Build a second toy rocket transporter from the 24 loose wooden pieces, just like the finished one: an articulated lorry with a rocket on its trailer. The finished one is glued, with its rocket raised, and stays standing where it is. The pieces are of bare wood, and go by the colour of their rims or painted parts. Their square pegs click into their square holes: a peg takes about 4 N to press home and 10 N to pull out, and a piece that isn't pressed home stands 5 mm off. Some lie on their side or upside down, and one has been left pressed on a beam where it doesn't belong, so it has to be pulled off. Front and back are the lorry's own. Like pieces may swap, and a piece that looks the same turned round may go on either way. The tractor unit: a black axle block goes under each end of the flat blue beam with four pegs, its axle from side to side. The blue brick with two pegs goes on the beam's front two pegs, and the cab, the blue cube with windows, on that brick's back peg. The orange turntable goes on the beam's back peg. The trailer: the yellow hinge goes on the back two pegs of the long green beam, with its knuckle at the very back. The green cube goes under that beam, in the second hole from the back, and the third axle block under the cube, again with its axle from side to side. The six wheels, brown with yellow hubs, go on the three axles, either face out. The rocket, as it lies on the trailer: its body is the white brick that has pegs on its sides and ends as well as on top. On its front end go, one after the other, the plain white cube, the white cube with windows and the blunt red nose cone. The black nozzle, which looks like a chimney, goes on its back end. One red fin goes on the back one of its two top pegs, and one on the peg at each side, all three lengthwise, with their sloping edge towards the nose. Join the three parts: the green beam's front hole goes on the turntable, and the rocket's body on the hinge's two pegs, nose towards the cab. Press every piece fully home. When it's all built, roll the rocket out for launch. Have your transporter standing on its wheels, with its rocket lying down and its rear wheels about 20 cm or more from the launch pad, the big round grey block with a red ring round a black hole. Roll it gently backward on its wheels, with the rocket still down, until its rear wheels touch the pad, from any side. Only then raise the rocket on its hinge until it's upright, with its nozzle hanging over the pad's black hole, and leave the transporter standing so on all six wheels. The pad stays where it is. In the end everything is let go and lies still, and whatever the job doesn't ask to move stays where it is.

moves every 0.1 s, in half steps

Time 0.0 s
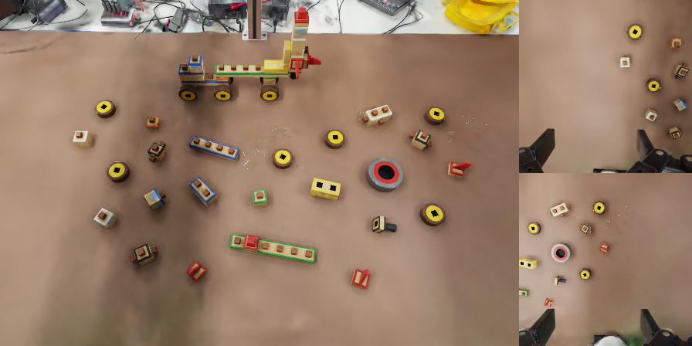C564 R630569343497599490600503499088e633520233 L378589358490598484599509495088e370525252

L513516494500500500464
L527532489500502500464
L553564478498508503466
L575588466494512506475
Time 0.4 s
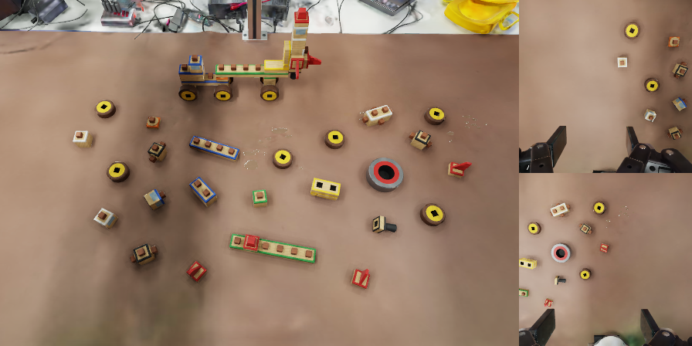C564 R630569343497599490600503499088e633520233 L382593357490598483599509492063e371525252

L593610454489522512485
L598620447486532517494
L597626449482540519500
L595628451479544520500
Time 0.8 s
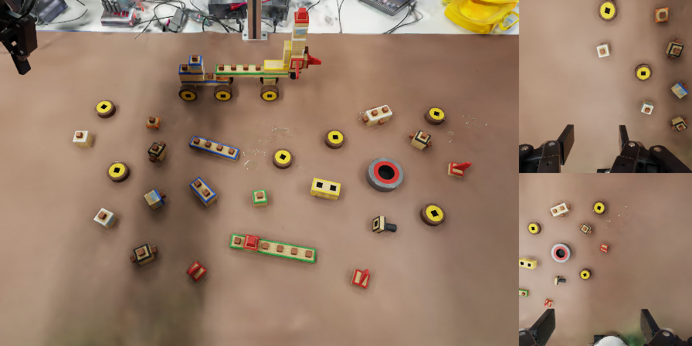C564 R630569343497599490600503499088e633520233 L398611350480595477596514475052e375526254

L592628456478546519500
L593626459476546518500
L592626460473548515500
L592624463470548516500
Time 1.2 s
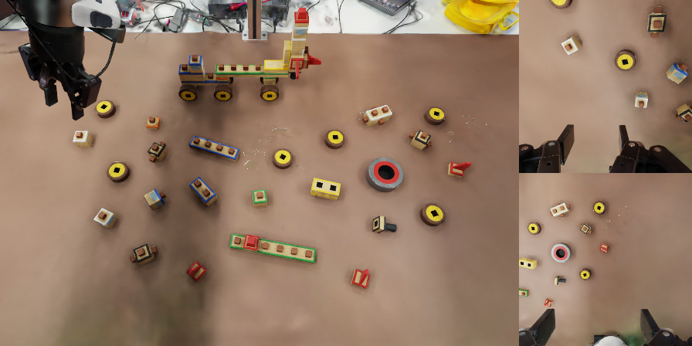C564 R630569343497599490600503499088e633520233 L411628343468591472588517455052e380531261

L592622463467548514500
L593616466464546514500
L593614469461544515500
L595614470459544514500
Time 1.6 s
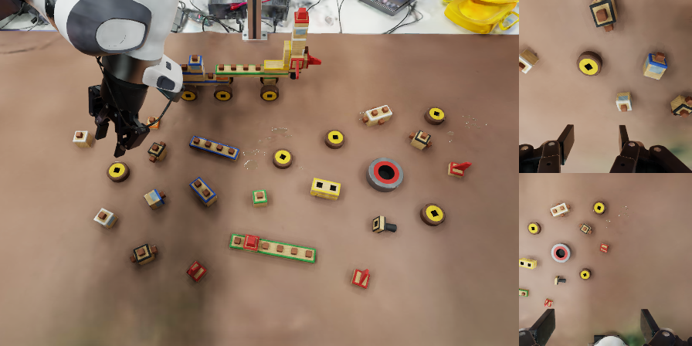C564 R630569343497599490600503499088e633520233 L428649334453582467572513432052e391544273

L599616470459540511500
L603618472459536511500
L592612475468528508500
L582608478477520506500
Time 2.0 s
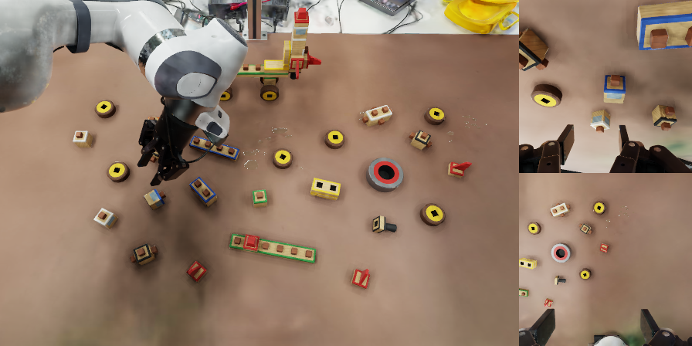C564 R630569343497599490600503499088e633520233 L441665328444574463559504420052e403561281

L547584483485512504500
L515560488489506502500
L497526498493504503500
L491502506
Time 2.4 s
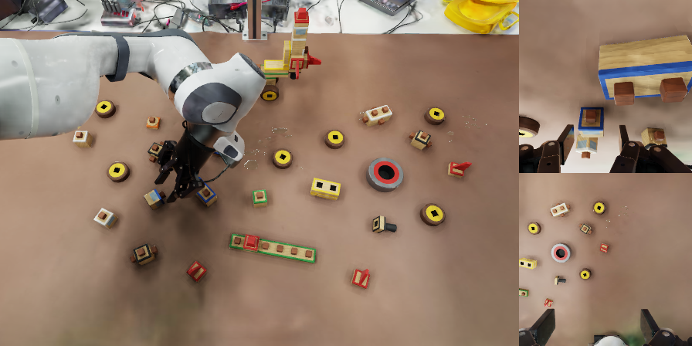C564 R630569343497599490600503499088e633520233 L447679324442571460556500417052e409572283

L495490511
L495486511
L494488508
L495490504
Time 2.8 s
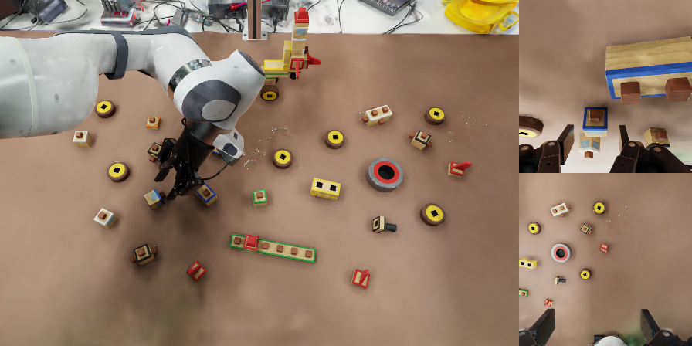C564 R630569343497599490600503499088e633520233 L446679325442571461556500417052e409573284

L496492499
L498496499
hold
hold
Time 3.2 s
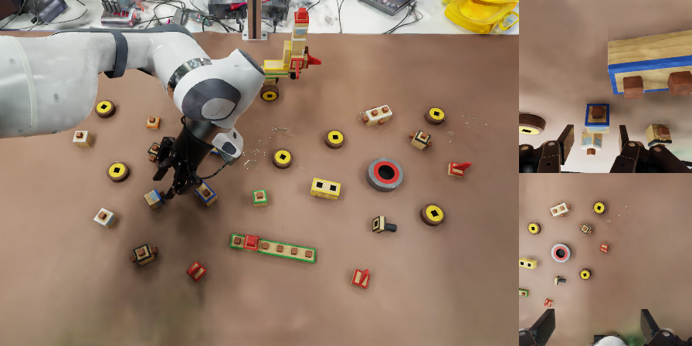C564 R630569343497599490600503499088e633520233 L446678325441571461555500417052e409573284

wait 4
L487514494
L475526488
L466538482
L460546478
L463544480
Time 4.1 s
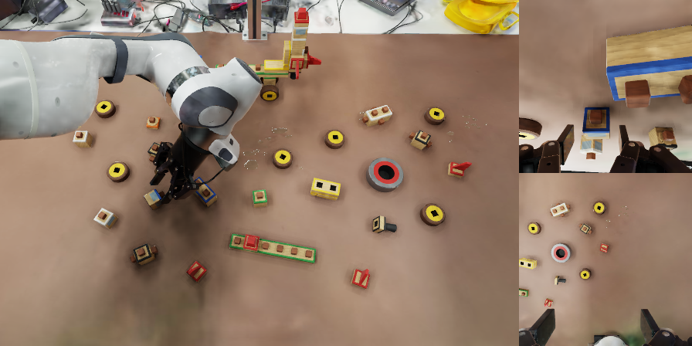C564 R630569343497599490600503499088e633520233 L442682323440569460554499416052e408573284

L467538481
L475526483
L480518487
L485510490
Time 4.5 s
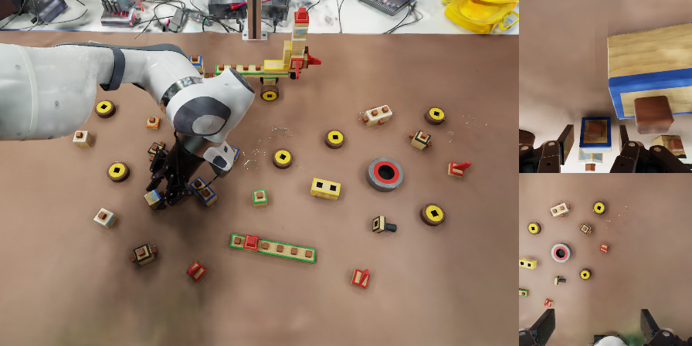C564 R630569343497599490600503499088e633520233 L440686322440569460554498416052e407573285

L488504492506498499500
L490502493506498499500
L492500494506498499500
L492500494506498499500
L492500494506498499500
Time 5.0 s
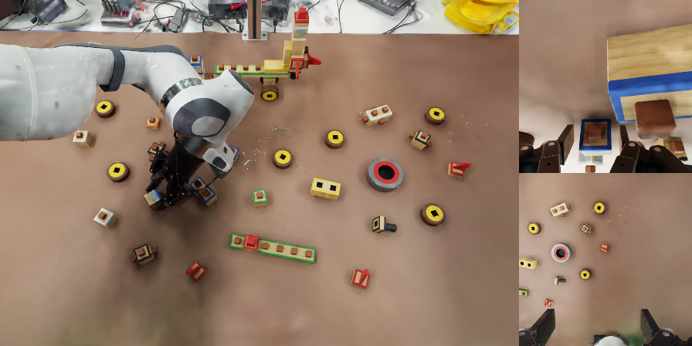C564 R630569343497599490600503499088e633520233 L440686322440569460554498416052e406572285

L490500493506498499460
L491498492504498501460
L491498492502498501460
L496500492500500500460
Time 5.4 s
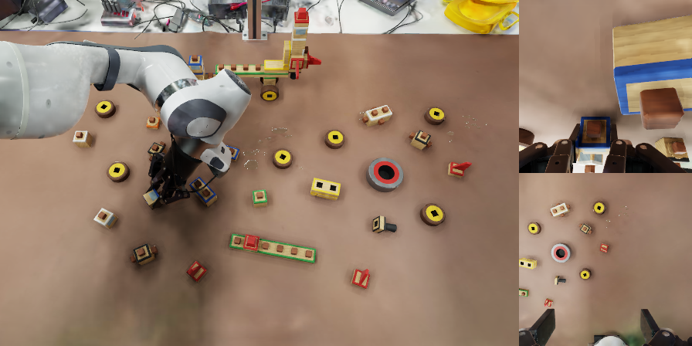C564 R630569343497599490600503499088e633520233 L438686321441570461555500416032e405570285

L501480496500500500468
L505460496500500500468
L523438498491506482468
L536422497481514463490
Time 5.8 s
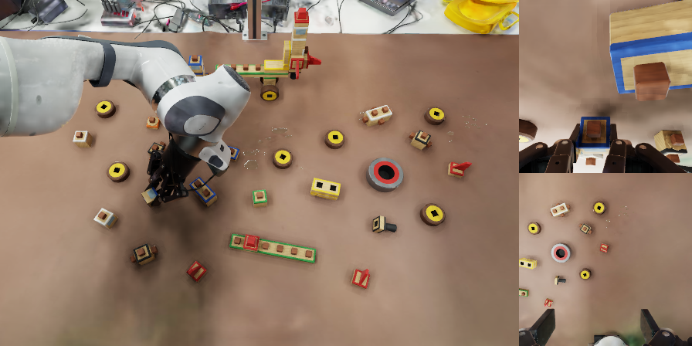C564 R630569343497599490600503499088e633520233 L439682321442572462553498415032e403566284

L549426495467528434490
L554438495458540412490
L555454493457550399490
L556466492460554394490
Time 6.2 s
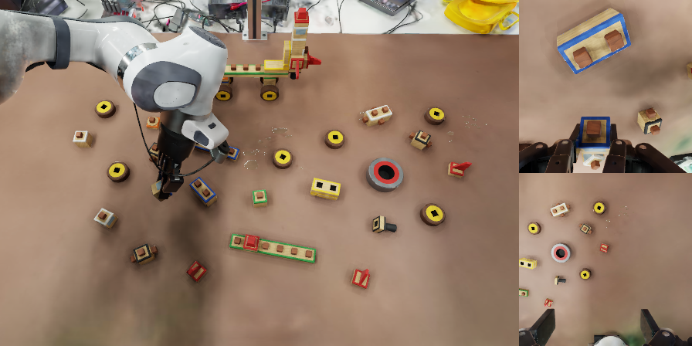C564 R630569343497599490600503499088e633520233 L448673322467584458528466410032e392557283

L562478491468558390490
L567484490475560387490
L573488491483562385490
L574486494490560385490
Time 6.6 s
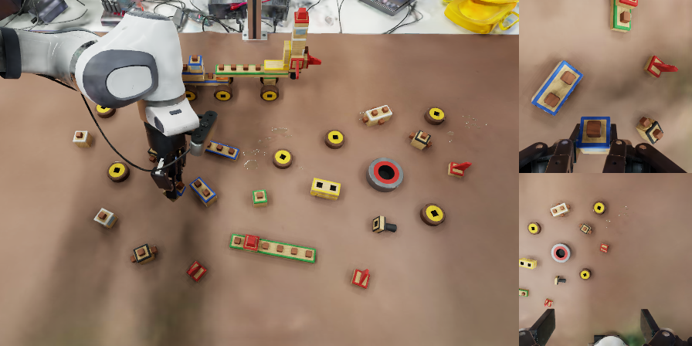C564 R630569343497599490600503499088e633520233 L456671320501588453478454414032e376553284

L578484499499558384490
L584482503502556381490
L588478508507548389490
L591476515507540399490
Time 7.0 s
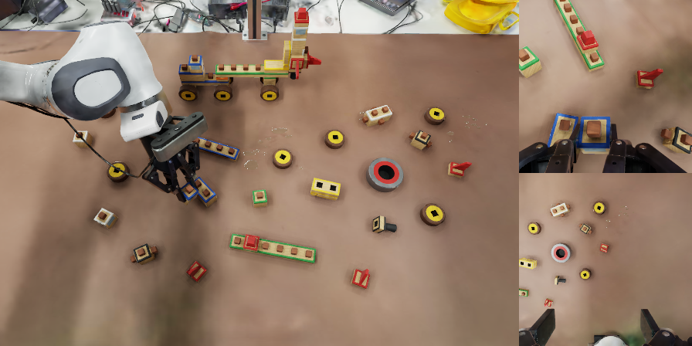C564 R630569343497599490600503499088e633520233 L465670318531581450435479427032e362557287

L584488518504524426490
L577500522501512448490
L558500525498504467490
L543494526497502479490
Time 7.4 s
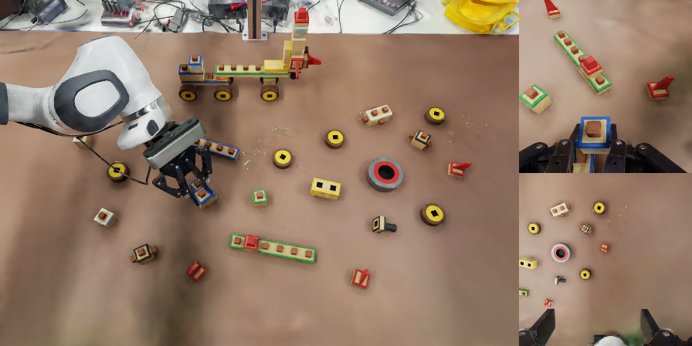C564 R630569343497599490600503499088e633520233 L472672317543574448426496432032e356565291

L531488533498500484490
L523484537501498488490
L519484539499498490490
L518486538499498490490
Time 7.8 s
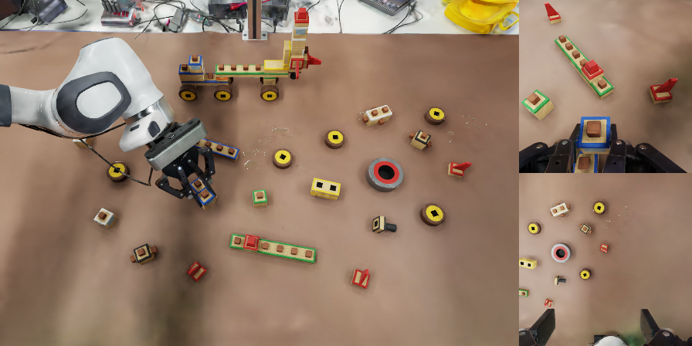C564 R630569343497599490600503499088e633520233 L474671316545573448426498433032e356566291

L516488537498498492490
L513492531497498493490
L507494522
L504494512
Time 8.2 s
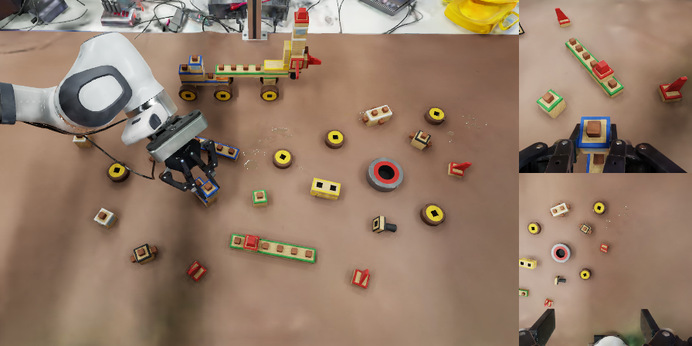C564 R630569343497599490600503499088e633520233 L476671320548571448426501432032e356569292

L499496504
L498496499
L497498498
L497498498
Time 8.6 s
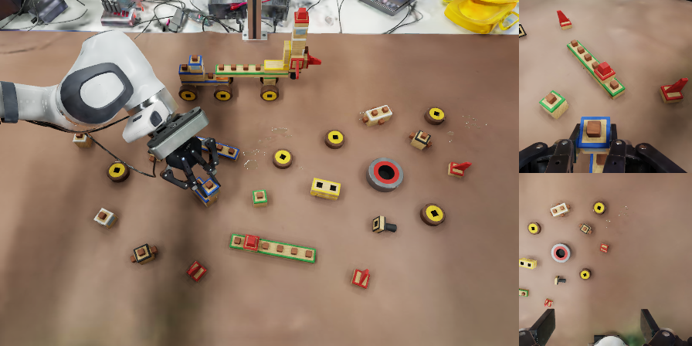C564 R630569343497599490600503499088e633520233 L476670321548570448426501432032e356570293

L496500499
L496500499
L496500499
L496500499
L496500499
L496500499
L496500499
L496500499
L496500499
L496500499
L496500499
L497502498
L497502498
L498502496
L498502496
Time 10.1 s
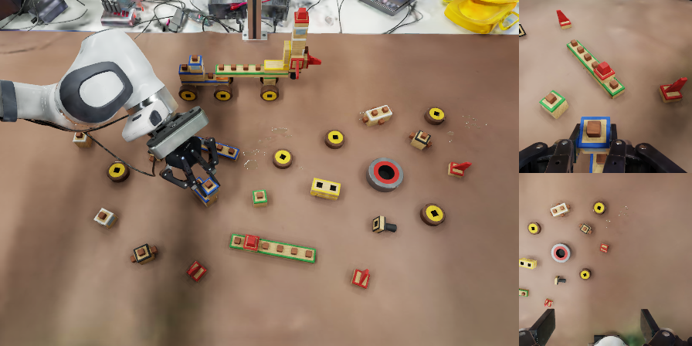C564 R630569343497599490600503499088e633520233 L476670321548570448426501433032e356569293

L498502496
hold
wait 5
L490508508
L480516515501498498490
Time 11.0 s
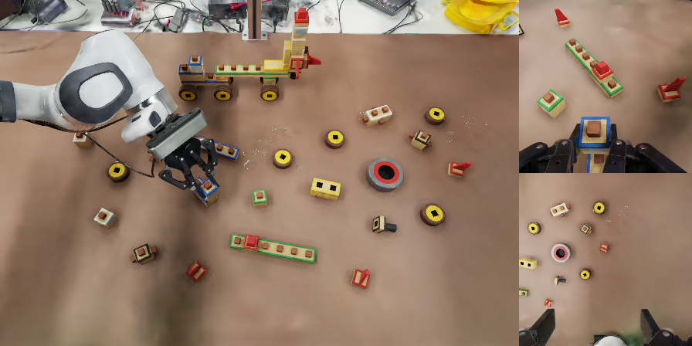C564 R630569343497599490600503499088e633520233 L475670321548571448426500433032e356569292

L479522517
L480526515
L492520509
L501516503503504495490
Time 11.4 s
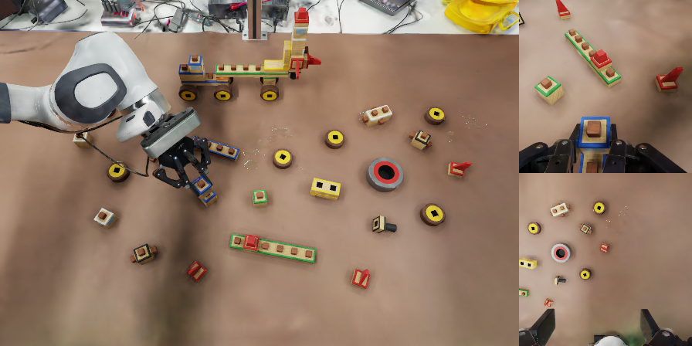C564 R630569343497599490600503499088e633520233 L471673323548571448428498431032e355569292

L507510500503504495490
L509508501503504495490
L511508502503504495490
L509508504503504495490
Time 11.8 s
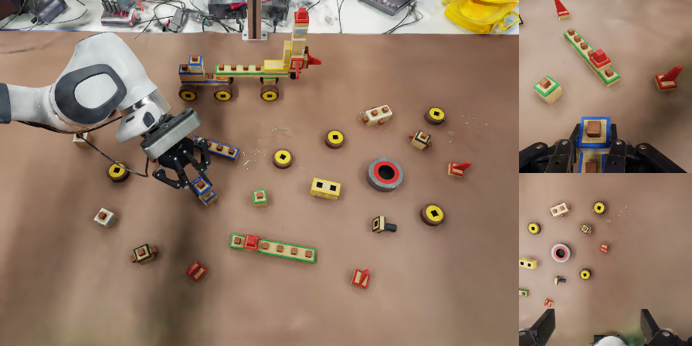C564 R630569343497599490600503499088e633520233 L471673323548571448427499432032e355569292

L509508504503504495490
L509508504
L509508504
L508506503
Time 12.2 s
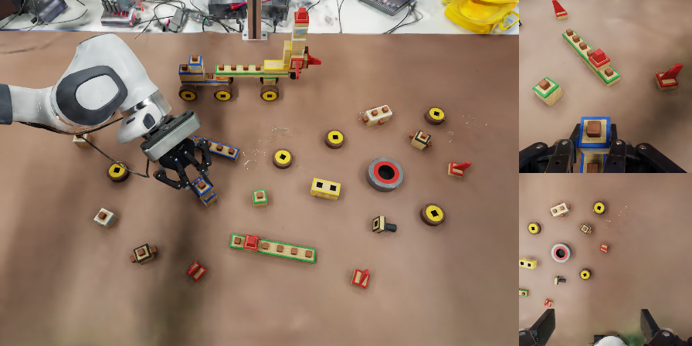C564 R630569343497599490600503499088e633520233 L471674322548571448426501433032e355570293

L507504504
L504500505
L503498507
L501496506
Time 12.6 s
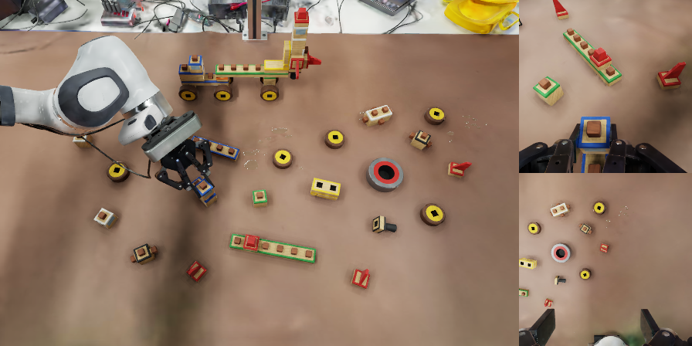C564 R630569343497599490600503499088e633520233 L472675323548571449426501433032e355571293

L501496503
L500496500
L499496497
L499496497
L499498497
L499498497
L498498496
L498498496
L497498498
L497498498
L497498498
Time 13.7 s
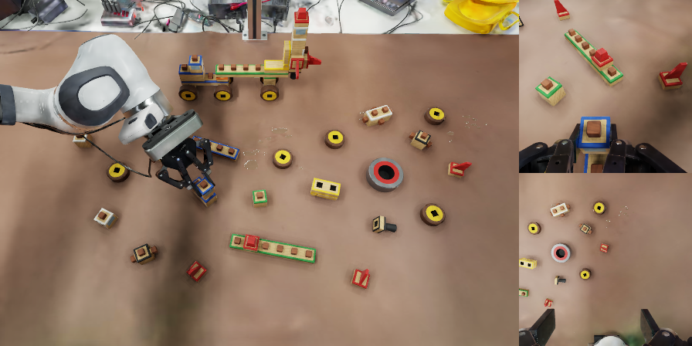C564 R630569343497599490600503499088e633520233 L472674323548571449426502433032e355571293

hold
L498500499
hold
L497502501
hold
L497504501
L499504502
L499506502
L499506502
L499506502
L499508502
L499508502
L499508502
L499508502
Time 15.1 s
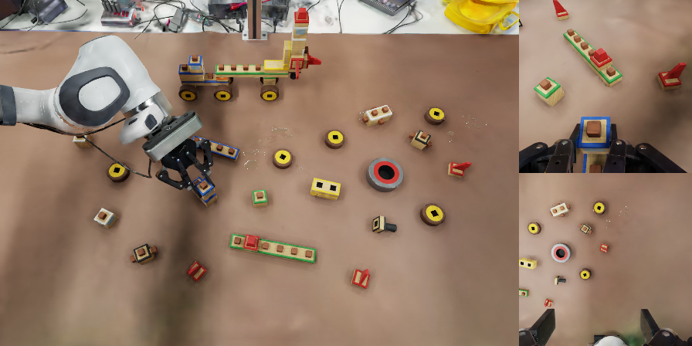C564 R630569343497599490600503499088e633520233 L472675323548571448426501433032e355571293

L499508502
L499506502
L500504500
L500502500
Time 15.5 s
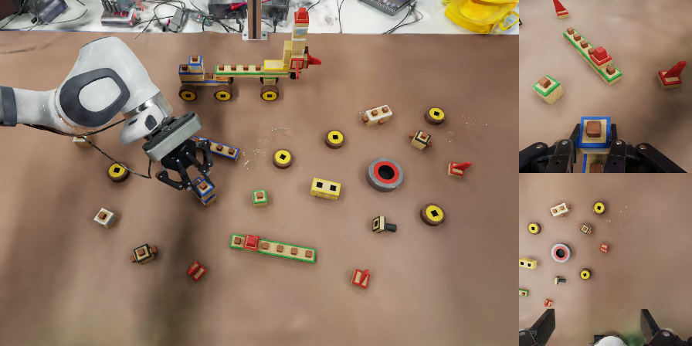C564 R630569343497599490600503499088e633520233 L472676323548571448426501433032e355572293

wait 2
L502502501
L502506501
L502510501
L502512501
L502514501
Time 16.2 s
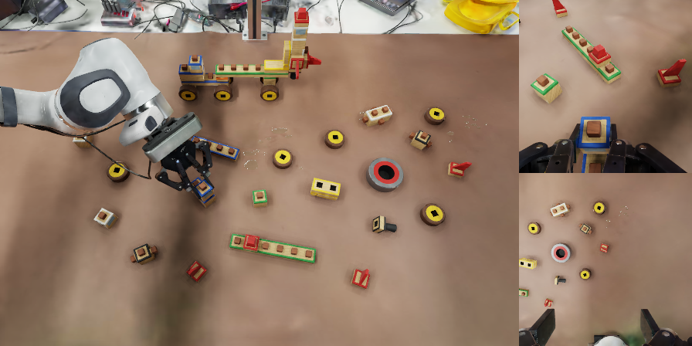C564 R630569343497599490600503499088e633520233 L472676323548571448426501433032e355572293

L503514502
L503516502
L503520502
L503520502
L503518502
L503516502
L503516502
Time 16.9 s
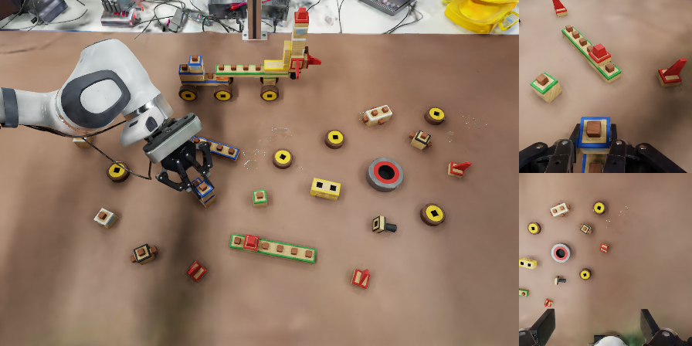C564 R630569343497599490600503499088e633520233 L472677323548571448426500433032e355573294

L503516502
L503512502
L502510501
L502510501
L501484503
L499460504
L501432524502492501490
L502404547502484501490
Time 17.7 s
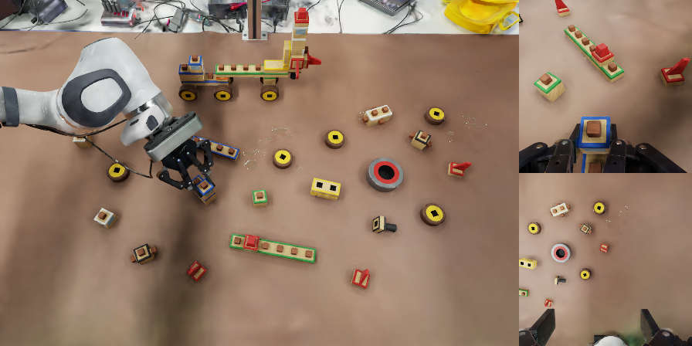C564 R630569343497599490600503499088e633520233 L472676325549571449427502432032e355572294

L503402579502466504490
L500410601502452504490
L501432614501442503490
L501450616497438501490
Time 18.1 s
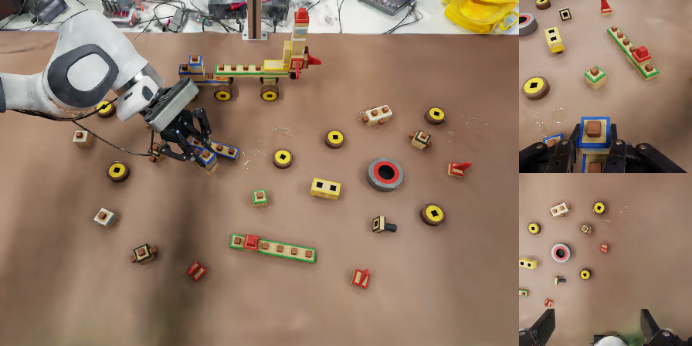C564 R630569343497599490600503499088e633520233 L474668339557573461440504420032e354569292

L504462609495444497490
L503468600493450496490
L505482575492466497490
L507496555492478497490
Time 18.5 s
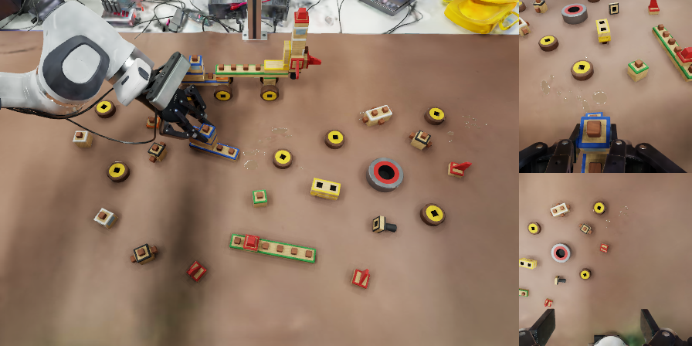C564 R630569343497599490600503499088e633520233 L473666356565572477462505408032e354570292

L512498532492486497490
L515492517492490497490
L514486507492492497490
L509480504492492497490
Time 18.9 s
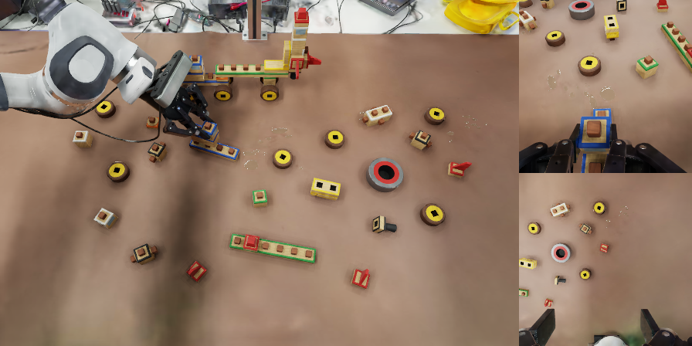C564 R630569343497599490600503499088e633520233 L474668358566572478464505407032e355572293

L508478503492492497490
L505478503494494498490
L504480501495496497490
L504484498
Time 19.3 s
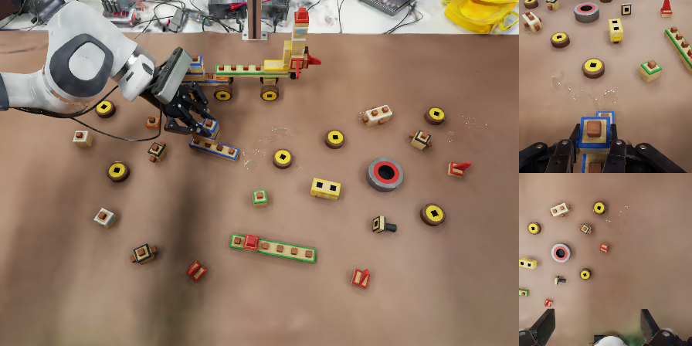C564 R630569343497599490600503499088e633520233 L475667359567571478466503406032e356572294

L502486494
L499490494
L496494495
L493496496
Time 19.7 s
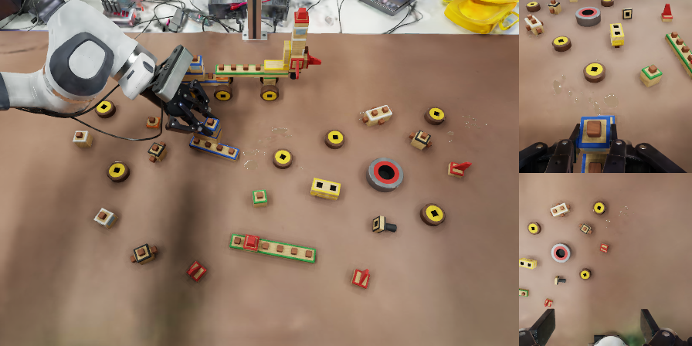C564 R630569343497599490600503499088e633520233 L476666359568570478467503406032e356572293

L492498494
L492498494
L494500494
L494500494
L497500493
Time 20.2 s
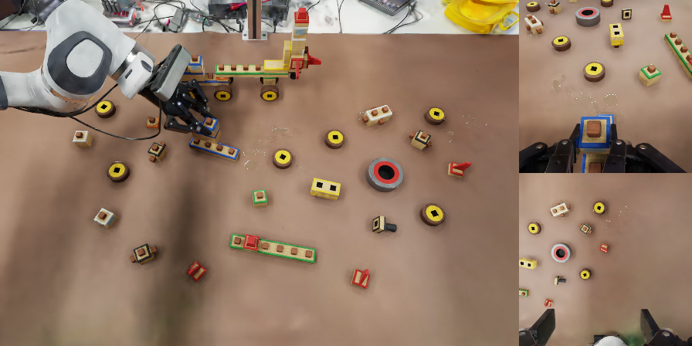C564 R630569343497599490600503499088e633520233 L475665359568570478467502406032e355572293

L499500494
L498500496
hold
hold
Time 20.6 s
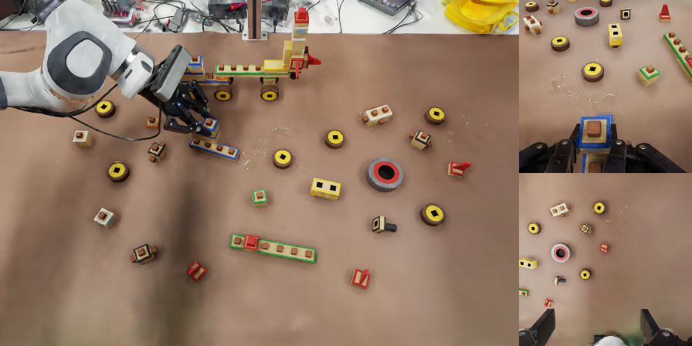C564 R630569343497599490600503499088e633520233 L475665359568570477466502406032e355571293

hold
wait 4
L489510502
L477520502502498501490
L474528502
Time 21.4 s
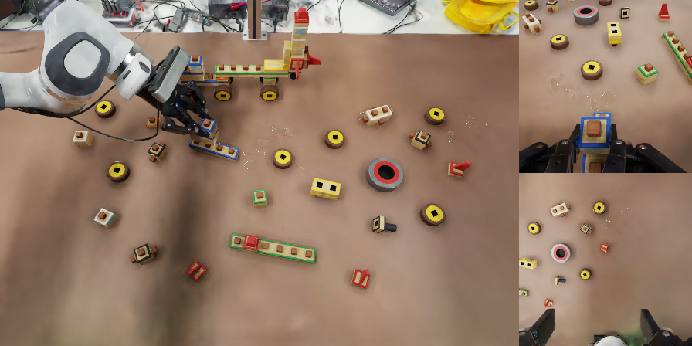C564 R630569343497599490600503499088e633520233 L473666358568570477467502406032e354571293

L476534503
L485530504
L496526507
L503518507
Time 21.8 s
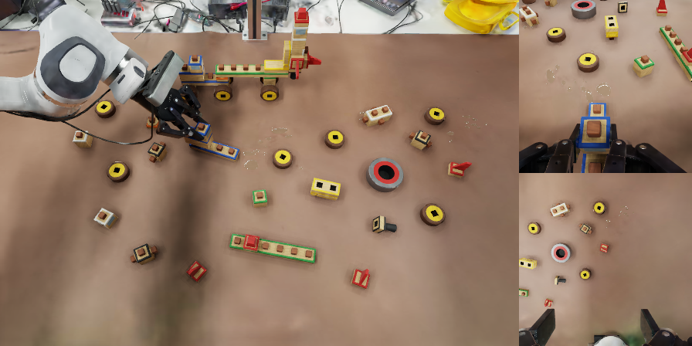C564 R630569343497599490600503499088e633520233 L470668358567570477467500406032e353571293

L506514509
L506514509
L505514511
L506514509
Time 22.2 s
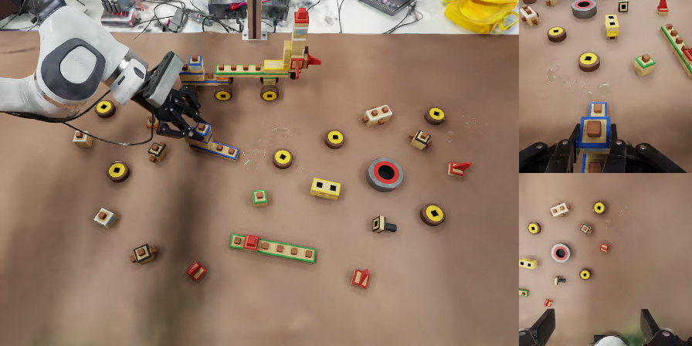C564 R630569343497599490600503499088e633520233 L470669358567570478467502406032e353572293

L506512506
L507508504
L507506504
L504502505
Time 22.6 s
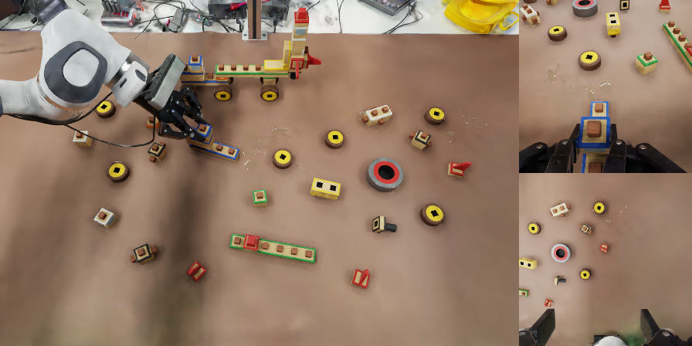C564 R630569343497599490600503499088e633520233 L470670358568571478467503406032e353572293

L502500504
L501498506
L501498506
L501498506
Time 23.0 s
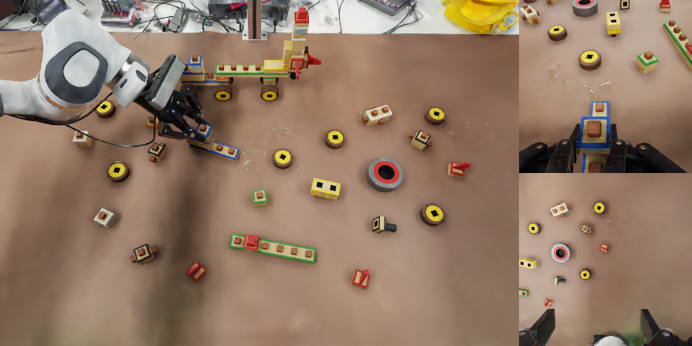C564 R630569343497599490600503499088e633520233 L471670358567571479467503406032e353572293

hold
hold
hold
hold
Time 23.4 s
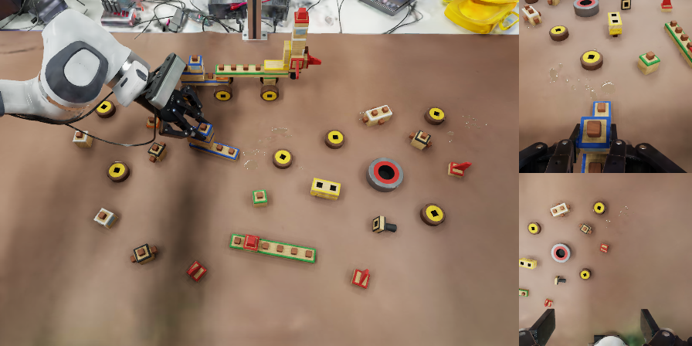C564 R630569343497599490600503499088e633520233 L471670359568570479467503406032e353573293

L499500497
L499502497
L498502499
L498504499
L498504499
L498504499
L498504499
L498504499
L498504499
L498502499
L498502499
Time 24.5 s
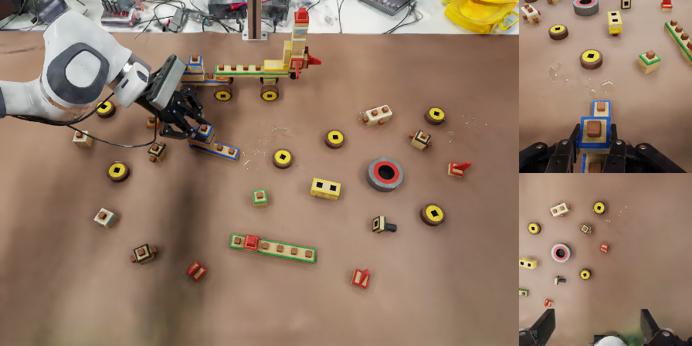C564 R630569343497599490600503499088e633520233 L471671359568570479467503406032e353574294

hold
L498502499
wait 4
L498504499
L500506500
L500510500
L500514500
L500518500
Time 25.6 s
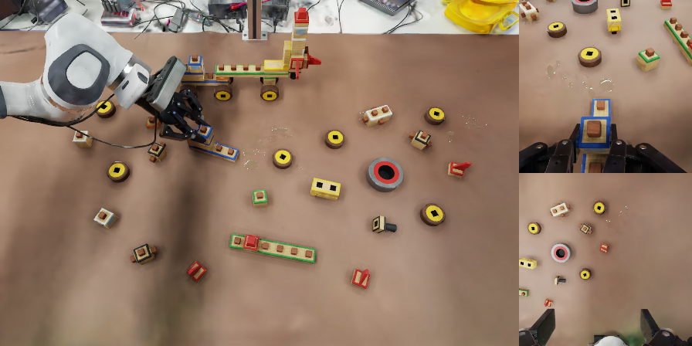C564 R630569343497599490600503499088e633520233 L470672359567571478467502406032e353574294

L500520500
L500526500
L500532500
L500536500
L500542500
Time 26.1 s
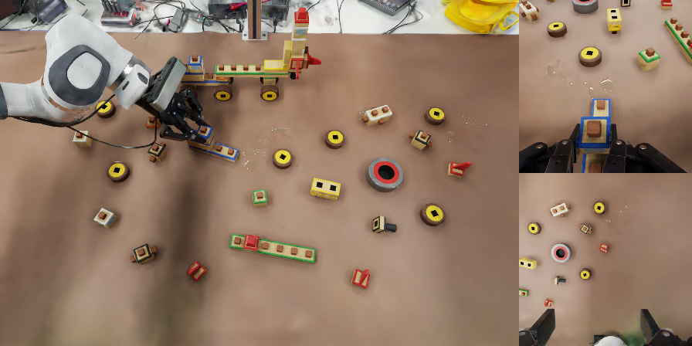C564 R630569343497599490600503499088e633520233 L470673359568570478467502406032e353574294

L501544498
L499548497
L499544497
L499544497
L499544497
L499544497
L499544497
L499544497
L499544497
L499544497
L498504499
L498466499500500500490
L484436494500502500490
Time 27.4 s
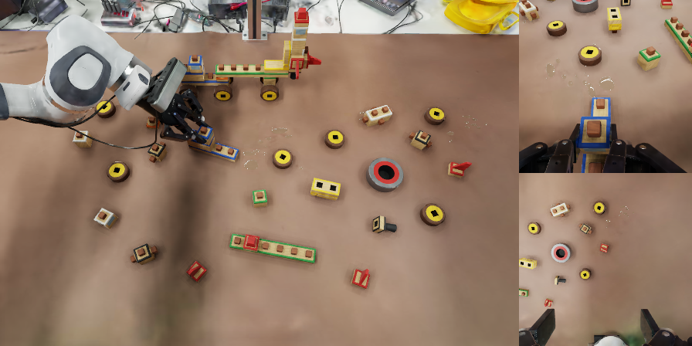C564 R630569343497599490600503499088e633520233 L471673359568570478467502406032e353574294

L472406488500504500490
L435398471502508501490
L399404454502512501490
L384424439503514502490
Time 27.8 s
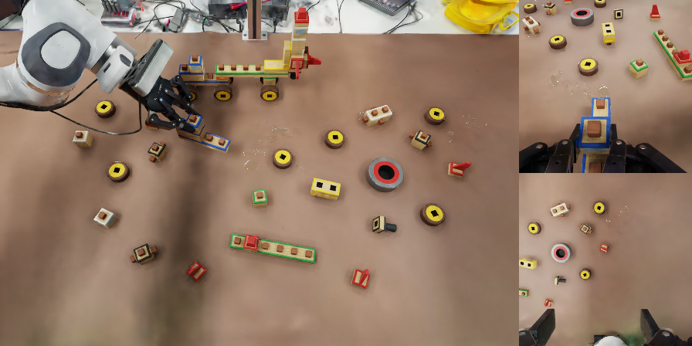C564 R630569343497599490600503499088e633520233 L464660358568570475463503407032e348569290

L383442434503514502490
L413474439503510502490
L445500449502506501490
L476506460
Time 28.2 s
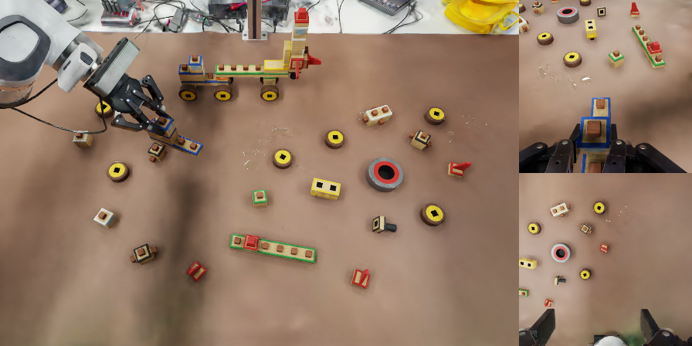C564 R630569343497599490600503499088e633520233 L450657353566570473460502409032e339563285

L494502469
L499496480
L497492486
L497490491
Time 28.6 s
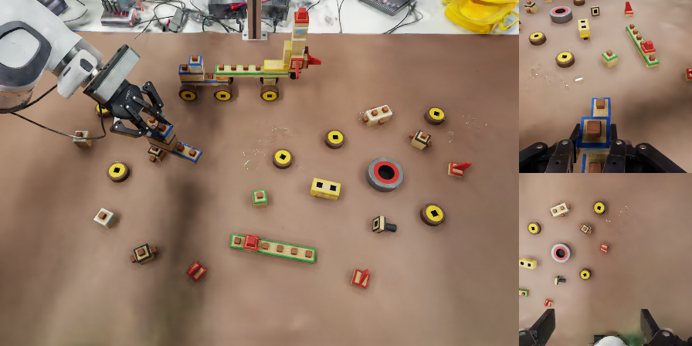C564 R630569343497599490600503499088e633520233 L450658350565570471458502409032e338563284

L496490495
L498490496
L498494499
hold
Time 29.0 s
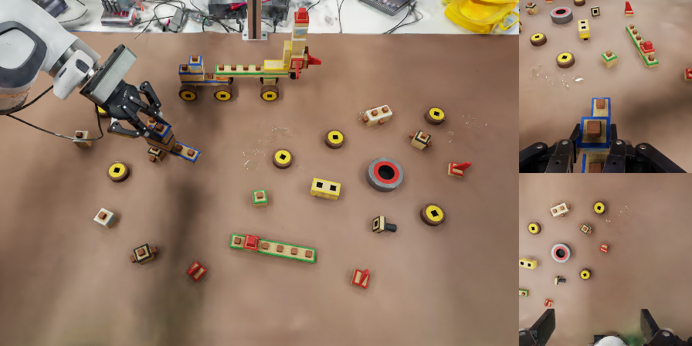C564 R630569343497599490600503499088e633520233 L450657350565570472458503409032e338561283

hold
L503500502
L503500502
L503500502
L503500502
L503500502
L503500502
L503500502
L503500502
L503500502
L503500502
L503500502
L503500502
L503500502
L503500502
L503500502
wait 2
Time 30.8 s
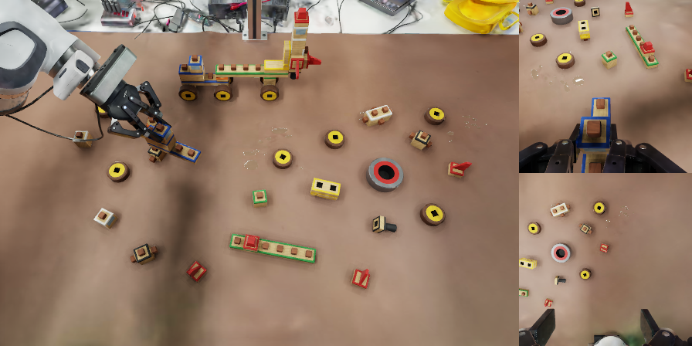C564 R630569343497599490600503499088e633520233 L450657350566570473459503409032e338561283

hold
hold
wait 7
L486510500
L473520501
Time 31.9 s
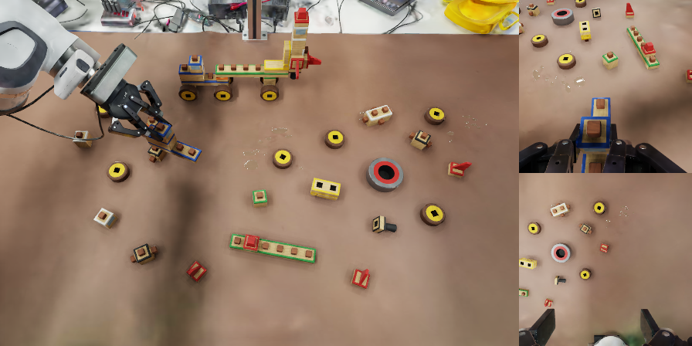C564 R630569343497599490600503499088e633520233 L450657350566570473459503409032e338561283

L470528502
L470534502
L478530500
L487522498
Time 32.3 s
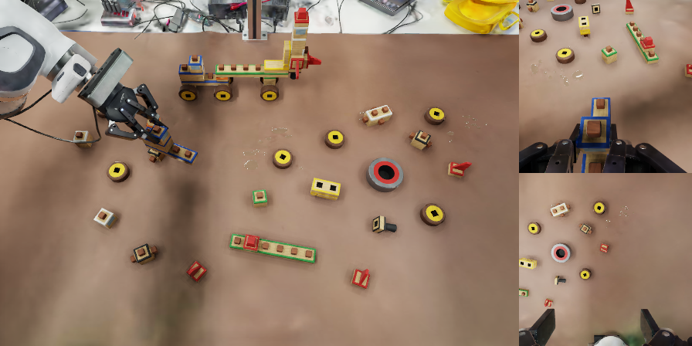C564 R630569343497599490600503499088e633520233 L447660350566570472459503409032e337562283

L490514501
L490510501
L489510502
L490508501
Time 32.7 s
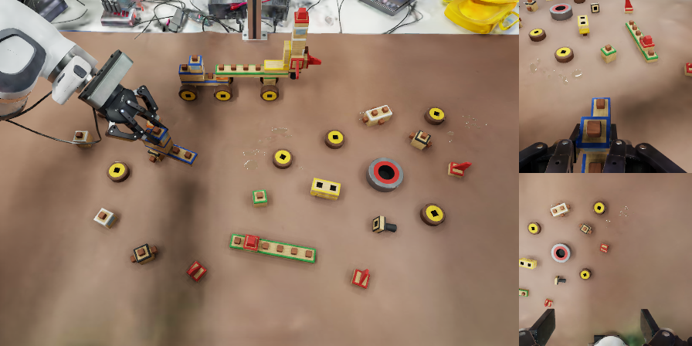C564 R630569343497599490600503499088e633520233 L447661350566570472459503409032e336563283

L493506500
L496504499
hold
hold
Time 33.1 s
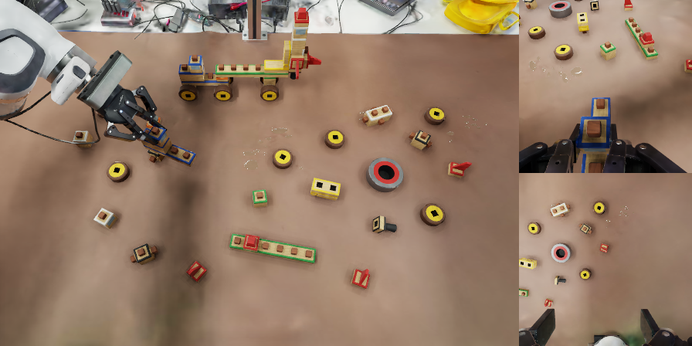C564 R630569343497599490600503499088e633520233 L446662351566570473459503409032e336563283

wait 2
L501502498
L499504497
L499504497
L499506497
L501506498
L502504497
L502504497
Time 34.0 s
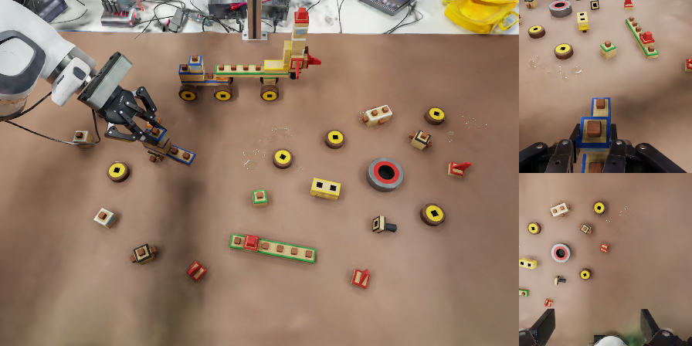C564 R630569343497599490600503499088e633520233 L446662351566570473459503409032e336564283

L502504497
L501504498
L501504498
L501504498
L501504498
L501504498
L501504498
L501504498
L501504498
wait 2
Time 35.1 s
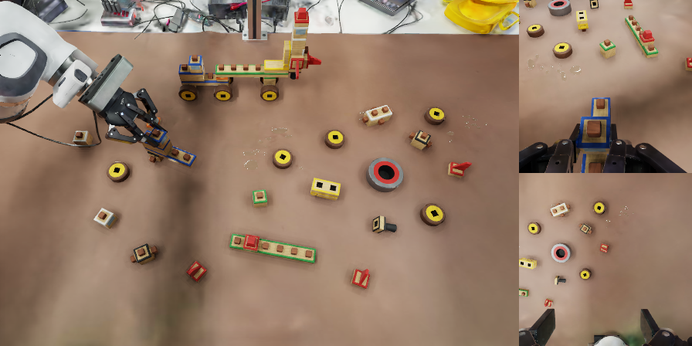C564 R630569343497599490600503499088e633520233 L446664350566570473459503409032e336564284

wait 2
L500500500
L500504500
L500508500
L500512500
L500516500
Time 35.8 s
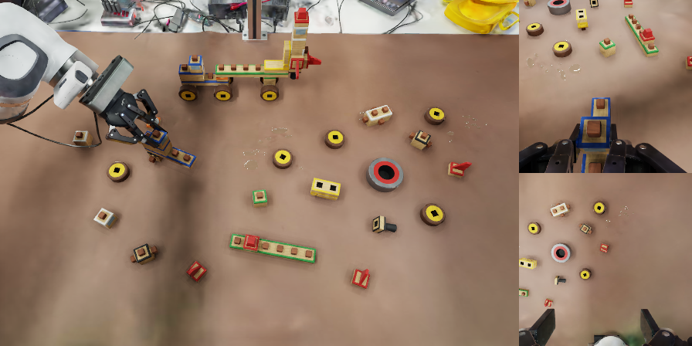C564 R630569343497599490600503499088e633520233 L446664350566570473459503409032e336564284

L502516501
L500516500
L500514500
L500512500
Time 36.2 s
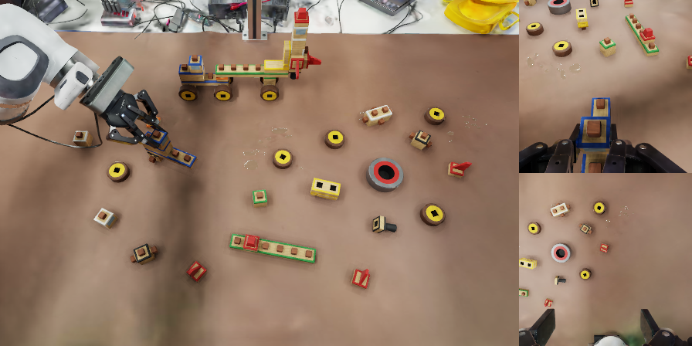C564 R630569343497599490600503499088e633520233 L446665350566570473459503409032e336564284

L500512500
L500512500
L500510500
L500508500
L500506500
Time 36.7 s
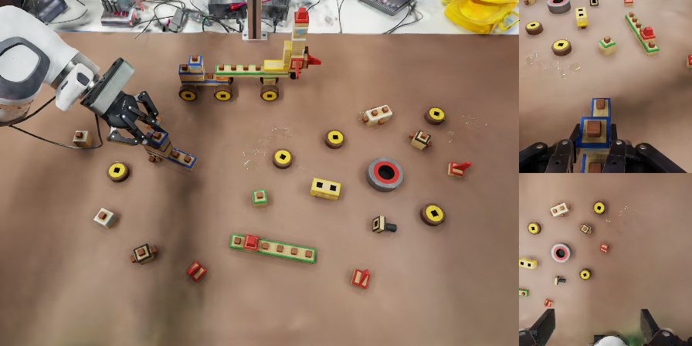C564 R630569343497599490600503499088e633520233 L446666350566570473459503409032e336565284

L500506500
L499482497
L499458494
L493434474505506511490
L488410453510510521490
L474414425515524542490
L460430401520534559490
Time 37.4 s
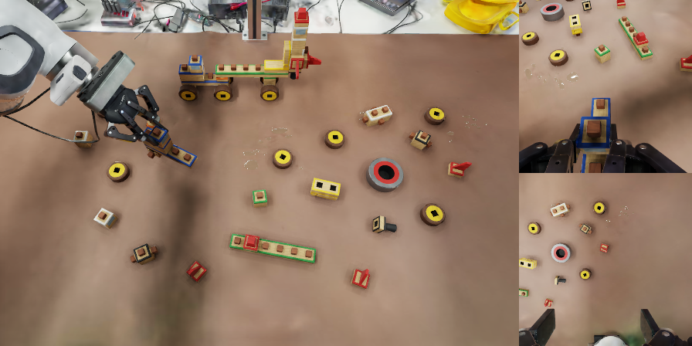C564 R630569343497599490600503499088e633520233 L448657346560575473451507413032e338558281

L449454382518546567490
L444472371513554567490
L441486365502558547490
L444494361490562529490
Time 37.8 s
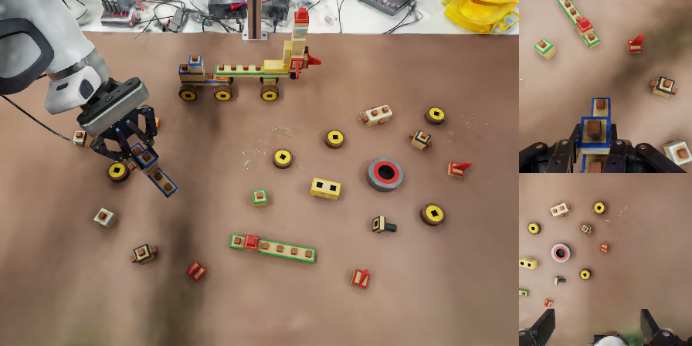C564 R630569343497599490600503499088e633520233 L444654328530588464428497431032e347545274

L446496365475560498490
L450496373465554474490
L460490384462540460490
L474482388460528452490
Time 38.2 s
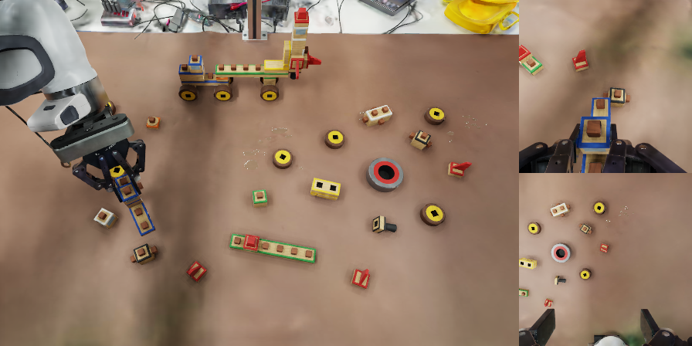C564 R630569343497599490600503499088e633520233 L436657311523581446412494453032e344546274

L488488410469516460490
L497494428478510471490
L506488451488504482490
L511480469492502490490
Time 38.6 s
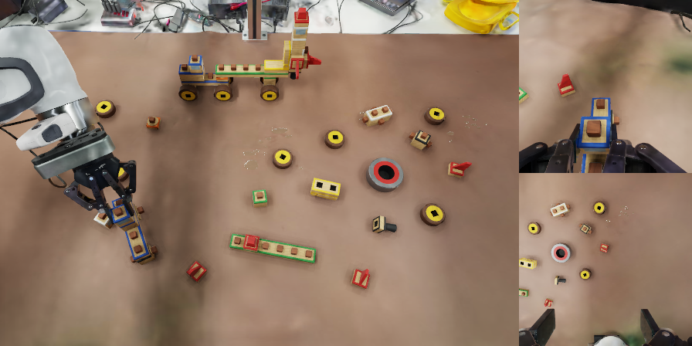C564 R630569343497599490600503499088e633520233 L434660302531571437409501458032e335552275

L508476484496502495490
L506474492
L504474493
L504474493
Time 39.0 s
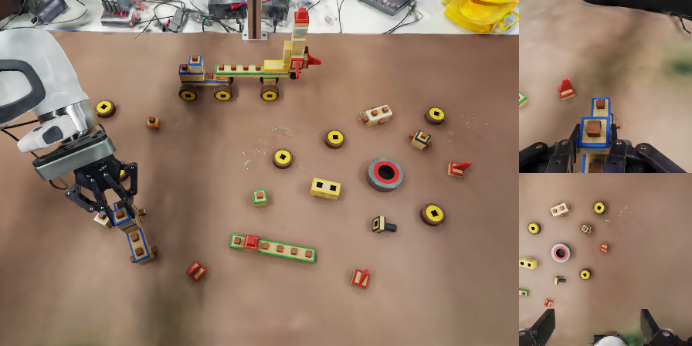C564 R630569343497599490600503499088e633520233 L435659301531570436409503458032e334553275

L502476494
L496482495
L492490494
L491496496
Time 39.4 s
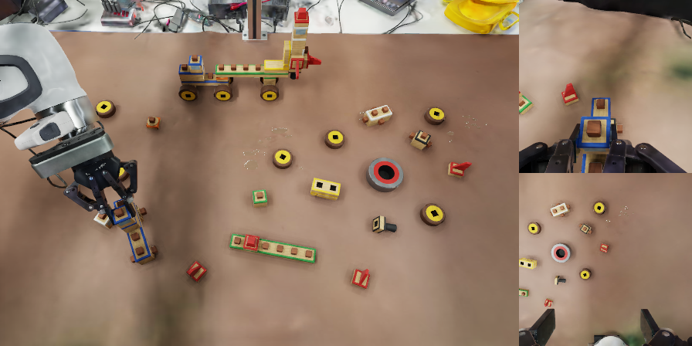C564 R630569343497599490600503499088e633520233 L436657300532569436409503458032e334553275

L492500497
L496500499
L497500501
hold
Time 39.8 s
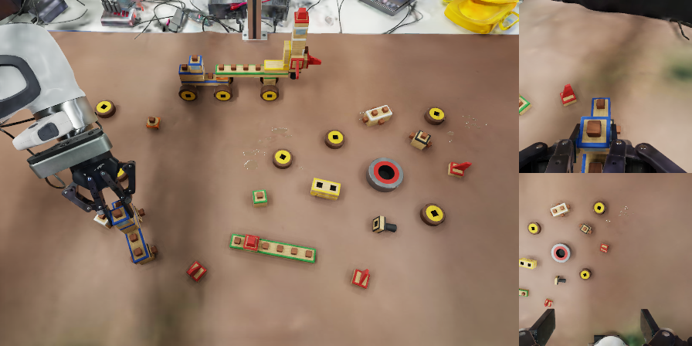C564 R630569343497599490600503499088e633520233 L436657300532569435409503458032e333552274

hold
hold
hold
hold
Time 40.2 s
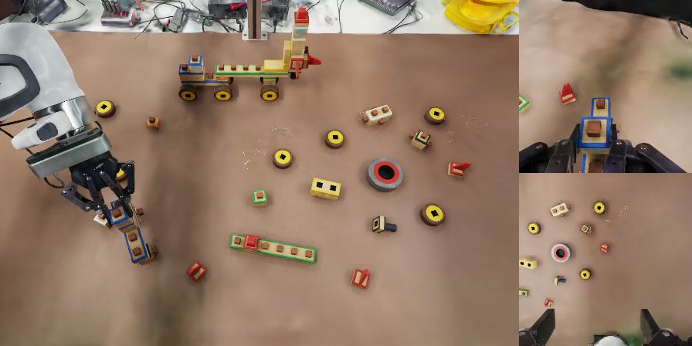C564 R630569343497599490600503499088e633520233 L435657300531570436409503458032e334552274

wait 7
L491512511
L482520519
L480528523
L483534522
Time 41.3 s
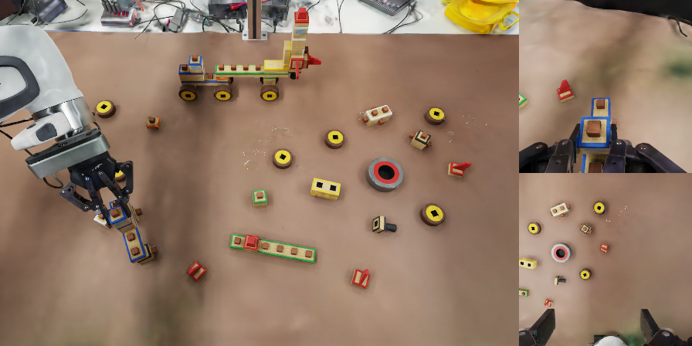C564 R630569343497599490600503499088e633520233 L433659301532570435409502458032e334552274

L491528518
L498522513
L502516511
L504514512
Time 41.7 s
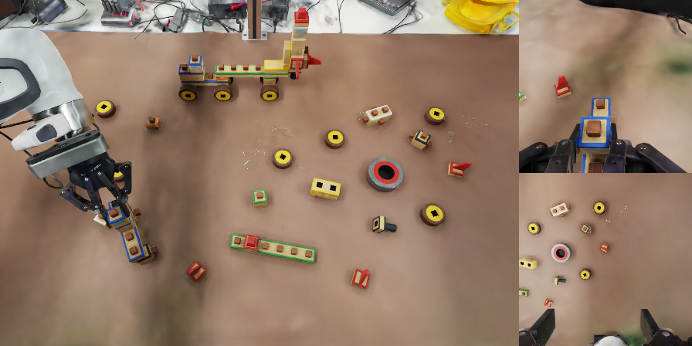C564 R630569343497599490600503499088e633520233 L432660301531569435409502458032e334552275

L504512512
L502512511
L503510509
L506508506
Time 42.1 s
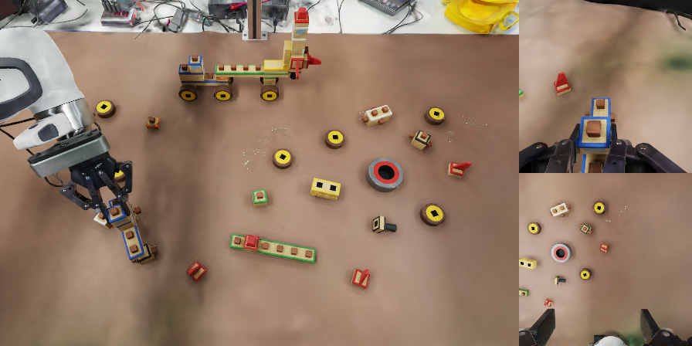C564 R630569343497599490600503499088e633520233 L432661303531570436409502459032e334553275

L505506503
L504502501
hold
hold
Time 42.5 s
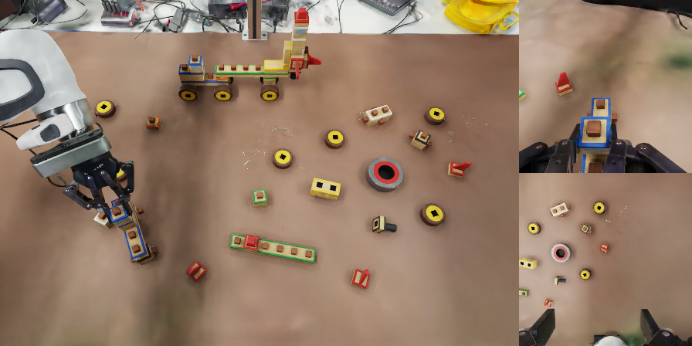C564 R630569343497599490600503499088e633520233 L433662303532569435409503459032e334555276

hold
L500500500
hold
L498502499
hold
L498504499
L500504500
L500504500
L500506500
L500506500
L500506500
L501506498
L501504498
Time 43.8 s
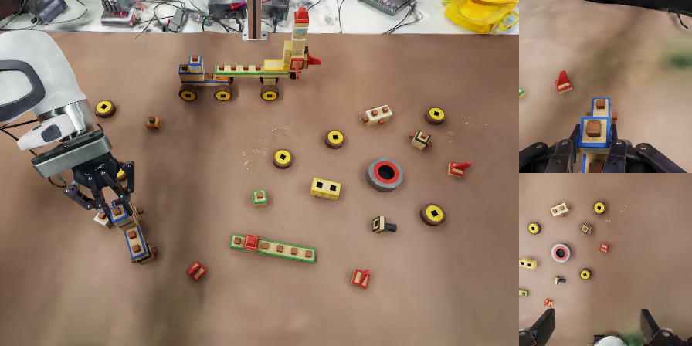C564 R630569343497599490600503499088e633520233 L432663303531570435409503459032e334555277

L501504498
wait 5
L498504499
L498508499
L498508499
L500508500
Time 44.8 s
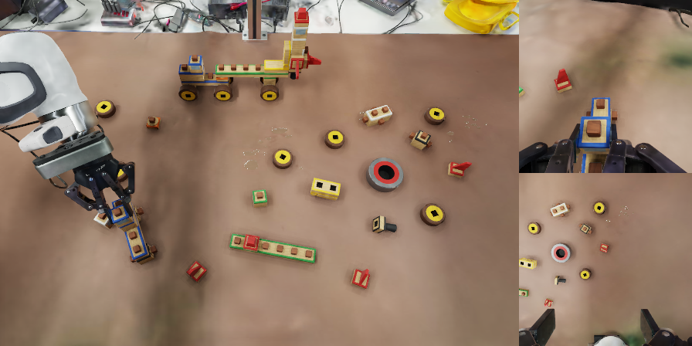C564 R630569343497599490600503499088e633520233 L432664303531570436409502458032e334555277

L501504498
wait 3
L498502503495500497490
L496506507490500493490
L496506507492500494490
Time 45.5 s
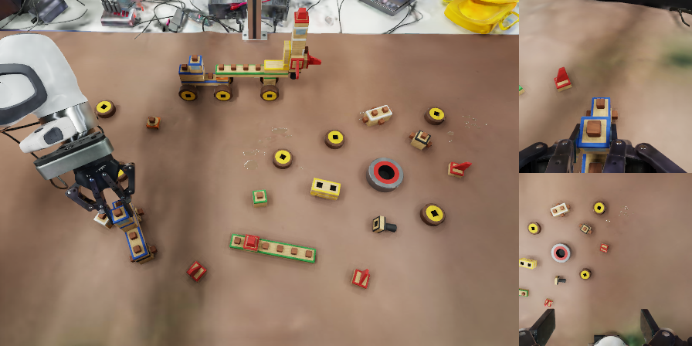C564 R630569343497599490600503499088e633520233 L432665303532569435410502457032e334556277

L497504505492502494490
L498500503493504496490
L498500503495504497490
L497498505497504498520
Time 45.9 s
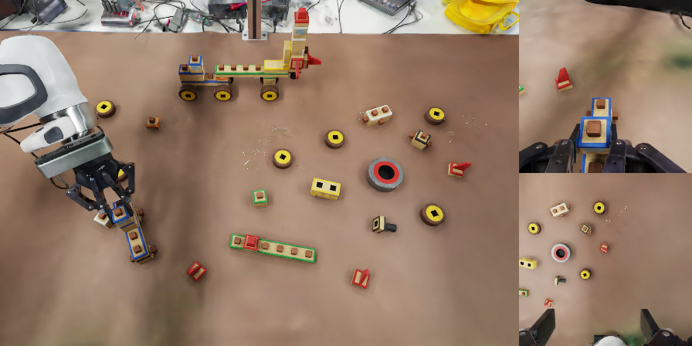C564 R630569343497599490600503499088e633520233 L432665304533568434410502457032e333558278

L497498505497504498520
L497498505497504498520
L496496502497504498514
L490480515497502498505
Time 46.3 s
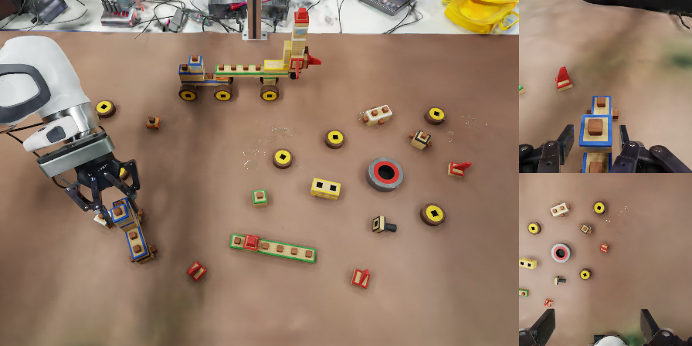C564 R630569343497599490600503499088e633520233 L432666304533567433410502457052e333559279

L483466529
L473448559500500500500
L469434583502498501500
L472436606508488517500
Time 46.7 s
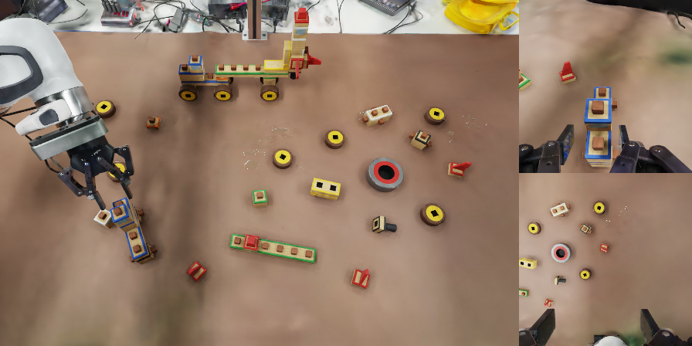C564 R630569343497599490600503499088e633520233 L428662313533568434410501456052e334558279

L478442620514476533500
L488464622520464549500
L489484620525458560500
L495504619530452563500
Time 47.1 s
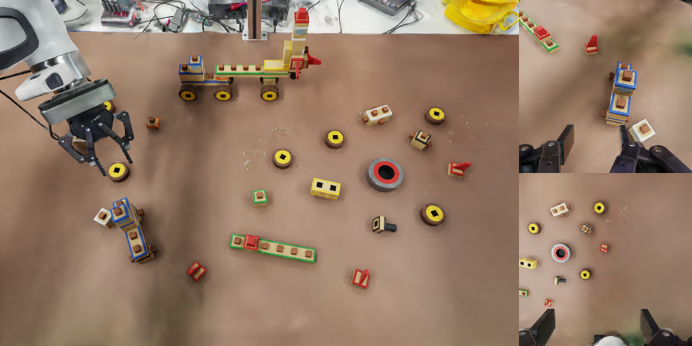C564 R630569343497599490600503499088e633520233 L428658328531576443418491443052e339556280

L496516620533446563500
L498526619535442559500
L498530619537438556500
L498532619539436550500
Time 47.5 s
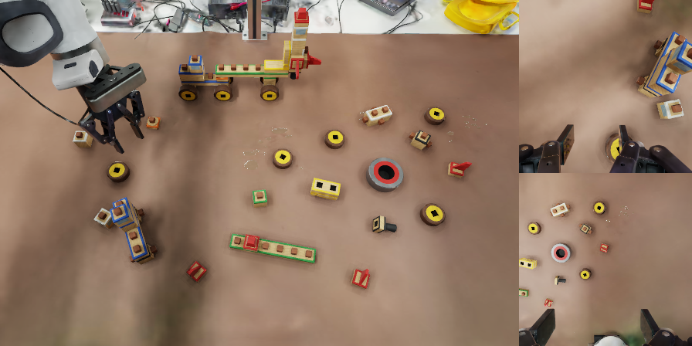C564 R630569343497599490600503499088e633520233 L430664348518593467445482419052e353551282

L499532617539434546500
L497530616541434539500
L499530617542434535500
L496530610535446526500
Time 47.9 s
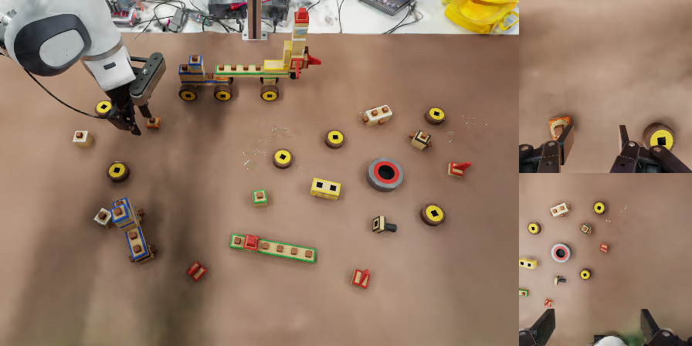C564 R630569343497599490600503499088e633520233 L432670366506599490476492403052e364552284

L495532605525458519500
L494536578517472511500
L497548555509482504500
L498546532503490499500
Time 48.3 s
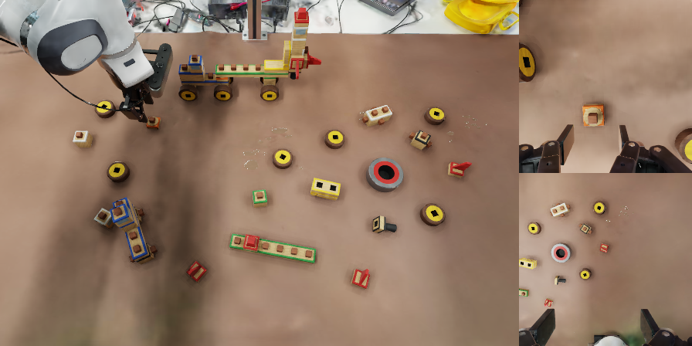C564 R630569343497599490600503499088e633520233 L431673376499600500488500401052e371555286

L499536516501492498500
L498522511499494497500
L498512506
L498508506
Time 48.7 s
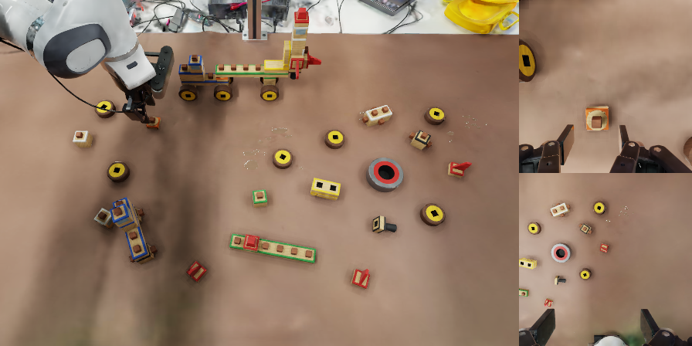C564 R630569343497599490600503499088e633520233 L431676378500600500489500401052e371558288

L498506503
L499508502
L497508501
L498506499
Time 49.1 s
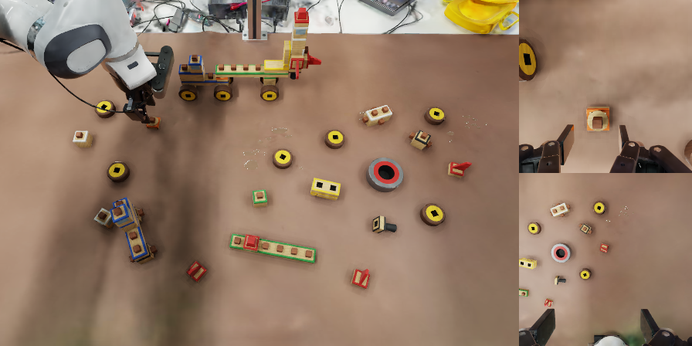C564 R630569343497599490600503499088e633520233 L431677378500600500491500400052e371558288

hold
hold
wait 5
L501516498
L500534500500498500500
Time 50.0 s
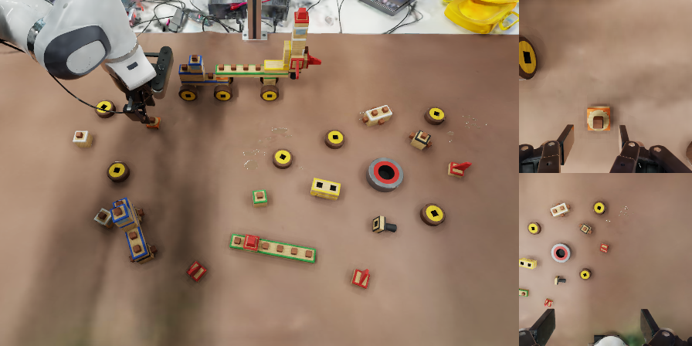C564 R630569343497599490600503499088e633520233 L431677378500600500491500400052e371559288

L500546500
L500556500
L500552500
L502544501
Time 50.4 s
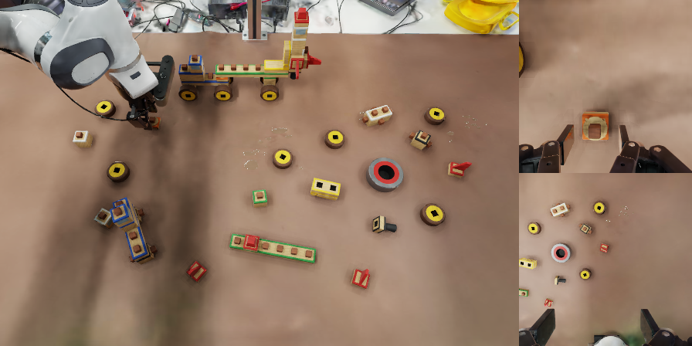C564 R630569343497599490600503499088e633520233 L431685377501600500492500400052e370562290

L502532504
L503522507
L503512507
L502508508
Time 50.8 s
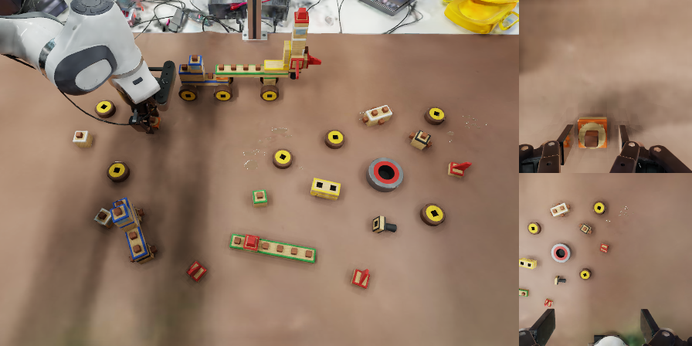C564 R630569343497599490600503499088e633520233 L431688377501600499492500400052e370564291

L502506508
L500506507
L500506507
L501506506
L502504504501500503460
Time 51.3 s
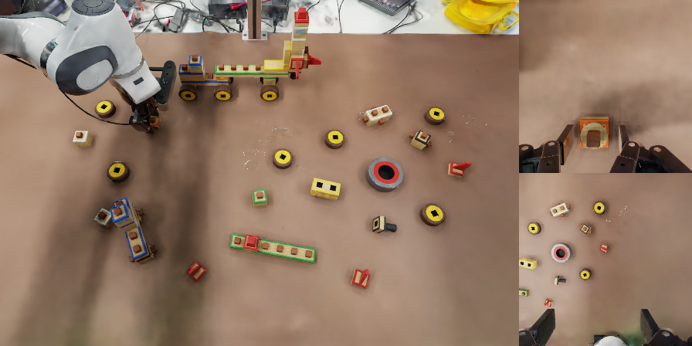C564 R630569343497599490600503499088e633520233 L431688378500600500492500400051e371564291

L502502504501500503460
L502500501502500501460
L499500502500500500460
L497480498500500500469
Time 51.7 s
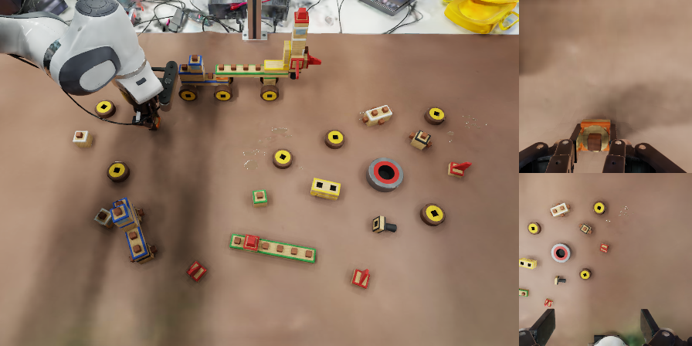C564 R630569343497599490600503499088e633520233 L431688378500600501492500400031e372564291

L497460498500500500469
L497422491500498500469
L498388482
L496350463496484499490
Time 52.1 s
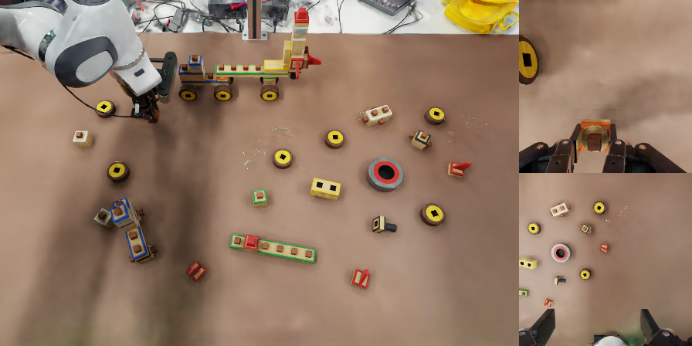C564 R630569343497599490600503499088e633520233 L433681381501600503493503400031e372561290

L492328444493470500490
L486328423492450502490
L484338410492434502490
L483364385491424503490
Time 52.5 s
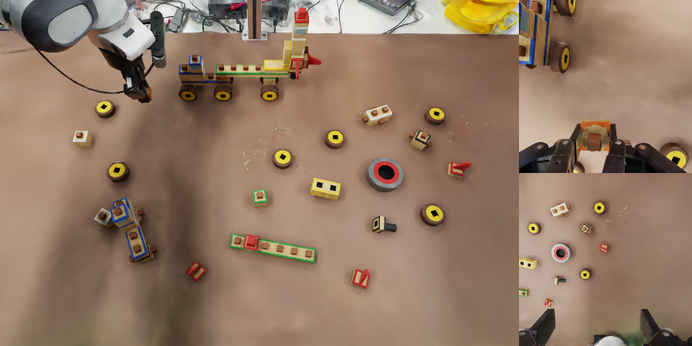C564 R630569343497599490600503499088e633520233 L434659379502600502514502401031e371550283

L482386368491418503490
L483416346491416503490
L481438331491414503490
L479460320491414506490
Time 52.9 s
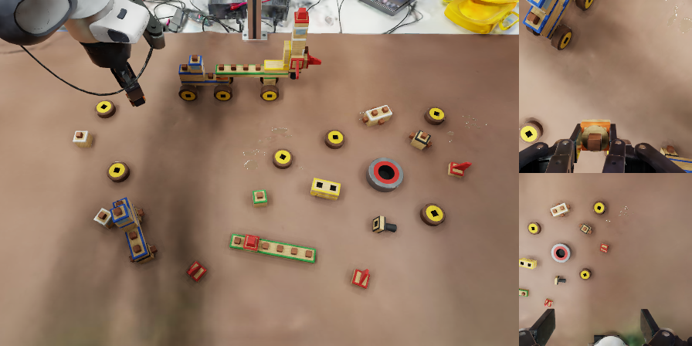C564 R630569343497599490600503499088e633520233 L436644362503600499558498419031e373535267

L479474320494412506490
L480490321497412505490
L481500324498412506490
L477508326498412506490
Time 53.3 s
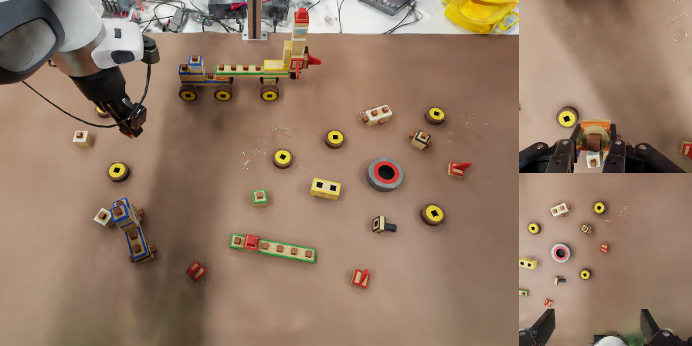C564 R630569343497599490600503499088e633520233 L438641339503600496587495452031e376525251

L478512331500412507490
L479514334500412507490
L479518337502410508490
L480524340502412508490
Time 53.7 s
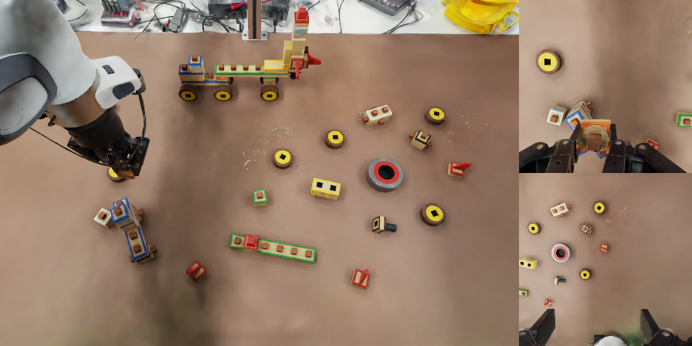C564 R630569343497599490600503499088e633520233 L440643320504600494599496488031e380520235

L479532344502412508490
L477558355503422509490
L474582367503432509490
L473602400504452508490
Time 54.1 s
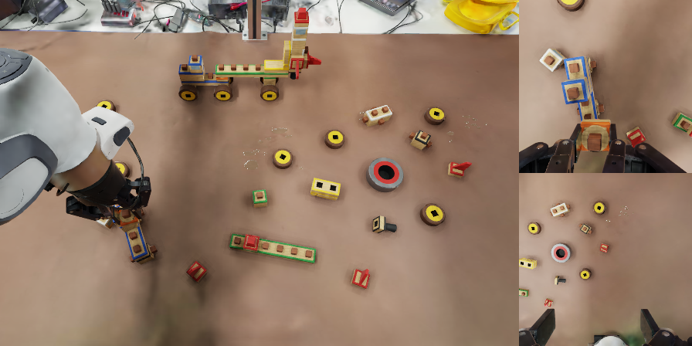C564 R630569343497599490600503499088e633520233 L442652297503600493595499531031e383519220

L473614429504468505490
L475600459503482502490
L480586477502490501490
L483560489
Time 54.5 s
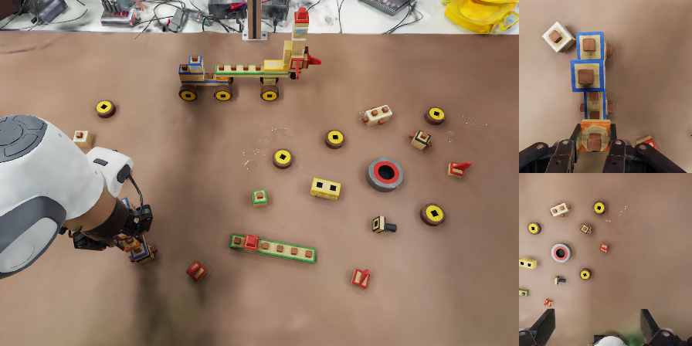C564 R630569343497599490600503499088e633520233 L440664291502600496591500540031e384519223

L490538493
L492522494
L490512493
L490506493
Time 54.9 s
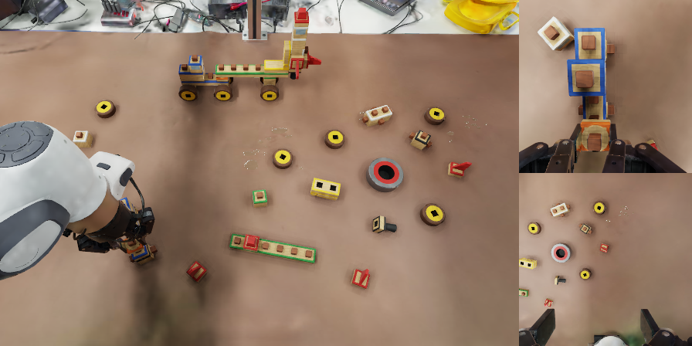C564 R630569343497599490600503499088e633520233 L440667290503600495591499541031e383520228

L489506495
L489506495
L488504497
L489502498
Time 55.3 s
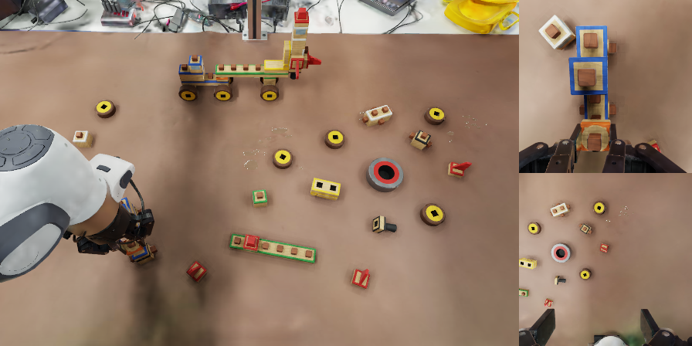C564 R630569343497599490600503499088e633520233 L439668290502600495591500541031e384520228

L493500500
L494498501
L497498501
L497496501
L499496502
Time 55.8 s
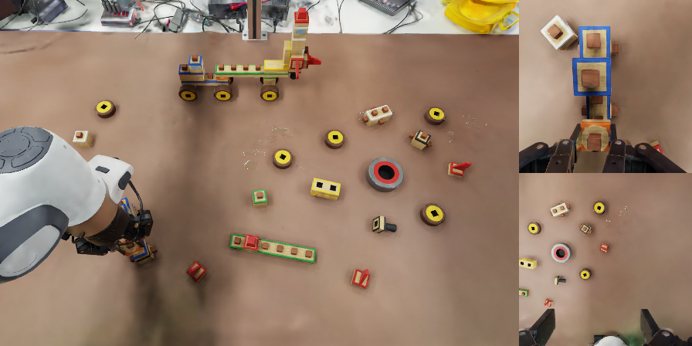C564 R630569343497599490600503499088e633520233 L438668290502600495591500541031e384520228

hold
hold
hold
hold
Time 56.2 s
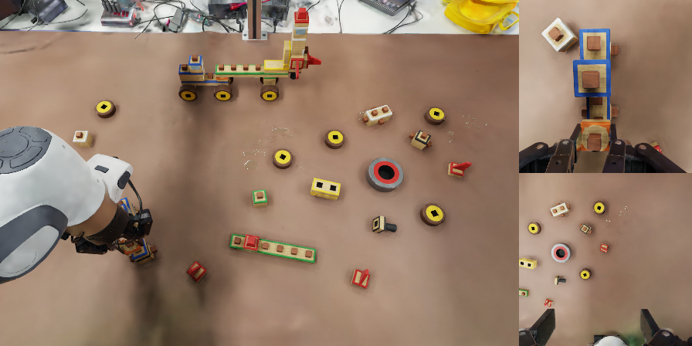C564 R630569343497599490600503499088e633520233 L438668290502600496591500541031e384520227

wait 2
L501514498
L500526500500498500490
L503526499
L507524500
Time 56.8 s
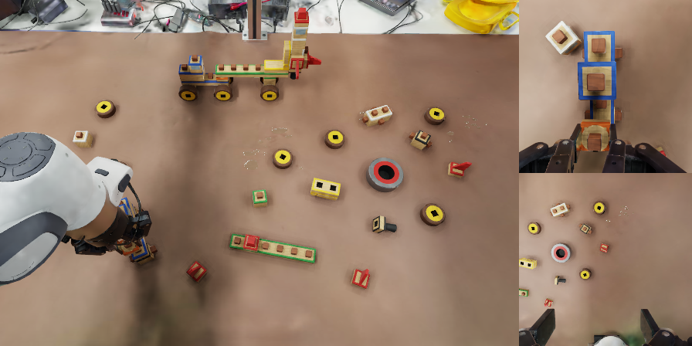C564 R630569343497599490600503499088e633520233 L437669290500600498591501541031e384520228

L510520499496498495490
L512514501496498495490
L512512501496498495490
L512510501496498495490
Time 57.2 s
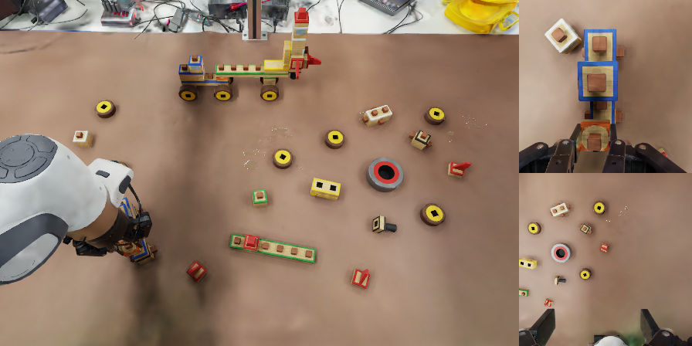C564 R630569343497599490600503499088e633520233 L437670290500600497591501542031e383520230

L512508501
L510508499
L509506501
L508502503
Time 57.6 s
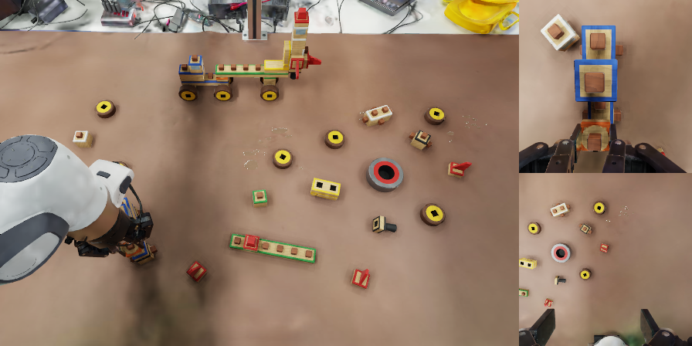C564 R630569343497599490600503499088e633520233 L438671290502600496591500542031e383520232

L506500502
L505496503
L503496502
hold
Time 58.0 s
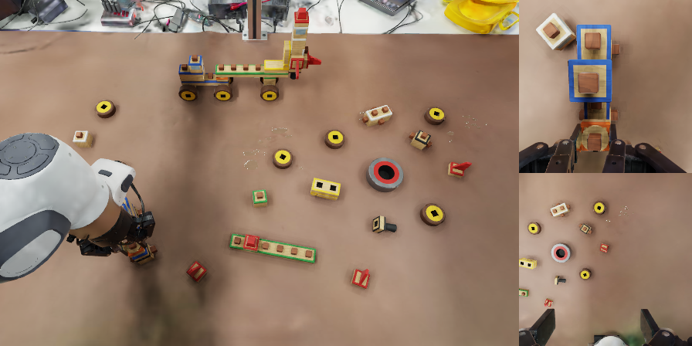C564 R630569343497599490600503499088e633520233 L439672290503600496590499543031e383520234

hold
hold
L496500499
L496500499
L496500499
L496500499
L496500499
L497500498
L497500498
L497500498
L497498498
hold
L497500501
hold
L497502501
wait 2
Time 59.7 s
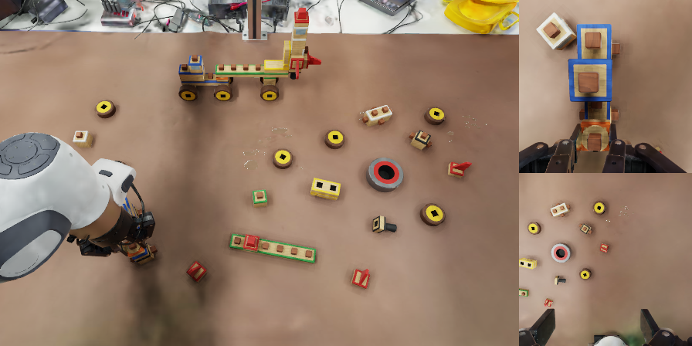C564 R630569343497599490600503499088e633520233 L439672290502600495591500542031e383520234

L497504501
L497504501
L497506501
L500506500
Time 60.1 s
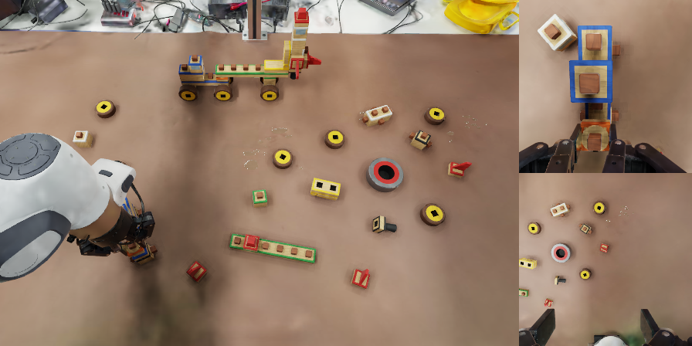C564 R630569343497599490600503499088e633520233 L438672290502600496591500542031e383520234

L501506498
L501506498
L501508498
L503508499
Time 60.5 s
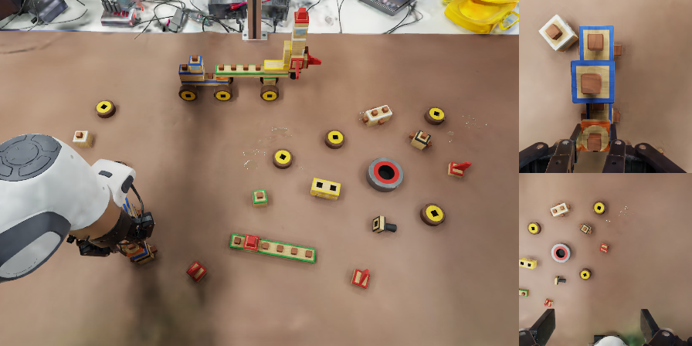C564 R630569343497599490600503499088e633520233 L438672290501600496591501542031e383520234

L503508499
L504506501
L506504502
L504502501
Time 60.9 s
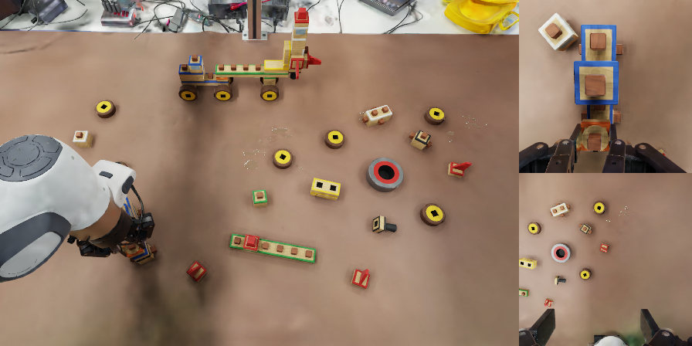C564 R630569343497599490600503499088e633520233 L438672290501600496591501542031e382521235

L504502501
L504502501
hold
hold
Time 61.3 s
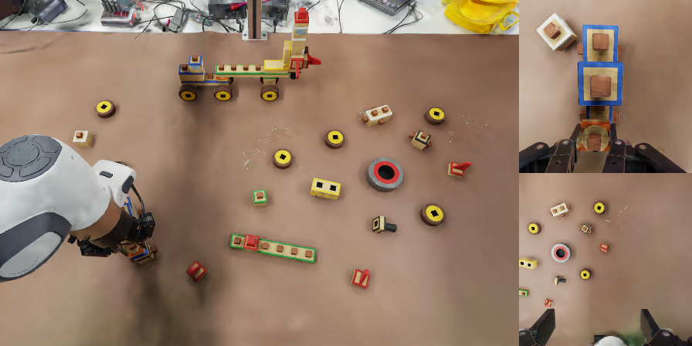C564 R630569343497599490600503499088e633520233 L438672290502600496591500542031e382521235

hold
L503504499
L503508499
L503512499502502501490
L503516499503500502490
L502518497504500501490
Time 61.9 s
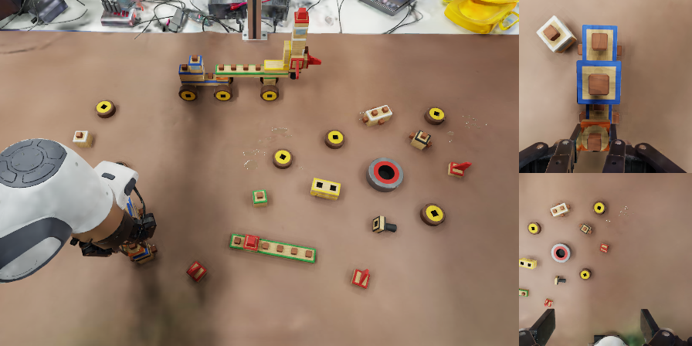C564 R630569343497599490600503499088e633520233 L438673290500600498591501542031e382521236

L502522497504500501490
L499522494
L500518493
L499516494
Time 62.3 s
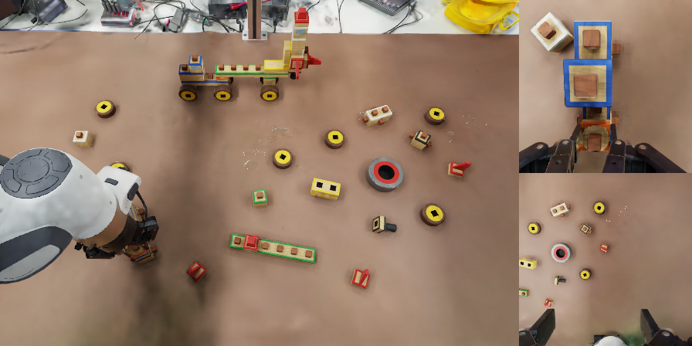C564 R630569343497599490600503499088e633520233 L439676290500600500591500542031e381522240

L499514494
L499510494
L500500500
hold
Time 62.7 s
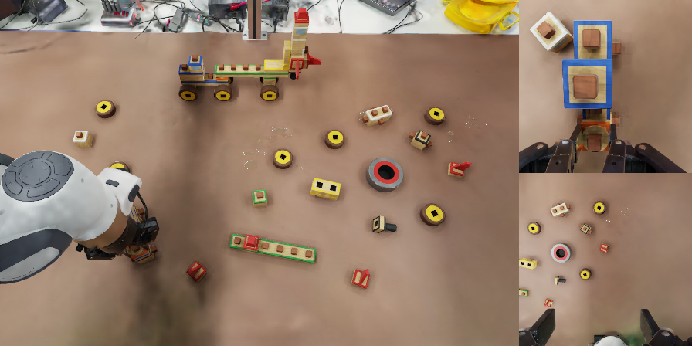C564 R630569343497599490600503499088e633520233 L439676290500600500591500542031e381522241

L500498500
L500496500
L498494499
L498492499
L498490499
L498488499
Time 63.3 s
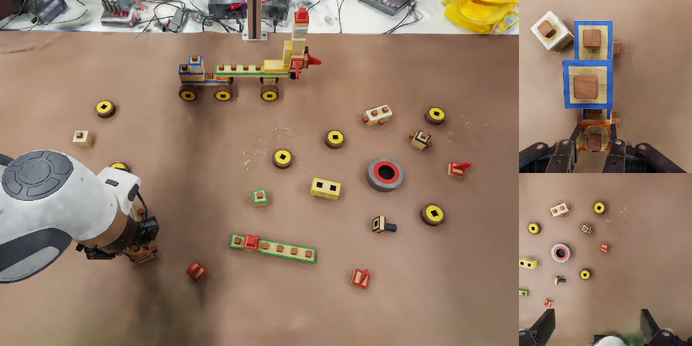C564 R630569343497599490600503499088e633520233 L439676290500600500590500543031e381522241

L498488499
L498488499
L498488499
L498488499
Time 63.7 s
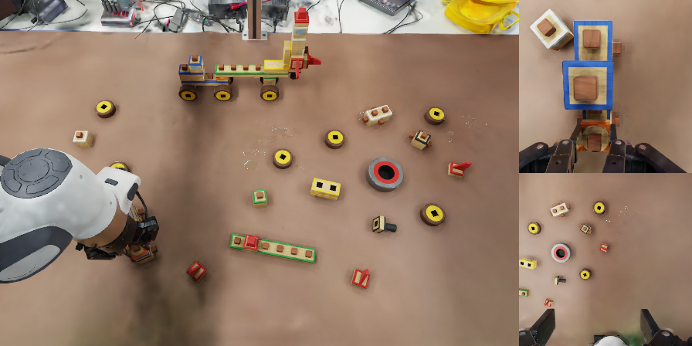C564 R630569343497599490600503499088e633520233 L439676290501600499590500543031e381522241

L496490499
L494490501
L493492500
L492494502
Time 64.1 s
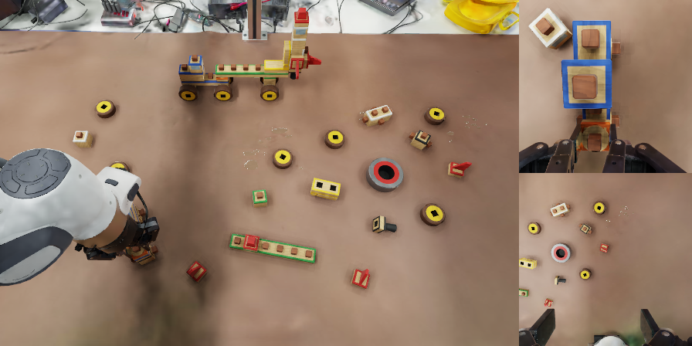C564 R630569343497599490600503499088e633520233 L439675290501600499591500542031e381522239

L492496502
L493498503
hold
hold
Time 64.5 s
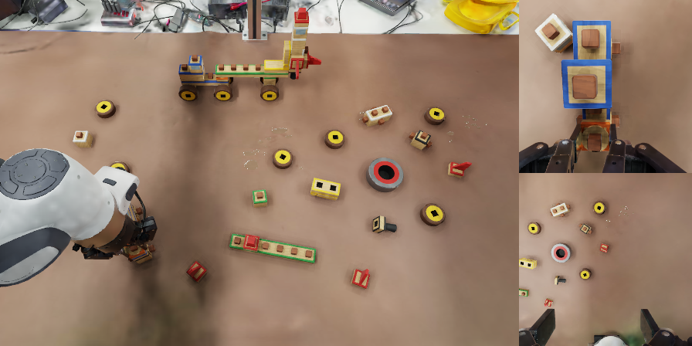C564 R630569343497599490600503499088e633520233 L438675290500600500591500542031e382521238

hold
hold
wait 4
L503500499498500499520
L503500499498500499520
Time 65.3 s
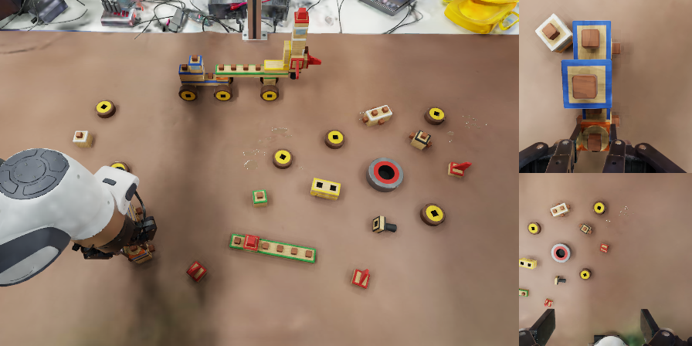C564 R630569343497599490600503499088e633520233 L438675290500600500591500542034e382521238

L503500499500500500520
L503500499500500500514
L503484499500500500505
L503468499
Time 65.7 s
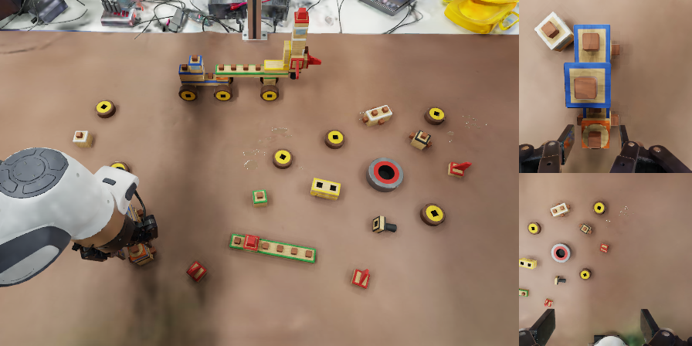C564 R630569343497599490600503499088e633520233 L438674289501600499591500542051e382521236

L502436501
L498410506503504502500
L496412507507508504500
L497424505509512504500
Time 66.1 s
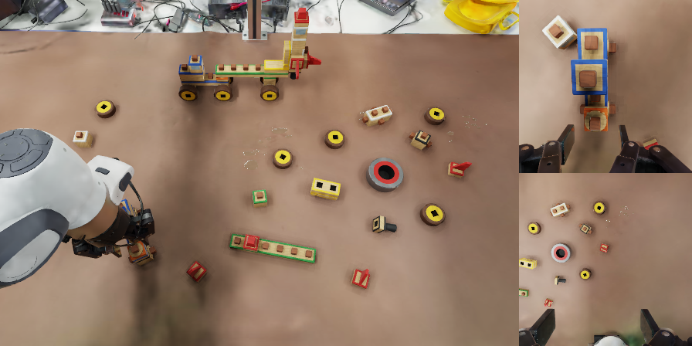C564 R630569343497599490600503499088e633520233 L439666289501600497591500541051e384519224

L493464503508508503460
L493498503503504502460
L490514501502502501460
L491516499499500502464
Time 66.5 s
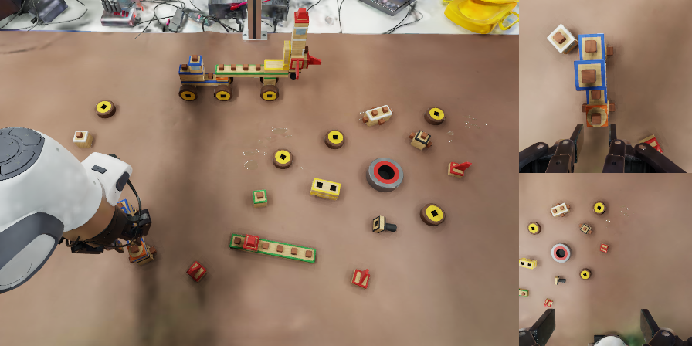C564 R630569343497599490600503499088e633520233 L439662289500600500592500538026e385519217

L494514501500500500472
L497510505500500500482
L498510506500500500491
L498510506
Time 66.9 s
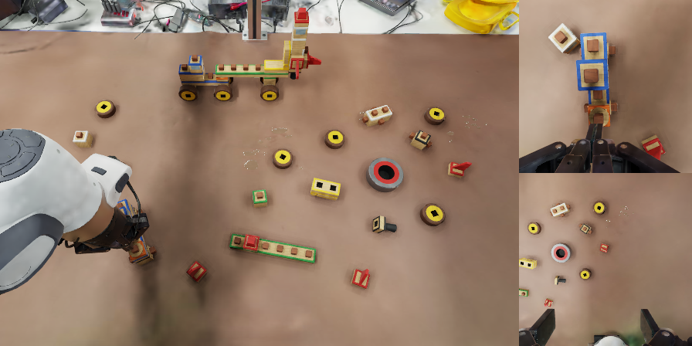C564 R630569343497599490600503499088e633520233 L438663289499600500593501538003e385519218

L499510504
L502506504
L502504504
hold
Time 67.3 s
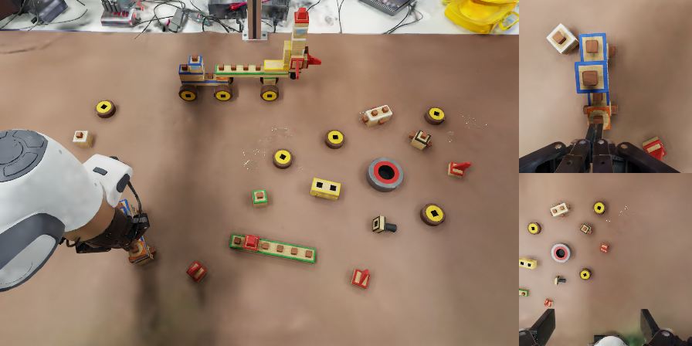C564 R630569343497599490600503499088e633520233 L438664289500600499593501538003e385519220

hold
hold
hold
hold
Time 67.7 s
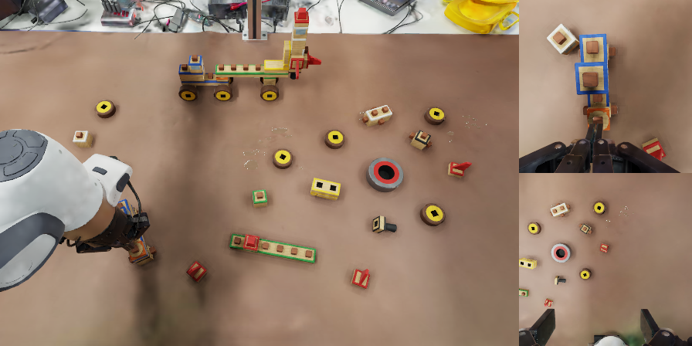C564 R630569343497599490600503499088e633520233 L438664290500600500592500539003e385519220

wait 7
L502510497
L501522496
L502530494
L503536492
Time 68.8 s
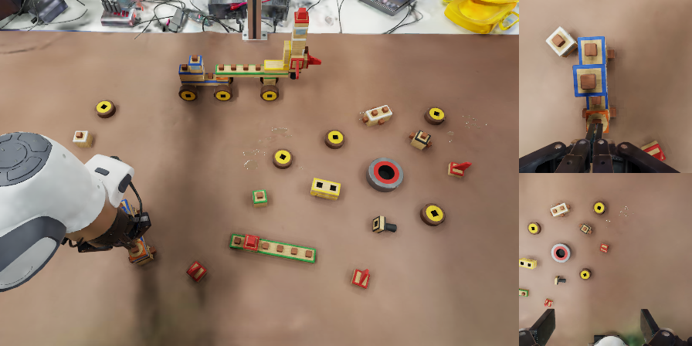C564 R630569343497599490600503499088e633520233 L438665290499600501592501538003e385519222

L501536491
L501534491
L501530491
L501528491
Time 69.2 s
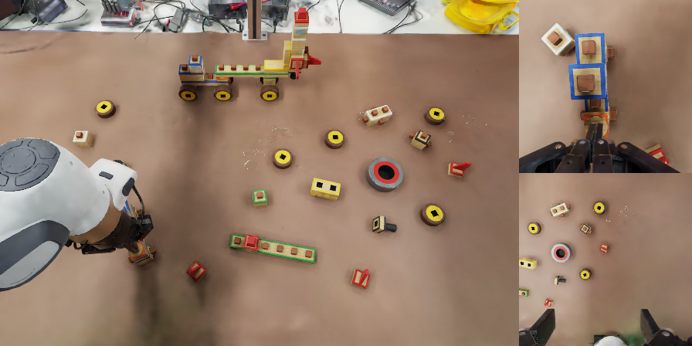C564 R630569343497599490600503499088e633520233 L438668290499600501592501538003e384520227

L499524487
L497522483
L496518485
L494514487
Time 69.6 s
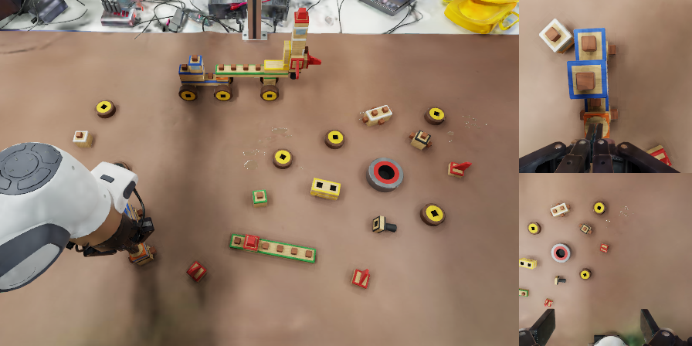C564 R630569343497599490600503499088e633520233 L438670289499600500592501538003e384520229

L495512489
L495510489
L495510489
L495510489
L495510489
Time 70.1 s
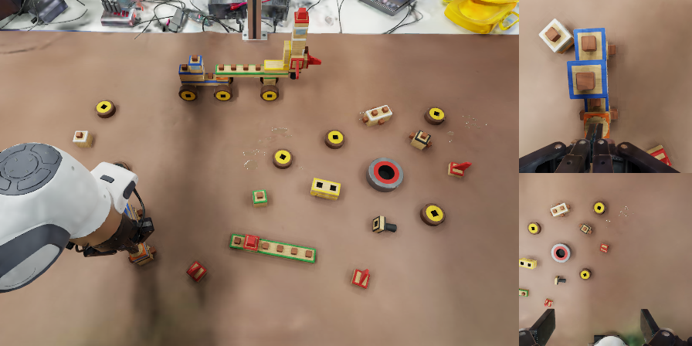C564 R630569343497599490600503499088e633520233 L438670289499600500592501538003e384520229

L495510489
R486512493500500500464 L499502494
R470524487500502500464 L503496499
R443550474500506500466 L503476499
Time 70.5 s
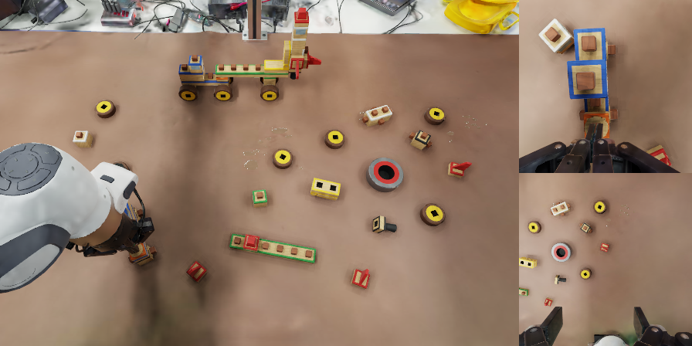C564 R628570343497599489600503499071e632520233 L439670289499600500592500539003e384520228

R417570462502512501476 L506456499
R392590449503524502486 L528428502501496498497
R379602436504536505495 L547404505501492498497
R376606429506548506500 L584420508499472494497
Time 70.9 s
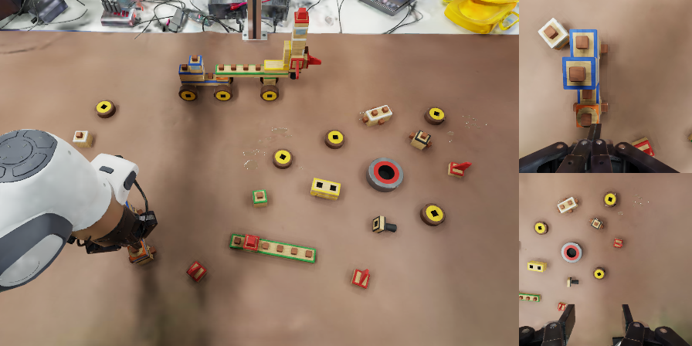C564 R613582338495599489599504488052e631519228 L444663290502600501590498543000e385519223

R380608427506558506500 L609444510496452488500
R386606426504564508500 L627484508489434483540
R389604425504566508500 L635516504485424480540
R390604427503566509500 L643538509478420476540
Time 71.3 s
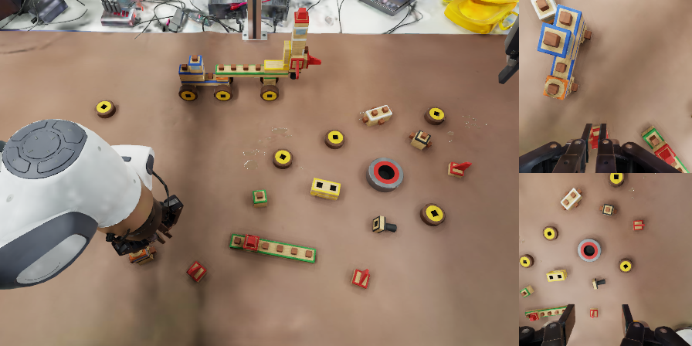C564 R594597330489599492591507460052e629518219 L459658292506600504572492569015e385520227

R391602429503568509500 L653548513474416471540
R391602429501568510500 L658554512470416470532
R393602430501568510500 L658556512466418472524
R393600433498568511500 L645556510471434478515
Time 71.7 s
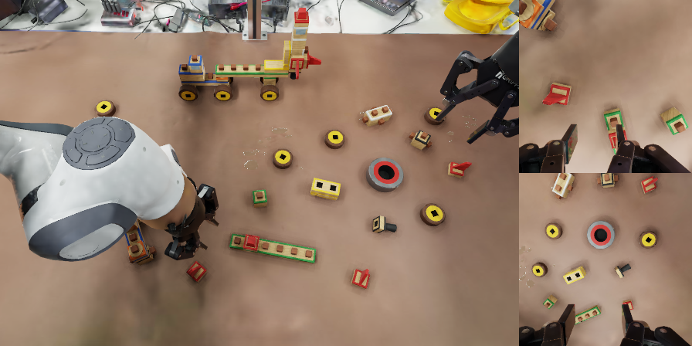C564 R576612322481598495573511433052e627518214 L480663294520598499537493593049e386527250

R395600434498568511500 L634552512477450484507
R395598437495568511500 L600552512486468493500
R394598439495568511500 L572552512491482496500
R395598442492568512500 L543540512496492499500
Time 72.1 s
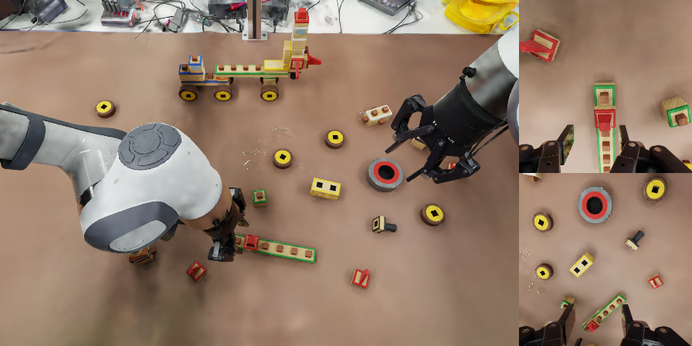C564 R560624314476597499551512415052e625519213 L493669294525597496521499598052e392534261

R392600445491568513500 L523526513
R391602447488566514500 L511514512
R390604448488566514500 L506506513
R387606449486564514500 L502504511
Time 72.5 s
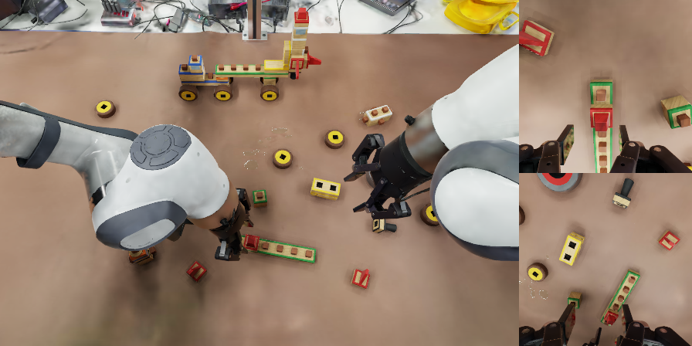C564 R541640305469595504517509402052e621519219 L496672295525597495520500598052e394537263

R386606448486562514500 L503504507
R381608447486554514500 L502506501
R380610446487548513500 L501504498
R390608453489534509500
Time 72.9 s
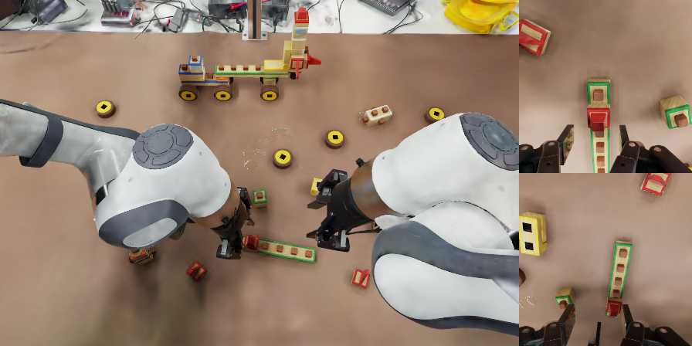C564 R524654297465593507490504401052e615522233 L496673295525597495520499598052e395537264

R397604460492524509500
R420588480494516506500
R443574495495510504500
R465546505498506503500
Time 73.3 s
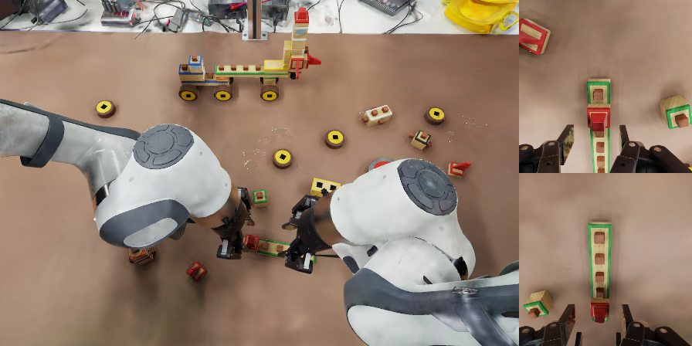C564 R514667292463593507483500401052e607528246 L496673295525597495520500598052e395537264

R479524510
R487510508
R492502504
R494500501
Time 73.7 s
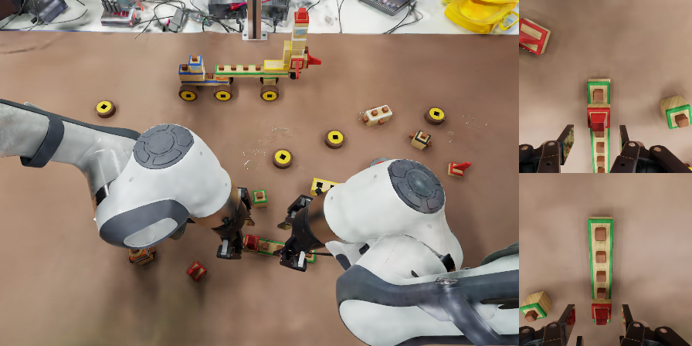C564 R512669293462592506483500402052e606530249 L496673295525597495520500598052e395537264

R496500499
hold
hold
hold
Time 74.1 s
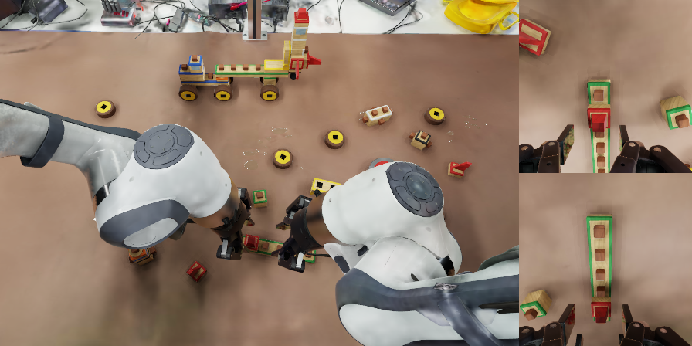C564 R511669293462592507482500402052e605530249 L496673295525597495520500598052e395537264

hold
hold
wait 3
R494520501 L503516499
R487536501 L507532500
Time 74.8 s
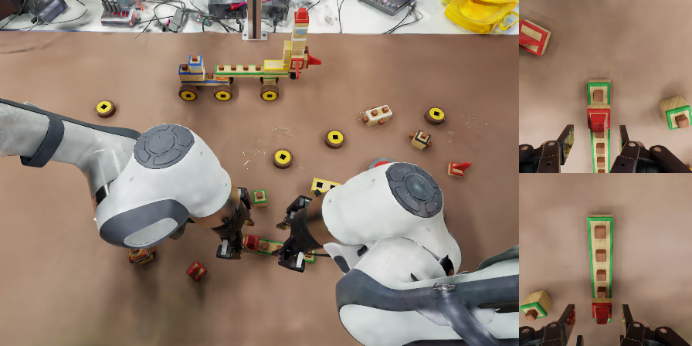C564 R511670293462592508482501402052e604531250 L496673296524597495520500598052e395538264

R479560503499500497500 L511546498
R469576503 L517556497
R465576505 L524554497
R464570507 L526548498499498494500
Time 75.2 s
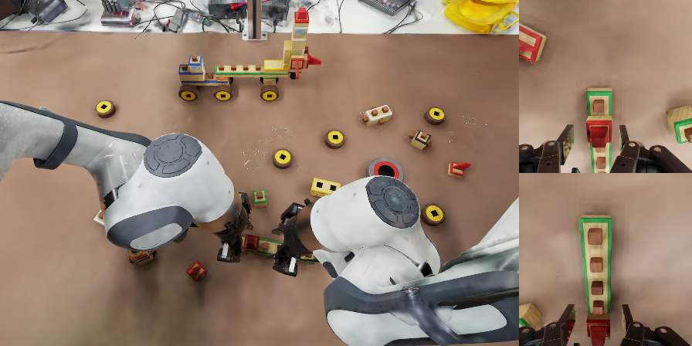C564 R509678293464593508482501402052e598535253 L495678295522597495520500598052e398540265

R470554509 L524538499500498493500
R475540512 L522528500500498493500
R481526511 L519520501500498493500
R484518509 L518514502
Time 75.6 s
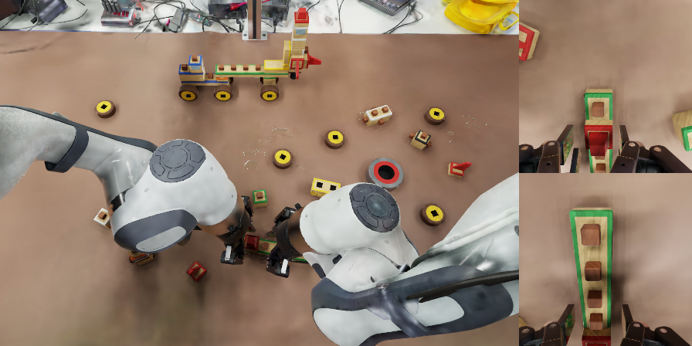C564 R506686293464593507482501402052e593541257 L497682295523597495520501598052e400542267

R488510507 L516510501
R492506504 L514508500
R493502503 L514508500
R495500504 L514510500e514506497
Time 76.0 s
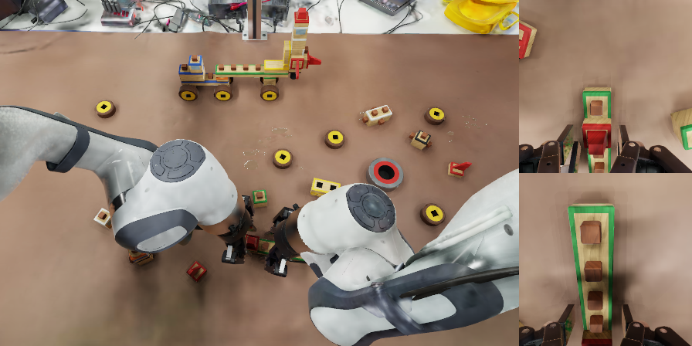C564 R505687294463593507482500402052e592542257 L497682295524597495520500598052e400543268

R495500504 L510508499501498496460e514504497
R495500504 L507506497499498497460
R496500502500500500460 L504502498498498499460
R497500501500500500460 L502498501500500500460
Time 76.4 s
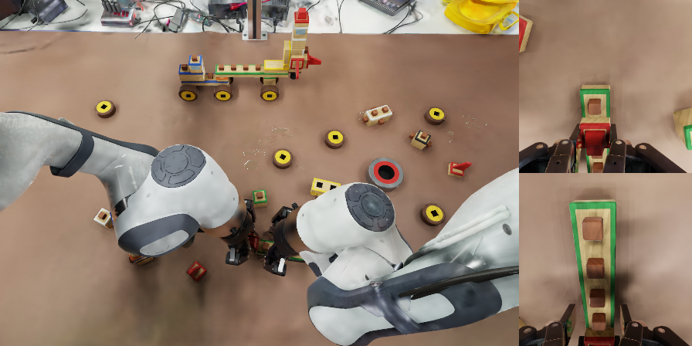C564 R505687294463593508482501402045e592542257 L499684295525597496519500598031e401543268

R500500500500500500460 L499498502500500500469
R501500498500500500460 L500498500500502500469
R504508498500500500469 L498498499500502500469
R508516496500500500469
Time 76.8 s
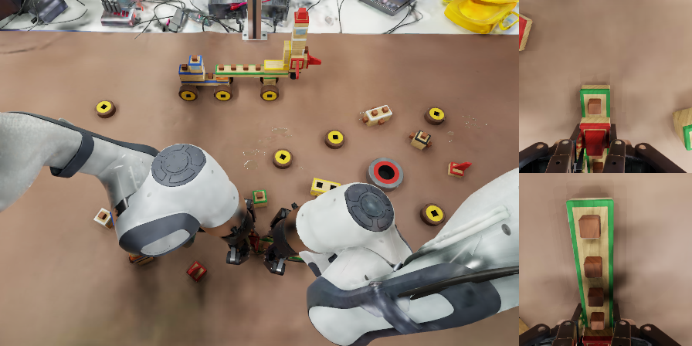C564 R505687294463593508482501402031e592542257 L499684295525597495518500598031e402543267

R510526492500500500469
R514534490
R514534490
R514534490
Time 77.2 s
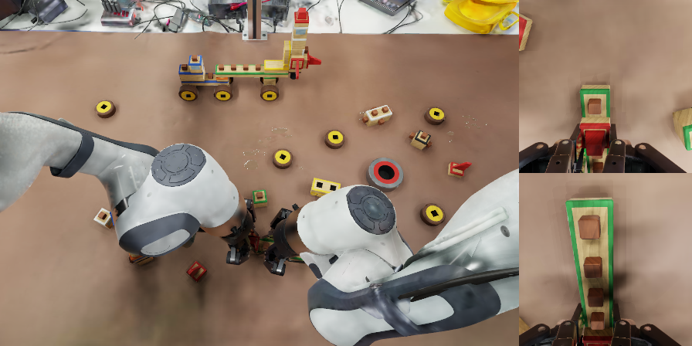C564 R505687294462592509481502402032e592542257 L499684295526597495518500598031e402543267

R514534490
R514534490
R514534490
R514534490
R514534490
R514534490
R514534490 L499492502
R514534490 L499486502
R514534490 L501480503
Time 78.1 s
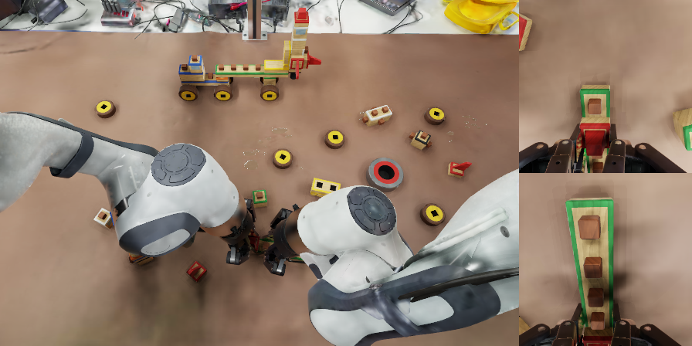C564 R505687294462592509481502402031e592543257 L499684295526597495518500598031e402543267

R514534490 L502476504
R514534490 L502472504
R514534490 L504468505
R514534490 L504464505
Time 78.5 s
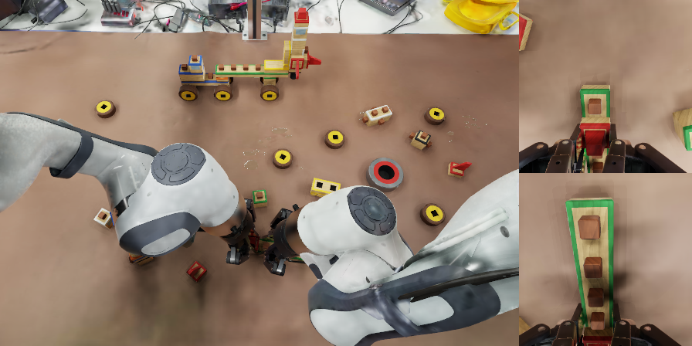C564 R505687294462592509481502402031e592543257 L499684295526597495518500598031e402543267

R514534490 L506460506
R514534490 L507458504
R515534488 L508454506
R515534488 L507454504
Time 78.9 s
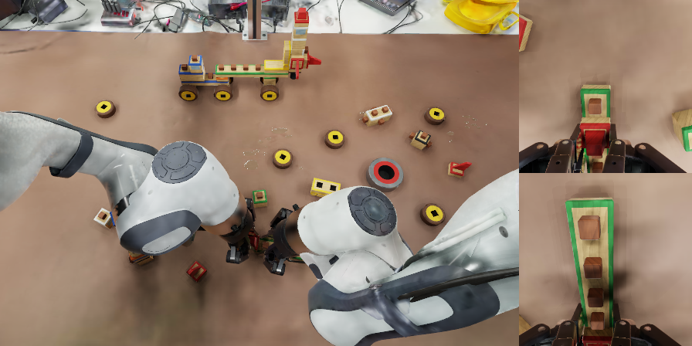C564 R505687295462592509481502402031e592543258 L499684295525597495518501598031e402543267

R515534488 L508454503
R515534488 L508454503
R516534487 L508454503
R516534487 L508454503
R516534487 L508454503
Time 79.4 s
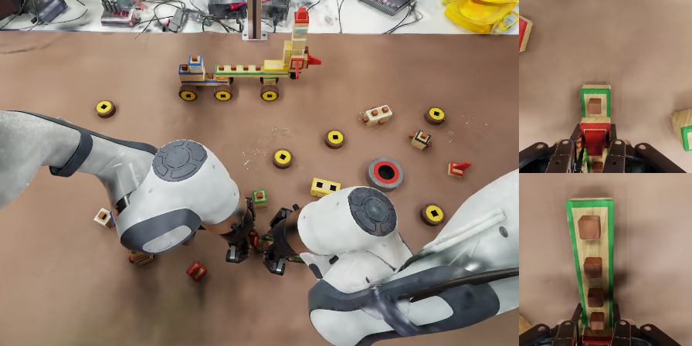C564 R504687295462592509481502402031e592543258 L499683295525597494518501598031e401543268

R516536487495500497490 L508456503
R517536485496500495490 L509462501
R516534484495498497490 L503480499
R516534484495498497490 L487508494
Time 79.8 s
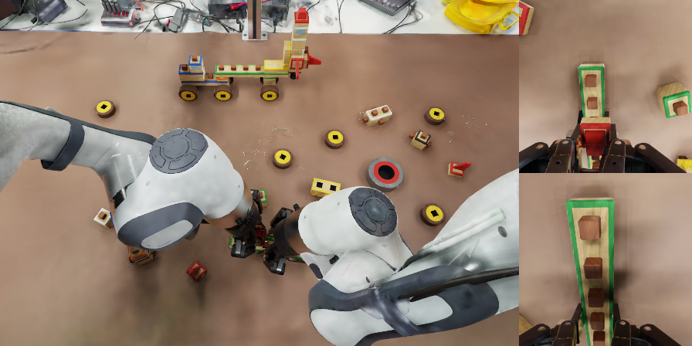C564 R505687295462592510481502402031e591543258 L502674297527596497519498598031e400540265

R516534484495498497490 L478526493497500505490
R516534484495498497490 L480530494497500505490
R516534484495498497490 L485526497
R516534484495498497490 L494518501
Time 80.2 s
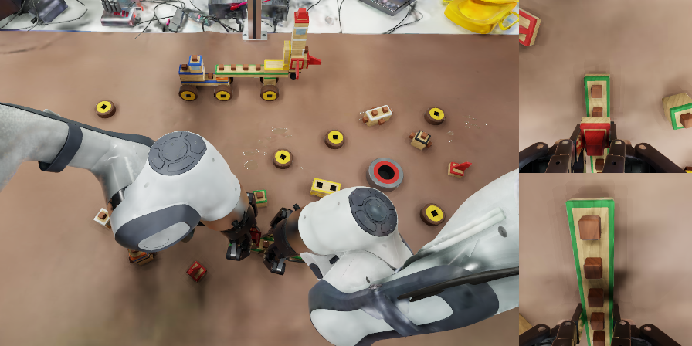C564 R505687295462592510481502402031e591543258 L499677296525597495519500598031e399540265

R516534484495498497490 L501510503
R516534484495498497490 L506504502
R516534484495498497490 L508500503
R516534484495498497490 L507498504
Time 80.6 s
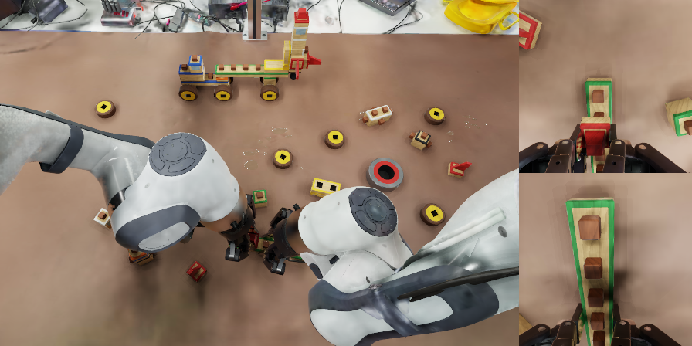C564 R505687295462592510481502402031e591543258 L499678295524597495519500598031e400540265

R516534484495498497490 L508498506
R516534484495498497490 L507498504
R516534484495498497490 L508498503
R516534484495498497490 L506500502
R516534484495498497490 L504500501
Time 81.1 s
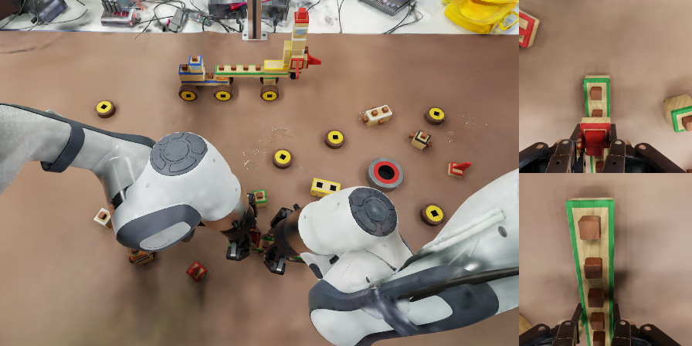C564 R505687295462592510481502402031e591543258 L500678296525597495520500598031e400541265

R516534484495498497490
R516534484495498497490
R516534484495498497490
R516534484495498497490
R516534484495498497490
R516534484495498497490
R516534484495498497490
R516534484495498497490 L494478501
R516534484495498497490 L489458502
R508518491497500498490 L476416503
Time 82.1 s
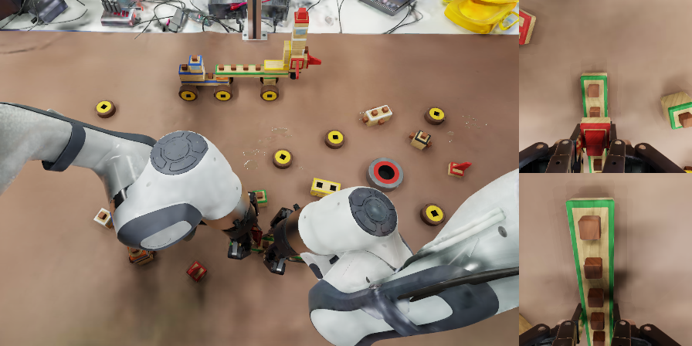C564 R505687295462592510481502402031e591543258 L501676297526596496520499598031e399540265

R503502499500500500490 L463380502
L442342500499504504490
L423318497500508507490
R503502499500500500520 L403312493502510508490
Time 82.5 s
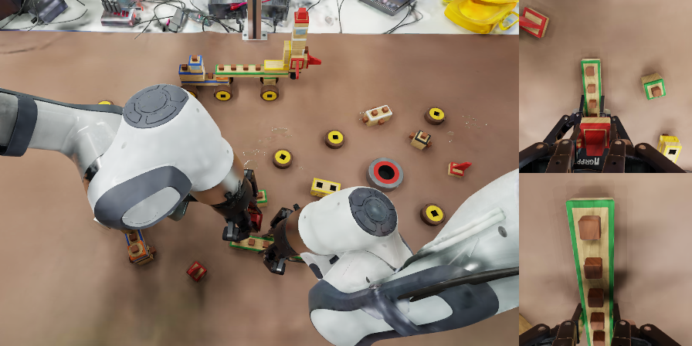C564 R505687295462592510481502402031e591543258 L499655300529596494521500598031e391532257

R503500499500500500520 L390316489503512509490
R503500499500500500520 L360342490503514509490
R503500499500500500513 L339366493505514511490
R510478499 L311406499505514511490
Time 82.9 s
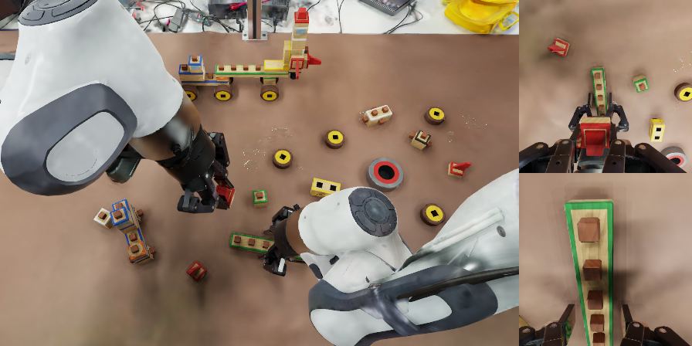C564 R505687295462592510480502402051e592543258 L485630302528596492527501596031e384521234

R518458498 L298436504506512509490
R533418498502494497500 L289468506504512508490
R548382493503490492500 L289490506502512504490
R562354493503472478500 L294516502501512503490
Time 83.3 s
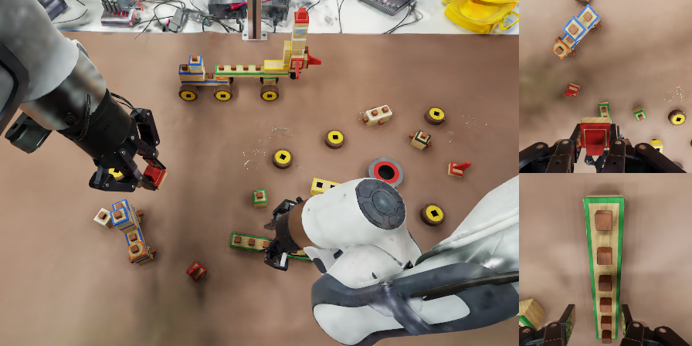C564 R506679297462592510483504402051e596538254 L456624307524597493533499594031e382519216

R572338493504458465500 L304532499499512502490
R572332505507444457500 L319560494497514501490
R572336519508438452500 L331580493497514498490
R562344534505436453500 L362616490497514498490
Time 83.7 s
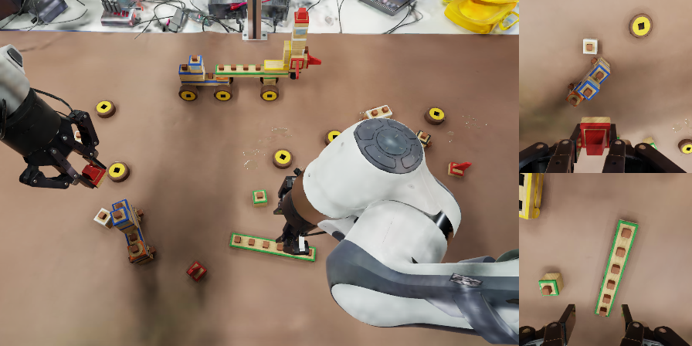C564 R511659297475597505506507400051e606527242 L432630310523597491538500593031e379519212

R551354546502434453500 L390644491498514499490
R544370549501442460500 L425670490500512500490
R540382548497452464500 L446686490498510499490
R537414542498468474500 L465676491497508498490
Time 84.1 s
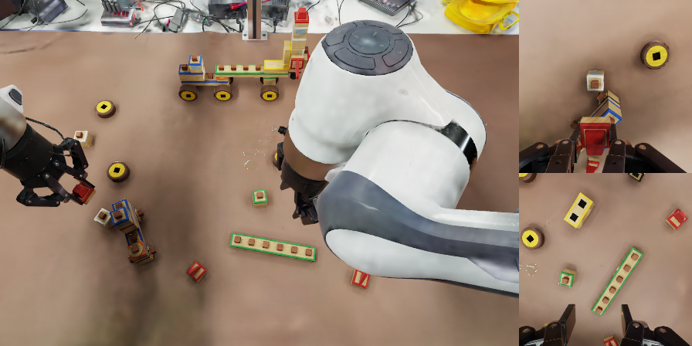C564 R516637304494600501538504408051e610524238 L417654311522597491543498590031e377519224

R534438535498480482500 L477664492497504498490
R532468524499488487500 L486628493
R529484514499494490500 L492598494
R525494509500496493500 L492558494
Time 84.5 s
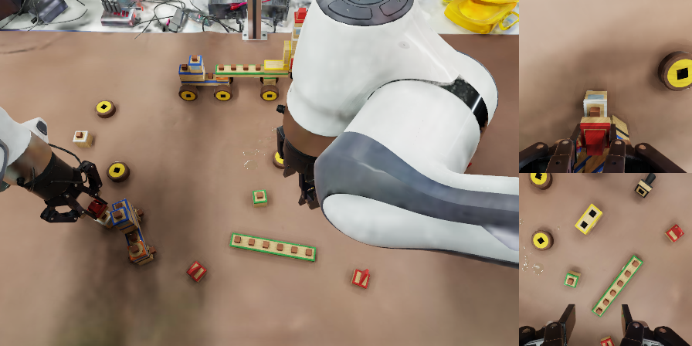C564 R517631306497600501543502410051e610524238 L415673310523597490543499590031e376522242

R523494508500496493500 L493528496
R523494508500498493500 L494508498
R523494508500498493500 L496500499
R520494506500498493500 L494498498
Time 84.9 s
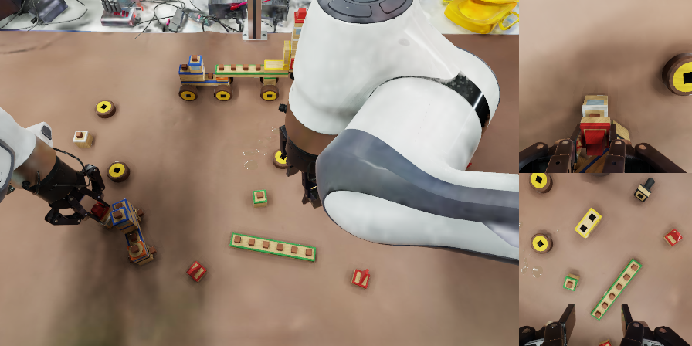C564 R519631307499600500544501410051e610524238 L415675310523597490543499590031e375523245

R512494503 L495500497
R504496501 L495500497
L497500493
L500500493
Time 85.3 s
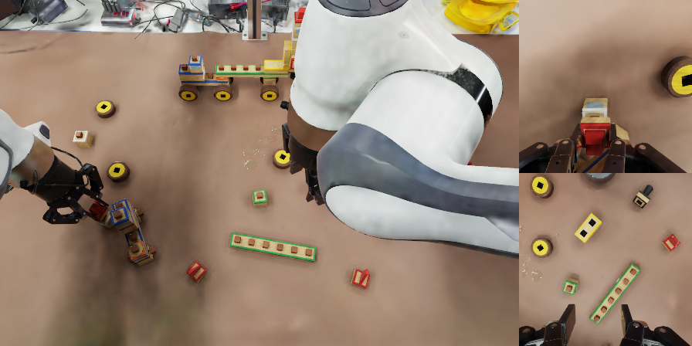C564 R521631308500600500544500410051e611524238 L414675311523597490544499590031e375523245

L503500492
L503500492
L500500493
L499500494
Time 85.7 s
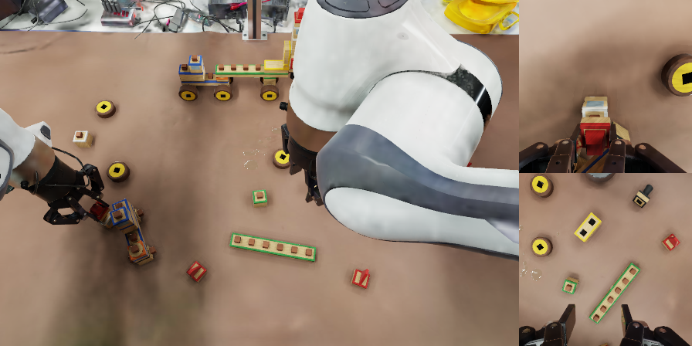C564 R520631307500600500545500411051e611524238 L415675310523597490544499590031e375523245

L499500494
L499498497
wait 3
L501500498
L501504498
L501504498
L501506498
L500506500
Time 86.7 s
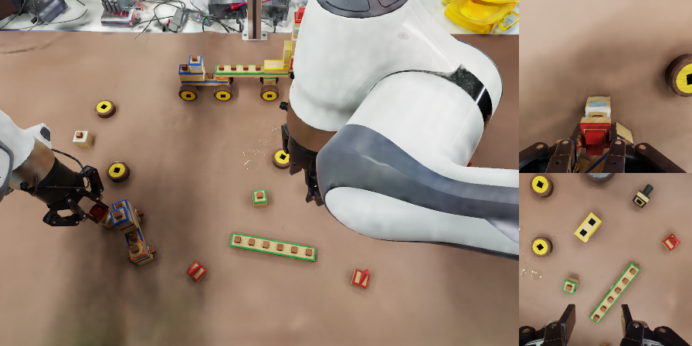C564 R520631307500600500545500411051e611524238 L415676310523597489544499590031e375523245

L500506500
L502506501
L501508503
L501508503
L501508503
L502508504
L502508504
L502510504
L502508504
L501508506
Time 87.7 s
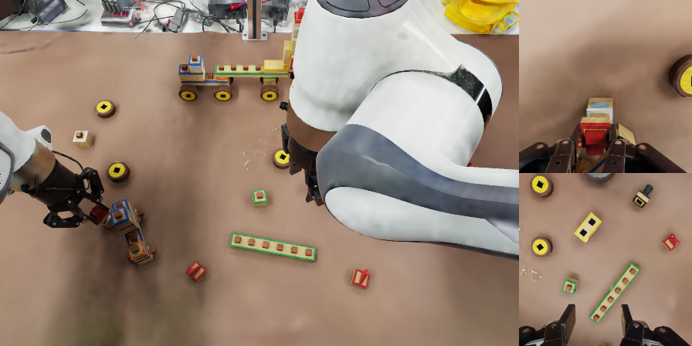C564 R520631307500600500545500411051e611524238 L414677309523597489544500590031e375523246

L501504506
L501504506
L502504504
L502504504
L502504504
L501504503
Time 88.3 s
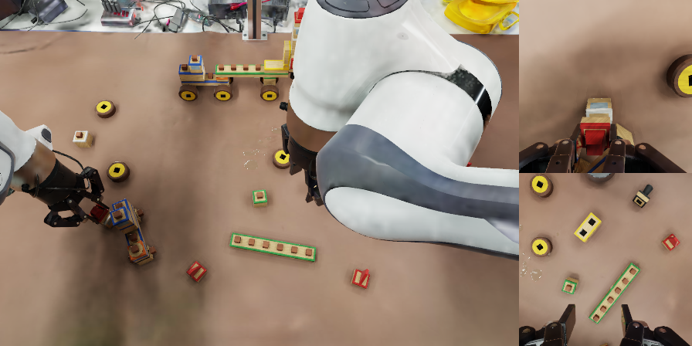C564 R520631307500600500545500411051e611524238 L415677310523597490544499590031e375523246

L501504503
L502500501
L502496501
L502498501
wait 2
L501500503
hold
L502502501
hold
L502504501
L502504501
L502506501
L502506501
L502506501
L502506501
L502506501
L502506501
L502506501
L502506501
L502506501
L502498501
L501492503
L501490503
L502488501
L502488501
L502488501
L502488501
L502488501
L502490501
L501490498
L499492497
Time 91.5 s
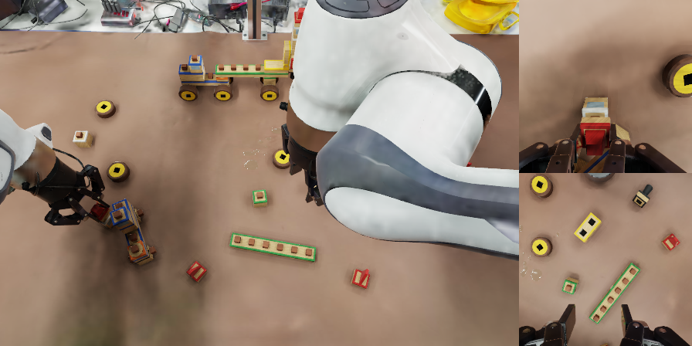C564 R520631307500600500545500410051e611524238 L415676310523597490544498590031e375523246

L499492494
L498494496
L498496496
hold
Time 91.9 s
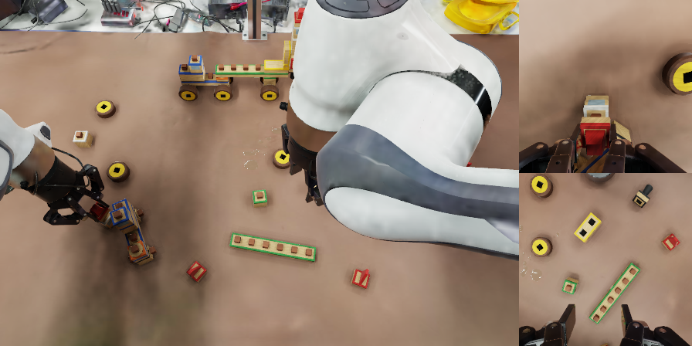C564 R520631307500600500545500410051e611524238 L415675310523597490544499590031e375522245

hold
hold
hold
hold
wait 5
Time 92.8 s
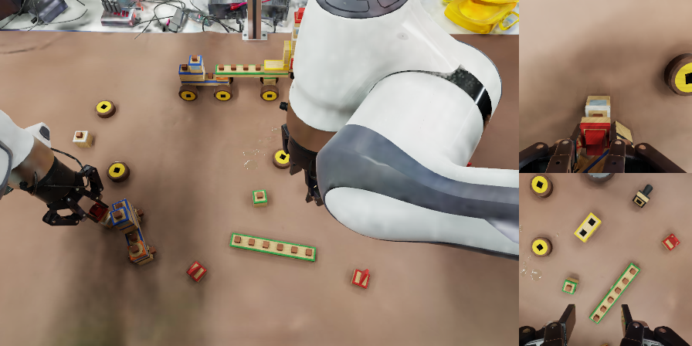C564 R520631307500600500545500410051e611524238 L415675310523597489544499590031e375522245

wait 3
L501502503501502503490
L501504503
L501506503
L501508503
L501510503
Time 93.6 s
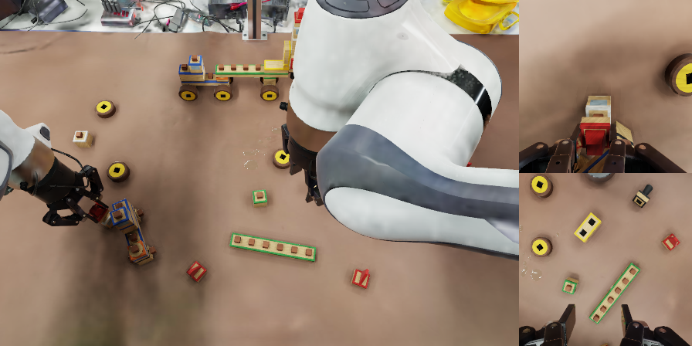C564 R520631307500600500545500410051e611524238 L415675310523597489544500590031e375522245

L501510503
L501510503
L501512503
L501512503
L499512504
L501512506
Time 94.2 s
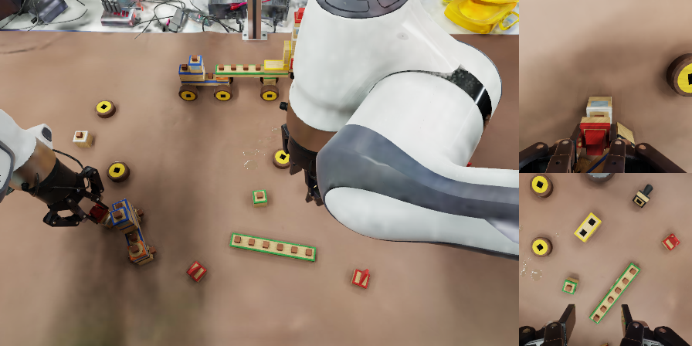C564 R520631307500600500545500410051e611524238 L414676309522597489545500590031e375523245

L501510506
L502506504
L502504504
L501504503
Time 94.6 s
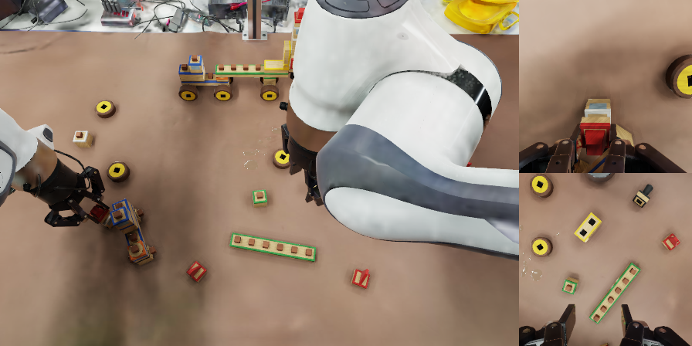C564 R520631307500600500545500410051e611524238 L414677310522597490545499589031e375523246

hold
hold
L502498504
L502494504
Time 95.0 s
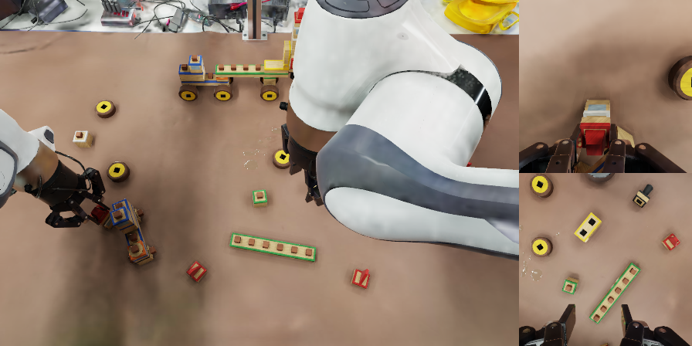C564 R520631307500600500545500410051e611524238 L414678310522597489544500590031e375523247

L502494504
L502496501
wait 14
L499500497
L498504499
L498508499
L498512499
L498516499
L498520499
L498520499
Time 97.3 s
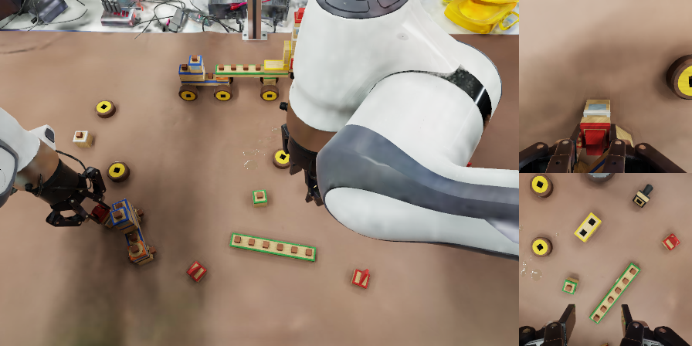C564 R520631307500600500545500410051e611524238 L415678310522597489545500590031e375523247

L498520499
L499518502
L499516502
L498516503
L498516503
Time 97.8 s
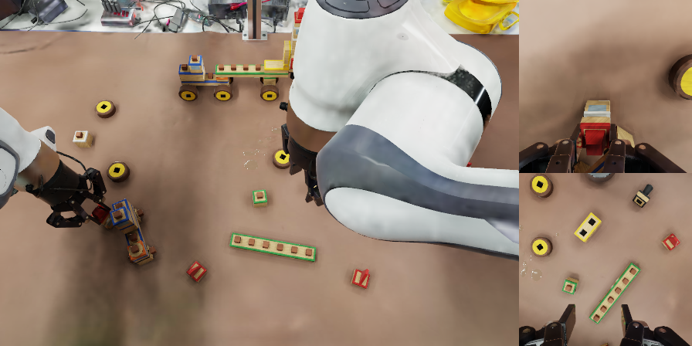C564 R520631307500600500545500410051e611524238 L415678310522597489545500589031e375524248

L498516503
L498514503
L499512502
L499508502
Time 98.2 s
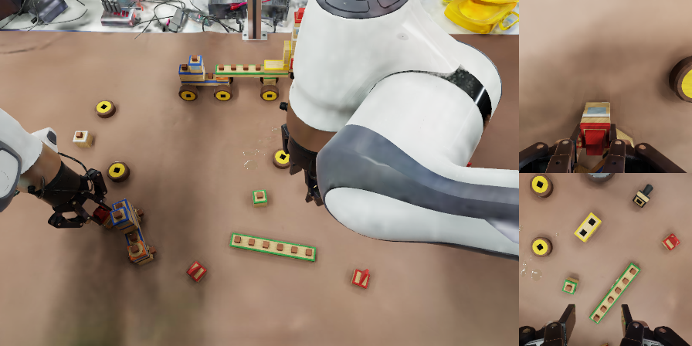C564 R520631307500600500545500410051e611524238 L415680310522597489545500590031e375524249

L499504502
L499504502
R498512513500500500521 L500502500
R498526528500500500521 L500498500
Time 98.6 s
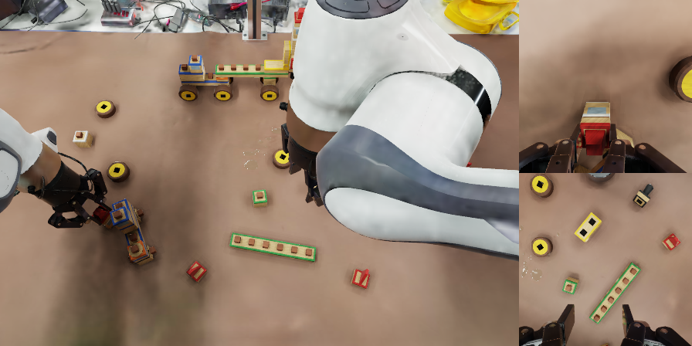C564 R520631308500600501545500411058e610525239 L415680310522597489545500589031e375524249

R498552554500500500519 L500498500500500500520
R497572577500500500509 L500496500500500500520
R492594605498498499500 L500496500500500500520
R485608623 L499496502500500500514
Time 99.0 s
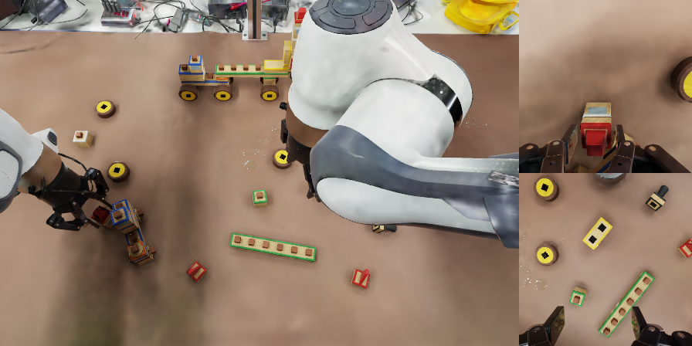C564 R521639314500600502544502410072e608527244 L415680310522597489545500589045e375524249

R479616635497492501500 L495474504500500500505
R476622643497490501500 L491454506
R474622644497490501500 L489422509504514501500
R474620644497490501500 L487394508507526497500
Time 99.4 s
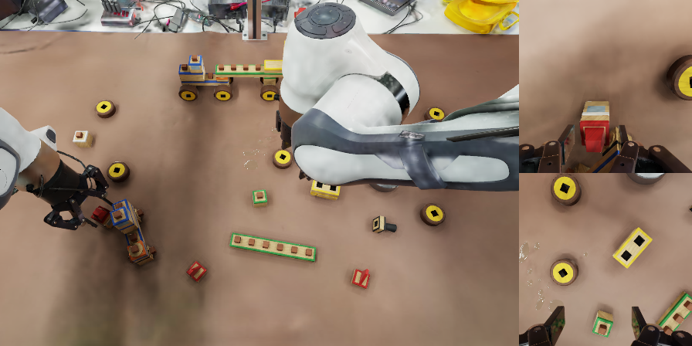C564 R520658334501600502545501411072e600539260 L415677310522597489547499588051e375523247

R474610625497492501500 L488388504515562496500
R475602609499492502500 L488394499522592496500
R478584579499492502500 L490412493527614496500
R482568555499492502500 L493426488527624496500
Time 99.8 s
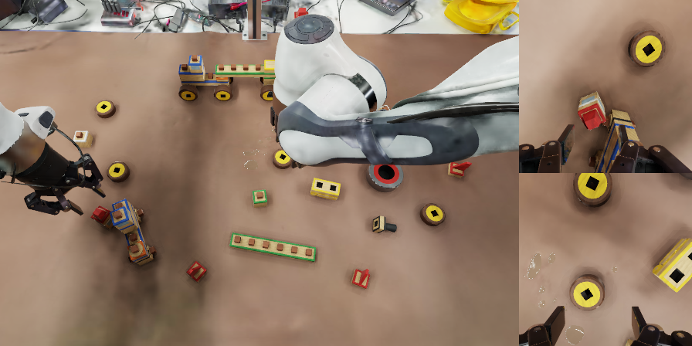C564 R518673347500600501545501411072e594552270 L414665312520598492580489559051e376520236

R488542535500494500500 L497436486527630496500
R492520526500494500500 L498442484524632497500
R496506521500494500500 L499442483523634498500
R498500518500494500500 L499442483522634500500
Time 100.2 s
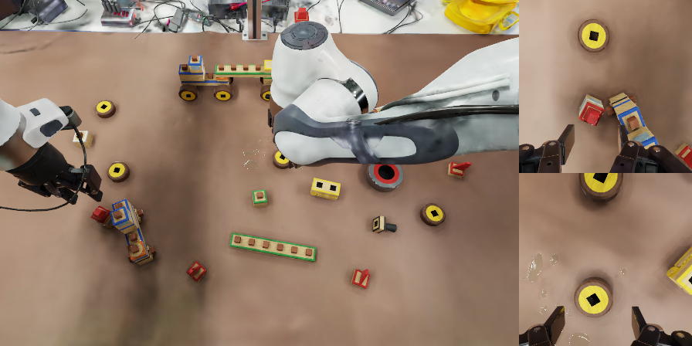C564 R517677349500600501545501411072e593556272 L415660312516598493599484503051e377519230

R499502516500494500500 L504440483520636499500
R501504513498494499500 L506440484520636499500
R502506511 L508440484517636499500
R503506507 L511442483516634501500
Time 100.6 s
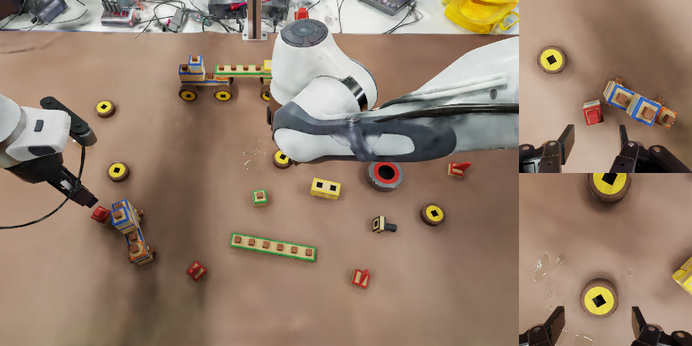C564 R517677351499600502547502412072e593557273 L416654311511599496571489431051e376518224

R502504501 L516446480513634502500
L522452478512636503500
R501496496 L526464476509636504500
R501496496 L528474476509636504500
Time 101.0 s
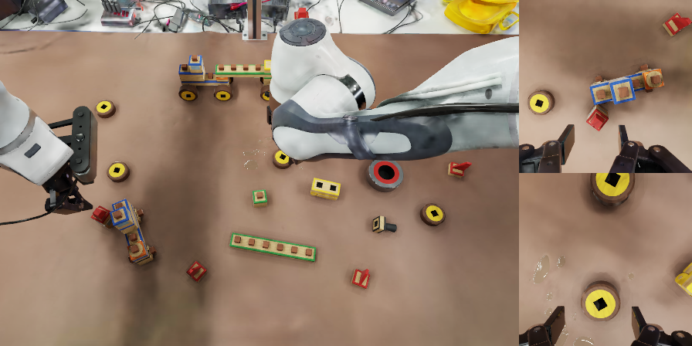C564 R517677351500600501548501412072e592558273 L420650310507600498511497401051e376518221

R499496494 L528484476507636504500
R499498494 L527490477507636504500
R499498494 L529492478506634506500
R499498494 L531494480506632506500
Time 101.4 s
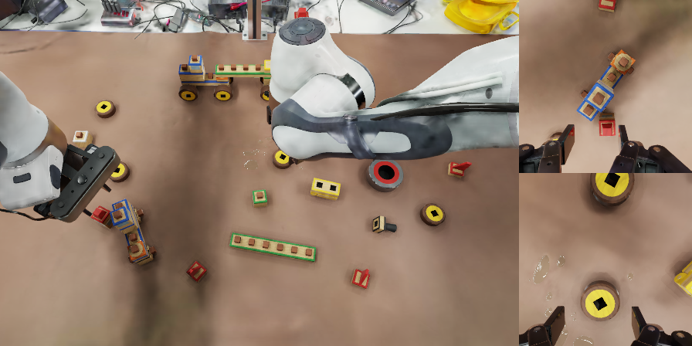C564 R517677351500600501548500412072e592558273 L425650307503600500445501417051e375518220

R499498497 L537500481503618507500
L540504483501602506500
L532520488499570504500
L522530496499542502500
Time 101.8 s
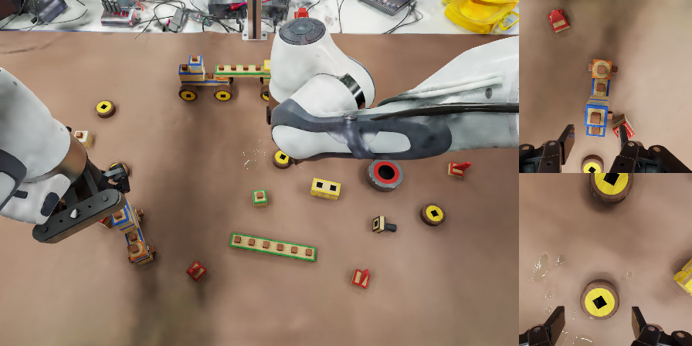C564 R517677351500600500548500412072e592558273 L430651304500600501414500450051e376518221

L512526501497520501500
L505516503497510501500
L502504504497506501500
L501494506
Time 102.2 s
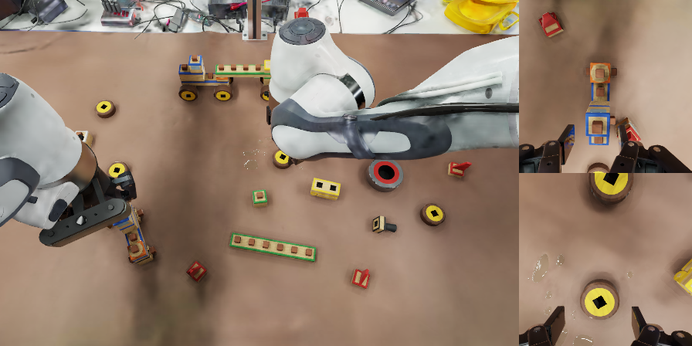C564 R517677351500600500548500412072e592558273 L431656303499600500410499456051e377518225

L501490506
L501490506
L499492504
L498494499
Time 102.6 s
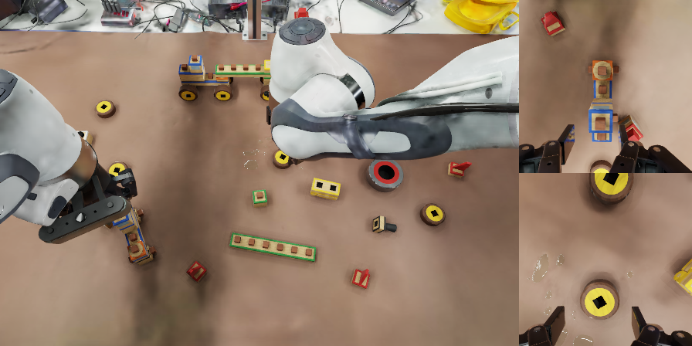C564 R517677351500600500548500412072e592558273 L432655305500600501409500457051e377518225

L498496496
L497498493
L498498496
L498498496
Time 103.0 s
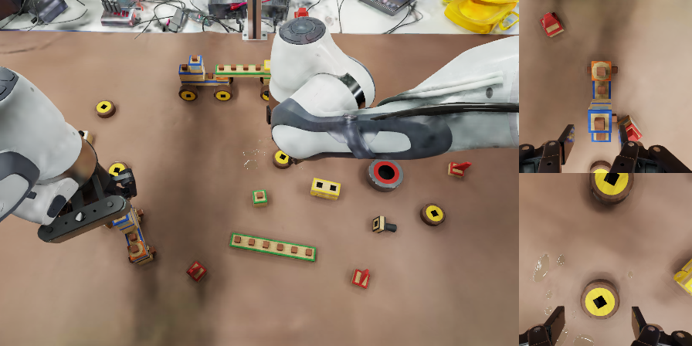C564 R517677351500600500548500412072e592558273 L432655304499600500409499458051e377518225

hold
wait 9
R499518497500498500500 L498528499
R499536497 L498558499
R498548499502496501500 L498584499
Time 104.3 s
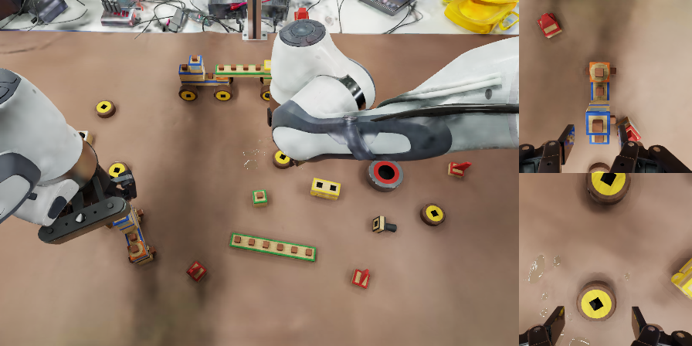C564 R518678350501600499548499412072e592558273 L431657304499600499409499458051e378519227

R495558504 L499602502
R489556509 L501594503
R487552513 L502576504
R484542513 L503554507
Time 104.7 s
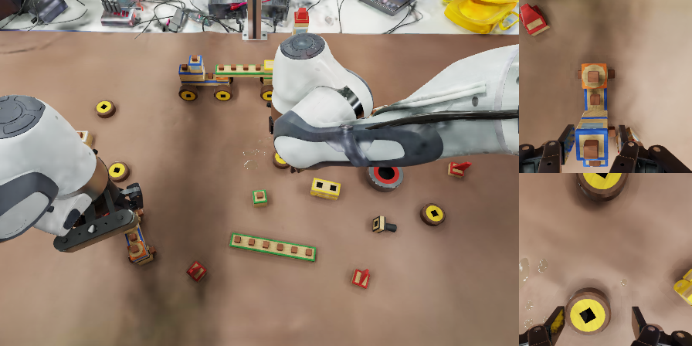C564 R519684349501600498549498413072e592560274 L431668303499600498409498459051e381520235

R483534515506500502500 L503536507
R483526515506500502500 L503524509504496498500
R486524514 L503518509504496498500
R486524514 L502514508504496498500
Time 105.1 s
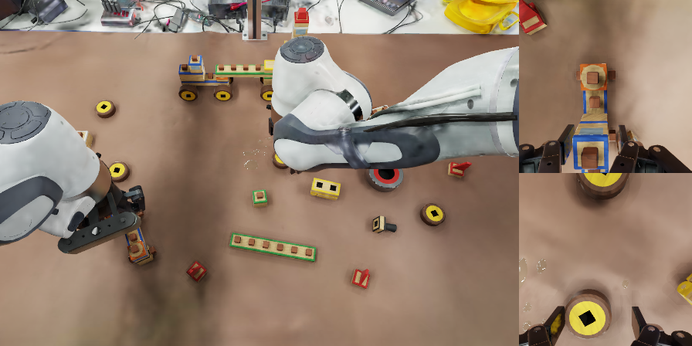C564 R519685349501600499549498413072e591561275 L431670303499600498409498459051e381521237

R486524514 L502514508504496498500
R486524514 L502514508504496498500
R487522513 L503514507504496498500
R487514513503500502460 L502514504503498499460
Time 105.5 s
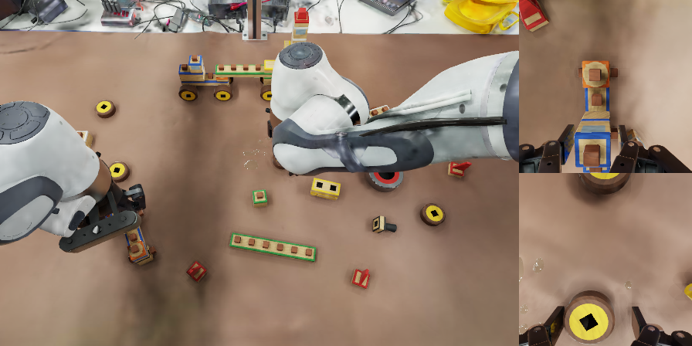C564 R518688349501600499549499413072e590562275 L431670304500600499409499459051e381521238

R491502513504500501460 L500510500503498499460
R495494511503500499460 L501506498503498499460
R498492506503500499460 L502500497500500500461
R500482500500502500460 L504478498500500500468
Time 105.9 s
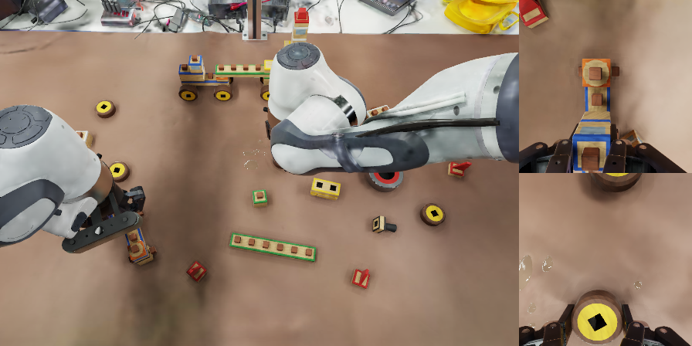C564 R516688351500600501550501413052e590564276 L431672304500600500409500458032e382522239

R502468497500502500460 L507456497500500500468
R503448492497506505460 L528422502502500497469
R504432486494508508490 L550390507502502494490
R506416477489514517490 L588378516505504482490
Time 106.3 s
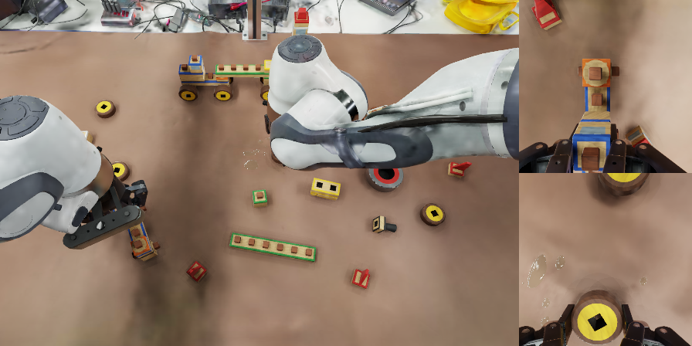C564 R515684353497600503548504412052e591562275 L435665306502600502410503457032e381521236

R508406467483520525490 L620380522509508472490
R513408456474526535490 L641400522512510465490
R515410450471530543490 L652420525512512460490
R515416445468532548490 L659434529514514457490
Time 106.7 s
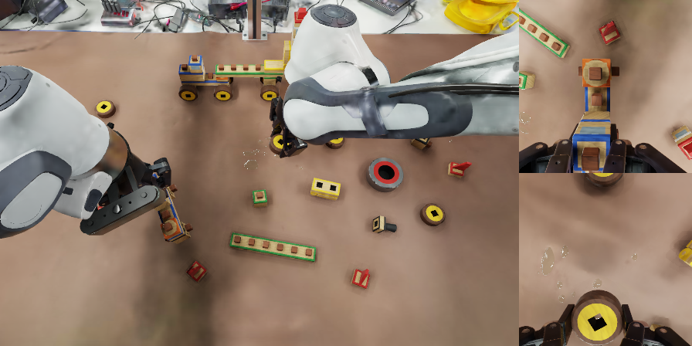C564 R513672352480598494534501406052e598555275 L455652311519598509411521460032e381520232

R516418443467532550490 L662444534516514458490
R513420441465530549490 L664452540516514458490
R511420440465530549490 L667454542516512458490
R510420439463528548490 L658458541513510463490
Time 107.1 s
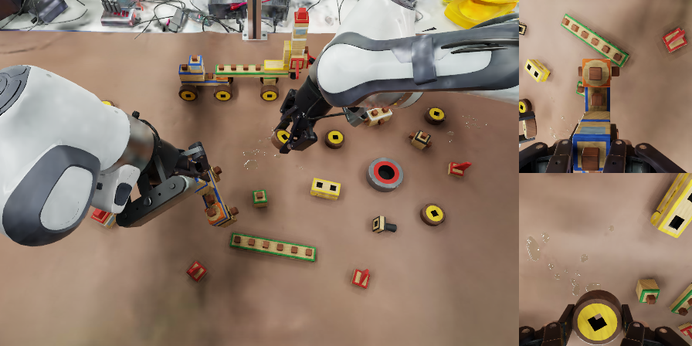C564 R513662348454587483517490402052e610550276 L477644316539590517416543466032e385521235

R508420441463528548490 L647460539511510469490
R508420441460526545490 L622464533507508478490
R510420439458524544490 L598468530504506486490
R502424436460518538490 L566476520503506492490
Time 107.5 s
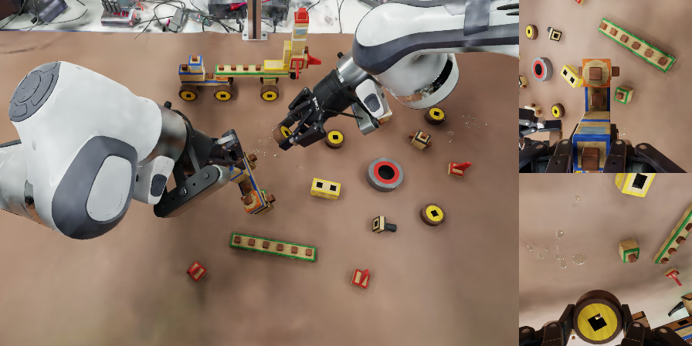C564 R513653345432570476506473404052e619547277 L492641320548585519420552470032e390524242

R496428435465514534490 L542482513501504496490
R484438434473510525490 L525486509
R476448436479506520490 L518488505
R473468439487502513490 L515488503
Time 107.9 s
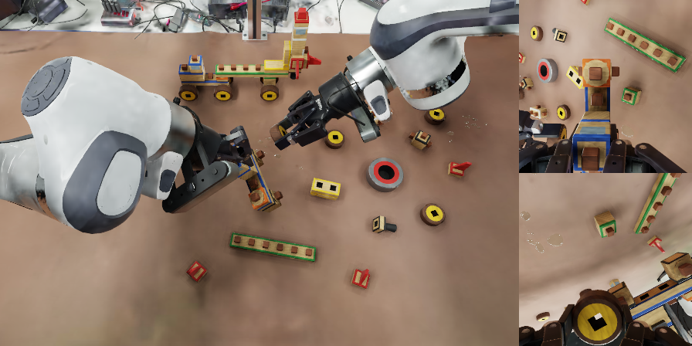C564 R509646340422557473503460408052e623547278 L495640321549585519420553471032e391525243

R475482444493498507490 L513488502
R486488457497498505490 L511490502
R495490468 L507494500
R499490476 L503498499
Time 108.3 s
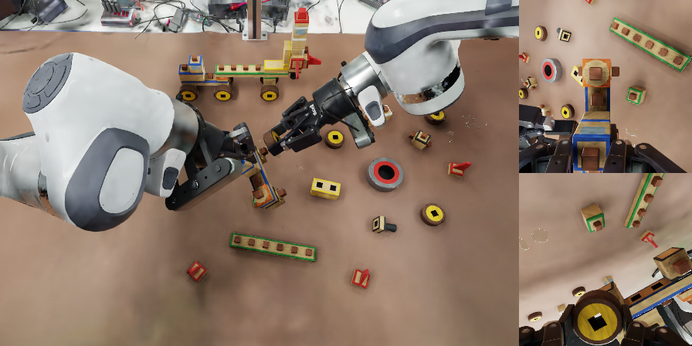C564 R507646337422555471504458409052e623546277 L496639321550584519421554471032e391525243

R503490478
R503490478
R505492482
R507492486
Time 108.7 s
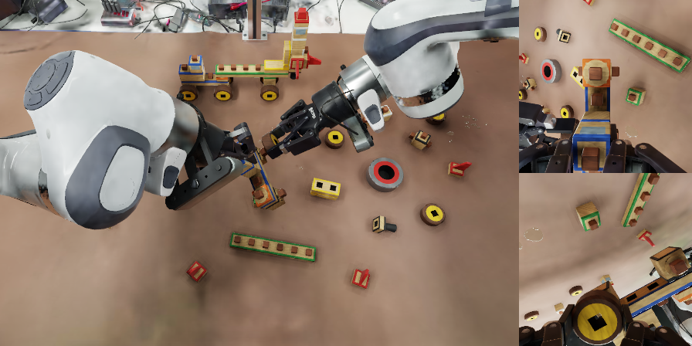C564 R506646335421553471505458409052e623546277 L496639321550585518420553471032e391525243

R509492494
R507494497
R504496501
hold
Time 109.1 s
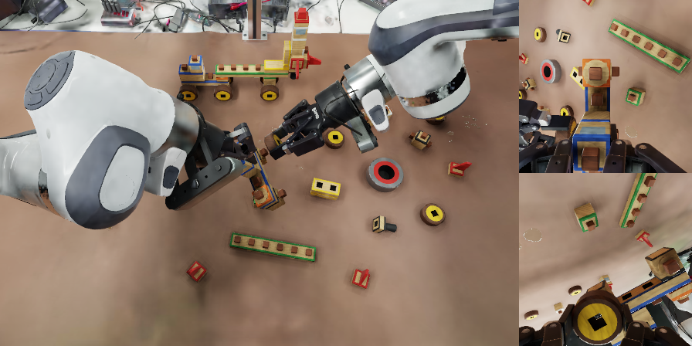C564 R507644334421554471505459409052e623544276 L496639321550585518420553471032e391525243

hold
R497502501
R496502502
R496502502
R498502503
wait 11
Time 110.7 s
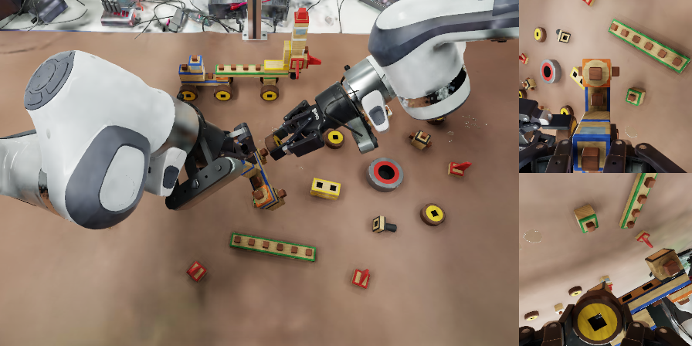C564 R507645334421554471505458409052e623544276 L496639321550585518420553471032e391525243

R498498503
R498498503
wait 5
R498502496
R496502495498500503490
R494504494
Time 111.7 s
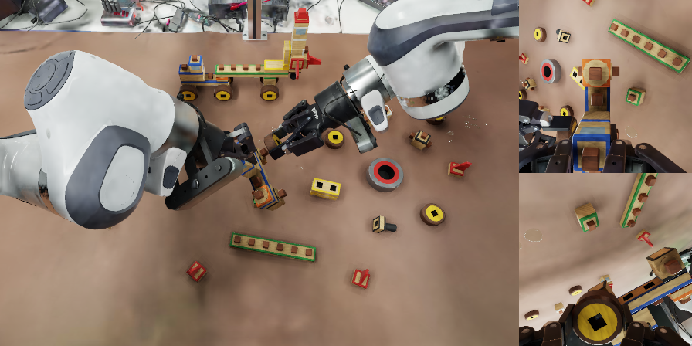C564 R507645334421554471505458409052e623545276 L496639321550585518420553471032e391525243

R492506494
R492504494
R491504496
R492500497
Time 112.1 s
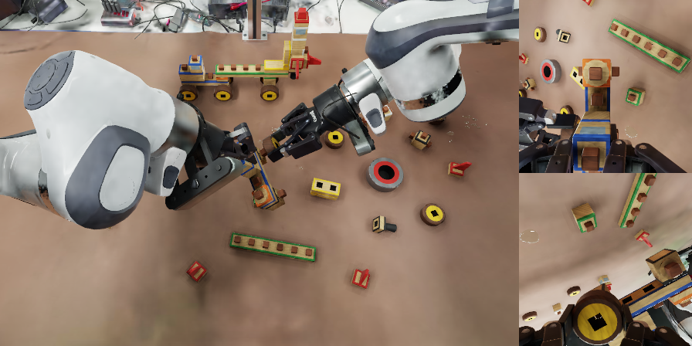C564 R506646333420553470505457410052e623546277 L496639321550585518420553471032e391525243

R493500500
R494500501
R494500501
R494500501
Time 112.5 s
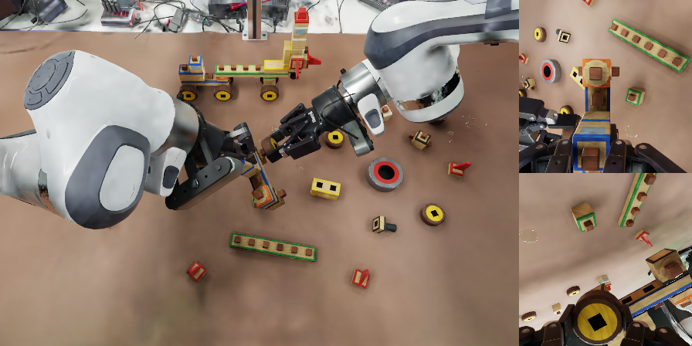C564 R506646333420553470506457410052e623546277 L496639321550585518420553471032e391525243

R496500499
R496500499
hold
hold
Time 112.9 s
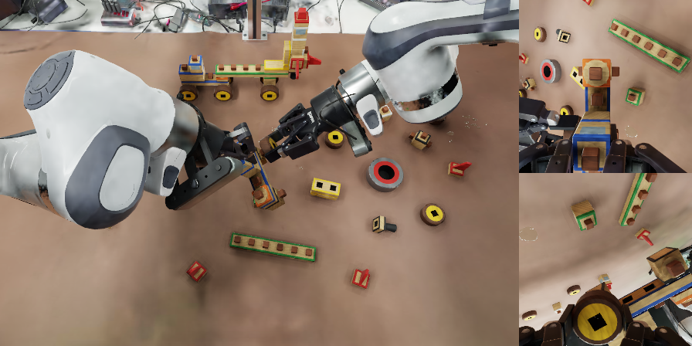C564 R505646333420552471505458410052e623546277 L496639321550585518420553471032e391525243

R498502499
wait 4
R498504499
R497506498
R489512495498498503490
R483516493496496507490
R477520492496498507490
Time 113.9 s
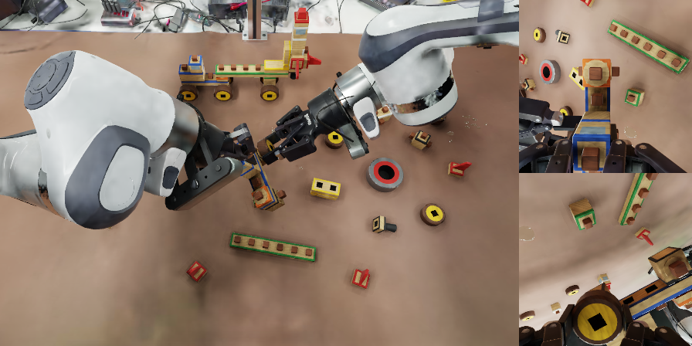C564 R504647332420552470506457410052e622547278 L496639321550585518420553471032e391525243

R475522491497498505490
R473522487 L504494501
R471522483 L506492502
R476516486 L506490502
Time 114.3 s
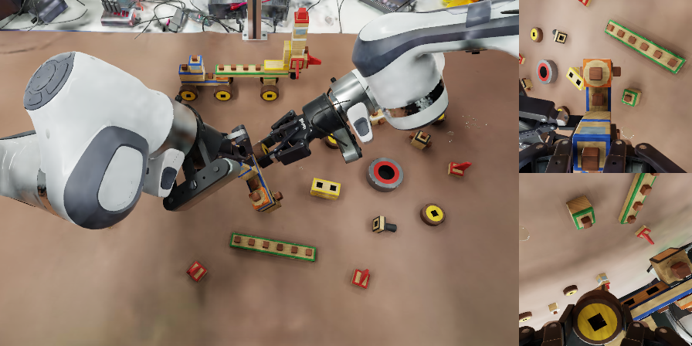C564 R501649332419549470507456410052e622549280 L495640321549585517420552470032e391525244

R482512488 L509488504
R483510489 L512486503
R485510490 L512486503
R496502495 L512486503
R507494500 L512486503
R512488503 L512486503
R518484505502500497490 L513486502
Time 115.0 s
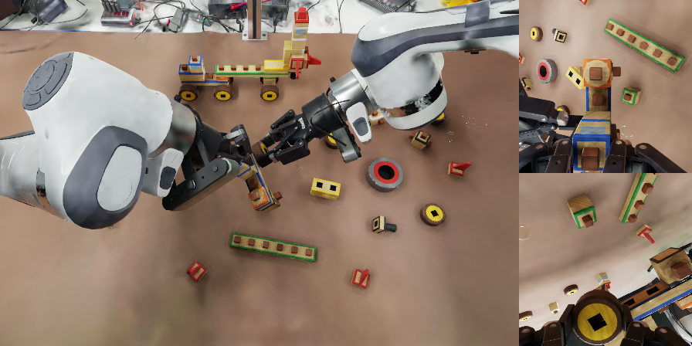C564 R501649332418549470507457410052e622550280 L495640321549585518420552471032e391525243

R518486502 L512488501
R516490498 L511492498
R514496493 L509498494
R513500492 L508502491
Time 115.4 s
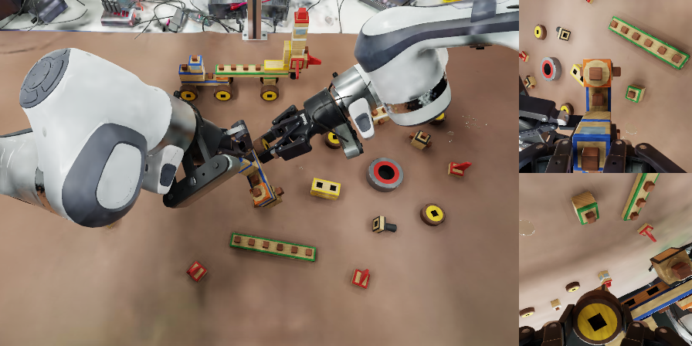C564 R501647333418550471507458409052e622549279 L495638322550585519421553471032e391525243

R513502492 L508504491
R514502490 L508504491
R514502490 L508504491
R514502490 L508504491
R511504491 L508504491
R508506491500500500490 L508504491
R508506491500500500520 L508504491
R510504492500500500520 L508504491
R512502493500500500520 L507504493
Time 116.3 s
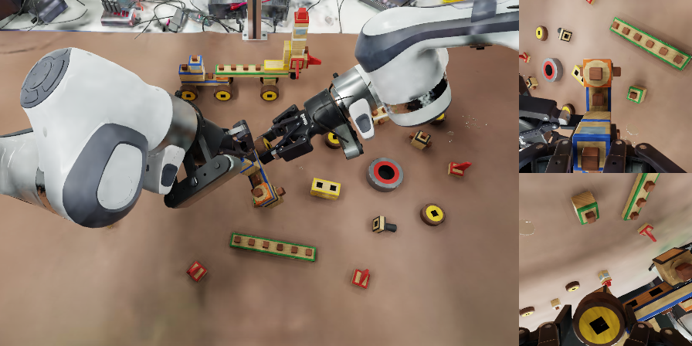C564 R502647333418549471507458409063e622549279 L497637322550584519421554472032e391525243

R516500494499500497513 L502508494
R524492497 L494512498
R533482501 L490514501
R550472507 L490514501
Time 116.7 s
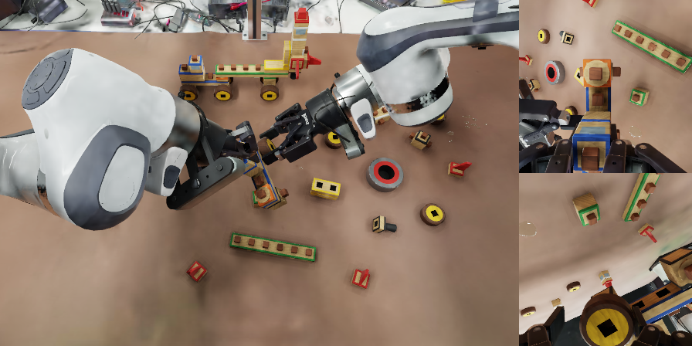C564 R502647334418549471507458409072e623548279 L498637321551584519421554472032e391525243

R567460511 L490514501
R592468528502498494500 L488516499
R610482540505498489500 L488516499
R619512548513496470500 L493520514
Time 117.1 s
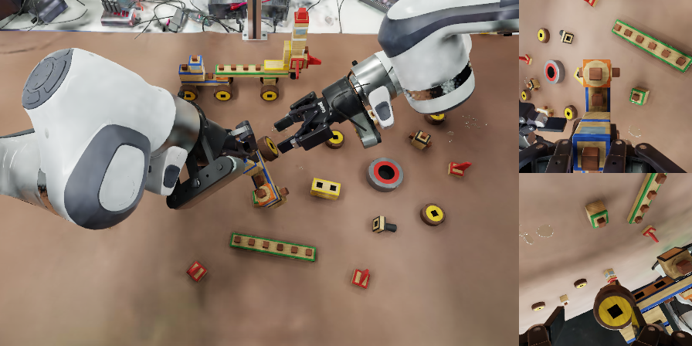C564 R512645340418551474504461408072e625546277 L497637321551584519421554472032e391525243

R617534545519492453500 L496522531
R601544539523490441500 L501528563
R588544542526490433500 L510532593500500500490
R579544548529492428500 L519540623
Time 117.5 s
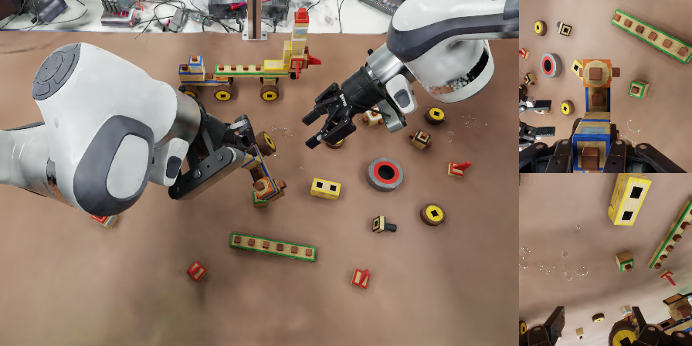C564 R527653347436574478501472404072e623544275 L497640328550584519421554471032e393527248

R575546553530494426500 L525548642501502498490
R578548557529494428500 L529550637
R581550559529494428500 L531550629
R584552561528496430500 L531546598
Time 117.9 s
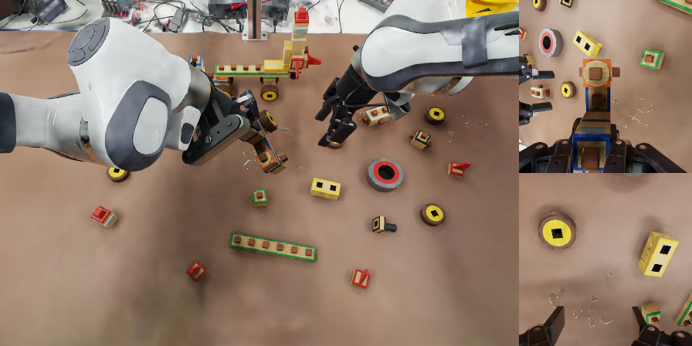C564 R536661353463592487500486401072e615543273 L498645344550584520421554470032e396534259

R584554566528496430500 L531542572501506498490
R578560564523498443500 L526530544
R571566562517498453500 L517518526
R556564549510500471500 L511508517
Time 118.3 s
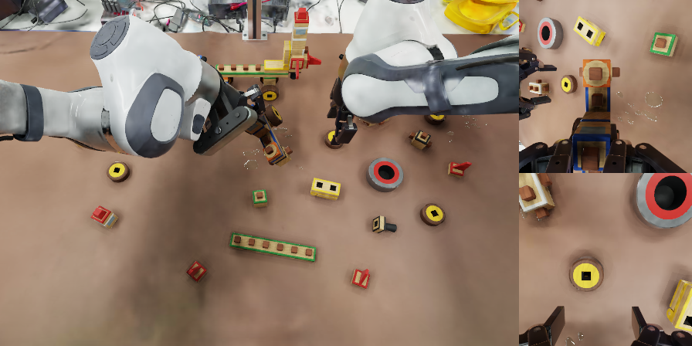C564 R546669360492600498502498400072e607546272 L501651351551584520422555470032e398540266

R543560541506502480500 L507502512
R528538531503504488500 L503500509
R518520524504504491500 L503502507
R513504521504504493500 L503504507
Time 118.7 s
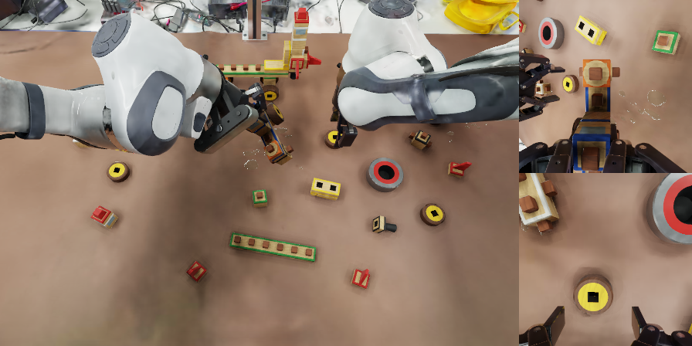C564 R550677363497600499502499400072e605551275 L502650352551583520422555471032e399541266

R511496517504504493500 L501504506
R512496515503504492500 L499504504
R513496513503504492500 L498502503
R513498509502504494500
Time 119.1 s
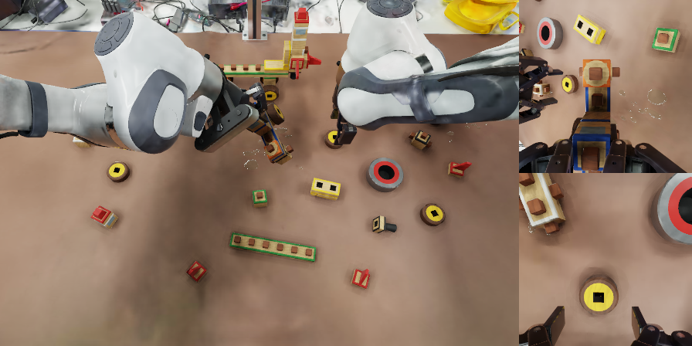C564 R550677365498600501502501400072e605551275 L502651353551584519421555472032e399542267

R509500504
R507502500
R504502498
R502500497
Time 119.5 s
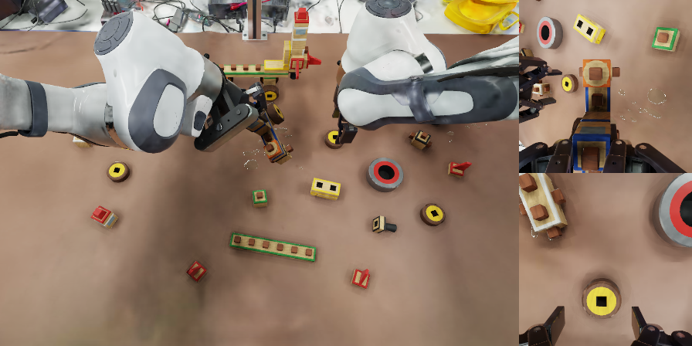C564 R551677366500600502500502400072e604551276 L502651353551584519421555472032e399542267

hold
hold
hold
hold
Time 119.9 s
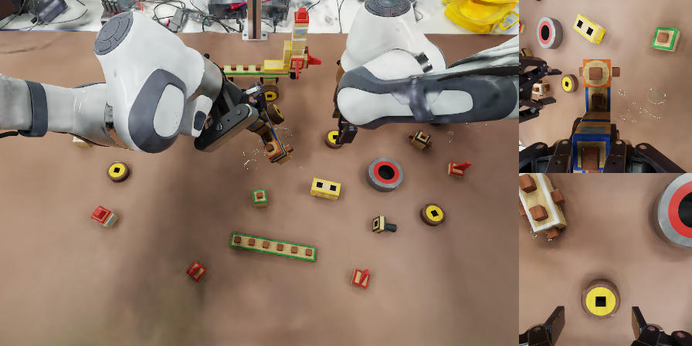C564 R551677366500600501500501400072e604552276 L502651353551584519421555472032e399542267

hold
R499518497 L521504497
R499536497 L543510497
R499548497 L560514500
R499554502 L568520502
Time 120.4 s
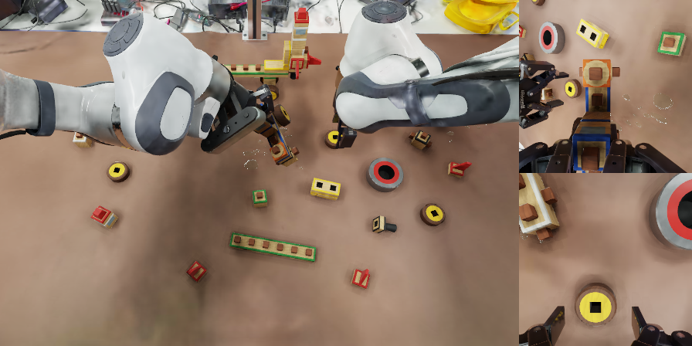C564 R552681364501600499501499400072e604553277 L507651351552584519420555474032e401543268

R494548508 L550520507
R494540513 L531518511497494501490
R494530513 L514512514499494502490
R494522513 L504508515499494502490
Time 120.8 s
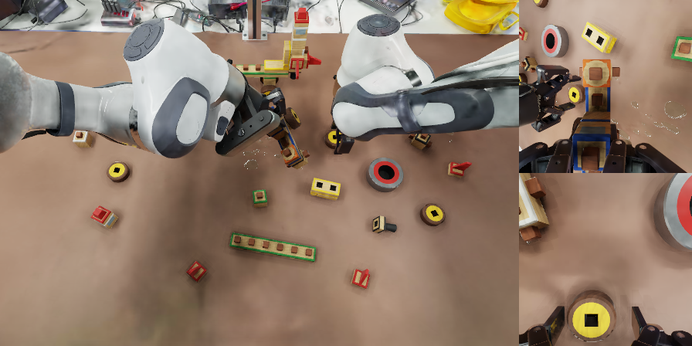C564 R552687364502600499501499400072e603556278 L512653351552584518420555474032e404546269

R494514513 L502504511499494502490
R494508513 L503504507499494502490
R492504512 L504504505
R492504512 L503504502
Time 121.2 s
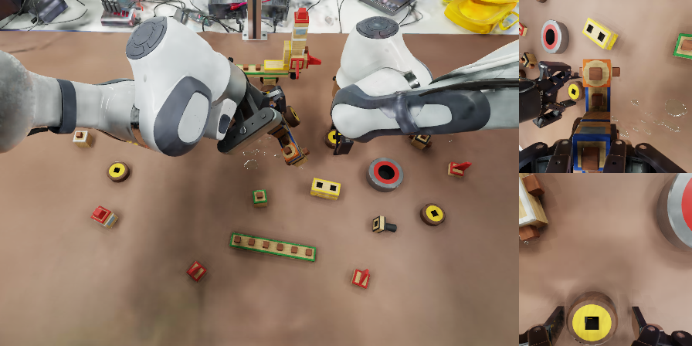C564 R552688364501600499501499400072e603557279 L512653352551584519421554472032e405546268

R493504510 L502504501
R497504508
R499502504502500501460
R500500500500500500460
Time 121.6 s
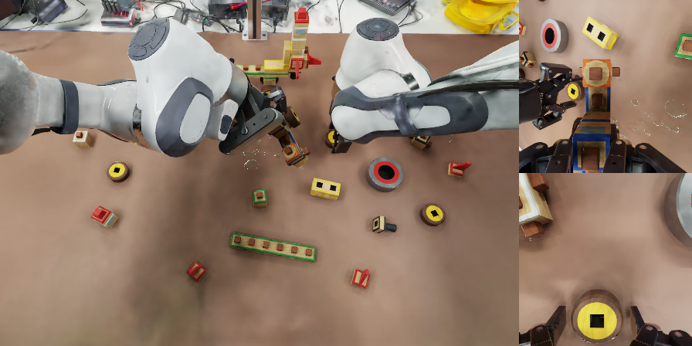C564 R551688365500600501501501400065e602557279 L512653353551584519421554472032e405547269

R500498500500500500460
R500498500500500500460
R499480497500500500460
R499460497500500500460
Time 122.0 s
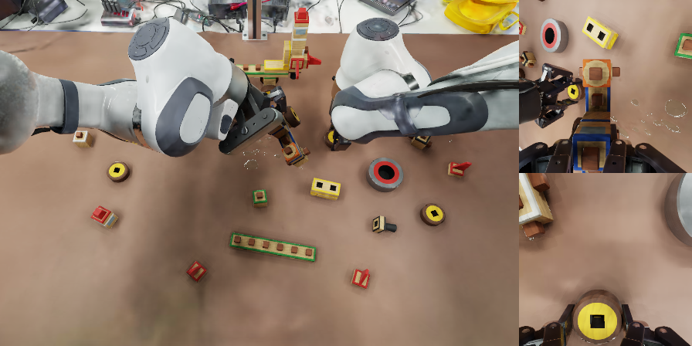C564 R551688366500600501501501400052e603557279 L512653353551584519421554472032e405547269

R495434489496496509460
R492408480491492521490
R485402461482484541490
R486404442474474560490
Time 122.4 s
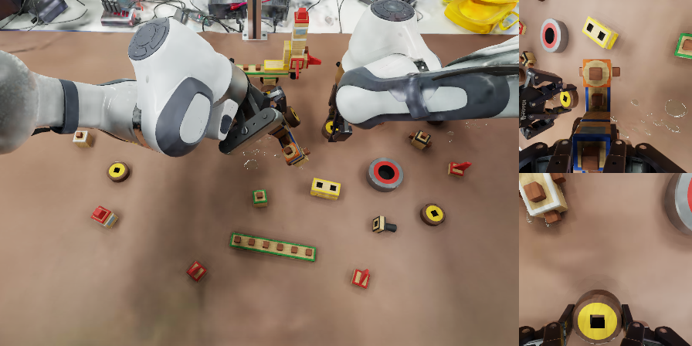C564 R547678367489599499503500400052e607553278 L512653353551584519421554472032e405547269

R487412426474468572490
R486420421475466577490
R479426413480466580490
R467428408483468583490
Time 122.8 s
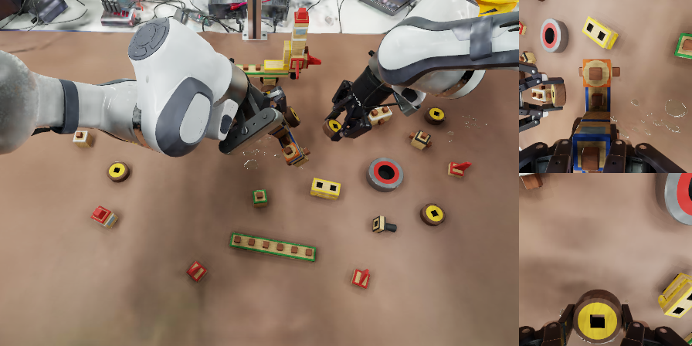C564 R545670361458590486516493402052e621549279 L512653353551584519421554472032e405547269

R462426410488470583490
R460424416492472584490
R449440422494476573490
R439456430497482563490
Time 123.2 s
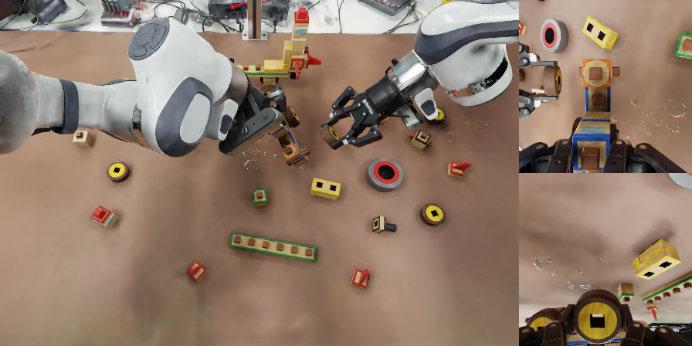C564 R540661351430567475530496405052e635550281 L512653353551584519421554472032e405547269

R435478442498488542490
R434492451499492526490
R453490466502494516490
R472486481502498511490
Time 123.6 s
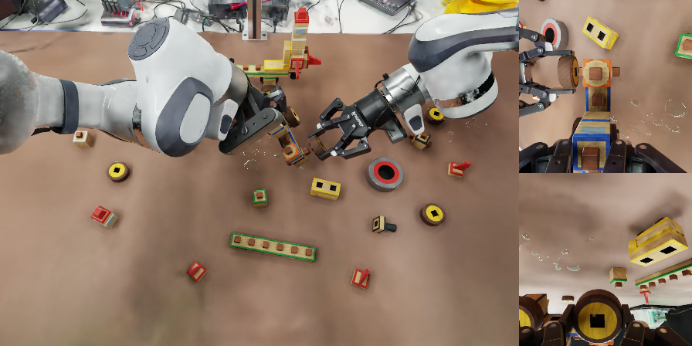C564 R532662344422555470536499407052e637554284 L512653353551584519421554472032e405547269

R484484492504500508490
R492482497503500507490
R493484496503500507490
R493484496503500507490
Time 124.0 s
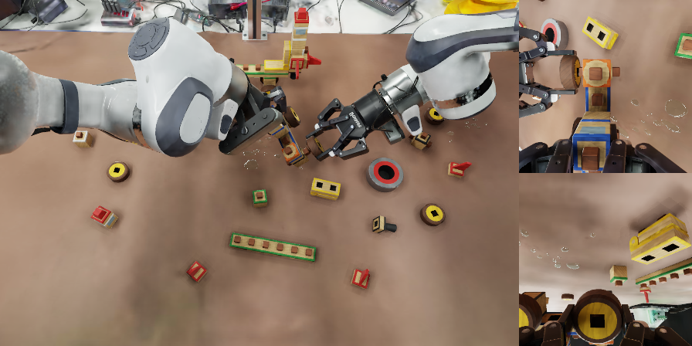C564 R531661343421554470536500407052e637554284 L512653353551584519421554472032e405547269

R493484496
R499488494
R503492495
R506496494
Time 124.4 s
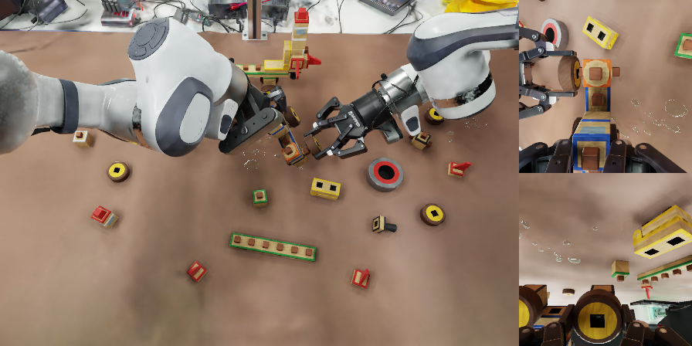C564 R530660343420552470536502407052e637554284 L512653353551584519421554472032e405547269

R505498496
R505498496
R502498497
hold
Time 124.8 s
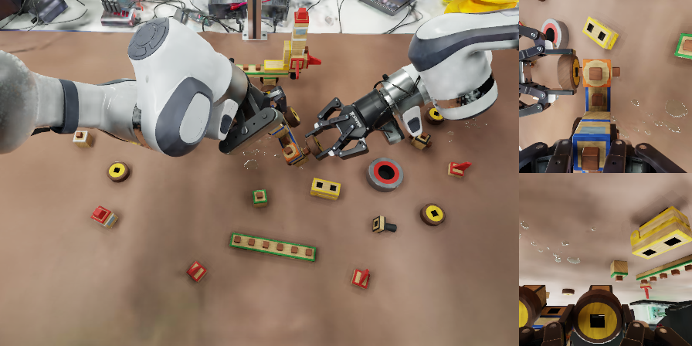C564 R531660343420552470536501407052e638554283 L512653353551584519421554472032e405547269

hold
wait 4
R497502501
R494502498499502497490
R494504498
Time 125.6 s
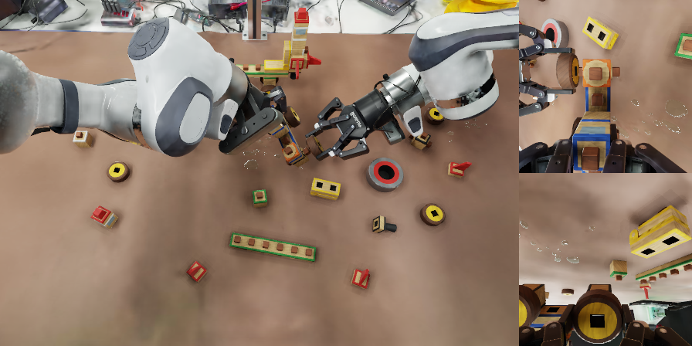C564 R531660343420553471536502407052e638553283 L512653353551584519421554472032e405547269

R492504497
R491502499
R493502500
R493502500
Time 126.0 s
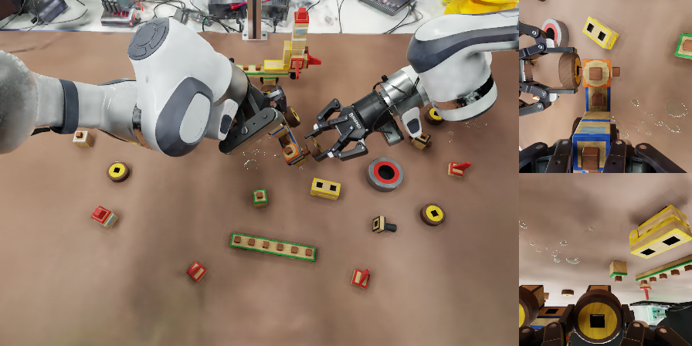C564 R530660342420553471535502406052e637553283 L512653353551584519421554472032e405547269

R494502501
R494502501
R496502499
R496502499
hold
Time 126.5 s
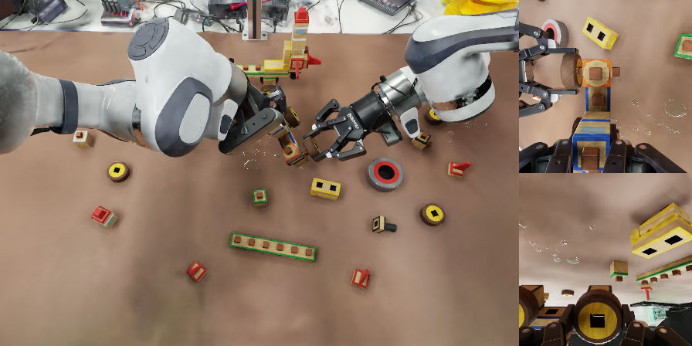C564 R529660342421553471535502406052e637553283 L512653352551584519421554472032e405546269

hold
R500502500
hold
hold
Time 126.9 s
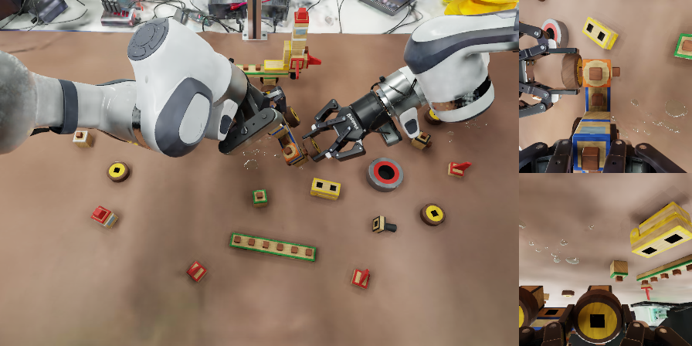C564 R529660342421554471535501406052e636553283 L512653352551584519421554472032e405546268

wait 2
R498504499
R494504498
R486512493502502504490
R476520489503504507490
R473524487502504508490
R470524487503500507490
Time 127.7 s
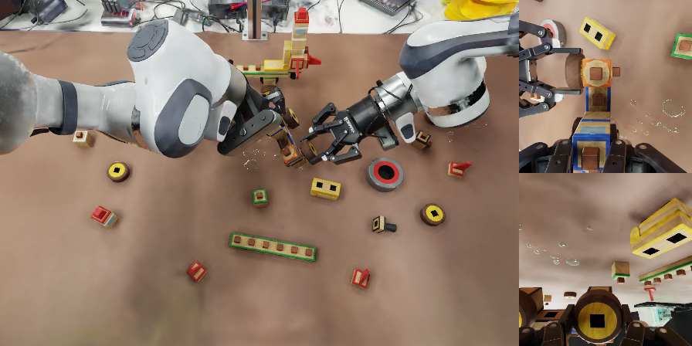C564 R527662341420554473532501405052e636553283 L511654352550584519420554472032e405546269

R467524485503498507490 L505494503
R462526484503498507490 L508490506
R466522487503496507490 L509488504
R472518488503496507490 L509488504
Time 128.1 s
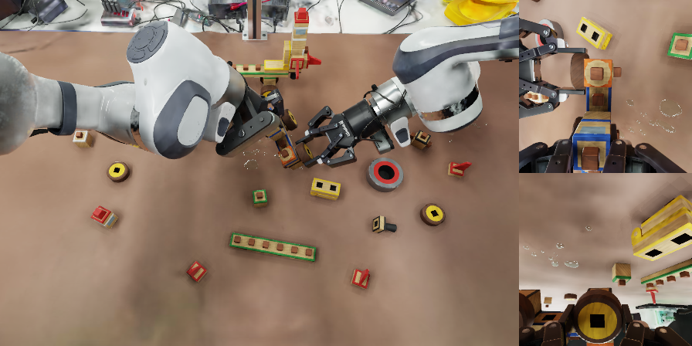C564 R525664340420554474531501405052e635554284 L511655352550585519420553473032e405546269

R476514489502496508490 L511488505
R476514489502496508490 L511486505
R489504495502496508490 L511486505
R502496501503496507490 L512488503
R508490503503494507490 L512488503
R516486506502492504490 L512488503
R513490502501492506490 L511492502
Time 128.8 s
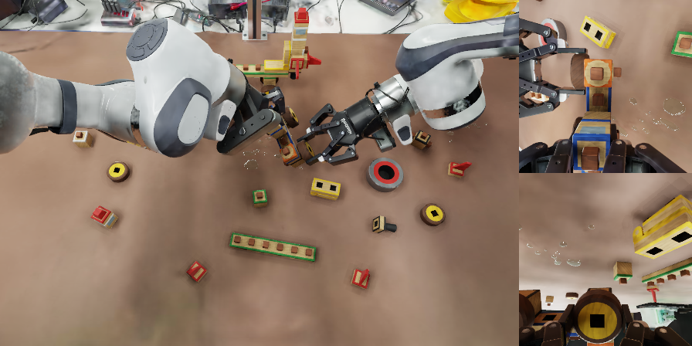C564 R526662342420554474531501405052e635553283 L511653353551584519420554473032e405546269

R510494499502492504490 L506498499
R505502496502492504490 L502504497
R503504495502492504490 L501506496
R502506494501492503490 L501508496
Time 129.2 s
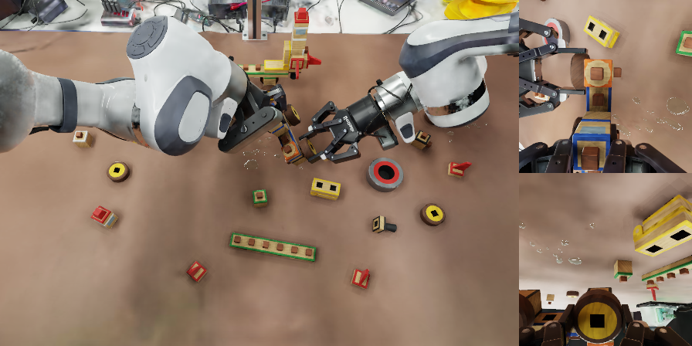C564 R527661342419553474531501405052e635553283 L512652353551584520421555473032e405546269

R502506494501492503490 L501508496
R502506494501492503490 L501508496
R502506494501492503490 L501508496
R501506496502496501490 L501506496
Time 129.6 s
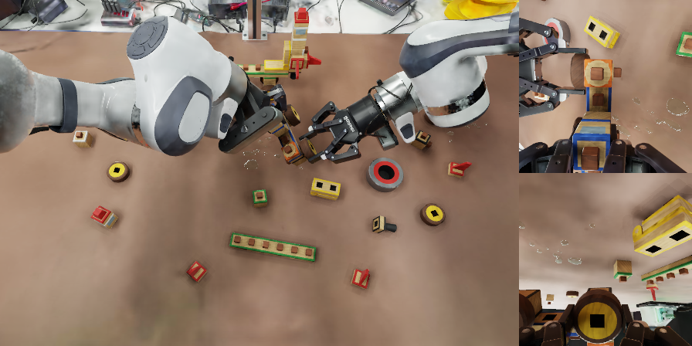C564 R527661342419553474531501405052e635553283 L512652353551584520421555472032e405546269

R499508497500500500490 L501506496
R499508497500500500520 L499506497
R501506498500500500520 L499506497
R504504501500500500520 L499504497
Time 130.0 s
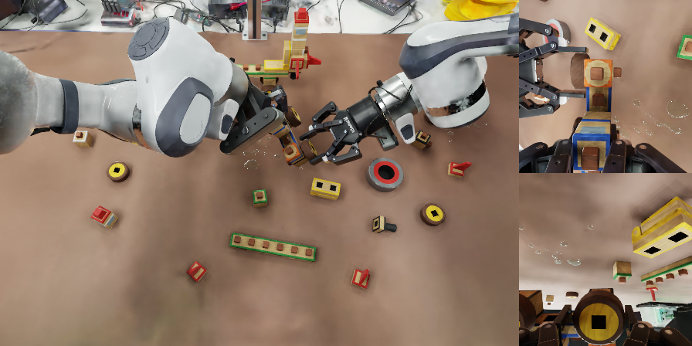C564 R527662342420554474531501405063e636553283 L513653352551584519421555471032e405546268

R506500502500500500513 L496504502
R518492505 L490506508
R528484509 L486506510
R546472514 L486506510
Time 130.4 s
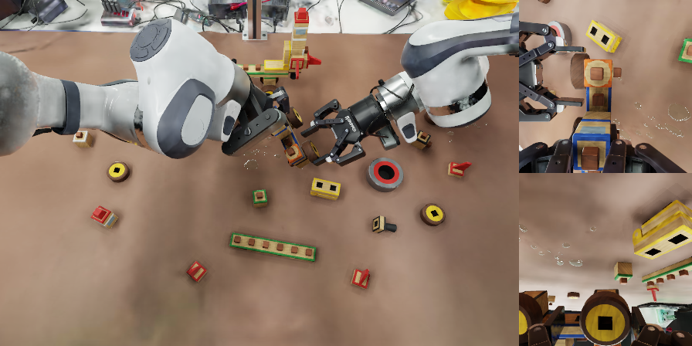C564 R528661343420554475530501405072e636552282 L513653352551584519421555471032e405546268

R558462515 L490506508
R582462500498496499500 L492506504
R602468484501496496500 L496506499
R620488460503494481500 L497504498492492497490
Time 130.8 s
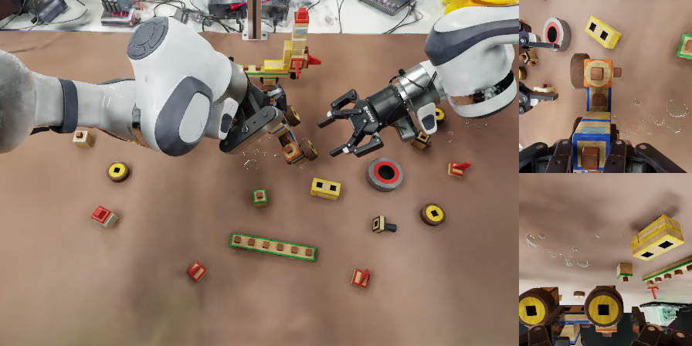C564 R539658346420555478528501404072e639548279 L512653353551584519421554471032e405546269

R632504439509494468500 L498502496483480493490
R632516425514492454500 L498498496467456485490
R629520418518490445500 L499494494452436478490
R628522420521492437500 L503492492437416472490
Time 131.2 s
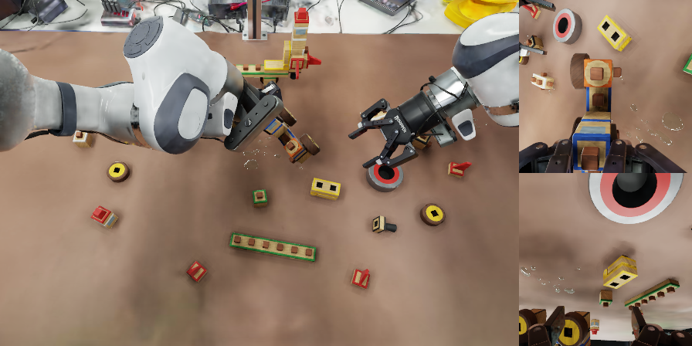C564 R557661339432571480530501404072e638537268 L511653353552583518433553447032e404547269

R627524421522494435500 L504490491425402469490
R626524423523496433500 L505486489416394468490
R626524423522496435500 L507482490411392467490
R626524423520496434500 L507480490409390470490
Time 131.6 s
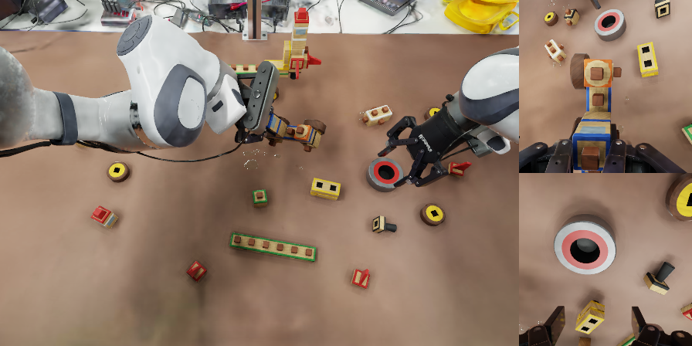C564 R574665330459590488531502405072e631528254 L511654352557581513479530407032e404547269

R625526425519496436500 L507480490408390472490e503492488
R622526425520496438500 L507478490405392473490
R621526427520496441500 L507476490404392474490
R611530432514496454500 L508474491403392476490
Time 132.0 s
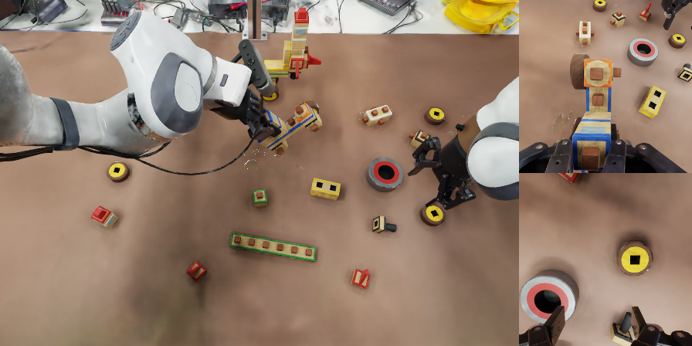C564 R590669322485599496531501405072e627523243 L511653351561579508527489404032e404546269

R602534438511496466500 L507474493401394479490
R573540455506496480500 L509474494400396481490
R548544472503496488500 L508474496399398483490
R523534484502494494500 L509476497409408485490
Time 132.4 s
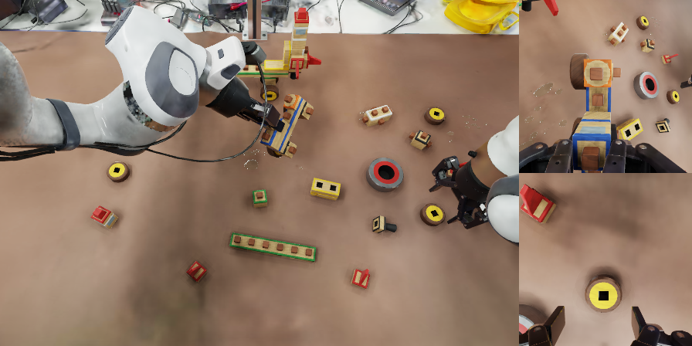C564 R603674314499600501531501405072e627522239 L512651351566575503564446446032e405546268

R507524493499494497500 L509480497417418488490
R498516499498494499500 L515488496437438489490
R497514501498494499500 L519496496452454492490
R496512502498494499500 L518496498472472496490
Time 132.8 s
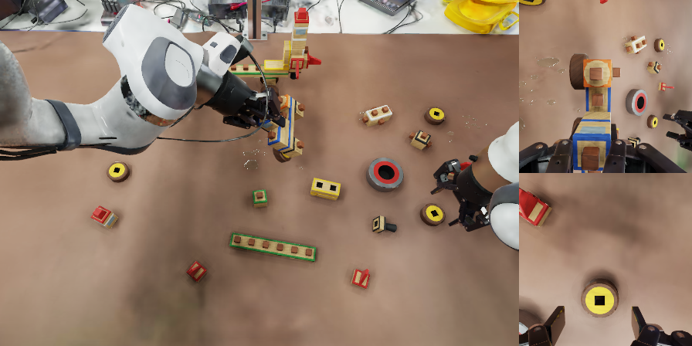C564 R604675313500600502530502405072e628522240 L512650350569573501573432490032e405546268

R496512499497494501500 L514498500483482496490
R496512499 L512498503491490496490
R496510502 L511498505492492497490
R497506505 L509500504494492498490
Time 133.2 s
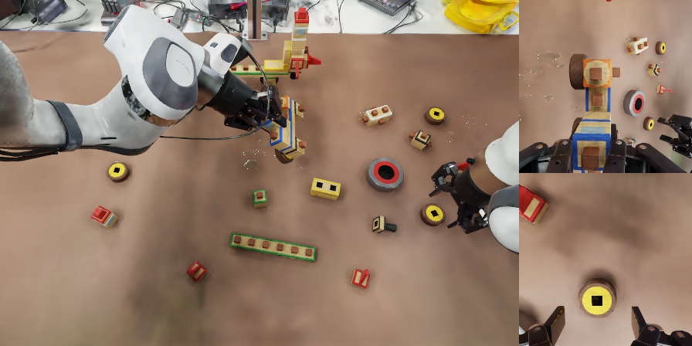C564 R604676313500600501532501405072e628522241 L513650350569573500573431497032e406546268

R498502506 L509500504494494498490
R500498507 L509500504497496498490
R501498506 L508500503
L505500503
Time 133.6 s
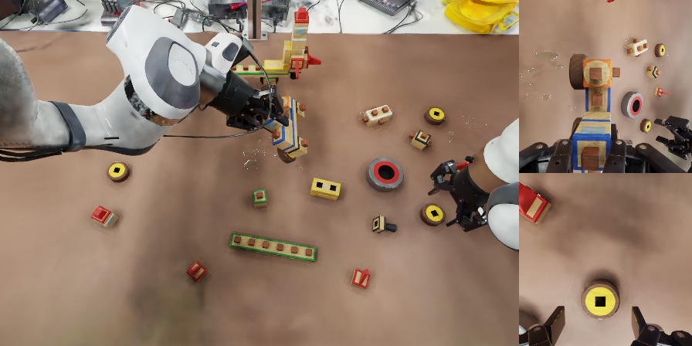C564 R604677314500600501532501405072e628523242 L514650350569572500572431500032e407547268

hold
hold
hold
hold
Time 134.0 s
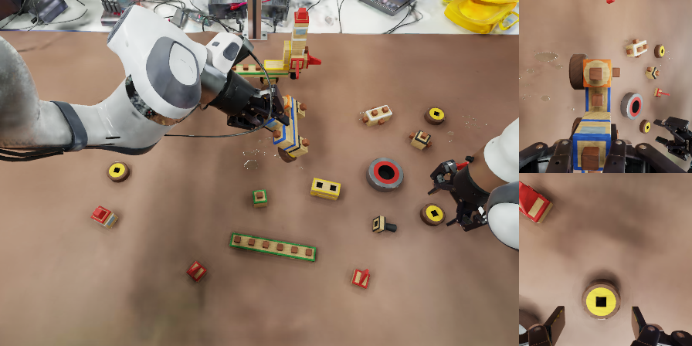C564 R604677314500600501533501406072e628523242 L515650351570572500572430501032e407547268

hold
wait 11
R500516500
R500532500500502500500 L498500499501502498490
R500546500
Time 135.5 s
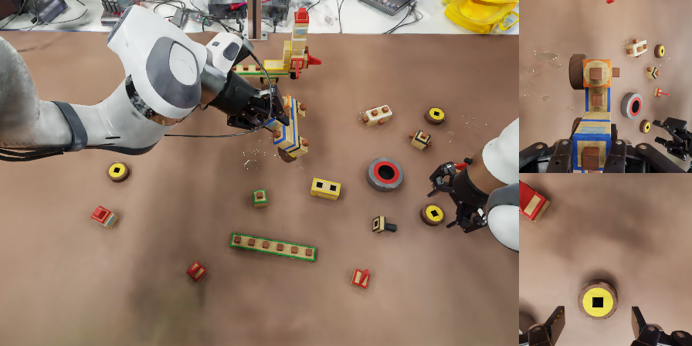C564 R604678313501600500534499406072e629523244 L515650351570572500572430501032e407547268

R499556502
R496554507503506502500
R491550511503506502500
R488538511503506502500
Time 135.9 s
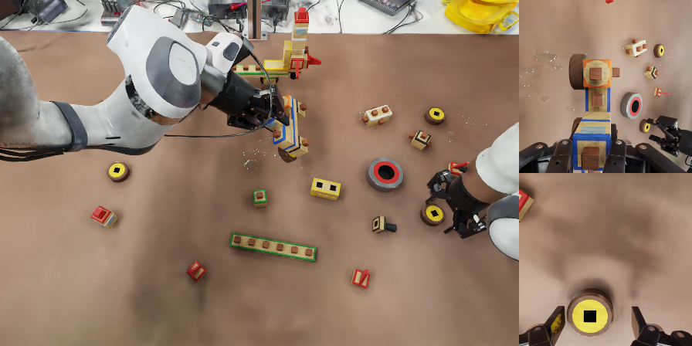C564 R605684312501600499534498406072e630525250 L515650351570572500572430500032e407547268

R487528513503504502500
R487520513504504501500
R489514512506504502500
R489510512506504502500 L501500496
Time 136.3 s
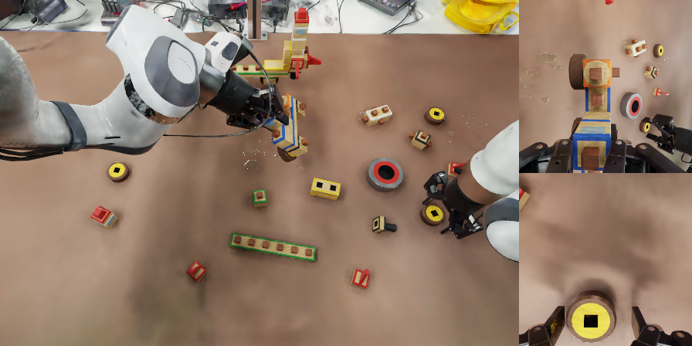C564 R605687312501600498534498406072e631527253 L514650351570571500571430500032e407547268

R491508511506504502500
R492508509506504502500
R492506509504504501500
R492506504503504502460
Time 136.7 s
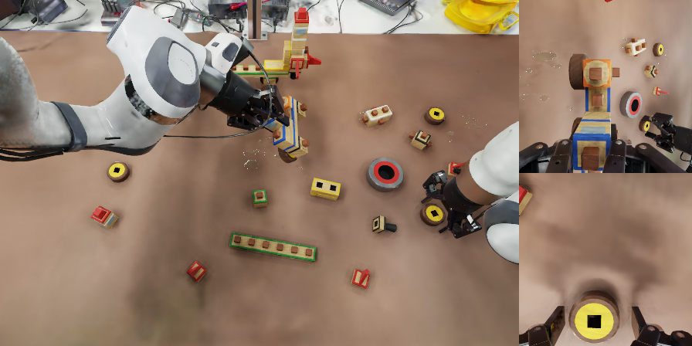C564 R604687313501600500533500406070e630527254 L515650350570571500571430500032e406547268

R493504503502502501460
R498502503502502501460
R501500503500500500460
R499480502500500500460
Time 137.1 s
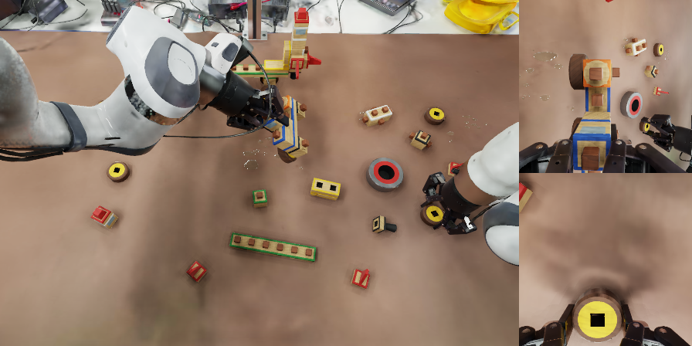C564 R603688313500600501532501405052e630528254 L514650350570571500571430500032e406547268

R497462501500500500460
R479428506498502503460
R466398511499500504490
R439386522497502515490
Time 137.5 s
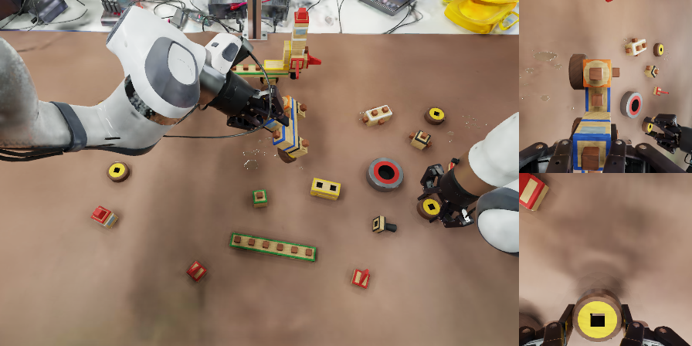C564 R600683316497600501529502404052e629526251 L515650350570571500571430500032e406547268

R418386529498506525490
R398402533496510535490
R389416536494510542490
R382430539492512545490
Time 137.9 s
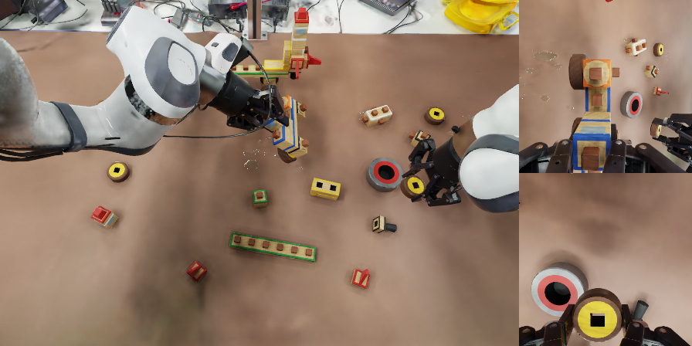C564 R583667324480598503519507402052e626523243 L515650350570571500571430500032e406547268

R376438542489512548490
R369442545487512552490
R361446549488510554490
R359446552487510556490
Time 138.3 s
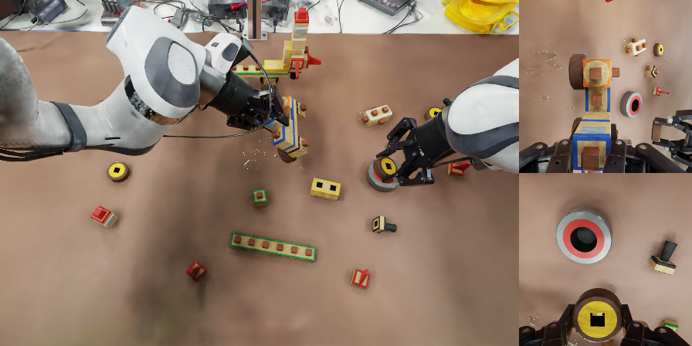C564 R568659330461592503510507401052e625524245 L515650350570571500571430500032e406547268

R357446556485510558490
R356442557487510556490
R355438559486508553490
R360456551490504544490
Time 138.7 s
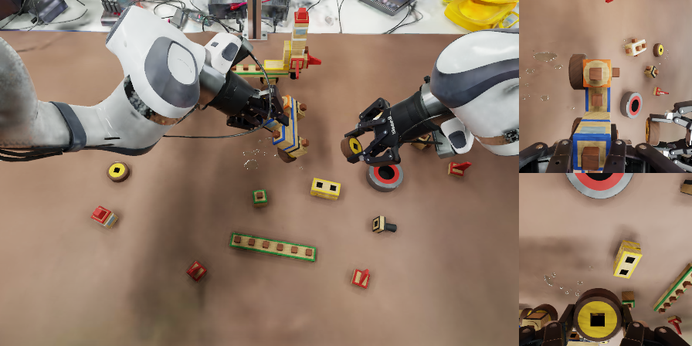C564 R549653338441581502500503400052e626527253 L514650350570571500571430500032e406547268

R364474541492502533490
R388498524494498523490
R409512514496498517490
R440510508498500511490
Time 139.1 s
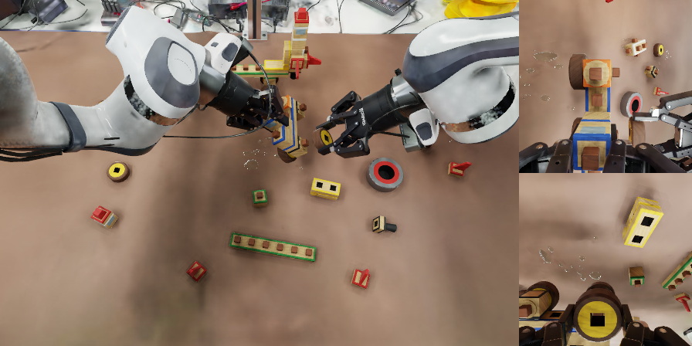C564 R533653343432574499500499400052e626534263 L514650350570571500571430500032e406547268

R462502506499502509490
R477492506500502507490
R483484503501502506490
R484482502501502506490
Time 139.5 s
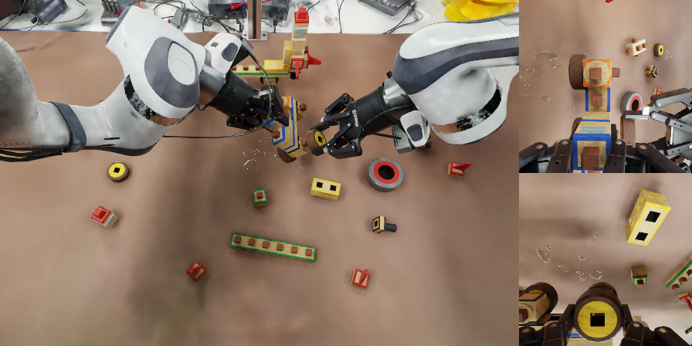C564 R531654343432573499500499400052e625536266 L514650350570571500571430500032e406547268

R486484500501502506490
R487486498
R492490497
R498494499
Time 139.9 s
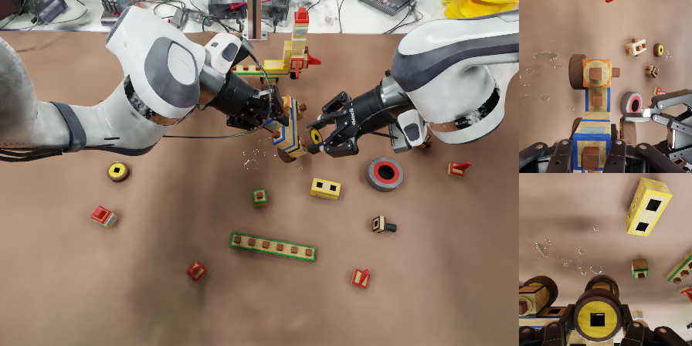C564 R528653344430572500498498400052e625535266 L514650350570571500571430500032e406547268

R503496499
R506498499
R506498499
R504498498
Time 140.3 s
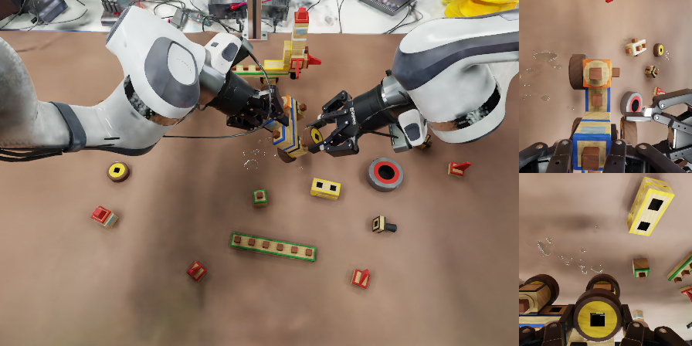C564 R528652344430571500499499400052e625535266 L514650350570571500571430500032e406547268

R502500497
R502500497
R501500496
R502500497
R502500497
R502500497
R502500497
R502500497
R502500497
R502500497
R502500497
R502500497
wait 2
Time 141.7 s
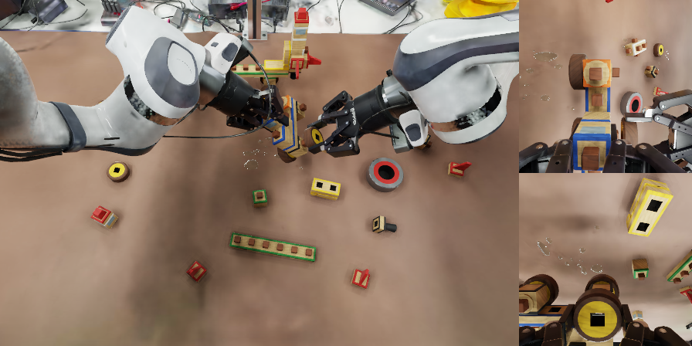C564 R529652344430571500499499400052e625535266 L514650350570571500571430500032e406547268

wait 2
R497502498
R495502497502498501490
R493504496
R492504497
R491504499
R492504502
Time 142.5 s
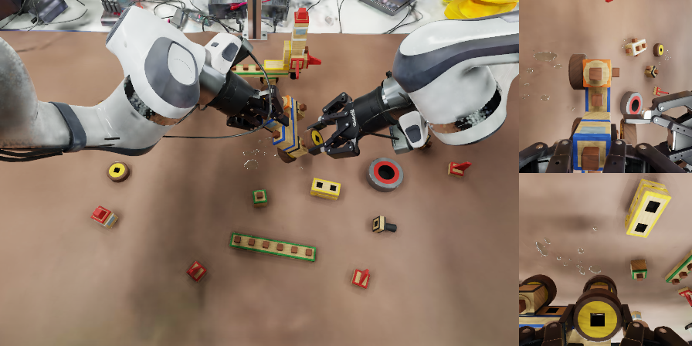C564 R529653343430572500500500400052e625535265 L514650350570571500571430500032e406547268

R492504502
R492504502
R492504502
R490506501
R492506502
R491506503
R492508504
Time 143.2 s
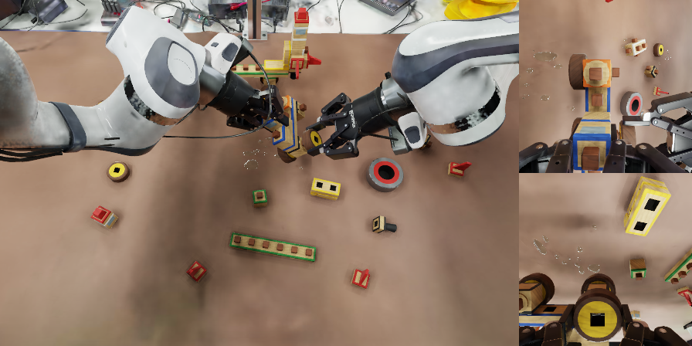C564 R528653342430571500500500400052e625535266 L514650350570571500571430500032e406547268

R494508506
R496506507
R494504508
R494504508
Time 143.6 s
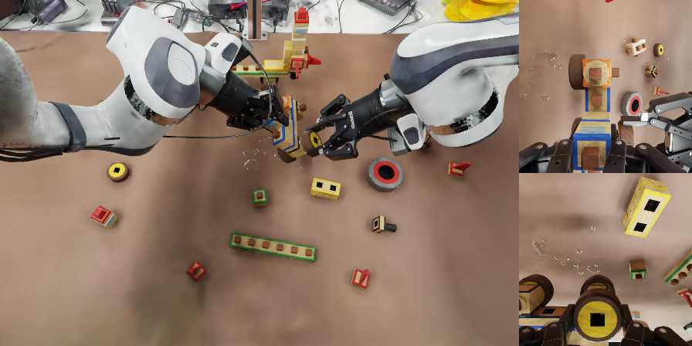C564 R528653342430571500500500400052e625535266 L514650350570571500571430500032e406547268

R496502507
R496500507
R496500507
R497500505
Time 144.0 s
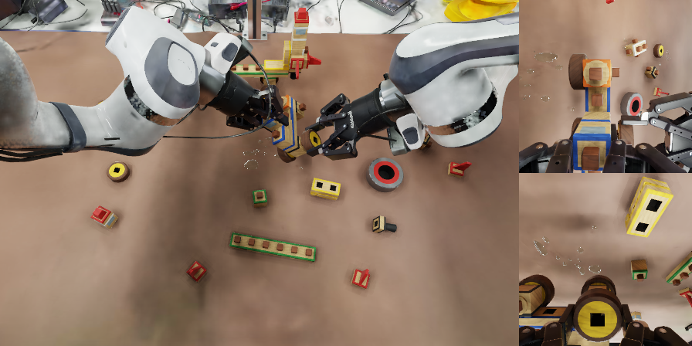C564 R528653343430571500500500400052e625536266 L514650350570571501571430500032e406547268

R496500502
hold
hold
hold
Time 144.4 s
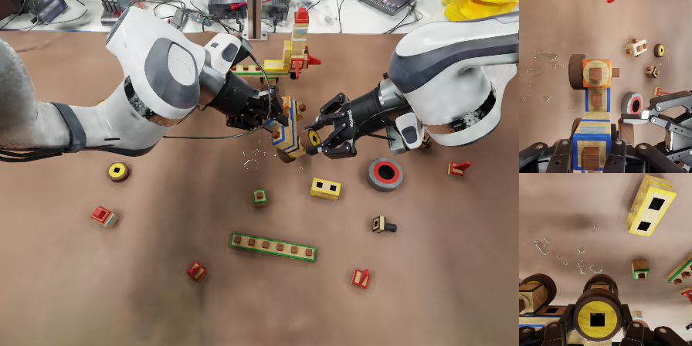C564 R527653343430571500499500400051e625536267 L514650350570571501571430500032e406547268

R496504499
R496506499
R487514498500500507490
R479524498499502512490 L503496499
R475528498501500510490 L504496501
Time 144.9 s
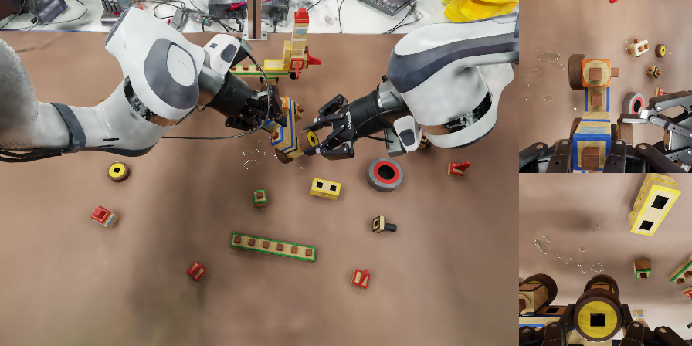C564 R527654343428570501499501400051e625537268 L514651350570572501572430500032e406547268

R471530497498500506490 L507494500
R469530496 L513488499
R468532493 L517484499
R471526490 L520480499
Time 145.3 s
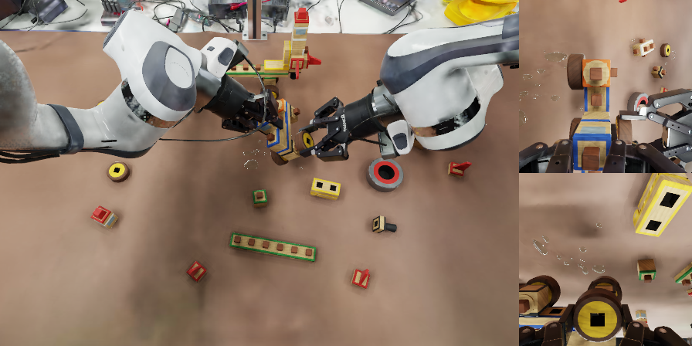C564 R525657344427568502498501400051e625540271 L511653350569573500573431500032e406547268

R475520488 L524476499
R477516487 L527474499
R480512487 L529472500
R492500487 L529470500
R502488487 L529470500
R508482488 L529470500
R515476488497496498490 L529470500
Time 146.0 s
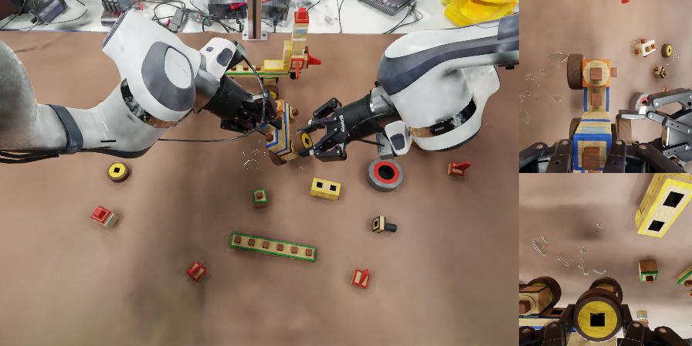C564 R524658345427568503497501400052e625540271 L511653351568573501573432500032e406547268

R513478487 L528472497
R511482483 L528474497
R511490481495496497490 L524478497
R508496477494496498490 L520482499
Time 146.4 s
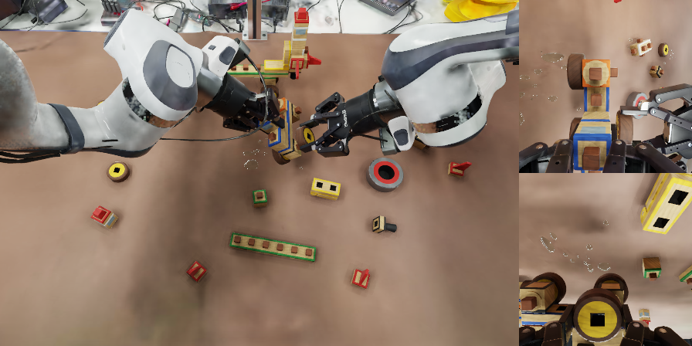C564 R525656346427568504497503400052e625539270 L512652350569572501572431499032e406547268

R506498473494496498490 L517484499
R506498473494496498490 L516484501
R506498473494496498490 L516484501
R506498473494496498490 L516484501
R516472477493496496490 L516484501
R528446480494496494490 L516484501
R521428480493496493490 L517486499
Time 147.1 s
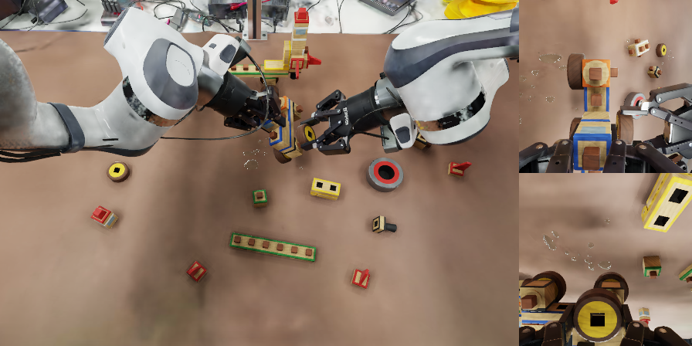C564 R525653347427568504498503400052e625538269 L513650351570572501572430498032e406547268

R512420479491496492490 L513492499
R511438476491496492490 L504502498
R513462477493498493490 L494510501
R519482479493498493490 L488516504
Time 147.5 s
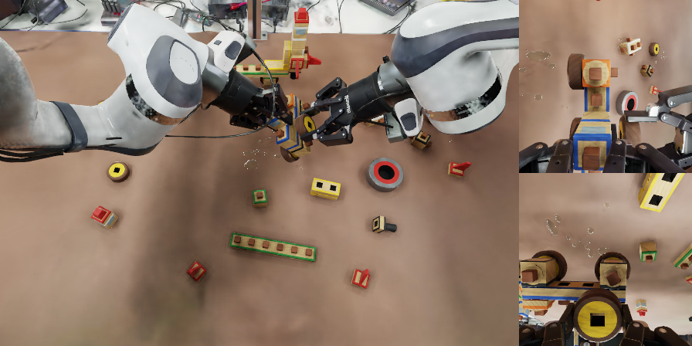C564 R524645346428569503499503400052e624534264 L516648350571571500571429499032e407547268

R524494482493498493490 L484516506
R526496483493500493490 L487516506
R526496483493500493490 L488514504
R523494484494500494490 L492512502
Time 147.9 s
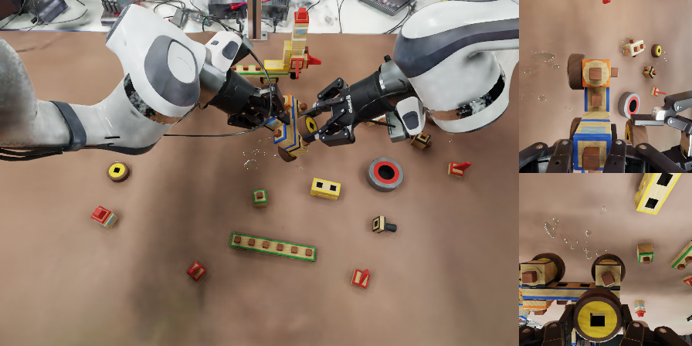C564 R525645346428570501499501400052e624534264 L515649351571571500571429500032e406547268

R516494487 L496508499
R509494489
R504498493
hold
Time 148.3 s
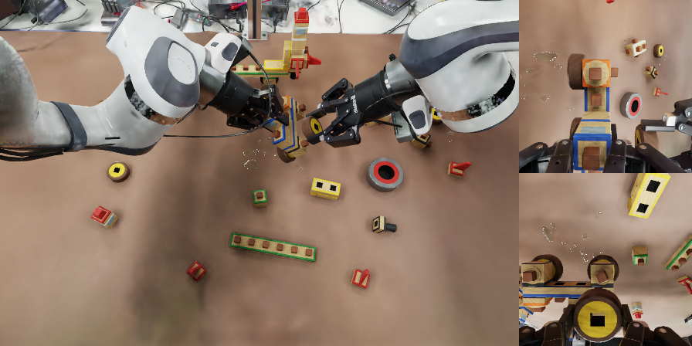C564 R527644344430571500499500400051e624532261 L514650351570571500571430501032e406547268

hold
R498502503
R497502505
R497502505
R497500505
R497502505
R497500505
R495500504
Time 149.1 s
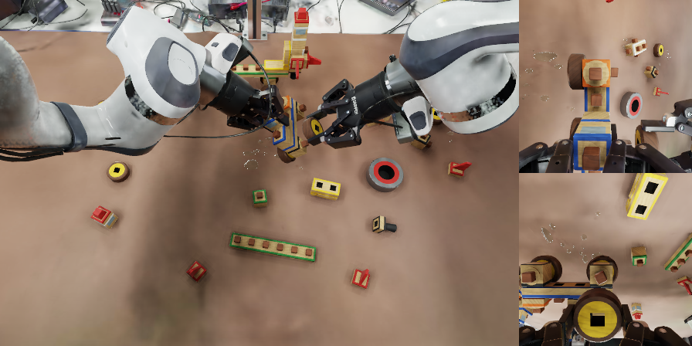C564 R527644344430572500499500400051e624532261 L515650350570571500571430500032e407547268

R495500504
R497500505
R497500505
R495500504
R497500505
R496502502
hold
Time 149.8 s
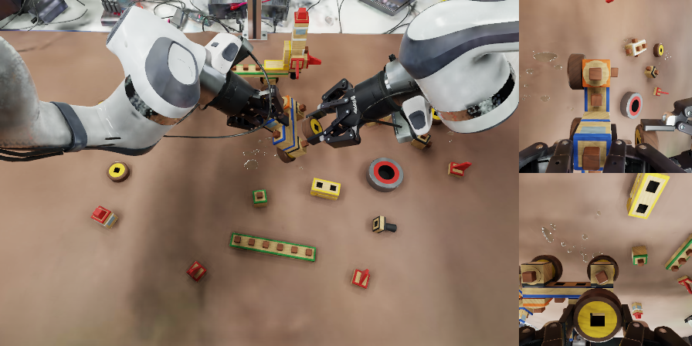C564 R527644344430571500499500400051e624532261 L514650350570571500571430500032e407547268

hold
hold
hold
hold
R507512500509490501490
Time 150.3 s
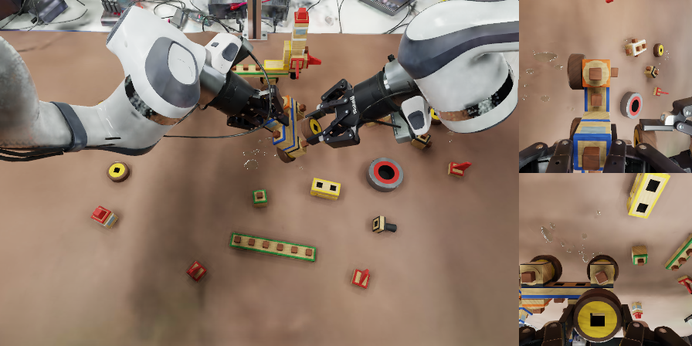C564 R527644344430571500500500400051e624533262 L514650350570571500571430500032e406547268

R513524499518482502490
R517538497528472504490
R519546496536466507490
R514544497533472508490
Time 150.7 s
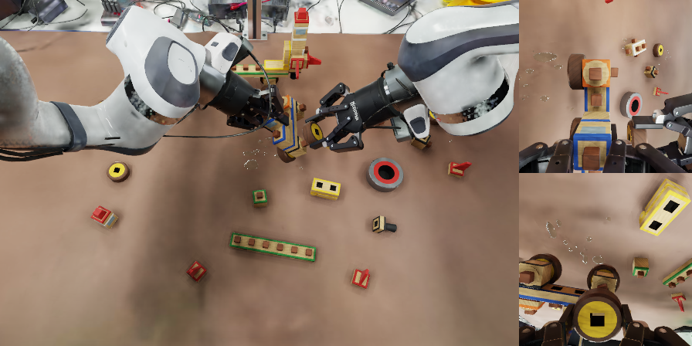C564 R528648344429570499513511401052e625534264 L514650350570571500571430500032e406547268

R506540494526480505490
R500526493517490504490
R497514493509496501490
R498504496
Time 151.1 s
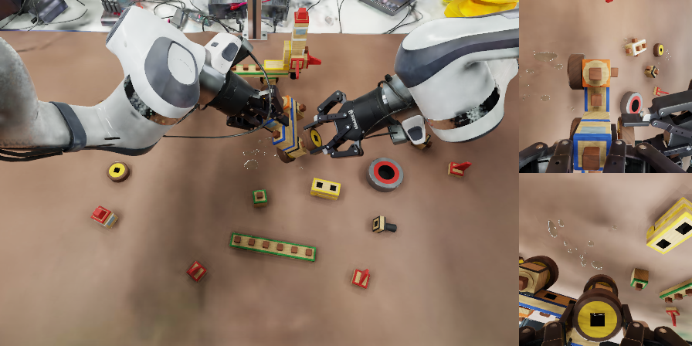C564 R528653344428569498522521405052e627537268 L514650350570571500571430500032e406547268

hold
hold
hold
hold
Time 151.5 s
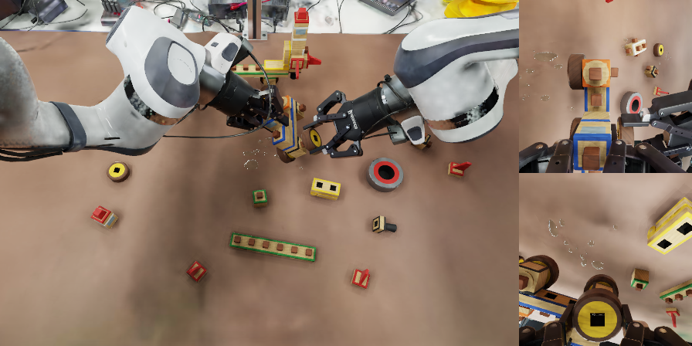C564 R528653344428569499522521405052e627537268 L514650350570571500571430500032e406547268

hold
R505500496
R506502494
R506502494
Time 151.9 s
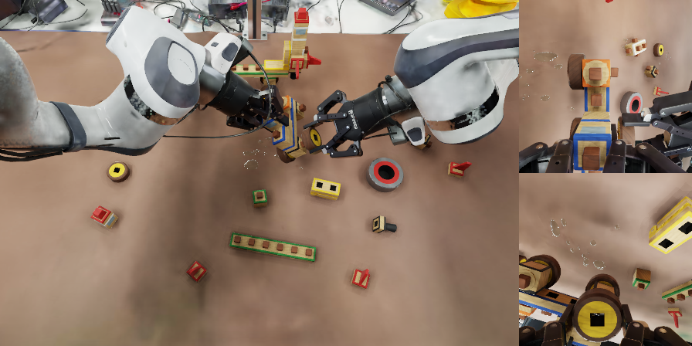C564 R528653344427569500521522405052e627537268 L514650350570571500571430500032e406547268

R503500495
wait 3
R500498500
hold
R500500500
R497500501
hold
R497502501
R496502499
R496502499
R496504499
R496504499
R496504499
R494504501
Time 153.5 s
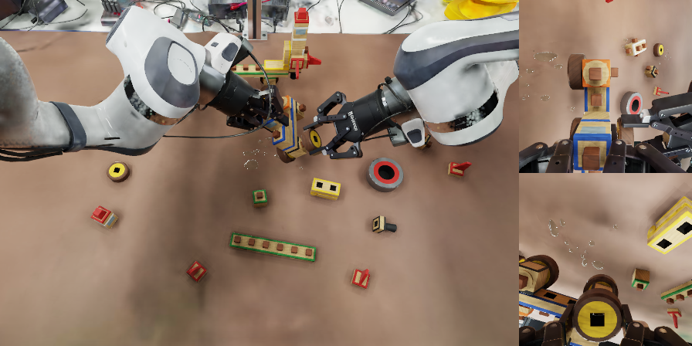C564 R528654343427569500521522405052e627537268 L514650350570571500571430500032e406547268

R494506501
R496506502
R499506502
R501506503
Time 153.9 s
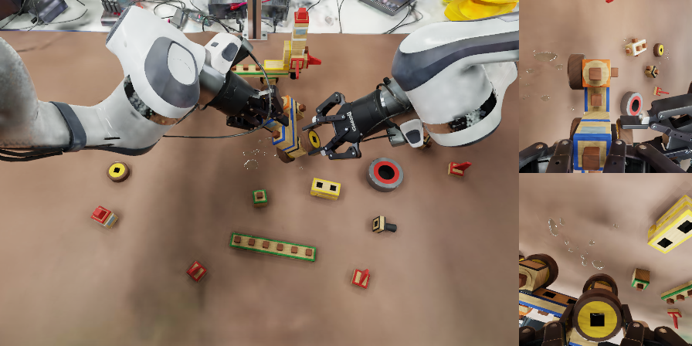C564 R527654343428569500521523405052e627537268 L514650350570571500571430500032e406547268

R501506503
R501506503
R501506503
R501504503
R501504503
R499502502
hold
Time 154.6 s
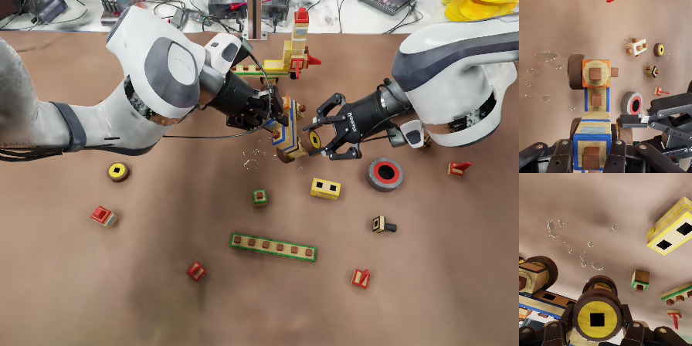C564 R528654343428569500521522405052e627537268 L514650350570571500571430500032e406547268

hold
R496500502
R496500502
R498500503
R498498503
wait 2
L503498499
L503498499
L504498498
L504498498
L504498498
L504498498
L504498498
L504498498
L504498498
R501496498
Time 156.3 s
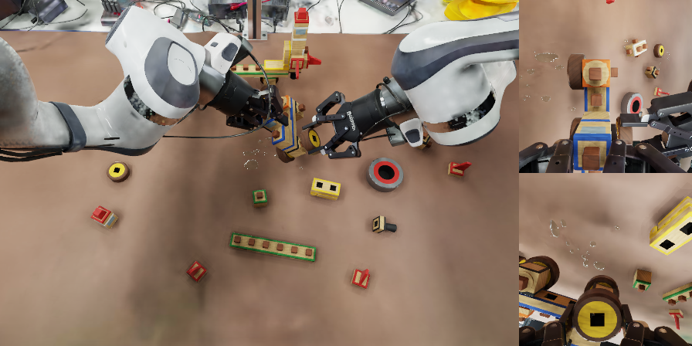C564 R527654344427569501521523405052e627537268 L514650350570571501571430500032e406547268

R504494498
R502496497
R503496495
R503498495
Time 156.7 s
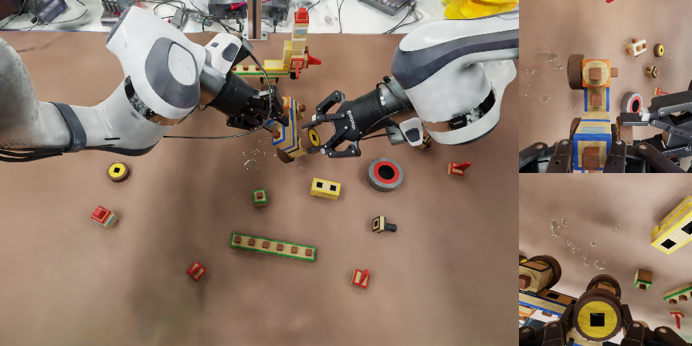C564 R527654344427569501521523405052e627537268 L514650350570571500571430500032e406547268

R502500494
R502500494
R501500496
R499502494
R499502494
R499502494
R499504494
R499504494
R499504494
R499504494
R499504494
R498502496
R498502496
R498502496
R498502496
R504478491
R509454487
R504442483
R501434484
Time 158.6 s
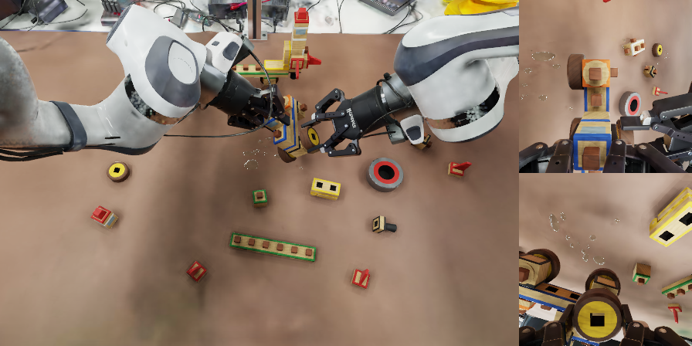C564 R526650343427568499521522405052e626536267 L515649350570571500571430500032e406547268

R504448486 L494504501
R508464488 L490510501
R514480490 L488512499
R517488492 L488512499
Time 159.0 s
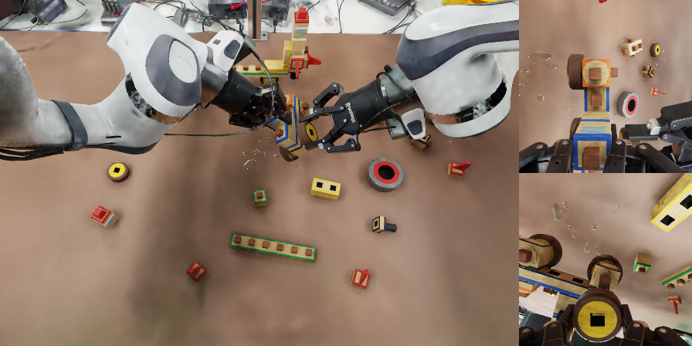C564 R525646343426568499521522405052e625534264 L516648350571571500571429500032e407547268

R519490493 L488512499
R519490493 L490512501
R518490495 L493508500
R517490497 L496506499
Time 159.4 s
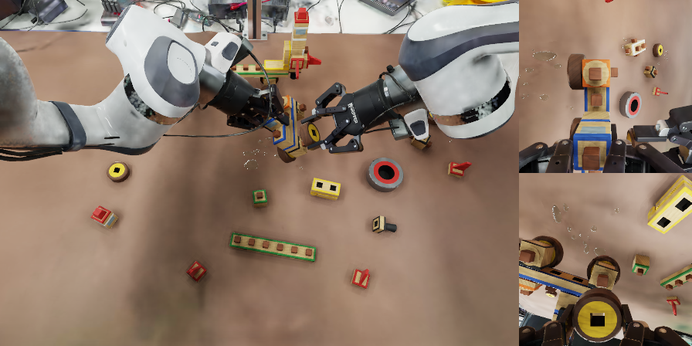C564 R526646342427569500521522405052e626533263 L515650350570571500571430501032e406547268

R509492497
R504496498
hold
hold
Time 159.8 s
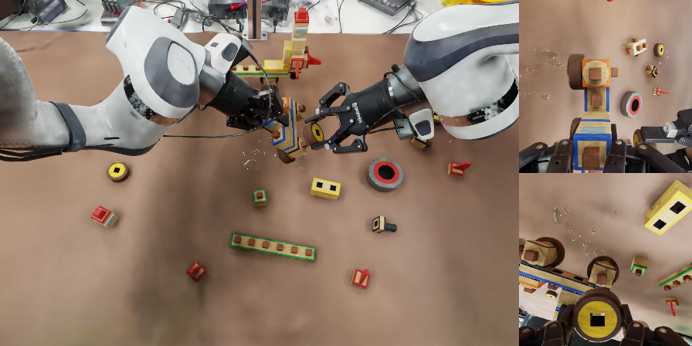C564 R527645341428569500521522405052e626532261 L514650350570571500571430501032e406547268

R496502502
R496500502
R496500502
R496500502
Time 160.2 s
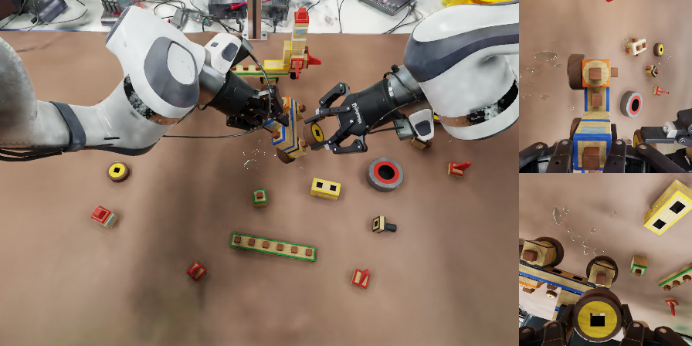C564 R527645341428569500521522405052e626532261 L514650350570571500571430500032e406547268

R498500503
R498502503
R498502503
R498502503
R496502502
R496500502
R496500502
R498500503
R498500503
R497498505
R497498505
R498498503
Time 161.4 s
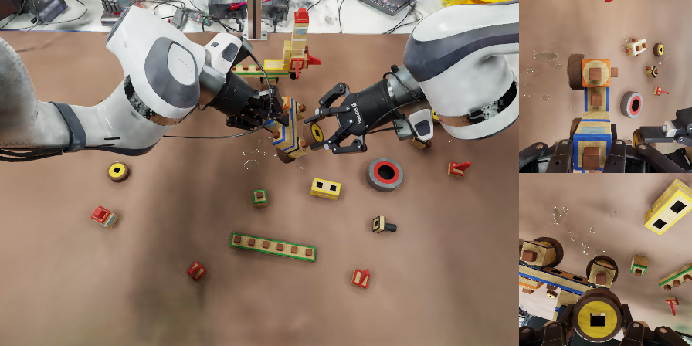C564 R527645342428569500521522405052e626532261 L514650350570571500571430500032e406547268

hold
hold
hold
R507520504494506501490
R514538507489512502490
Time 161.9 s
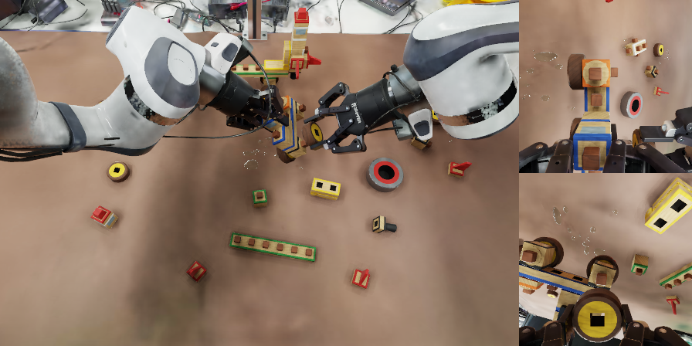C564 R527645342427568500520521404052e626533262 L514650350570571500571430500032e406547268

R512550511487512501490
R510556514488512499490
R506544513494510498490
R500528514497508498490
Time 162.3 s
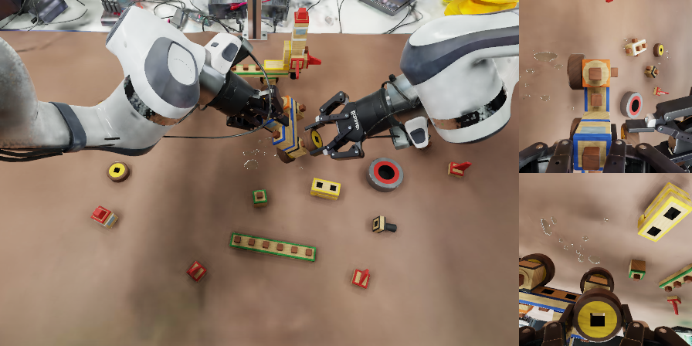C564 R528652342426567498516515402052e627535266 L514650350570571500571430500032e406547268

R501516513499506497490
R502508511502506497490
R503506509503506495490
R504506508503504495490
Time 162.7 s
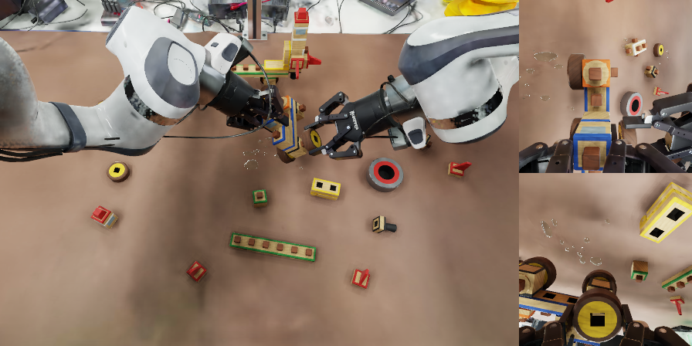C564 R528652343425567499514515402052e627536267 L514650350570571500571430500032e406547268

R502506504503502495490
R503506502
R503504502
R504504501
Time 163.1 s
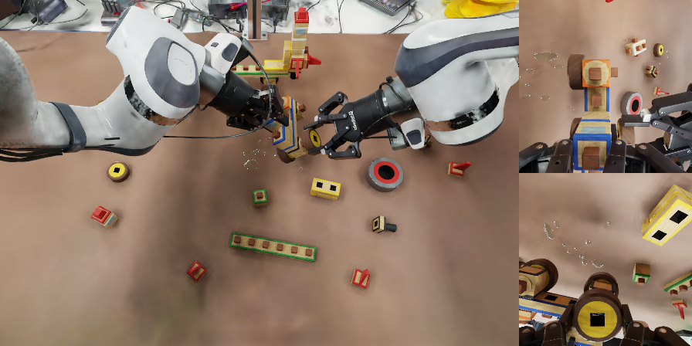C564 R528653343426568501514516402052e626536267 L514650350570571500571430500032e406547268

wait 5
R499500497
R498500499
R498502499
hold
R498502499
R497502501
R497504501
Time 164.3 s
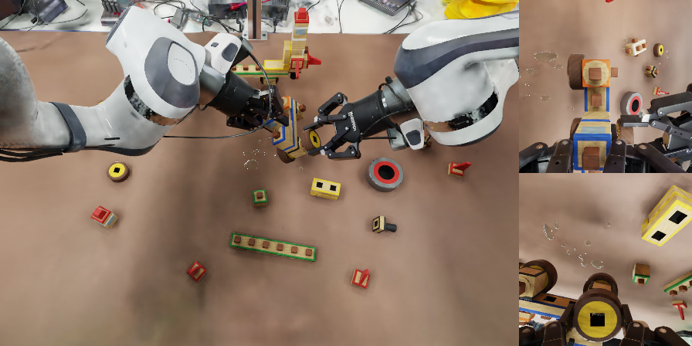C564 R528653343427568500514516402052e626536267 L514650350570571500571430500032e406547268

R499504502
R499504502
R499504502
R499504502
R499506502
R497506501
R497504501
R497504501
R497502501
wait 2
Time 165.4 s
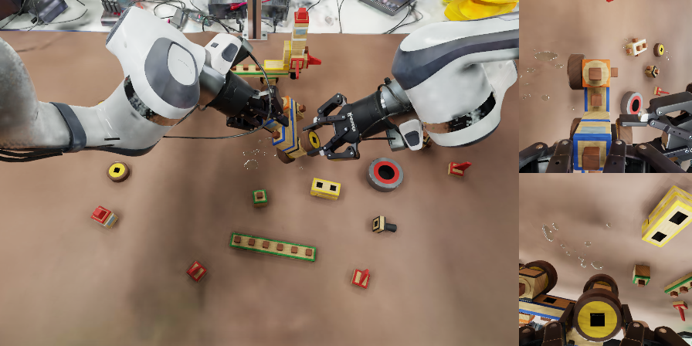C564 R527654343427568501514516402052e626537268 L514650350570571500571430500032e406547268

R494504501
R494504501
R487512501501500503490
R483518501499502504490
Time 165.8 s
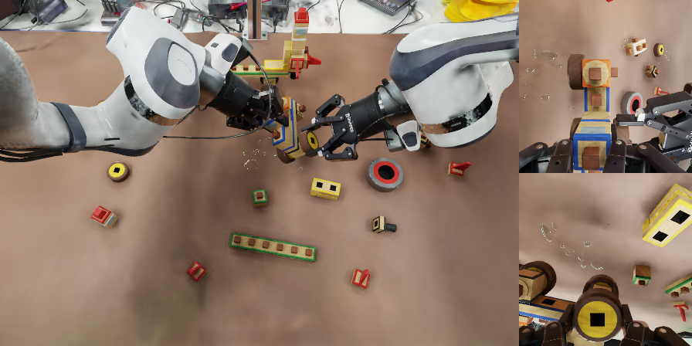C564 R526655343427568501513515402052e626538269 L514650350570571500571430500032e406547268

R478522500
R474524499 L503496502
R471526497 L507492500
R469528496 L510490499
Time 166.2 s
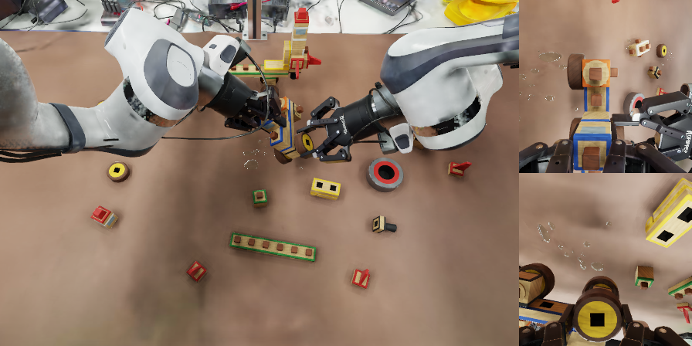C564 R524657343427568501513515402052e625539271 L513651350569572501572431500032e406547268

R476522496 L510490499
R480518494 L514486497
R484516492 L517484497
R484514492 L518482495
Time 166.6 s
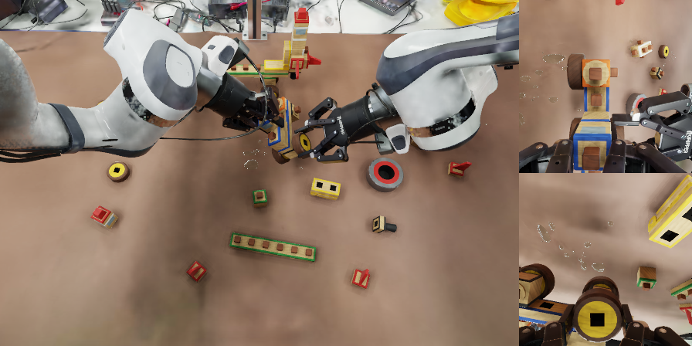C564 R523658344426568501512515402052e625541272 L512652351569572501572431500032e406547268

R496502492 L518482495
R507492493 L518482495
R514486493 L518482495
R519480493502498501490 L518482495
R518482491 L516484494
R516486487 L516488491
R513492484 L513494487
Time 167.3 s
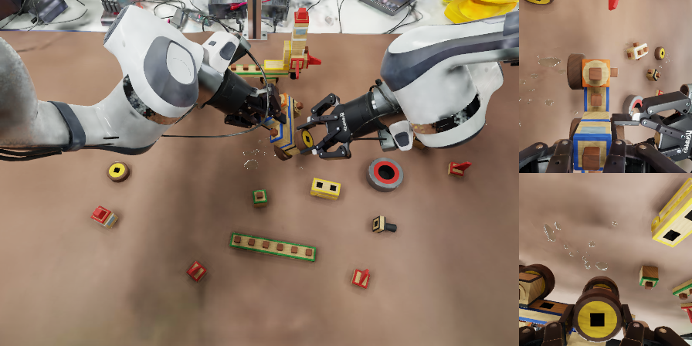C564 R524656345427568502512516402052e625540271 L513650352570572502572430499032e406547268

R511494483 L511496488
R509494482 L509498487
R508494484 L509498487
R508494484 L509498487
R508494484 L509498487
R509496487 L509498487
R508498488500500500490 L509498487
R511498488500500500520 L509498487
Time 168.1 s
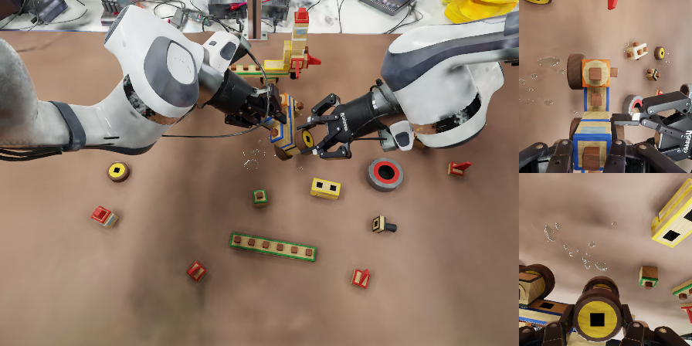C564 R524656345427568502512516402052e625539271 L513650352570572502572430499032e406547268

R511498488500500500520 L509498487
R513494487500500500520 L509498487
R515492488500500500513 L502502489
R523480487 L493510496
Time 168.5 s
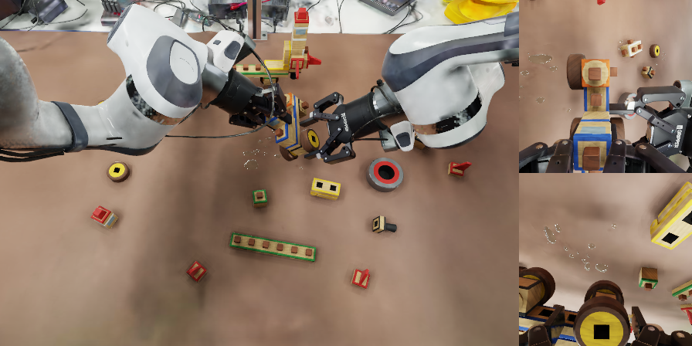C564 R525657345427568502511516402072e625539270 L516648350571571501571429498032e407547268

R531468487 L489512498
R546454485 L488512499
R560442482 L486512503
R588442491 L484510487
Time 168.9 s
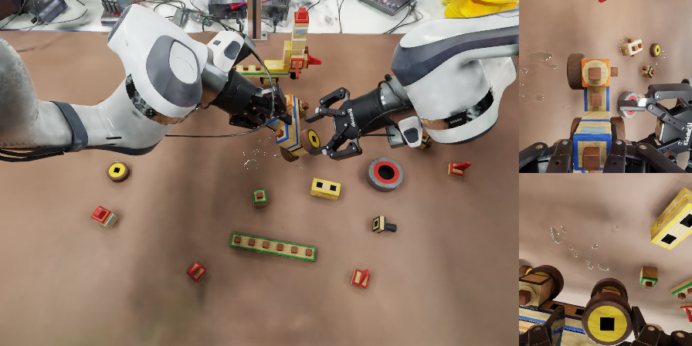C564 R529653346427568503511517402072e627537268 L516648350571571500571429500032e407547268

R608450500499498497500 L484506470
R636474516499500487500 L483500443498500499490
R651498526498498477500 L481490425501500496490
R653516530495498468500 L487490433
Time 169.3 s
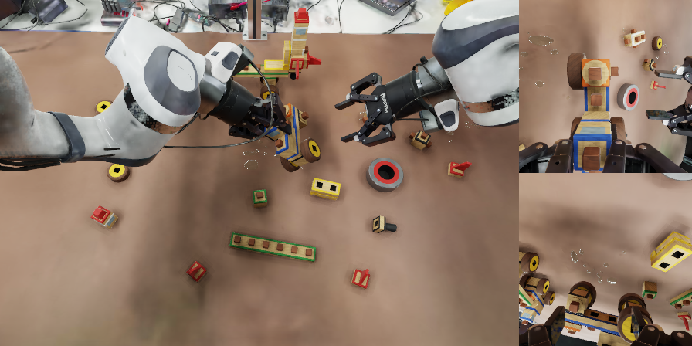C564 R547651353432573505512517402072e630533264 L516650343572569498569428503032e406545266

R647524531494498462500 L490498450507500500490
R640524536493498459500 L490500472509500501490
R631524542495498458500 L488502489509500501490
R626524546495498458500 L487500498509500501490
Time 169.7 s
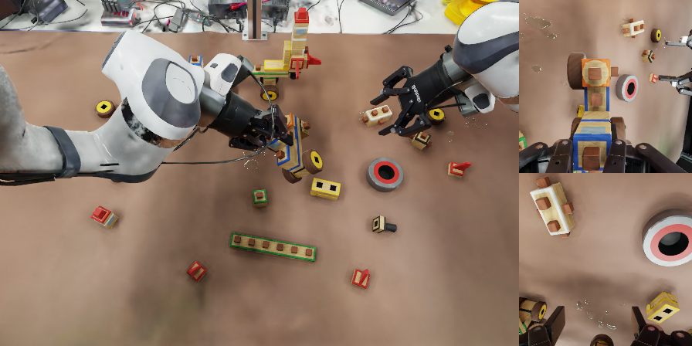C564 R570657361450587504515514402072e631534264 L516650338573569498569428503032e405543264

R625526547495500458500 L486498503509500501490
R625532550492500458500 L487496506511500502490
R626538553492500458500 L489496505511500502490
R626542556492500458500 L492496502506500502490
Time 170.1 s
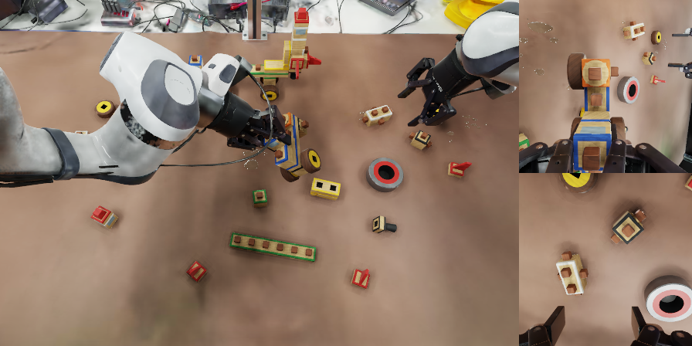C564 R590661370472596505517510402072e630536267 L515650338572569500569428501032e405542264

R625546557493500457500 L494496498
R627546558492500458500 L496498499
R627546558492500461500
R618548555490500472500
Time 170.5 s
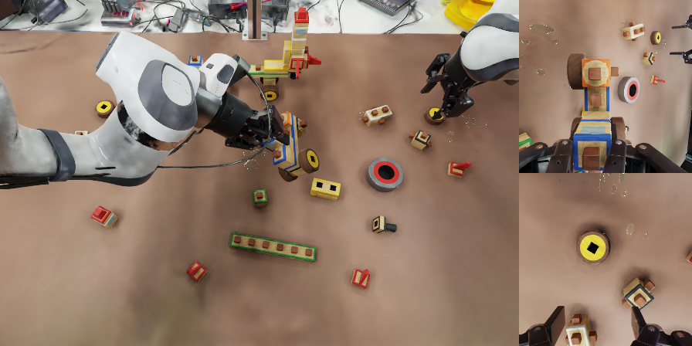C564 R609667379493600504518506402072e629542274 L514649338572569500569428501032e404542263

R606550550492500480500
R574552533492500490500
R548552518492498494500
R523538506492498497500
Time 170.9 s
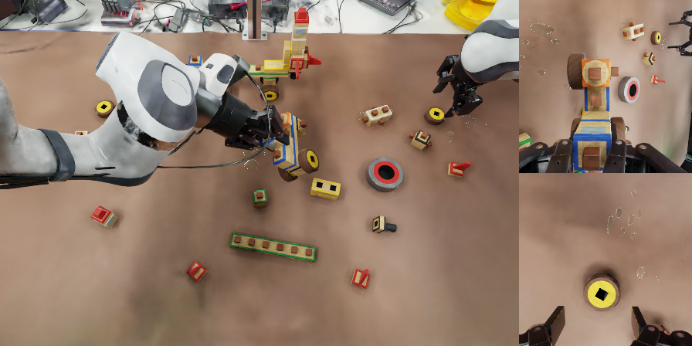C564 R620675384500600503517503402072e629548279 L514649338572569500569428501032e404541263

R510520499493496500500
R507506497494496501500
R506498494
R507498493
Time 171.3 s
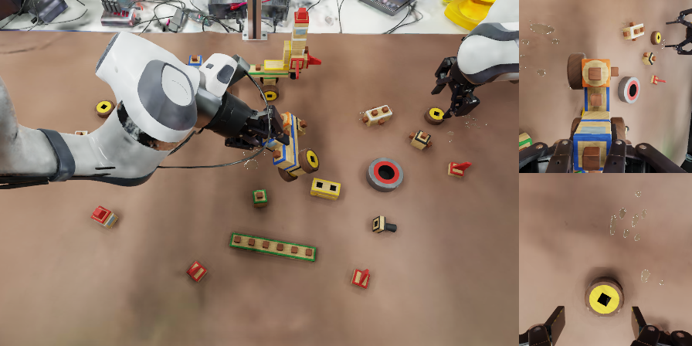C564 R620677386500600503517503402072e629550281 L514649338572569500569428501032e404541263

R507500490494496501500
R507500490494496501500
R507500493
R505500496
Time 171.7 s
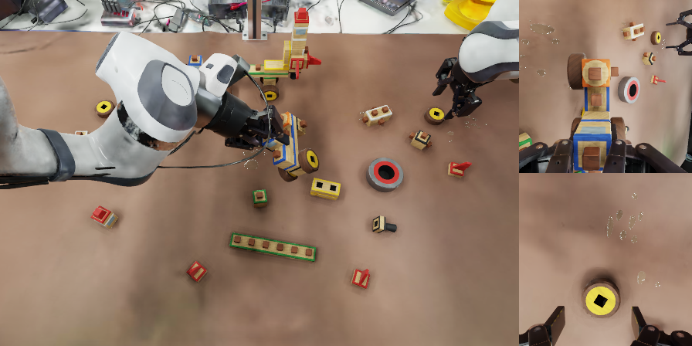C564 R621677385501600501518501402072e629550281 L514649338572569500569428501032e404541263

hold
hold
R493500500
R493500500
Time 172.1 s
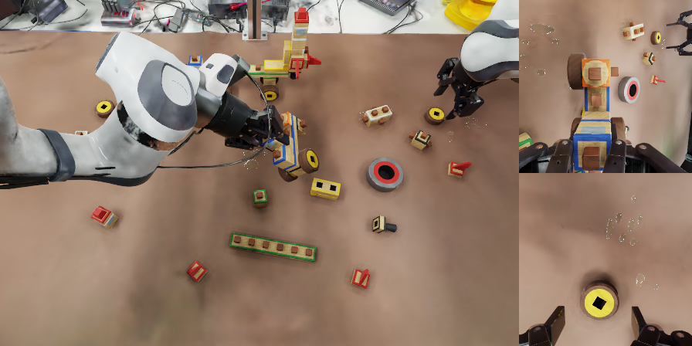C564 R622676384500600501519501402072e630550281 L514649338572569500569428501032e404542263

R494500501
hold
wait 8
R498518499500504500500 L502500501502500501490
R498534499 L503502499502502504490
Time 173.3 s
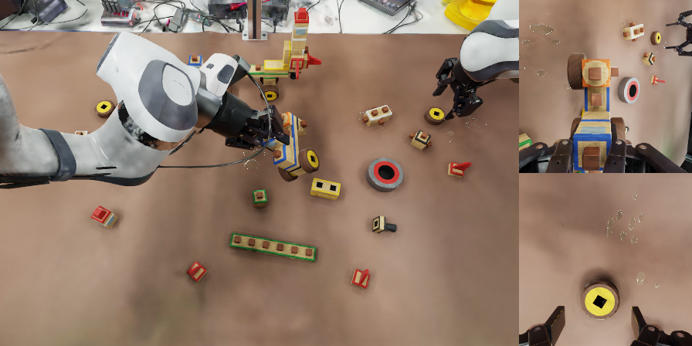C564 R621677384500600500519500402072e630551281 L514649338572569500569428501032e404542264

R498548499
R499554502
R499548509504506501500 L497504501
R499540512506506499500 L496504502
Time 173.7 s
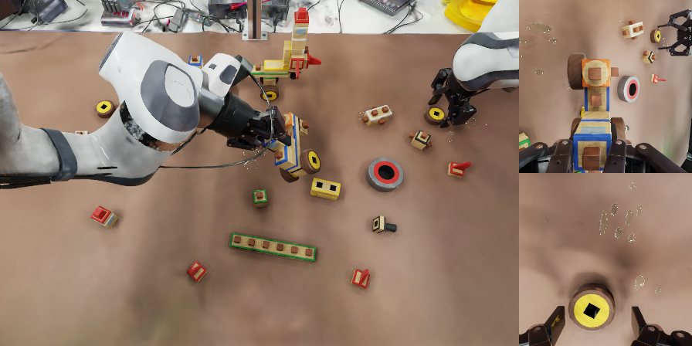C564 R621684383500600498519498402072e630553283 L515649338572570500570428500032e404542264

R500530514506506499500 L495502504
R500520514506504499500 L495502504
R500512514506504499500
R501506513507504500500
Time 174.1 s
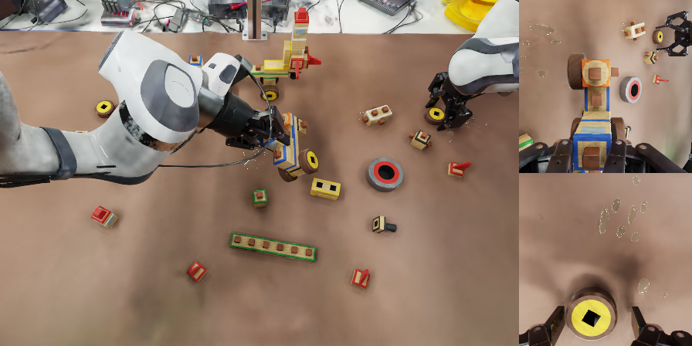C564 R621687383499600498519498402072e630556285 L514650338571571500571429499032e405542263

R501504513507504500500
R502502511506504499500
R502504511506504499500
R502504508506504499500
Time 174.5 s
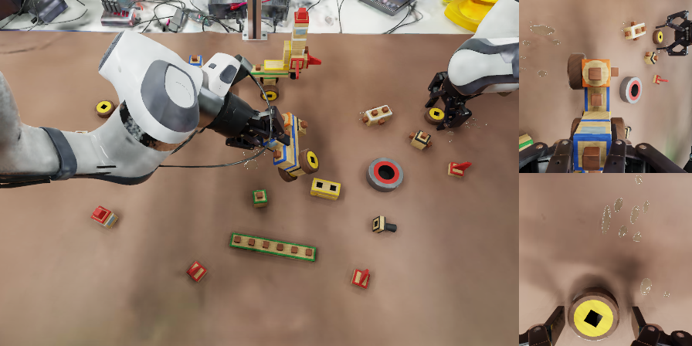C564 R621687383499600498518499402072e630556285 L515650338571571500571429499032e405542263

R502502508506504499460
R502502504504504498460
R503500499501502498460
R502500497501502498460
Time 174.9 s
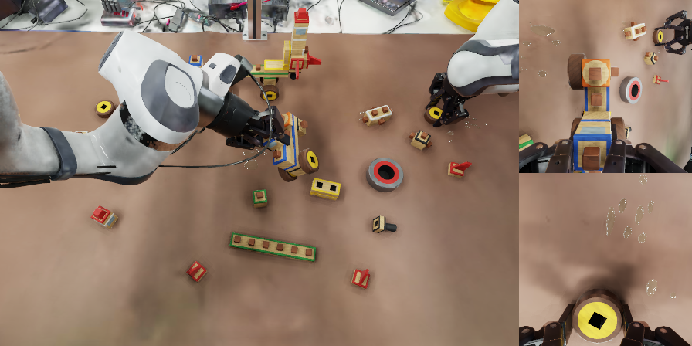C564 R621688385499600501517501401052e630556285 L514650338571571500571429499032e405542263

R499480494501500498460
R497462493499500497460
R477430484499498502460
R458400477
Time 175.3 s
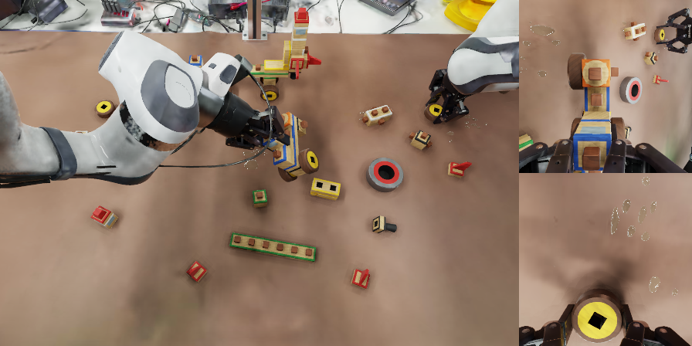C564 R620684386499600502517503401052e629554284 L514650338571571500571429499032e405542263

R421390457496492514490
R390392438494488523490
R368408424495482533490
R364424416496476538490
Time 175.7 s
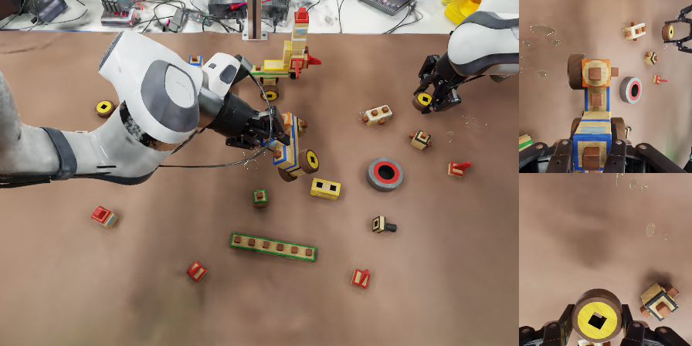C564 R603671383488599503519505402052e627547278 L514650338571571500571429499032e405542263

R366434415498474542490
R371440419500472543490
R373442424504474544490
R371442430507474543490
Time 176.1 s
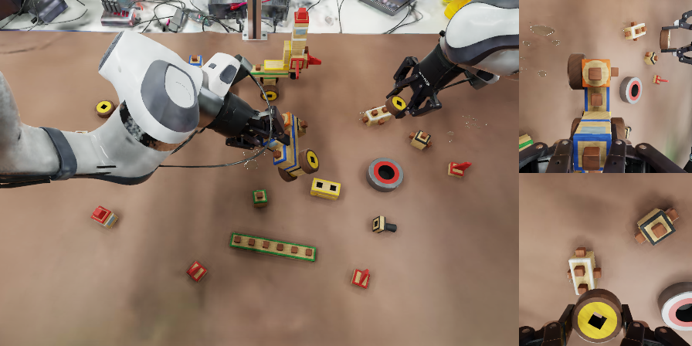C564 R581664374465594500527510404052e629542274 L514650338571571500571429499032e405542263

R370442432510474543490
R370442432513476542490
R369442434514476543490
R371442433515478542490
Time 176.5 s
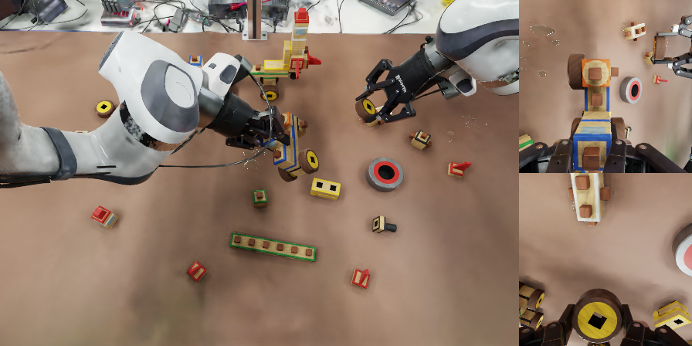C564 R559657366444583500532521408052e630540271 L514650338571571500571429499032e405542263

R372440436515480539490
R371438438517482536490
R380458446515486524490
R389480454512488515490
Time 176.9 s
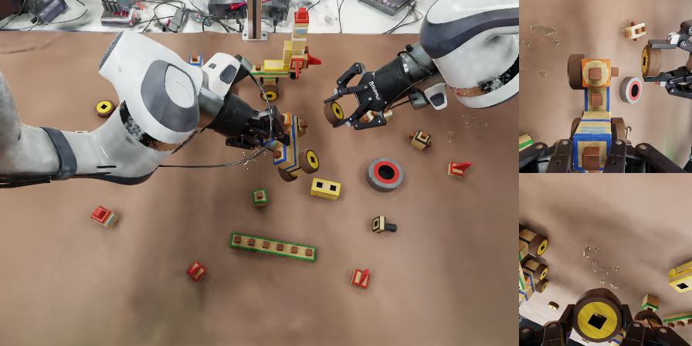C564 R539651359431572500533532411052e629539271 L514650338571571500571429499032e405542263

R416502470509492508490
R436518484507494504490
R463516494505494503490
R480508501505494503490
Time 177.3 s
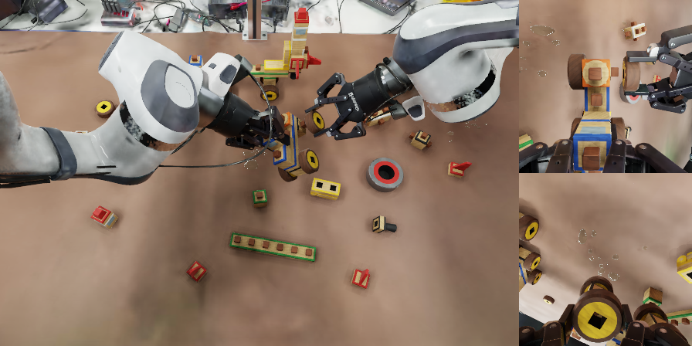C564 R530654354430571500534533412052e626541272 L514650338571571500571429499032e405542263

R488494507505496503490
R491488511507496504490
R489484509505496503490
R490484508505496503490
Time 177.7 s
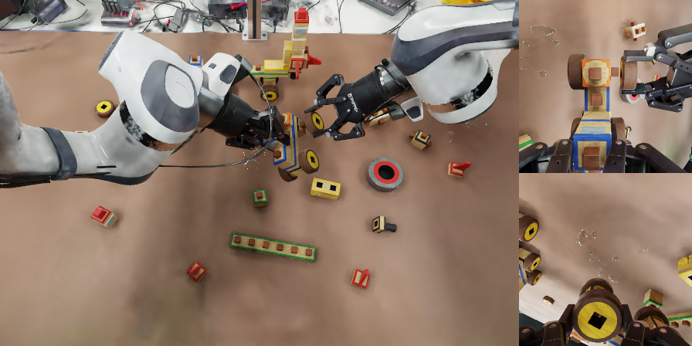C564 R530654355430571500534534412052e626541273 L514650338571571500571429499032e405542263

R489486505504496505490
R492492502
R496496499
hold
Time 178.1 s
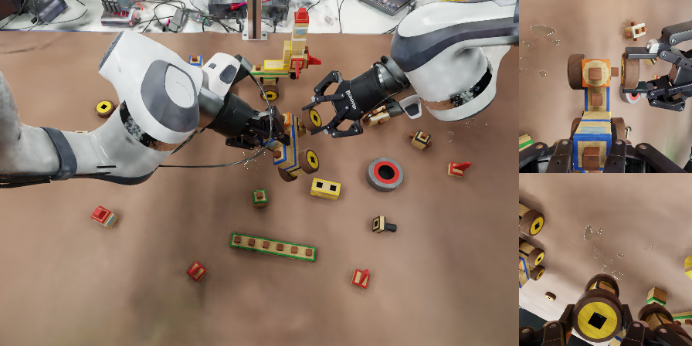C564 R528653356429570501535536413052e626541273 L514650338571571500571429499032e405542263

hold
hold
hold
R499498497
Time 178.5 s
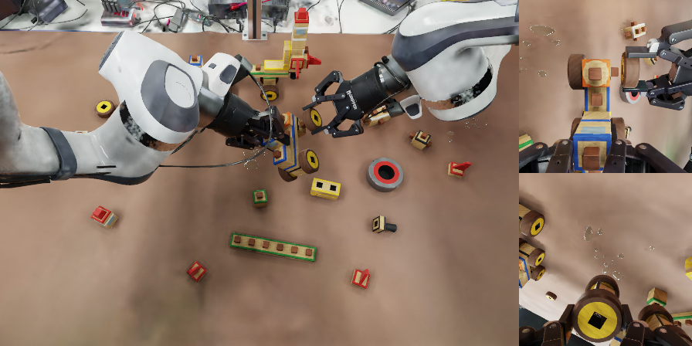C564 R529653356428570500535536413052e627542273 L514650338571571500571429499032e405542263

R498498496
R498498496
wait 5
R501502498
R498504499
R498506499
R497506498
R497506498
R496506499
R496508499
R496508499
R496508499
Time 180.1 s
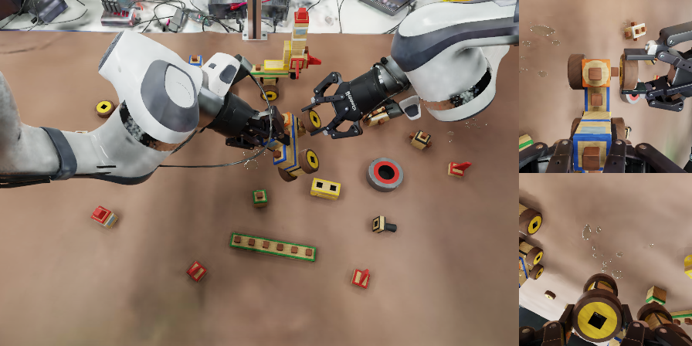C564 R528653355428570500535536413052e627542273 L514650339571571500571429499032e405542263

R494506501
R494504501
R494504501
R495504504
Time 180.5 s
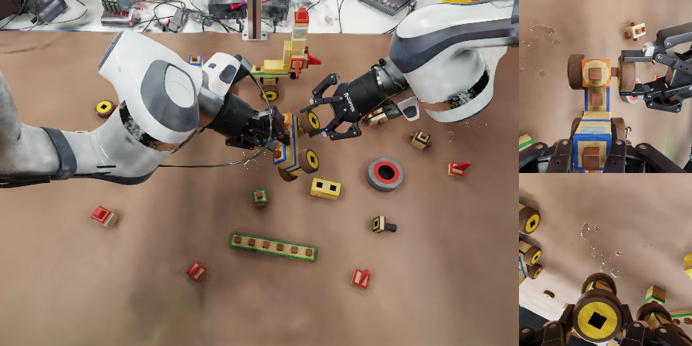C564 R527653355428569499535535413052e627542274 L514650339571571500571429499032e405542263

R498504506
R499504504
R501504506
R502504504
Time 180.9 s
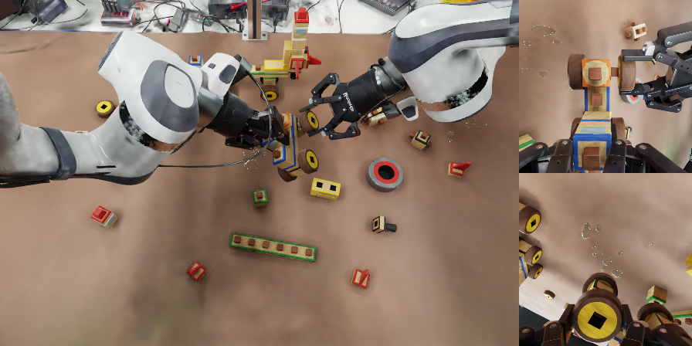C564 R527654355428569500535536413052e627542274 L514650339571571500571429499032e405542263

R501504503
hold
hold
hold
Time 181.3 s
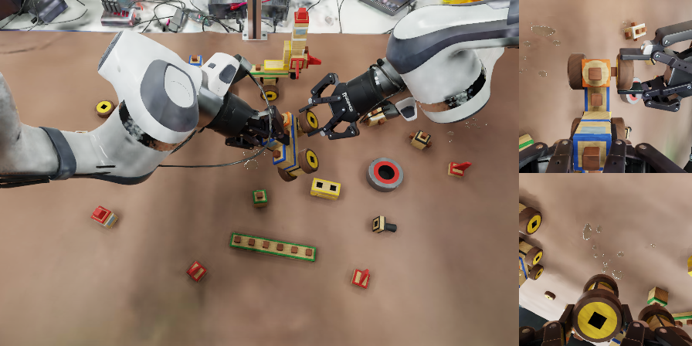C564 R527654356428570500535536413052e626543274 L514650339571571500571429499032e405542263

hold
R503500499
R504500501
R504500501
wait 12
R501502498499498502490
R498504499
R491514499497496505490
R481522499496496507490
R474528499496496507490
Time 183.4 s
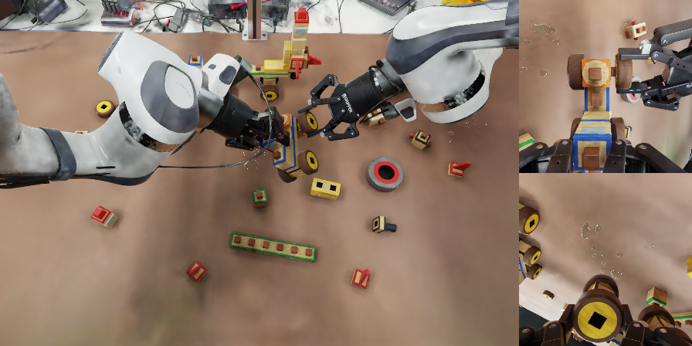C564 R527655355428569499535536414052e626543275 L514650338571571500571429499032e405542263

R468532501496496507490
R466532501497498505490 L503496502
R463532502 L505492503
R467528502 L508490503
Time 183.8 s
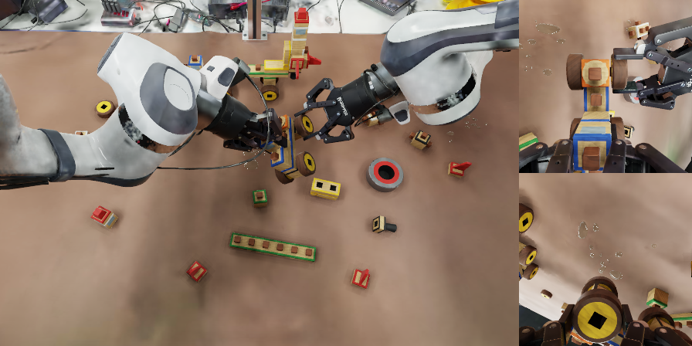C564 R525657355427568497536535413052e626546277 L513651338570571500571430500032e405542263

R471524500 L511488502
R474520499 L513486502
R475520498 L514486500
R487510498 L514486500
R498498499 L514486500
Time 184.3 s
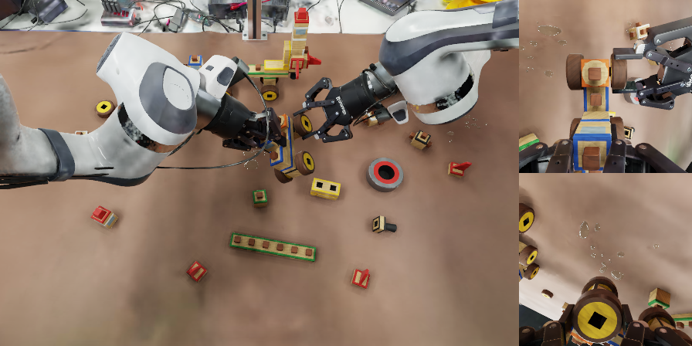C564 R524657356426568498535535413052e626546277 L513651339570571501571430500032e404542263

R506492499 L513488499
R512488496501500498490 L514490497
R509492494 L511494495
R504498491 L506500492
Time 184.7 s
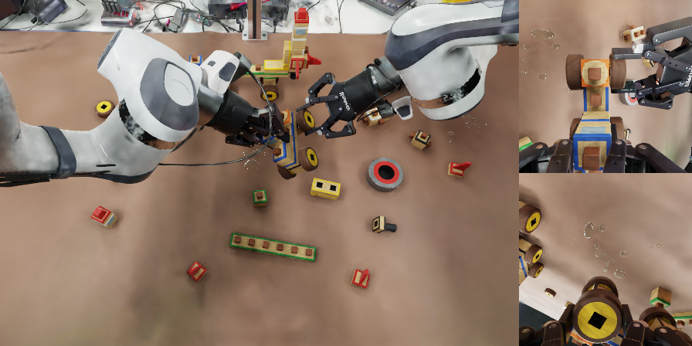C564 R526655357426568498535536414052e627545277 L514649340571571501571429499032e405542263

R501504488 L502506489
R499508487 L499508490
R498508489 L498508489
R498508489 L498508489
R498508489 L498508489
R498508489 L498508489
R493512488 L498508489
R491516489497498501490 L498508489
R484522487 L498508489
R477528487 L498508489
R470534487 L497508491
R466540487 L497508491
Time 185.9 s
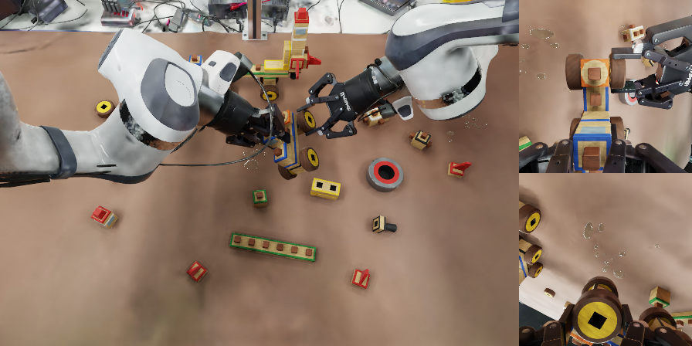C564 R526655357426568498535536414052e627545276 L515649339571571501571429499032e405542263

R460544488 L498506492
R455546489 L501504496
R457542493496498502490
R460536495494494501490 L504494501
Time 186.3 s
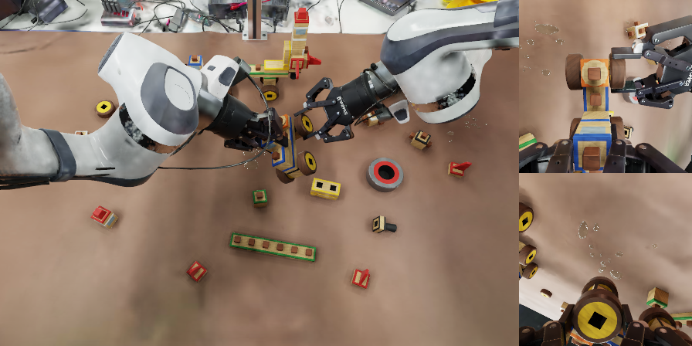C564 R524658355426568496536535413052e626546277 L513651338570571500571430500032e405542263

R463532497497496498490 L506490502
R465530496496498495490 L509488501
R467528495499502494490 L509488501
R468528493502504494490 L510488499
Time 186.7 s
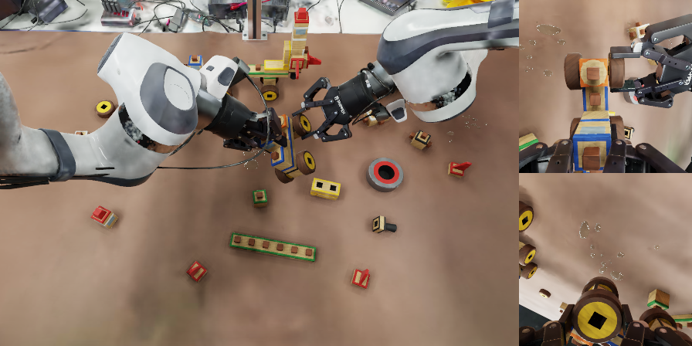C564 R524658356427568496537535414052e625547278 L513651338570571501571430500032e405542264

R470528492502506497490 L510486499
R471528493503508499490 L512486501
R472528491502508504490 L513486499
R473526489503506507490 L514486497
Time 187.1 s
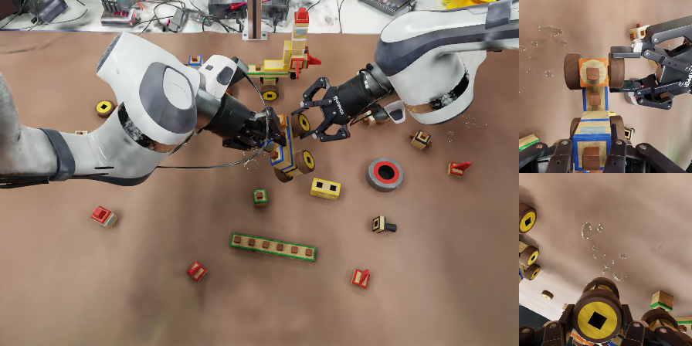C564 R523658357427568498535536414052e624547278 L513651339570571501571430501032e404542264

R475526488500502507490 L515486496
R475526488496500509490 L515486496
R475526488494496506490 L515486496
R475524488492494504490 L515486496
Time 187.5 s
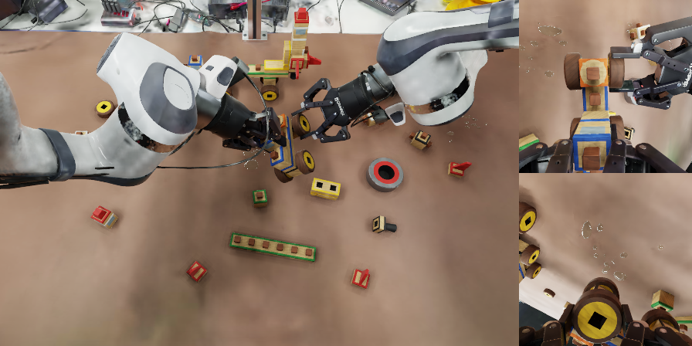C564 R523658356425566498535537414052e625547278 L513652339570571501571430501032e405542264

R473524489492494502490 L514486497
R472522491492494497490 L511486498
R472524491495498497490 L510486499
R472524491498502496490 L510486499
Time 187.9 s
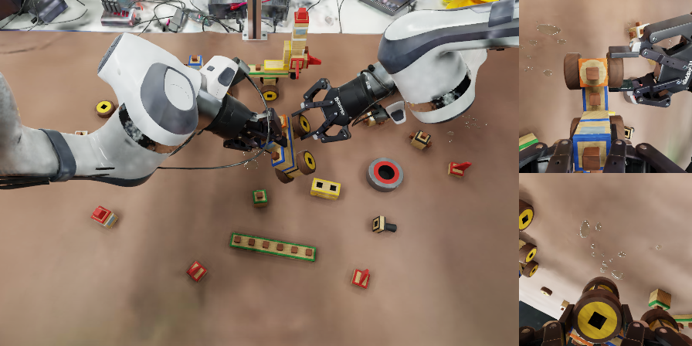C564 R523658356425566496537536414052e626548279 L513651338570571500571430500032e405542264

R487510494 L510486499
R502494494 L510486499
R511486495499504497490 L510486499
R516480494499506494490 L510488499
R514486490499504494490 L507492497
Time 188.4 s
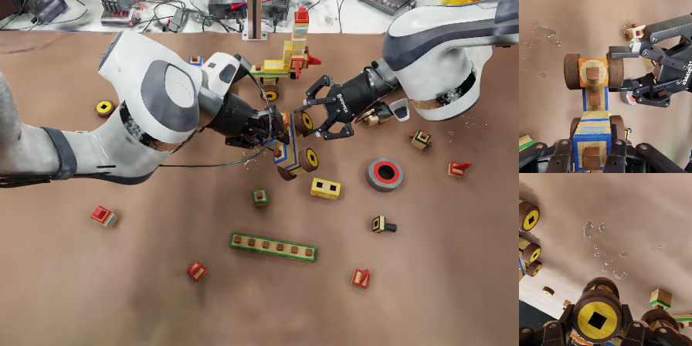C564 R525657357426567497536537415052e626546278 L514650339571571501571429500032e405542263

R508492488498504496490 L502498494
R503498488497504498490 L497504493
R499502490495504497490 L494506494
R499502490495504497490 L493508496
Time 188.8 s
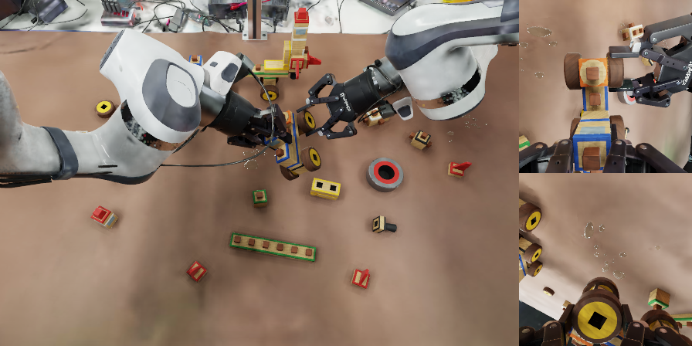C564 R526656356426568498537537415052e626545276 L515649339571570501570429499032e405542263

R498502492497504498490 L493508496
R498502492497504498490 L493508496
R498502492497504498490 L493506496
R498502492497504498490 L492506497
R498502492497504498490 L492506497
R498500492497504498490 L492506497
R497500493 L494506498
R497500493 L493504500
R499500494 L493504500
R498498496 L493504500
R498498496 L494504501
R498498496 L494502501
R498498496 L494502501
R496500499498502499490 L493502503
R493502503502500501490 L493502503
R493502503502500501520 L493502503
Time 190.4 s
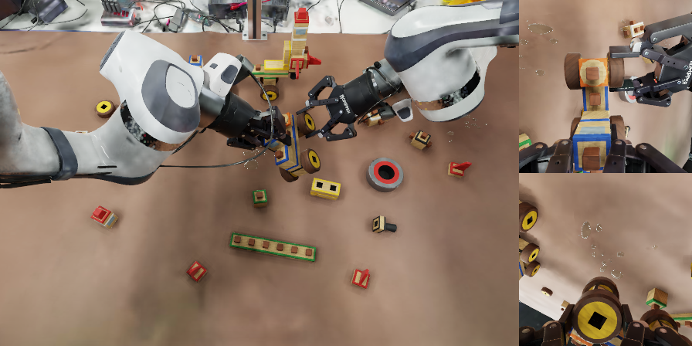C564 R526656356426568497537537415052e626545276 L515650338571570500570429499032e405542263

R495502504502500501520 L496502502
R498498503502500501520 L496502502
R501496503502500501513 L497500505
R506486499 L498502511
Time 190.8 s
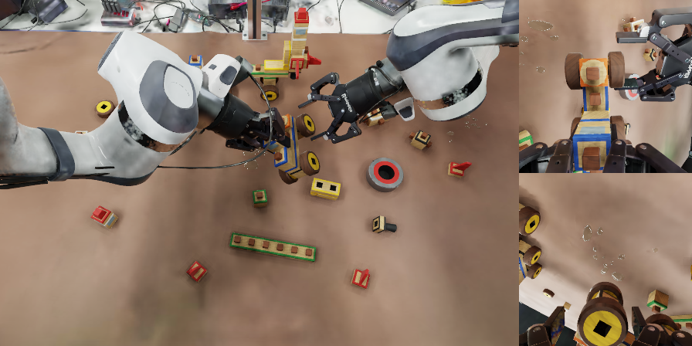C564 R527656357426568498536537414072e627545276 L515649337571571499571429499032e404541263

R512476496 L499504512
R524460492 L499504512
R534448489 L501504510
R535446480500496486500 L482508505503500502490
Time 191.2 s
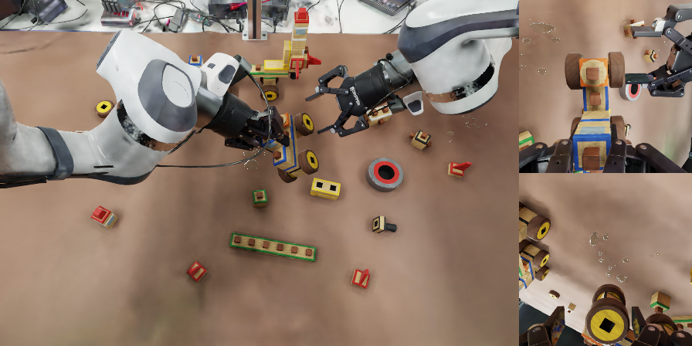C564 R531654360426568500535538414072e628544275 L514649338571571499571429499032e404541263

R532450473498494470500 L465510498505504503490
R522462467499496444500 L437514489517518514490
R509470465498498424500 L417512483529530522490
R498472467498500412500 L404508474540550534490
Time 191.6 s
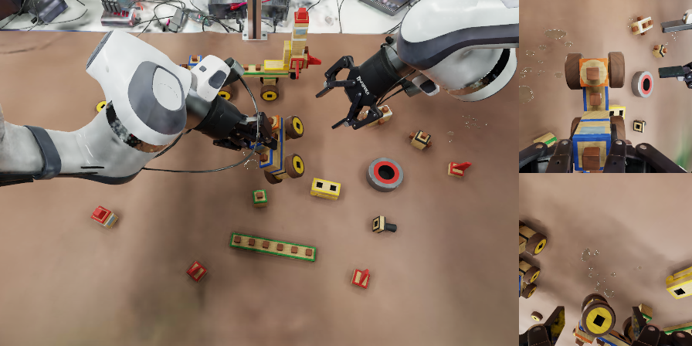C564 R537649359448585499546528416072e622538268 L506652337566575499574435486032e402539262

R489470473500502411500 L396506469546562543490
R491480484501504419500 L394504465547574546490
R498492496501506426500 L397504460543580548490
R502510501501504445500 L397506460538584547490
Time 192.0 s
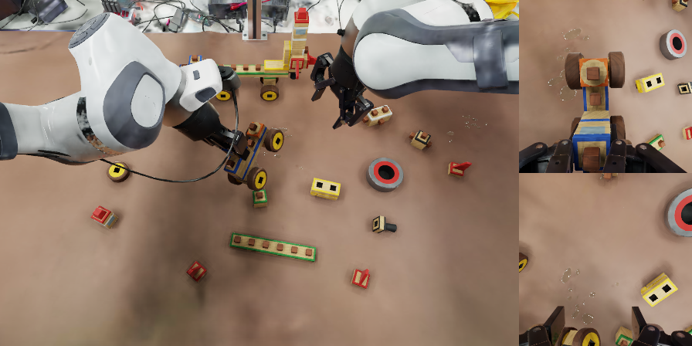C564 R537645355486599501554508416072e611536263 L491654334547588498574460446032e399534257

R499524509500504461500 L397506460534588547490
R496528509498502477500 L399508461528590548490
R494526508497502486500 L399508464524592547490
R491518503496502492500 L399508464518594546490
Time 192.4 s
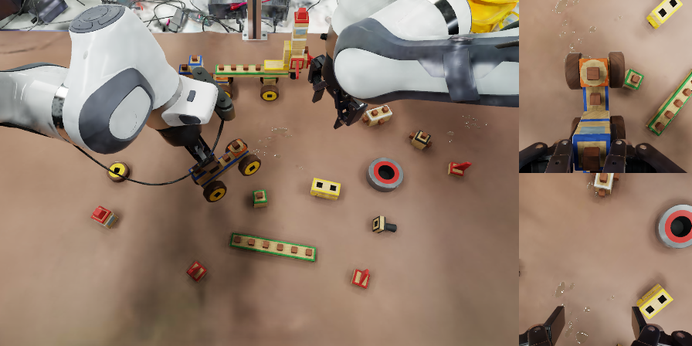C564 R538647356497600502553503415072e607539264 L477656330525597496552483416032e397531253

R488510499496500495500 L400508467513594545490
R486506496 L405520470507578536490
R484506494 L412532473504562529490
R486506496 L438546480502540518490
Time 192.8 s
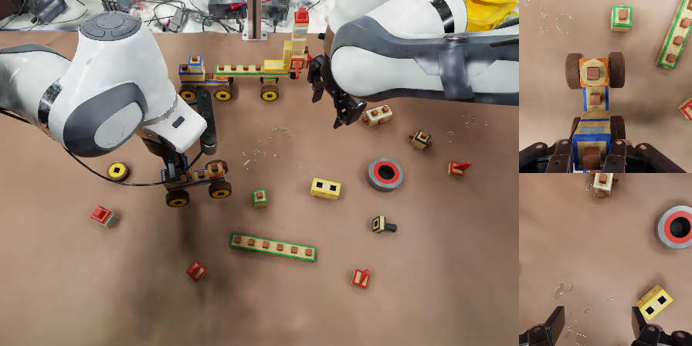C564 R537647357499600501553501415072e606540265 L461660325503600494514494401032e396530251

R488506497 L461556486502524511490
R494506498 L484546494504514505490
L501538506506508502490
L507530512506506502490
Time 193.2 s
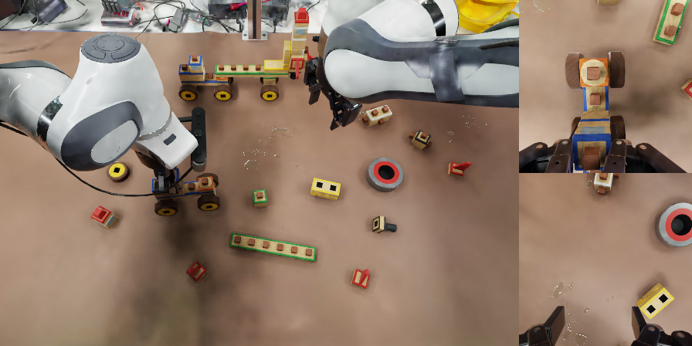C564 R536648356500600500553500415072e605541266 L456666323500600493509493401032e396530251

L510524514506506502490
R501496498 L512516515504506501490
L512512515504506501490
L512510515504506501490
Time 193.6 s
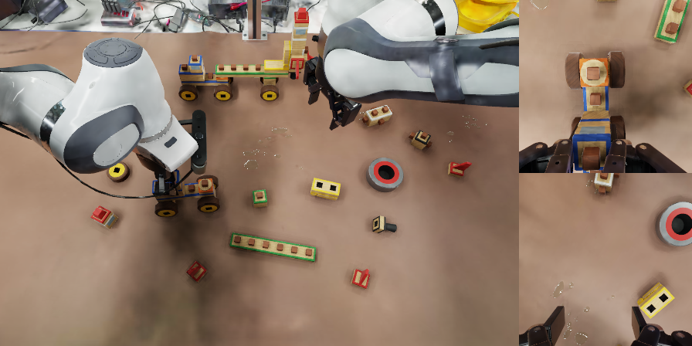C564 R536648356500600500553501415072e605541266 L456668322500600492508493401032e396531252

L513510516504504501490
L513510516504504501490
L512508515504504501490
L511506512
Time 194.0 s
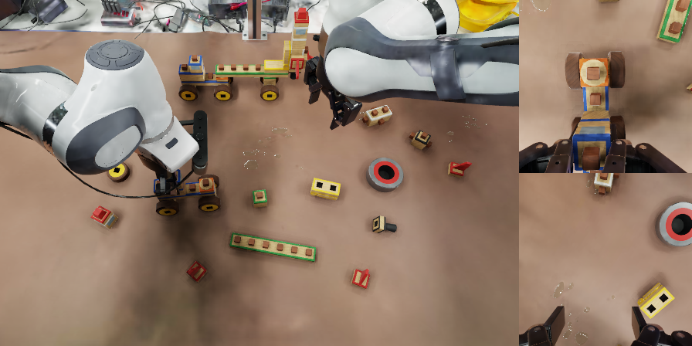C564 R536648357499600500553501415072e605541266 L456669323500600494507494400032e397531253

L509502508
L506500506
L502498504
hold
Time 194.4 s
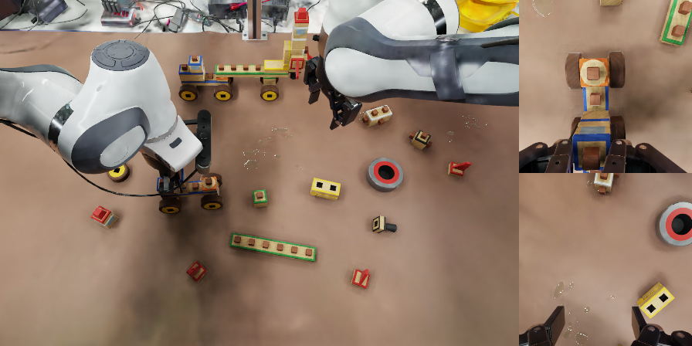C564 R536648357499600500553501415072e605541266 L458669324500600495506495400032e398532253

hold
hold
hold
hold
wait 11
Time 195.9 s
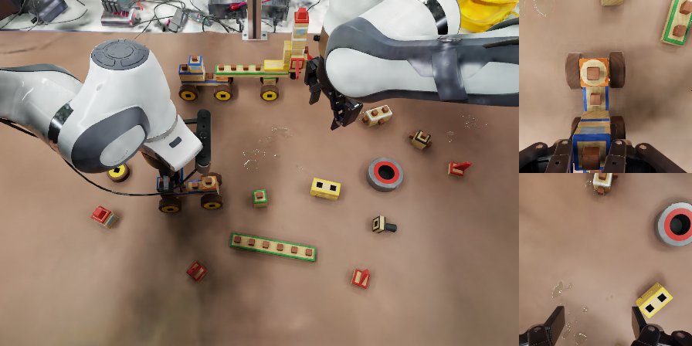C564 R536648356500600500553500415072e605541266 L457669325499600495506495400032e398532253

L499498497500500500520
L500496500500500500520
L500496500500500500520
L500496500500500500514
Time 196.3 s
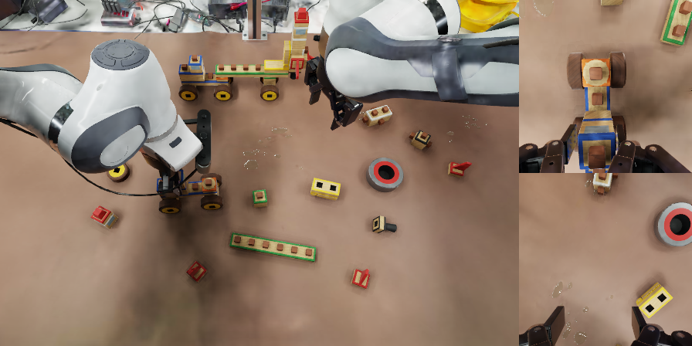C564 R536648356500600500553500415072e605541266 L457669325499600495506495400049e398532253

L502478501500500500506
L502458501
L518426502501498498500
L532400502503496499500
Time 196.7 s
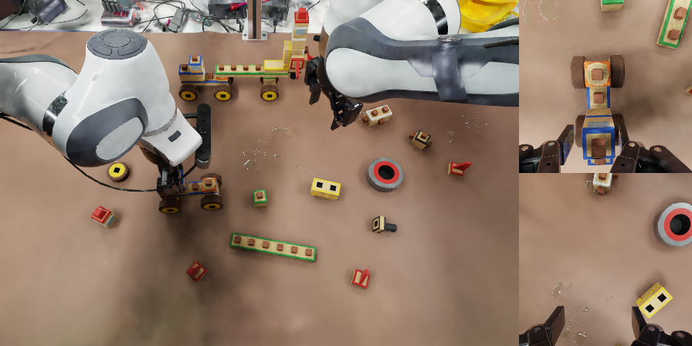C564 R536648356500600500553500415072e605541266 L458665325500600495506495400052e397531252

L573414496514478497500
L608442490522464496500
L627484484530448491532
L635518485536440486532
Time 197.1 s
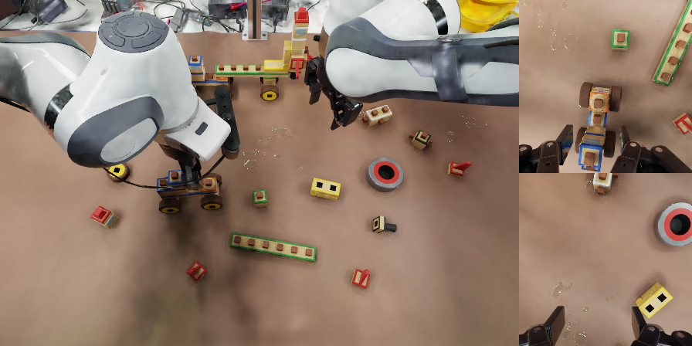C564 R536648356500600500553500415072e605541266 L470652324501600504520503402054e396528246

L634542491539434481530
L629556495540432476521
L626564495539432471512
L628564496538434465500
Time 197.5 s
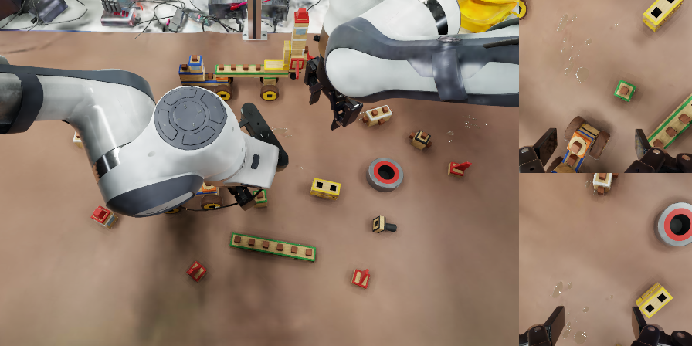C564 R536648356500600500553500415072e605541266 L491657321506596529555521419084e407532243

L632562497538436461500
L637558500538438458500
L643556502537440455500e627588448
L649556501537442452500e631606434
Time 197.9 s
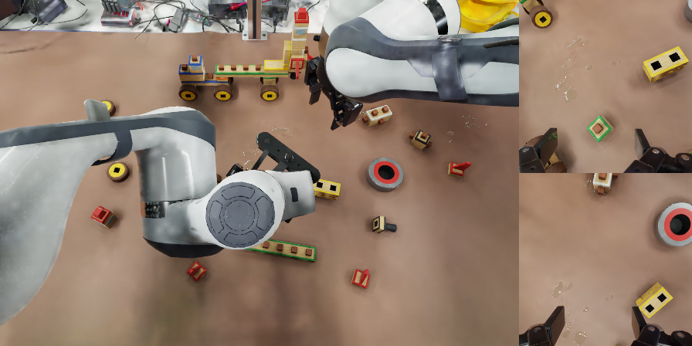C564 R536648356500600500553500415072e605541266 L508662318510587549582520446083e421540235

L653558501534446448500
L658560502536450447500
L653562506529464457500
L646564509522476467500
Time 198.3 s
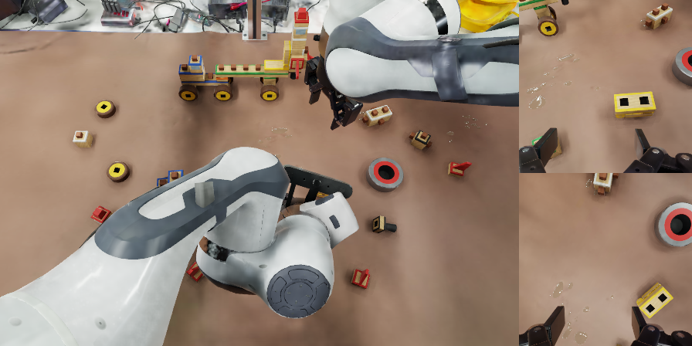C564 R536648356500600500553501415072e605541266 L525666317513576564595508470083e435552225

L613566522514488478500
L578566538508494488500
L546554536503496492500
L525542527
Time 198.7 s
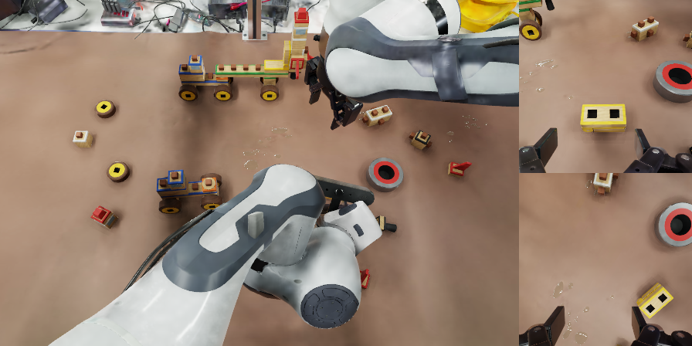C564 R536648356500600500553501415072e605541266 L538672320516570570597503474083e443565223

L516534513
L512530503
L509530497
L508532496
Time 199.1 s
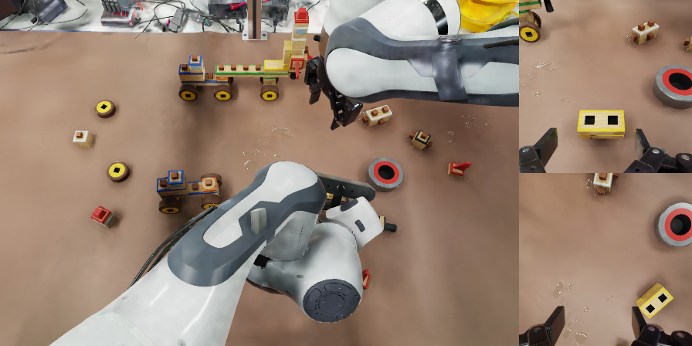C564 R536648356500600500553501415072e605541266 L539673321517569570597502475083e444567224

L505532496
L505526496
L507516497
L507504497
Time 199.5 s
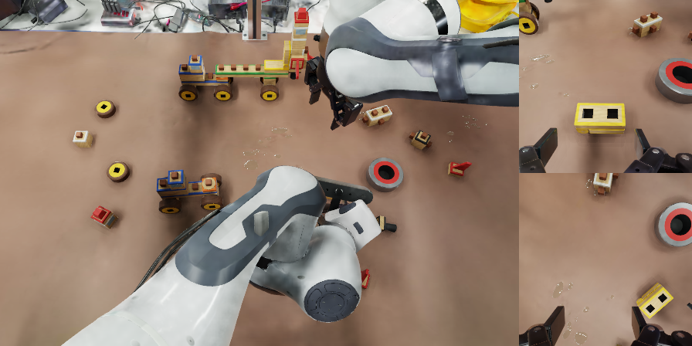C564 R536648356500600500553501415072e605541266 L539677321516570569597502476083e445569225

L504496498
L501494498
L499496497
L497496498
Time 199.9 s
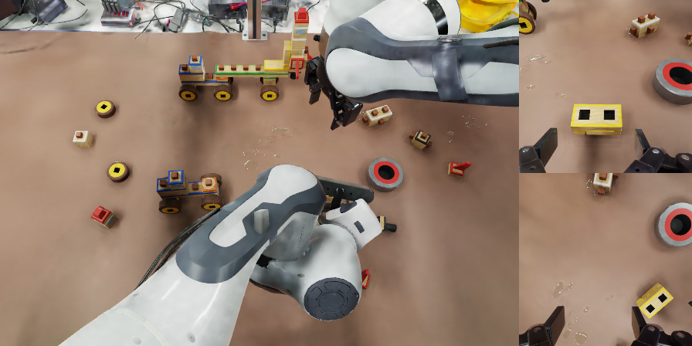C564 R536648356500600500553501415072e605541266 L541676321517570569597500475083e445570225

L497498498
L497498498
L497498498
L497498498
L497498498
L497498498
L497498498
L497498498
L497498498
L495498497
L495498497
L495500497
L494500498
L494500498
hold
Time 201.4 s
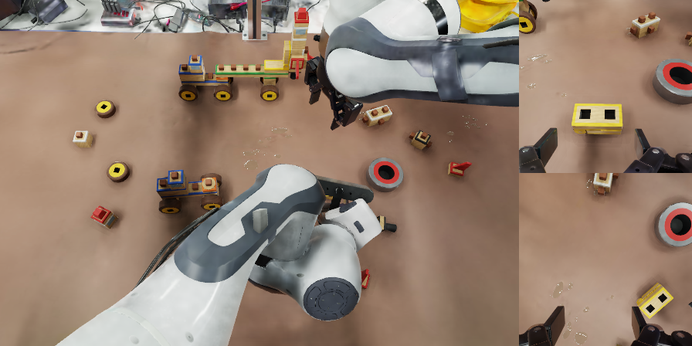C564 R536648356500600500553501415072e605541266 L540676321517571569597500476083e444569225

hold
hold
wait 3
L504512515
L510524528
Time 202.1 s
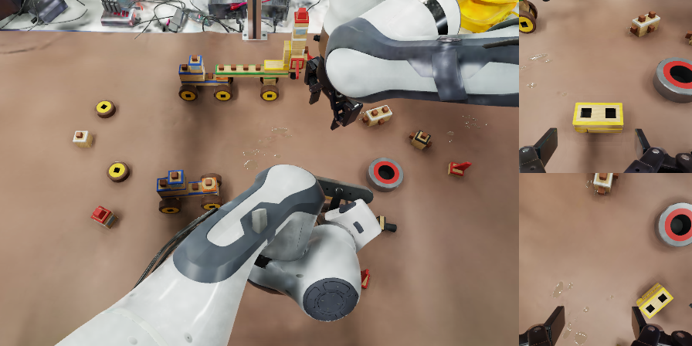C564 R536648356500600500553501415072e605541266 L540676321517571569597501475083e444569226

L512536539
L517544547
L524544547
L529544543
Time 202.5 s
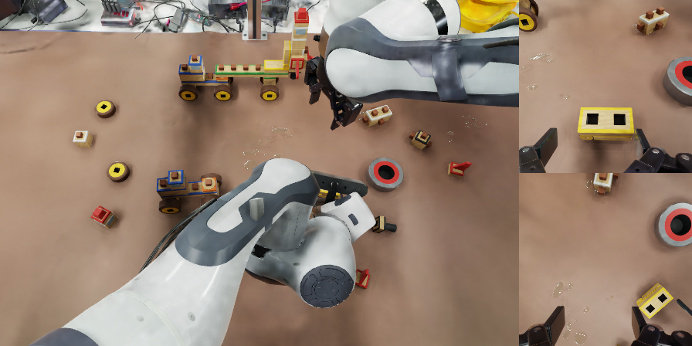C564 R536648356500600500553501415072e605541266 L538680325516571568597502476083e445571229

L530538534
L530532527
L527528521
L525526517
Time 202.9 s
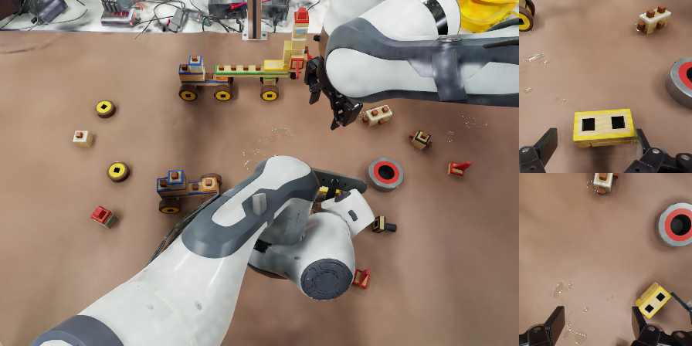C564 R536648356500600500553501415072e605541266 L539682327516571568597502476083e445574231

L523522516
L522520514
L522520514
L520520513
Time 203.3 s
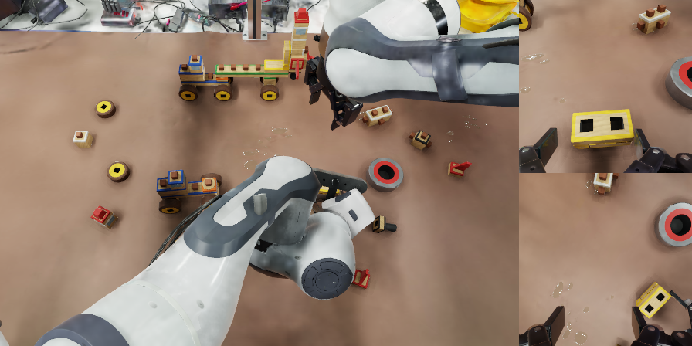C564 R536648356500600500553501415072e605541266 L540682328516571569597502475083e446575231

R499500497501498503476 L519518511501502498460
R501498496500496507476 L519510508501502498460
R501496491499494509478 L518500502501502498460
R505492489499494512488 L512494501501502498460
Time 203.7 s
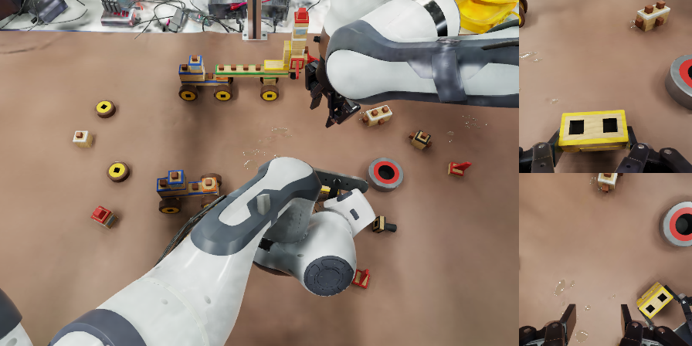C564 R535649357497600501555502417049e606541266 L542685329517571569597501475065e447579232

R507488486500492514500 L498474499500500500460
R507486483499488519500 L488456499500500500460
R506484480498486521500 L468434505488490497460
R506484477499484523500 L450412507474482495490
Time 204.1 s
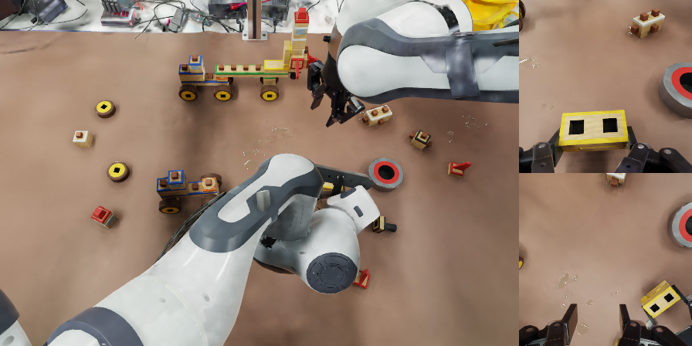C564 R536648357490600501559507420047e608539265 L543683330518570569597500475065e446578233

R506484477501484524500 L425410508453464488490
R504484476501482527500 L408416501433450484490
R505484474503480528500 L402426492423438478490
R505482474504480529500 L405434484421432474490
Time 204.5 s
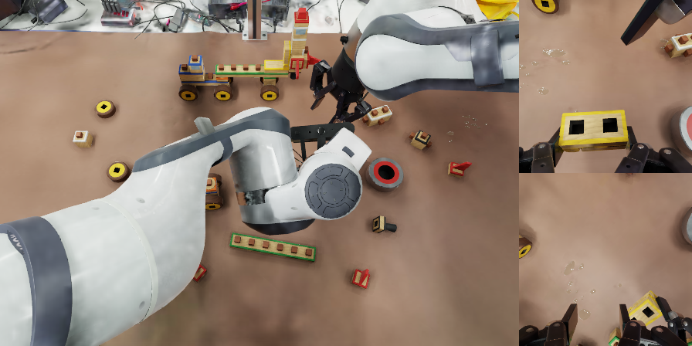C564 R536648356477597501565516425047e612537264 L537672336513584552599485499065e439566244

R505482474506480531500 L415442479422426469490
R504482476506478531500 L425448476424424466490
R502482475506478531500 L438454480429420459490
R501482477507480529500 L450454485432418457490
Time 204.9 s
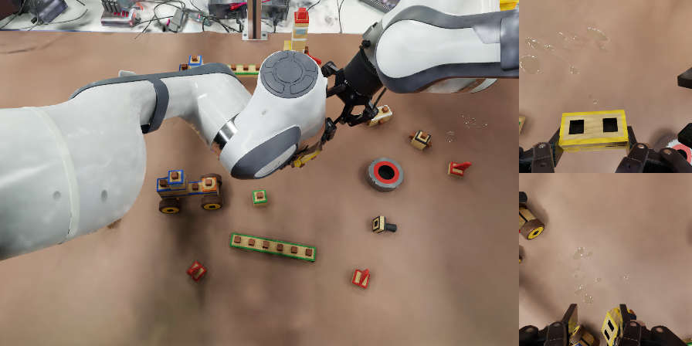C564 R536647355460592500569530434047e618535263 L528662340521596519582472549065e427557256

R501482477509480530500 L462458489435416454490
R500482478510480528500 L469460489437418451490
R500482478510482528500 L480460487437422446490
R501480481510482528500 L485458490442426442490
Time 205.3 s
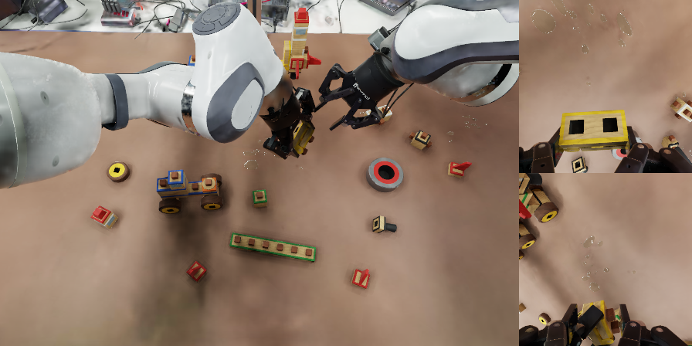C564 R536646353447585500570543443047e622534263 L527655344546589502546474585065e418554264

R498480482512482529500 L488460489444432441490
R498480482513482528500 L486462488447440438490
R497480483514484529500 L477464487456452447490
R496480485514484529500 L468466486463462454490
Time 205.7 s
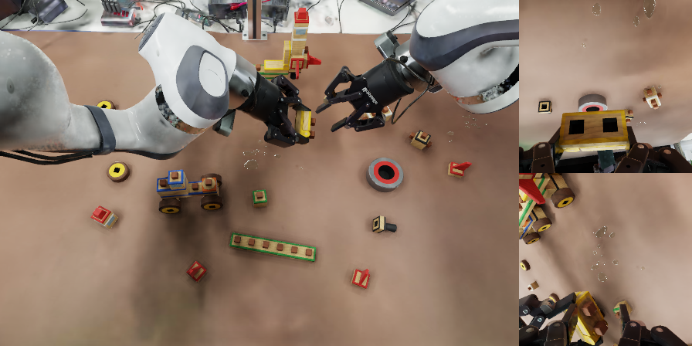C564 R536645352436577500567556452047e626534264 L528648349575566500509490599065e409553271

R494480487514484529500 L462470484474476471490
R493480488513486531500 L460472481482488483490
R491482489515484532500 L467484473491496496490
R489480488514484533500 L477494463
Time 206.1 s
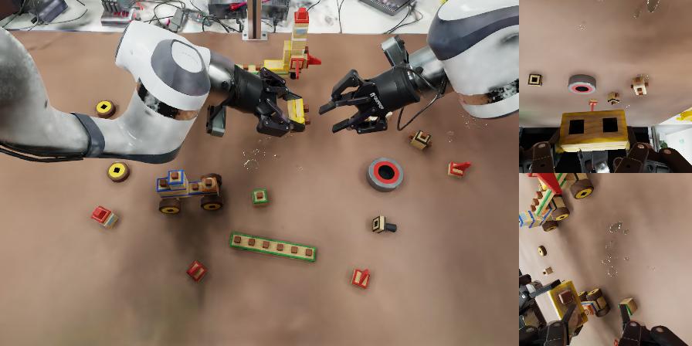C564 R537644351427569501563567461047e630534264 L525643352583556503498497600065e403552275

R487478487515484534500 L482502454495504504490
R487474487516484537500 L483506453497504505490
R486472488518484538500 L482510454497506505490
R486470488517484540500 L481510461498504506490
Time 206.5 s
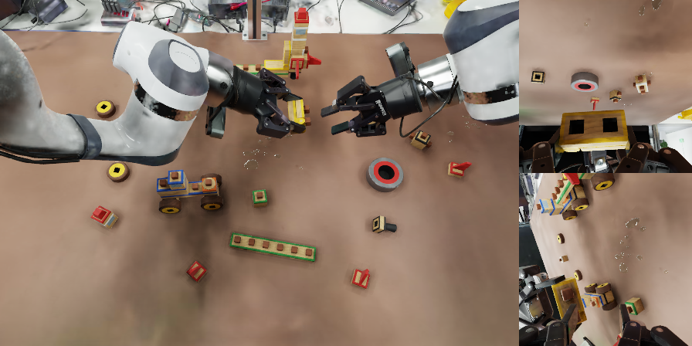C564 R537644350418557501555579472047e635536266 L525642351583556502498498600065e402550274

R483470489517484540500 L482512469497504505490
R481470492519486539500 L487514477497502505490
R480468494519488539500 L492512487
R480466494519488539500 L495510497
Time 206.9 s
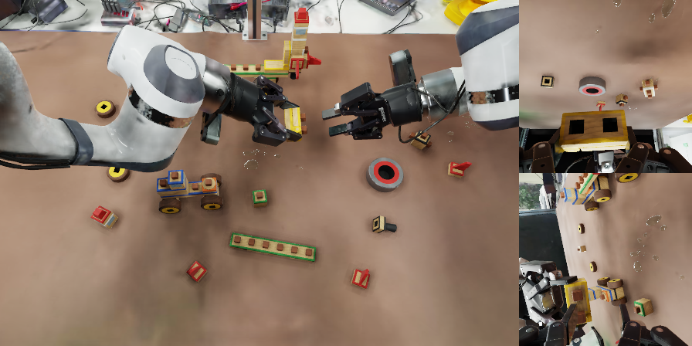C564 R536644348409542500542590485047e642540271 L523643346582558501500499600065e401548272

R479466496518490538500 L499506504
R479466498516492537500 L501502506
R477464502515494534500 L504500505
R476464503517494533500 L507498504
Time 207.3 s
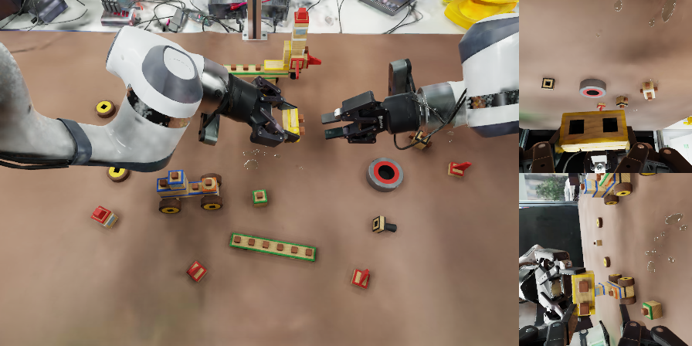C564 R534645346405530500530595494047e646544275 L522644346581558500500499600065e401548272

R474462507513496531500 L508498503
R473460511513496528500 L507498504
R472460513509498523500 L507498504
R473460515505498518500 L507498504
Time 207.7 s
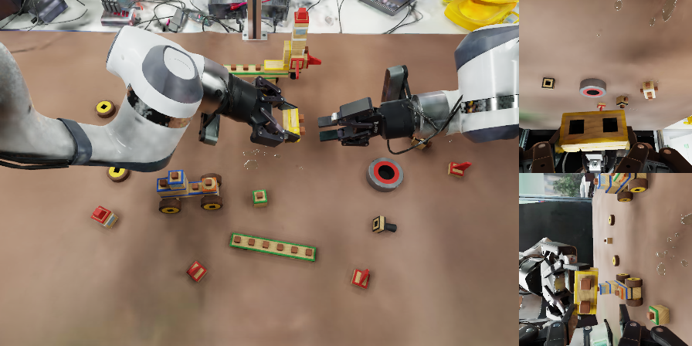C564 R532645345403523499523597499047e649548277 L522644346582558500500499600065e401548272

R470460516503500514500 L507500504
R470462516501500513500 L505500503
R474464517502500511500 L503502502
R480468515501500510500 L501504503
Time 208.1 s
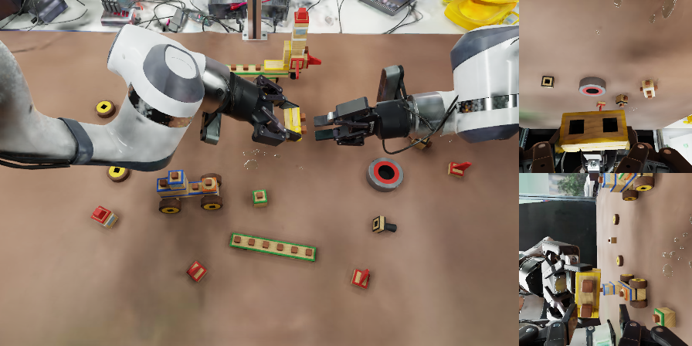C564 R530644345402521499521598500047e649550279 L523643346582558501500499600065e401548272

R484468516502500508500 L501504503
R486468517502502508500 L501504503
R487468516502502508500 L502504501
R487468516502500508500 L502504501
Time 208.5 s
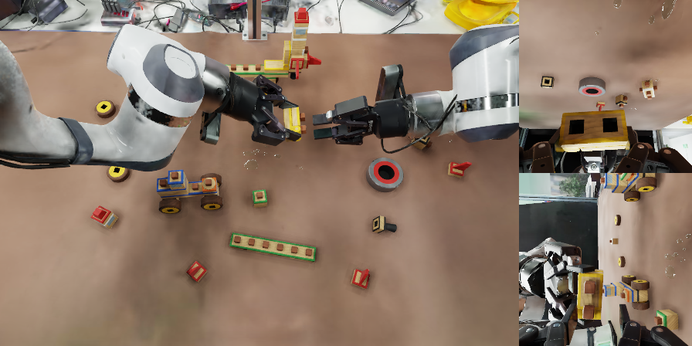C564 R529643346402520499520598500047e649550279 L523643347582558501500499600065e401548272

R489472512500500507500 L502504501
R493480507 L502504501
R498490503
R500496500
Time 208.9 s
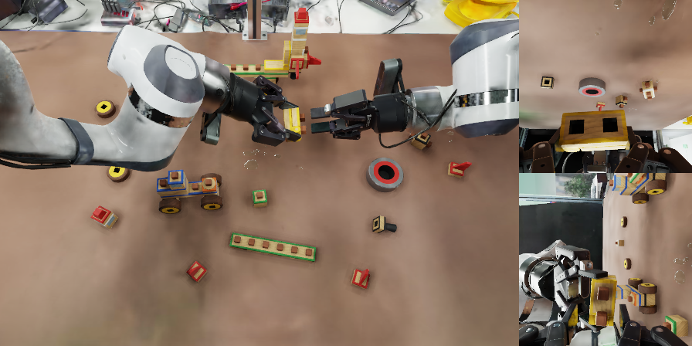C564 R528640348402518499518598501047e649550279 L523643347582558501500500600065e402548272

hold
hold
hold
hold
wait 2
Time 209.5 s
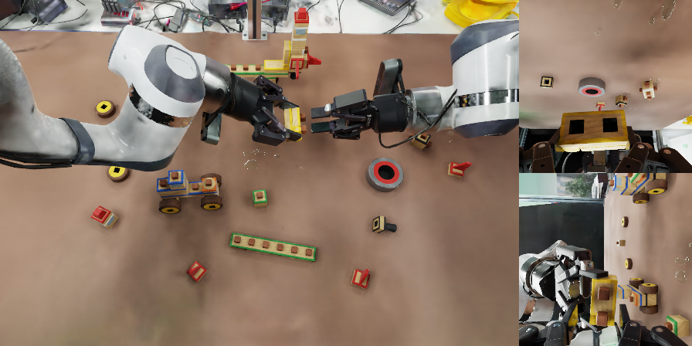C564 R528640348401517499517599501047e649551279 L523643347582558501500500600065e402548272

hold
hold
hold
R483506496494500498500
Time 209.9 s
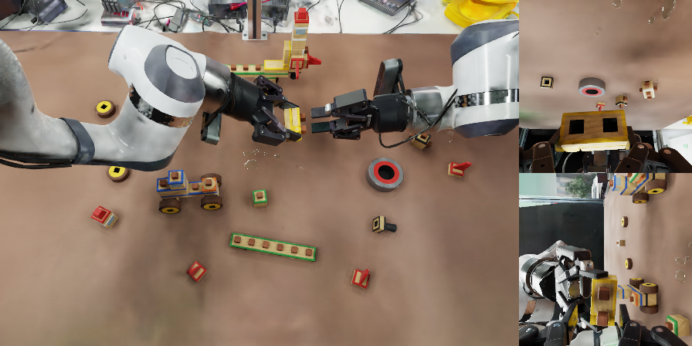C564 R528640348401517499517599500047e649551279 L523643347582558501500500600065e402548272

R465512496487500498500
R450518495487500498500
R439522498491500499500
R443524505
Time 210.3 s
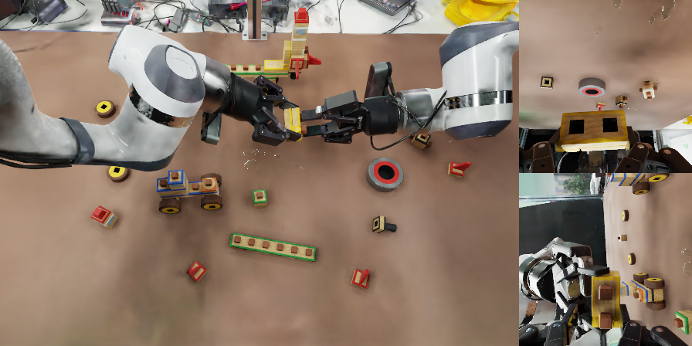C564 R522640345401515497515599494047e647552281 L523644347582558501500499600065e402548272

R453524509
R465522513499504494500
R474520514499504494500
R483518515502504494500
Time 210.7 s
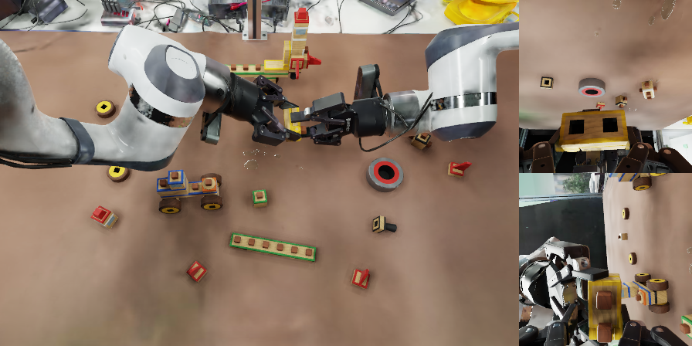C564 R517641345401515497515599493047e645554283 L523644347582558501500499600065e402548272

R488518514502504494500
R491518513502504494500
R492518512501504496500
R492518512
R493518510502502494500
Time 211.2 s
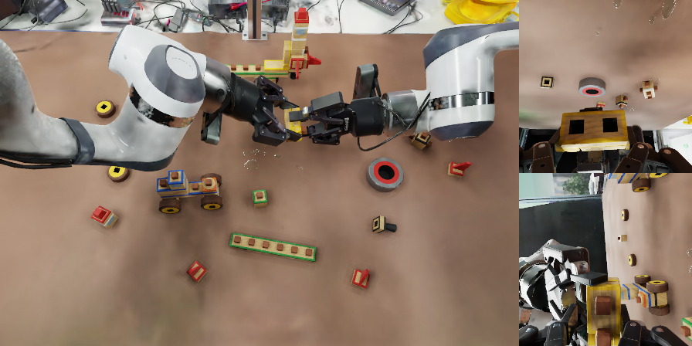C564 R517642346401515497515599493047e644554283 L523643347582558500500499600065e402548272

R494516508501502496460
R497512505502500497460
R501506503501500498460
R502502501501500498465
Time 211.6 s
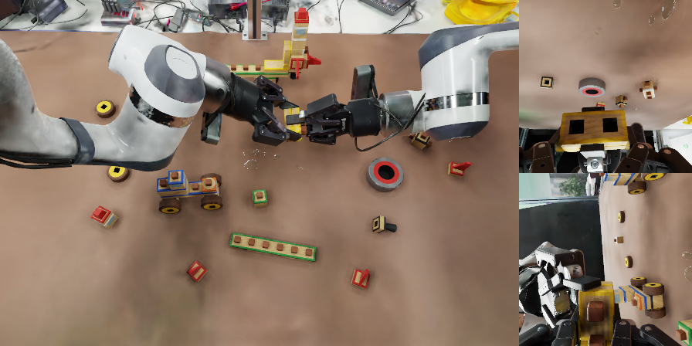C564 R516644347402517498517598493032e643555284 L523644347582558500500499600065e402548272

R502500501500500500469 L500500500500500500514
R502500501500500500469 L500500500500500500512
R502500501500500500469 L500500500500500500512
L500500500500500500507
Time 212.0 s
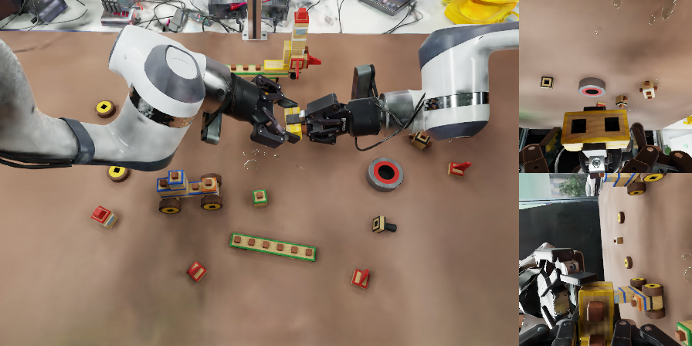C564 R516644347402517498518598493032e643555284 L523644347582558500500499600077e402548272

hold
R499498497
R499498497
R499498497
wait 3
L498500499
L498498499
L493496500
L488492499
L477484499
L468476498
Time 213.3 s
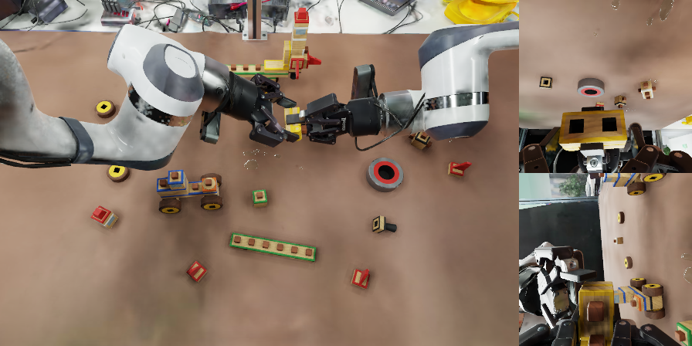C564 R516644347402518498518598493032e643555284 L522643348582558501499499600077e401548272

L457468493
L450462485
L450462481
R502498497 L453466481
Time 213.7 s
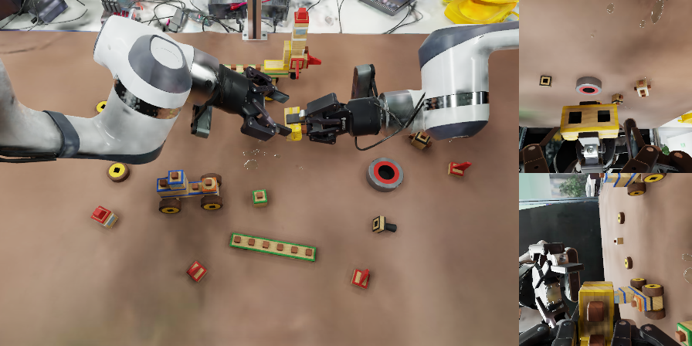C564 R516644347402517499517598493032e643555284 L519640349582558502499499600077e399546271

R501498496 L463474480
R501498496 L472482477
R501498496 L481490478
L486492478
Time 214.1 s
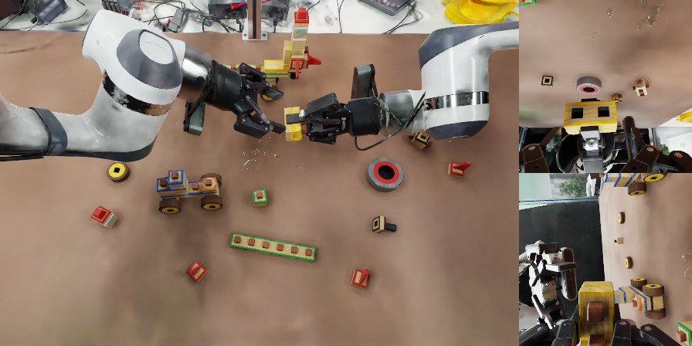C564 R516644347402517498517598493032e643555284 L516638349581558502499499600077e397543270

L487492479
L487492479
L488490485
L491490489
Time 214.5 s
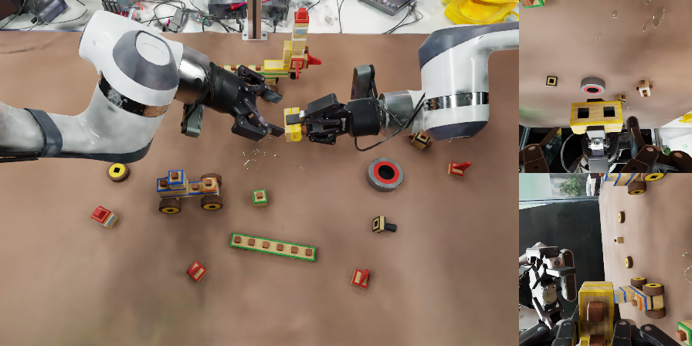C564 R516644347401517498517598493032e643555284 L515638347581558500500500600077e396542269

L493494496
hold
hold
L502504504
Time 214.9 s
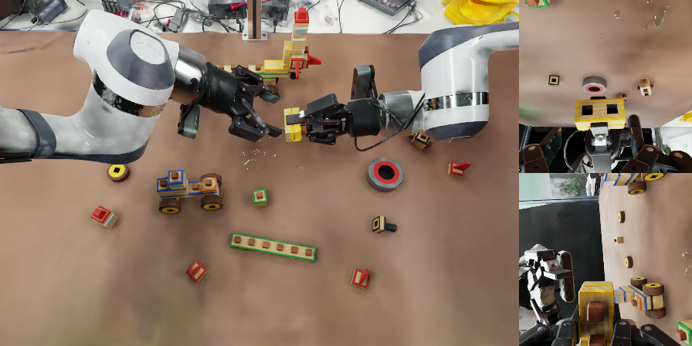C564 R516644347402517498517598493032e643555284 L514637346582558500500500600077e396541268

L502504504
L502502504
L502502504
L503502502
L505502503
L505502503
L505502503
L505502503
L505502503
L505502503
L505502503
L505500503
L504500505
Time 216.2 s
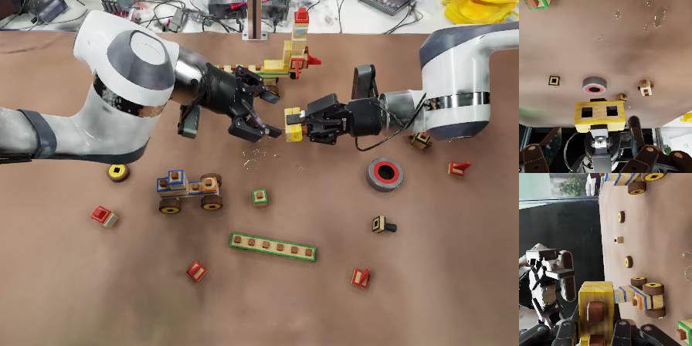C564 R516643347402517498517598493032e643555284 L514637346581558500500499600077e396541268

L504500505
L502500504
hold
hold
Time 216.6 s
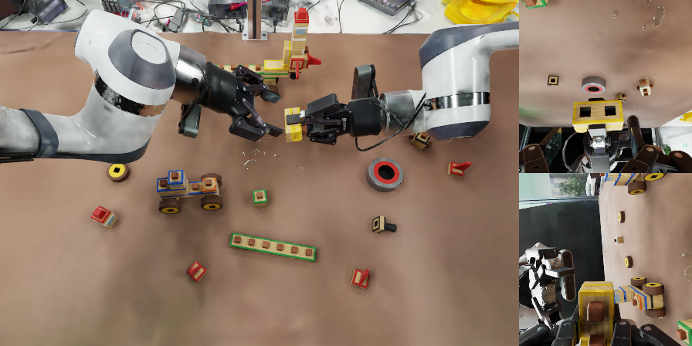C564 R516643347402517498517598493032e643554283 L514637347582558500500499600077e396541268

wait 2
R514494500501500496490 L479492496
R529486500501500488490 L458486494
R534480499501500467490 L419490492501500506500
R536478497501500448490 L384494487501502510500
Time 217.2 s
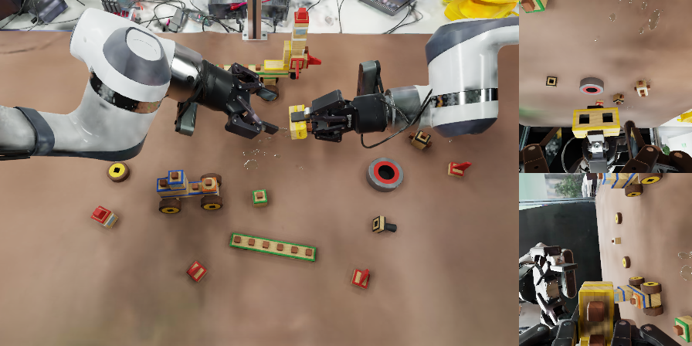C564 R519642348403522498522597492032e642551280 L510637348581558501499499600077e395540268

R531476494503500423490 L351512478502504523500
R526476493506500408490 L333528470504506534500
R523472494507502399490 L328542462505508547496
R526468498508504397490 L330548456503508553500
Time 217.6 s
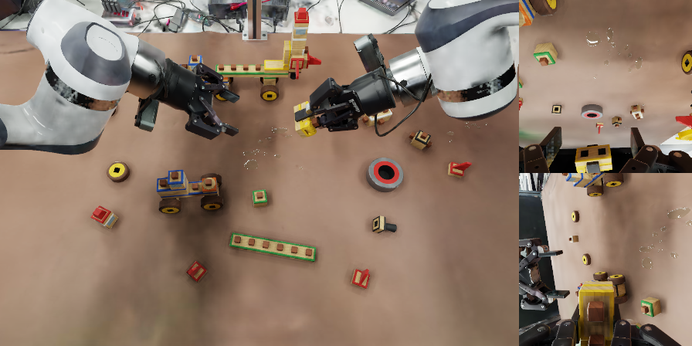C564 R522639346420560494561579493032e631537268 L489643350572569501502496600074e390535264

R528466504511506401490 L335548455502506554500
R528466512511506408490 L340548455502506554500
R525468517508504412490 L341550456502506554500
R524474518506502412490 L342550459502504554500
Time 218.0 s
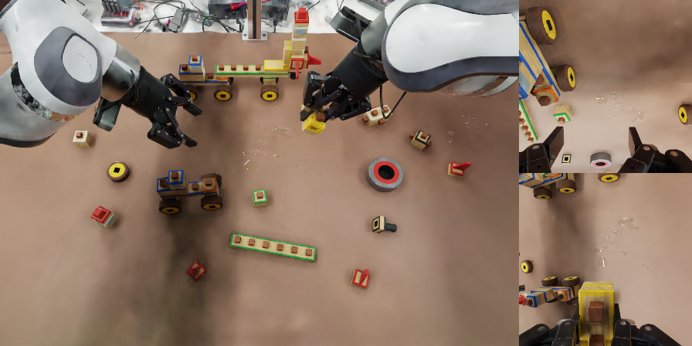C564 R527633344460592498591540495032e619530255 L467652348551586500508495600072e388532259

R522480522503502420490 L345550461502504554500
R515482524503502427490 L347550463502504554500
R505496528502500451490 L350548462502506554500
R500510529501500467490 L351548463502506554500
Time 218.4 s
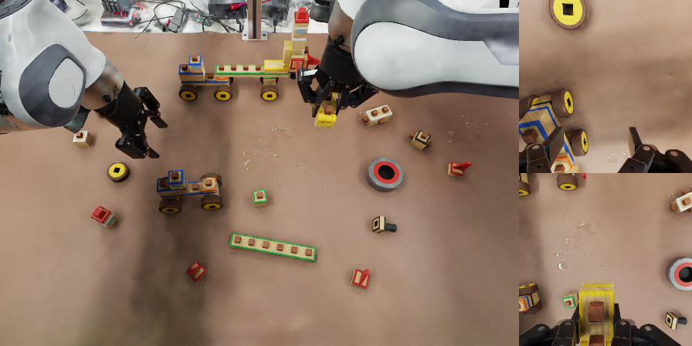C564 R531628343492600501599508493032e613530254 L448661346529596500513496599072e388530257

R494522530499498483490 L353546464501506549500
R492524526497496491490 L352546466500504546500
R486522522498496496490 L365546468501504534500
R482518517499494497490 L380550470501502524500e477496502
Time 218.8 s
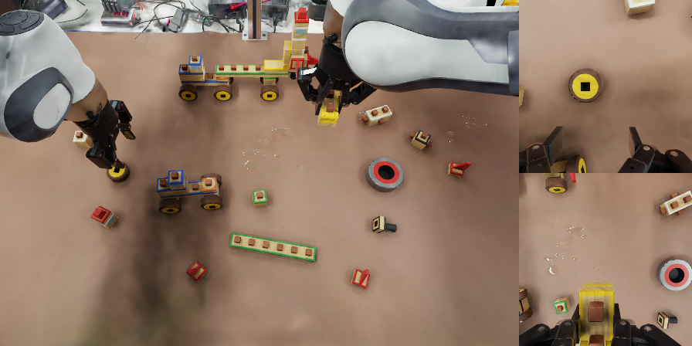C564 R533629345499600501600501492032e611532257 L423670344504600499518500598072e388531258

R480516515499494497490 L419550474500500514500e482500509
R479516513499494497490 L452550482502498508500
R481516511 L482536488
R486512510 L499522490
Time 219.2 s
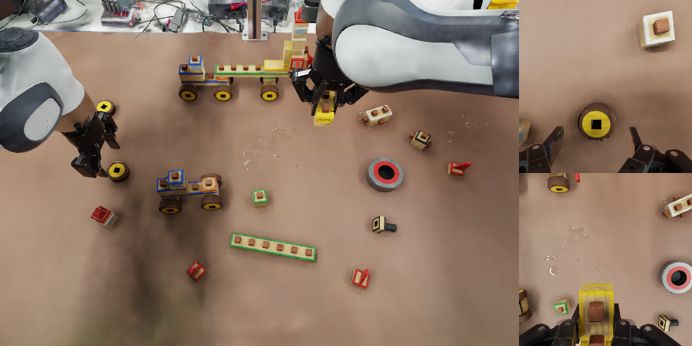C564 R531630346500600500600500494032e610534259 L414677342500600497517503598072e386532260

R494506508 L507510493
R499500504 L507502493
R502496501 L506498494507500500500
R503494499 L503498495507500500500
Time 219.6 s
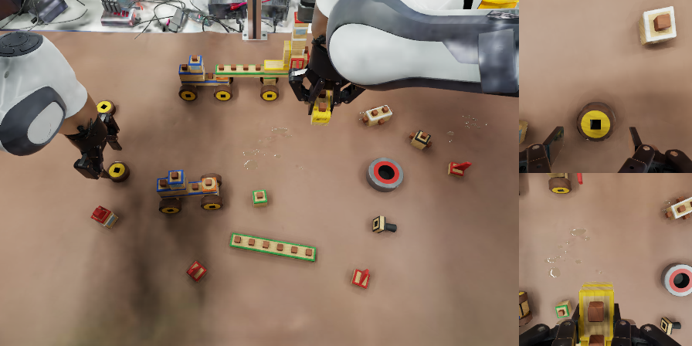C564 R530631347500600500600500494032e609535260 L415678342499600498518502598072e387532260

R502496497 L503498492
R503498495 L499496490
R503498495 L497494493
R503498495 L498492496
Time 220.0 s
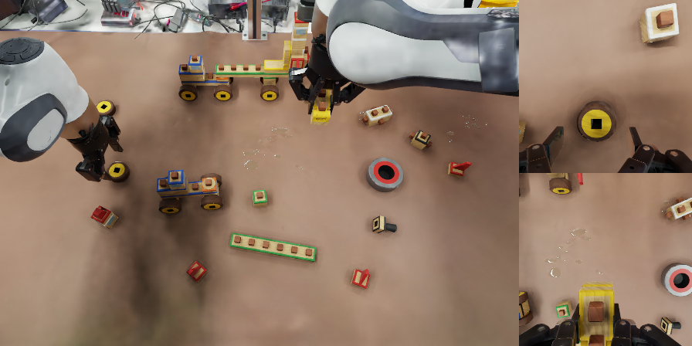C564 R530631347500600500600500494032e609535260 L415679341499600500517500598072e386532260

R503498495 L498490496
R503498495 L499492497
R503498495 L499496497
R503498495
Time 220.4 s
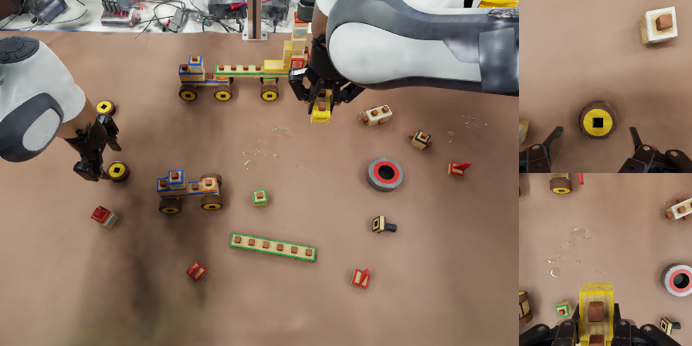C564 R530631347500600500600500494032e609535260 L415677341500600501517499598072e386531259

R503498495
R503500495
R502500497
R502502497
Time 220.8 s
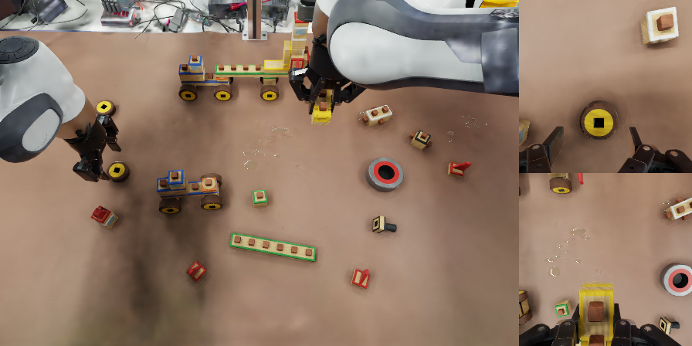C564 R530631347500600500600500494032e609535260 L415677341500600500517500598072e386531259

hold
hold
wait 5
R497512486500498500490 L502520501
R498524470500496500490 L502536501
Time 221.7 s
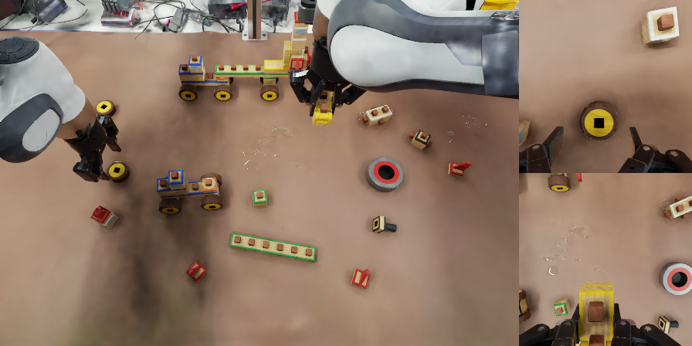C564 R531631346501600500600499495032e609535259 L415677341500600500517500598072e386531259

R495542443500480500490 L501550503
R489556423502464501490 L503560507
R486566406501442503490 L504556508
R487570397501424503490 L506548509
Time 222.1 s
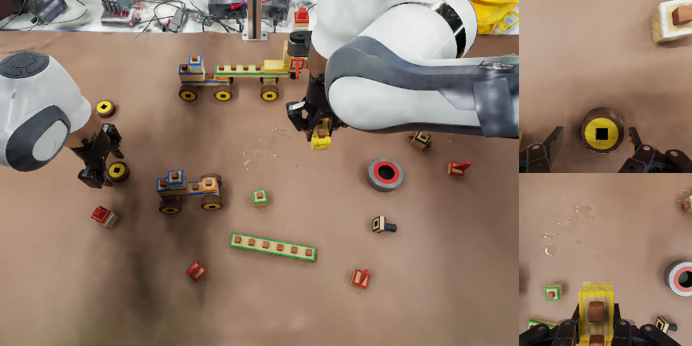C564 R530639337501600499600499510032e609533257 L414684339499600500518501598072e387534263

R491572395502414501490 L507534512
R492572396502408501490 L507524514
R494570397503406502490 L506516516
R492570401503404502490 L506510516
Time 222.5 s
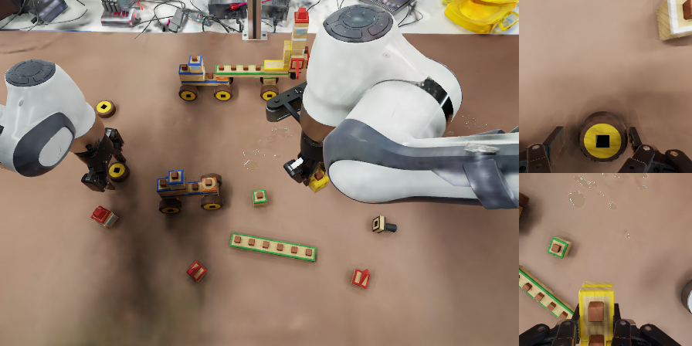C564 R528652319502600498582500557032e610531253 L414688339499600500518501598072e388536265

R492568401505404503490 L507508514
R491568402505404503490 L507506514
R489568401504406505490 L507506514
R486566402502408504490 L507506512
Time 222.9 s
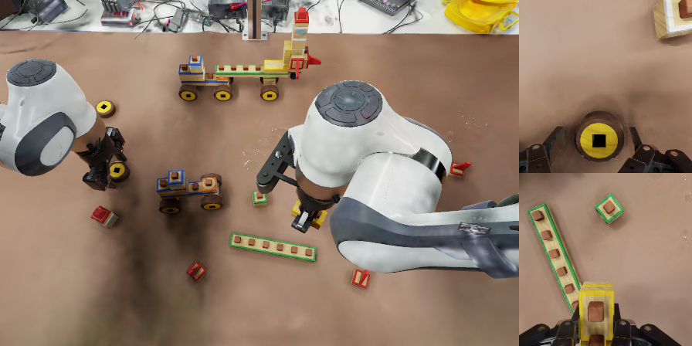C564 R527664302502600499546500589032e609530252 L415688340499600500518500598072e389536265

R486572416502428504490 L504506508498498499460
R483578431504446505490 L502504504498498499460
R480576458501468506490 L502500501498500499460
R477570477501482506490 L499498497498500499460
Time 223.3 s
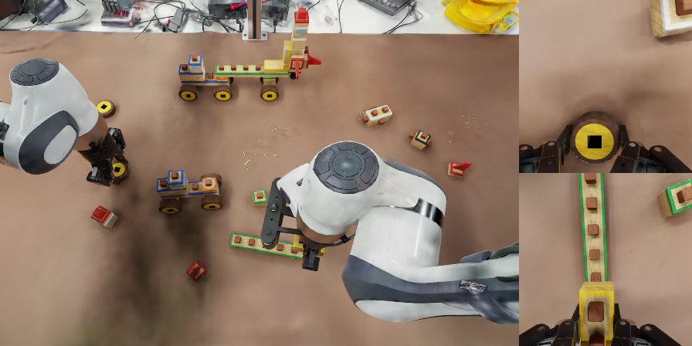C564 R528674291503600500520500598032e607531253 L415689341499600500517500599052e389537266

R474546495501492506490 L499478497498500499460
R474526507501496506490 L498460496498502499460
R474512509 L499420494500502500460
R474504509 L497386491
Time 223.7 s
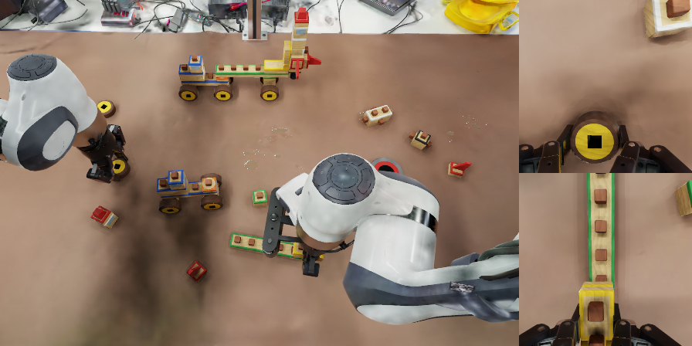C564 R528679290502600499518501598032e606533255 L416687343500600501516499599052e389536266

R474502509 L494360487
R474502509 L492350483
R477502509 L490382479
R481502507 L487418477
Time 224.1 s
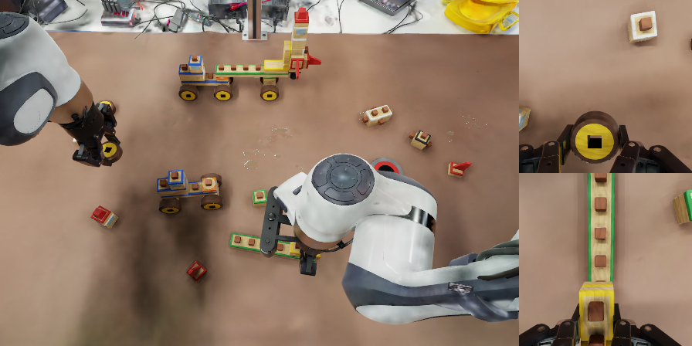C564 R526679291501600500517500599032e606534256 L417668344502600501516499599052e384529256

R488504504 L482456476
R493502503 L482482476
L481492475497502505490
L482494476
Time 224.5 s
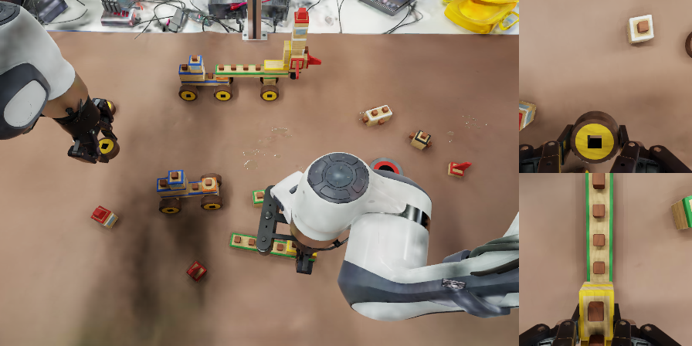C564 R524679291500600500517500599032e605535257 L417665343502600501516499599052e383527254

L483492479
L483492479
L485490483
L487490487
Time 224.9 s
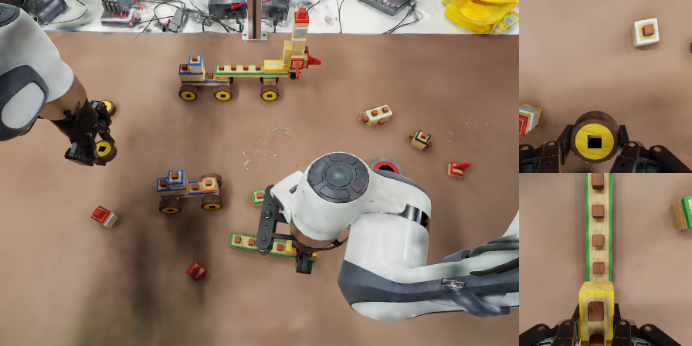C564 R524679291500600500518500598032e605535257 L416665342500600500517500599052e383527253

L494490491
L499492494
hold
hold
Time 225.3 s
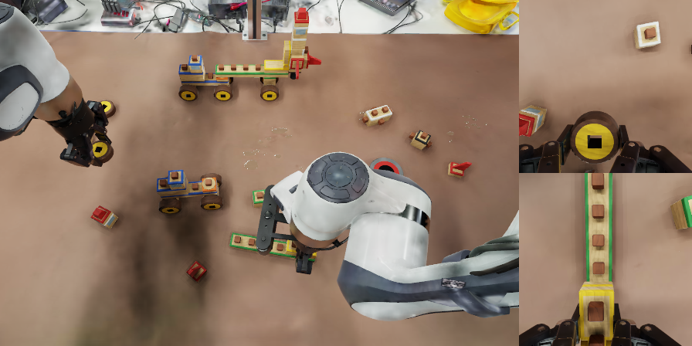C564 R524679291500600500518500598032e605535257 L415663341500600500518500598052e382526251

L501504503
L501504503
L499504504
L501504503
L502504504
L502504504
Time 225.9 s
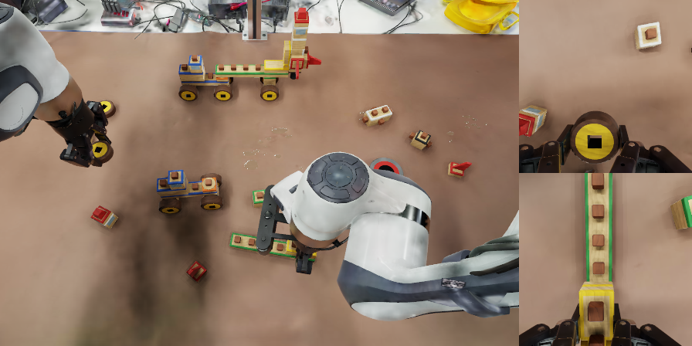C564 R524679291500600500518500598032e605535257 L415663340500600500517500599052e382526251

L502504504
L502504504
L502504504
L502504504
L502504504
R502500497 L502502504
R502502497 L502502504
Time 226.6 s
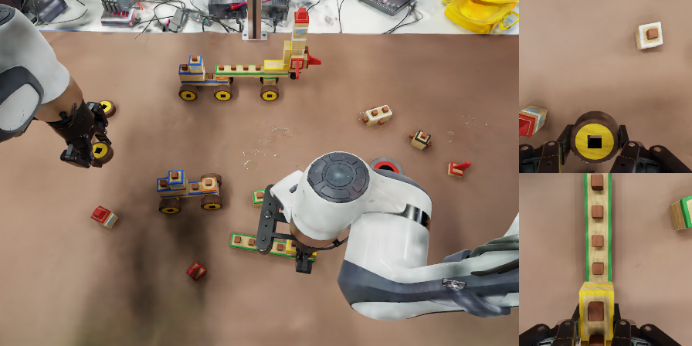C564 R524679292500600500518500598032e605534257 L415664340500600499517501599052e382526251

R502502497 L501500506
R502500497 L503500507
L503498507
L502500504
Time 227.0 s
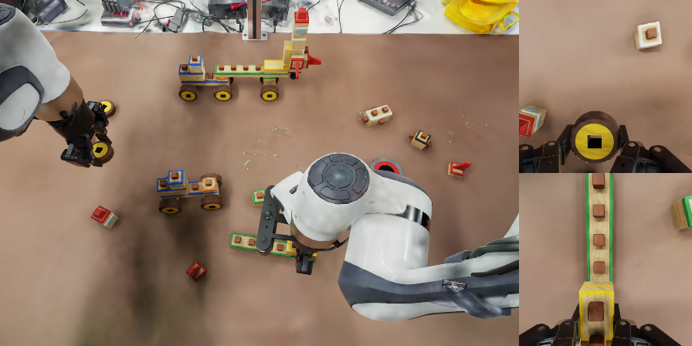C564 R524679291500600500517500598032e605534257 L415664341500600500517500599052e382526251

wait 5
R504504498
R507506497
R506508499
R503508499
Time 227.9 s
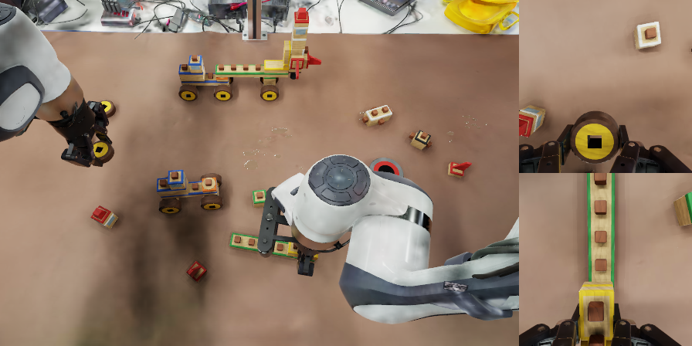C564 R525679291501600500517500598032e605534256 L415664341500600500517500599052e382526252

R501508503
R499508504
R499508504
R499508504
R497508505
R497510505
R497510505
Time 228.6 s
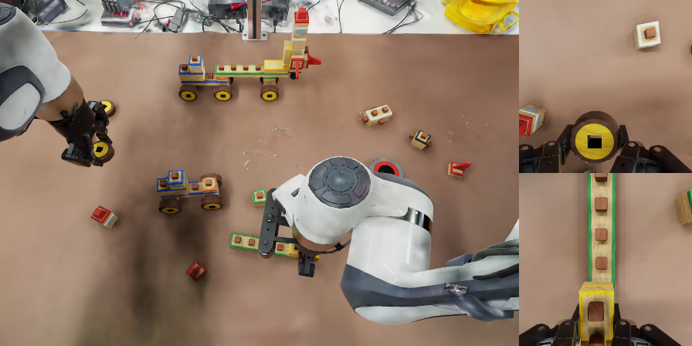C564 R526680290501600500517500598032e605534256 L415664341500600500517500599052e382526252

R497510505
R495510504
R495510504
R493510503
R493510503
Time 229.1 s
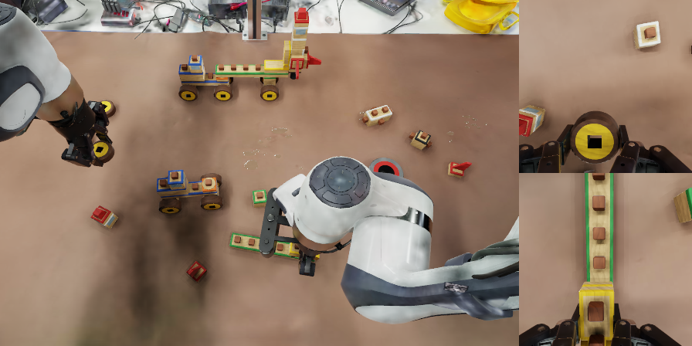C564 R526680291501600500518499598032e605535257 L415664341500600500517500599052e382526252

R494508501
R494504501
R497504501
R497504501
R498504499
R498504499
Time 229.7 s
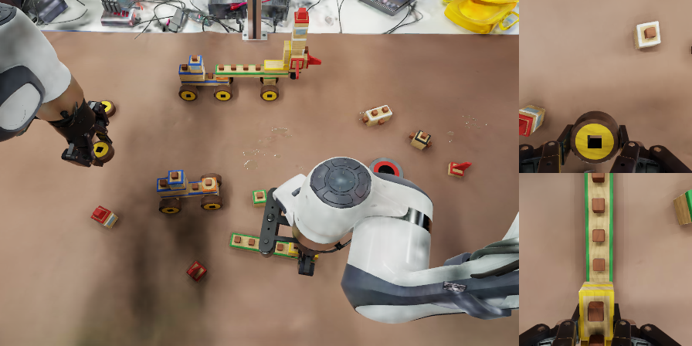C564 R525681291500600501518499598032e605535257 L415664341500600500517500599052e382526252

R498500499
R500496500
R499492502
R498490503
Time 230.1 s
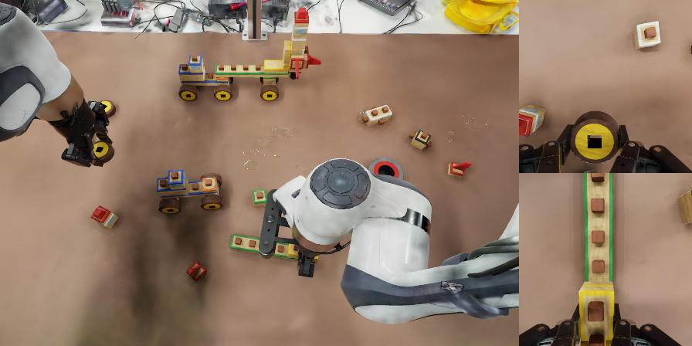C564 R525682291500600500518500598032e604535258 L415664341500600500517500599052e382526252

R497490505
R497490505
R497492505
R498494503
hold
R503498499
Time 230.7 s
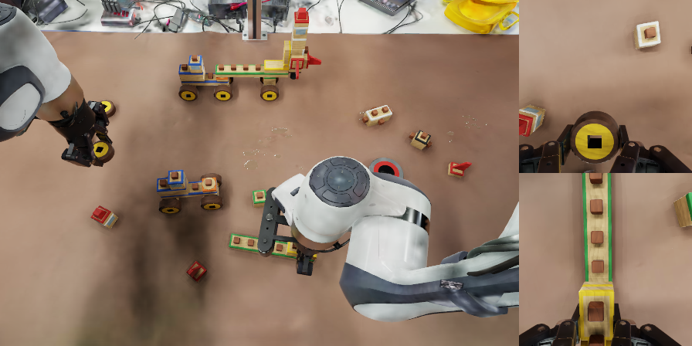C564 R525681291500600500518500598032e604535258 L415664341500600500517500599052e382526252

R504500498
R504502498
R504502498
R504502498
R504502498
R504502498
R504502498
R504502498
R504502498
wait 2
R502502501
R502506501
R502510501
R502514501
R500516500
R499518502
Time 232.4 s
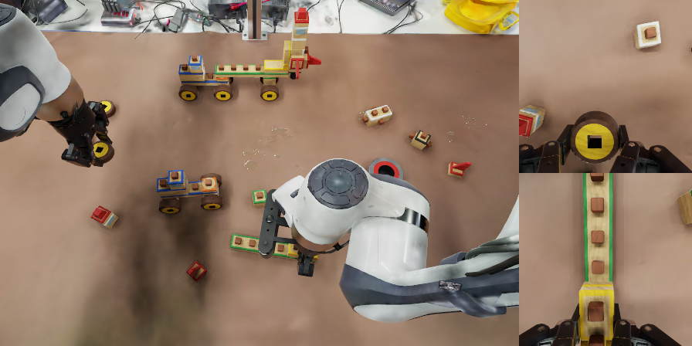C564 R526682291501600500517500599032e604536258 L415664341500600500517500599052e382526252

R497518501
R497522501
R497526501
R498530499
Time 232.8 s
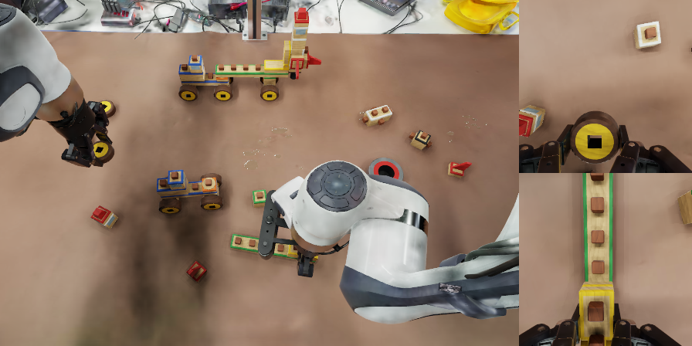C564 R526682291501600501517499599032e604536258 L415664341500600500517500599052e382526252

R498534499
R498536499
R498536499
R498534499
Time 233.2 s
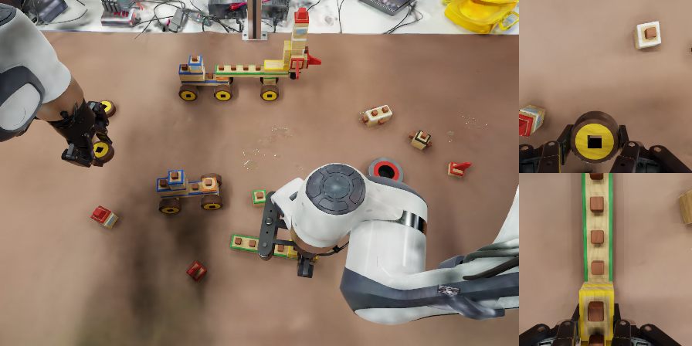C564 R526683291502600502517498599032e603536258 L415664341500600500517500599052e382526252

R498532499
R498528499
R498528499
R498528499
R498528499
R498528499
R497494501499502502490
R497460501500500500490
R488432511500516500490
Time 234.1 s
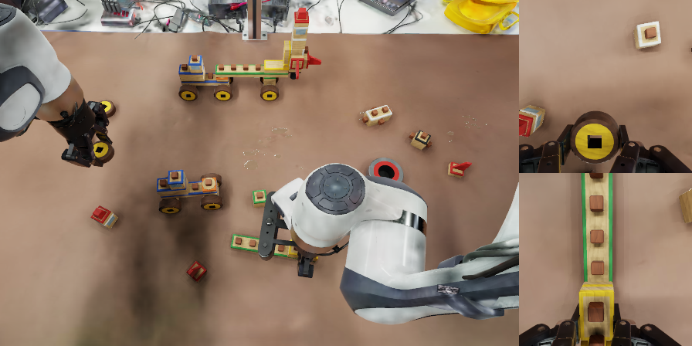C564 R526683291502600501517498598032e603536257 L415664341500600500517500599052e382526252

R476406522499534502490
R457404539501566503490
R448414549499592504490
R437440554498608503490
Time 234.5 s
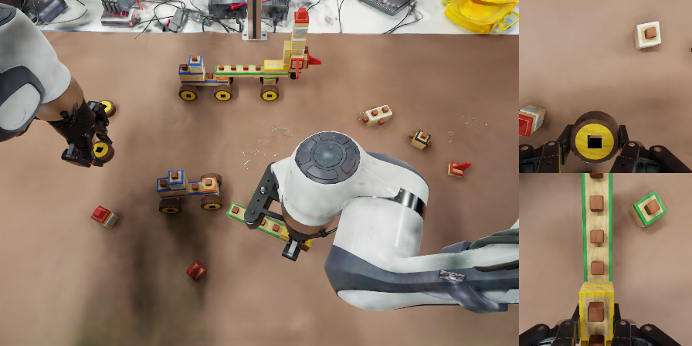C564 R521670297502600502548497588032e604533254 L415664341500600500517500599052e382526252

R432462558498616503490
R427478562496618502490
R421490565495620504490
R422494563493606503490
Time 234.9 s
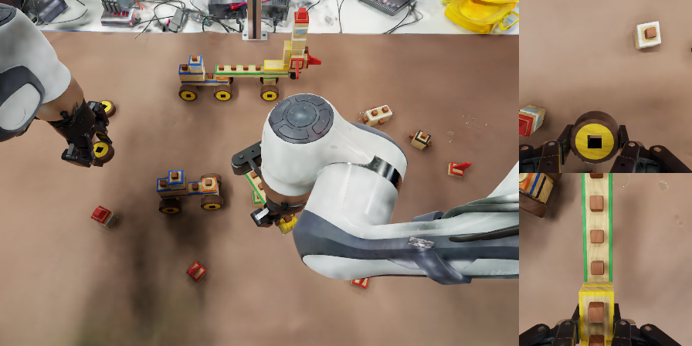C564 R512665306502600502589498546032e600536255 L415664341500600500517500599052e382526252

R424496563493592503490
R435510550494564501490
R446524541494540501490
R463526523494520501490
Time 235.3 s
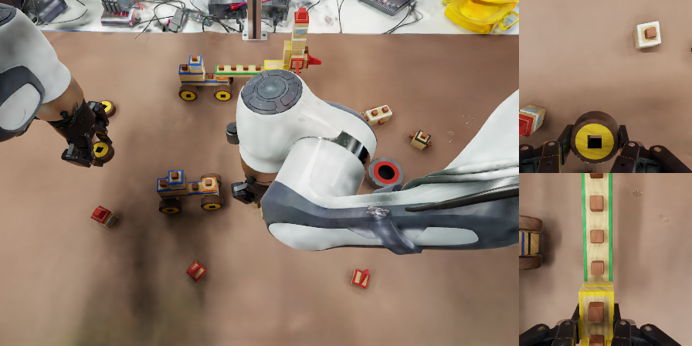C564 R506664313502600502598498518032e595540258 L415664341500600500517500599052e382526252

R475522512494512501490
R484514506494506501490
R488506504494504501490
R491502503496504502490
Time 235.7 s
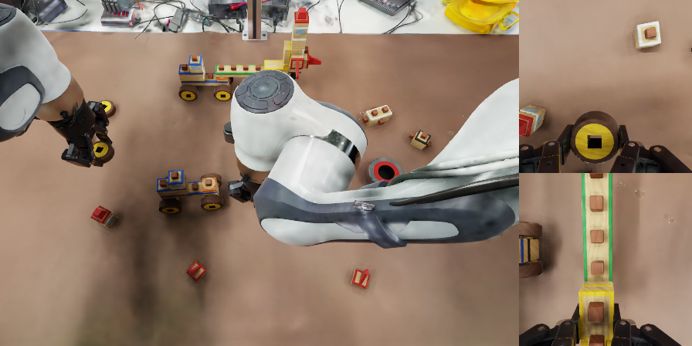C564 R504666314502600501599498514032e593543260 L415664341500600500517500599052e382526252

R489502502
R492504502
R494504501
R497504501
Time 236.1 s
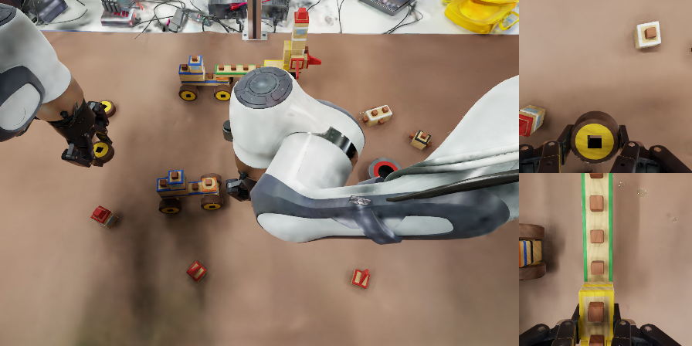C564 R502667314501600499599499513032e593544260 L415664341500600500517500599052e382526252

hold
hold
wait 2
R502508511
R501518524
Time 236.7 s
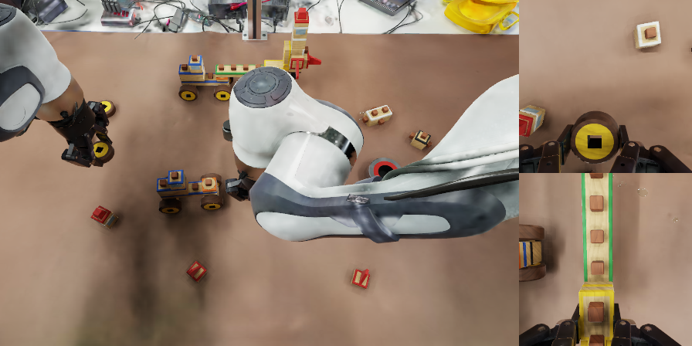C564 R502667315501600499599499512032e592545261 L415664341500600500517500599052e382526252

R501526527499500497490
R499530523
R497526515
R496518509
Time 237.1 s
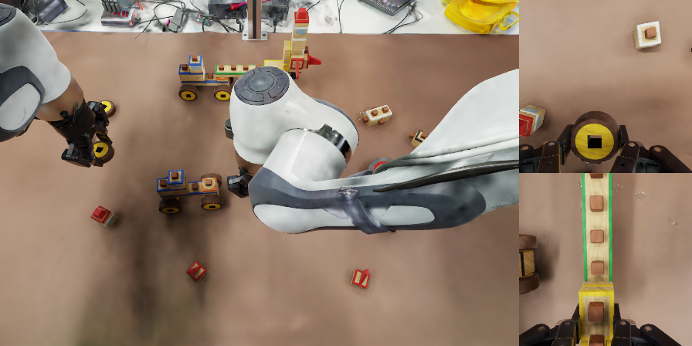C564 R503671317501600498599499511032e591547263 L415664341500600500517500599052e382526252

R498508506
R498502506
R500500507
R501500506
R501500506
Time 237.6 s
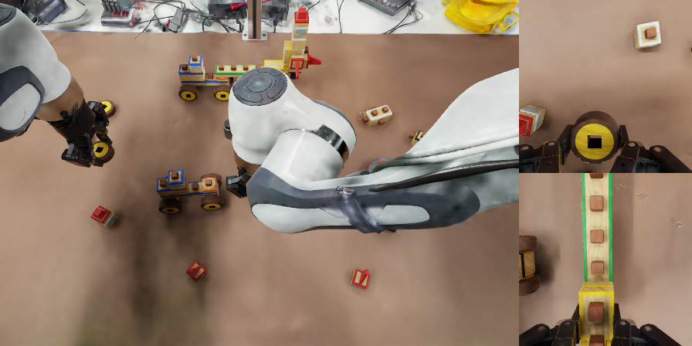C564 R502671318501600498599499511032e591548263 L415664341500600500517500599052e382526252

R502502504
R502502504
R502502504
hold
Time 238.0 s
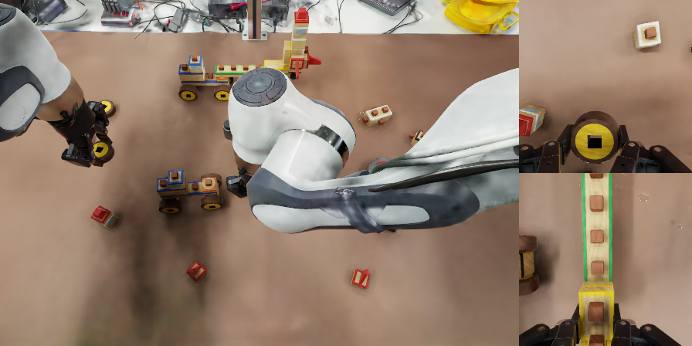C564 R502672318502600498599498512032e591548263 L415664341500600500517500599052e382526252

hold
hold
R500502500
hold
hold
R500504500
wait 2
R499504502
hold
R499504502
hold
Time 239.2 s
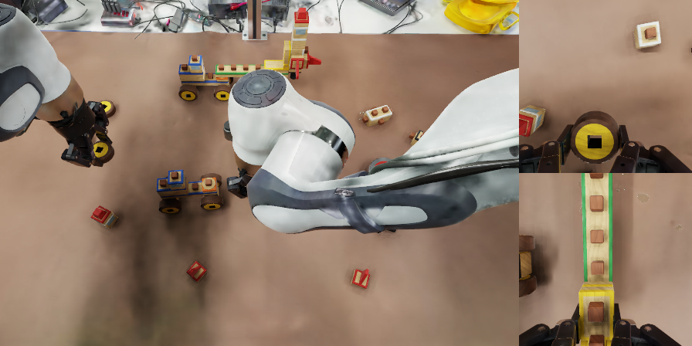C564 R503673318502600499599498513032e590548263 L415664341500600500517500599052e382526252

hold
R497504501
R497504501
R497504501
R497504501
R497504501
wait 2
R500502500
R500502500
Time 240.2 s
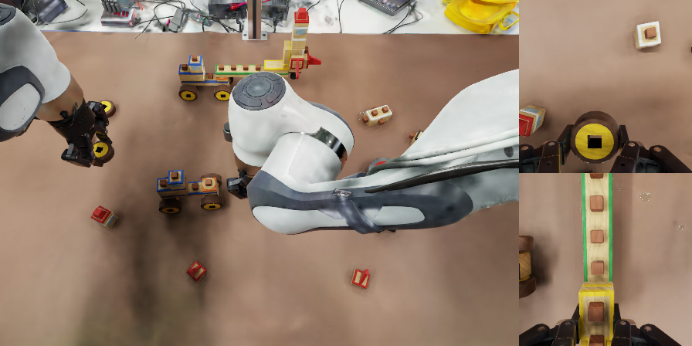C564 R502674318502600498599498513032e590549264 L415664341500600500517500599052e382526252

R500508500
R500514500
R501520498
R501524498
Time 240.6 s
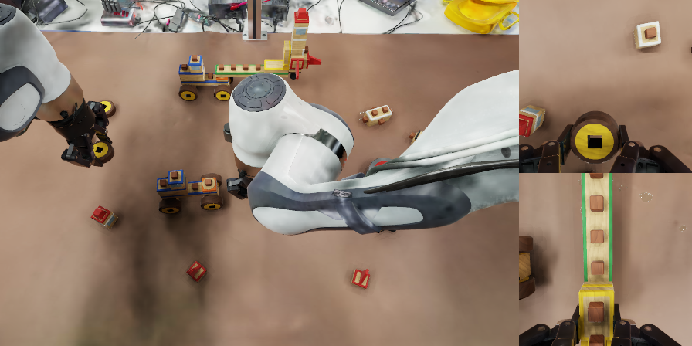C564 R502674318502600499599498513032e590549264 L415664341500600500517500599052e382526252

R501522498
R501520498
R501516498
R501514498
R501514498
R501514498
R501514498
R501514498
R503488499
R504460501
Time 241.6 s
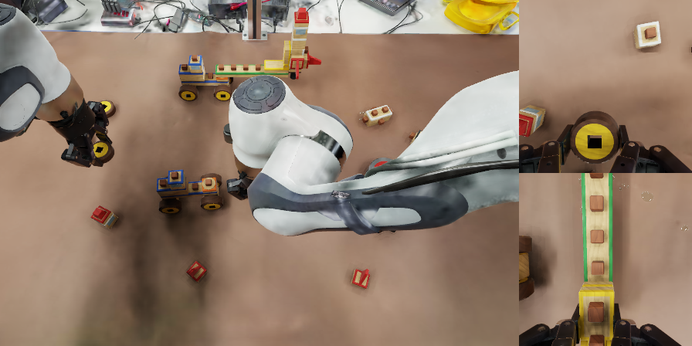C564 R502675319502600499599499513032e590549264 L415664341500600500517500599052e382526252

R528432509
R552404516500504500490
R602406527498512499490
R645418532495520497490
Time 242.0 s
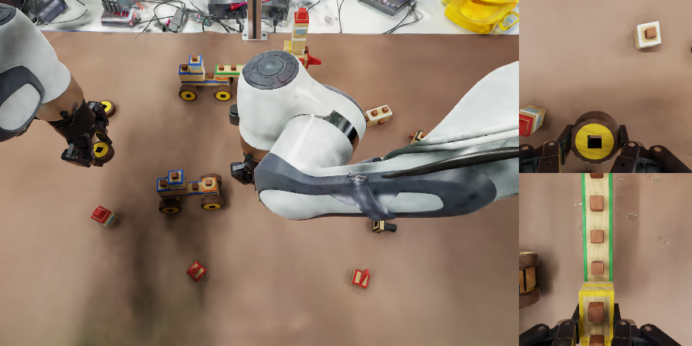C564 R506666325500600502600500509032e594545263 L415664341500600500517500599052e382526252

R675442530494528498490
R687458529492534497490
R686468524494538498490
R677472522494540501490
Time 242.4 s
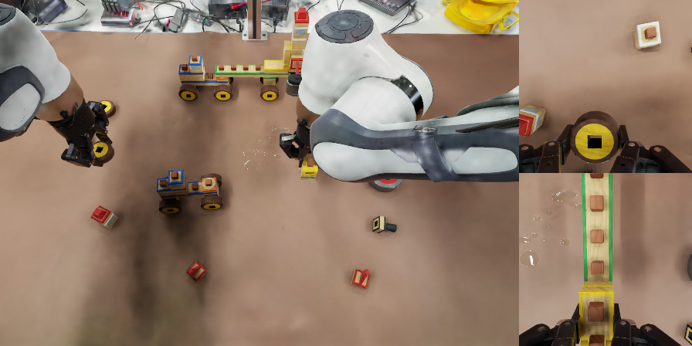C564 R532661335502600500600498492032e605537261 L415664341500600500517500599052e382526252

R670476522498540503490
R666478525498542503490
R665478526498542503490
R662478527498544503490
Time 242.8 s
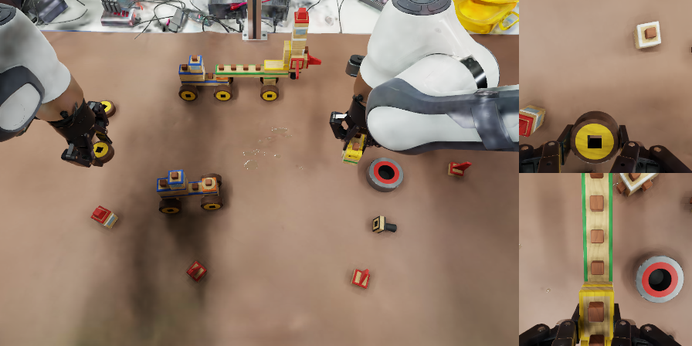C564 R557659344502600499596497471032e613533259 L415664341500600500517500599052e382526252

R660478527499544504490
R656480530499544504490
R652480527499542504490
R650480528499540504490
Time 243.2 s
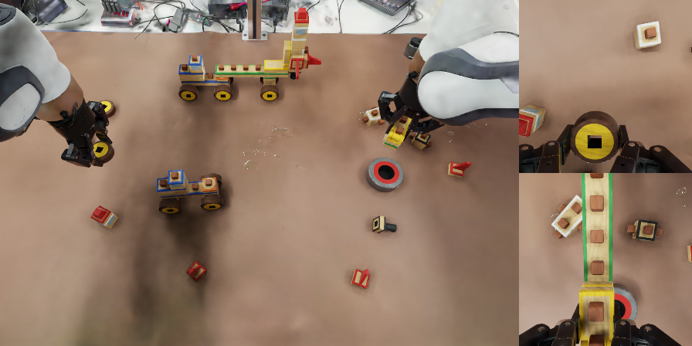C564 R582658353502600499588497452032e619531258 L415664341500600500517500599052e382526252

R633482524499532504490
R618484521499524504490
R581498508498514506490
R549512499498506506490
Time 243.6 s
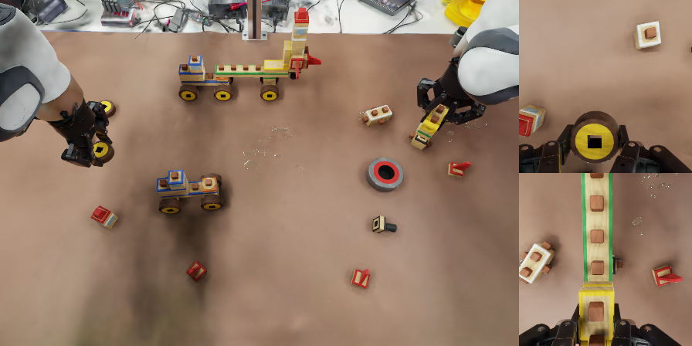C564 R600657359503600499581497442032e624531259 L415664341500600500517500599052e382526252

R517510492
R499510487
R493506486
R493502486
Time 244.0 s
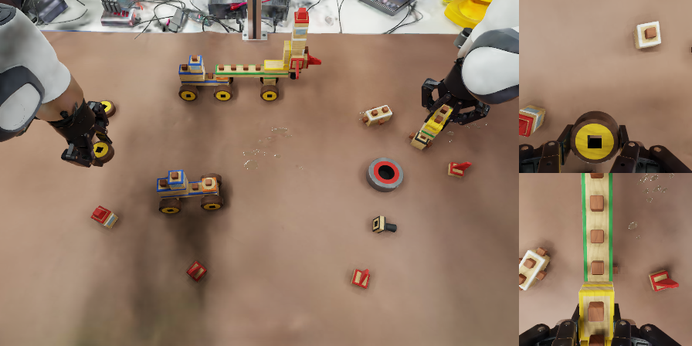C564 R602658359502600499581497441032e624531259 L415664341500600500517500599052e382526252

R493500486
R494500487
R498498489
R498496492
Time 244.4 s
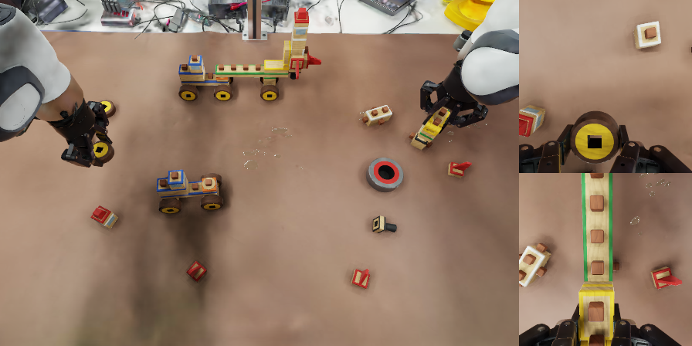C564 R601659358500600498581499442032e624531259 L415664341500600500517500599052e382526252

R500494493
R501492496
R502494497
R503496499
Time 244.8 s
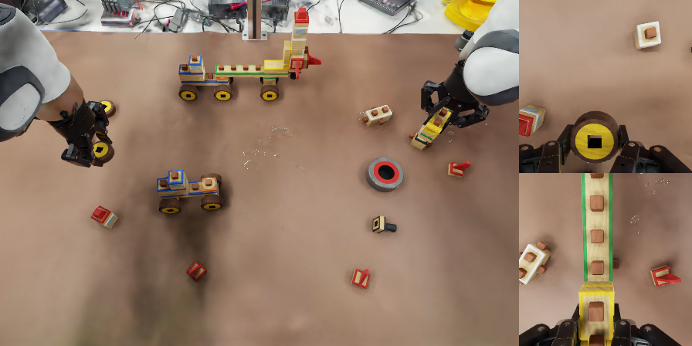C564 R601658358500600498581499442032e625530259 L415664341500600500517500599052e382526252

hold
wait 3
R508510510
R517520521
R519530522
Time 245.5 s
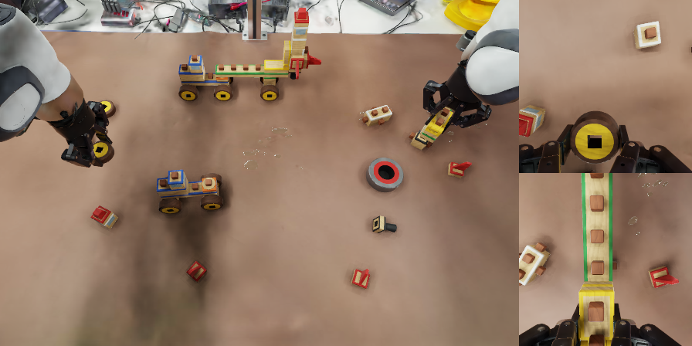C564 R602658358500600498581499442032e625530258 L415664341500600500517500599052e382526252

R515538524
R507534522
R501528520
R499518519
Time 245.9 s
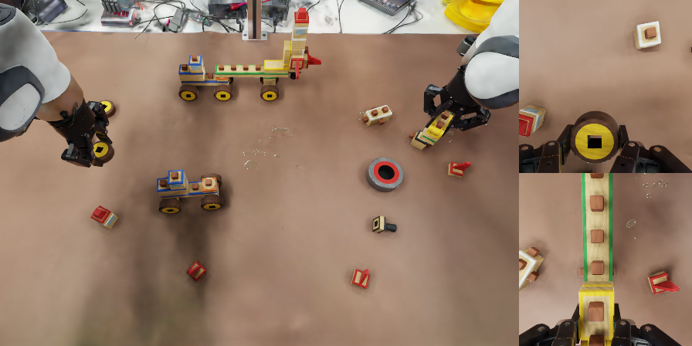C564 R604662358500600498581499441032e625532261 L415664341500600500517500599052e382526252

R498510518
R499508519
R499508519
R498508518
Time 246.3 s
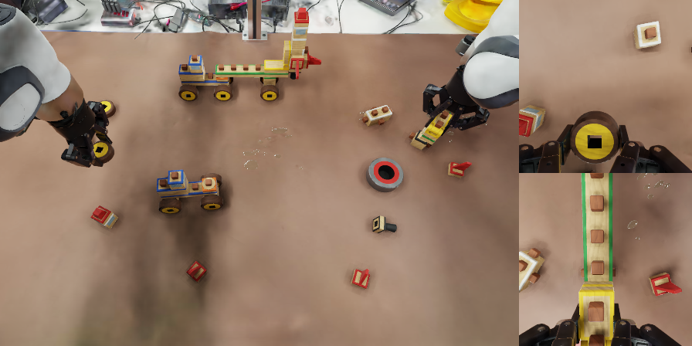C564 R604662359500600498581499441032e625532261 L415664341500600500517500599052e382526252

R500508514
R501506510
R502502504
hold
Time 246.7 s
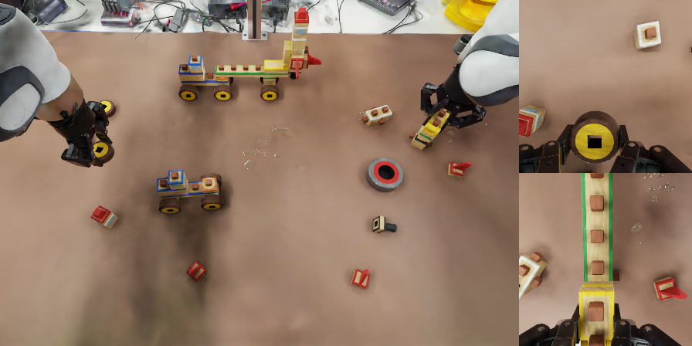C564 R604664361499600498581500441032e625533263 L415664341500600500517500599052e382526252

R502496497
R501496496
R499496494
R499496494
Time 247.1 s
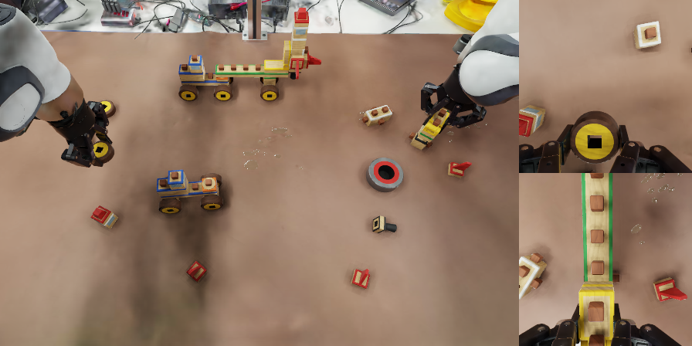C564 R604664361500600499581499441032e625533263 L415664341500600500517500599052e382526252

R499496494
R501496496
R503496495
R503496495
R503496495
R501496496
R501496496
R502498494
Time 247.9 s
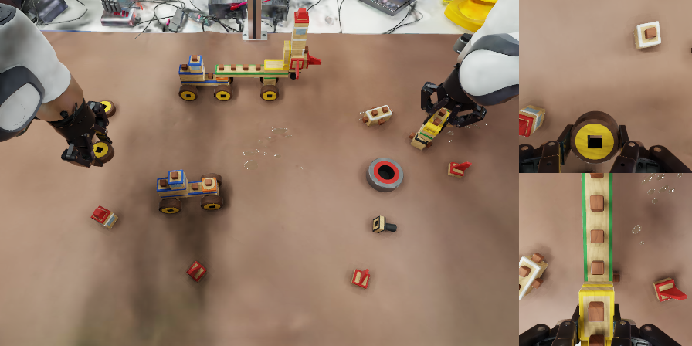C564 R604663361500600499581500442032e625533263 L415664341500600500517500599052e382526252

R500500493
R500500493
R502500494
R501500496
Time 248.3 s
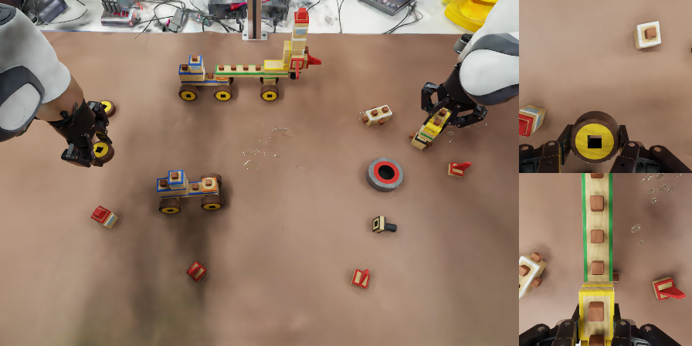C564 R604663361500600498581499442032e625533263 L415664341500600500517500599052e382526252

R501502496
hold
R498504499
hold
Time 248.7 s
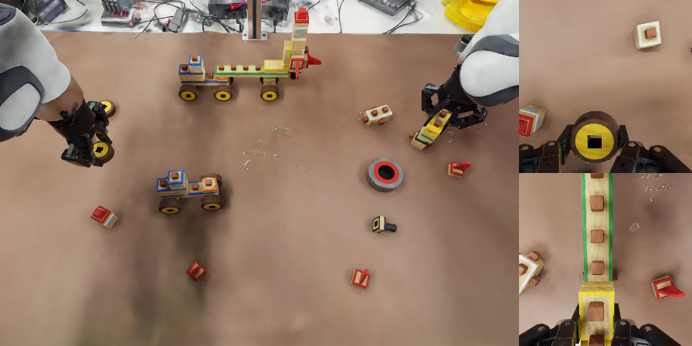C564 R604664360500600498581499442032e625533263 L415664341500600500517500599052e382526252

R499504502
R499504502
R498504503
R499504504
R499506504
R499506504
R499506504
R498506506
R498506506
R498508506
R498508506
R498508506
R498506506
R498506506
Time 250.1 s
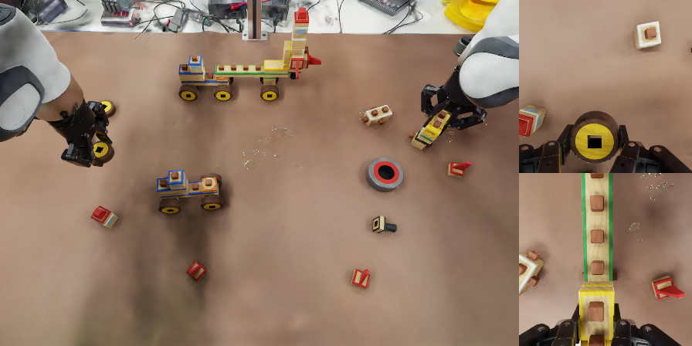C564 R604664360500600498581499442032e625533263 L415664341500600500517500599052e382526252

R499506504
R499504502
R500504500
hold
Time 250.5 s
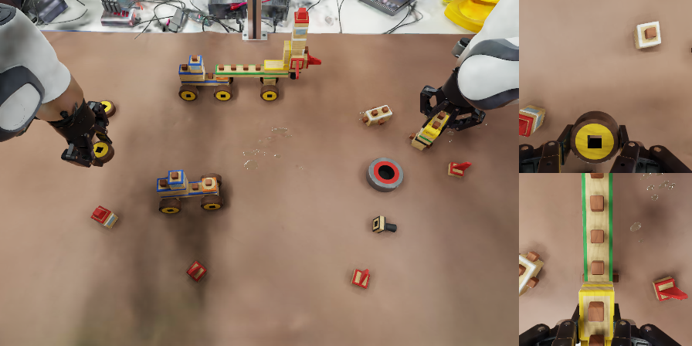C564 R604665360500600498581499442032e625534263 L415664341500600500517500599052e382526252

hold
R499494502
R499494502
R499494502
R499494502
R499494502
R499496502
hold
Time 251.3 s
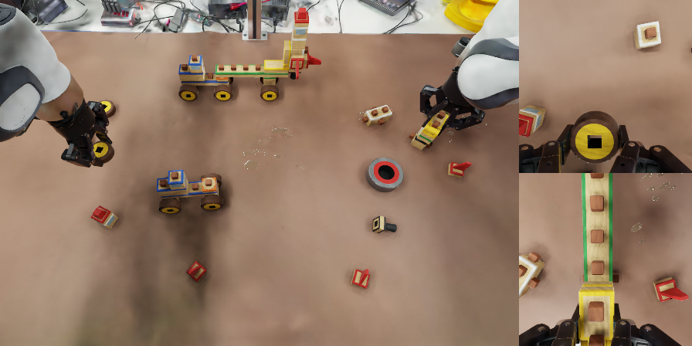C564 R604665361500600499581499442032e625534264 L415664341500600500517500599052e382526252

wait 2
R501502498
R501504498
R501510498
R501516498
R501524498
R502530497
R501528498
R501524498
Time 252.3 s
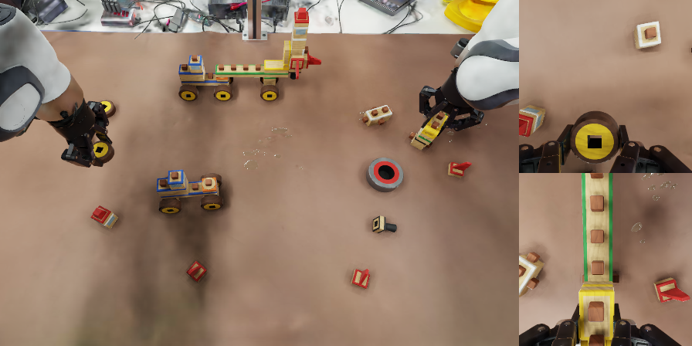C564 R604666361500600498581499442032e624534264 L415664341500600500517500599052e382526252

R501522498
R501522498
R501522498
R501522498
R501522498
R501518498
R502514497
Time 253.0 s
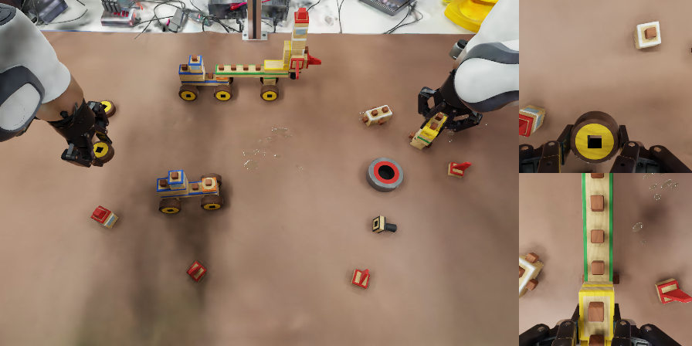C564 R604667361500600499581499442032e624534264 L415664341500600500517500599052e382526252

R502514497
R501488498 L511498502
R498462499 L522496503
R492422497 L535494504499500497490
R485382497 L548492508499498494490
R466342489497494508490 L560490511499496490490
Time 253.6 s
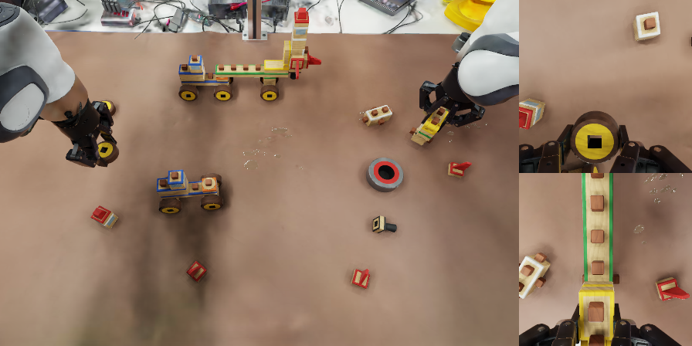C564 R603663362500600499581500442032e624533263 L418663340501600500518500598052e383526251

R451318484498488513490 L568488514499496487490
R419332474498480525490 L575490517499496483490
R392356467499472533490 L580490517499496480490
R370398461500466539490 L585492521499496476490
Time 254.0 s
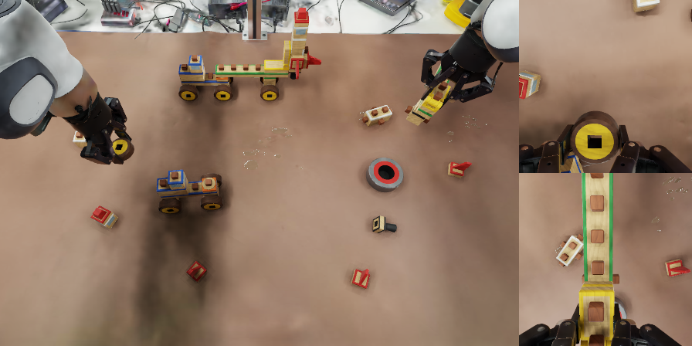C564 R593641361492600501584508446032e625527253 L428661341509600500515499599052e383526251

R358430458501464542490 L585496523500494471490
R350456458501464542490 L586498529499494468490
R348470458504464541490 L584500532499494468490
R346480464510464543490 L585502535501494469490
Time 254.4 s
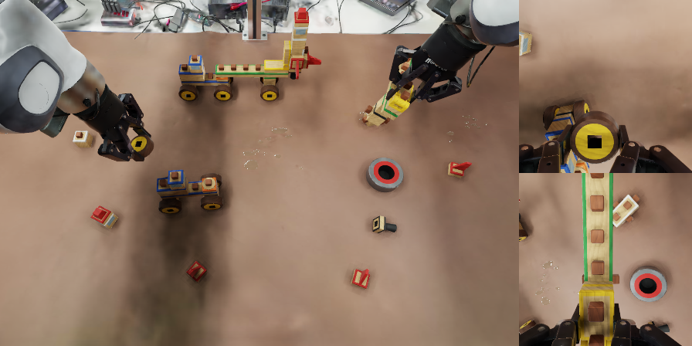C564 R570634356473596499588525460032e624526250 L440657340525597499512498599052e384526251

R344488470514466543490 L586504536501494469490
R345500473517466543490 L589504536501494469490
R346506474517468543490 L589504536499494468490
R348516475520468542490 L588504537499492468490
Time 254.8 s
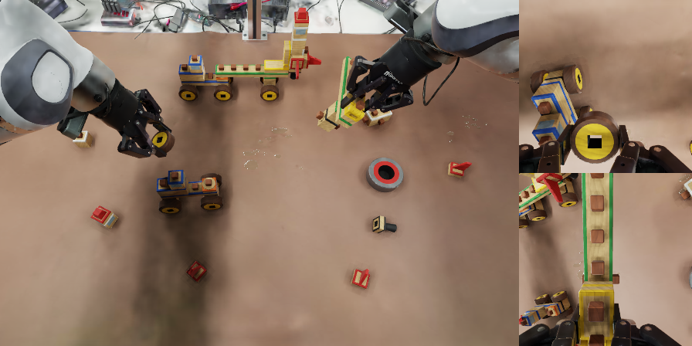C564 R543635350451587499585547478032e620528253 L454655342542591499509497600052e385528254

R349522478520470542490 L588502537499492468490
R352534480521472541490 L588504537499492468490
R355544483522474539490 L588504537499492468490
R370552490519480532490 L588504537498492470490
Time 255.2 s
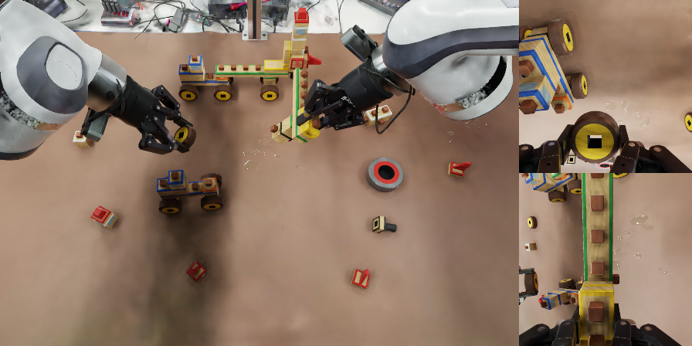C564 R522643345437577498577563493032e617532259 L466652343557582499505498600052e386530258

R383556499517486526490 L587506539497494472490
R408546508512492518490 L585510538498494474490
R428534514508494513490 L584514537499494476490
R452510518507496512490 L579524533499494483490
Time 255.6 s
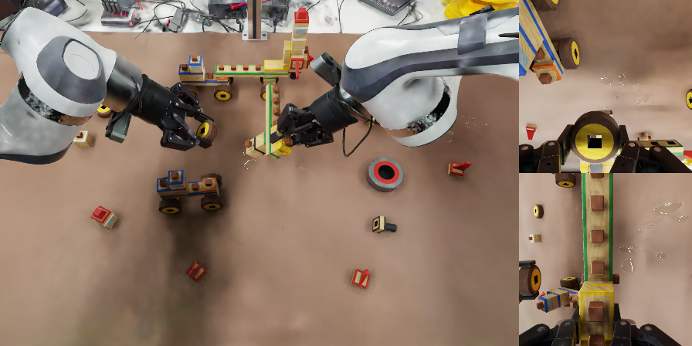C564 R510653342432574498574568498032e613539266 L478650345567574499503498600052e387533262

R468492522506498509490 L573534532499496487490
R478480522506498509490 L561540531500496493490
R483476518506498509490 L552542530501496496490
R486476514507498507490 L543544529502494497490
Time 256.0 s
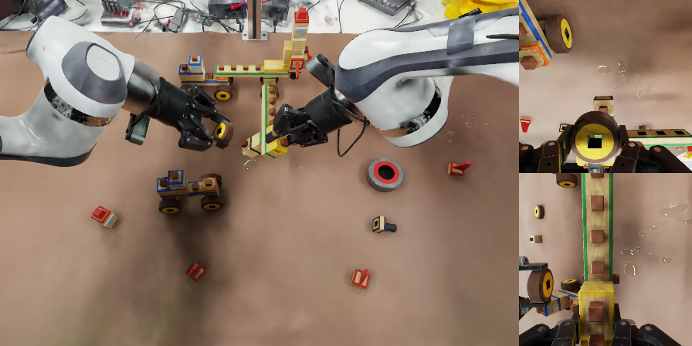C564 R509654343432573498573568499032e612540268 L486652346570571498503499600052e389537266

R487478513506498506490 L538544526
R489482509504498505490 L528538523
R492488504 L519530522
R496494499 L514524522
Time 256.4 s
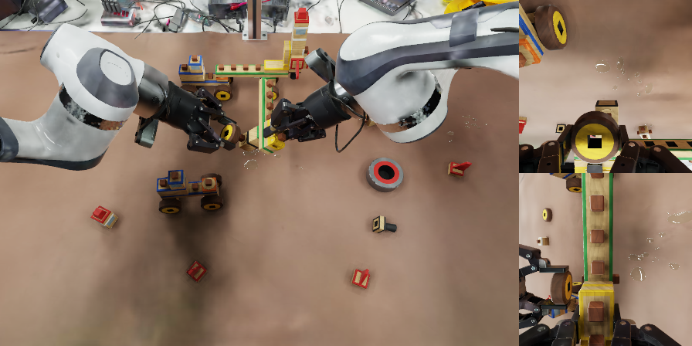C564 R507652345430571500571570500032e612540268 L489655346571571499503499600052e391539268

L510522521
L508522520
L509522518
L509522516
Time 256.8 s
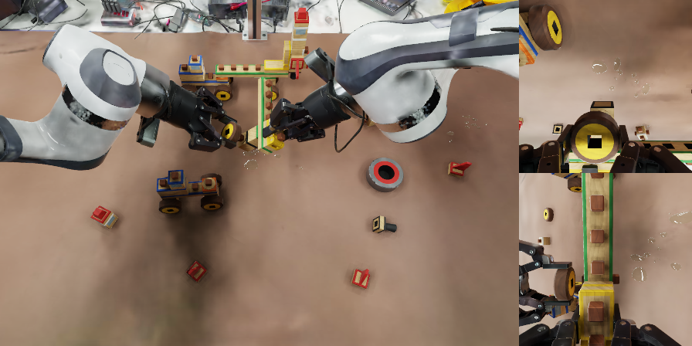C564 R507651345430571500571570501032e612540268 L489655348571571500502498600052e391540269

L508516510
L503508507
L499502504
L497496501
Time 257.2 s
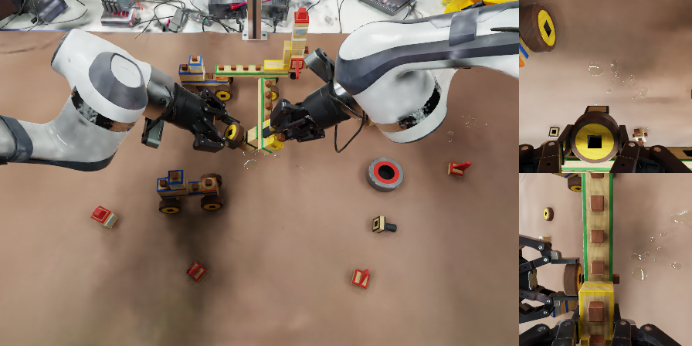C564 R507651345430571499571570501032e612540268 L491658349571571501501498600052e392542271

L496494499
L497496498
L495496497
L495498497
L495498497
L495498497
L496498495
L496496495
L498496496
L498496496
L496498495
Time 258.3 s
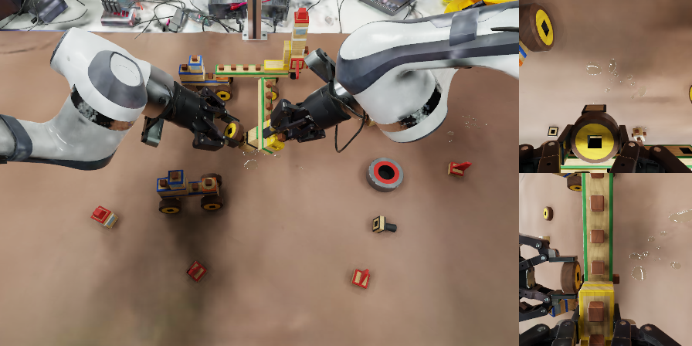C564 R507652345430571499571570501032e612540268 L490657350571571501500498600052e392542271

L497498493
L497500493
L497500493
L498500496
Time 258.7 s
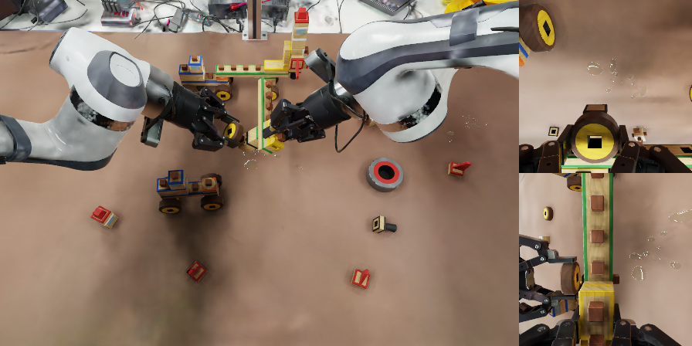C564 R507652345430571499571570501032e612540268 L490657349570571501501498600052e392542271

hold
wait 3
L502504497497502501490
L504506493
L506508494
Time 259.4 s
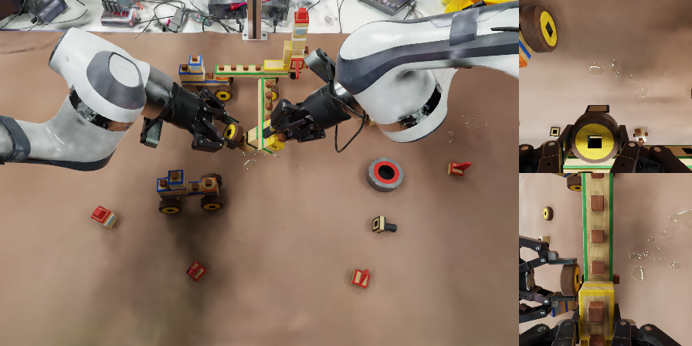C564 R507652345430571499571570501032e612540268 L490657349570571501501498600052e392541270

L507510497
L507510500
L506510502
L505510503
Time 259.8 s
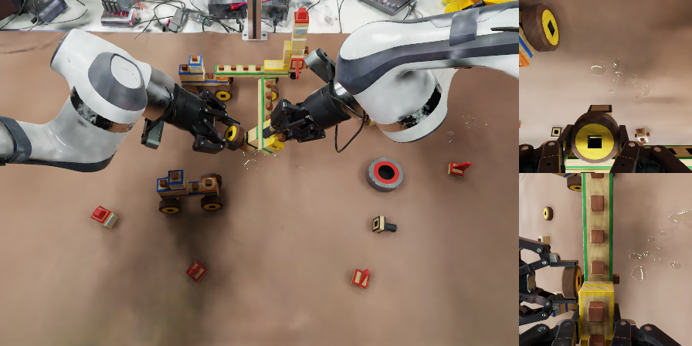C564 R507652345430571499571570501032e612540268 L491658348570571500502498600052e392541270

L505510503
L505510503
L505510503
L507510504
L506510506
L507506507
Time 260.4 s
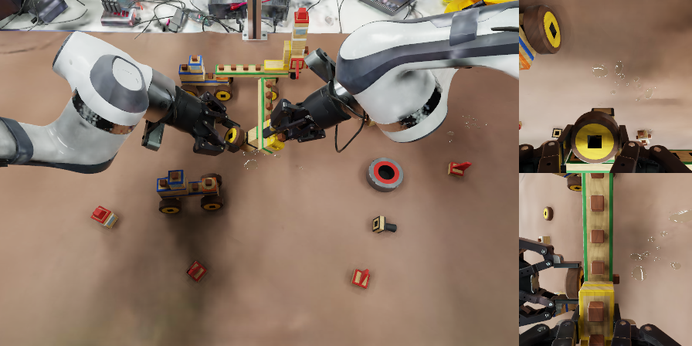C564 R507651345430571499571570501032e612540268 L491659347570571500502499600052e392542271

L506502509
L506500509
L506500506
L505500503
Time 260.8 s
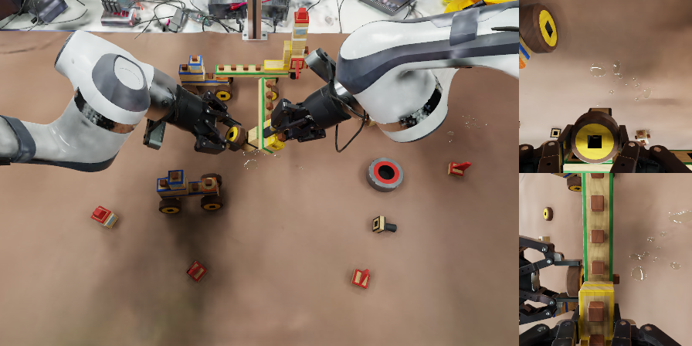C564 R507651345430571499571570501032e612540268 L491659348570571500502499600052e393543271

hold
hold
L504504501
L506506502
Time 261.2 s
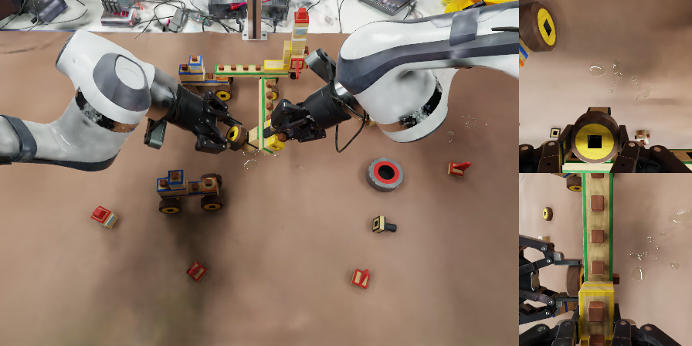C564 R507652345430571499571570501032e612540268 L492659349570571500502499600052e393543272

L516516501499500490490
L523528501499500483490
R497496501 L529530500499500483490
R494494501 L532530499500502486490
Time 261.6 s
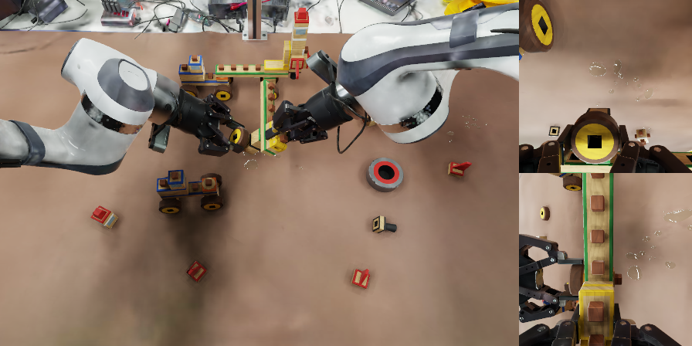C564 R509653345430572499572570500032e612540268 L494662349573568499501500600052e393545274

R490490501 L532528499501502491490
R489488502 L532526499503502492490
R489488502 L524518499503500495490
R486486503 L518516498503500495490
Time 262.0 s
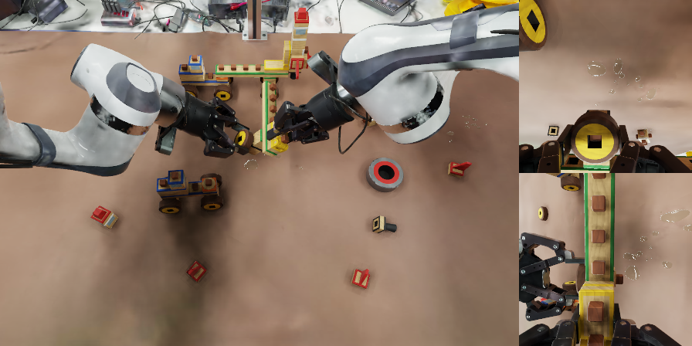C564 R509653345431572499572569500032e612540268 L496664349574567498501501600052e394548276

R483484501 L517514497
R481484499 L515512496
R481484499 L504502498
R481484499 L494492498
R481484499 L487484498504500501490
R481484499 L481478499505500503490
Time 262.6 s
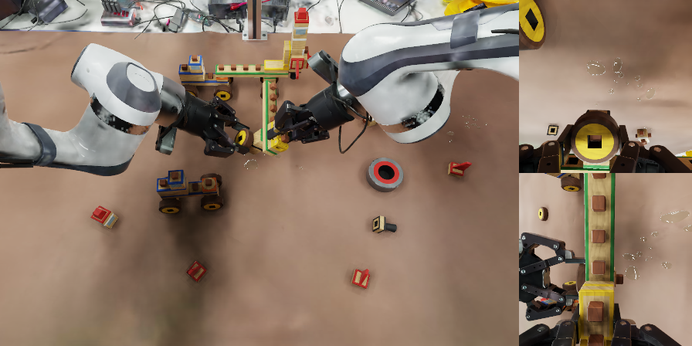C564 R509653345431572499572569500032e612540268 L496663349574567499501501600052e394548276

R481486499 L482480498
R482492498 L482484495
R484496494 L481490492
R483500493 L482494491
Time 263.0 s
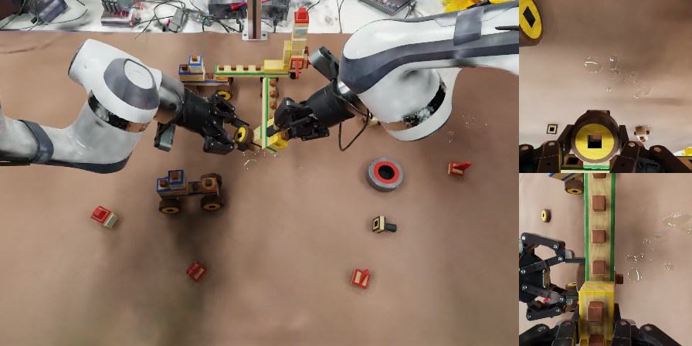C564 R509651346431572500572569501032e612540268 L496662350574567499502499600052e393547275

R484500494 L482494491
R484500494 L484494492
R484500494 L484494492
R484500494 L484494492
R484500494 L486498493500500500490
R484500494 L484500494
R484500494 L484500494500500500520
R484500494 L484498494500500500520
R486502496 L483496493500500500520
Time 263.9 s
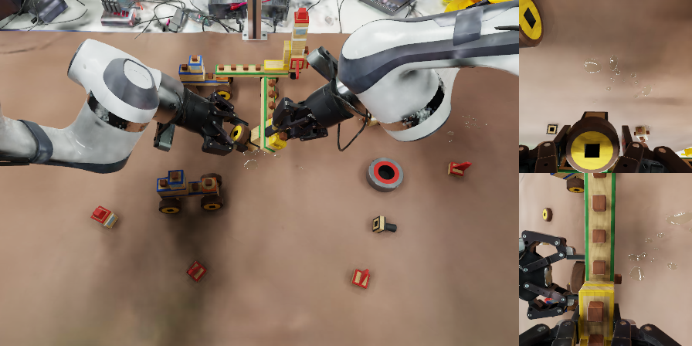C564 R508651345430572500572570501032e612540267 L495662350574567499502499600058e393547275

R492504497 L480492494500500500514
R507512504 L470482494500500500505
R515516510 L461472493
R515516510 L447456493
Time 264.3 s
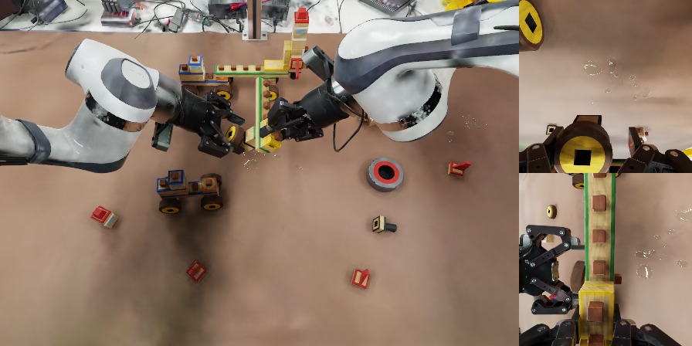C564 R506649344429571499571571501032e612540267 L494662351574567500501500600072e392546275

R513516509 L436440491
R508514506 L411440496
R505508503 L390446503501502503500
R499498502513490499490 L365470515500504514500
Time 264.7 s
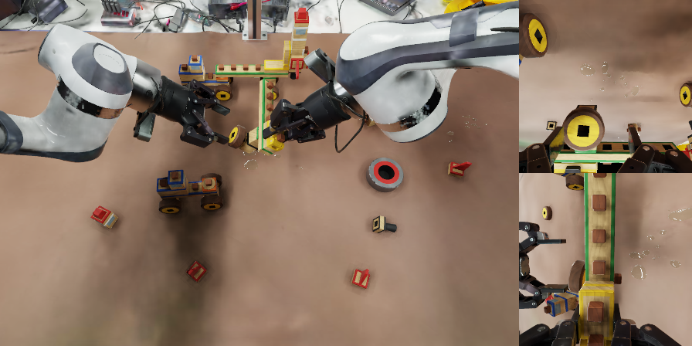C564 R507652345430571498571570500032e612540268 L484656354574568501500499600072e388542273

R493488503523480498490 L348490526499504523500
R491484503544460496490 L346506532497502534500
R488482504562444493490 L351512535498500539500
R487478506582426490490 L358514535498500542500
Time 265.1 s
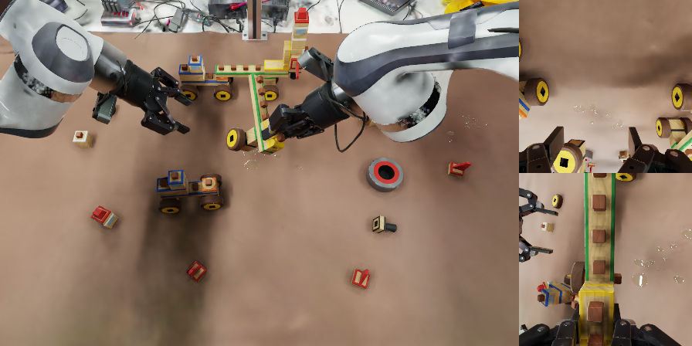C564 R506651345431572499569567527032e612540268 L460659362561580500501499600072e384540272

R486478507594414486490 L365512540497500544500
R487476508600406483490 L372512544497498544500
R489474509602400481490 L373512550497498544500
R489472509603396480490 L376518552497498544500
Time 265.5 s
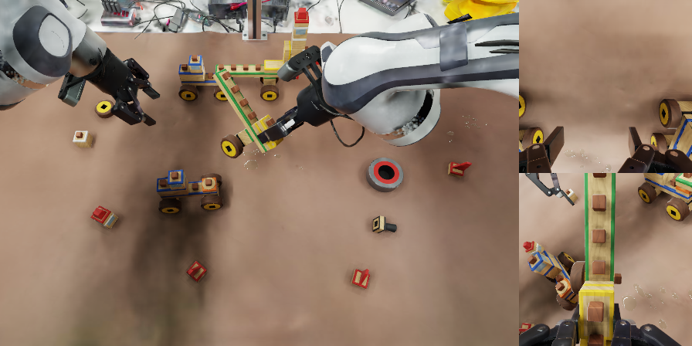C564 R504650345436577502547536581032e611540268 L439663370540592501501499600072e384540272

R491470511601394479490 L376524556497498544500
R489468509599392477490 L376532559497498544500
R487468508598392476490 L377536562497500544500
R487466506595390477490 L377538565498500542500
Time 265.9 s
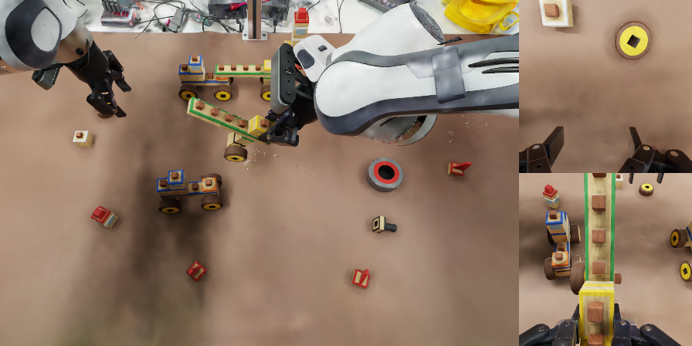C564 R503648346442581506504495600032e611540267 L421666377520598501500499600072e385543274

R485466504593388476490 L376536566498500539500
R486466503590388474490 L388538562497498529500
R486466503588388472490 L400542556497498522500
R485466504578398473490 L433546539497500512500
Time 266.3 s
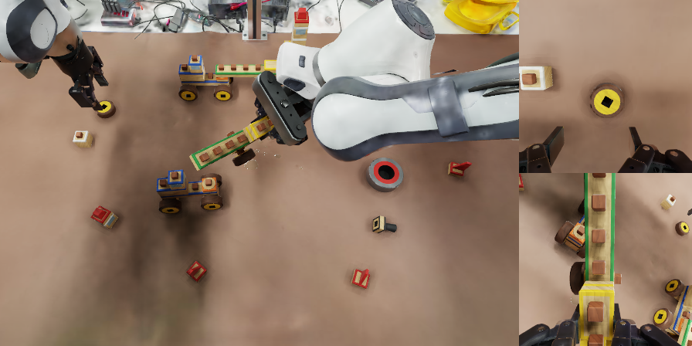C564 R501646346449585512443456570032e611539267 L401672387502600502499499600072e387550280

R482466505570408477490 L461550527497500505500
R477474506553430482490 L484536513
R471482507538450490490 L494520508
R474486507525470495490 L500504507
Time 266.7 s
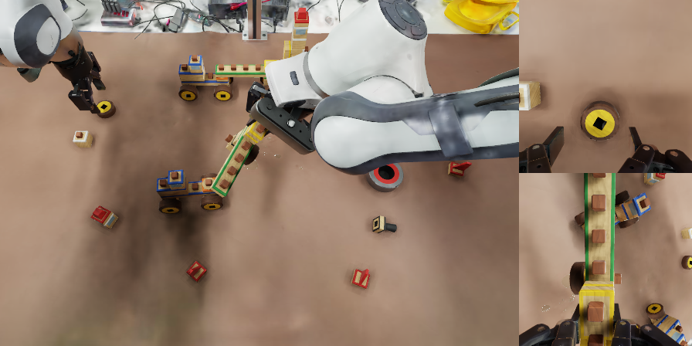C564 R500644346453587515422450537032e610539266 L397678388500600500499500600072e387554283

R478488507516482498490 L501496506
R482490509512488501490 L499496504
R483490511509492501490 L499498502
R483492511509494501490
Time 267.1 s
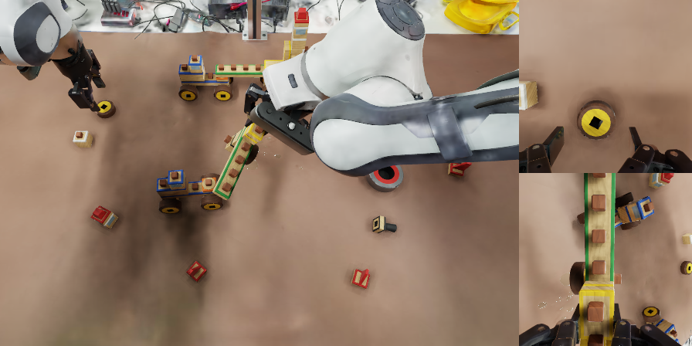C564 R499644346453587516419450531032e610539266 L397677390500600501499499600072e386554284

R484492509509494501490 L502502497
R486492507506496502490 L504502498
R489494505 L505502496
R492498504 L504502498
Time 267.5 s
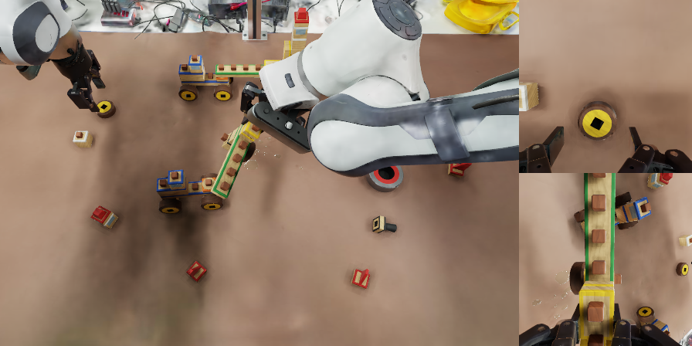C564 R497643346452586517419449528032e610540267 L397678389500600500500500600072e386554284

R498500503
hold
hold
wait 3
R479504498 L502516501
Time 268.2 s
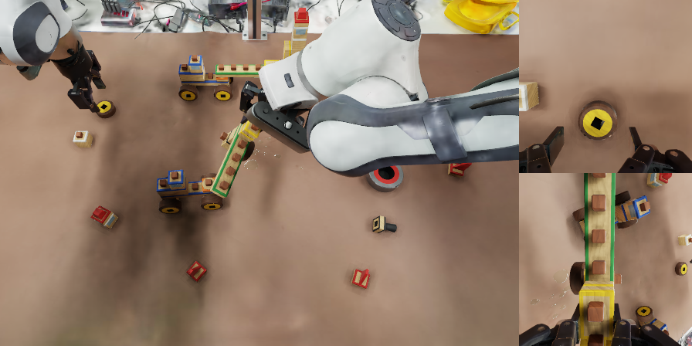C564 R497643347452586518419449527032e609541267 L397678389500600500500500600072e386555284

R455510499 L502534501
R441514499501500503490 L502546501
R432518498 L502554504
R451516501 L502548508
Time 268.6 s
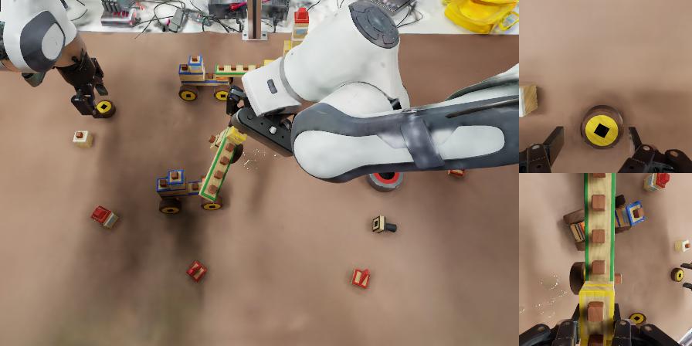C564 R489644346451585518418448525032e605543268 L397683387500600498500502600072e386557285

R472510505496506502490 L502542511
R489504509497506501490 L503530514
R498500511497506501490 L503520514506498499500
R500498507497506501490 L504512515506498499500
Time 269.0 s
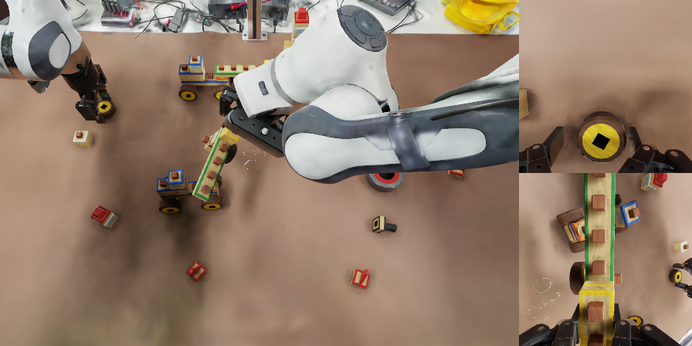C564 R487645347451585518418448525032e603545269 L397688387500600498500502600072e387560287

R499498502497506501490 L504506515506498499500
L504504512506498499500
L504504512506498499500
L503504509
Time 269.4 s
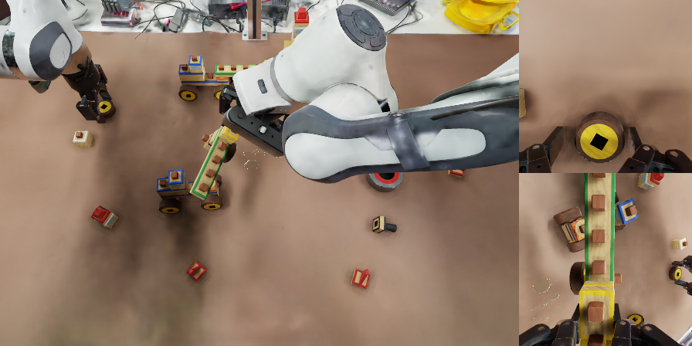C564 R487645347451585518419448527032e603545269 L397688388500600498500502600072e387560287

L503504509
L503502507504498501460
L502502504503498499460
L502500501502500501460
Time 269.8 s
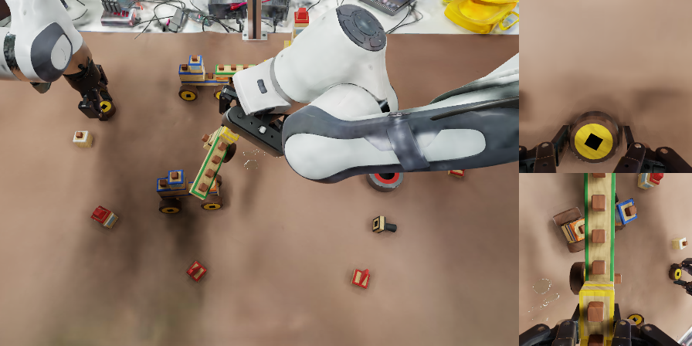C564 R487645347451585518419448527032e603545269 L397689389500600500499500600056e387560287

L501498498500500500460
L502478497500500500460
L504458493500500500460
L524424482498498496460
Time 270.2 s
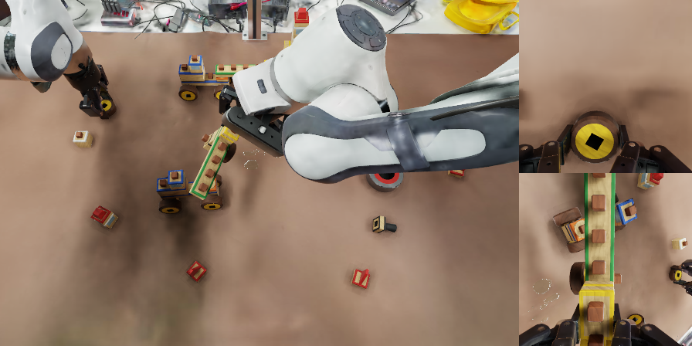C564 R487645347451585518419448527032e603545269 L398687390500600501500499600052e387560287

L540394469496498492490
L571388441488494478490
L594392416482492466490
L606410400475490454490
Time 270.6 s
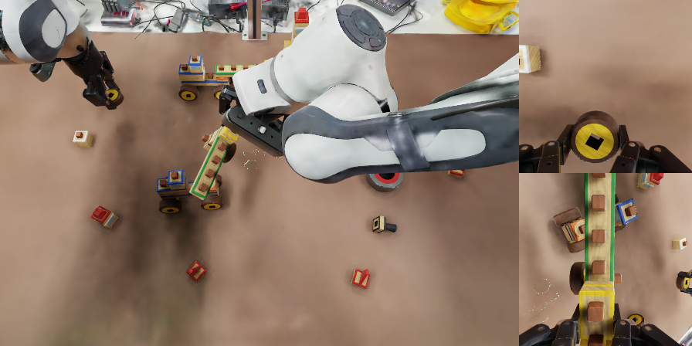C564 R487645347451585518419448527032e603545269 L408676388509600499497501600052e387554283

L607426394474492449490
L606436393471494447490
L604442394472494445490
L605442397472496445490
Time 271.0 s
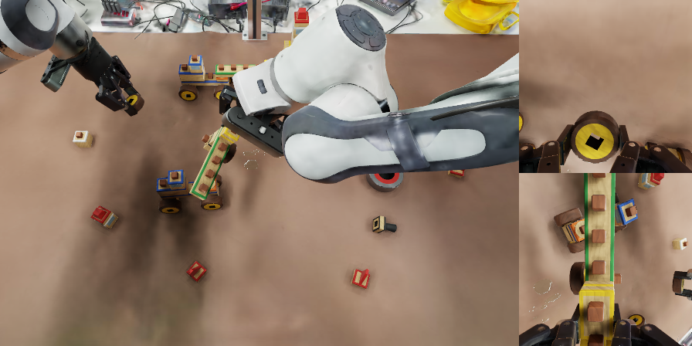C564 R487645347451585518419448527032e603545269 L427667377536592489493515599052e383548280

L607442398472496445490
L608440399472496445490
L607438401472496445490
L607436401472498448490
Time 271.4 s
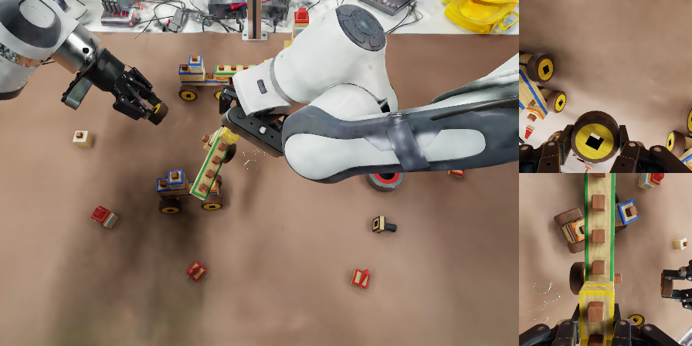C564 R487645347451585518419448527032e603545269 L448660364565573478495532595052e379547280

L606434403473498451490
L602450409481500463490
L599466417486502474490
L577486431493504486490
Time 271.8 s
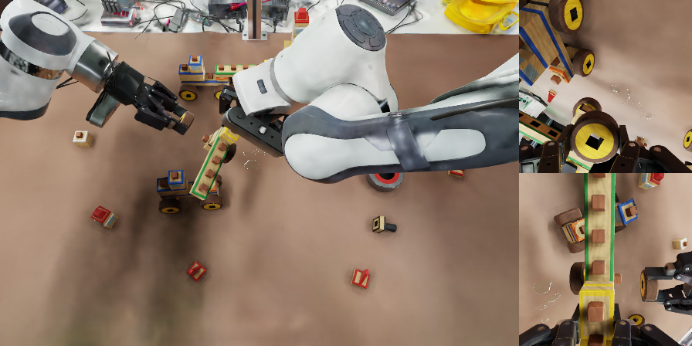C564 R487645347451585518419448527032e603545269 L465654353578557473501542591052e379547279

L559502448497504493490
L528506468
L509506482
L498502489
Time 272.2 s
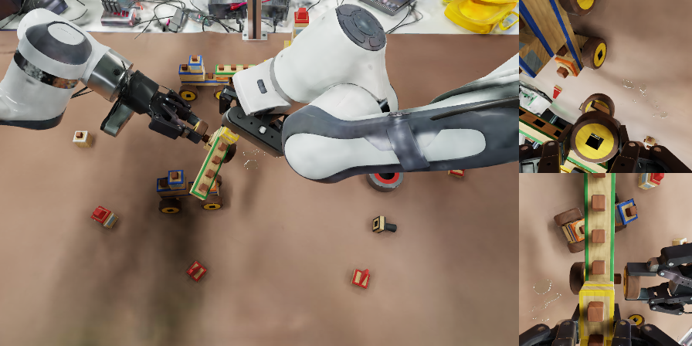C564 R487645347451585518419448527032e603545269 L472655349578555471503544590052e381547279

L493500493
L493500493
L493500493
L493500493
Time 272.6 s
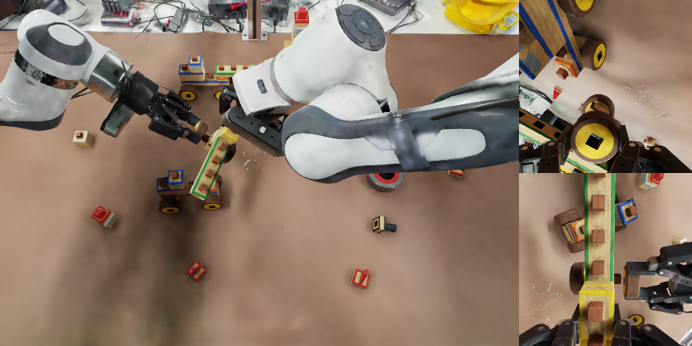C564 R487645347451585518419448527032e603545269 L471655348578555471503543590052e381547279

L494498494
L496496495
L497494498
L497494498
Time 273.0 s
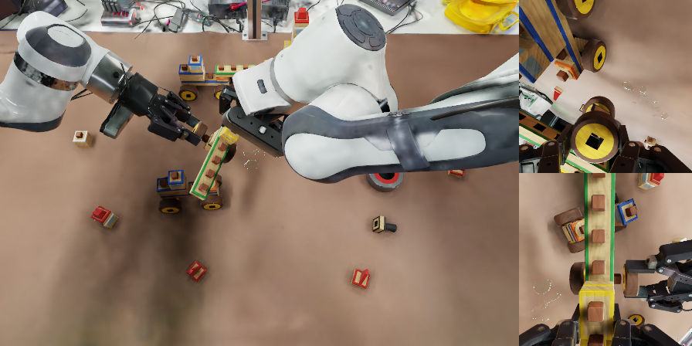C564 R487645347451585518419448527032e603545269 L471656348578555471503543590052e381547279

L497494498
L498494496
L499496497
hold
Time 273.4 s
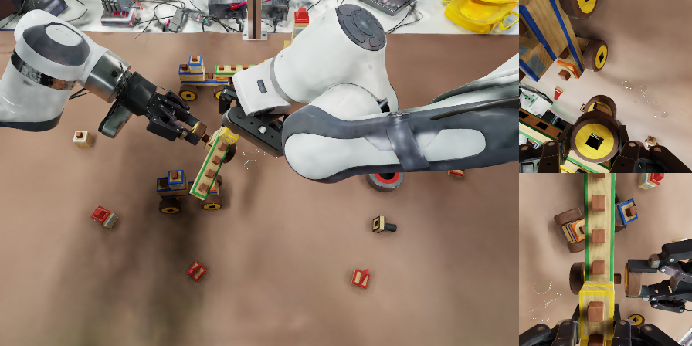C564 R487645347451585518419448527032e603545269 L471655348578555471503542590052e380546278

hold
hold
hold
R508496498493512503490 L483492508
R516494498486524507490 L465480513
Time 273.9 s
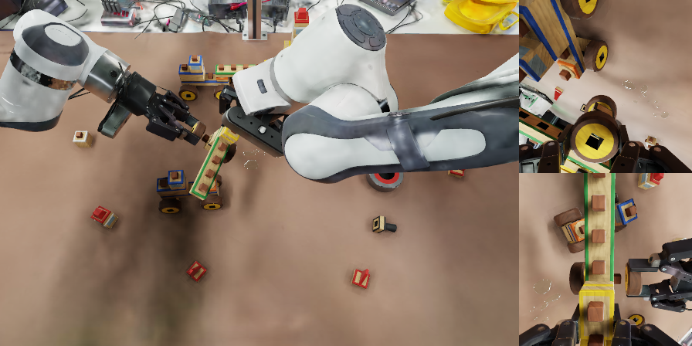C564 R487645347451585518420448529032e603545269 L470655348578555472503542591052e380545278

R520492499468548515490 L433482520503500509490
R526490498457568522490 L408484523506502516490
R529488496442590526490 L396508515513506538490
R531488490432604529490 L397528506518506556490
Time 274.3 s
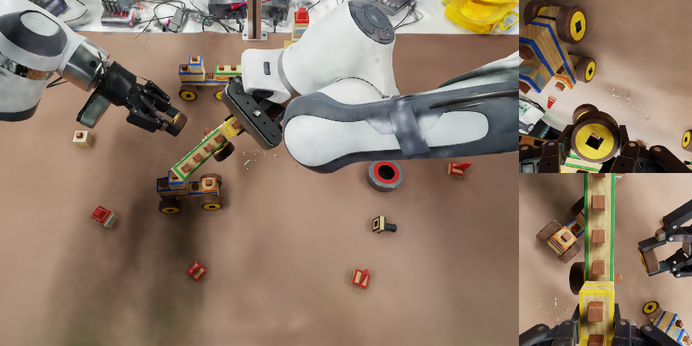C564 R488644348448584515440451564032e604544269 L457655353573564476499537593052e379543276

R533488486427612530490 L412550499522506568490
R535490487424616531490 L427562494525504574490
R535490487422616530490 L438572492526504575490
R536492490421618529490 L440578493526502575490
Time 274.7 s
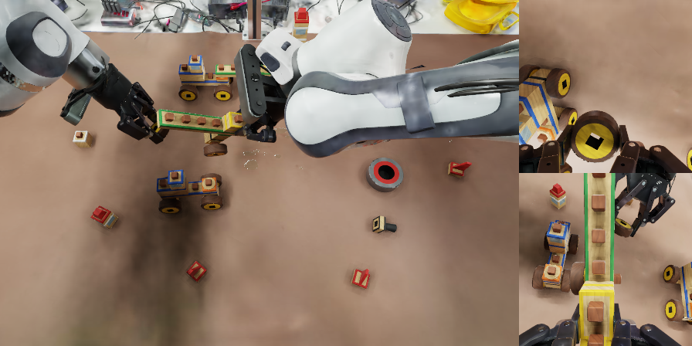C564 R490643347443581512493480598032e605542267 L446664354545588484491522597052e384538270

R536492490419618528490 L435578497526502575490
R536492490419618528490 L428578503526502575490
R534492489417616526490 L433578506523500563490
R534492489416614525490 L444582508520500549490
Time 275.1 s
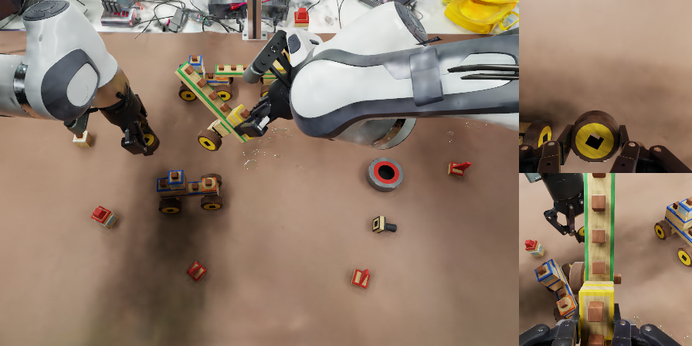C564 R492642346438577511546526585032e606540265 L436675353512599496488505599052e392538267

R533492491411614525490 L463586512512498532490
R534492492410612524490 L477590513507498519490
R534492492408610523490 L487574516504498512490
R534492489405608523490 L494558516502500508490
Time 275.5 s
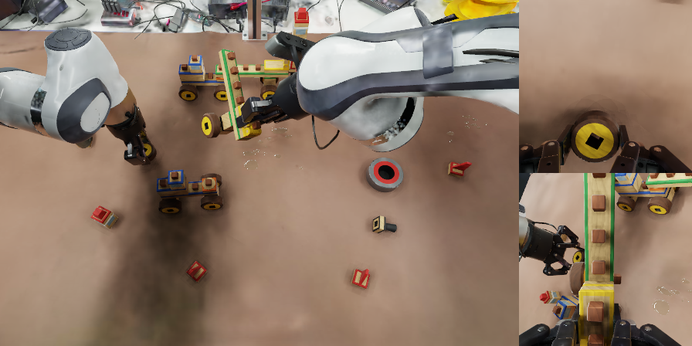C564 R494640346434574511572558538032e606539263 L432684352504600499487501599052e396541269

R533492486402606524490 L499540516503500507490
R533492486401604523490 L505528518503500507490
R535494487399604521490 L505520518504500505490
R535494487396602522490 L505518518
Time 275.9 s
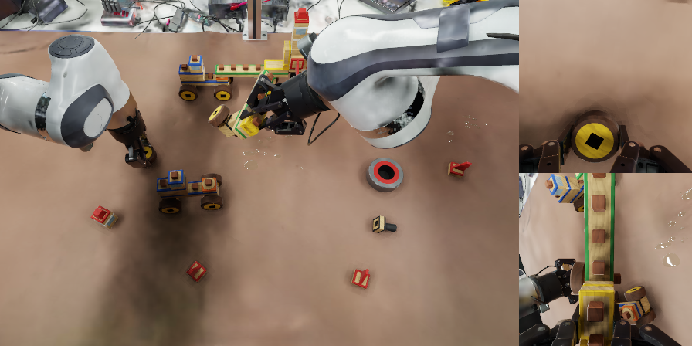C564 R496638346429570511561568460032e606537261 L431687352503600499487501599052e396543270

R536494486395600521490 L506516516
R538494487395598521490 L504516515
R539494488403590519490 L506518513
R539494488412580516490 L506518513
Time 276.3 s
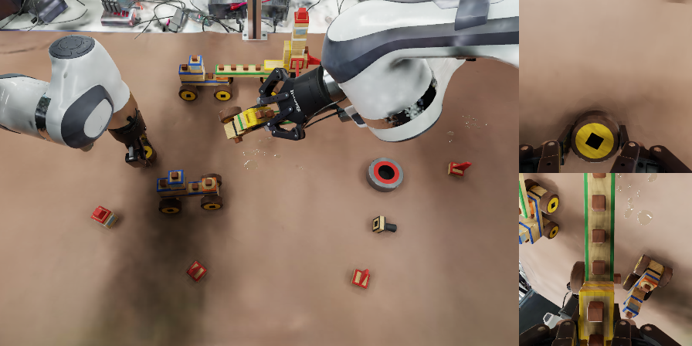C564 R498637346426567510525540412032e607536260 L431687353502600500487500599052e397543270

R536500486435560512490 L506516513
R533504483452544507490 L507512512
R527506485469528503490 L505506511
R524508485480518501490 L503502507
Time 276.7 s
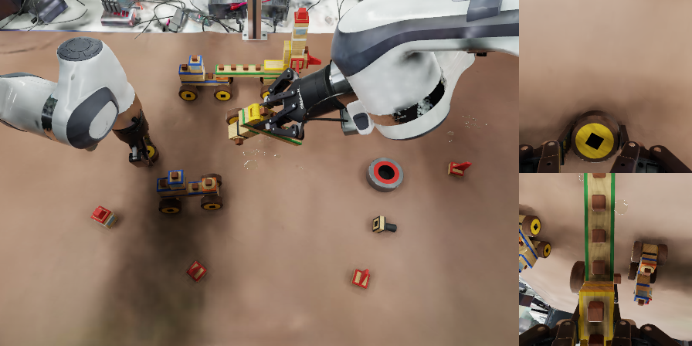C564 R500636346425565510505521402032e608535259 L432689354501600501487499599052e398545271

R523506487487512501490
R522506488491508499490
R522506488491508499490 L497502498
R522506488491508499490 L497502498
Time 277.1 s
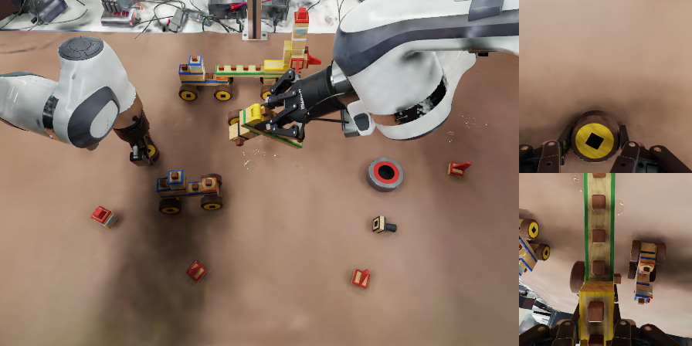C564 R501636345425566510503518402032e608535259 L432689354501600501487499599052e398545271

R519506489494506498490 L497502498
R514502490 L497502498
R506500494 L497502498
L497502498
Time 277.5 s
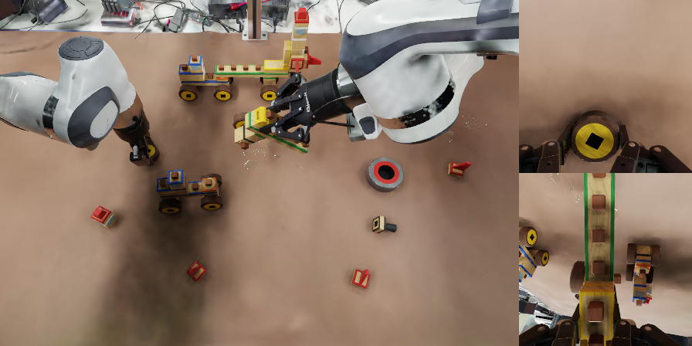C564 R503637344426566510501516401032e609533257 L432689354501600501487499599052e398545271

L497502498
L497502498
R498502503 L497502498
R498502503 L497502498
R498502503 L497502498
R498502503 L497502498
R496502502 L497502498
R496502502 L497502498
R498502503 L497502498
R498502503 L497502498
R498502503 L497502498
R498502503 L497502498
R498502503 L497502498
R498502503 L497502498
R498502503 L497502498
R498502503 L498500499499500502520
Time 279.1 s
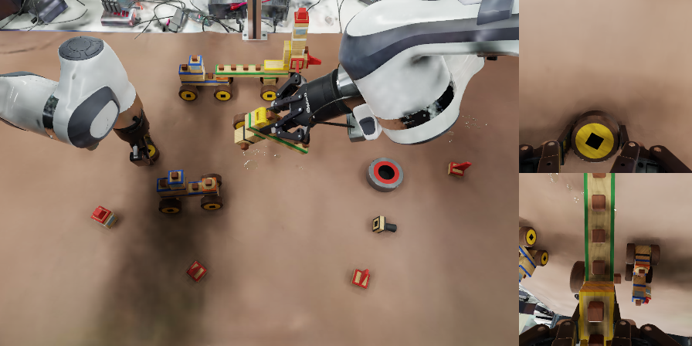C564 R503637343426566510501515401032e609533257 L432689354501600501487499599052e398545271

R498500503 L500498500500500500520
R498500503 L500498500500500500520
R498500503 L502496501500500500514
L509472501501500498505
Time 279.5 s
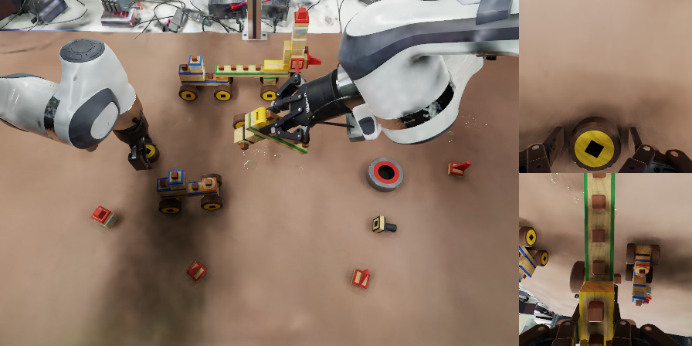C564 R503637344426566510501515401032e609533257 L431690354500600500487500599072e398546272

L512448501
L517410497501502496500
L522378488500502493500
L542356480503506478500
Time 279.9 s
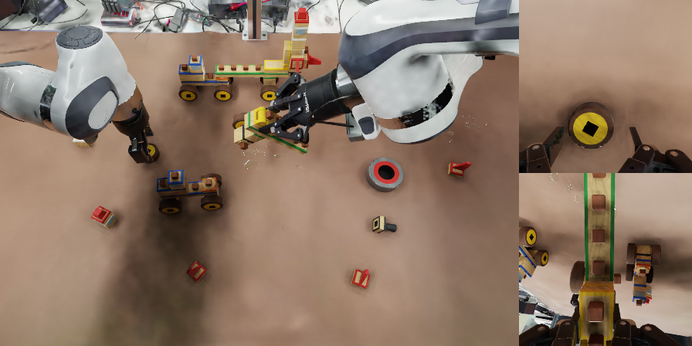C564 R503637344426566510501515401032e609534257 L434682357502600502487499599072e397543269

L559346472504508465500
L581360458506512448516
L591378447507516442516
L596398446511518437514
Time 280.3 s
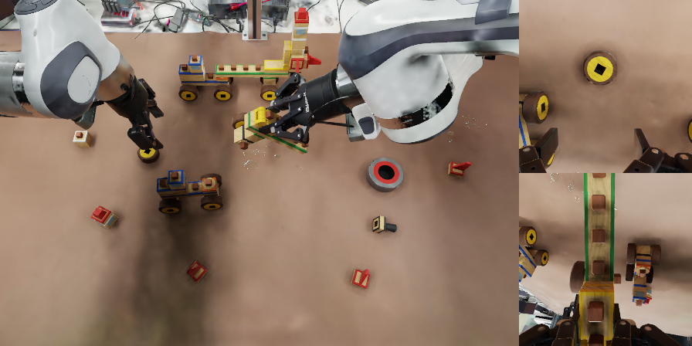C564 R503637344426566510501516401032e609534257 L448664355525597503490500600085e391535263

L600412451517518439505
L602420455520516438500
L603424458522514442500
L599422463523512443500
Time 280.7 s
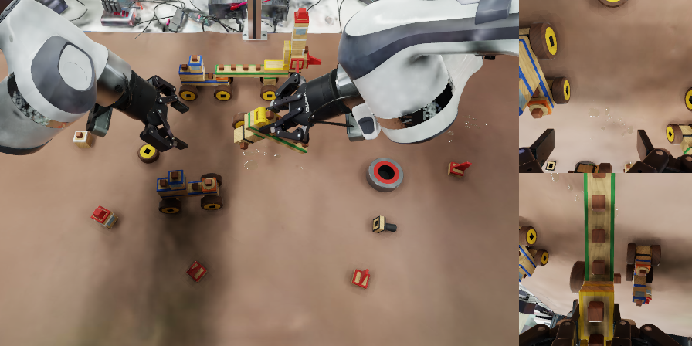C564 R503637344426566510501516401032e609534257 L464655350552585505496497600088e387532261

L597418466524510446500
L590432474522508460500
L585446480519506472500
L569470491516504484500
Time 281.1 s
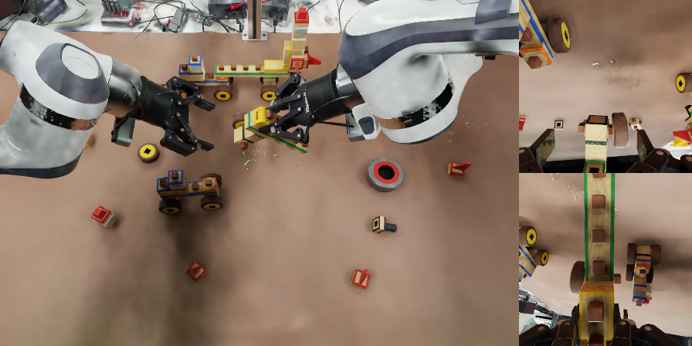C564 R503637344426566510501516401032e609534257 L482646345572569507499491600088e386532260

L555492503513500492500
L532504509509498497500
L516506513508498498500
L505502511508498498500
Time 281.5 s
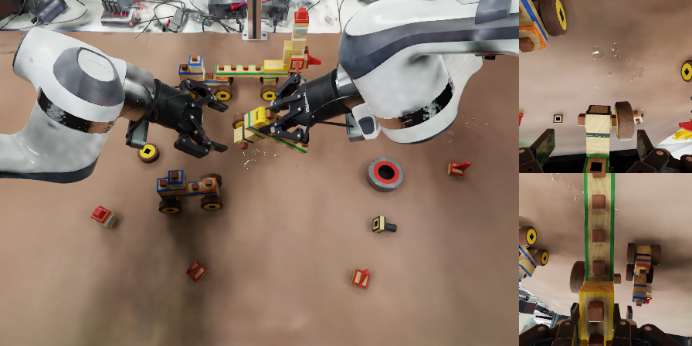C564 R503637344426566510501516401032e609534257 L488646345574567507499490599088e388533262

L501496510508498498500
L499492509508498498500
L498490506508498498500
L498492503507500500500
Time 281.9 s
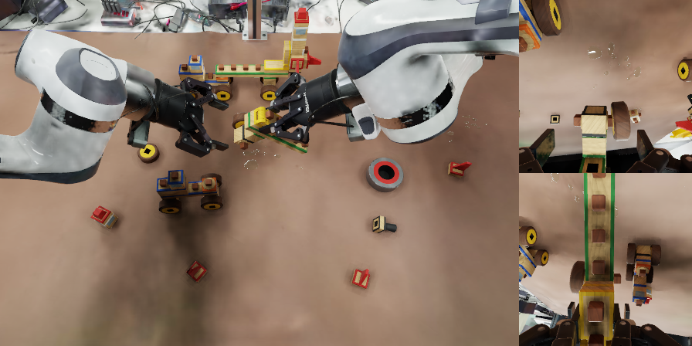C564 R503637344426566510501516401032e609534257 L488646346574567509499488599088e388534263

L497494501
L496494499
L494496498
L495496497
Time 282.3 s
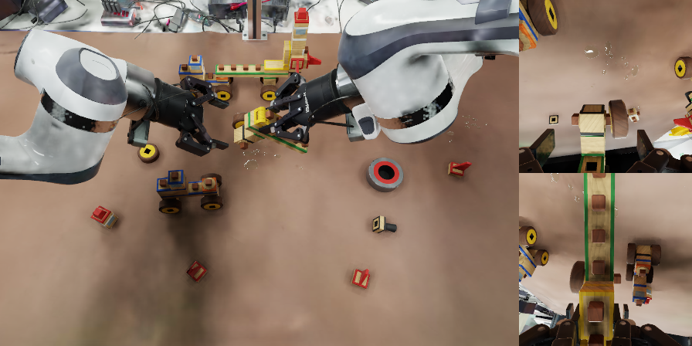C564 R503637344426566510501516401032e609534257 L488646346574566510499486599088e388534263

L495498497
L496498495
L499498494
L499498494
L497498493
L496498495
L496500495
L496500495
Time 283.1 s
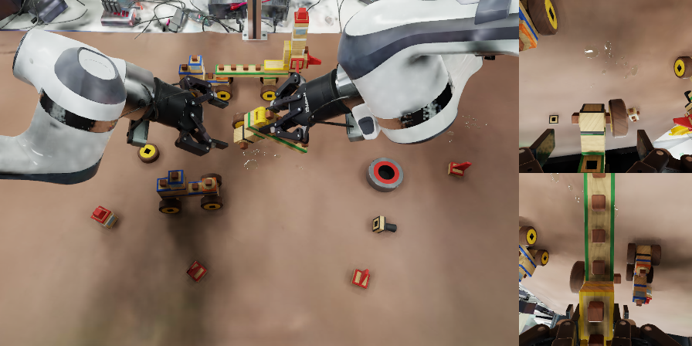C564 R503637344426566510501516401032e609534257 L488645346574566510499486599088e388533262

L498500496
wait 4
L503504502
L508510503501500498500
L514514504
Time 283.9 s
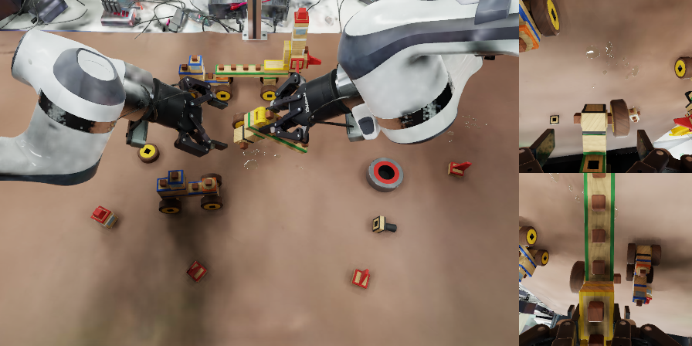C564 R503637344426566510501516401032e609534257 L487645346574567510499486599088e388533262

L518520505
L527526506
L533532508
L537536513
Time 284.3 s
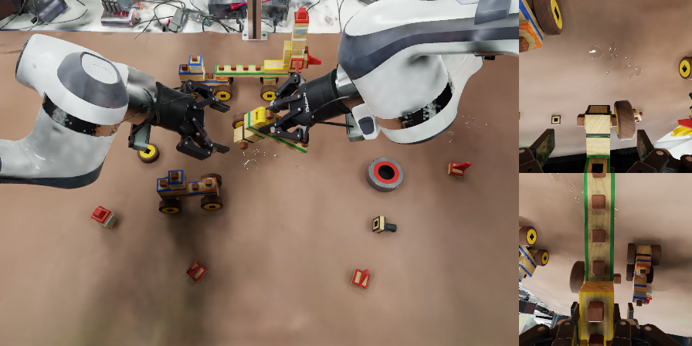C564 R503637344426566510501516401032e609534257 L489647344574567510499486599088e388534263

L543538519
L545538523
L545538526
L544536527
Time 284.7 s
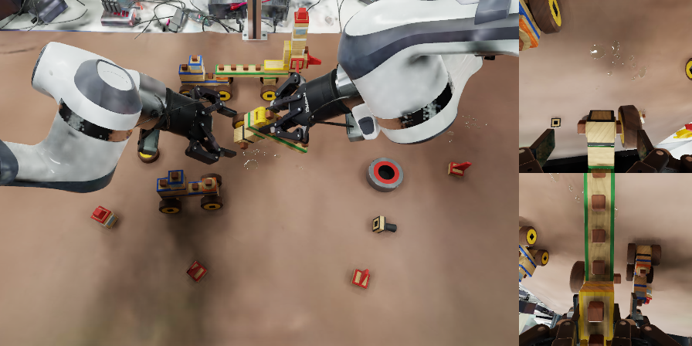C564 R503637344426566510501516401032e609534257 L492650344574567509500487599088e390536265

L542532528
L535528526
R495494497 L533526522
R492492494 L532524521
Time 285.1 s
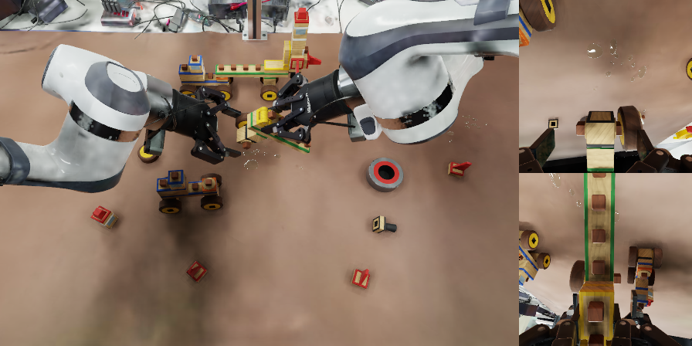C564 R504638345426567510500516401032e609534258 L494652345574567510500486599088e391538267

R490490493 L530524520
R490490493 L528522519501500498460
R492490494 L525522519501500498460
R492490494 L525522517501500498460
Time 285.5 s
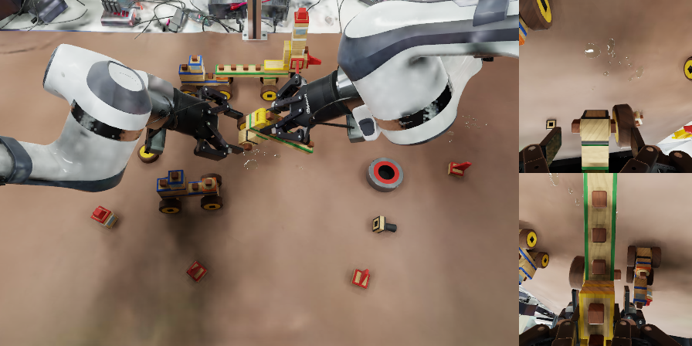C564 R503638344426567510501516401032e609534258 L494652346574567511499486599072e391538267

R496492499 L525522512501502498460
R499492502 L524524507499502497460
R499492504 L523524501498502499460
R501492506 L522524496498504499460
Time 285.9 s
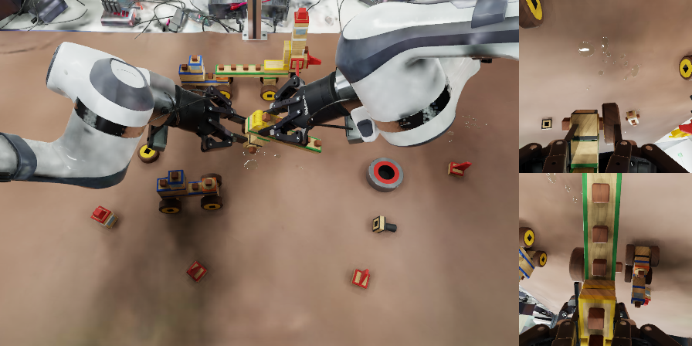C564 R503638343426567510501516401032e608534258 L495651348574566512498485599036e392539268

R503492507 L521524494498504499460
R503492507 L519524493498504499469
R504494505 L519524493498504499478
R502498504 L517520497498502499487
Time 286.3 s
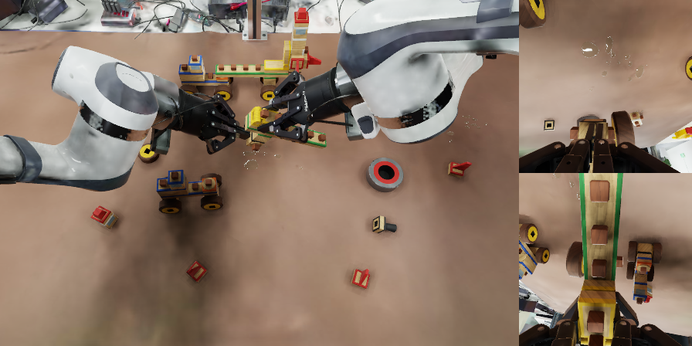C564 R502636344425566510501517401032e609533257 L496653347574566510499486599004e392540269

R506508499 L509510504
R504510498 L504502508
R502510494 L501496506
R500510493 L498494503
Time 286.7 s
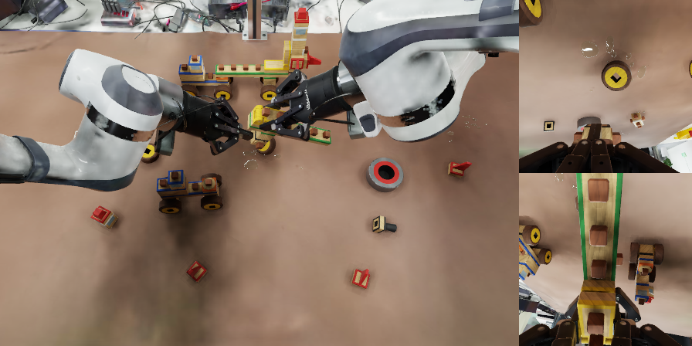C564 R503636345426566511501517401032e609533257 L498655347575566509500486599000e393542270

R498510492 L498494503
R498508492 L496496502
R498508492 L496496502
R498508492 L496496502
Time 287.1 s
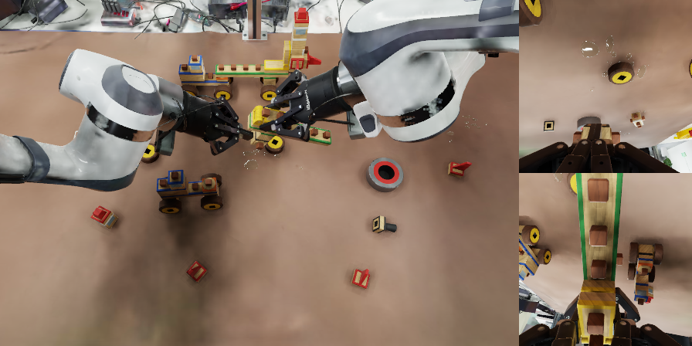C564 R503636345426566510501517401032e609533257 L498655347575566509500486599000e393542270

R499508494 L496496502
R499506497 L496496502
R500506500 L496496502
L497496501
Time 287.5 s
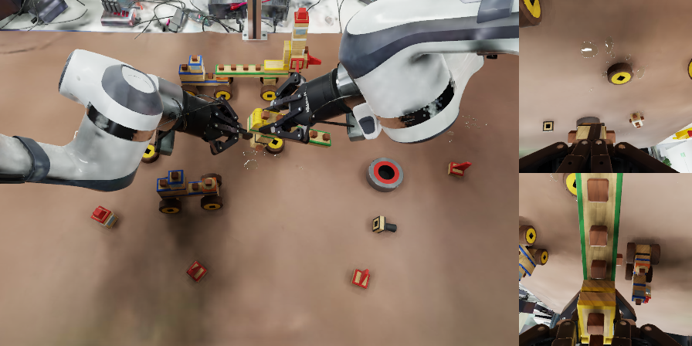C564 R503637344425566509502516401032e609533257 L498655347574566510499486599000e393542270

L497494501
L497494501
L498494499
L498496499
R502500504 L498496499
R502500504 L498496499
R509504501508494498490 L484486499
R518510498514484497490 L469476496
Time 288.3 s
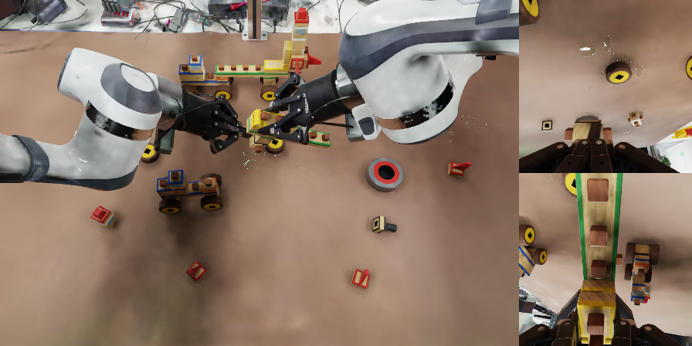C564 R503637343425566509503517401032e609533257 L497654348575566511499485599000e392541270

R527514499532468495490 L433462492498500503500
R536518497546454492490 L403452483497500505500
R542518499562436491490 L370464478491498521500
R547518498572424490490 L348480475486498536500
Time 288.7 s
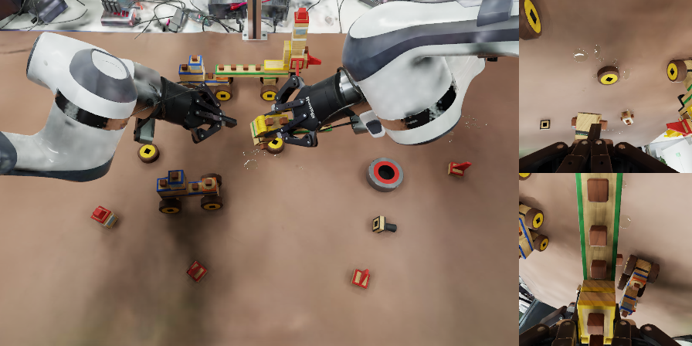C564 R505639343426567508526538411032e609533258 L486648351572568513498484599000e389536265

R548516496578414487490 L344512478478494550540
R549516495583410488490 L350534479475490558540
R547516491582410490490 L361558484476488561540
R547516488583410491490 L372574486478486562540
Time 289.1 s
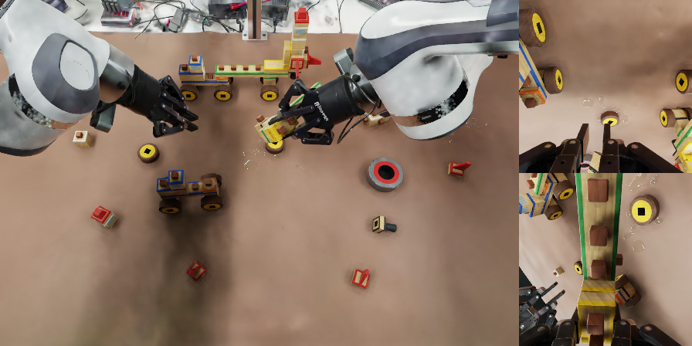C564 R510642343427569503559565452032e612533259 L465652352551586509498491600024e387531260

R545516487572418493490 L377582493479484563540
R544514488565426493490 L380586496481484564540
R534518489547446495490 L381588505483484565535
R526522491533464498490 L383590513484482564527
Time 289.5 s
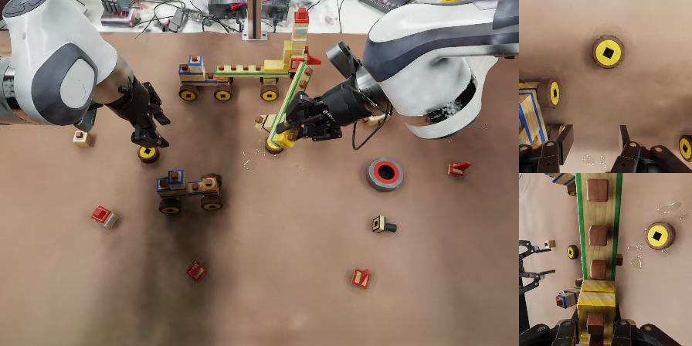C564 R514644342428570500570571494032e613533260 L448662351522597504493497600058e389533260

R518518491518478498490 L391586519489484553518
R513514494511486498490 L398584523491488542510
R513506499506492499490 L424578517494492530500
R513504502506494499490 L446572512496494521500
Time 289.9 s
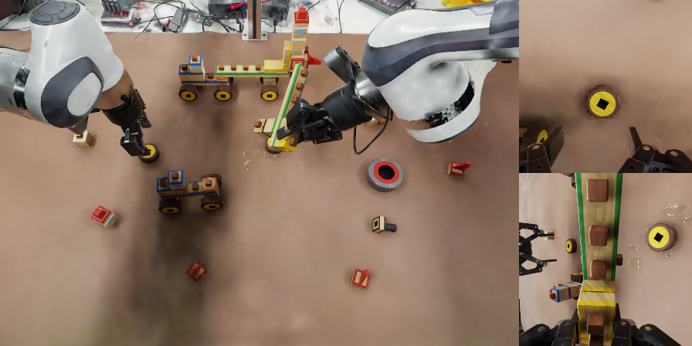C564 R514646340429570499570571502032e613534260 L435672353505600501489500599072e393536264

R515502503506496499490 L468552508497496515500
R515502503 L483534508498496511500
R515502503 L489520509501496510500
R511502502 L491514511502496508500
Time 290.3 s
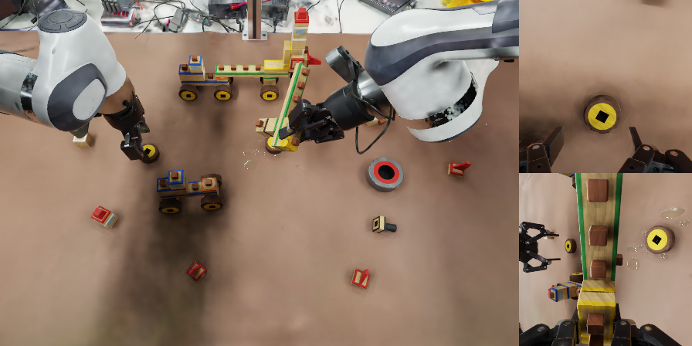C564 R515646341429570500570571504032e614534260 L433676353504600500489501599072e394538266

R506500499 L489512509502496508500
L487512508502496508500
L490512508500498507500
L494510506
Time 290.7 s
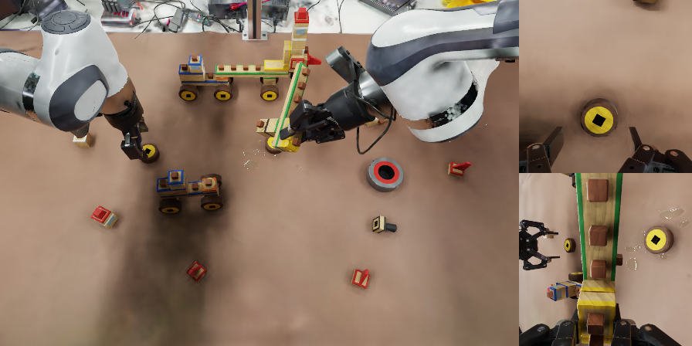C564 R516646341429570499570571505032e614534260 L432677354501600500487500599072e395539266

L496506502
hold
hold
L499498497
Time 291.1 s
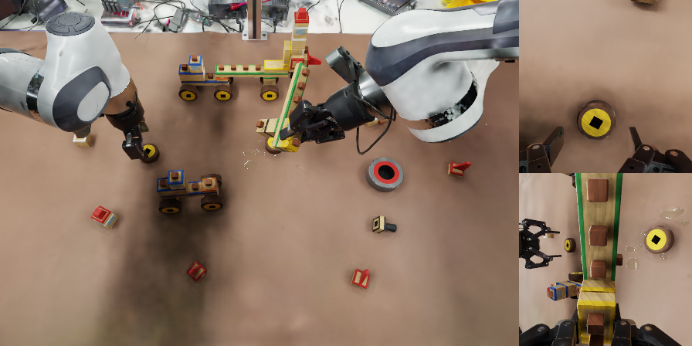C564 R516646341429570499570571505032e614534260 L432678355500600500487500599072e395540267

L501496496
L499498494
L499498494
L499498497
hold
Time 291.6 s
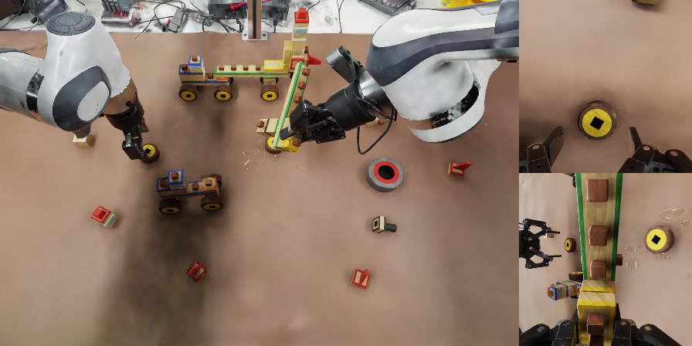C564 R516646341429570500570571505032e614533260 L432678355500600500487500599072e395540267

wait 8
R487510501 L499516497
R476518501 L499532497
R458532501 L499546497
R441546502 L501558498
R436546505 L503560502
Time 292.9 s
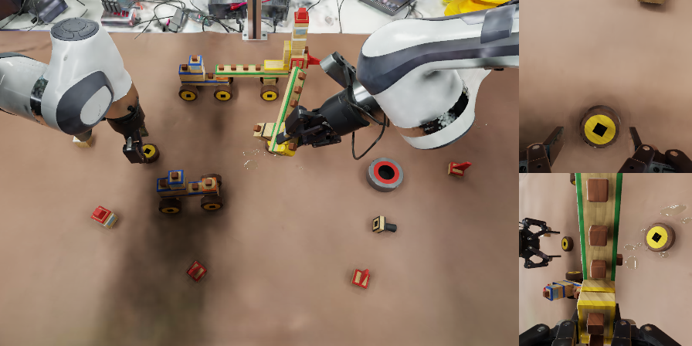C564 R514648339430571500571570506032e613534260 L431681353499600498487501599072e396541268

R436542513 L504554508
R450528517 L508544510
R463518519 L509534511
R473510518 L511526512
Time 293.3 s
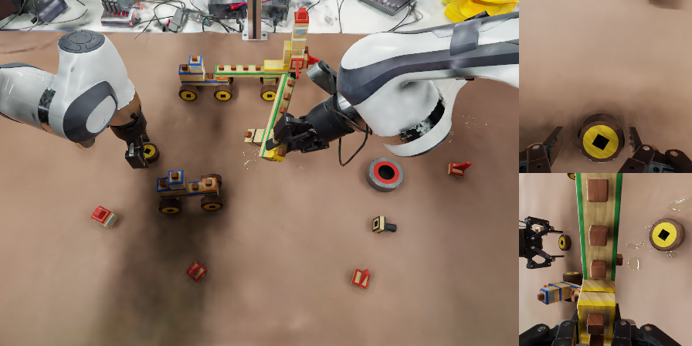C564 R509653339430572500572570506032e610537264 L430686353498600498487502599072e397543270

R476504518 L511520512505500496500
R478504514 L513518513505500496500
R478504514 L511516512
R482506512 L512516511
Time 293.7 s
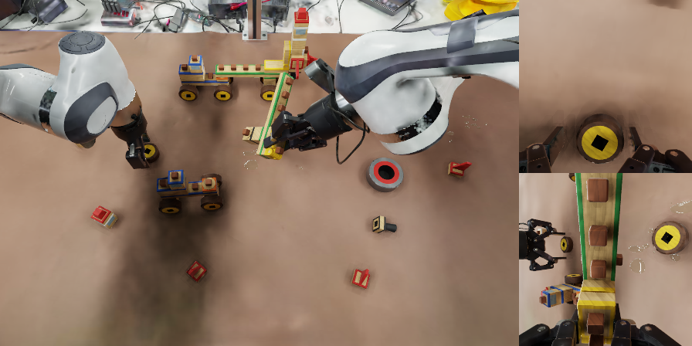C564 R507653340430571500571570505032e609538265 L430687353498600498487501599072e397544270

R487506508 L512516511
R492504504 L512516511505500496460
L509514508502498497460
L506510506501498498460
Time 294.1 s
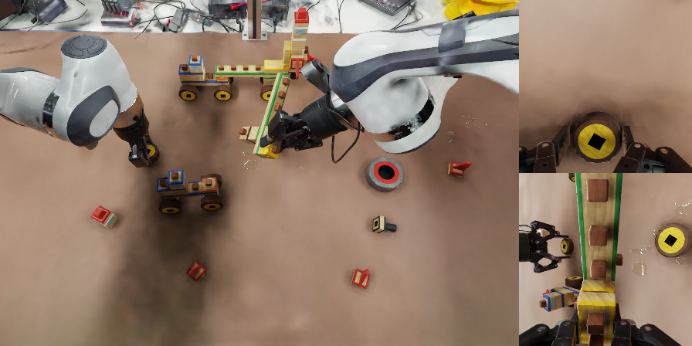C564 R506654341429571500570571505032e609540266 L431688354499600500488500599056e398545271

R501496498 L504504505499498497460
R503496499 L505482503499498497460
R504498498 L504464501499500497460
R504498498 L518430498499500494460
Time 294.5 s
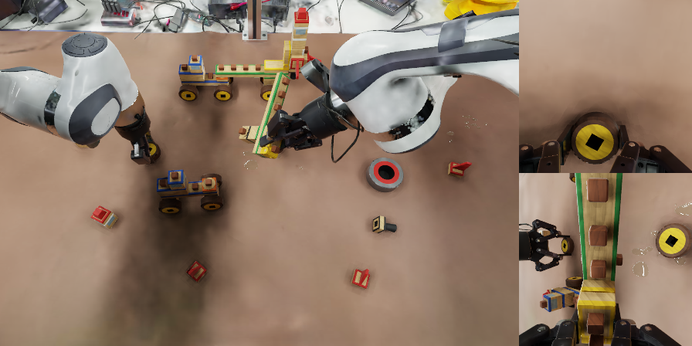C564 R506654341429570500570571505032e609540266 L433687356500600501487499599052e398545271

R504498498 L530400491498500492490
R504498498 L557378483496502478490
R504498498 L576370476495502465490
R504498498 L590380474495506453490
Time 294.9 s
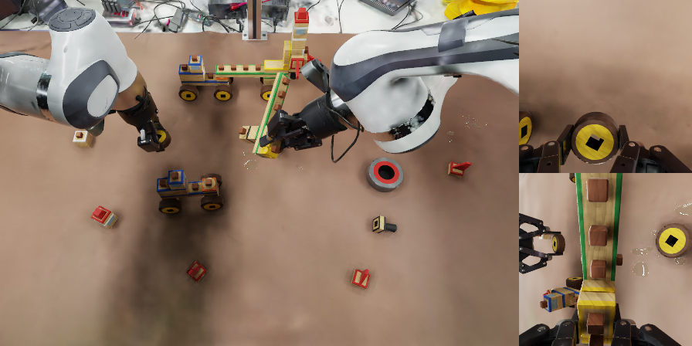C564 R506654341429570500570571504032e609540266 L442676357510600502486499599052e395541268

R504498498 L595394472496508449490
R504498498 L599408470497508447490
R504498498 L604418471500508447490
R504498498 L606420475502508446490
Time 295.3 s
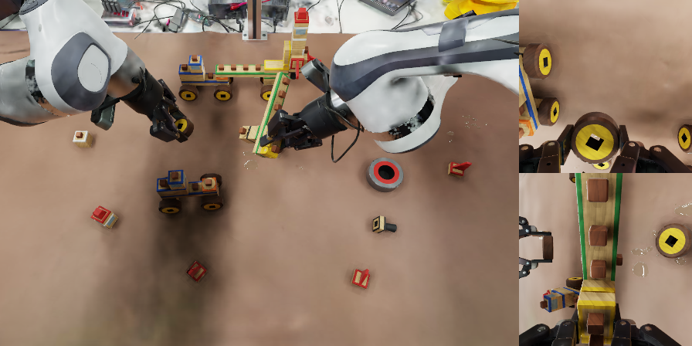C564 R506654341429570500570571504032e609540266 L462661355541591500487505599052e390537266

R502498497 L609422481504508447490
R502498497 L608418486504508447490
R503500495 L609416489506508448490
R503500495 L605442494507506461490
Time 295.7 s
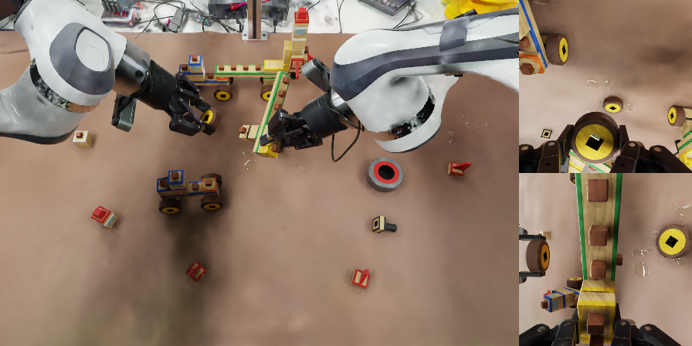C564 R506653341429570500570571504032e609540266 L477651353562578501490508599052e387536266

R503502495 L604468495505506474490
R502500497 L585502499504506486490
L568522502503504492490
L540524505502504497490
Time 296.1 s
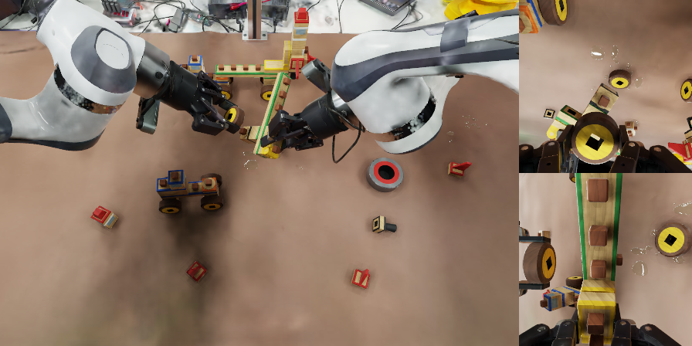C564 R506654341429571500570571504032e609539266 L491648352570571500491508599052e389539269

L523516506
L511504505
L505498503506504499490
L503496499506504499490
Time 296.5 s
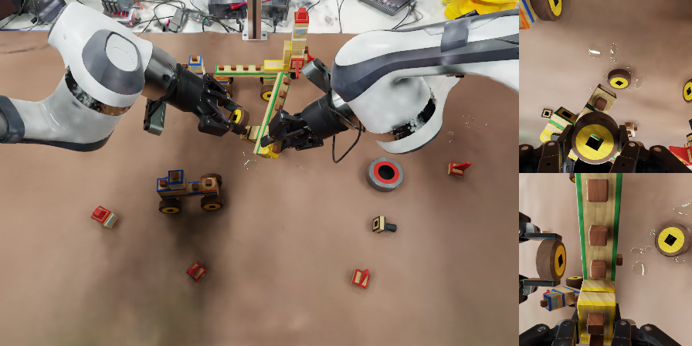C564 R506653341429571500570571504032e609539266 L493650353571570500492509599052e390541271

L502496497504504501490
L502498497
hold
hold
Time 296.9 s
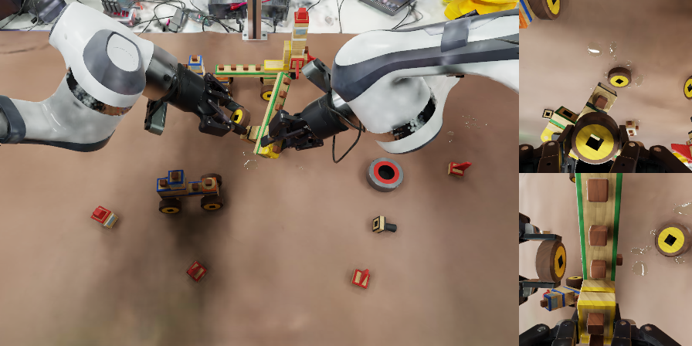C564 R506653341429571500570571504032e609539266 L494649353571570500493507600052e390541271

hold
L496500499
L494500501
L496498499
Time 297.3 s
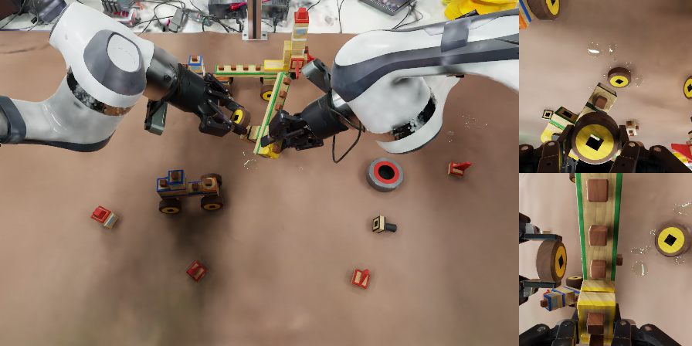C564 R506653341429571500570571504032e609539266 L494650353571571500493507600052e390541271

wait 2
L499496497
L498496499
L498496499
hold
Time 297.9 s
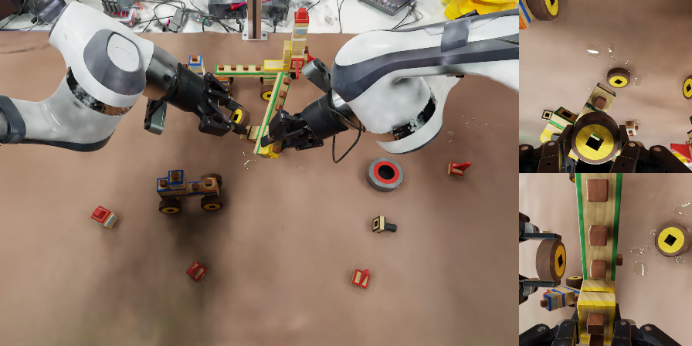C564 R506653341429571500570571504032e609539266 L493649353571571500493506600052e390541271

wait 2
L498502496
L498502496
L498502496
L498502496
L489520498497498501490
L481540499494496501490
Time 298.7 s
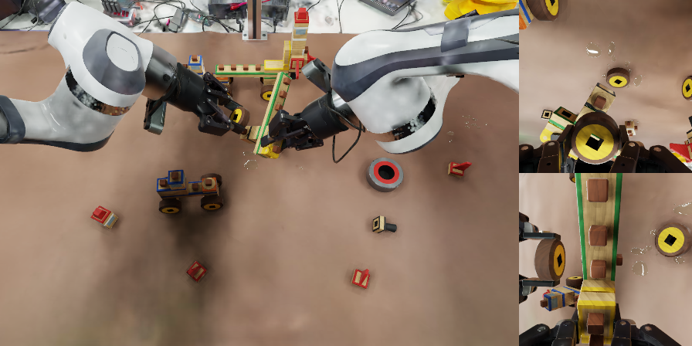C564 R506653341429571500570571504032e609539266 L493650353571571500492507599052e390541271

L484552499494496501490
L490556501494496501490
L501546503
L506534506
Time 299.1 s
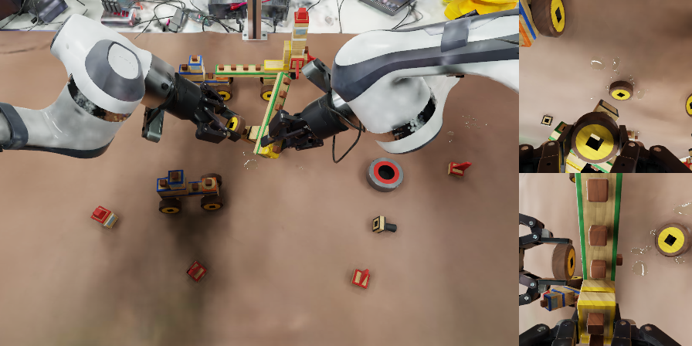C564 R506653341429571500570571504032e609539266 L491655352570571499491511599052e390542272

L507522512
L508514513
L507510514
L507510514
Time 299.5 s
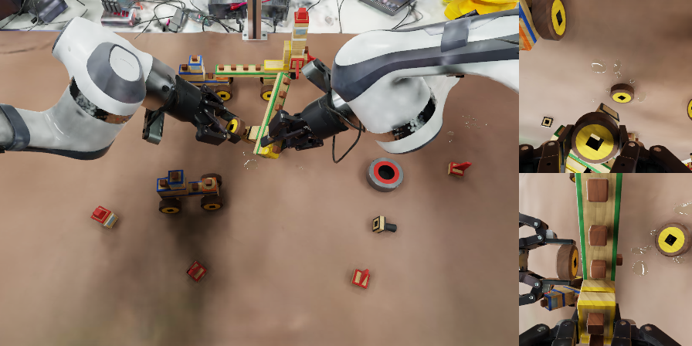C564 R506653341429570500570571505032e609539266 L491656352570572499490511599052e391543273

L507510514
L508510513
L511506509
L510504507
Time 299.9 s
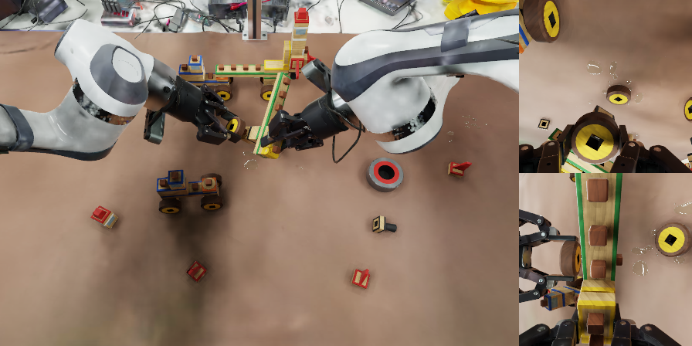C564 R506653341429570500570571505032e609539266 L491658353570572500490510599052e391544274

L507500504
L503498502
hold
L498496499
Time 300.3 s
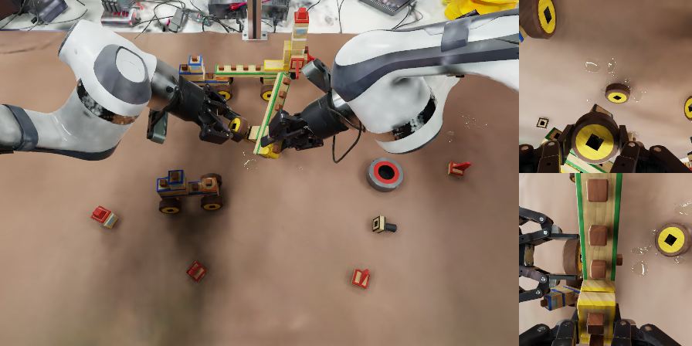C564 R506653341429570500570571505032e609539266 L492658353570571500490510599052e391545274

L497498498
L497498498
L497498498
L497500498
L498500496
L498500496
L498500496
L498500496
L498500496
L498500496
L498500496
L498500496
L498500496
L498500496
L499500497
hold
L501500498
L501500498
L501502498
L503502499
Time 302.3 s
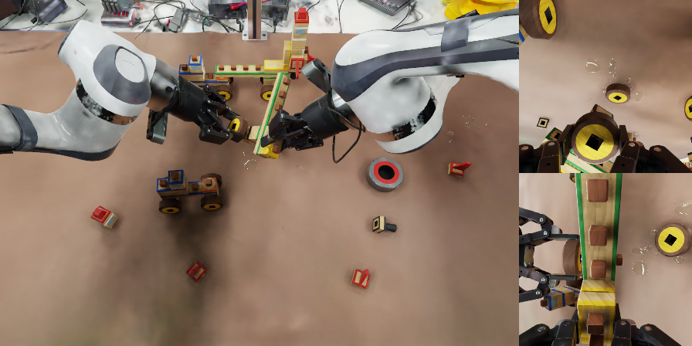C564 R506653341429570500570571505032e609539266 L492658353570571500490510599052e391545274

hold
L503502499
L504504501
L504504501
L504504501
L503504502
L503506502
L503506502
L503506502
L503504502
L502502504
L502502504
L502502504
L502502504
L502502504
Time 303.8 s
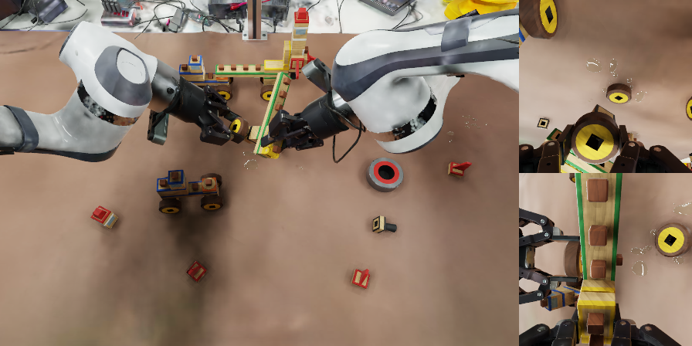C564 R506654341429571500570571504032e609539266 L492658353570571500490510599052e391545275

L502502504
L502502504
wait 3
L497496501
L492492502
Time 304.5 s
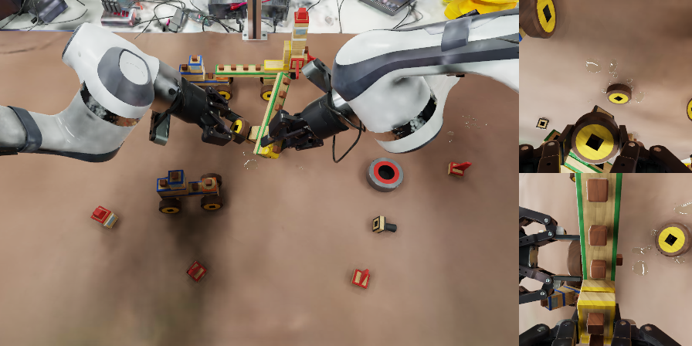C564 R506653341429570500570571505032e609539266 L493659353570571500490510599052e392546275

L492490502
L492492502
L493492500
L494494501
L494494501
L496494499
L496496499
L497496501
L497496501
L497498501
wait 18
L501500498
L504502498
L512512496500500493490
L521522497500500486490
L527528496500500486490
L532534495499500487490
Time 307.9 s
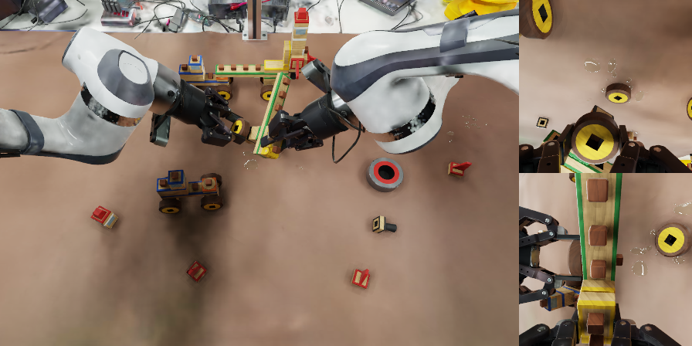C564 R506654341429571500570571505032e609540266 L493660353572569500491509599052e391546276

L537536498499500490490
R499494502 L542534499498498492490
R497490505 L538528501500498493490
R497488505 L536524500500498493490
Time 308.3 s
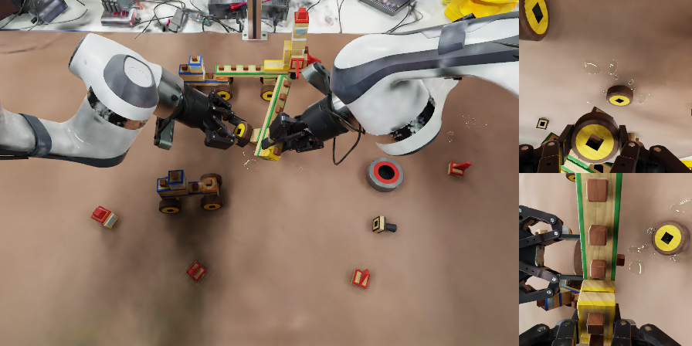C564 R507655340430571500571570504032e609540266 L495662353573569499492510599052e392548277

R495488504 L532520499500498493490
R495488504 L529520500500496493490
R494488501 L517508499499496494490
R494488501 L506498499499496494490
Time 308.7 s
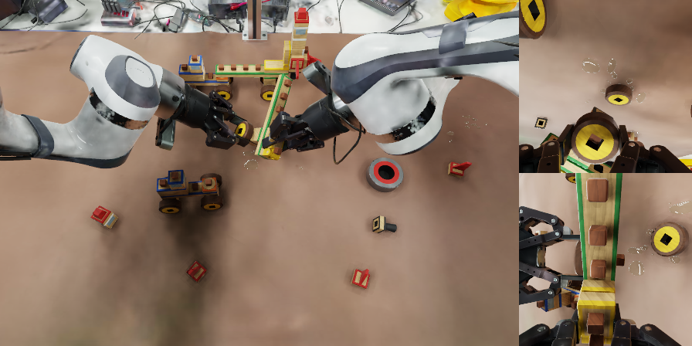C564 R507655341430571500571570504032e609540266 L495663353573568500491510599052e392549278

R493490500 L498490499499498497490
R493490500 L491484499499498502490
R495494497 L493488496
R496498495 L496492492
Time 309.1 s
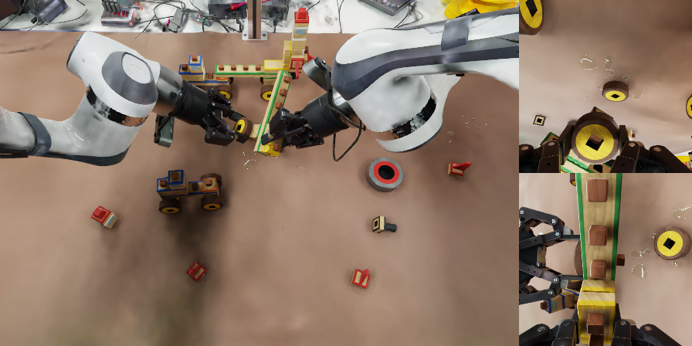C564 R506653342429571501570571505032e609540266 L495661355574567501490509599052e391548277

R497502491 L495498489
R498506489 L496500488
R498506489 L496502488
R498506489 L496502488
R498506489 L496502488
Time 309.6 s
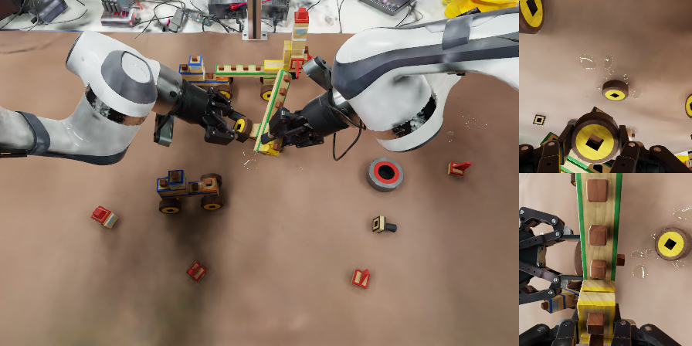C564 R506653342429570501570571505032e609539266 L495660355574568501490509599052e391548277

R498506489 L496502488
R498506492 L498502489
R500506493 L498500492
R499504494 L498500492
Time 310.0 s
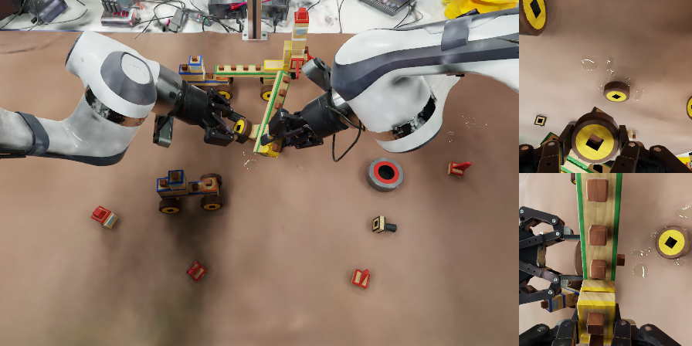C564 R506653341429571500570571505032e609539266 L494661354573568501490509599052e391548277

R501504496 L500500493
R501504496 L499500494
R501504496 L499500494
R499504497 L501498496
L499498497
L499498497
L499496497
L501496498
L501498498
L500500500
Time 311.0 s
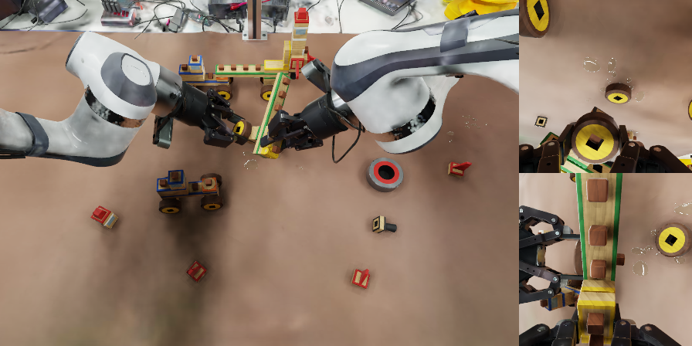C564 R506654341429570500570571505032e609539266 L494661353573568500490510599052e391548277

L500500500500500500520
L500498500500500500520
L500498500500500500520
R504500505 L499498502500500500514
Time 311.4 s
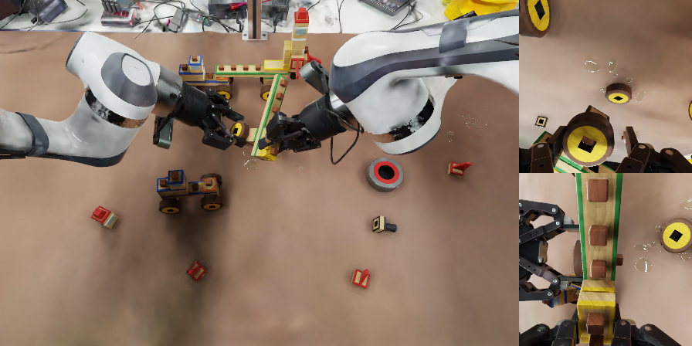C564 R504653339429570498570571505032e609539266 L494661353573568500490510599069e391548277

R509502511 L494496501501500498505
R515504517 L493492500
R515504517 L483484501
R513504516 L473474501
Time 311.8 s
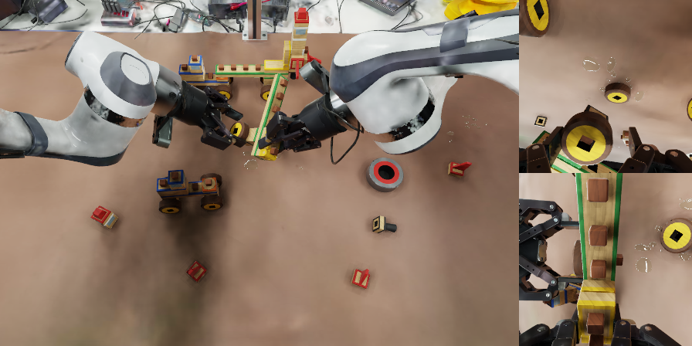C564 R505653339429570498570571505032e609539266 L494661354573568501490510599072e391548277

R509504511 L459462497
R506502506 L448452492
R519500503501500496490 L457460486
R539498502502500494490 L469472482
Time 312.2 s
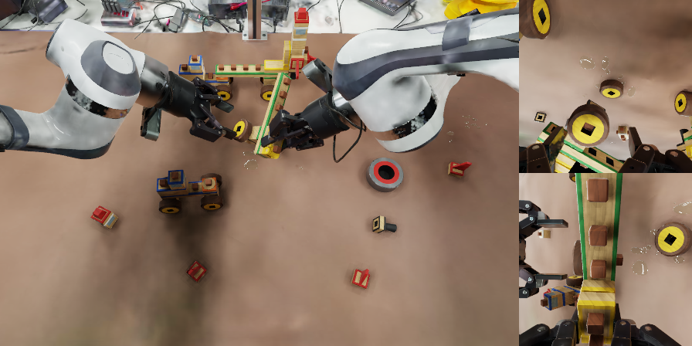C564 R507654341429570499570571504032e609539266 L489655356573568502489509599072e388544274

R569496501502500479490 L496494481508510506500
R593494495501500467490 L521512480518516509500
R614490487499500451490 L534526485542532523500
R623484479497500440490 L542536492565546536500
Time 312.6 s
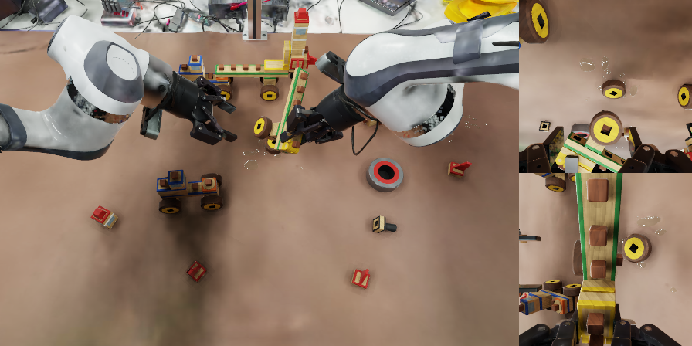C564 R519655345442581501581558505032e610537263 L491655354568573504498497600072e390543272

R627482472497500433490 L543542497577558547500
R631482470498500431490 L542544502583564553500
R632484472498500431490 L539546507580570556500
R633488474498502431490 L534548511578572559500
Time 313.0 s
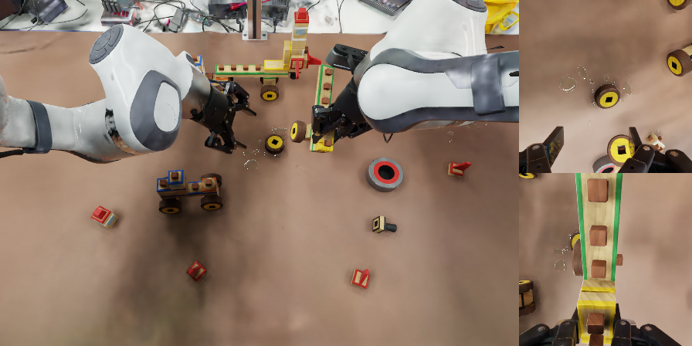C564 R535653344469595500595531505032e610532256 L497659352552584515529466589072e400543268

R627492479500502440490 L534548513570574564500
R618494482498502448490 L538546516566574566500
R592504485499500466490 L545546518561574570500
R572512486497500479490 L550546519558576572500
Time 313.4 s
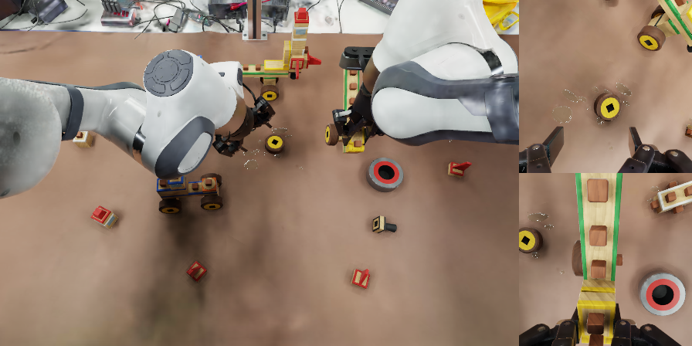C564 R553653343496600501600504504032e610530252 L502664352529590532576458549072e416547258

R546512485498500489490 L551550517549574578500
R529506481498498492490 L550552519545574581500
R517500482499498494490 L547556527536564575500
R510496485 L547560531529556568500
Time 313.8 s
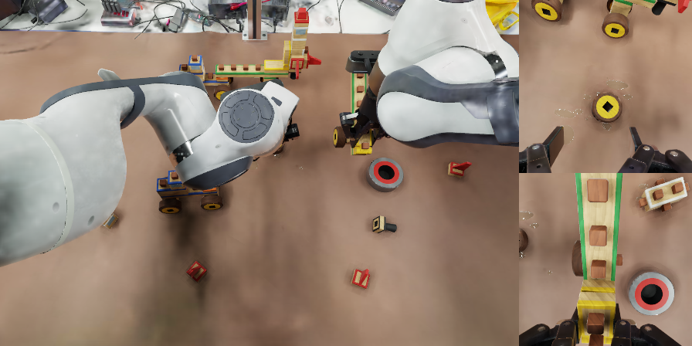C564 R556655343498600500600502503032e611530253 L509669351509589545598484512072e428554251

R510496485 L535564538519538547500
R508496484 L527564542512524529500
R507496486 L515552539507514519500
R505496489 L506536531503510514500
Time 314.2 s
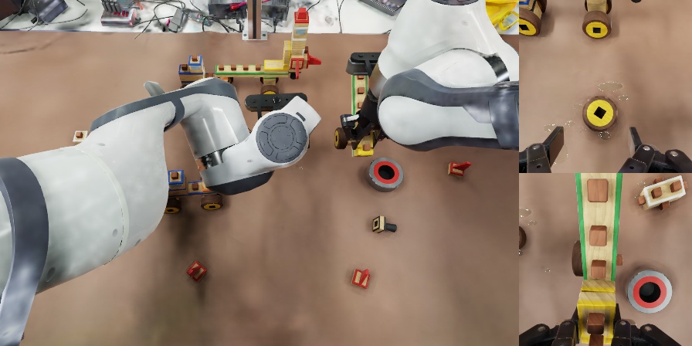C564 R557654342499600500600501504032e611530252 L512675354502587550600497501072e434563251

R504496493 L506524521501508510500
R504498498 L504516512500506507500
L503514507500506507500
L502516504499506509500
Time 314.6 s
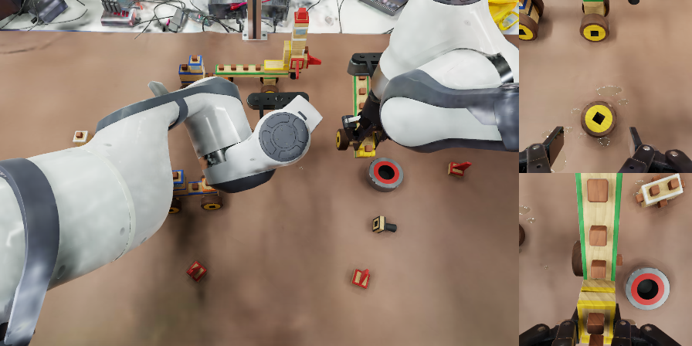C564 R558654341500600500600500504032e611529251 L512676356502586551600498500072e434565252

L502516504498504506500
L502514504
L503510502
L503504499
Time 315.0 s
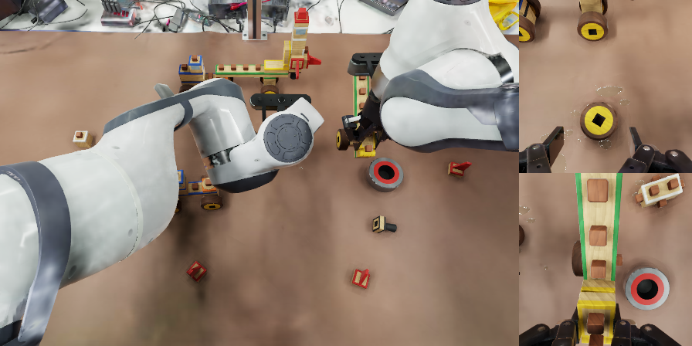C564 R558654341500600500600500504032e611529251 L512678357500586551600501498072e435567253

L502500497
L502498494
L500498493
L499500494
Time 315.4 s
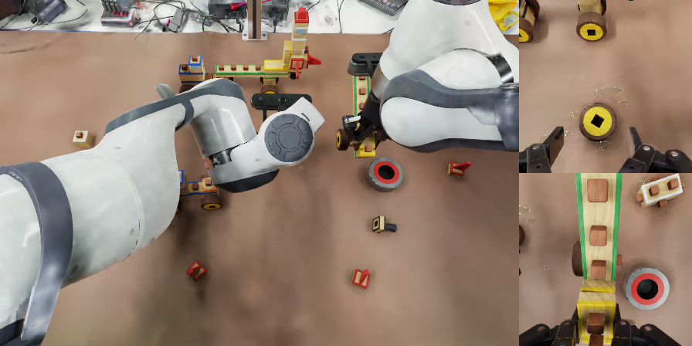C564 R558654341500600500600500504032e611529251 L513678357500586551600501498072e435568253

L499500494
L498498496
L498498496
L498496496
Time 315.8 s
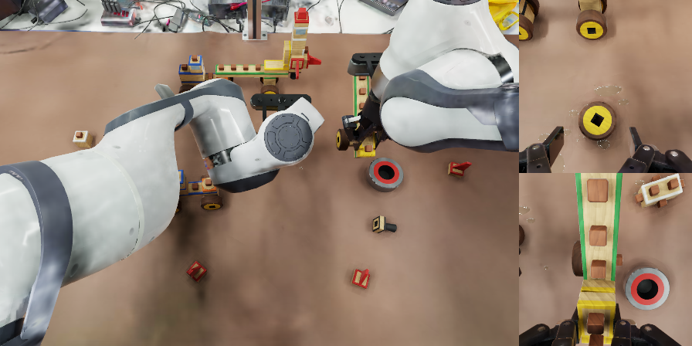C564 R558654341500600500600500504032e611529251 L513678357500586550600501498072e435568253

L498496496
L498496496
L498496496
L498496496
L497498498
L495500497
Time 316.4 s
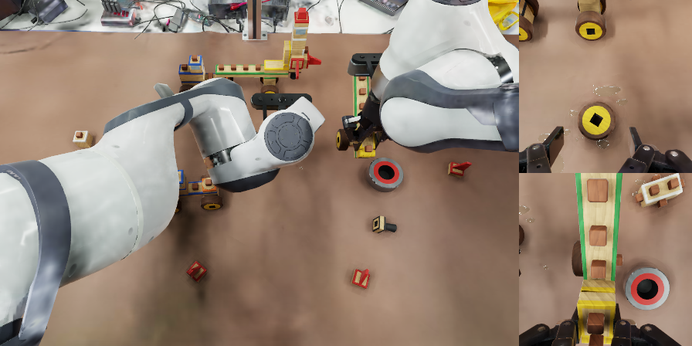C564 R558654341500600500600500504032e611529251 L513678357501586550600500498072e435567253

L495502497
L495502497
L495502497
L497500498
hold
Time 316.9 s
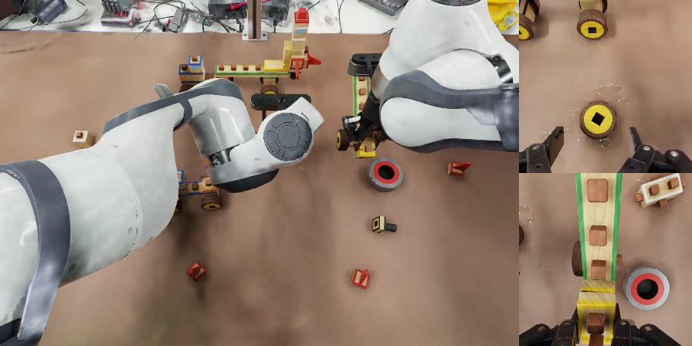C564 R558654341500600500600500504032e611529251 L513678356500587550600501498072e435567253

hold
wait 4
L502514508
L502526518
L502538526
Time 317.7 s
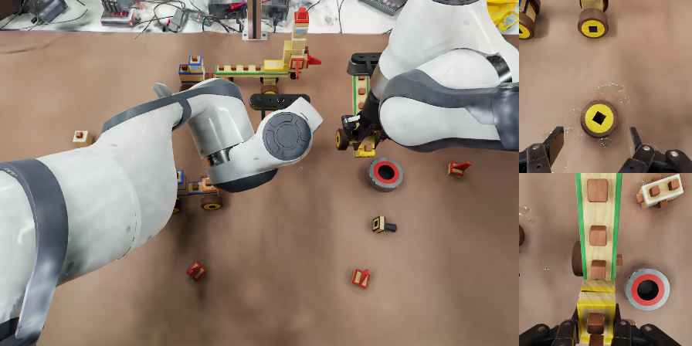C564 R557654341500600500600500504032e611529251 L512679356500587549600501498072e435567253

L502548533
L508548534
L517546536
L524538533504502498500
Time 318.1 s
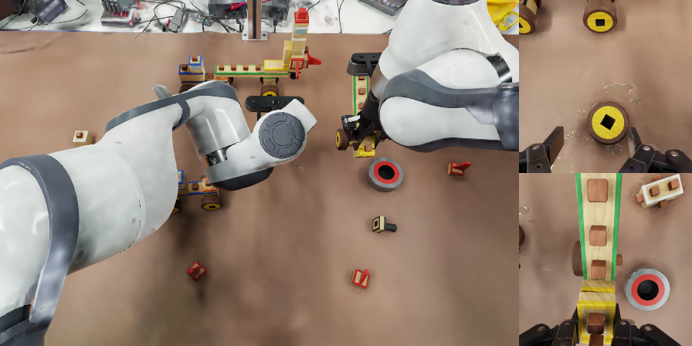C564 R557654341500600500600500504032e611529251 L509683358499588548600502499072e435570256

L526532529505504496500
L525526527505502496500
L525522524505502496500
L523518523505502496500
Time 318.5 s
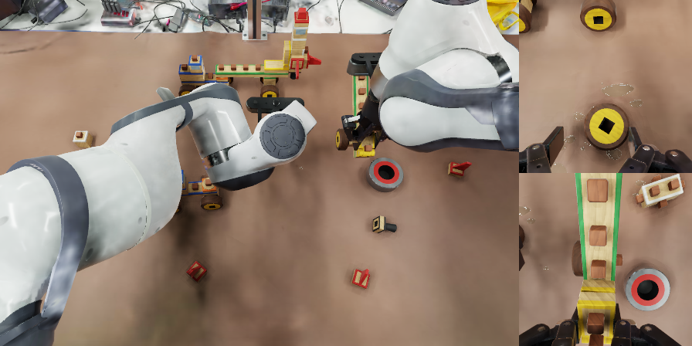C564 R557654341500600500600500504032e611529251 L510685359499588548600502499072e435572256

L524516521505502496500
L523516520505502496500
L523516520505502496500
L520516521505502496500
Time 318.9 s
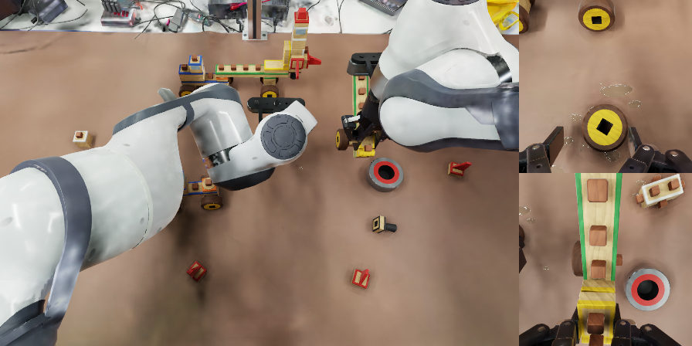C564 R557654341500600500600500504032e611529251 L510686360499587549600502499072e435573257

L519514518
L516508516504502498460
L512500511504500498460
L508494506503500499460
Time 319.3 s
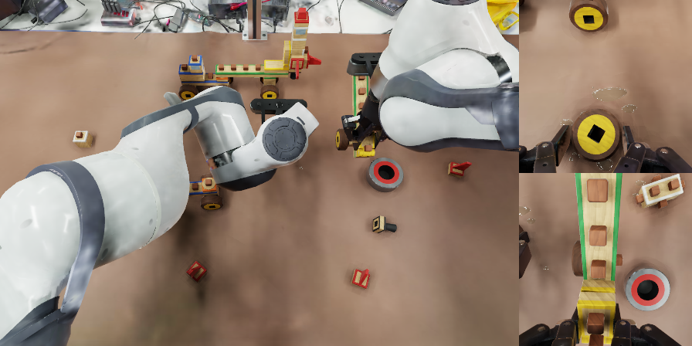C564 R557654341500600500600500504032e611529251 L512688362500587550600501498061e436576258

L503492502501500498460
L496474499500500500460
L489460498500500500460
L478432493492496494460
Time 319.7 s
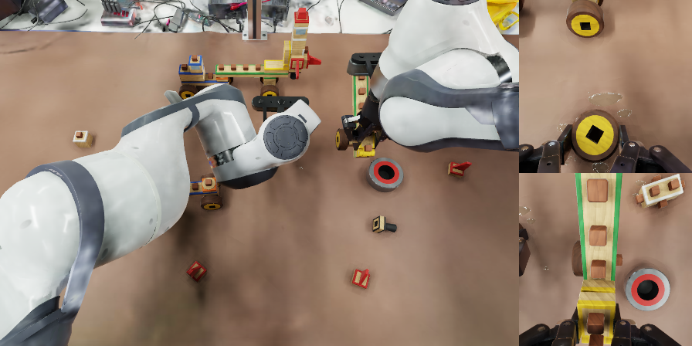C564 R557654341500600500600500504032e611529251 L514686363502586551600499498052e435576258

L468406486484494487490
R484500502499492502490 L450398474466488472490
R470500502501486503490 L431400459449484461490
R451498505503460509490 L416408446437482453490
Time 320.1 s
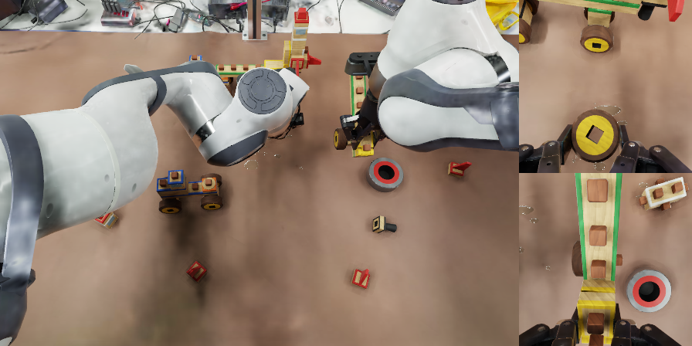C564 R556654342500600500600500509032e611530252 L511674365512591539598484507052e428566263

R437500508506438513490 L409414439431482452490
R427500512511414519490 L406424428429482452490
R424502517515396524490 L408430419426482455490
R425502519522386524490 L413434415427484458490
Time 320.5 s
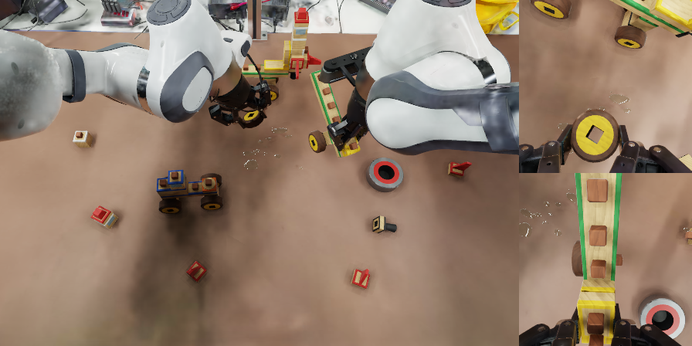C564 R547653342493600502590505543032e610530252 L500665364532594513590465527052e410555272

R428502522527382525490 L416434417427486461490
R426500520532380524490 L432440411441490470490
R428500517536380522490 L445446406454494479490
R428498514540380519490 L476470402471500490490
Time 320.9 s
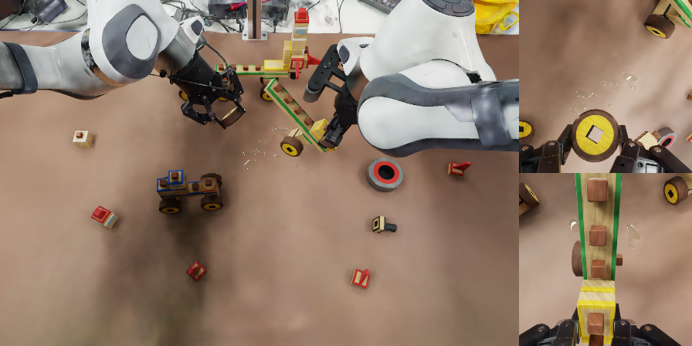C564 R537653345479598507547504588032e611531255 L489657360551586489578460547052e395550277

R427498512545382518490 L503490401483504496490
R427496512551384517490 L509496415492506502490
R428496510554386517490 L504498433495506504490
R430496508558388515490 L493494452498506503490
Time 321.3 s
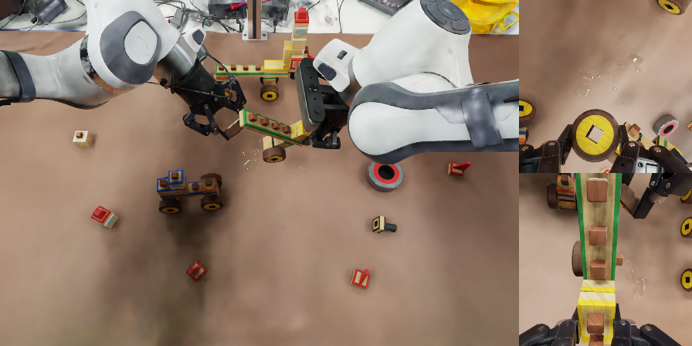C564 R524652346464593513481480596032e613534260 L491657352553583482578461550052e394548276

R431496509560390514490 L487492462
R433494510557404512490 L485490466
R433494510554418510490 L485490466
R438494509540444508490 L486492467
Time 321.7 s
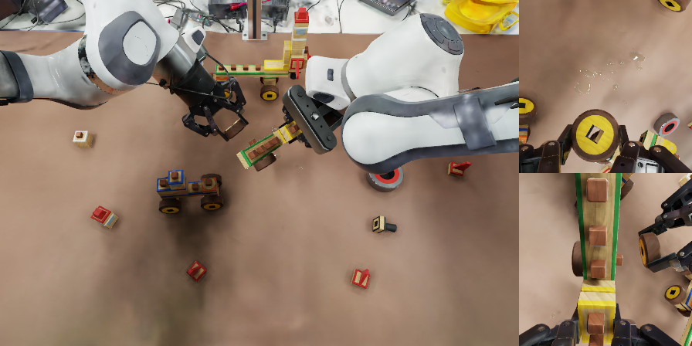C564 R516652347454588516444458572032e616537265 L490656351553583482578461549052e394547275

R440492510529462507490 L488496471
R454490510517480507490 L490502479
R469488513513490506490 L495504489
R481490511508494506490 L499506497
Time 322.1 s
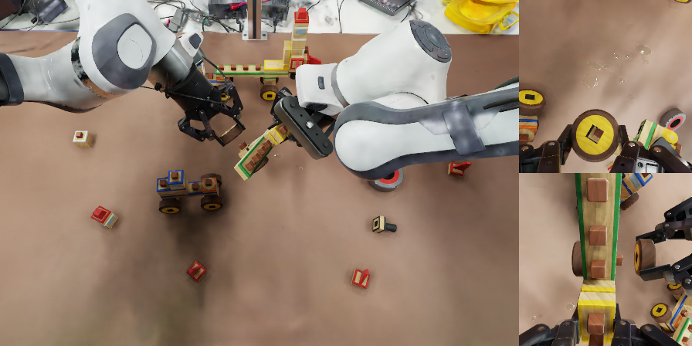C564 R510652348451585517435451558032e615539268 L489655347551584481579462548052e393544273

R484490509507496504490 L502504504
R486492507507498504490 L503502507
R487492506504498505490 L503502507
R489494502 L503502507
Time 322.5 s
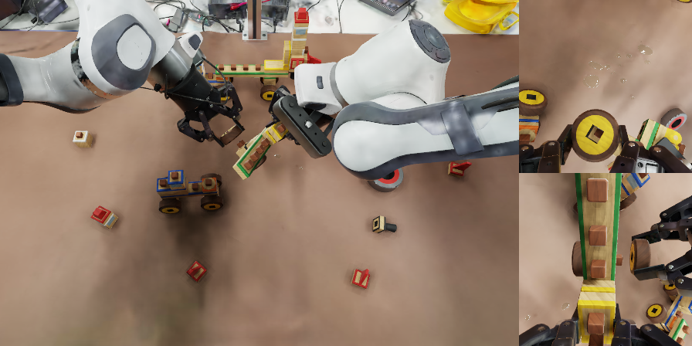C564 R509651348450585518435449556032e615540269 L488655347551584481579462548052e393544273

R493496503 L506502506
R501498503 L507502504
R502498504 L507502504
L507502504
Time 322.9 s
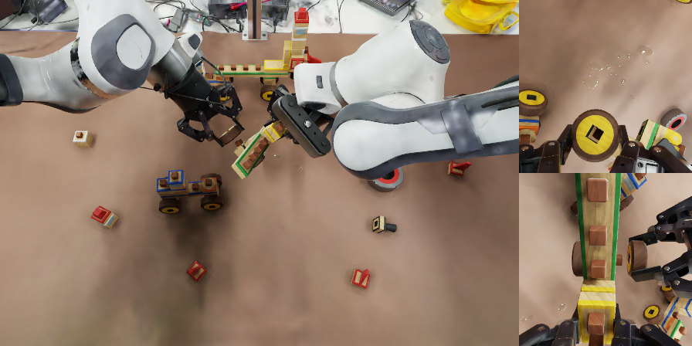C564 R509651349449584518435448556032e616540269 L488655347551584481579462548052e393544273

L507502504
L507502504
L505502503
L504502505
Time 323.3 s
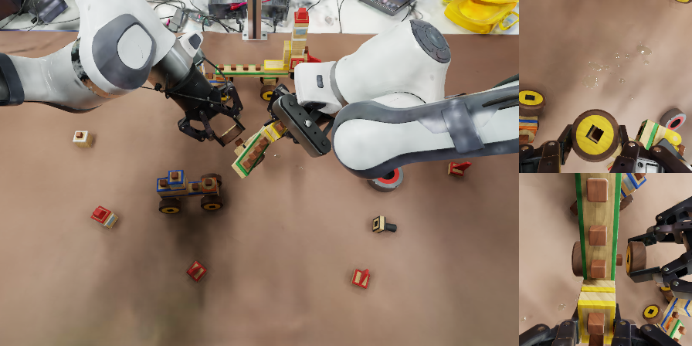C564 R508650349448584518435448556032e616540270 L489655347551584481579462548052e393544273

L502502504
hold
hold
hold
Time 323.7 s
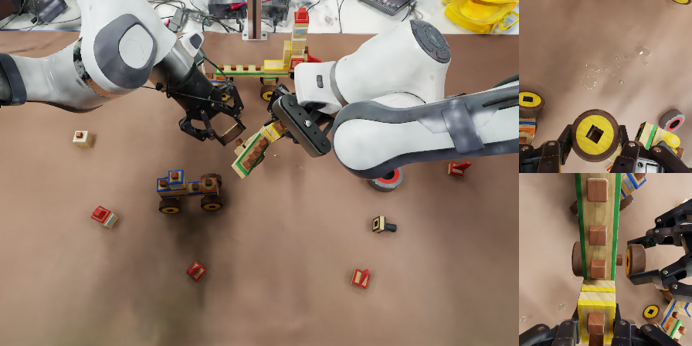C564 R508650349448584518435448556032e616540270 L489656347552583481579462548052e393545273

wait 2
L500500493498498503490
L501500491497496505490
L505502489497496505490
L505504489497496505490
L502504489497496505490
L500504493498496503490
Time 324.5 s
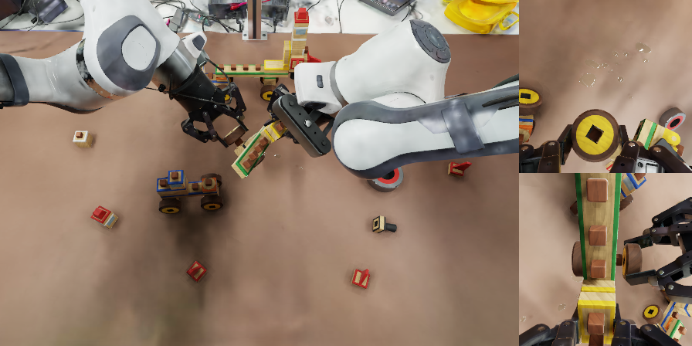C564 R508650349448584518435448556032e616540270 L490656346552583481579462548052e394545273

L499504494498496503490
L498504496498496503490
L499504494498496503490
L499504494498496503490
L499504494498496503490
L499504494
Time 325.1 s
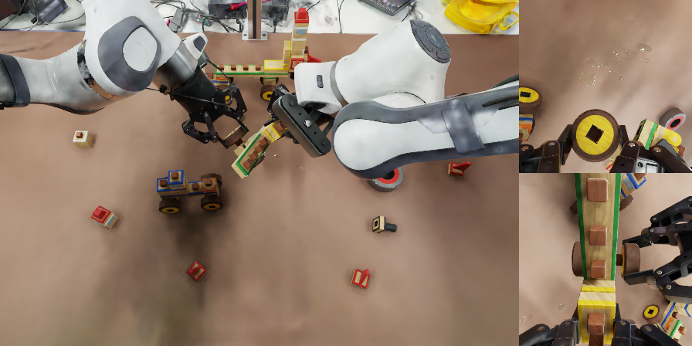C564 R508651349448584518435448556032e616540270 L491656346552583481579463549052e394545273

L499504494
L498504496
L498504496
L498504496
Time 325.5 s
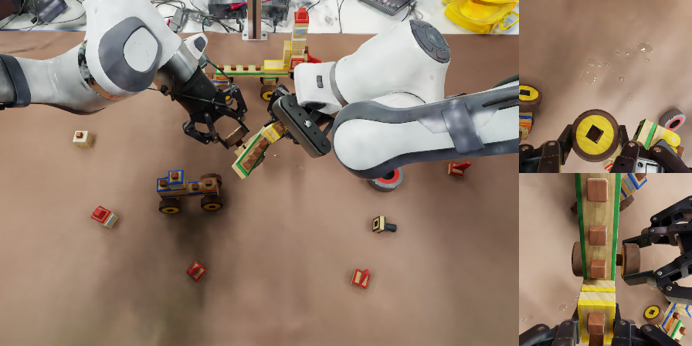C564 R508651348449584518435448556032e616540270 L491656346551584480578464550052e394545273

L497504498
L497504498
L496504499
L496504499
L496502499
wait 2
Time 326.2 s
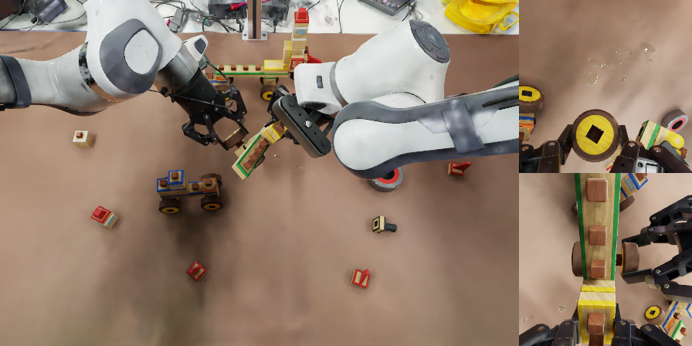C564 R509651348449584518435449556032e616540270 L491657345551584480579464550052e394545273

hold
L498496503
L498496503
L498496503
L498496503
L498496503
L496496502
L496496502
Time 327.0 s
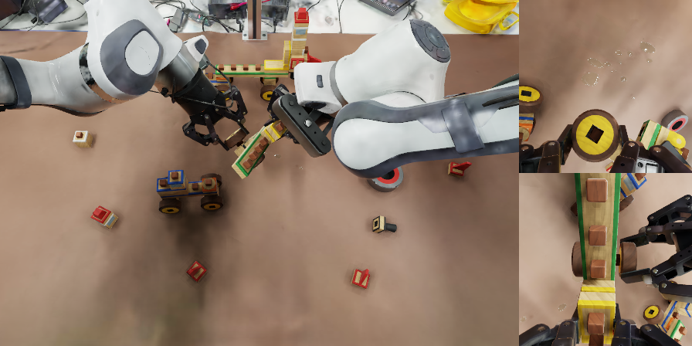C564 R508651349449584518435448556032e616540270 L491657345551584481579464550052e395545273

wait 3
L502502497
L504504493498498499490
L513512484498492492490
L521520476497486483490
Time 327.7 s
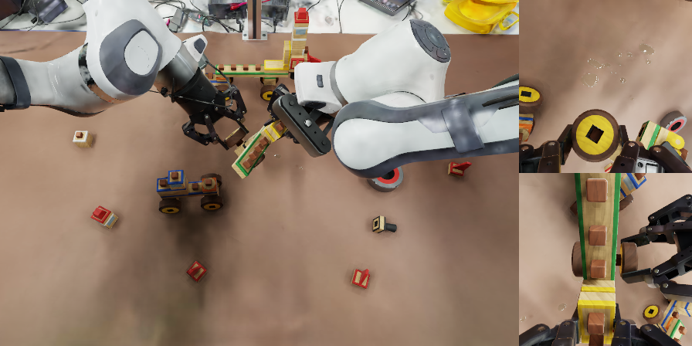C564 R509651349449584518435448556032e616540270 L491657345552584482577463552052e394545273

L526524469497486483490
L524524468499492487490
R497496498 L525520466499498490490
R494492501 L527518467500502493490
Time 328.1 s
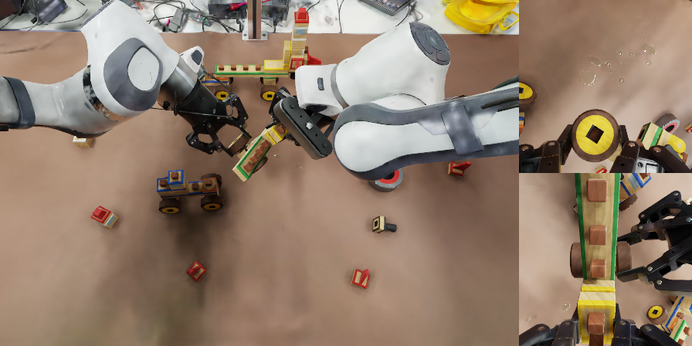C564 R509652348449584517435449556032e616540270 L493660344556582485572461557052e394545273

R493490503 L529518464500504493490
R494488506 L533518462497504493490
R494488506 L533516462497504493490
R493486507 L532514463497506493490
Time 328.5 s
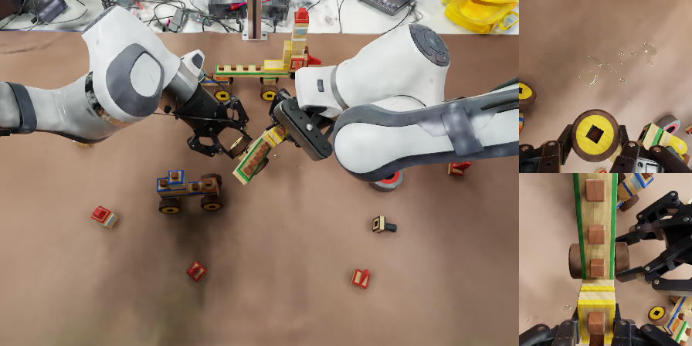C564 R510652348449585517434449556032e616540270 L493661343556582486572460557052e394544273

R493486507 L531512465497506493490
R493486507 L531512465497506493490
R494486508 L519500479497506493490
R494486508 L508490491496506492490
R494486508 L501482498498508496490
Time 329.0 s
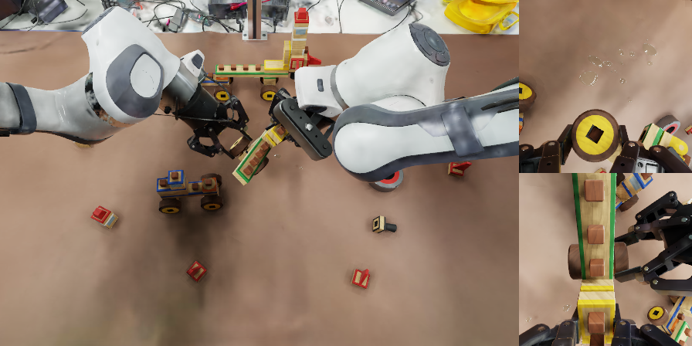C564 R509652348449584518434449556032e616540269 L493661343556582487572460557052e394544273

R494488508 L495478504497512501490
R497494505 L497482501496512499490
L501492496496512499490
R503506499 L507500490496508499490
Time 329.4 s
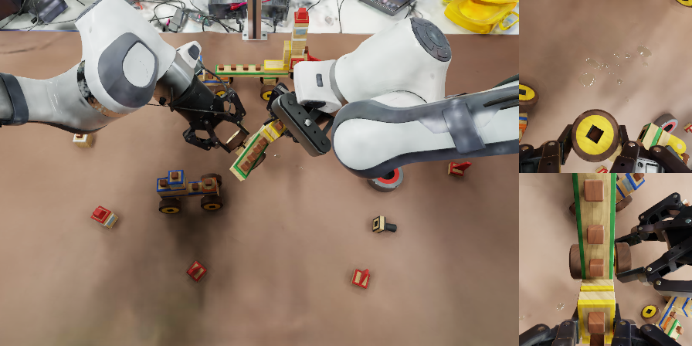C564 R508650349449584519435448555032e615540269 L491658345555582486573460555052e393543272

R504508498 L508504488496508499490
R504510498 L508504488496508499490
R504510498 L508504488494508498490
R504510498 L509504489494506498490
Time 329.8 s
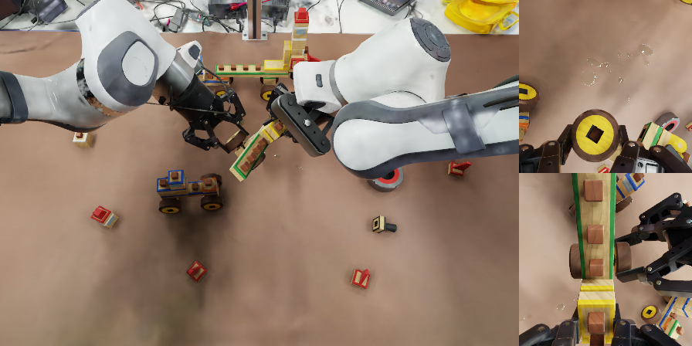C564 R508650349449584518435448555032e615540269 L491658344555582485574461555052e393543272

R506508499 L510504492497504498490
R506508502 L511504495
R505506503 L512504496
R505504503 L509502497
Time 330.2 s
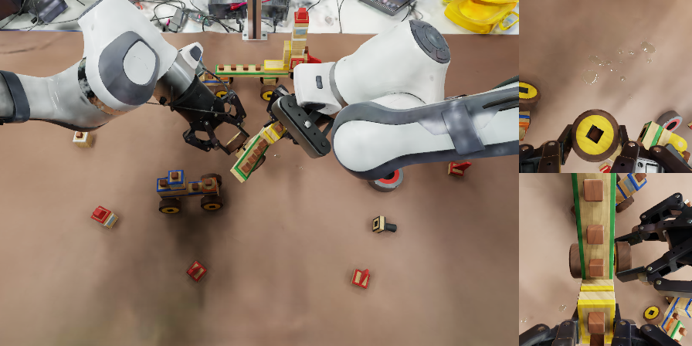C564 R508651348449584518435448556032e616540269 L491658344555582483575461554052e393544273

R502502504 L508500498
L507498497
L505496496
L504496498
L502496497
L502496497
L504500493498498496490
L507504490499494494490
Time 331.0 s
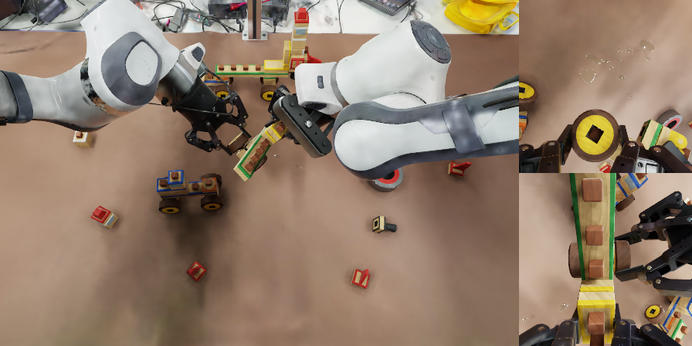C564 R509651349449584518435449556032e616540269 L492658344555582483575461554052e394544273

L512510486497494493490
R496498499 L515514481499494494490
R496498499 L517518478501496496490
R496498499 L517520478
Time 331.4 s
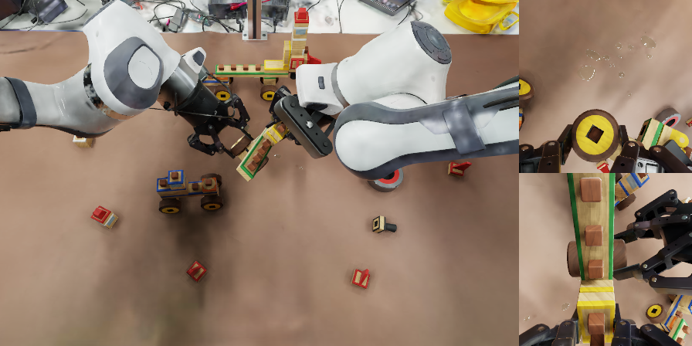C564 R510652348449584518435449556032e616540270 L494660342557580483573460555052e394545273

R493494500 L519520475
R491490503 L522522474
R489488505 L524522471
R487484506 L527524467
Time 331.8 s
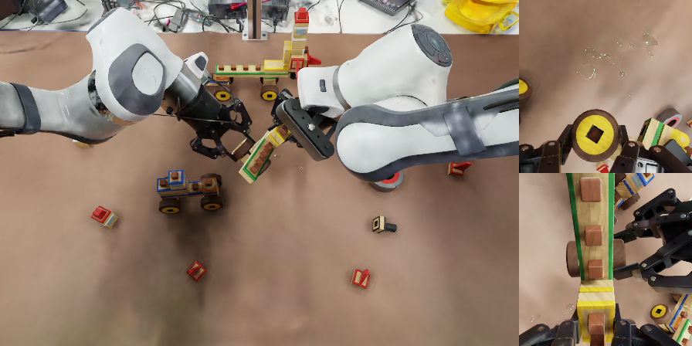C564 R511653348450585517435450557032e616540270 L495661341557580483573460556052e394545274

R484482509 L526520469498500499490
R482480509 L522518471495504497490
R481476511505500503490 L521514473496502495490
R479476513505500503490 L519514475496498492490
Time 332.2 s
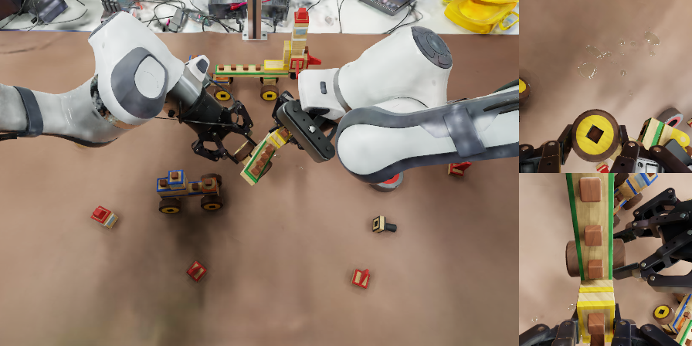C564 R511654347450585517435450557032e616540270 L495662340558580483573460556052e395546274

R479474513505500503490 L518512476497496493490
R479474513507500504490 L518512476501494496490
R478474512507500504490 L518512476506494499490
R478474512507500504490 L518512476508494503490
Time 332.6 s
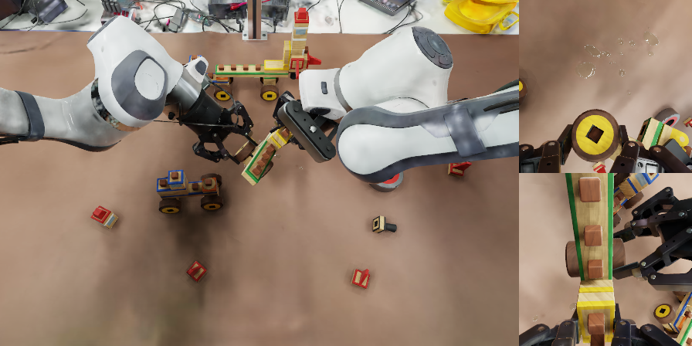C564 R512654347450585517435451557032e616540270 L496662340559579484571458557052e394546274

R475472512507500504490 L514510476507498504490
R473470511507500504490 L511508476507500507490
R471468512507500504490 L511506476504504508490
R471468512507500504490 L508504477502506508490
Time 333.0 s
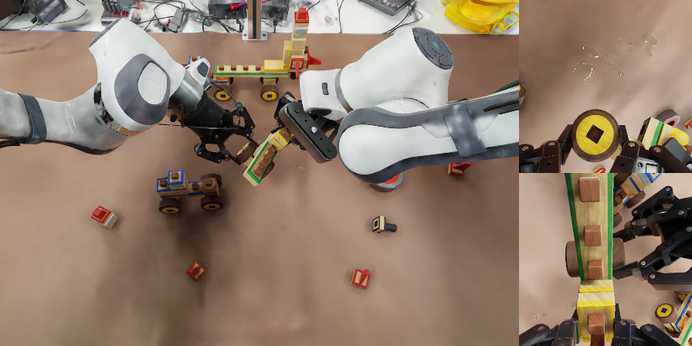C564 R512655347451585516434451557032e616540270 L497663340559580486571458556052e395546274

R471468512507500504490 L508504477497506508490
R471468512507500504490 L509504475494508506490
R471468512507500504490 L509506475491506503490
R472468513507500504490 L511506476488502499490
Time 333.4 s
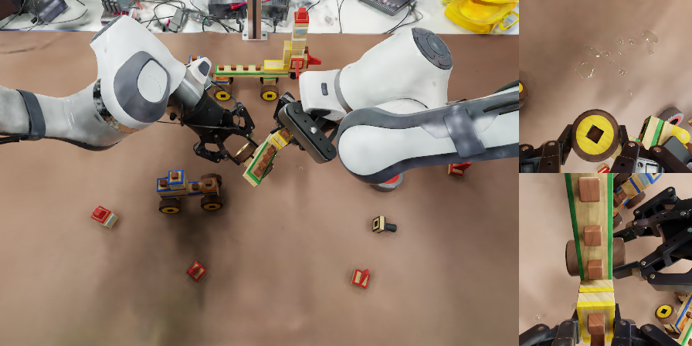C564 R512655347451585516434451557032e616540270 L496663340558580484573458554052e395546274

R472468513507500504490 L512506479493498500490
R474468514507500504490 L513508480497496501490
R474468514507500504490 L499494497
R473468515507500504490 L485480512
R474468514507500504490 L477472520498498503490
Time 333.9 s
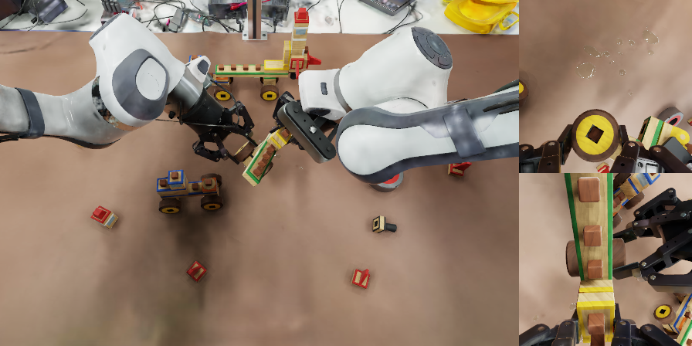C564 R512654347450585517434451557032e616540270 L496662340558580483573458554052e395546274

R475472512507500504490 L471466526500502507490
R478476507 L473474518499502509490
R482484502 L479482513500500507490
R487492498 L484488506500498507490
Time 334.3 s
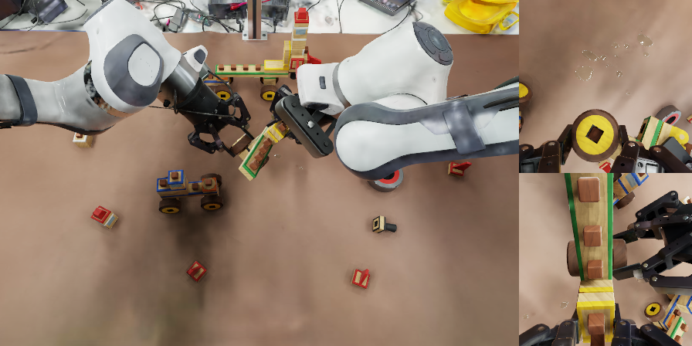C564 R510651349449584519435448556032e616540270 L494659343557580482575459553052e394545274

R491496496 L488492504500496507490
R492496497 L489494505498496506490
R492496497 L489494505499494504490
R494496498 L491494506499494504490
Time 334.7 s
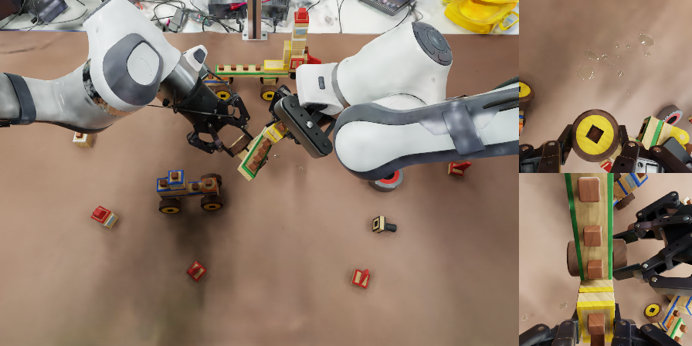C564 R509651349449584519435448556032e616540270 L493659343556580481575460552052e394545274

R494496498 L491494506499494504490
R494496498 L492496502501498503490
R494496498 L493496496500500500490
R494496498 L492496497500500500520
R494496498 L492494497500500500520
R496496499 L494494498500500500520
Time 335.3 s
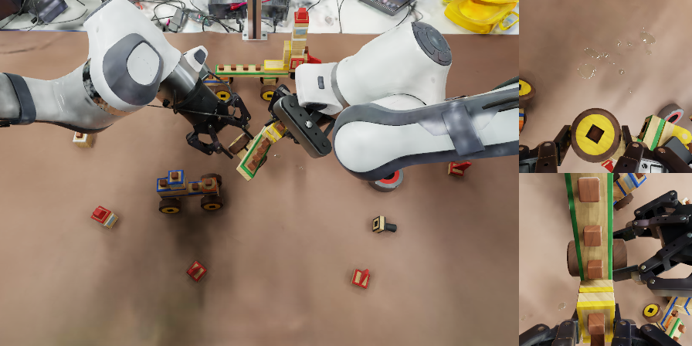C564 R509651349448584519435447555032e616540269 L493659342556580480575460552058e394545274

L491494503502500501514
R498502496 L491492506503498499505
R501502496 L489488509
R501502496 L480480515
R501504496 L471470522
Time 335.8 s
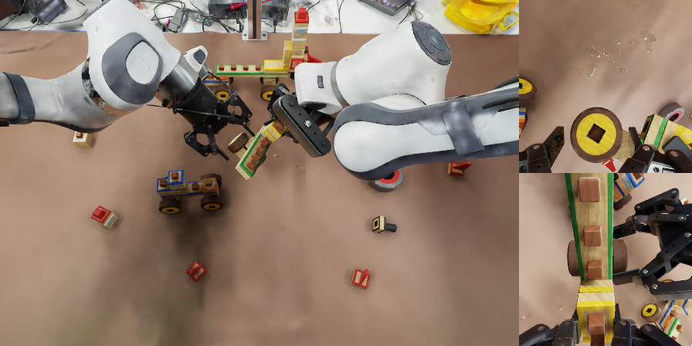C564 R508650349448583519436447555032e616540269 L493659342556580480576460552072e393545274

R502504497 L458456530
R505506496 L448446538
R512510486494506491490 L423436543506496506500
R517512475490512486490 L402430543507496512500
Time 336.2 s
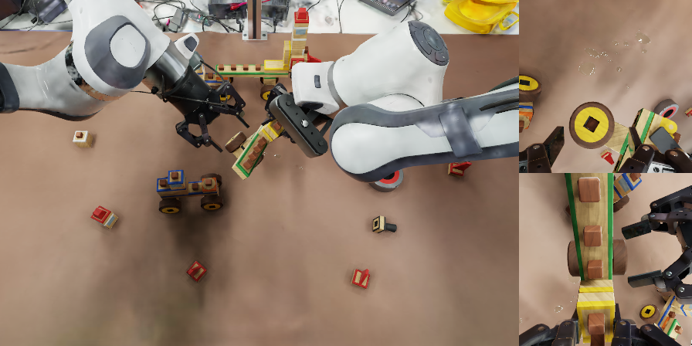C564 R507650349449584520436448557032e614540268 L489652344557580479576460552072e391542272

R516510465483524472490 L377430536514496529500
R517504456476534460490 L363430529519496547500
R518496455473550446490 L355432516523494559500
R519490453475560437490 L354432506524492564500
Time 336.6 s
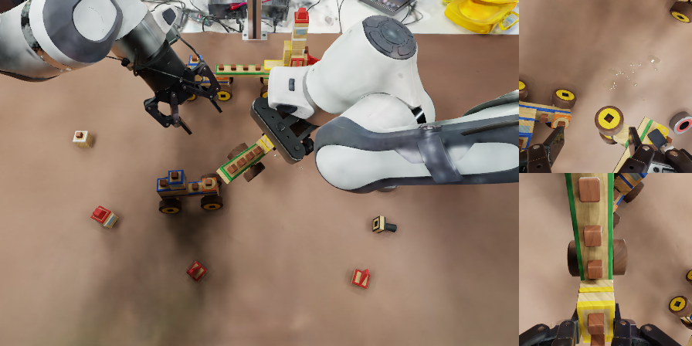C564 R508652342469594517440467573032e605538262 L473643348539590483584472546072e388536265

R520490456481568432490 L356434500526490565500
R521496461485572430490 L356438500527490564500
R519506467492574430490 L365442501525490556500
R515516474497572428490 L372448504522490546500
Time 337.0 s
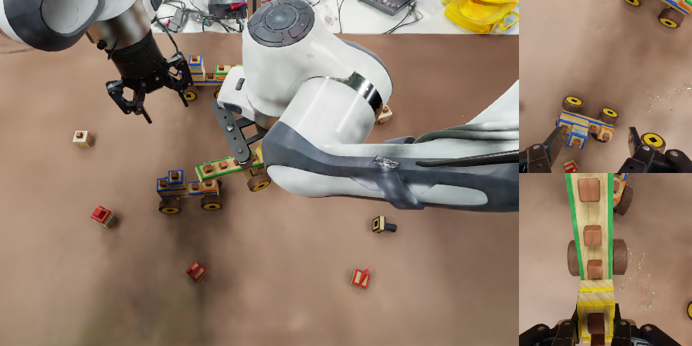C564 R510649334504599514459488591032e595539255 L458635347513599492589492544072e388530256

R511528481501564433490 L393466505518490531500
R506534484504556440490 L412484506512490518500
R501548491503540456490 L438496507511490509500
R502554497501524469490 L457500507508492506500
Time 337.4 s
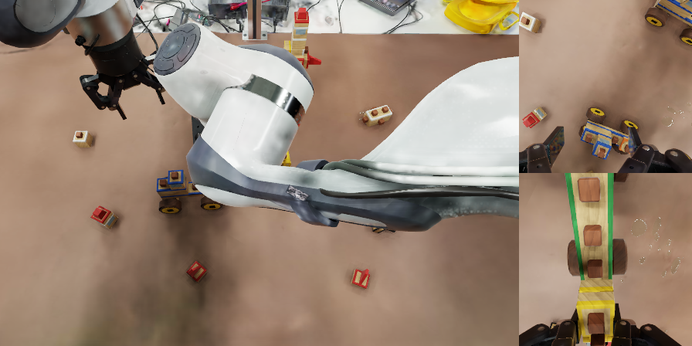C564 R510651329538592511487493599032e580553256 L446632347501600496589501545072e386527252

R505546503499512483490 L470498509509492504500
R510530507496506488490 L476494510511494502500
R514514504496504492490 L478492512511494502500
R513506502494502494490 L479490513511494502500
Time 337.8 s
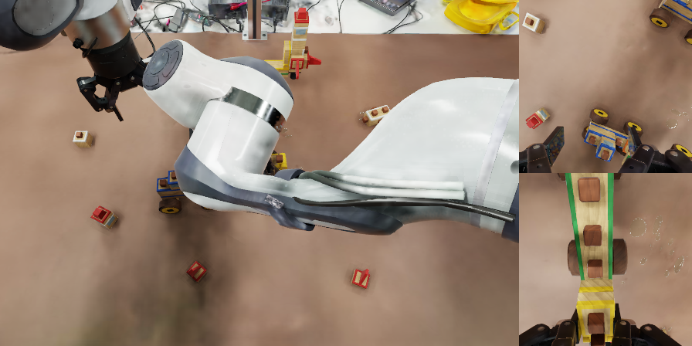C564 R509655330541590511491492599032e576558258 L445632347500600497589502546072e385527251

R514506497494500494490 L484490513509494501500
R515508496493500493490 L490494508507496500500
R512510496493500496490 L495498504
R507510497495498497490
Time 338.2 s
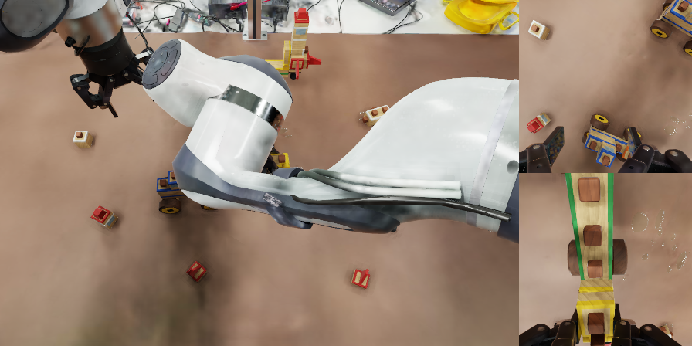C564 R511655330544589510492493599032e575559258 L443631348500600500588500548072e384526250

R503508499 L503504499
L503502502
L503502502
L502500504
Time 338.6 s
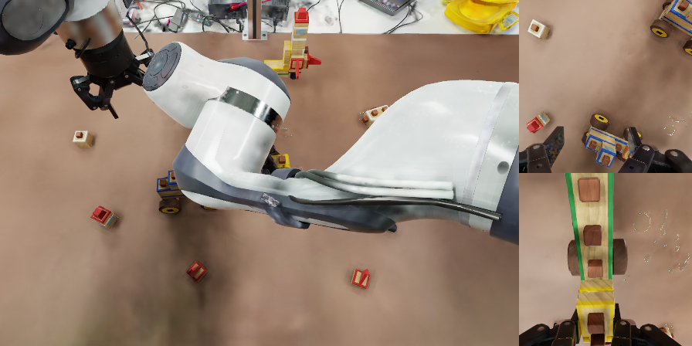C564 R511656330545589509491494599032e575560258 L443631347500600501588500548072e384526249

L502500504
L502500504
R501500496 L502500504
R501500496 L502500504
R501500496 L502500504
R501500496 L502500504
R501500496 L502500504
R501500496 L502500504
R501500496 L502500504
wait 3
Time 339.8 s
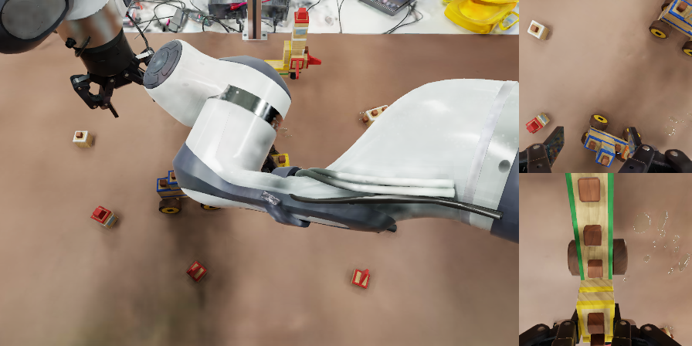C564 R511656330544589509491495599032e575560258 L443631348500600501588500548072e384526249

hold
hold
hold
hold
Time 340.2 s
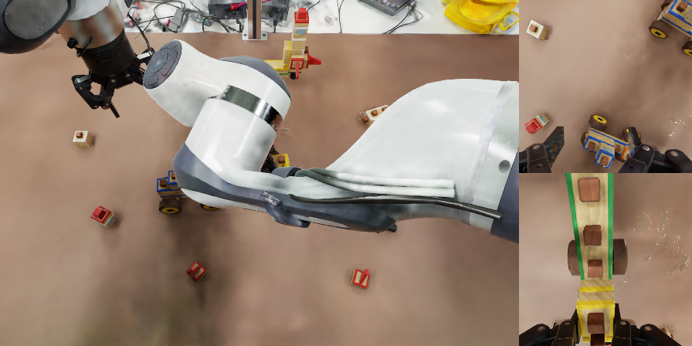C564 R511656330544589509491495599032e575560258 L443631348500600501588500548072e385526250

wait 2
R503512499497500501490 L494506487498506499500
R501524498 L491512474499510497500
R500524500 L485522458500530493500
R498520503 L480528441501546488500
R492514504 L474532425503562481500
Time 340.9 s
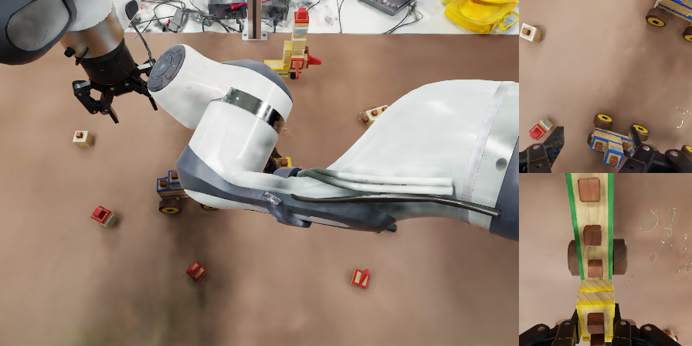C564 R512658329545589507491497600032e575560259 L442635345501600499594499535072e384525249

R491512506 L468530411506574477500
R490510508 L465524409508572477500
R490510508 L465520409510566478500
R491510506 L470514420509546482500
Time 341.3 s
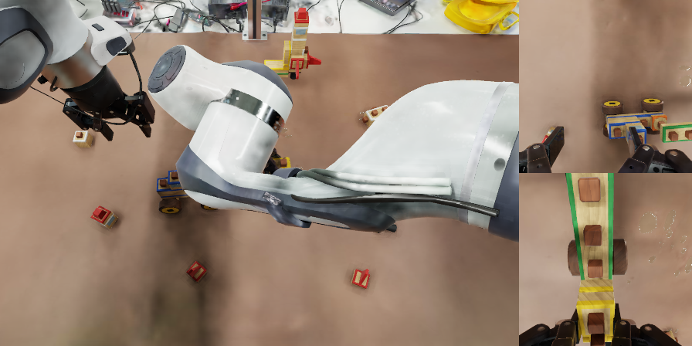C564 R512658329544589507491496600032e575560259 L439640336510599499599490501072e381522242

R494508506 L473512429509532487500
R495504504 L480504448507518493500
R497500505 L487498462506510494500
R498498503 L491494474504504493500
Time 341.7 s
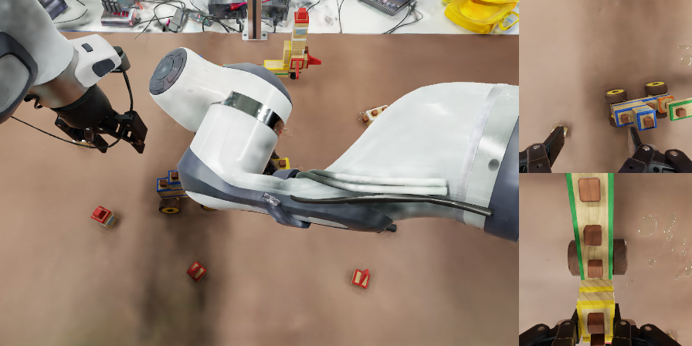C564 R512660329544590507491496600032e575561259 L437642330512599499599488491072e379521238

R498498503 L493494481504502493500
R496498502 L494496484504502493500
R496498502 L494496484503502495500
L494496484
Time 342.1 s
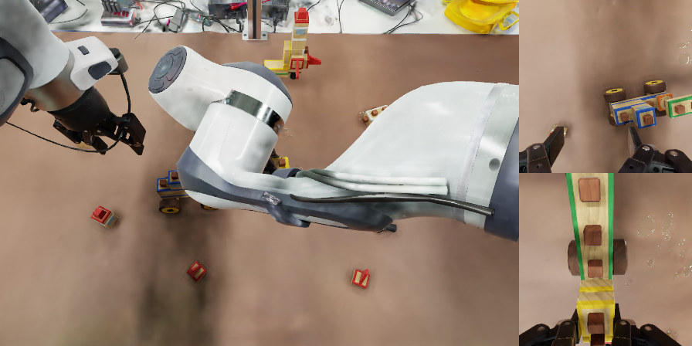C564 R511659330544590508491496600032e575561259 L436642329514599500599487490072e378520236

L496494488
L497496493
hold
hold
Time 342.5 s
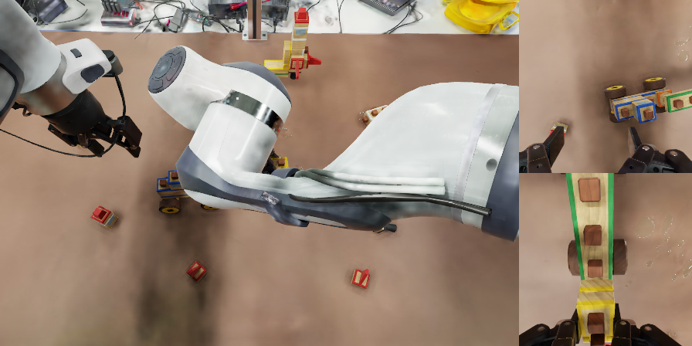C564 R511660330543590508491496599032e575561259 L436641328514599501598486489072e377520234

R504498498 L502502504
R504498498 L504502505
R504498498 L504502505
R504498498 L504502505
R504498498 L504502505
R504498498 L504502505
R504498498 L504502505
R504498498 L504502505
R501498498 L504502505
R501498498 L504502505
L502502504
hold
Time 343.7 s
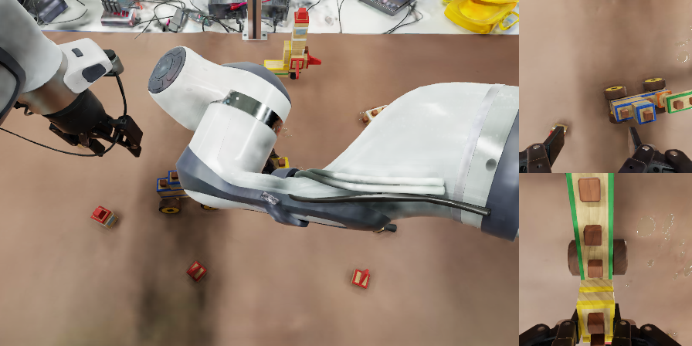C564 R511660330544590507491496600032e575561259 L436641328514599501598486489072e377520234

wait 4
R500502500
R500508500
R500510500
R500512500
R500512500
R500514500
R500514500
R500514500
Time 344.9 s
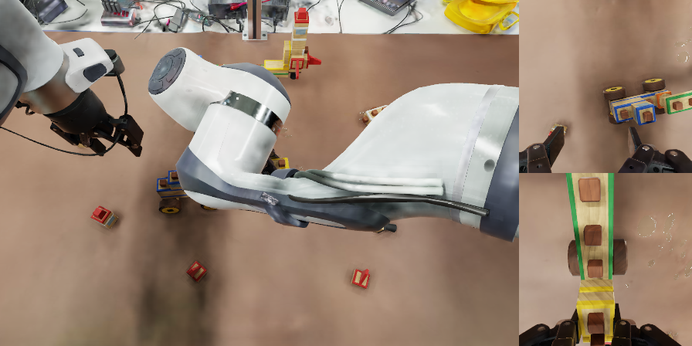C564 R511660330544589507491496600032e575562259 L436641328514599500598486489072e378520235

R499514502
R499512502
R499512502
R499512502
R499512502
R498510503
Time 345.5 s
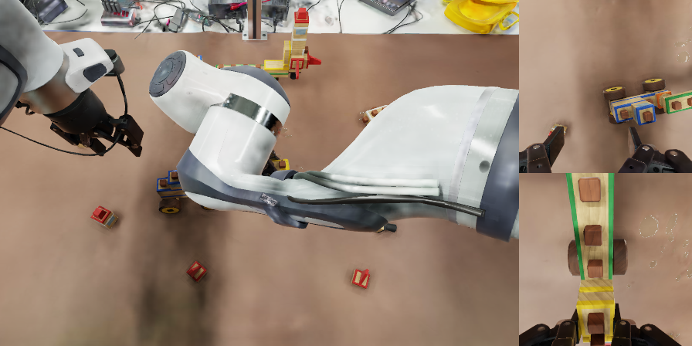C564 R511661329545589507491497600032e575562259 L436641328514599500598486489072e378520235

R496508502
R496508502
R496506502
R499506502
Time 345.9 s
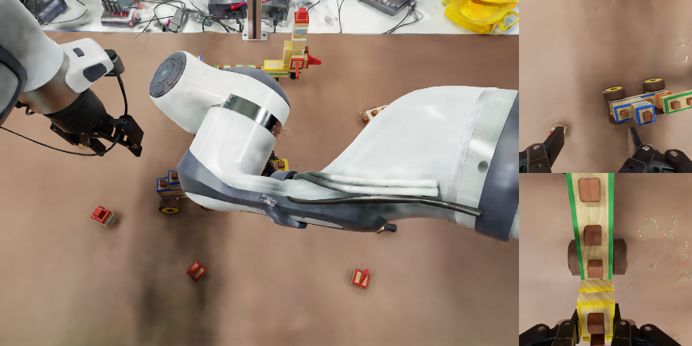C564 R511661330544590507491496599032e574562259 L436641328514599500598486489072e378520234

R500504500
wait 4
R503504499
R503508502
R503508502
R503508502
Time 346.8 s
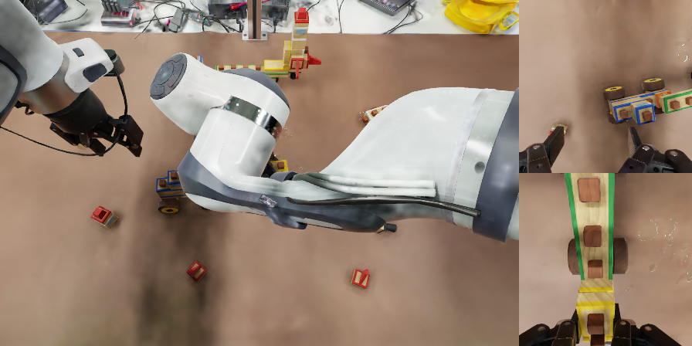C564 R511662330544590507491496599032e574563260 L436641328514599500598486489072e378520234

R503504502
hold
hold
R502496501
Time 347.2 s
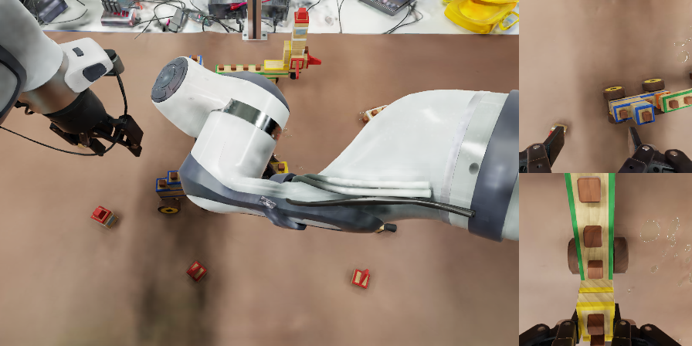C564 R511664330544590507491497600032e574563260 L436641328514599500598486489072e378520234

R501492503
R501492503
R501492503
R501492503
R501492503
R501492503
R501492503
R502494501
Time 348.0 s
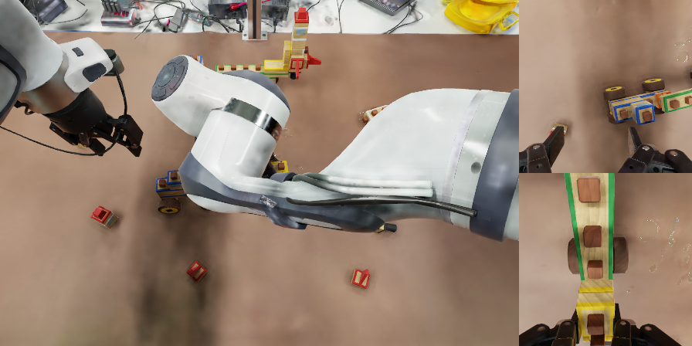C564 R511663330544590507491496600032e574563260 L436641328514599500598486489072e378520234

hold
hold
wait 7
R501502498498498499490
hold
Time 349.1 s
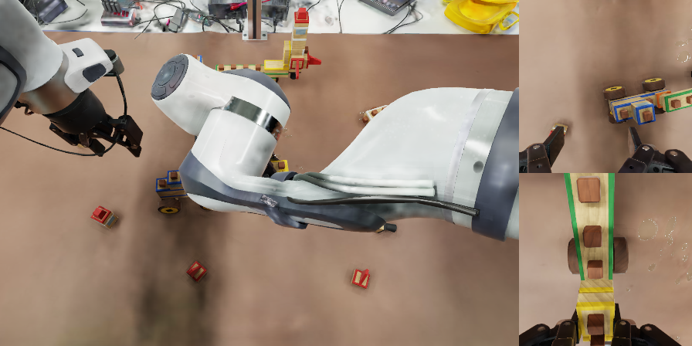C564 R511663330544590508491496600032e574563260 L436641328514599500598486490072e378520234

hold
hold
hold
hold
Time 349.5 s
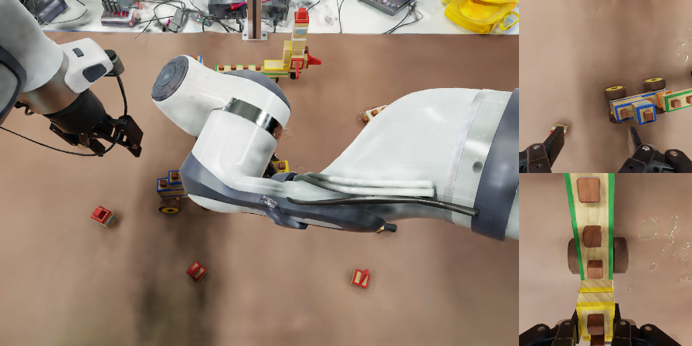C564 R511663330544589508491496599032e574563260 L436641328514599500598486490072e378520234

R498498499499500497490
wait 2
R498498499498500496490
hold
R496500502499498494490
R493504503
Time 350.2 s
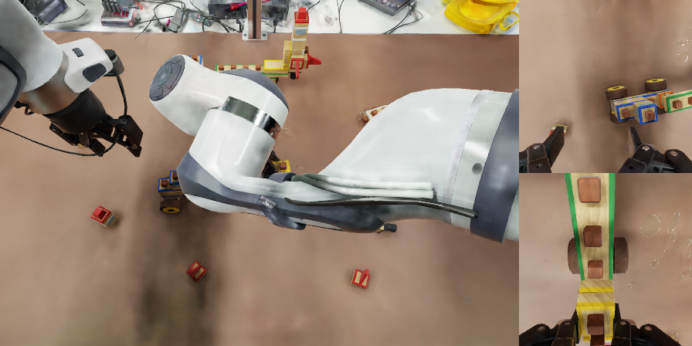C564 R512662329546588507491497600032e574563260 L436641328514599500598486490072e378520234

R494506506
R495506504
R498504503
hold
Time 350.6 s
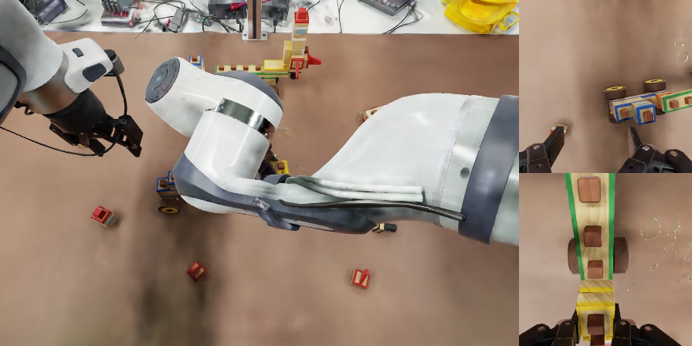C564 R511663330547588507490497599032e573565260 L436641328514599500598486490072e378520234

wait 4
R503506499501502503490
R502512497499502509490
R502512497499502509490
R502512497499502509490
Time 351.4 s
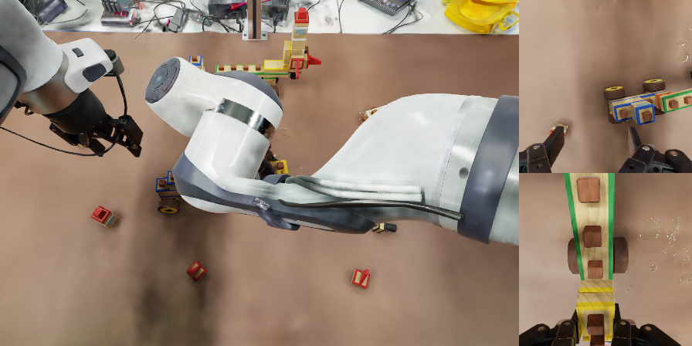C564 R511663330546588507489497599032e573565260 L436641328514599500598486490072e378520234

R503508495498502506490
R503508495498502506490
R506504492498502506520
R507502490498502503520
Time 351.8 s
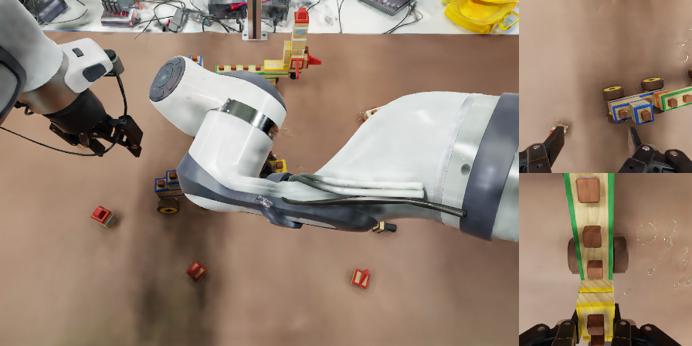C564 R510664331544590508490496599035e574565260 L436641328514599500598486490072e378520234

R506500487497502501520
R504500486497502501513
R493482486
R482462488
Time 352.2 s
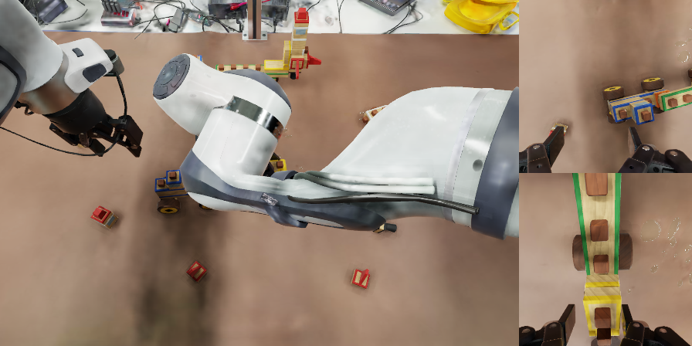C564 R511663330543590507490497599052e575562260 L436641328514599500598486490072e378520234

R489426481
R504398472500504500500
R552412458500510500500 L518496498500500500460
R598440447499516502500 L534494496499500502460
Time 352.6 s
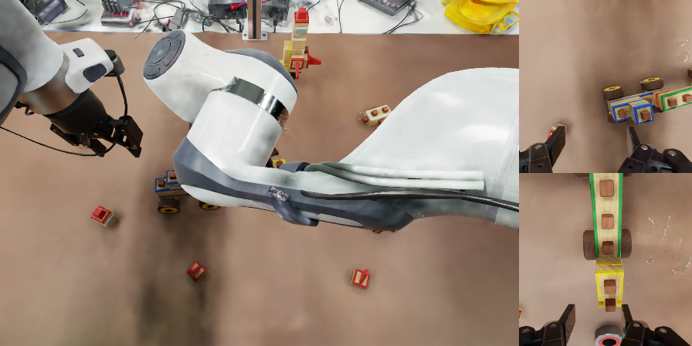C564 R510653327541591507491497599052e577557258 L436641328514599500598486490069e378520234

R647478439498522503500 L567490494499496504460
R672504437497524508500 L594486496500494507460
R689526434498526511500 L630492496498492511460
R692536429498528511500 L654502497496490514461
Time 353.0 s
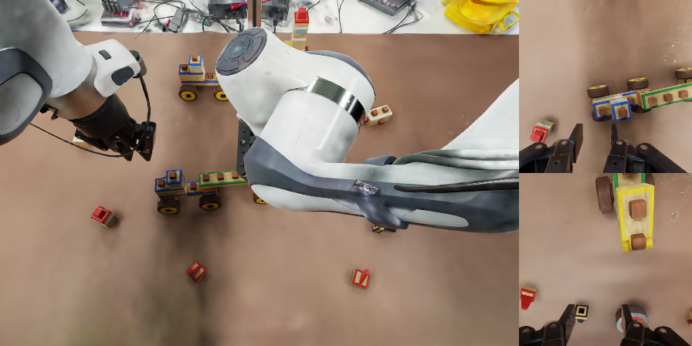C564 R534652320538592500504499600052e593539252 L448638325510599503599490492029e380520235

R682556429498528511500 L656538501493488517470
R667572434499528512500 L651572507492488519479
R634588448501524510500 L622600512492490516488
R603598461502520508500 L597614517491490511500
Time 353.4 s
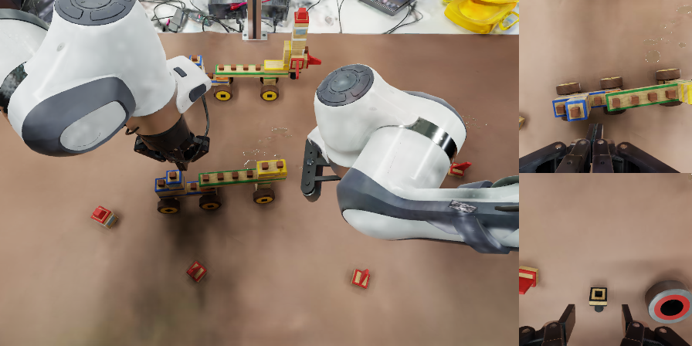C564 R559664310533594493517501599052e605529247 L467645322502600504600498497003e389525244

R566584477501512506500 L564602519491494506500
R538568490502506504500 L543584522493496503500
R511536505 L530552523
R496516517 L523528520
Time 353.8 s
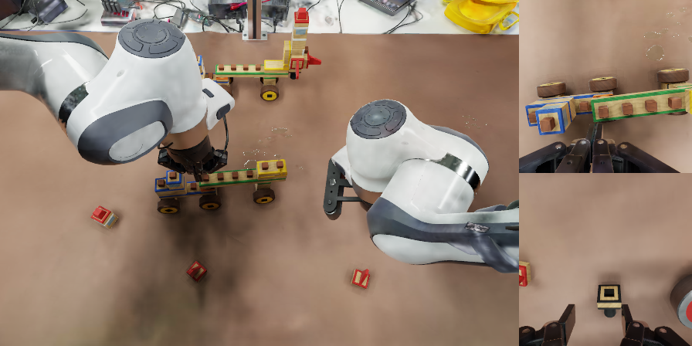C564 R567675305531595491521502598052e607529247 L472656323499600501600501499003e395530252

R491504525 L519514518
R489500527 L518508517
R489498527 L517510514
R491498525 L516510513
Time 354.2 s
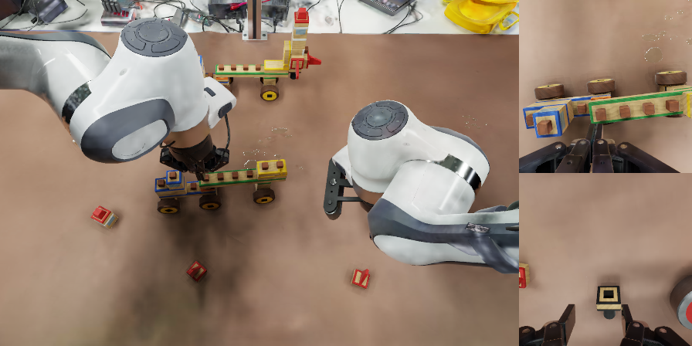C564 R567675305530595492521502598052e607529247 L472656323499600501600501499003e396531253

R490500522 L514512512
R493502517 L511512509
R497504508 L507508504
R501504503 L503504502
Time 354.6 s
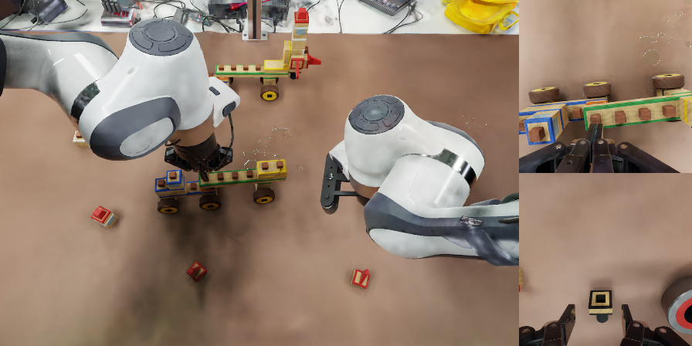C564 R565675308530595493521501598052e606530248 L474658325499600500600501499003e397532255

hold
R502498497 L498496499
R505496496 L497496498
R504494498 L498496496
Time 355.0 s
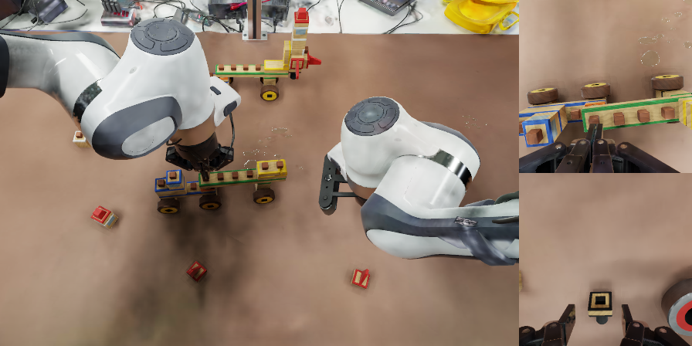C564 R565675308531595493520501598052e605530249 L474658325500600500600500499003e397533256

R504496498 L498496496
R503496499 L498496496
R501496498 L497496498
R501496498 L497496498
R501496498 L495498497
L495498497
L497498498
L497498498
L497498498
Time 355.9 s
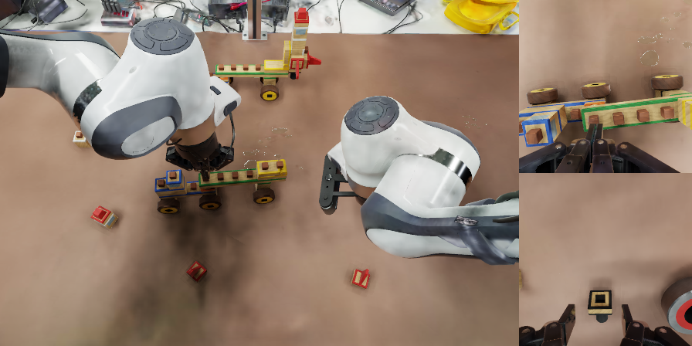C564 R565675308531595493521501598052e605530249 L475658325500600500600500499003e397533256

L495498497
L495498497
L495498497
L496500495
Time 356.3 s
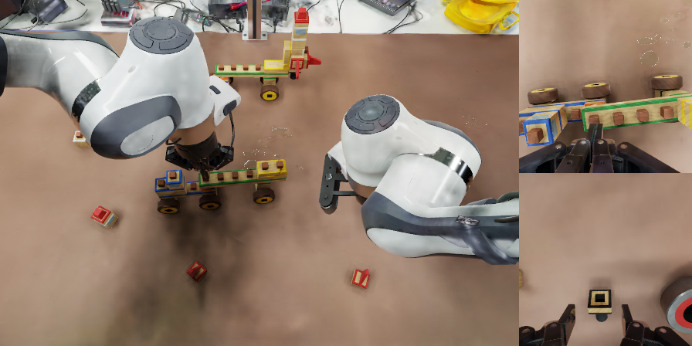C564 R565675308531595493521500598052e605530249 L475658325500600500600500499003e397532255

L496500495
hold
hold
hold
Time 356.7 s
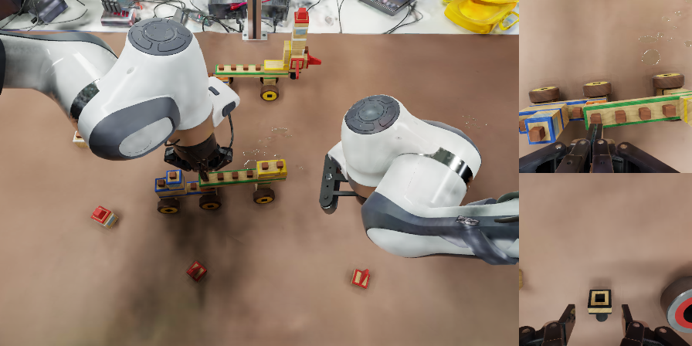C564 R566675308531595493521501598052e605530249 L474658325500600500600500499003e397532255

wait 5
L498510503
L494518508
L494524508
L498530511
L502532511
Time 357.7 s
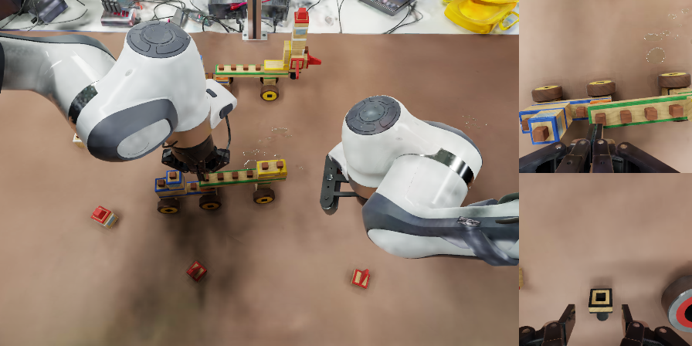C564 R566675308531595493521501598052e606530248 L472659324499600500600501500003e396532255

L507534512
L508532513
L508532513
L504536508
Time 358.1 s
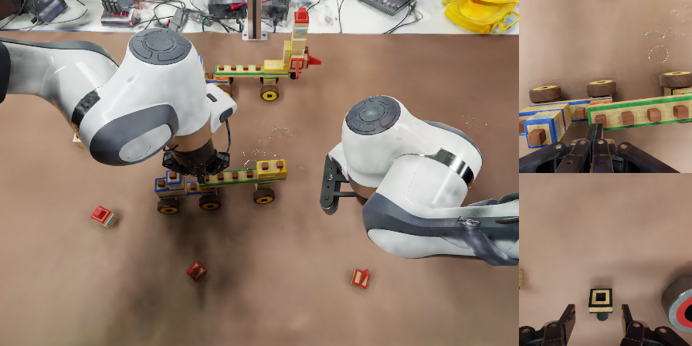C564 R566675308531595493521501598052e606530248 L472662324499600499600501499003e397533256

L499540504
L499534504
L501530506
L501526506
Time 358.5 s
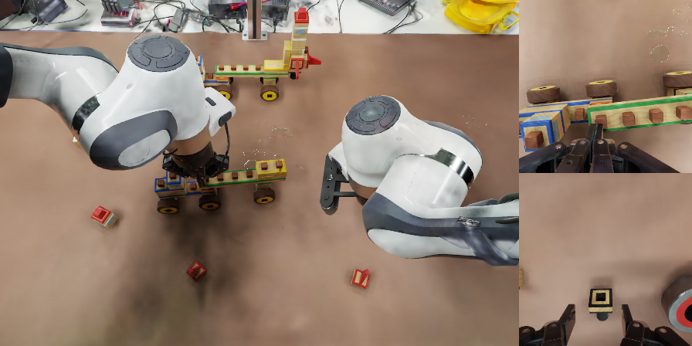C564 R566675308531595493521501598052e606530248 L472663323499600500600501499003e397533256

L503524507
L503524507
L503524507
L503524507
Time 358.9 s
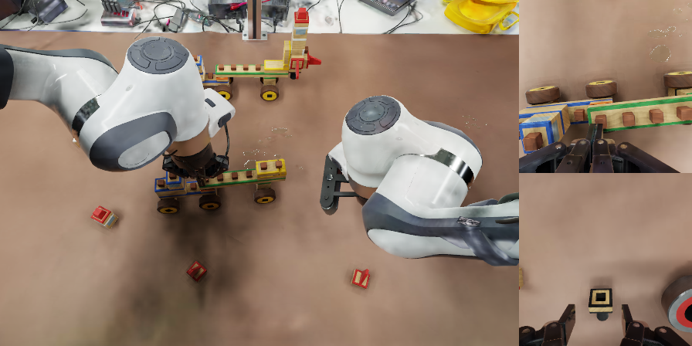C564 R566675308531595493521501598052e606530248 L472664324499600500600501499003e397533256

L503520507
L503520507
R503518499500498500500 L501508503
R508534498500494500500 L498496499
R514546497500494500500 L498480499
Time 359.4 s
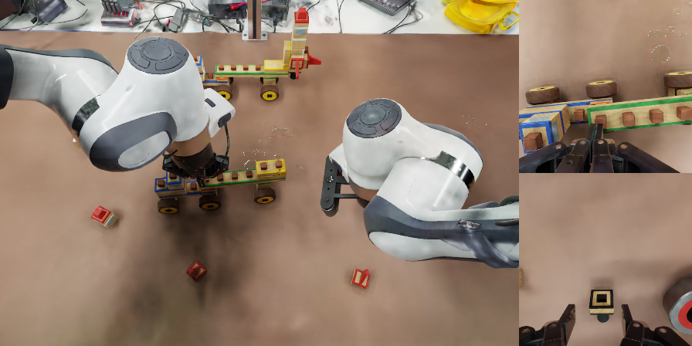C564 R566675307531595493520500598052e606530248 L472664324499600500600501499003e397533256

R516556498 L498462499
R515554503 L491432499
R514548507 L485402497
R512538511 L457398495
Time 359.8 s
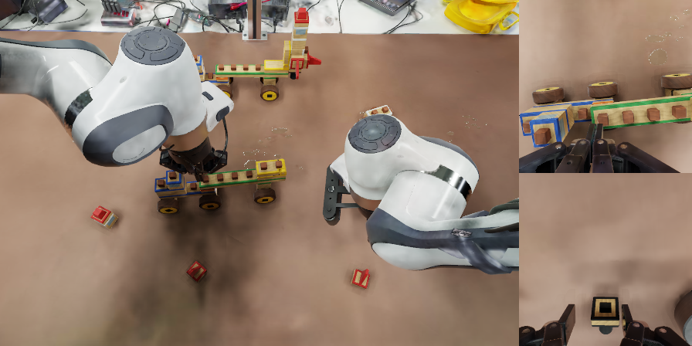C564 R568682306531595493518501598052e604532251 L471660324499600501600501500003e396532255

R509530511 L438404492
R507522512 L438438488
R507516512 L446470483496504499497
R507514512 L467488481494504498497
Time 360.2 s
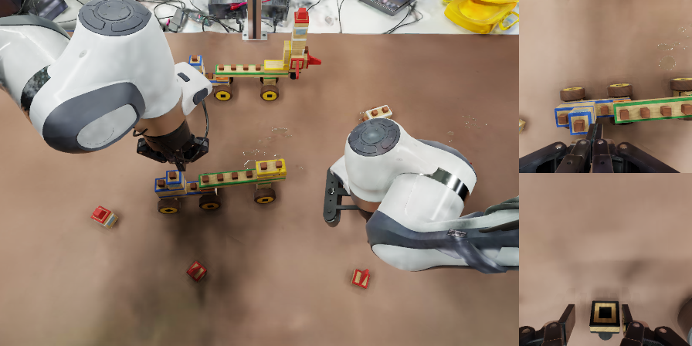C564 R568684306531595493518501598052e603533252 L463650325498600502600502502001e390527248

R507512512 L485492483494504498498
R507512512 L496490488495506497500
R507512512 L501484491496506495500
R505510511501502498460 L503482492496504495500
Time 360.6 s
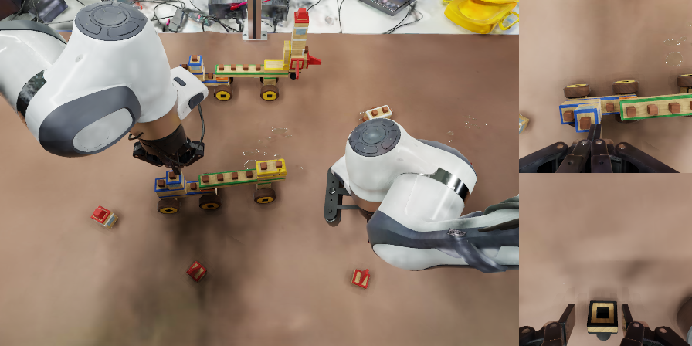C564 R569685306531595494518501598050e603533252 L462651324498600501600502501000e390526248

R502506508501500498460 L502482494498504496500
R498502506501500498460 L501484496
R494500506501500498461 L498488496
R491478503500500500469 L498494496
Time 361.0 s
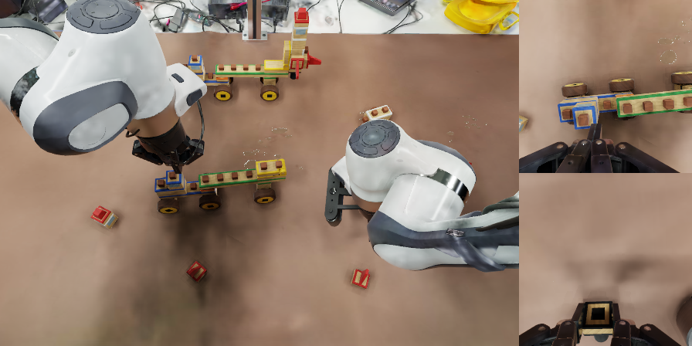C564 R569685307531595494518500598031e603533253 L462649324500600501600500500000e389526247

R488456499500500500470 L497498498
R464430486502510501470 L497502498
R442406468501522503490
R409414449501548506490
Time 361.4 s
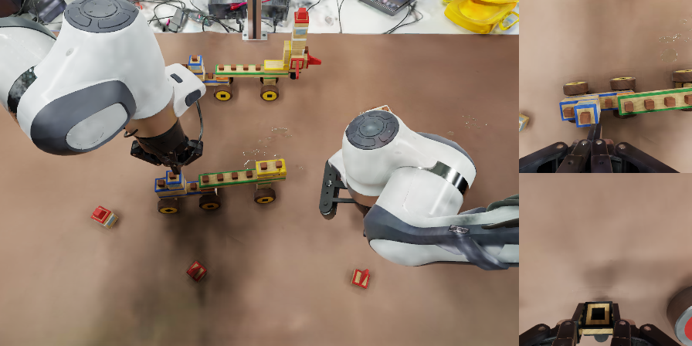C564 R564679307529596495525498597031e604532251 L462649323500600501600500499000e389526246

R386432433500570507490
R376460427498584506490
R373484427497590505490
R375498431492594502490
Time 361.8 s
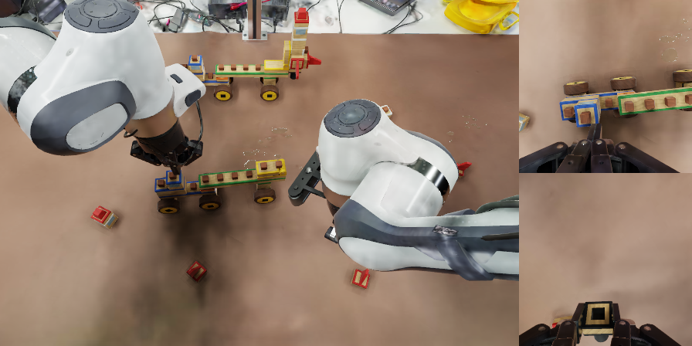C564 R546673299520597487561498579031e602531247 L462649323500600500600500499000e389526246

R373510434490596501490
R371512438485596497490
R366512437483594496490
R373518439484578494490
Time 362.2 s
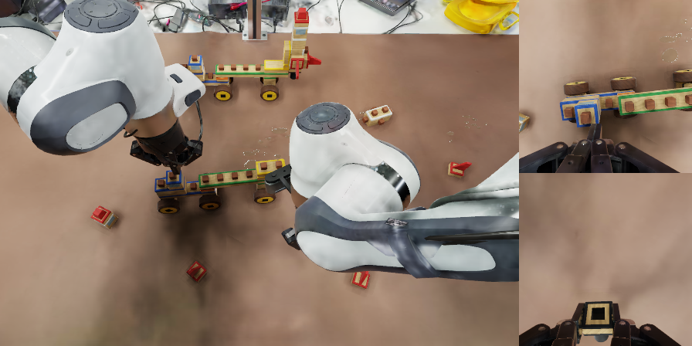C564 R528675292510597478591501541031e596535250 L461649323500600500600500499000e389526246

R379524440484560494490
R411540453486536496490
R442554464488520497490
R468548476489510498490
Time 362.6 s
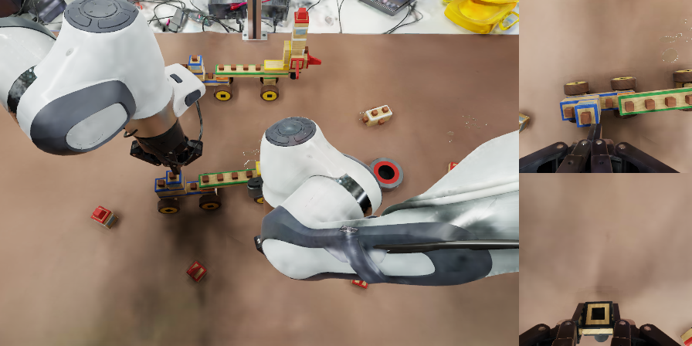C564 R517682287507596473597499523031e589541252 L461649323500600500600500499000e389526246

R478536486491506499490
R480520487493504503490
R482508488493504503490
R482502488495502504490
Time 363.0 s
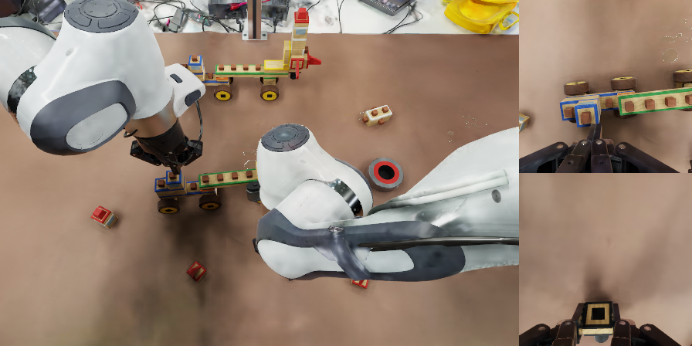C564 R517686287508596472598499522031e587544254 L461649323500600500600500499000e389526246

R483502486495502504490
R483502486495502504490
R483502486495502504490
R483502486495502504490
R483502486495502504490
R484502487
R491502489
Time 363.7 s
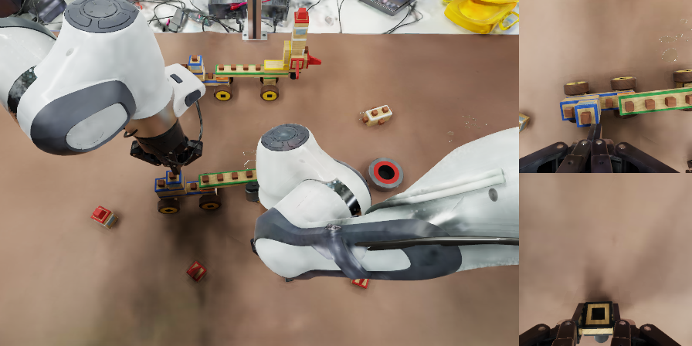C564 R515686286506595471598500520031e586544254 L461649323499600500600501499000e389526246

R494500491
R499500494
hold
hold
hold
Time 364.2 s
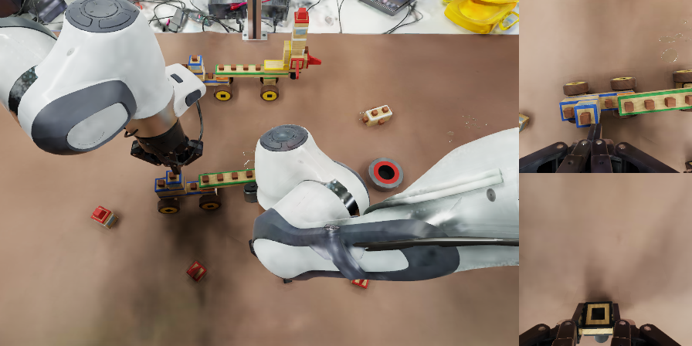C564 R514686285506595470598501520031e586544254 L462649323500600500600500499000e389526247

hold
hold
R501500498498500499520
R500498500500502500520
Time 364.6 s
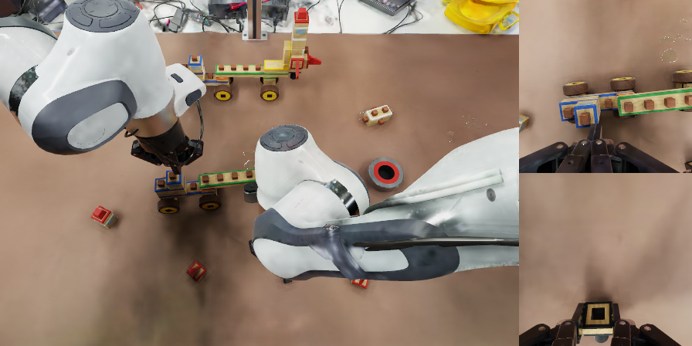C564 R514686285505595470598501521034e586544254 L462649323500600500600500499000e389526247

R502498501500502500520
R501496503501502498513
R501474513
R501454520
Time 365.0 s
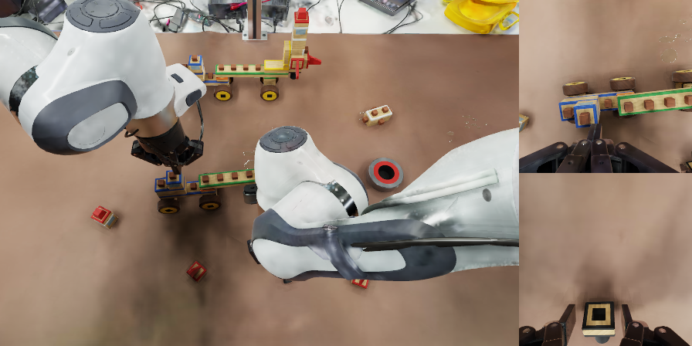C564 R514686285505595470598501520051e586544254 L462649323500600500600500499000e389526247

R513420535 L502508482499504502540
R529390546501500498500 L506518463499506502540
R574384566503492499500 L513532434492522504540
R615388580505484503500 L515544409487538508540
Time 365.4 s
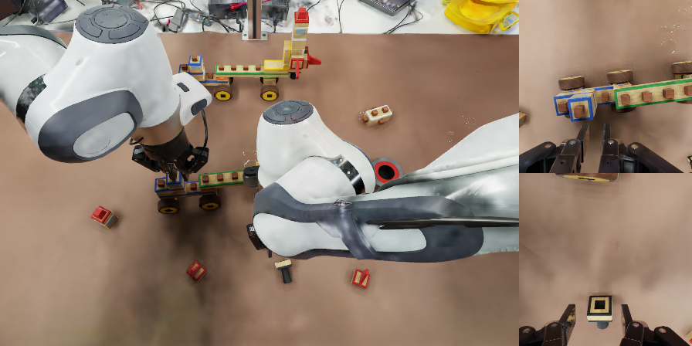C564 R515676292503595470598504522051e590541254 L464651319498600498600502495024e390526247

R652416582508472506500 L521554386481558511532
R678444576511464505500 L521560375478570512524
R687464565513456506500 L525562370473578511515
R683472557514454507500 L522562370470580509507
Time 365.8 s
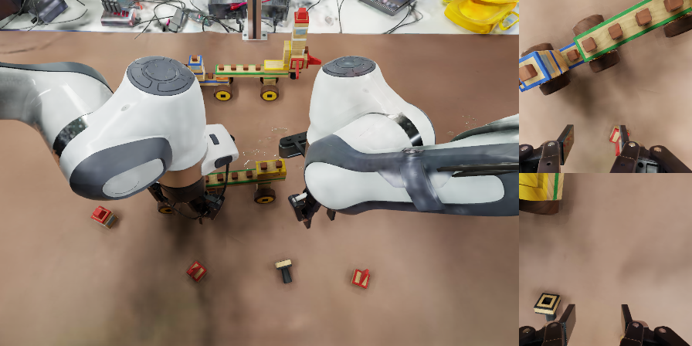C564 R536669305503596473592508538051e601534253 L468660300490599488593505463052e394528248

R677478556518452509500 L517562384472570505500
R674478556519450511500 L516562397476560503500
R674480556519450511500 L507558428483540501500
R672480555521450509500 L499556451491526499500
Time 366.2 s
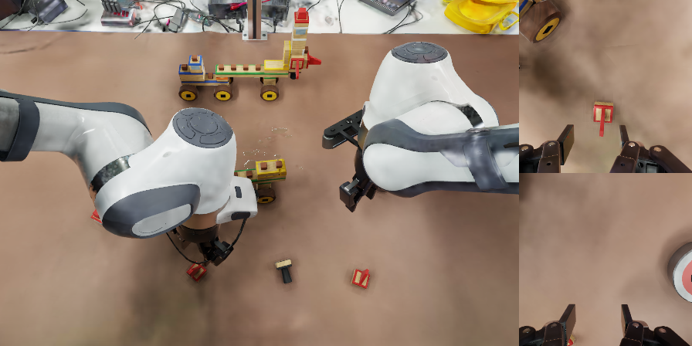C564 R559669316502598480580511559051e610530251 L471669285483597481580502440052e399531251

R672480555519450508500 L494536477497516498500
R669482553520448506500 L496520492498510496500
R667482552520448506500 L497508498501508496500
R665482552520448506500 L498502499502506494500
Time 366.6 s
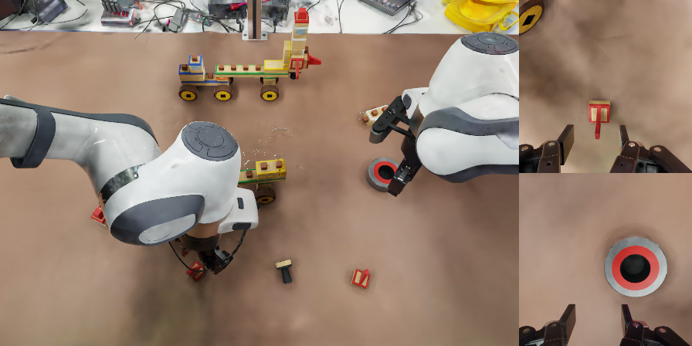C564 R579669325501599486565510576051e617527250 L470673283481596479579502438052e401533252

R663482551518448505500 L499500502502506494500
R663480551519450503500 L499500502502506494500
R662480553518454502500 L496500499501506496500
R662480553516458501500 L494500498
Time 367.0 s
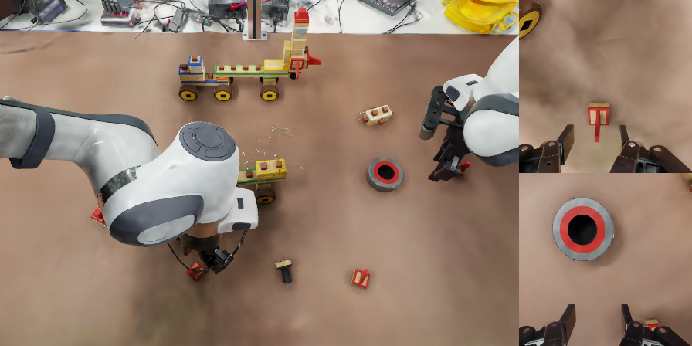C564 R605669336500600494542505591051e624527251 L471673283483596480577500437052e401533253

R645486549513468499500 L494498498
R631490545510478499500 L495496497
R589506533508486498500 L497494498
R555522525506492499500 L498494499
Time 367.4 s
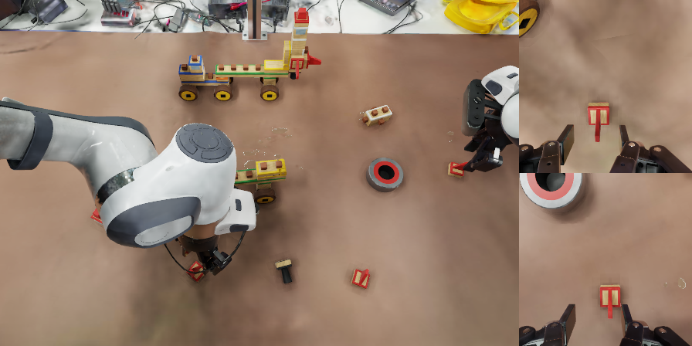C564 R623670341500600498532502595051e628527253 L470673283483597480577500436052e400532253

R525520517504496498500 L497494501
R511512512 L499496502
R507500512
R505492511
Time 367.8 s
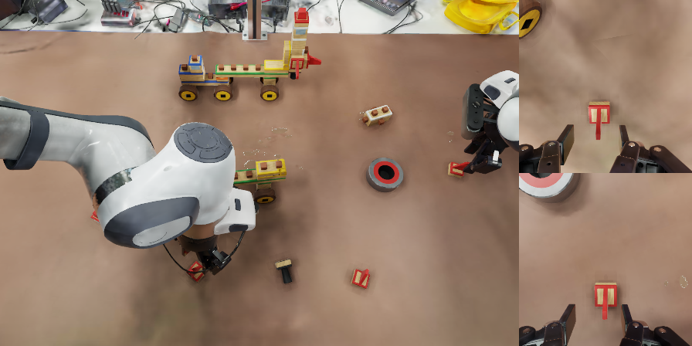C564 R625673342500600498531502595051e628528256 L470672283483597480577500436052e400532252

R505488511
R506490506
R506492502
R506494499
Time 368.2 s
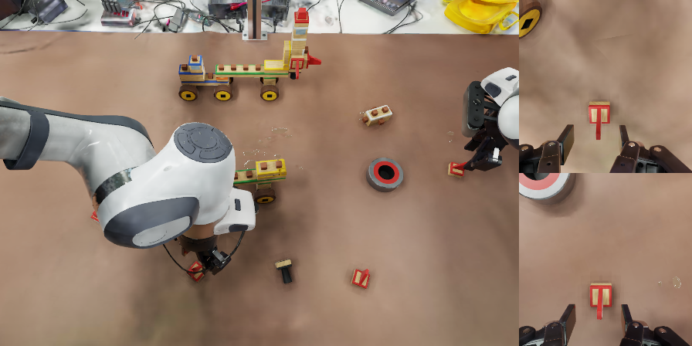C564 R625672344500600499531501595051e628528256 L470672283483597480577500436052e400532252

R505494496
R501494496
R501496496
R499496494
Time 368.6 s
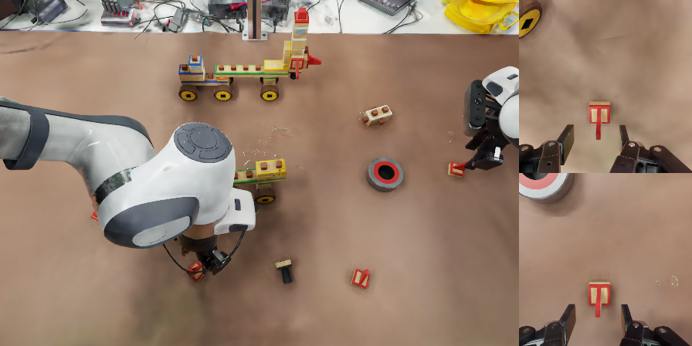C564 R625672344500600500531500595051e628528255 L470672283483597480577500436052e400532252

R500498493
R500500493
R503500492
R503500492
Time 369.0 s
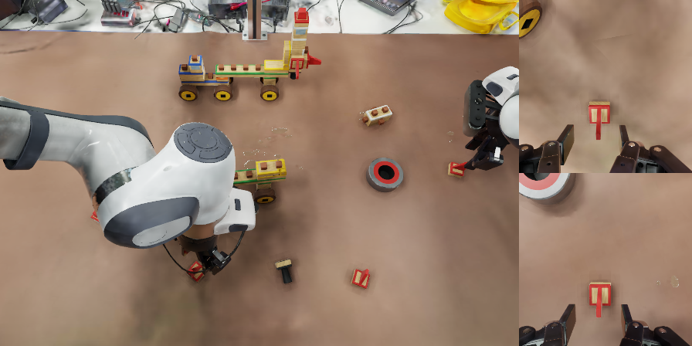C564 R625672344500600500531500595051e628528255 L470672283483597480577500436052e400532252

R502500494
hold
hold
hold
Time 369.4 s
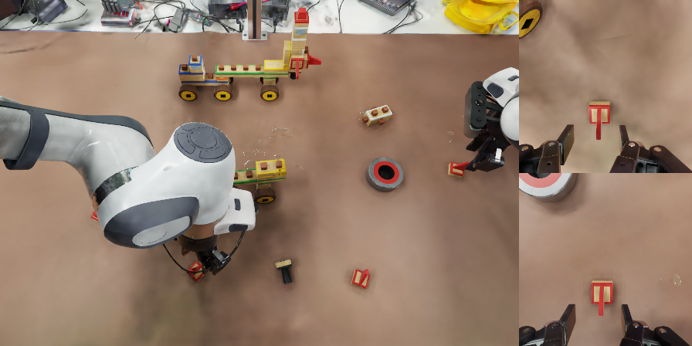C564 R625672343501600499530500595051e628528255 L470672283483597480577500436052e400532252

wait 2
R499526502 L497524493
R499552502 L493548488
R501572503 L488568485
R500588507 L491580484
R498580511 L496570488
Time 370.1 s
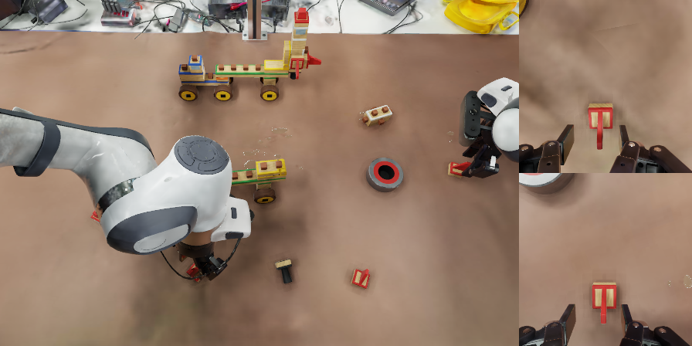C564 R626677342501600499530500595051e628530258 L468679281482596479576500435052e401534255

R495566511 L501556491
R493548514 L506538494
R491534518 L507524497506498499500
R491524518 L507514500507498497500
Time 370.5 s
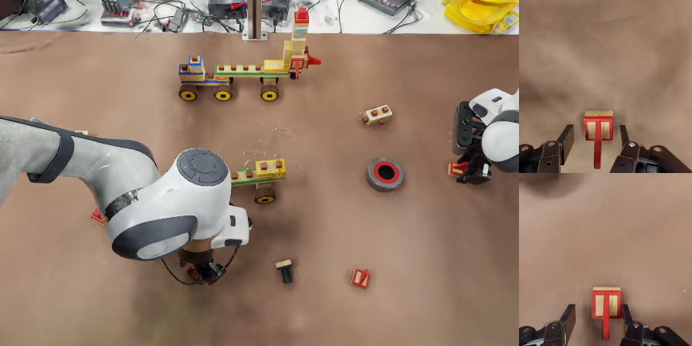C564 R627684341502600499530500595051e627533262 L467686280482596478576500435052e403537257

R491520521 L507510500507498497500
R492518519 L507508500507498497500
R492516519 L507506500
R492516519 L507506500
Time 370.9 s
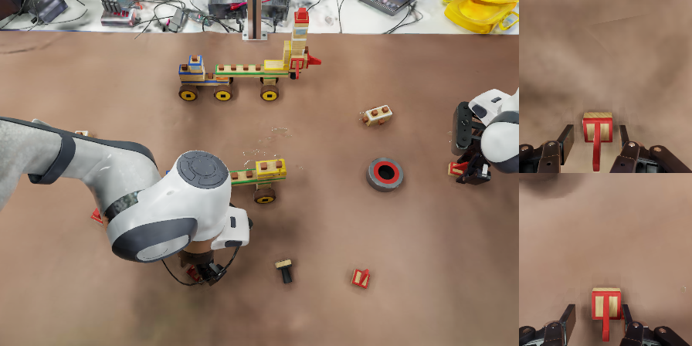C564 R627685341502600499530500595051e627533263 L467686280482596479576500435052e404537257

R492516519 L507506500
R493514517502500504460 L504504501503498499460
R497512512501500503460 L503502499501498498460
R498506506501498503460 L502500501500498500460
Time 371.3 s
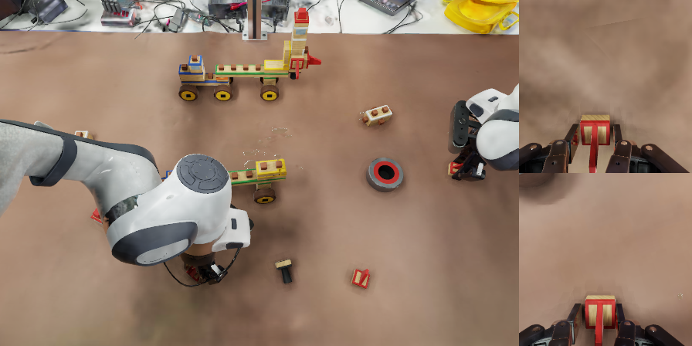C564 R625687343501600500531500595035e627534265 L468687280483597480577500436036e404537257

R501502503499498502462 L499500502500500500460
R499480502500498500470 L499478502500500500469
R496462502500500500470 L499458504500500500470
R484432513500496500470 L500424522505500496470
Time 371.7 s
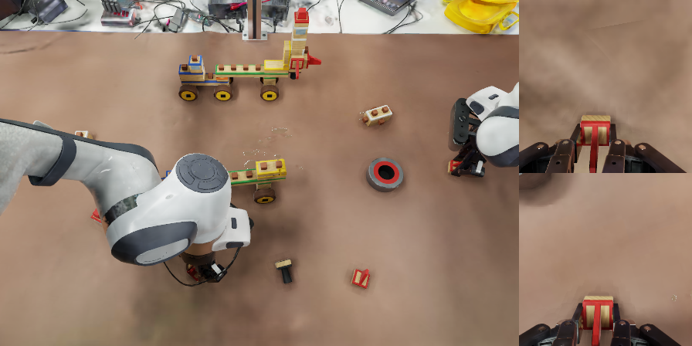C564 R625686345500600501530499595031e627534265 L468686280484597481577501436031e403536256

R471406522498492499490 L499392538510500492470
R442400543496476499490 L494380573517500485490
R423408561495462497490 L488380598523502480490
R407432577495450497490 L482396603524502478490
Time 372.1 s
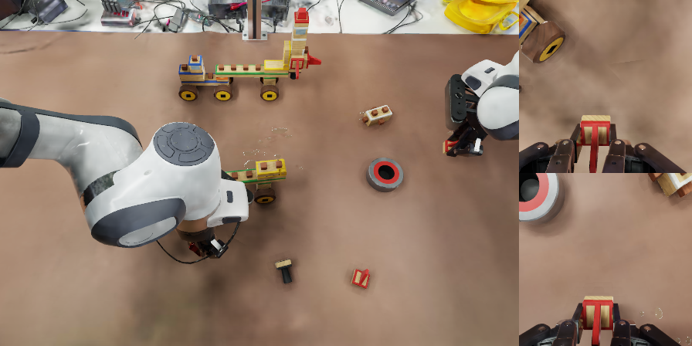C564 R616674354498600502519499598031e626533263 L471672293492599492578501437031e398531251

R402458586496444495490 L480416602522504478490
R403480594494442494490 L479450578514504486490
R404496600496440492490 L484476557508506491490
R406502605496442492490 L490492529503506495490
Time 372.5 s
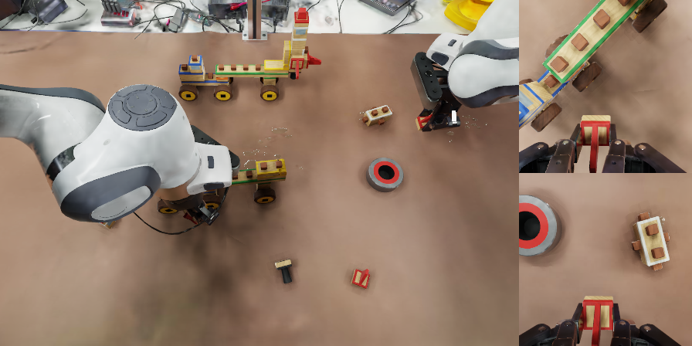C564 R600668368497600502490498599031e623538268 L469664305499600500579501438031e393527248

R406502608496444492490 L492496512501506498490
R420512598496456492490 L496498502500506500490
R432522587496468492490 L496498502500506500490
R460536560497482491490 L497498501500506500490
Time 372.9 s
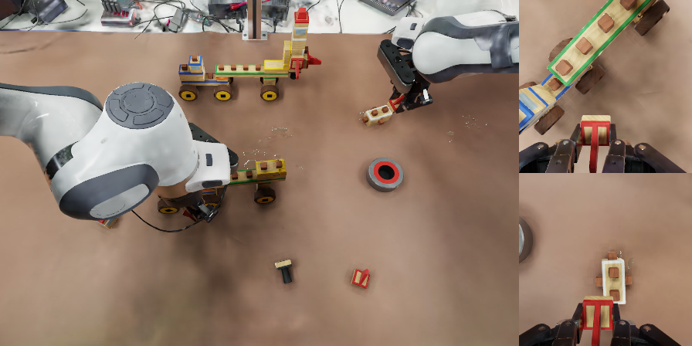C564 R588669380497600502470498595031e619547277 L469664306500600501578501438031e393527248

R480546537497490491490 L497498501
R496534517497494491490 L497498501
R504518505497496491490 L497498501
R504500501497496491490 L497498501
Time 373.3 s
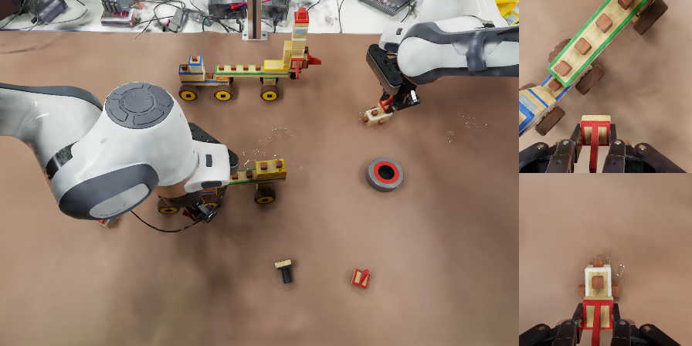C564 R584676384497600501467498595031e618554282 L469664306500600501577501436031e393527248

R506492499497496491490 L498498499
R505490496497496491490 L498496499
R506492494497498491490 L499496497
R504494493498498492490 L499496497
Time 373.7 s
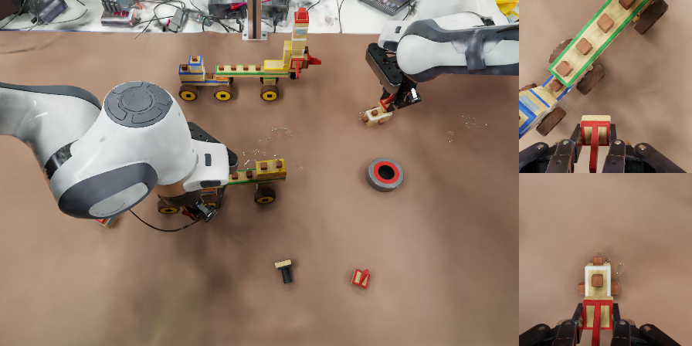C564 R585675385498600500466499594031e617554282 L468664307500600501577501436031e393527248

R503498495 L499498497
R505500496
R506500499
R504498501
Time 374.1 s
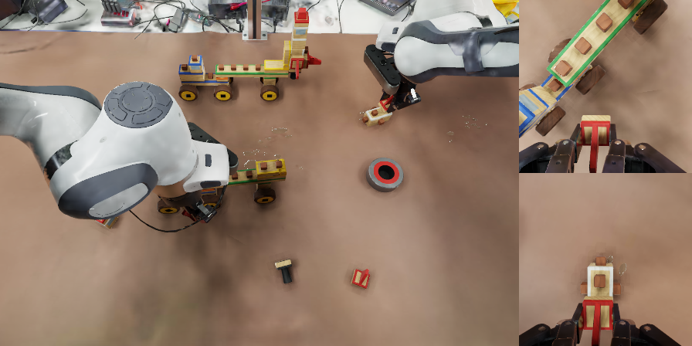C564 R585675384501600500464501593031e617554282 L468664307500600501577501436031e393527248

R504498501
hold
hold
hold
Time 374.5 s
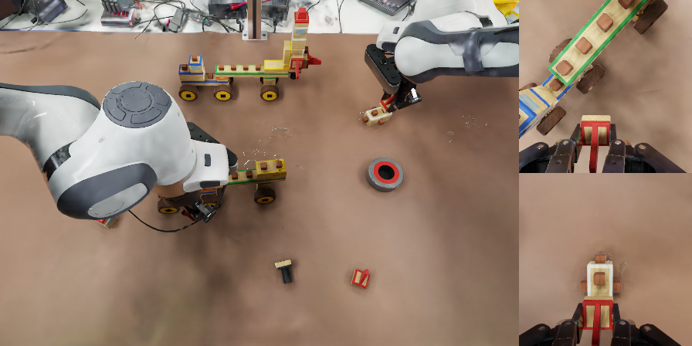C564 R585675384501600500466501594031e616555282 L468664307500600501577501436031e392527248

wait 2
R500502500
R500506500
R500508500
R500508500
R500510500
R500510500
R500510500
R500512500
R500512500
R499510502
R501508503
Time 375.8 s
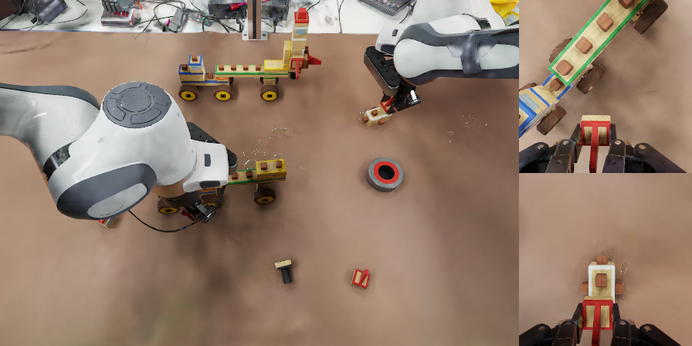C564 R585676384502600499466501594031e616555283 L468664306500600501577501436031e392527248

R499504504
R499504504
R499506504
R499506504
R499506504
R499506502
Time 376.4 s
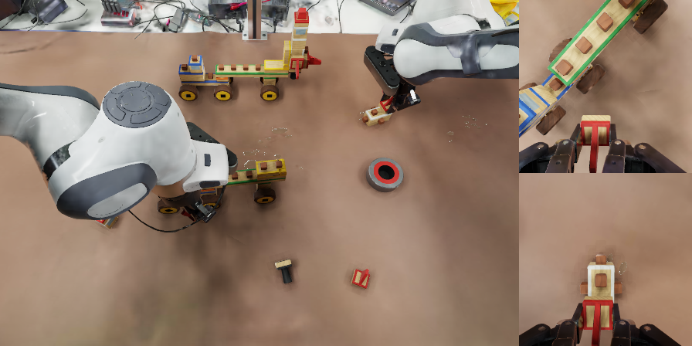C564 R585676384501600500466501594031e616555283 L468664306500600501577501436031e392527248

R500506500
R500506500
R501506498
R501506498
R501506498
R501502498
R501498498
hold
R501500498
hold
R501502498
hold
R501504498
R501504498
R501506498
R501506498
R501506498
R501506498
R501506498
R501506498
R501506498
R501506498
R501506498
R501506498
R501506498
R502500497
R502494497
R502492497
R502490497
R502490497
R502490497
R502490497
R502490497
R502490497
R502490497
R502490497
R501490496
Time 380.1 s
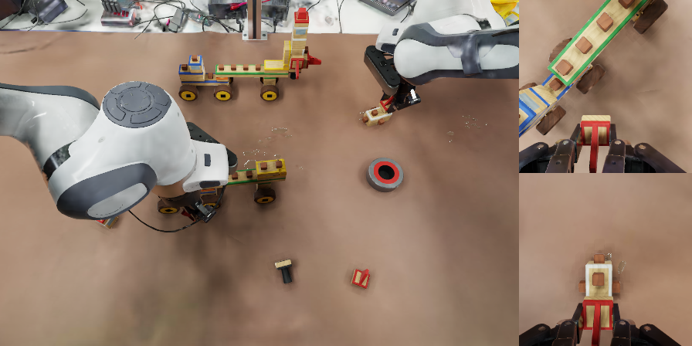C564 R585676385501600500466500594031e616555283 L468664306500600501577501436031e392527248

R501490496
R499492494
R499496494
R498498492
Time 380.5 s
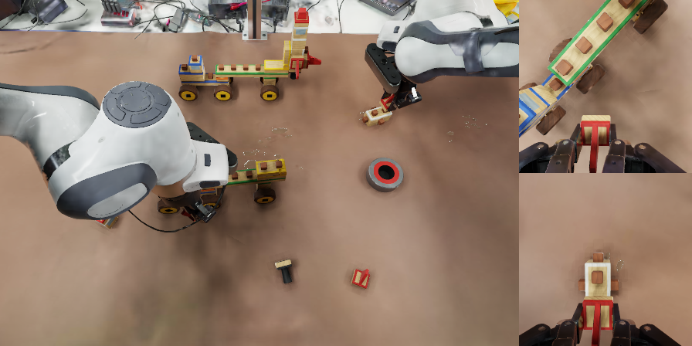C564 R586675385501600501466500594031e617555282 L468664306500600501577501436031e392527248

R498500492
R499502494
R498502496
R498500496
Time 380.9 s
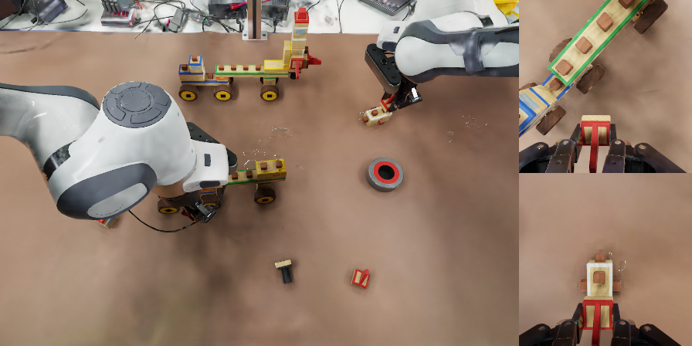C564 R586675385501600500466501594031e617554282 L468664306500600501577501436031e392527248

hold
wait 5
R500504500
R499506502
R499508502
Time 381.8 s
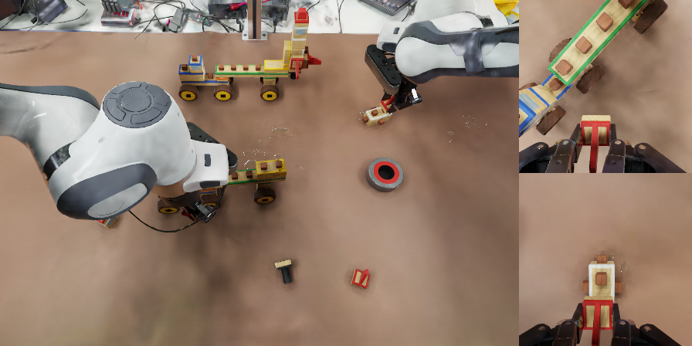C564 R586675384501600499466501594031e617554282 L468664306500600501577501436031e392527248

R498510503
R499510504
R498510506
R498510506
R497510508
R497510508
R497510508
R497510508
R497510508
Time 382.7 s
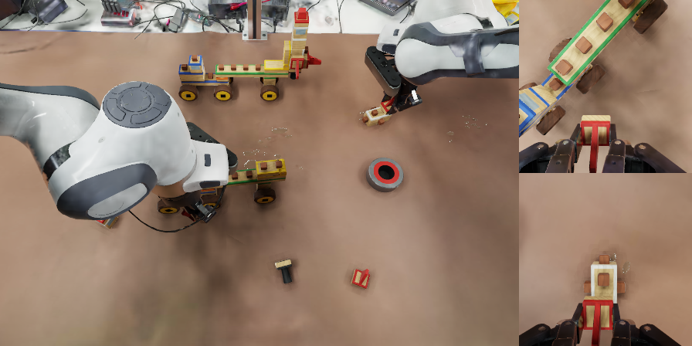C564 R586676383502600499466502594031e617554282 L468664306500600501577501436031e392527248

R496510509
R496508509
R496506509
R497506508
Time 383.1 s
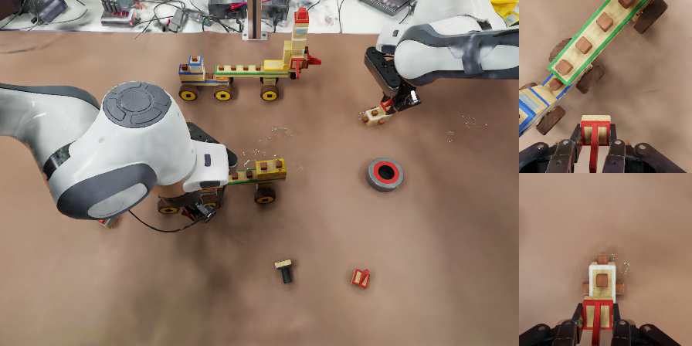C564 R585676384501600500466501594031e617555282 L468664306500600501577501436031e392527248

R498506506
R499506504
R499506504
R501506503
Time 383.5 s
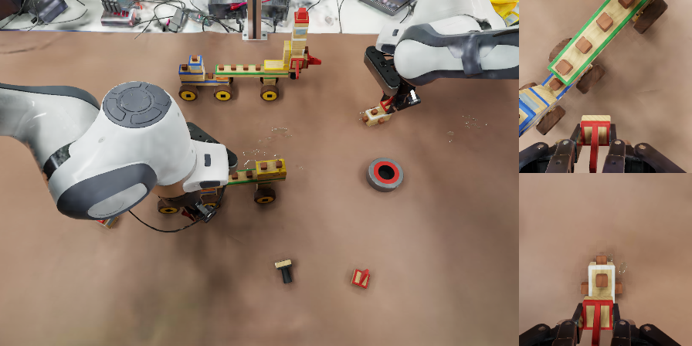C564 R585676384501600500466500594031e617555282 L468664306500600501577501436031e392527248

R501506503
R500506500
R501510498
R501512498
R502520497
R502528497
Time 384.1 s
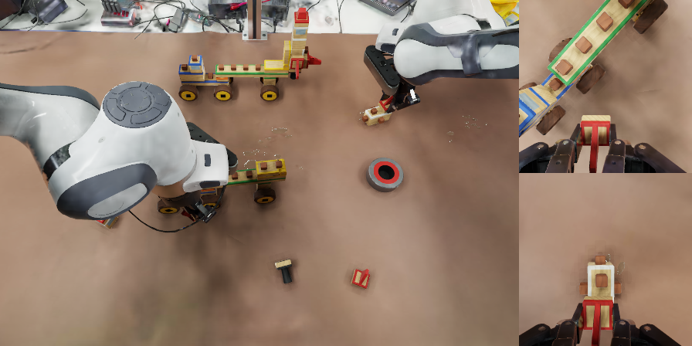C564 R585676385501600500466500594031e616555283 L468664306500600501577501436031e392527248

R502536497
R503542495
R504542493
R505542489
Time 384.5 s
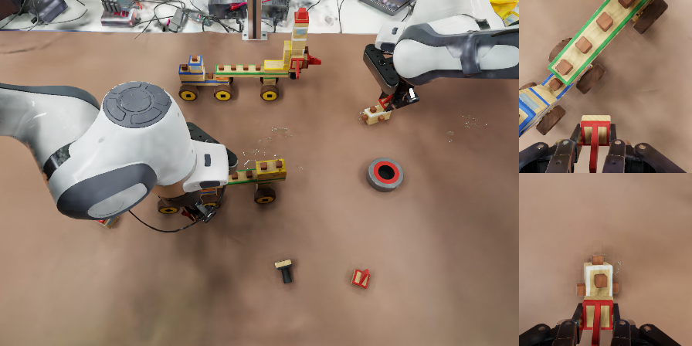C564 R585676386500600502466498594031e616555283 L468664306500600501577501436031e392527248

R507542486
R507542483
R508542481
R509542479495500497490
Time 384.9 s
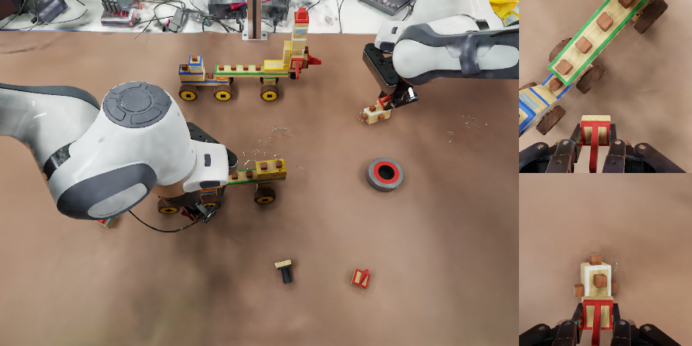C564 R584676387500600503466497594031e616556283 L468664306500600501577501436031e392527248

R510542478495500497490
R508542477492500497490
R511542473492500497490
R511542473492500497490
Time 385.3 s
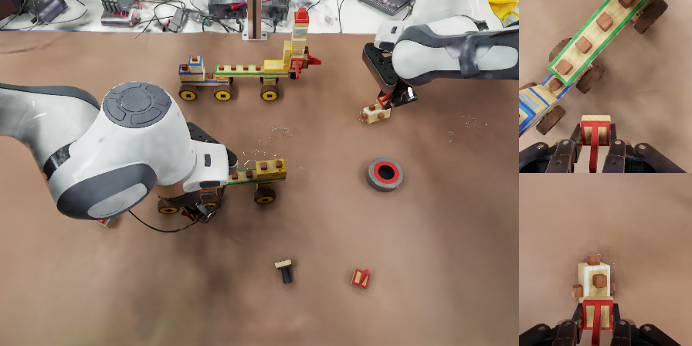C564 R584676388500600504466496594031e616556283 L468664306500600501577501436031e392527248

R517504475492500497490
R522468478494500498490
R532462478492500497490
R542456477491500496490
R536458478492500497490
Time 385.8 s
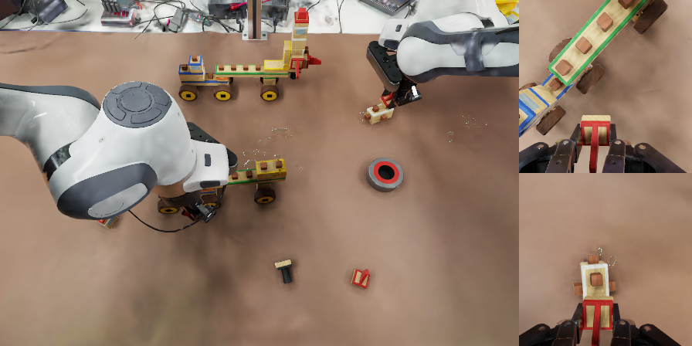C564 R586675388500600503467497594031e617556283 L468664306500600501577501436031e392527248

R523462480493498496490
R513468477495496497490
R507472476494496498490
R507474476494496498490
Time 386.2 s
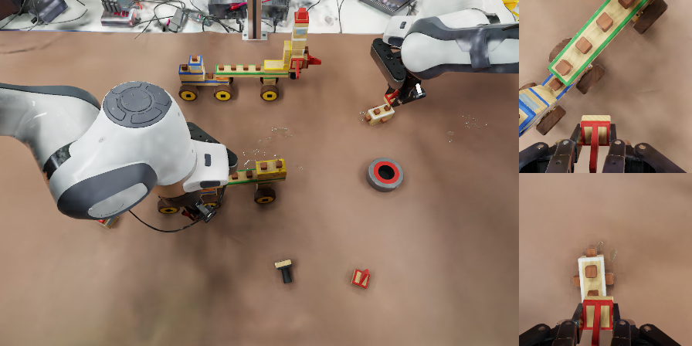C564 R588674388500600502468498595031e618555283 L468664306500600501577501436031e392527248

R508474477494496498490
R507474478495496497490
R506482484
R503490488
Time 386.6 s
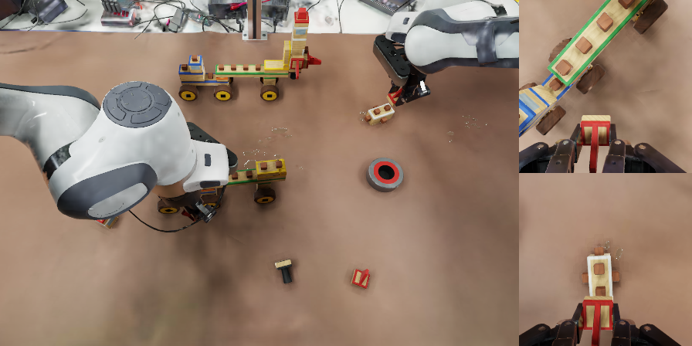C564 R589670386501600500467500594031e618553282 L468664306500600501577501436031e392527248

R501500491
R501504496
R501506498
R499504502
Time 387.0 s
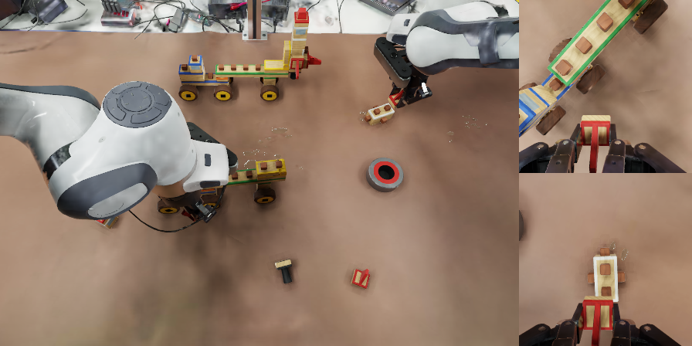C564 R589670385502600499466501594031e619552281 L468664306500600501577501436031e392527248

R499502504
R498500506
R500500507
R500500507
R500500507
R500500507
R500500507
R500500507
R501500506
R499500504
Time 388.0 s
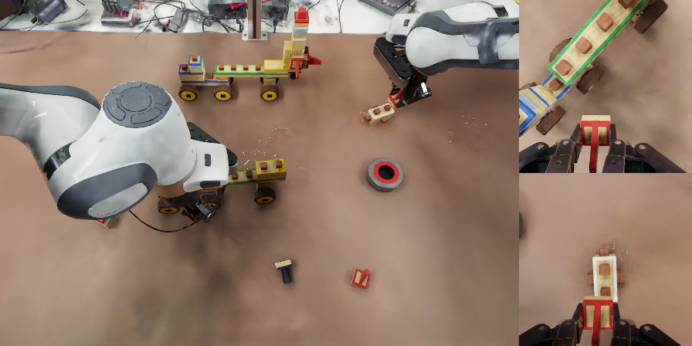C564 R589670385502600500466501594031e618552281 L468664306500600501577501436031e392527248

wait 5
R491500503501496503490
R482500505501492503490
R482518505501492503490
R485538504499494502490
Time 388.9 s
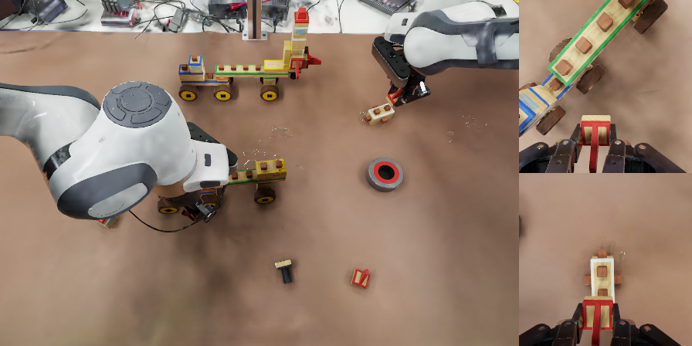C564 R588670385502600501464500593031e618552281 L468664306500600501577501436031e392527248

R491540503
R492534504
R496522507
R496510507
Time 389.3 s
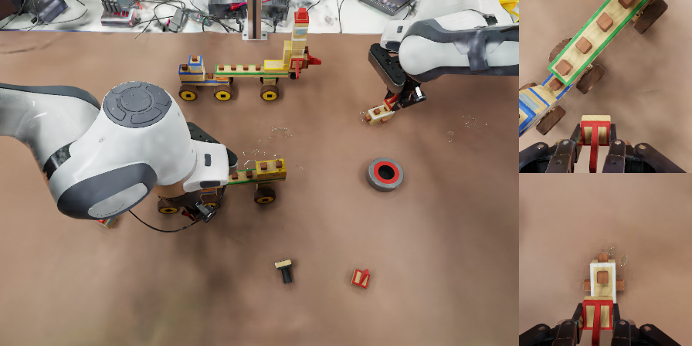C564 R588674385502600500464501593031e617554282 L468664306500600501577501436031e392527248

R496506507
R496506507
R495508504
R496508502
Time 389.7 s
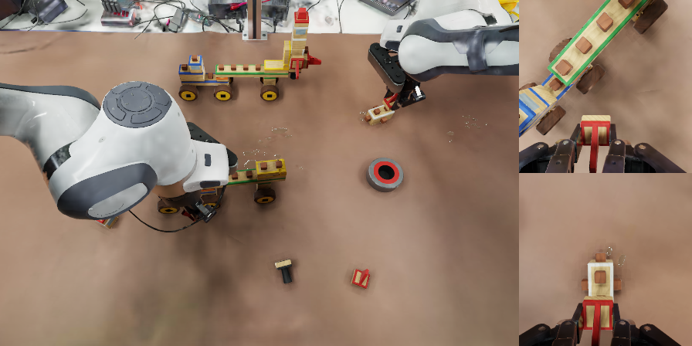C564 R587674386502600500463500593031e617555283 L468664306500600501577501436031e392527248

R497506501
hold
hold
hold
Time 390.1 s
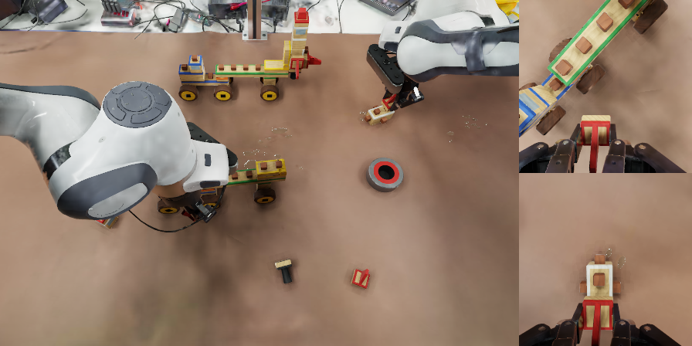C564 R587675386501600500463500593031e618555283 L468664306500600501577501436031e392527248

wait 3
R498502499
R500504500
R500506500
R500506500
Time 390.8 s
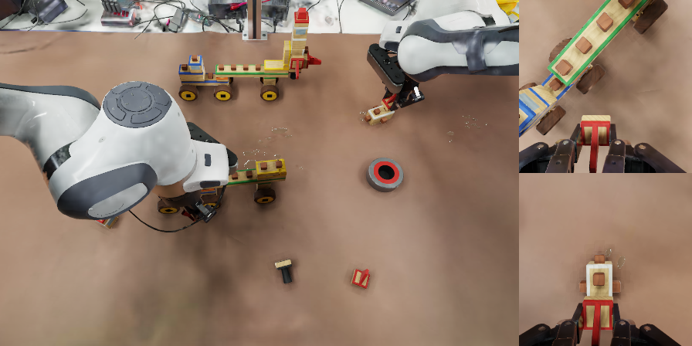C564 R587675386501600500463500593031e618555283 L468664306500600501577501436031e392527248

R500506500
R502506501
R502506501
R502504501
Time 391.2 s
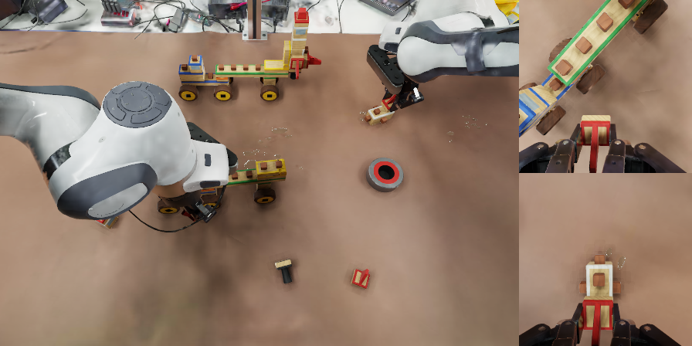C564 R587676386501600500463500593031e618556283 L468664306500600501577501436031e392527248

R500504500
hold
hold
R500502500
R500504500
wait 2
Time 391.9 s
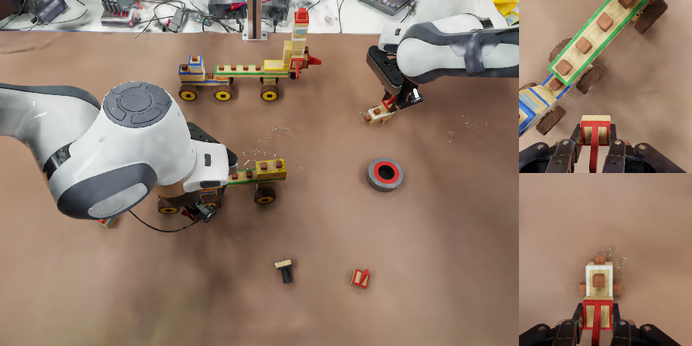C564 R587677386501600500463500593031e618556284 L468664306500600501577501436031e392527248

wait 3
R500502500
R500504500
R500512500
R500520500
R500524500
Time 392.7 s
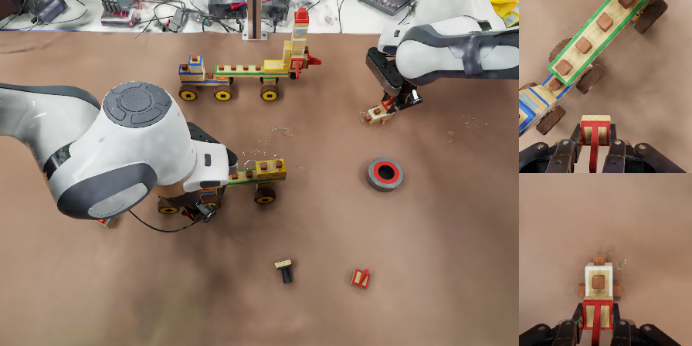C564 R587678386501600500463500593031e618557284 L468664306500600501577501436031e392527248

R501528498
R501526498
R501524498
R501520498
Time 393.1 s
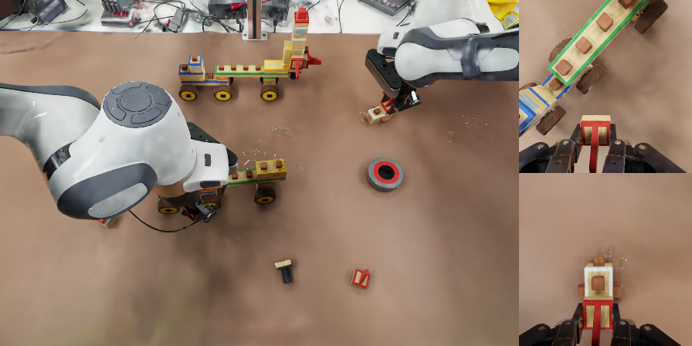C564 R587679386501600500463500593031e618557284 L468664306500600501577501436031e392527248

R501520498
R501520498
R501520498
R501520498
R501520498
R498488496 L506490506
R496458495 L512482511499498497490
R474430478499510504490 L519472518499496494490
R453404462499520509490 L524468521498492492490
R426410434494546520490 L531462526497486486490
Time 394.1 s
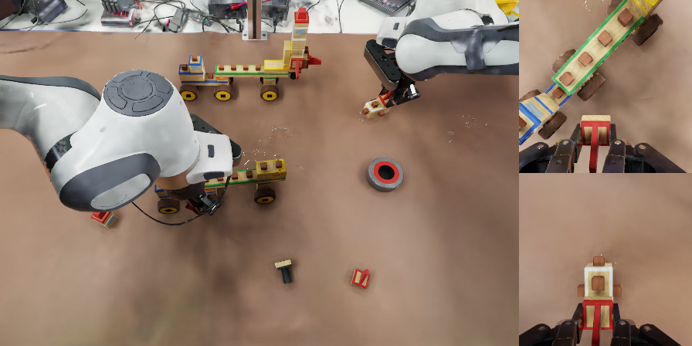C564 R584674388499600503464497593031e618555283 L471661309501600502578500437031e392527248

R411426409489568531490 L533458529496482481490
R406450396482584538490 L538458537496478473490
R407468394479592542490 L542458542495476468490
R409480398474594543490 L547460548496474463490
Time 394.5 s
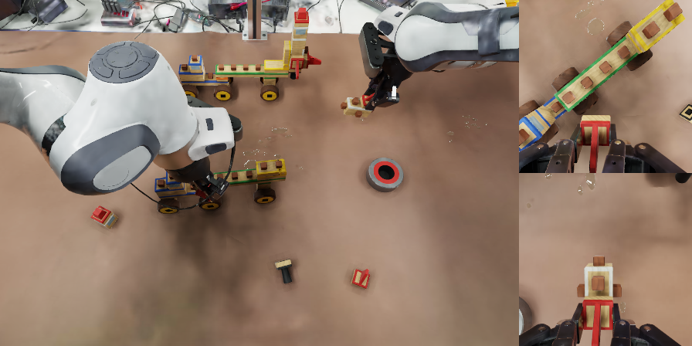C564 R566665378479598500505501600031e618547277 L477655315513599500584489448031e392527249

R410484401471596543490 L552462549495472461490
R412482405465594542490 L556472552493472459490
R414480409461594541490 L561482556492472458490
R416478410453592541490 L564492559490472457490
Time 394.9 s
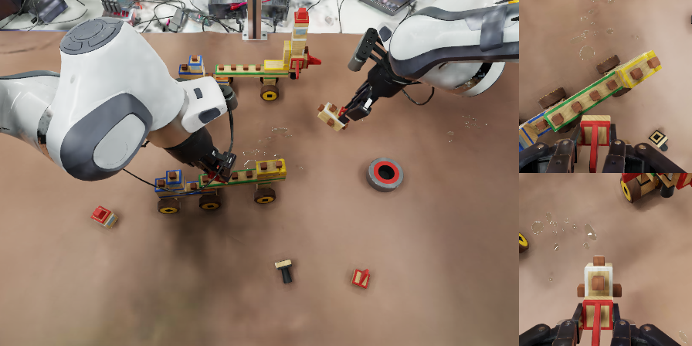C564 R552665368459591499542519589031e618544274 L483650321529596500588474460031e391528250

R416478413451590542490 L566498563489472459490
R418478414444584540490 L566502566489472459490
R417478416443580539490 L567502569487472458490
R420478418447568532490 L569504570487472458490
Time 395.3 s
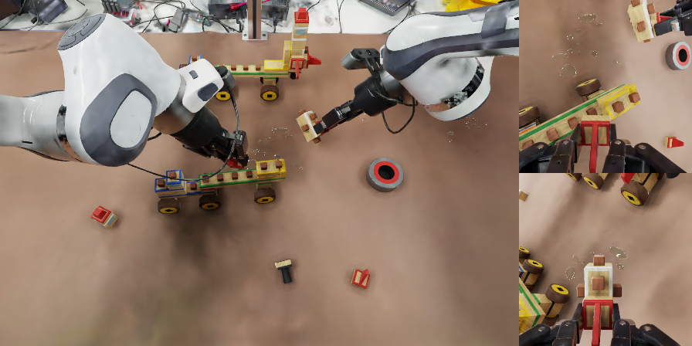C564 R537663358439579499565551556031e619543273 L492650328547589499586455475031e391531257

R422478422453556527490 L566504573485472458490
R437480432466538515490 L565506572485474461490
R450480442477526509490 L564508574486476464490
R475484459486516503490 L564514569490480469490
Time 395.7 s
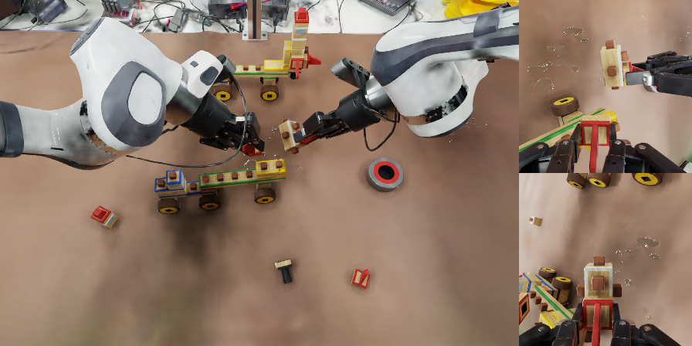C564 R524661350429571499567568531031e618542272 L502651337563578498578438491031e391539268

R493488471490512501490 L563520564492484476490
R504490479494508498490 L557524555496488481490
R509490482494508498490 L552524549497490483490
R509490482496506499490 L543522541501492488490
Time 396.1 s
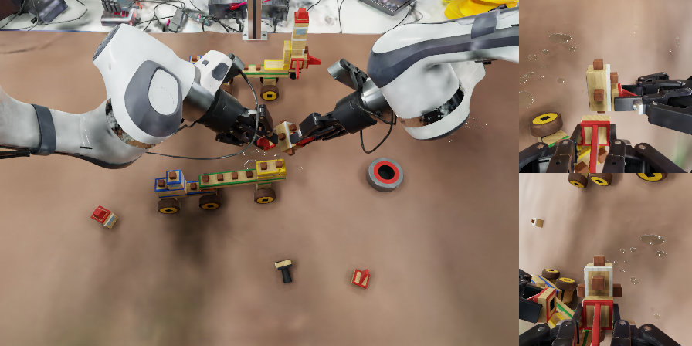C564 R522661349429570499567568529031e617542272 L509654342568573498573432497031e392546275

R509490482496506499490 L539520536501494491490
R509492482497506498490 L527512528504494493490
R507492486 L515506524505496496490
R504494491 L504502522504496498490
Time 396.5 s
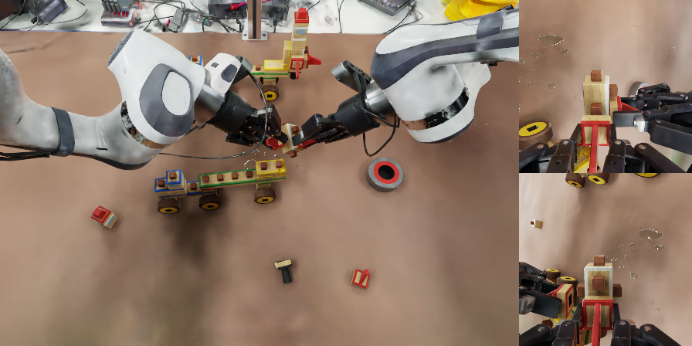C564 R523660347429570499568569526031e617541270 L513656344570571498571430498031e394551279

R501496496 L498500521504496498490
L495500518504496498490
R496504502 L493502517
R498504503 L496502514
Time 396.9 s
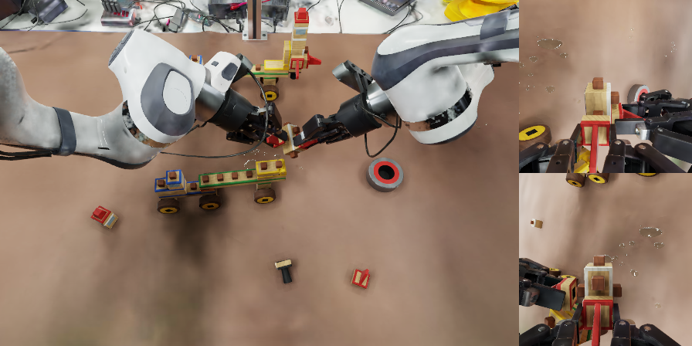C564 R524659346429571500568568526031e617539269 L514656345570571499571430498031e394552279

R498504503 L496502509
R498504503 L497500505
R498504503
R498504503
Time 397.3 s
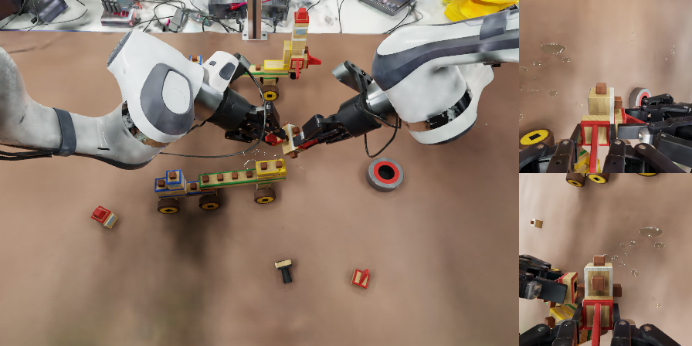C564 R524659346429571500568568526031e617539269 L513657347570571500571430498031e394552279

R498504503 L502496497
R499504504 L502496497
R499504504 L502498497
R499504504
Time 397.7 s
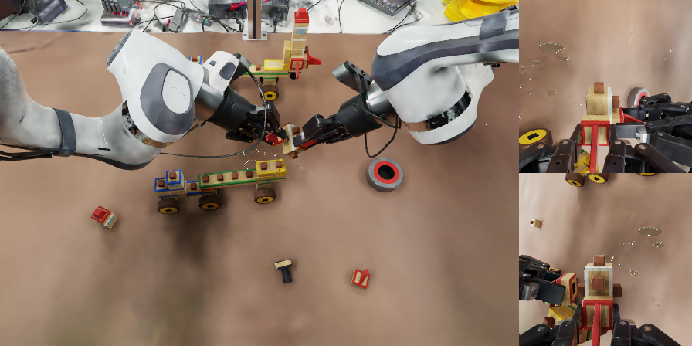C564 R524660346429571500569568525031e617539269 L513656347571571500571429498031e394552279

R497502505
R497500505
R497500505
R497498505
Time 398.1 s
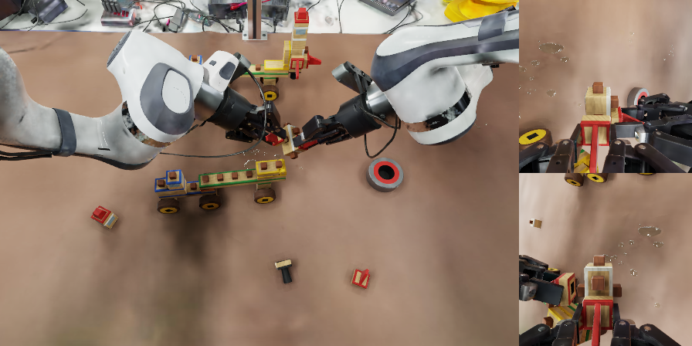C564 R524660346429571500569568525031e617540269 L513656347571570500570429498031e394552279

R497498505
hold
hold
hold
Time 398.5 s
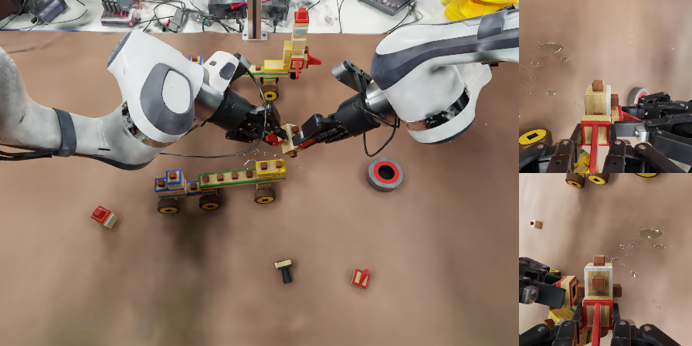C564 R523660347429571500568568525031e617540269 L513657347571570500570429498031e394552279

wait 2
L500502500
L503504502498500503490
L503504502
L504504501
L506504502
L505504503
L505506503
L507506504
L507506504
L506504506
L506504506
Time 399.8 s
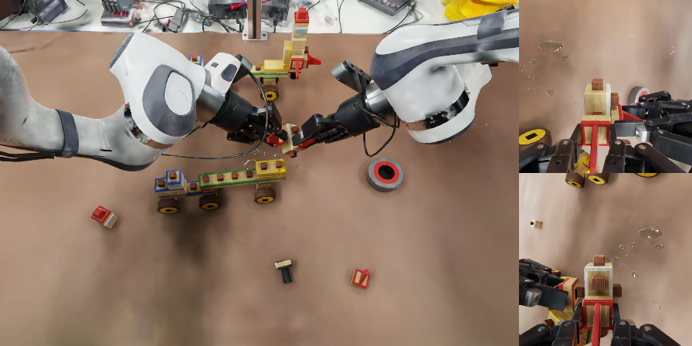C564 R523660347429571500568569525031e617540270 L514657346571571500571429498031e395552279

L504504508
L504502505
L503502502
hold
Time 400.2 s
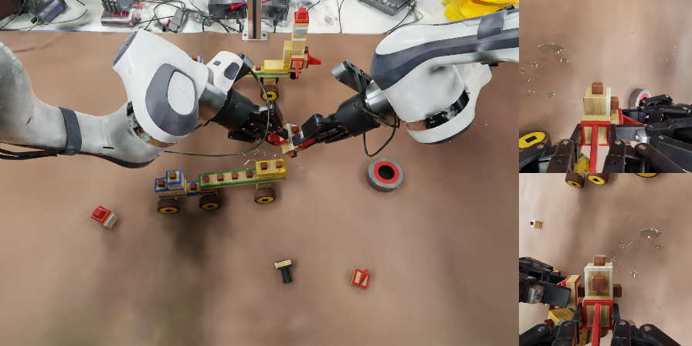C564 R523660347429571500568568525031e617540270 L515658347570571500571430499031e396553279

hold
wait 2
L501502498
L503504499499502497490
L511510502
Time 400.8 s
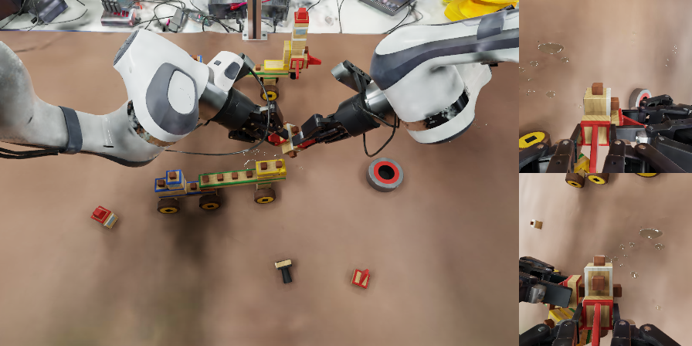C564 R523660347429571500568568525031e617540270 L515658347570571500571430499031e396553280

L516516506499504494490
L520522506
L524524507
R497498498 L527528506
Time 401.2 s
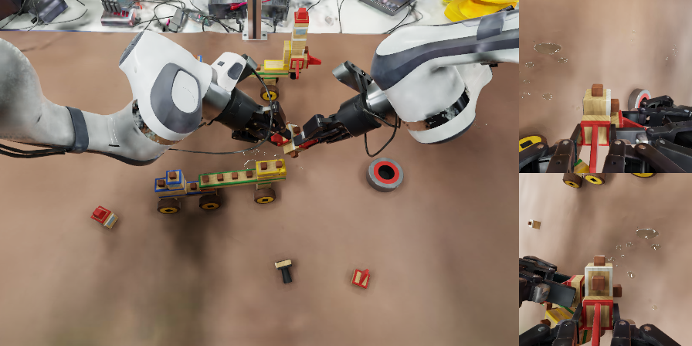C564 R524661347430571500569568525031e617540270 L517660348571571498571429500031e396556281

R493494496 L528530504
R492492494 L524524504
R489490495 L518520502
R486488493 L514516500
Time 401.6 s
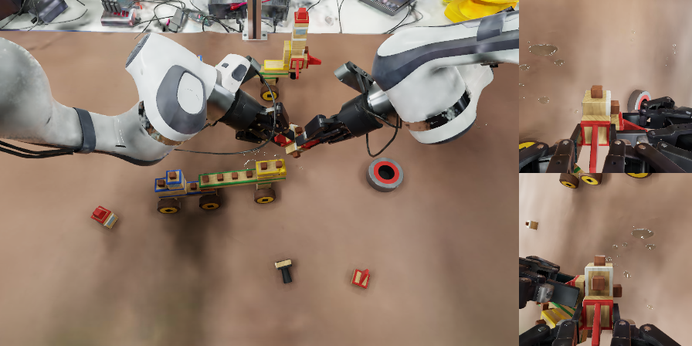C564 R526661347430572500569568525031e617540270 L518661349571570498570429499031e397558282

R484488492 L513516499
R484486492 L501506496
R484486492 L490496493
R484486492 L486490493
R484486492 L481484489502500501490
R484488492 L481486489
R485490490 L482488491
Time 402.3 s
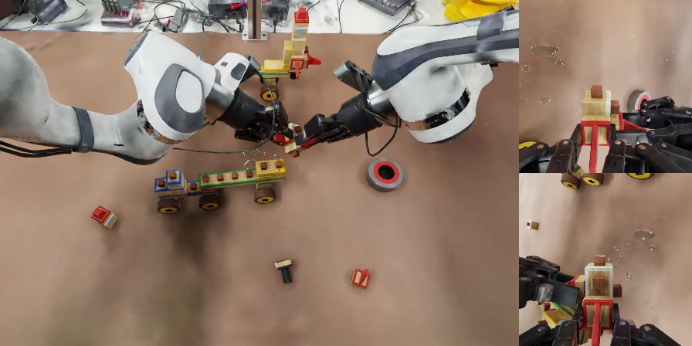C564 R525661348430571500569568525031e617540270 L518660349571570498570429499031e397558282

R488492489 L485490490
R489492491 L488492489
R491494492 L488492489
R491494492 L488492489
R491494492 L488492489
R491494492 L488492489
R491494492 L489492491
R491494492 L491494492
R491494492 L489492491500500500514
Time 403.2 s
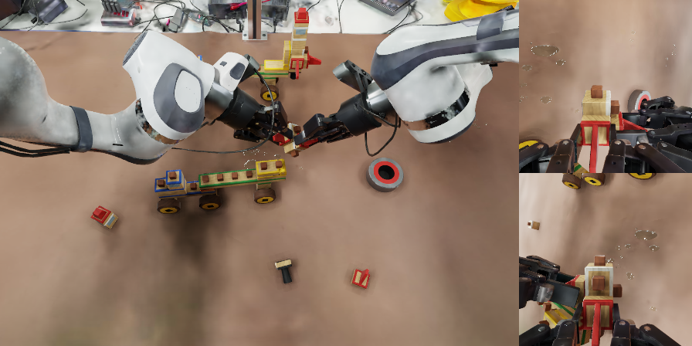C564 R525661348430571500569568526031e617540270 L517660349571570498570429499031e397557282

R491494492 L489492491500500500513
R491494492 L489492491500500500513
R496496492 L489492491500500500507
R504498498 L490488486
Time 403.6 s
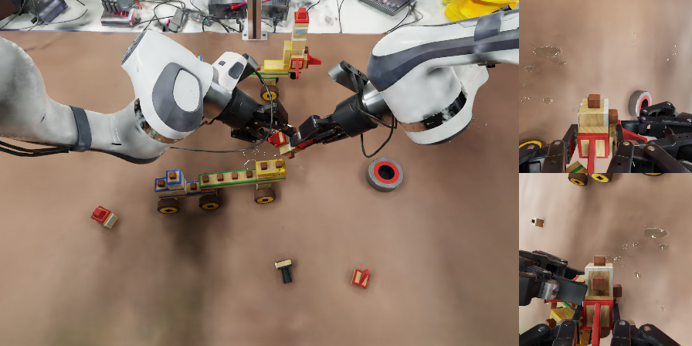C564 R522659346429571499568568527031e617540270 L517660349571570498570429499044e397557282

R512502503 L487486487
R514502504 L480478487
R514504504 L471472486
R514504504 L457458486
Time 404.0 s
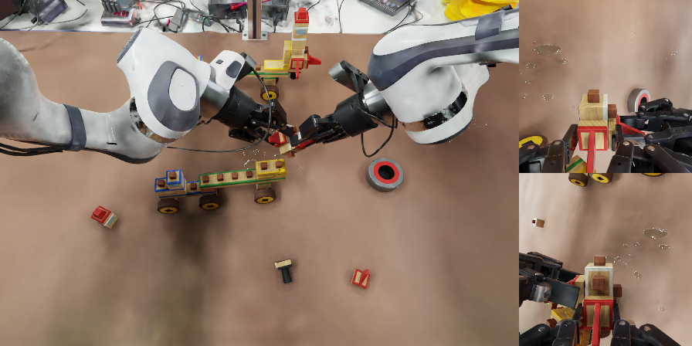C564 R522659346429571499568568526031e617540270 L515658348571570498570429499044e395555281

R512504503 L445448485
R507504500 L445438461501500503500
R504504498 L447432436500502507500
R495496497490508501490 L465442397499500523500
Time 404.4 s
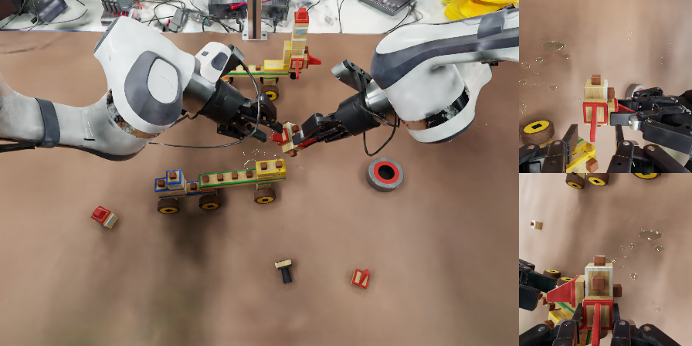C564 R523659347429571500568569525031e617540270 L510651344570571497571430500044e392547276

R487490498481516499490 L482456372497498537500
R480482501461538500490 L492470365499494555508
R472476505445554499490 L497480371502490566508
R463470512428572500490 L498482381509484569507
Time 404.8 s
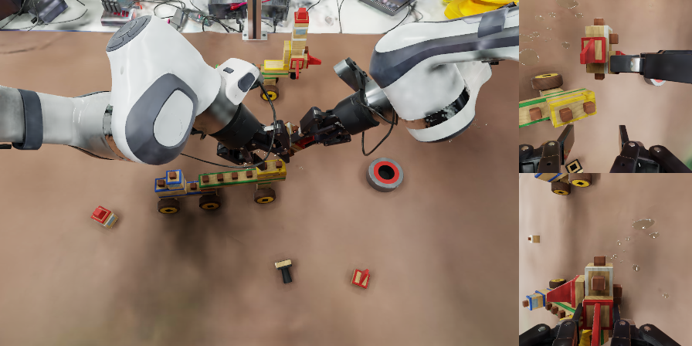C564 R522658347429570499570571498031e616539269 L511648324549587496587451501052e398537261

R457466517416584499490 L500484389515482568500
R458468520419582499490 L502490393522480561500
R459472521423576499490 L505494395527478557500
R461486519442556500490 L513500398535478552500
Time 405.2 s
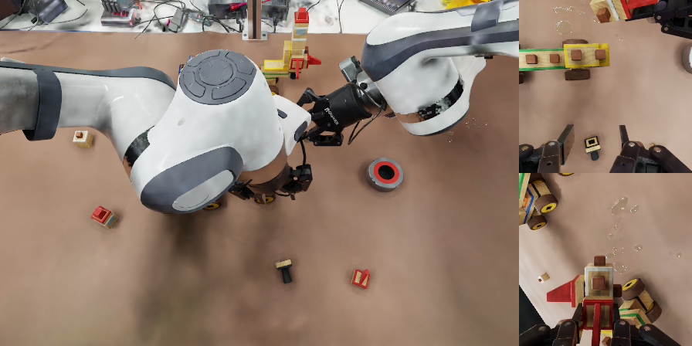C564 R517653348429570500559560446031e613539267 L511647305517598508598482506052e406533247

R460498517460538499490 L520502398541480547500
R469506513477522499490 L528508401548482539500
R478512512487512498490 L534514402554482534500
R484514513492506497490 L538530407559484527500
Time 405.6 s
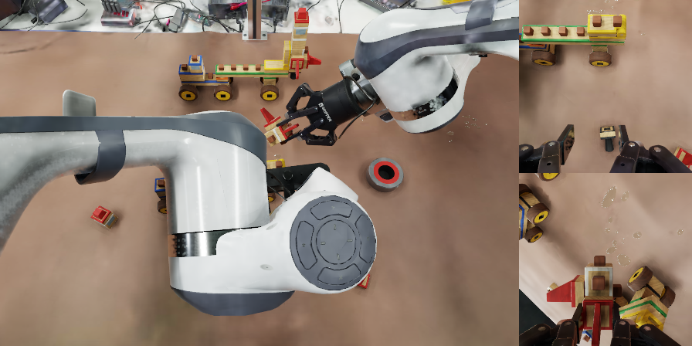C564 R514651348428570500551553432031e612539266 L512648288493594532599502514052e413533236

R487516513494504498490 L543546414564486523500
R487516513 L545566426568490517500
R488514511 L547582437570492513500
R490512508 L545600451569496508500
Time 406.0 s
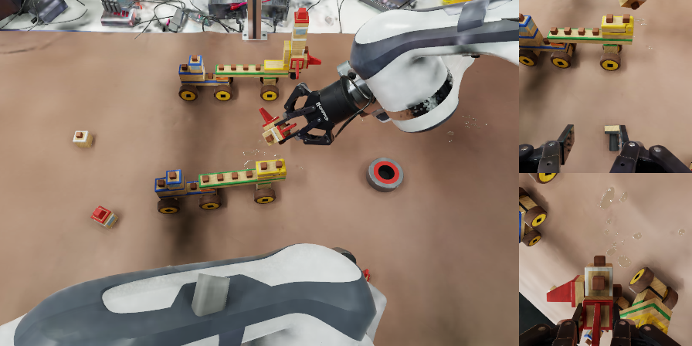C564 R513653350429570500550551430031e611540268 L513655275481577561597506522052e424540226

R494506506 L543614461569498505500
L539622478554500502500
L537624488540500501500
R503496499 L533602508524502499500
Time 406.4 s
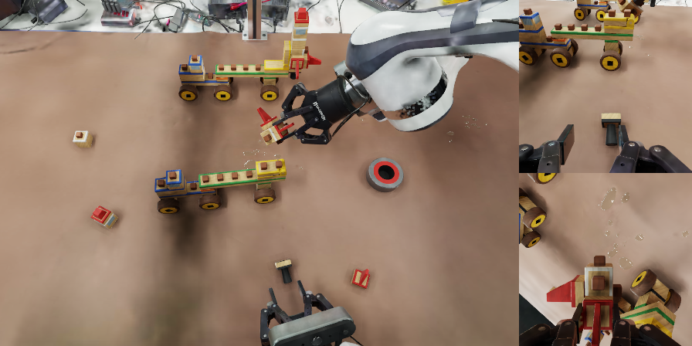C564 R512654350429570500551551430031e610542269 L515672270479558579597502525052e437554218

R504496498 L528578523514502497500
R503498495 L526546522507502497500
R503498495 L527524511
R503498495 L527514499
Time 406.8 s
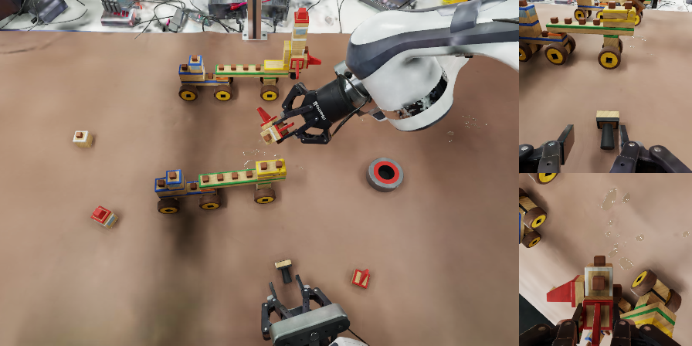C564 R512654351429570500551551430031e610542269 L515677274478554581597501526052e441560217

R503498495 L526512491
R503498495 L521516490
R503498495 L518518491
R503498495 L517518489
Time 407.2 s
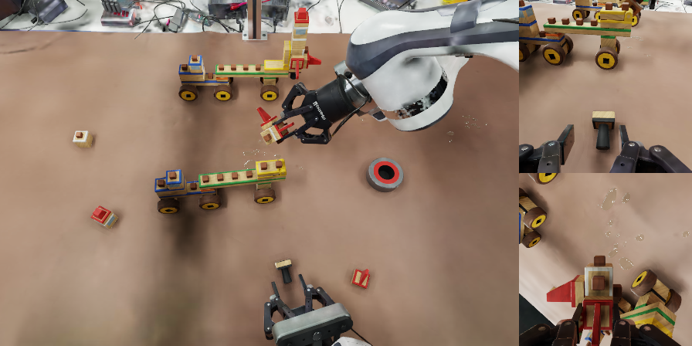C564 R512654351429570500551551430031e610542269 L516677275478554581597500526052e441560217

R503498495 L514516490
R503498495 L510512492
R503498495 L508506496
R503498495
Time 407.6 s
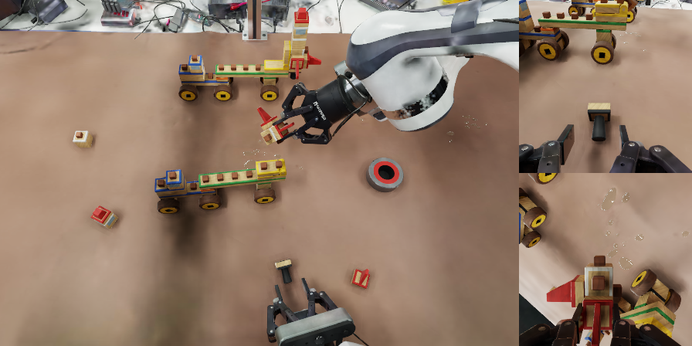C564 R512654350429570500551551430031e610541269 L518680273480554582597500524052e442562217

R502498497
hold
L497498501
L496498502
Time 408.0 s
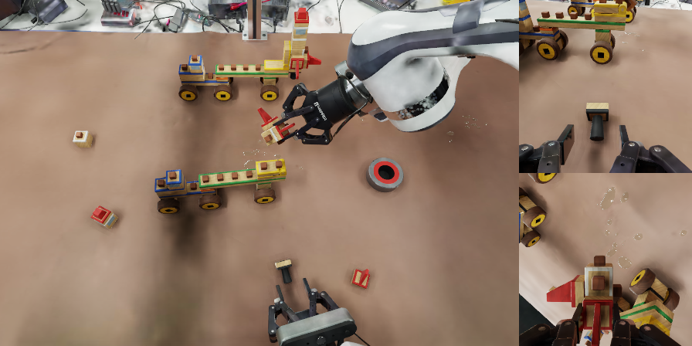C564 R513653350429570499551551430031e610541268 L518679273480554582597500524052e442563217

L496498502
L496498502
L496498502
L496498502
L496498499
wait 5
R477506502 L493510514
R456510502 L489522531497498501500
R438516502 L486530546
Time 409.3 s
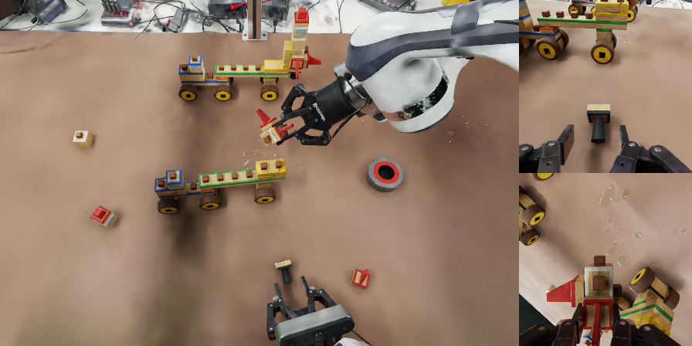C564 R511653349429570499551551431031e610541268 L517680275479555581597500525052e442563218

R426520506 L486536553
R440520515 L489534548
R458520520 L493532539
R476518525 L499524526
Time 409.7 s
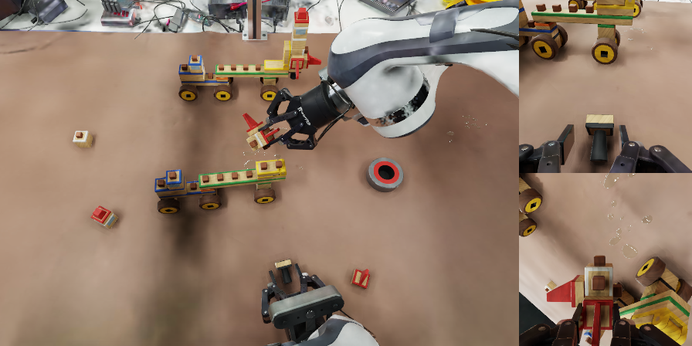C564 R504654347428570498551550431031e607543269 L515684281478556580597501526052e442563221

R485514526 L502520518
R487512523 L504514512
R488512521 L505512511
R489512517 L505510511
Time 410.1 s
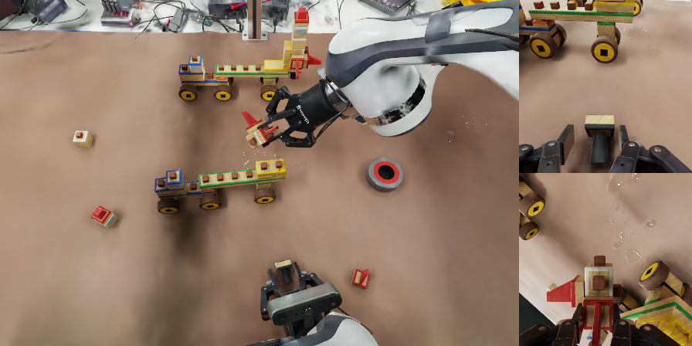C564 R504655349429570499551551430031e606544270 L515685282478556580597501525052e442564221

R489510509 L505508511
R492506504 L505508511
R494500501 L505508511
L504508508503502499460
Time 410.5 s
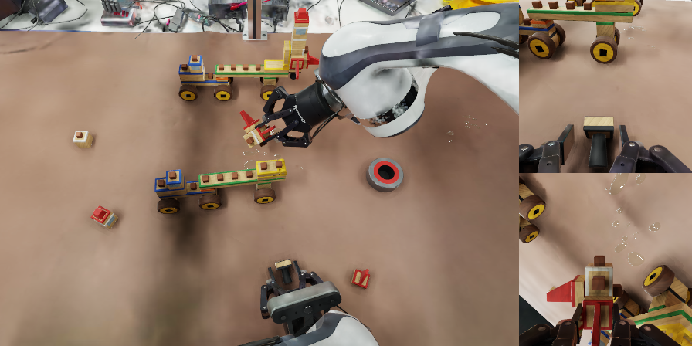C564 R502656350429570500551551430031e605546271 L515686283479556580597501525051e443564222

R501496498 L505504503503502499460
R502496497 L506502499503500499460
R502498497 L507498497503500499460
R502498497 L506478499501500498469
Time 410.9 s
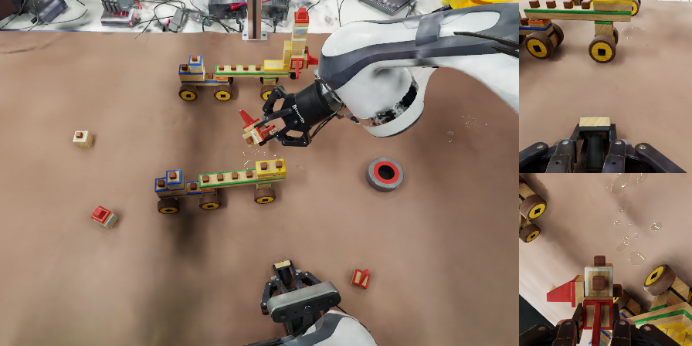C564 R502656350429570500551551430031e605546271 L515686283480556581597501524031e443565221

R504498498 L503458502501498498469
R504498498 L498426511492498497469
R504498498 L489394517484498499490
R504498498 L478376522461500500490
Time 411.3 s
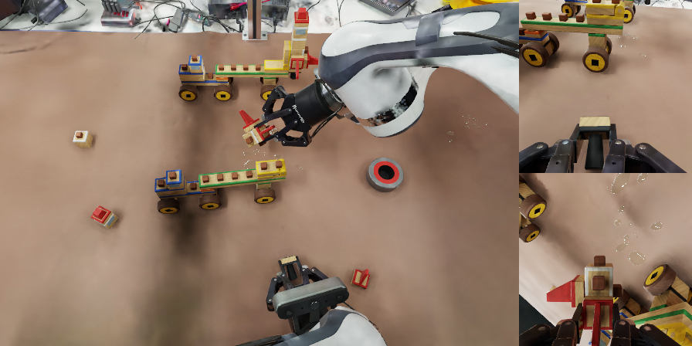C564 R502656350429570500551551430031e605546271 L518681285481556581597499523031e442563221

R504498498 L463372523440500500490
R504498498 L452382525424502495490
R504498498 L446390527417506490490
R504498498 L440404532417512483490
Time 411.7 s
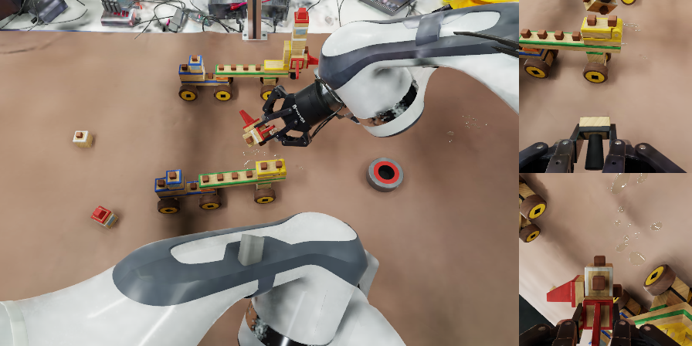C564 R502656350429570500551551430031e605546271 L517665291482577561597504523031e430547231

R502498497 L436416534421516478490
R502498497 L432438544428520471490
R502498497 L432454551435522464490
R502498497 L432472558446524454490
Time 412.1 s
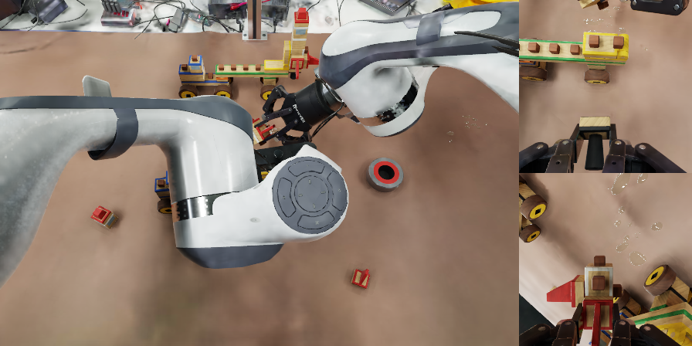C564 R502656351429570500550551430031e605546271 L510654304500597525599496515031e413536244

R502500497 L432486563453524447490
R503500495 L435494565465524441490
R502502497 L437496566475522437490
L444494559486520438490
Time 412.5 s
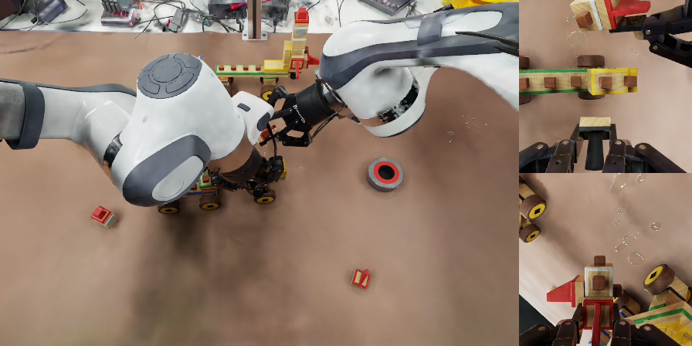C564 R503656350429570500551551430031e606546271 L502655317532595504594468509031e401533253

L458488534494514455490
L465488534500514454490
L471484543505512450490
L467482560506512441490
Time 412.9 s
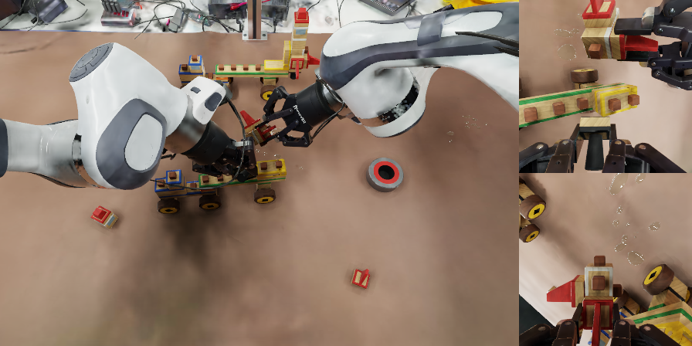C564 R503656350429570500551551430031e606546271 L496654324554584500584446504031e391534261

L470492584507508450490e399546596
L480500598508506460490e413560601
L508506585504504472490
L534506568502502479490
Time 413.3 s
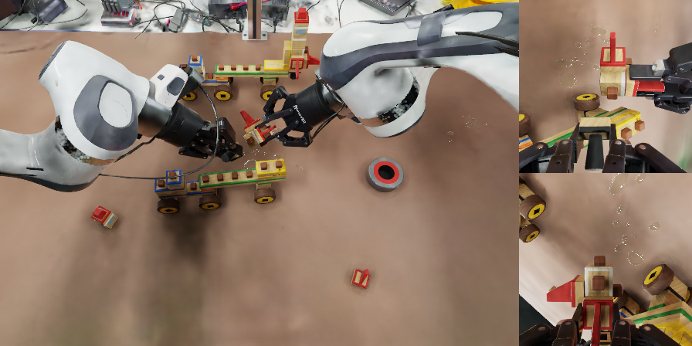C564 R503656350429570500551551430031e606546271 L490656337567574500574433501031e380540272

L543498541503502485490
L537490520504502491490
L527486511504502493490
L517482507503502495490
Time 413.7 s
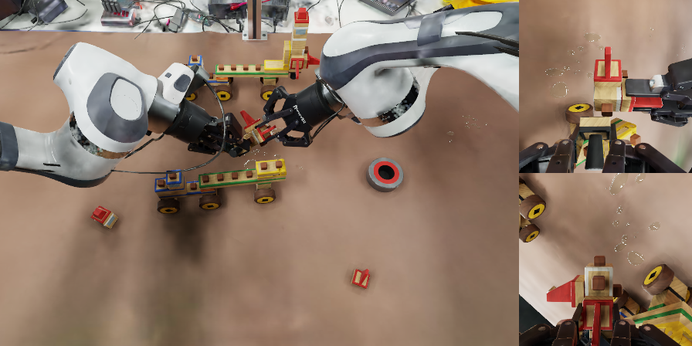C564 R503656350429570500551551430031e606546271 L494658340570572500572430502031e380544277

L513482506
L510482507
L507486504
L503490502
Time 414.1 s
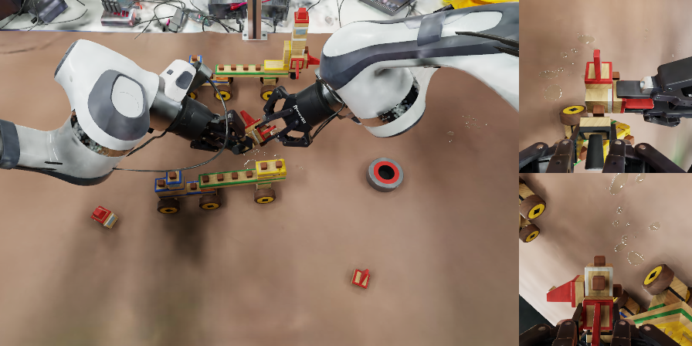C564 R503656350429570500551551430031e606546271 L495656341570571501571430500031e380544277

L499496502
hold
hold
hold
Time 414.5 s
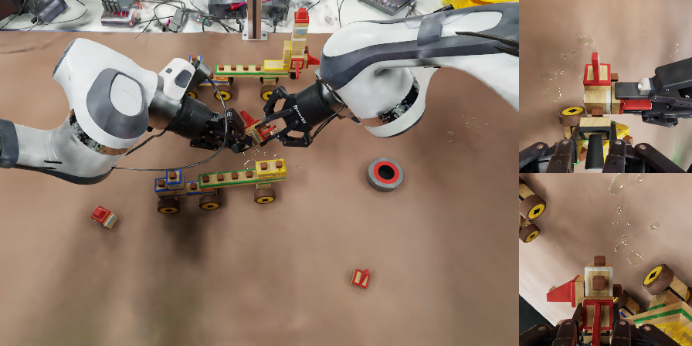C564 R503656350429570500551551430031e606546271 L495655341571571501571429500031e380544277

hold
L501500496
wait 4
L503502499
L504502501502502501490
L505504503
L507504504
L507506504
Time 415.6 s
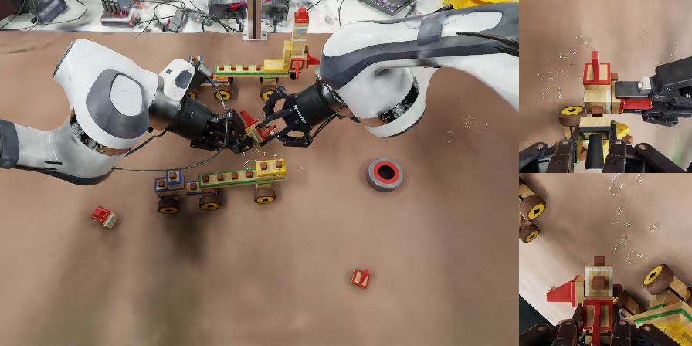C564 R503656350429570500551551430031e606546271 L495655341571570501570429500031e380544277

L507506504
L507506507
L507504507
L507504507
L507504507
L507506507
L504506508
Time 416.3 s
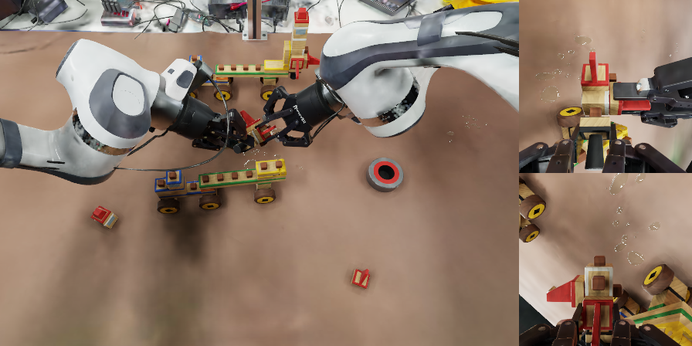C564 R503656350429570500551551430031e606546271 L496656341571570501570429499031e380545278

L503506507
L501506506
L501502503
L499500502
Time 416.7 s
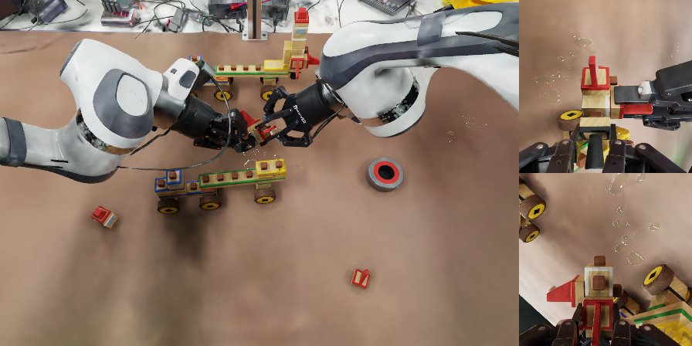C564 R503656350429570500551551430031e606546271 L497657342571571501571429498031e381546278

hold
hold
L500500500
L501502503
L506506509
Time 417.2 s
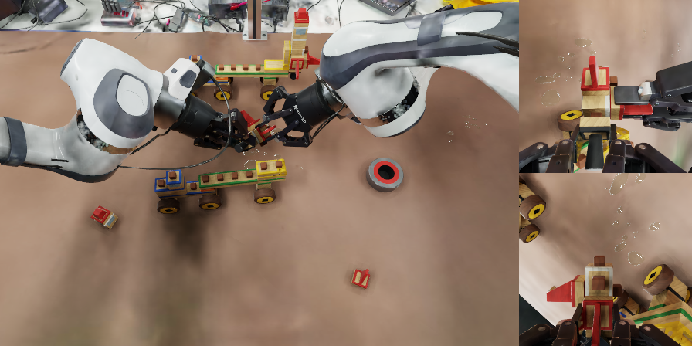C564 R503656350429570500551551430031e606546271 L497657343571571501571429498031e381546278

L511510517
L516514523
L518516527
R497500498 L519520529
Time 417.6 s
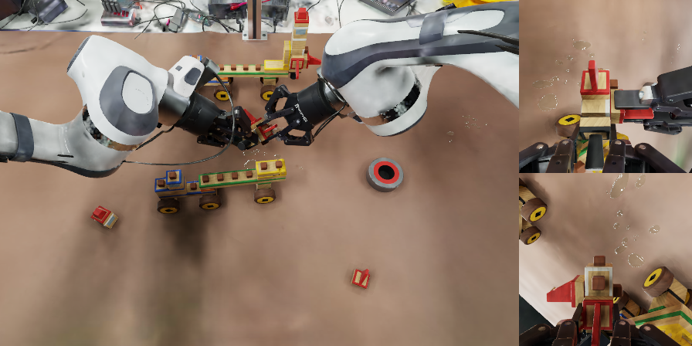C564 R504656351429570500550551430031e606546271 L498657344570571500571430498031e383547279

R493500493 L519522532
R491498492 L515520527
R486496488 L510516524
R483492486 L507514522
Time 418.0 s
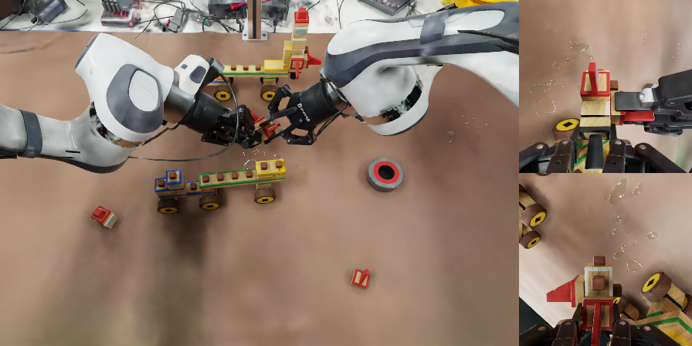C564 R505657352429571501550551430031e606546271 L500659346571571499571429498031e384549280

R480492484 L504512519
R480490484 L496504507
R480490484 L487498494
R480490484 L482494488
R480490484 L479490481
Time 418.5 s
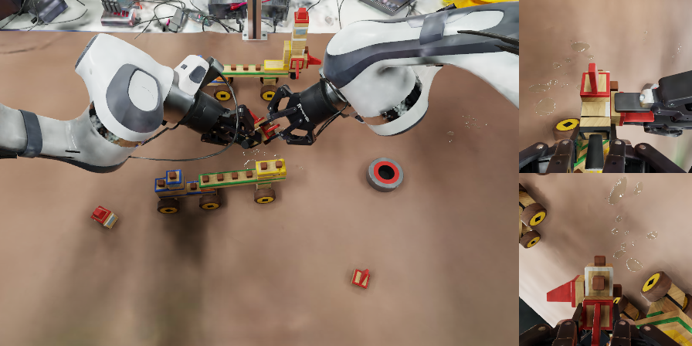C564 R505657352429571501550551430031e606546271 L500659346571571499571429499031e384549280

R481492485 L480490484
R484492487 L483490486
R488492492 L487492491
R492492494 L490492493
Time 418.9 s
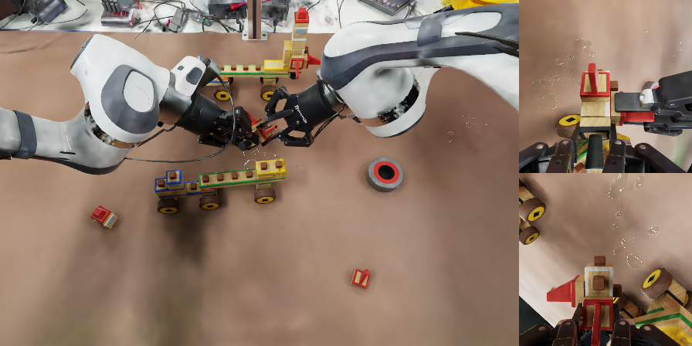C564 R504657351429571500551551430031e606546271 L499658344571571498571429499031e383548280

R493492496 L492492494
R493492496 L492492494
R493492496 L492492494
R493492496 L492492494
R493492496 L492492494503498499490
R493492496 L492492494500500500490
R493492496 L492492494500500500514
R493492496 L492492494500500500513
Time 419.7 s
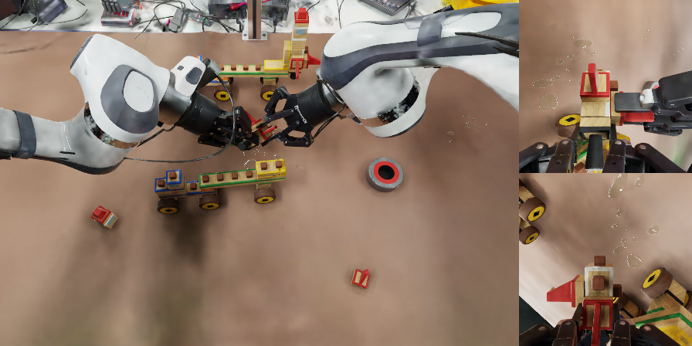C564 R503657351429571500551551430031e606546271 L498658344571571498571429499031e382548280

R493492496 L492492494500500500513
R498496499 L492492494500500500507
R503500502 L492488494
R503502502 L488486492
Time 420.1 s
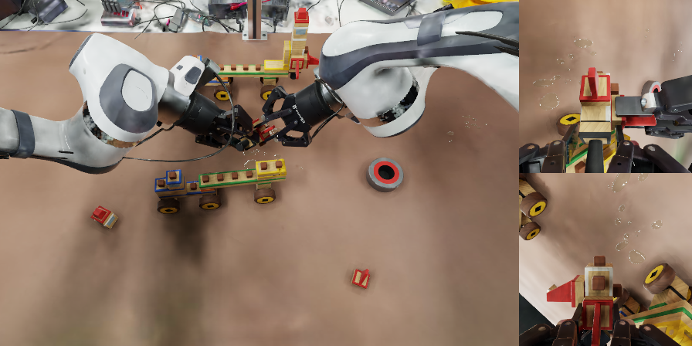C564 R502655350429570499551551431031e606546271 L498658344570571498571430499044e382548280

R503502502 L480478487
R505504503 L472472481
R507504504 L460460473
R510504507 L450454464
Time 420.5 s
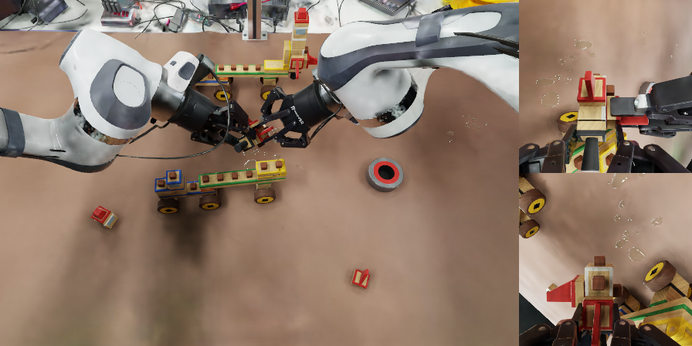C564 R501655349429570499551551431031e605545271 L496654344571570499570429500044e381545277

R511504509 L469462431501504506500
R511504509 L492472403502504511500
R522490507499502494490 L527494384504508527500
R530474506499502490490 L553510377505508542500
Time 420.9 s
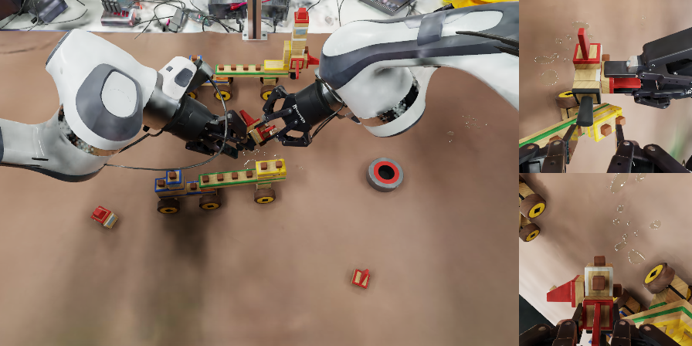C564 R502655350429570499551551430031e606545271 L495651335569572496572431499044e380539272

R540456501500500471490 L563520388509510554508
R547442495501500455490 L567520400513510559508
R554428488502500436490 L569518407517510562506
R553418485503500427490 L573522412519512561500
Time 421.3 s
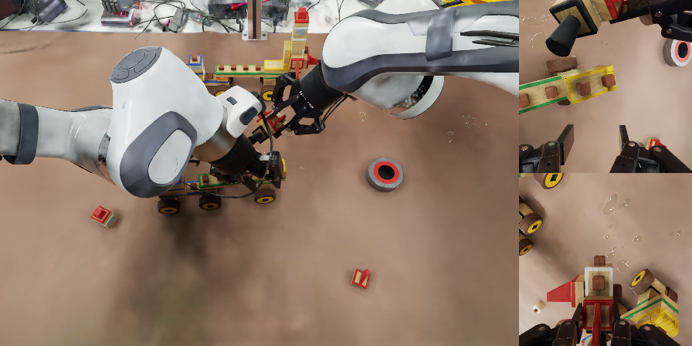C564 R510648351447585499561537430031e604540264 L508655315541591497590459489052e399536259

R555416489505500421490 L584528410523512556500
R555418496504502418490 L594536406526514551500
R553430504503502427490 L608546404532516543500
R547438512505502436490 L617558400537516534500
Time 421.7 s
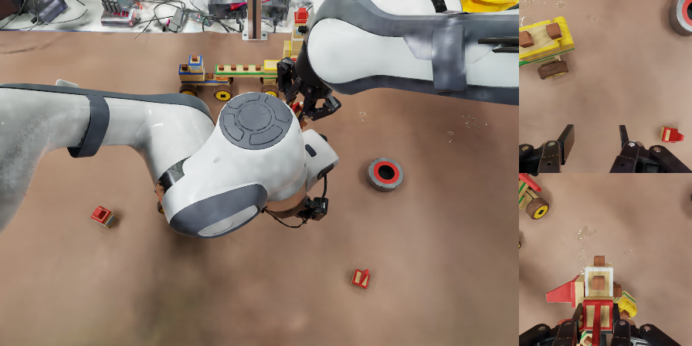C564 R519635348484599499570511430031e601536256 L520656299517598508596486477052e412538249

R539460517503500456490 L623566402543518522500
R530480520504498472490 L624570400547518512500
R515500520503498485490 L623568402551518503500
R505510518502496489490 L622562404551518496500
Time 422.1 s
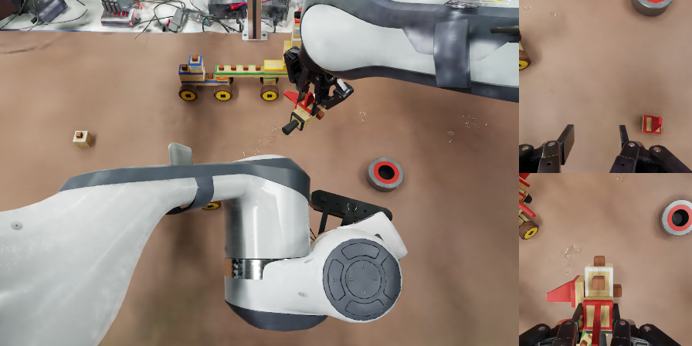C564 R525629349497600500570502429031e599537256 L536662283511594531595499468052e426545238

R494510513502496494490 L619560409543516490500
R488508511503496495490 L616562414534514489500
R486506510503496495490 L593568447520510492500
R487506508503496495490 L573576477512508493500
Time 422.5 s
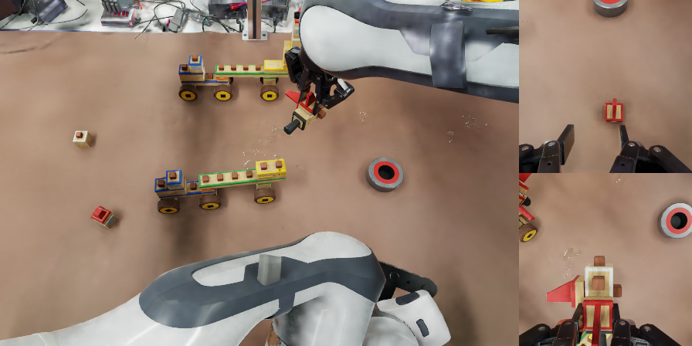C564 R525630349499600500571501429031e599537256 L550667270517588545593501463052e435552228

R487506508 L548564501507506497500
R491506506 L532550507
R497504505 L523538501
L520530492
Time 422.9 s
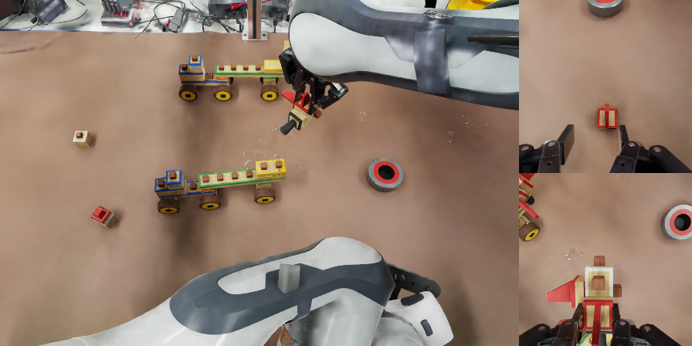C564 R524631350500600501571500430031e597539257 L553671272517587547593502463052e438557228

R503498502 L518528488
R503496499 L513526487
R502498497 L508522488
L506514492
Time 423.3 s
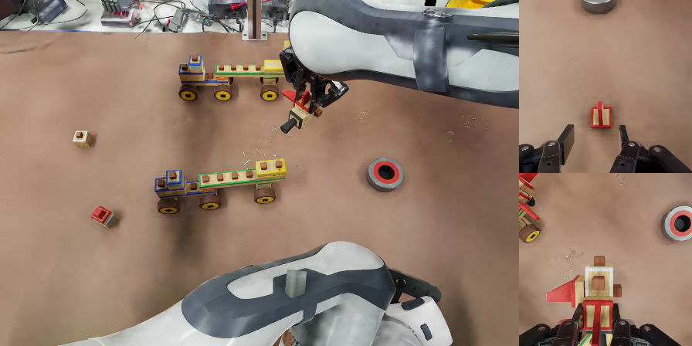C564 R524631351500600501571500430031e597539257 L554674271519586547592502461052e439559228

R502500497 L502504494
R502500497 L501496498
R502500497 L498494499
R502500497 L497496501
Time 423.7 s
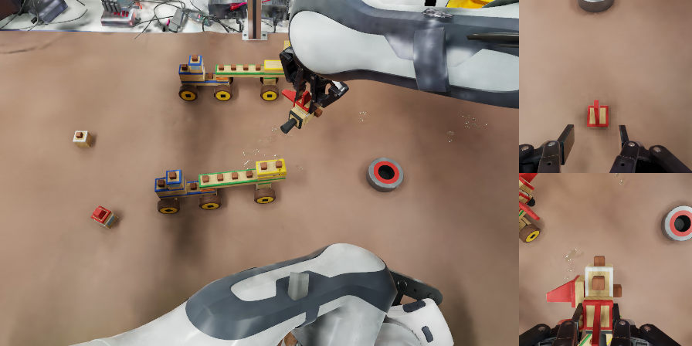C564 R524631351500600501571500430031e597539257 L555675270519586547592501461052e440560228

R502500497 L496498499
R502500497 L494498501
R502500497 L494498501
R502500497 L494498501
R502500497 L494498501
R502500497 L496498499
L496498499
L496498499
L496498499
L496498499
L496498499
L496498499
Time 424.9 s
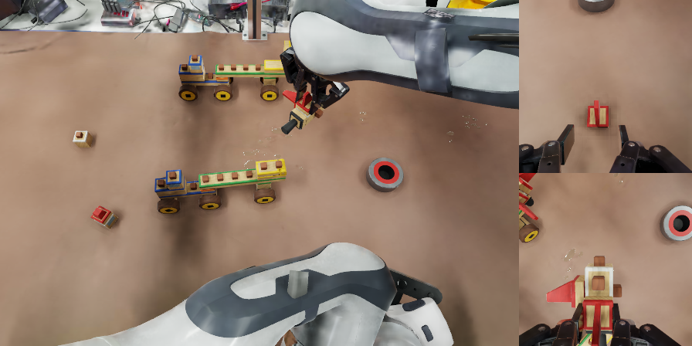C564 R524631350500600501571500430031e597539257 L555675270519586546592501461052e440560228

L496498499
L496498499
L494498498
L494500498
L494500498
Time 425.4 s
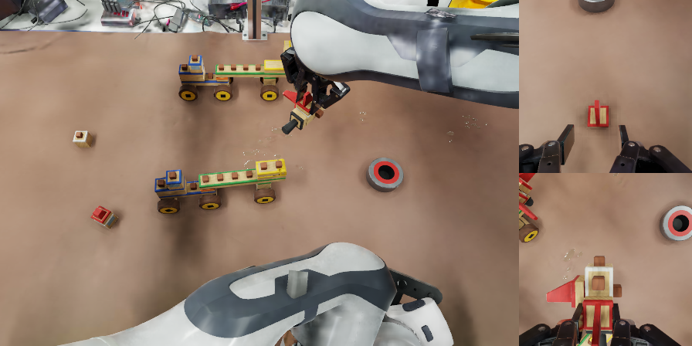C564 R525631350500600501571500430031e597538257 L555674270519587546592501461052e439560228

hold
hold
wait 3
L507520512
L512540522
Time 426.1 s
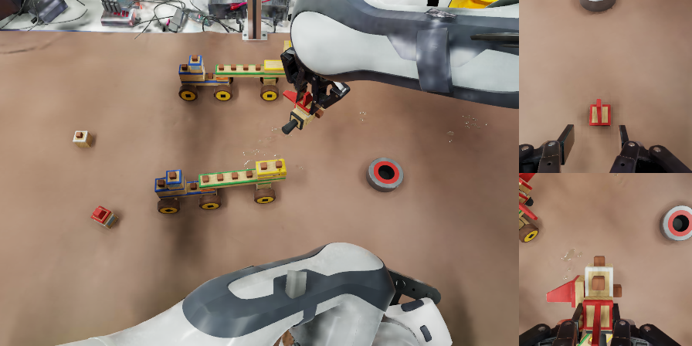C564 R525631350500600501571500430031e597538257 L554674270519587546592501461052e439559228

L515554532
L520568538
L530564534
L539554528
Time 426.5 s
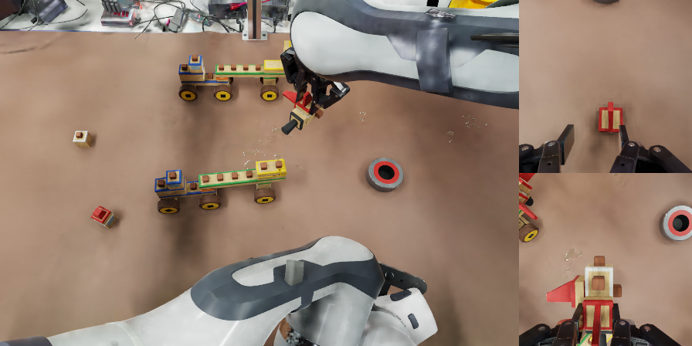C564 R524631350500600501571500430031e597538257 L552681274516587546593503463052e441563230

L542542521500504493500
L542534516500504493500
L540526512502504494500
L538522511502504494500
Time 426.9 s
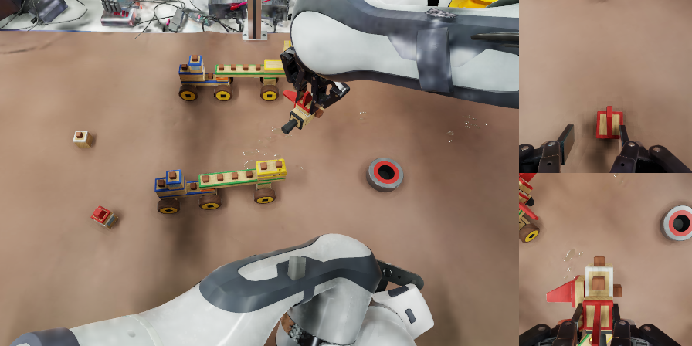C564 R524631350500600501571500430031e597538257 L553684276516587546593503463052e442566231

L535518509501504496500
L533518508501504496500
L530518508501504496500
L530518508501504496500
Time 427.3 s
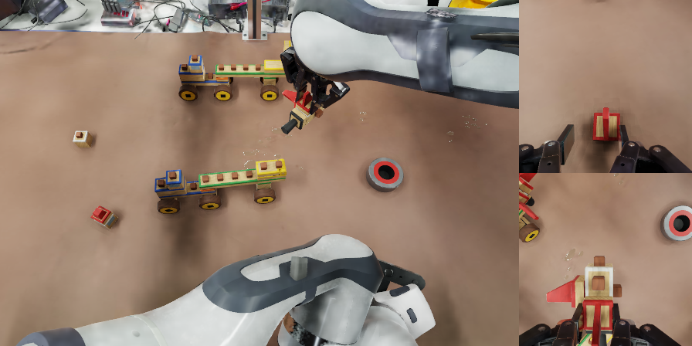C564 R524631350500600501571500430031e597538257 L554685276516587546593502463052e443567231

L526516508501504496500
L522512507
L516504506501504498460
L509496501501502498460
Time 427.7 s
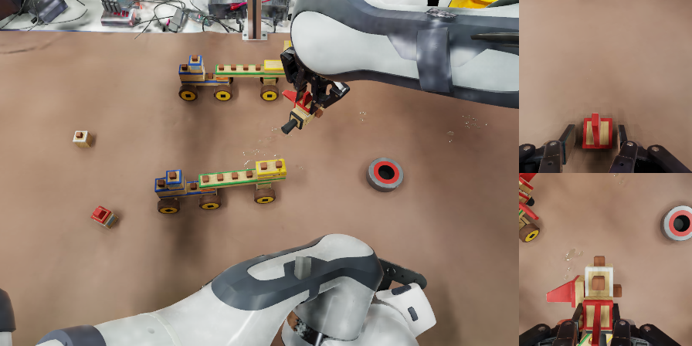C564 R524631350500600501571500430031e597538257 L557688277518587546592501461045e444570232

L503492499500500500460
L499492497500500500460
L494474498500500500469
L490456501499500502469
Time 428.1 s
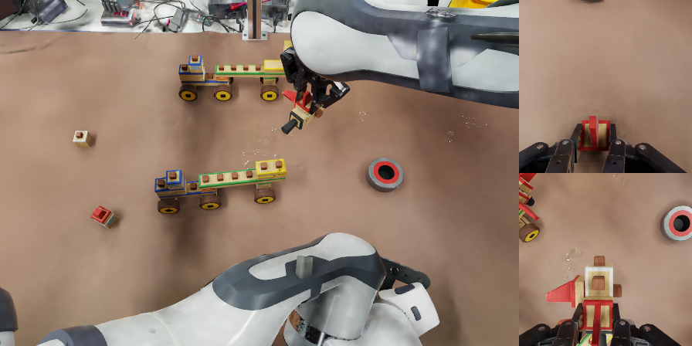C564 R524631350500600501571500430031e597538257 L558687277520586547592501460031e444570232

R514506497501486503490 L479424517495498504469
R528510495502474504490 L465396534491498506490
R562514491504448508490 L438390567478496512490
R591510486505426511490 L413398586465496520490
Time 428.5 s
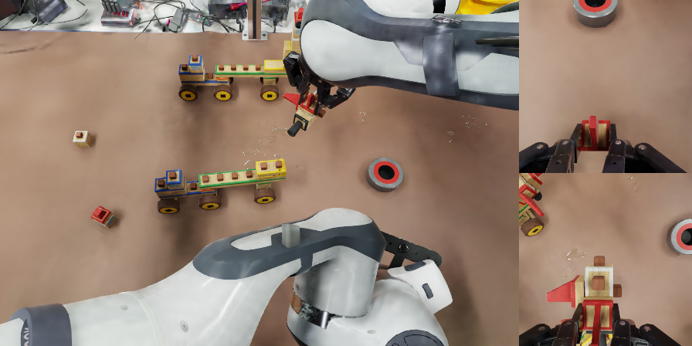C564 R528634352498600502582503443031e600537256 L558674285519588543592500461031e441565236

R616504481507406514490 L397416597452498521490
R595496477507426512490 L413446562461500515490
R598496472510422514490 L417456555459500511490
R569494469508440510490 L441476513470502509490
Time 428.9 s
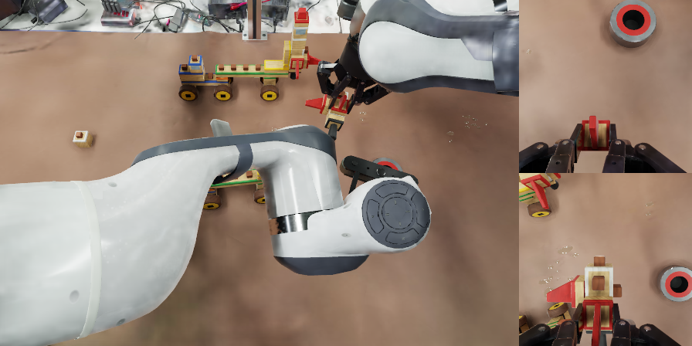C564 R541635352492600504597509477031e608531253 L549666301514595528593498462031e434560248

R570498470511426512490 L437470523463502504490
R553496475511442509490 L454474508474502502490
R562500479514428512490 L442460536465502498490
R550498483513442509490 L451466523474502499490
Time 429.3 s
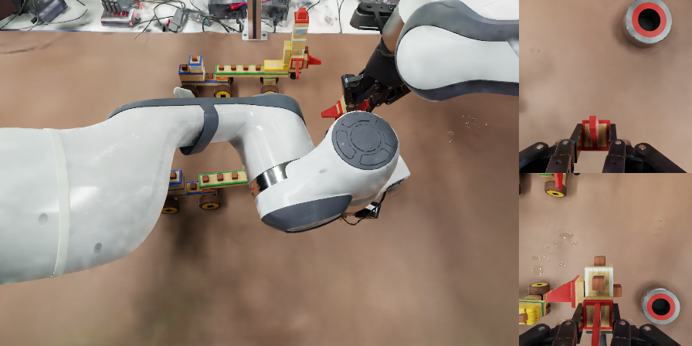C564 R551636350485599505598514516031e615527249 L542663308515598512592490462031e428558256

R546500485519422511490 L441458542468502491490
R539498485522412510490 L434450559463504483490
R528498487521422509490 L443460539470504484490
R506498487528412509490 L435456550470504477490
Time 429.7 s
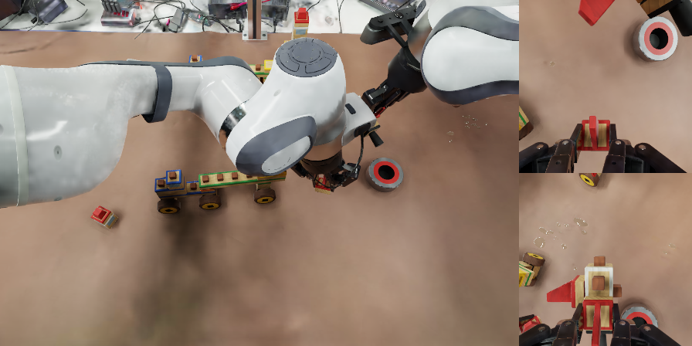C564 R557638350478597507582514555031e618525246 L535658321525597498590476464031e420557265

R482498488534400511490 L433454549468504469490
R442500485541386511490 L431448553466504458490
R416500485547382510490 L425446565468502447490
R392502488550382507490 L426446568471502439490
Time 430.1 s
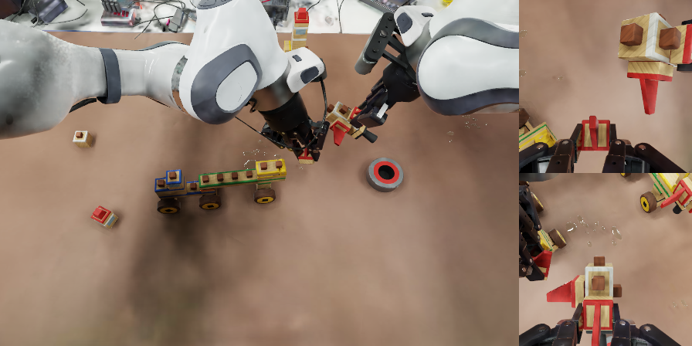C564 R549639348468594511538502592031e618525246 L527651334546587482581450470031e407556275

R376504491554384505490 L432450563473500436490
R377508497555386503490 L440452561476500436490
R382512500557390505490 L448454564480500436490
R407514503554400502490 L459458562484500448490
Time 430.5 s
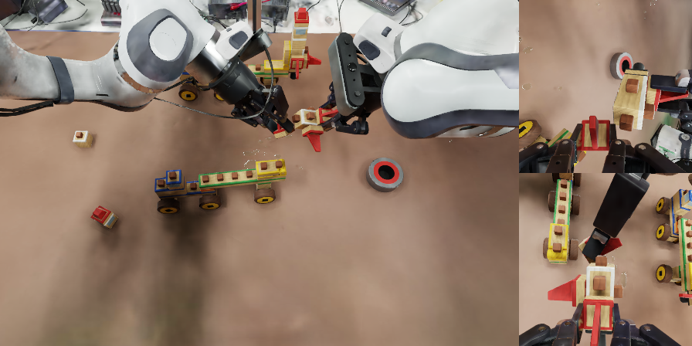C564 R534638348459589519490475596031e616526247 L516646344568568473564427476031e391558285

R417524483546406500490 L469450578491496460490
R437524479536426500490 L498460542493496474490
R464516493529446503490 L524478492493502486490
R488508504518470502490 L536488464494506491490
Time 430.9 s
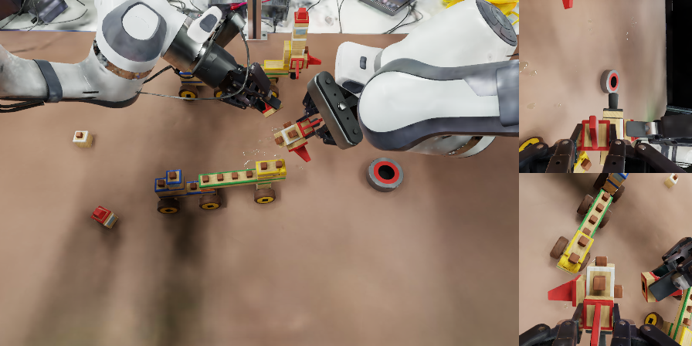C564 R524642344452586518450456575031e614529251 L511643355579556474553417481031e383563290

R498502511511484502490 L533492462496506495490
R499498509504494501490 L521490473
R494496506 L511490483
R492496504 L509490487
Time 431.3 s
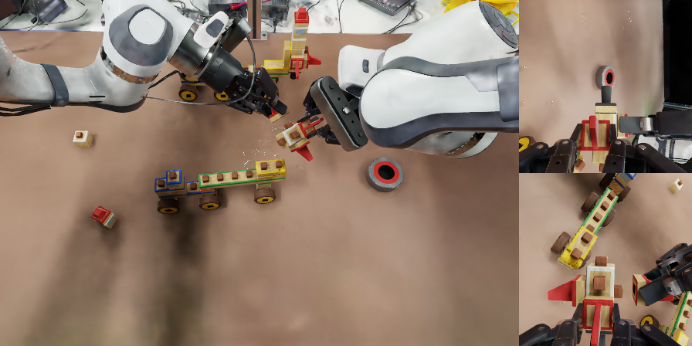C564 R525643345451585518447455571031e614529252 L513643353579555473551416481031e384564290

R492496504 L507490486
R494496506 L506490487
R494496506 L502494489
R494496506 L500498493
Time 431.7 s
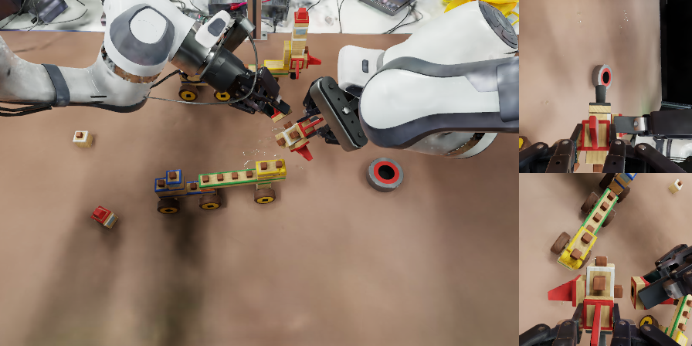C564 R524642345451585518447454571031e614529252 L515641352580554472550416481031e384564290

R494498506 L497500493
R495498504 L496502495
R496500502 L496502495
L496502495
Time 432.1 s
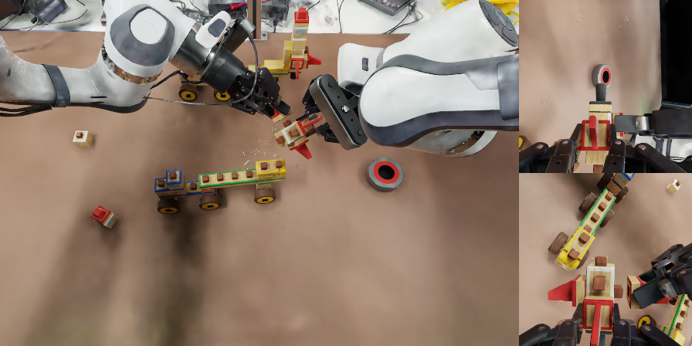C564 R524642345451585518447454571031e614529252 L515641351579554472550416481031e384564290

L495500497
L497500498
L496498499
L496498499
L496498499
L497498498
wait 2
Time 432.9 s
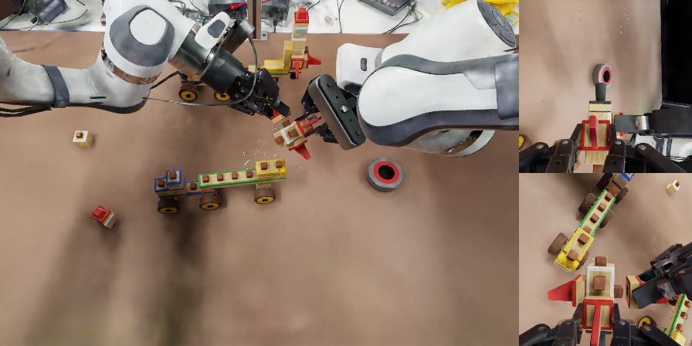C564 R524642345450585518447454571031e614529252 L514642351579554472550416481031e384564290

hold
hold
hold
hold
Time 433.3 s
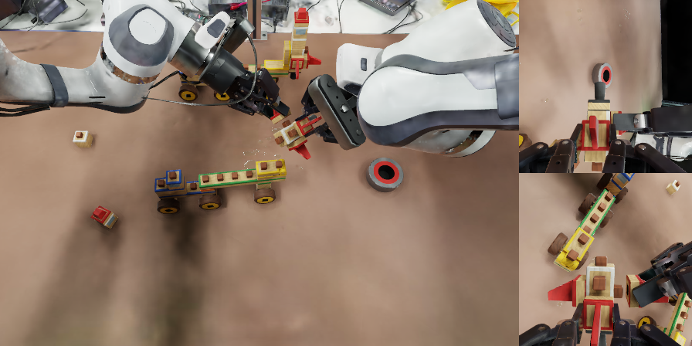C564 R524642345450585518447454571031e614529252 L514641351579554472551416481031e384563289

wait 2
L504502501502504501490
L508504498503510502490
L509504497503510502490
L508504498502508504490
L508506503502506504490
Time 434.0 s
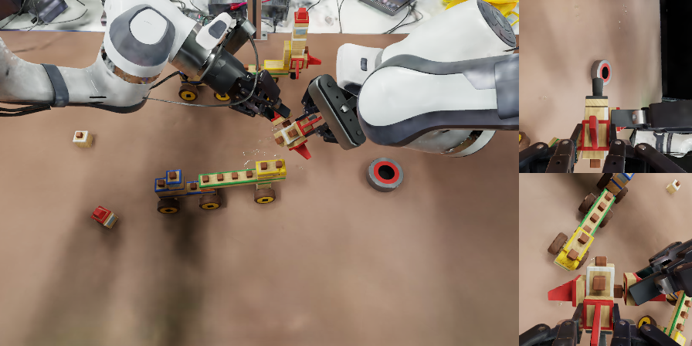C564 R524642345451585518447454571031e614529252 L515641349579554470550416480031e384563289

L506508506502506504490
L504508508502504504490
L504508508502504504490
L504510508502504504490
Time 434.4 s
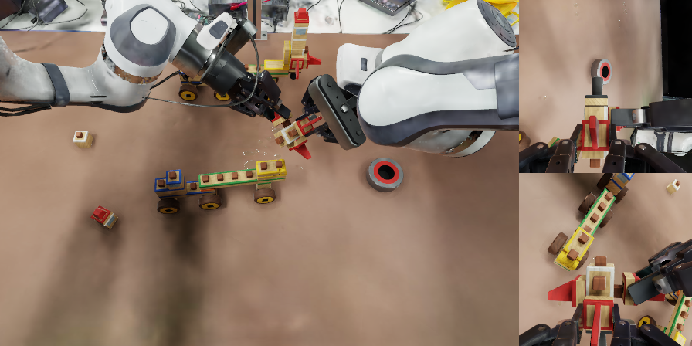C564 R524642345451585518447454571031e614529252 L515641349578555469550416478031e385563289

L507508507
L508508506
L507506504
L506506502
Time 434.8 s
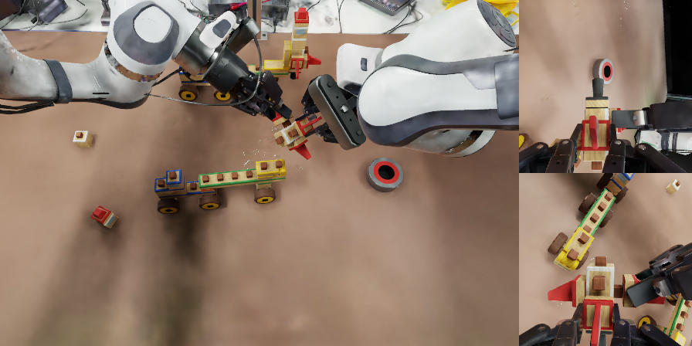C564 R524642345451585518447454571031e614529252 L515642349577556469551417476031e386564289

L504506501
L504506501
L504506501
L503504499
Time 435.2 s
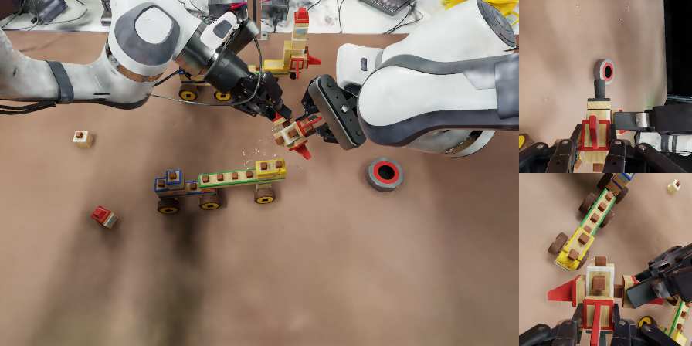C564 R524642345451585518447454571031e614529252 L515642350577556469551417477031e386564289

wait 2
L502496497
L502496497
L502496497
L502496497
L502496497
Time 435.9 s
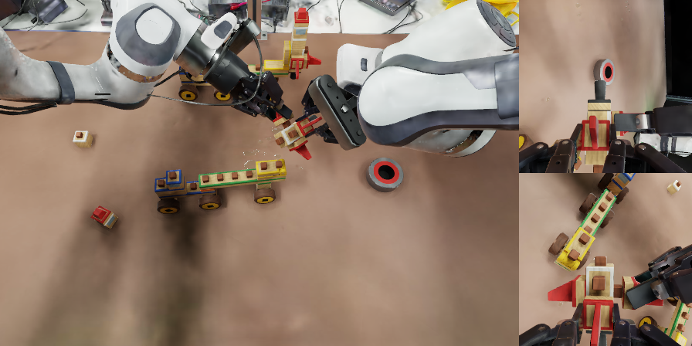C564 R524642345451585518447454571031e614529252 L516642350577556469551417478031e386565290

hold
hold
hold
L496502502
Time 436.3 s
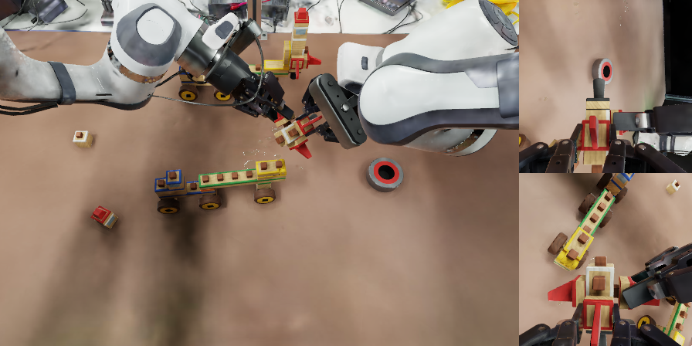C564 R524642345451585518447454571031e614529252 L516642349577555469551417478031e386565290

L496502502
L496502502
L496502502
L496502502
L496502502
L496502502
L496502502
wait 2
L499504497
L502506494
L507512486499494494490
L513518477497490491490
L516522472497490491490
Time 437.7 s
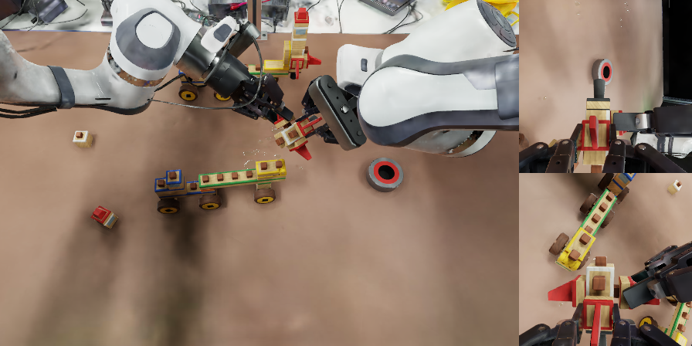C564 R524642345451585518447454571031e614529252 L516643349578554469551416480031e385565290

L518524469500494493490
R497494505 L519522467503498495490
R494490508 L523522462
R493488510 L525522459
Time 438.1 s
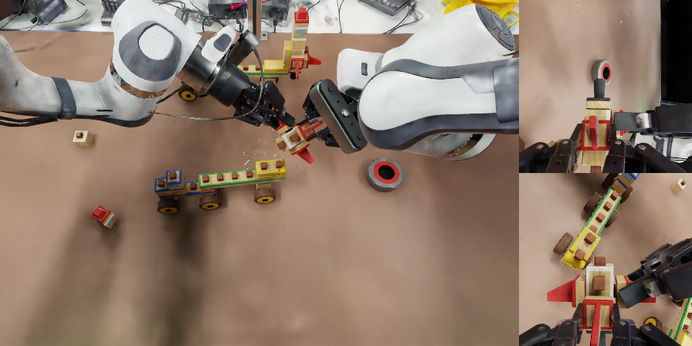C564 R525644344451586517446456572031e614529252 L518645347580553472550415482031e384565290

R492486512 L527526453
R492484512 L526524455
R490482515 L523520458
R489478517505502503490 L522516460
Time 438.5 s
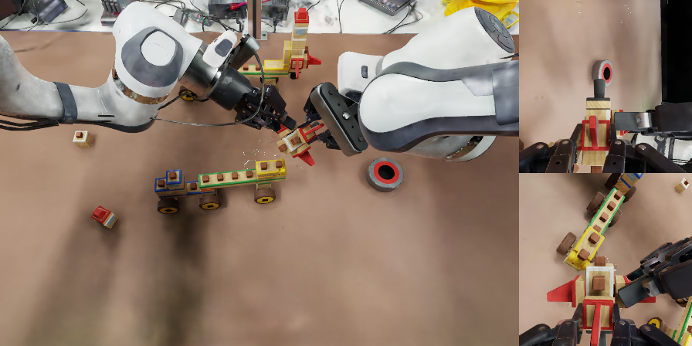C564 R525645343452586516446456572031e614529252 L518646346580553473550415482031e384565290

R488476518505502503490 L523516462
R488476518505502503490 L511502481
R488476518505502503490 L500490500
R488476518505502503490 L494484508501506498490
R489478517505502503490 L492480516502508501490
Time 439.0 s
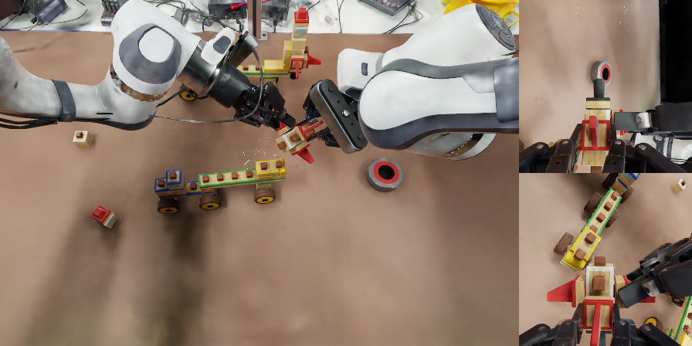C564 R525644344451586517446456572031e614529252 L518645347581552473549415482031e384565290

R492486512 L493486510502508501490
R496494502 L498496503502506504490
R499502497 L501504496502506504490
R502506494 L503508492501506506490
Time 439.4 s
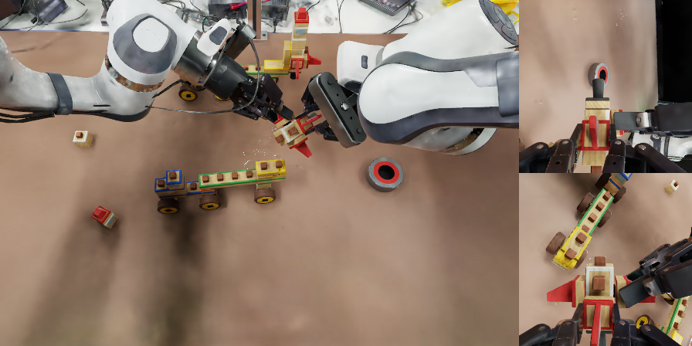C564 R524641346450585519447453571031e614529252 L516642349581551472548414481031e383565290

R502506494 L504510491501504506490
R502506494 L504510491501504506490
R503506495 L504508493
R502504497 L503506495
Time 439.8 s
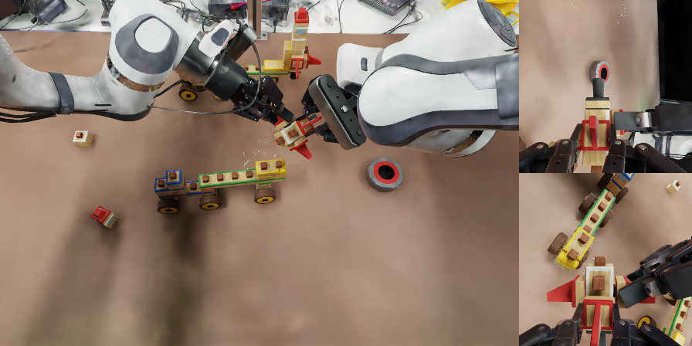C564 R524642345451585518447454571031e614529252 L517643348580552471548415480031e384565290

L502502497
hold
hold
hold
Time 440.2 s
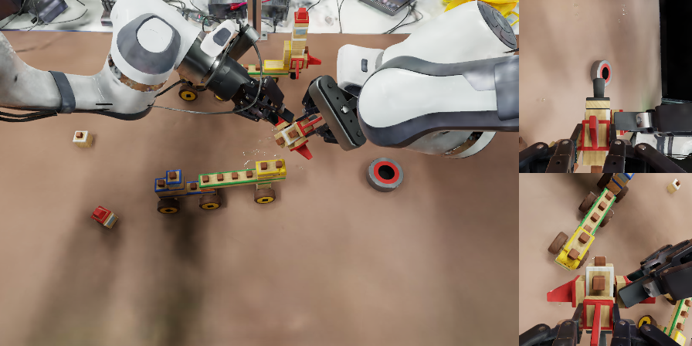C564 R524642345451585519447454571031e614529252 L517644348579553471549415480031e385565290

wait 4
L503504492499500497490
L505506489499498497490
L508508484
L511510481
L513512480501500498490
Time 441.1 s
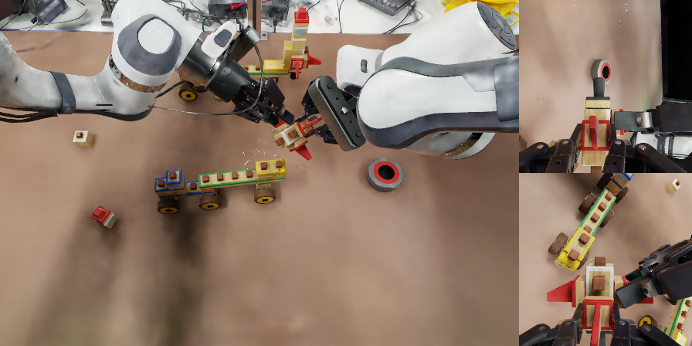C564 R524642345451585518447454571031e614529252 L517644348579554470550416480031e385564290

L514512478
R501496503 L514512478500500500490
R499496504 L516512477502502501490
R499494504 L516512477
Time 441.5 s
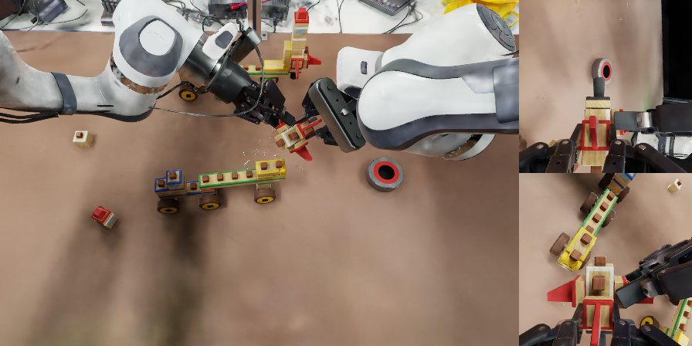C564 R524643344451585518447454572031e614529252 L517645347579554470550416479031e386564290

R498492506 L516510480
R497490508 L516508480502502501490
R496490509 L515506481
R496490509 L515506481
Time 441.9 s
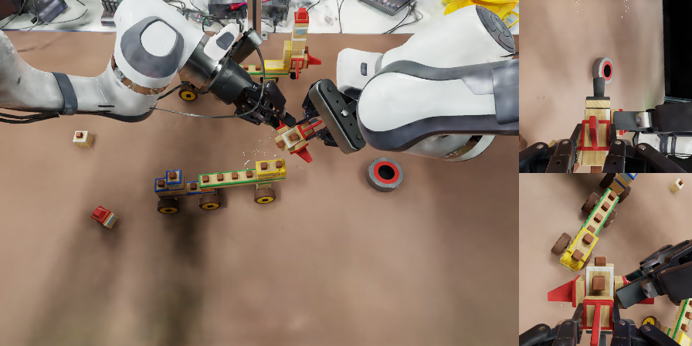C564 R524643344451585518447455572031e614529252 L518645347578555470550416479031e386564289

R496488509 L514506483
R496488509 L511502488
R496488509 L506498494
R496488509 L502494501
R496490509 L497490508
R497492508 L496492509
R497496505 L496496507
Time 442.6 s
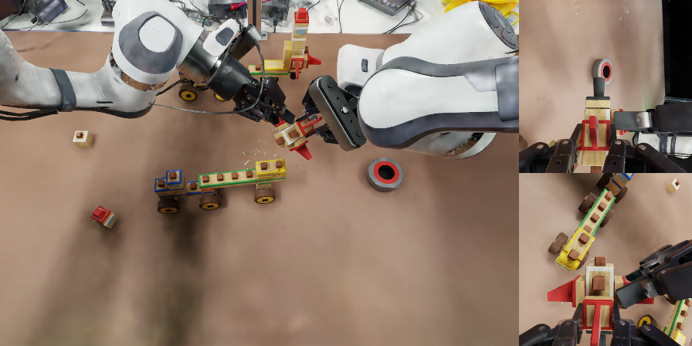C564 R524642345451585519447454571031e614529252 L517643348578555470551417478031e386564289

L498500503
hold
R501504498 L499504502
R501504498 L500504500
R501504498 L500504500
R501504498 L500504500
R501504498 L500504500
R501504498 L500504500
R501504498 L500500500
R501504498 L501496498
R501504498 L502494497
R501504498 L504494498
R501504498 L504494498
R501504498 L504494498
R501504498 L502496497
R501504498 L502498497
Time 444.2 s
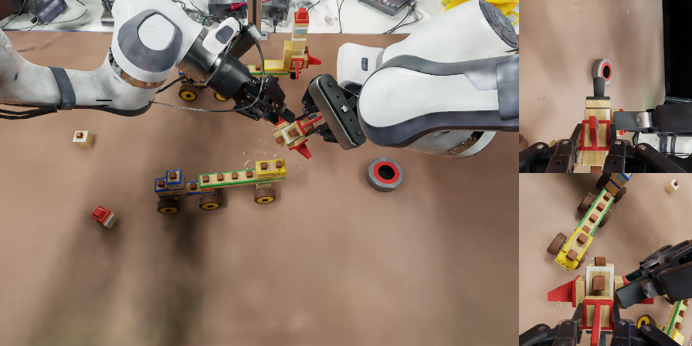C564 R524642345450585519448453571031e614529252 L517643348578555470551417478031e386564289

R501504498 L502496497500500500514
R500504500 L501496498500500500513
L501496498500500500513
R503504499 L500496500500500500508
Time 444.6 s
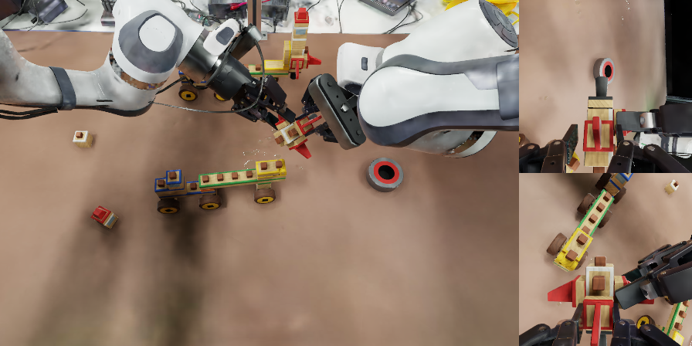C564 R524641345450585519447453571031e614529252 L517644348577556470551417478044e386564289

R501506498 L499488502
R501506498 L498486503
R501506498 L488478511
R501506498 L479470517
R503506499 L466460530
R504504501 L451456542
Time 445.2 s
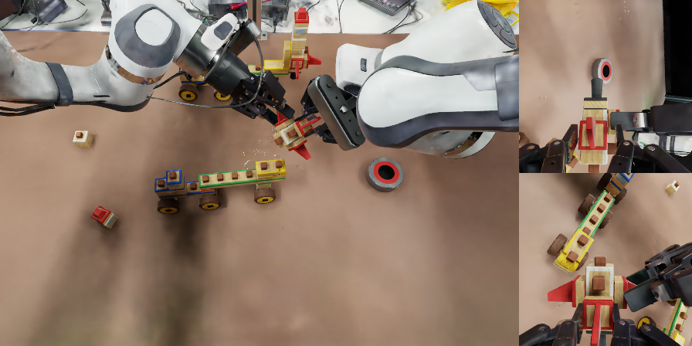C564 R523642345450585518447454571031e614529252 L515641349577556469551417478044e385563289

R503502502 L422464534
R503500502 L396476522501498503500
R503500502 L370498493504500512500
R503500502 L354518463506504521500
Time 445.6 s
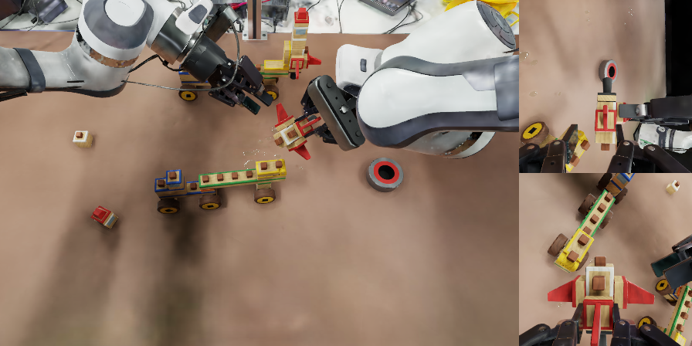C564 R523642345450585518447454571031e614529252 L503638353576557470554418479044e380558287

R503500502 L348530439509508533508
L347536427513510542508
L346538424515510549506
L346536424515510553500
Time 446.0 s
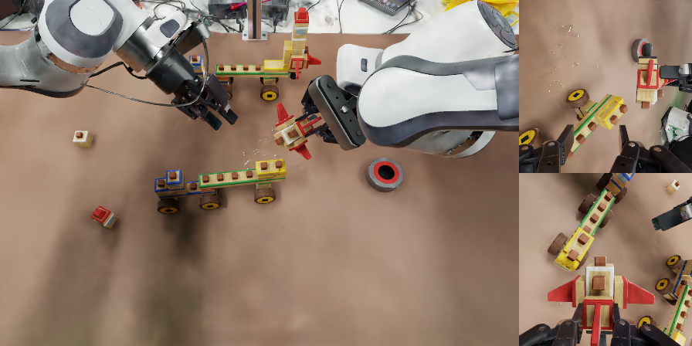C564 R524642345450585518447454571031e614529252 L486643346565569469564428474052e374549281

L345534425514508555500
L345534425512508554500
L347536427512508554500
L350536426512508554500
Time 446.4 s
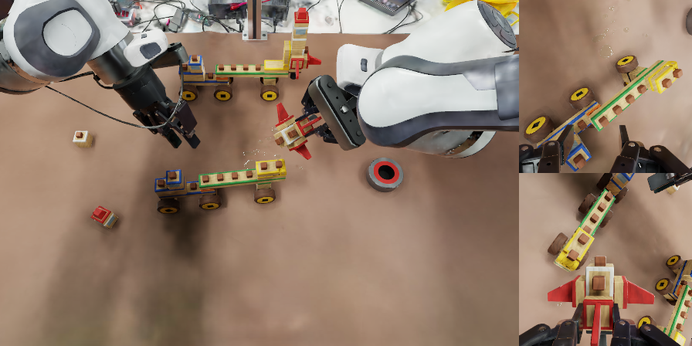C564 R524642345450585518447454571031e614529252 L463650336540587470581452467052e375536269

L355536425512510551500
L360536425512510551500
L363534425510510550500
L364534426510512550500
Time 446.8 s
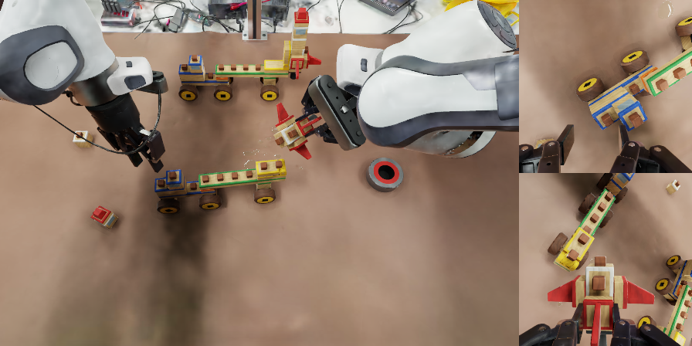C564 R524642345450585518447454571031e614529252 L445656328517595473589473463052e376530261

L364534426509512547500
L365536424507512543500
L378538428505510532500
L390542434504508522500
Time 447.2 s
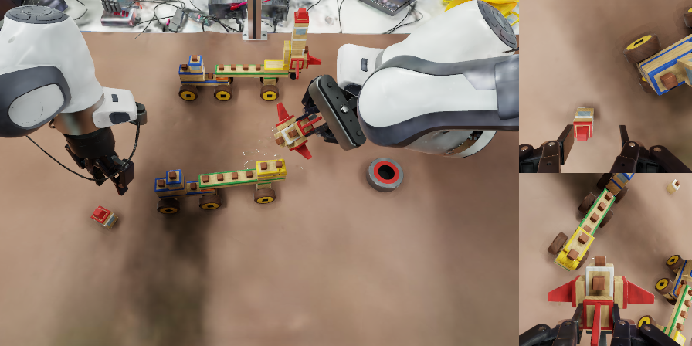C564 R524642345451585518447454571031e614529252 L423662318492596475591496458052e377526253

L422542448505506511500
L452544463505506503500
L478532478506506499500
L493520488506506499500
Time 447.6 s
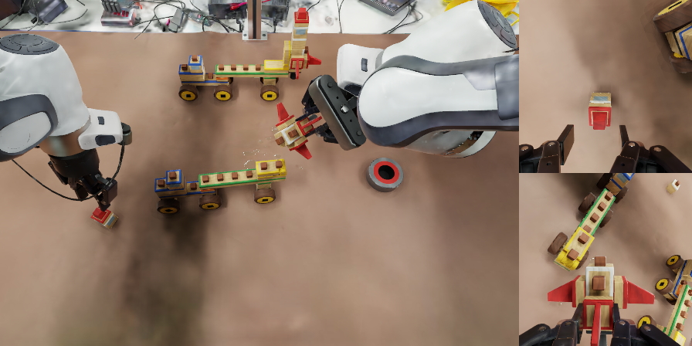C564 R524642345451585518447454571031e614529252 L415667312488596475591501458052e377525251

L501512496505506496500
L503506499505506496500
L504506501505506496500
L503506499505506496500
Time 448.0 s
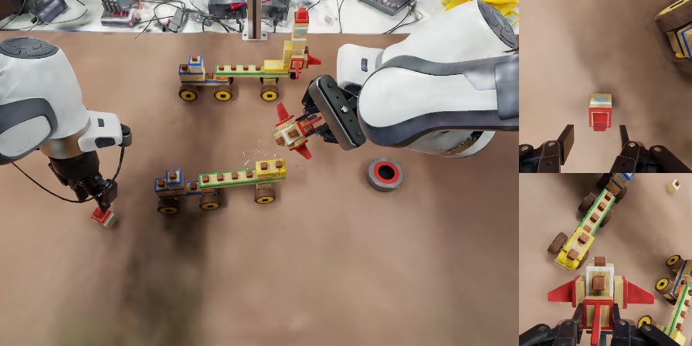C564 R524642345451585518447454571031e614529252 L415668312488596476591501458052e377525251

L502504497504504498500
L502502497
hold
hold
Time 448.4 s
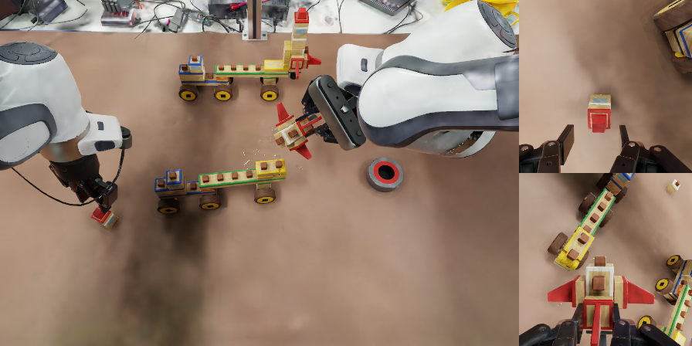C564 R524642345451585518447454571031e614529252 L415669312488597477590501457052e377525250

hold
hold
hold
hold
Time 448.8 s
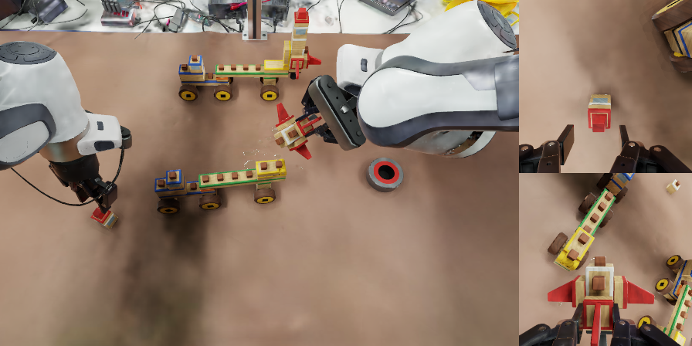C564 R524642345451585518447454571031e614529252 L415668312488597478590501456052e376525250

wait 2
L499518494
L497534491
L496548488
L496556488
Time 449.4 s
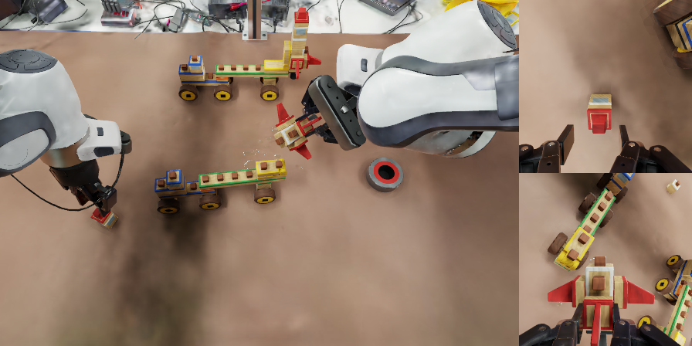C564 R524642345451585518447454571031e614529252 L414670311488597478589501455052e376525250

L498554492
L501550496
L501542498
L502534501
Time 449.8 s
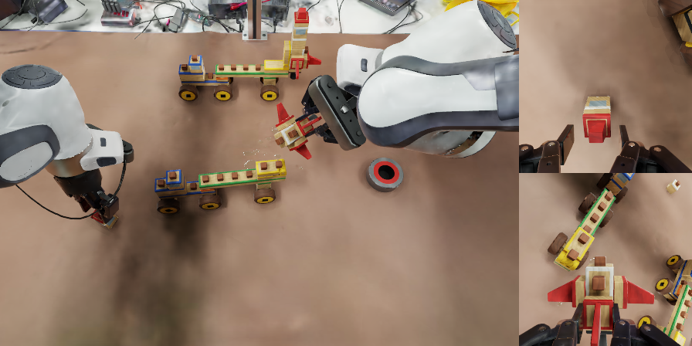C564 R524642345451585518447454571031e614529252 L413676309488597478589500454052e376526254

L502526501
L503520502
L502516504
L502514504
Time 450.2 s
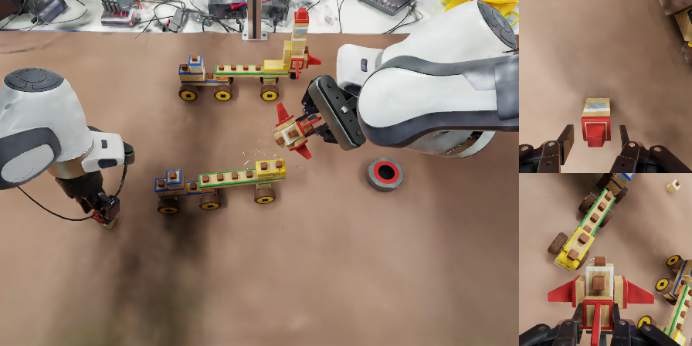C564 R524642345451585518447454571031e614529252 L413677309488597478589500454052e376527255

L502514504
L502514504
L503512502499496502460
L505508503499498502460
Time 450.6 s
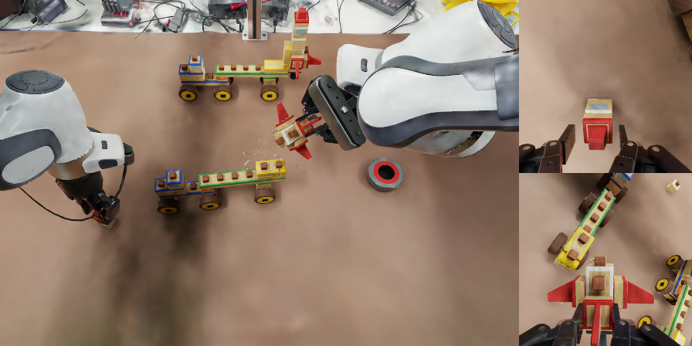C564 R524642345451585518447454571031e614529252 L413679309488597477590501456045e376527256

L505504503500500500460
L506500506500500500460
L503478507500500500469
L500460507498500499469
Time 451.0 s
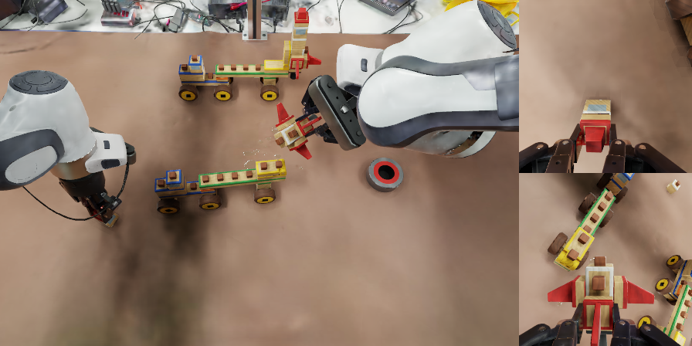C564 R524642345451585518447454571031e614529252 L414679309488597478590501456031e376528257

L491432521498498499469
L480406530497496501490
L459400564498486499490
L442404591498478499490
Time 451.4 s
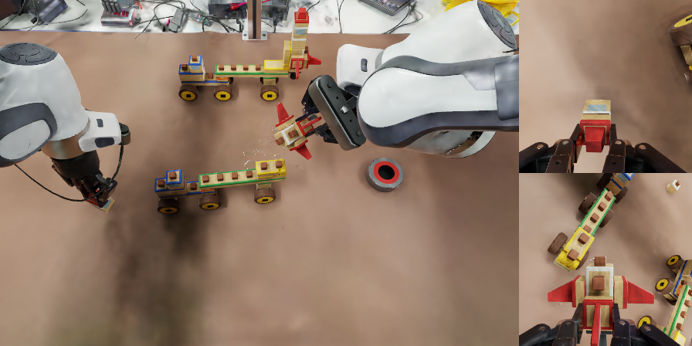C564 R524642345451585518447454571031e614529252 L412670318489597479592502461031e375527254

L430428612497470498490
L428452622495466497490
L433472626492462494490
L440488629490460493490
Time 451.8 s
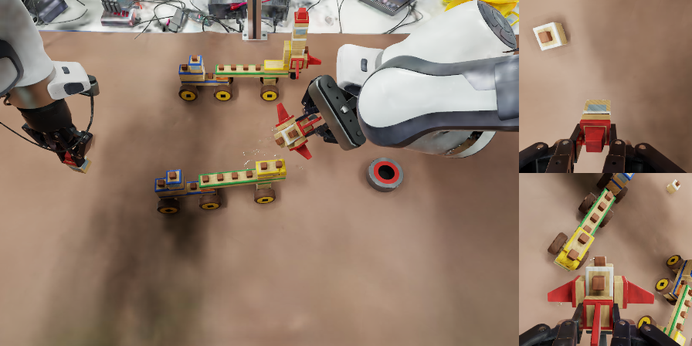C564 R524642345451585518447454571031e614529252 L401662335491598480597504475031e372527256

L447496630490460493490
L452496634490460493490
L460508618490470493490
L467516603490478493490
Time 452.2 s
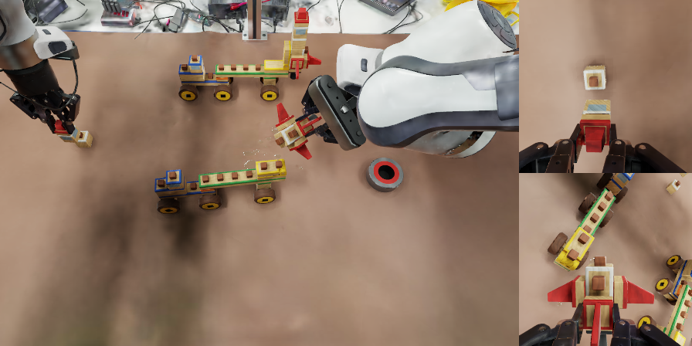C564 R524642345451585518447454571031e614529252 L390661355496597478600503494031e367535269

L484530567492488494490
L496538535491494496490
L503528514492498497490
L503510502494500498490
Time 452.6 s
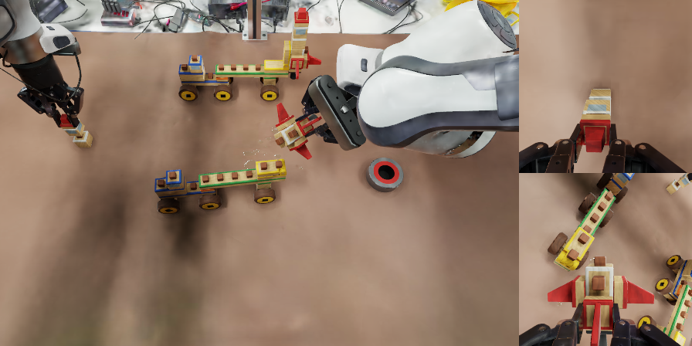C564 R524642345451585518447454571031e614529252 L388668363499597476600501500031e366543277

L503494499
L501488496
L500488493
L500490493
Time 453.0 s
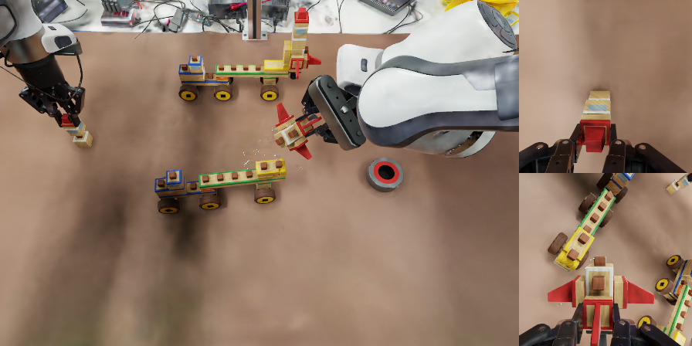C564 R524642345451585518447454571031e614529252 L388668364499597476600501500031e366544278

L500490493
L502492494
L502494497
L502496497
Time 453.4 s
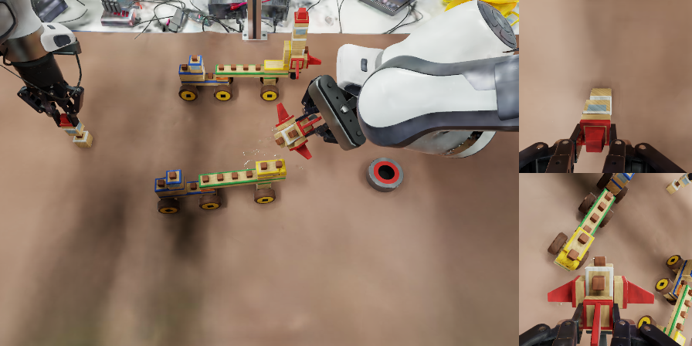C564 R524642345451585518447454571031e614529252 L388667363499597474600501500031e366544278

L504496498
L504498498
hold
hold
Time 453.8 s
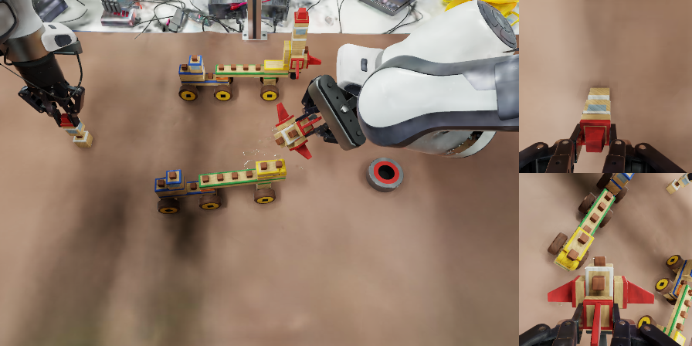C564 R524642345451585518447454571031e614529252 L388667363499597474600501500031e366544278

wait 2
L499502494
L498504492500498500490
L499504490
L499506490
L499506490
L499508490
L499508490
L499508490
L500508493
L500508493
L501508496
L501506498
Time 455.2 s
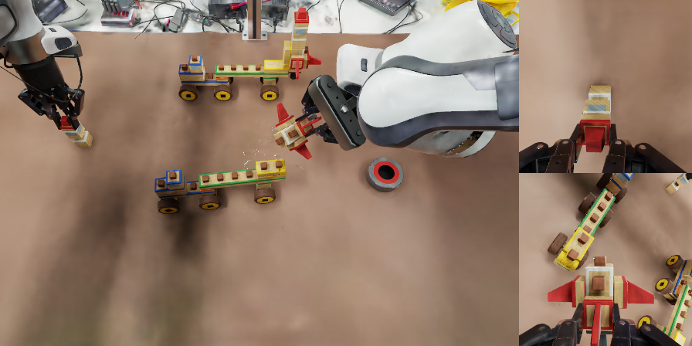C564 R524642345451585518447454571031e614529252 L388668362499596473600501500031e365544278

L502506501
L501504503
L502504504
L502502504
L502502504
L502502504
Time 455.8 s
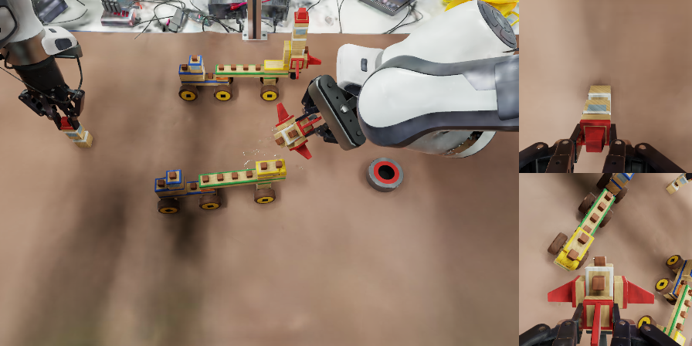C564 R524642345451585518447454571031e614529252 L388669362499596474600501500031e365544278

hold
hold
hold
L500500500
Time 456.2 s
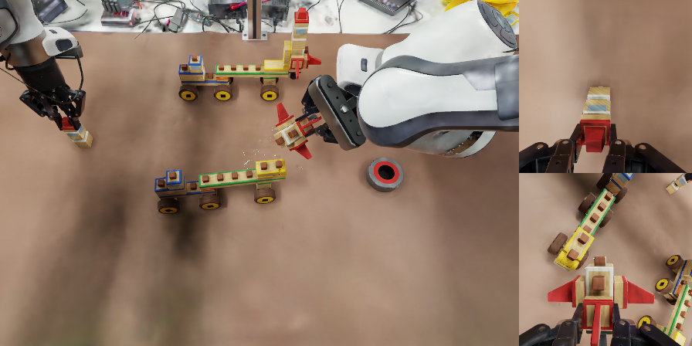C564 R524642345451585518447454571031e614529252 L388669362499597474600501500031e365544278

L500504500
L500510500
L498514499
L498520499
L497522501
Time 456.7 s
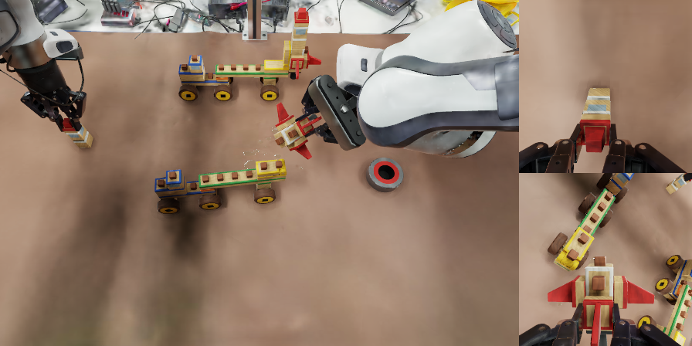C564 R524642345451585518447454571031e614529252 L389670362500597475600500500031e365544278

L497520501
L499520502
L499518502
L497518501
L497518501
L497518501
L499518502
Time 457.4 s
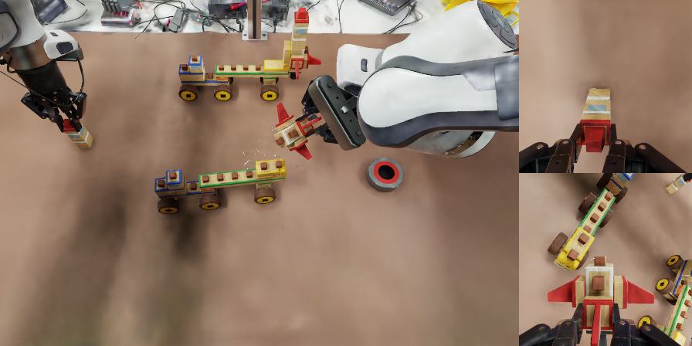C564 R524642345451585518447454571031e614529252 L389671362500597475600500501031e365544278

L499516502
L499512502
L498510503
L498510503
R486490503499500502490 L500486500
R471478504498502503490 L504460498
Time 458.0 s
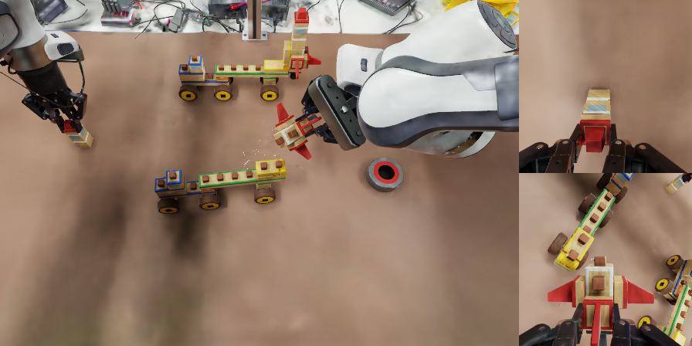C564 R523642345450585518448454571031e614529252 L389671362500597475600500501031e365544278

R443464510489508509490 L520428492499500497490
R421452517479514517490 L539394485502500494490
R394466525466520525490 L575374471505500482490
R375484532456524530490 L601368457509500472490
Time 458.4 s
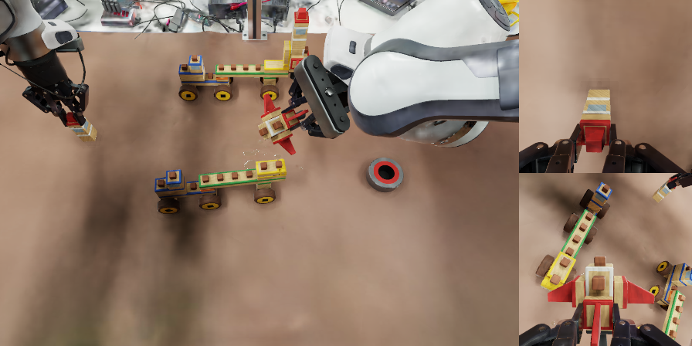C564 R514635345446583516457457580031e613530253 L396663362506597477600495503031e366541274

R372534537449526536490 L617382441511500462490
R374576541446526538490 L618398435514500457490
R392600539451522534490 L618416435517500453490
R407606539456518530490 L617424436519500453490
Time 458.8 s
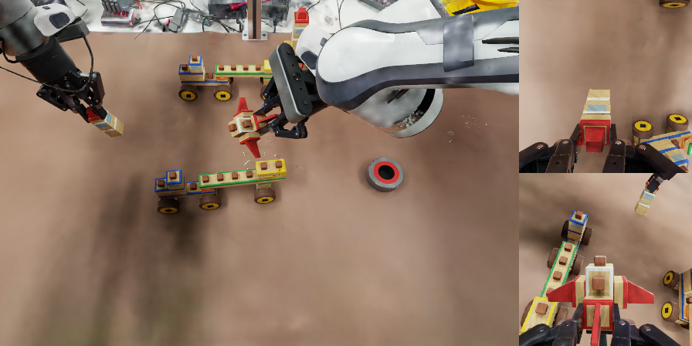C564 R500643347436577505474472592031e608539264 L416650355529594483596472505031e367532264

R427584538467512524490 L619428438519502453490
R439562534478508519490 L618428439521502454490
R454530529486504514490 L619428440523500455490
R466510523492502512490 L620428443523500455490
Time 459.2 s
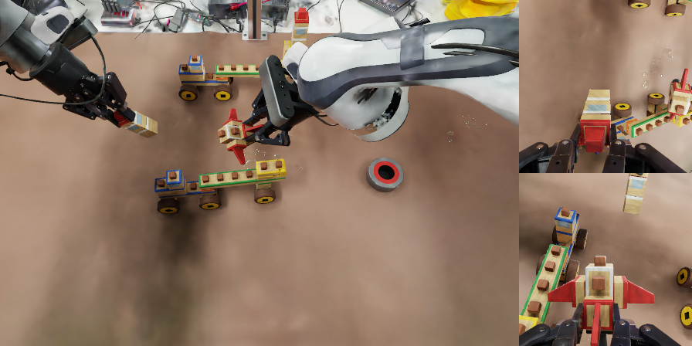C564 R495654349433574501479480596031e605548273 L434643349550586490587450505031e369527257

R473498518493502510490 L620426443523500458490
R478496514494500508490 L619424445524500461490
R482498512494500508490 L613442460519502472490
R484502509494500508490 L608462471517502482490
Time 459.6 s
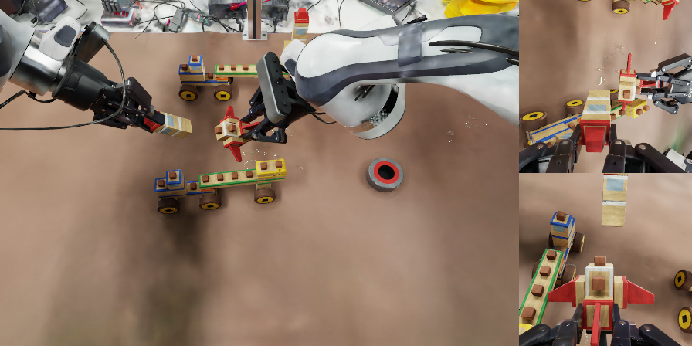C564 R493653350431573501480480596031e605549274 L455636341568573498573432502031e373524250

R487504508496500507490 L586482490512504489490
R493504507 L571496502510504492490
R497502505 L548496508506506494490
L533492512506504494490
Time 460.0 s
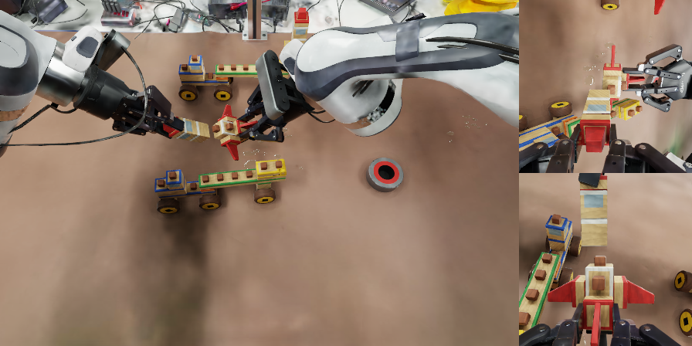C564 R491654352430571500481482597031e605551275 L463638339569573500573431501031e375525250

L524484514504506493490
L523476516507506493490
L524472514507506493490
L523470513507506493490
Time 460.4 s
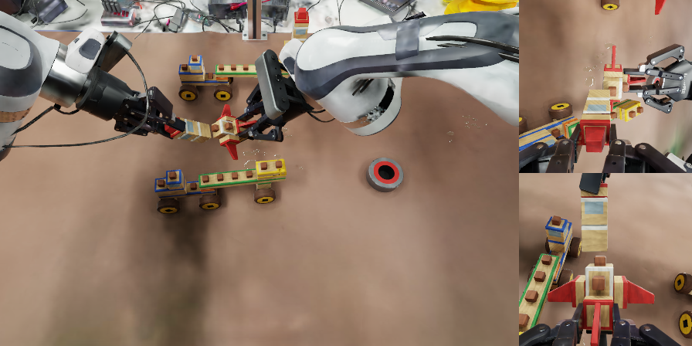C564 R491653352429571499481482596031e605551276 L463638340569573500573431500031e374525252

L522474510504504493490
L517482504503504495490
L510492499
L504498498
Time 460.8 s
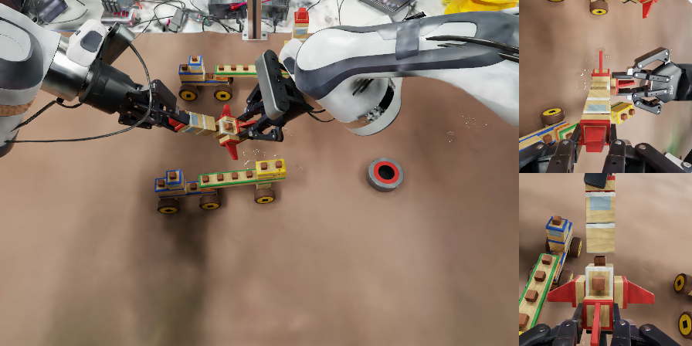C564 R491653352429571499480481596031e605551276 L466635341570571502571430497031e375525252

L501500496
L501500496
L498500496
hold
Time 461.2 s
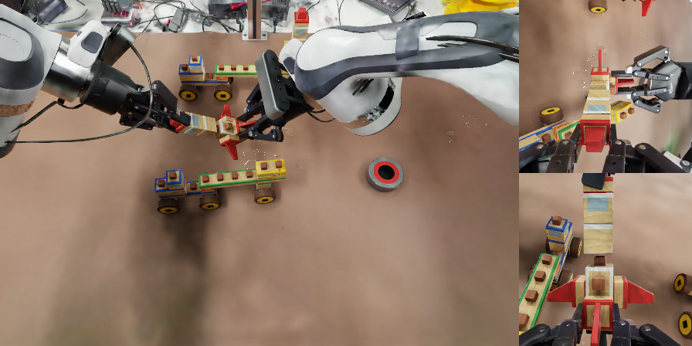C564 R491653352429571499480481596031e605551276 L466635341571571501571429497031e374525252

hold
hold
hold
hold
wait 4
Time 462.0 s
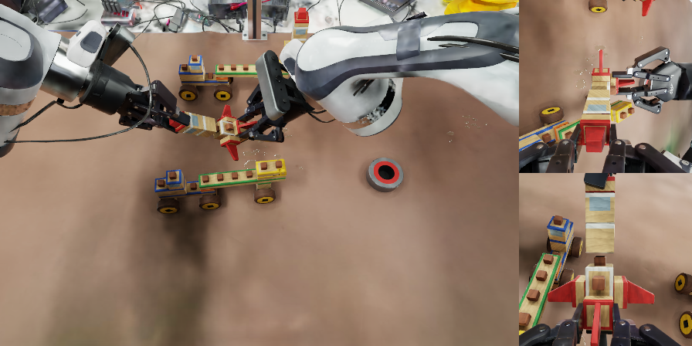C564 R491653351429571499480481596031e605551275 L466635341571571501571429497031e374525252

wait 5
L503500499
L507502497
L507502497
L508504498
L508504498
L508504498
L510506499
L509506501
L509506501
L507506504
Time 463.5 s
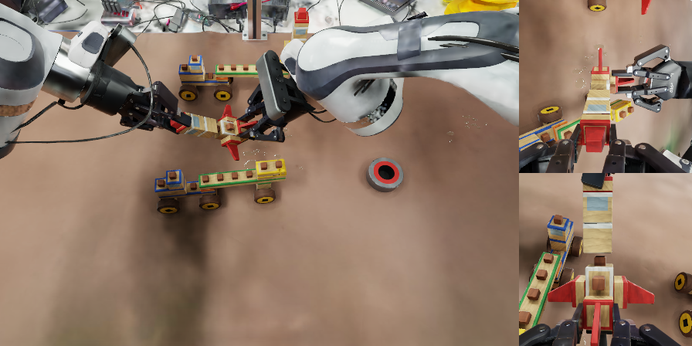C564 R492653351430571499480481596031e605551275 L466635340571571500570429497031e374525252

L507508504
L507508504
L507508504
L506508506
L504506508
L503502507
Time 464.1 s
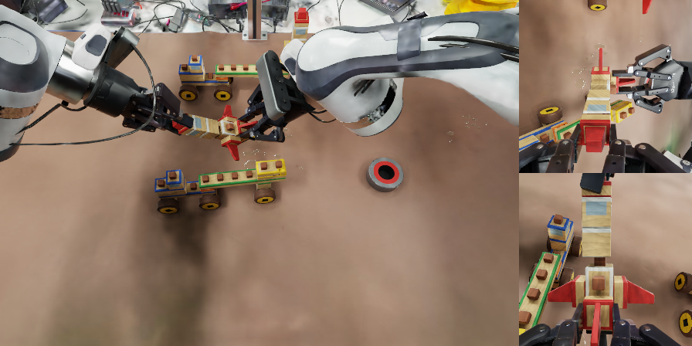C564 R492653351430571500480481596031e605551275 L467636340571571500571429497031e375526253

L501500506
hold
R496500499
hold
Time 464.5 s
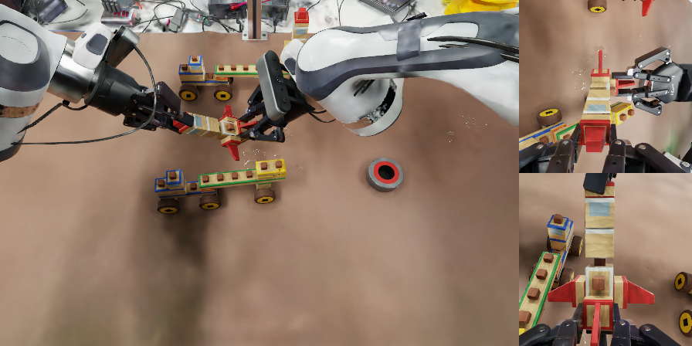C564 R492653351430571500480481596031e605551275 L467637341571570501570429497031e374526253

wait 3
L501500498
L503504499
L511510502
L516518506
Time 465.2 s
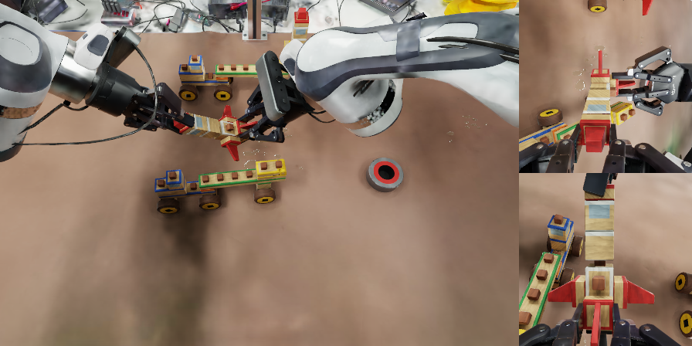C564 R491653351430571500480481596031e605551275 L468637341571571501571430496031e374526254

L522522507
L525526509
R496498499 L529530507
R492496497 L532532507
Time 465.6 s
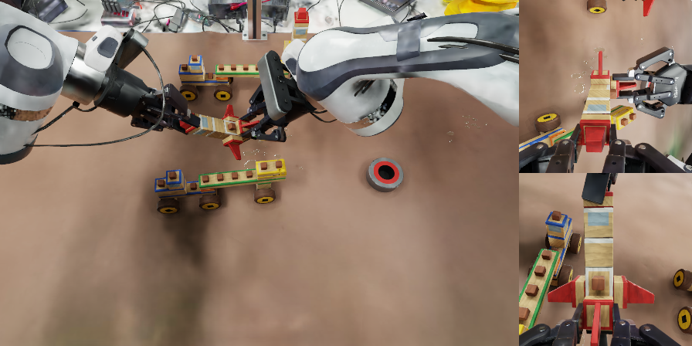C564 R493654352430572500481481596031e605551275 L470639343570571502571430496031e375528257

R491494496 L526528505
R486490493 L521522502
R482486491 L517518499
R481484489 L516514498
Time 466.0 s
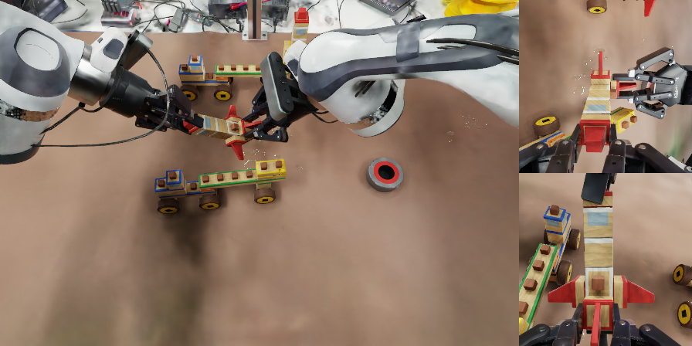C564 R494656353431572501482481596031e605551276 L471641343570571501571430496031e374529259

R479482488 L503502492
R479482488 L491490489
R479482488 L484484487
R479482488 L480480484
R482484488 L480480484
R484488487 L482484483
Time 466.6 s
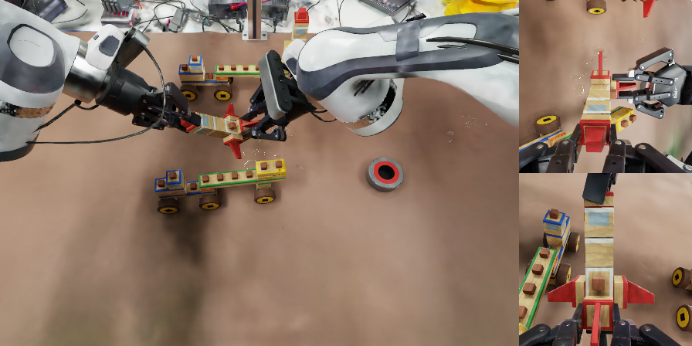C564 R493654353430571501481481596031e605551276 L470639343571571501571429496031e374528258

R489492488 L487488484
R491494489 L489492483
R492494490 L491492484
R494494491 L491492484
R494496491 L491494484
R494496491 L493494486
R494496491 L492494487
R494496491 L492494490500500500490
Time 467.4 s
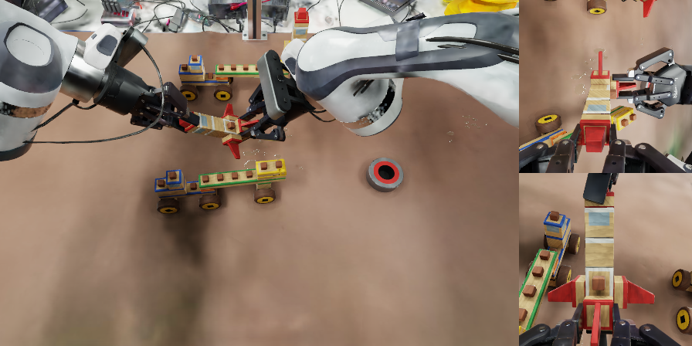C564 R492654353430571501481481596031e605551276 L469639343570571501571430496031e374528257

R494496491 L492494490500500500520
R494496491 L492494490500500500520
R494496491 L491494492500500500520
R499498494 L492494490500500500514
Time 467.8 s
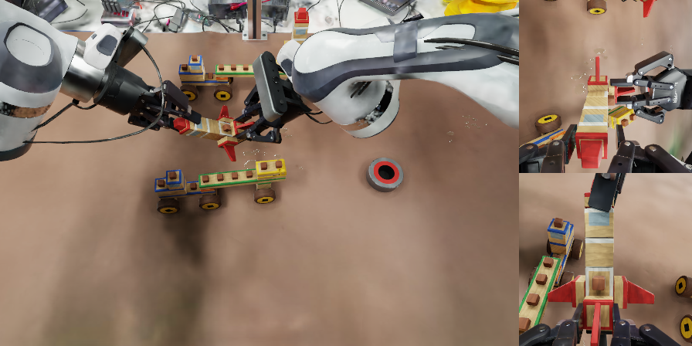C564 R489653350429571499480481596031e605551275 L469639343570571501571430496048e374528257

R512502508 L488490489500500500505
R520504513 L486488488
R520504513 L476482486
R515504510 L468476483
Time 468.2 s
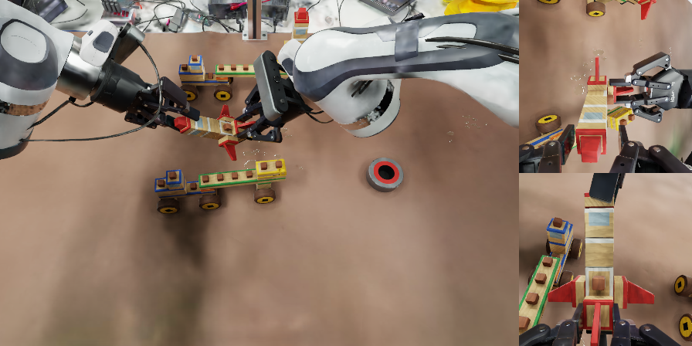C564 R490653351429571500480481596031e605551275 L469637344571571502571430495051e374527256

R509504504 L456466480
R502502497 L446458476
R499502494 L434456480509510508500
R499500494 L425456486519520515500
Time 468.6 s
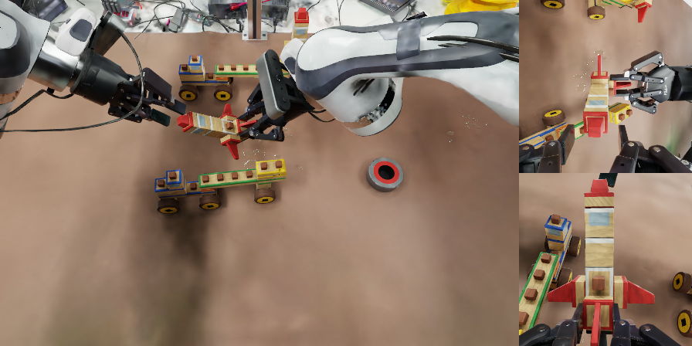C564 R491653352429571500481481596031e605551275 L462631343570571502571430494051e374524249

R505486489498498496490 L418468496533542529500
R512470486498500492490 L414480503545560540500
R522452478498502477490 L421490507544564542500
R531442472497504464490 L430490511539564538500
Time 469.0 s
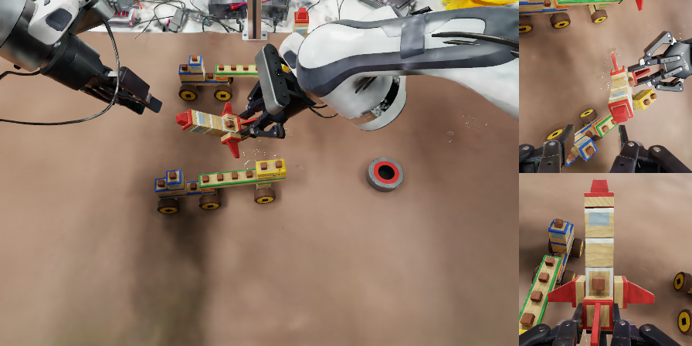C564 R492650351433574498480484597031e604548272 L451627344556583502577449462051e375522243

R541432460495506446490 L448502513527550528500
R547426452495510436490 L462512513518536517500
R557436444496512430490 L476514508507522507500
R562448443497514428490 L485512504502514504500
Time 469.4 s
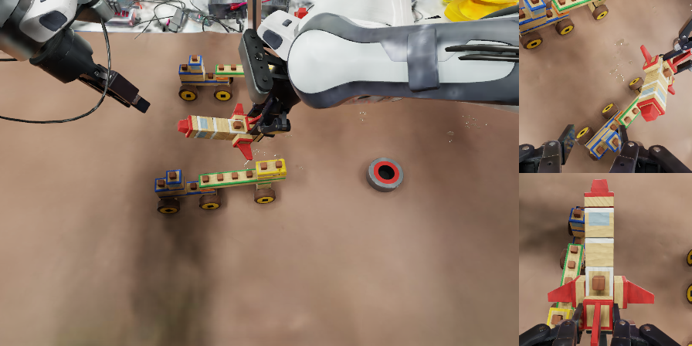C564 R498640344455589497479493598031e601540262 L446627346548588502575461446051e375522242

R565472442497514428490 L491510503499510502500
R566492445499514430490 L493510503499508502500
R557520454502510443490 L496510502498508499500
R546540463503508456490 L496508502498508499500
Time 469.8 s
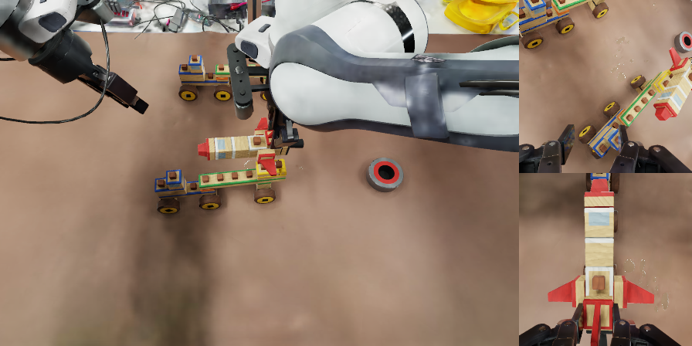C564 R509636333491600496486503599031e598537254 L445628346547588502574462444051e375522242

R528554480503504473490 L498508503
R516560494503500485490 L499504504
R506550502503498492490 L501502506
R500536507 L502500504
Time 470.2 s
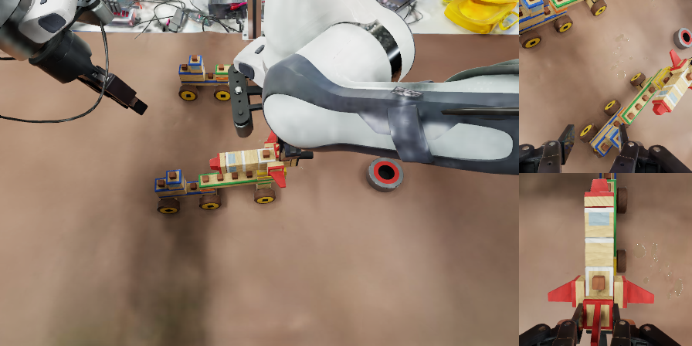C564 R513642330500600495488505599031e596537254 L445629346548588500572461443051e374522244

R493524507
R490516508
R488514507506498499490
R488514507506498499490
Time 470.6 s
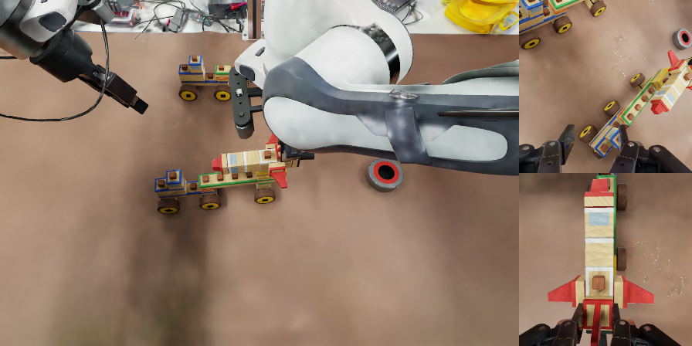C564 R513643330501600496488504599031e596538254 L445628346548588500572460443051e374522244

R488514507
R488512507
R491508506
R494502506
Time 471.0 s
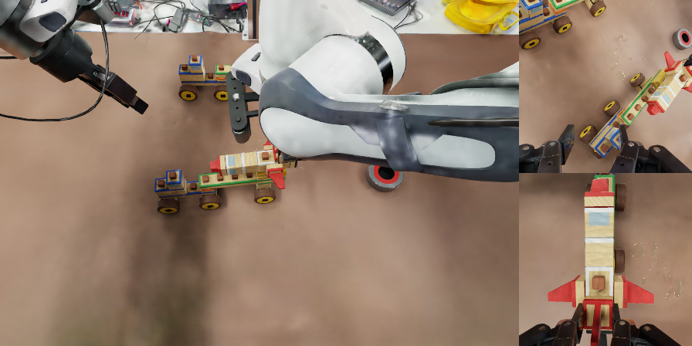C564 R512645331501600497487503599031e595538254 L445628346548588500572460443051e374522244

R496498502
R496496502
R497496501
R497496501
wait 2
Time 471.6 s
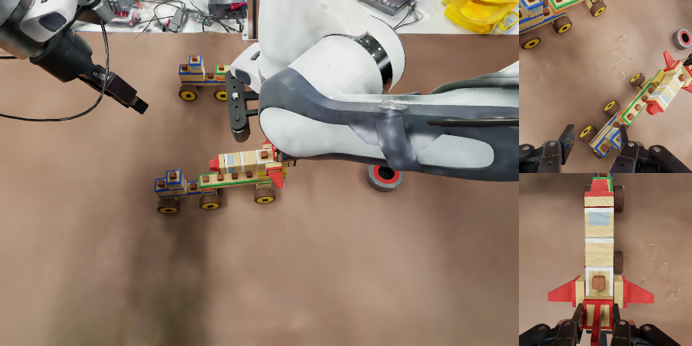C564 R512644331501600498487502599031e595539255 L445628346548588500572460443051e374522244

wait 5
R503504499499500502490
R503506502
R503508502
R502508501
R501508498
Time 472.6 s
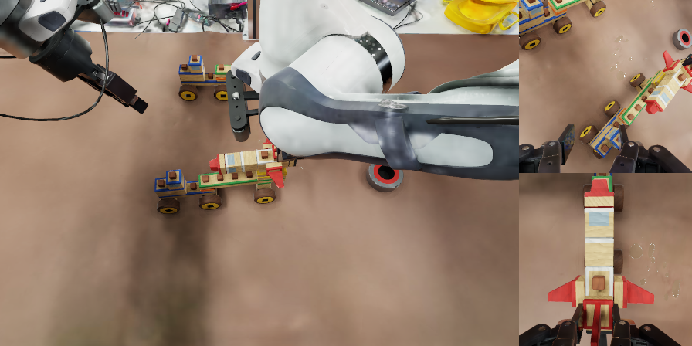C564 R512645331501600498488502599031e595539255 L445628346548588500572461443051e374522244

R498506499
R498506499
R498506499
R498506499
R500506500
R500506500
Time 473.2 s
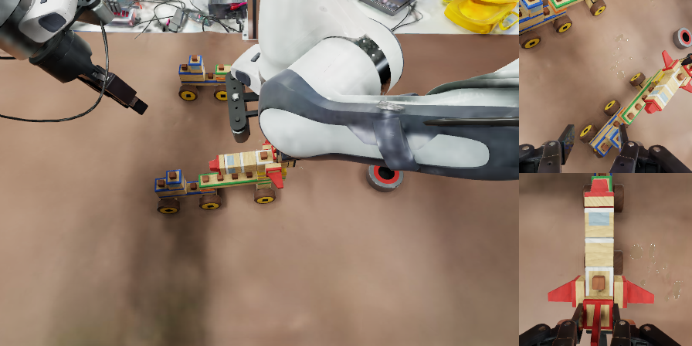C564 R512646332500600498488502599031e594539255 L445628346548588500572461443051e374522244

R501504498
R502504497
R502504497
R502504497
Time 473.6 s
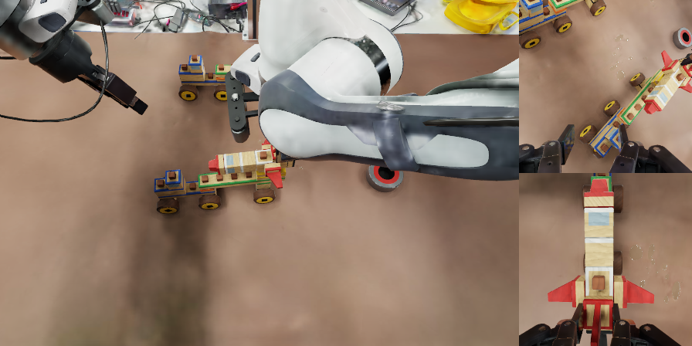C564 R511646332500600498488502599031e595539255 L445628346548588500572461443051e374522244

R504504498
R504504498
R505504496
R503504495
R503504495
R503504495
R502504497
R502500497
R501496496497498501490
R501496496
R501498496
R501498496
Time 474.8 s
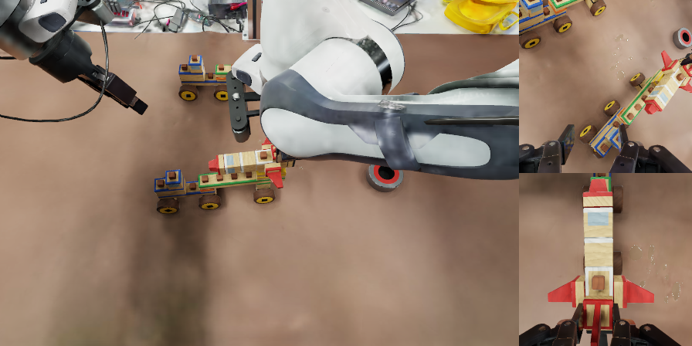C564 R511646332499600498488502599031e595539255 L445628346548588500572461443051e374522244

R501498496
R501500496
R501500496
R501502496
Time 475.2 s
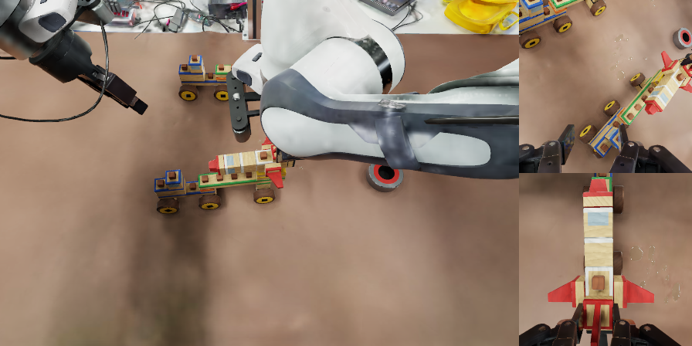C564 R511646332499600497487502599031e595539255 L445628346548588500572461443051e374522244

R501502496
R501504496
R501504496
R501504496
R501504496
R501504496
R501504496
R501504496
R501504496
R501504496
R501504496
R501502496
R500502493498502499490
R500502493
R500500493
R500502493
R500502493
R500504493
R500504493
R502504494
R502506494
R501506496
R501506496
R501506496
R501506496
R501506496
R501506496
R501506496
R501506496
R501506496
R501506496
R502502494
R502498494
R502496494
R503496492
R503496492
R503496492
R503496492
R503496492
R503498492
R502498494
hold
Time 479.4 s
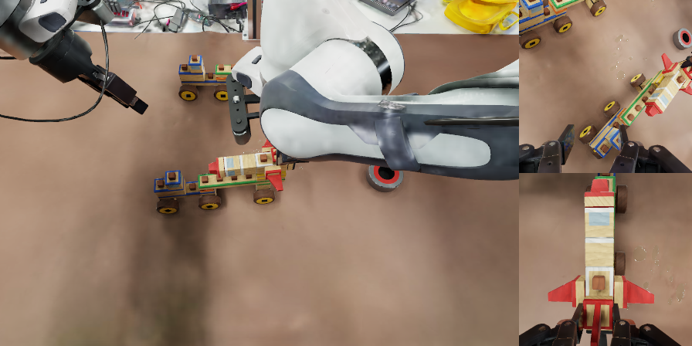C564 R512646330499600496487504599031e595539255 L445628346548588500572461443051e374522244

R501496503
R500492507
R500494507
R500494507
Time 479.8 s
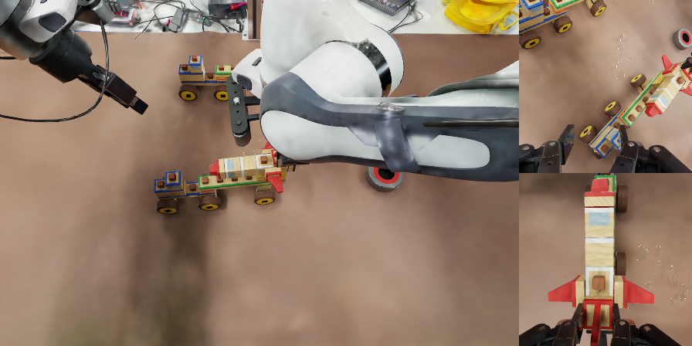C564 R512647330500600496487504599031e595539255 L445628346548588500572461443051e374522244

R500496507
R499496509
R499496509
R499496509
R499496509
R499496509
R498496506
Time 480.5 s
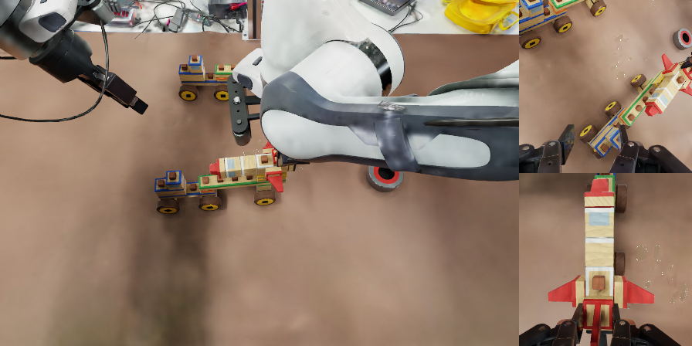C564 R512647330500600496488504599031e595539255 L445628346548588500572461443051e374522244

R498496506
R498498506
R498498506
R498500506
R498500506
R498500506
R498500506
R499500504
R499502504
R499502504
R499502504
R499502502
R499504502
R499504502
R499504502
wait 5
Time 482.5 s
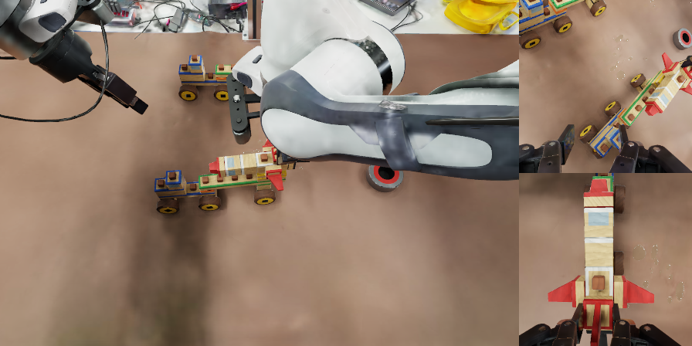C564 R512646331500600496488503599031e595539255 L445628346548588500572461443051e374522244

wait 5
R500500500
R501502498
R501510498
R502518497
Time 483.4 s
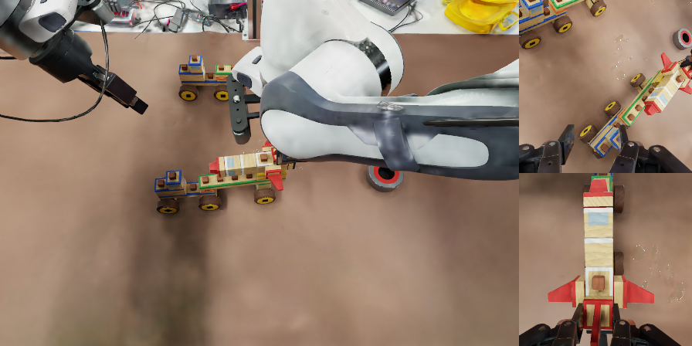C564 R512647331500600497488503599031e595539255 L445628346548588500572461443051e374522244

R503524495
R506528494
R507534493
R507542493
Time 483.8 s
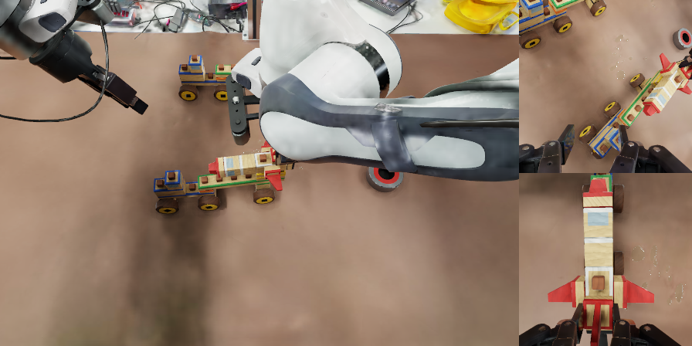C564 R511647331499600497488503599031e594539256 L445628346548588500572461443051e374522244

R510542492
R510540492
R512538493
R514534493
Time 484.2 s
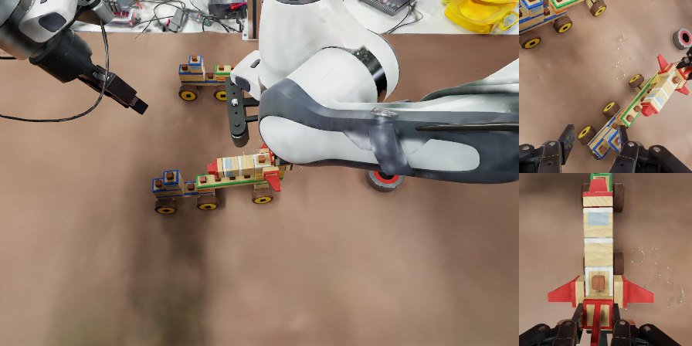C564 R511648331499600498488502599031e594540256 L445628346548588500572461443051e374522244

R516532491
R516532491
R516532491
R516532491
R508516496
R500500500500500500490
R500498500500500500520
R500498500500500500520
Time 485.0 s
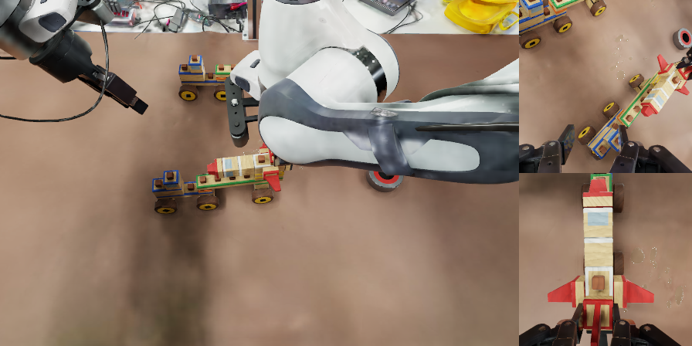C564 R510648331499600498487502599034e594540256 L445628346548588500572461443051e374522244

R500498500500500500520
R501500498500500500513
R503482495
R503464495
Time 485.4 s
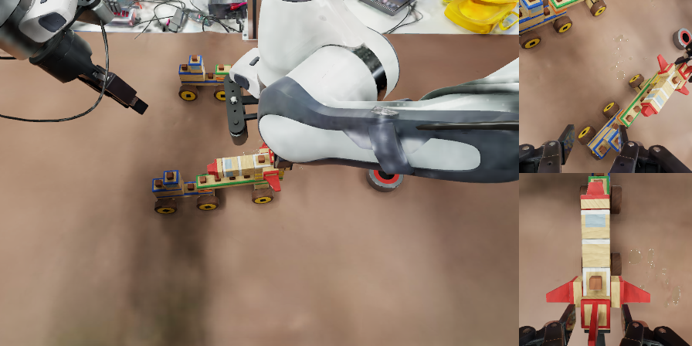C564 R510647332498600499487501599051e594540256 L445628346548588500572461443051e374522244

R490430493
R482400488
R439428476498500496500
R400470467499498494500
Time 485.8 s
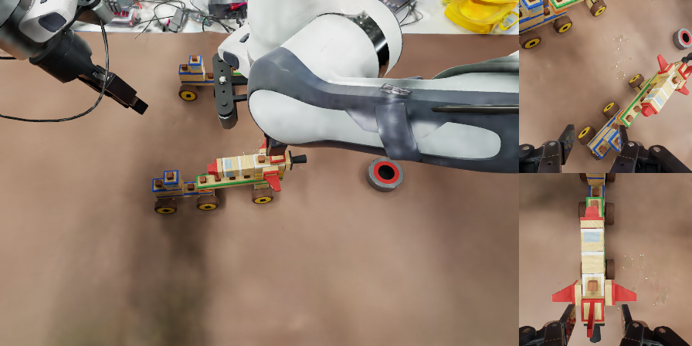C564 R506638333497600500488500599051e594539255 L445628346548588500572461443051e374522244

R383516463500498493500
R380550468498498492500
R416566482497500493500
R450564495496500495500
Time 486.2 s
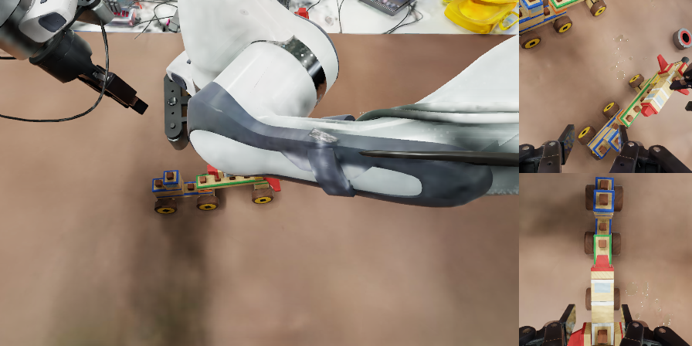C564 R488642327499600502487498599051e584547256 L445628346548588500572461443051e374522244

R481542504495500497500
R496518507
hold
R501494498
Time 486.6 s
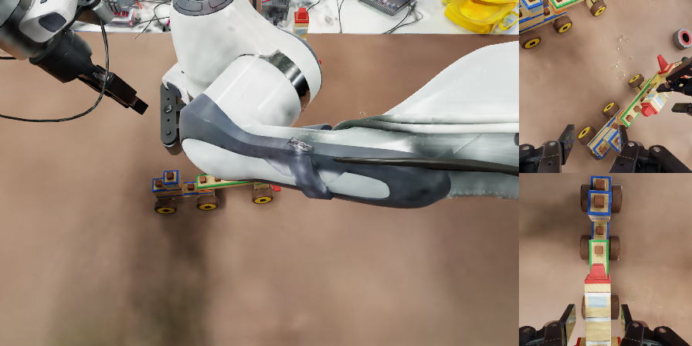C564 R486646329500600502487498599051e582552258 L445628346548588500572461443051e374522244

R503494495
R504498493
R504502493
R503502495
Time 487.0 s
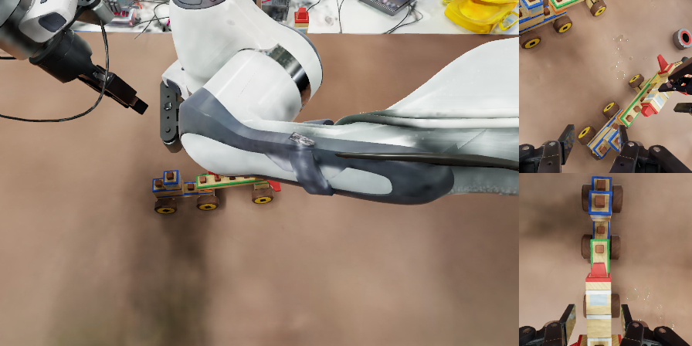C564 R487645328500600501487499599051e582552258 L445628346548588500572461443051e374522244

R501504496
R499502497
hold
hold
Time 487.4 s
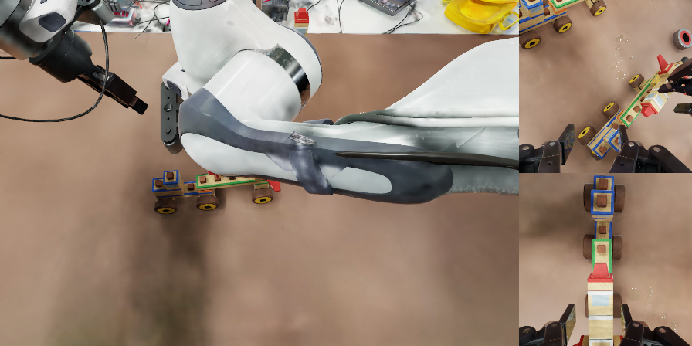C564 R487645328500600500487500599051e582552258 L445628346548588500572461443051e374522244

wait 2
R500516500
R500532500
R499546502
R498552503
R495546504
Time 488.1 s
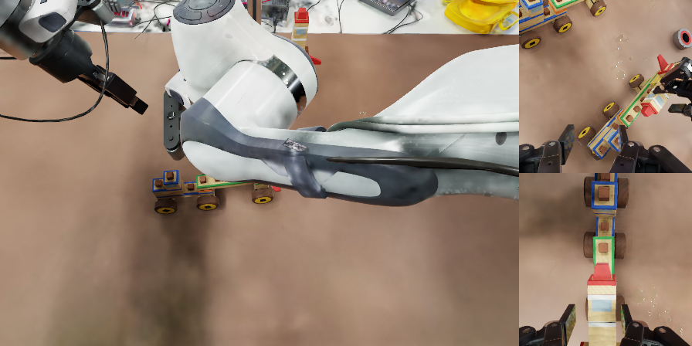C564 R487650327502600499487501599051e581554259 L445628346548588500572461443051e374522244

R494540506
R494528506
R494522506
R495514504
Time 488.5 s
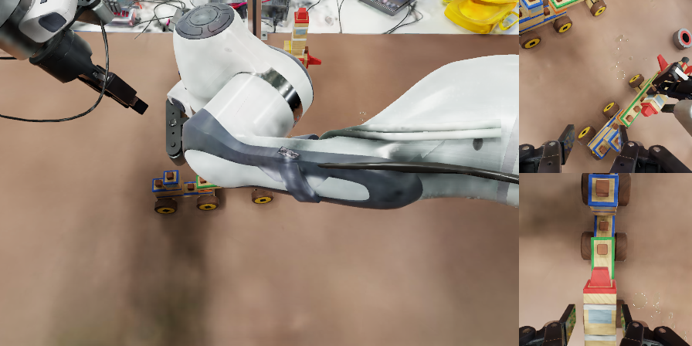C564 R487655327502600499487502599051e580556260 L445628346548588500572461443051e374522244

R497510505
R497508505
R497506505
R498506503
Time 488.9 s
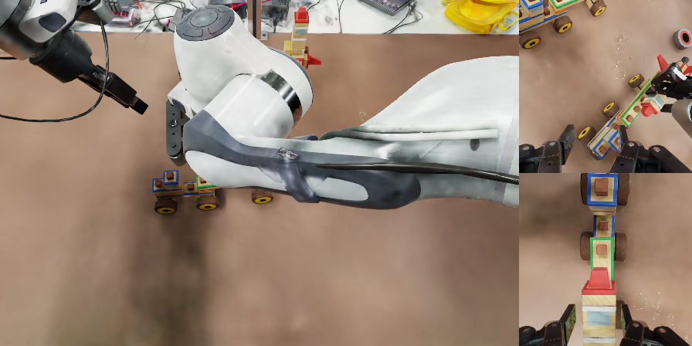C564 R487656328502600499487501599051e580556260 L445628346548588500572461443051e374522244

R496506502
R500506500502500504460
R501504498502500501460
R504500498500500500460
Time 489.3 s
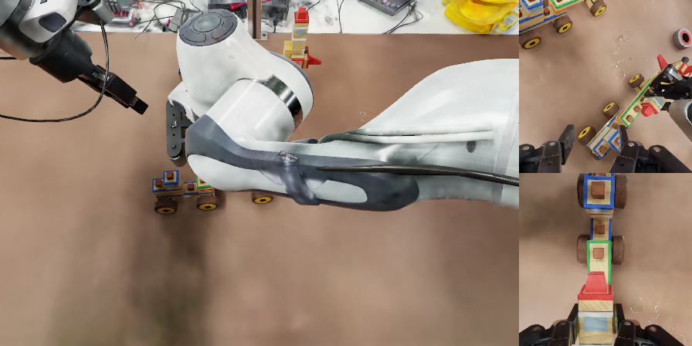C564 R486657328500600500487500599035e580556260 L445628346548588500572461443051e374522244

R504496498500500500462
R517494499500500500468
R531494501500500500469
R545494504500500500469
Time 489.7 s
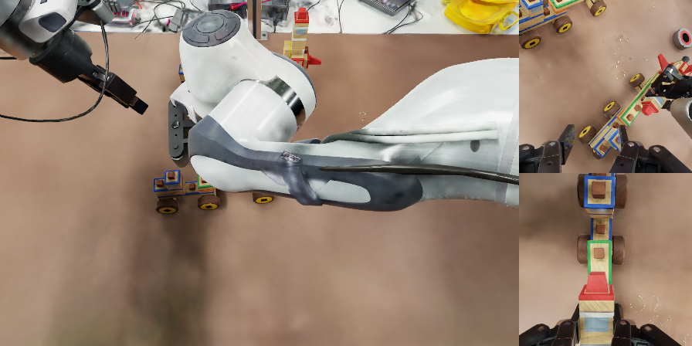C564 R487657328500600500487500599032e581555260 L445628346548588500572461443051e374522244

R559494506
R566494506
R567494504
R568494502
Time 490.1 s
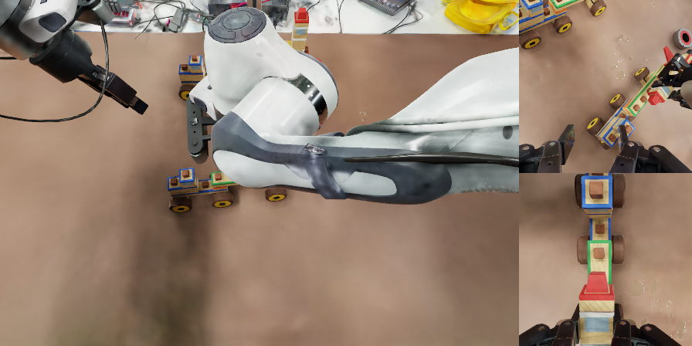C564 R494657330500600500488500599032e584551260 L445628346548588500572461443051e374522244

R568494502500500500490
R569494501
R568494500
R568494500
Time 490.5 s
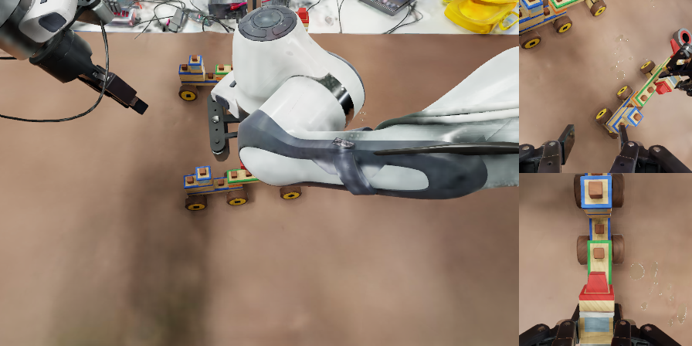C564 R504657331500600501488499599032e590545259 L445628346548588500572461443051e374522244

R568494500
R568494500498502499490
R568494500
R568494500
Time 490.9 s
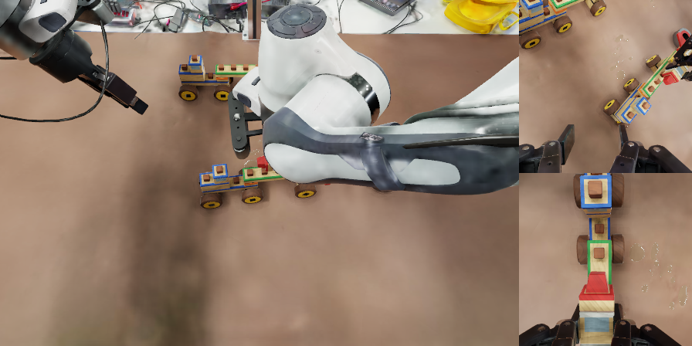C564 R513657332501600501489499599032e594541258 L445628346548588500572461443051e374522244

R567494501
R565494500
R565494500
R565492500499502502490
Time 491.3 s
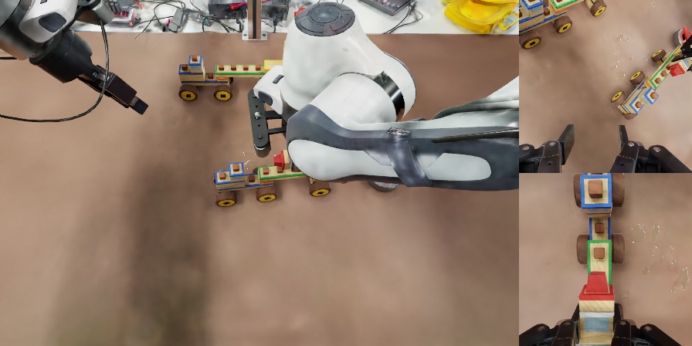C564 R521657333501600501489499599032e598538257 L445628346548588500572461443051e374522244

R567492501
R567494501
R567494501
R565494500
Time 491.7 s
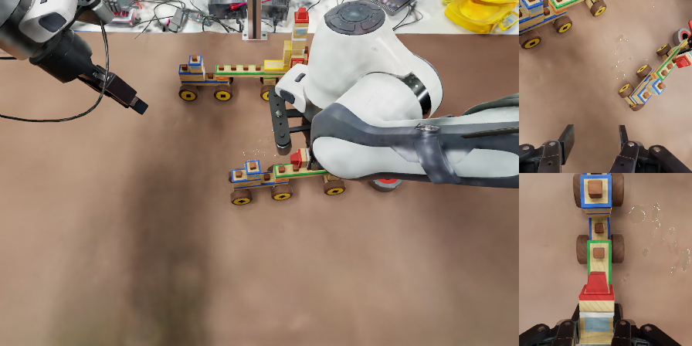C564 R530657334501600502489499599032e602535255 L445628346548588500572461443051e374522244

R564494502
R564494502
R564492502
R558492500
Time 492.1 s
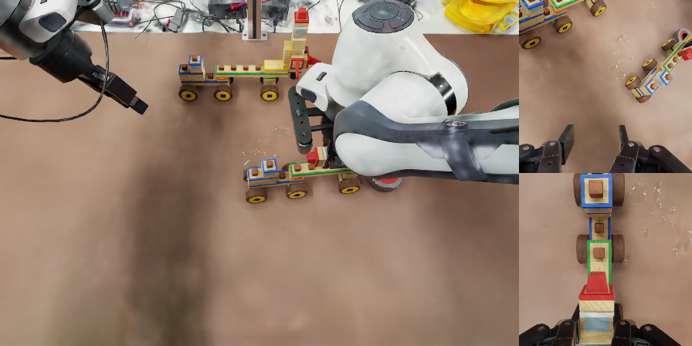C564 R539657335502600502489499599032e606533254 L445628346548588500572461443051e374522244

R552492501
R539492500
R527492499
R518492498
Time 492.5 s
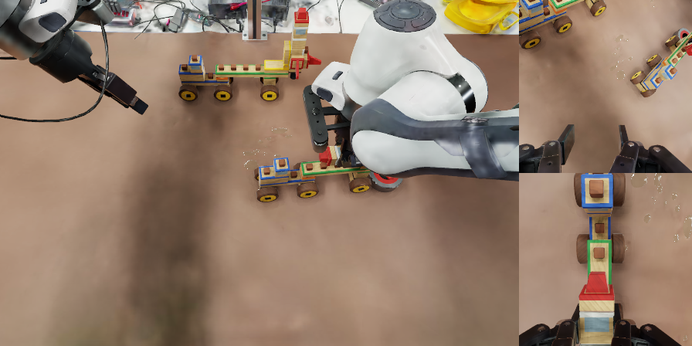C564 R545657336502600502489498599032e608531253 L445628346548588500572461443051e374522244

R514492497
R511492498
R511492498
R511492498496504502490
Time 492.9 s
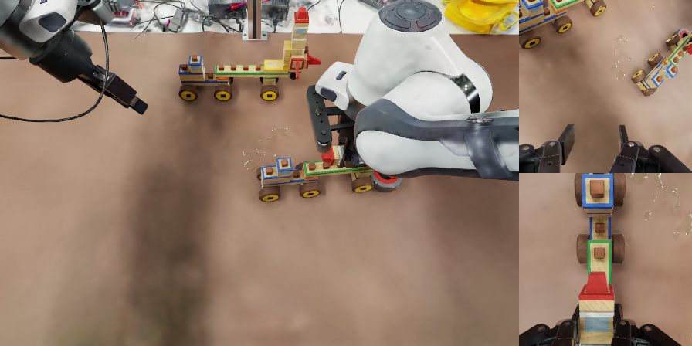C564 R546657336502600502489498599032e609531253 L445628346548588500572461443051e374522244

R511492498
R508492498
R508492498
R508492498
R508492498
R508492498
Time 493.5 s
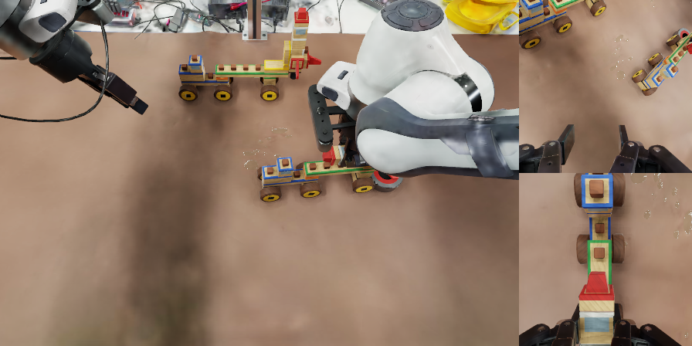C564 R547657336501600501490499599032e609531252 L445628346548588500572461443051e374522244

R507494497
R506494499
R506494499
R506496499
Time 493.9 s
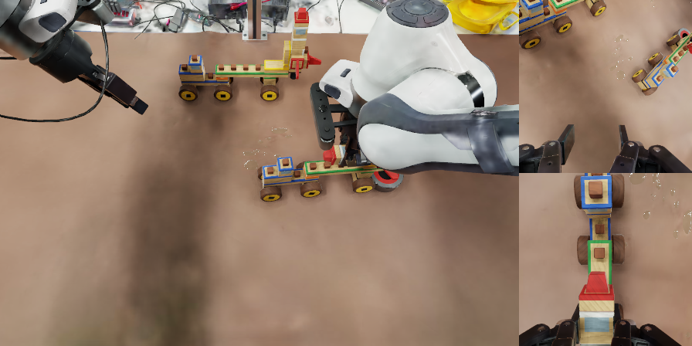C564 R547657336500600501491499600032e609531252 L445628346548588500572461443051e374522244

R505496496
R504496498
R504496498
R504498498
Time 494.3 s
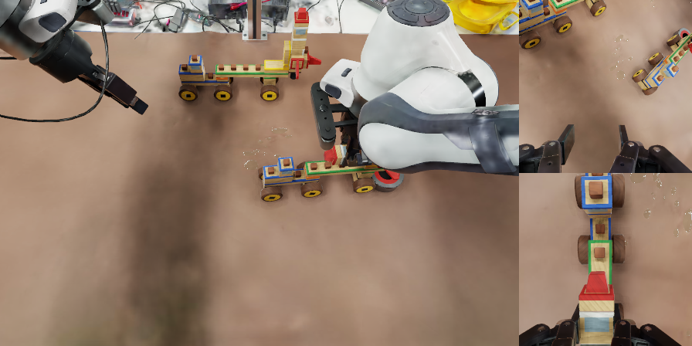C564 R547656336500600500491500600032e609530252 L445628346548588500572461443051e374522244

hold
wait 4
R500502500501500503490
R500500500499500504490
R500498500499500509490
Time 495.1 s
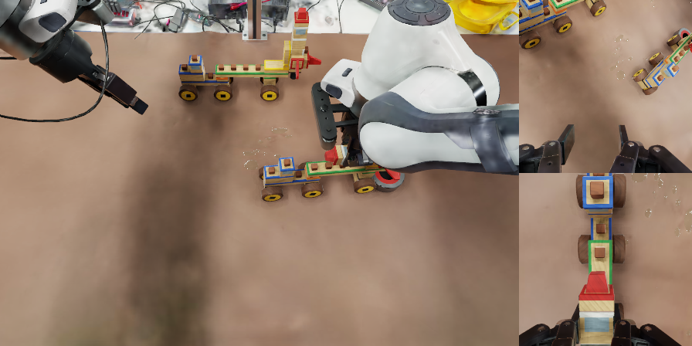C564 R548656335500600500490500600032e609530252 L445628346548588500572461443051e374522244

R502494501498500513490
R501490503499500516490
R501486503501502520490
R501484503501502524490
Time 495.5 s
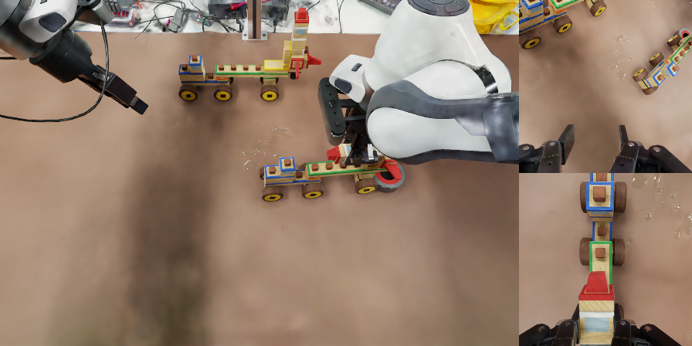C564 R548655335494600498490502600032e611529251 L445628346548588500572461443051e374522244

R501480503501502527490
R501478503501502532490
R503478502501502534490
R505476503501502534490
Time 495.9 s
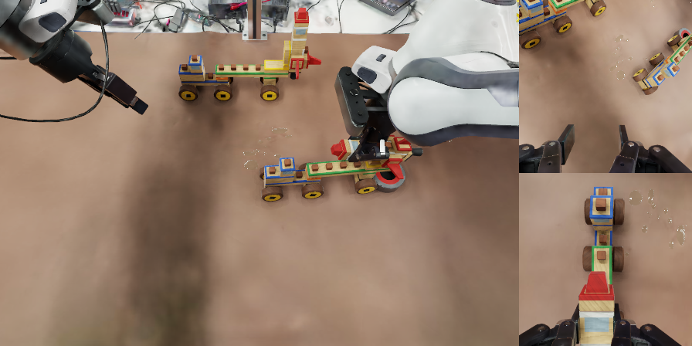C564 R549651335481598496490502599032e615527249 L445628346548588500572461443051e374522244

R507476504503502536490
R508476506503502536490
R511476505503502536490
R511478505501502534490
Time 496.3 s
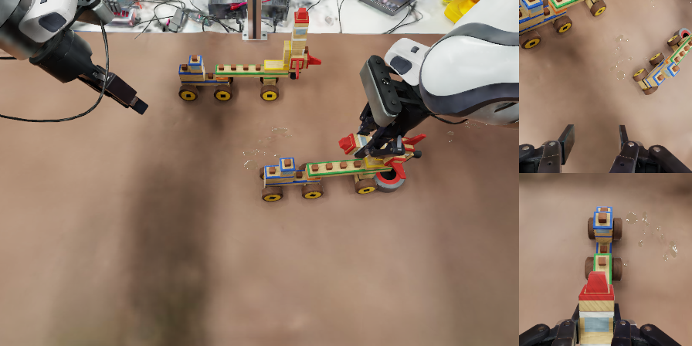C564 R551647335463593494490502599032e619525246 L445628346548588500572461443051e374522244

R513478506501502534490
R514480504499500533490
R516480506498500535490
R516482506498502535490
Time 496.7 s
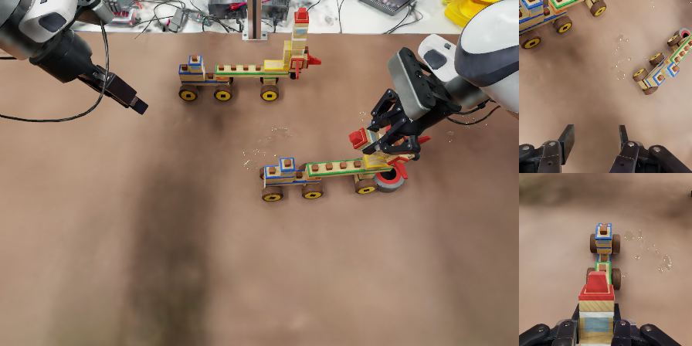C564 R554643336445583493490501599032e622524244 L445628346548588500572461443051e374522244

R517482507498502535490
R517484507498502535490
R520486506497502534490
R522486507497502534490
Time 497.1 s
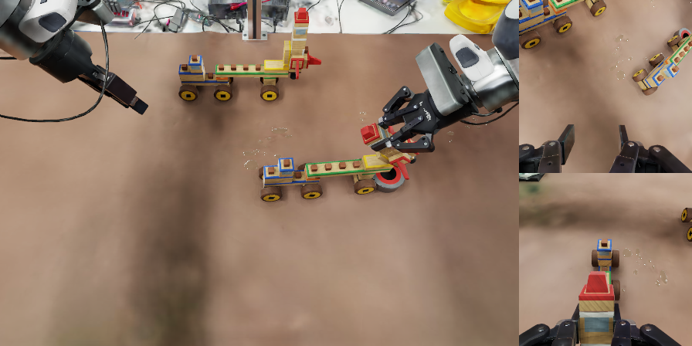C564 R557639335431572492489501599032e625524245 L445628346548588500572461443051e374522244

R523488508497502534490
R524488511497502534490
R524490514498502535490
R527492518497502534490
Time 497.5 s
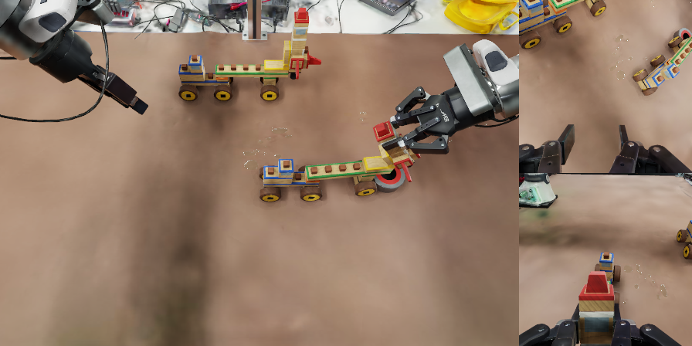C564 R561636334420559491489500599032e628524246 L445628346548588500572461443051e374522244

R527496521496504535490
R529498522496504535490
R530500523496504535490
R532500524496502535490
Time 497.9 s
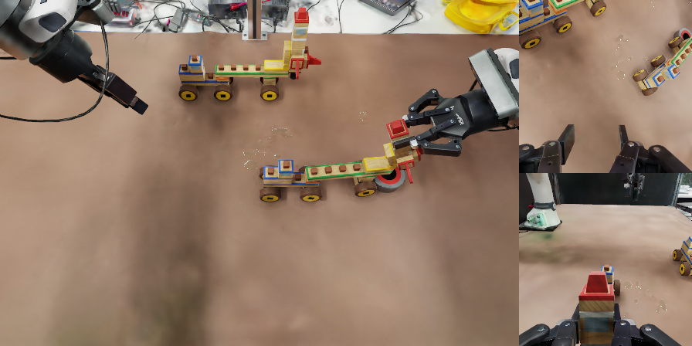C564 R565634334410543490489500599032e631526251 L445628346548588500572461443051e374522244

R533502527496502535490
R533502529496502535490
R534504532496502535490
R535508533494502534490
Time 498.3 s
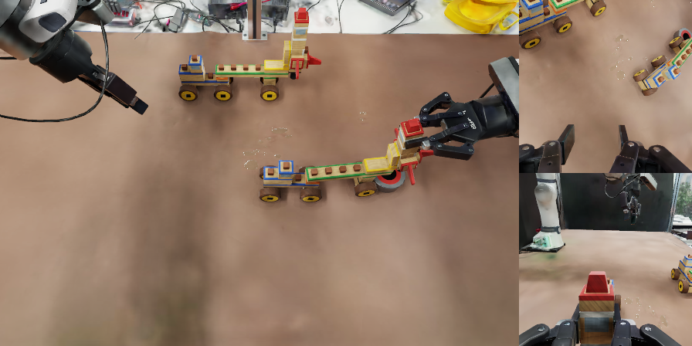C564 R570633334404526489489499599032e634529257 L445628346548588500572461443051e374522244

R535510533494502534490
R534512535495504533490
R533514534494504530490
R531514533494502527490
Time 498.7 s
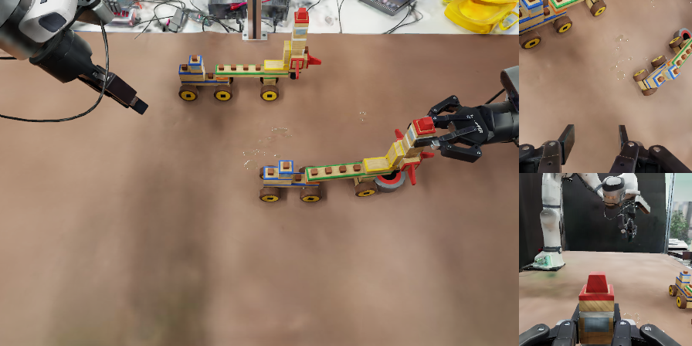C564 R574632334401510490490499599032e638534264 L445628346548588500572461443051e374522244

R527514532494502523490
R525514531496502521490
R519514529496502517490
R515514527497502512490
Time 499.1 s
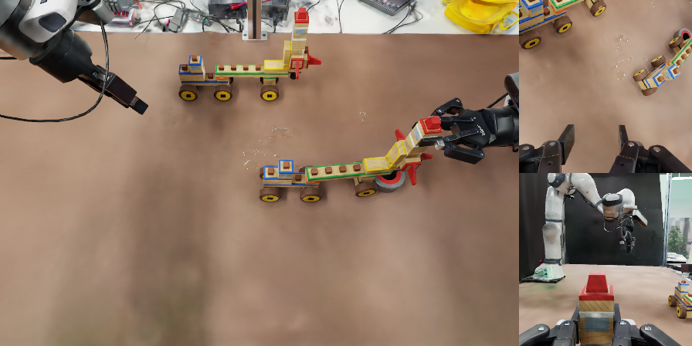C564 R577633335401501490490499599032e640538269 L445628346548588500572461443051e374522244

R513514528496502509490
R509510526497500508490
R508510524497500505490
R509510523
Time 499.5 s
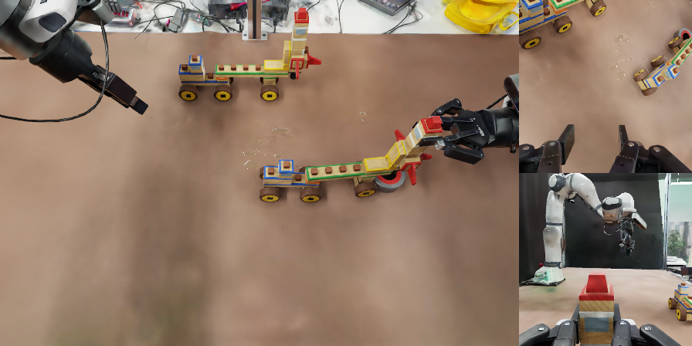C564 R577633336401499490490499599032e641540271 L445628346548588500572461443051e374522244

R509510523
R507508519
R504508515
R502506511
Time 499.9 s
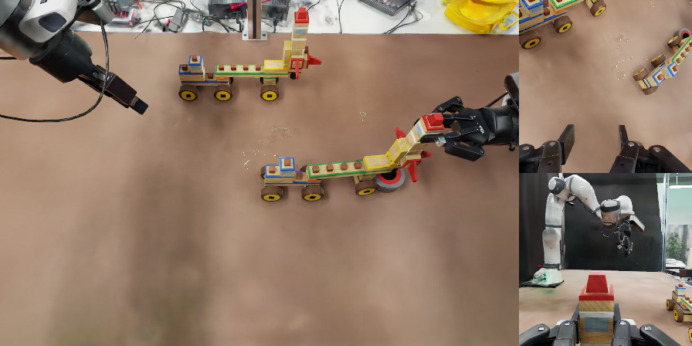C564 R578633338401497490490499599032e642541272 L445628346548588500572461443051e374522244

R498506506
R496506502
R496506499
R496508499
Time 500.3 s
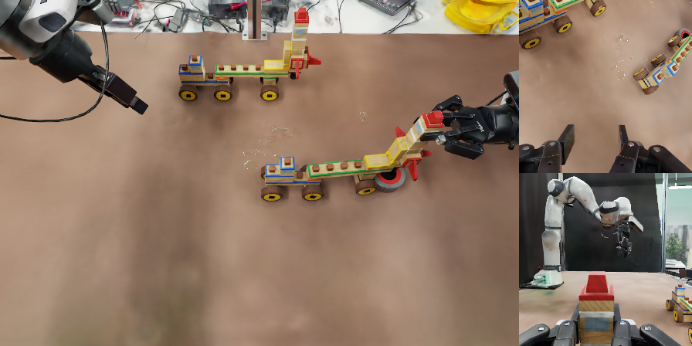C564 R578633338401496490490500599032e642542273 L445628346548588500572461443051e374522244

R498508499
R498508499
R498508499
R498508499
R498508499
R498508499
R498506499
R498506499
R500504500500500500529
R503500499500500500529
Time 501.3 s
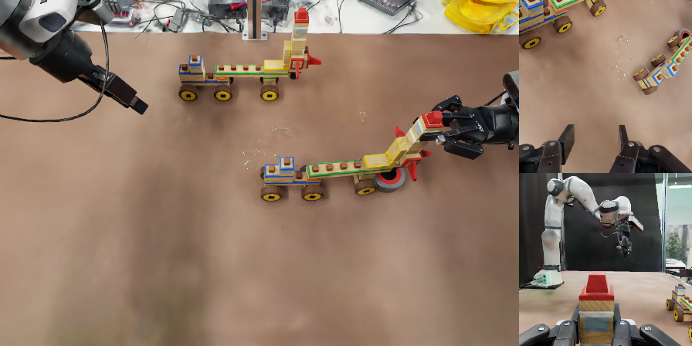C564 R578634339401497490490500599035e642542273 L445628346548588500572461443051e374522244

R503500499500500500529
R501496498501500503521
R518492498501498503512
R536490500
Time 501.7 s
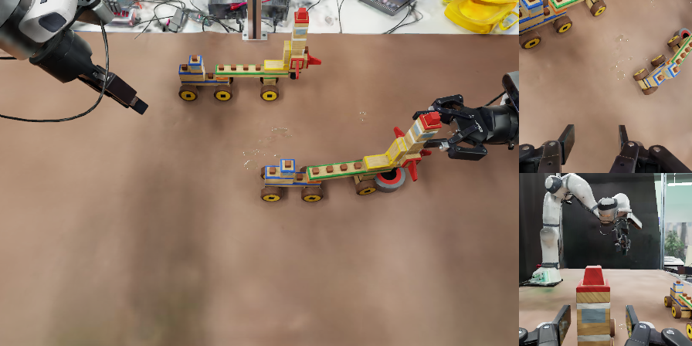C564 R579635339400498491491500600061e643542273 L445628346548588500572461443051e374522244

R571482502
R597474502
R608454500498496506500
R609438499497494508500
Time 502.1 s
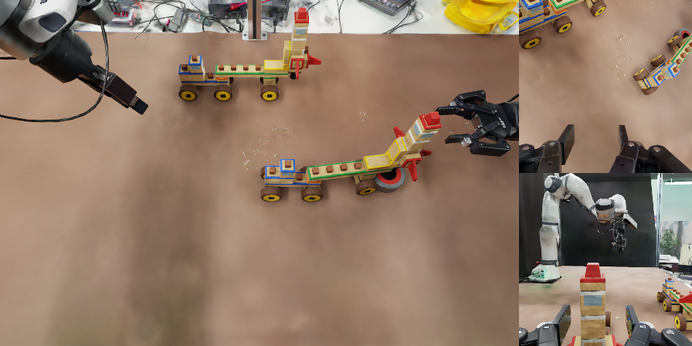C564 R589634341400499492492499600061e646542272 L445628346548588500572461443051e374522244

R583436495497494508500
R559438491498492506500
R529450486498492506500
R511460481499492504500
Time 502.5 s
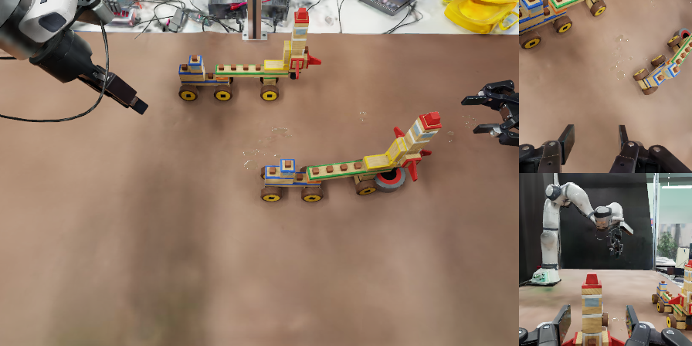C564 R600628344400498493493499600061e650542271 L445628346548588500572461443051e374522244

R503468478499492504500
R501472477498492503500
R501472477498492503500
R501472477498492503500
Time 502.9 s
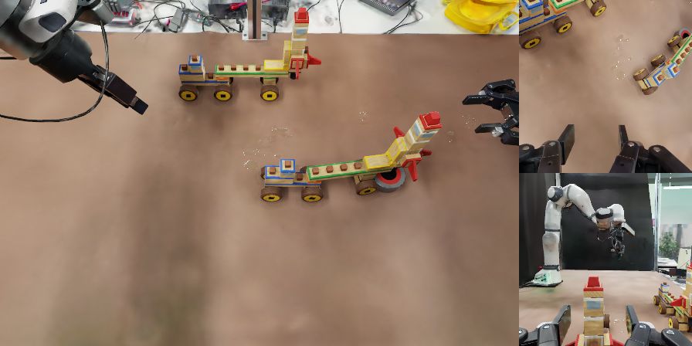C564 R600627343400497492492500600061e650542271 L445628346548588500572461443051e374522244

R503476481498494503500
R503484488
R502494494
R498500496
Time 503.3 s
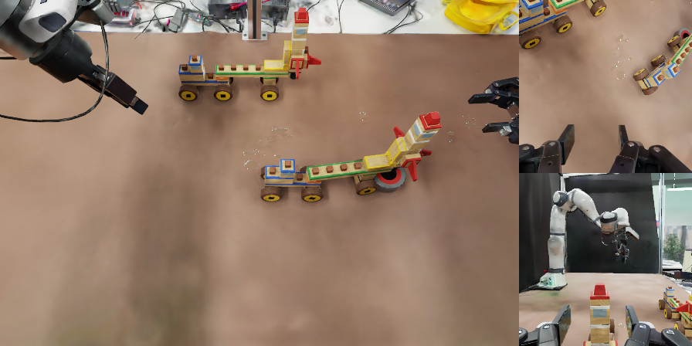C564 R601624341401496490490500599061e650541270 L445628346548588500572461443051e374522244

R497502498
R497502498
R499502497
hold
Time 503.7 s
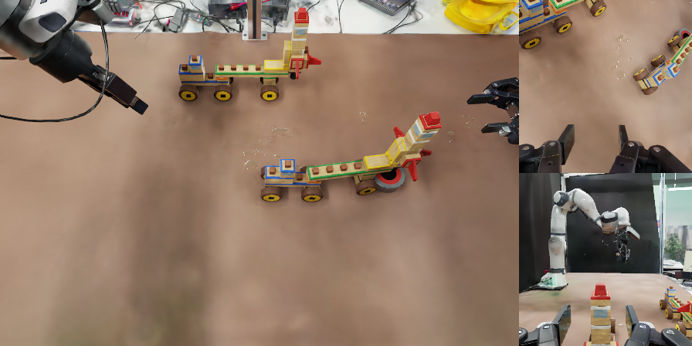C564 R601624341401496489489500599061e650541270 L445628346548588500572461443051e374522244

hold
hold
hold
hold
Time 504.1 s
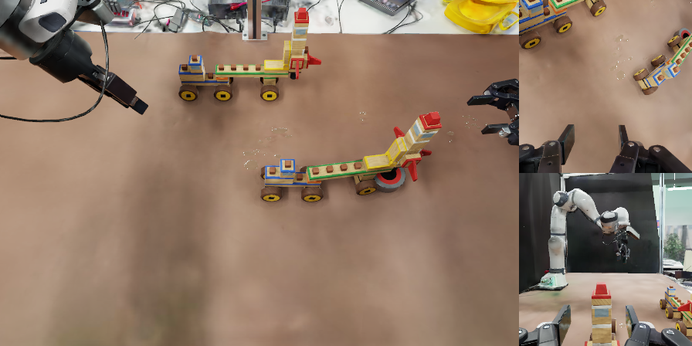C564 R601624340401496489489501599061e650541270 L445628346548588500572461443051e374522244

hold
hold
hold
hold
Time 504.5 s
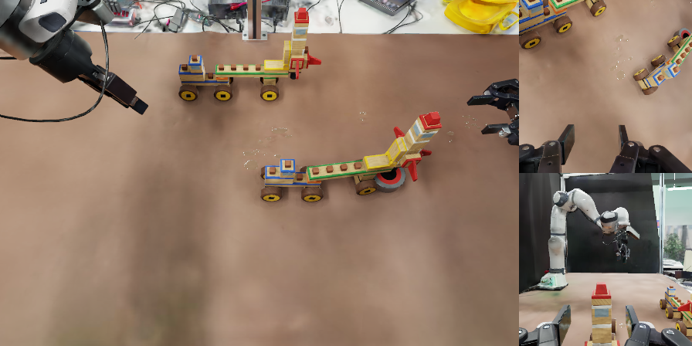C564 R601624340401496489489501599061e650541270 L445628346548588500572461443051e374522244

hold
hold
hold
hold
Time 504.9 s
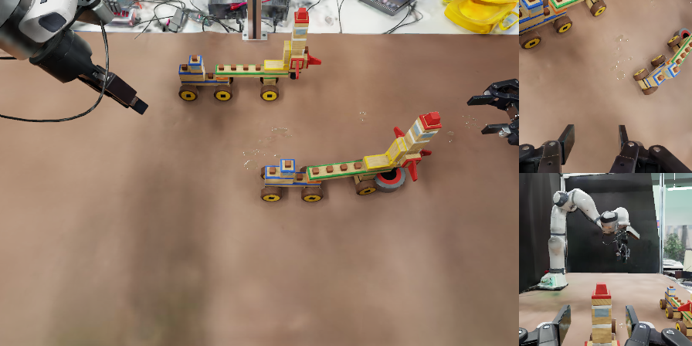C564 R601624340401496489489501599061e650541270 L445628346548588500572461443051e374522244

done
